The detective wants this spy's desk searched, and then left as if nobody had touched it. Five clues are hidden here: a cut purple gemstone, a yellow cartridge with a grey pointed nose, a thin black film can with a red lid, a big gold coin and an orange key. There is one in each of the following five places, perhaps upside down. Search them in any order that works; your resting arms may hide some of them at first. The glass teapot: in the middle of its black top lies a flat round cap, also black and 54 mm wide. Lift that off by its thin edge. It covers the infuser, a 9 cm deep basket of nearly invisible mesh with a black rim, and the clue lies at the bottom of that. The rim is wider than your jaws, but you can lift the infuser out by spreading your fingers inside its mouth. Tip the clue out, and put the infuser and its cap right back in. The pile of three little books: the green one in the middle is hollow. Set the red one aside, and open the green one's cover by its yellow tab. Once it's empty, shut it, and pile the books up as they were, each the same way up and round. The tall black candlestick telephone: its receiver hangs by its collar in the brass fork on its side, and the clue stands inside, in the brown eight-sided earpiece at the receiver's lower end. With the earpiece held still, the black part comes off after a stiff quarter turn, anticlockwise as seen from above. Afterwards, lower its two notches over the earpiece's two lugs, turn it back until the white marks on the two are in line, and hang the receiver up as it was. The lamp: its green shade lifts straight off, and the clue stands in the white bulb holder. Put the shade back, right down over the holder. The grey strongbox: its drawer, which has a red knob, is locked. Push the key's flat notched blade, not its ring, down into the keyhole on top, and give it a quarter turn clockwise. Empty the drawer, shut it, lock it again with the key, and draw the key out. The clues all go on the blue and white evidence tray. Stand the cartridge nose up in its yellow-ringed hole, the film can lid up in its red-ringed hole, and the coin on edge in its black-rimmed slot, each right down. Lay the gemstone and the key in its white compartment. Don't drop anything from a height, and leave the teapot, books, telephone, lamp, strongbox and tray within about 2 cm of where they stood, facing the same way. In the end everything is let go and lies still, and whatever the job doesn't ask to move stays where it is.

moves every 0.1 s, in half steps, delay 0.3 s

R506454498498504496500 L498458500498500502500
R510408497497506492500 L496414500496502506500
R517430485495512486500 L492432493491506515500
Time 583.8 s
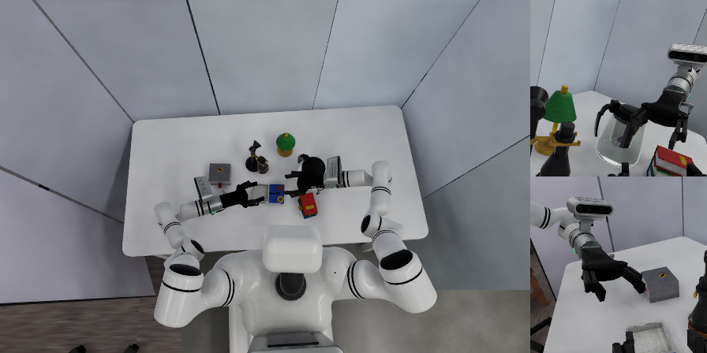C571 R512778340408539506513515598059e573726289 L489776334593519531535471411059e439732273

R529466482490520477500 L485470491484508525500
R535486481486524473500e501518456 L481488491482510529500e476496504
R535492483488522473500e515514463 L478492492482508529500e461492507
R543496487490524473500 L472494496482504529500
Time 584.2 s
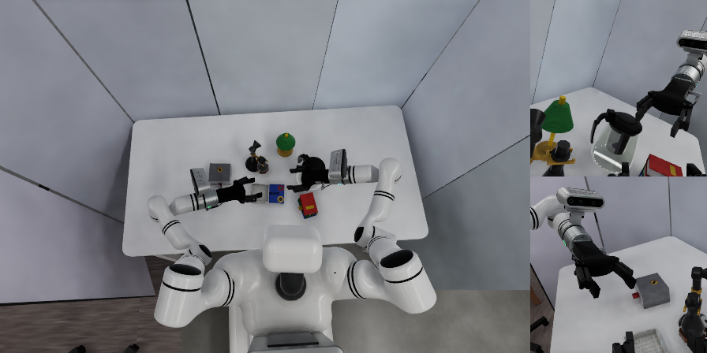C571 R516764340413548512523517596059e569730282 L487764333592529527536467413059e443734271

R547498489488524471500 L474494494480502529500
R539496487488522473500 L476494494480500531500
R539494489490522471500e524498500 L474494494482500531500e463482519
R537492489490522471500e534494506 L474492496484496531500e459482515
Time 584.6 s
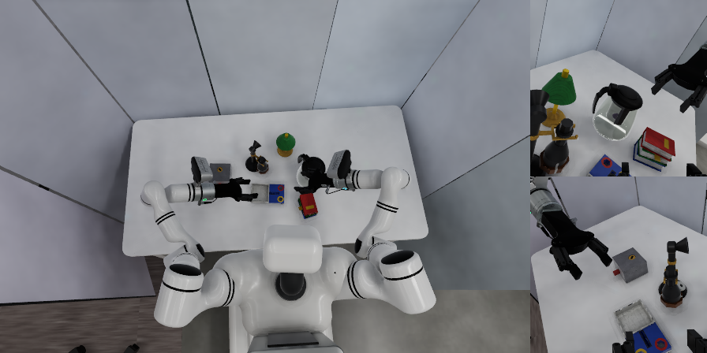C571 R524762337428566521544519588059e569732276 L483763332585550517540461417059e438732273

R549494491490524471500 L468492498486492531500
R547492491488524471500 L470492496490490531500
R543490491488522471500 L472492496492488531500
R543490491490522471500e541474543 L474494496494486532500e473482514
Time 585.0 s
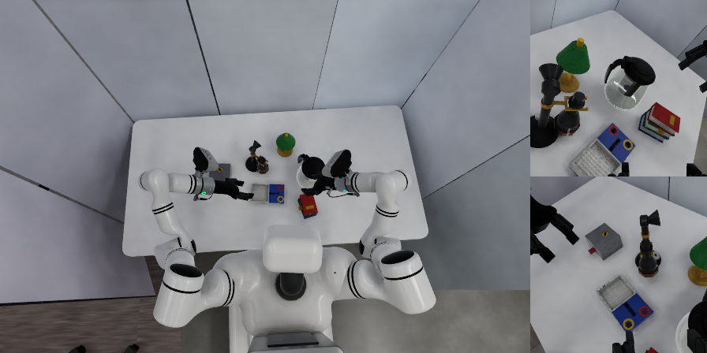C571 R532761334447581526562517577059e572731278 L478761330571569511552458425059e433729278

R543490491490522471500e583458548 L476492496496484532500e469480514
R547490493492518471500 L472492496500486530500
R542488499494516473500 L478494498500488526500
R530490498495512480500e541450543 L484496499501490520500
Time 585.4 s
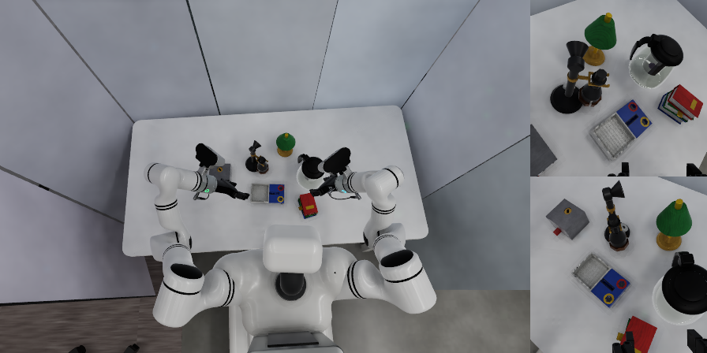C571 R540759331469592525578510562059e577727285 L473760329552584511568467435059e430726282

R518494501499504490500 L484494499503490520500e475482510
R508496505 L484494497505488520500e469478510
Re526482506 L482494501507490521500
Re532476506 L490496501503496512500
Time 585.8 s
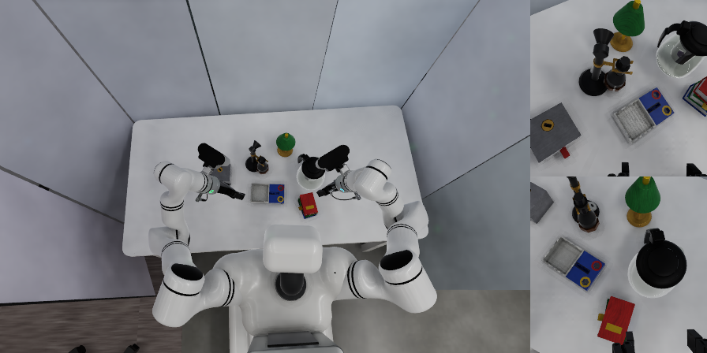C571 R547758330486596522585500552059e588717294 L469759329535592515579479442059e429723285

R504500502 L492496499501496510500
L488496497503490514500e479476515
Re528476506 L488496497505490516500e477470518
Re538468507 L486494501505494514500
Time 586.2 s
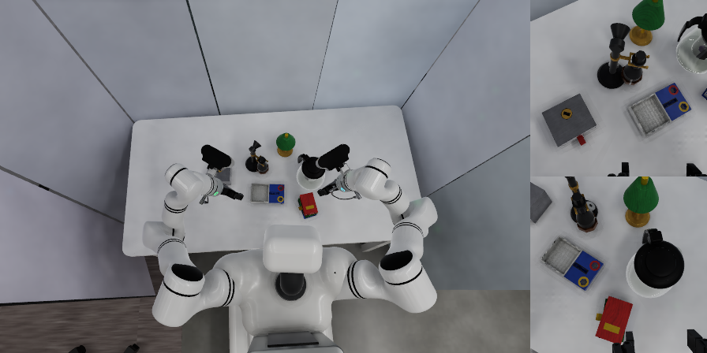C571 R547757331486596523585500553059e592714296 L466758328523595519584490447059e426720287

R506498500 L492496501501498508500
Le496492506
hold
hold
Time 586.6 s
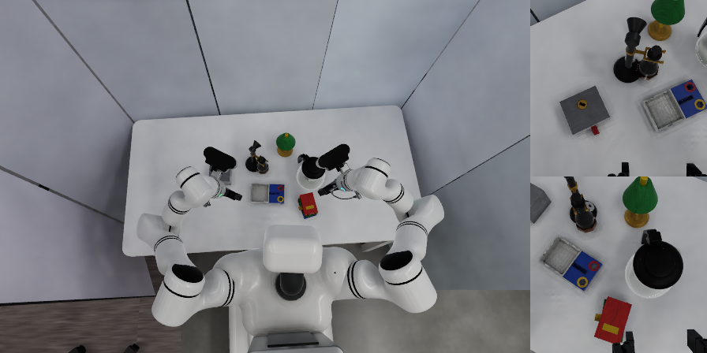C571 R548758331487596523585499553059e595712296 L464758328513597523588499453059e424716290

hold
hold
hold
hold
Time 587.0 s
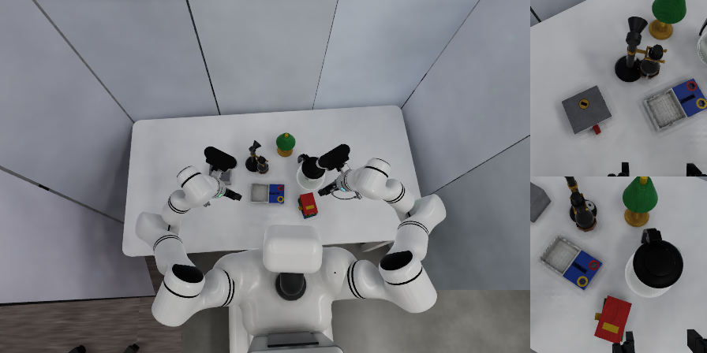C571 R548758330487597522585500552059e596711296 L463758328512597522588500453059e423715290

hold
L520504524506504496468
L539508547513508491468
L546510555515508489480
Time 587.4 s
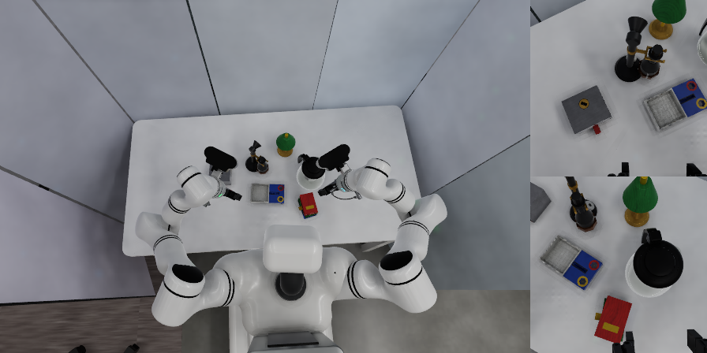C571 R548758330487597522585500552059e596711296 L463758328512597522588500453059e424716290

L528508534509504493500e482492497
L530508534509504493500e482492497
L533508548513506491500
L542510555515508489500
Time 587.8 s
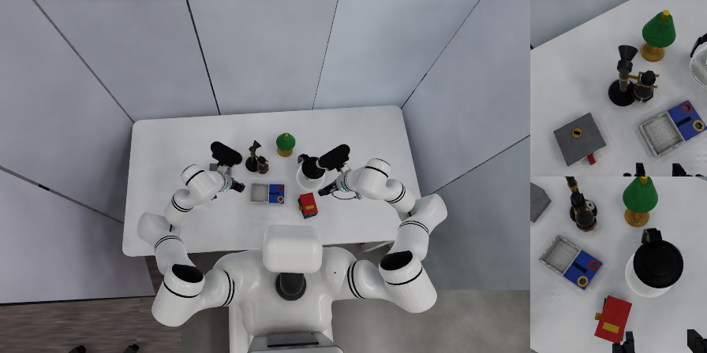C571 R548758330487597522585500552059e596711296 L471759336519594529585499448028e424717290

L530508534509506493500
L530508534509504493500
L539510547513506491500
L546512551515508489500
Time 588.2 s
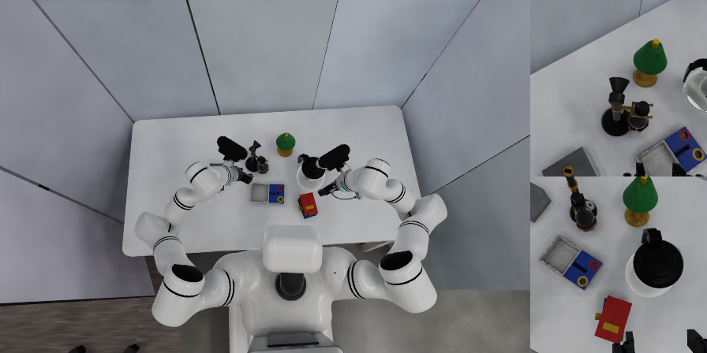C571 R548758330487597522585500552059e596711296 L478760346526589536583498444028e423717289

L530508534509506493500
L530508534509504493500
L541508547513506491500
L545510549513508491500
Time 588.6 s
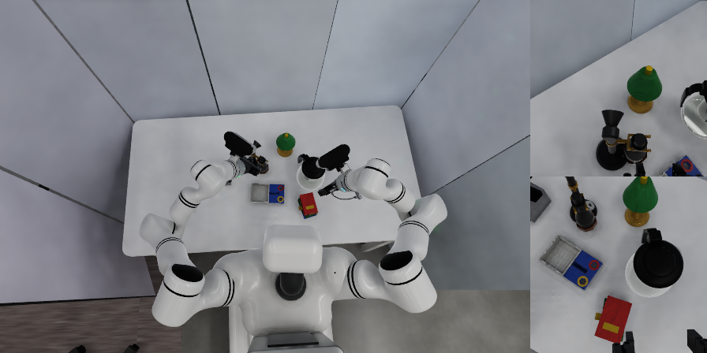C571 R548758330487597522585500552059e596711296 L486762355534584542580499439028e426719288

L530506534509506493500
L526504528508504495500
L526506528508504495500
L524506524506504494500
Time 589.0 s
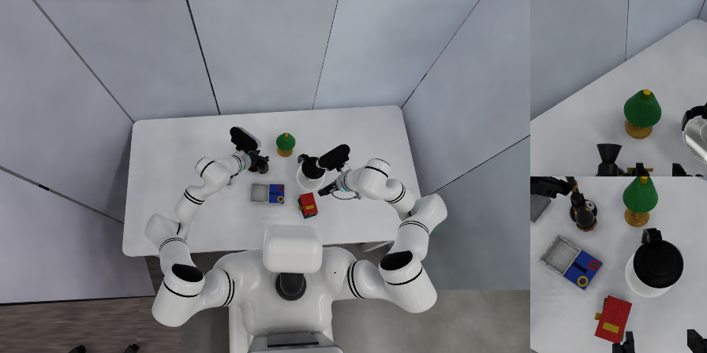C571 R548758330487597522585500552059e596711296 L493764364540579547577499436028e428720288

L521504520504504494500
L517502515504504496500
L513500513504502496500
L511500511
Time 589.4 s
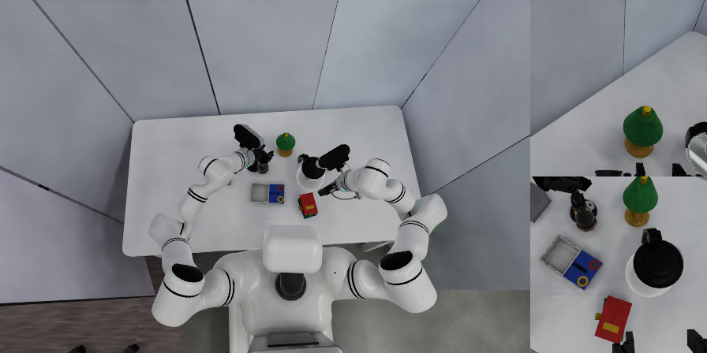C571 R548758330487597522585500552059e596711296 L497765369545574550575500433028e430721288

L511502511502502498500
L511500511
L511500511502502496500
L509500509
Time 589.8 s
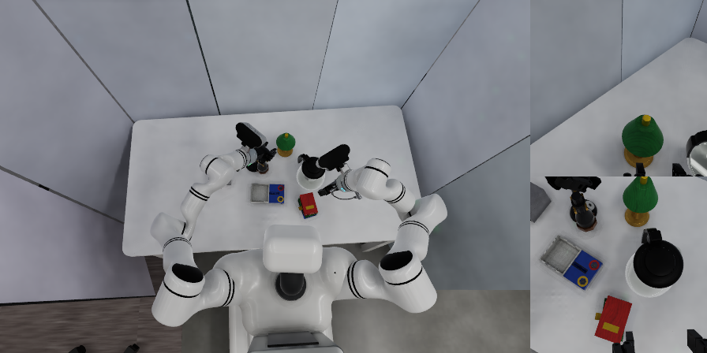C571 R548758330487597522585500552059e596711296 L500765372547572551574500432028e432721289

L504500502
L502500500
hold
hold
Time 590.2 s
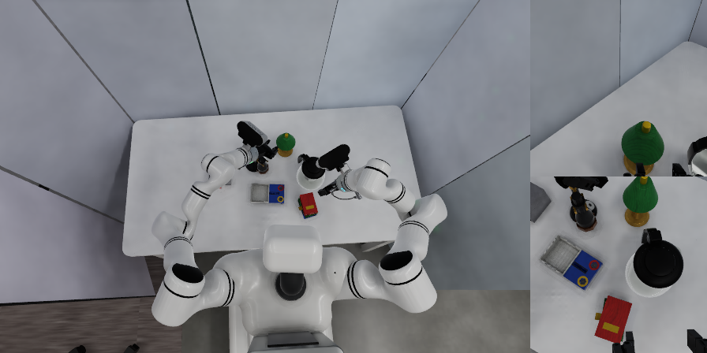C571 R548758330487597522585500552059e596711296 L501765374548571551573500431028e433721289

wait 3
L519510521
L537520541502500500500
L541518537
L538516533
L534516533
L532512528
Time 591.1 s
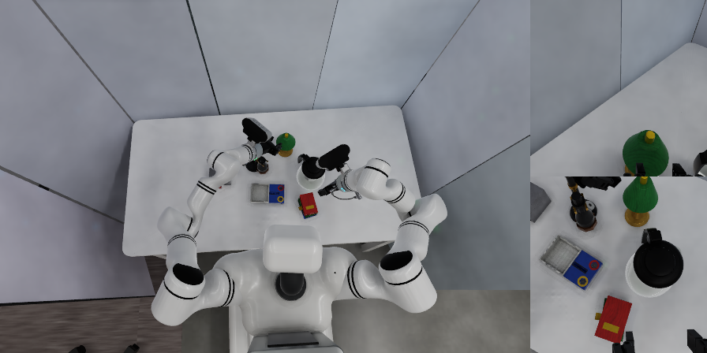C571 R548758330487597522585500552059e596711296 L506768379548571552573500432028e437720292

L524510522e516478523
L515506513e505480518
L507506513
L507510513
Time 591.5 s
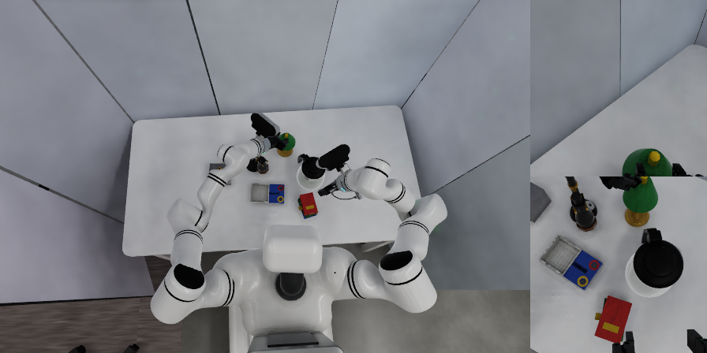C571 R548758330487597522585500552059e596711296 L512772385549570552573500431028e444717297

L509510509
L512508507
L510506507
L510506507
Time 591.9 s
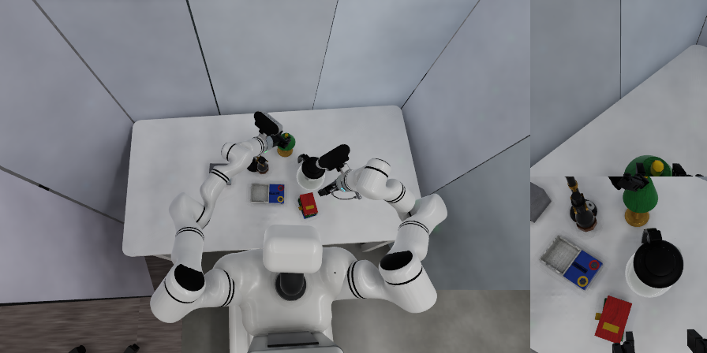C571 R548758330487597522585500552059e596711296 L514774388548571552573501431028e445714299

L510508507e503486510
L506504504e497488510
L498498504
L498498504
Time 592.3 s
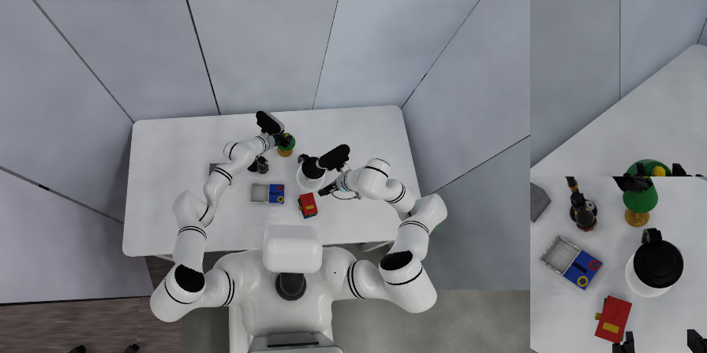C571 R548758330487597522585500552059e596711296 L516776389549570552573500431028e448713300

L500500500
hold
R500500500500500500492 L500500500502500502492
R500500500500500500492 L498502500500500502492
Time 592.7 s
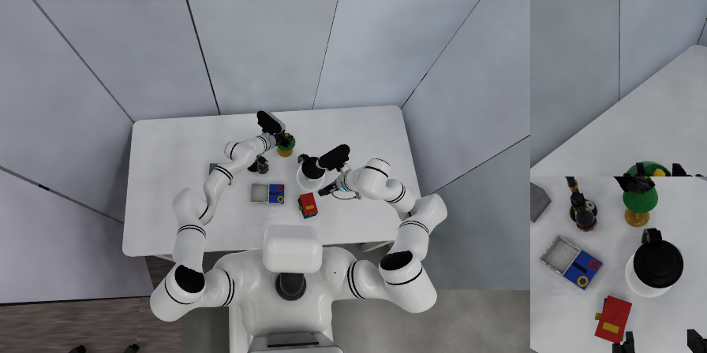C571 R548758330487597522585500552059e596711296 L516776390549570552573500431028e448712301

R500500500500500500484 L500500500500500500485
R500500500500500500484 L500500500500500500486
R500500500500500500484 L500500500500500500489
R500500500500500500486 L500500500500500500491
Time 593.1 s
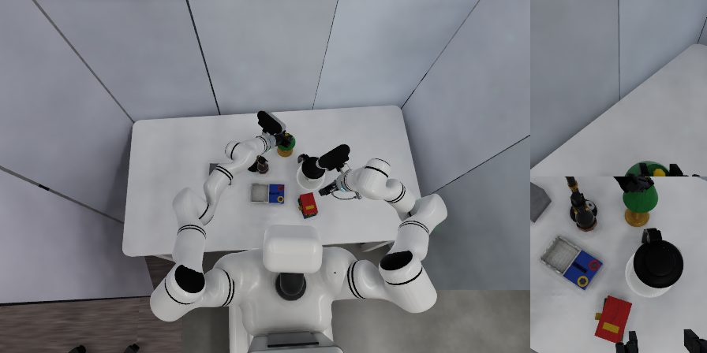C571 R548758330487597522585500552049e596711296 L516776390548571552573501431019e448712301

R500500500500500500491 L500500500500500500495
L500500500500500500495
L500500500500500500495
hold
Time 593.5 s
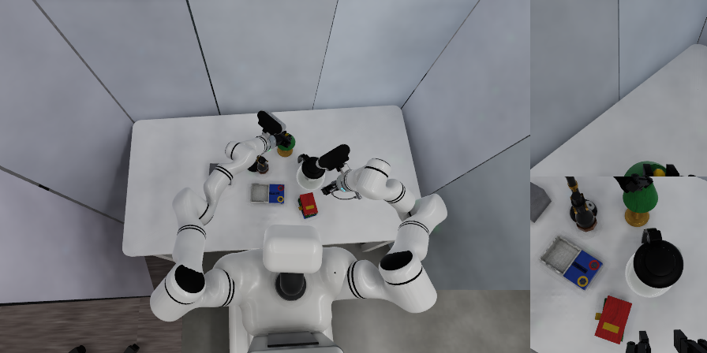C571 R548758330487597522585500552028e596711296 L516776390548571552573501431013e448712301

hold
R486508527508500505500 L500484500
R472518552515500509500 L500470500
R468522560517502511500 L500462502
R477516538511502509500e505512484 L498474502
R477516540511502509500e503514482 L498470504
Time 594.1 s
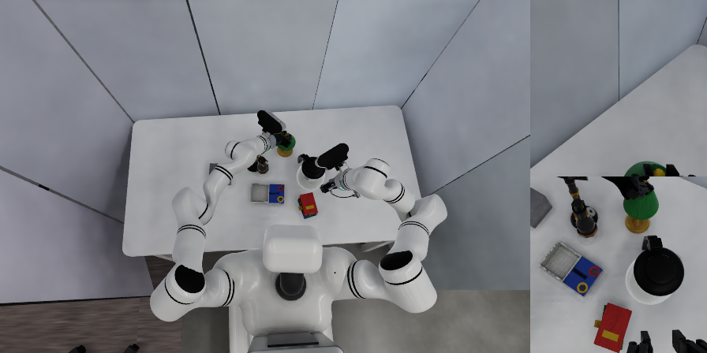C571 R545758334484595526585499553026e596711295 L516774389548571552573500431013e447711302

R474520554515500509500 L498464502
R470522560517502511500 L498456506
R477516538511502509500 L498470504
R477516538513500509500 L481480513
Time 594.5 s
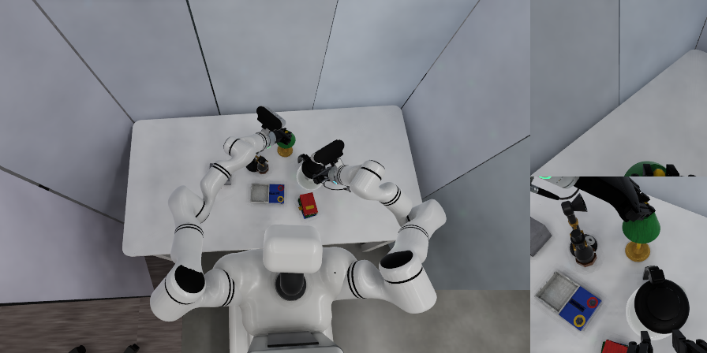C571 R540762345478590536585499553026e596714292 L516768389548571552573500431013e445710303

R470520554517500511500 L465482519
R470524560517502513500 L452480529
R477516538511502509500 L466486520
R477516536511502509500 L467486518
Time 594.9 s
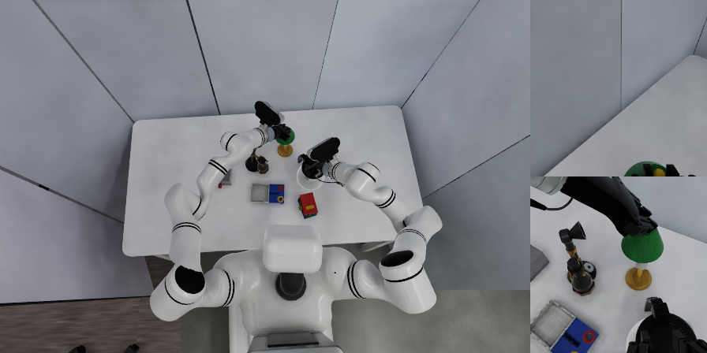C571 R534765355472584547585499553026e595719288 L513763391549571552572501431013e443707304

R470518552515500509500 L462484521
R472520550515500509500 L456484527
R475514540513500509500e475518486 L466486520
R487510519506500504500e484512493 L473488516
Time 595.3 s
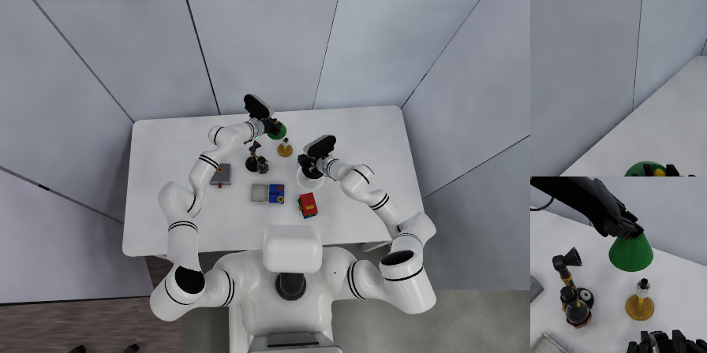C571 R529769366466576555585500552026e592722284 L505760395548571552572501431013e440705305

R496504504 L475488514
L477490514
L481490511
L487492509
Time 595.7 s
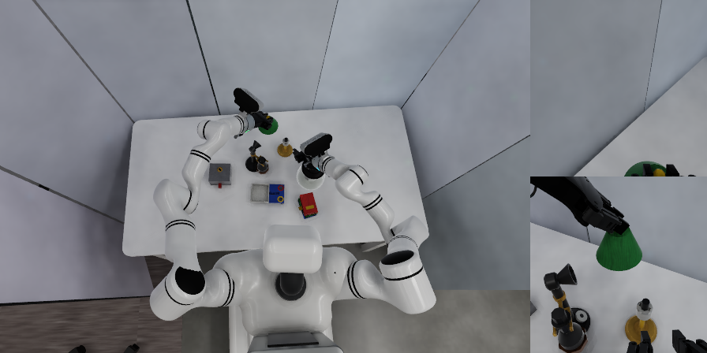C571 R525771373463570561585499552026e589725283 L498758399548571552573501431013e438702306

L489492507
L489494507
L489494507
L491494507
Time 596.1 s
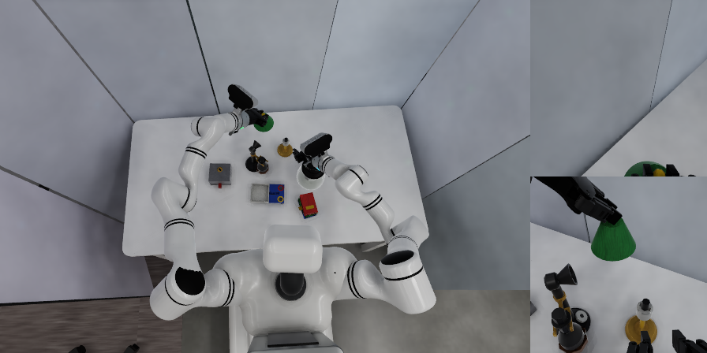C571 R525771373463571561585499553026e589725283 L494756401548571552573501431013e438700307

Re508494505 L494494506
Re508494505 L496494504
L500496502
hold
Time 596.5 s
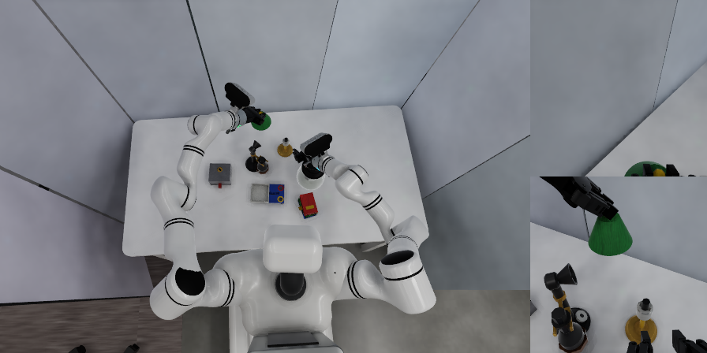C571 R525771372463571560585500553026e589725283 L492756402548571552573501431013e438699308

hold
hold
R489508509488508495500 L472498498
R480514523477514488500 L442498498
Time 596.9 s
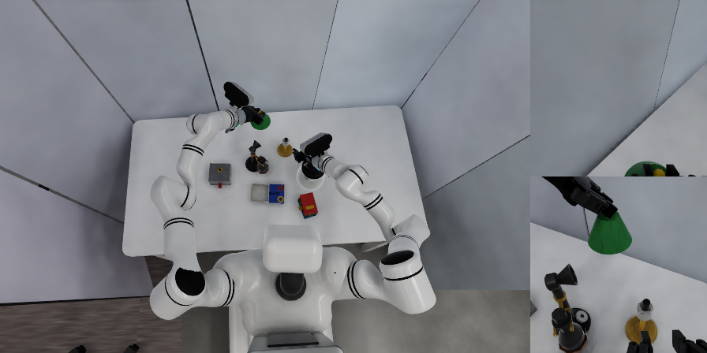C571 R525771373463570561585500553026e589724284 L492756403548571552573501431013e437698308

R471500518485508491500 L444502500
R471498516486506493500 L450502500
R479510519481510491500 L450500498
R473504518483508491500 L442502500
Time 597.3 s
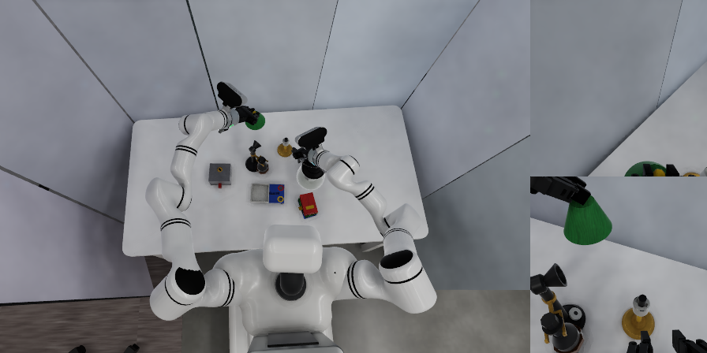C571 R524773375471578555589501547026e583721292 L485755402548570552572501431013e434698307

R475498508490502495500 L468502498
R488496501e499482516 L476500498
Re509490509 L476500498
R502498504 L472500500
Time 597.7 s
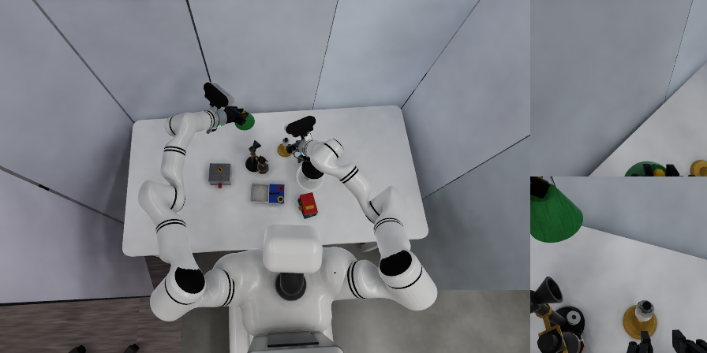C571 R520775379479586547591500541026e574715301 L476755402548570552572501431013e430697306

L478502498
L482500499
L484502499
L484502499
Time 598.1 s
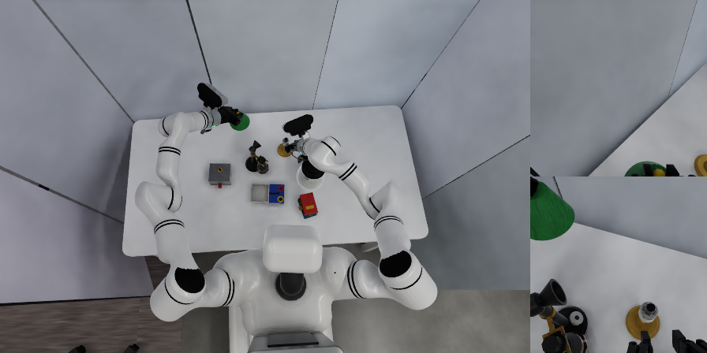C571 R520775379479586546591500541026e574713303 L471755402548570552572501431013e429697306

L484502499
Re510492505 L484500499
Re512492505 L490500499
R504496502 L496500500
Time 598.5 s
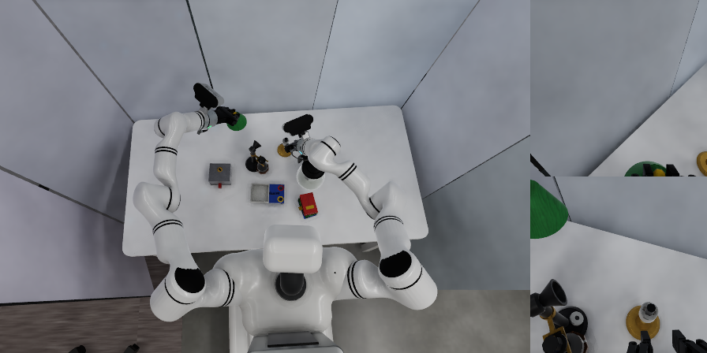C571 R519775379479586546591500541026e574713303 L469755402548570552572501431013e428697305

hold
hold
hold
hold
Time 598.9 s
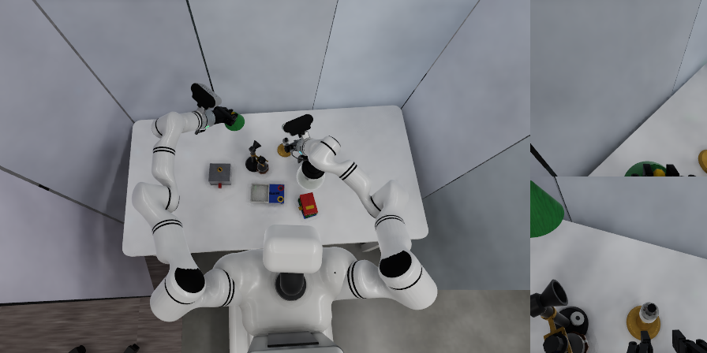C571 R519775379479586546591500541026e575712304 L467755402548571552573501431013e427696305

hold
hold
hold
R493516518
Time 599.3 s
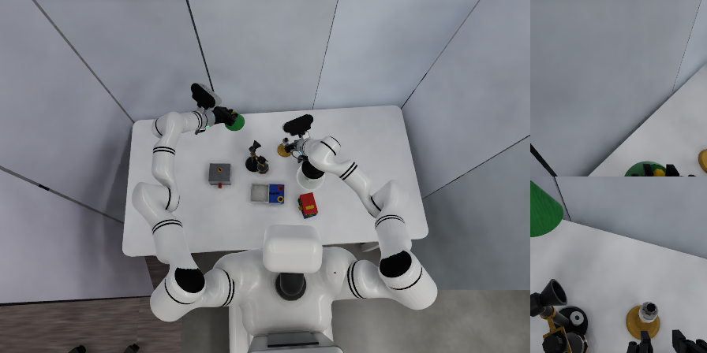C571 R519775379479586546591500541026e574712304 L467755402548571552573501431013e427696305

R486528533502502500500
R480528529
R478520524
R487514517
R485512511
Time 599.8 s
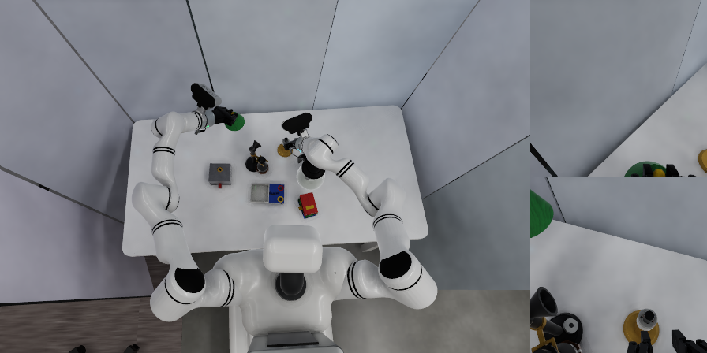C571 R519779383480586547592500540026e572711305 L467755402548571552573501431013e427696305

R489514507
R490514505
R492512505
R492510503e500492506
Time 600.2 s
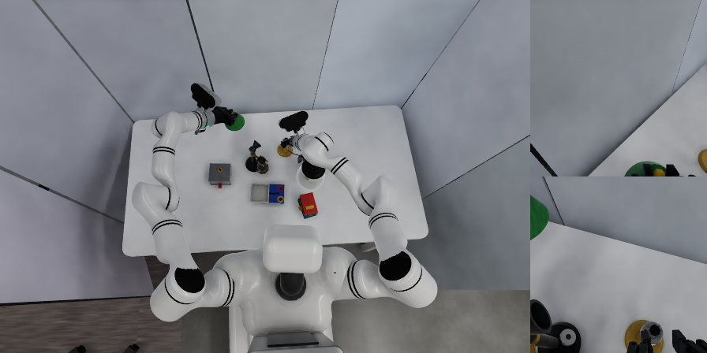C571 R517782387480586547592499540026e568710306 L467755402548571552573501431013e427696305

R492510503e500490506
R495506510
R498504506
R496502500
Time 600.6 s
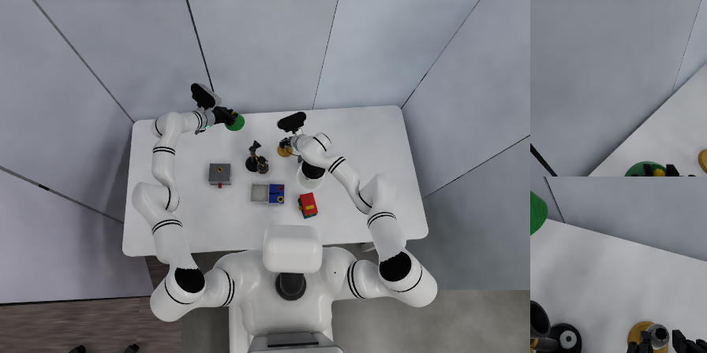C571 R515785387479586547592500540026e566709307 L467755402548571552573501431013e427696305

R494502498
R496502498
R496502498
R496500498
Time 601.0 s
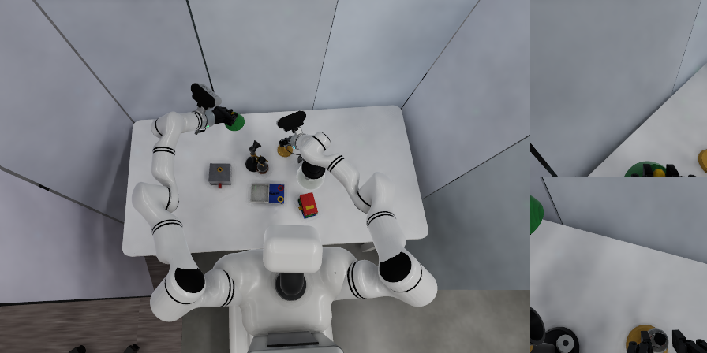C571 R516786389480586548592500540026e565708308 L467755402548571552573501431013e427696305

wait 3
R500500500500500500494
R500500500502500500494
R500500500502500500488
R504504500500500500489
R504502500500500500490
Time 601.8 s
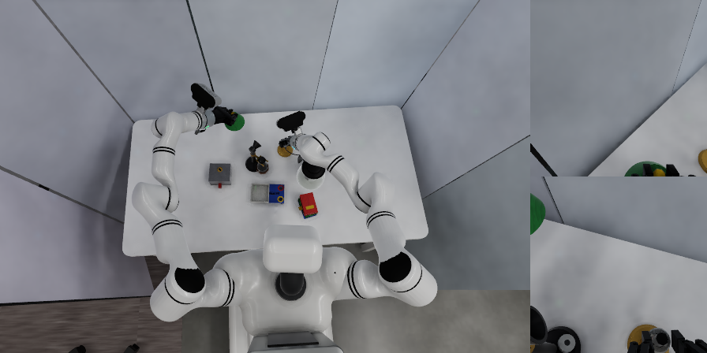C571 R515785389479586548592500540023e565708308 L467755402548571552573501431013e427696305

R500500500500500500493
R500500500500500500495
R500500500500500500495
R500480500500500500504
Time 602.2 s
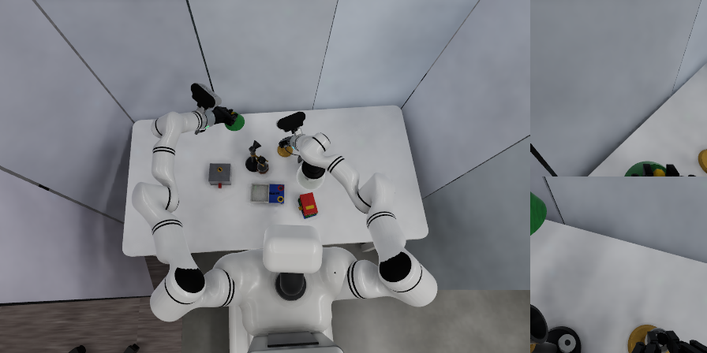C571 R515786388479585548592500540013e565709308 L467755402548571552573501431013e427696305

R500462500
R502454502500500502500
R502452500500502504500
R501466488495510516500
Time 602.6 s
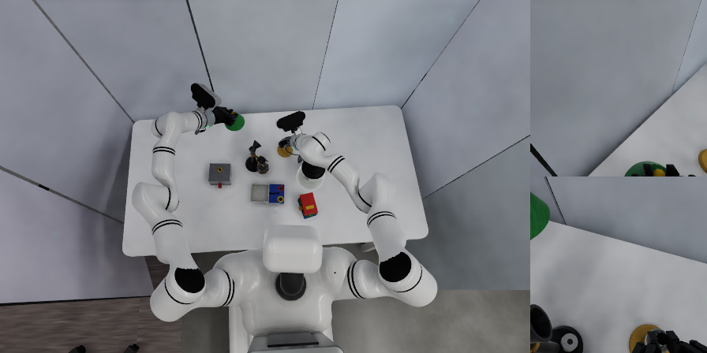C571 R515783388479586547592500540012e566708308 L467755402548571552573501431013e427696305

R500480474490516527500
R504492466488518529500
R504494468488518531500
R502494468488518531500
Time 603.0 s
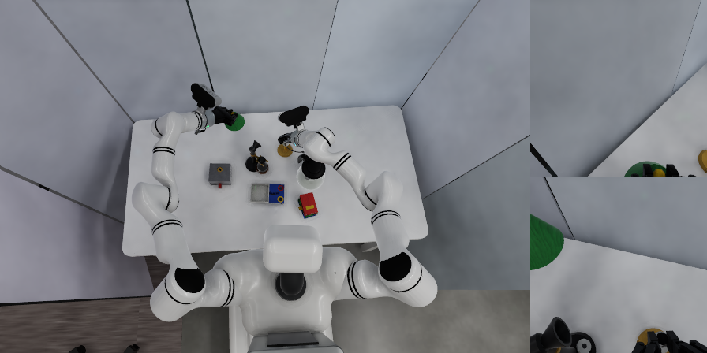C571 R513775386474584547593509536012e571708308 L467755402548571552573501431013e427696305

R502494468488518529500
R500494466490518531500
R499496464488518531500
R499496464488518531500
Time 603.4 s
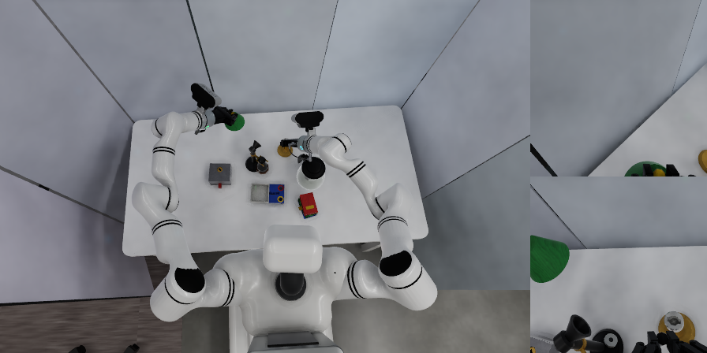C571 R513772380460581544592533523012e578714302 L467755402548571552573501431013e427696305

R494492466488518531500
R496494466486518533500
R494492466486516533500
R496492466484516531500
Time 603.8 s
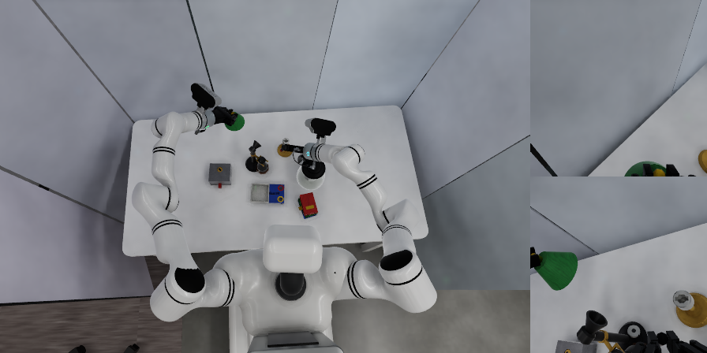C571 R512770373449574544584554508012e583721293 L467755402548571552573501431013e427696305

R494492466484514531500
R494490466484514531500e519514459
R494490466482514531500e519510461
R500490468482512531500
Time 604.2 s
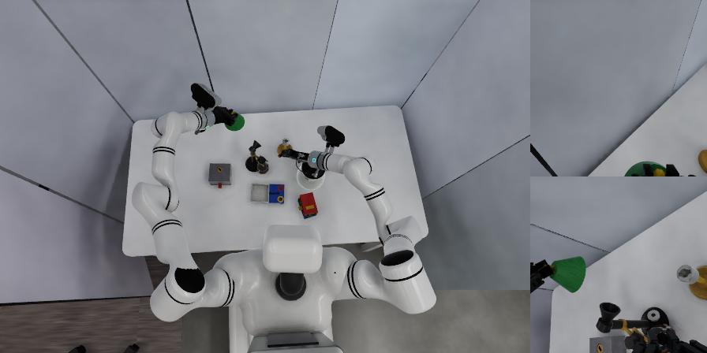C571 R511768366437565543569572492012e585726283 L467755402548571552573501431013e427696305

R500490468480512531500
R496490466478510530500
R494490466478508530500
R496490468478508530500e512502475
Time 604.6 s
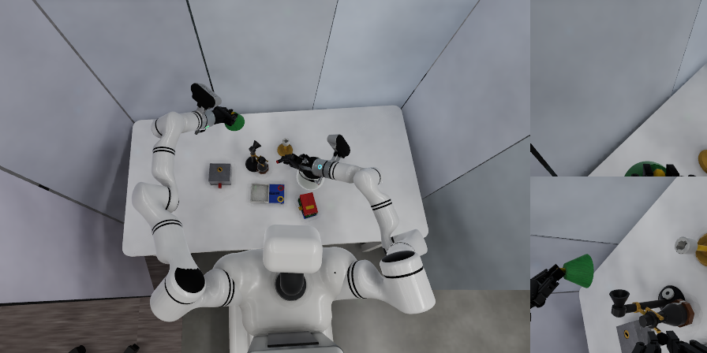C571 R510766359428556541550583476012e588729275 L467755402548571552573501431013e427696305

R494490468476506530500e514500477
R500490470476506528500
R500490468476506528500
R496490468476506528500
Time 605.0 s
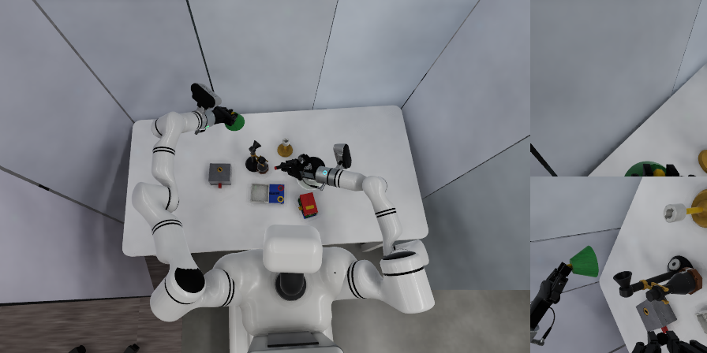C571 R508763351418545537529587460012e588730269 L467755402548571552573501431013e427696305

R496490468476506528500
R497492482487504517500e509498485
R497494484489504515500e513496487
R501492484487506517500
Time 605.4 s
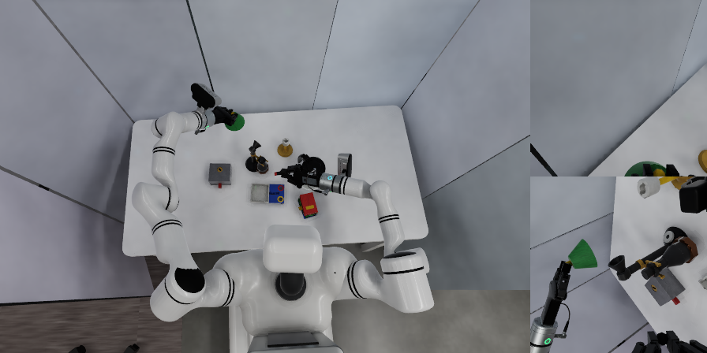C571 R508761345412534533510582444012e589731264 L467755402548571552573501431013e427696305

R503496482485504517500
R499496490491502511500
R499496492493502510500
R499494490493502512500e509496493
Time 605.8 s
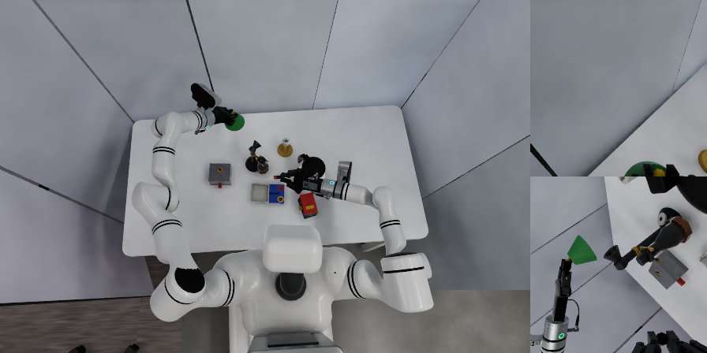C571 R507760341409526533499577436012e589731261 L467755402548571552573501431013e427696305

R499496490491502511500e513496491
R505498492491504509500
R503498490491504509500
R499498490493502508500
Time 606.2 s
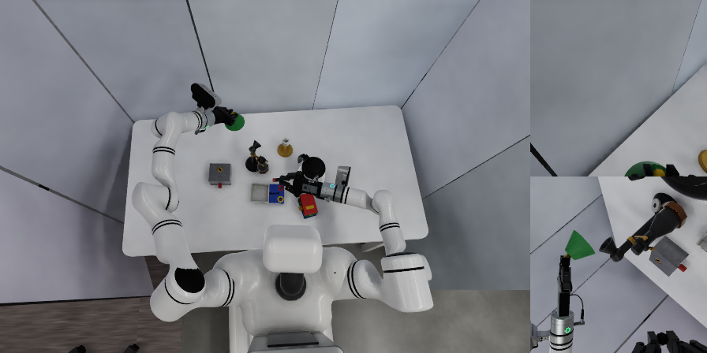C571 R507759338407520532492573432012e589731259 L467755402548571552573501431013e427696305

R498498496
Re508496501
Re508496501
R504500502
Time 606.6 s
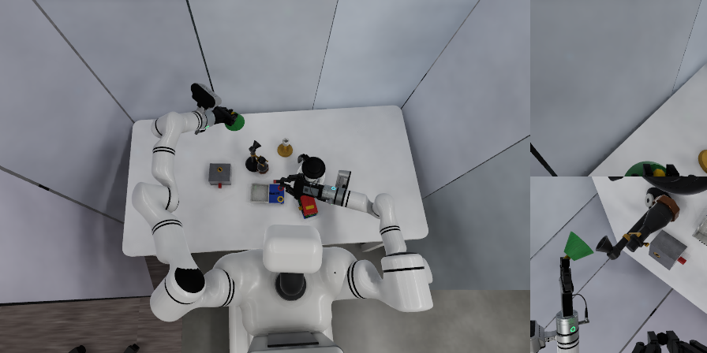C571 R507758336407517533487569429012e590731258 L467755402548571552573501431013e427696305

hold
hold
hold
L529508492500500494490
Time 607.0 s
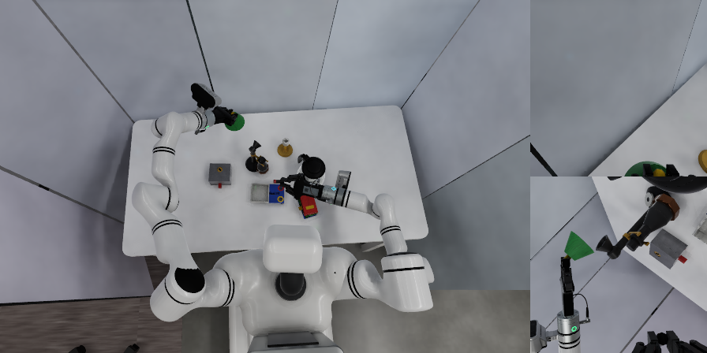C571 R507758336407516533487568428012e590731258 L467755402548571552573501431013e427697305

L555516484501500490490
L570524477501502490490
L545518485500500494490
L545516487501500492490
L557518486501500490490
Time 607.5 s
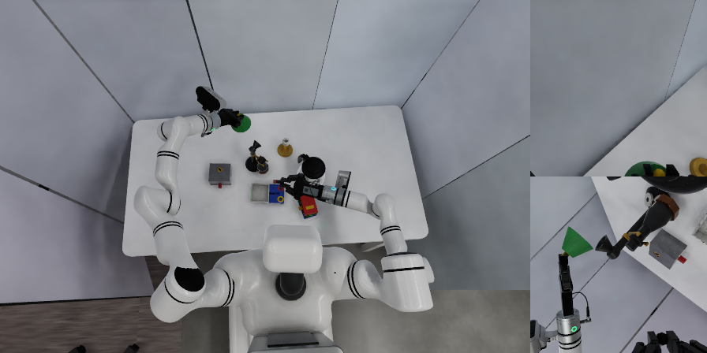C571 R507758336407517533487568428012e590731258 L474756400551568552573498432013e427701303

L570524477499502490490
L547516483498502494490
L547514485501500492490
L557516486501500490490
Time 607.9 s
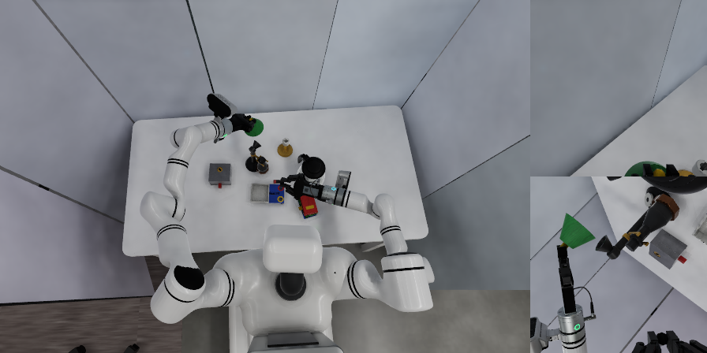C571 R507758336407516533487568428012e590731258 L485760397556564553573493432013e430707301

L572524477499502490490
L547514485501500492490
L541514487501500492490
L539516489500500494490
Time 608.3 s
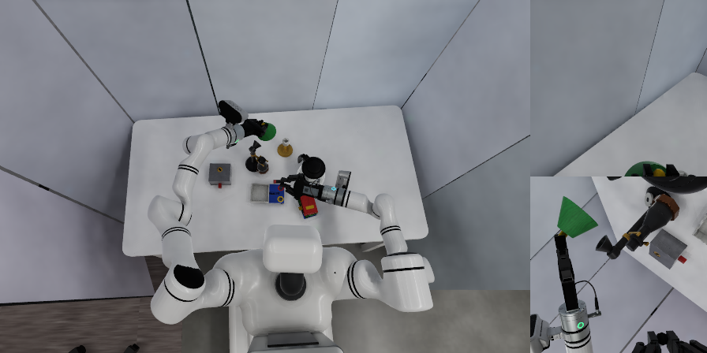C571 R507758336407516533487568428012e590731258 L496763394560561552572488431013e433711299

L543516485500500494490
L535514490500500494490
L529512492
L523508494500500496490
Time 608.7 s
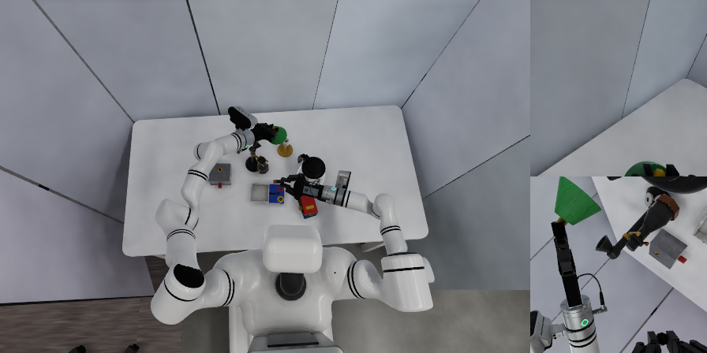C571 R507758336407516533487568428012e590731258 L505765391563557552571485431013e437715297

L518504495
L510508497
L504512498
L504514498
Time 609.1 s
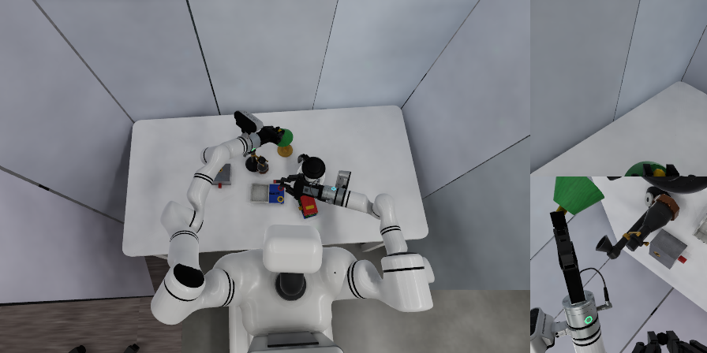C571 R507758336407516533487568428012e590731258 L510767390565555553570483431013e439717296

L506514500
L506512500
L506504500
hold
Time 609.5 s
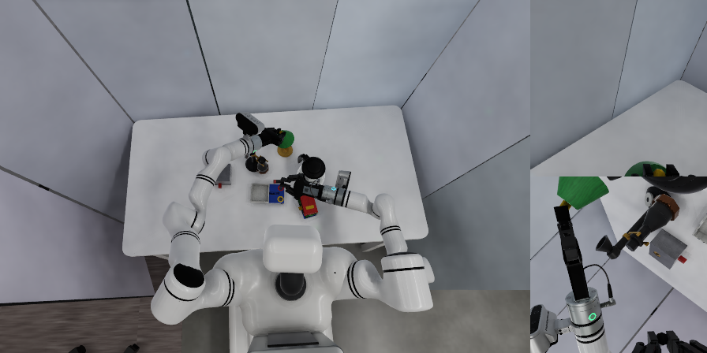C571 R507758336407516533487568428012e590731258 L511770389565555553570483431013e441718295

hold
hold
hold
hold
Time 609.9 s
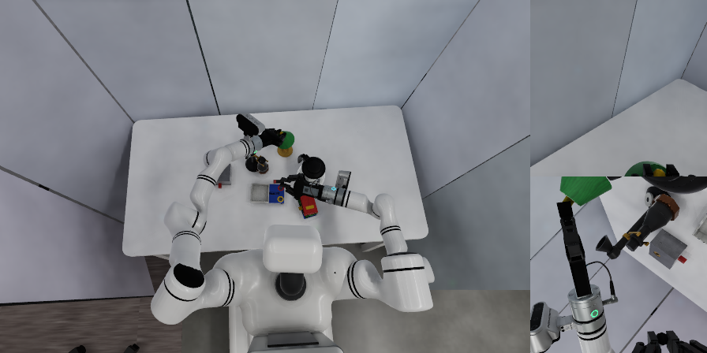C571 R507758336407516533487568428012e590731258 L512771389565555553570483431013e441718295

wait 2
L500502498498500498490
L500506498
L500510498
L502510498
L506506500
L510502501
L510500501499500508490
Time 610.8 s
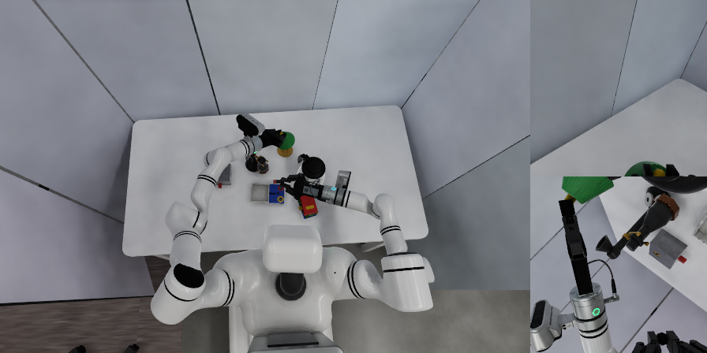C571 R507758336407516533487568428012e590731258 L512772389565555552570482431013e442718295

L510502499499500516490
L510498501503502520490e493480518
L508500501503502520490e494476522
L506500502503502520490
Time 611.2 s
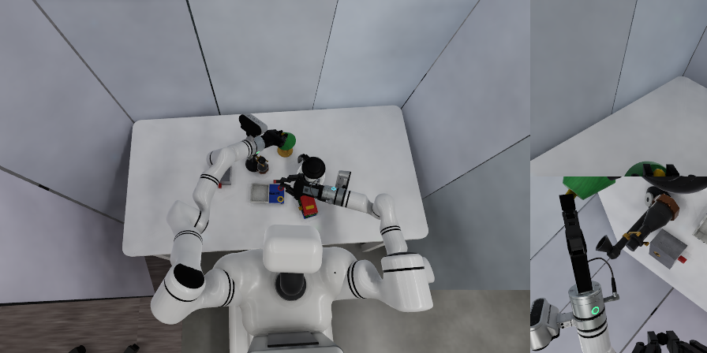C571 R507758336407516533487568428012e590731258 L513773389563558552572483432013e443717296

L506500504501502518490
L506502502501502516490
L504504502501500516490
L504508500501502512490
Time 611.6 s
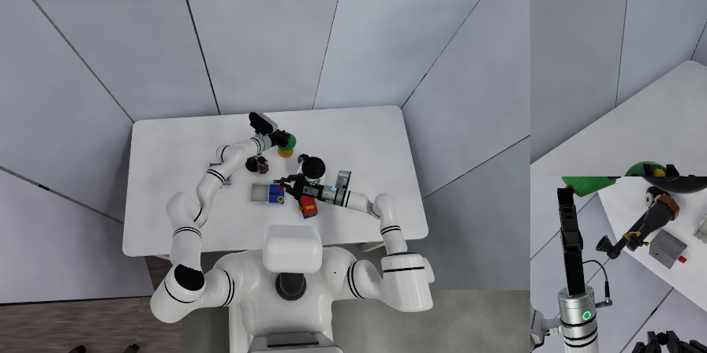C571 R507758336407516533487568428012e590731258 L515774389555566552573493432013e443713300

L502510498
L496510498
L498506500
L498504500
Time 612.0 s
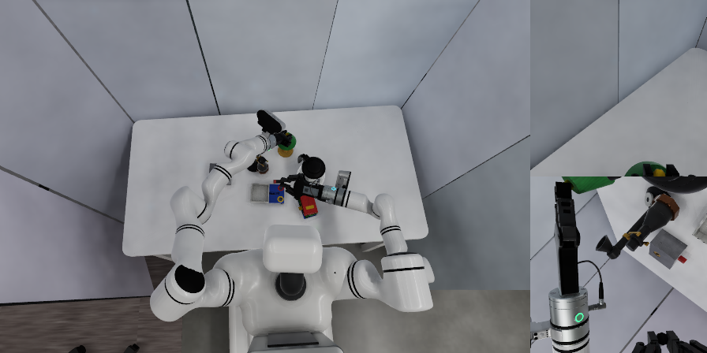C571 R507758336407516533487568428012e590731258 L517774389549570552573500431013e446711302

hold
hold
hold
L500500500500500500514
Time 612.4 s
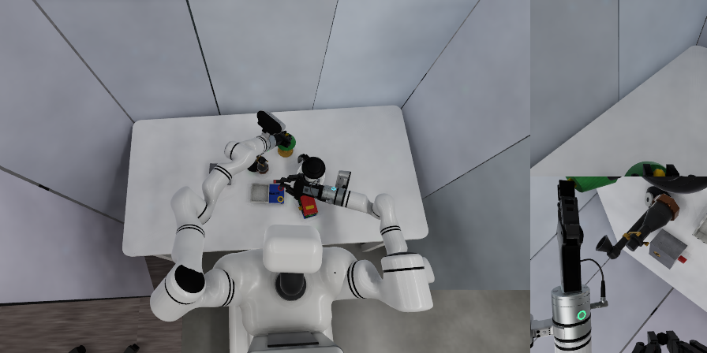C571 R507758336407516533487568428012e590731258 L516775389549570552573500431013e447711302

L500500500500500500514
L500500500500500500511
hold
hold
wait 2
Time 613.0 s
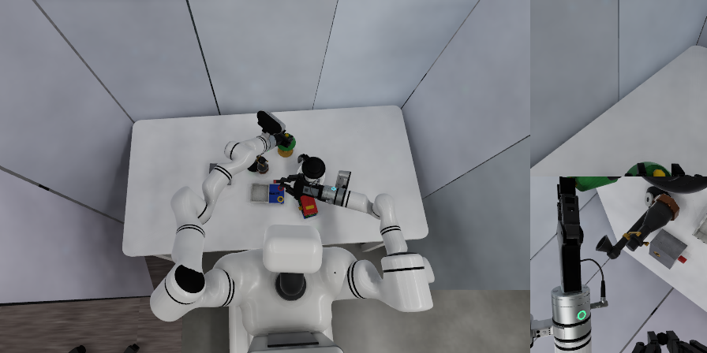C571 R507758336407516533487568428012e590731258 L516775389549570552573500431025e446711302

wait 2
R498500526485502507500 L483480483498500498500
R498500550469504512500 L468460468
R496496558467502512500 L450462464493500487500
R494496556469502512500 L447470460488502475500
R496496534481500507500 L458484475489498481500
R495494510e509492519 L462484473489498481500
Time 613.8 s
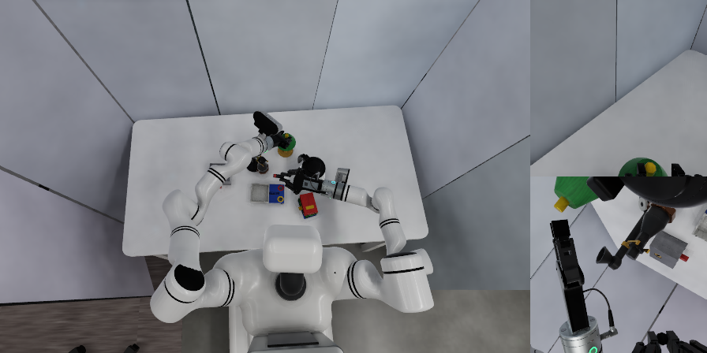C571 R507759343407516533481556419012e590730264 L514769385552569550572497431026e439712300

R500498502 L461472461486502471500
L443472460482500469500
L445472458482500469500
L451474456482500467500
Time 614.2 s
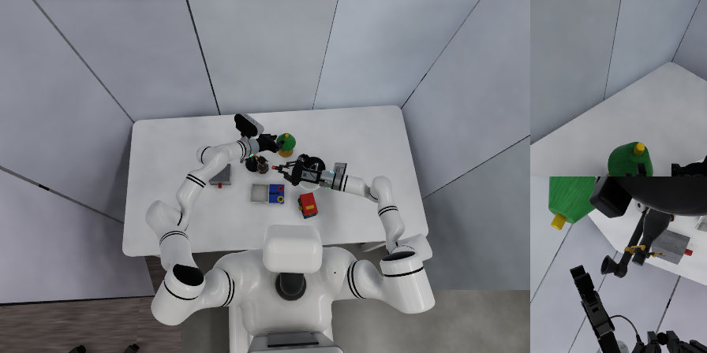C571 R506758348406516531479545413012e591728273 L506764378564563544569480430026e429715294

L453476454482500467500
L461482451480502468500
L470486448480504468500
L484494445480504470500
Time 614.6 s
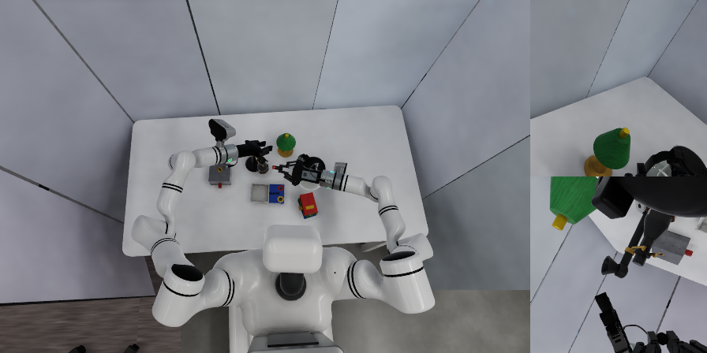C571 R506758349406516531479546413012e591728273 L496757369578551537560456433026e421717287

L494502441478506470500
L506508442480508472500
L510510451484506477500
L511510459487504481500
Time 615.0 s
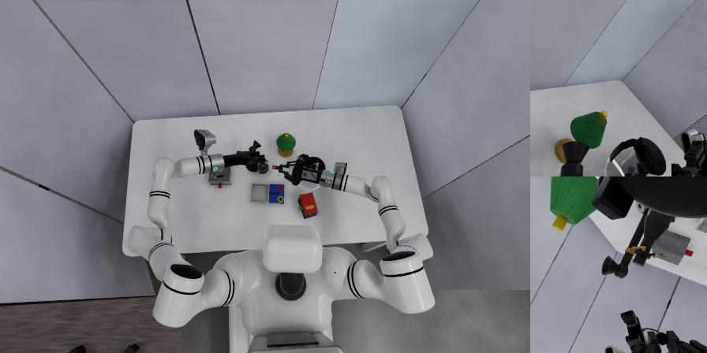C571 R506758349406516531479545413012e591728273 L491755358589537528546436439026e418719282

L506506478491502489500
Re510496501 L503504482493502491500
Re510494501 L505502480495502490500
L506504478493502491500
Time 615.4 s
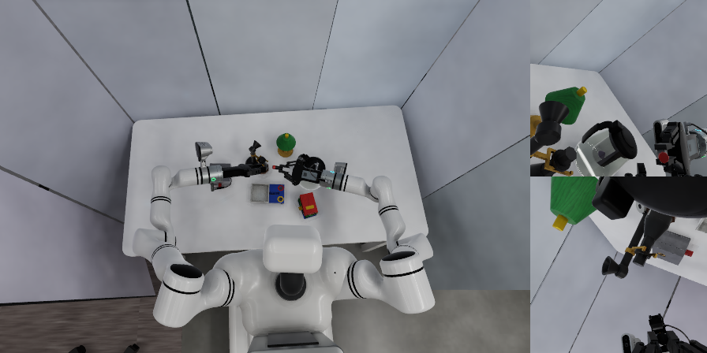C571 R506758349406516531479545413012e591728273 L493757348594526520533424445026e420721281

L505502482495502492500
L503502486496502494500
L505502488494502494500
L505500490496502494500
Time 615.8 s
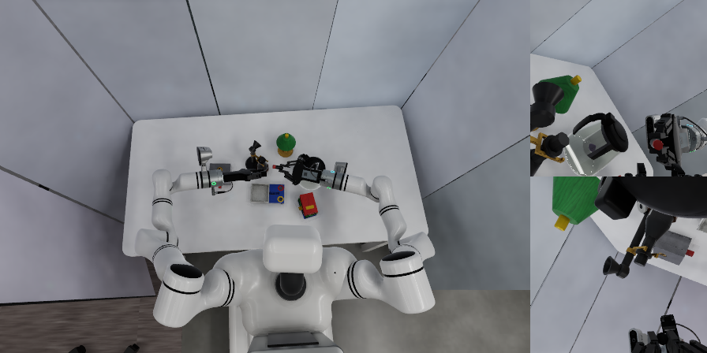C571 R507758349406516531479546414012e592727273 L494758344596522518528420447026e422722281

L505502488496502494500
L503500490496500496500
L502498496
hold
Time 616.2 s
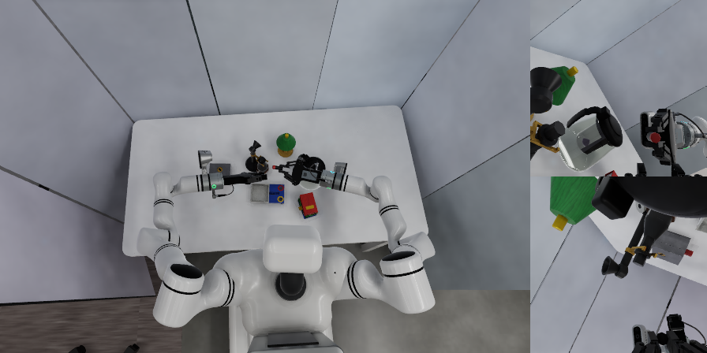C571 R506758349406516531479545413012e592727273 L494759342597518516524417449026e423722281

hold
hold
L505490520
L509480537
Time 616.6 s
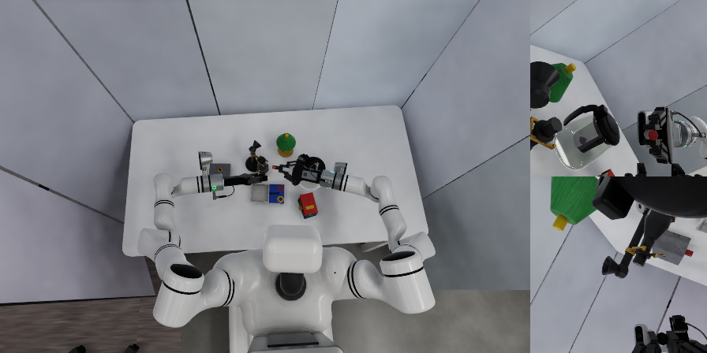C571 R506758349406516531479545413012e592727273 L495759341597517515523416450026e423722282

L509476539
L516490523
L523498512
L524500508
L516500505
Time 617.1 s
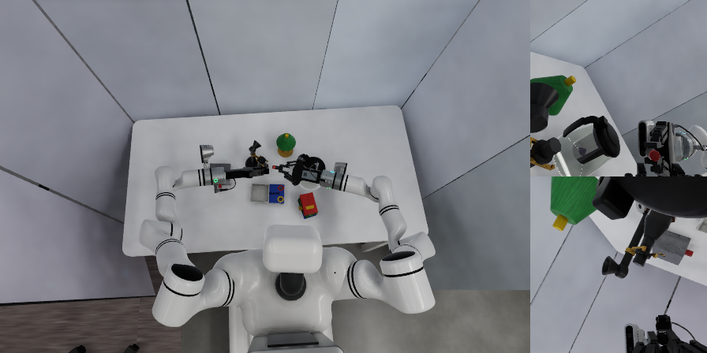C571 R506758349406516531479545413012e592727273 L497756347597517516523416451026e425720287

L514500503
L514504501
L514502501
L514502501
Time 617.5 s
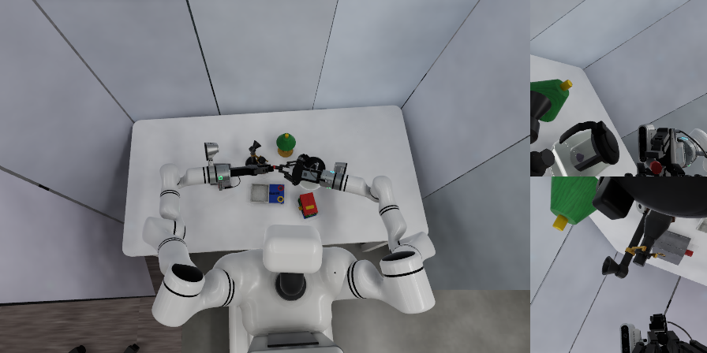C571 R506758349406516531479545413012e592727273 L500756348597517516523416451026e427720288

L514502501
L512504499
L508502501
hold
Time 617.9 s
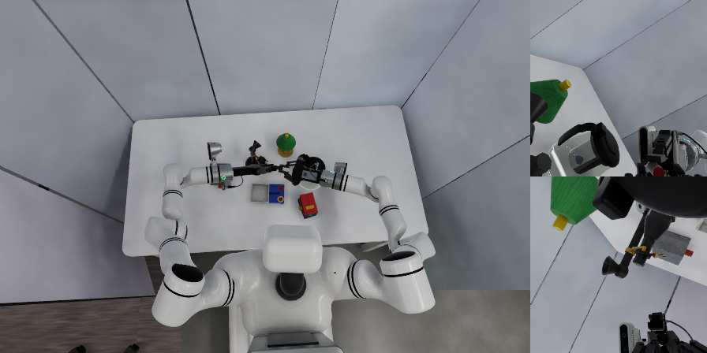C571 R506758349406516531479545413012e592727273 L503756349597517516523416451026e428720288

hold
hold
hold
L500500500502502500493
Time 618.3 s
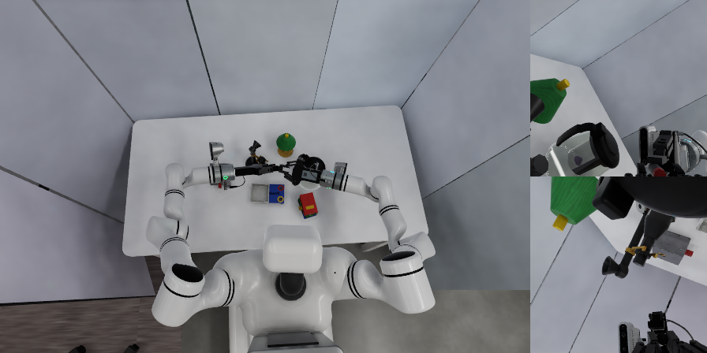C571 R506758349406516531479545413012e592727273 L504757349597517516523416451026e429720288

L500500500502502500493
L500496500500500500486
L498498500500500500488
L498502500500500500490
L498502500500500500492
L498500500500500500495
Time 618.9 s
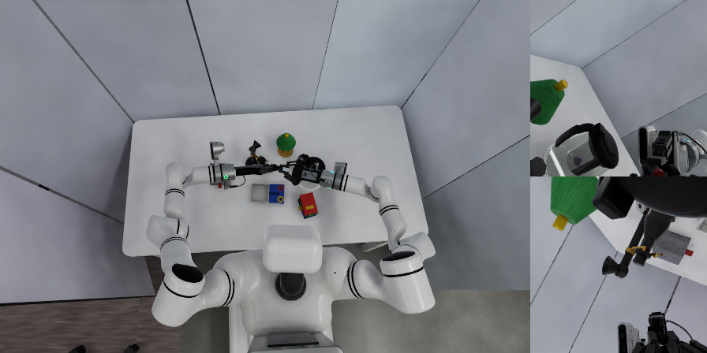C571 R506758349406516531479545413012e592727273 L504757349597517515522416450014e429720289

L498500500500500500495
hold
hold
hold
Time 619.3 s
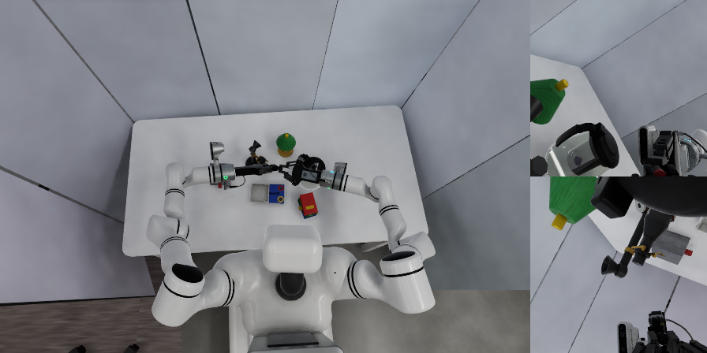C571 R506758348406516531479545413012e592727273 L504757349597517515522416450012e429720289

hold
R500500500500502500514
R500500500500502500511
R500500498500500500506
R496500496 L504498498
R496500498
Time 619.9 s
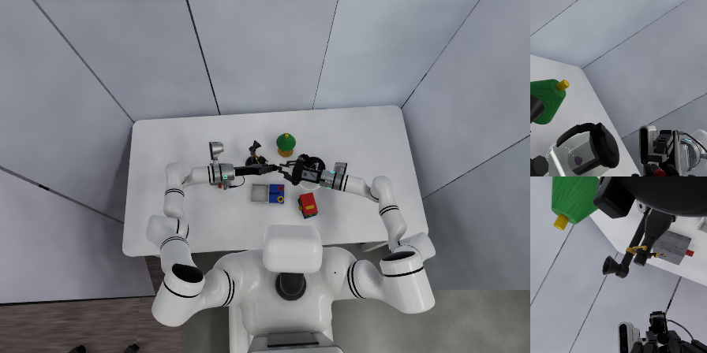C571 R507758349407516532479546414019e592727273 L504757349597517515523416450012e429720289

R496498498
hold
hold
R529498488 L502514498507504511490
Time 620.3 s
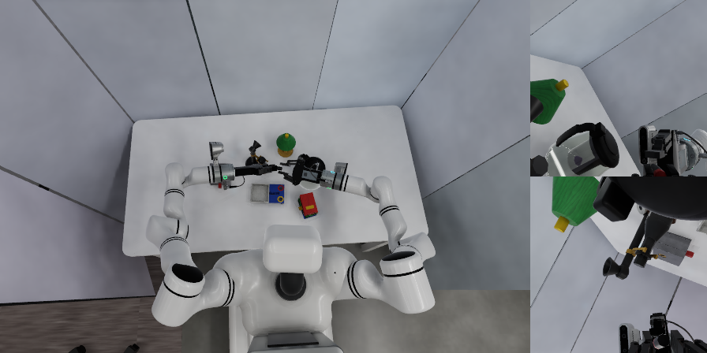C571 R507758349407516532479546414023e592727273 L504757349597517515522416450012e429720289

R556494478502500498500 L504528496513506521490
R561494482 L502526498513506521490
R542506475511502489500 L500530498514506525490
R527516466522502480500 L502538496518508529490
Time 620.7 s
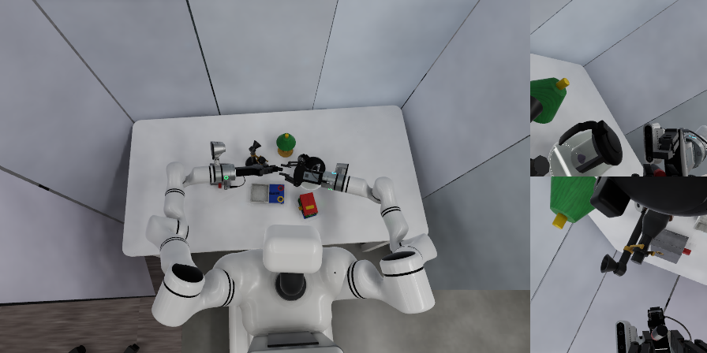C571 R509758347406516531479546414023e594727271 L505759348597521514526419447012e429720288

R523528462524504474500 L502542496522510532490
R523528464524504474500 L502542496520510534490
R521528463524504474500 L502540496520510532490
R521528463524504474500 L502540496522510532490
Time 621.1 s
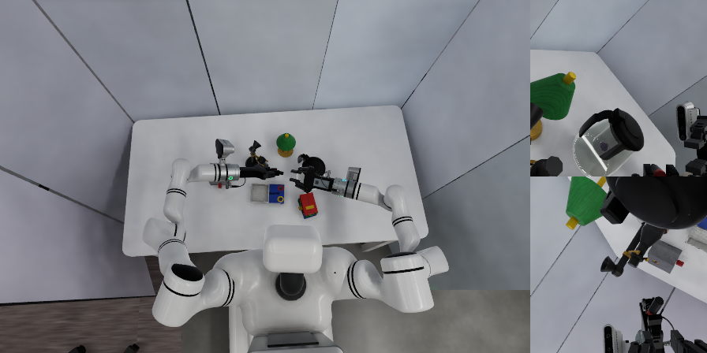C571 R517759341408522534484557420023e599726262 L506766347592538512537432437012e427721286

R521526463524504476500 L502542498520510534490
R521526463524504476500 L502540498522510532490
R519526463524504476500 L502538498522510532490
R517524463524504476500 L502540496520510532490
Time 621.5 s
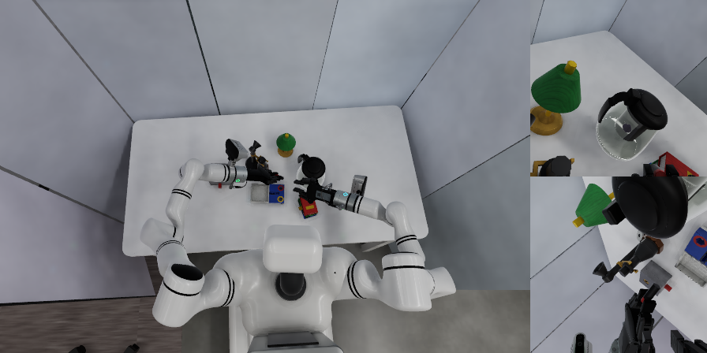C571 R520764333414531541495574433023e600726248 L507775346581557512546452425012e425721285

R517524463522504476500 L504538498522512532490
R517524463524504478500 L506536500522512532490
R519524463524506478500e453486428 L508540499522512532490
R516520467520506479500 L508538499520512530490e528512502
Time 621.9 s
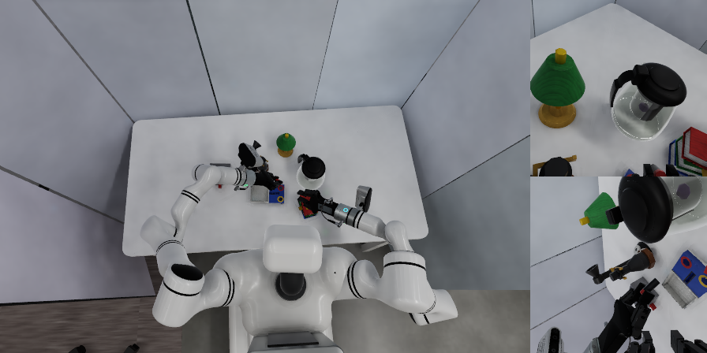C571 R523769326421538549509585448023e596724234 L507784345567573516549474417012e425721285

R510512479511504487500 L508524499513508517490e522510500
R509510483509504491500 L506516498505504508490
R507510482513502487500 L500516502504502504490
R507510482511502491500 L502514502504502504490
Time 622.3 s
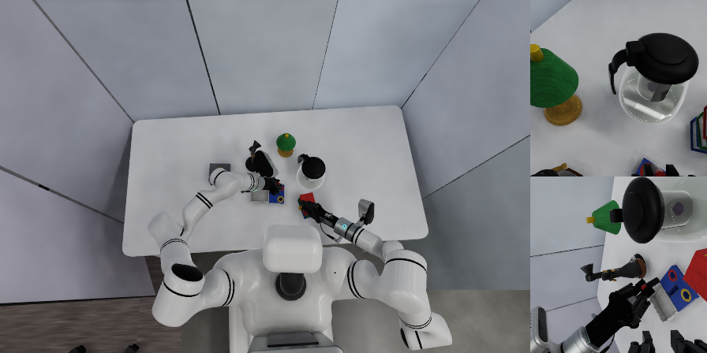C571 R526773319429541557522590462023e589721221 L508792345551583523546496411012e429722287

R507508486509502493500 L500514500
R505506490504504496500 L502508500
L500508500
Re516494501 L500512500
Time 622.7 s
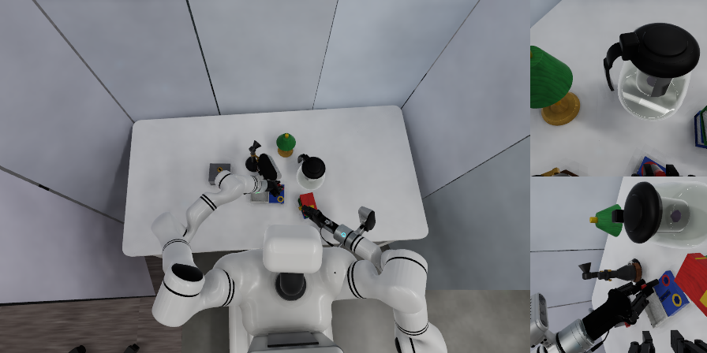C571 R528775315433542561530591470023e584719216 L508795345549584524544500410012e431722287

Re522494504 L500514500
L500514500
L500508500
Le494494506
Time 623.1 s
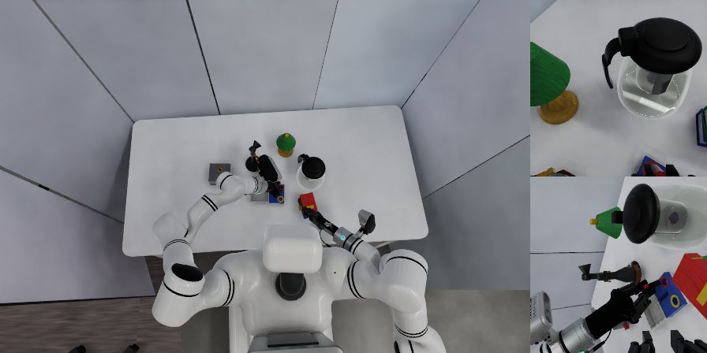C571 R528775315434542563530591471023e583718214 L509797345549584524544500410012e431723286

Le493492508
L498500504
L498500504
hold
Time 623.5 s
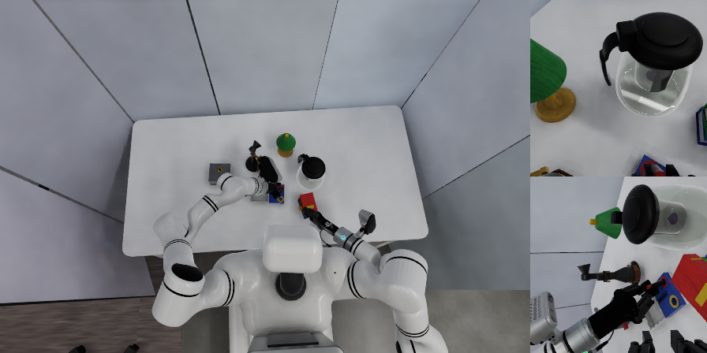C571 R528775315434542563530591471023e584718214 L509799344549584524544500410012e432723286

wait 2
L498502502500500502490
L500506502498498504490
L500508500
L502508498
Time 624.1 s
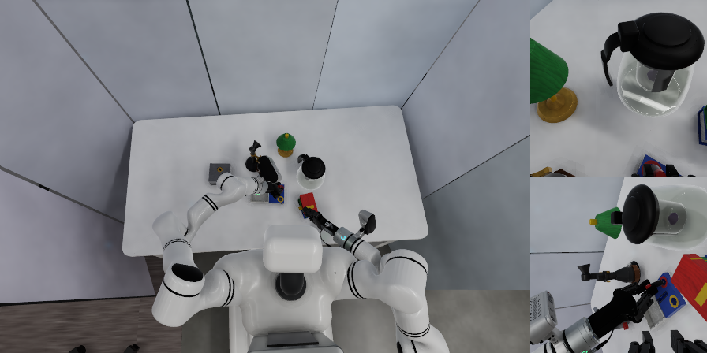C571 R528775314434542563530591471023e585717214 L509799345548584524544500410012e431722287

L498506498
L496504496
L500504496495500510490
L502504498493500518490e527476540
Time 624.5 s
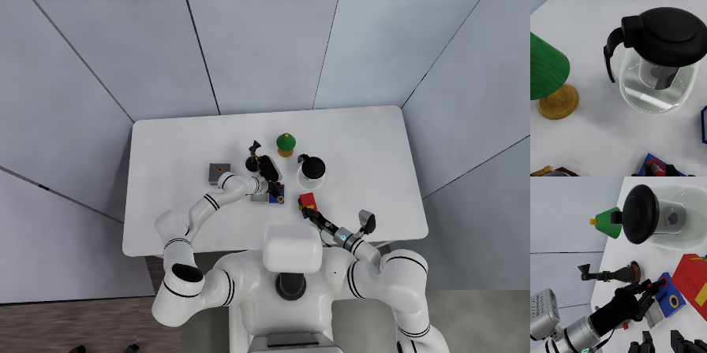C571 R528775314434542563530591471023e585717214 L508800345547585524545500411012e433722288

L502506500492504522490e535470547
L502504502491502519490
L504502500491500519490
L504502500491502519490
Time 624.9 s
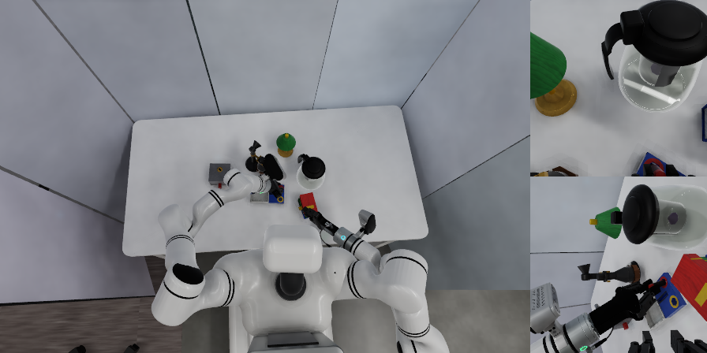C571 R528775314434542563530591471023e585717214 L509801345540589521545500411012e436720292

L506504500491502519490
L506508500491500519490
L506508498495500512490
L504508498
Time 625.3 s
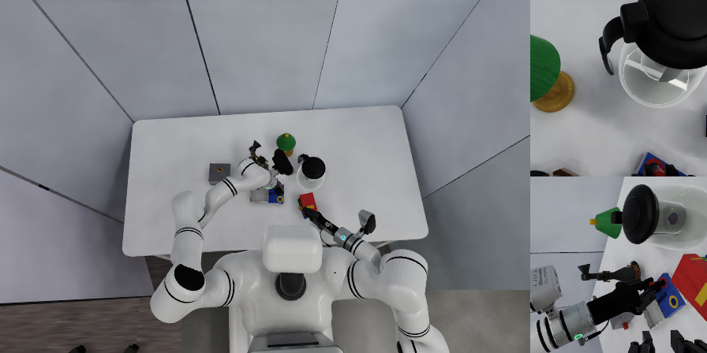C571 R528775314434542563530591471023e585717214 L509802345528595514545500411012e445714299

L502506498e504490506
Le501488508
hold
hold
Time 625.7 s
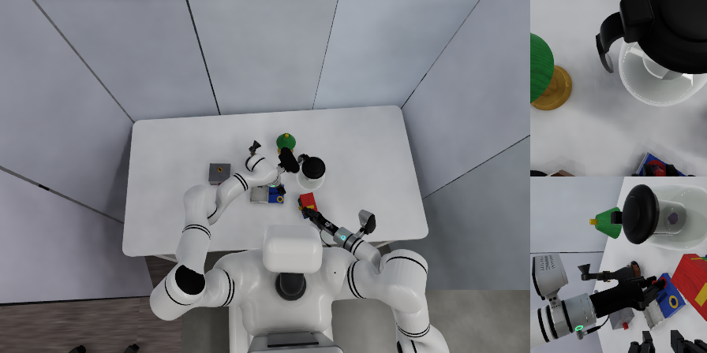C571 R528775314434542563530591471023e585717214 L509803345521597511545501411012e453711302

hold
hold
R489498515505490486508 L500500502500500500514
R480498531510482473508 L500500500500500500509
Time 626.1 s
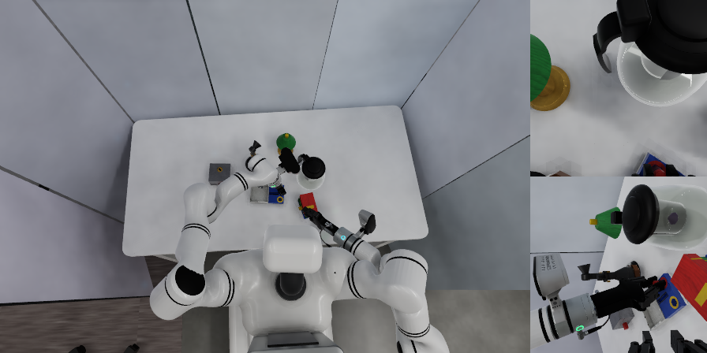C571 R528775314434542563530591471023e585718215 L509803345521597511545501411012e452710303

R477496538514476467506 L500500500500500500505
R479500537514476467500
R475498536514476467500 L490474495
R475496538514478467500 L483448491e457478515
R477494534512480471500 L459458479502494498500e428490503
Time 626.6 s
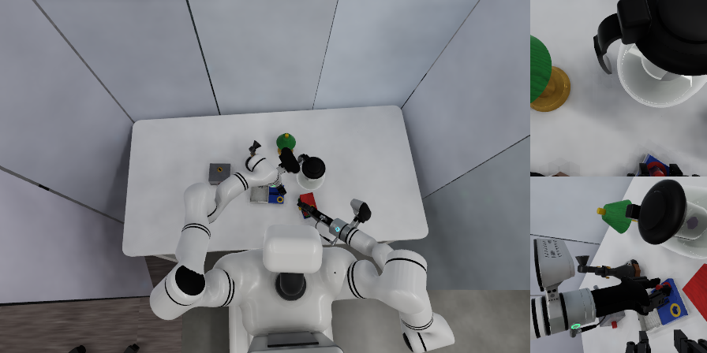C571 R524776320435550557548585480030e590721222 L510803345521597511545500411020e452710303

R480496531510484477500 L440476468504486496500
R480496529509484481500 L432488463502486498500
R482496527509484481500e510514559 L434490463502486496500
R482496527507486480500e515510565 L437490461504484496500
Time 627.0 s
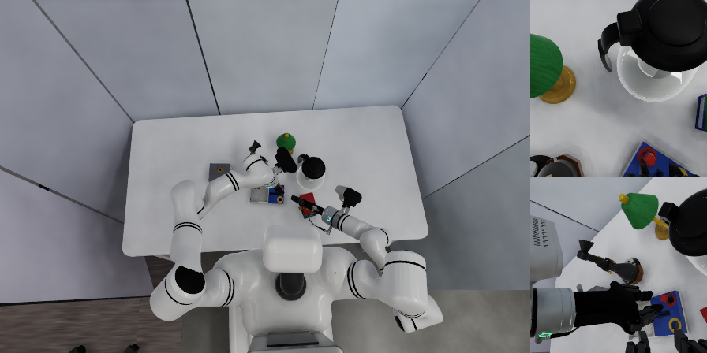C571 R520776326439560552568573495031e589727233 L506795342523597513548500412020e442708303

R484496525508484478500 L433492459504484496500
R491496517507490486500 L460496475502492498500
R489494519507490488500 L458496475502490498500e461514459
R486500521505486484500e511498565 L450490466504486496500e448516442
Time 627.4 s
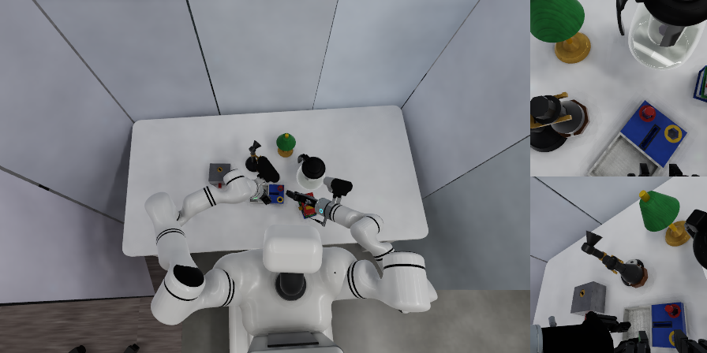C571 R517776331443566549578563506031e590730245 L493792334524595518558501418020e426711296

R482496527507484482500e512496579 L435492459502484496500
R493498518505488486500 L460496477502490498500
R491498517505488488500 L460494477502490498500
R488500521505484484500 L450490464502488496500
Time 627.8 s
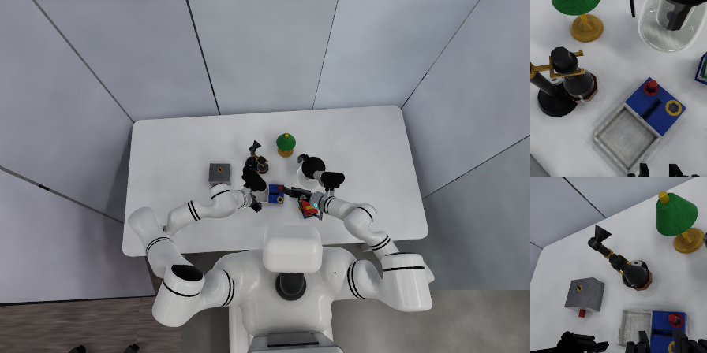C571 R514775335445570546583554516031e590731256 L484791327525594522564501423020e416713286

R484496525505482482500 L435492459502484496500
R491496517503490490500 L460494477502490496500e470502440
R486496521505484486500e501478564 L484498493e494506473
R482500531506476476500e493466592
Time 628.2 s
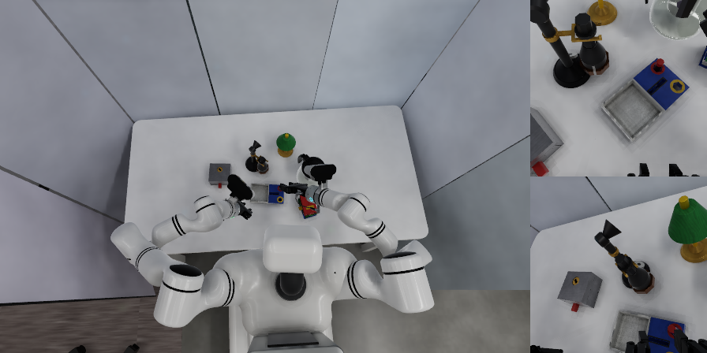C571 R512776339448574543586544526031e590729267 L475789321526593526570500429020e407713276

R475492540508470475500
R473492538506468476500
R475494536506470476500
R473492538506470476500
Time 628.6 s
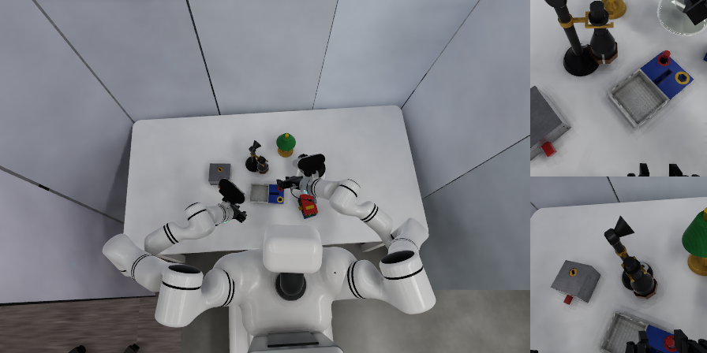C571 R509776344453580538586532540031e589725282 L471788319526593527572500431020e404713270

R473492534506472478500
R478490528505478482500
R482494521503482486500
R489498513503490492500
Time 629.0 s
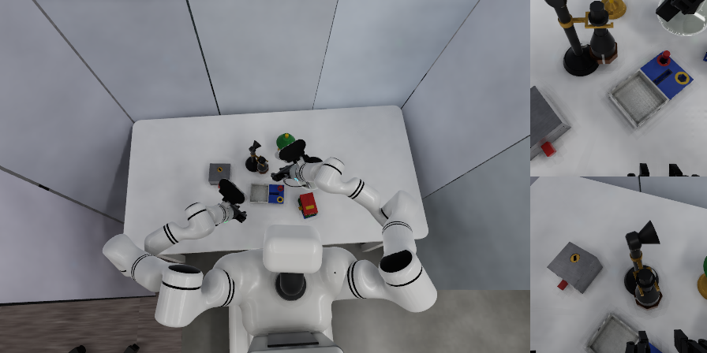C571 R504776352460586531579515559031e582716298 L471788319526593527572500431020e404713270

R491498509502492494500
R493500510501490492500
R489498509501490492500
R489496509501492492500
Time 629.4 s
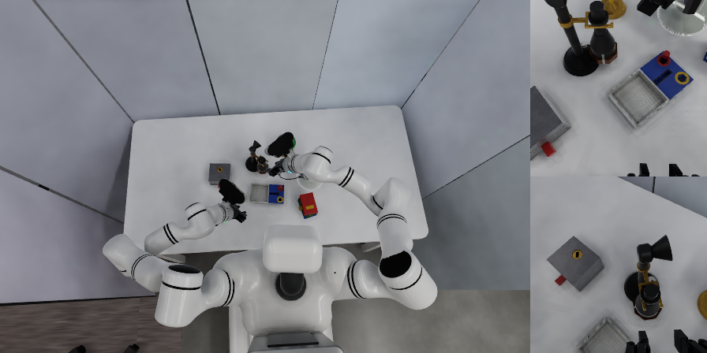C571 R501775356464589529573507568031e576710305 L471788319526593527572500431020e404713270

R487498507500492494500
R487498507500490494500
R490498505500492496500
R492498501
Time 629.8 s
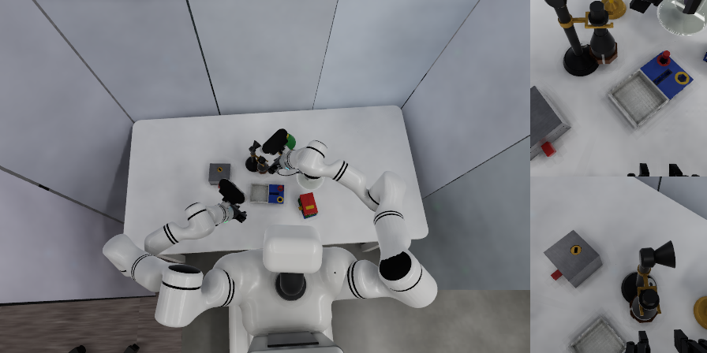C571 R500775358468591528569502573031e572707308 L471788319526593527572500431020e404713270

R496500498
hold
hold
hold
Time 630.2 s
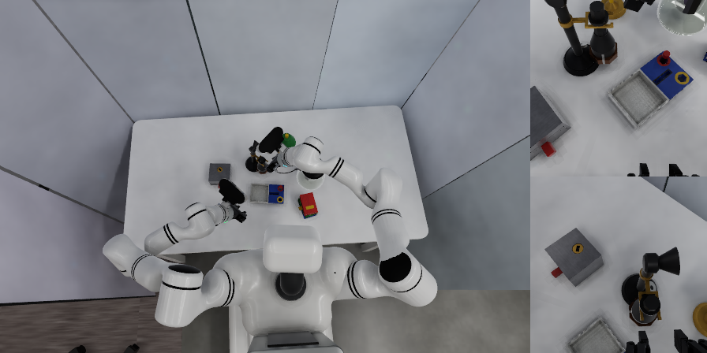C571 R499775359469591527565500576031e569705310 L471788319526593527572500431020e404713270

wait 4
R483504513
R470508524
R464504525
R470502520
R481500513
R485506507
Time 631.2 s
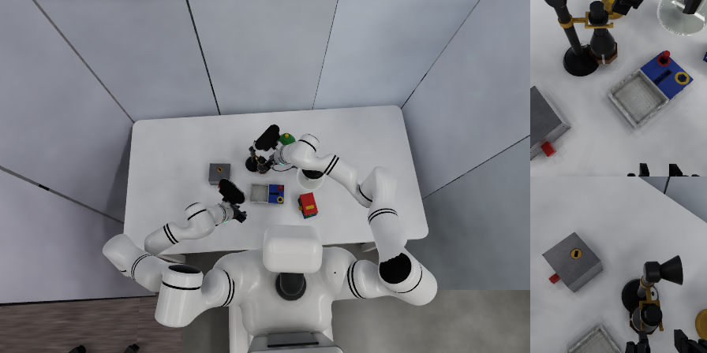C571 R496776362470592526566500575031e565704311 L471788319526593527572500431020e404713270

R490512505
R492512505
R494510506
R494508504
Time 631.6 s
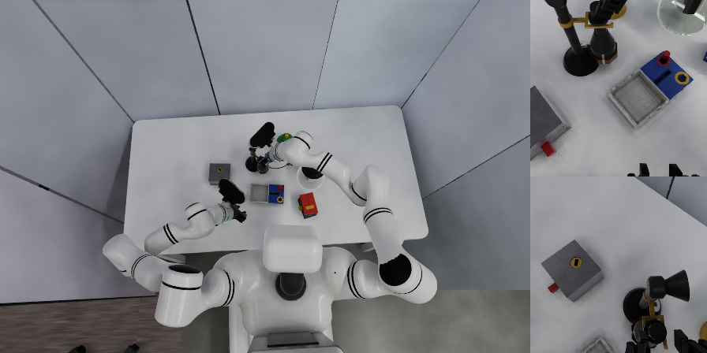C571 R493777365469591526565500576031e561703311 L471788319526593527572500431020e404713270

R492508503
R492510505
R494506504e500488506
Re504490506
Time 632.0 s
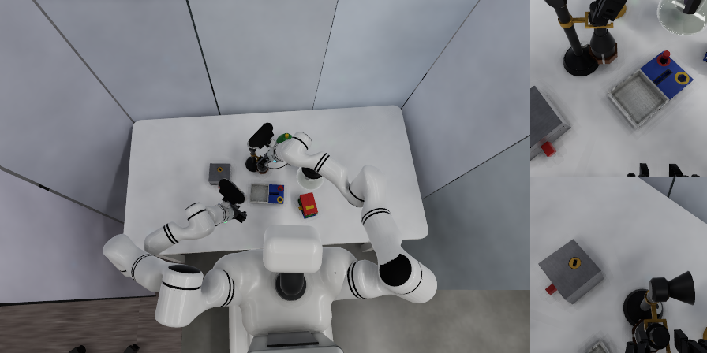C571 R492780366469591526565500576031e559703311 L471788319526593527572500431020e404713270

R502494506
R502496506
R504498504
R502498504
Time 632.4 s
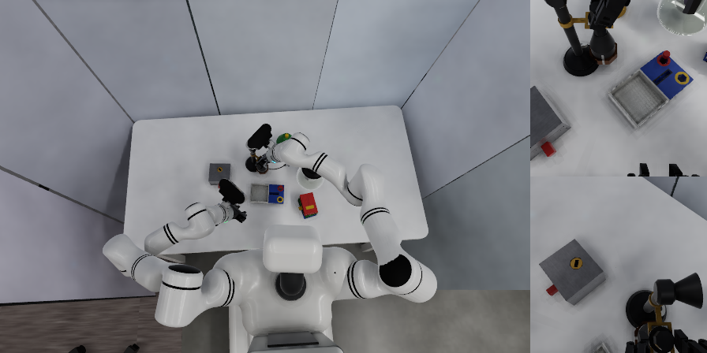C571 R490781366469591526565501576031e558702311 L471788319526593527572500431020e404713270

R502498504
hold
hold
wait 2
R500500500502502500469 L500500500500500500538
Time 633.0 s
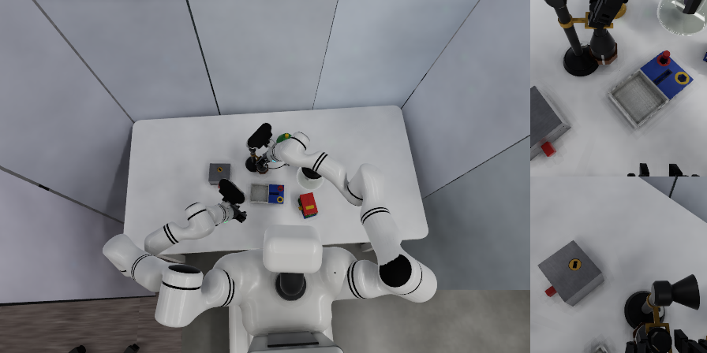C571 R491781366469591526565500576031e558701311 L471788319526593527572500431020e404713270

R500500500502502500469 L500500500500500500538
R502502498500500500483 L500500500500500500526
R502502498500500500483 L500500500500500500507
R502502500498502500483
hold
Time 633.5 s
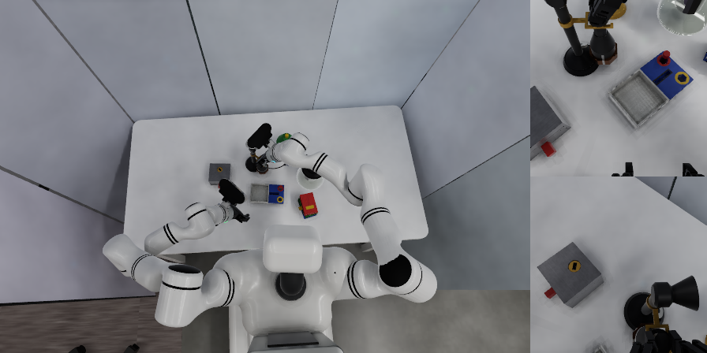C571 R490780366469591527566500576018e558702311 L471788319526593527572500431054e404713270

hold
R500496496 L505514488511498491500
R500490496 L512526479519498481500
R515490487 L513536465520498479500
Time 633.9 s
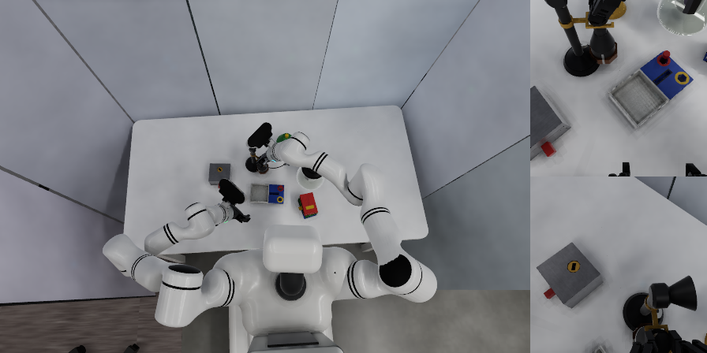C571 R490780367469591527566500575018e558701311 L471788319526593527572500431057e404713267

R526492478 L512532471522498478500
R538500473 L510534469522498478500
R540498473 L506534470522498480500
R519496457 L506532472517498481500
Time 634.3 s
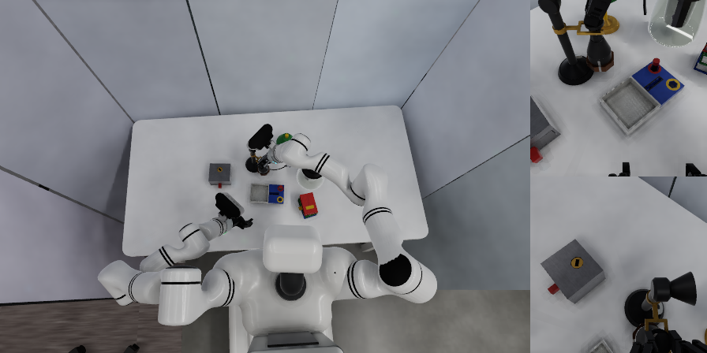C571 R492779364469591527566500575018e561702311 L474793315537584540572501431057e402716250

R498496444 L508526476515498483500
R488496443502500502490 L509520481515498485500e514504471
R486496441 L509520481515500485500
R485496435500502500490 L509522481515500483500
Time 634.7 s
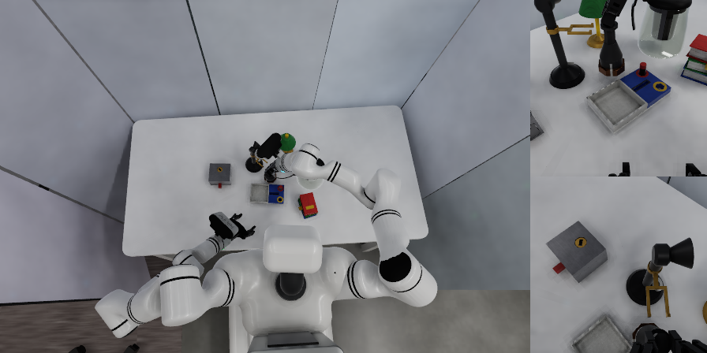C571 R498779355470592527566500575018e570706309 L476799310548570552573501431057e404715234

R482496439 L509520483513500485500
R482496439 L507510488507500492500
R483496435502502500490 L504500498
R483496437
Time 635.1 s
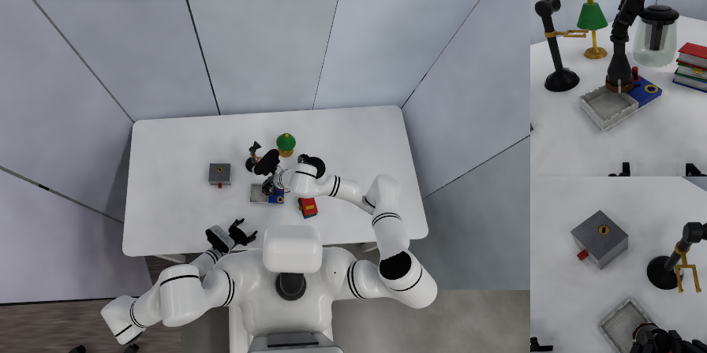C571 R495779342470591528568500574018e571710306 L478804306555558559573500432057e406716230

R482498443e488504497
R486500451e490498501
R487496461500500502490
R488496469 Le493498510
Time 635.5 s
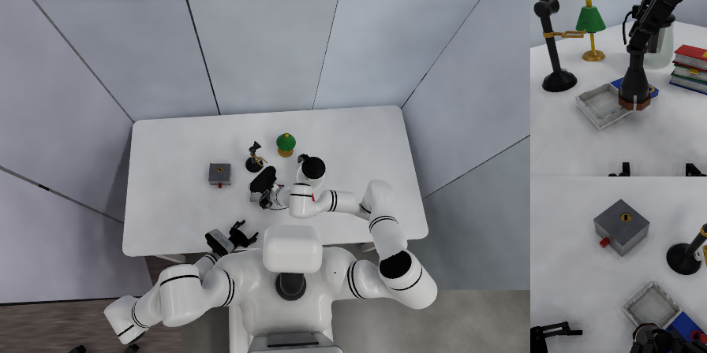C571 R493779328471591528569499573018e569714303 L479804306557556560573500432057e408717230

R490500477 Le493498510
R491508487e495490510
R494512496e499486512
R498510502
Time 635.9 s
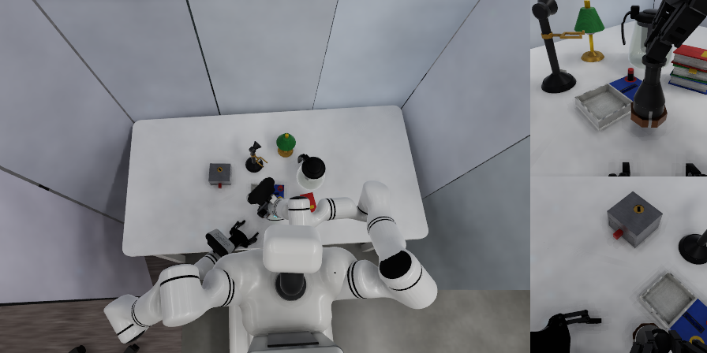C571 R491779320471591528569500572018e567714303 L479804305557556560573500431057e407717231

R498510504
R496510502
R496510500e497488510
R494510498e497486512
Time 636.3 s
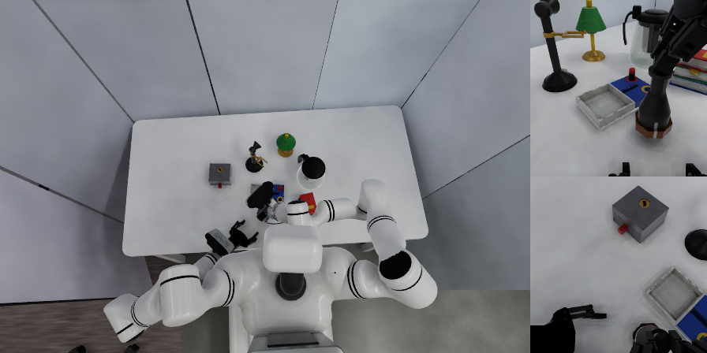C571 R491781319471591528569500572018e567713304 L479804306557556560573500432057e407717231

R498504506
R498500506
R496498504
R496498502
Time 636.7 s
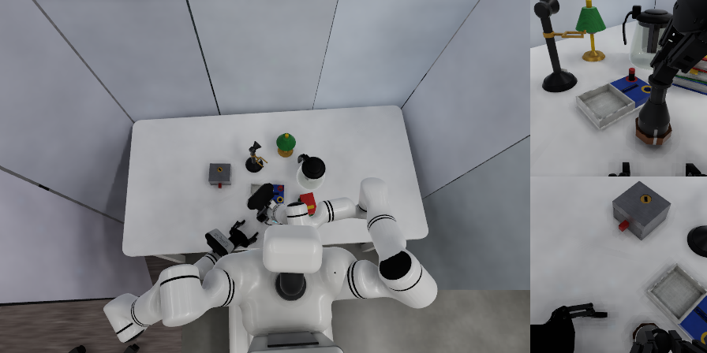C571 R491784318470591528569500572018e567712305 L479804306557556560573500432057e407717231

R496498502
hold
hold
hold
hold
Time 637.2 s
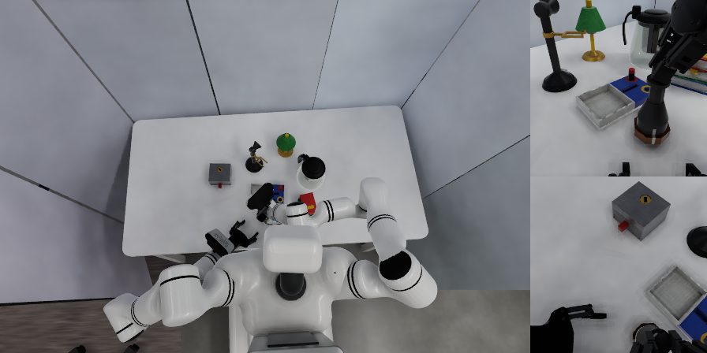C571 R491784318470591528569500572018e567712305 L479804306557556560573500432057e407717231

R500500502
R500502502502498500490
R500506500
R502510500e499490508
R502514500e499490508
R502512504
R502506504
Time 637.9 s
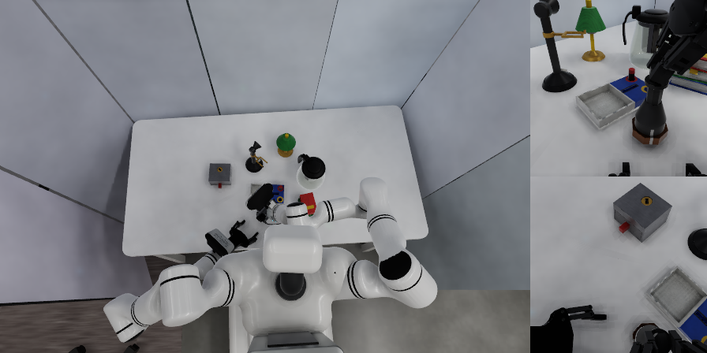C571 R490785318470591529569500573018e567712305 L479804306557556560573500432057e407717231

hold
hold
hold
hold
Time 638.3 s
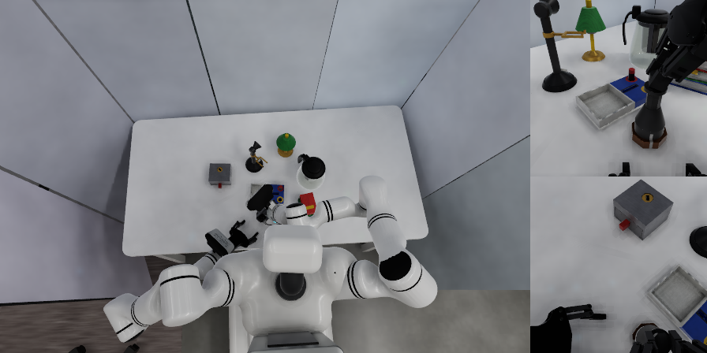C571 R490786319470591529568499573018e567711306 L479804306557556560573500432057e407717232

L520498522
L537496541
L545490547
L533494537
L526502528
L520510524
L515512519
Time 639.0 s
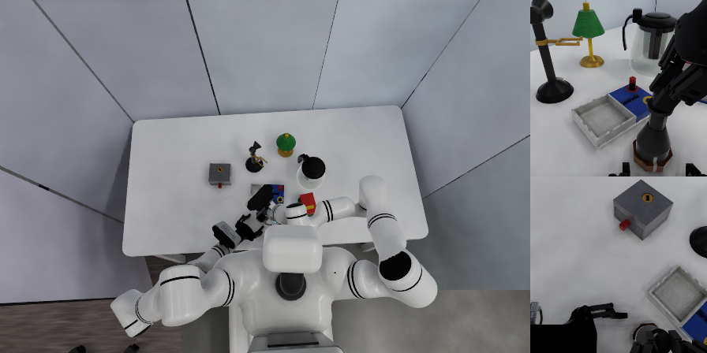C571 R490786319470591529568500573018e567711306 L485804312557556560573500431057e410721234

L511508513
L509506511
L507508509
L507508511
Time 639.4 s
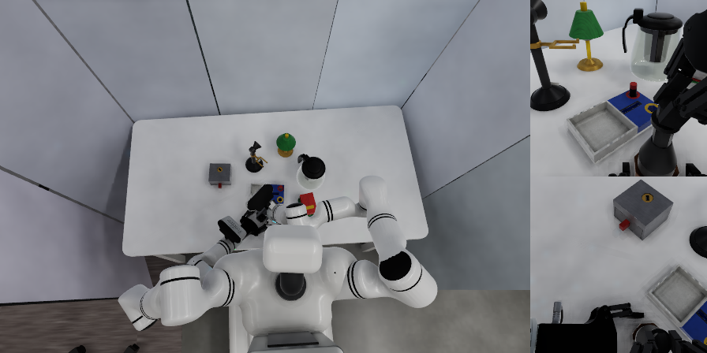C571 R490786319470591529568500573018e567711306 L489805316557556560573500431057e413724237

L507508511
L507506511
L507504511
L504502506
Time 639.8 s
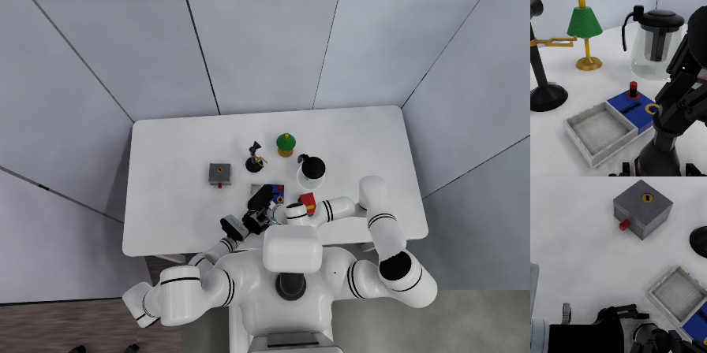C571 R490786319470591529568500573018e567711306 L490807318557556560573500431057e415725239

hold
hold
hold
hold
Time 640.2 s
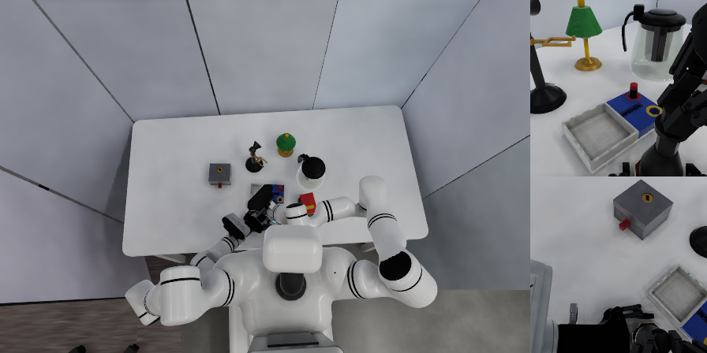C571 R490786319470591529568500573018e567711306 L491808319557556560573500431057e416726240

L500500502502498500460
L500500502502498500460
L500500500500500500460
L498500500500500500460
L500500500500500500460
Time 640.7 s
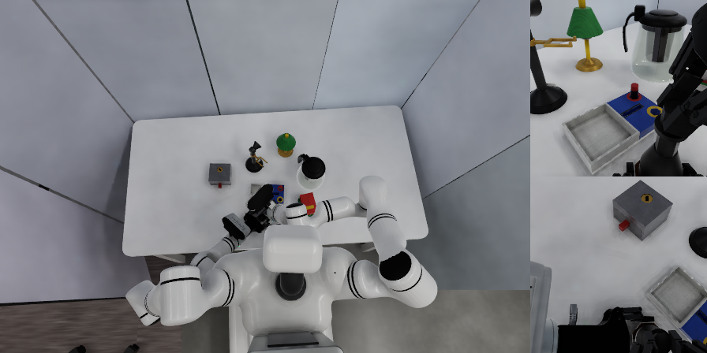C571 R490786319470591529569499573018e567711306 L491808319556556561573500432049e416727240

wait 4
R500500498498486500490
R500500498498474500490
R500500500500472500490
R500500500500472500490
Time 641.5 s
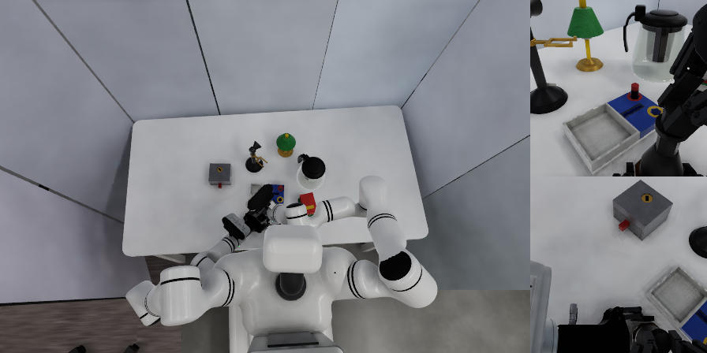C571 R490786319469591528567499574018e568711306 L491808319556556561573500432049e416727239

R500500500500472500490
R502500500500472500490
R502500500498470500490
R500500500498470500490
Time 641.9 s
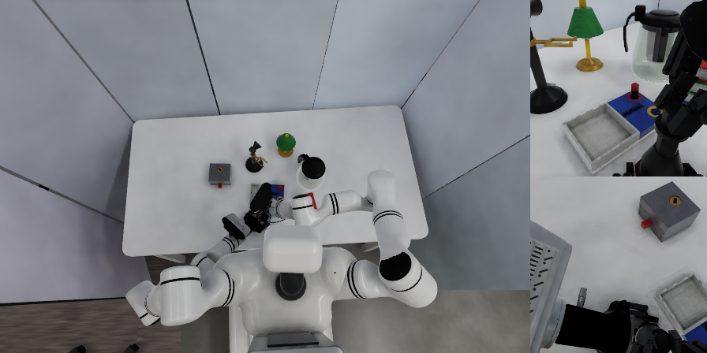C571 R490786319464591521549499587018e572706309 L491808319556556561573500432049e416727239

R500500500500472500490
R502500500500472500490e510486505
R502500502498472500490e506488504
R502500502498474500490
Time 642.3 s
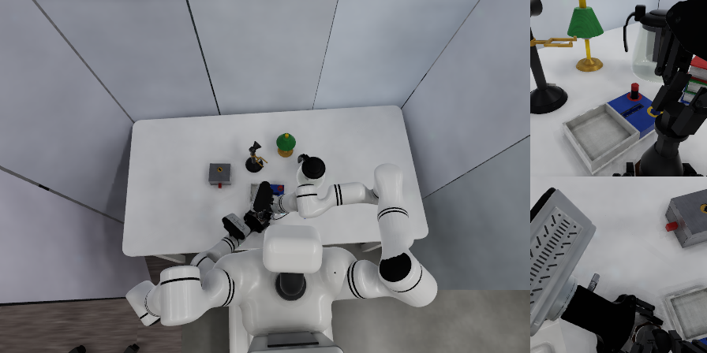C571 R490786319460591512528499596018e575701311 L491808319556556561573500432049e416727239

R500500500500474500490
R500500500500472500490
R500500500500472500490
R502500502500472500490
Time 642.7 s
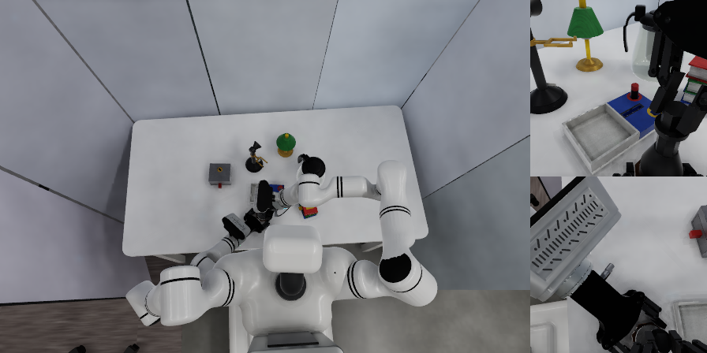C571 R490786318459591503506499600018e576699312 L491808319557556561573500432049e416727239

R500500502500472500490
R500500502498474498490
R500502500500472498490
R500502500500470500490
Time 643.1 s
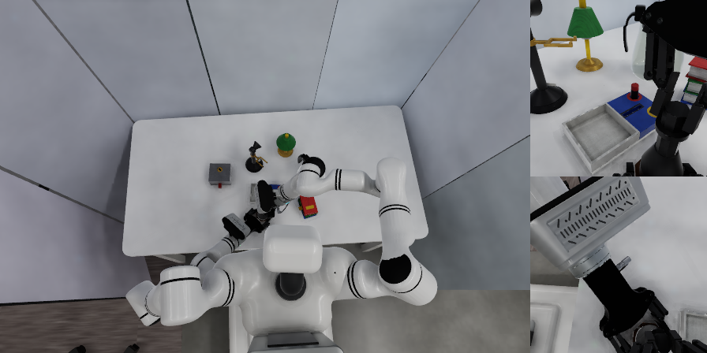C571 R490786318458591494483499599018e575696314 L491808319557556561573500432049e416727239

R500502500500470500490
R500502500500472498490
R500500500500472498490
R500500502500472498490
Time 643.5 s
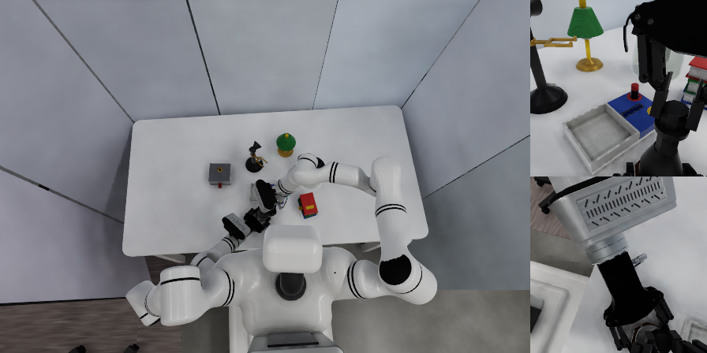C571 R490786318461591485462499592018e570696314 L491808319556556561573500432049e416727239

R500502502500470498490
R500502500502470498490
R500502500502470500490
R500502500500470500490
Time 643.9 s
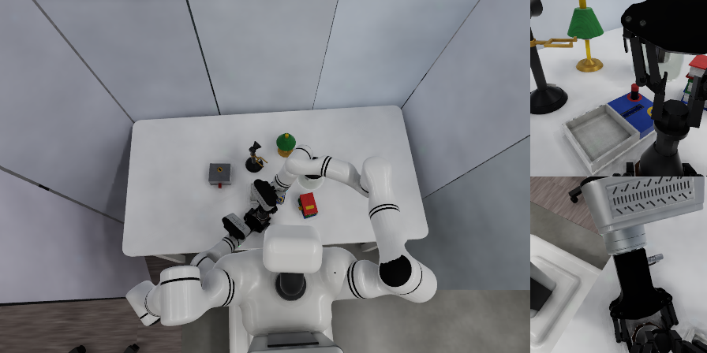C571 R490786318465591476443500582018e564696314 L492808320557556561573500432049e416727239

R498502502500484498490
R498500500
R500496502
R500490502
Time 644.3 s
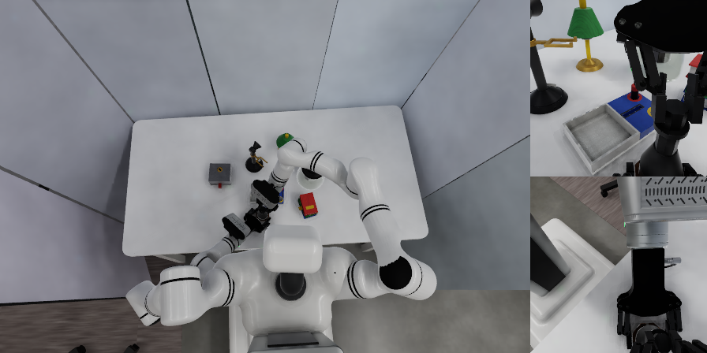C571 R490786318470591470427499569018e556695314 L491808320556556561573500432049e416727239

R500492502
hold
hold
hold
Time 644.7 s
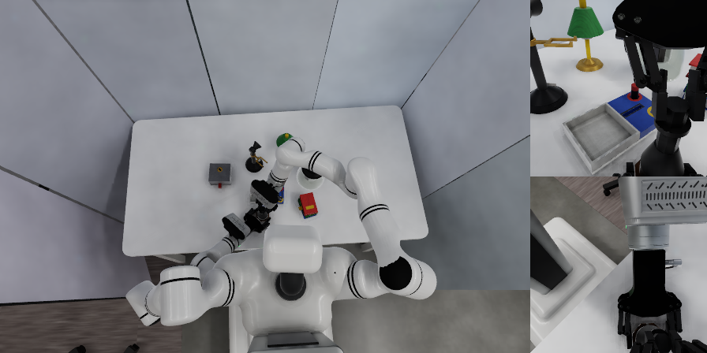C571 R490785318471591470427500568018e555695314 L491808320556556561573500432049e416727239

R500494502
R500490502
R500476502
R500464502
R502454504
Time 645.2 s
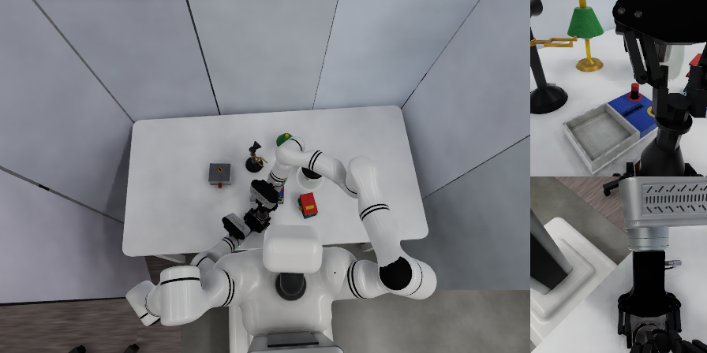C571 R490784318471591470427500568018e555694314 L491808320556556561573500432049e416727239

R504450502
R532468504
R560486504
R572498507
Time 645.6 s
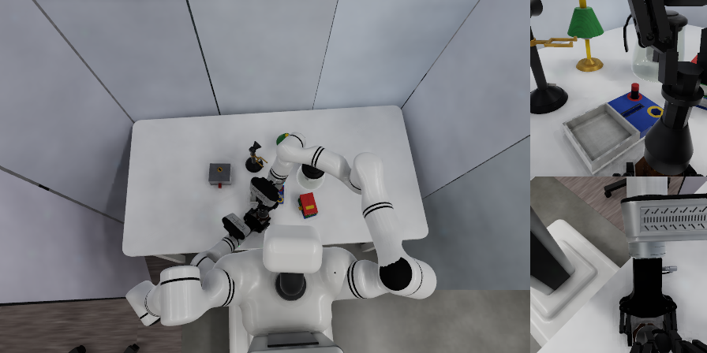C571 R491777318472591470427500568018e559691316 L491808320556556561573500432049e416727239

R548500507
R538502505
R536502503
R536502505
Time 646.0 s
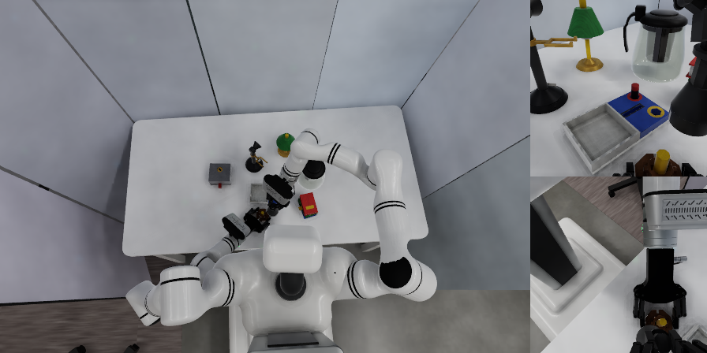C571 R501773318472591470426500568018e569689317 L491808320556556561573500432049e416727239

R530502502
R524502502
R518500501
R514500501
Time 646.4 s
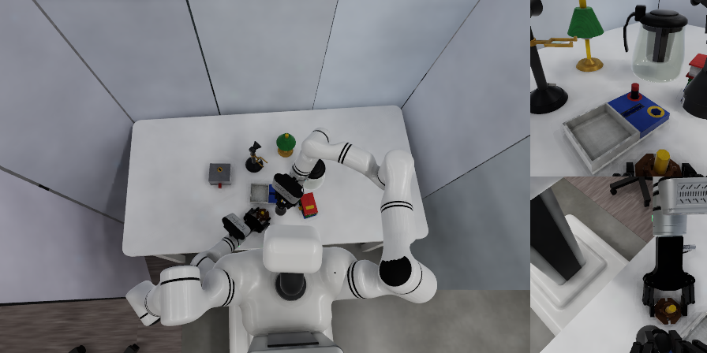C571 R508773319472591470427500568018e575689316 L491808320556556561573500432049e416727239

R514502501
R514502501
R512500501
R510500501
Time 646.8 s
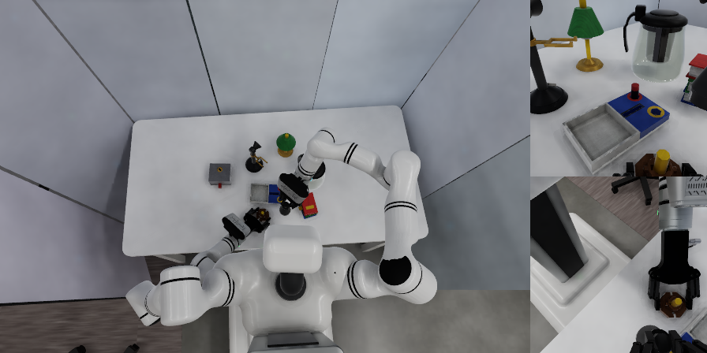C571 R512773319472591470427500568018e578688316 L491808320556556561573500432049e416727239

R504500500
hold
hold
hold
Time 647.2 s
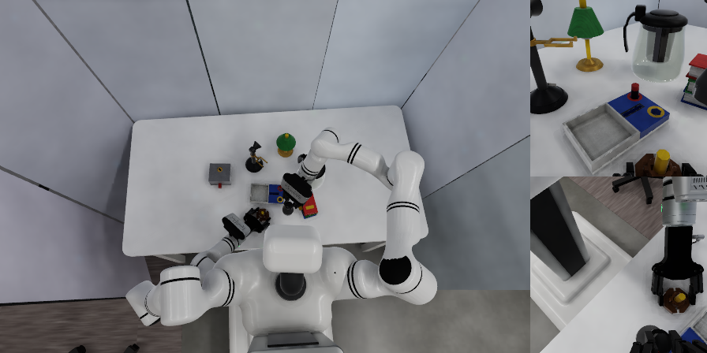C571 R514774319472591470427500568018e580688315 L491808320556556561573500432049e416727239

R521488516 L500500500500500500514
R544478533 L500500500500500500510
R550478536 L500500500500500500508
R548476532
R550474534
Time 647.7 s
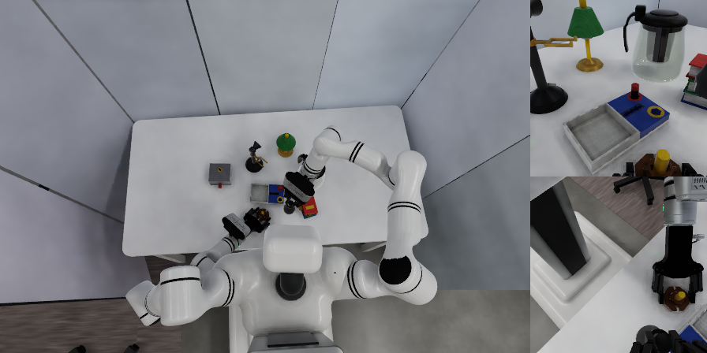C571 R517772321472591470426499567018e582688315 L491808320556556561573500432053e416727239

R546476533
R523488516 L483484483498502502500
R504496504 L468468466494504502500
L470472470480510505500
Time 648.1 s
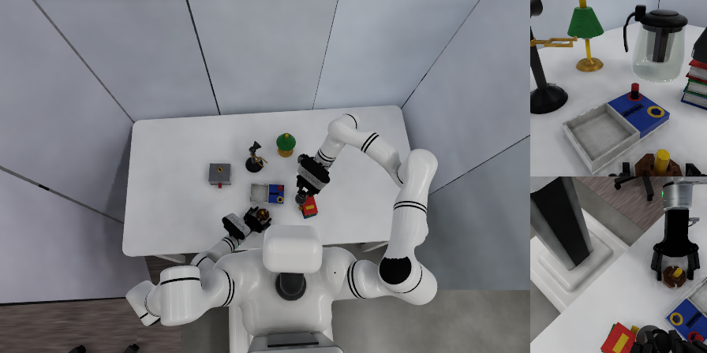C571 R527767328472591470426499568018e585684315 L491808320556556561573500432057e415726239

L481480481469516508500
L492476493471518512500
L492480493469518514500
L492476497469512516500
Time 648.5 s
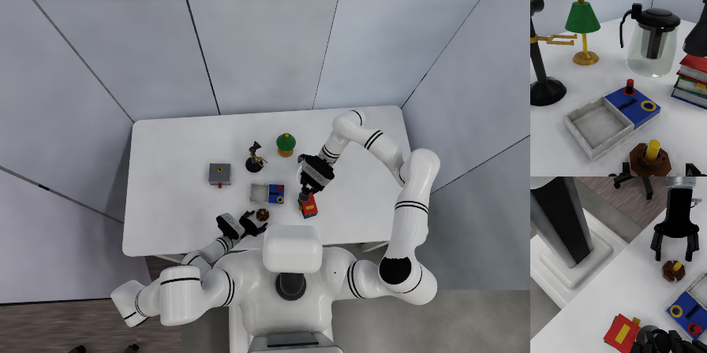C571 R529766330472591470427500568018e586683315 L488802314558562552570494429057e407720242

L490474499470506522500
L494472496476500526500e518506551
L496474496484496529500e533522544
L504484494491496517500
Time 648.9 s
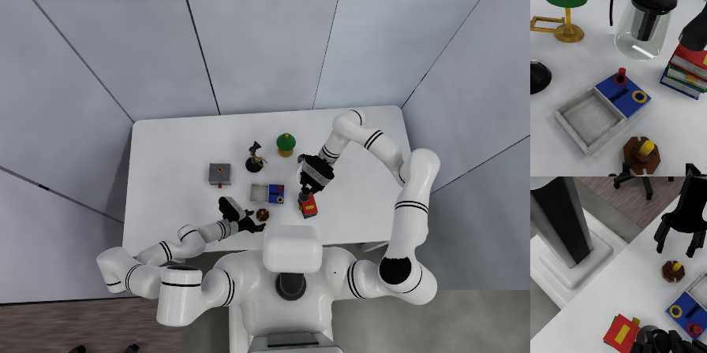C571 R529766330472591470427500568018e586683315 L486798313555578530565483426057e400712261

L504486500497498518500
L496488500496494522500
L504482502499496520500
L502488500499498512500
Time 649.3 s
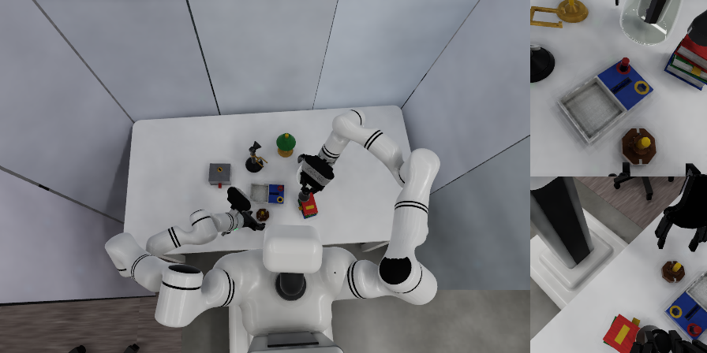C571 R529766329472591470427500568018e586683315 L485794312540589522570486430057e405713271

L504488500501498514500
L498490500499494520500
L506486498500496522500
L502490500501498514500
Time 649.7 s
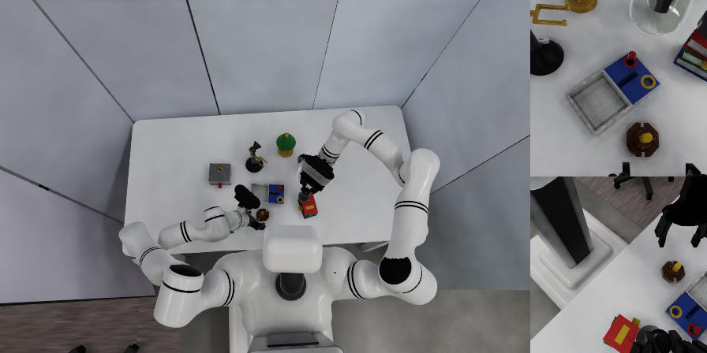C571 R529766329472591470427500568018e586683315 L484792311527594521574494433057e412716279

L504496500
Le506506496
Le506508496
hold
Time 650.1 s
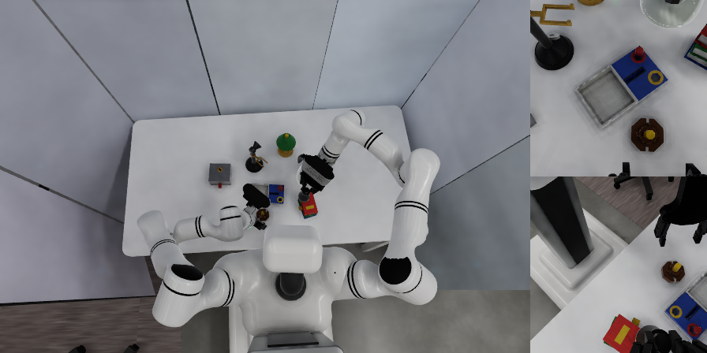C571 R529766329472591470427500568018e586683315 L485790311516596522576502436057e420718286

hold
hold
L500500500500500500467
L500500500500500500467
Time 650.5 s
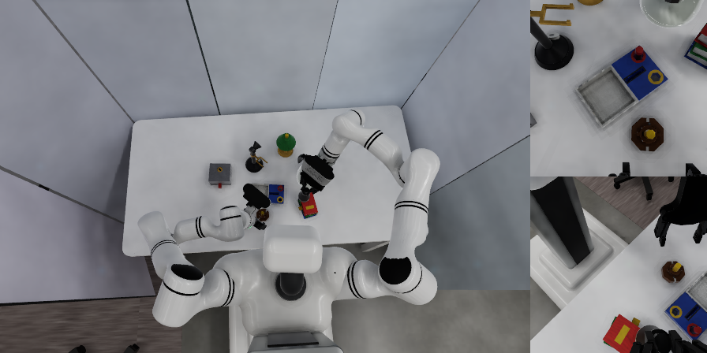C571 R529766329472591470427500568018e586683315 L485790311515596522576502435057e420718285

L511518515500500502479
L522532526
L528530526498500500500
L523524520
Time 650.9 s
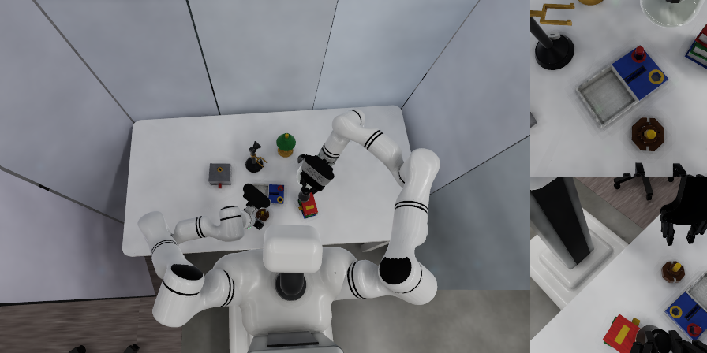C571 R529766329472591470427500568018e586683315 L485791312515597521576503436027e421718285

L519520515
L514510507
L508510505
L506514504
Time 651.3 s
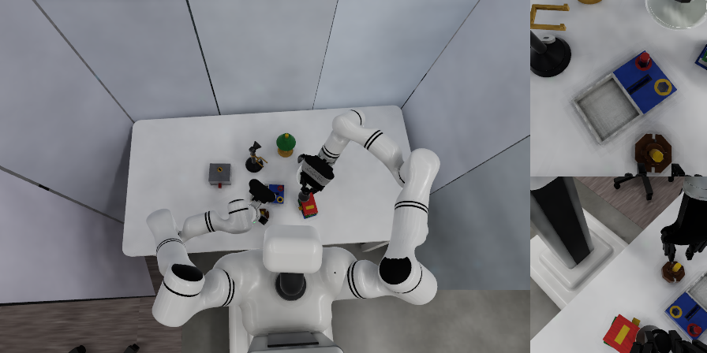C571 R529766329472591470427500568018e586683315 L488797317514597521577503436025e426720287

L506514502
L506514500
L506514502
L504512502
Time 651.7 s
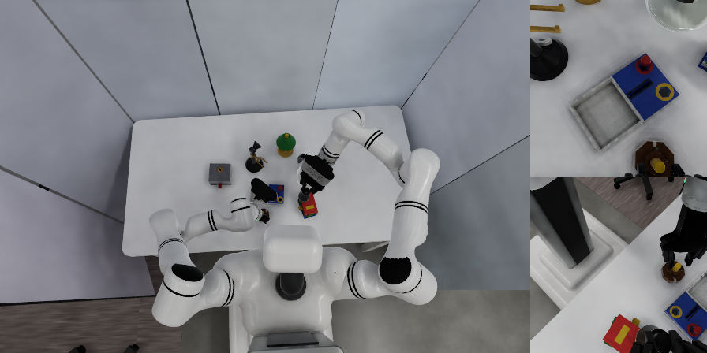C571 R529766329472591470427500568018e586683315 L490799318514597521577503436025e427720287

L504512500
L504508500
L504504498
L504500498
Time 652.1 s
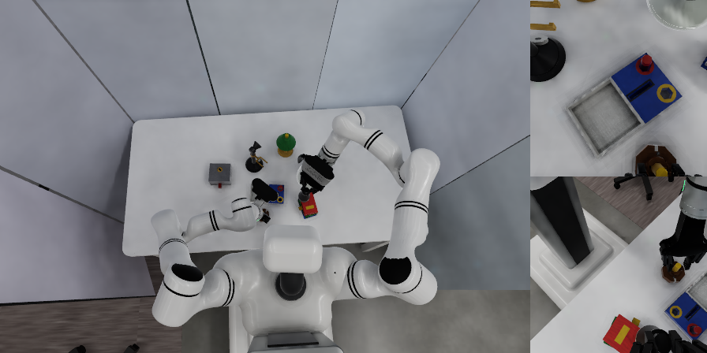C571 R529766329472591470427500568018e586683315 L490802319514597521577503436025e428721287

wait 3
L502500500500502500494
L500500500500502500494
L500500500500500500488
L498500500500500500489
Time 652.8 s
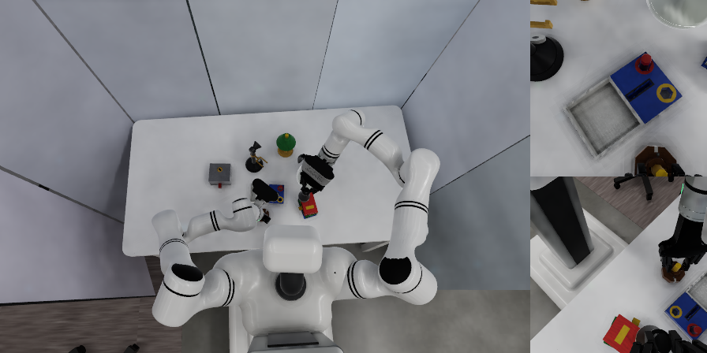C571 R529766329472591470427500568018e586683315 L491803319514597521577503436024e428721287

L498500500500500500491
L498500500500500500493
L500500500500500500495
L500500500500500500495
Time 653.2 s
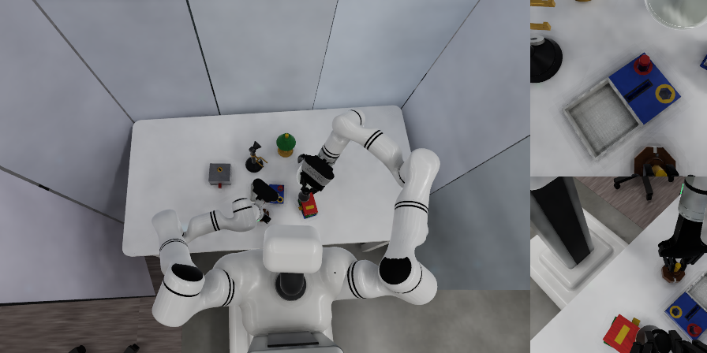C571 R529766329472591470427500568018e586683315 L491803319514597521576502435012e428721287

L500482500500500500504
L500464500
L500454502
L496454502502500498500
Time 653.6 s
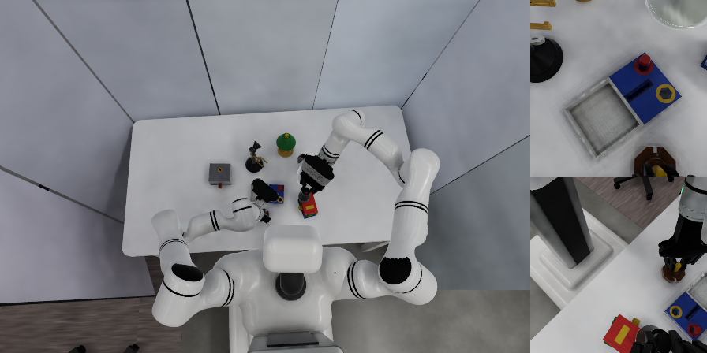C571 R529766329472591470427500568018e586683315 L491802319514597520576502435012e428721287

L479474507513504487500
L461494509522506478500
L444508504522504478500
L443510506524506480500
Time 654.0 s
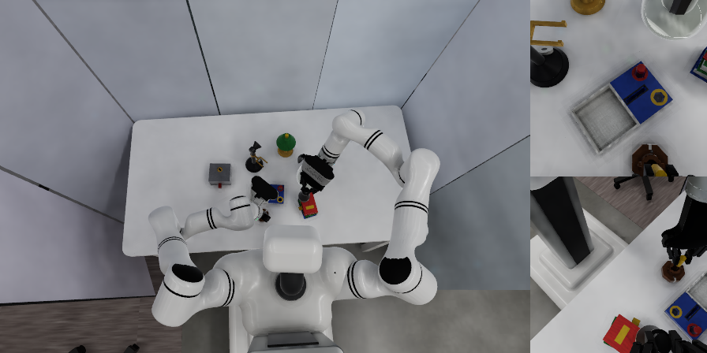C571 R529766329472591470427500568018e586683315 L491794319518596523575502434012e424719287

L441510506527504482500e429484373
L440510504529504484500e449482370
L436512503529500490500
L431512505530496496500
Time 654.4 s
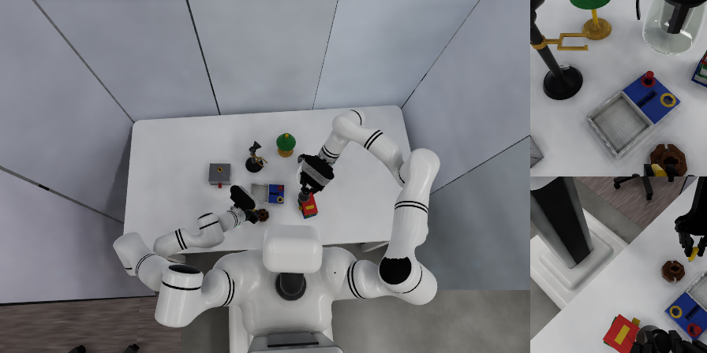C571 R529766329472591470427500568018e586683315 L482794321535586537571502430012e406716267

L439512506532494500500e527510376
L442512504532490504500e551522375
L450510502528482504500
L452510503527482508500
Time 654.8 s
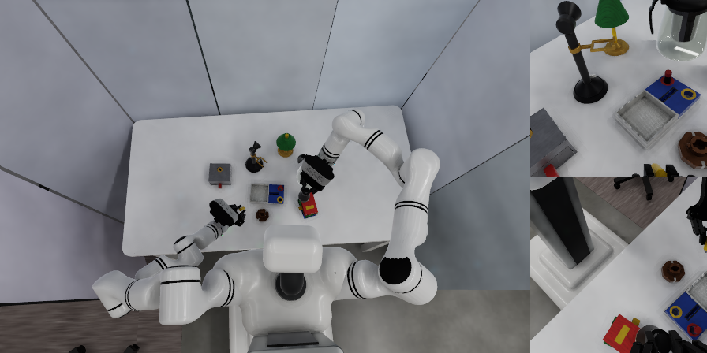C571 R529766329472591470427500568018e586683315 L470795322540573556570515430012e402714243

L456512503527482510500
L460514503522480508500
L476510502514484503500
L490512503508492501500
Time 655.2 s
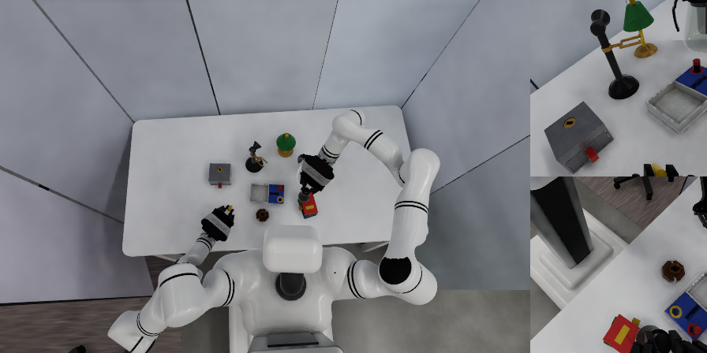C571 R529766329472591470427500568018e586683315 L458798324530560574574534442012e415718222

L494518502504496500500
L494518502504496502500
L498510506
L498510504e493504512
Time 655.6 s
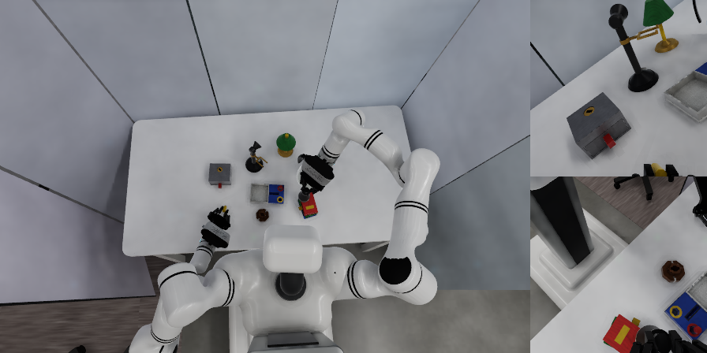C571 R529766329472591470427500568018e586683315 L454801324521554581577541452012e426722216

L498512502e487502513
L500512502
L500512502
L502510502
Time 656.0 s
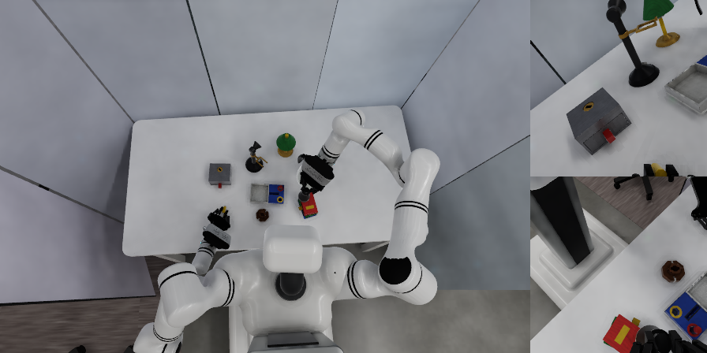C571 R529766329472591470427500568018e586683315 L453803324520553582577544454012e428723217

L502504502
hold
hold
hold
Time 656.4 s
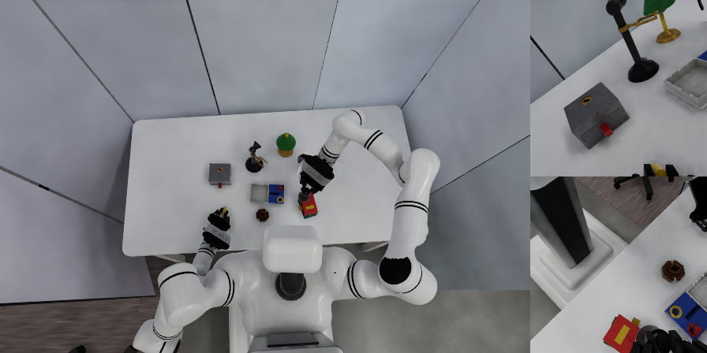C571 R529766329472591470427500568018e586683315 L453806324519553582578543454012e427724218

R473506490504500498490 L502500502500500498540
R445514480506500494490 L500500500500500498540
R432516475506496494490 L500500500500500500536
R457510487504496496490 L500502500500500500516
R457510485506496496490 L498506498498500500506
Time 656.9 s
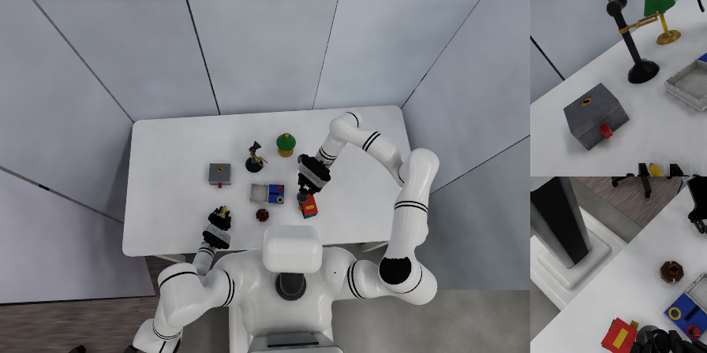C571 R525767328473592472428500569018e585684315 L453806324520553582578542454032e427724219

R447516482508500495490 L498506496
R430516475506496496490 L498506494
R457512487504496496490 L498506496
R457510485504496496490 L499488484
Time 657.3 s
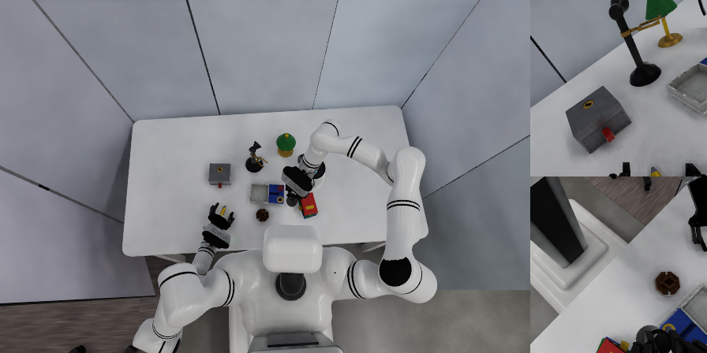C571 R515770324476594475427500568018e578684317 L453805325520552583578543454057e427724219

R447516482506500494490 L498472474
R430516475508498495490 L498456476500502498500e478468470
R455510483506496496490 L501464490e479478486
R455512483504496496490e452514493 L515484489497504490500
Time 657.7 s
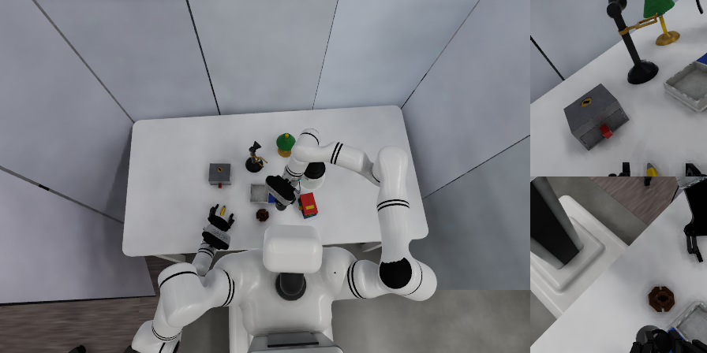C571 R504773321480595478427500568018e569685318 L453804322520554582578542453057e426723217

R447522484506498494490e437516487 L535494485493506483500
R436522471506496494490 L539492487495508484500
R459530481504498496490 L549496482493512479500
R480538493 L558500478490514477500
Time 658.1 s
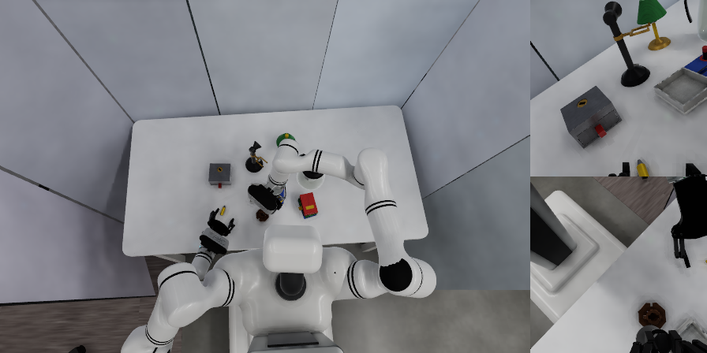C571 R494775317483597482426500567018e558687317 L455801317525556579579536450057e421718215

R496526500 L533496492495508488500
R498508498 L528494496497506488500
L539498489493508481500
L537498489495508484500
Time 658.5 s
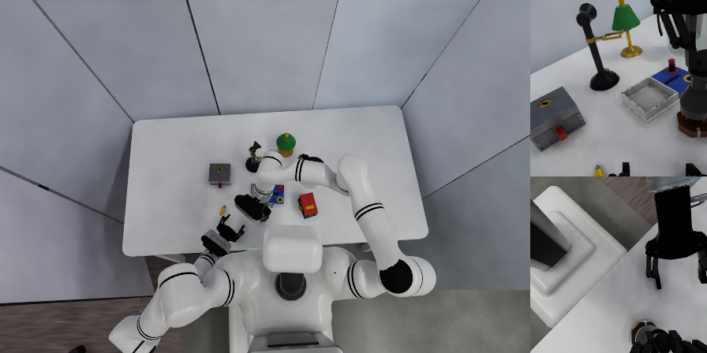C571 R486781314486598484425500566018e548689314 L465803312538558572578521442057e414717220

L520492501501504492500
L520492501501504492500
L522492500499504490500
L520494499499504492500
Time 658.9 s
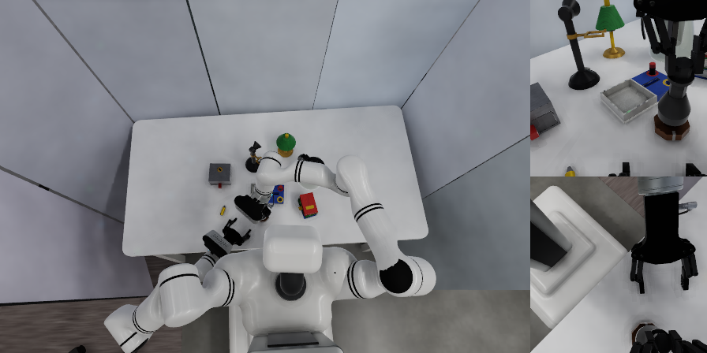C571 R486782314486598484425500566018e548690314 L471804308547558567577511437057e409716225

L518492503501502492500
L516492503501502492500
L516490503500502494500
L514490503500502494500
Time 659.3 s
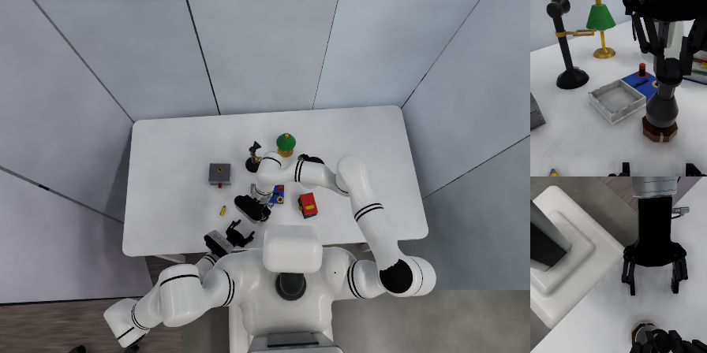C571 R486782314485598484425500566018e548690314 L475805306551557564575505435057e408716229

Re498488502 L516492501501502492500
Re498488504 L512492505500502494500
R498496502 L508490507
L505488508
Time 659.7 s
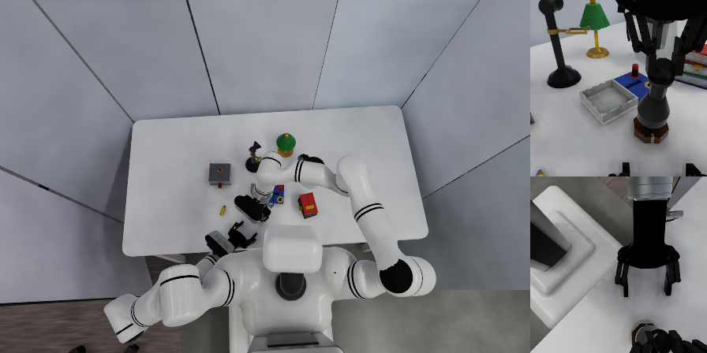C571 R486782314486598484425500566018e548690314 L477805305555557562574501433057e407717231

L505488508
L505488508
L505490508
L504492506
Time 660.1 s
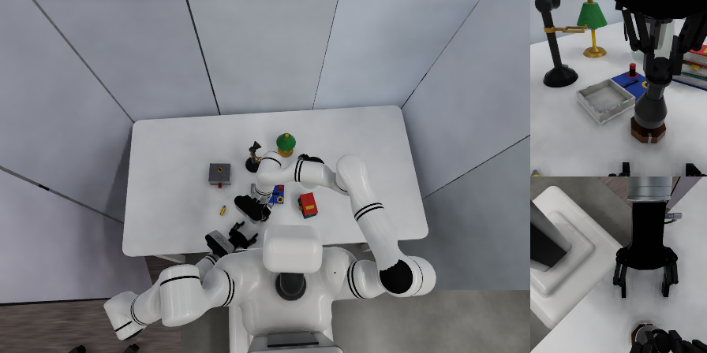C571 R486782314485598484425500566018e548688314 L478806305556557561574500432057e406717232

L502494504
L502496502
hold
hold
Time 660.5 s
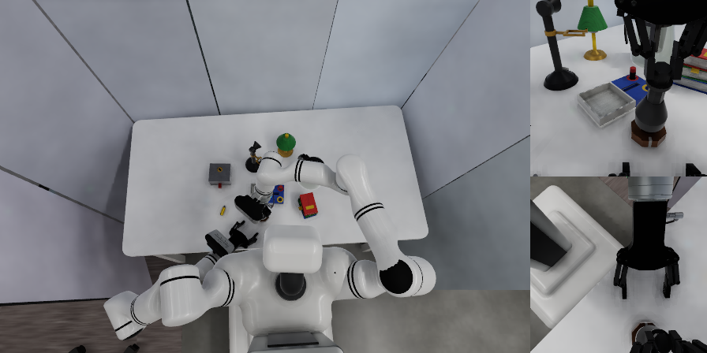C571 R486782314485598484425500567018e548688314 L479805305556556561574500433057e406717233

hold
R500504500
R502508500502502500490
R502510500
R502510502
R504508504
R504506502
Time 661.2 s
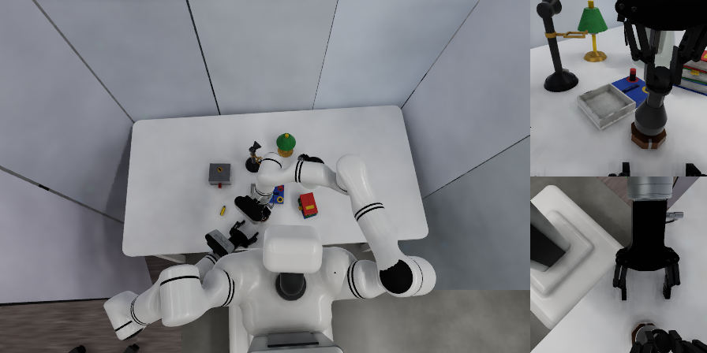C571 R486783314485598485426499567018e548688314 L479804305556556561574500433057e406717233

R506502504496500504490
R506502504494500506490
R508502507492502505490
R506502504491502507490
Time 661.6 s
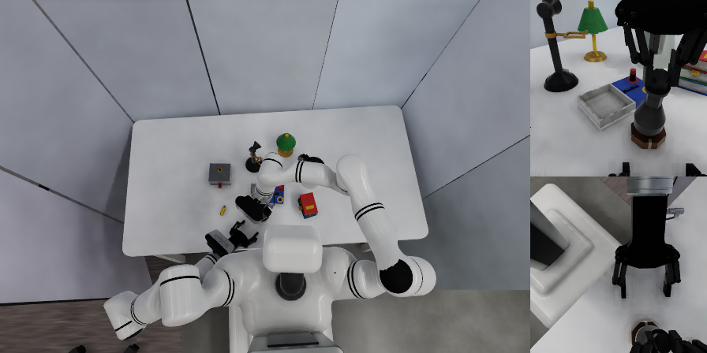C571 R487784315485598484426499567018e549689314 L479804306556556561574500433057e406717233

R508502505491502507490
R508502507491502507490
R506502504492502505490
R506502504492502505490
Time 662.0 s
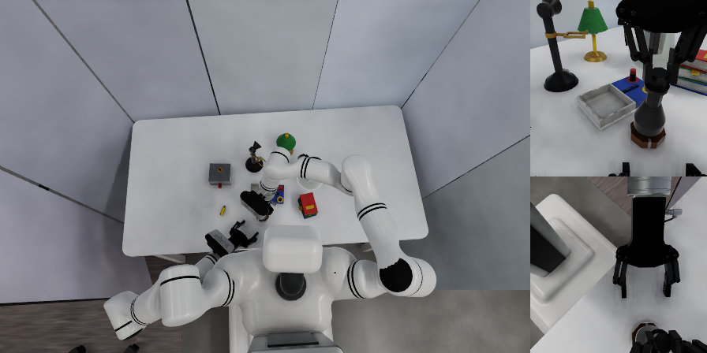C571 R488784316480596479426499567018e552691315 L479804306556556561574500433057e406717233

R504502502494500506490
R504504500494500506490
R504504500492500505490
R504506500492502505490
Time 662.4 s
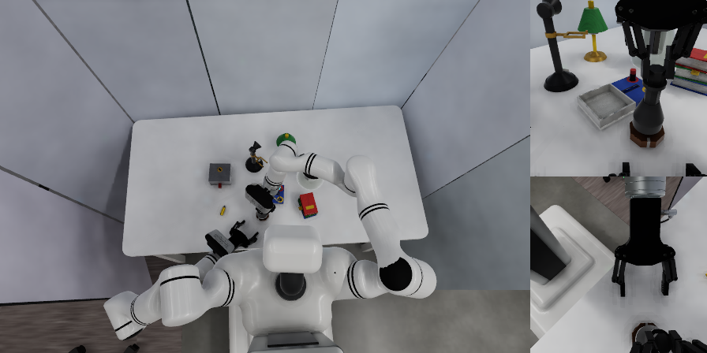C571 R489784317476594475426499567018e554693314 L479804305556556561574500433057e406717233

R502504496
R500502494
R498500496
hold
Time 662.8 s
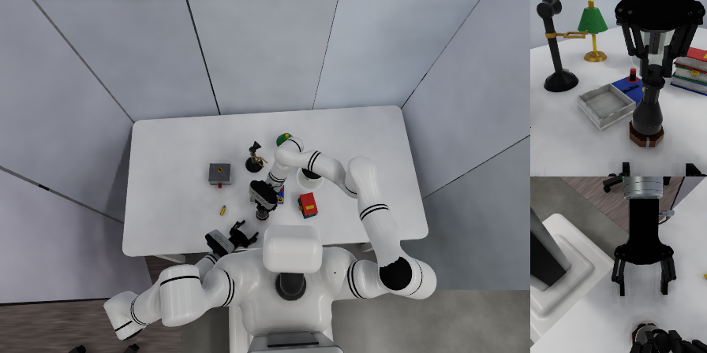C571 R490785318472591471426499567018e555694314 L479804306556556561574500433057e406717233

hold
hold
hold
hold
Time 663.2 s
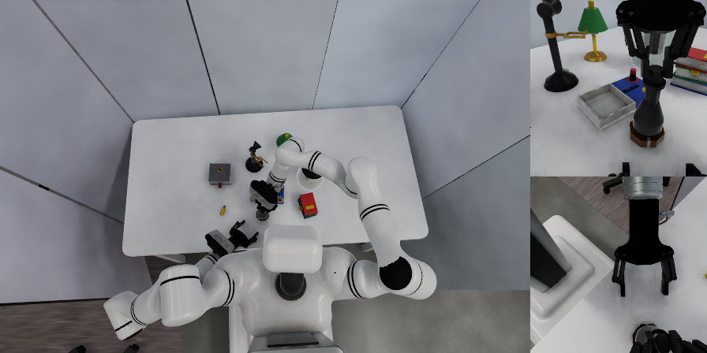C571 R490785318472591470426499568018e555695314 L479804306556556561574500433057e407717233

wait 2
R500504500 L517498519
R500506502500498500490 L531494538
R500508502 L543492545
R500506502 L537496539
R500504500 L524498522
L519506517
L519514517
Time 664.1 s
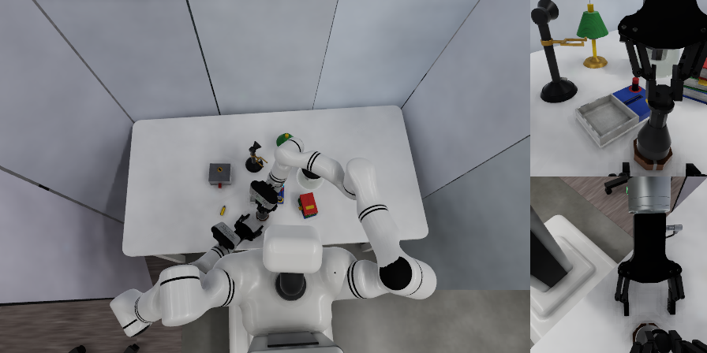C571 R490786318472591470426499567018e554695313 L484803312556556562574500433057e409720234

L517512517
L511508511
L509508509
L509508509
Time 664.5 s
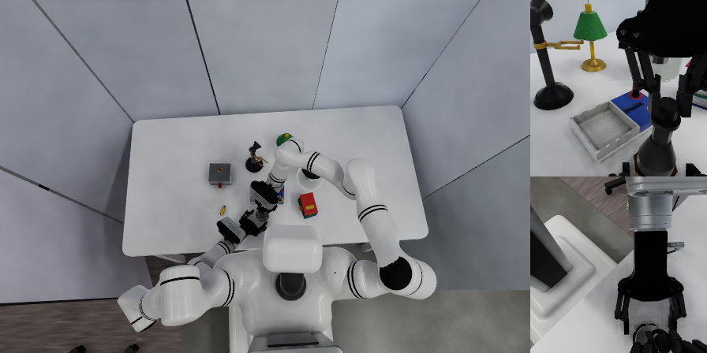C571 R490786318472591470426499567018e554695313 L488805316556555562574500433057e413724237

L509508509
L507508509
L507508509
Re492492501 L507508509
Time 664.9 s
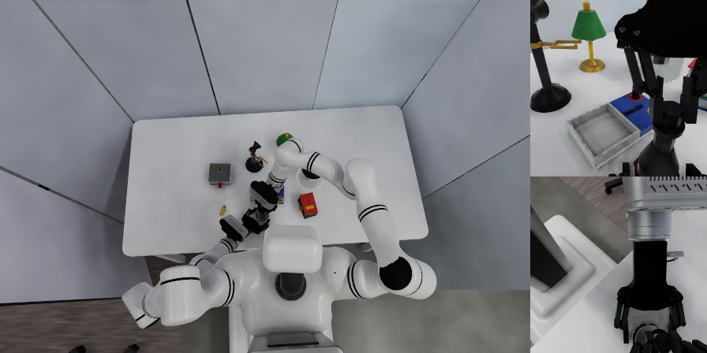C571 R490786318472591470426499567018e554695313 L490806318556555562574500433057e414725238

Re492492501 L506504506
L502500502
hold
hold
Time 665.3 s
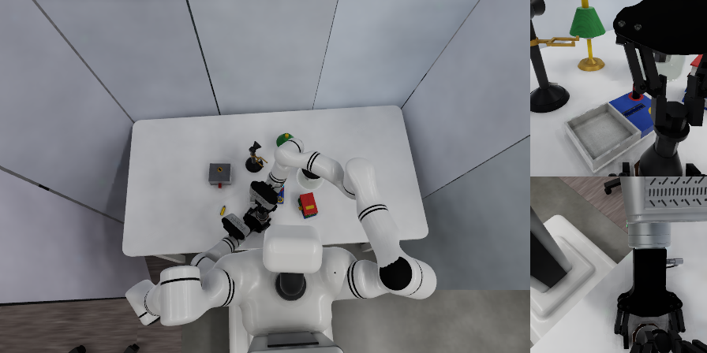C571 R490786318472591470426499567018e554695314 L491808320556556561574500433057e416726240

hold
L500502500500500500460
L500502500500500500460
L500502500500500500460
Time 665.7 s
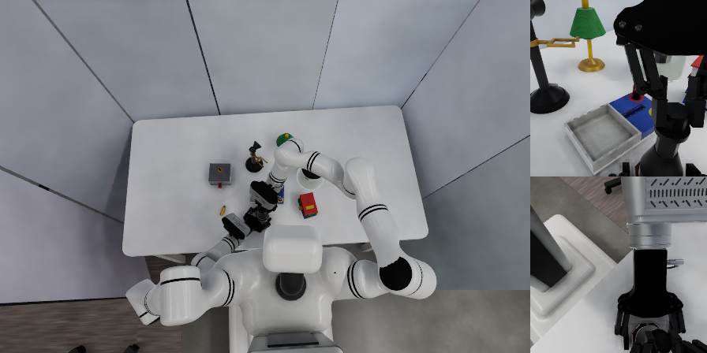C571 R490786318472591470426499567018e554695314 L491807320556555561574500433057e416727240

L500502500500500500460
L500502500500500500460
hold
hold
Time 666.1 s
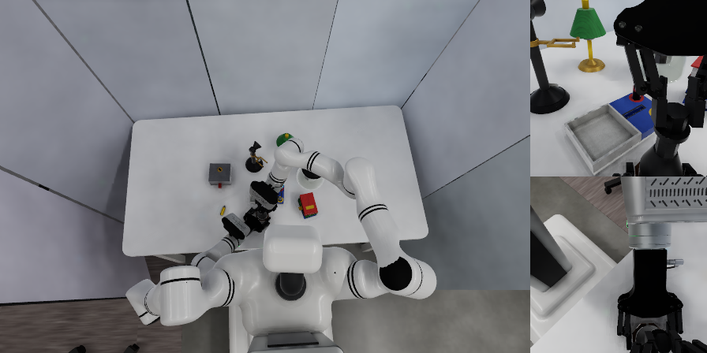C571 R490786318472591470426499567018e554694314 L491807320556555562574500433049e416727240

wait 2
R498500502500512500490
R498500502500526500490
R500500502500530500490
R500500502500530502490
R500500502500530502490
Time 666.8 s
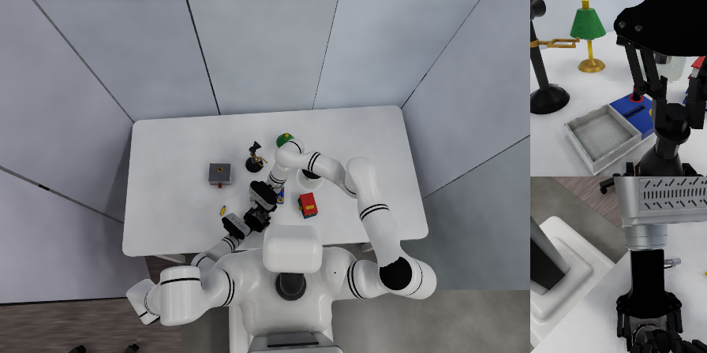C571 R489786318471591472430500572018e556694314 L491807320556555562574500433049e416727240

R500500502500530502490
R500500502500530500490
R500500502500530500490
R500500502502528502490
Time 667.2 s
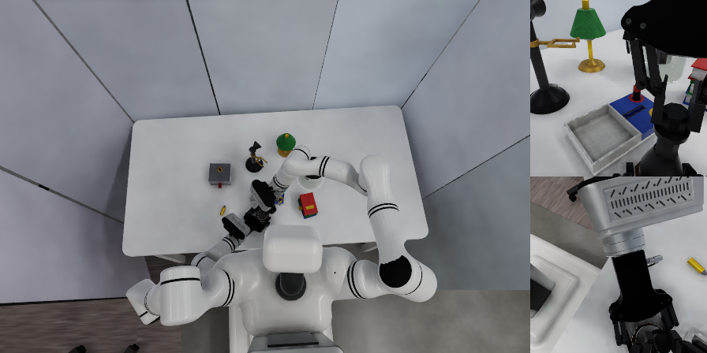C571 R489786318465591479449500586018e564695315 L491807320556555562574500433049e416727240

R500500502502528502490
R500500502500530500490
R500500502500530500490e518510495
R500500502502528502490e519514493
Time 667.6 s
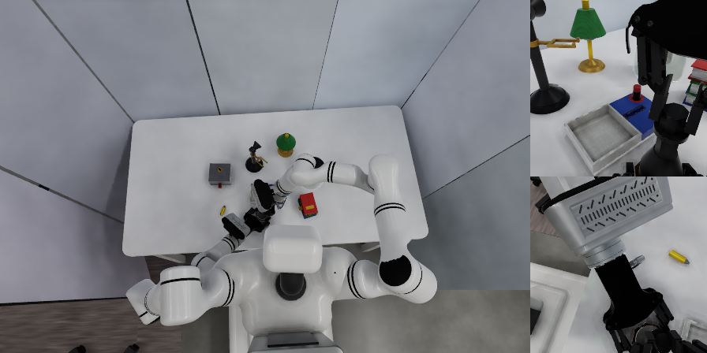C571 R489786318461591488469500595018e570694315 L491807320556555562574500433049e416727240

R500500502500528502490
R500500502500528500490
R500500500502528500490
R500500500502528500490
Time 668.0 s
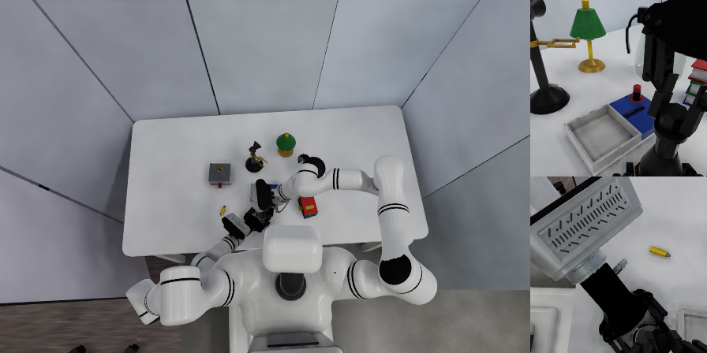C571 R489786319459591497492500600018e574695314 L491807320556555562574500433049e416727240

R500500500500528500490
R498500500500528500490
R498500500502530500490e499534484
R498500500502528500490e497536482
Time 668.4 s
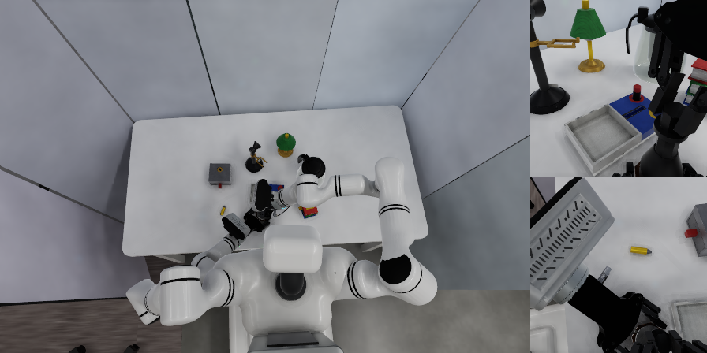C571 R489786319459591506515500599018e574697313 L491807320556555562574500433049e416727240

R500502500500528502490
R500502500500530500490
R498500500500530500490
R498500500500528500490
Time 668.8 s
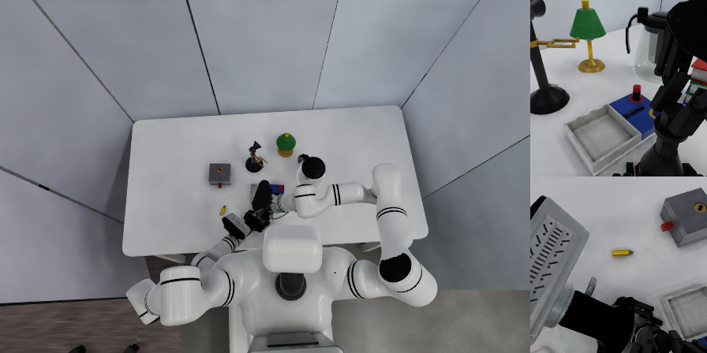C571 R490786319462591515537500593018e573702311 L492807320556555562574500433049e416727240

R498500500500530500490
R498500500502530500490
R498500498502528500490
R498500498500516500490
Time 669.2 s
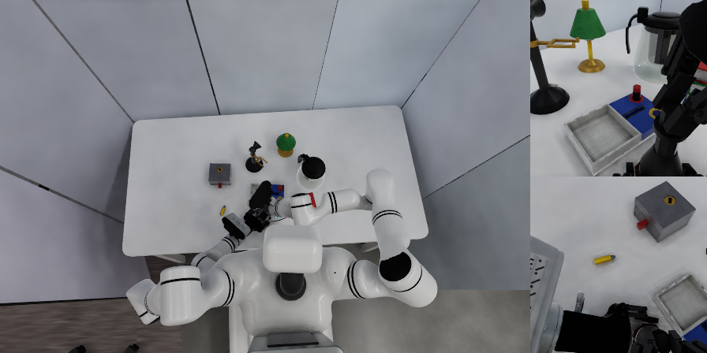C571 R490786320466591523557500582018e570707309 L492807320556555562574500433049e416727240

hold
hold
hold
L500500500500500502514
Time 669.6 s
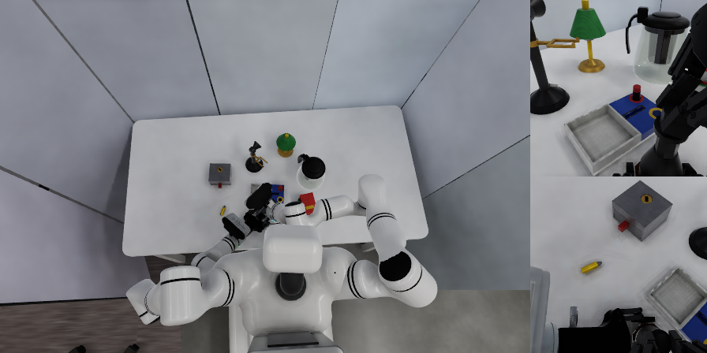C571 R490786320470591529569499573018e566710306 L492807320556555562574500433049e416727240

L500500500500500502510
L500500500500500500508
L502494502
R500480502e499480514 L485478483
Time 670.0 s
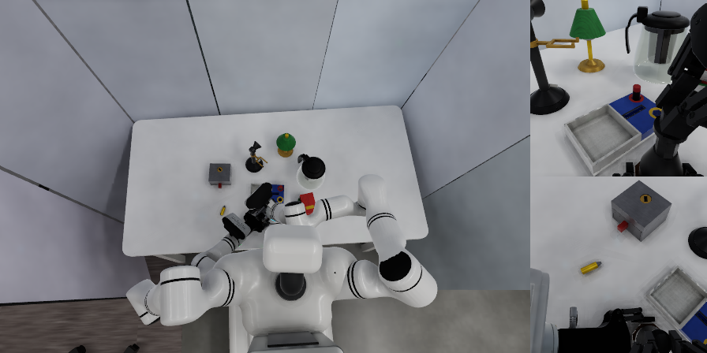C571 R490786320471591529569500572018e566710306 L491808320556556561574500433053e416727240

R502462504e498470522 L470462466
R510446525 L476476474
R521442540 L493492491
R525446544504502500490 L504494502
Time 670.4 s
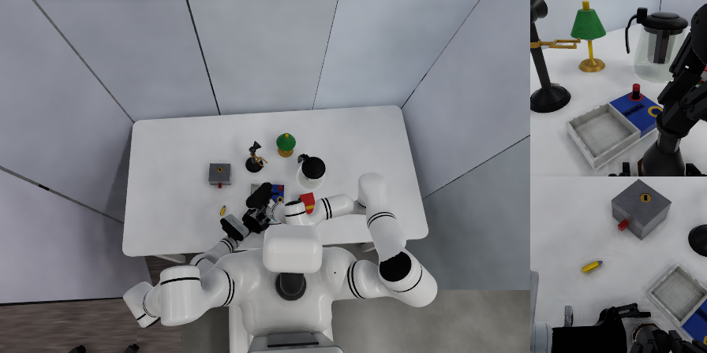C571 R490784319471591528570501572018e566708308 L489805317556556561574500433057e414725238

R520470556502504500490 L506494502
R515490567 L506494502
R515496573502504500490 L504494502
R511502569e510500499 L502496500
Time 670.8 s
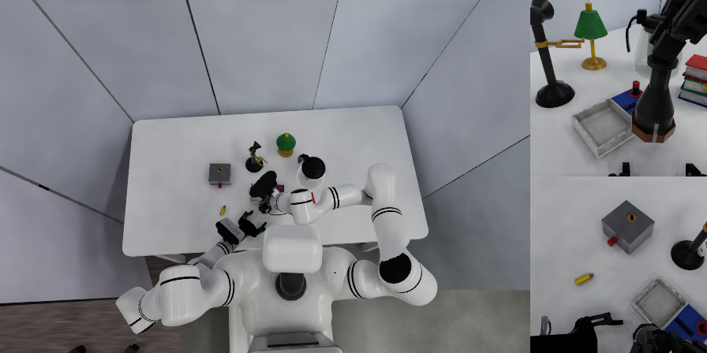C571 R493774326470591528570501571018e570702311 L487804315556556561574500433057e412723235

R509506571502504500490e504504496
R507512565
R500506534
R498502530
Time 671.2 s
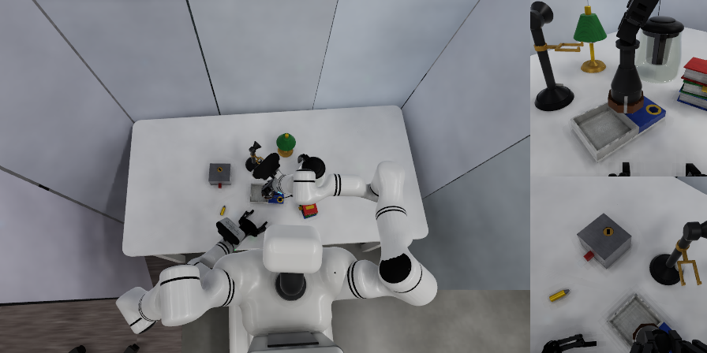C571 R496774340471591529571500570018e573700312 L487803315556556562574500433057e412723235

R499502536
R501502540
R498500530500502502490
R498500524
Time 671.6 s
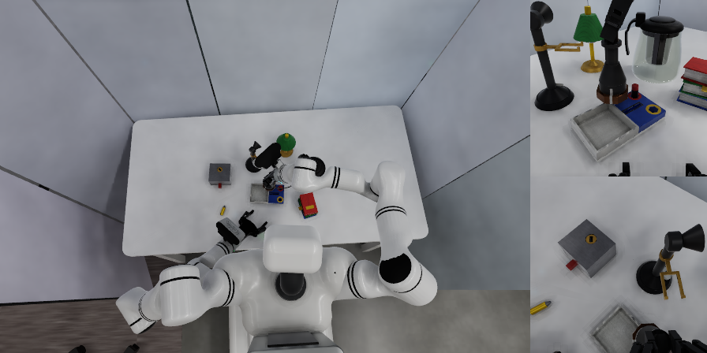C571 R497777349472591529572500569018e572700312 L487803315556556562574500433057e412723235

R497500518
R497498516
R497498516
R495498512
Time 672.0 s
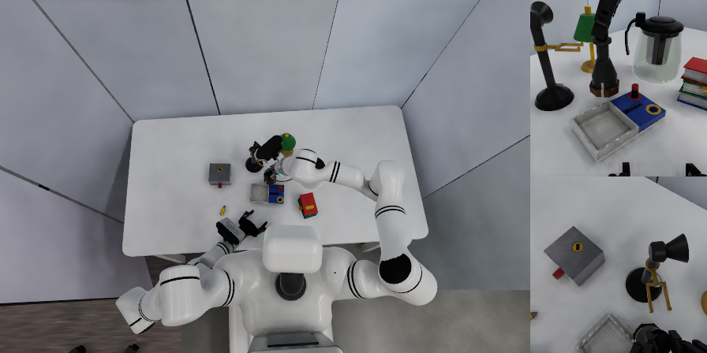C571 R498778355472591529573501568018e571699313 L487803315556555562574500433057e412723235

R493500508
R489502507
R491502507
R492500503
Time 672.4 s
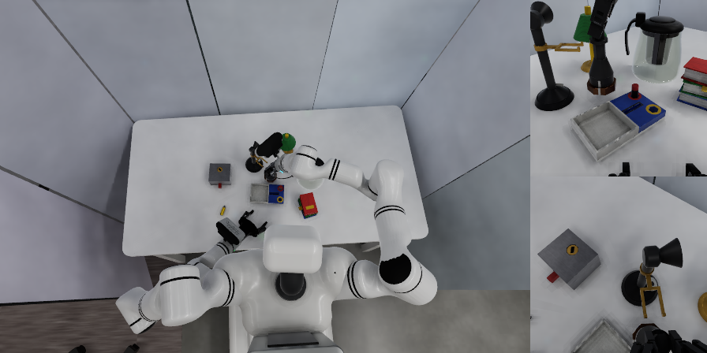C571 R498778357472591529573501568018e571699313 L487803315556555562574500433057e412723235

R494498502
R496496502
R498496504
R498496504
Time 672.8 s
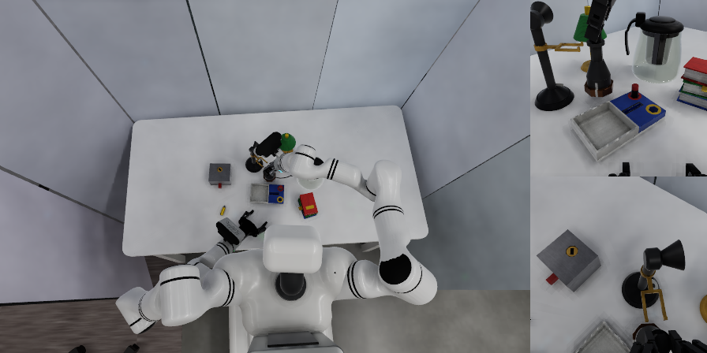C571 R497779358472591529573501568018e570699313 L487803315556555562574500433057e412723235

R498496502
hold
hold
hold
hold
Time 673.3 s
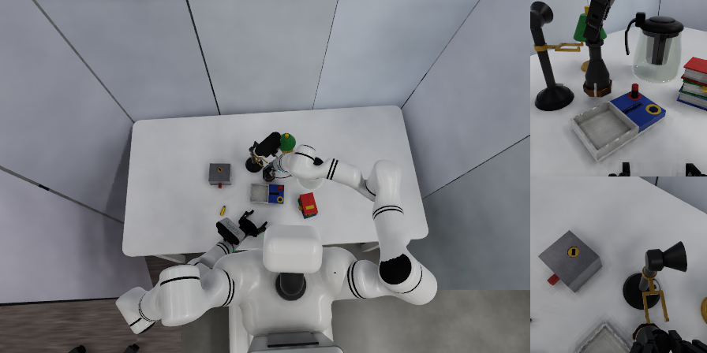C571 R497779358471591529573501569018e570699313 L487803315556556562574500433057e412723235

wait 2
R499500508502494500490
R501502514502488500490
R493502518500494500490
R483500519
R471498514
R473500510
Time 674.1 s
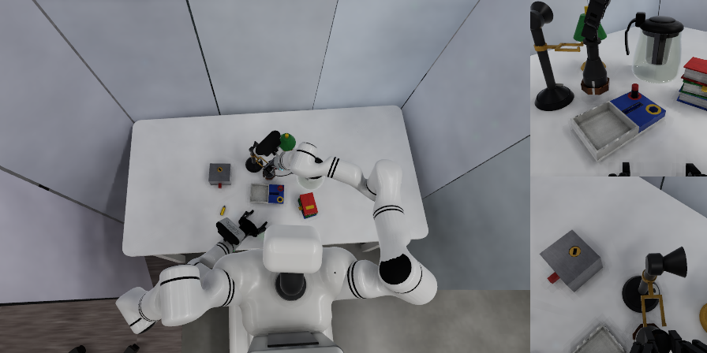C571 R497779360470591529569500572018e569699313 L487803315556555562574500433057e412723235

R477500506
R484502505
R486502505
R486502505
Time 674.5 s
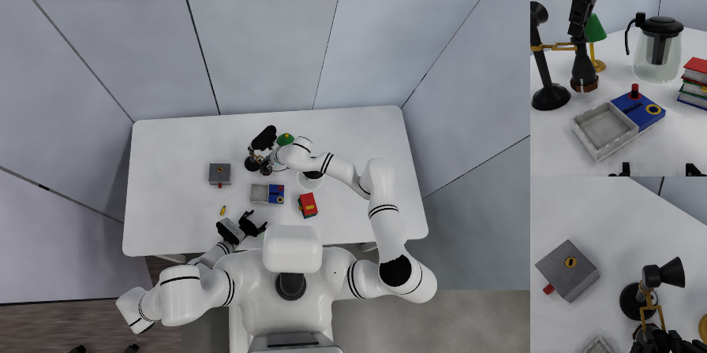C571 R494779364471591529570499572018e564697314 L487803315556555562574500433057e412723235

R486502503
R488502501
R492506499
R494512498
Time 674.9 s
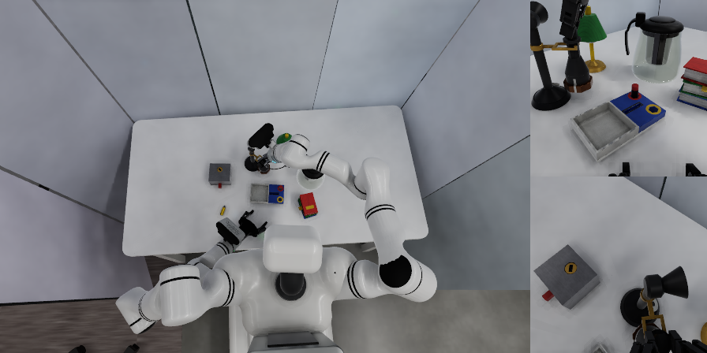C571 R492779366471591529570500572018e561697314 L487803315556555562574500433057e412723235

R496508496
R496504494
R498504496
R500504496
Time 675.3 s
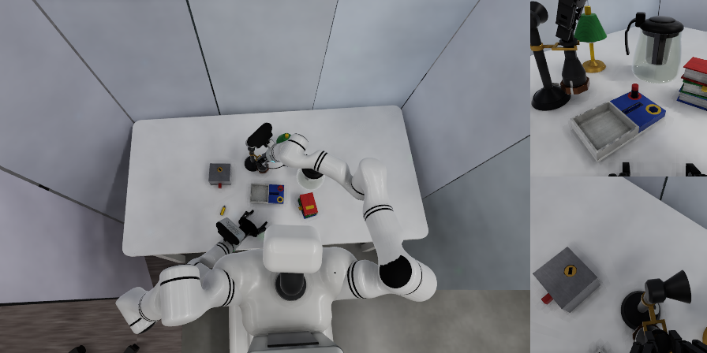C571 R491780367470591529570500572018e560697314 L487803315556555562574500433057e412723235

R500504496
R500504496
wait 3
R498500498500500500514 L482500503487494507460
R500500500500500500513 L462498503477488514460
R500500500500500500510 L456494501471486514471
L458498497471486516490
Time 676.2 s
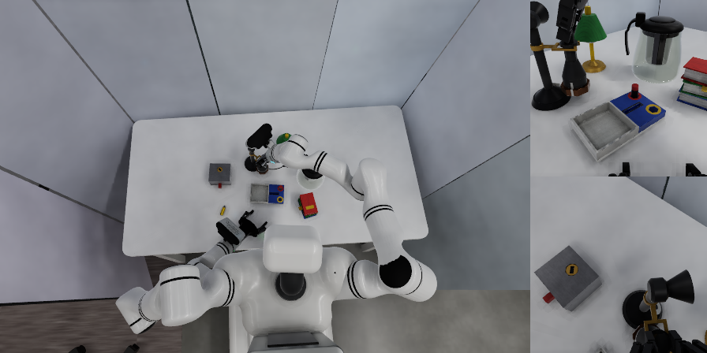C571 R490780366470591529569500572019e560697314 L486804315555557561574500433051e412723234

R510476497 L458496501473486516500
R521452491 L460496501471486516500
R538464525500500496500 L464496503475490514500
R550486554496500494500 L473494506481494511500
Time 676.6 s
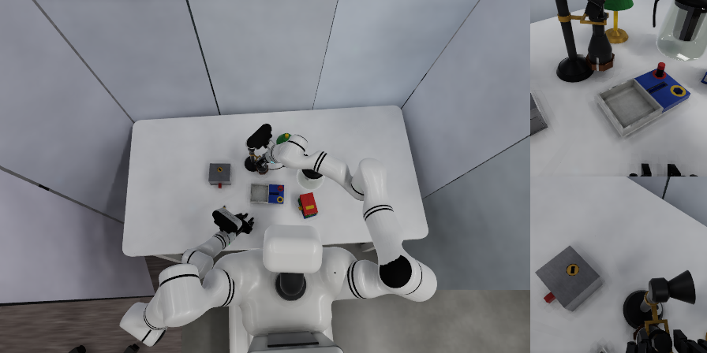C571 R490779365470591529569500572029e560697314 L477803316541574552581497441016e418724228

R550492562496502494500 L474496504483492511500
R523490536 L486496505491496507500e510512523
R503494510 L480496505485494509500
R496496502 L462496501475488514500
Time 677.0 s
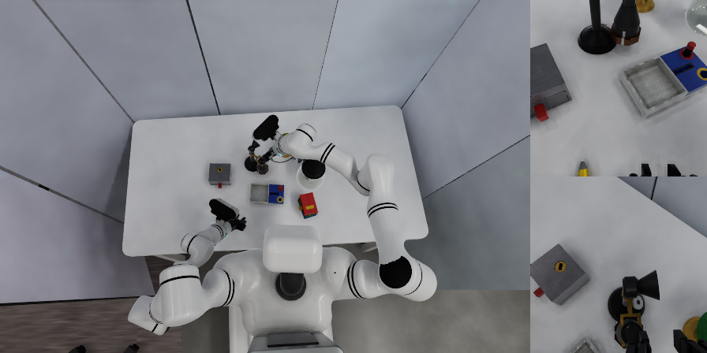C571 R498774371473592527568499573029e562693315 L469803316530586541586495448016e421728234

L459490509475490516500
L461492507473490516500
L464494505475490514500
L474494504479492511500
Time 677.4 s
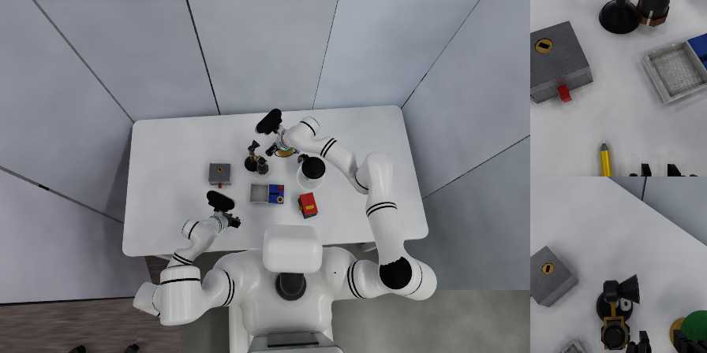C571 R500774374473593527569499572029e561691316 L462802316519594530589496455016e422730244

L478496502483492509500
L490496503490496505500
L492496501492498503500
L488498499492496505500
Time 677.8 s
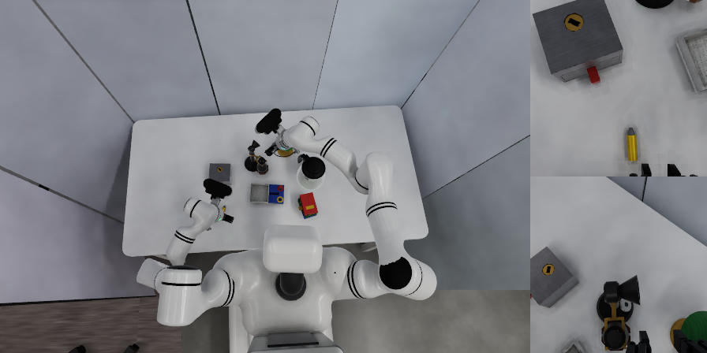C571 R500773374473593527569499572029e561691316 L454801316508599514593498462016e422731259

L486498501492494505500
L488498503492496505500
L490498501492496505500
L490496501492496503500
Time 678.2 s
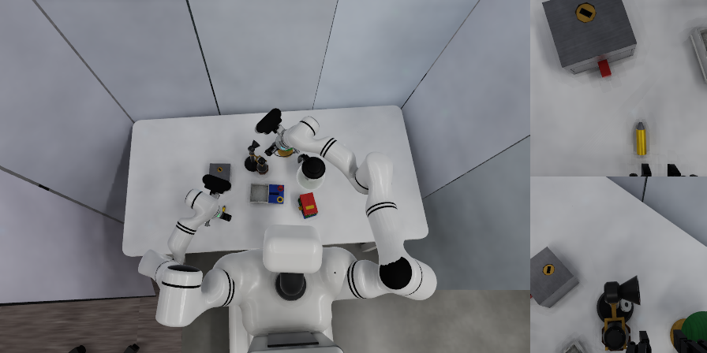C571 R500773374473593527569499573029e561691316 L452801316504600508594499465016e423730265

L492498501494498504500e494490522
L494498502
hold
hold
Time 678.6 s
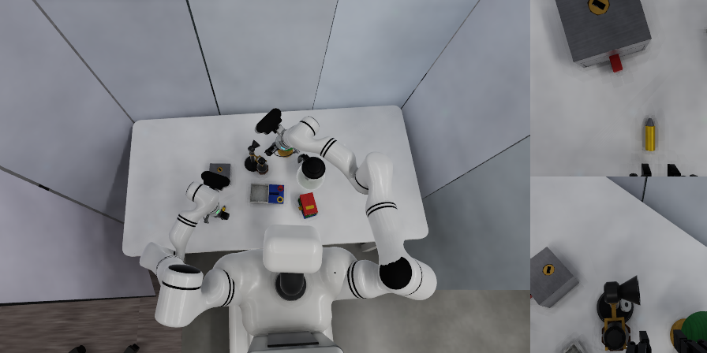C571 R500773374473593527569499573029e561691316 L449801316500600502595500468016e424729269

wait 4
L503514508498498498500
L507526517
L511526519
L507516513
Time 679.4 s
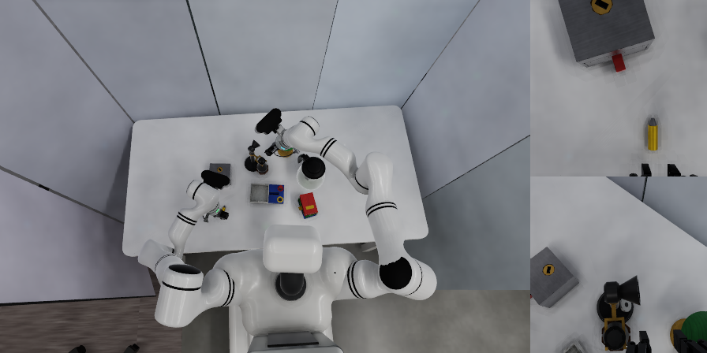C571 R500773374473593527569499573029e561691316 L449801317500600501595501468016e423728271

L504514504
L502516502
L504516500
L502514500
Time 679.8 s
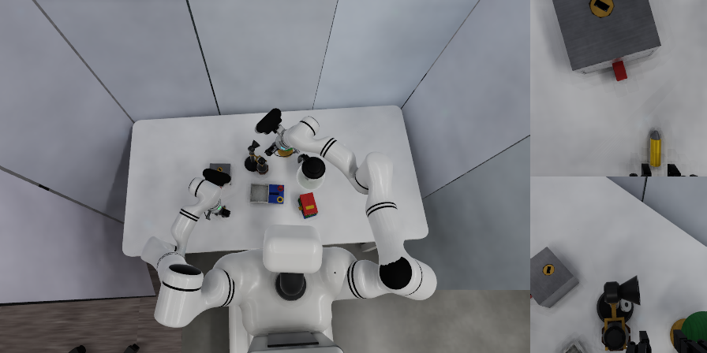C571 R500773374473593527569499573029e561691316 L450805320500600501595500469016e425728273

L502514500
L500516500
L502516498
L500508498e496496506
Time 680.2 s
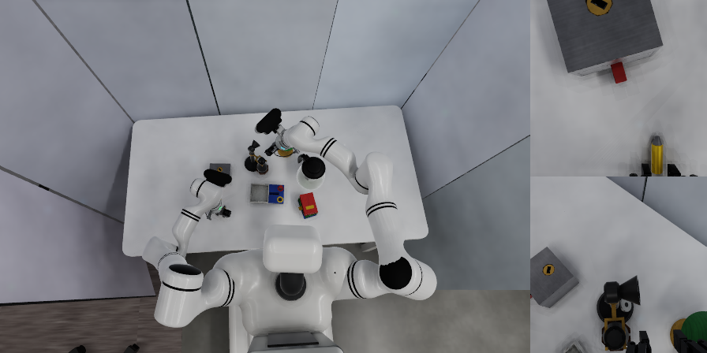C571 R500773374473593527569499573029e561691316 L450808320501600501595500469016e425728273

Le494494506
hold
hold
hold
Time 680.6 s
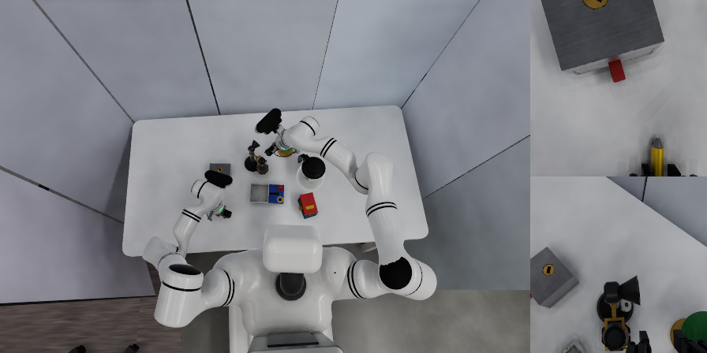C571 R500773374473593527569499573029e561691316 L450810320501600501595500469016e425728273

hold
L502500500498500500494
L502500500498500500494
L502500500500500500492
L500500500500500500493
L500500498500498500494
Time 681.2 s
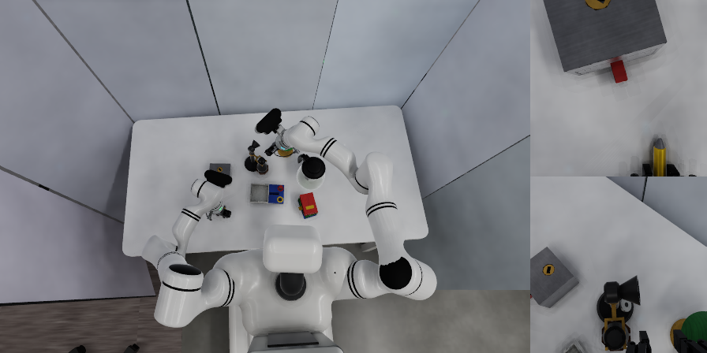C571 R500773374473593527569499573029e561691316 L450810320500600500595500469013e425728273

L498502498500498500495
L498502500500500500495
R505494482496486498500 L502474502500502498504
R510490467494470498500 L504448502
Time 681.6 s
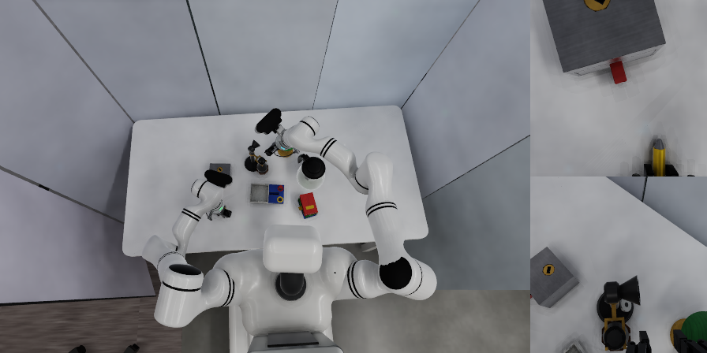C571 R500773374473593527569499573029e561691316 L450810320501600501595500469011e425728273

R517486463494468498500 L521452512511508489500
R521488463494470496500 L539468517520516477500
R519488463494468496500 L543476513520516473500
R517488463492468495500 L543478515520516475500
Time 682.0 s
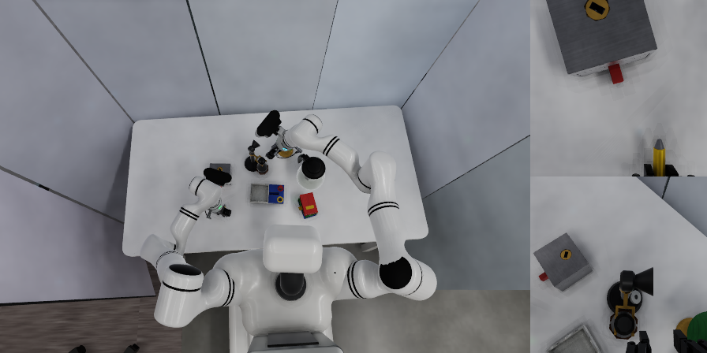C571 R500772369471593520557500582029e563690316 L452804321503600502594498467011e424727273

R517486463492470495500 L545478515522516476500
R515484463494470496500 L545478515522516474500
R515486463494468496500 L543480515520516473500
R517486463494468496500 L543478515520516473500
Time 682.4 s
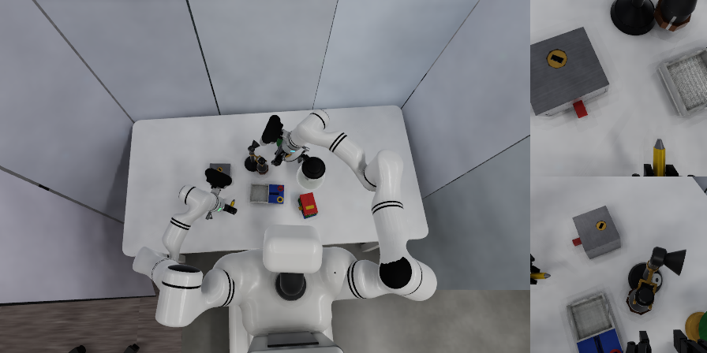C571 R504769361470595509535502594029e566689317 L462799324522596515587487453012e420728265

R515484463494468496500 L545478515520516473500
R515484463494468496500 L543480515518514473500e508508473
R515484463494468498500 L543478515518514473500e512510479
R517486463494468496500 L549478514518514473500
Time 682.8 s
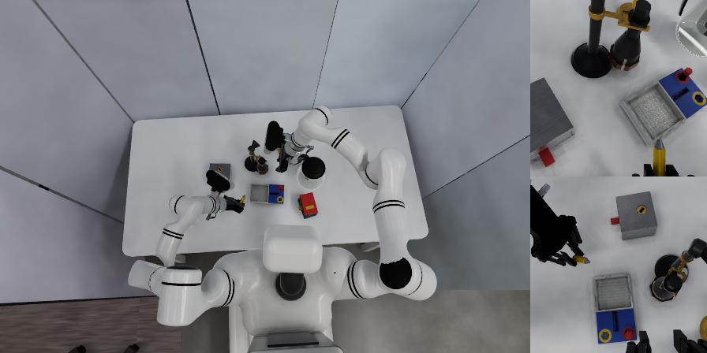C571 R507767353473596498511505599029e566687317 L472794327543587525576480438012e418728258

R517486463494468496500 L549476516520516473500
R513486463494466496500 L547476515520516473500
R509492481496482496500 L547476517518514471500
R502498494 L549476518518514471500
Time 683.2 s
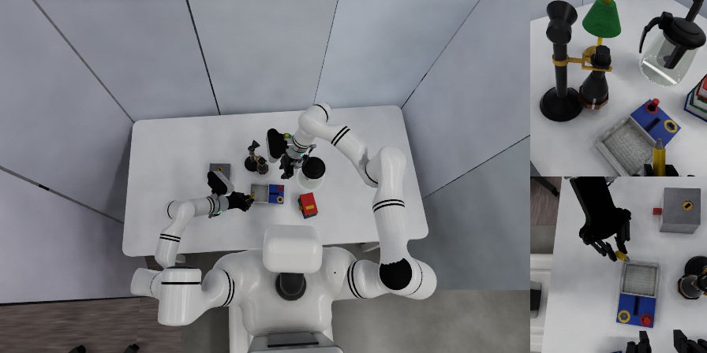C571 R510764345477596487486509599029e565684318 L481789330562573530562477425011e420730254

L549474518518516471500
L549474516518516473500
L531482510509508485500
L529484508507508484500
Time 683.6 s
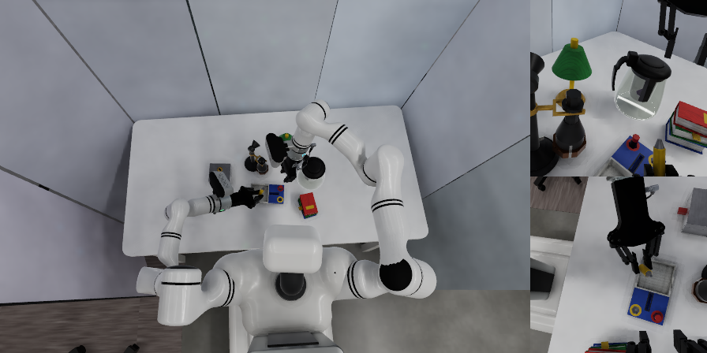C571 R511762342480597483475511596029e564683318 L491785334578554530548479415011e423731256

L529484510511512483500
L531484508509512483500
L520488505507506490500
L516490505505504492500
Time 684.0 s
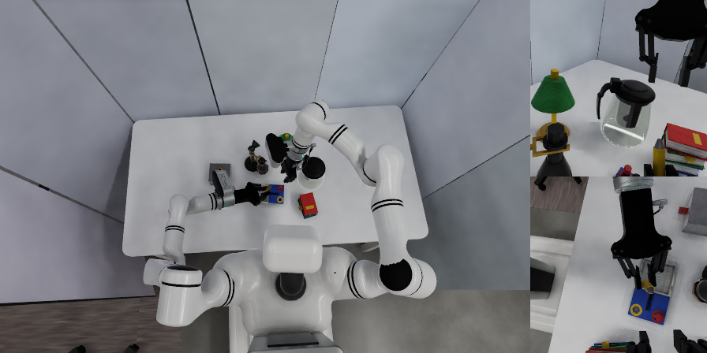C571 R511762342480597483475512596029e564683318 L498781336587541528537482409011e426732262

L516490505507506490500
L518490505505506490500
L516490505505504492500e500490526
L514490505505504492500e498490524
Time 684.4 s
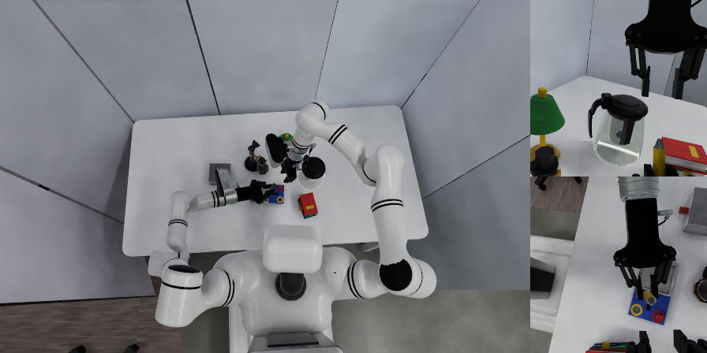C571 R511762342481597483475512596029e564683318 L502779337591532525531485406011e429731268

L508494507504504494500
L510494505504504494500
L510494503502504494500
L506496500
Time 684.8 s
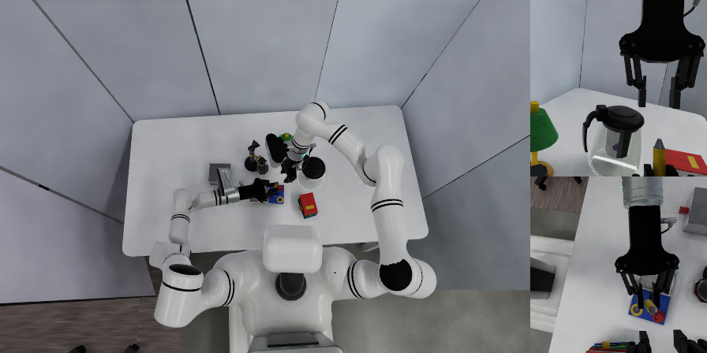C571 R511762342481597483475512596029e564683318 L505778338594526523527487405012e430730273

L502496502
hold
hold
hold
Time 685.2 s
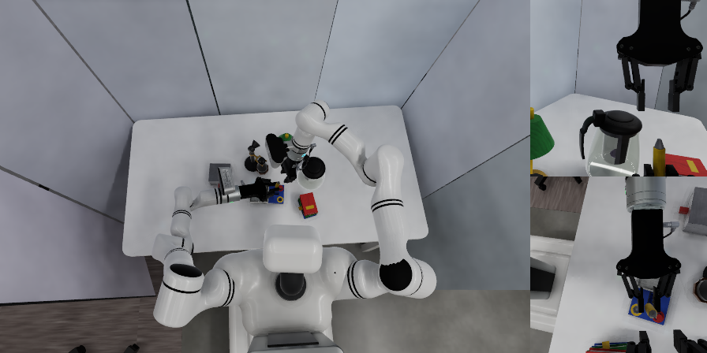C571 R511762342481597483475512596029e564683318 L506777338595523521524487404012e431728277

R484512495
R471524490498502500500
R475518492
R484520495
R490524497
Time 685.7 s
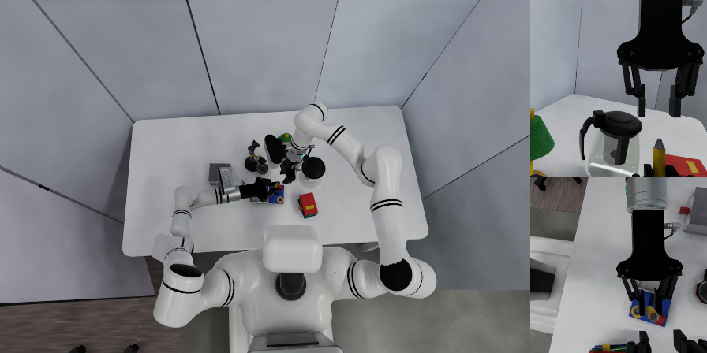C571 R509764341481597483476512596029e563684318 L506777338595523521524487404012e431728277

R492524495
R496516498
R498512500
R498512500
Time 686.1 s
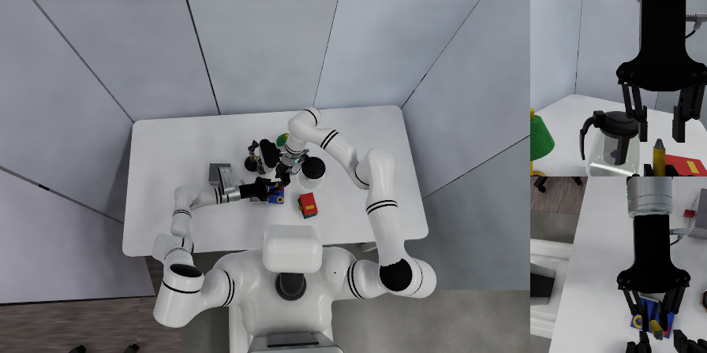C571 R506768339480596482476513596029e560686317 L506777338595523521524487404012e431728277

R498514500
R498514500
R498512500
R498512500
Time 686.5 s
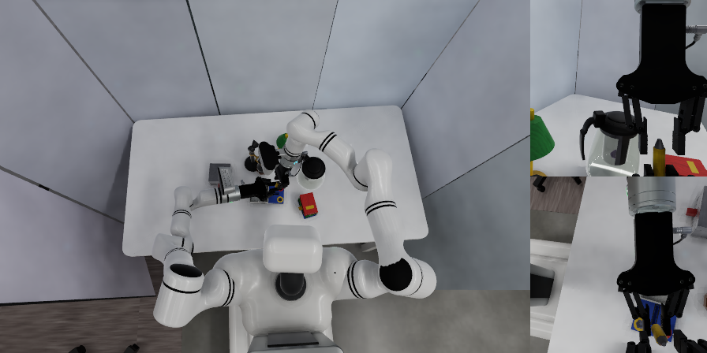C571 R505771339480596482476513596029e559688317 L506777338595523521524487404012e431728277

R498508500
hold
hold
hold
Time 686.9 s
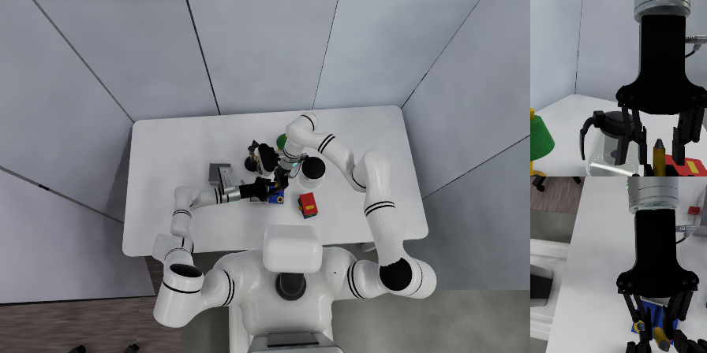C571 R505773338480596482476513596029e558689316 L506777338595523521524487404012e431728277

R500500502500500500493
R500500502500500500493
R500498502500500500486
R498498500500500500486
R500498500500500500489
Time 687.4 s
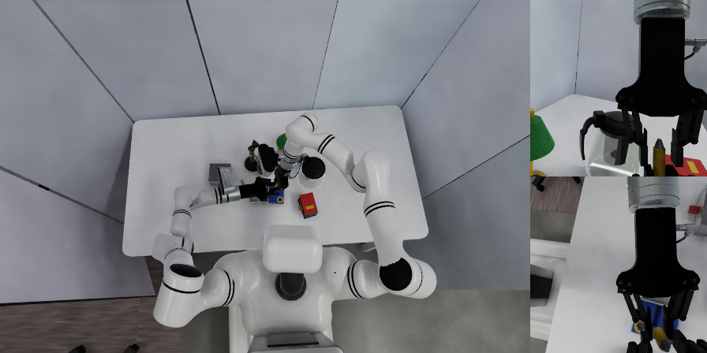C571 R505774338481596482476513596025e558689316 L506777338595523521524487404012e431728277

R500498500500500500492
R500500500500500500492
R500500500500500500495
R500500500500500500495
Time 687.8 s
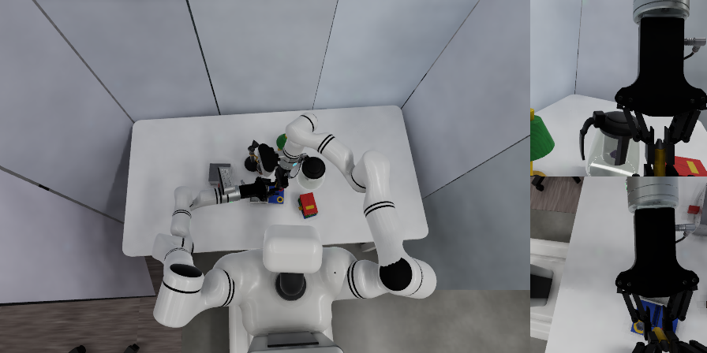C571 R505774339481597482476513596012e558689316 L506777338595523521524487404012e431728277

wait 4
L500500500500500502514
L500500500500500502511
L500500498500500500507
hold
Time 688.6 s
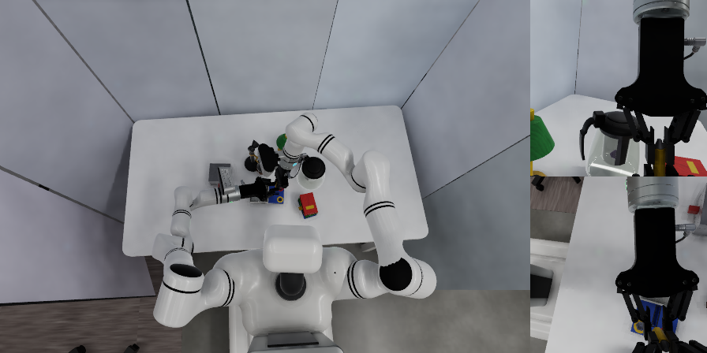C571 R505774339481597482476513596012e558689316 L506777338595523521524488404013e431728277

hold
hold
hold
hold
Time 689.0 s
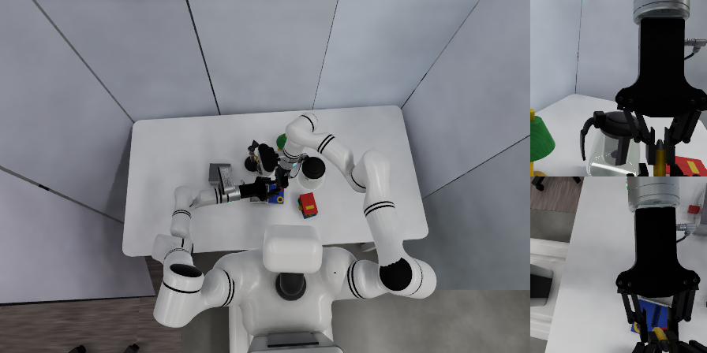C571 R505774339481597482476513596012e558689316 L506777338595523521524488404022e431728277

R505528492502502504490 L476496494
R509556487504504506490 L451492486
R523572486502506506490 L437488487502498502500
R525574486502504504490 L450496476503498508500
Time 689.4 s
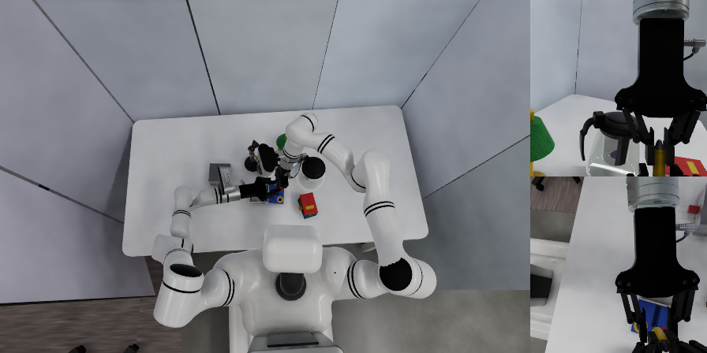C571 R504774338480596483476512596012e559690316 L505777338595523521524488404022e430728276

R515570483502504506490 L455530459501498520500
R513566483502504506490 L459542451500498524500
R509548489 L459540453502498524500
R504532494 L459540451502498524500
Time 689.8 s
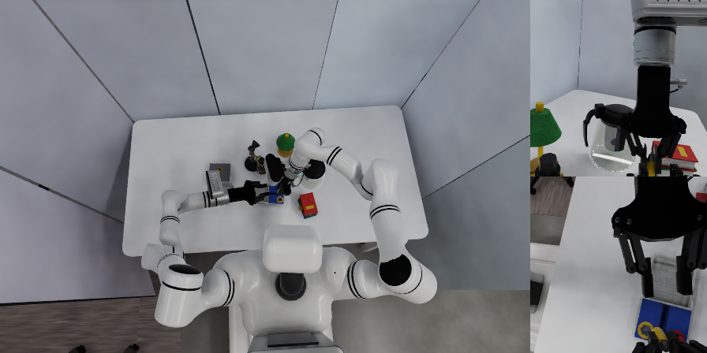C571 R507787336475596485478509597012e567699313 L495777333594528521525489404022e424729269

R500522498 L463538455502498522500
R502516498 L476524472501498514500
R502512498 L481520479501498512500
R502512498 L481520479501500512500
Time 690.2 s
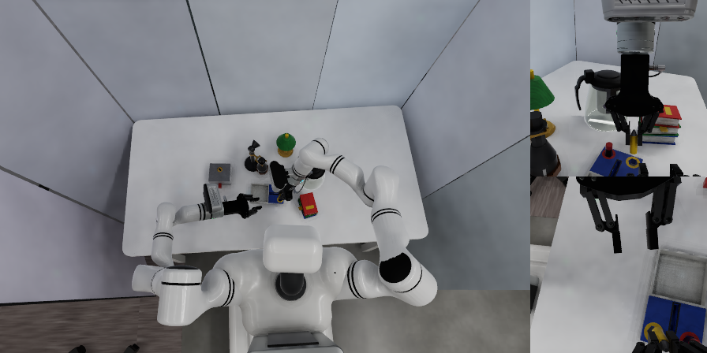C571 R508796334472595486479508597012e569704310 L488785323587543523527495404022e419729256

R502512498 L480520476499500512500
R502510500 L483514485501498510500
R504508500 L487512487501500508500
R502506500 L489510487
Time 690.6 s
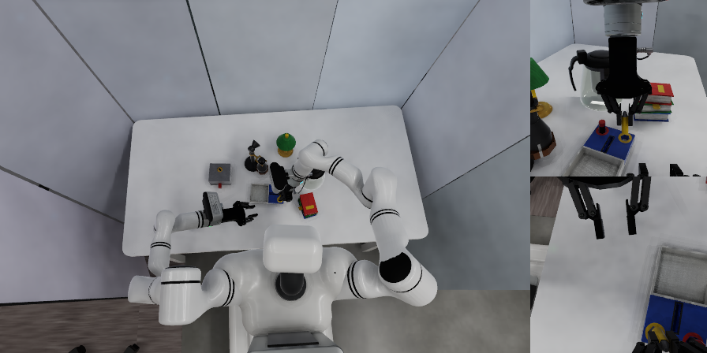C571 R508798334472595486479508597012e568705310 L484789318583551523528498404022e418729249

R502506498 L491508491500500504500
R502506498 L493508491500498506500
R502506500 L493508491
R502506500 L493508491502500504500
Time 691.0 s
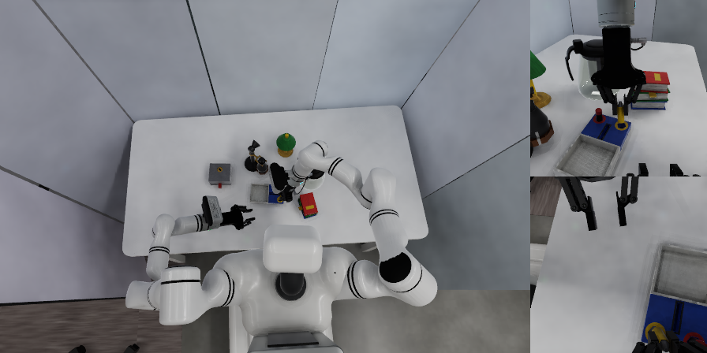C571 R509799334472595486479508597012e568706310 L481791315580555523528500404022e417728246

L492506493
L496504498
hold
hold
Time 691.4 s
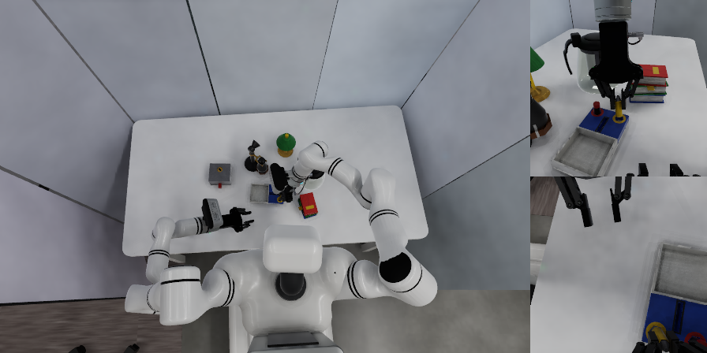C571 R509800334472595486479508597012e567706309 L480793313579557524529501404022e417728244

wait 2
R500506500502500502490
R500510498
R502510498
R500506500
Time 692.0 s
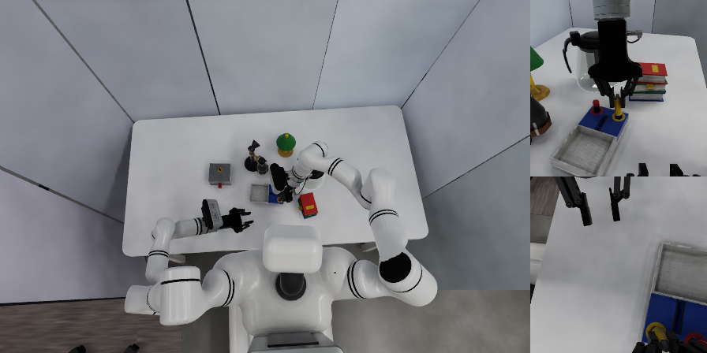C571 R509800334472595487479508597012e567706309 L480793313578557524529501404022e417728243

R502504500
R504502502
R502502500503502492490
R498502498507502484490
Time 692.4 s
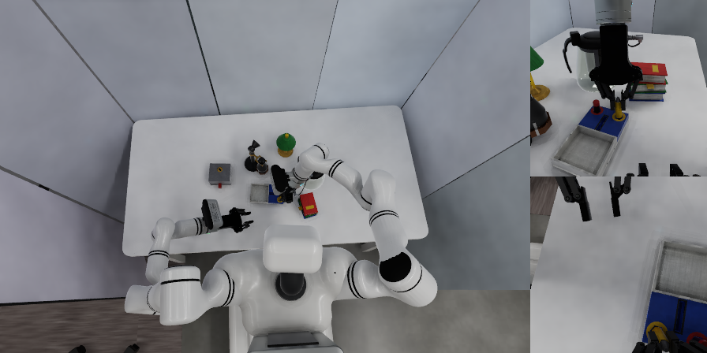C571 R509802334472595487479507598012e568707309 L480793313578557524529501404022e417728243

R496502498511498481490
R496500500509498481490
R496500500509496481490
R496500500509498481490
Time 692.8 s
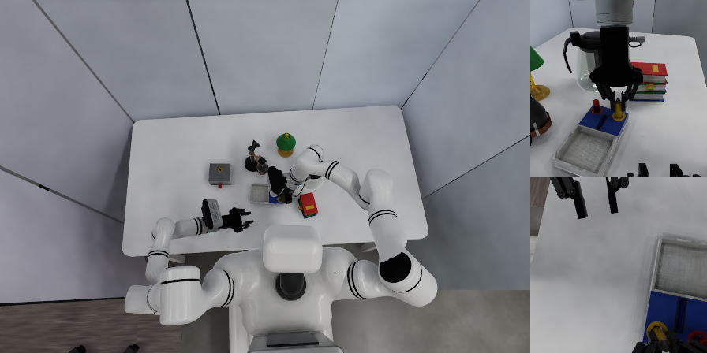C571 R509803334478597491481505598012e565706309 L480793313578557524529501404022e417728243

R494504498509498481490
R494506498509498483490
R494508498507498490490
R496508498e486490503
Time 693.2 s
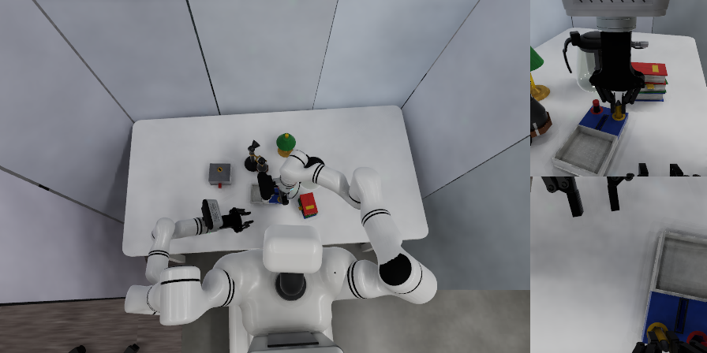C571 R509803334493600497482501598012e558704310 L480793313578557524529501404022e417728243

R498504500e492490503
hold
hold
hold
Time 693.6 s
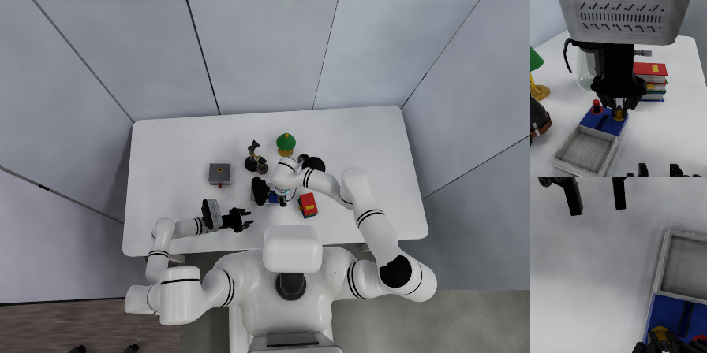C571 R508805333499600501480499598012e553703309 L480793313578557524529501404022e417728243

R498498500498500500514
R498498500500500500509
R498500498500500500506
hold
R506472500500496498500
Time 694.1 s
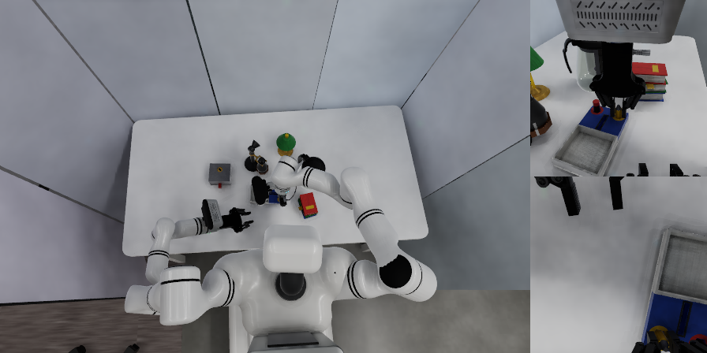C571 R508805333499600501481499598017e553703310 L480793313578557524529501404022e417728243

R504442498500490500500
R512446505504478500500
R522462504508468497500
R526474500508466497500
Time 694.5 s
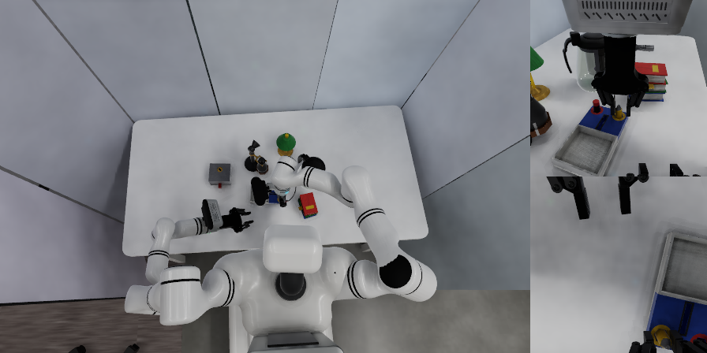C571 R508801332499600500478500598020e554701311 L480793313578557524529501404022e417728243

R526478502508464499500
R526480502508464497500
R524480502506466496500
R524480502506466496500
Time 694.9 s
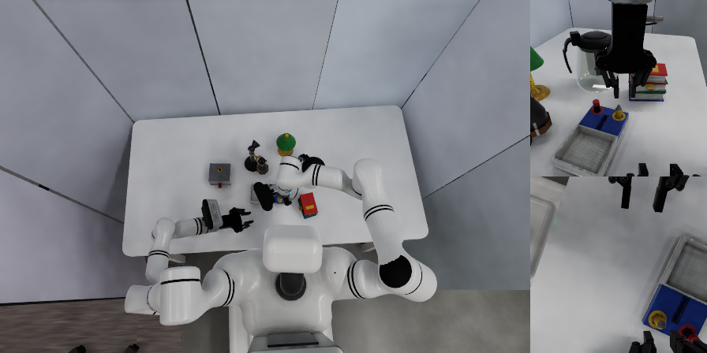C571 R511793331499600505455495589020e561697314 L480793313578557524529501404022e417728243

R526480500508466497500
R524480500508464497500
R526482502506464496500
R526484502508466497500
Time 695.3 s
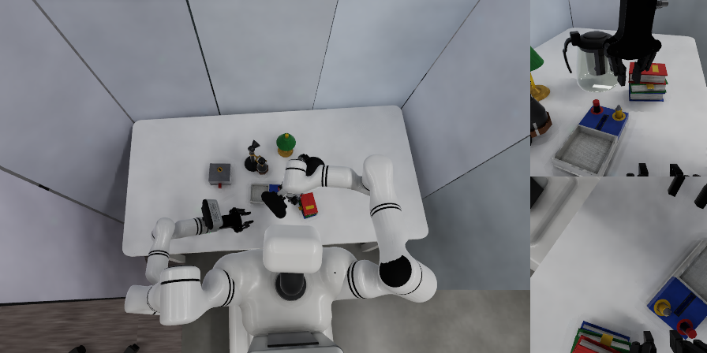C571 R515789331499600509433492574020e567694315 L480793313578557524529501404022e417728243

R526486500508466497500
R526488500506464496500
R528488502508464497500
R528490500508466495500
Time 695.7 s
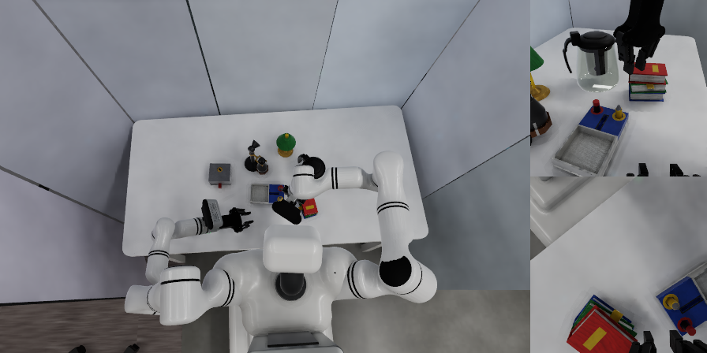C571 R519786329498599513415491552020e572690316 L480793313578557524529501404022e417728243

R528492498508466495500
R526494498508464495500e529498494
R528496498508466495500e531500492
R528498498506470494500
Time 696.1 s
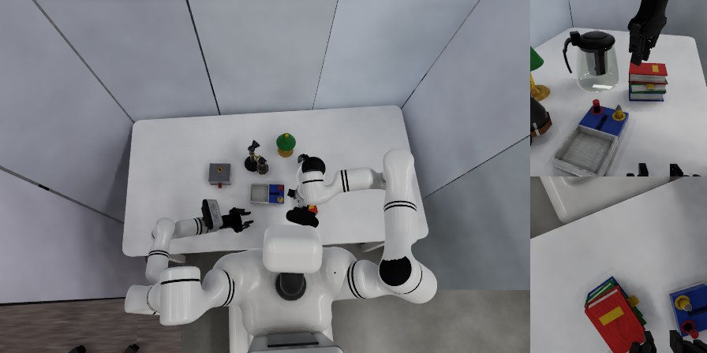C571 R524784328496598518404492526020e578687316 L480793313578557524529501404022e417728243

R524498500506474494500
R518498501506480496500
R510500501502488498500
R512500501502490498500
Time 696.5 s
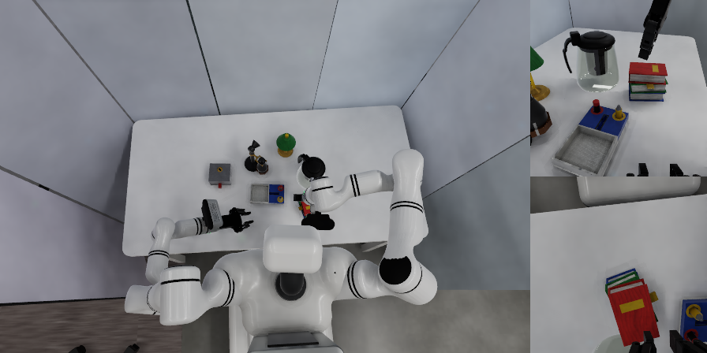C571 R529783327495598522400495501020e583686315 L480793313578557524529501404022e417728243

R514500499504486496500
R514500499504484496500
R512500501504484498500
R512500501502488498500e517508493
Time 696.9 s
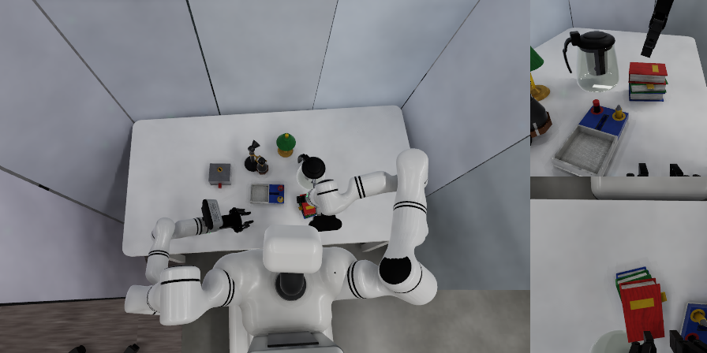C571 R532783327494597523401497490020e586685315 L480793313578557524529501404022e417728243

R508500501e508510495
hold
hold
hold
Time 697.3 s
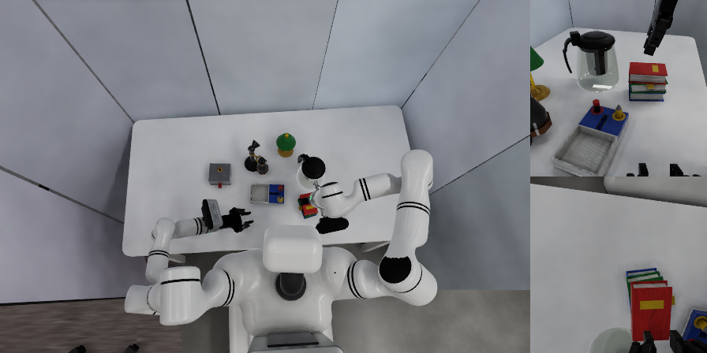C571 R534783326494597525402499480020e588685314 L480793313578557524529501404022e417728243

hold
R500500500502500500538
R500500500500500500538
R500500500500500500525
R500498500500502500507
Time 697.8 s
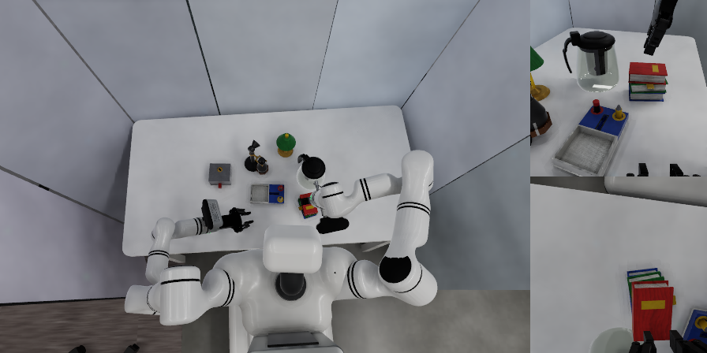C571 R534783326494597525402499480027e588685314 L480793313578557524529501404022e417728243

R500520498
R500536494
R501540490500500498500e499548486
R499532492e501546484
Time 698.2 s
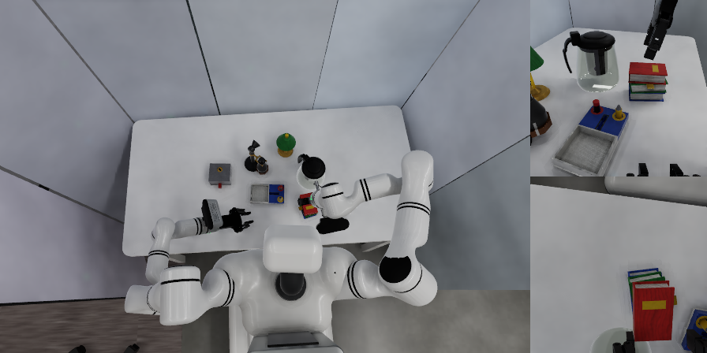C571 R534783326494597525402499480058e588686313 L480793313578557524529501404022e417728243

R499518492
R500514498
R500516504
R500516502
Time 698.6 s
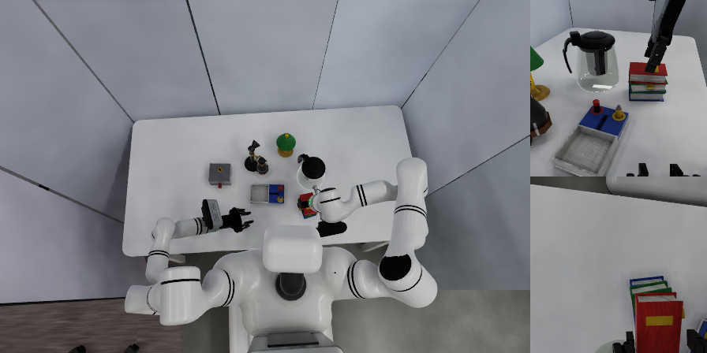C571 R534790325495597525402500480058e588693311 L480793313578557524529501404022e417728243

R498514502e503524488
R500514502e505526486
R500514498
R500514500
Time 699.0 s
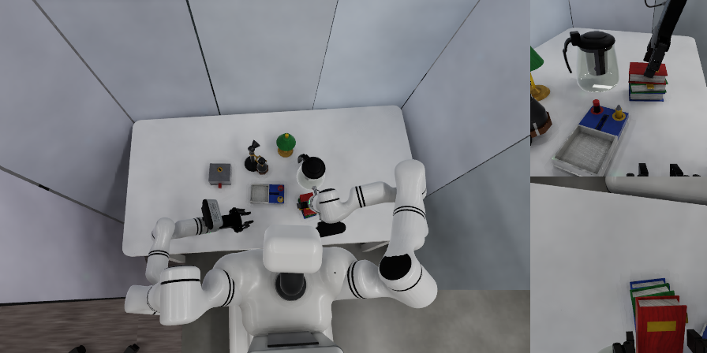C571 R534793326495597525402500480058e588695311 L480793313578557524529501404022e417728243

R498510502
R500504500
hold
hold
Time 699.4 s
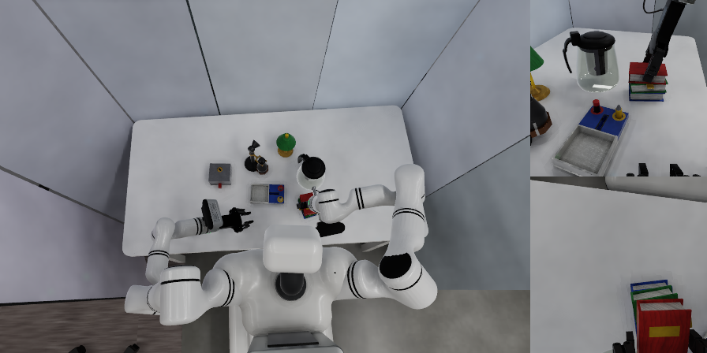C571 R534795326495597525402500480058e588698309 L480793313578557524529501404022e417728243

hold
R500500500502500500492
R500500500502500500492
R500500498500500500484
R500500500500500500484
R500500500500500500484
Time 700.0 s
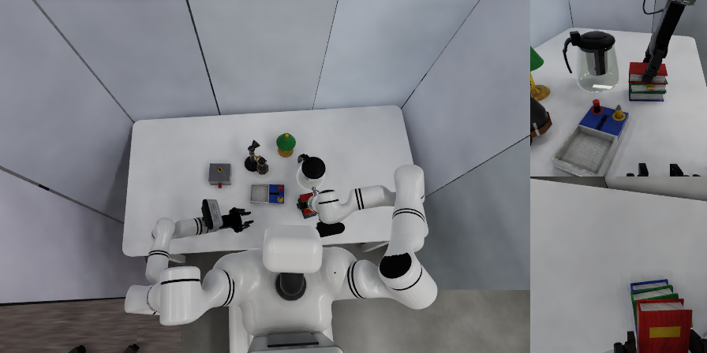C571 R534796326495596526402500480054e588699309 L480793313578557524529501404022e417728243

R500500500500502500492
R500500500500502500492
R500480500500500500492
R500460500
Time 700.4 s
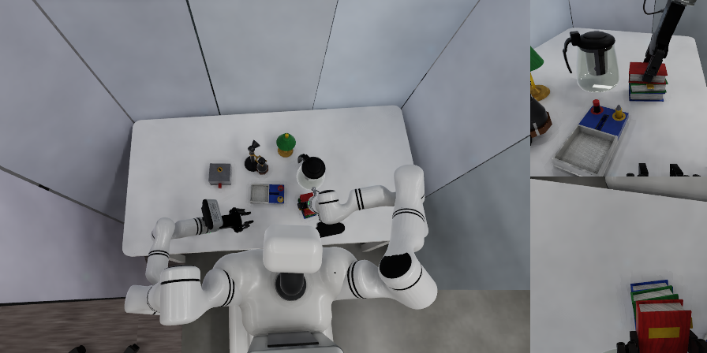C571 R534796326495596526402500480050e588699309 L480793313578557524529501404022e417728243

R502428506500506500490
R504404506500510500490
R518404525502512498490
R533414544502514498490e524448506
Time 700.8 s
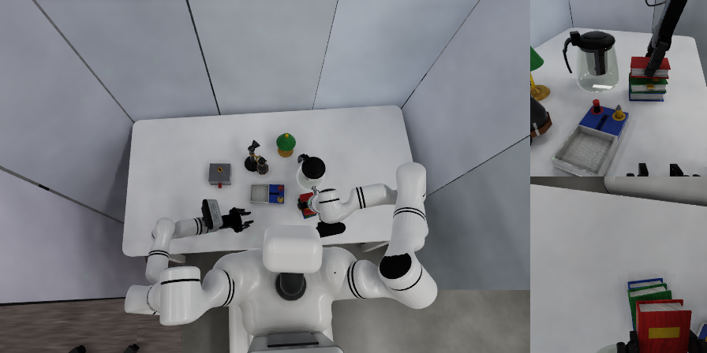C571 R534790325495597525402499481050e589696310 L480793313578557524529501404022e417728243

R542448559502514498490e532468494
R548484558500512498490
R548496558500512500490
R544496559500510500490
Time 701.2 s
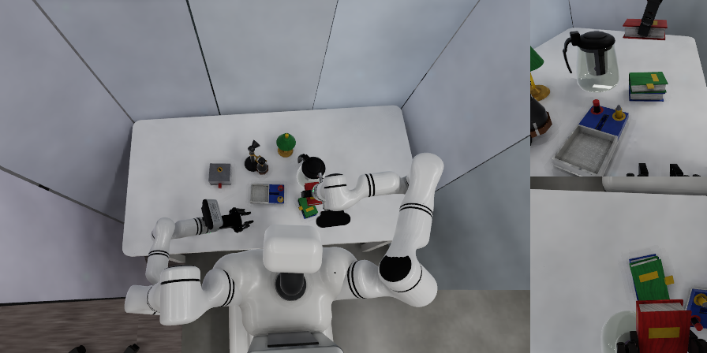C571 R537772331497597526401499490050e592686312 L480793313578557524529501404022e417728243

R544498559500510500490
R542500557500512500490
R544500557500510500490
R542498559502510500490
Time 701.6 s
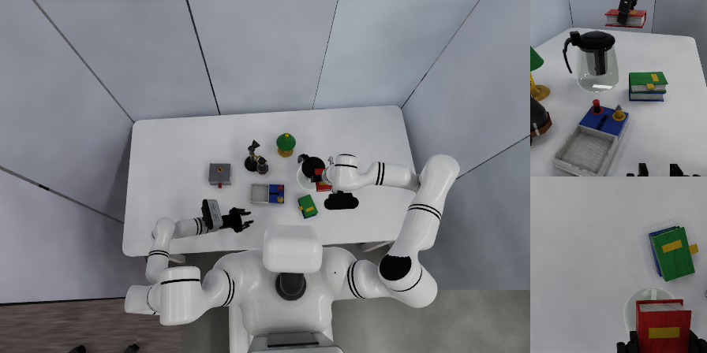C571 R546771343499597525400500496050e597682310 L480793313578557524529501404022e417728243

R544498559502512500490
R542500557500510502490
R542500557500510502490
R540500557500510500490
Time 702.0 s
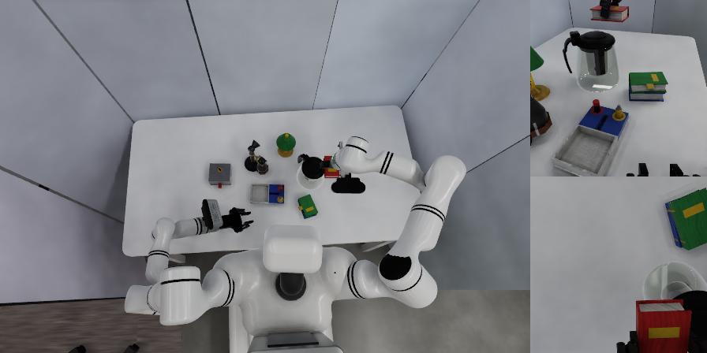C571 R555771355501597526400500503050e599681309 L480793313578557524529501404022e417728243

R532518550500510500490e484524505
R523538544500512502490e477536506
R524550532500510500490
R511556519500508500490
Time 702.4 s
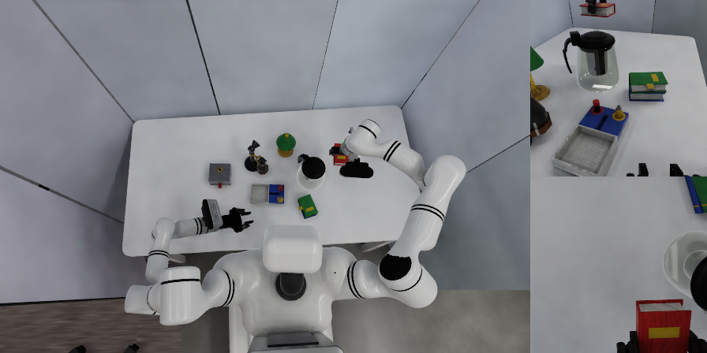C571 R564772368503597526400500510050e598682309 L480793313578557524529501404022e417728243

R502568506500508500490
R496572500500508500490
R496566498500508500490
R496558498
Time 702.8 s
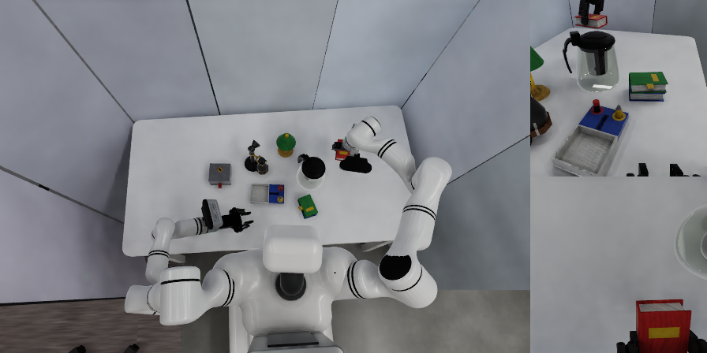C571 R568782374504597526401500517050e594689310 L480793313578557524529501404022e417728243

R496548498500504500490
R498538498
R498530500
R500518500500502500490
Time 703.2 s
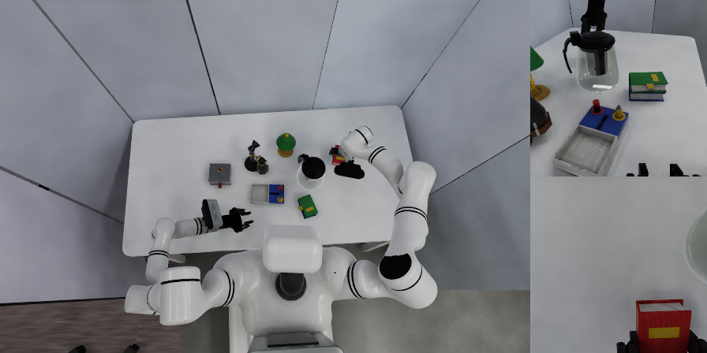C571 R568795374505597525402500522050e589696310 L480793313578557524529501404022e417728243

R498514500
R500516500
R500516500
R500514500
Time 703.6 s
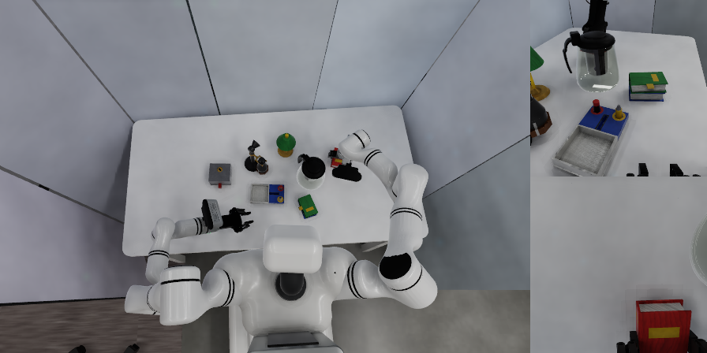C571 R568800374506597525403499524050e586699310 L480793313578557524529501404022e417728243

R500512500
R498512500
R498512500
R498508500
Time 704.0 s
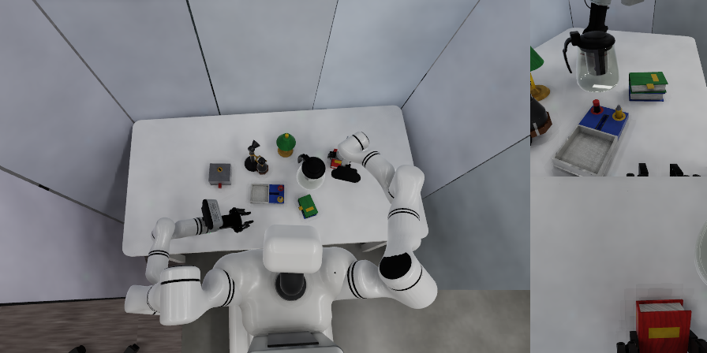C571 R568803374506597525403499524050e584701309 L480793313578557524529501404022e417728243

hold
hold
hold
hold
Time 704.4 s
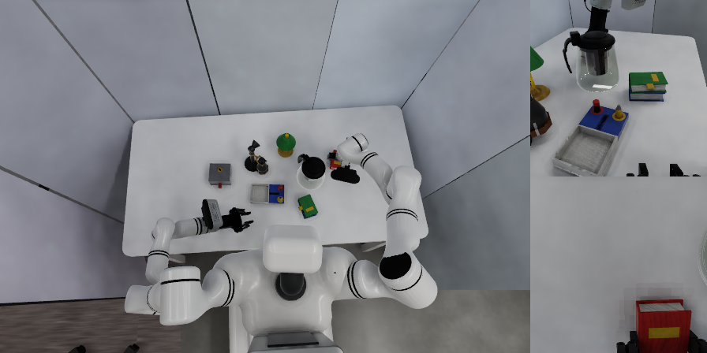C571 R568805373506597525403499524050e583702309 L480793313578557524529501404022e417728243

R500500502
R500502502
R500508502
R500512500
R498514500
R496512500
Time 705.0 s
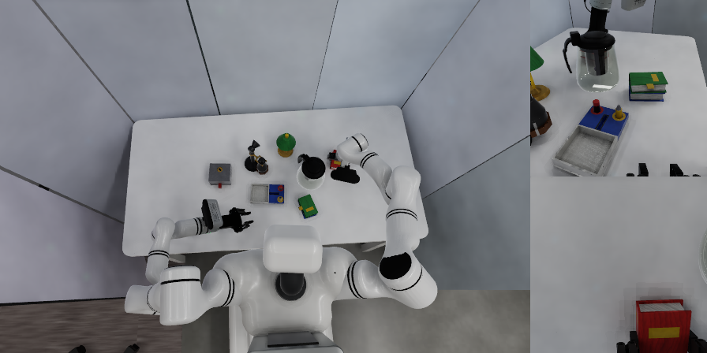C571 R568805374506597526403500524050e583702309 L480793313578557524529501404022e417728243

R496506500
R496502500
hold
hold
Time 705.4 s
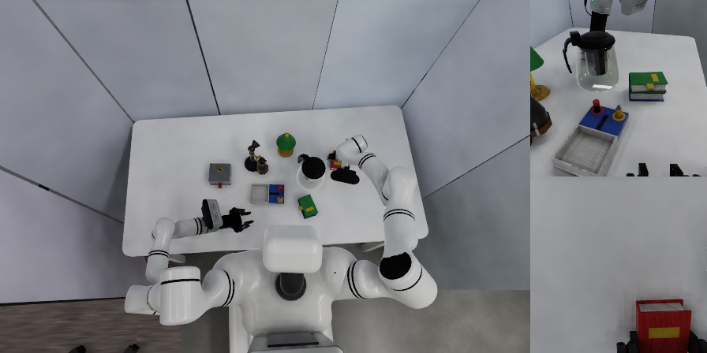C571 R569808374506596525403500523050e581703309 L480793313578557524529501404022e417728243

R498500500500500502514
R498500500500500502510
R502500498500500500507
hold
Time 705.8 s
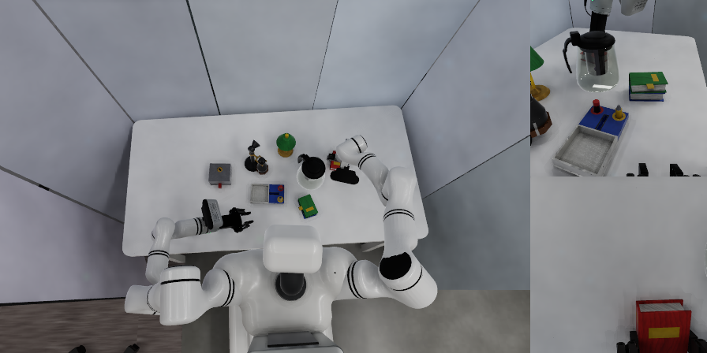C571 R568808374506597526403500523051e581703309 L480793313578557524529501404022e417728243

R504500500
hold
hold
hold
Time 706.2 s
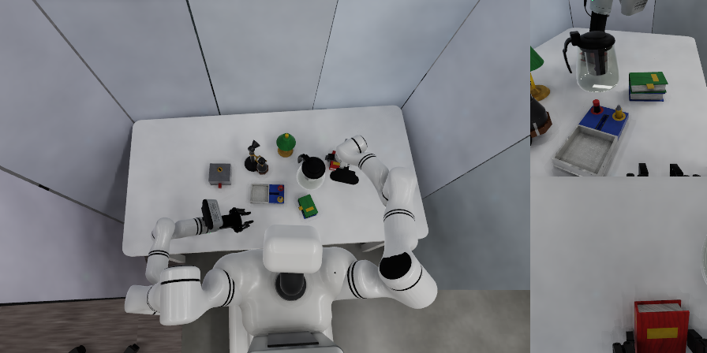C571 R568808374505597526403499523058e581703309 L480793313578557524529501404022e417728243

hold
R498472494
R497442488500502500500
R510412505498514500500
R517396521496524500500
R496388526498530504500
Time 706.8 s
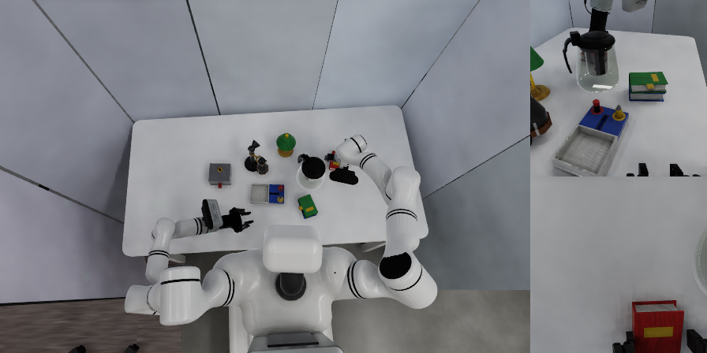C571 R566804372504597525403498523058e583701309 L480793313578557524529501404022e417728243

R487390517498532504500
R473424488498530502500
R458454465500526502500
R463474457498520502500
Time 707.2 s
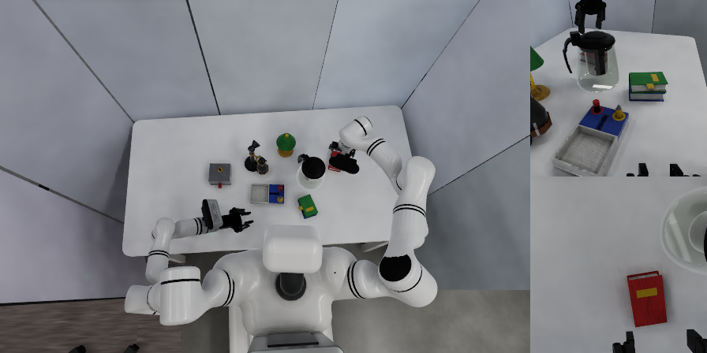C571 R567784374508597521409498542058e587691313 L480793313578557524529501404022e417728243

R469486458498518500500e498508498
R461494451498518500500e492516497
R454504441498516500500
R471504462498510500500
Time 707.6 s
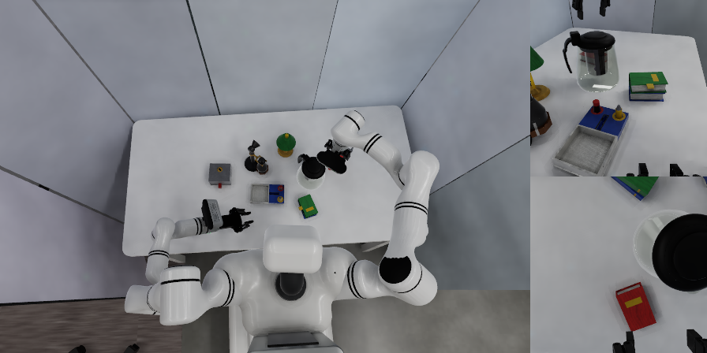C571 R560774368510598518419497559058e586686314 L480793313578557524529501404022e417728243

R471504462498510500500
R462502449498518500500
R450502440498514502500
R469500462498508500500
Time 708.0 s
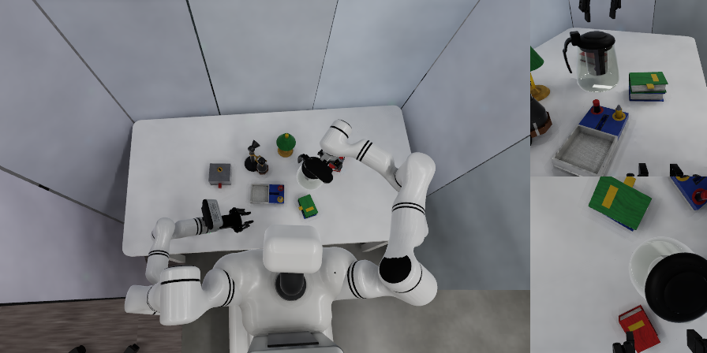C571 R553774358512598516427498568058e585688314 L480793313578557524529501404022e417728243

R469500462498510500500
R459500451498518502500
R450502442498516502500
R467500461498508500500
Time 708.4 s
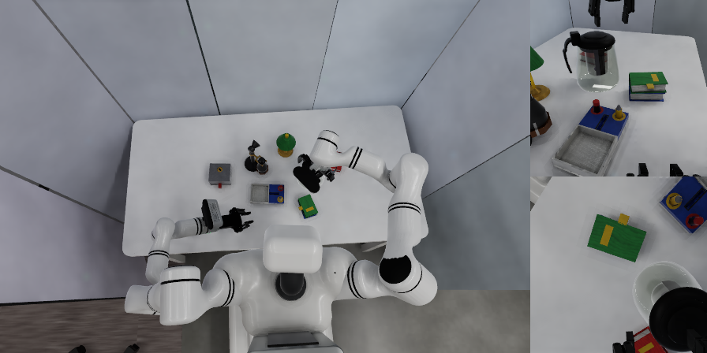C571 R546774349514598514435498576058e581690314 L480793313578557524529501404022e417728243

R469508460498510500500
R466516447498520500500
R458518441498516502500e467536490
R473512462500510502500e477528490
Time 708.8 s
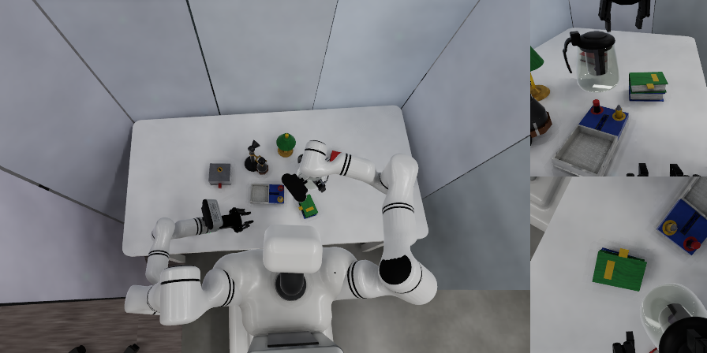C571 R538774340514598511445499583058e576693315 L480793313578557524529501404022e417728243

R486524469498508500500
R494530475498510500500
R494530475498510500500
R495524482500508500500
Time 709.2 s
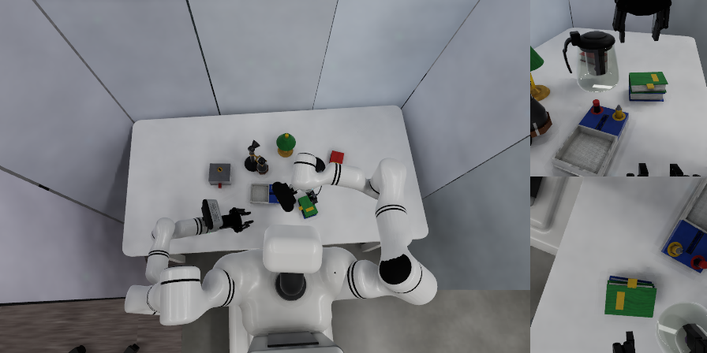C571 R533777331515598509455499589058e572698313 L480793313578557524529501404022e417728243

R495520486498506500500
R495516488498506500500
R495514490
R495512490500502502500
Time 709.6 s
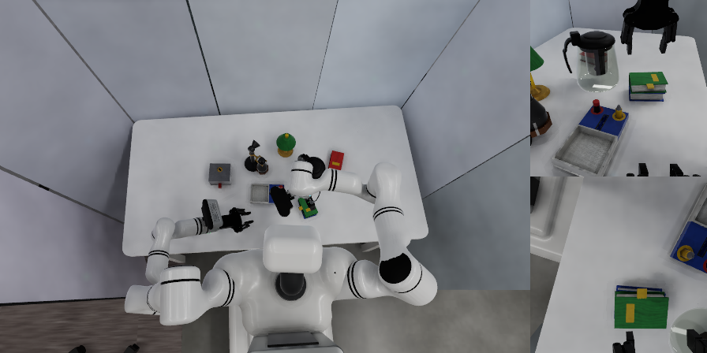C571 R532782327516598508461499592058e570701312 L480793313578557524529501404022e417728243

R497512490500504502500
R499512490500504500500
R497510492
R496506494
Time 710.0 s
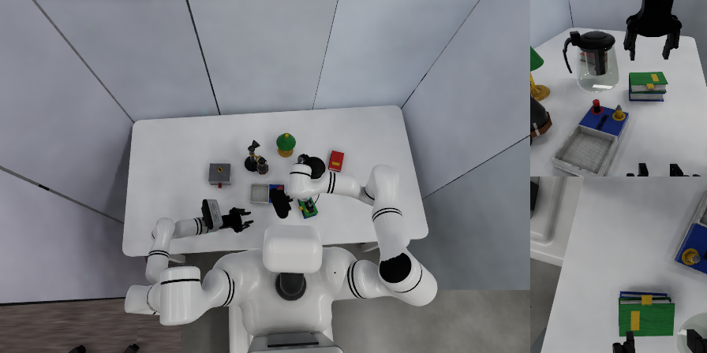C571 R531785325516598507463499593058e570703311 L480793313578557524529501404022e417728243

R498504498
hold
hold
hold
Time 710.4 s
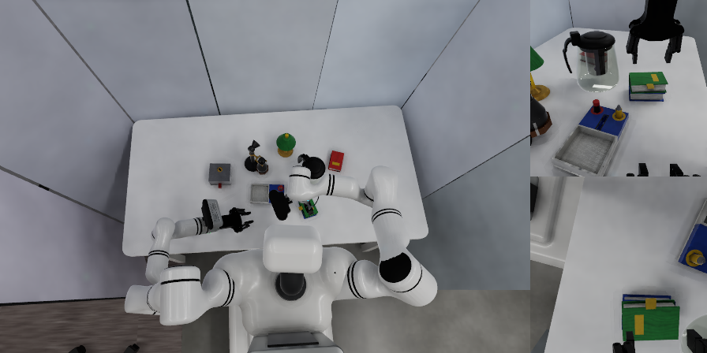C571 R531786324516598507465499594058e570704310 L480793313578557524529501404022e417728243

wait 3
R500500498498502500492
R500500500498502500492
R484520493500500500484
R473536490500500500484
R471536488498500502484
R478528492500500502489
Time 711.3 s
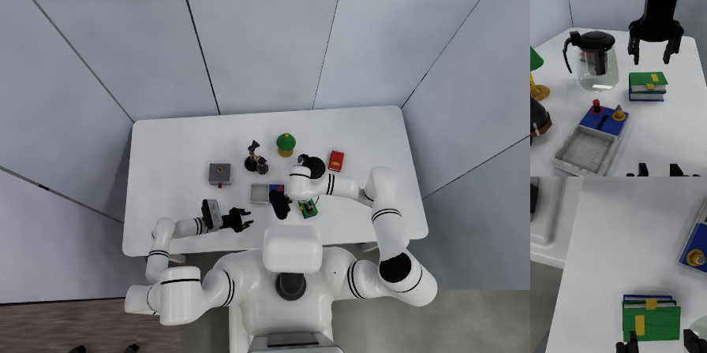C571 R531788324517598506465500594049e569705310 L480793313578557524529501404022e417728243

R484522495500500500494
R494520496
R498518500
R502516500e500494504
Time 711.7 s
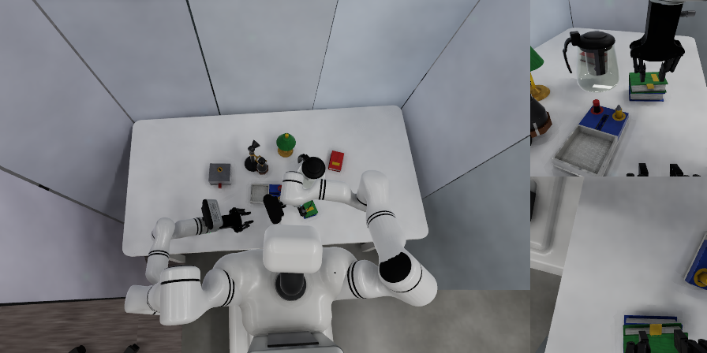C571 R526794322516599506465500594030e565708308 L480793313578557524529501404022e417728243

R502514500e500492506
R502510504
R504510504
R502512502
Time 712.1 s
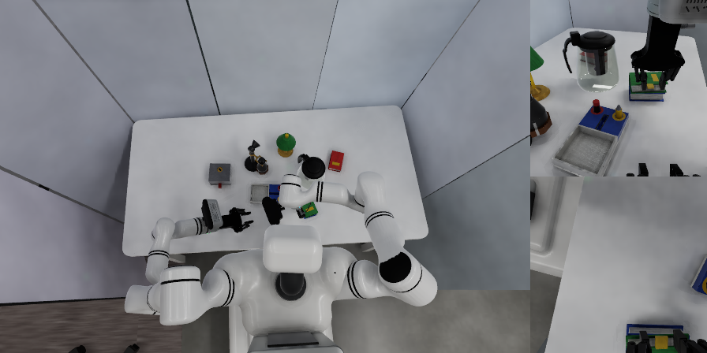C571 R526798321516599506465500594029e564708308 L480793313578557524529501404022e417728243

R502508500
R500504500
hold
Re500492506
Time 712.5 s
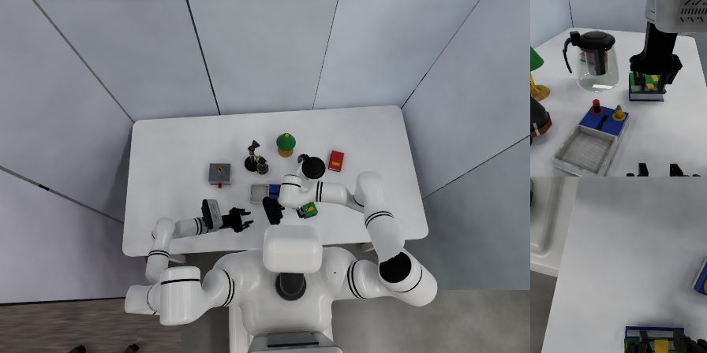C571 R526800322516599506465500594029e563708308 L480793313578557524529501404022e417728243

Re500492506
R502498504
hold
hold
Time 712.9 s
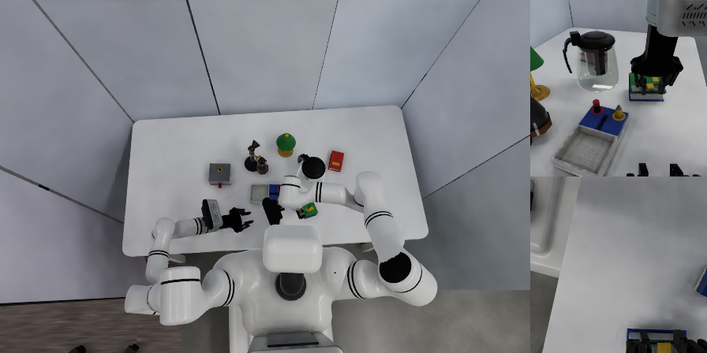C571 R526801321516599506465500594029e563708308 L480793313578557524529501404022e417728243

hold
hold
hold
hold
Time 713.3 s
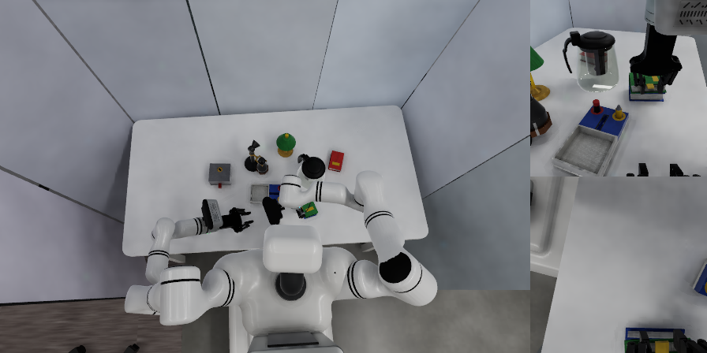C571 R526800322516599506465500594029e563708308 L480793313578557524529501404022e417728243

R500500500500500500495
R500500500500500500495
R500500500500500500492
R500500500500500500492
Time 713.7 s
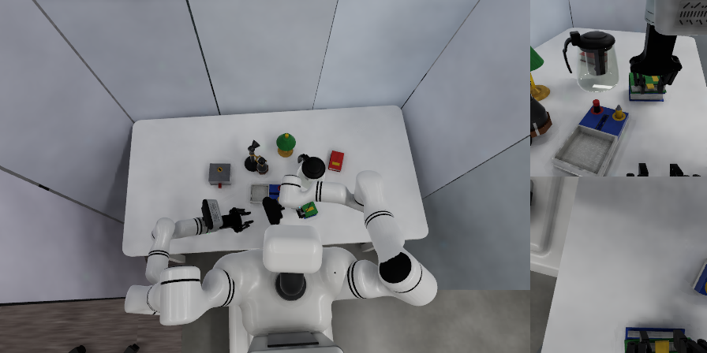C571 R526800322516599506465500594028e563707308 L480793313578557524529501404022e417728243

R500500500500500500492
R500500500500500500492
R500500500500500500493
hold
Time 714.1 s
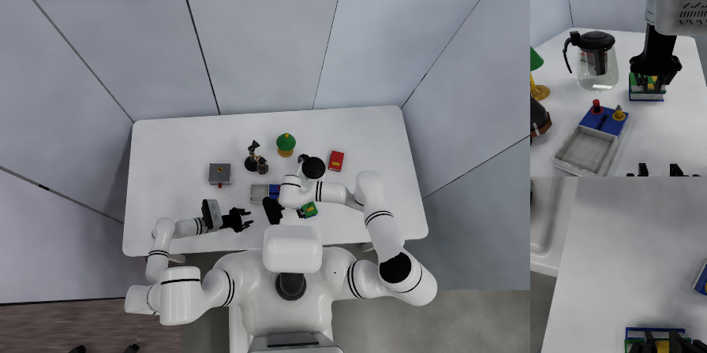C571 R526800322516599506465500594018e563707308 L480793313578557524529501404022e417728243

hold
hold
R500500500500500500506
hold
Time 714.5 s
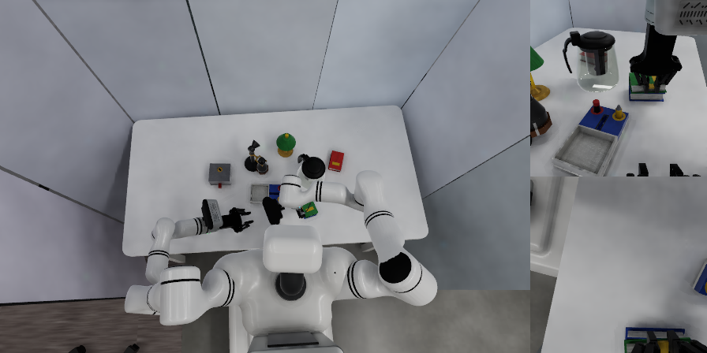C571 R526800322516599506465500594014e564707308 L480793313578557524529501404022e417728243

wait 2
R500490500495500516500
R500482500490500529500
R512482505488504533500
R514482505486504533500
R514482503486504533500
R514482503488504533500
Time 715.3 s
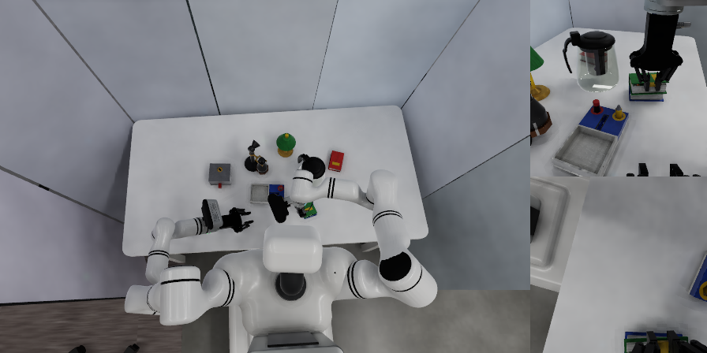C571 R525798321502600501464500593014e573707308 L480793313578557524529501404022e417728243

R514484503488504533500
R514484503486504533500
R514484503486504533500
R514484501485504535500
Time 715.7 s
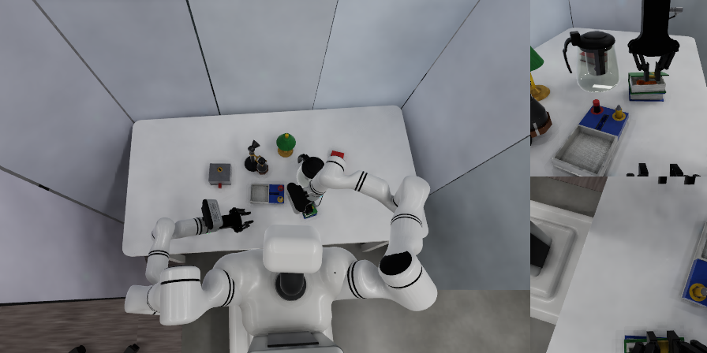C571 R526794322477597491464500593014e590707303 L480793313578557524529501404022e417728243

R514486501485504535500
R514486501486504533500
R512486501484504533500
R508486499483502535500
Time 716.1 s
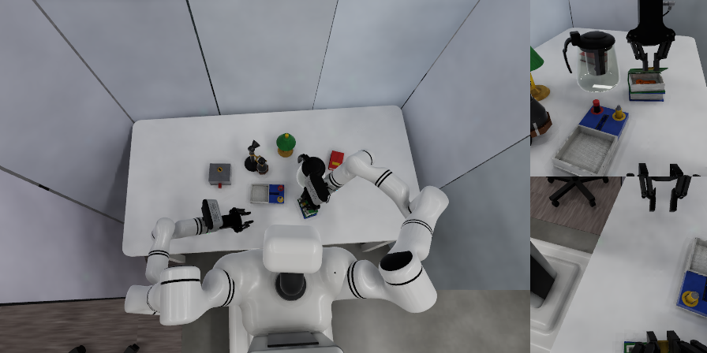C571 R528790323453587482464499593014e598708297 L480793313578557524529501404022e417728243

R500490496490500521500
R492496493496500506500
R494498496
R496498498
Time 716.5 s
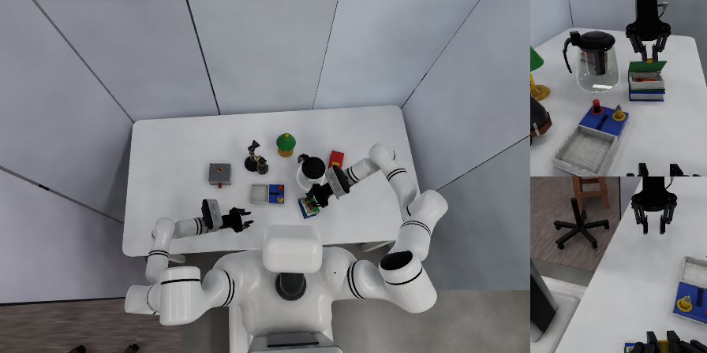C571 R532788324435572476466500594014e597710296 L480793313578557524529501404022e417728243

R496500498
R496500498
hold
hold
hold
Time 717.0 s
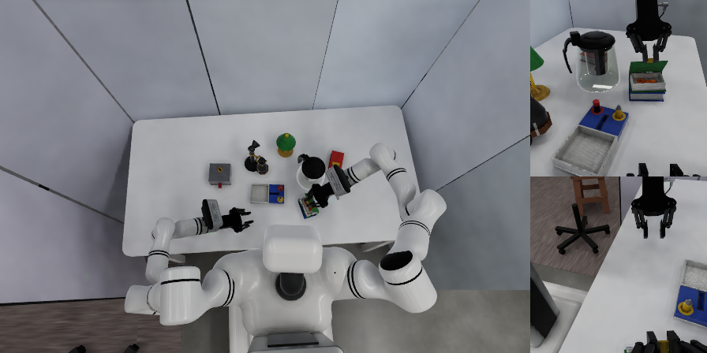C571 R531787324434571475466501594014e597710296 L480793313578557524529501404022e417728243

R500500500500500500514
R500500500500500500511
R496482498502500498506
R494466498502500496500
R504482496507500482500
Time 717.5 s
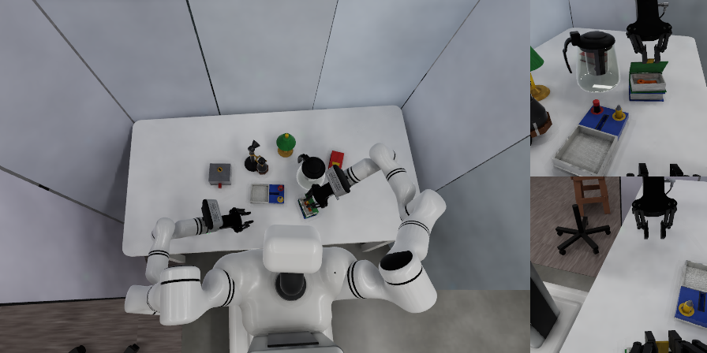C571 R531787324434570475465501594021e597710296 L480793313578557524529501404022e417728243

R508500495512502469500
R507504492515500465500
R510506495517498465500
R506504498516498467500
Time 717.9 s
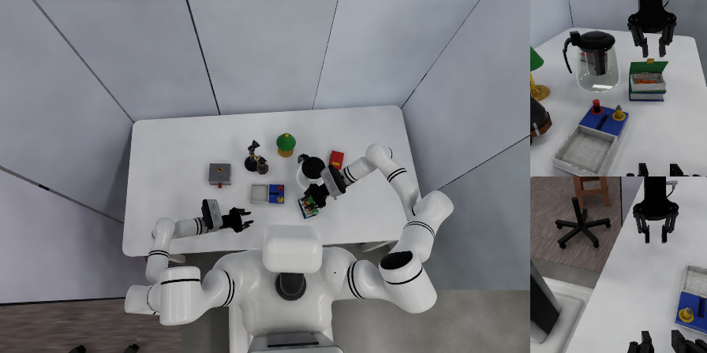C571 R529783322440577477466501594024e600708295 L480793313578557524529501404022e417728243

R504504498516498467500
R502506498517498465500
R502506496517496465500
R496518498512496479500
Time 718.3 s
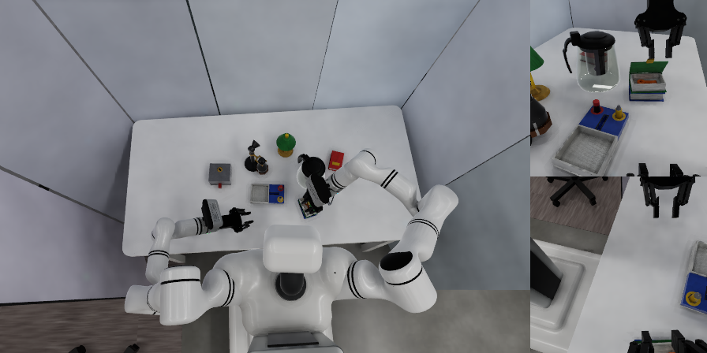C571 R530784319461591485466501594024e601704298 L480793313578557524529501404022e417728243

R492530499505496492500
R506522504
R514506507e507510490
R521496510e515504489
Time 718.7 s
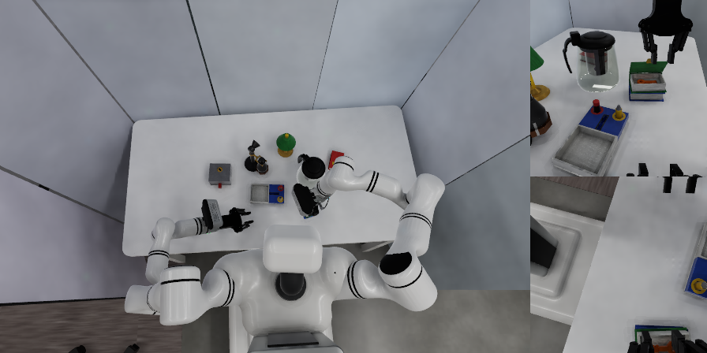C571 R530787318480598493465500594024e595702303 L480793313578557524529501404022e417728243

R525492508
R525488508
R525488508
R527490508
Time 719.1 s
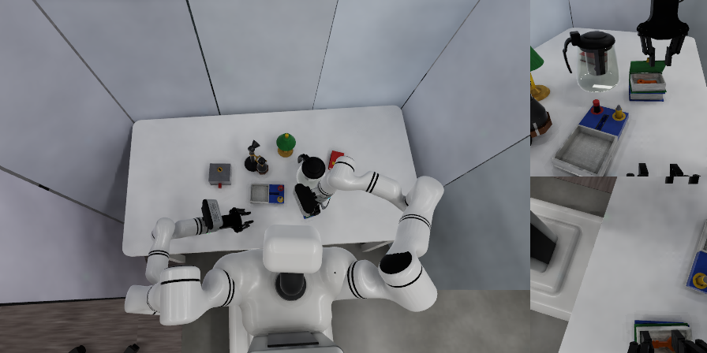C571 R532788320480598493464499593024e596703302 L480793313578557524529501404022e417728243

R527492510
R529496510
R531498510
R533500512
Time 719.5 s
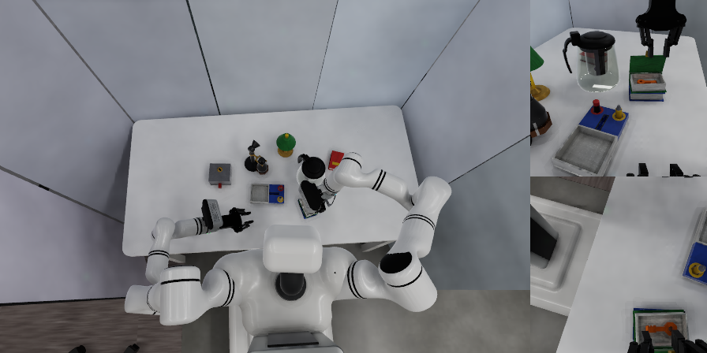C571 R536785321480598493464499593024e599701302 L480793313578557524529501404022e417728243

R533502512
R522502508
R518504505
R518504507
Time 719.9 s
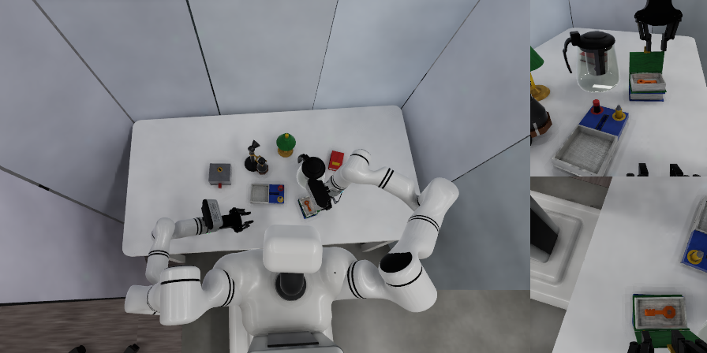C571 R542785323480598493464499593024e602700300 L480793313578557524529501404022e417728243

R522504508
R514504505
R512504505
R514506505
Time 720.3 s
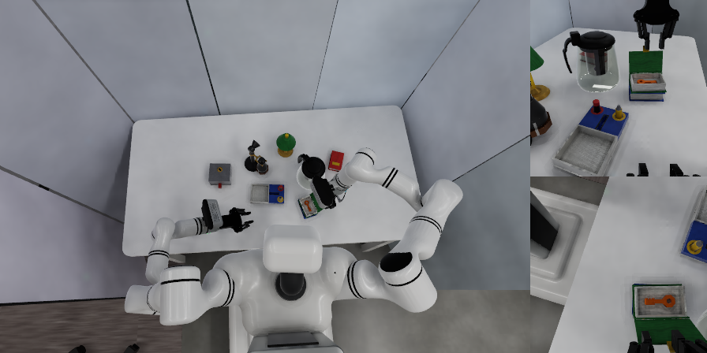C571 R545785325480598493464500593024e604699299 L480793313578557524529501404022e417728243

R516506505
R514506505
R510504503
R506502500
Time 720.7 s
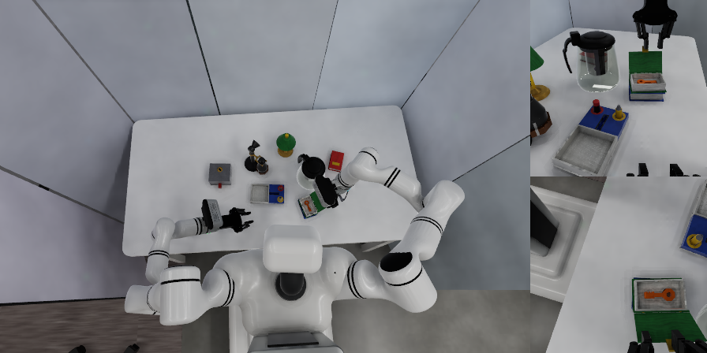C571 R547786325480598493464500593024e604699299 L480793313578557524529501404022e417728243

hold
hold
hold
hold
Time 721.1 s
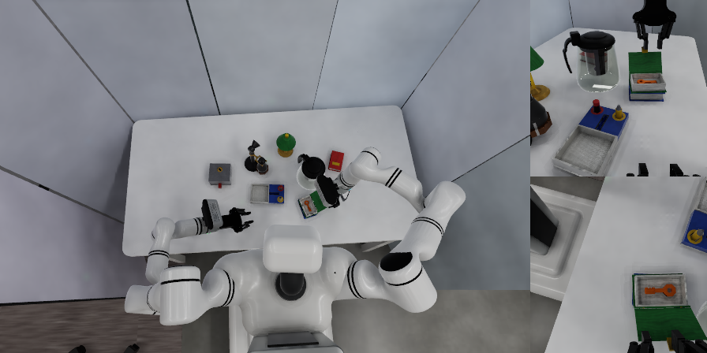C571 R549787326480598493465500594024e605699298 L480793313578557524529501404022e417728243

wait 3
R488478497502498500495
R478456494502494500495
R480470499504478498492
R486492503508466497494
R488504503508464497500
R486506505508464497500
R486508505508464497500
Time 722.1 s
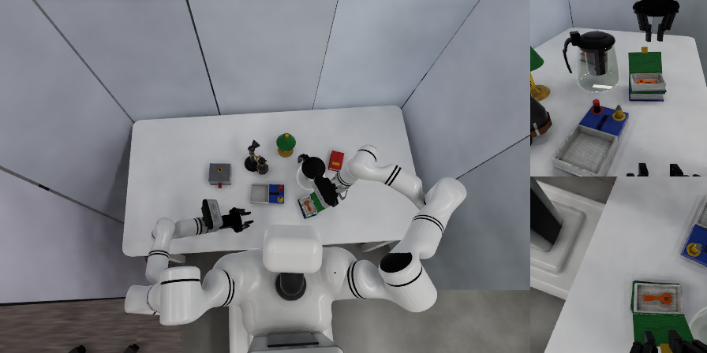C571 R546782325481598493455498589017e604697300 L480793313578557524529501404022e417728243

R484508505508462499500
R486508505508464499500
R488508505508464497500
R486508505506464496500
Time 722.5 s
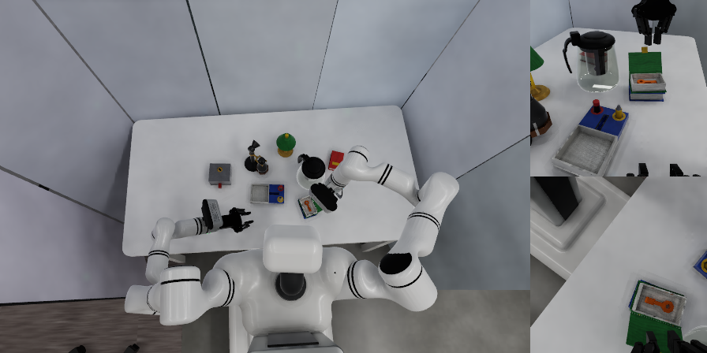C571 R543783326485599494432494573015e600696303 L480793313578557524529501404022e417728243

R486506505506464496500
R486506505506462498500e479510507
R486508505506462498500e479512507
R486510503506466496500
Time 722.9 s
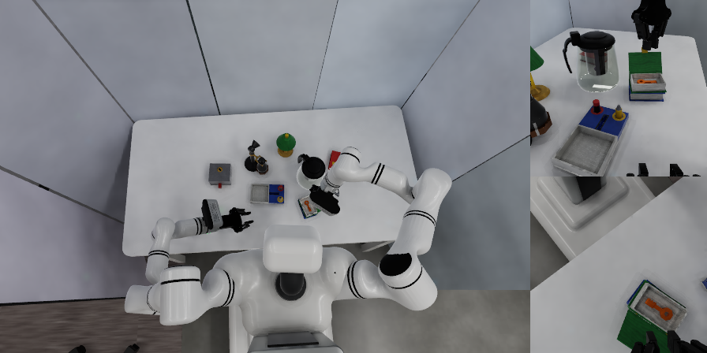C571 R541785326489599496415493552015e597696306 L480793313578557524529501404022e417728243

R486508503506464496500
R486506505506462496500
R488508505504462494500
R486508505504464496500
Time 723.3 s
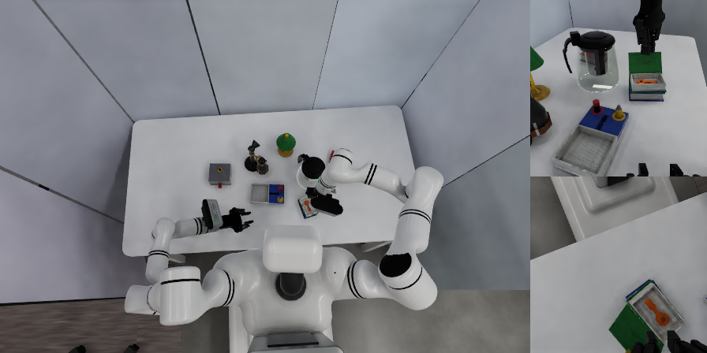C571 R539786327491600497404492527015e593697307 L480793313578557524529501404022e417728243

R484506505506464496500
R486506505504464496500
R486506505504466496500
R490506501502478498500
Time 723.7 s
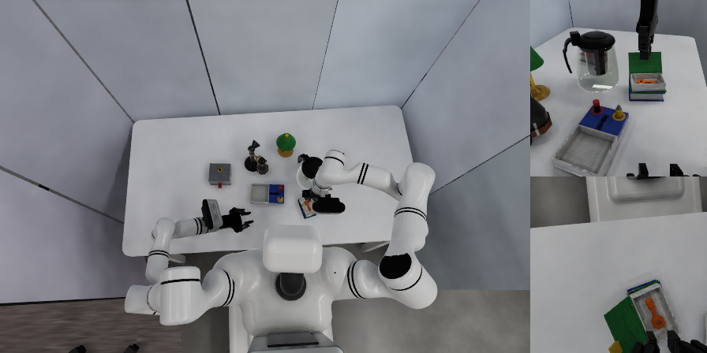C571 R537788328495600499400495499015e589697310 L480793313578557524529501404022e417728243

R490506503504478498500
R490506503504470496500
R490504501502476496500
R494502502502492498500
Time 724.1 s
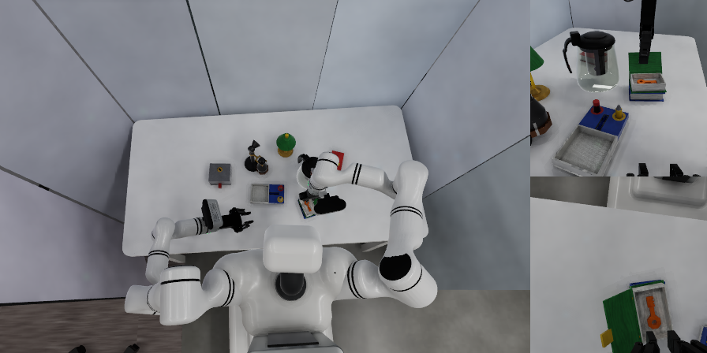C571 R535789328497600500403497478015e586696311 L480793313578557524529501404022e417728243

R496500502
hold
hold
hold
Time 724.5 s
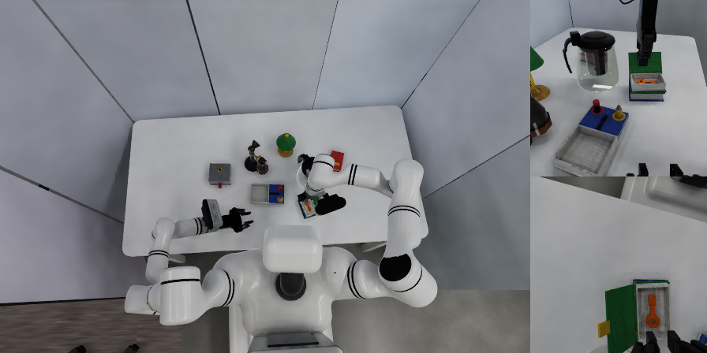C571 R534790329499600502406499466015e583696312 L480793313578557524529501404022e417728243

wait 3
R507518484
R512534471
R510536467
R506526476
R503520482
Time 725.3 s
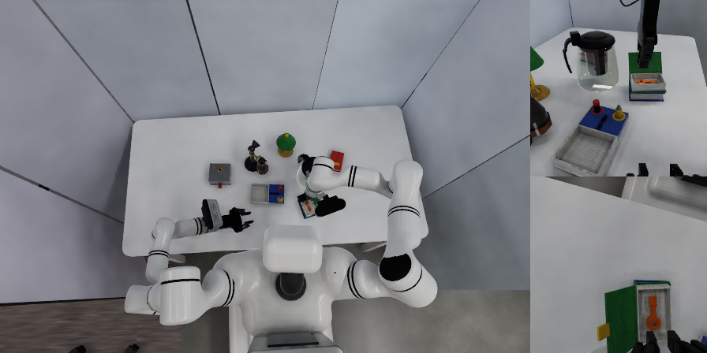C571 R534792327499600502406500466015e584697311 L480793313578557524529501404022e417728243

R503518488
R500518494
R500516496
R498514498
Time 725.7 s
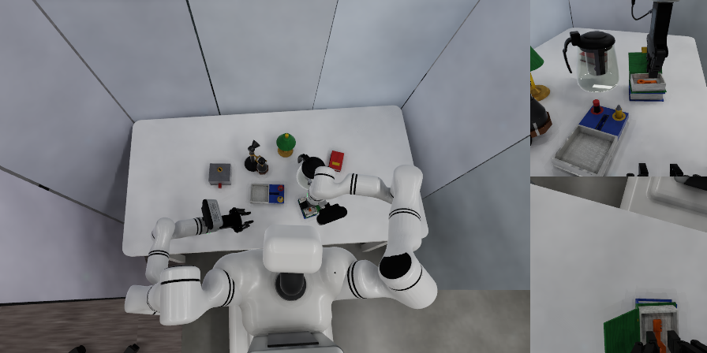C571 R536797323499600502406500466015e585700309 L480793313578557524529501404022e417728243

R500514498
R500514496
R500514496
R498508498
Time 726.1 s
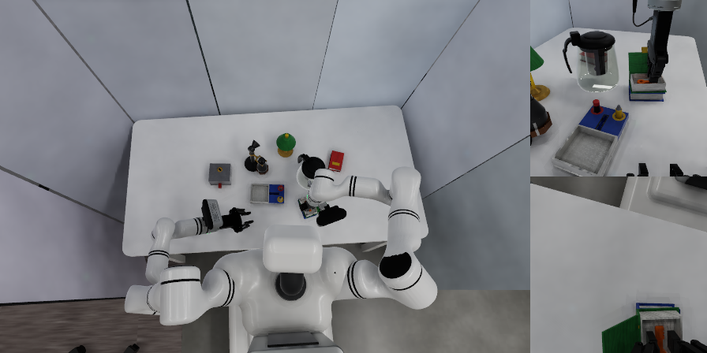C571 R536800323499600502406500466015e585702308 L480793313578557524529501404022e417728243

hold
hold
hold
hold
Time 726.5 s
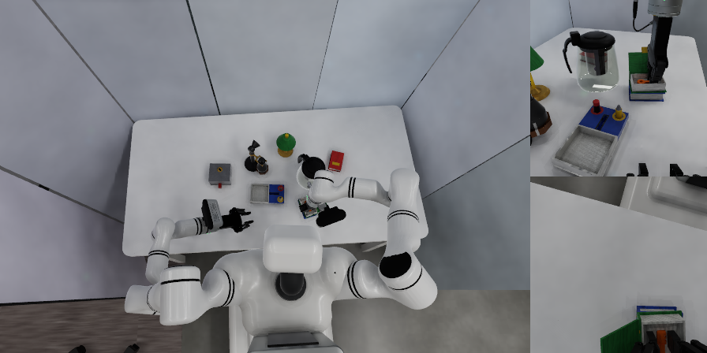C571 R536802322499600502406500466015e585703308 L480793313578557524529501404022e417728243

R500502498500498502495
R500502500500498500495
R504500500500500500493
R500498500500500500494
R500500500500500500495
R500500502500500500495
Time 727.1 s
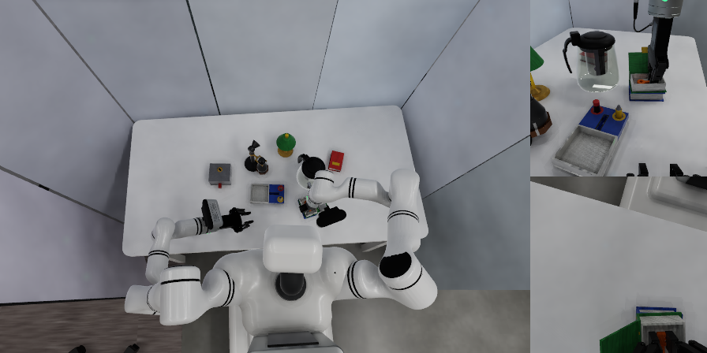C571 R536803322499600502406499465010e585703308 L480793313578557524529501404022e417728243

R500500500500500500495
R498470500500498502504 L506488506484494501500
R496440502 L513476515470486502500
R502458506 L509482513486494503500
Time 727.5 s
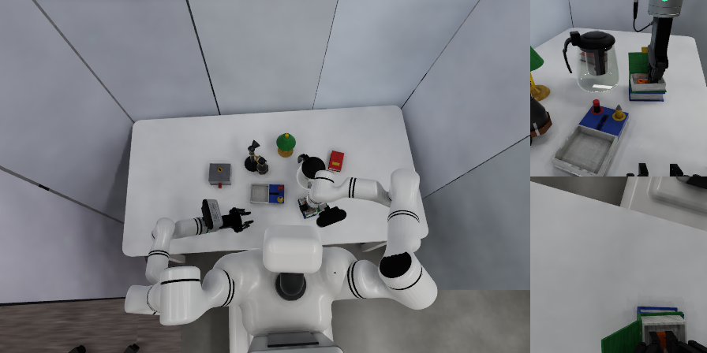C571 R536803322499600502406500465009e585703308 L480793313578557524529501404022e417728244

R491478511505488510500 L507484513486494501500
R477478514507478521500 L509480515470486500500
R476478520508478525500 L515470519470488502500
R477480518508478525500 L515472517470488502500
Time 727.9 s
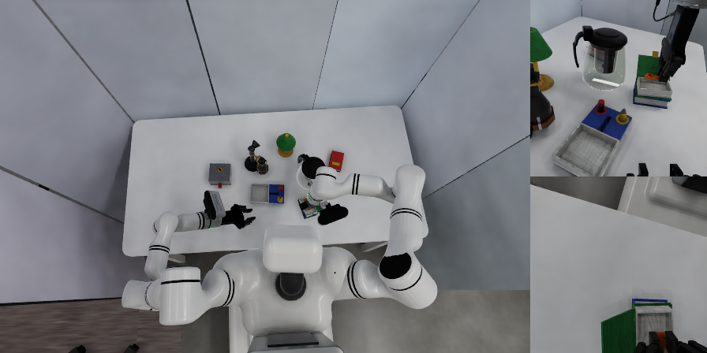C571 R534795322496600502407497462009e588699309 L482790315577561521536486408022e415727247

R477482516506480525500 L515472517470488502500
R475482516506480525500 L515474517470488502500
R477482516506480525500 L515472519470486502500
R477482516506478525500 L513472521470486504500
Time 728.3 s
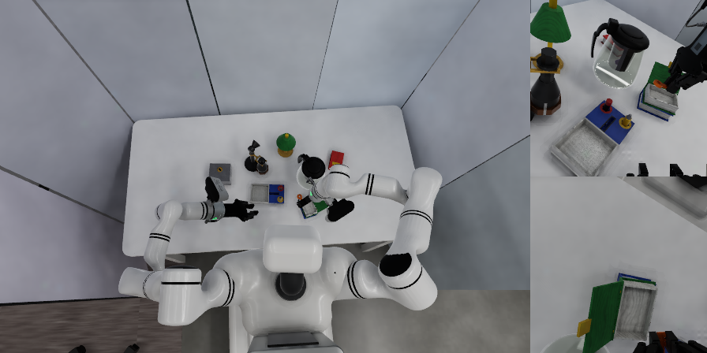C571 R528790326477597506418484445009e596698306 L485784319575565514547464419022e413725255

R477482516506480525500 L513472521470486504500
R475482516506480525500 L515472521470484504500e512488555
R475482516506480525500 L515470519470484506500
R473480516506480525500 L517470519471484506500
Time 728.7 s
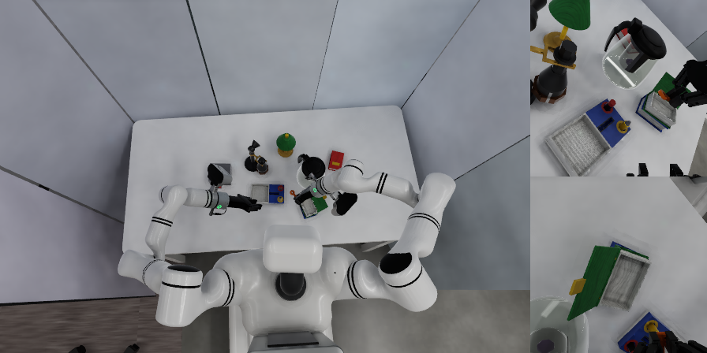C571 R522786329459591505434474429009e601697302 L488779323573569506556446437022e413723266

R469482512504480524500 L515470521471484506500
R467482510504480526500 L513472521470484506500
R467482508504478526500 L515470521471484506500
R467482508502478524500 L517470519471482506500
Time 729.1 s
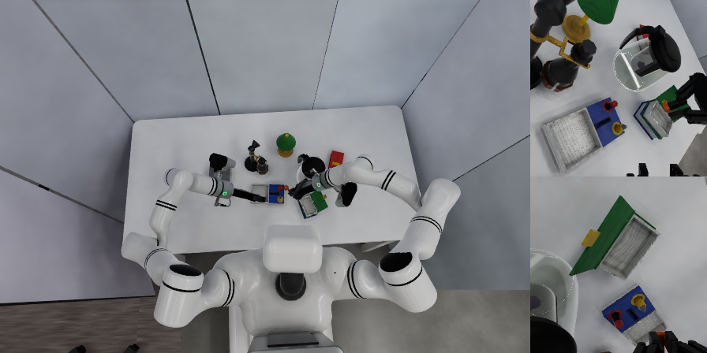C571 R516781333443582502453470417009e603700299 L491773326570572499566436460022e415719278

R465480508502478524500 L517470519469482508500
R461476507504476526500 L515470519469484508500
R474486502501486516500 L513474515480488505500
R486494495498498506500 L507484511488492503500
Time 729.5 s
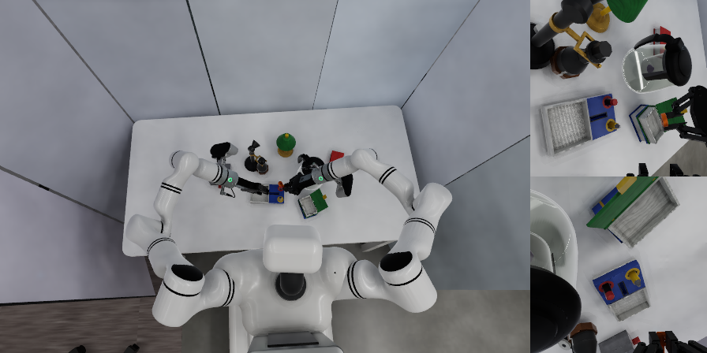C571 R511778337429571495474468409010e599705299 L494767330567574492573433485022e418714288

R496498496 L504488506490494503500
L505488508490494503500
L505488508490494501500
L506490506492494501500
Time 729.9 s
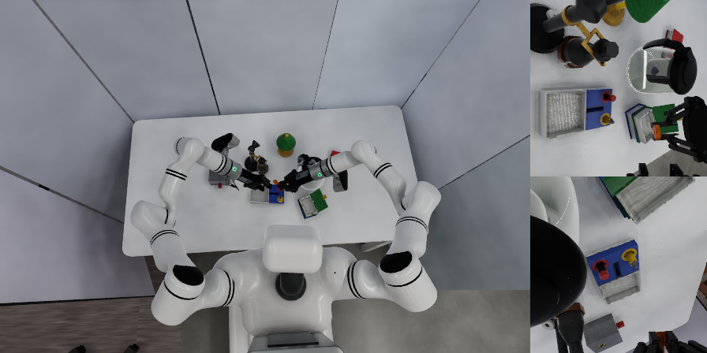C571 R507775337424564490485467407010e594707301 L496763333565575487576435502022e422709296

L502494502
hold
hold
hold
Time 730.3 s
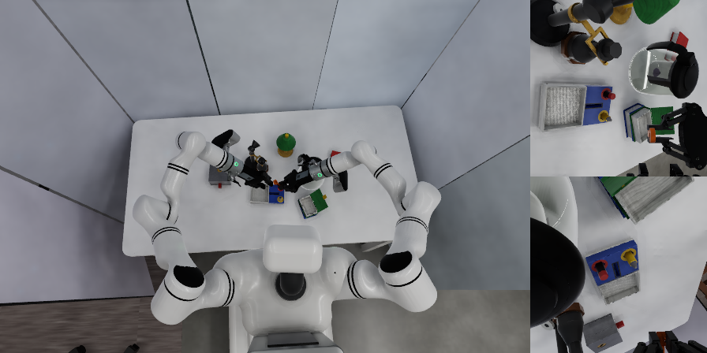C571 R507775337424564490485467407010e594708300 L497762334565575485576436509022e424707298

hold
L511512521
L517524535
L522526534
L521526516
L522524504
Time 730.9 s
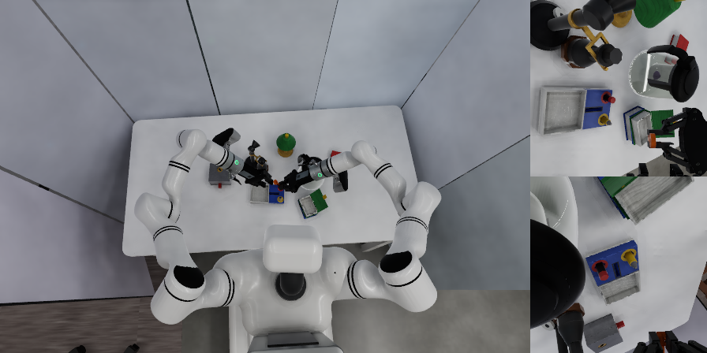C571 R507775337424564490484467407010e594708300 L498763337565575485576436509022e426706300

L518520497
L512514499
L508512499
L508512499
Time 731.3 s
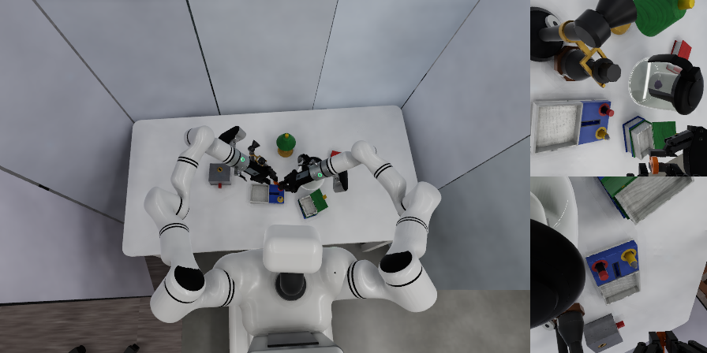C571 R507775337424564490484467407010e594708300 L502768340565575485576436510022e432705303

L510512497
L510512497
L510512497
L506512498
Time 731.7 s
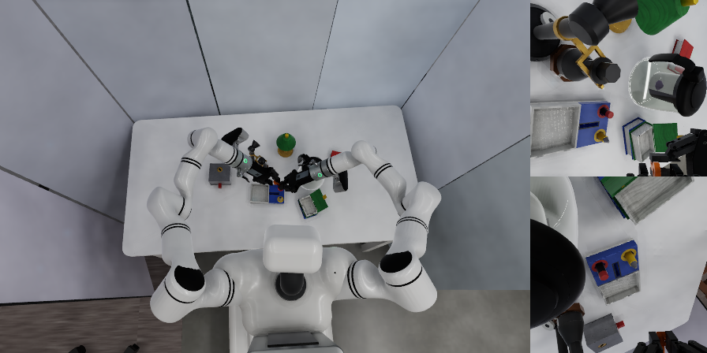C571 R507775337424564490484467407010e594708300 L503770340565575485576436510022e433706303

L504508498
hold
hold
hold
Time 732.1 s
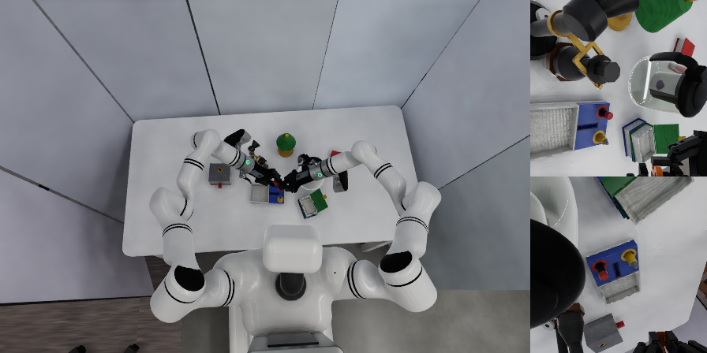C571 R507775337424564490484467407010e594708300 L505772340565575484576436510022e435707302

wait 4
L500500500498500500493
L500500500498500500493
L500498500500500498488
L500498500500500498490
L498500500498498500492
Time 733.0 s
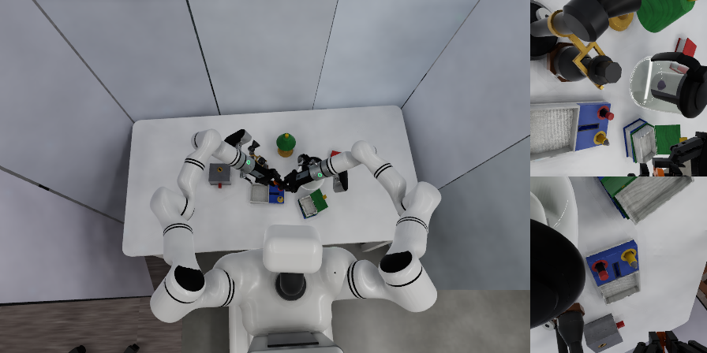C571 R507775337424564490484467407010e594708300 L505772340564575484576436510018e435707303

L500500500500500500495
L500500500500500500495
L500500500500500500495
hold
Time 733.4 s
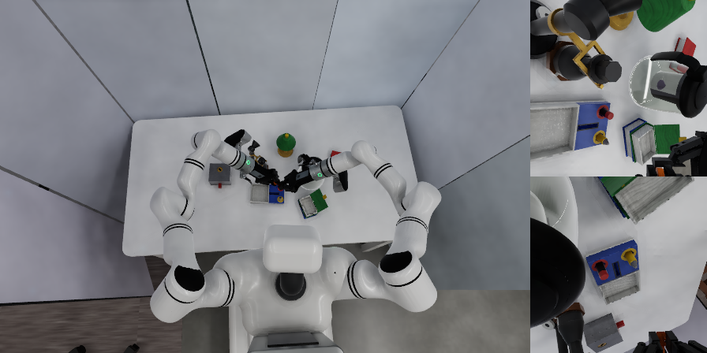C571 R507775337423564490484467407010e594708300 L505772339565575484576436510006e435707302

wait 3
R500500500500500500514
R500500500500500500511
R500500500500500500507
hold
hold
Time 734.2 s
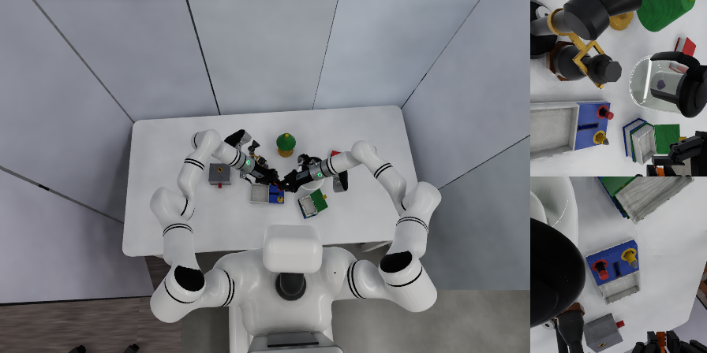C571 R507775337423564490484467407016e594708300 L505772339565575484576436510006e435707302

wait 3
R522480502502498498500 L473504512501488508495
R544460505 L446510524505478516495
R543464509504498498500 L444514522507482515495
R510484499512492495500 L444514520505482516495
R481494489523486490500 L438516526505476518495
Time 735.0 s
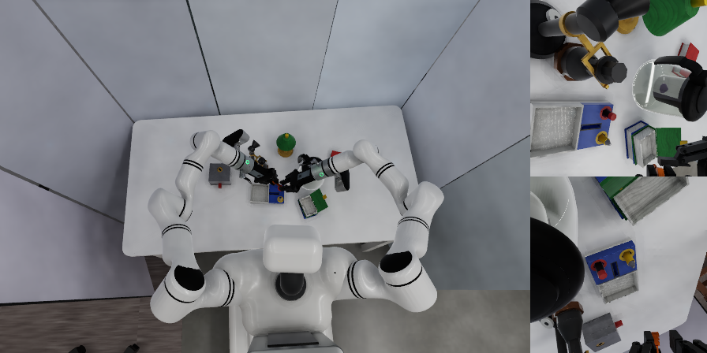C571 R509773337424564490485467407020e596706300 L502772341563577488578439514006e432708301

R481498491519490491500 L448512522505482514495
R482500495521490491500 L446512520505482516495
R476502492525486490500 L438514526507476519495
R476498492521486491500 L448512520505482514495
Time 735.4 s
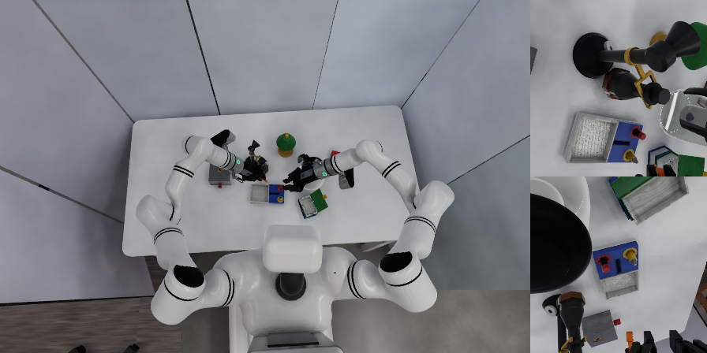C571 R510769336428568492490477403020e600703300 L491775346554584500582447524006e425708297

R478500494521488491500 L447512518503482516495
R475500492525486490500 L438514524505478518495
R476498494521488491500 L448512520505484514495
R476498496521486491500 L448512520505482514495e497508492
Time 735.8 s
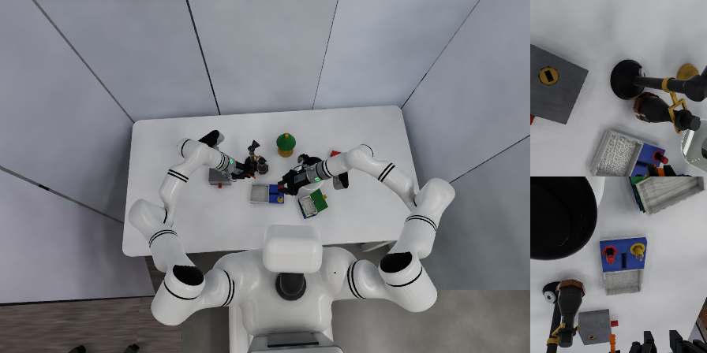C571 R506770334433574496497492400020e600701301 L480777350544589510583456535006e421708295

R473500492525484488500 L440512526507476519495e499508492
R475496492519486491500 L451512516503482516495
R473496490519484491500e475500514 L453512517503484516495
R471500488523482488500e467500518 L438512524505478518495
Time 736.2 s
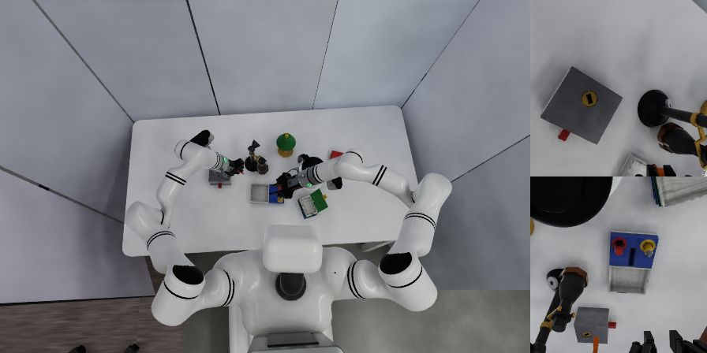C571 R501770332439579502506507400020e598699304 L469779355530593519581464547006e419708294

R471500486517484491500 L451508518505484514495
R473498490517486489500 L453512519505482514495
R471500488521482485500 L442520524505478518495
R469496486519482491500 L453516519503484514495
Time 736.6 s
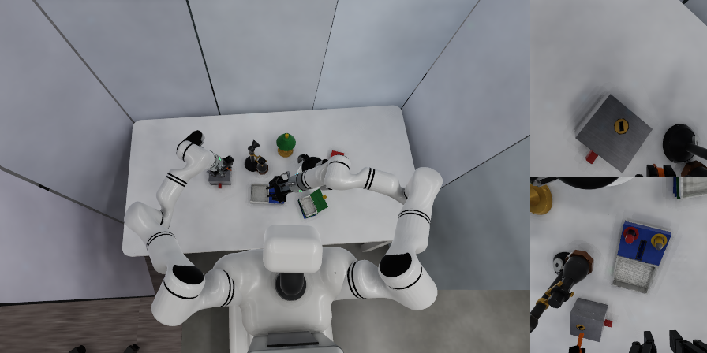C571 R496770330444583507517520404020e592698307 L458782359516596525577472558006e419709293

R469498488519482487500 L479518509502492506495
R465502485521478481500 L492526503502496504495
R453496481523474482500 L498530500
R457498479523474482500 L498528498
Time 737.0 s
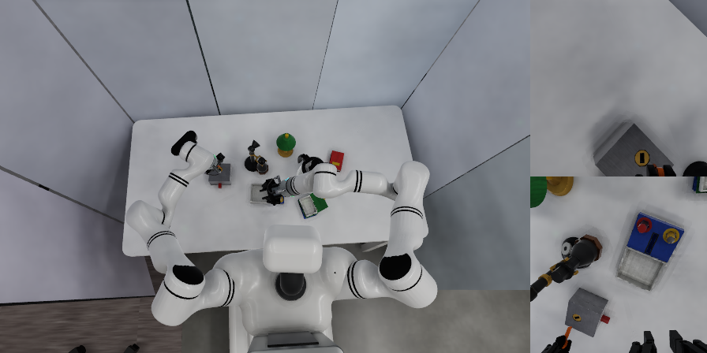C571 R492771329451586513529530409020e584696311 L448784363503596529571478566006e419709294

R461498481521476483500 L498516498
R467498486519480485500 L498508498e506510496
R473500488515484487500 Le506508496
R483500491509492493500 L500504496
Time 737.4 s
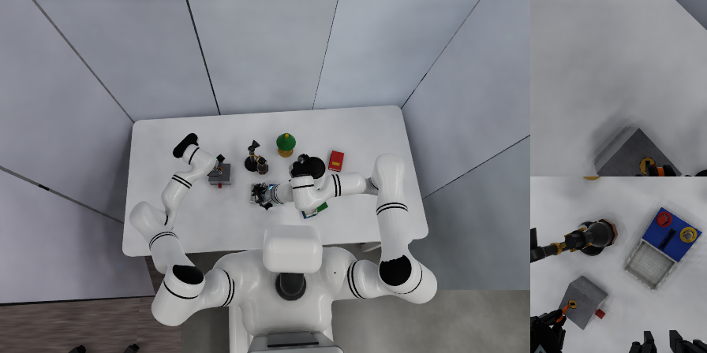C571 R484771326460590520548539421020e570693315 L447789364502596529571478567006e421711293

R486500493506492494500
R488500493509492493500
R485498491509492493500
R485500491506490494500
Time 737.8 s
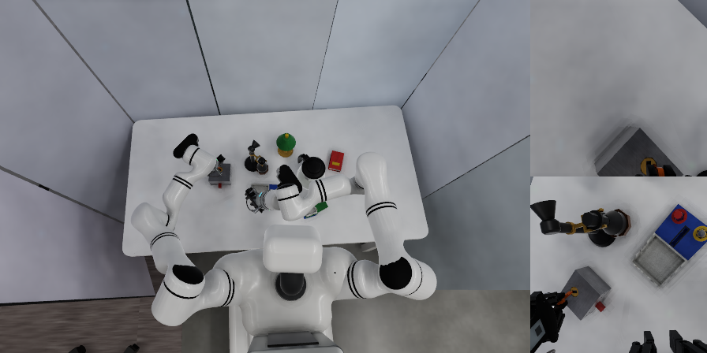C571 R480771324465590525557541429020e560691316 L448790364502596529571478567006e421712293

R486500493506490494500
R486500493509492493500
R490500495506494496500
R494500496
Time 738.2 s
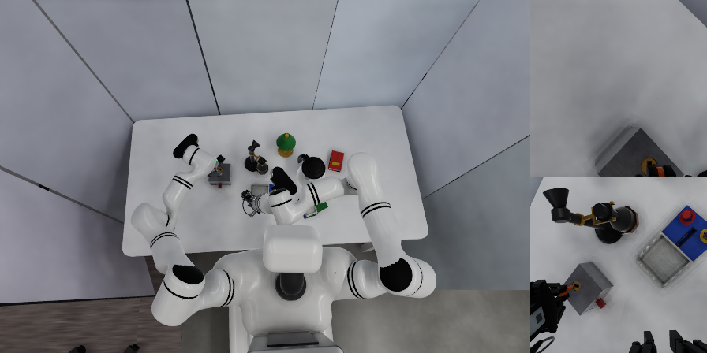C571 R478771323468591527563542435020e555690316 L447790364502596529571478567006e421712293

hold
hold
hold
L500504500
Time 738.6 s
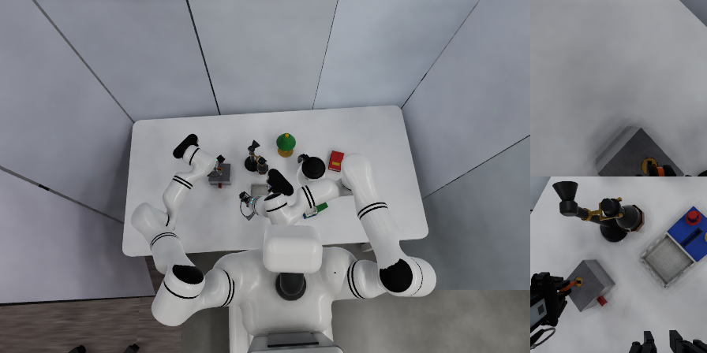C571 R477771322469590529566543438020e551689315 L447790363501596529571478567006e421712293

L500508500498502498495
L500508500
L500506502
L500504502
L500504498
L502502500493500508495
L504502502489500513495
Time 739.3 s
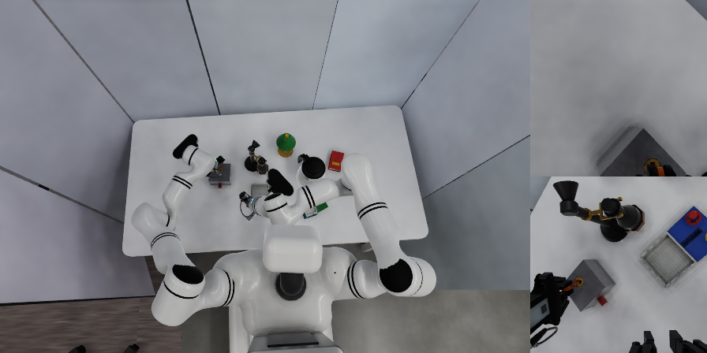C571 R477771322469590529566543438020e551689315 L447792363502596528571479567006e422712293

L506500502487500515495
L504500502487500515495
L504502502487502513495
L506506504487500513495
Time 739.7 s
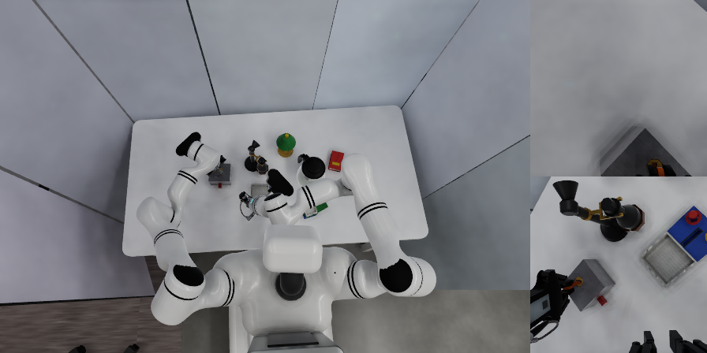C571 R476771322469590529566543438020e551689315 L447792363497597523572486568006e426710297

L504508502493500508495
L502510500
L500510500
L500504500
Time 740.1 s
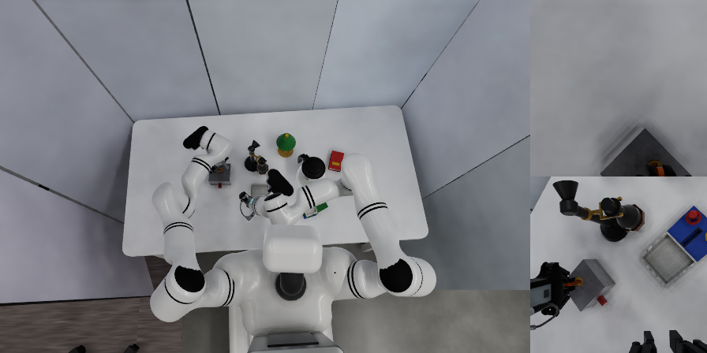C571 R476771322469590529566543438020e551689315 L448793364488598515573499569006e436705304

hold
hold
hold
L500500502500514500495
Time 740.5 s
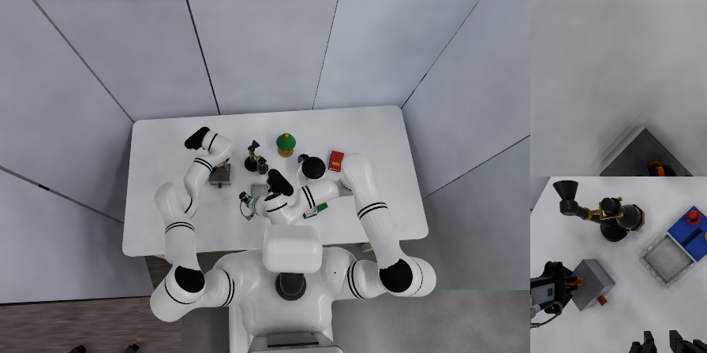C571 R476771322469590529566543438020e551689315 L448795364488598515573499568006e437706304

L500500502500530500495
L500500502500532500495
L500500502500532500495
L500500502500532500495
L500500500500532500495
L500500500502532500495
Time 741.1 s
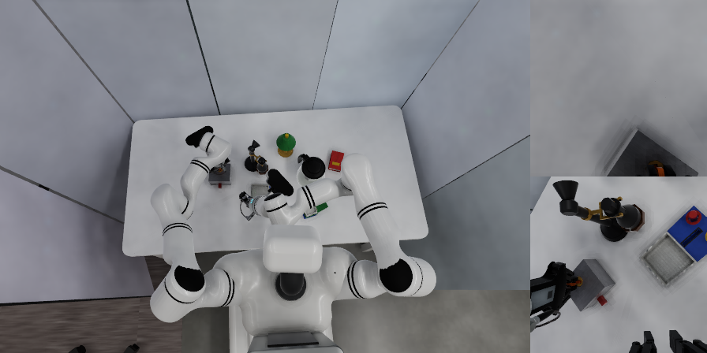C571 R476771322469590529566543438020e551689315 L448795364490598516586500551006e434706303

L500500502500532498495
L500500502500534498495
L500498500500532500495
L500498500500532500495
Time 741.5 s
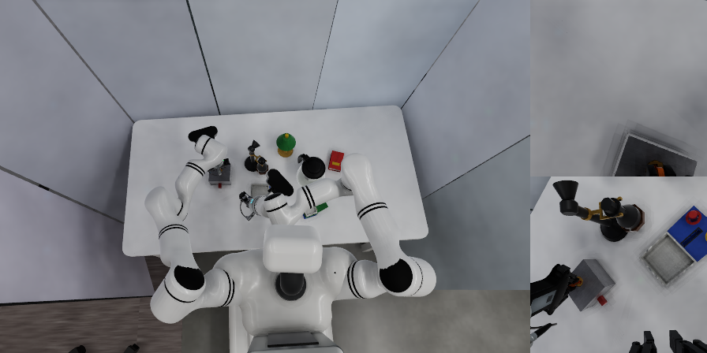C571 R476771322469590529566543438020e551689315 L448795364494598519596500527006e430707301

L500498502500532498495
L500500500500532498495
L500500500500532500495
L500500500500532500495
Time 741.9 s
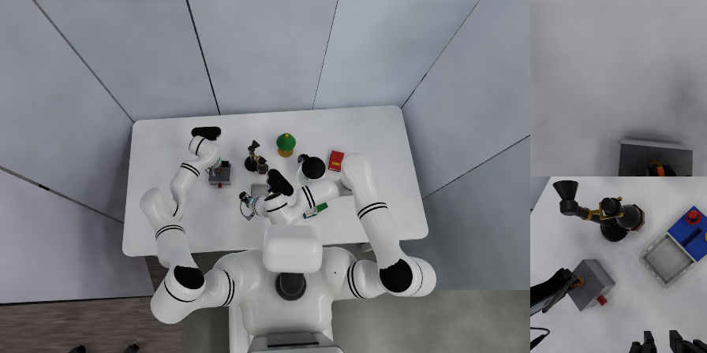C571 R476771322469590529566543438020e551689315 L449795364500598519600500501006e428706300

L500500500500532500495
L500500500500532498495
L500500500500532498495e500504498
L500500500500530500495e502504500
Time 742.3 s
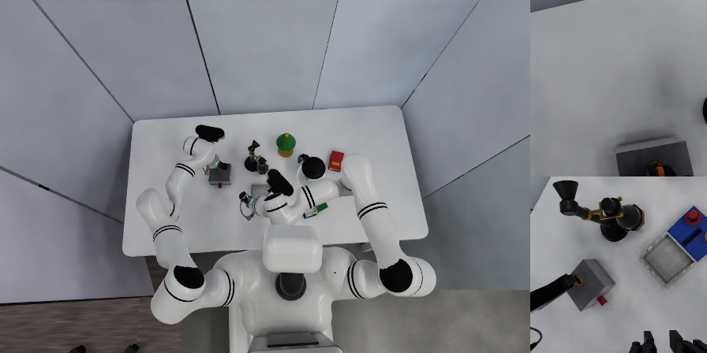C571 R476771322469590529566543438020e551689315 L449795364504598519597500476006e426705300

L500500500500530500495
L500500500500532500495
L500498500500532500495
L500498500500532500495
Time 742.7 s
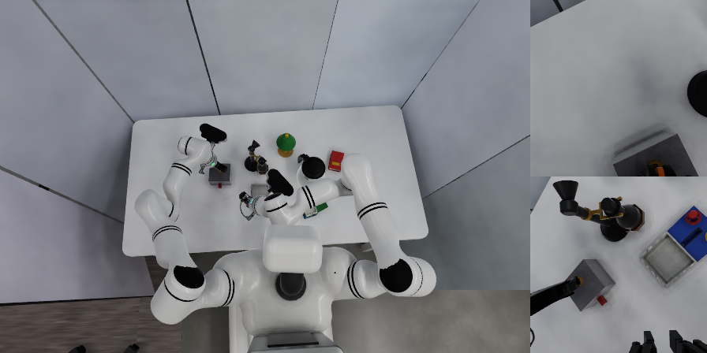C571 R476771322469590529566543438020e551689315 L449795364509598517588500452006e425705300

L500498500498532500495
L500498502498532500495
L500498500500530500495
L500498500500516500495
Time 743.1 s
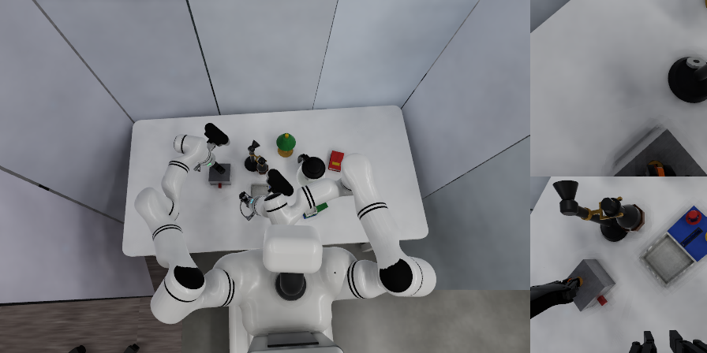C571 R476771322469590529566543438020e551689315 L449795364513598514572501431006e426704301

hold
hold
hold
hold
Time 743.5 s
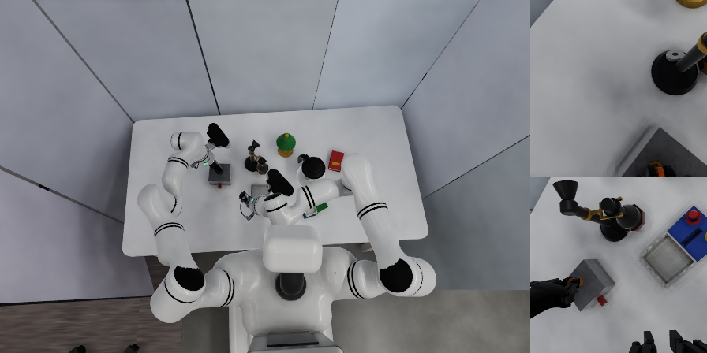C571 R476771322469590529566543438020e552689315 L449795364515598512559500419006e428702303

R530506504494506496494 L500498502500500500514
R560512508490510493494 L500500502500500500511
R577516516490514493490 L500500502500500500508
R549510512494510496492
R547510509494510496494
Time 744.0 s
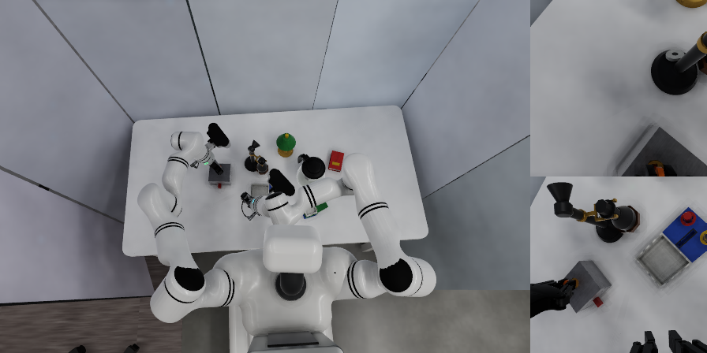C571 R480772322471592528566540436017e553689315 L449795364515598511559500419011e428702303

R562514508492510495495
R577518514490514493500
R549510510494510496500
R548510507494508496500 L498480498
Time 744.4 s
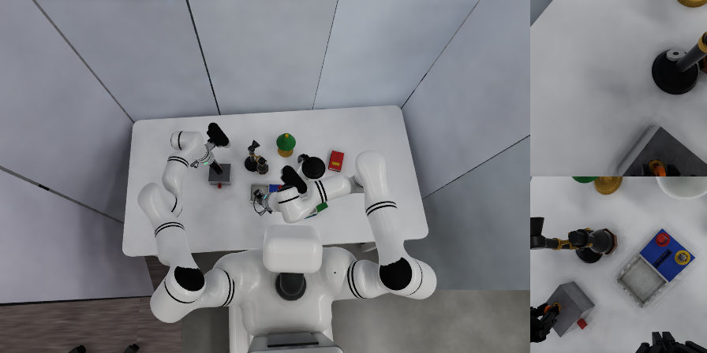C571 R491774324475594525563535430002e561689316 L449795364515598511559500419016e428702303

R564514507490510493500 L494460496
R579516514489514491504 L486454495
R547510509494510496500 L488474495
R547510509494510496500 L494492498
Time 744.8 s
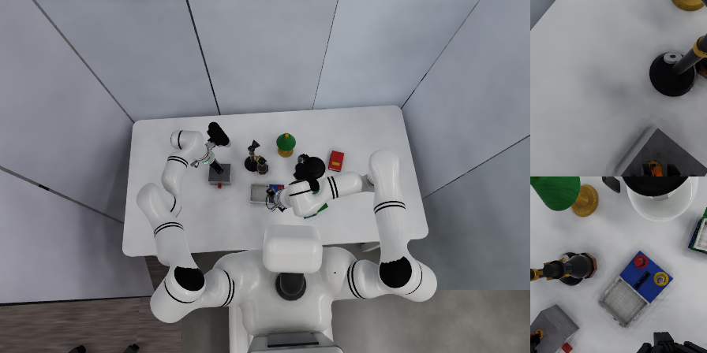C571 R502776325480596521559529425000e569689317 L449792364515598511559500419016e427701303

R562514508492512495500 L496500496
R577516512490516493500e553506486 L496500498
R550510506492508495500 L496502498
R550510506492510495500 L496502498
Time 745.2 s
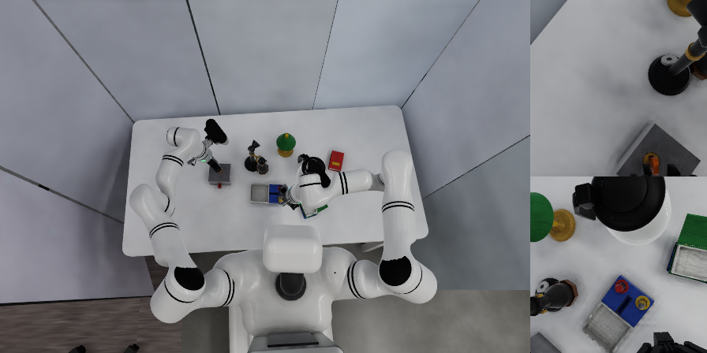C571 R513779327485597517555523420000e577689316 L448787363515598512559500419016e424700302

R562512508492512495500
R577516512490514493500
R548510507494510496500
R548510507494510496500
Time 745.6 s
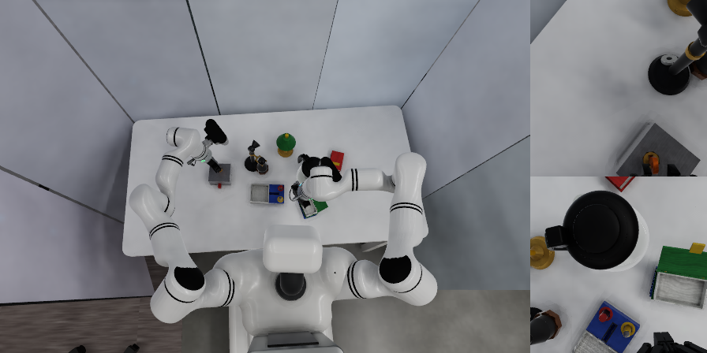C571 R524781328489599513550516415000e584689314 L448787363515598511559500419016e424700302

R562512506490510495500
R574514509490514493500
R546508505494510496500
R536508505494508496500
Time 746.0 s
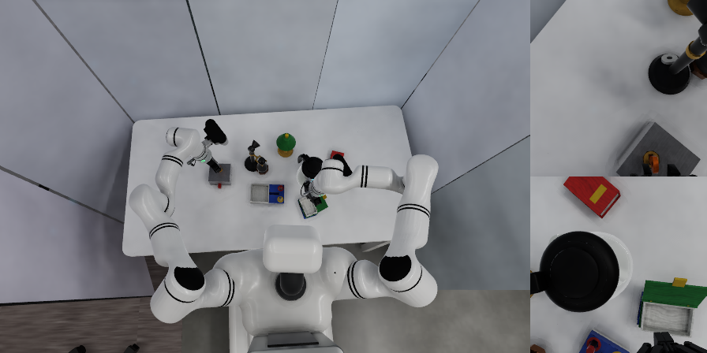C571 R535784330494599508546510412000e590689312 L448787363515598511559500419016e424700302

R538508503494508498500
R540506503496508498500e519506487
R532506502496506498500
R526506502496506496500
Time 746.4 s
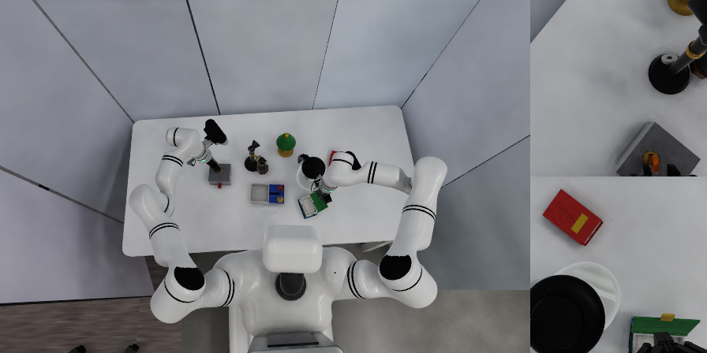C571 R545786331497600504540505409000e594688310 L448787363515598511559500419016e424700302

R520504501496506498500
R518502501
R518502501
R516502501498504498500
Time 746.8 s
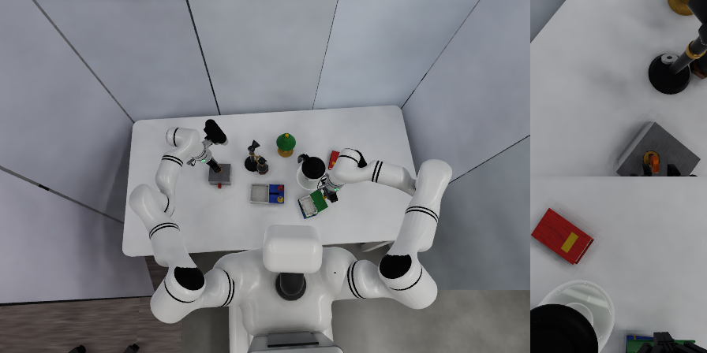C571 R550787332499600502537502407000e597689309 L448787363515598511559500419016e424700302

R516504501
R512502501
R508502499
R506500498
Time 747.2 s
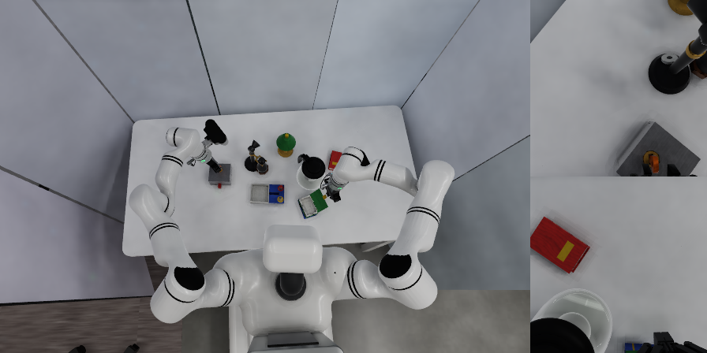C571 R553787332500600501536501407000e598689308 L448787363515598511559500419016e424700302

R504500498
R504500498
R504500498
hold
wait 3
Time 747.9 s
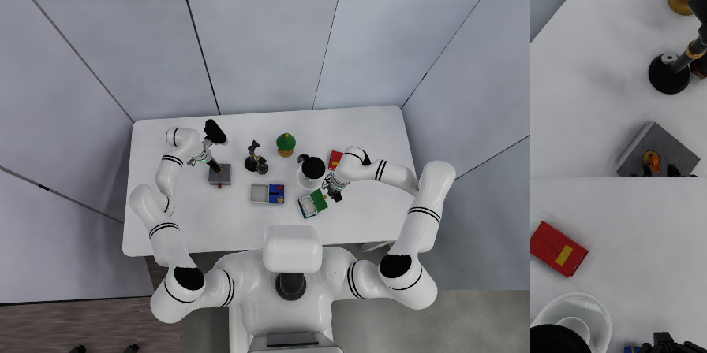C571 R554787332500600500535500406000e598689308 L448787363515598511559500419016e424700302

R500518500498502500500
R498536500
R486524495
R476504492
R476490494
R478484494
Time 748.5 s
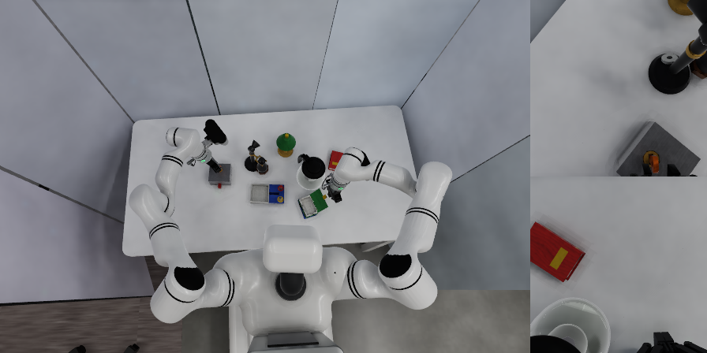C571 R554791332500600499534499406000e597690308 L448787363515598511559500419016e424700302

R476482494
R474484494
R473486492
R471488492
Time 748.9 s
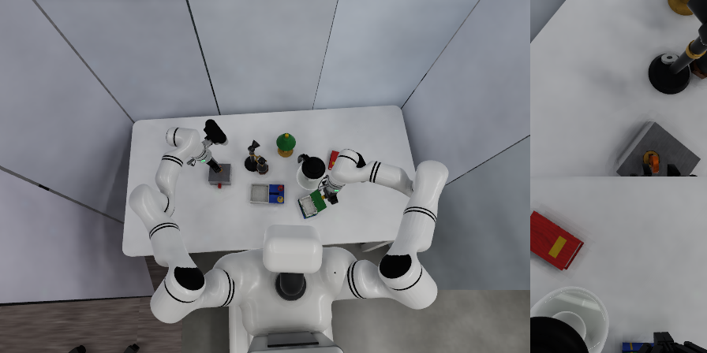C571 R551790330500600499534499406000e596691309 L448787363515598511559500419016e424700302

R467490490
R463492489
R463496489
R463498489
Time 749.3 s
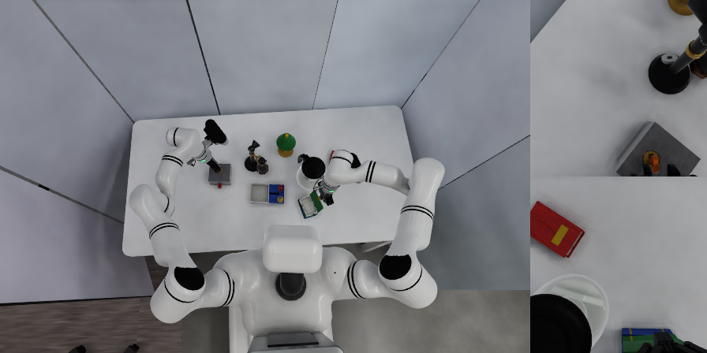C571 R546787329500600499534499406000e593690310 L448787363515598511559500419016e424700302

R461508489
R459516487
R463526489
R469532492
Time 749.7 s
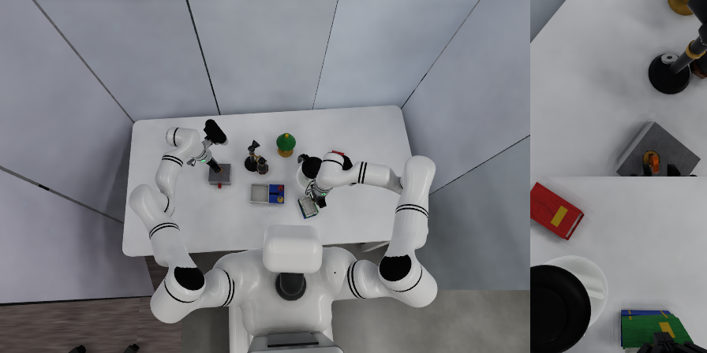C571 R539786326500600499534499406000e588691312 L448787363515598511559500419016e424700302

R480522495
R486518495
R492522499
R492522497
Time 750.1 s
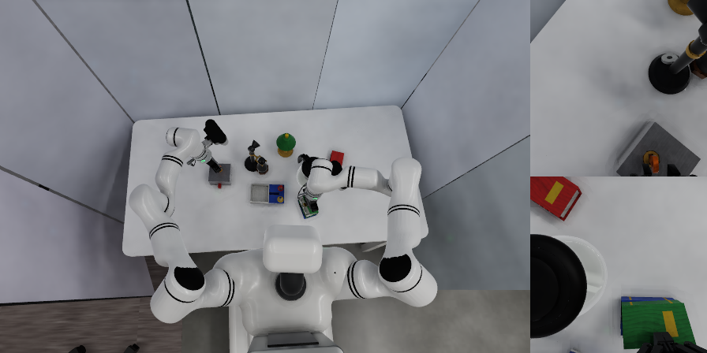C571 R533792324500600499534499406000e583695313 L448787363515598511559500419016e424700302

R492518499
R494512500e494516494
R496510500e496516494
R496512498
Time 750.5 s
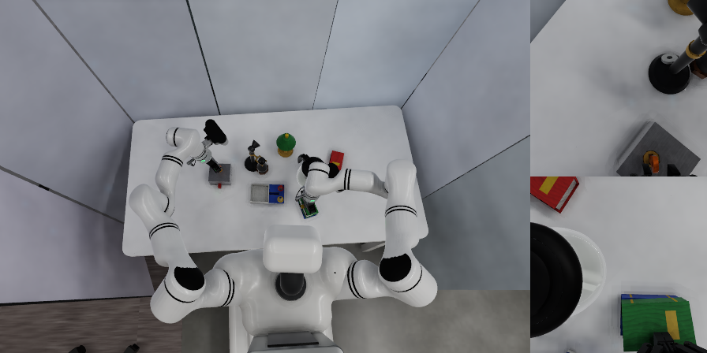C571 R532795324500600499534499406000e581697312 L448787363515598511559500419016e424700302

R496512500
R496514500
R496512500
R496506500
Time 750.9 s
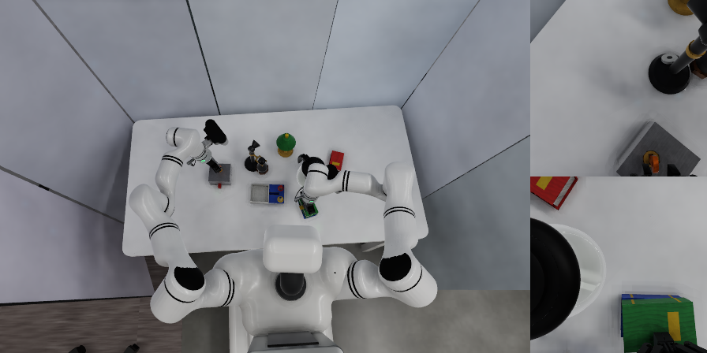C571 R531798324500600499534499406000e580699311 L448787363515598511559500419016e424700302

hold
hold
hold
R500472502
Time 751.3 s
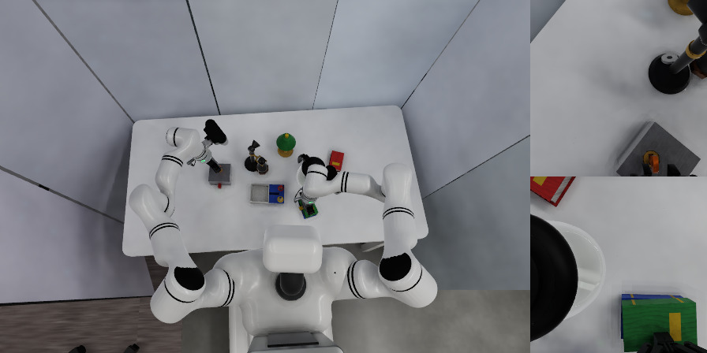C571 R531799324500600499534499406000e580700311 L448787363515598511559500419016e424700302

R504444504502498500500
R524436532506482496500
R542444553508468495500
R548448564510468495500
R546452559510468495500
R544458557508468495500
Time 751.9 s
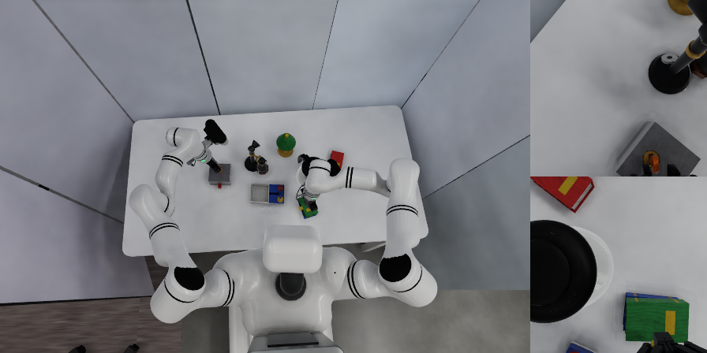C571 R534790327501600501544501410000e582694313 L448787363515598511559500419016e424700302

R542462555508470495500
R529472538506482496500
R529480540506482496500
R536484551506472494500
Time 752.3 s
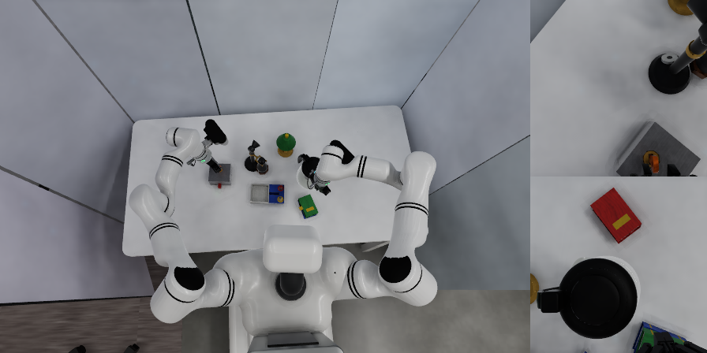C571 R543781338504600508566504425000e588686314 L448787363515598511559500419016e424700302

R529488540506482496500
R529496536506482496500
R539502547506472494500
R535502541504484494500
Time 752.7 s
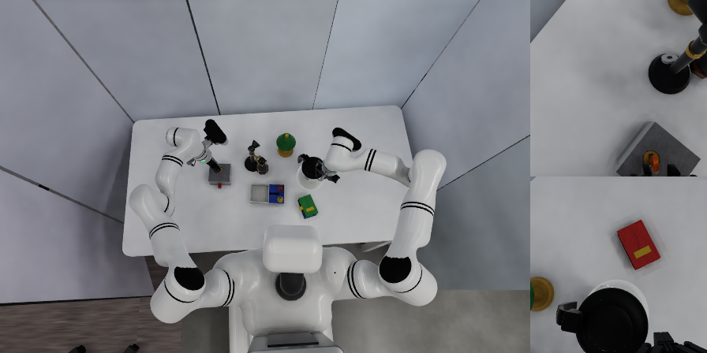C571 R549777347505599514578505438000e591682313 L448787363515598511559500419016e424700302

R531506538504484494500
R531510540506478494500e508512495
R531510538506482494500e509514493
R517508519502490496500
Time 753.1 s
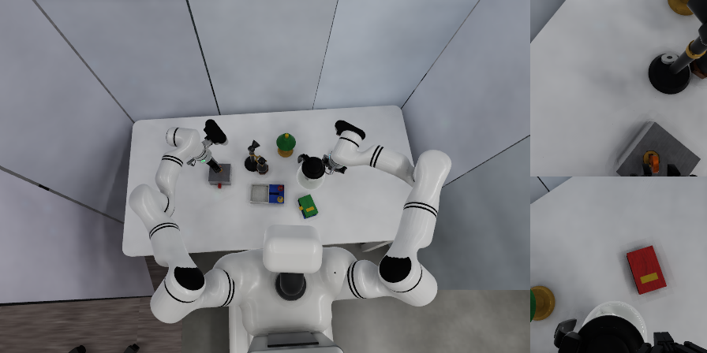C571 R556778355506598518587504452000e593681312 L448787363515598511559500419016e424700302

R511506515502492498500
R513506519502488498500
R517506519502490498500
R513504517502494498500
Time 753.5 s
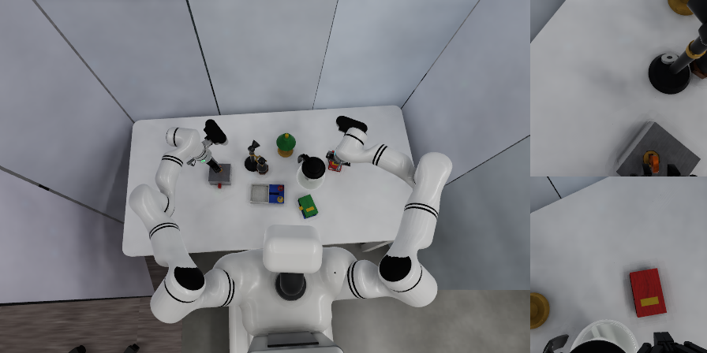C571 R561779362507597522593502463000e594683312 L448787363515598511559500419016e424700302

R511502513500496498500
R507502511500494498500
R503502508502494500500
R503502508502494500500
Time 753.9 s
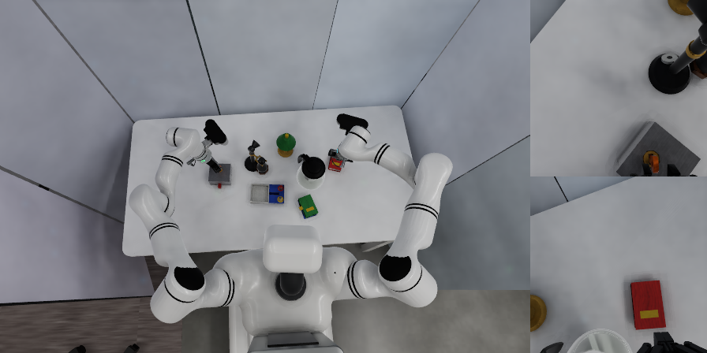C571 R564780366507597524595500469000e595684311 L448787363515598511559500419016e424700302

R509502509
R507502509500498498500
R502502504
R496500500
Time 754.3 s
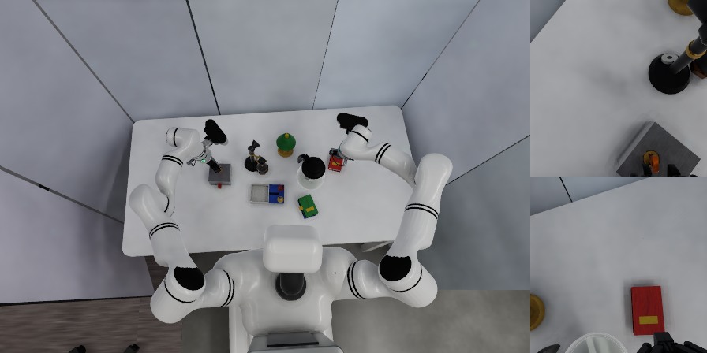C571 R565781367507597525596500473000e595684311 L448787363515598511559500419016e424700302

hold
hold
hold
hold
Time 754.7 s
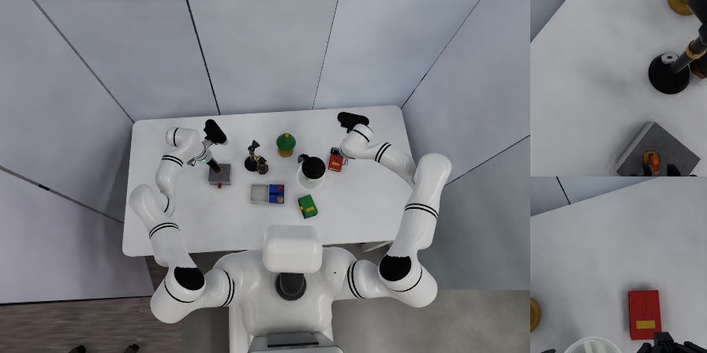C571 R566781368507597525597499474000e595684311 L448787363515598511559500419016e424700302

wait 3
R500500500500500500540
R500500500500500500540
R500500500500500500540
R500500500500500500528
R500500500500500500515
R500500500500500500506
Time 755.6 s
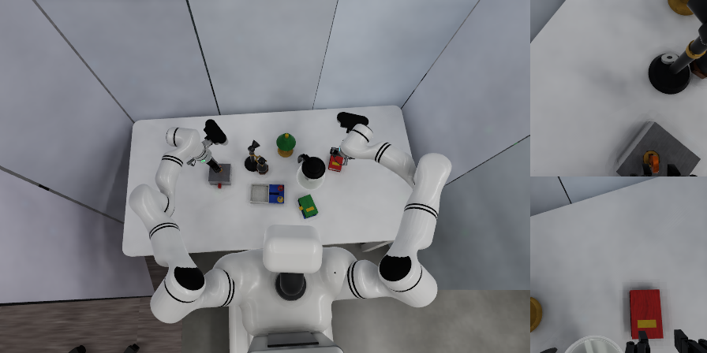C571 R565781368507597525597499474037e595684311 L448787363515598511559500419016e424700302

hold
hold
hold
hold
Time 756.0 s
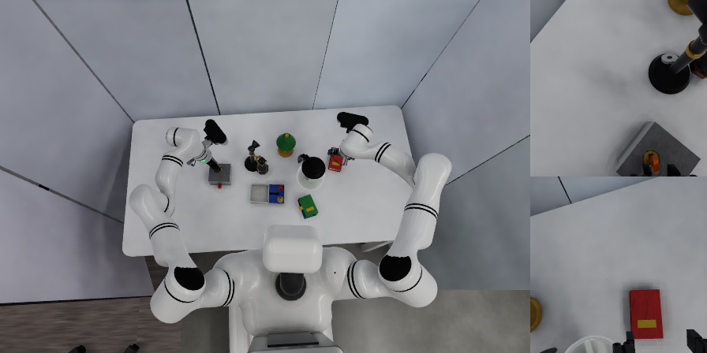C571 R565781368507597525597499474058e594684312 L448787363515598511559500419016e424700302

hold
R500498500
hold
R502500530
R504502560
R495502572
R487502539
R486530501
R493560479
R504576472500500500500
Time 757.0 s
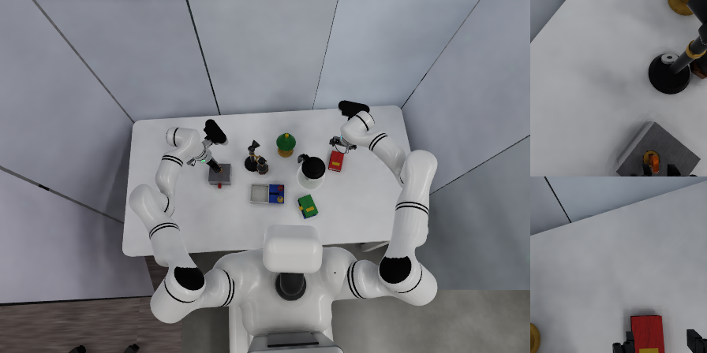C571 R567781379508597525597499474058e587686314 L448787363515598511559500419016e424700302

R501546482
R499542482
R501546486
R502552478
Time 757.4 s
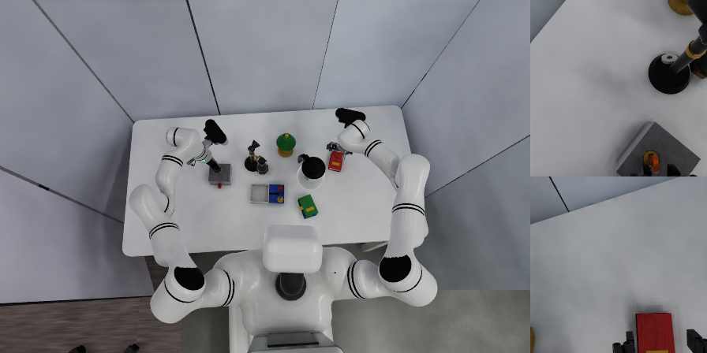C571 R566791377507596525596500474058e586691313 L448787363515598511559500419016e424700302

R501540484
R499532488
R500528494
R500524498
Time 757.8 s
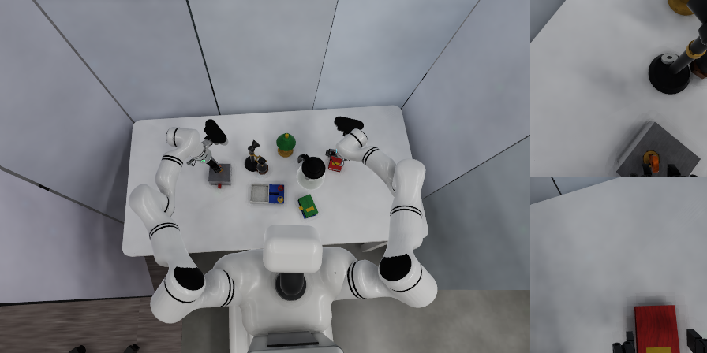C571 R566799374507596526597500474058e585696312 L448787363515598511559500419016e424700302

R500520498
R498516500
R498516500
R496514500
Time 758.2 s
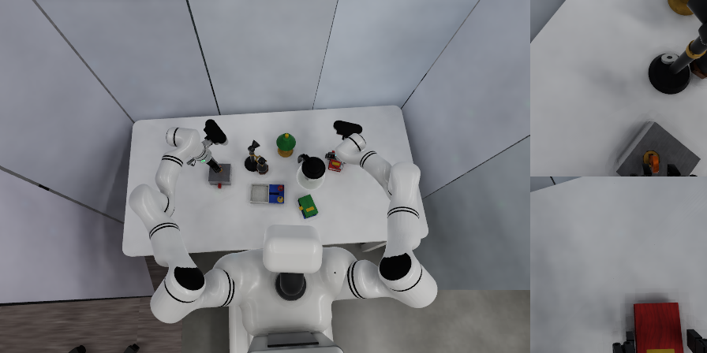C571 R567804373507596526597500474058e583699311 L448787363515598511559500419016e424700302

R494514500
R494510500
R494504498
R496502500
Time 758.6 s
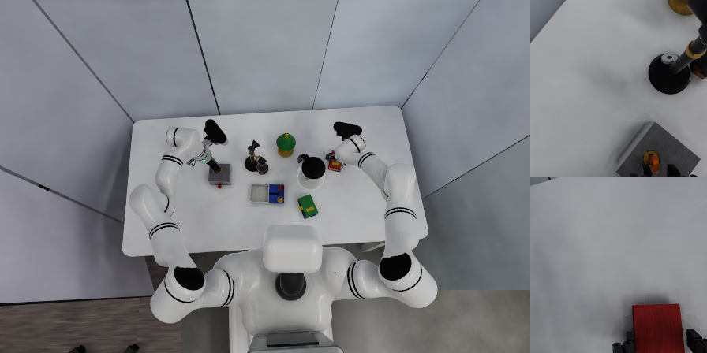C571 R568807374507596525597500474058e581700310 L448787363515598511559500419016e424700302

hold
hold
R494500500
hold
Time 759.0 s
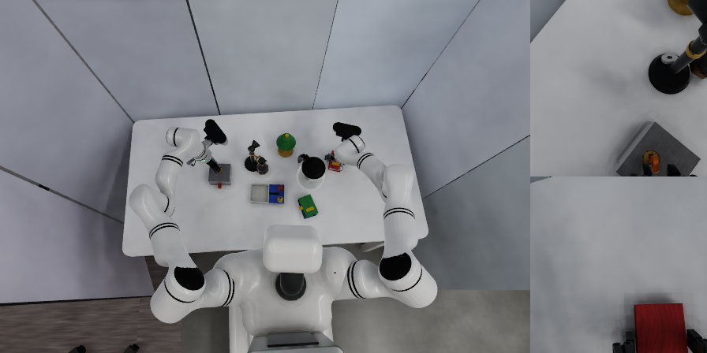C571 R567808374507596525597500474058e580701310 L448787363515598511559500419016e424700302

hold
hold
hold
R500500500500502502492
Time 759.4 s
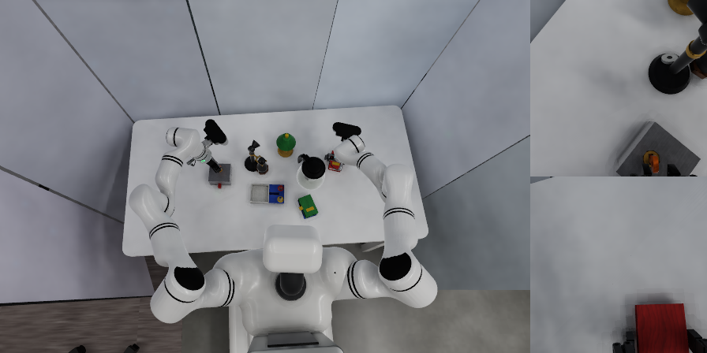C571 R567808374507596526597500474058e580701310 L448787363515598511559500419016e424700302

R500500500500502502492
R504500498500500500484
R504500500500500500484
R504500500500500500484
R502500500500500500492
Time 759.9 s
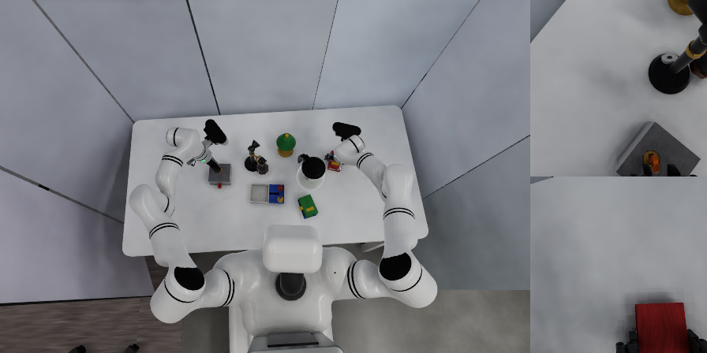C571 R566808374506597525596501474051e580701310 L448787363515598511559500419016e424700302

R500500500500500500492
R500480500500500500492
R502460500
R518424505500494498490
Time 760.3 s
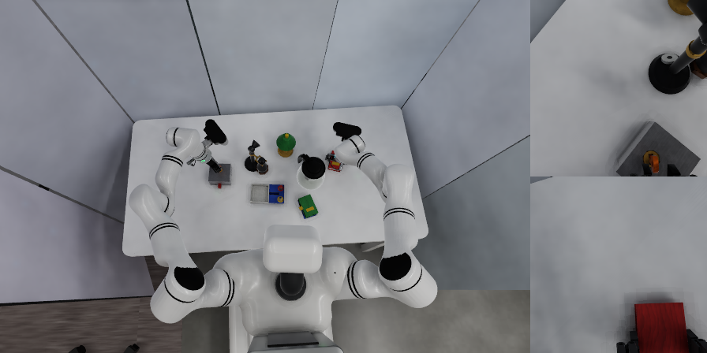C571 R567808374506597525597501474050e581700310 L448787363515598511559500419016e424700302

R530398506500490498490
R537384511502490498490
R537382509502488498490
R523386492502486498490
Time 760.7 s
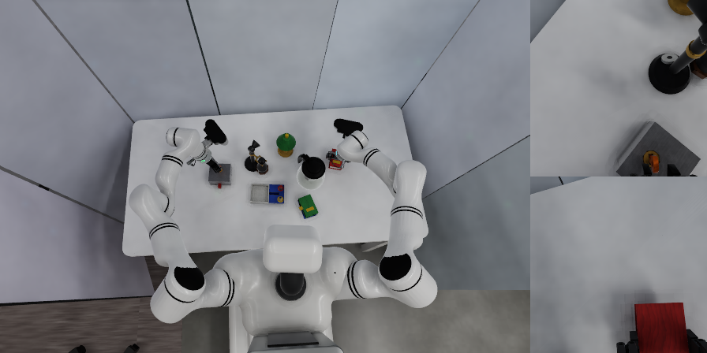C571 R567797373505597524597501477050e588694311 L448787363515598511559500419016e424700302

R510392477502486498490
R489434459500488500490
R477470452502492500490e525488484
R468490442500492498490e519502487
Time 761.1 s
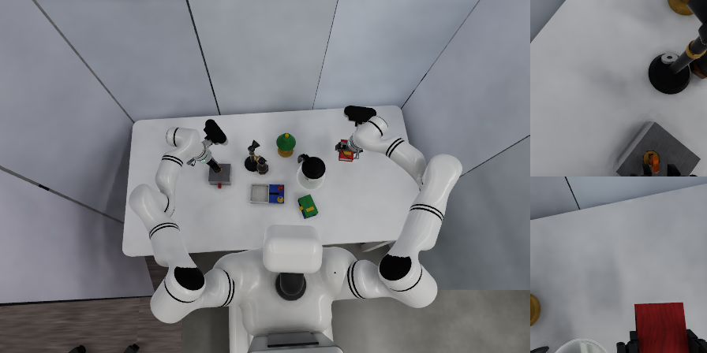C571 R570774371503597525599501487050e599681309 L448787363515598511559500419016e424700302

R485496463500494498490
R481496465500494498490
R471496454502494498490
R460500443500490500490
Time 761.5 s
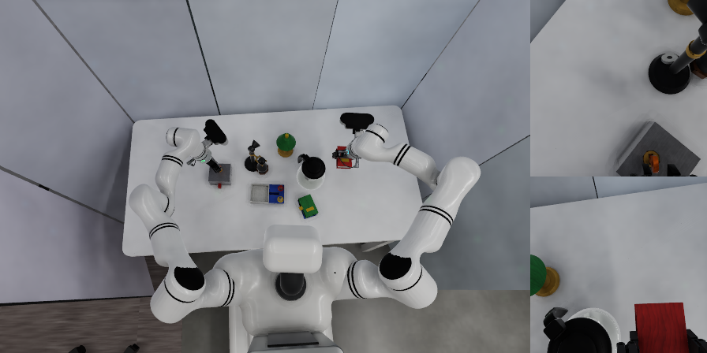C571 R565768360501597525600501494050e604676306 L448787363515598511559500419016e424700302

R478500466500494500490
R481500465500494498490
R469498452502492498490
R458500441500488500490
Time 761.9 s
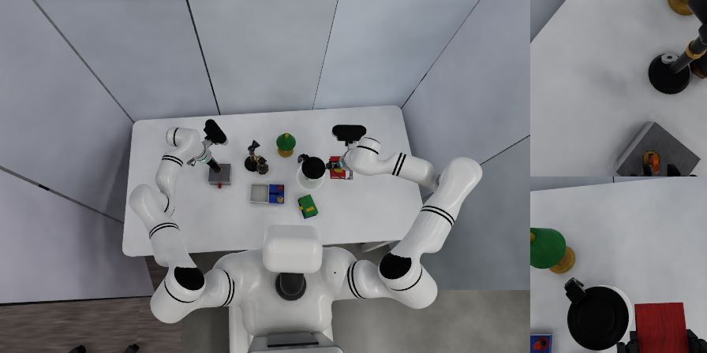C571 R558768351499597525600501498050e605676306 L448787363515598511559500419016e424700302

R473500464500492500490
R473502464500494500490
R463502453502492498490
R454504443500488500490
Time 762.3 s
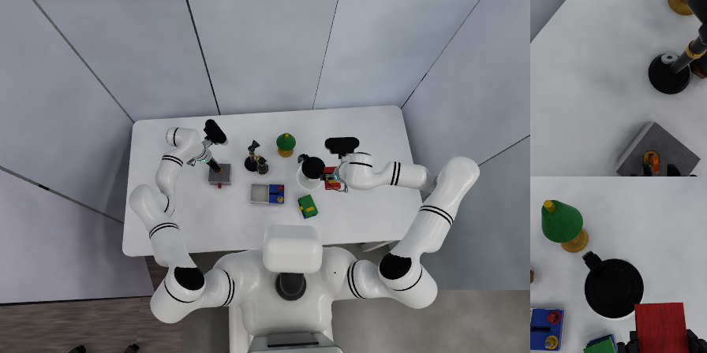C571 R552768341498597525600501503050e604677307 L448787363515598511559500419016e424700302

R468502466500492500490
R472522476502492500490
R464544477502490500490
R454554467500486500490
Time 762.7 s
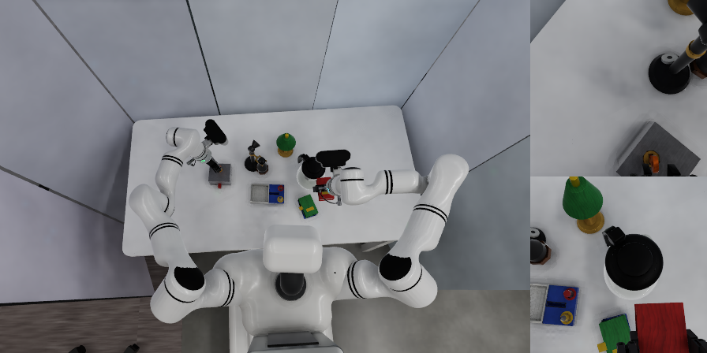C571 R546768331497597525600501507050e600680309 L448787363515598511559500419016e424700302

R471532482500492500490
R478534492500494500490
R482544503500494500490
R480546495498494502490e489542491
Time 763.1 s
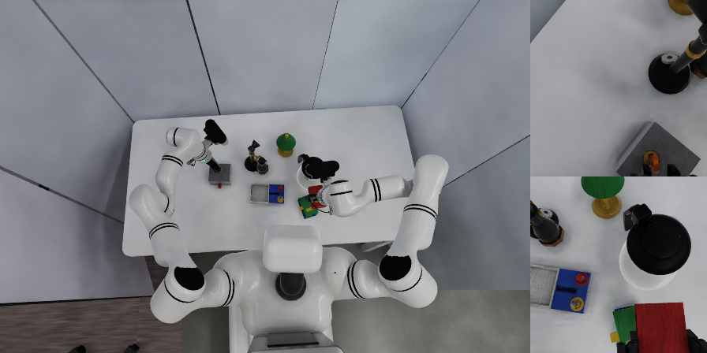C571 R539776326496597526599500514050e594687311 L448787363515598511559500419016e424700302

R484536499e491536491
R488530495500496500490
R490518497
R494516500
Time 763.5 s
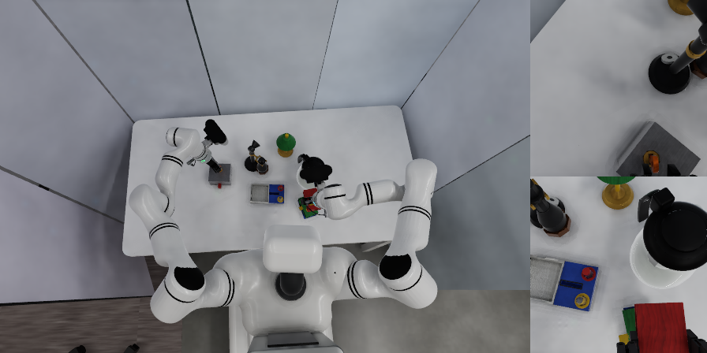C571 R536784326495597526599500517050e592693310 L448787363515598511559500419016e424700302

R496516502
R496516498
R496514498
R498512500
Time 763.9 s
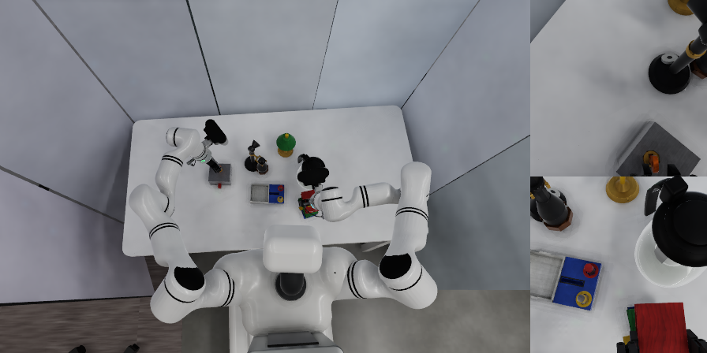C571 R535788326495597526598500519050e590696309 L448787363515598511559500419016e424700302

R498512502
R498512500
R498508498
hold
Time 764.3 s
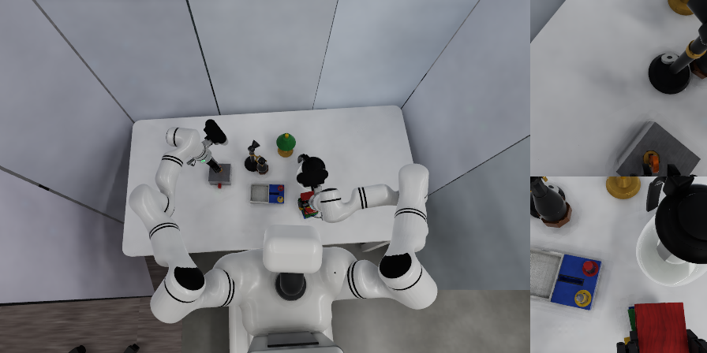C571 R535791326495597526598500519050e590698309 L448787363515598511559500419016e424700302

hold
hold
R498502500502498500490
R498504500
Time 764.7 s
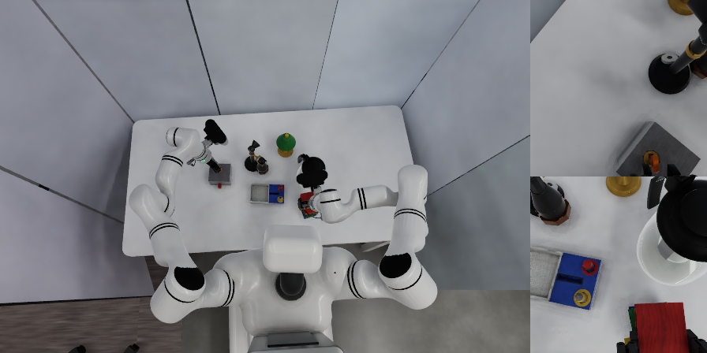C571 R534792326495597526598500519050e590699308 L448787363515598511559500419016e424700302

R498508498
R500512500
R500514500502498500490
R498512500
R500506500
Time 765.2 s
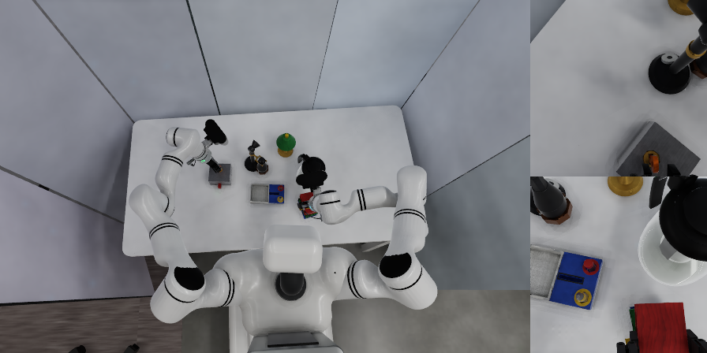C571 R534794326495596526598500520050e590699308 L448787363515598511559500419016e424700302

hold
hold
hold
R500500502500500500514 L499506486502486498508
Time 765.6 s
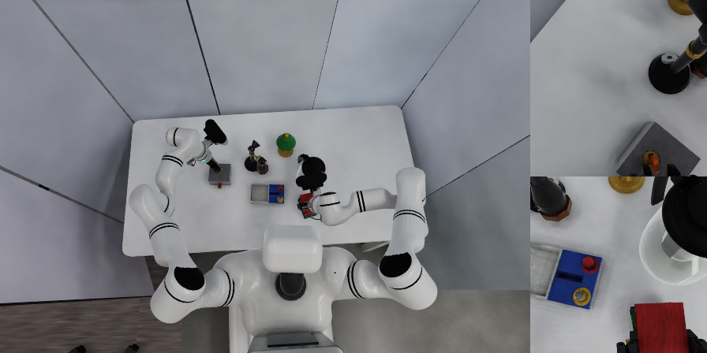C571 R534795326494596527598500520050e590700307 L448787363515598511559500419016e423700302

R500500502500500500510 L500514472504470498508
R500500500500500498507 L495520462504468498505
L495520464504470498500
R501472490 L494520466504468498500
R503442482e510480505 L497520464504468498500
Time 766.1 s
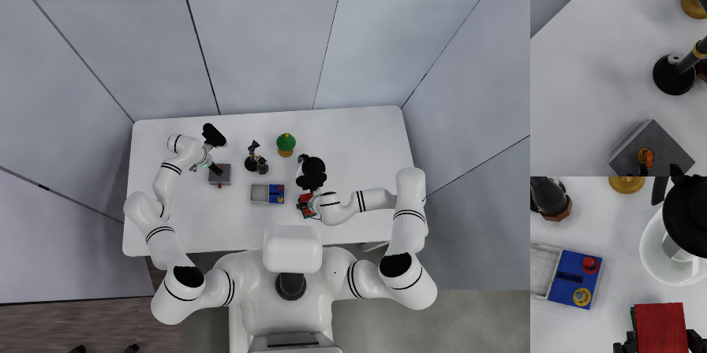C571 R534795326494596527598500520057e590700307 L448789359515598515571501429023e419703297

R504458494e508488503 L499520462504468498500
R506490500 L501520464504468498500
L501520464504470498500
L501520462504470498500
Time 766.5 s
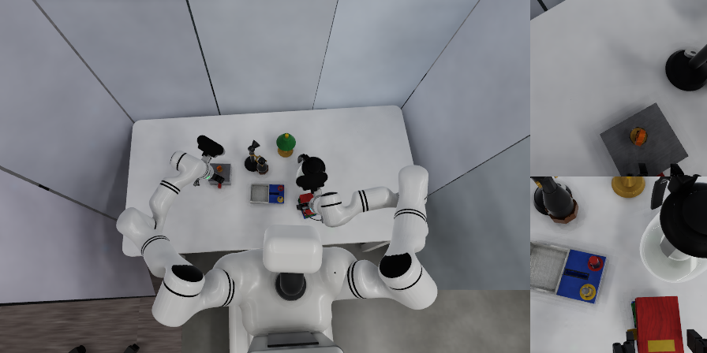C571 R534789324494596527598500521058e590699308 L448792353511597522586501449023e413710288

L501518464504472498500e509540453
L500516470502476498500e513536459
L502514474502480498500
L503508486502490498500
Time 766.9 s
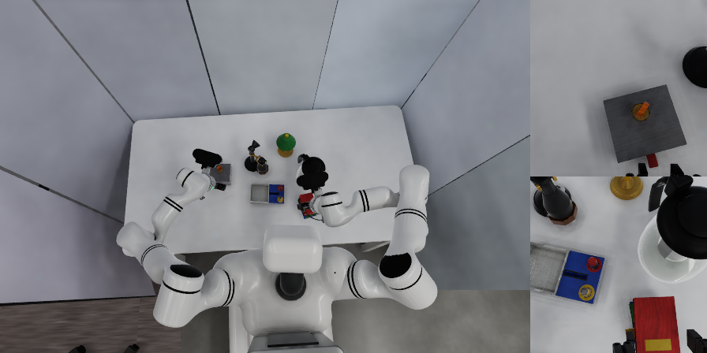C571 R534788324495596527598500521058e590698308 L447796345506596528596502474023e412717278

L503506488500492498500
L501506490502488498500
L501506486502488500500
L501508484500490500500
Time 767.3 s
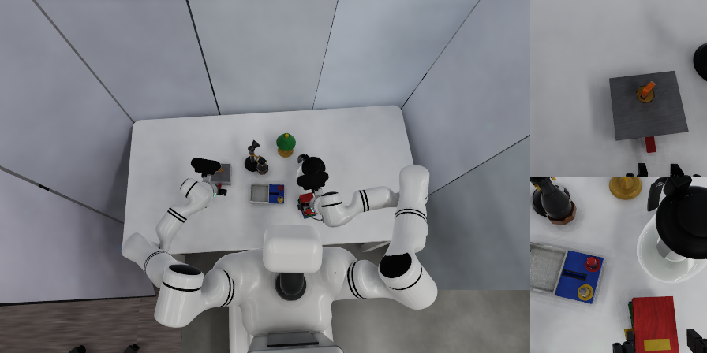C571 R535788324495596527598499521058e590698308 L447798342504595530599501483023e414721273

L503506486500490498500
L501506486500490498500
L503506492
L502504496
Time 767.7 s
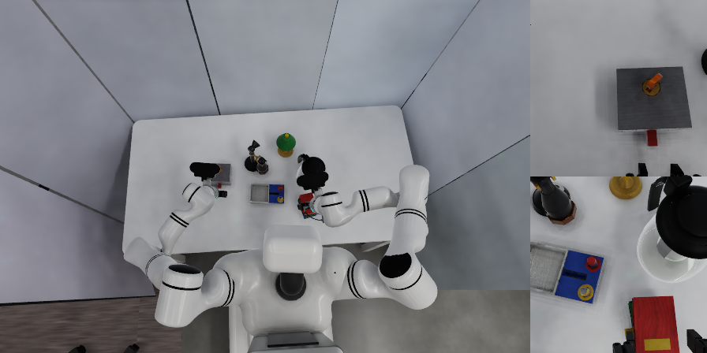C571 R535788324495596527598499521058e590698308 L447799339502595531600500492023e415723271

hold
hold
hold
L501508520
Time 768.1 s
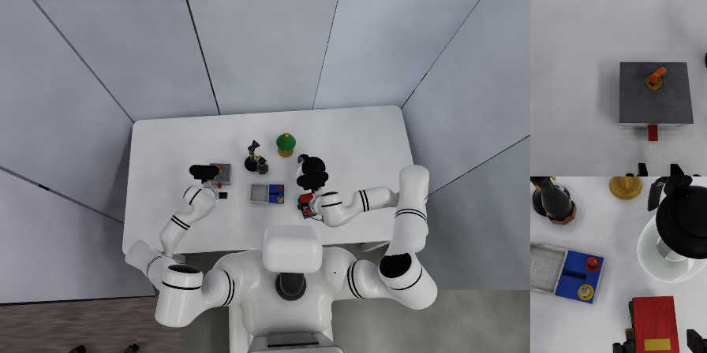C571 R535788324495596527598499520058e590698308 L447800338502595531600500495023e416724270

L501512536
L505508542
L508506533
L505504520
L505508512
L503512510
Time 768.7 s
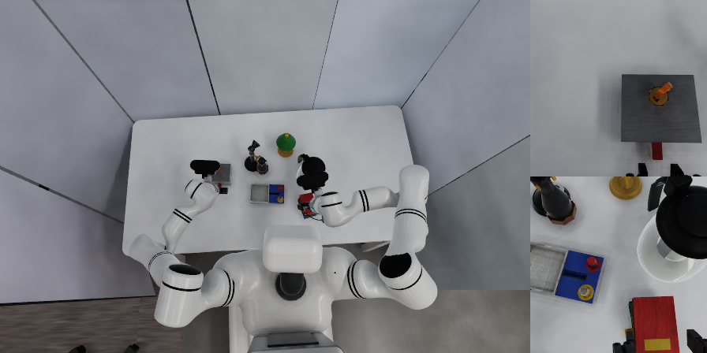C571 R535788324495596527598499521058e590698308 L447802344501595531600500495023e418724273

L503512510
L501510508
L502510506
L502512506
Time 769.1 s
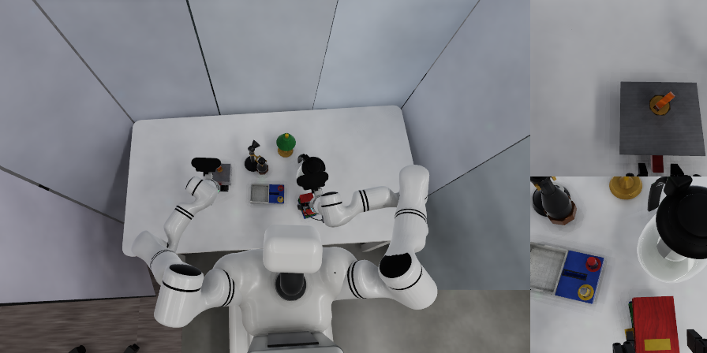C571 R535788324495596527598499521058e590698308 L448804347502595531600500496023e419724275

L504510506
L504504506
L502500504
hold
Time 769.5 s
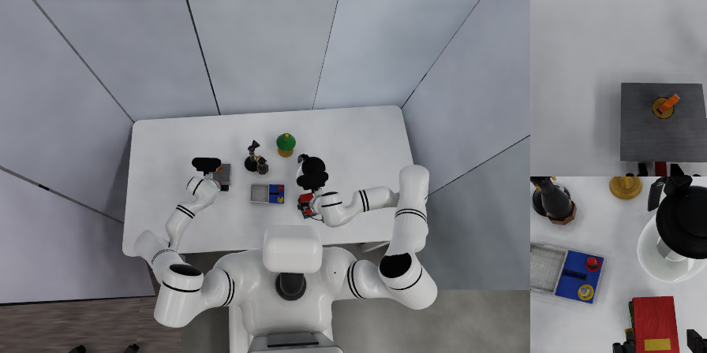C571 R535788324495596527598499520058e590698308 L447807348502595531600500496023e420724276

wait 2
L502500500500500500492
L502500500500500500492
L502500500500500500487
L500500500500500500489
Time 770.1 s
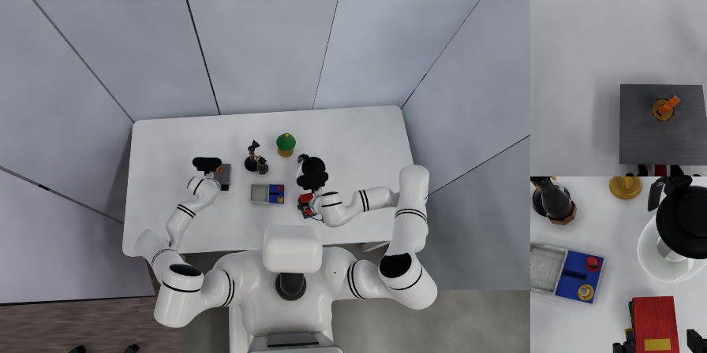C571 R535788324495596527598499520058e590698308 L448807348502595531600500495022e420724276

L500500500500498500491
L500500500500498500495
L500500500500500500495
L499500488500500500495
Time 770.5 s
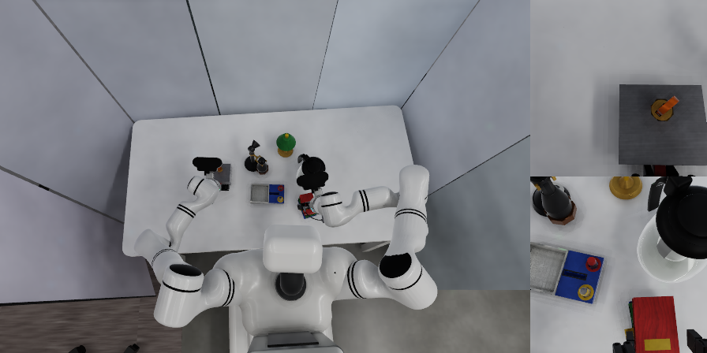C571 R535788324495596527598499520058e590698308 L448807348502595531600500495012e421724276

L498500474
L498500468
L498500468
L499500480
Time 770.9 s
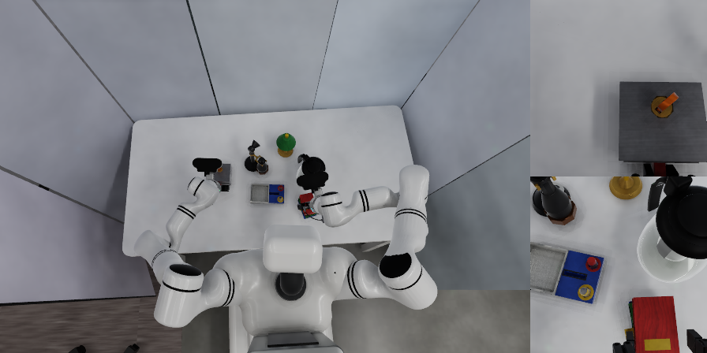C571 R535788324495596527598499520058e590698308 L448807347501595531600500496012e420724275

L499500484
L499500480
L499500480
L499500488
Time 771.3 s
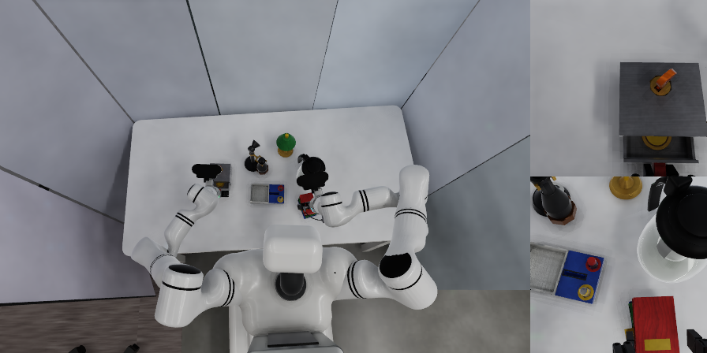C571 R535788324495596527598499520058e590698308 L448807342501595531600500496012e419725270

L499500490
L499500488
L499500486
L499500484
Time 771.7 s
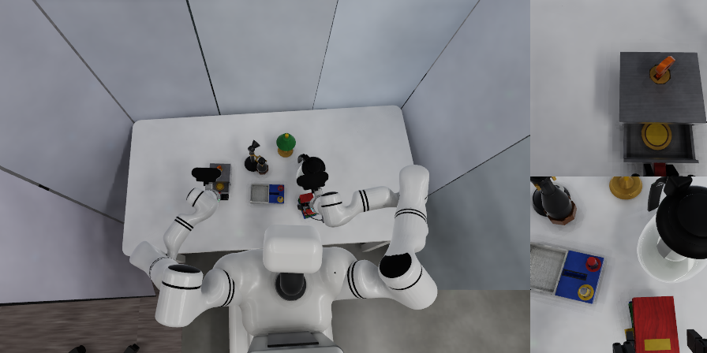C571 R535788324495596527598499520058e590698308 L447807339501595531600500496012e418726268

L499500486
L499500492
hold
hold
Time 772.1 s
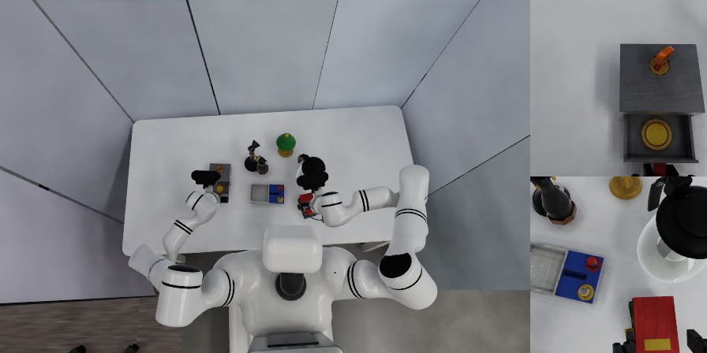C571 R535788324495596527598499520058e590698308 L447807336501595531600500496012e417726266

hold
L500500500500500500526
L500500500500500500527
L500500500500500500519
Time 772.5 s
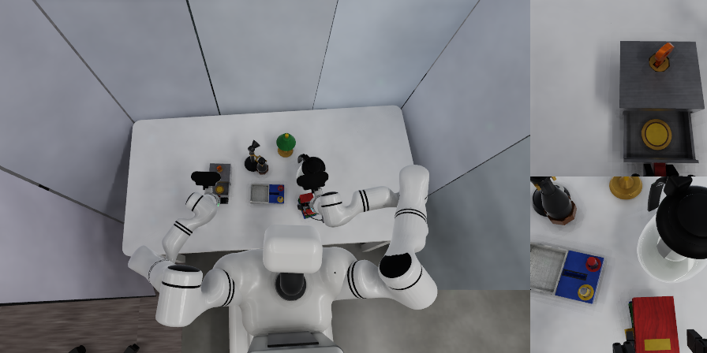C571 R535788324495596527598499520058e590698308 L447807335501595531600500496012e417726265

hold
hold
hold
hold
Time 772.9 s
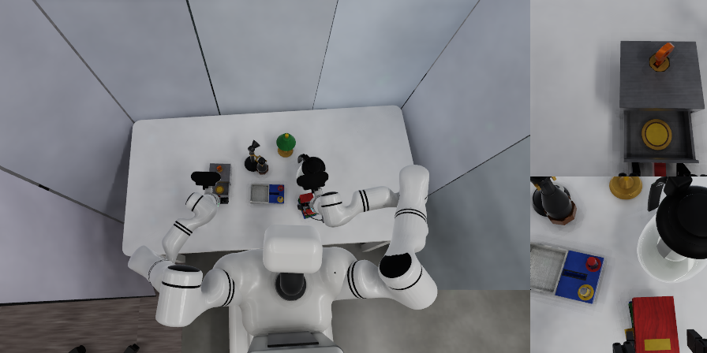C571 R535788324495596527598499520058e590698308 L447807335501595531600500496037e417726265

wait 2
L498474494498502502500
L499446488494506502500
L496448502486514503500
L493466512478520504500
L493474520476520504500
L494476522478520504500
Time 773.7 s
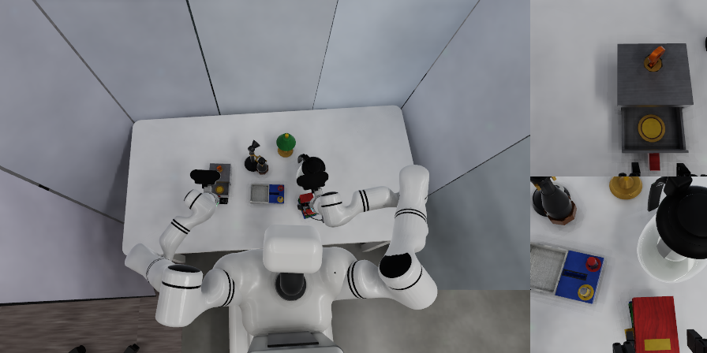C571 R535788324495596527598499520058e590698308 L447801333502596527600500492037e415724268

L496476522478520504500
L497478520476520504500
L499484514486510503500
L503492508
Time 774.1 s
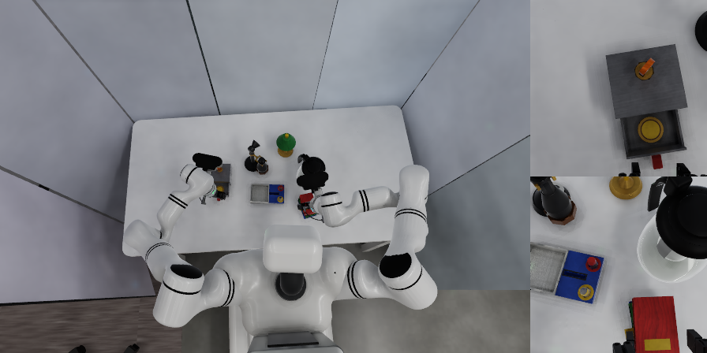C571 R535788324495596527598499520058e590698308 L446796336501600509597501477037e416716283

hold
hold
hold
L507518517
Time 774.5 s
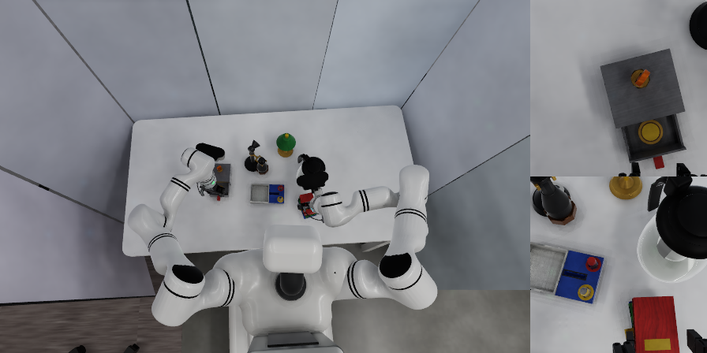C571 R535788324495596527598499520058e590698308 L445794338500600500596500470037e420711292

L510532531
L514530531
L512524525
L509518519
L503518510
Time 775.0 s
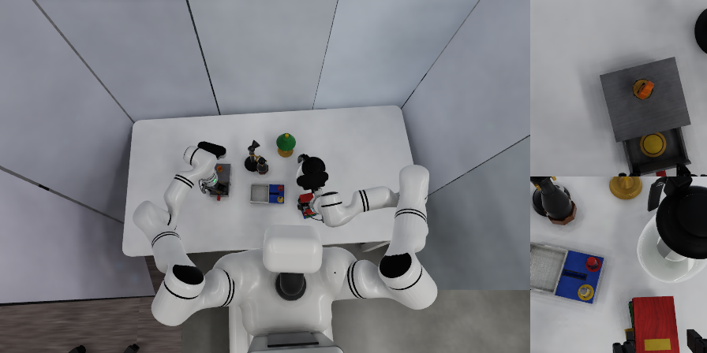C571 R535788324495596527598499520058e590698308 L446798341500600500596500471037e423711294

L502518506
L502516502
L502512502
L502514502
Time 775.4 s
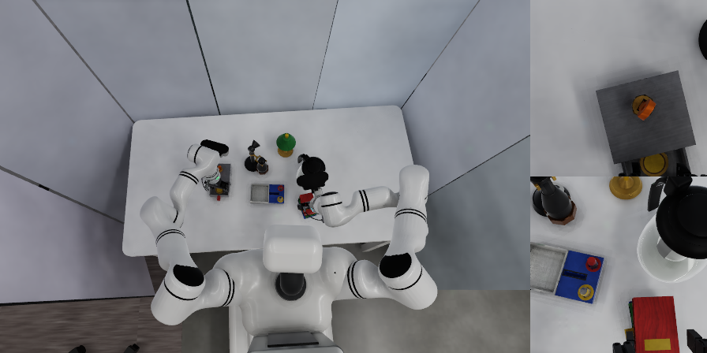C571 R535788324495596527598499520058e590698308 L448802345500600500596500471037e427712296

L500514502
L502512502
L500508502
hold
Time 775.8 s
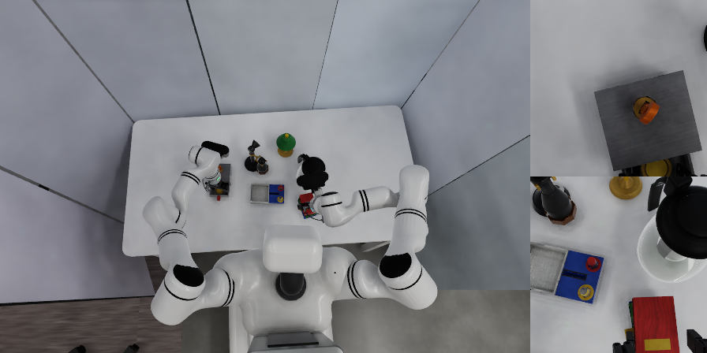C571 R535788324495596527598499520058e590698308 L448805345500600500596500471037e428712296

hold
hold
R500500500500500500494 L500500502502502502494
R500500500500500500494 L500500502502502502494
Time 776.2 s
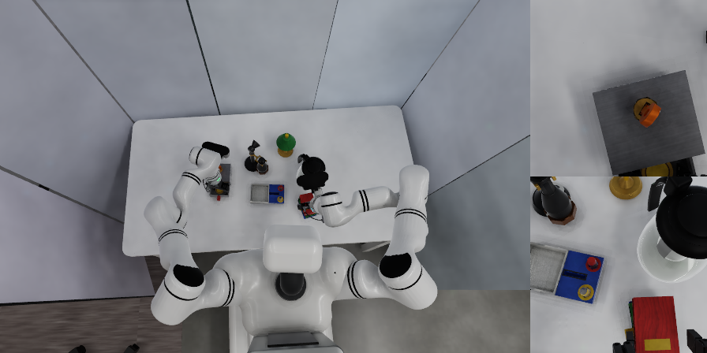C571 R535788324495596527598499520058e590698308 L448806345500600500596500471037e429712296

R500500500500500500488 L502500500500500500488
R500500500500500500488 L500500498500500500488
R500500500500500500488 L500500498500500500488
R500500500500500500488 L500500498500500500494
R500500500500500500488 L500500500500500500494
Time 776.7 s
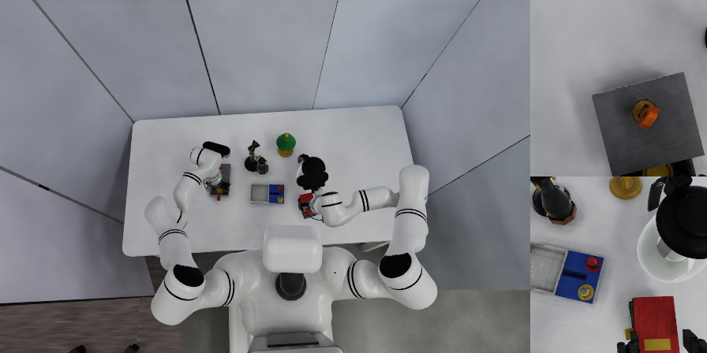C571 R535788324495596527598499520047e590698308 L448806345499600501595501470034e429713296

R500500500500500500488 L500500500500500500494
R500500500500500500488 L500500500500500500504
R500500500500500500491
R500500500500500500495
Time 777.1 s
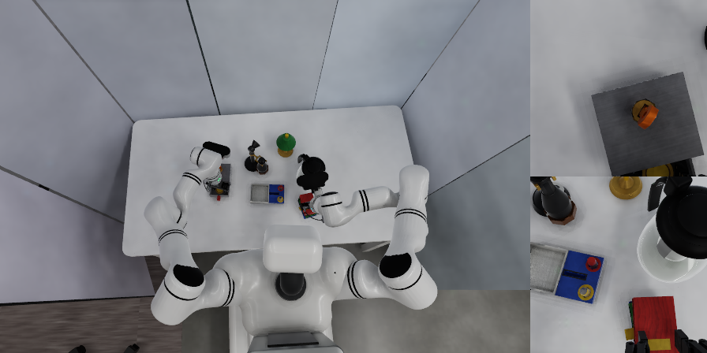C571 R535788324495596527598499520030e590698308 L448806345500600501595501470033e429713296

hold
hold
hold
hold
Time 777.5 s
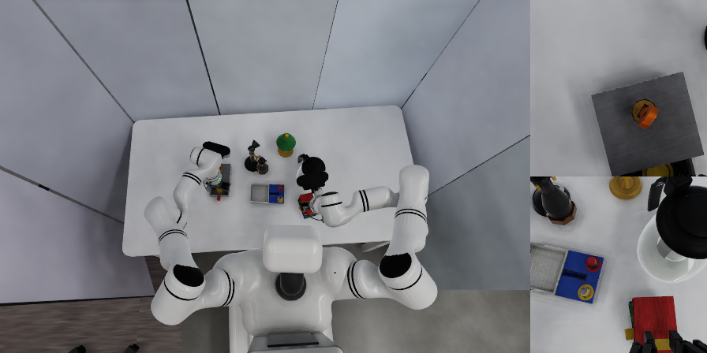C571 R535788324495596527598499520019e591698308 L448806345500600501595501470033e429712296

R482486505489494509500 L500474500
R465470508481486519500 L500448500
R465462517478488520500 L500434504
R465462514476488520500 L500434502
R461460513476488522500 L526452498513510489500
R461462511474488520500 L551472492524520480500
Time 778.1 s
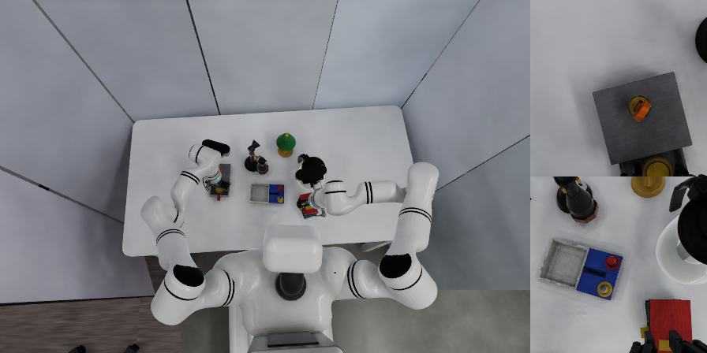C571 R529785324485597517596510528019e593694309 L448799344500600500595500470034e426711296

R461462511474488520500 L555486482524520478500
R457460509474488522500 L555488484524520480500
R456462503474486520500 L555488486524520480500
R454462503474486520500 L555488484524520478500e487538431
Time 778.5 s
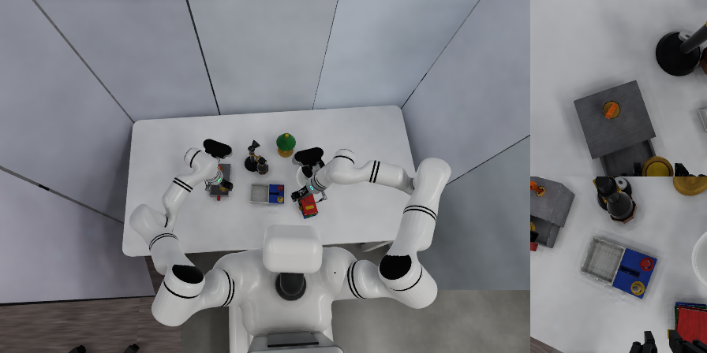C571 R521777327470595497589530535019e594688310 L456791343510599510592495461034e420713290

R470478498485492513500 L555488484526520478500e491538427
R488494493494498504500 L559488484524518478500
R498500496 L559488484524520478500
L559486484524520478500
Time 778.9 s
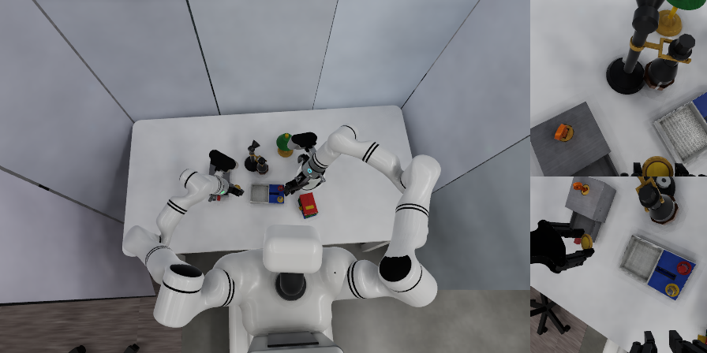C571 R513769329458588478580547537019e588689313 L468788340528593524583490445034e415719277

L559486482524518478500
L561486484524520478500
L559486484524520478500
L557486484522518476500e514514451
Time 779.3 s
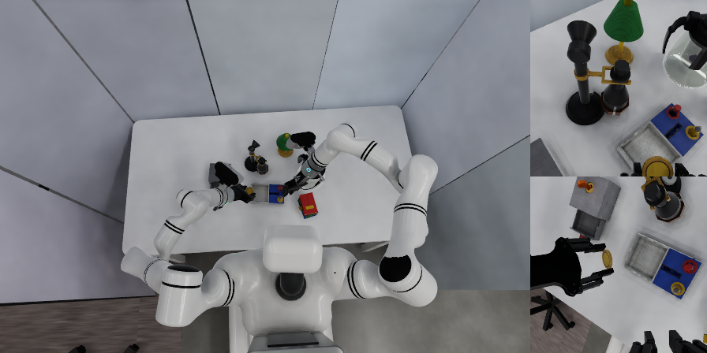C571 R513769329457587476579549536019e587690313 L481786336546582534571489431034e414724264

L551488486520516477500e515514461
L545488489515510481500
L535490492513508487500
L520494497507506492500
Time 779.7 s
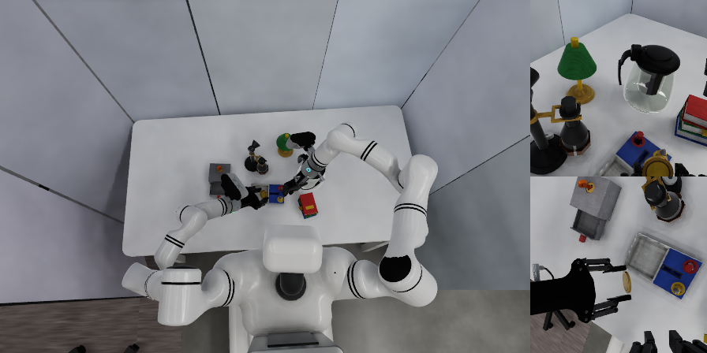C571 R512769328457587476579549536019e587690313 L493783332564567538556492418034e415727254

L514494499507504492500
L518492499509506493500
L518496495507504492500
L514496499506504494500
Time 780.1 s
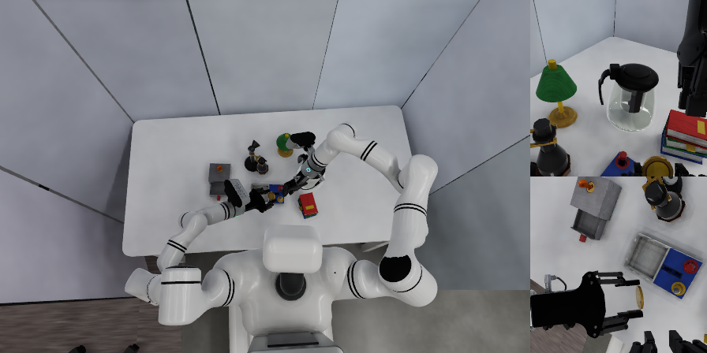C571 R512769328457587476579549536019e587690313 L500781330572558538550494414034e416728251

L512496499504504494500
L512494499504504494500
L512494499504502494500
L512496501504502496500
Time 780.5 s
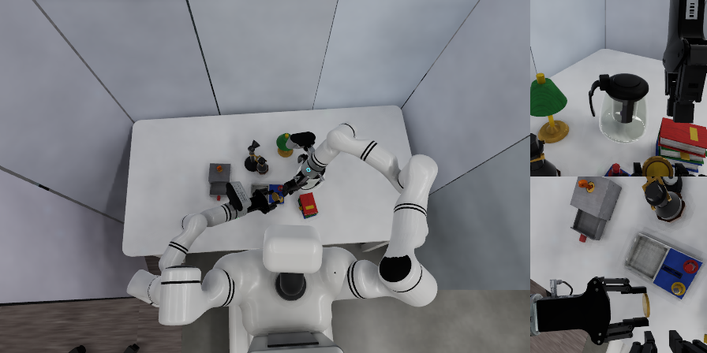C571 R512769328457587476579549536019e587690313 L503781329576552538546496411034e418729250

L506498502
L502498502
hold
L500498504
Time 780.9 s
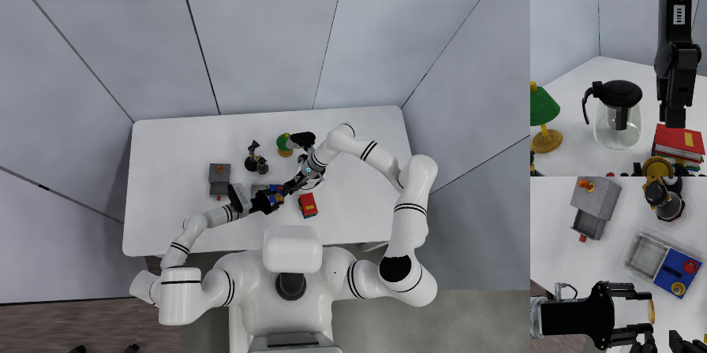C571 R512769328457587476579549536019e587690313 L505780328579549537544497410034e419729249

L500498504
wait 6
R489516507
R479528515
R481522507
R486520499
R488524497
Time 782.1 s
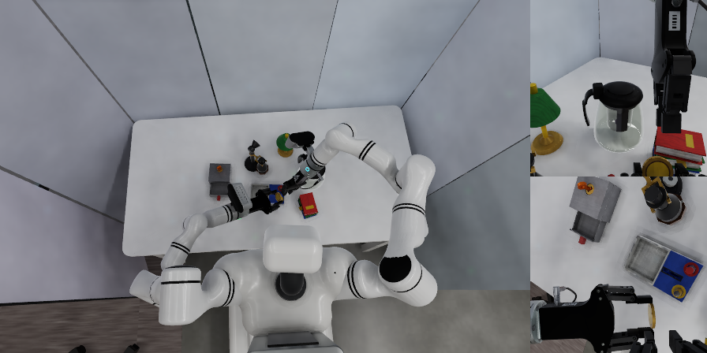C571 R511771330457587476579549536019e585690313 L506780329579549538544498410034e419729249

R490524497
R494516498
R496514498
R496514498
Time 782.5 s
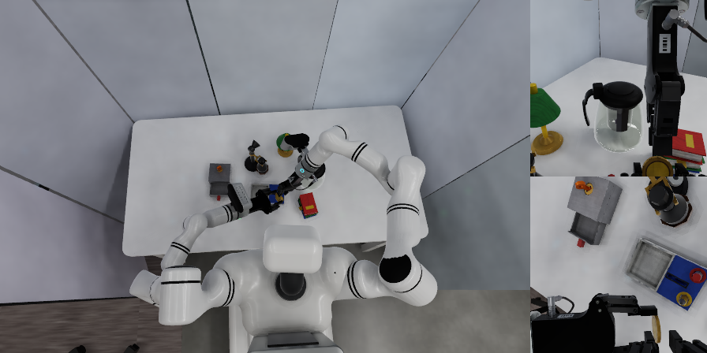C571 R508775330457587476579549536019e581693314 L506780329579549538544498410034e419729249

R496516498
R498514498
R498514496
R498514498
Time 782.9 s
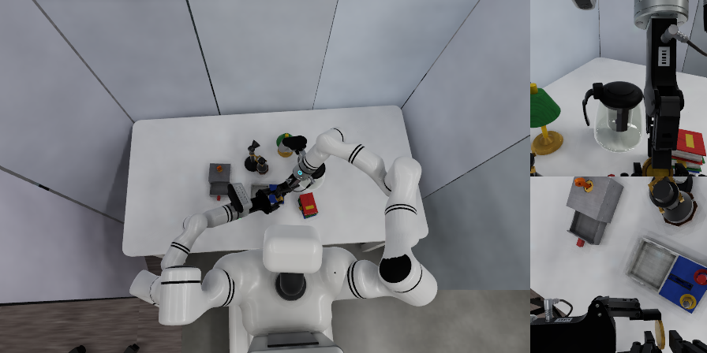C571 R506778329457587476579549536019e580694313 L506780329579549538544498410034e419729249

R500510500
R502504500
hold
hold
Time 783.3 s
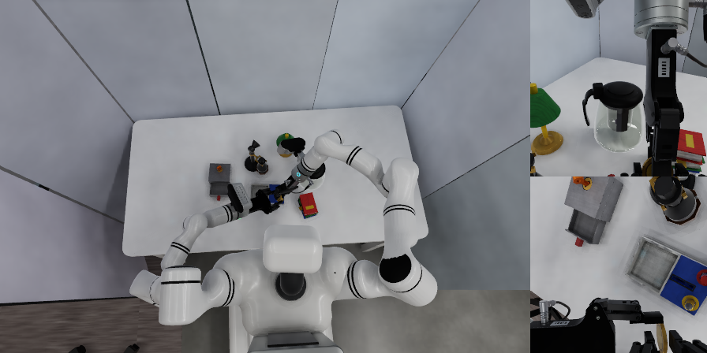C571 R505780329457587476579549536019e579696313 L506780329579549538544498410034e419729249

R504504502
R504504502
hold
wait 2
R500500500502500500493
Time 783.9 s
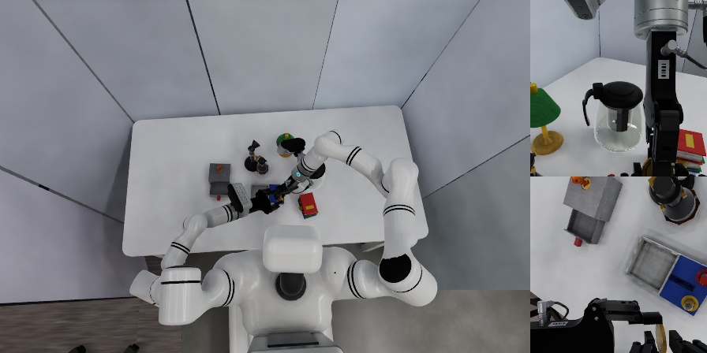C571 R506780329457587476579549536019e579696313 L506780329579549538544498410034e419729249

R500500500502500500493
R502500500500500500490
R500500502500500500492
R498498500500500500494
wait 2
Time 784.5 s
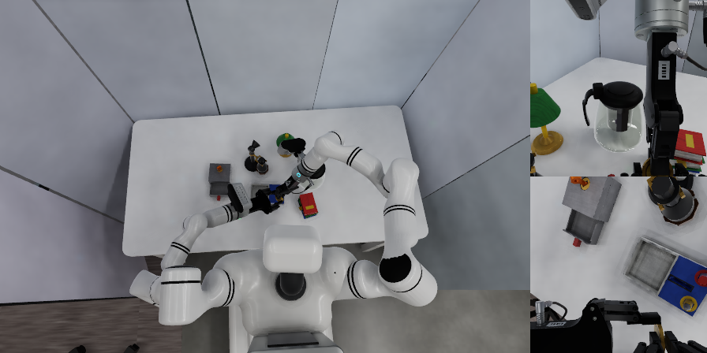C571 R506780329457587477579549537006e579696313 L506780329579549538544498410034e419729249

hold
hold
hold
hold
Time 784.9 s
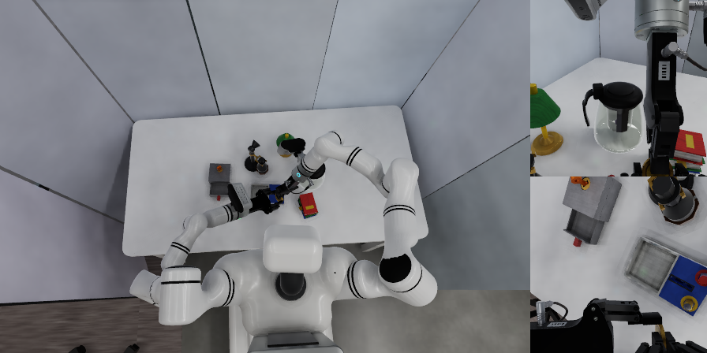C571 R506780329457587477579549537004e579696313 L506780329579549538544498410034e419729250

hold
L500500498500502500514
L500500498500502500511
L500500500500500500507
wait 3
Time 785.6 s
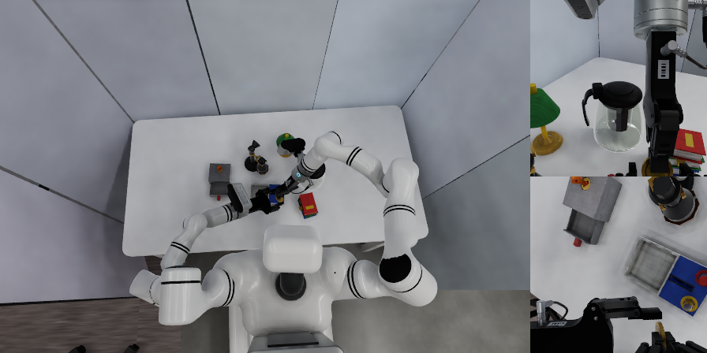C571 R506780329457587477579549537004e579696313 L505780329579549537544498410044e419729249

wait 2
R500504502508490499497 L477486488
R498510506518482499497 L452472476
R497510508518482499497 L445478478
R501512508518482499497 L445506480497506512500
R499514510524478498497 L439528482495512520500
R500510506516484499497 L454522493497510516500
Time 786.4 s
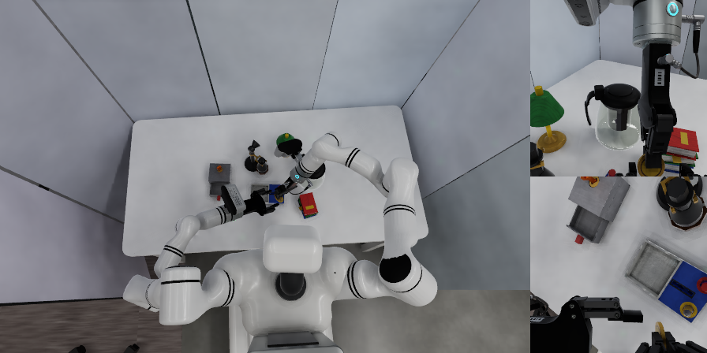C571 R505781329459589480576545547004e579696313 L500776326579548538544498410044e415727247

R499510508516484499497 L454524493497510516500
R501514512522480498497 L445532488495512520500
R500508506516484499497 L456526493495508516500
R501508508516484497497 L456524493497510516500
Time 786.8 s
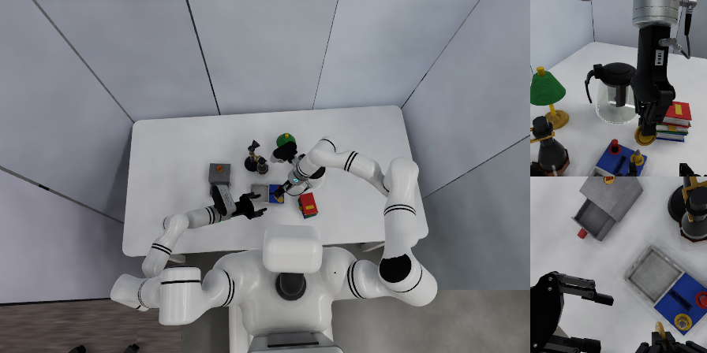C571 R505783331462592487569537562004e580695313 L490780323576557531538500408044e409723248

R499514510522478496497 L445532488495514520500
R498508506516482499497 L456524493497508516500
R495508508516482497497 L484508499500504506500e502502504
R497514510520476495497 Le506506500
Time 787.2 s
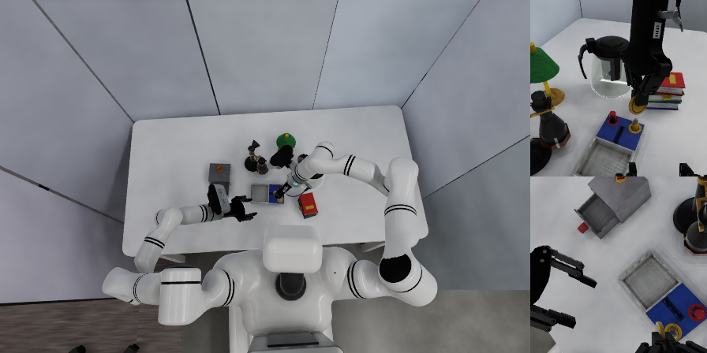C571 R505785332465593495560527575004e580695313 L480786321571567523531500405044e405719252

R493514510525472494497
R493514508525472494497
R493514508525470494497
R495514510525470492497
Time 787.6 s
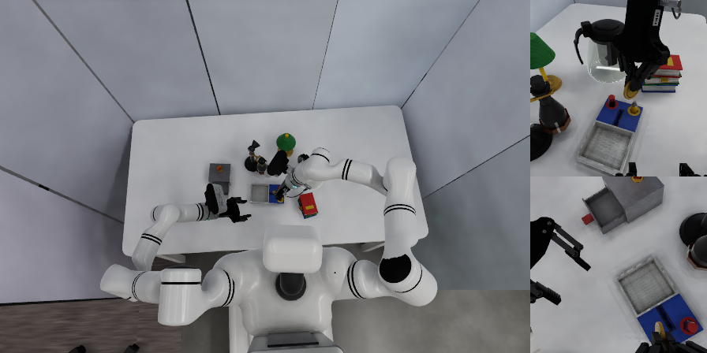C571 R504788334468595503548514587004e579695313 L477787320568570520528501404044e405718253

R491512509525470490497
R489512509523470492497
R491516507523472492497e484514497
R493522508525472490497
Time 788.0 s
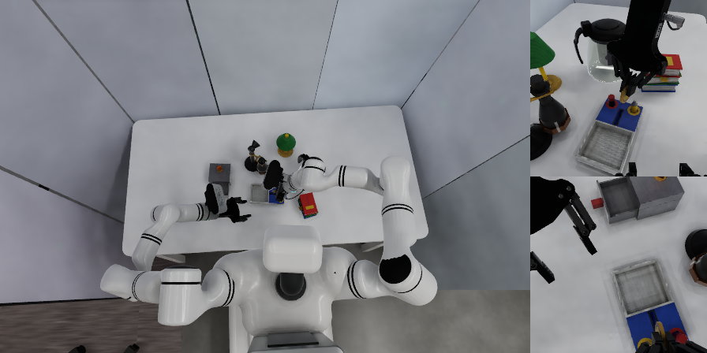C571 R504791337472595514529495596004e577695314 L477788320568570520528501404044e405718253

R494524500515480493497
R494520498506490498497
R498518502
R498514498502498498497
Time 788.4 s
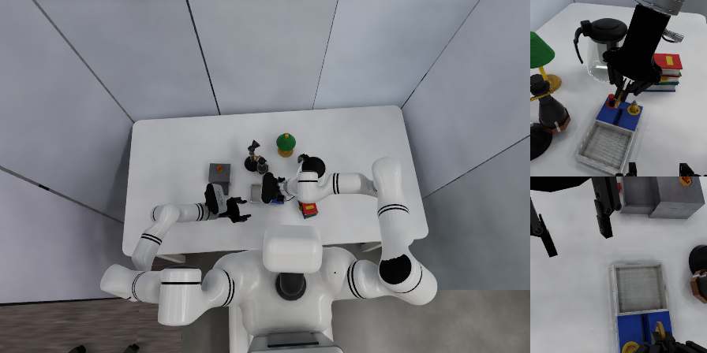C571 R503794339475594524509478597004e573697314 L477788320568570520528501404044e405718253

R498512498
R496514498
R498514498
R498514496
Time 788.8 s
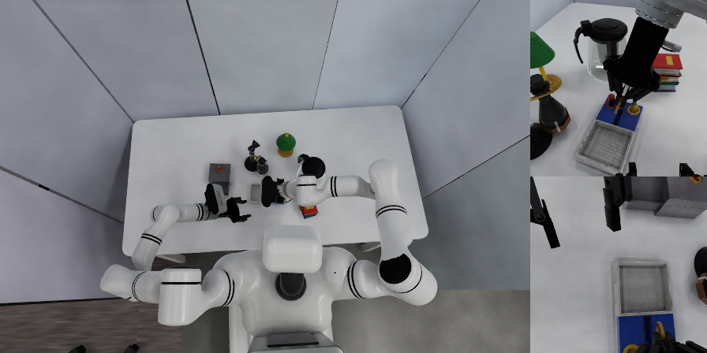C571 R503797339475593526506475597004e572699313 L477788320568570520528501404044e405718253

R498510496
R500504498
hold
hold
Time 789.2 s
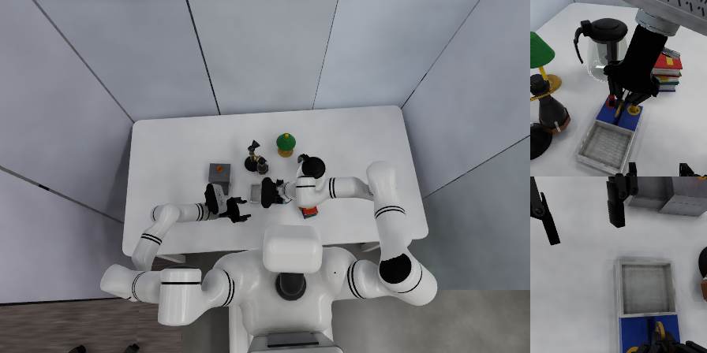C571 R503800339475593526505475597004e572700312 L477788320568570520528501404044e405718253

hold
R498506498
R498510498498498502497
R498510498
R500508496
R500506496
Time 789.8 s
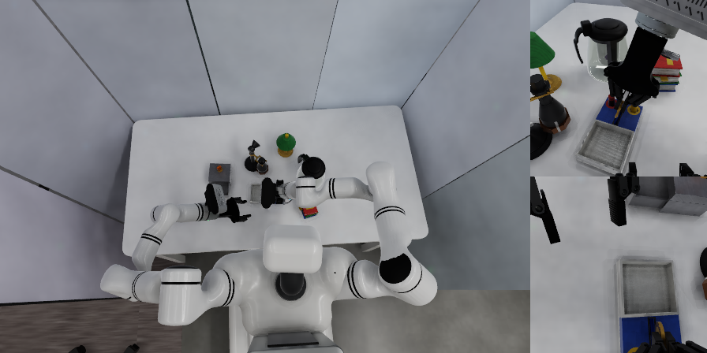C571 R503800339475593525505475597004e572700312 L477788320568570520528501404044e405718253

R498504494
R500504498490500499497
R500504500480500501497e492496503
R496500504478502502497e488498503
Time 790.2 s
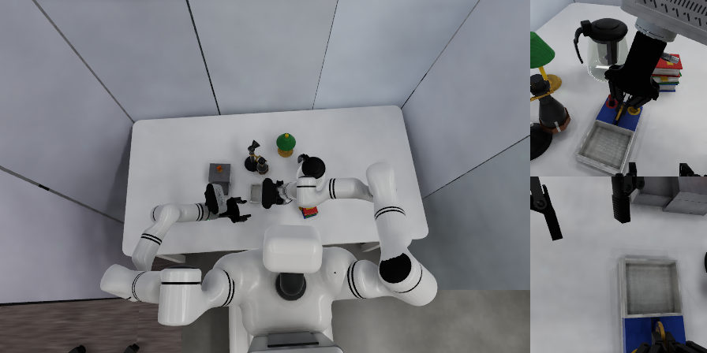C571 R503802339474593525505476597004e572701312 L477788320568570520528501404044e405718253

R498502502478502502497
R496504500478502502497
R496506500478504500497
R494508498488502501497
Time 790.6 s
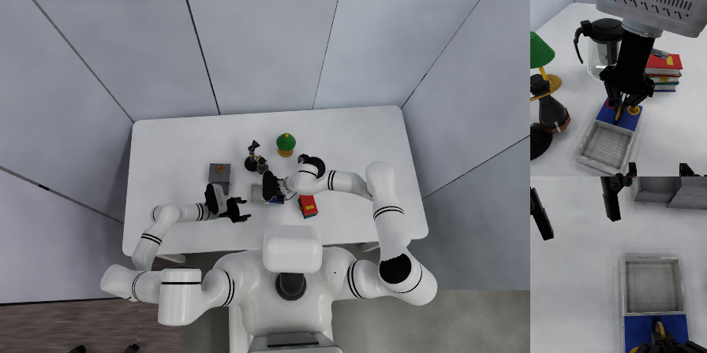C571 R503802339474596512503488599004e570700312 L477788320568570520528501404044e405718253

R492508495
R496506496
R498502496
R496500496
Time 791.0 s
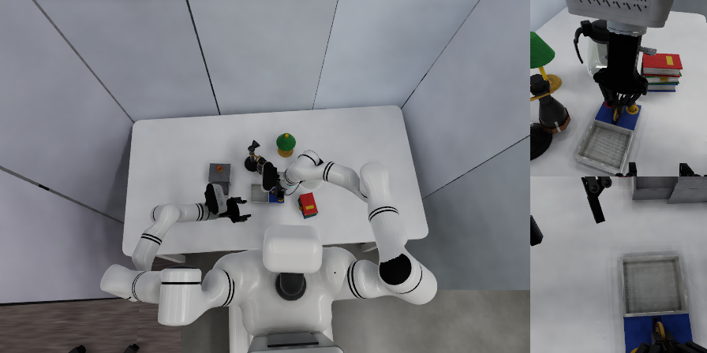C571 R503804340473596502504499600004e566701312 L477788320568570520528501404044e405718253

R496500496
R498500496
R498500496
hold
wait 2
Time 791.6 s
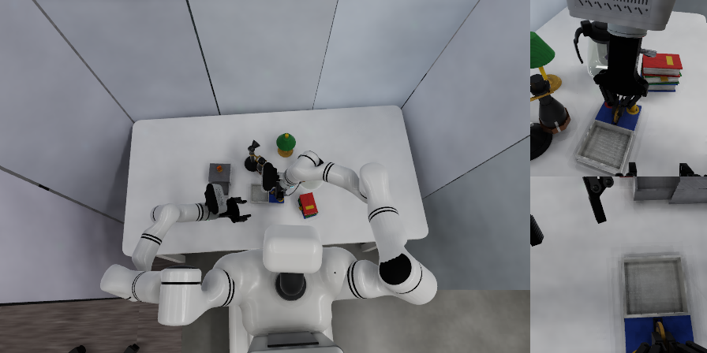C571 R503804340473596502504499600004e566702312 L477788320568570520528501404044e404718254

R500500498498500500514 L479508507503504516494
R500500500498500500509 L461518511504508530494
R500500502500500500506 L453520515505512536488
L453522513505512536488
R504482502 L453520513507512537488
R508464503 L453520513505512538488
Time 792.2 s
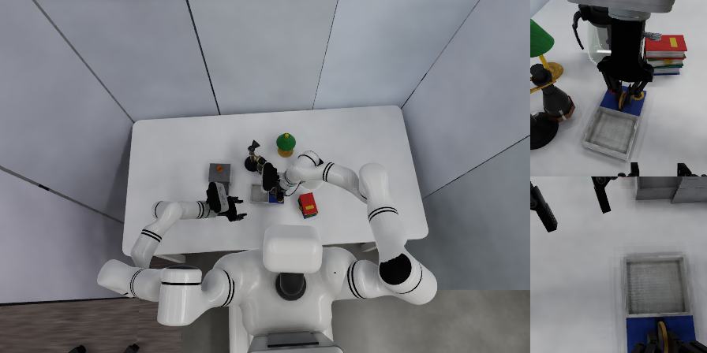C571 R503804339473596501505500600013e566701312 L471790321558579519525506403037e403716257

R514454507 L453520513505512538488
R515452509 L455520515505512536488
R529452510 L463516511504510530490
R537456511 L475510508504508522492e513508517
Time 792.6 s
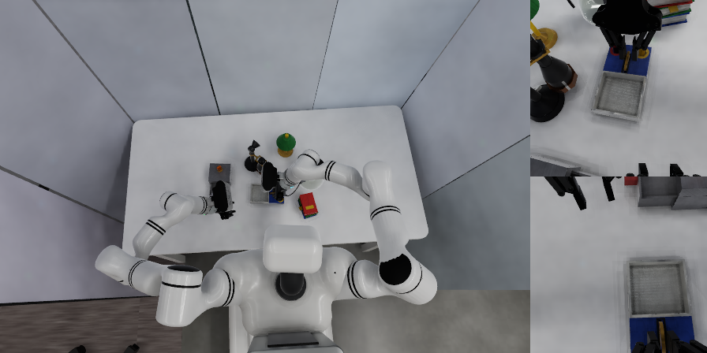C571 R503800338473596501504501600013e568699313 L461795324536591519514514402020e402713265

R539466509 L482508505503506516494e511510509
R530472506 L486508503501504512495
R524478506 L490506503501502510500
R514488505 L488508503501502510500
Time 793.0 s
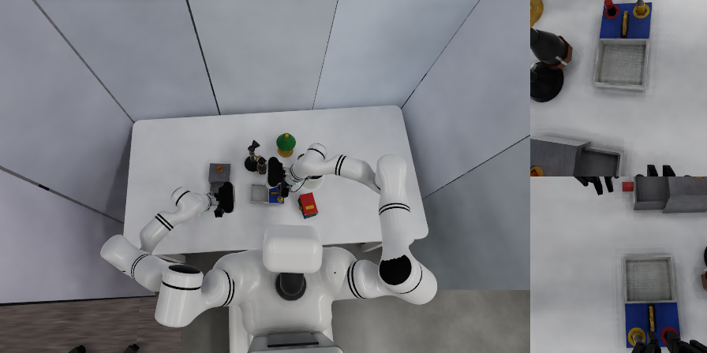C571 R508790339473596501504500600013e575693315 L454798326518596520505519402002e404713270

R506498502 L488508503501504512500
L486506503501504512504
L490506501501504508500
L490506501501502508500
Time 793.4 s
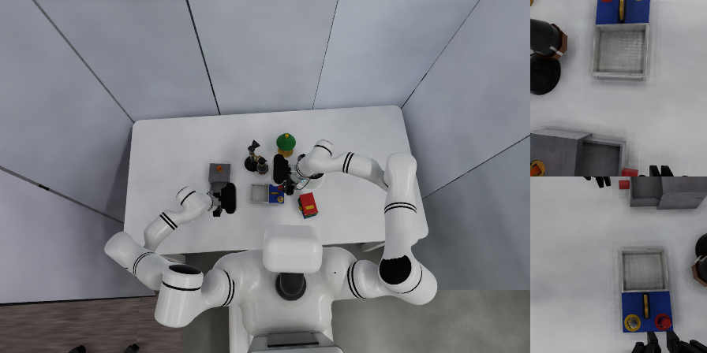C571 R511787339473596502504499600013e579691315 L451800327510597521501521402000e405714272

L488506501499502510500
L490506503499502510500
L494504502
hold
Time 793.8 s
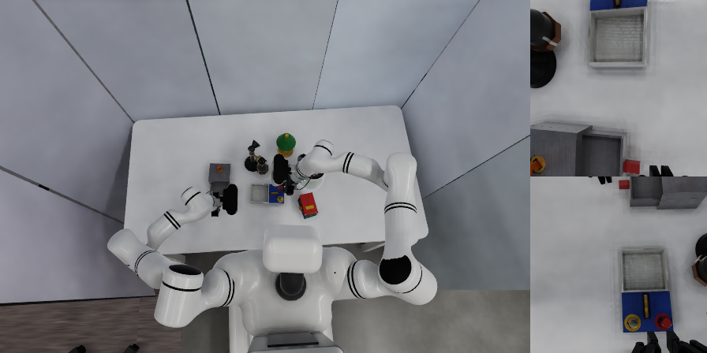C571 R511787339473596502504500600013e579691315 L448801328504598521497521402000e407714274

hold
hold
hold
hold
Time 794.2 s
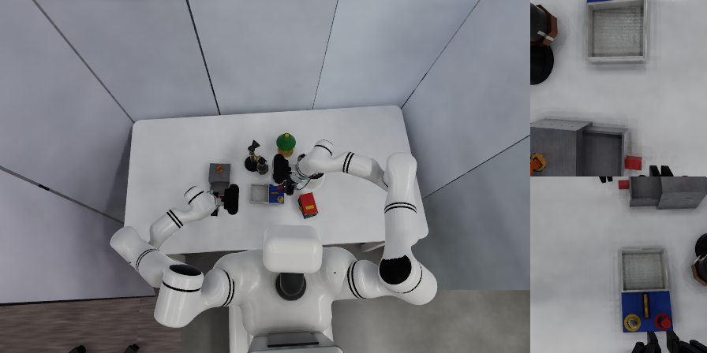C571 R511787340473596502504500600013e579691315 L447801328500598521496521402000e408714275

hold
L500520506
L499540514
L502528524
L508508531
L507498537
L506498534
L506498534
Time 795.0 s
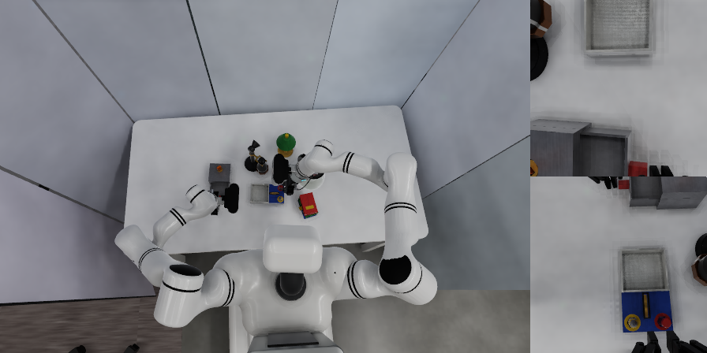C571 R511787340473596502504500600013e579691315 L446807331500598521496521402000e410716277

L506498530
L506498525
L507498521
L505498518
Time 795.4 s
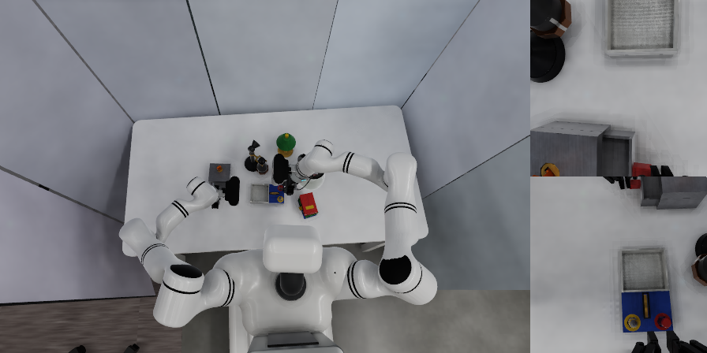C571 R511787340473596502504500600013e579691315 L447807337500598521496521402000e412715281

L505496518
L505496516
L505498516
L505498516
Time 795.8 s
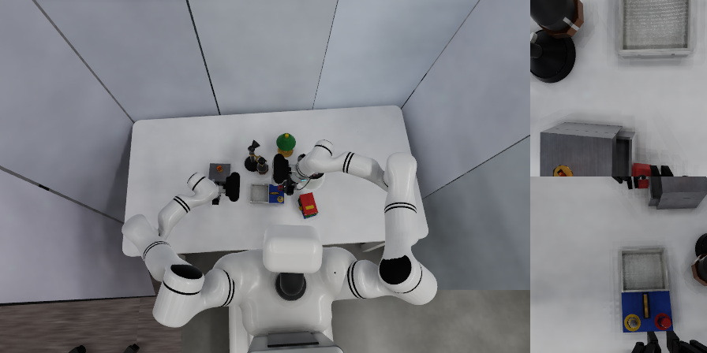C571 R511787340473596502504500600013e579691315 L447807341500598521496520402000e414714284

L505498514
L505498508
L504498504
L504498504
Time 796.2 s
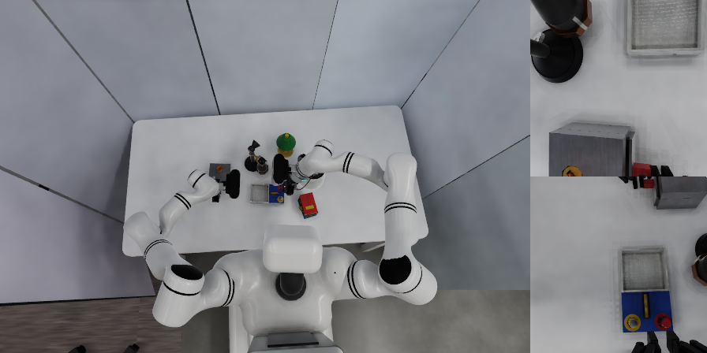C571 R511787340473596502504500600013e579691315 L447807343500598521496521402000e415714285

L504498504
L504498504
L502498502
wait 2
L500486496
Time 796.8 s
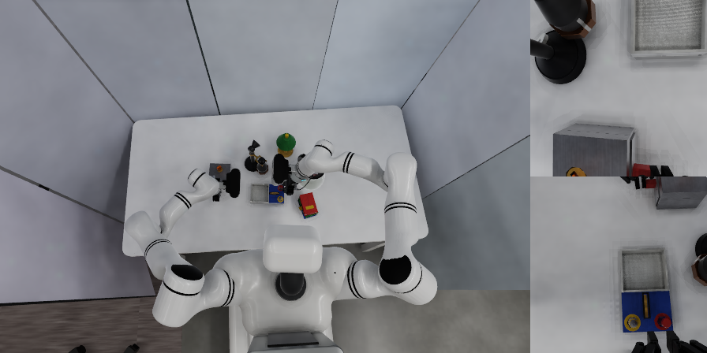C571 R511787340473596502504500600013e579691315 L447807344500598521496521402000e415714285

L499470492500496498500
L490466499496482494500
L483468509495472490500
L485468519495468488500
L484472521493468487500
L484472521493468489500
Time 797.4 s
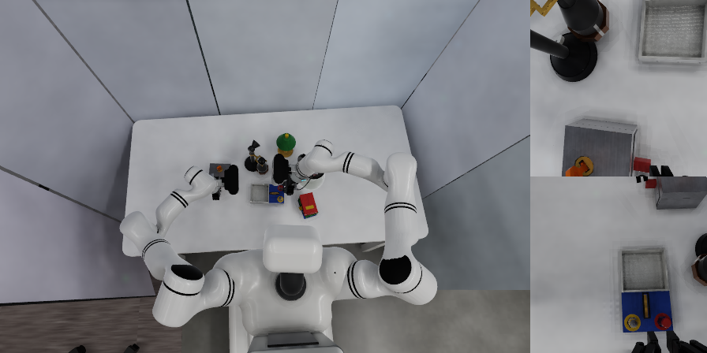C571 R511787340473596502504500600013e579691315 L448801344503598520505520402000e414712286

L487472519495468490500
L489472519495470488500
L487474519493468487500
L486472521493468489500
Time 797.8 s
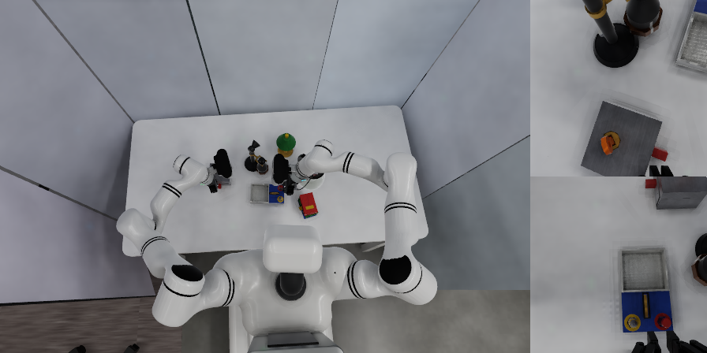C571 R511787340473596502504500600013e579691315 L445794349508598518530515406000e413709288

L488472521495470490500
L488472521495468488500
L487472519493468487500
L489484511496482494500
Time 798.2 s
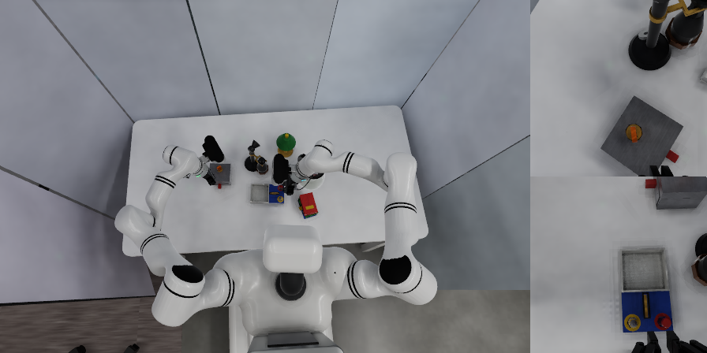C571 R511787340473596502504500600013e579691315 L443789354513598516552507415000e413707291

L496496502
L498502496
L496502496
L496502496
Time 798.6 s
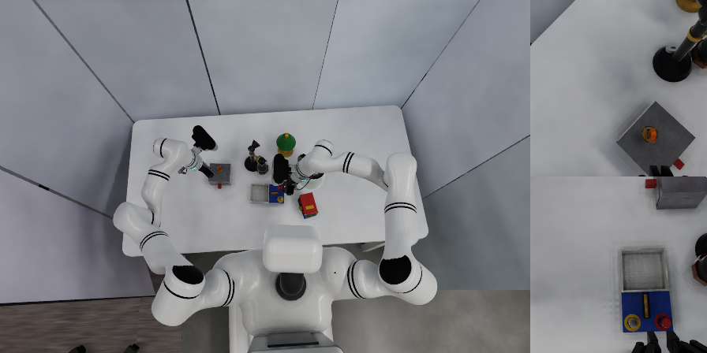C571 R511787340473596502504500600013e579691315 L442784357517597516566501425000e414704293

L498502496e506506500
Le506506500
hold
hold
hold
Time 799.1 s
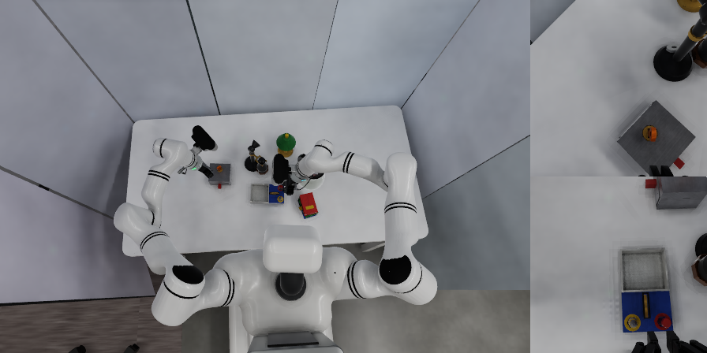C571 R511787340473596502504500600013e579691315 L441784357516597516566501425000e414705293

L498500500500500500519
L498500500500500500519
L515512515498500500514
L528524524
L536522529
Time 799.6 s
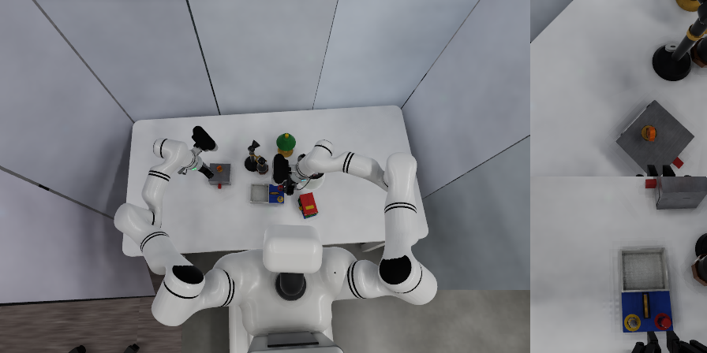C571 R511787340473596502504500600013e579691315 L441784357516597516566501425011e415705293

L526520522
L519514517
L513514511
L508514507
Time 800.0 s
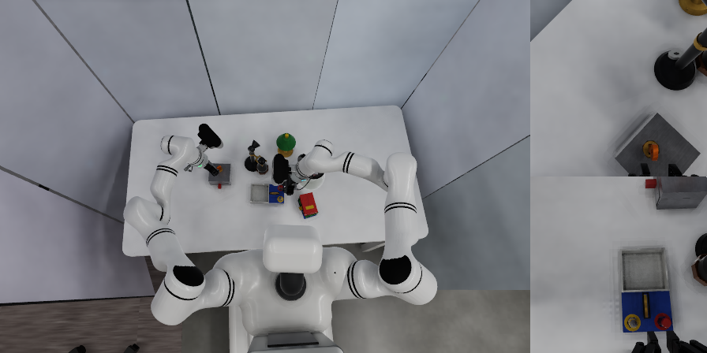C571 R511787340473596502504500600013e579691315 L446789361517597515566500425019e420705297

L506514504
L506512504
L506512504
L504512504
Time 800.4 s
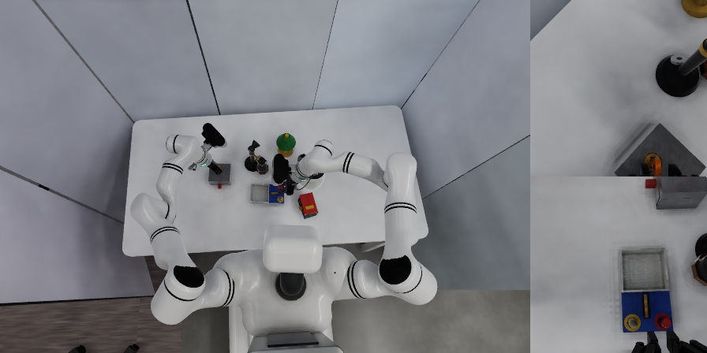C571 R511787340473596502504500600013e579691315 L448792363517597515566500425019e423706299

L504512504
L502506504
hold
hold
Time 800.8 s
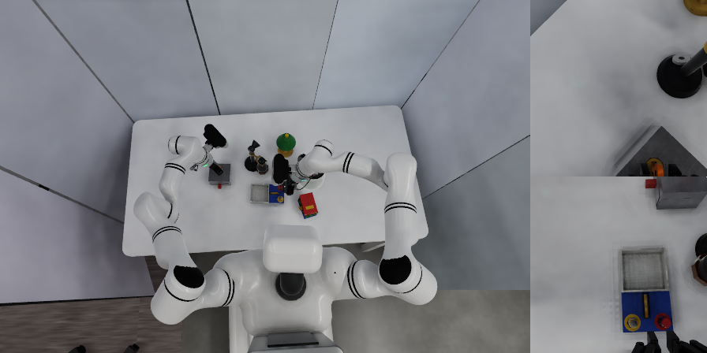C571 R511787340473596501504500600013e579691315 L449794363517597515566500425019e425706299

hold
L502500502500502500492
L502500502500502500492
L502500500500500500489
L500500500500500500491
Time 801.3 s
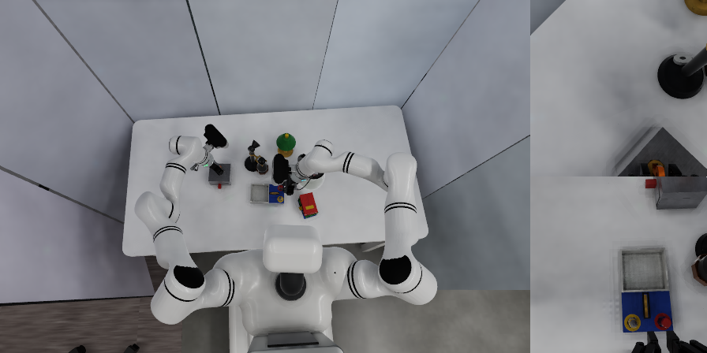C571 R511787340473596501504500600013e579691315 L449795363516597515566500424017e426706299

L500500500500500500493
L498502498500500500495
L498502500500500500495
L500500500500500500495
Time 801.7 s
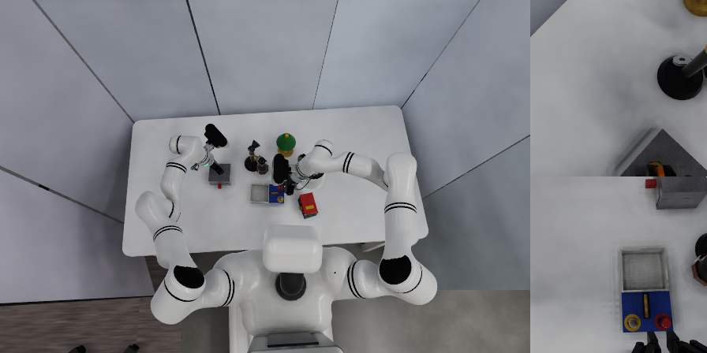C571 R511787340473596501504500600013e579691315 L449795364517597515565501424006e426706300

L500500500500484500495
L498500500500470500495
L498502498500468500495
L498502498500468500495
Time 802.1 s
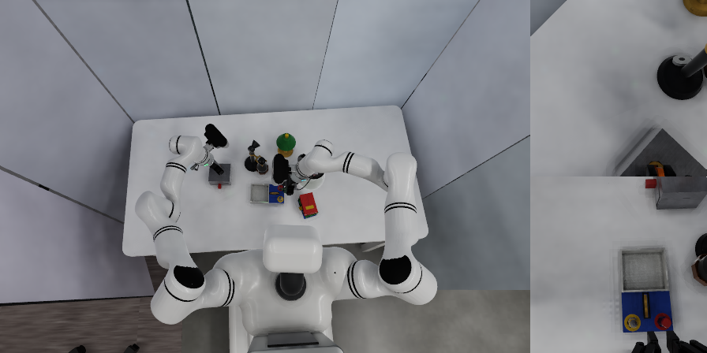C571 R511787340473596501504500600013e579691315 L449795364516597516567500426006e426706299

L498502498500468502495
L498502498500468502495
L500500498500468500495
L500502498500468500495
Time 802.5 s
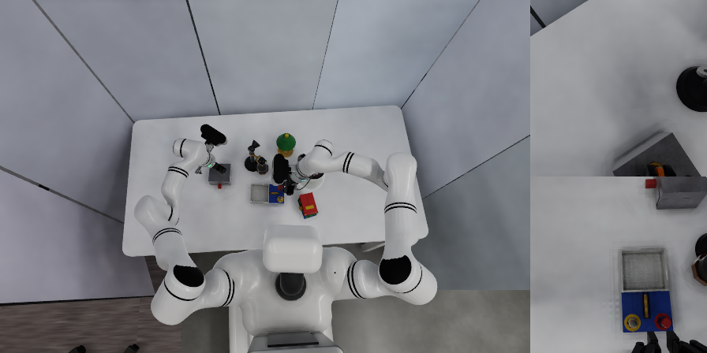C571 R511787340473596501504500600013e579691315 L449795364512597519584500446006e425709297

L500502498500468500495
L500500498500468500495
L500500498500468500495
L500502498498466500495
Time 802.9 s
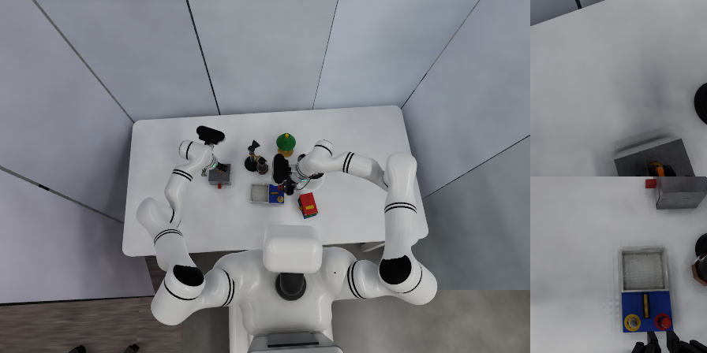C571 R511787340473596501504500600013e579691315 L449795364507597522595500469006e425711296

L500502498498466500495
L502500498500468500495
L502500498500468500495
L502502498500468500495e526510502
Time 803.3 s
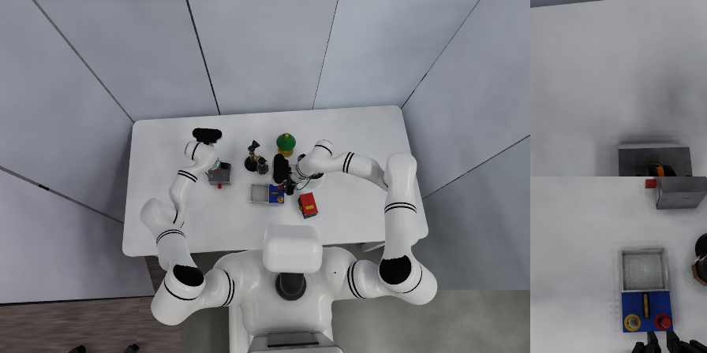C571 R511787340473596501504500600013e579691315 L449795364502597523600500495006e428712296

L502502498500466500495e530510504
L502502498498466500495
L502500498498468500495
L502500498500466500495
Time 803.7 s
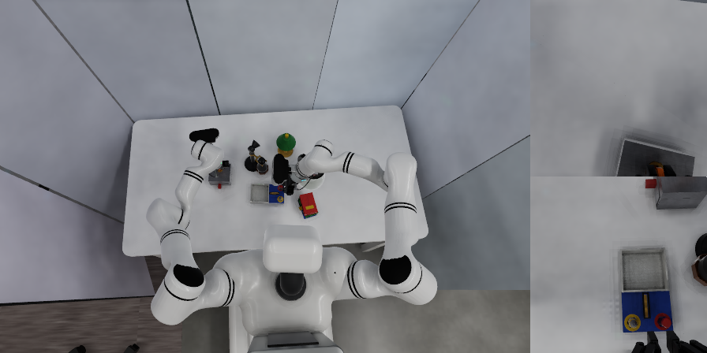C571 R511787340473596501504500600013e579691315 L448795364496597523598499520006e431713297

L502502498500466500495
L504502498498468500495
L504500498498468500495
L504500498500466500495
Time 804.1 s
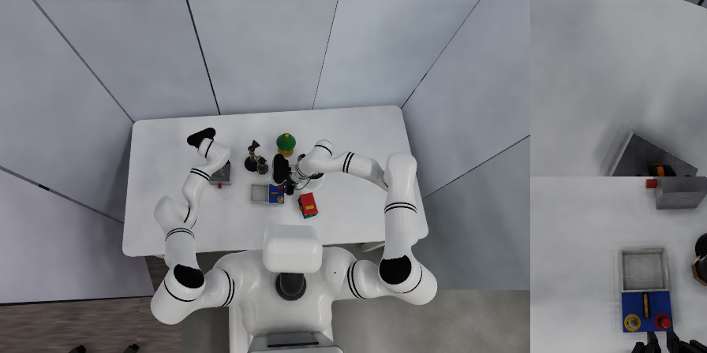C571 R511787340473596501504500600013e579691315 L448795364490597521589499545006e436713298

L504502498500466500495
L504502498500468500495
L504500498500490500495
L504500500498512500495
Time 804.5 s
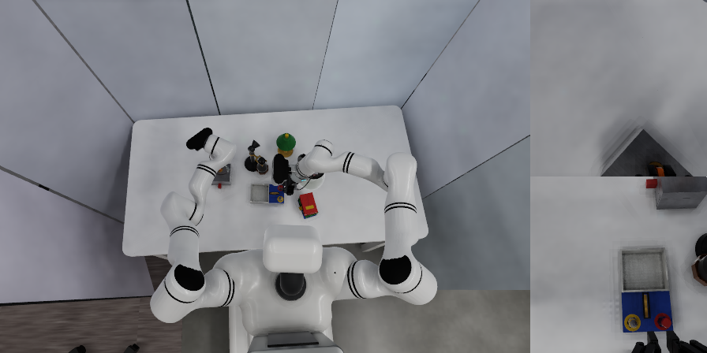C571 R511787340473596501504500600013e579691315 L448795364485597517574499567006e441712300

L504502500498510498495
hold
hold
hold
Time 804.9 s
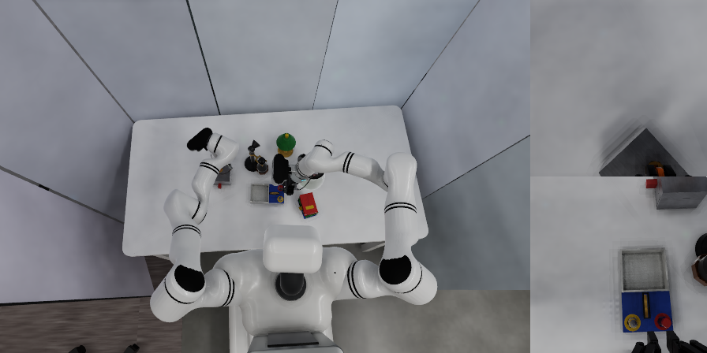C571 R511787340473596501504500600013e579691315 L448795364484597516571500570006e443711301

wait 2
L502490498
L502480498
L504472498
L504470498500498498495
L523484490499492484495
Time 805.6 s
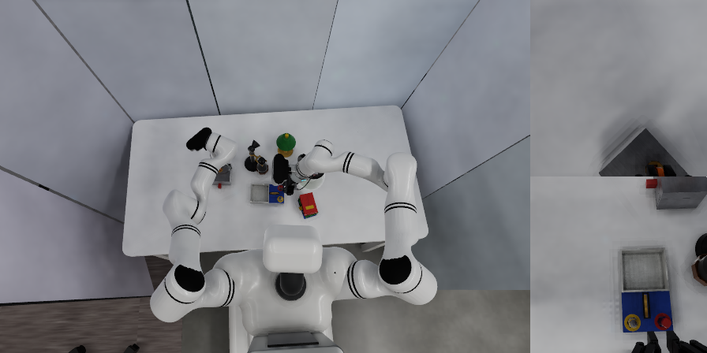C571 R511787340473596501504500600013e579691315 L448794364484597516572500570006e442711301

L535498483498486472495
L538508473496484468495
L538508475496486468495
L538510475496486468495
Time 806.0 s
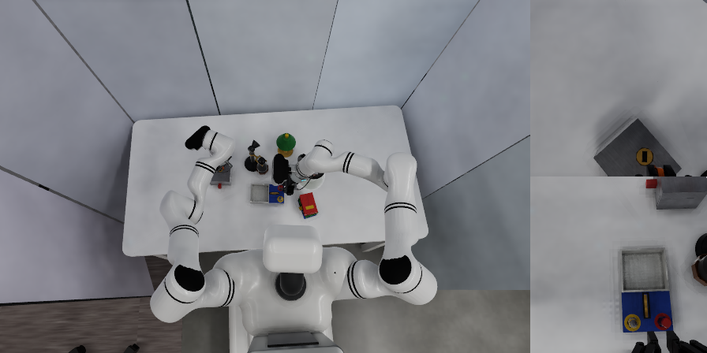C571 R511787340473596501504500600013e579691315 L453790363493599516569494572006e440711301

L540510477496484468495
L542510475496484468495
L542510475496486468495
L544510475496486466495
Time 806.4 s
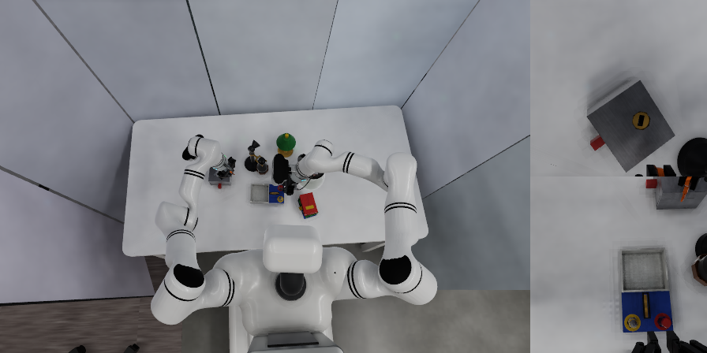C571 R511787340473596501504500600013e579691315 L461792358516598514557480580006e436716296

L542510477496484466495
L542510475496484468495
L544510475496486468495
L546510475496486466495
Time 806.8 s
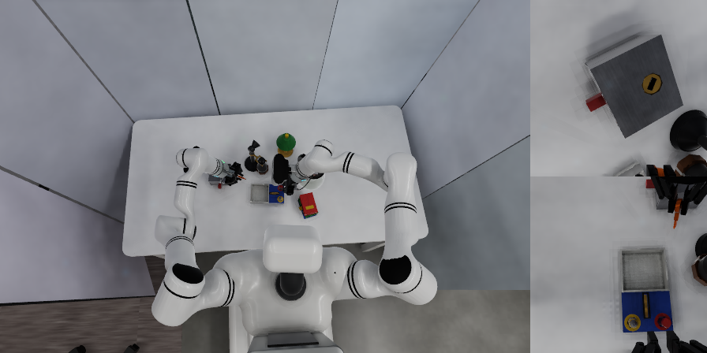C571 R511787340473596501504500600013e579691315 L471793353538591514541469586006e434722289

L542512475496484466495e495522460
L540514475496486468495e497520462
L534516476496488474495
L527512484495490480495
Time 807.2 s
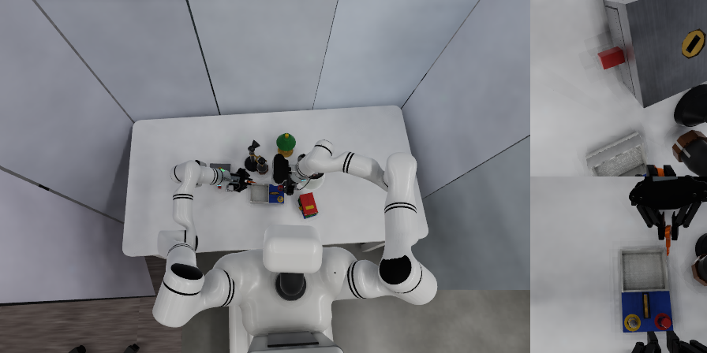C571 R511787340473596501504500600013e579691315 L481795348558579518523463590006e435727281

L517518489497496488495
L506522494
L504518496500498498495
L504510500e488496501
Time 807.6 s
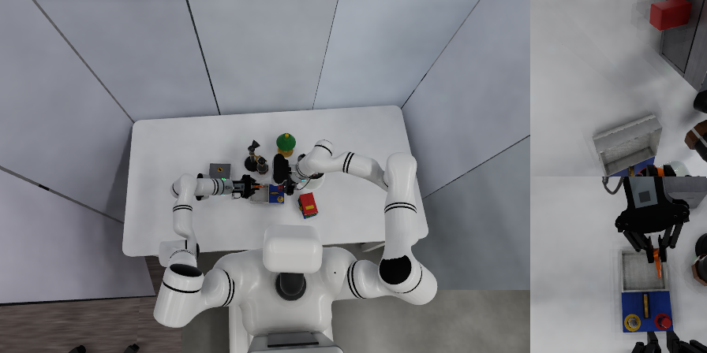C571 R511787340473596501504500600013e579691315 L487798345570568521509462592006e435730276

L500512498e484494505
L494514500
L496514500
L500512500
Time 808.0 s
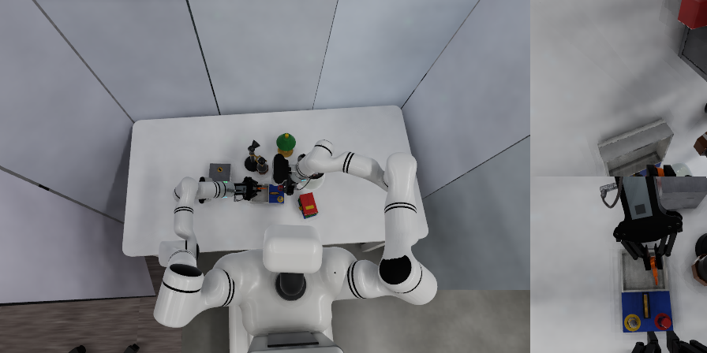C571 R511787340473596501504500600013e579691315 L489801344571566522507461592006e435730275

L500508500
hold
hold
hold
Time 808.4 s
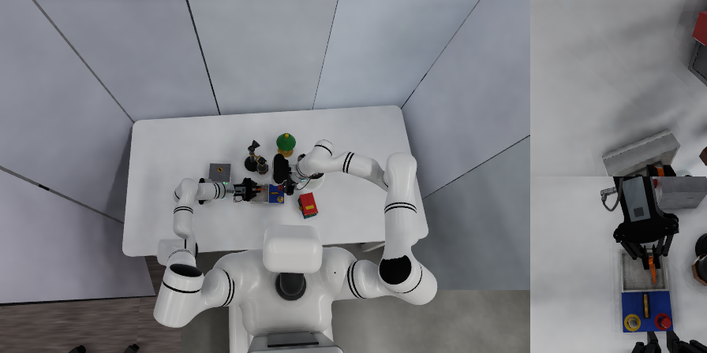C571 R511787340473596501504500600013e579691315 L488804344571567522507462592006e434730276

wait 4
R521480510500502494540 L500500500500500500514
R543460519499502490540 L500500500500500500509
R550450530501502488532 L500500500500500500506
R554454530501504488514
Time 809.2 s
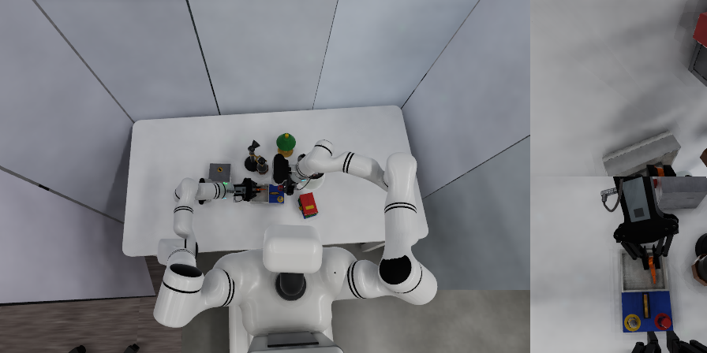C571 R512786339474596501505500600019e579690315 L488804344571567522507462592007e434730276

R552456530501502488505
R554456530499502488500
R556464530499502488500 L486488495e476496494
R562474533501504486500 L473474490e465494487
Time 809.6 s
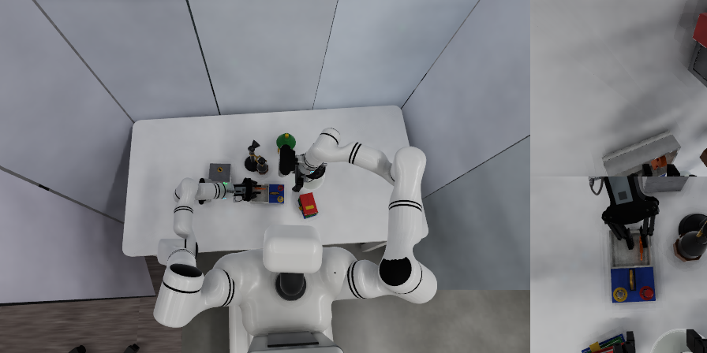C571 R522778344482598501506500600058e581683316 L488804344571567522507462592015e434730276

R558480528501504488500 L460472493
R535488519500502494500 L475484492
R529494516500502494500 L490496495
R531498514498500494500
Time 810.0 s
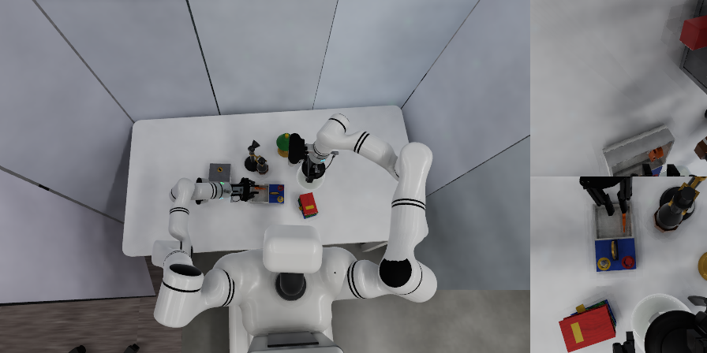C571 R534772350491600501508500600058e582678317 L485801343571567522507461592015e431729275

R531498514500500494500e500506500
R523498512
R520502507498500496500
R518502507
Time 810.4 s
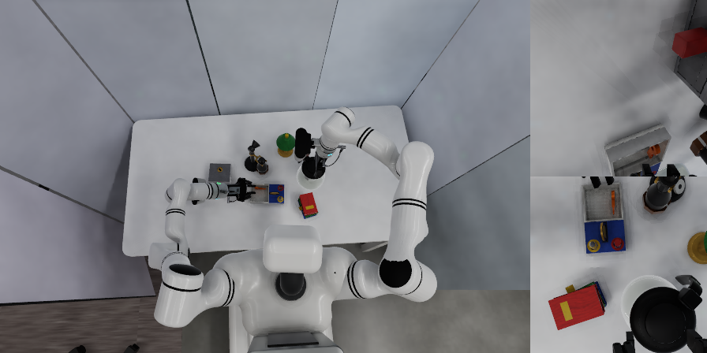C571 R541770354496600501508500600058e582677317 L483799343571567522507461592015e429729273

R510500505500500498500 Le490494503
R510500505 Le488494505
R512500505500502496500 L496500504
R516498507
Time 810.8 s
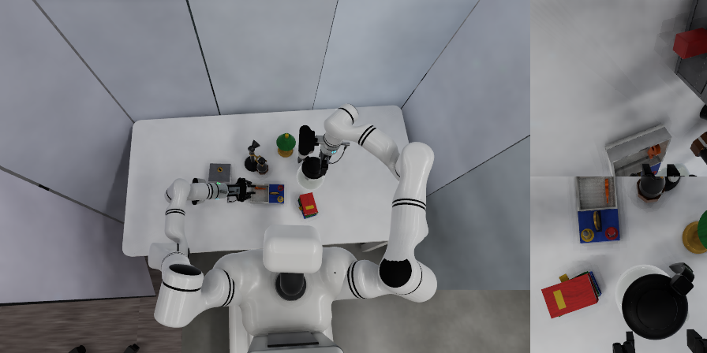C571 R545770355498600500508500600058e582678317 L483799342571567522507462592015e428729273

R510498505
R504500502
hold
hold
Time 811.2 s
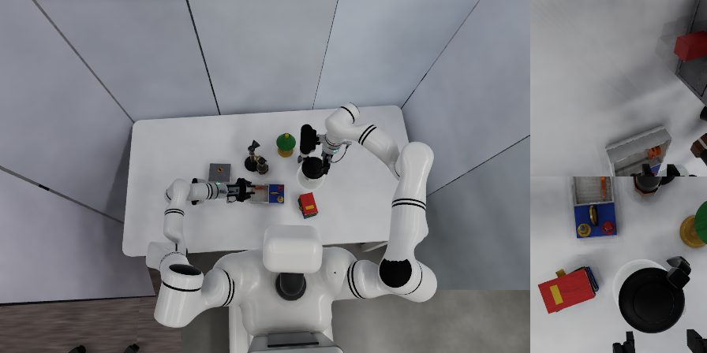C571 R547770356500600500509500600058e582677317 L482799342571567522507462592015e427729273

hold
hold
R484512503
R472522504
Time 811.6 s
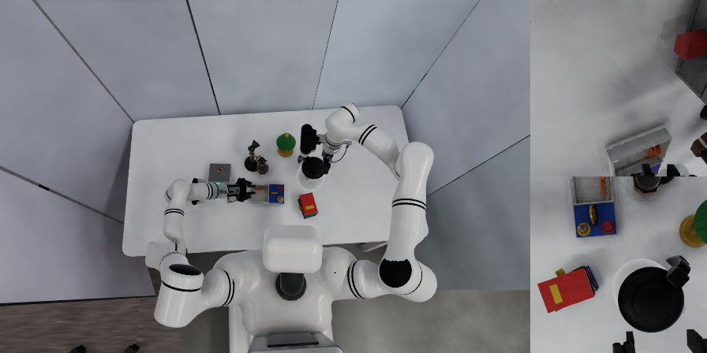C571 R547770356500600500509500600058e581678317 L482799342571567522507462592015e427729273

R462522501
R470518502
R480512501
R490514499
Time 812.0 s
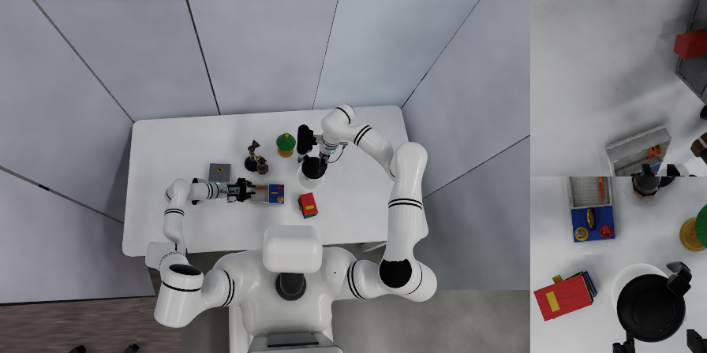C571 R544773357500600501510500600058e578679318 L482799343571567522507462592015e427729273

R494516502
R496516500
R496514498
R498514498
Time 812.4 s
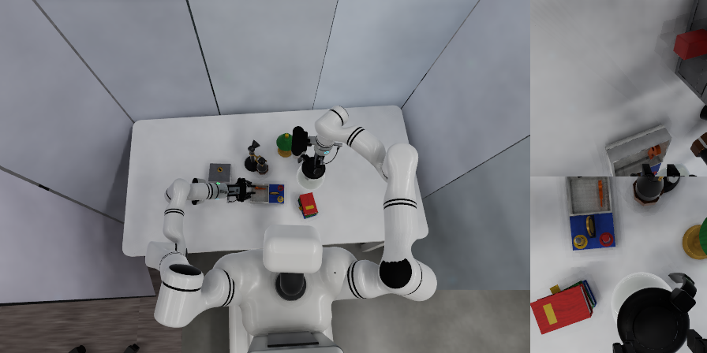C571 R541776358500600501510499600058e575681318 L483799343571567522507462592015e427729273

R498514500
R498514500
R498510498
R498504498
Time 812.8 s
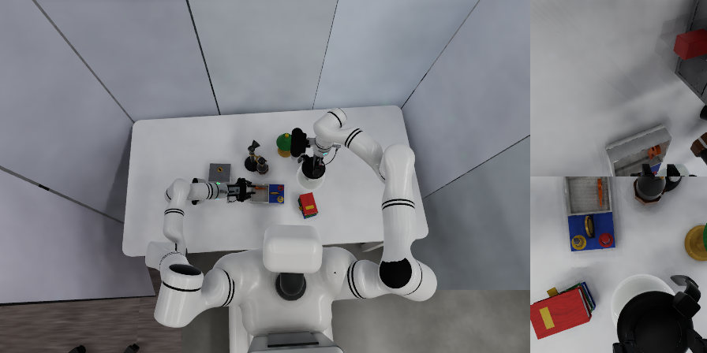C571 R541779358500600501510499600058e574683318 L483799343571567522507462592015e427729273

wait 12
R498502498500500500492
R498502498500500500492
R500502500500498500484
R500502502500500500484
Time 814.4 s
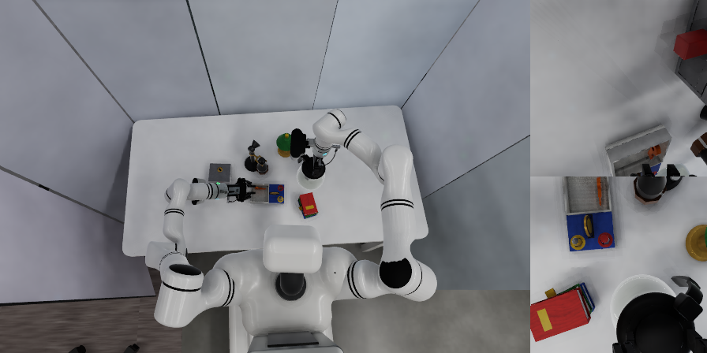C571 R541780358500600501510499600057e573683318 L483799343571567522507462592015e427729273

R500502502500500500484
R500502500500500500492
R498502500500500500492
R502480500500500500492
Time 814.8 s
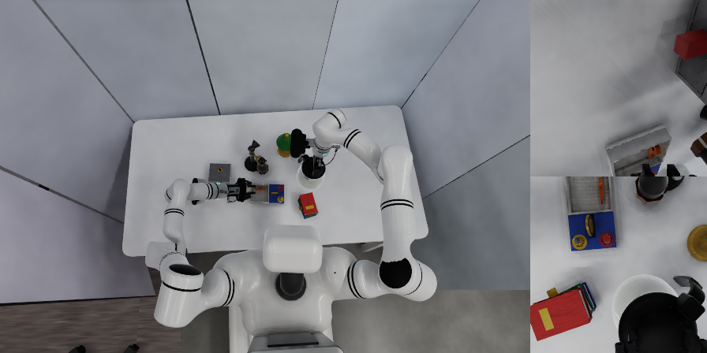C571 R540780357500600500509500600053e573683318 L483799343571567522507462592015e427729273

R504458498
R529462486
R552482474
R562494474
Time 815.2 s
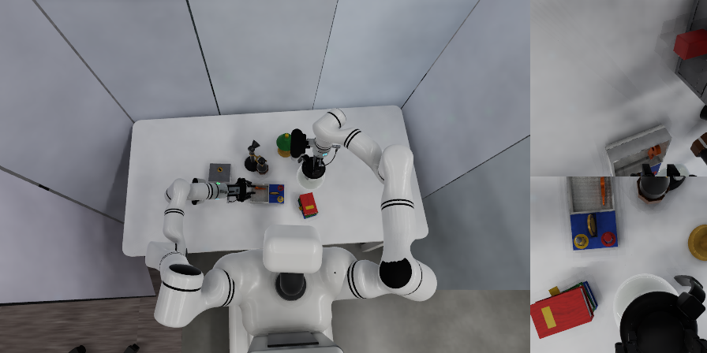C571 R541778357500600500509500600053e575682318 L483799343571567522507462592015e427729273

R560504474
R558512468
R556514468
R542528469
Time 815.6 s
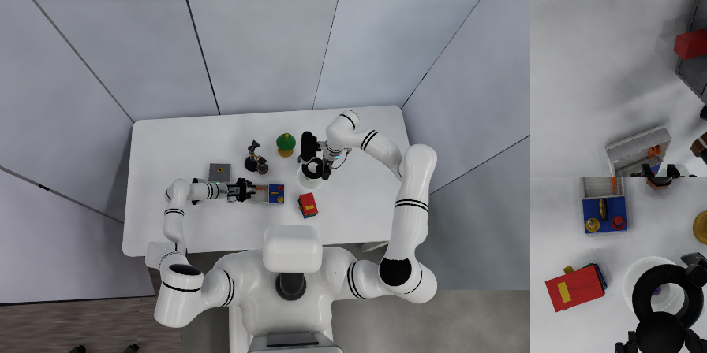C571 R549774351500600500508500600053e586679315 L483799343571567522507462592015e427729273

R531544466
R525544466e530532478
R516548469e522538480
R509560465
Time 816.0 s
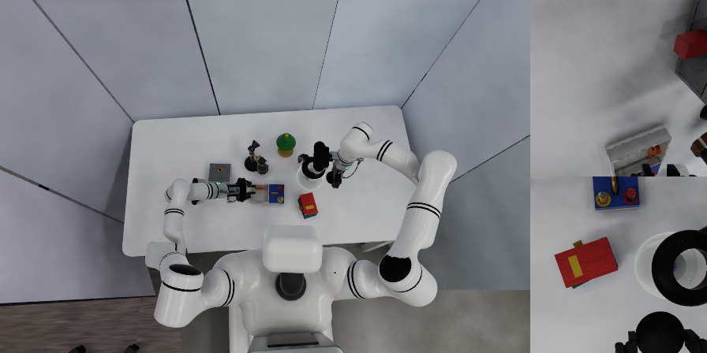C571 R558780344500600500509500600053e596681311 L483799343571567522507462592015e427729273

R504556466
R502548472
R502544476
R502538478
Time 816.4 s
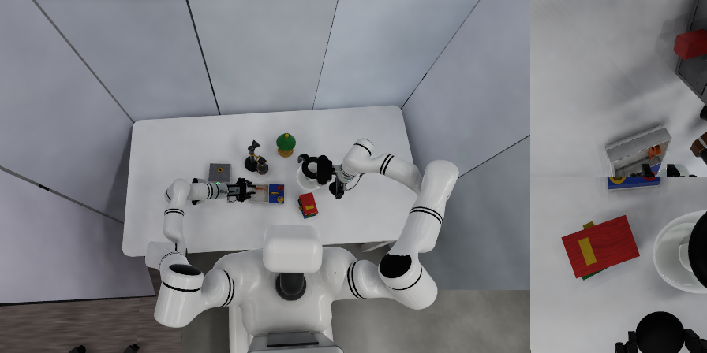C571 R561790338500600500509500600053e600688307 L483799343571567522507462592015e427729273

R501530484
R499522488
R500520494
R500518498
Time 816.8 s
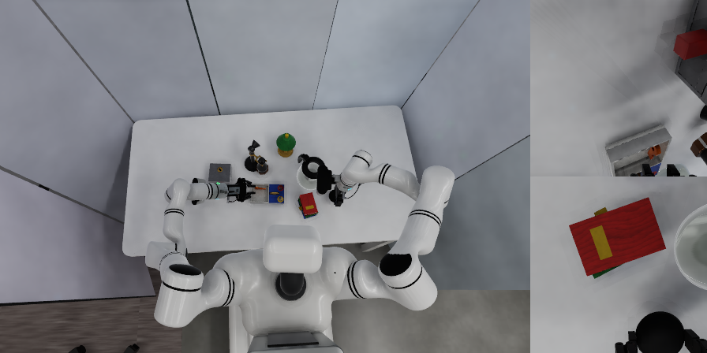C571 R562799333500600500509500600053e600693305 L483799343571567522507462592015e427729273

R500514498
R498512498
R498512500
R500512498
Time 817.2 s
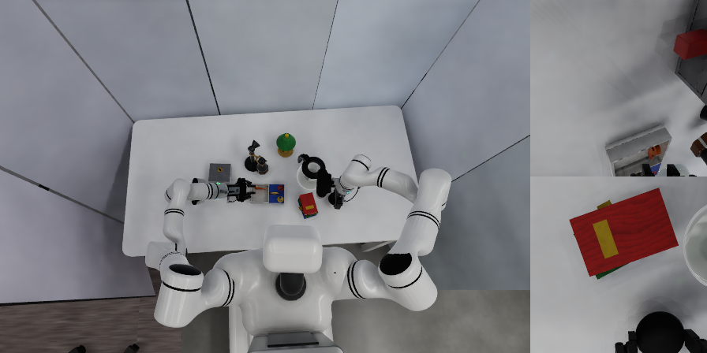C571 R562803332500600500509500600053e600695304 L483799343571567522507462592015e427729273

R500512498
R500506500
hold
hold
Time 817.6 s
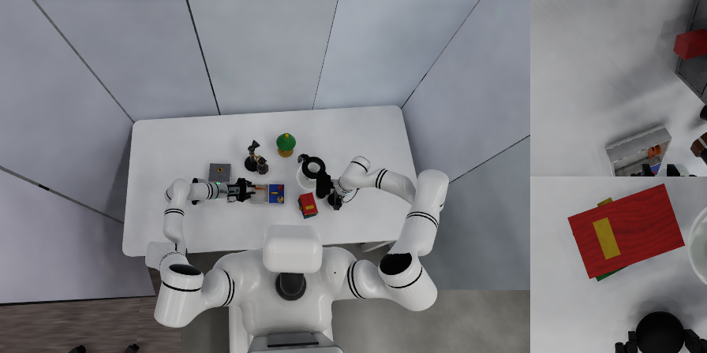C571 R562806331500600500509500600053e599697304 L483799343571567522507462592015e427729273

hold
R500502500502500504490
R500504500501500508490
R506506500502500506490
R504510502
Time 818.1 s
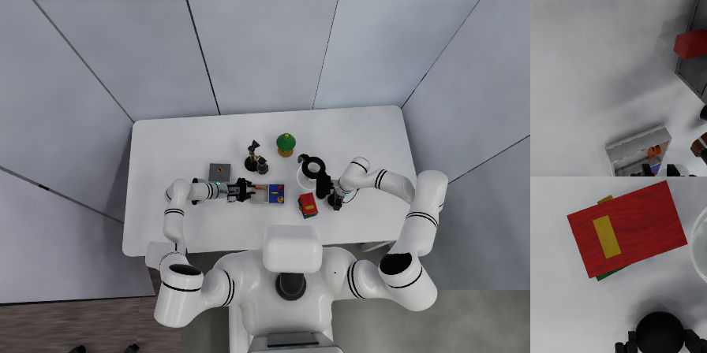C571 R562806331499600500509500600053e600697304 L483799343571567522507462592015e427729273

R502512500
R500512500
R500506498
hold
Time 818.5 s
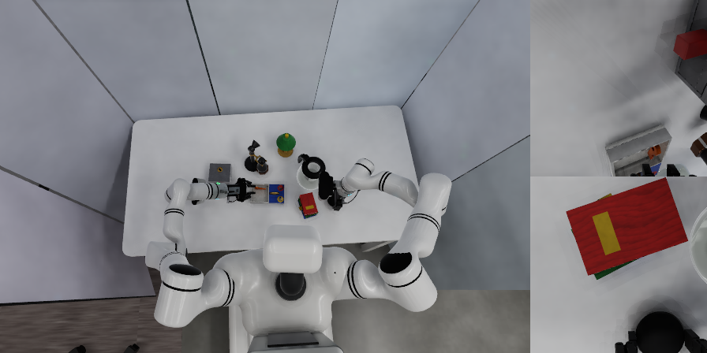C571 R562808332496600501509499600053e601698302 L483799343571567522507462592015e427729273

hold
hold
R500500500500500500514
R500500500500500500506
R500500498500500500505
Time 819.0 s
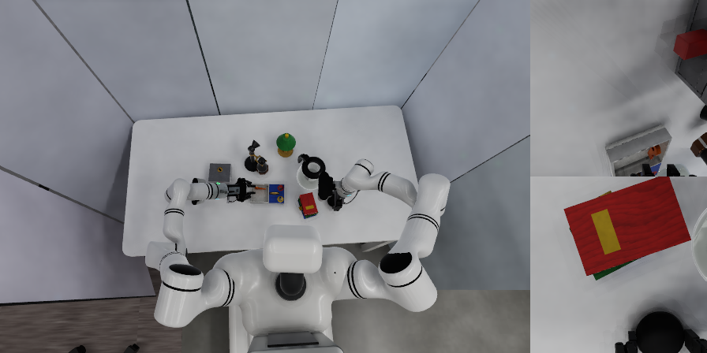C571 R562809332496600501509499600053e601699302 L483799343571567522507462592015e427729273

hold
hold
hold
hold
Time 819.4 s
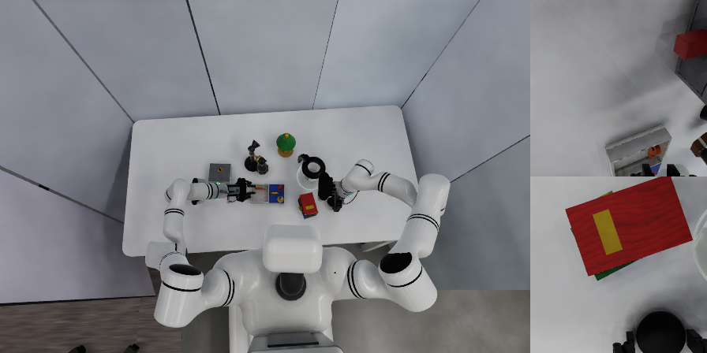C571 R562809331496600501509499600058e601698302 L483799343571567522507462592015e427729273

hold
R502470502
R502440504500502500500
R493414520500516500500
R486400531498528498500
R477392538500530498500
R473392536500532496500
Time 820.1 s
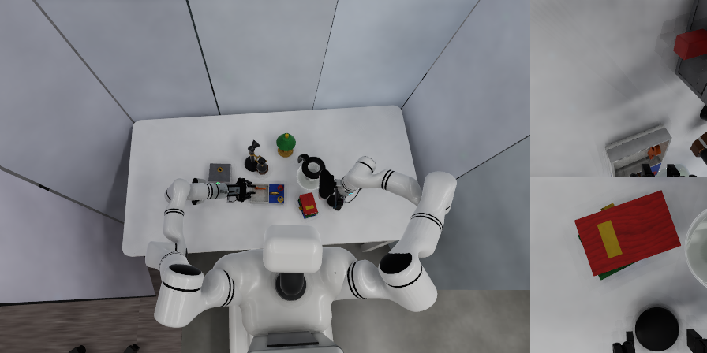C571 R562801332496600501512500599058e603694303 L483799343571567522507462592015e427729273

R467402542498534496500
R460408551498534498500
R463444545500524498500
R466478532500512500500e459502519
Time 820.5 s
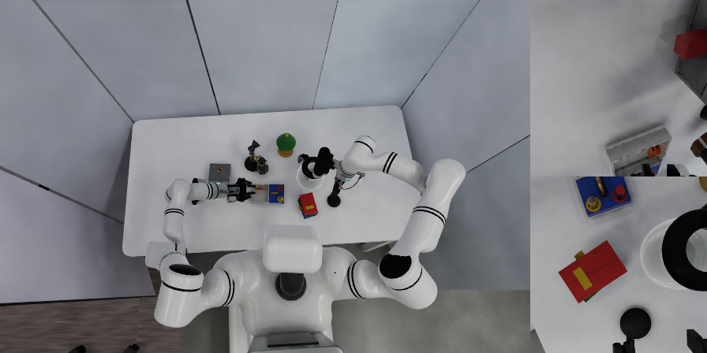C571 R557780339498600501536500593058e600683308 L483799343571567522507462592015e427729273

R473494518498510500500e467512514
R481496517500508500500
R483496515500506500500
R485498513
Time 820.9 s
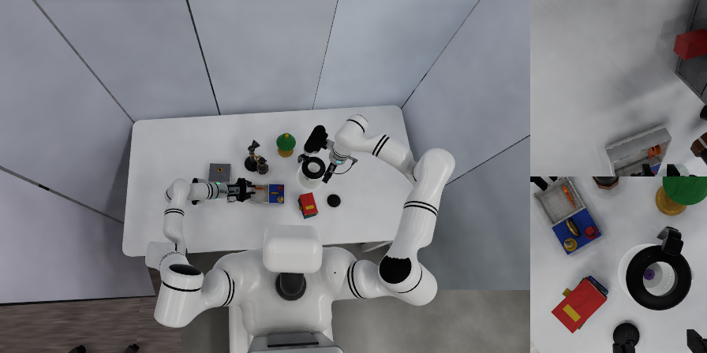C571 R551770348499600501552500586058e592679313 L483799343571567522507462592015e427728273

R485498509498504500500
R487498507
R485496507500502500500
R486496505500504500500
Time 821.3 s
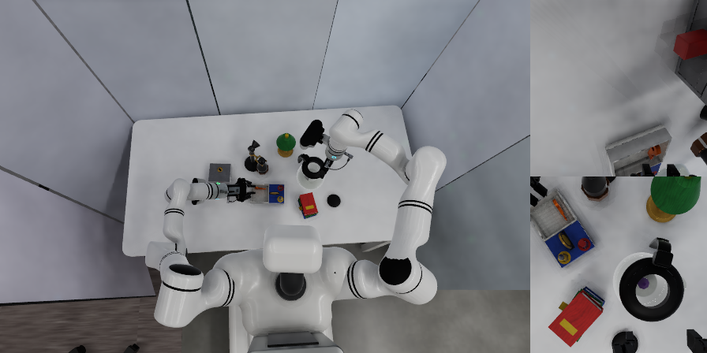C571 R548769351500600501556500583058e588679315 L483799343571567522507462592015e427728273

R490498505
R494500502
R494500498
R496500498
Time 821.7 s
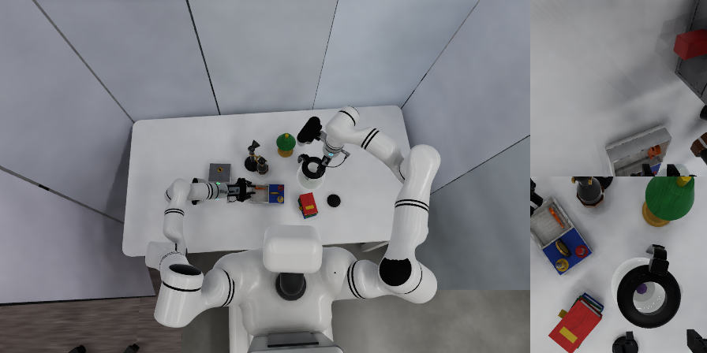C571 R547768353500600501558499581058e585679316 L483799343571567522507462592015e427728273

R496500498
R496500498
R496500498
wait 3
R500500500500500500492
R500500500500500500492
R500500500500500500484
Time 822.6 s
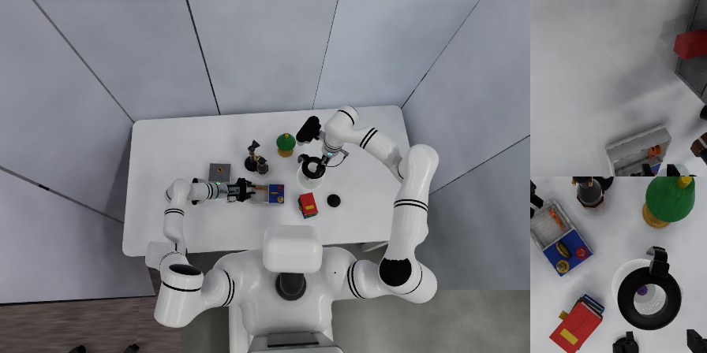C571 R546768353500600501558500581058e584679316 L483799343571567522507462592015e427728273

R500500500500500500484
R500500500500500500484
R500500500500500500484
R500500500500500500484
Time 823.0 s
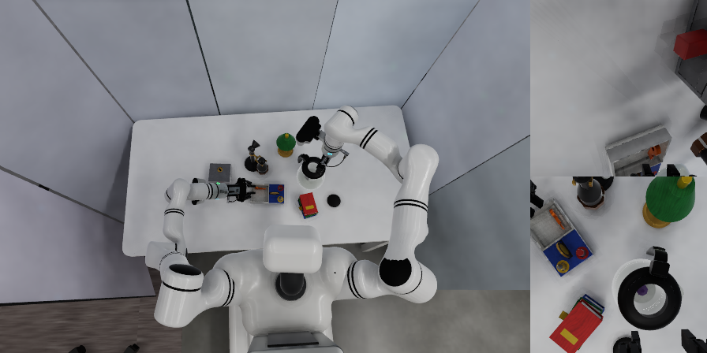C571 R546768353500600500558500581043e584679316 L483799343571567522507462592015e427728273

R500500500500500500484
R500500500500500500490
hold
hold
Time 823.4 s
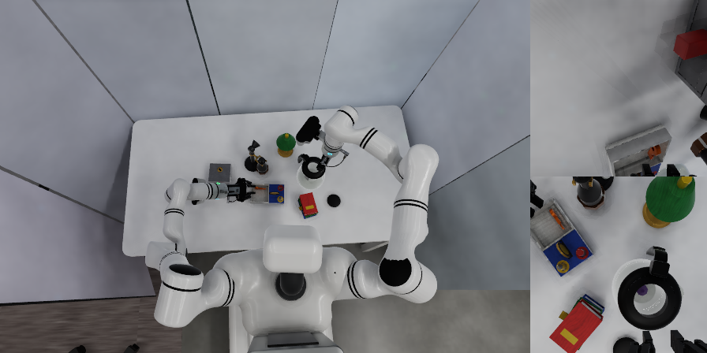C571 R546768353500600500558500581020e584679316 L483799343571567522507462592015e427728273

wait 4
R487520509
R475538516
R479528511
R481524509
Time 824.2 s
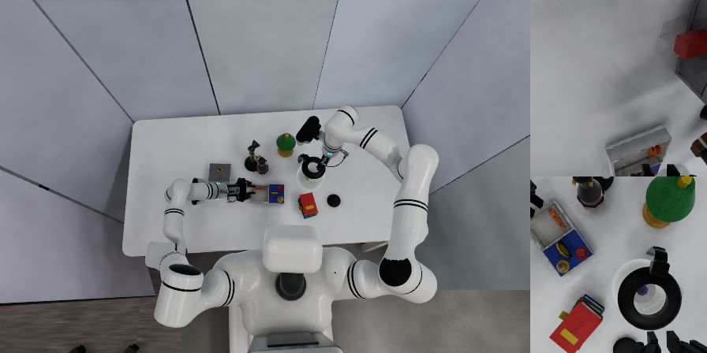C571 R546769353500600500558500581013e583680316 L483799343571567522507462592015e427728273

R485528513
R483528509
R490516505
R496514502
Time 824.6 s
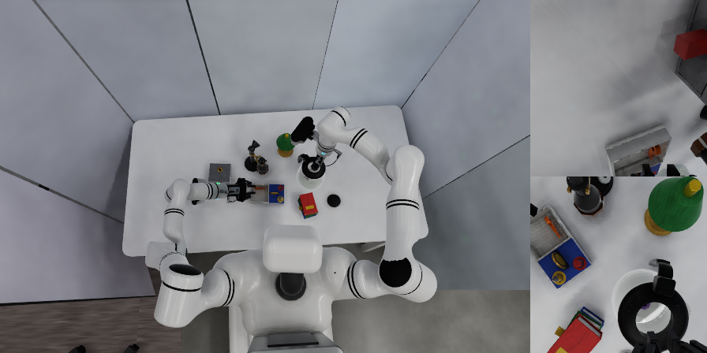C571 R542775356500600500558500581013e577683317 L483799343571567522507462592015e427728273

R500516502
R502518502
R504516502
R502516500
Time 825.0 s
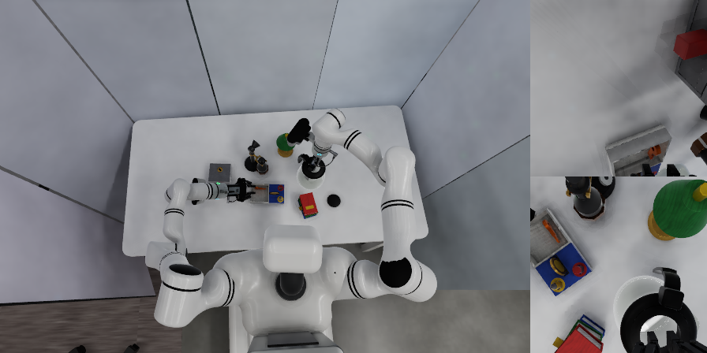C571 R540779357500600500558500581013e574685317 L483799343571567522507462592015e427728273

R502516500
R502516500
R504510502
R502504500
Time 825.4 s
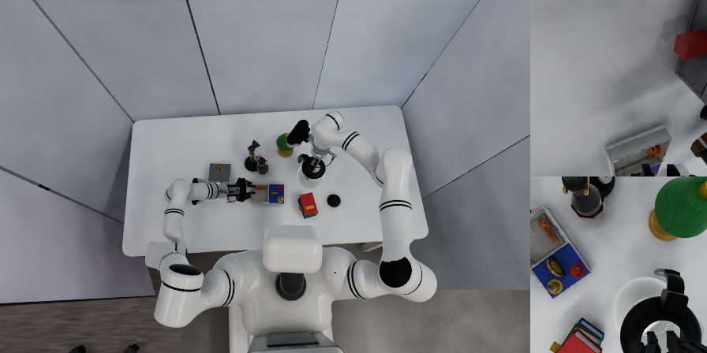C571 R539782357500600500558500581013e573687317 L483799343571567522507462592015e427728273

hold
hold
R504502502
R504502502
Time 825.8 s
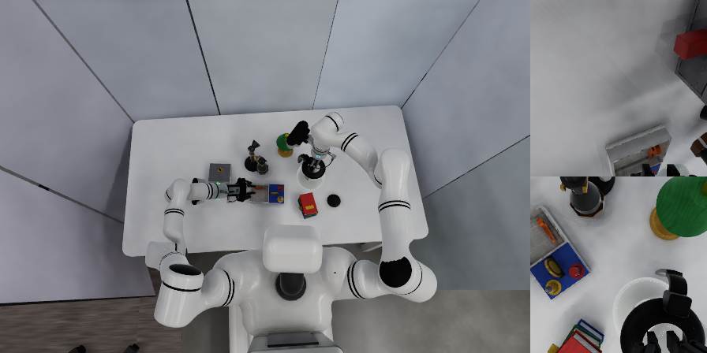C571 R539783357500600500558500581013e572688317 L483799343571567522507462592015e427728273

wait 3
R500500500500502500528 L500500500500500500540
R500500500500502500528 L500500500500500500540
R500500500500500500517 L500500500500500500531
R500500500500500500509 L500500500500500500512
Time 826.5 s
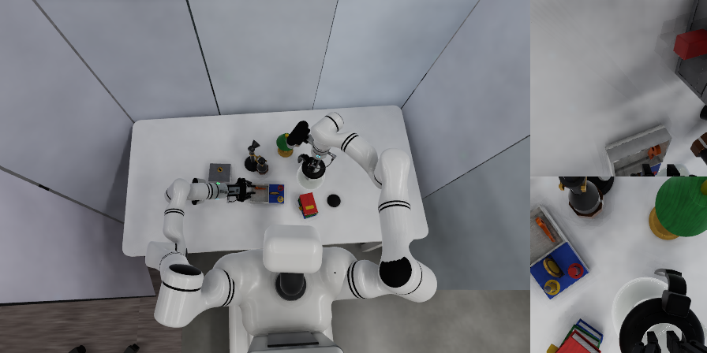C571 R540783357500600500558500581018e572688317 L483799343571567522507462592021e427728273

R500500500500500500509
R500500500500500500509
R500500500500500500509
R500500500500500500509
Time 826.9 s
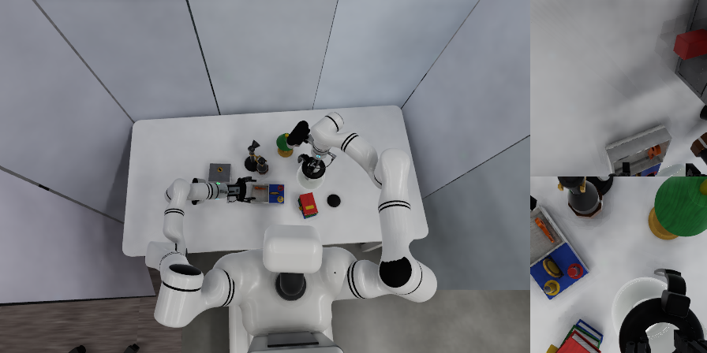C571 R540783357500600501558500581030e572687317 L483799343571567522507462592057e427728273

R500484500500500500509 L496490498512510501500
R500468500500500500509 L492478497524520502500
R500452502500500502509 L488474497528522502500
R500444504500500502509 L486474497530520502500
R502432504500502500509 L486476495528520502500
R500424504502500500509 L488478495526520502500
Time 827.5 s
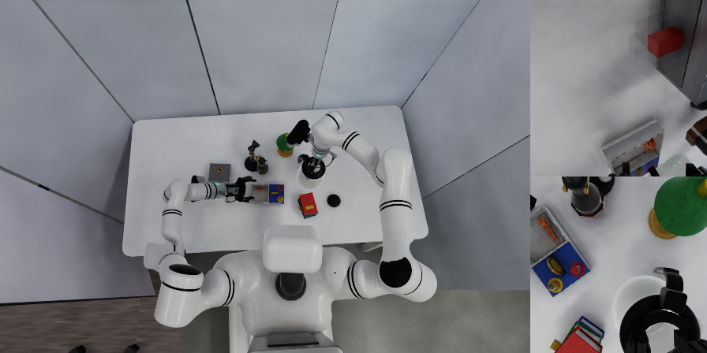C571 R540780357500600500558500581030e573685317 L482796342572565523517451585058e426728272

R500448506502500500509 L492484497516512501500
R500450504500500502509 L492484497516512501500
R496436498500500504509 L490478497524518502500
R494450502502500502509 L492484499516512501500
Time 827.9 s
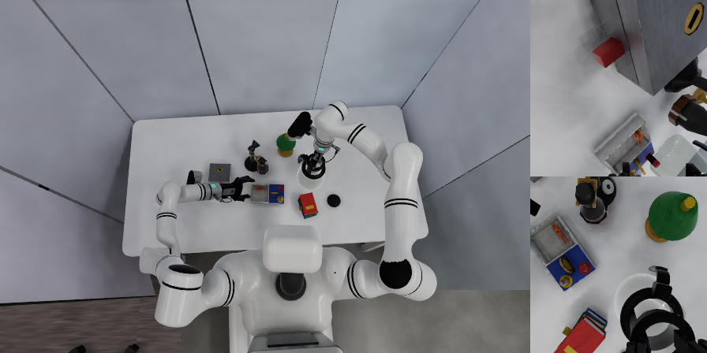C571 R540767357500600500558500581030e575679318 L480792342575561525529436571058e423728270

R475480492497498516509 L492484497518512501500
R449496478492496531509 L492478495526518502500
R444502472491496537509 L488474495528520502500
R444504472491496537509 L488474495530520504500
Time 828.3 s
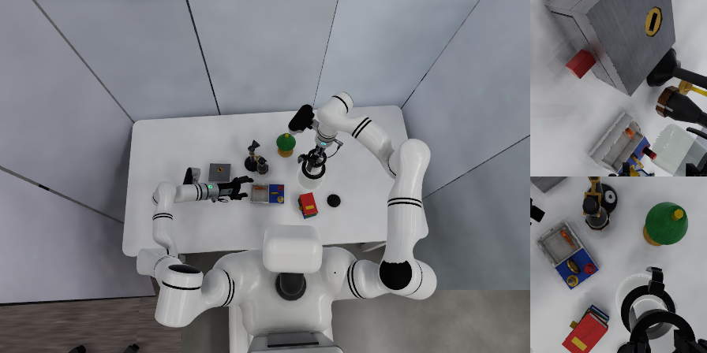C571 R538758356496600499558503582030e577675318 L478788341577559525537427557058e422728269

R446506472491496537509 L488474497530518504500
R444506472489496539509e523556484 L488474495530518502500
R440508468489496539509e515560483 L486474495530518502500
R442512466489496537509 L486476495530518504500
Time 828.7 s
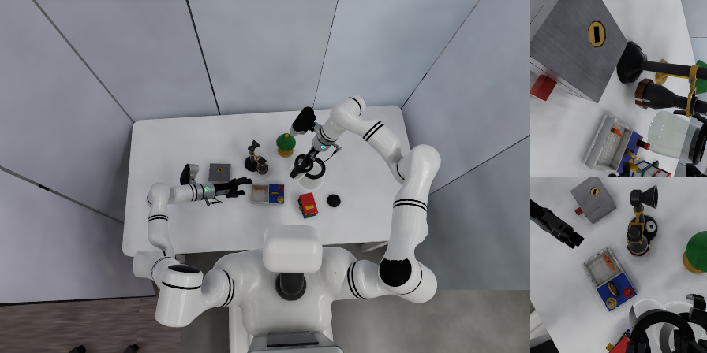C571 R526758351471595493551522583030e584680316 L476783340579555526546418534058e420727268

R440506468489496537509 L488474497530518504500
R440506470489498537509 L490474497530518502500
R438506467489496539509 L488474497532518502500
R438506467487496539509 L488476495530516504500
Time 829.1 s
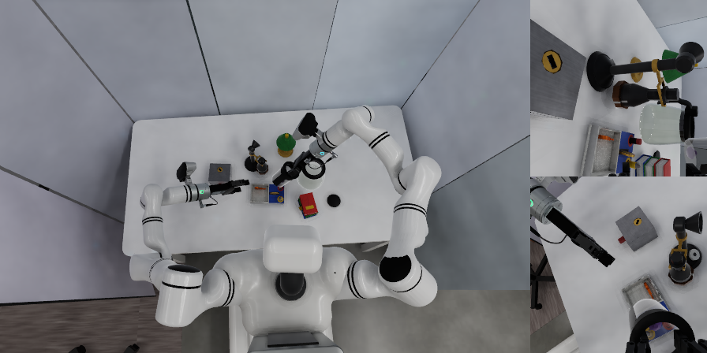C571 R514760345446583486538540583030e587691313 L474778340581551527552415507058e418726266

R461502479490498521509 L488476495530516504500
R485498489496500506509 L490474495532516502500
R496494500500500502509 L490476495532516502500
R500496502500500502509 L492480493532516502500
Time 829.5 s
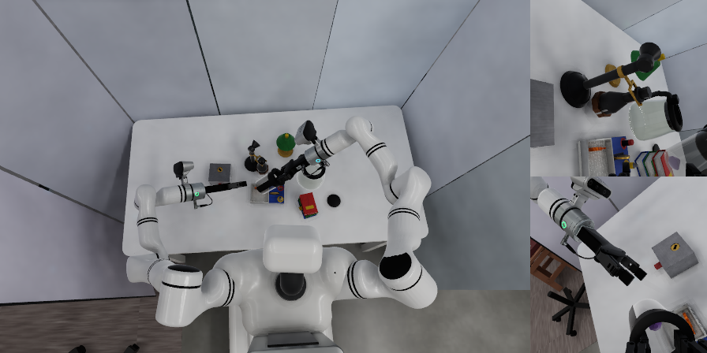C571 R503761340428566479524553581030e584700310 L472772339584547527553418479058e416725266

R500496502500500500509 L496482496532514504500
R498496500500500500509 L500484496530514504500
R498498502502500500509 L504484494532514502500
R502500502500500500509 L508484495532514502500
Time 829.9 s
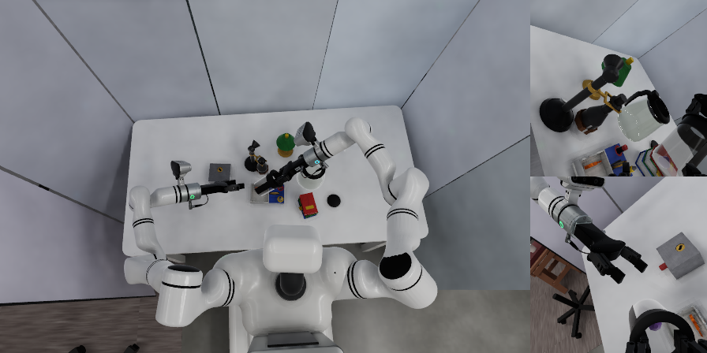C571 R502761339427564478524554580030e584701309 L471768338586543528551428453058e415725265

R502500500500500500509 L513488493532514502500
R500498500500500500509 L515488493534514502500
R500500502500500500509 L517492491532512502500
R502500502500500500509 L519494493532512502500
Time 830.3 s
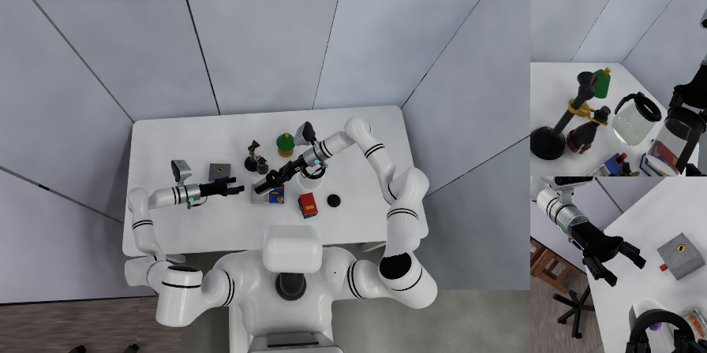C571 R502761339427564478523554581030e584701309 L472765337588538528547444432058e416726264

R498498498500500500509 L523496494534512502500
R498498498500500500509 L525496492534512502500
R502502502500500500509 L525498492530510502500
R502502502500500500509 L522498496524508502500
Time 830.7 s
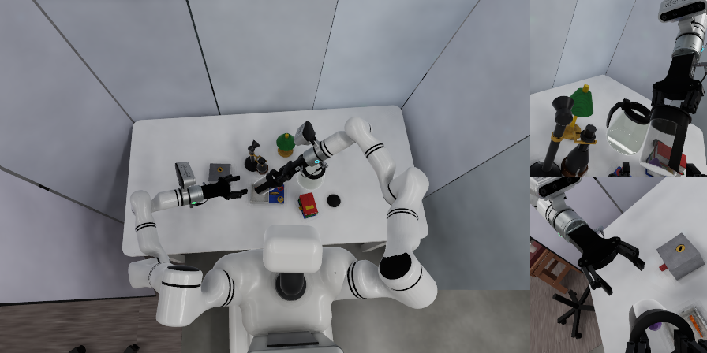C571 R502761339427564478523554581030e584701309 L475763336590534529540465415058e418727263

R498498498500500500509 L518500497520506501500
R498498498500500500509 L510500497510504501500
R502502502500500500509 L508500497508502501500
R502502502500500500509 L510500497514504501500
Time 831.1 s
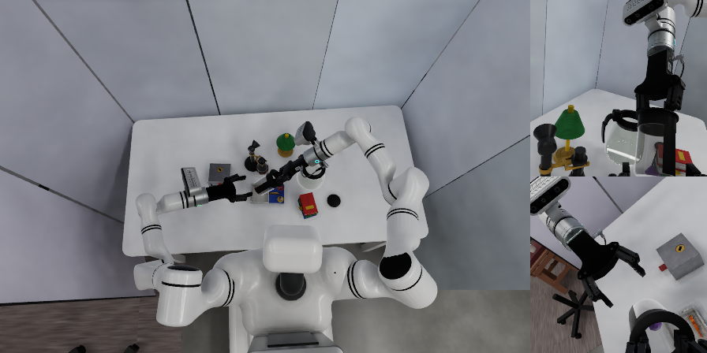C571 R502761339427564478523554581030e584701309 L480763335591529529534485407058e421729262

R498498498500500500509 L512502495516506501500
R498500498500500500509 L512500495516506501500
R502502502500500500509 L512498497510504501500
R502502502500500500509 L506500498
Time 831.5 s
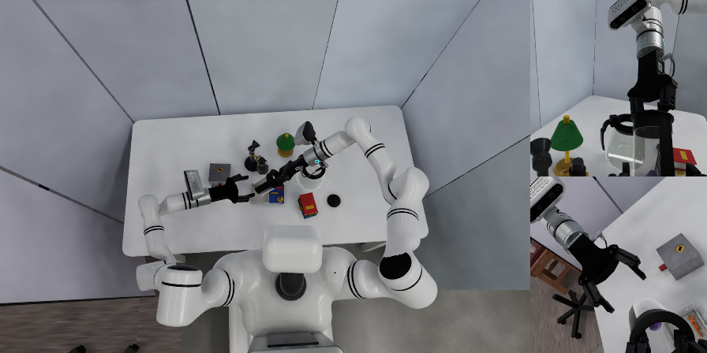C571 R502761339427564478523554581030e584701309 L482763334592527529531495405058e422730261

R498498498500500500509
R498498498500500500509
R502502500500500500509
R502502502500500500509
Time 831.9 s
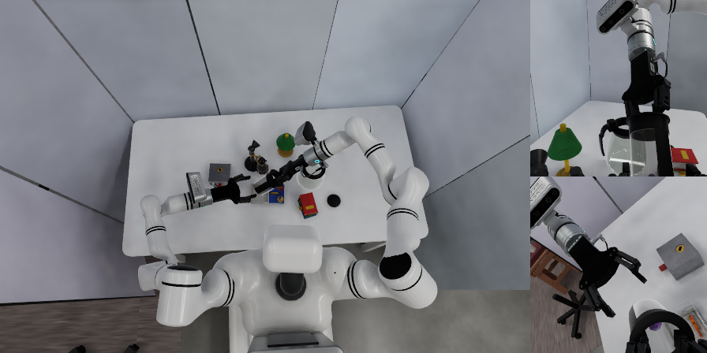C571 R502761339427564478523554581030e584701309 L483763334592526528529500404058e423730261

R500500500500500500509
R498498498500500500509
R498500500500500500509
R502502502500500500509
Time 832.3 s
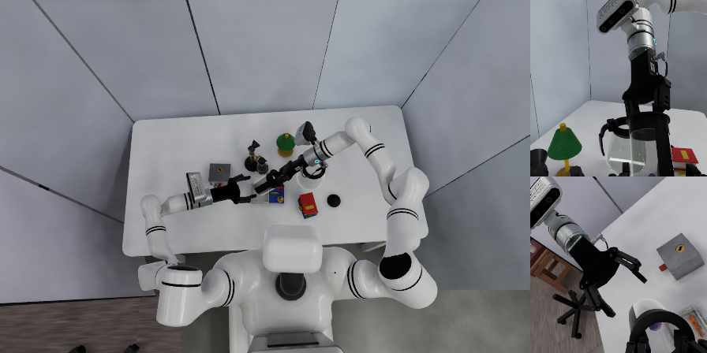C571 R502761339427564478524554581030e584701309 L483763334592526528529500404058e423730261

R500500500500500500509
R498498498500500500509
R500500500500500500509
R502502502500500500509
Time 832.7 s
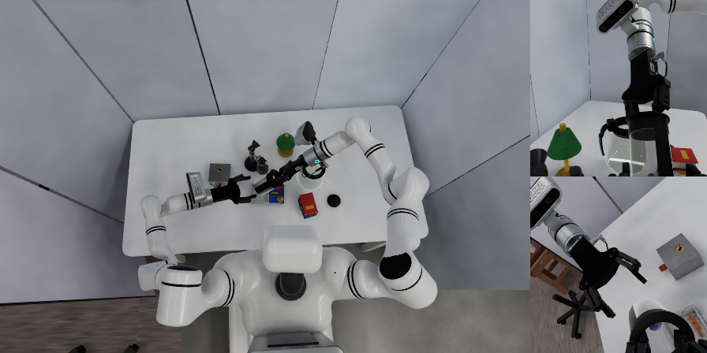C571 R502761339427564478524554581030e584701309 L483763334592526528529500404058e423730261

R500500500500500500509
R498498498500500500509
R500500500500500500509
R502502502500500500509
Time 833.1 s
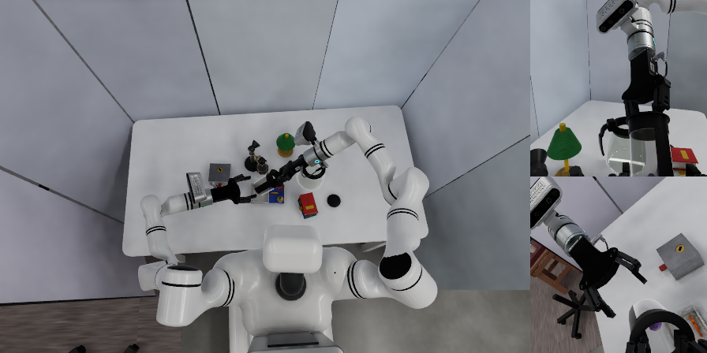C571 R502761339427564478524554581030e584701309 L483763334592526528529500404058e423730261

R500500500500500500509
R498498498500500500509
R500500500500500500509
R502502502500500500509
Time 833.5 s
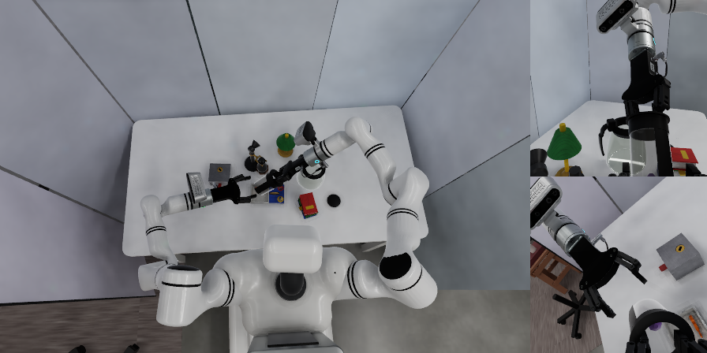C571 R502761339427564478524554581030e584701309 L483763334592526528529500404058e423730261

R500500500500500500509
R498498498500500500509
R500500500500500500509
R502502502500500500509
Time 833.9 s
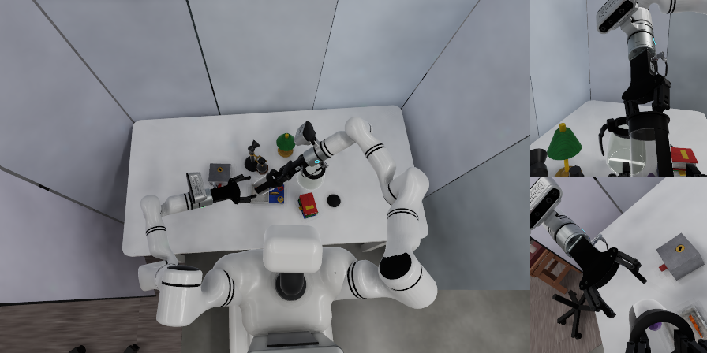C571 R502761339427564478524554581030e584701309 L483763334592526528529500404058e423730261

R500500500500500500509
R498498498500500500509
R500500500500500500509
R502502502500500500509
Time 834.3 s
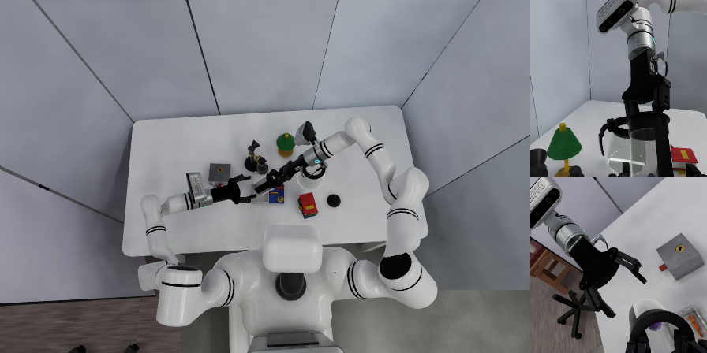C571 R502761339427564478524554581030e584701309 L483763334592526528529500404058e423730261

R500500500500500500509
R498498498500500500509
R500500500500500500509
R502502502500500500509
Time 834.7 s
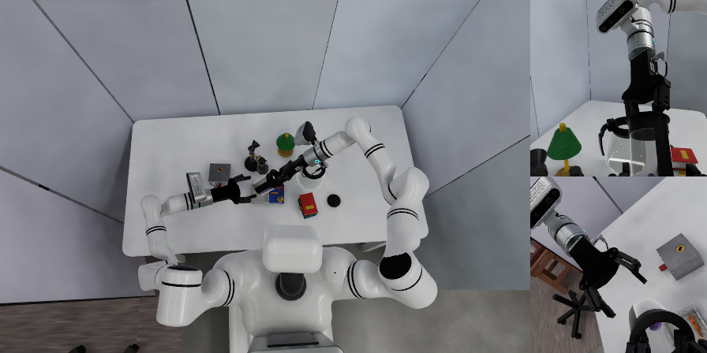C571 R502761339427564478524554581030e584701309 L483763334592526528529500404058e423730261

R500500500500500500509
R498498498500500500509
R500500500500500500509
R502502502500500500509
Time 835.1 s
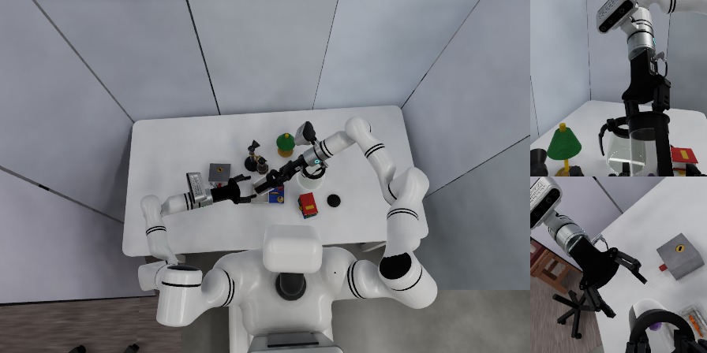C571 R502761339427564478524554581030e584701309 L483763334592526528529500404058e423730261

R500500500500500500509
R498498498500500500509
R500500500500500500509
R502502502500500500509
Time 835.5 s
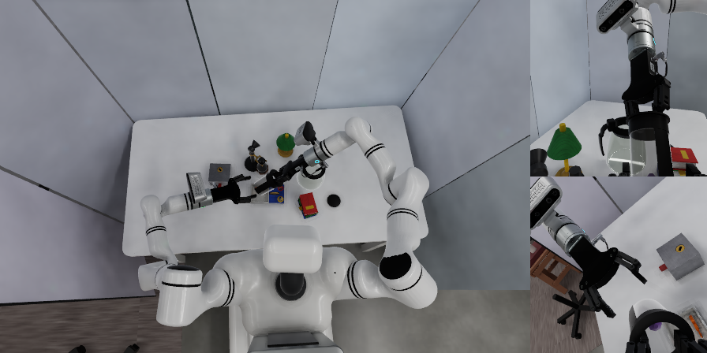C571 R502761339427564478524554581030e584701309 L483763334592526528529500404058e423730261

R500500500500500500509
R498498498500500500509
R500500500500500500509
R502502502500500500509
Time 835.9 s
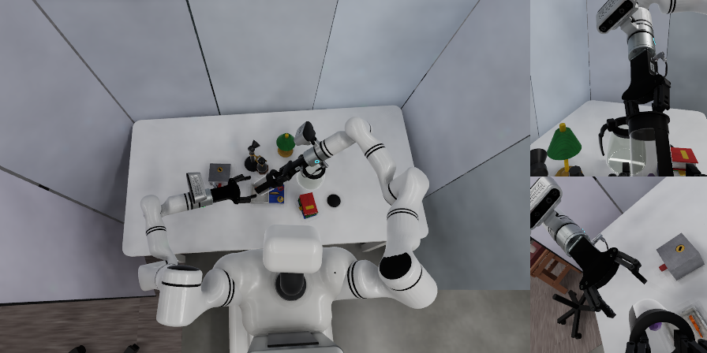C571 R502761339427564478524554581030e584701309 L483763334592526528529500404058e423730261

R500500500500500500509
R498498498500500500509
R500500500500500500509
R502502502500500500509
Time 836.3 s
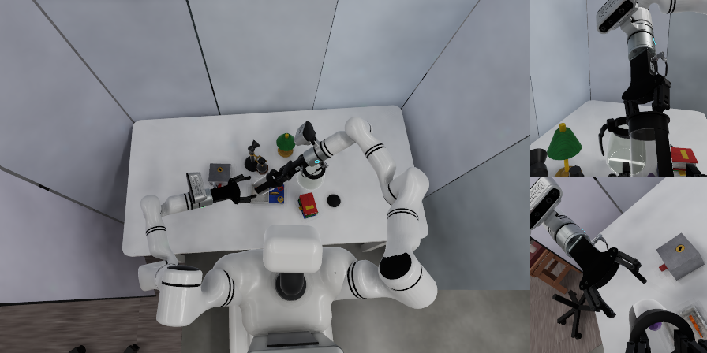C571 R502761339427564478524554581030e584701309 L483763334592526528529500404058e423730261

R500500500500500500509
R498498498500500500509
R500500500500500500509
R502502502500500500509
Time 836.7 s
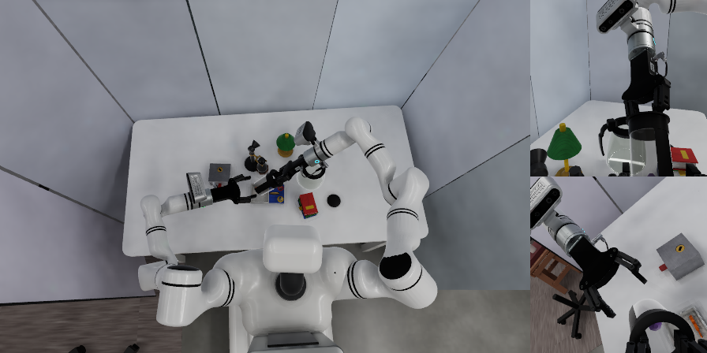C571 R502761339427564478524554581030e584701309 L483763334592526528529500404058e423730261

R500500500500500500509
R498498498500500500509
R500500500500500500509
R502502502500500500509
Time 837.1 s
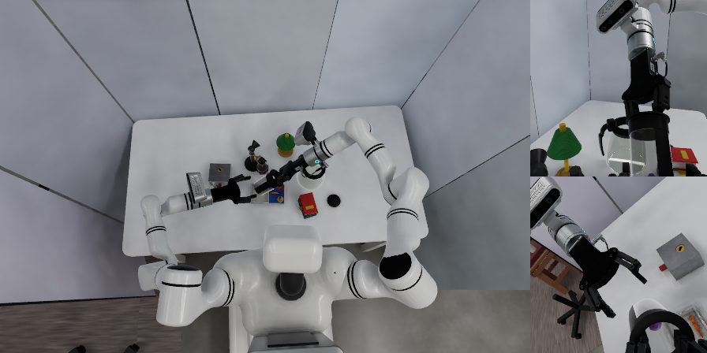C571 R502761339427564478524554581030e584701309 L483763334592526528529500404058e423730261

R500500500500500500509
R498498498500500500509
R500500500500500500509
R502502502500500500509
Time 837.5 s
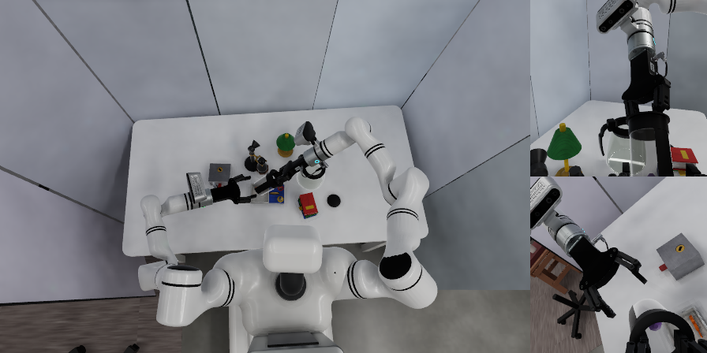C571 R502761339427564478524554581030e584701309 L483763334592526528529500404058e423730261

R500500500500500500509
R498498498500500500509
R500500500500500500509
R502502502500500500509
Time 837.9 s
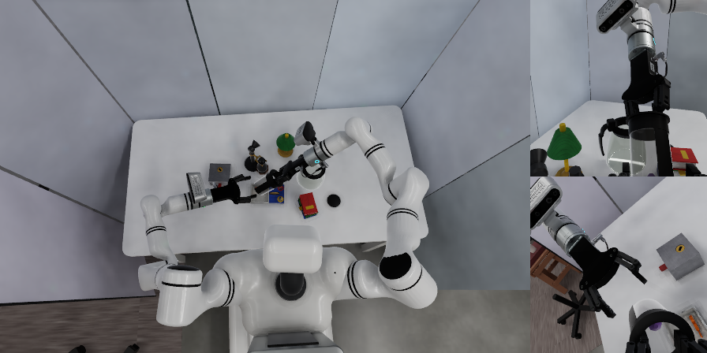C571 R502761339427564478524554581030e584701309 L483763334592526528529500404058e423730261

R500500500500500500509
R498498498500500500509
R500500500500500500509
R502502502500500500509
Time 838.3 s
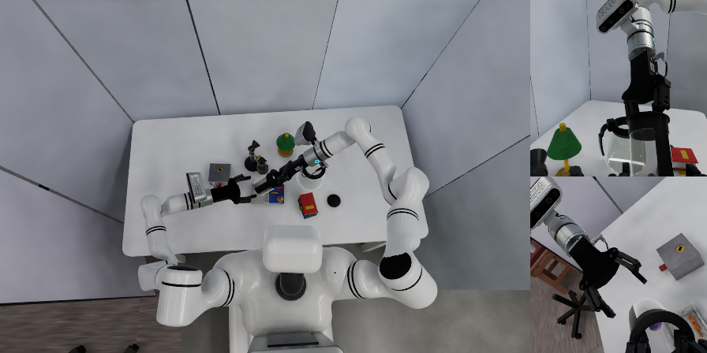C571 R502761339427564478524554581030e584701309 L483763334592526528529500404058e423730261

R500500500500500500509
R498498498500500500509
R500500500500500500509
R502502502500500500509
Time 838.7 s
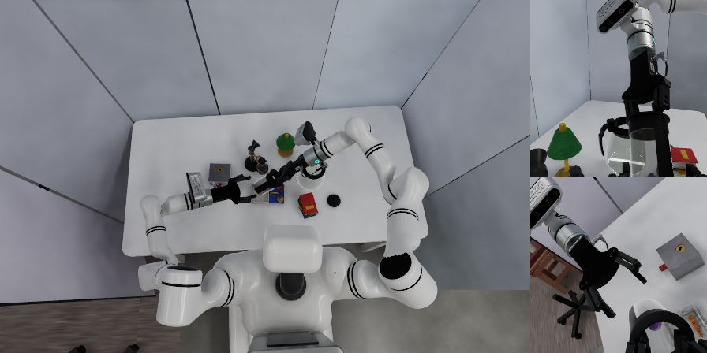C571 R502761339427564478524554581030e584701309 L483763334592526528529500404058e423730261

R500500500500500500509
R498498498500500500509
R500500500500500500509
R502502502500500500509
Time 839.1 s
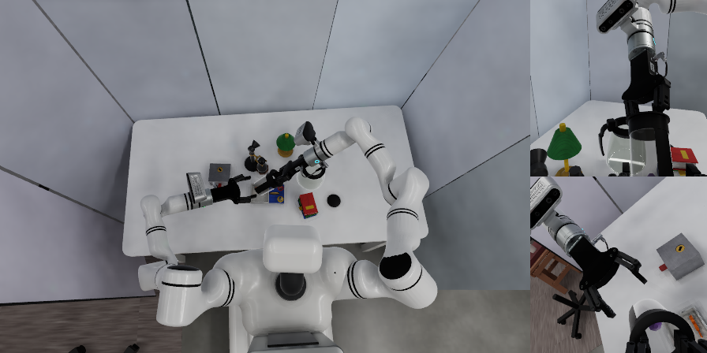C571 R502761339427564478524554581030e584701309 L483763334592526528529500404058e423730261

R500500500500500500509
R498498498500500500509
R500500500500500500509
R502502502500500500509
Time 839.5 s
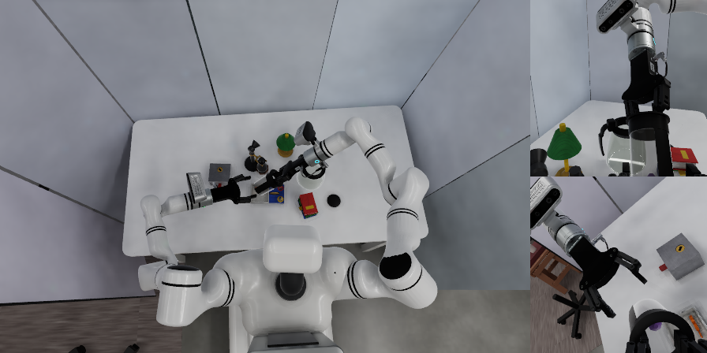C571 R502761339427564478524554581030e584701309 L483763334592526528529500404058e423730261

R500500500500500500509
R498498498500500500509
R500500500500500500509 L502518500
R502502502500500500509 L506536500502502498500
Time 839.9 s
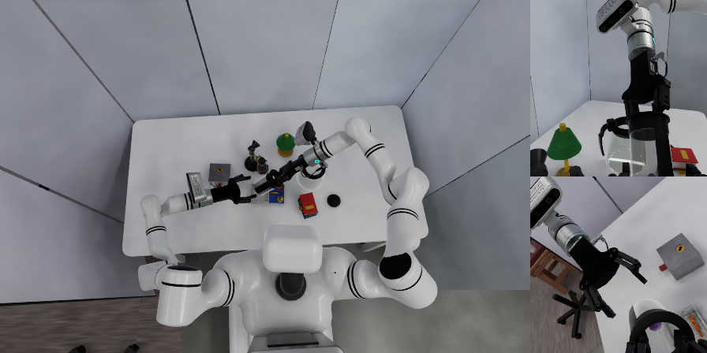C571 R502761339427564478524554581030e584701309 L483763334592526528529500404058e423730261

R500500500500500500509 L520530505
R498498498500500500509 L527514508
R500500500500500500509 L527508508
R502502502500500500509 L516506505
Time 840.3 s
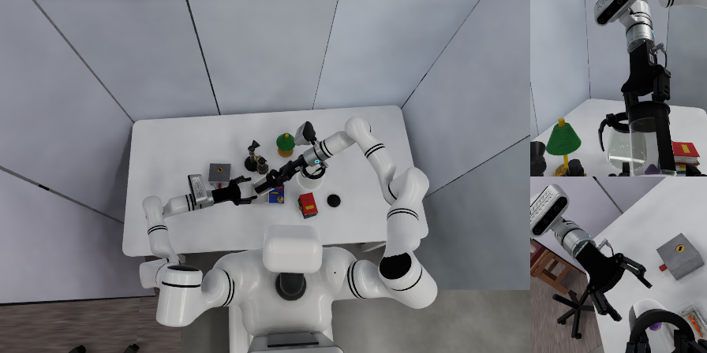C571 R502761339427564478524554581030e584701309 L484767334592526528529501404058e424730263

R500500500500500500509 L514504505
R498498498500500500509 L514504505
R500500500500500500509 L514504503
R502502502500500500509 L514502505
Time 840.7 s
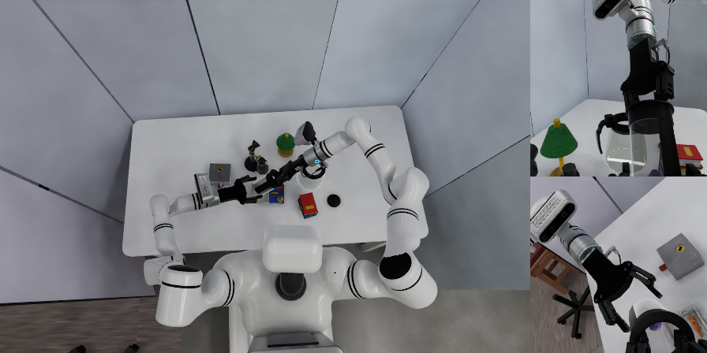C571 R502761339427564478524554581030e584701309 L488769335593525528528501404058e426731264

R500500500500500500509 L514502505
R498498498500500500509 L514504503
R500500500500500500509 L510502503e492496501
R502502502500500500509 L504500502e488496501
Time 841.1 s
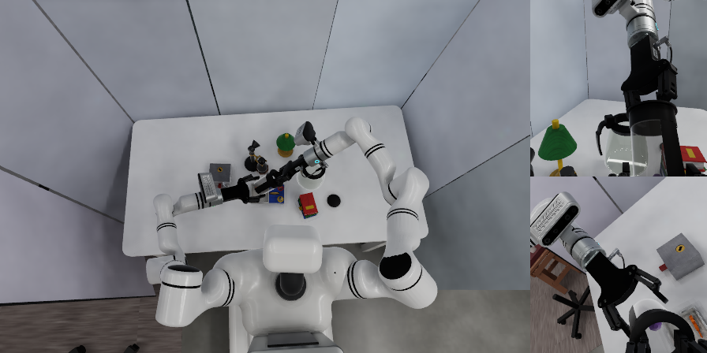C571 R502761339427564478524554581030e584701309 L491770336593525528528501404058e427731265

R500500500500500500509 L496500504
R498498498500500500509
R500500500500500500509
R502502502500500500509
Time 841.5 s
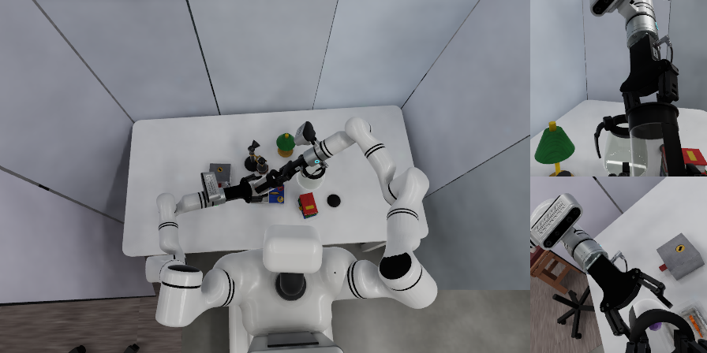C571 R502761339427564478524554581030e584701309 L493770336593525527528501404058e427731265

R500500500500500500509
R498498498500500500509
R500500500500500500509
R502502502500500500509
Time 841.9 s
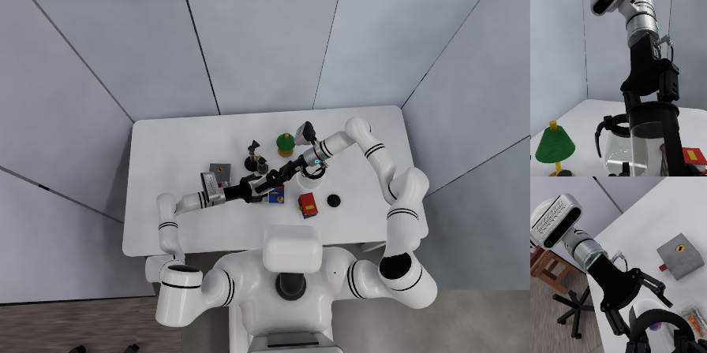C571 R502761339427564478524554581030e584701309 L493770336593525528528501404058e427731265

R500500500500500500509
R498498498500500500509
R500500500500500500509
R502502502500500500509
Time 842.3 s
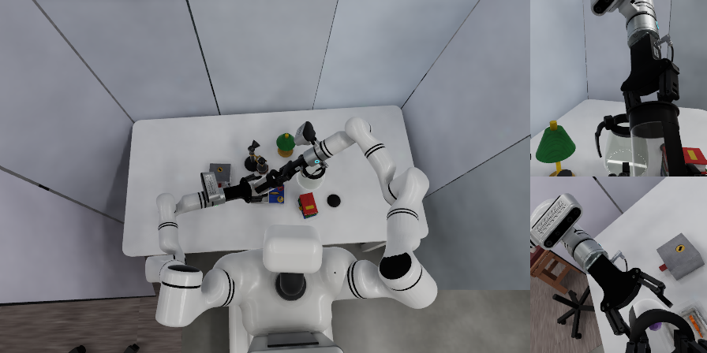C571 R502761339427564478524554581030e584701309 L493770336593525528528501404058e427731265

R500500500500500500509
R498498498500500500509
R500500500500500500509
R502502502500500500509
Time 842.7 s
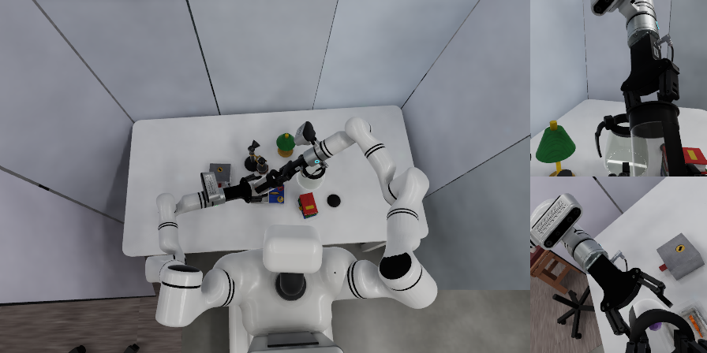C571 R502761339427564478524554581030e584701309 L493770336593525528528501404058e427731265

R500500500500500500509
R498498498500500500509
R500500500500500500509
R502502502500500500509
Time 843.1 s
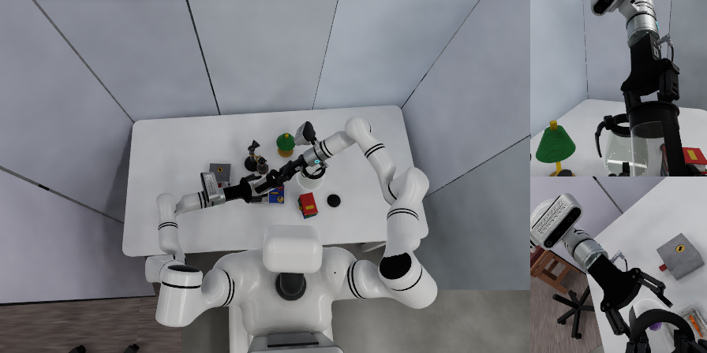C571 R502761339427564478524554581030e584701309 L493770336593525528528501404058e427731265

R500500500500500500509
R498498498500500500509
R500500500500500500509
R502502502500500500509
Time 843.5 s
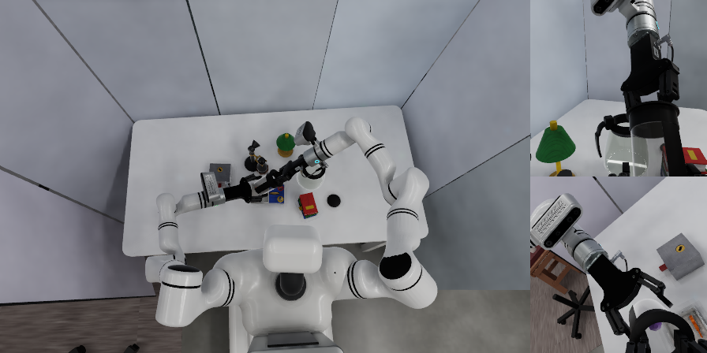C571 R502761339427564478524554581030e584701309 L493770336593525528528501404058e427731265

R500500500500500500509
R498498498500500500509
R500500500500500500509
R502502502500500500509
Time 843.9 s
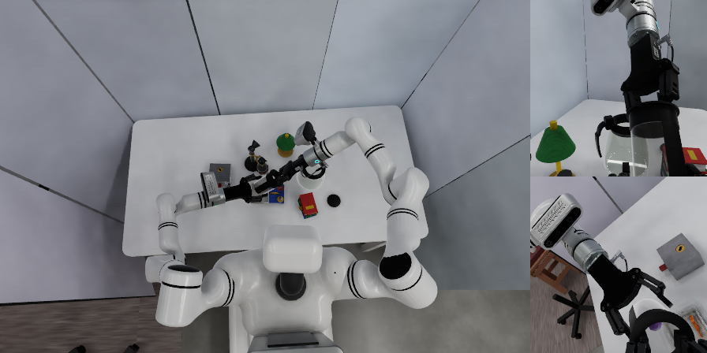C571 R502761339427564478524554581030e584701309 L493770336593525528528501404058e427731265

R500500500500500500509
R498498498500500500509
R500500500500500500509
R502502502500500500509
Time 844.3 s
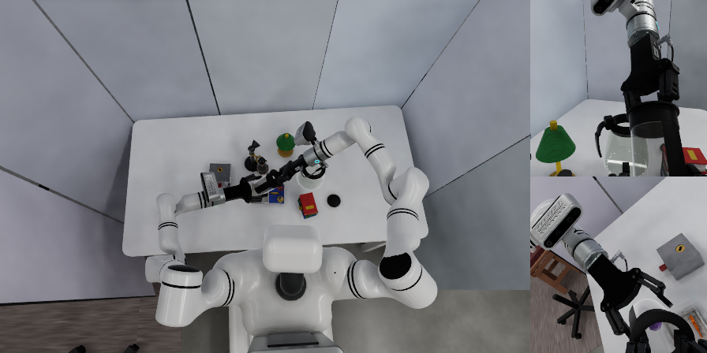C571 R502761339427564478524554581030e584701309 L493770336593525528528501404058e427731265

R500500500500500500509
R498498498500500500509
R500500500500500500509
R502502502500500500509
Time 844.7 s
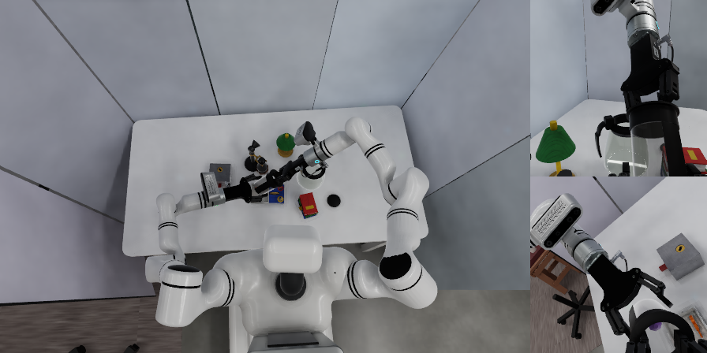C571 R502761339427564478524554581030e584701309 L493770336593525528528501404058e427731265

R500500500500500500509
R498498498500500500509
R500500500500500500509
R502502502500500500509
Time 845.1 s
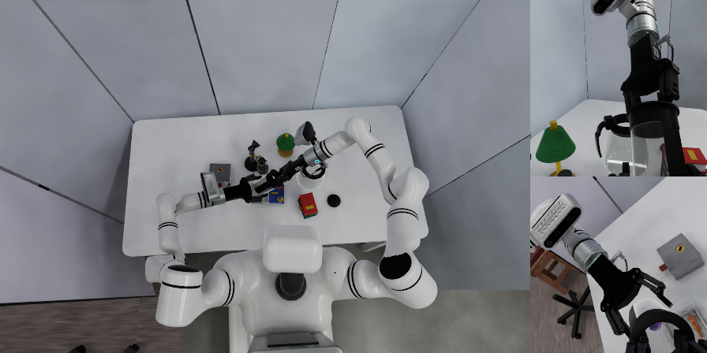C571 R502761339427564478524554581030e584701309 L493770336593525528528501404058e427731265

R500500500500500500509
R498498498500500500509
R500500500500500500509 L500500500500500500492
R502502502500500500509 L500500500500500500492
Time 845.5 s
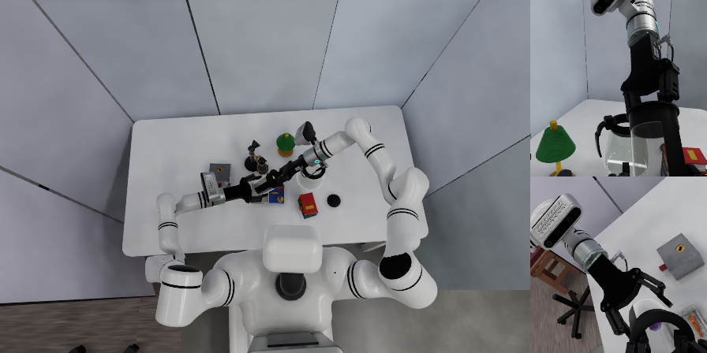C571 R502761339427564478524554581030e584701309 L493770336593525528528501404058e427731265

R500500500500500500509 L500500500500500500484
R500500498500500500509 L498500500500500500484
R500500498500500500509 L500500500500500500484
R500500500500500500509 L500498500500500500492
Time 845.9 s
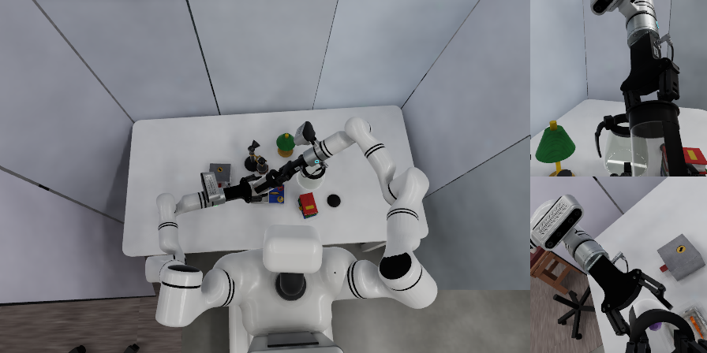C571 R502761339426564478523554581030e584701309 L493770336593525528528501404054e427731265

R500500500500500500509 L500498500500500500492
R500500500500500500509 L500500500500500500492
R500500500500500500509
R500500500500500500509
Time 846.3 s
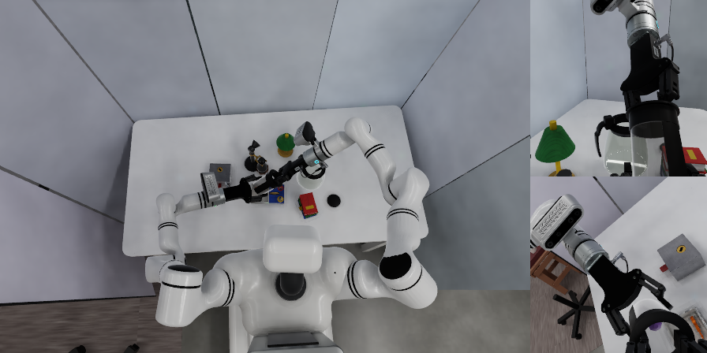C571 R502761339426564478523554581030e584701309 L493770336593525528528501404054e427731265

R500500500500500500509
R500500500500500500495
R500500500500500500495
hold
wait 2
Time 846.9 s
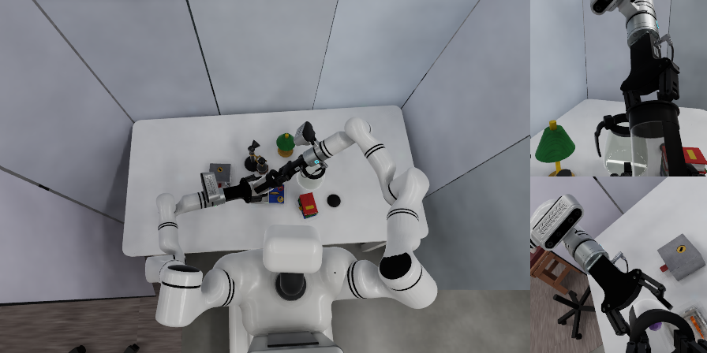C571 R502761339426564478523554581029e584701309 L493770336593525528528501404054e427731265

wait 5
R518486503500500500494 L492514495486494501490
R537474509500500500494 L485528489472488502490
R558476508 L481536487470486504490
R568484507 L483534487470486504490
R550492506 L489522491482492503490
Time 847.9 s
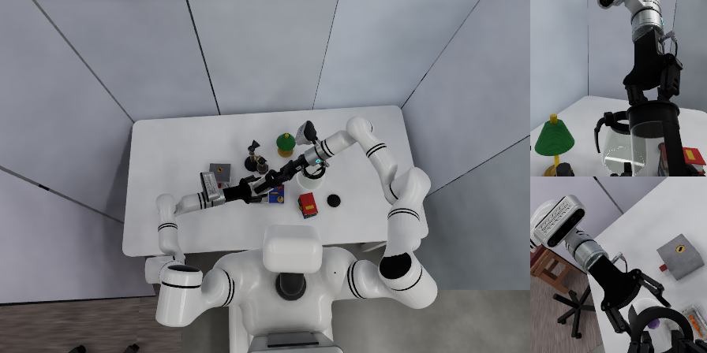C571 R504759339427564478523554581023e585700309 L492772336592527528531494405054e427731264

R518496503 L489524489482492505490
L485532487470488504490
L481536485468486506490
L481536485470486506490
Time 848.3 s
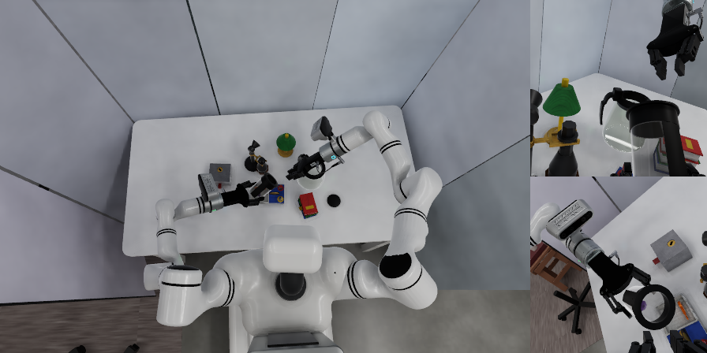C571 R514756341427564478524554581021e590698309 L489777334589535530539477411054e426732260

L483536485470488504490e483494489
L481536485468488504490e480492495
L481532489472488504490
L485528489476490504490
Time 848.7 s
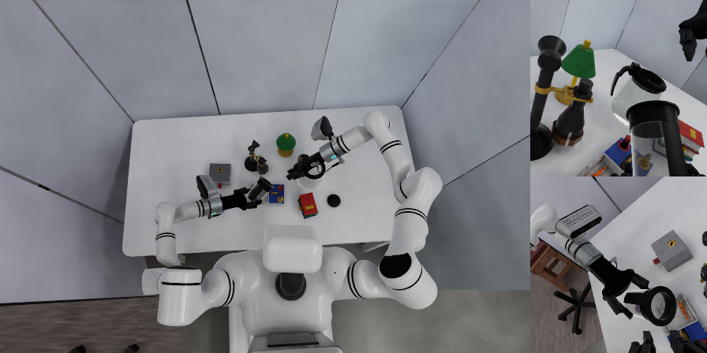C571 R514756341427564478524554581021e590698309 L485785331585544530549458423054e425732257

L489522489480492505490
L494512494490496503490
L496510494492496501490
L494512494490496501490
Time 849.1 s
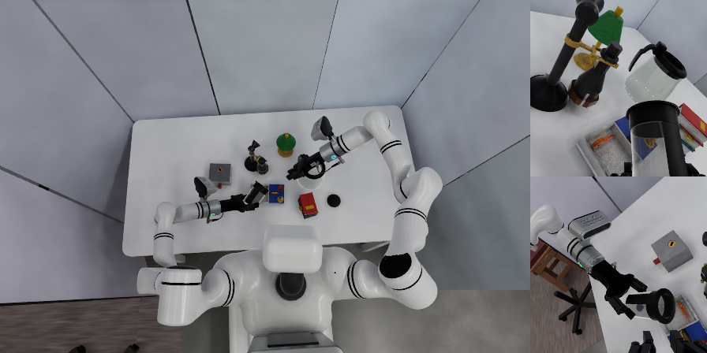C571 R514756341426564478523554581021e590698309 L482791328581552527556445438054e422731256

L494512494490496501490
L494512496490496501490
L494512496490496501490
L494512496490496503490
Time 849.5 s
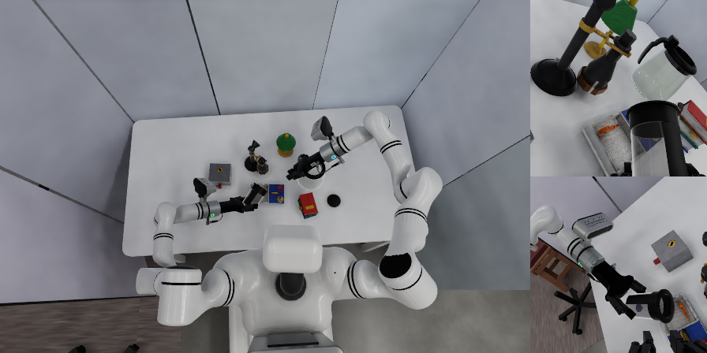C571 R514756341426564478523554581021e590698309 L481793327580554526558441444054e422731256

L496508496494498502490
hold
hold
hold
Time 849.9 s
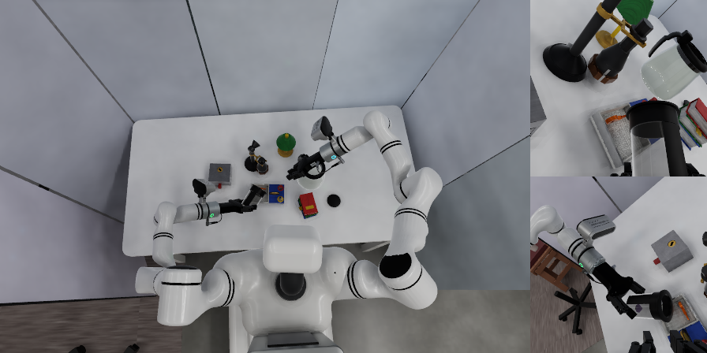C571 R514756341426564478523554581021e590698309 L480795326579557524561438451054e421730257

hold
L506510496486492497490
L513518493474484494490
L517514491473482492490
L515504493473480492490
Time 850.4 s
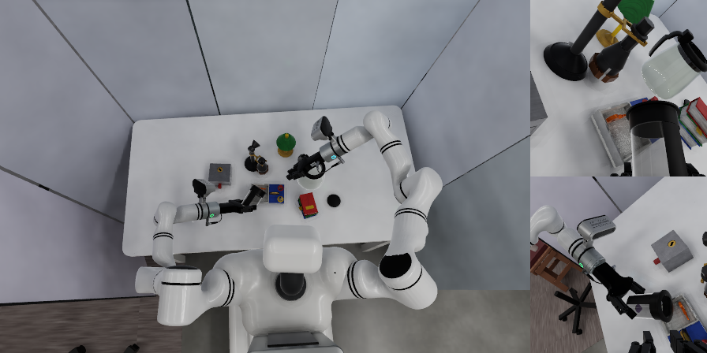C571 R514756341426564478523554581021e590698309 L480795326579557524561436453054e422730257

L512498495473480492490
L514494495473480492490
L514490495473480492490
L512488497473480492490
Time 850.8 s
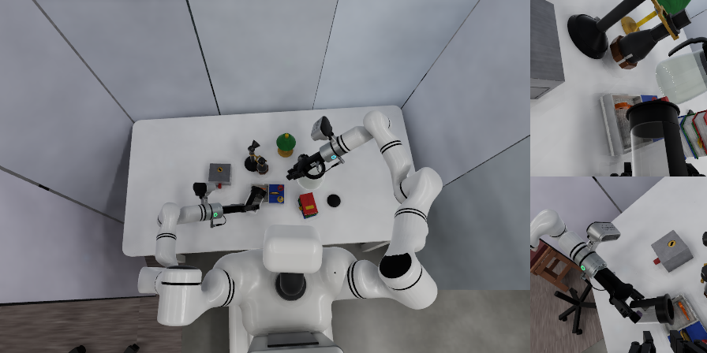C571 R514756341426564478523554581021e590698309 L482797325578557523562425477054e423731256

L512488499473480492490
L512488499473480492490
L512488499473480492490
L512486501475482492490
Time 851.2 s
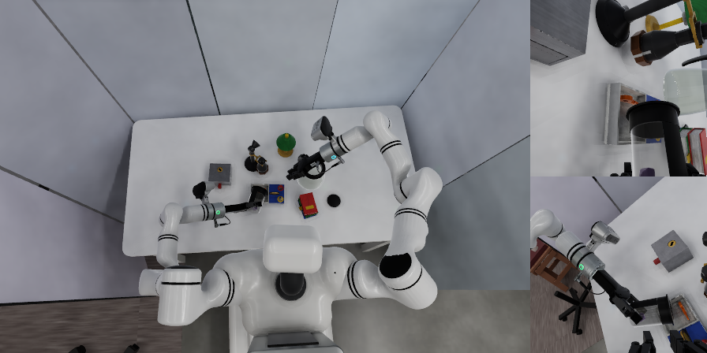C571 R514756341426564478523554581021e590698309 L485795325578558523558419504054e424732255

L512486503475482490490e492496501
L512486505473480490490e490496503
L507486509473480492490
L507488509475482492490
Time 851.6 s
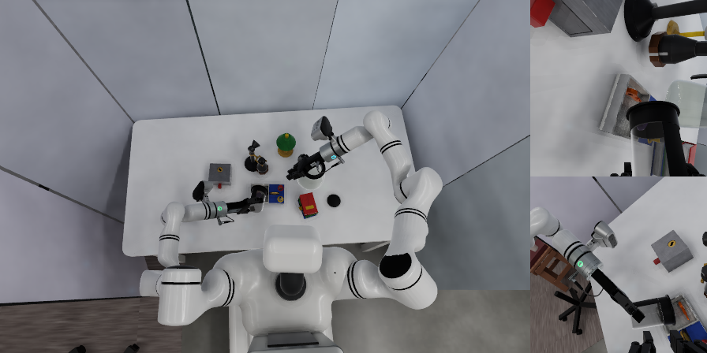C571 R514756341426564478523554581021e590698309 L487792325579557523550419529054e424732254

L507488509475480492490
L507486511473480492490
L509484513473480492490
L507482513475482492490
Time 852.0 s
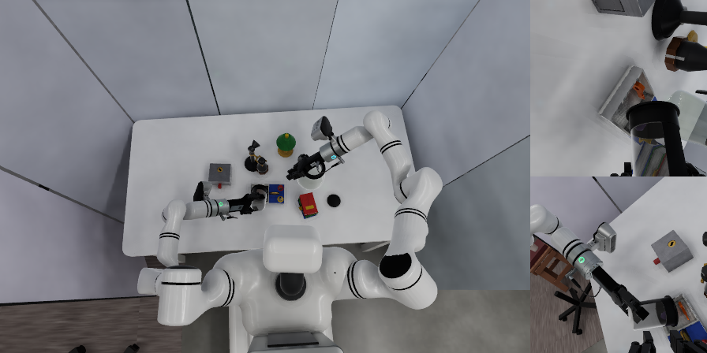C571 R514756341426564478523554581021e590698309 L488789327579557523539425553054e423731255

L505486514475482492490
L503490516473480492490
L503494514473480492490
L503498514475480492490
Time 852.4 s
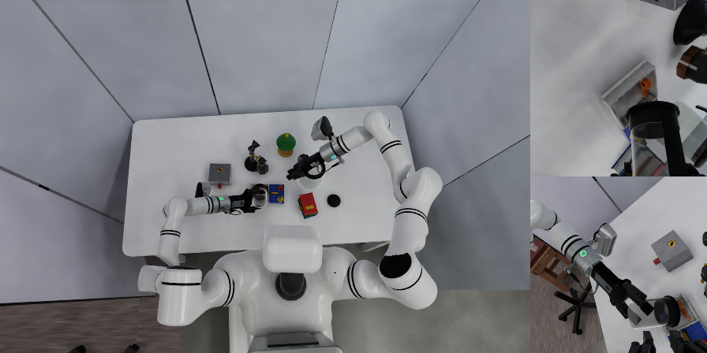C571 R514756341426564478523554581021e590698309 L490786329579557523524436573054e423731257

L503500514476482494490
L503500514478484494490
L501484510488492495490
L502470504
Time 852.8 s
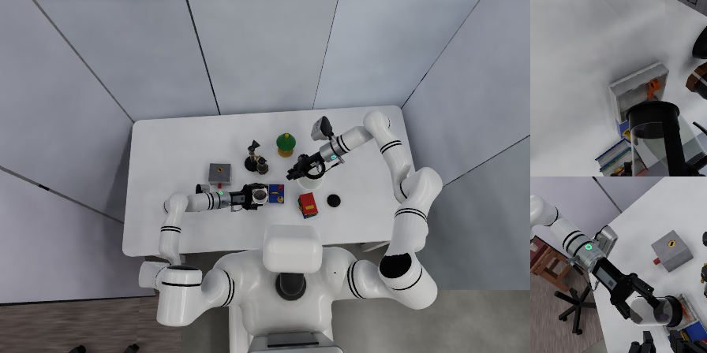C571 R514756341426564478523554581021e590698309 L490785332579557524508452587054e423731260

L500478502
L500494500
hold
hold
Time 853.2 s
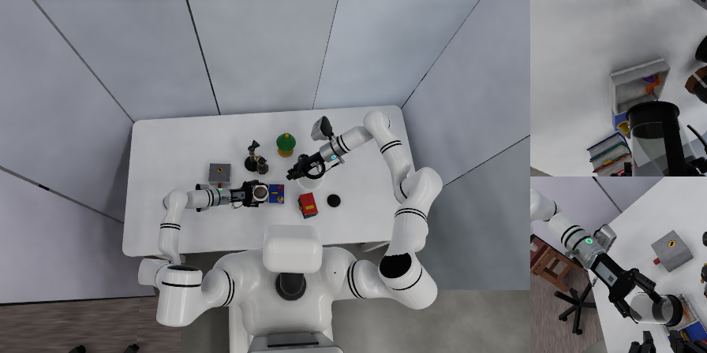C571 R514756341426564478523554581021e590698309 L491781334579557524503459591054e423730261

R507502490500500500491 L500484500510504503490
R511504483500500500491 L500470500516510503490
R513506485500500500495 L498470500516510503490
R507504492 L498482502522512504490
L500492502530518504490
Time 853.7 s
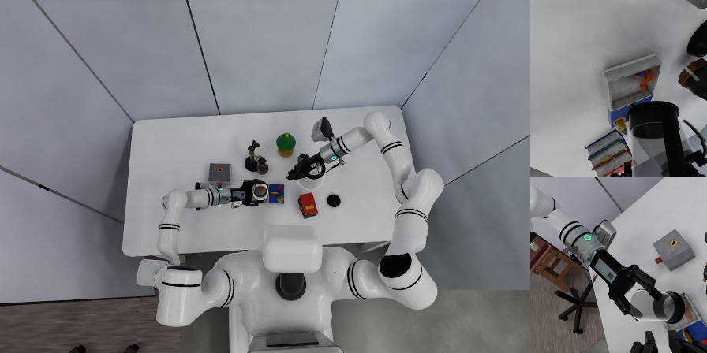C571 R514756339426564478523554581016e591698308 L491779334579556524505454589054e422730261

L500498502530518504490
L500498502530516504490
L500498502530516504490
L500498502530518502490
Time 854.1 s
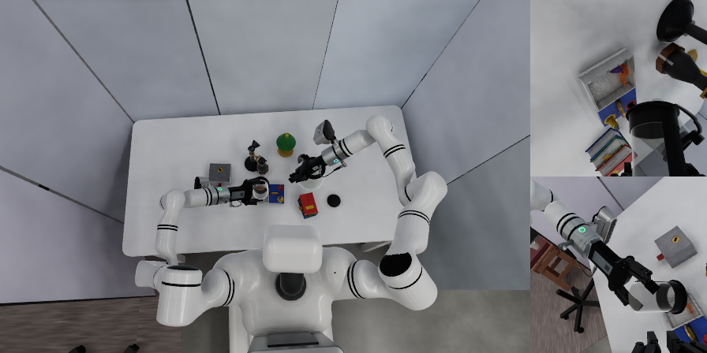C571 R515756337426564478523554581013e593699306 L491775334580554525517439577054e421730260

L502498504530518502490
L502498502528516504490
L504494502530516504490
L502496502530516504490
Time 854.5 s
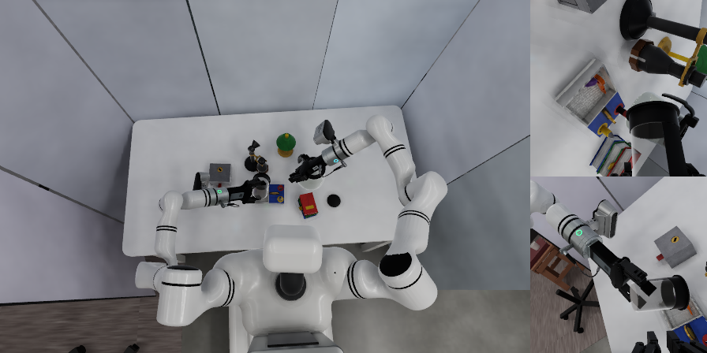C571 R515756338426564478523554581013e593699306 L491775334582551526529423557054e421730260

L502498500530516504490
L502498500530516504490
L502498500530516502490
L500498502532516504490
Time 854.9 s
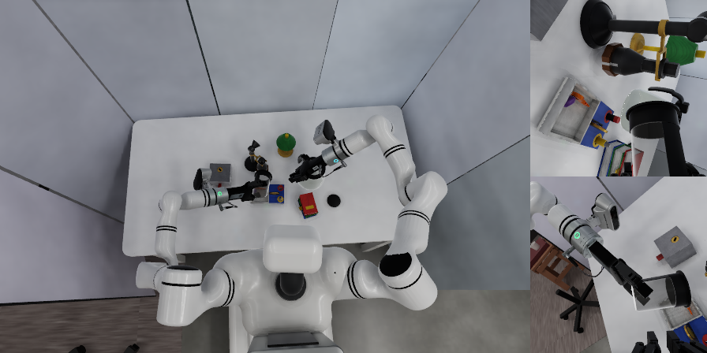C571 R516756338426564478523554581013e593699306 L491774335584548527539414533054e422730260

L502496502532516504490
L504494502530516504490
L504496500530514504490
L502496502532514502490
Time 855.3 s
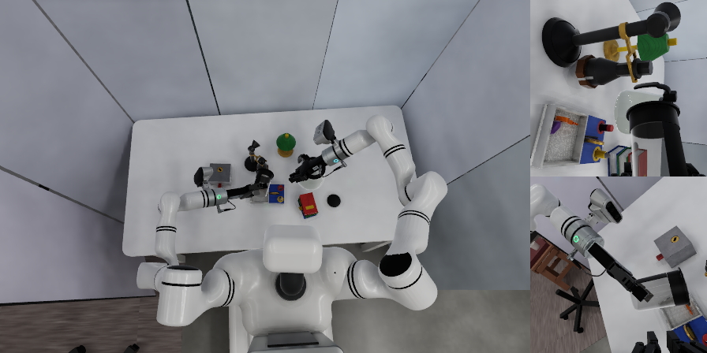C571 R516756338426564478523554581013e593699306 L491774335585545527545411506054e422730260

L502498500532514502490
L502498502532514504490
L504496502532514504490
L502496502532514504490
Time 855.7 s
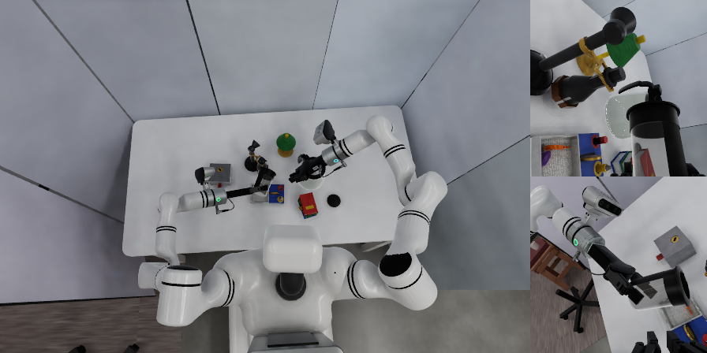C571 R516756338426564478523554581013e593699306 L491773335587541528547415478054e423731260

L504496500532512504490
L504496502532512504490
L502496500532512504490
L502496502532512504490
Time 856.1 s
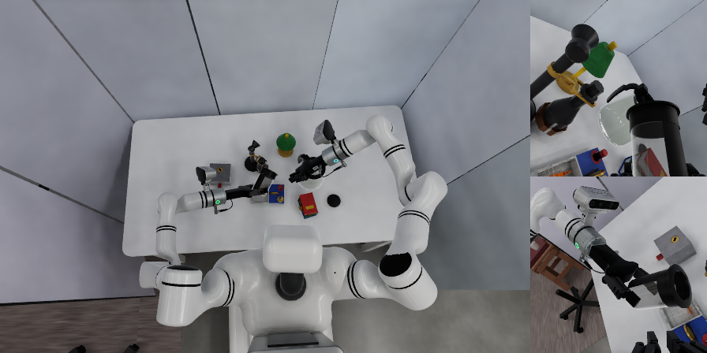C571 R516756338426564478523554581013e593699306 L492772335588538528547425453054e424731261

L504496502532512504490
L504496502532512504490
L504496500532512504490
L502496500534512504490
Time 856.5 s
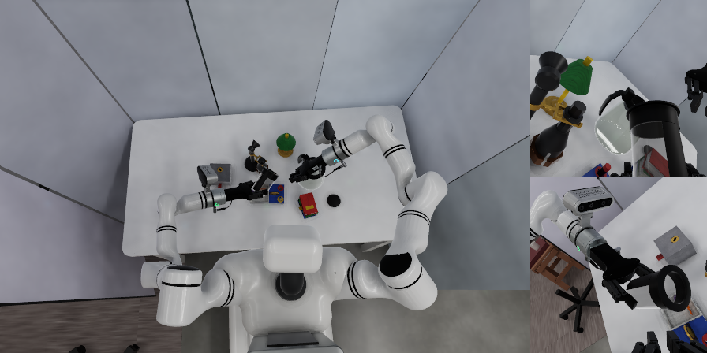C571 R516756338426564478523554581013e593699306 L492772336589534529544442431054e424731261

L502496502534512504490
L504496502532510504490
L504494502532510504490
L502496500534510504490e493496508
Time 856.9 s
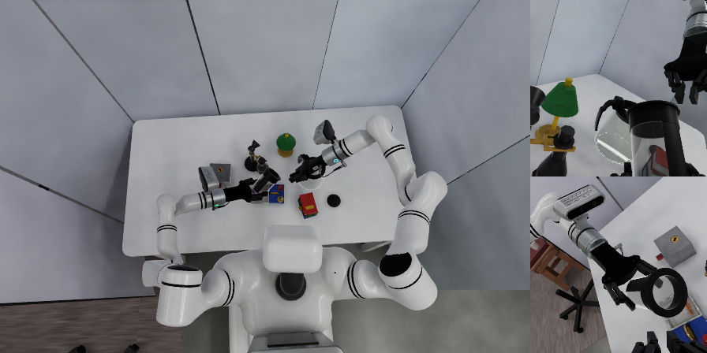C571 R516756338426564478523554581013e593699306 L492771336591531528539464415054e425731262

L502496502534512504490e493494512
L500498502532512504490
L502496502518506501490
hold
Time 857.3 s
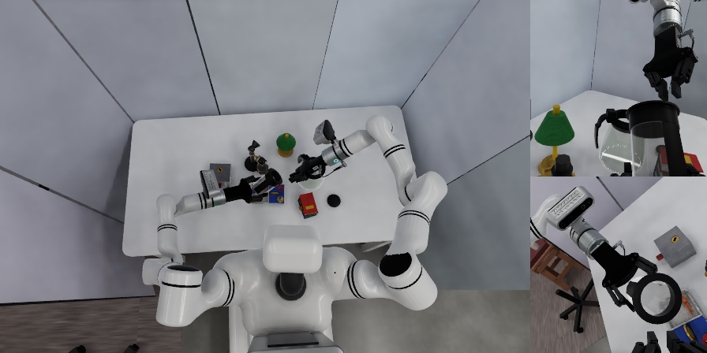C571 R516756338426564478523554581013e593699306 L492771336592527528532489406054e425731263

hold
hold
R475502506
R457504511
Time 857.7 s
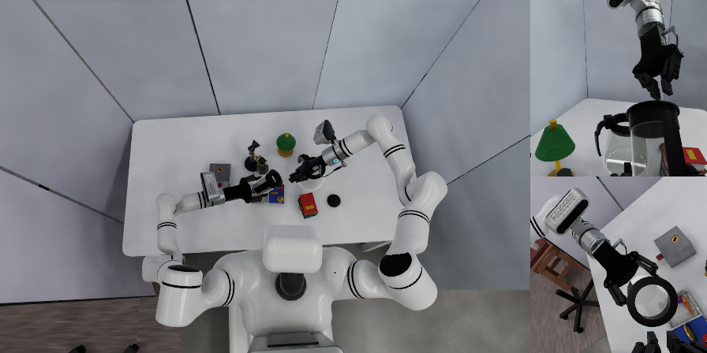C571 R516756338426564478523554581013e593699307 L492770336593525527528500404054e425730265

R449502506502498500500
R460502505
R468502504
R474506500
R480508495
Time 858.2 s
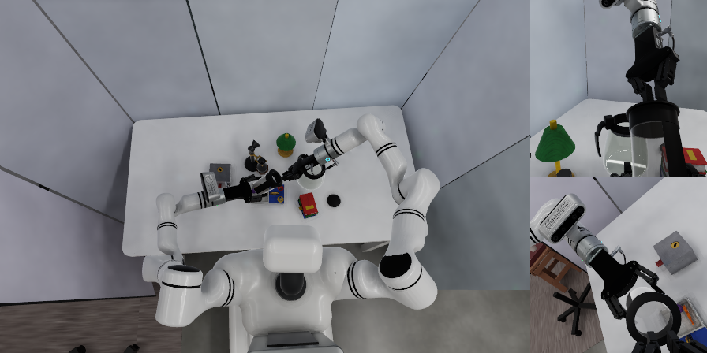C571 R509757340427565479524554581013e589699308 L493770336593525528528500404054e425731265

R484508495
R486508495
R486508495
R486508495
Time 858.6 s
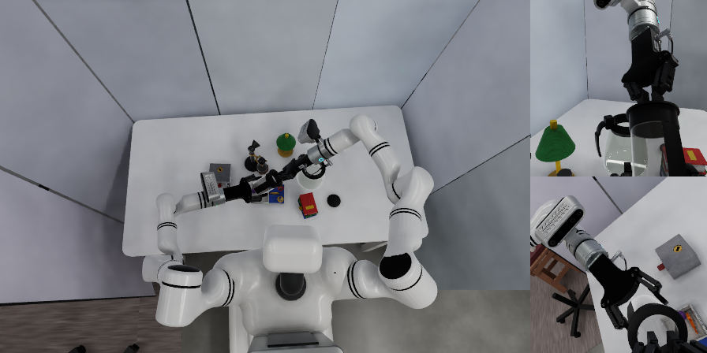C571 R505759340427565479524554581013e586700309 L493770336593525528529500404054e425731265

R486506495
R490504497
R494500498
R496500498
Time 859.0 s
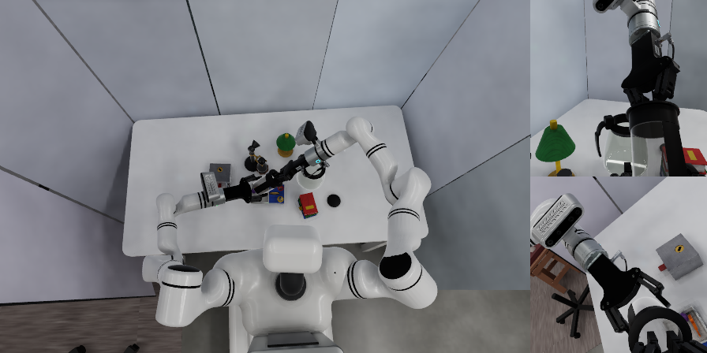C571 R503760339427565479524554581013e585701309 L493770336593525528529500404054e425731265

hold
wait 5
R500500500500500498527
R500500500500500498527
R500498502500500500517
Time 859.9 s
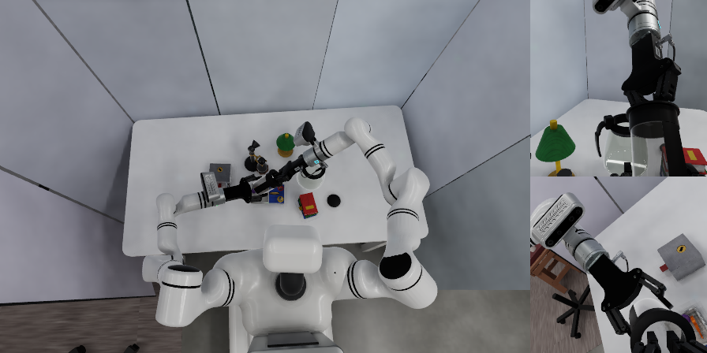C571 R502761339427564478523554581013e584701309 L493770336593525528529500404054e425731265

R500498500500500500509
R500500500500500500509
R500500500500500500509
R500500500500500500509
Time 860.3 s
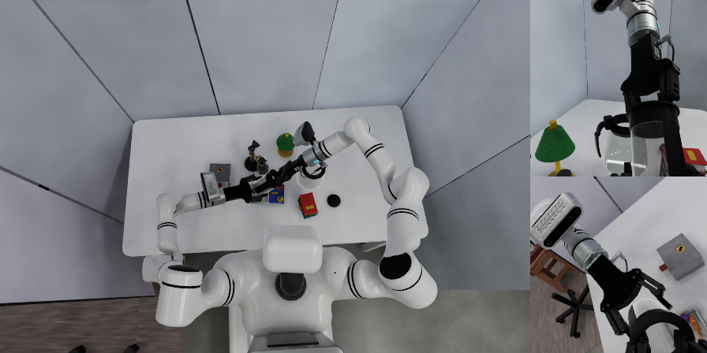C571 R501761339427565478524553581030e584701309 L493770336593525528528500404054e425731265

R500500500500500500509
R500500500500500500509
R500500500500500500509
R500500500500500500509 L500500500500500502514
R500500500500500500509 L500500500500500502506
R500500500500500500509
R500500500500500500509
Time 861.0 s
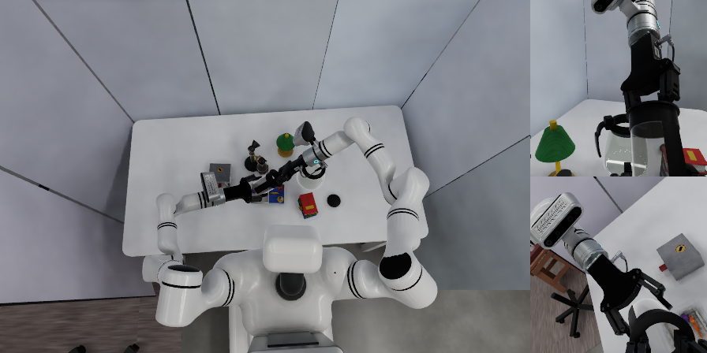C571 R501761339427565479524553581030e584701309 L493770336593525528529500404054e425731265

R500500500500500500509
R500500500500500500509
R500500500500500500509 L475494492
R500500500500500500509 L449488484
R500500500500500500509 L435484483
R500498500500500500509 L437484481
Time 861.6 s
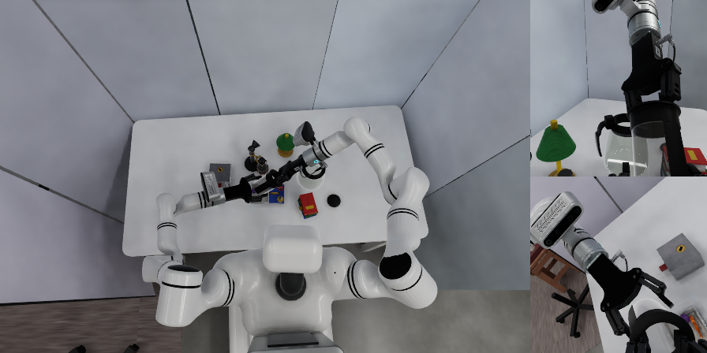C571 R501761339427565478524553581030e584701309 L492770336593526528528500404058e424730264

R525496512503500484509 L463490489
R550494524508500469509 L488498497
R560490534515500463509
R562490535515500463509
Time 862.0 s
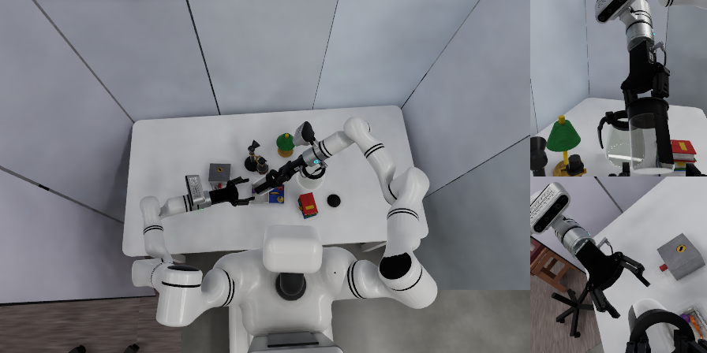C571 R502761339429567478525553581030e584700310 L481767333593526528529501404058e419728262

R562490535513498463509
R560488532513498463509
R558488532515500465509
R560488532515500465509
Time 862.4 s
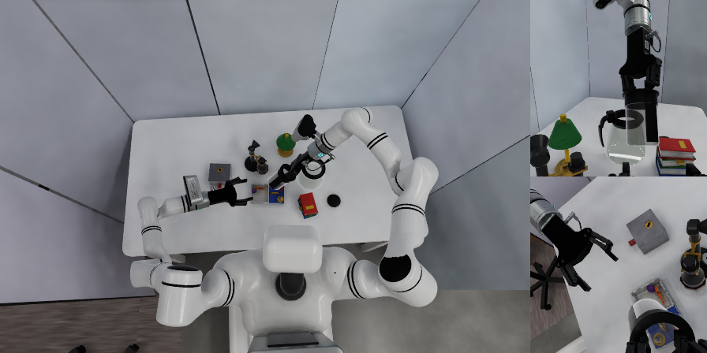C571 R514760344448584484537539584030e586690313 L480767332592526528529501404058e418728262

R562488533513500463509
R552488530510498467509
R532490522508498478509
R527494518507500482509
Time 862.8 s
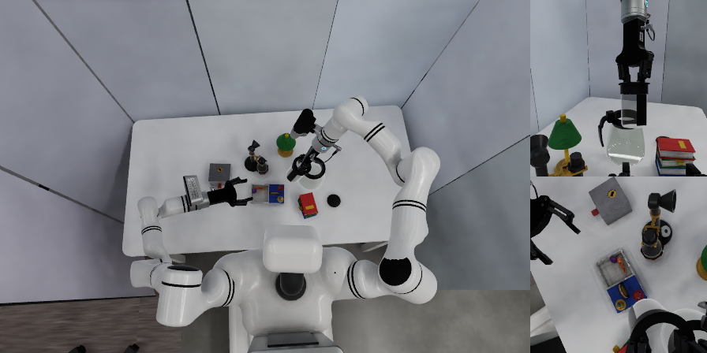C571 R527758350472596492545521587030e583681316 L480767332592526528529500404058e418728262

R529498514507500482509
R525496514505500484509
R521496514505500486509e484500503
R515498509505500488509e486504503
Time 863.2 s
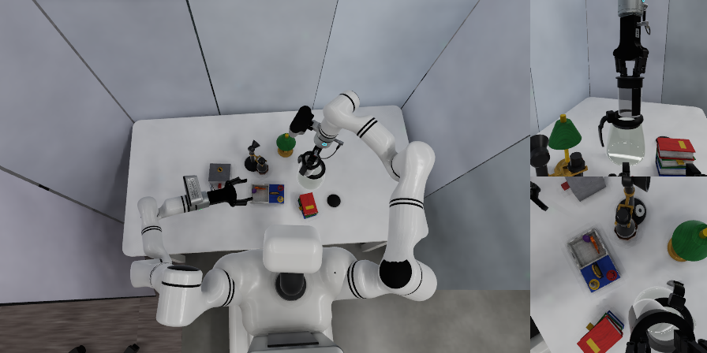C571 R535757354489599497547508588030e579676318 L480767332592526528529501404058e418728262

R508502503500500494509
R504506502500500496509
R504510502500500498509
R500512502502498498509
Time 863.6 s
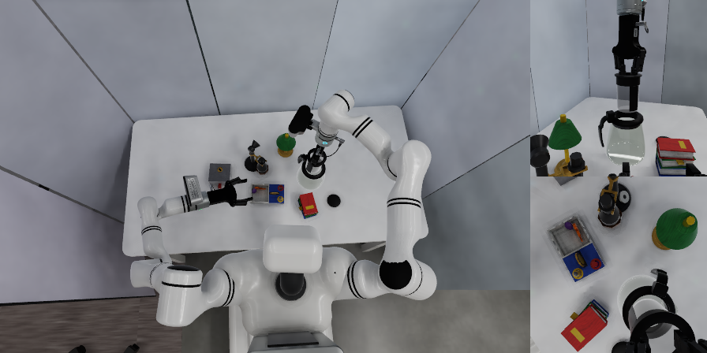C571 R539756356498600500548501588030e577676318 L480767332592526528529501404058e418728262

R502514502502500498509
R502510500500500498509
R502506500500500500509
R500502502500500500509
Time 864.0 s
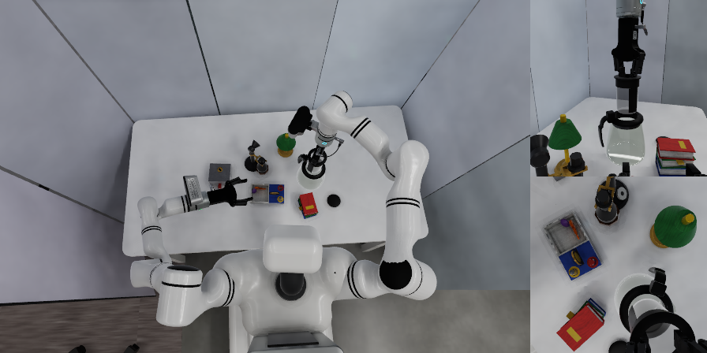C571 R539758357499600500547500588030e576676318 L480767332592526528529501404058e418728262

R500500502500500500509
R500500500500500500509
R498500500500500500509
R500500500500500500509
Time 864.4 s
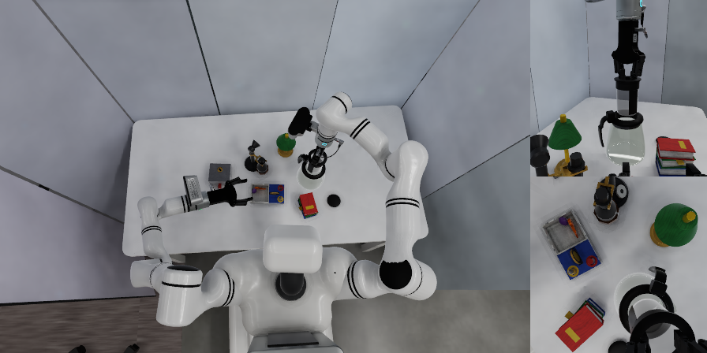C571 R540759357500600500548500588030e576677318 L480767332592526528529501404058e418728262

R500500500500500500509
R500514500502500498509
R500528502502500496509
R500552500500500498509
R498564500500500500509
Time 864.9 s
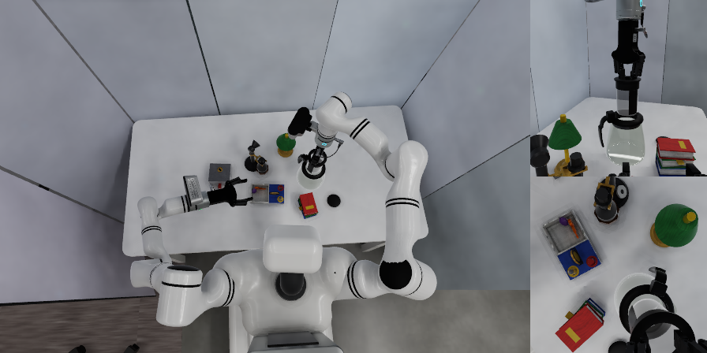C571 R540759357500600501548499588030e576677318 L480767332592526528529501404058e418728262

R500544496498500500509
R500538496500500500509
R500542500500500500509
R502542496498500500509
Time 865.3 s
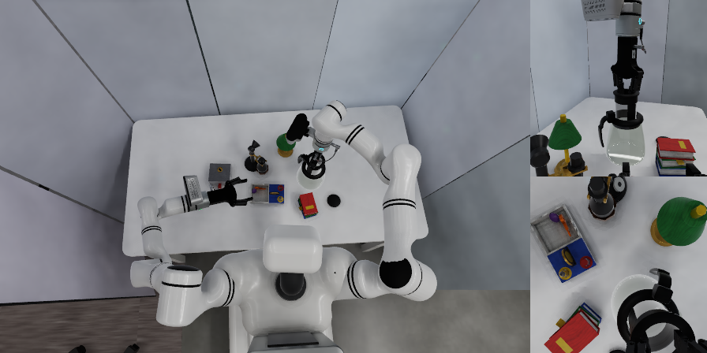C571 R540769357501600501548498588030e574682318 L480767332592526528529501404058e418728262

R500524498500500500509
R500520498500500500509
R500522500500500500509
R500522500500500500509
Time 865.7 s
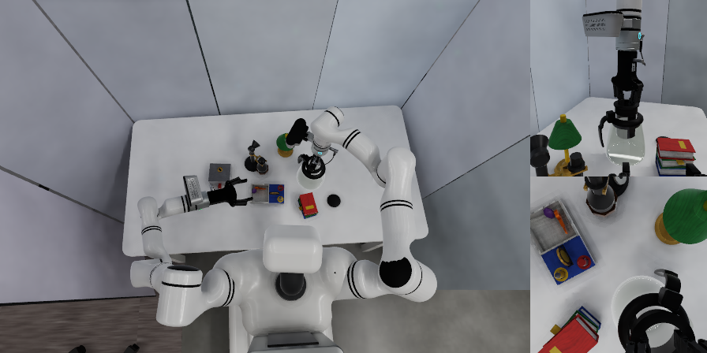C571 R540776357501600501548498588030e573686317 L480767332592526528529501404058e418728262

R500512500500500500509
R500512498500500500509
R502516498500500498509
R502520498500500500509
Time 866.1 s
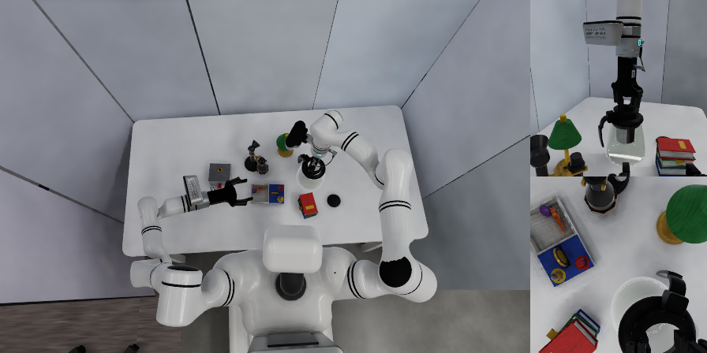C571 R539779357501600501548498588030e573688317 L480767332592526528529501404058e418728262

R500518498498500500510
R502514500500500500509
R496506500500498500509
R500502498500500500509
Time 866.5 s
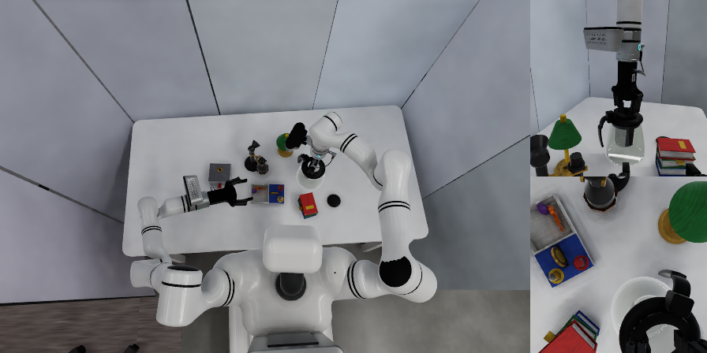C571 R540782357502600501548498588030e572689317 L480767332592526528529501404058e418728262

R500500500500500500509
R502500500500500500509
R502500500500500500509
R500500500500500500509
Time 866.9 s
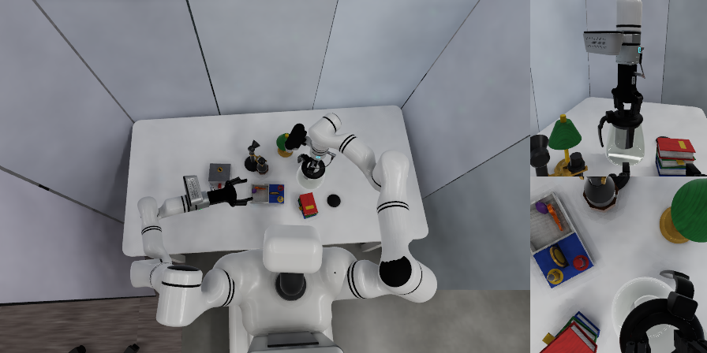C571 R539783357501600501547498588030e571690316 L480767332592526528529501404058e418728262

R502500500500500500509
R502500500500500500495
R500500500500500500495
R498472500
R498444500
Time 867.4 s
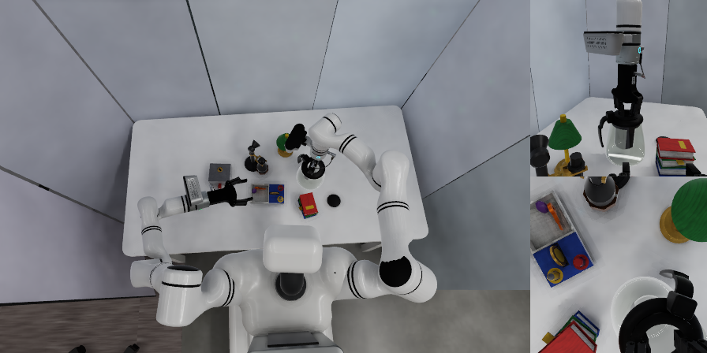C571 R539783357502600501547498588030e572689316 L480767332592526528529501404058e418728262

R500458504
R502486504
R500500500
hold
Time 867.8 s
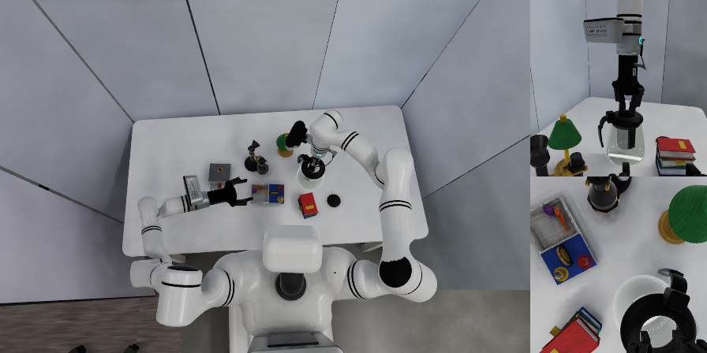C571 R539777357501600501547498588027e573687317 L480767332592526528529501404058e418728262

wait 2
R518500477500506500494
R539500455500514502494
R562502448500518500500
R562512452500518498500
R556520452500518500500
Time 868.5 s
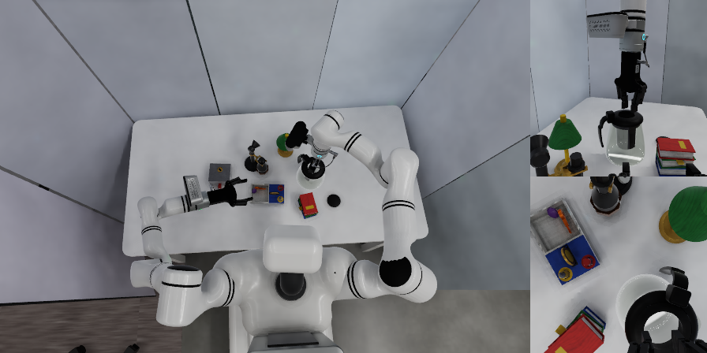C571 R540776353500600501550499587023e577687316 L480767332592526528529501404058e418728262

R554524452500518500500
R549538457500518500500
R543548463500518500500
R537548465498516500500
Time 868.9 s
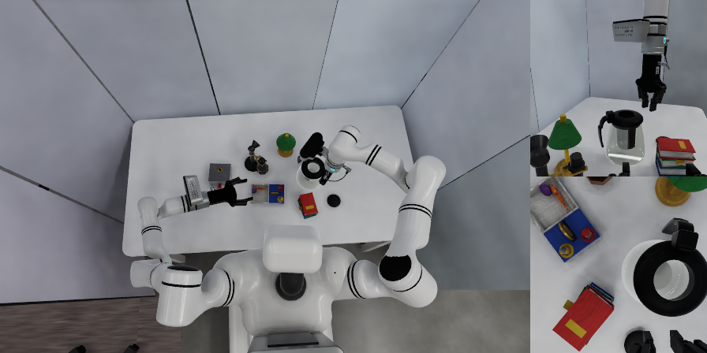C571 R550779343500600501561499580021e592689311 L480767332592526528529501404058e418728262

R524532478500510500500
R519526483500508500500
R517526483500508500500
R519526483500508500500
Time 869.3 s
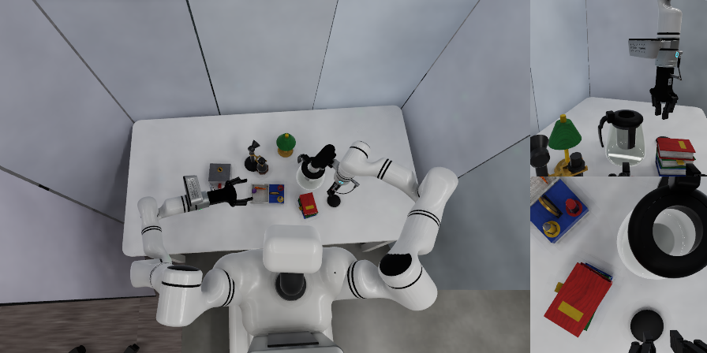C571 R558787335500600500569500572021e600693305 L480767332592526528529501404058e418728262

R513520487500506500500
R511516489500506500500
R507514490
R507512490500504500500
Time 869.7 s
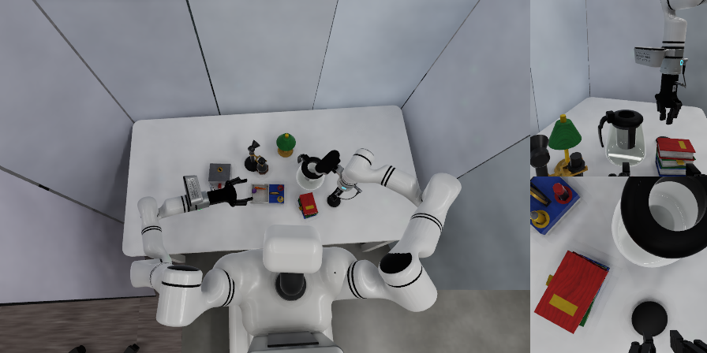C571 R561792332500600500573500568021e603696302 L480767332592526528529501404058e418728262

R507510492
R506510494500502500500
R507512492500504500500
R504510494
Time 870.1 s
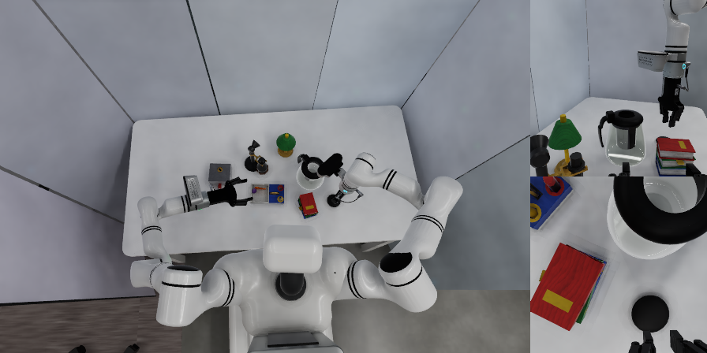C571 R563795330500600500575500566021e604697300 L480767332592526528529501404058e418728262

R502504496
hold
hold
hold
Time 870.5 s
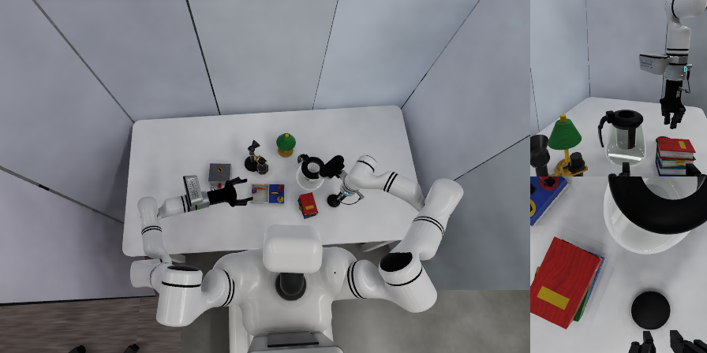C571 R564796329500600500576500564021e605698299 L480767332592526528529501404058e418728262

hold
R500500500500500500538
R500500500500500500538
R500500500500500500524
R500500500500500500506
R493520508
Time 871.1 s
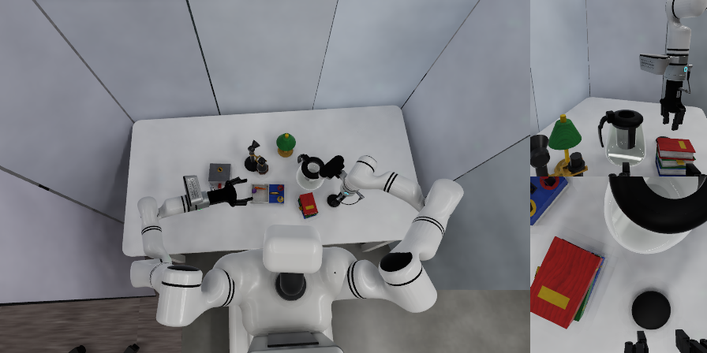C571 R564796329500600500576500564043e605698299 L480767332592526528529501404058e418728262

R489536513
R483536513
R483528511
R490514505
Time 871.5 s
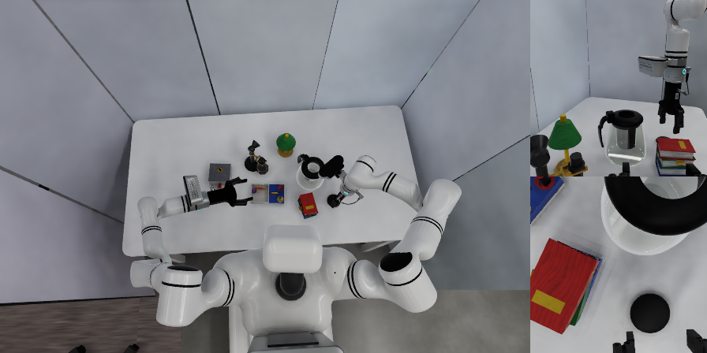C571 R564799330500600500577500564058e604699299 L480767332592526528529501404058e418728262

R494512502
R498516502
R498516500
R498514500
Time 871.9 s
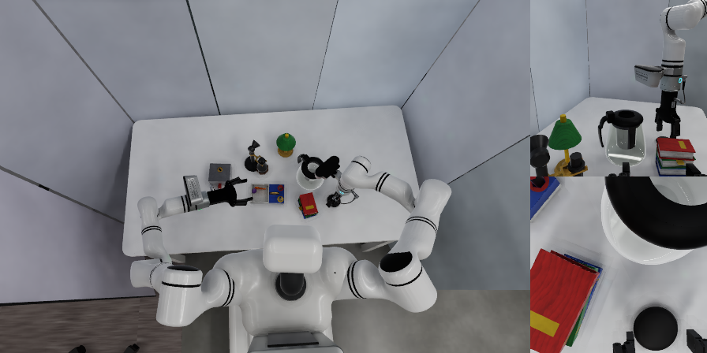C571 R562804331500600500577500564058e600703300 L480767332592526528529501404058e418728262

R498514500
R498514500
R498514498
R498510498
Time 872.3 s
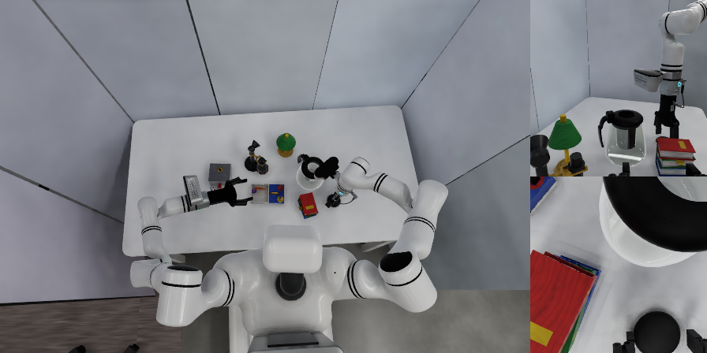C571 R562807332500600500577500564058e599704299 L480767332592526528529501404058e418728262

R498504498
hold
hold
hold
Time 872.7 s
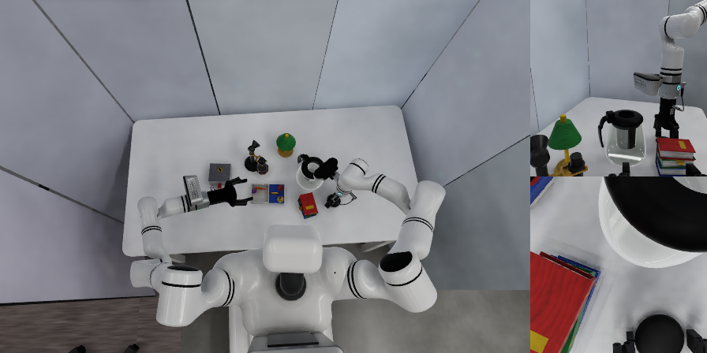C571 R561809332500600500577500564058e598705299 L480767332592526528529501404058e418728262

R500500500500500500492
R500500500500500500492
R500500500500500500484
R500500500500500500484
R500500500500500500484
R500500500500500500492
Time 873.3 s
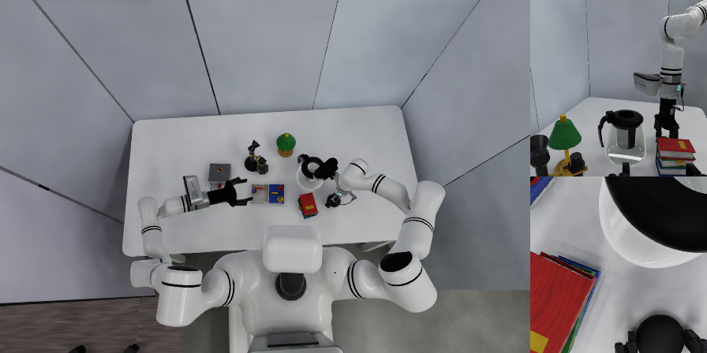C571 R561809332500600500577500564054e598705299 L480767332592526528529501404058e418728262

R500500500500500500492
R500480500500500500492
R500462502
R498432524504492504490
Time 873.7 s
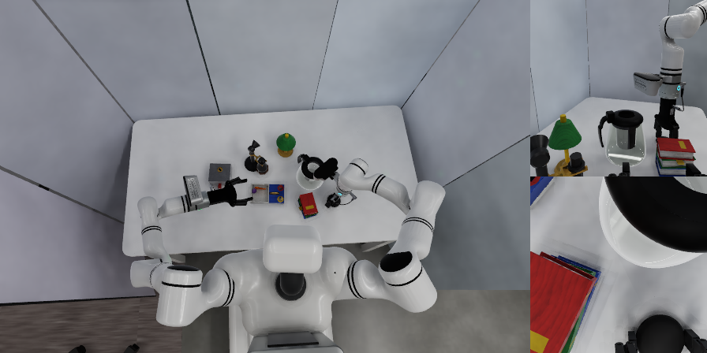C571 R561809332500600500577500564053e599705299 L480767332592526528529501404058e418728262

R497412538507484509490
R499404548509484509490
R501404548507484509490
R490406551509482509490
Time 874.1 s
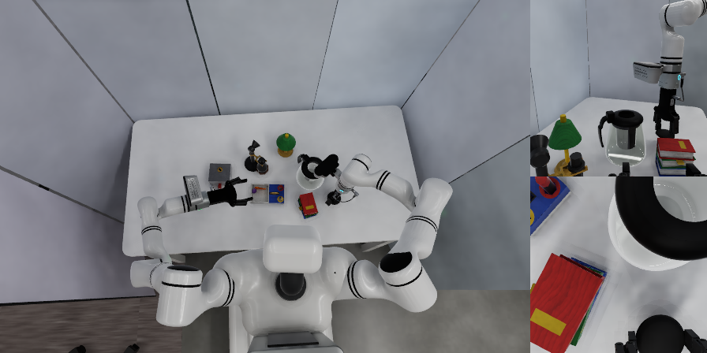C571 R560799334497600501573501568053e601700300 L480767332592526528529501404058e418728262

R486408551509482509490
R467436546507482509490
R453462545507486509490
R445474534507486509490
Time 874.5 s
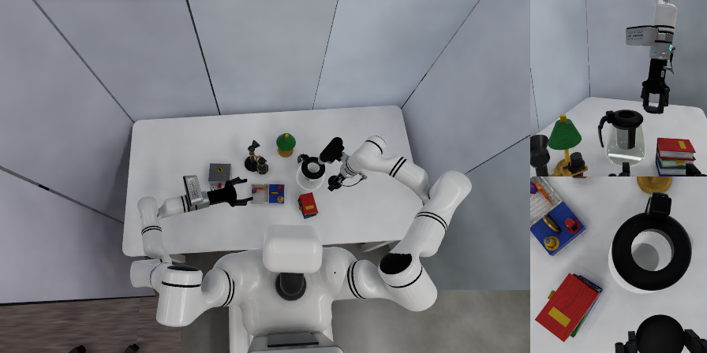C571 R558780343489599506563502578053e605690303 L480767332592526528529501404058e418728262

R448486530505488508490
R454498525504490506490
R459500517504492504490
R465500514504494504490
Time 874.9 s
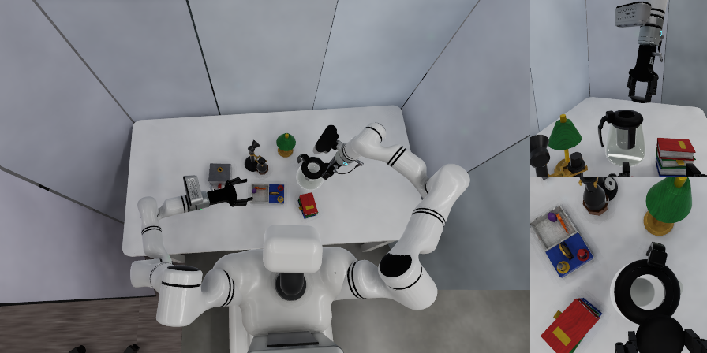C571 R550772352483598510554500584053e601687306 L480767332592526528529501404058e418728262

R475500512502496502490
R479500511502496502490
R483500507
R492504505
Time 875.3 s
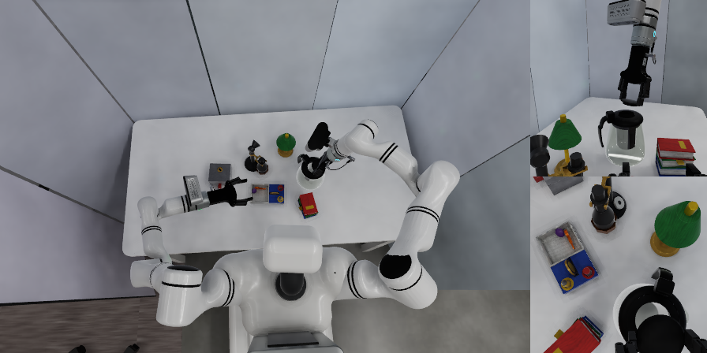C571 R542773356480597511550500587053e597688309 L480767332592526528529501404058e418728262

R494508504
R496512502
R496512502
R498510502
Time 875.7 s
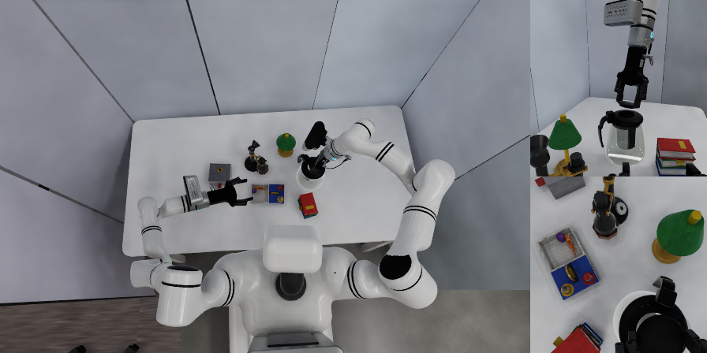C571 R540773357479597512548500588053e595689310 L480767332592526528529501404058e418728262

R498506500
hold
hold
hold
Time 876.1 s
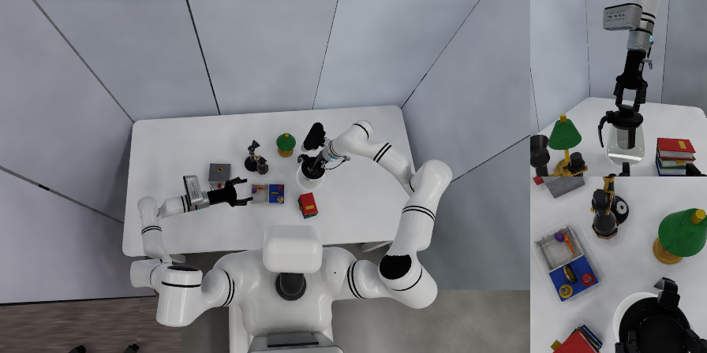C571 R539775357479597512548500588053e594690310 L480767332592526528529501404058e418728262

R500506502502498500490
R500510502
R500512498
R498510500
R502506498
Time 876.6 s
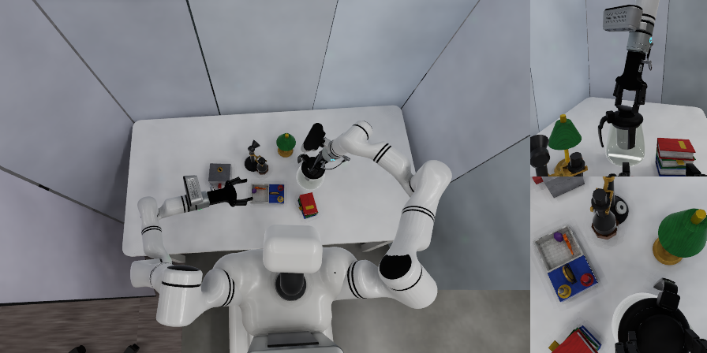C571 R539776357479597513548499588053e594690310 L480767332592526528529501404058e418728262

R504502496
R504502498496500494490
R504500502493500487490
R496498500491498485490
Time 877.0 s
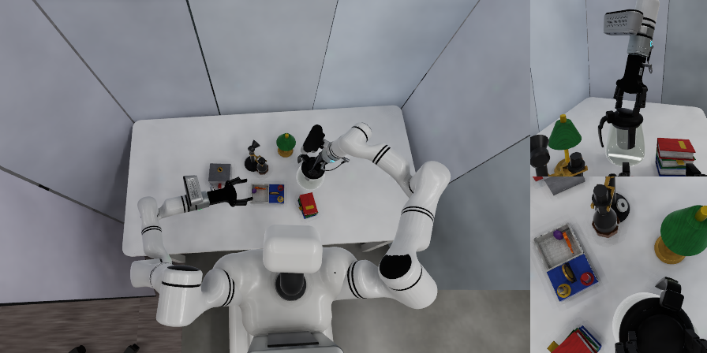C571 R539778357478597512547499588053e593691310 L480767332592526528529501404058e418728262

R494500500491498485490
R492502499491498483490
R490502499489498481490
R490502499491498485490
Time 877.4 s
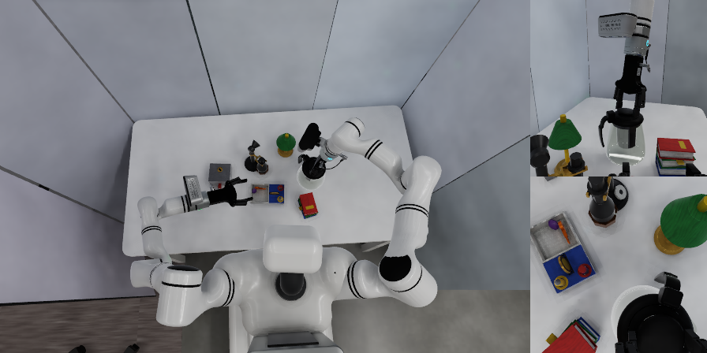C571 R541779357487599508548499588053e587690313 L480767332592526528529501404058e418728262

R488502499495498492490
R492500497
R492500497
hold
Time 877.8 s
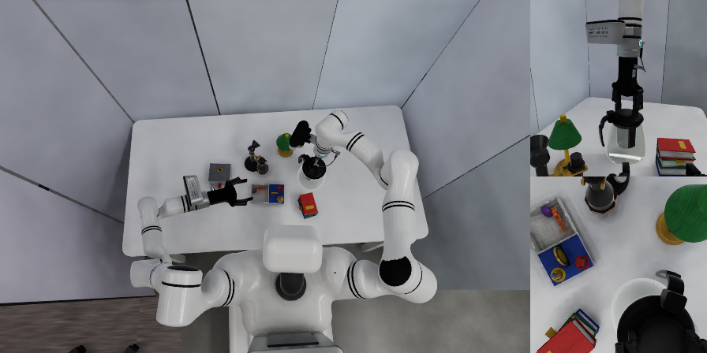C571 R540780358499600501547499588053e575688316 L480767332592526528529501404058e418728262

hold
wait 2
R498498500500500500514
R498498500500500500506
hold
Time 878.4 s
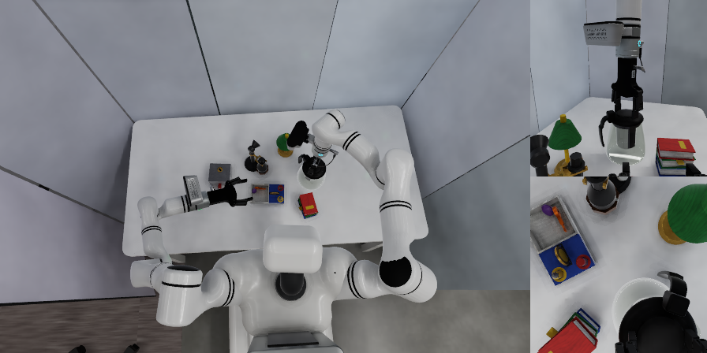C571 R540780357500600501547500588053e573688317 L480767332592526528529501404058e418728262

hold
hold
hold
hold
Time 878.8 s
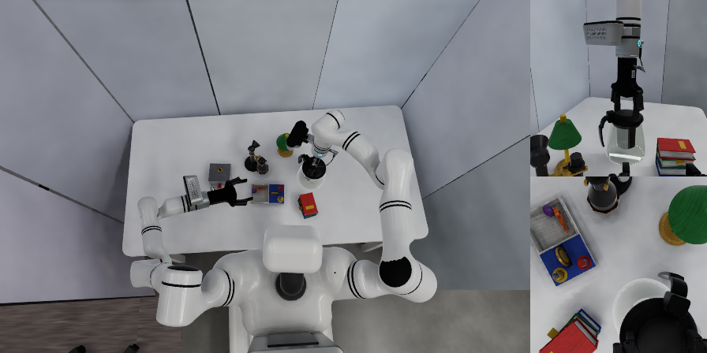C571 R539780357500600501547500588058e573687317 L480767332592526528529501404058e418728262

hold
R500470500
R502440500
R502426506
R506428504
R502426504
R504424504
R502454504
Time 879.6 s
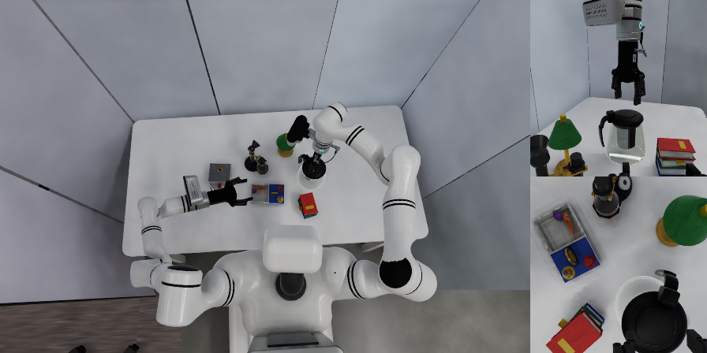C571 R539768357500600500547500589058e575682318 L480767332592526528529501404058e418728262

R502486504
hold
hold
hold
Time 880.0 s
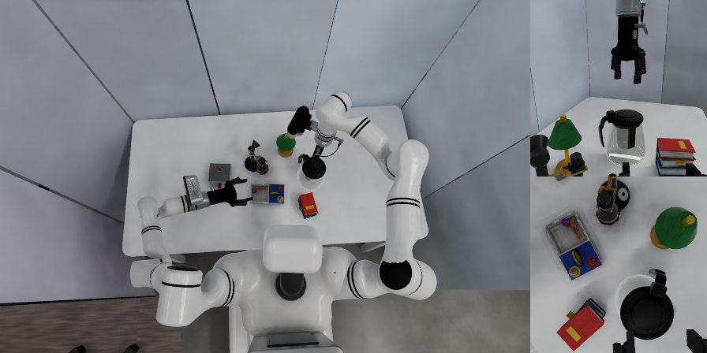C571 R539757357500600501546500589058e576676318 L480767332592526528529501404058e418728262

hold
hold
hold
hold
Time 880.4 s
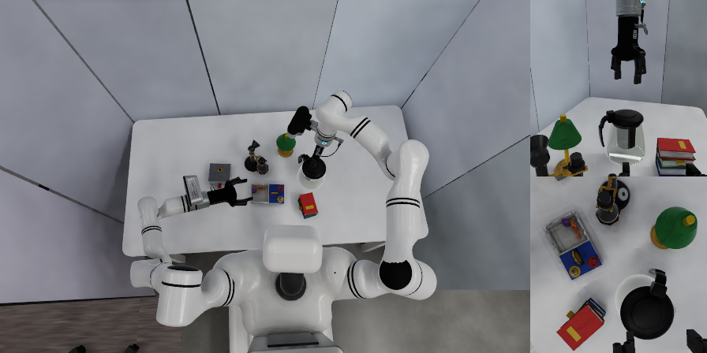C571 R539757357500600501547500589058e576676318 L480767332592526528529501404058e418728262

hold
hold
hold
hold
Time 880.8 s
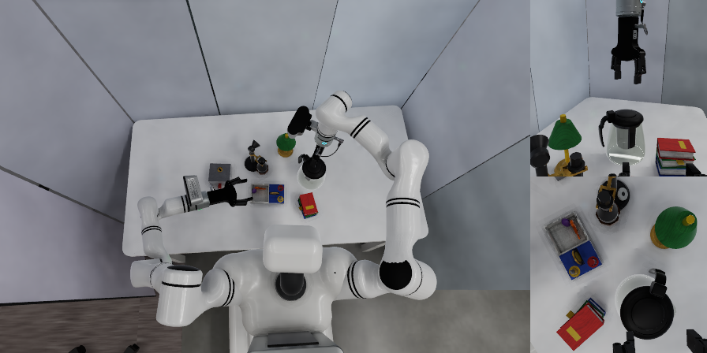C571 R539757357500600500547500588058e576676318 L480767332592526528529501404058e418728262

hold
hold
hold
hold
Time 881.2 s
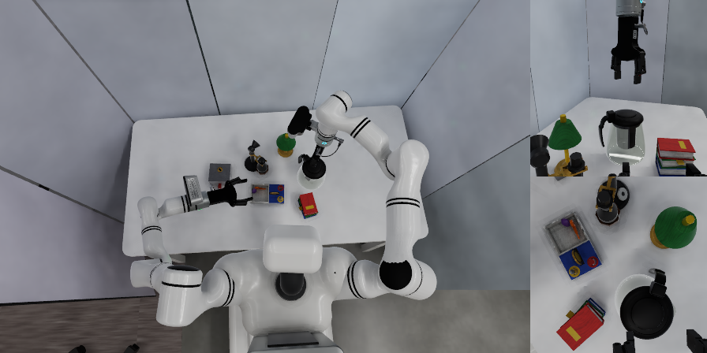C571 R539757357500600501547500588058e576676318 L480767332592526528529501404058e418728262

done
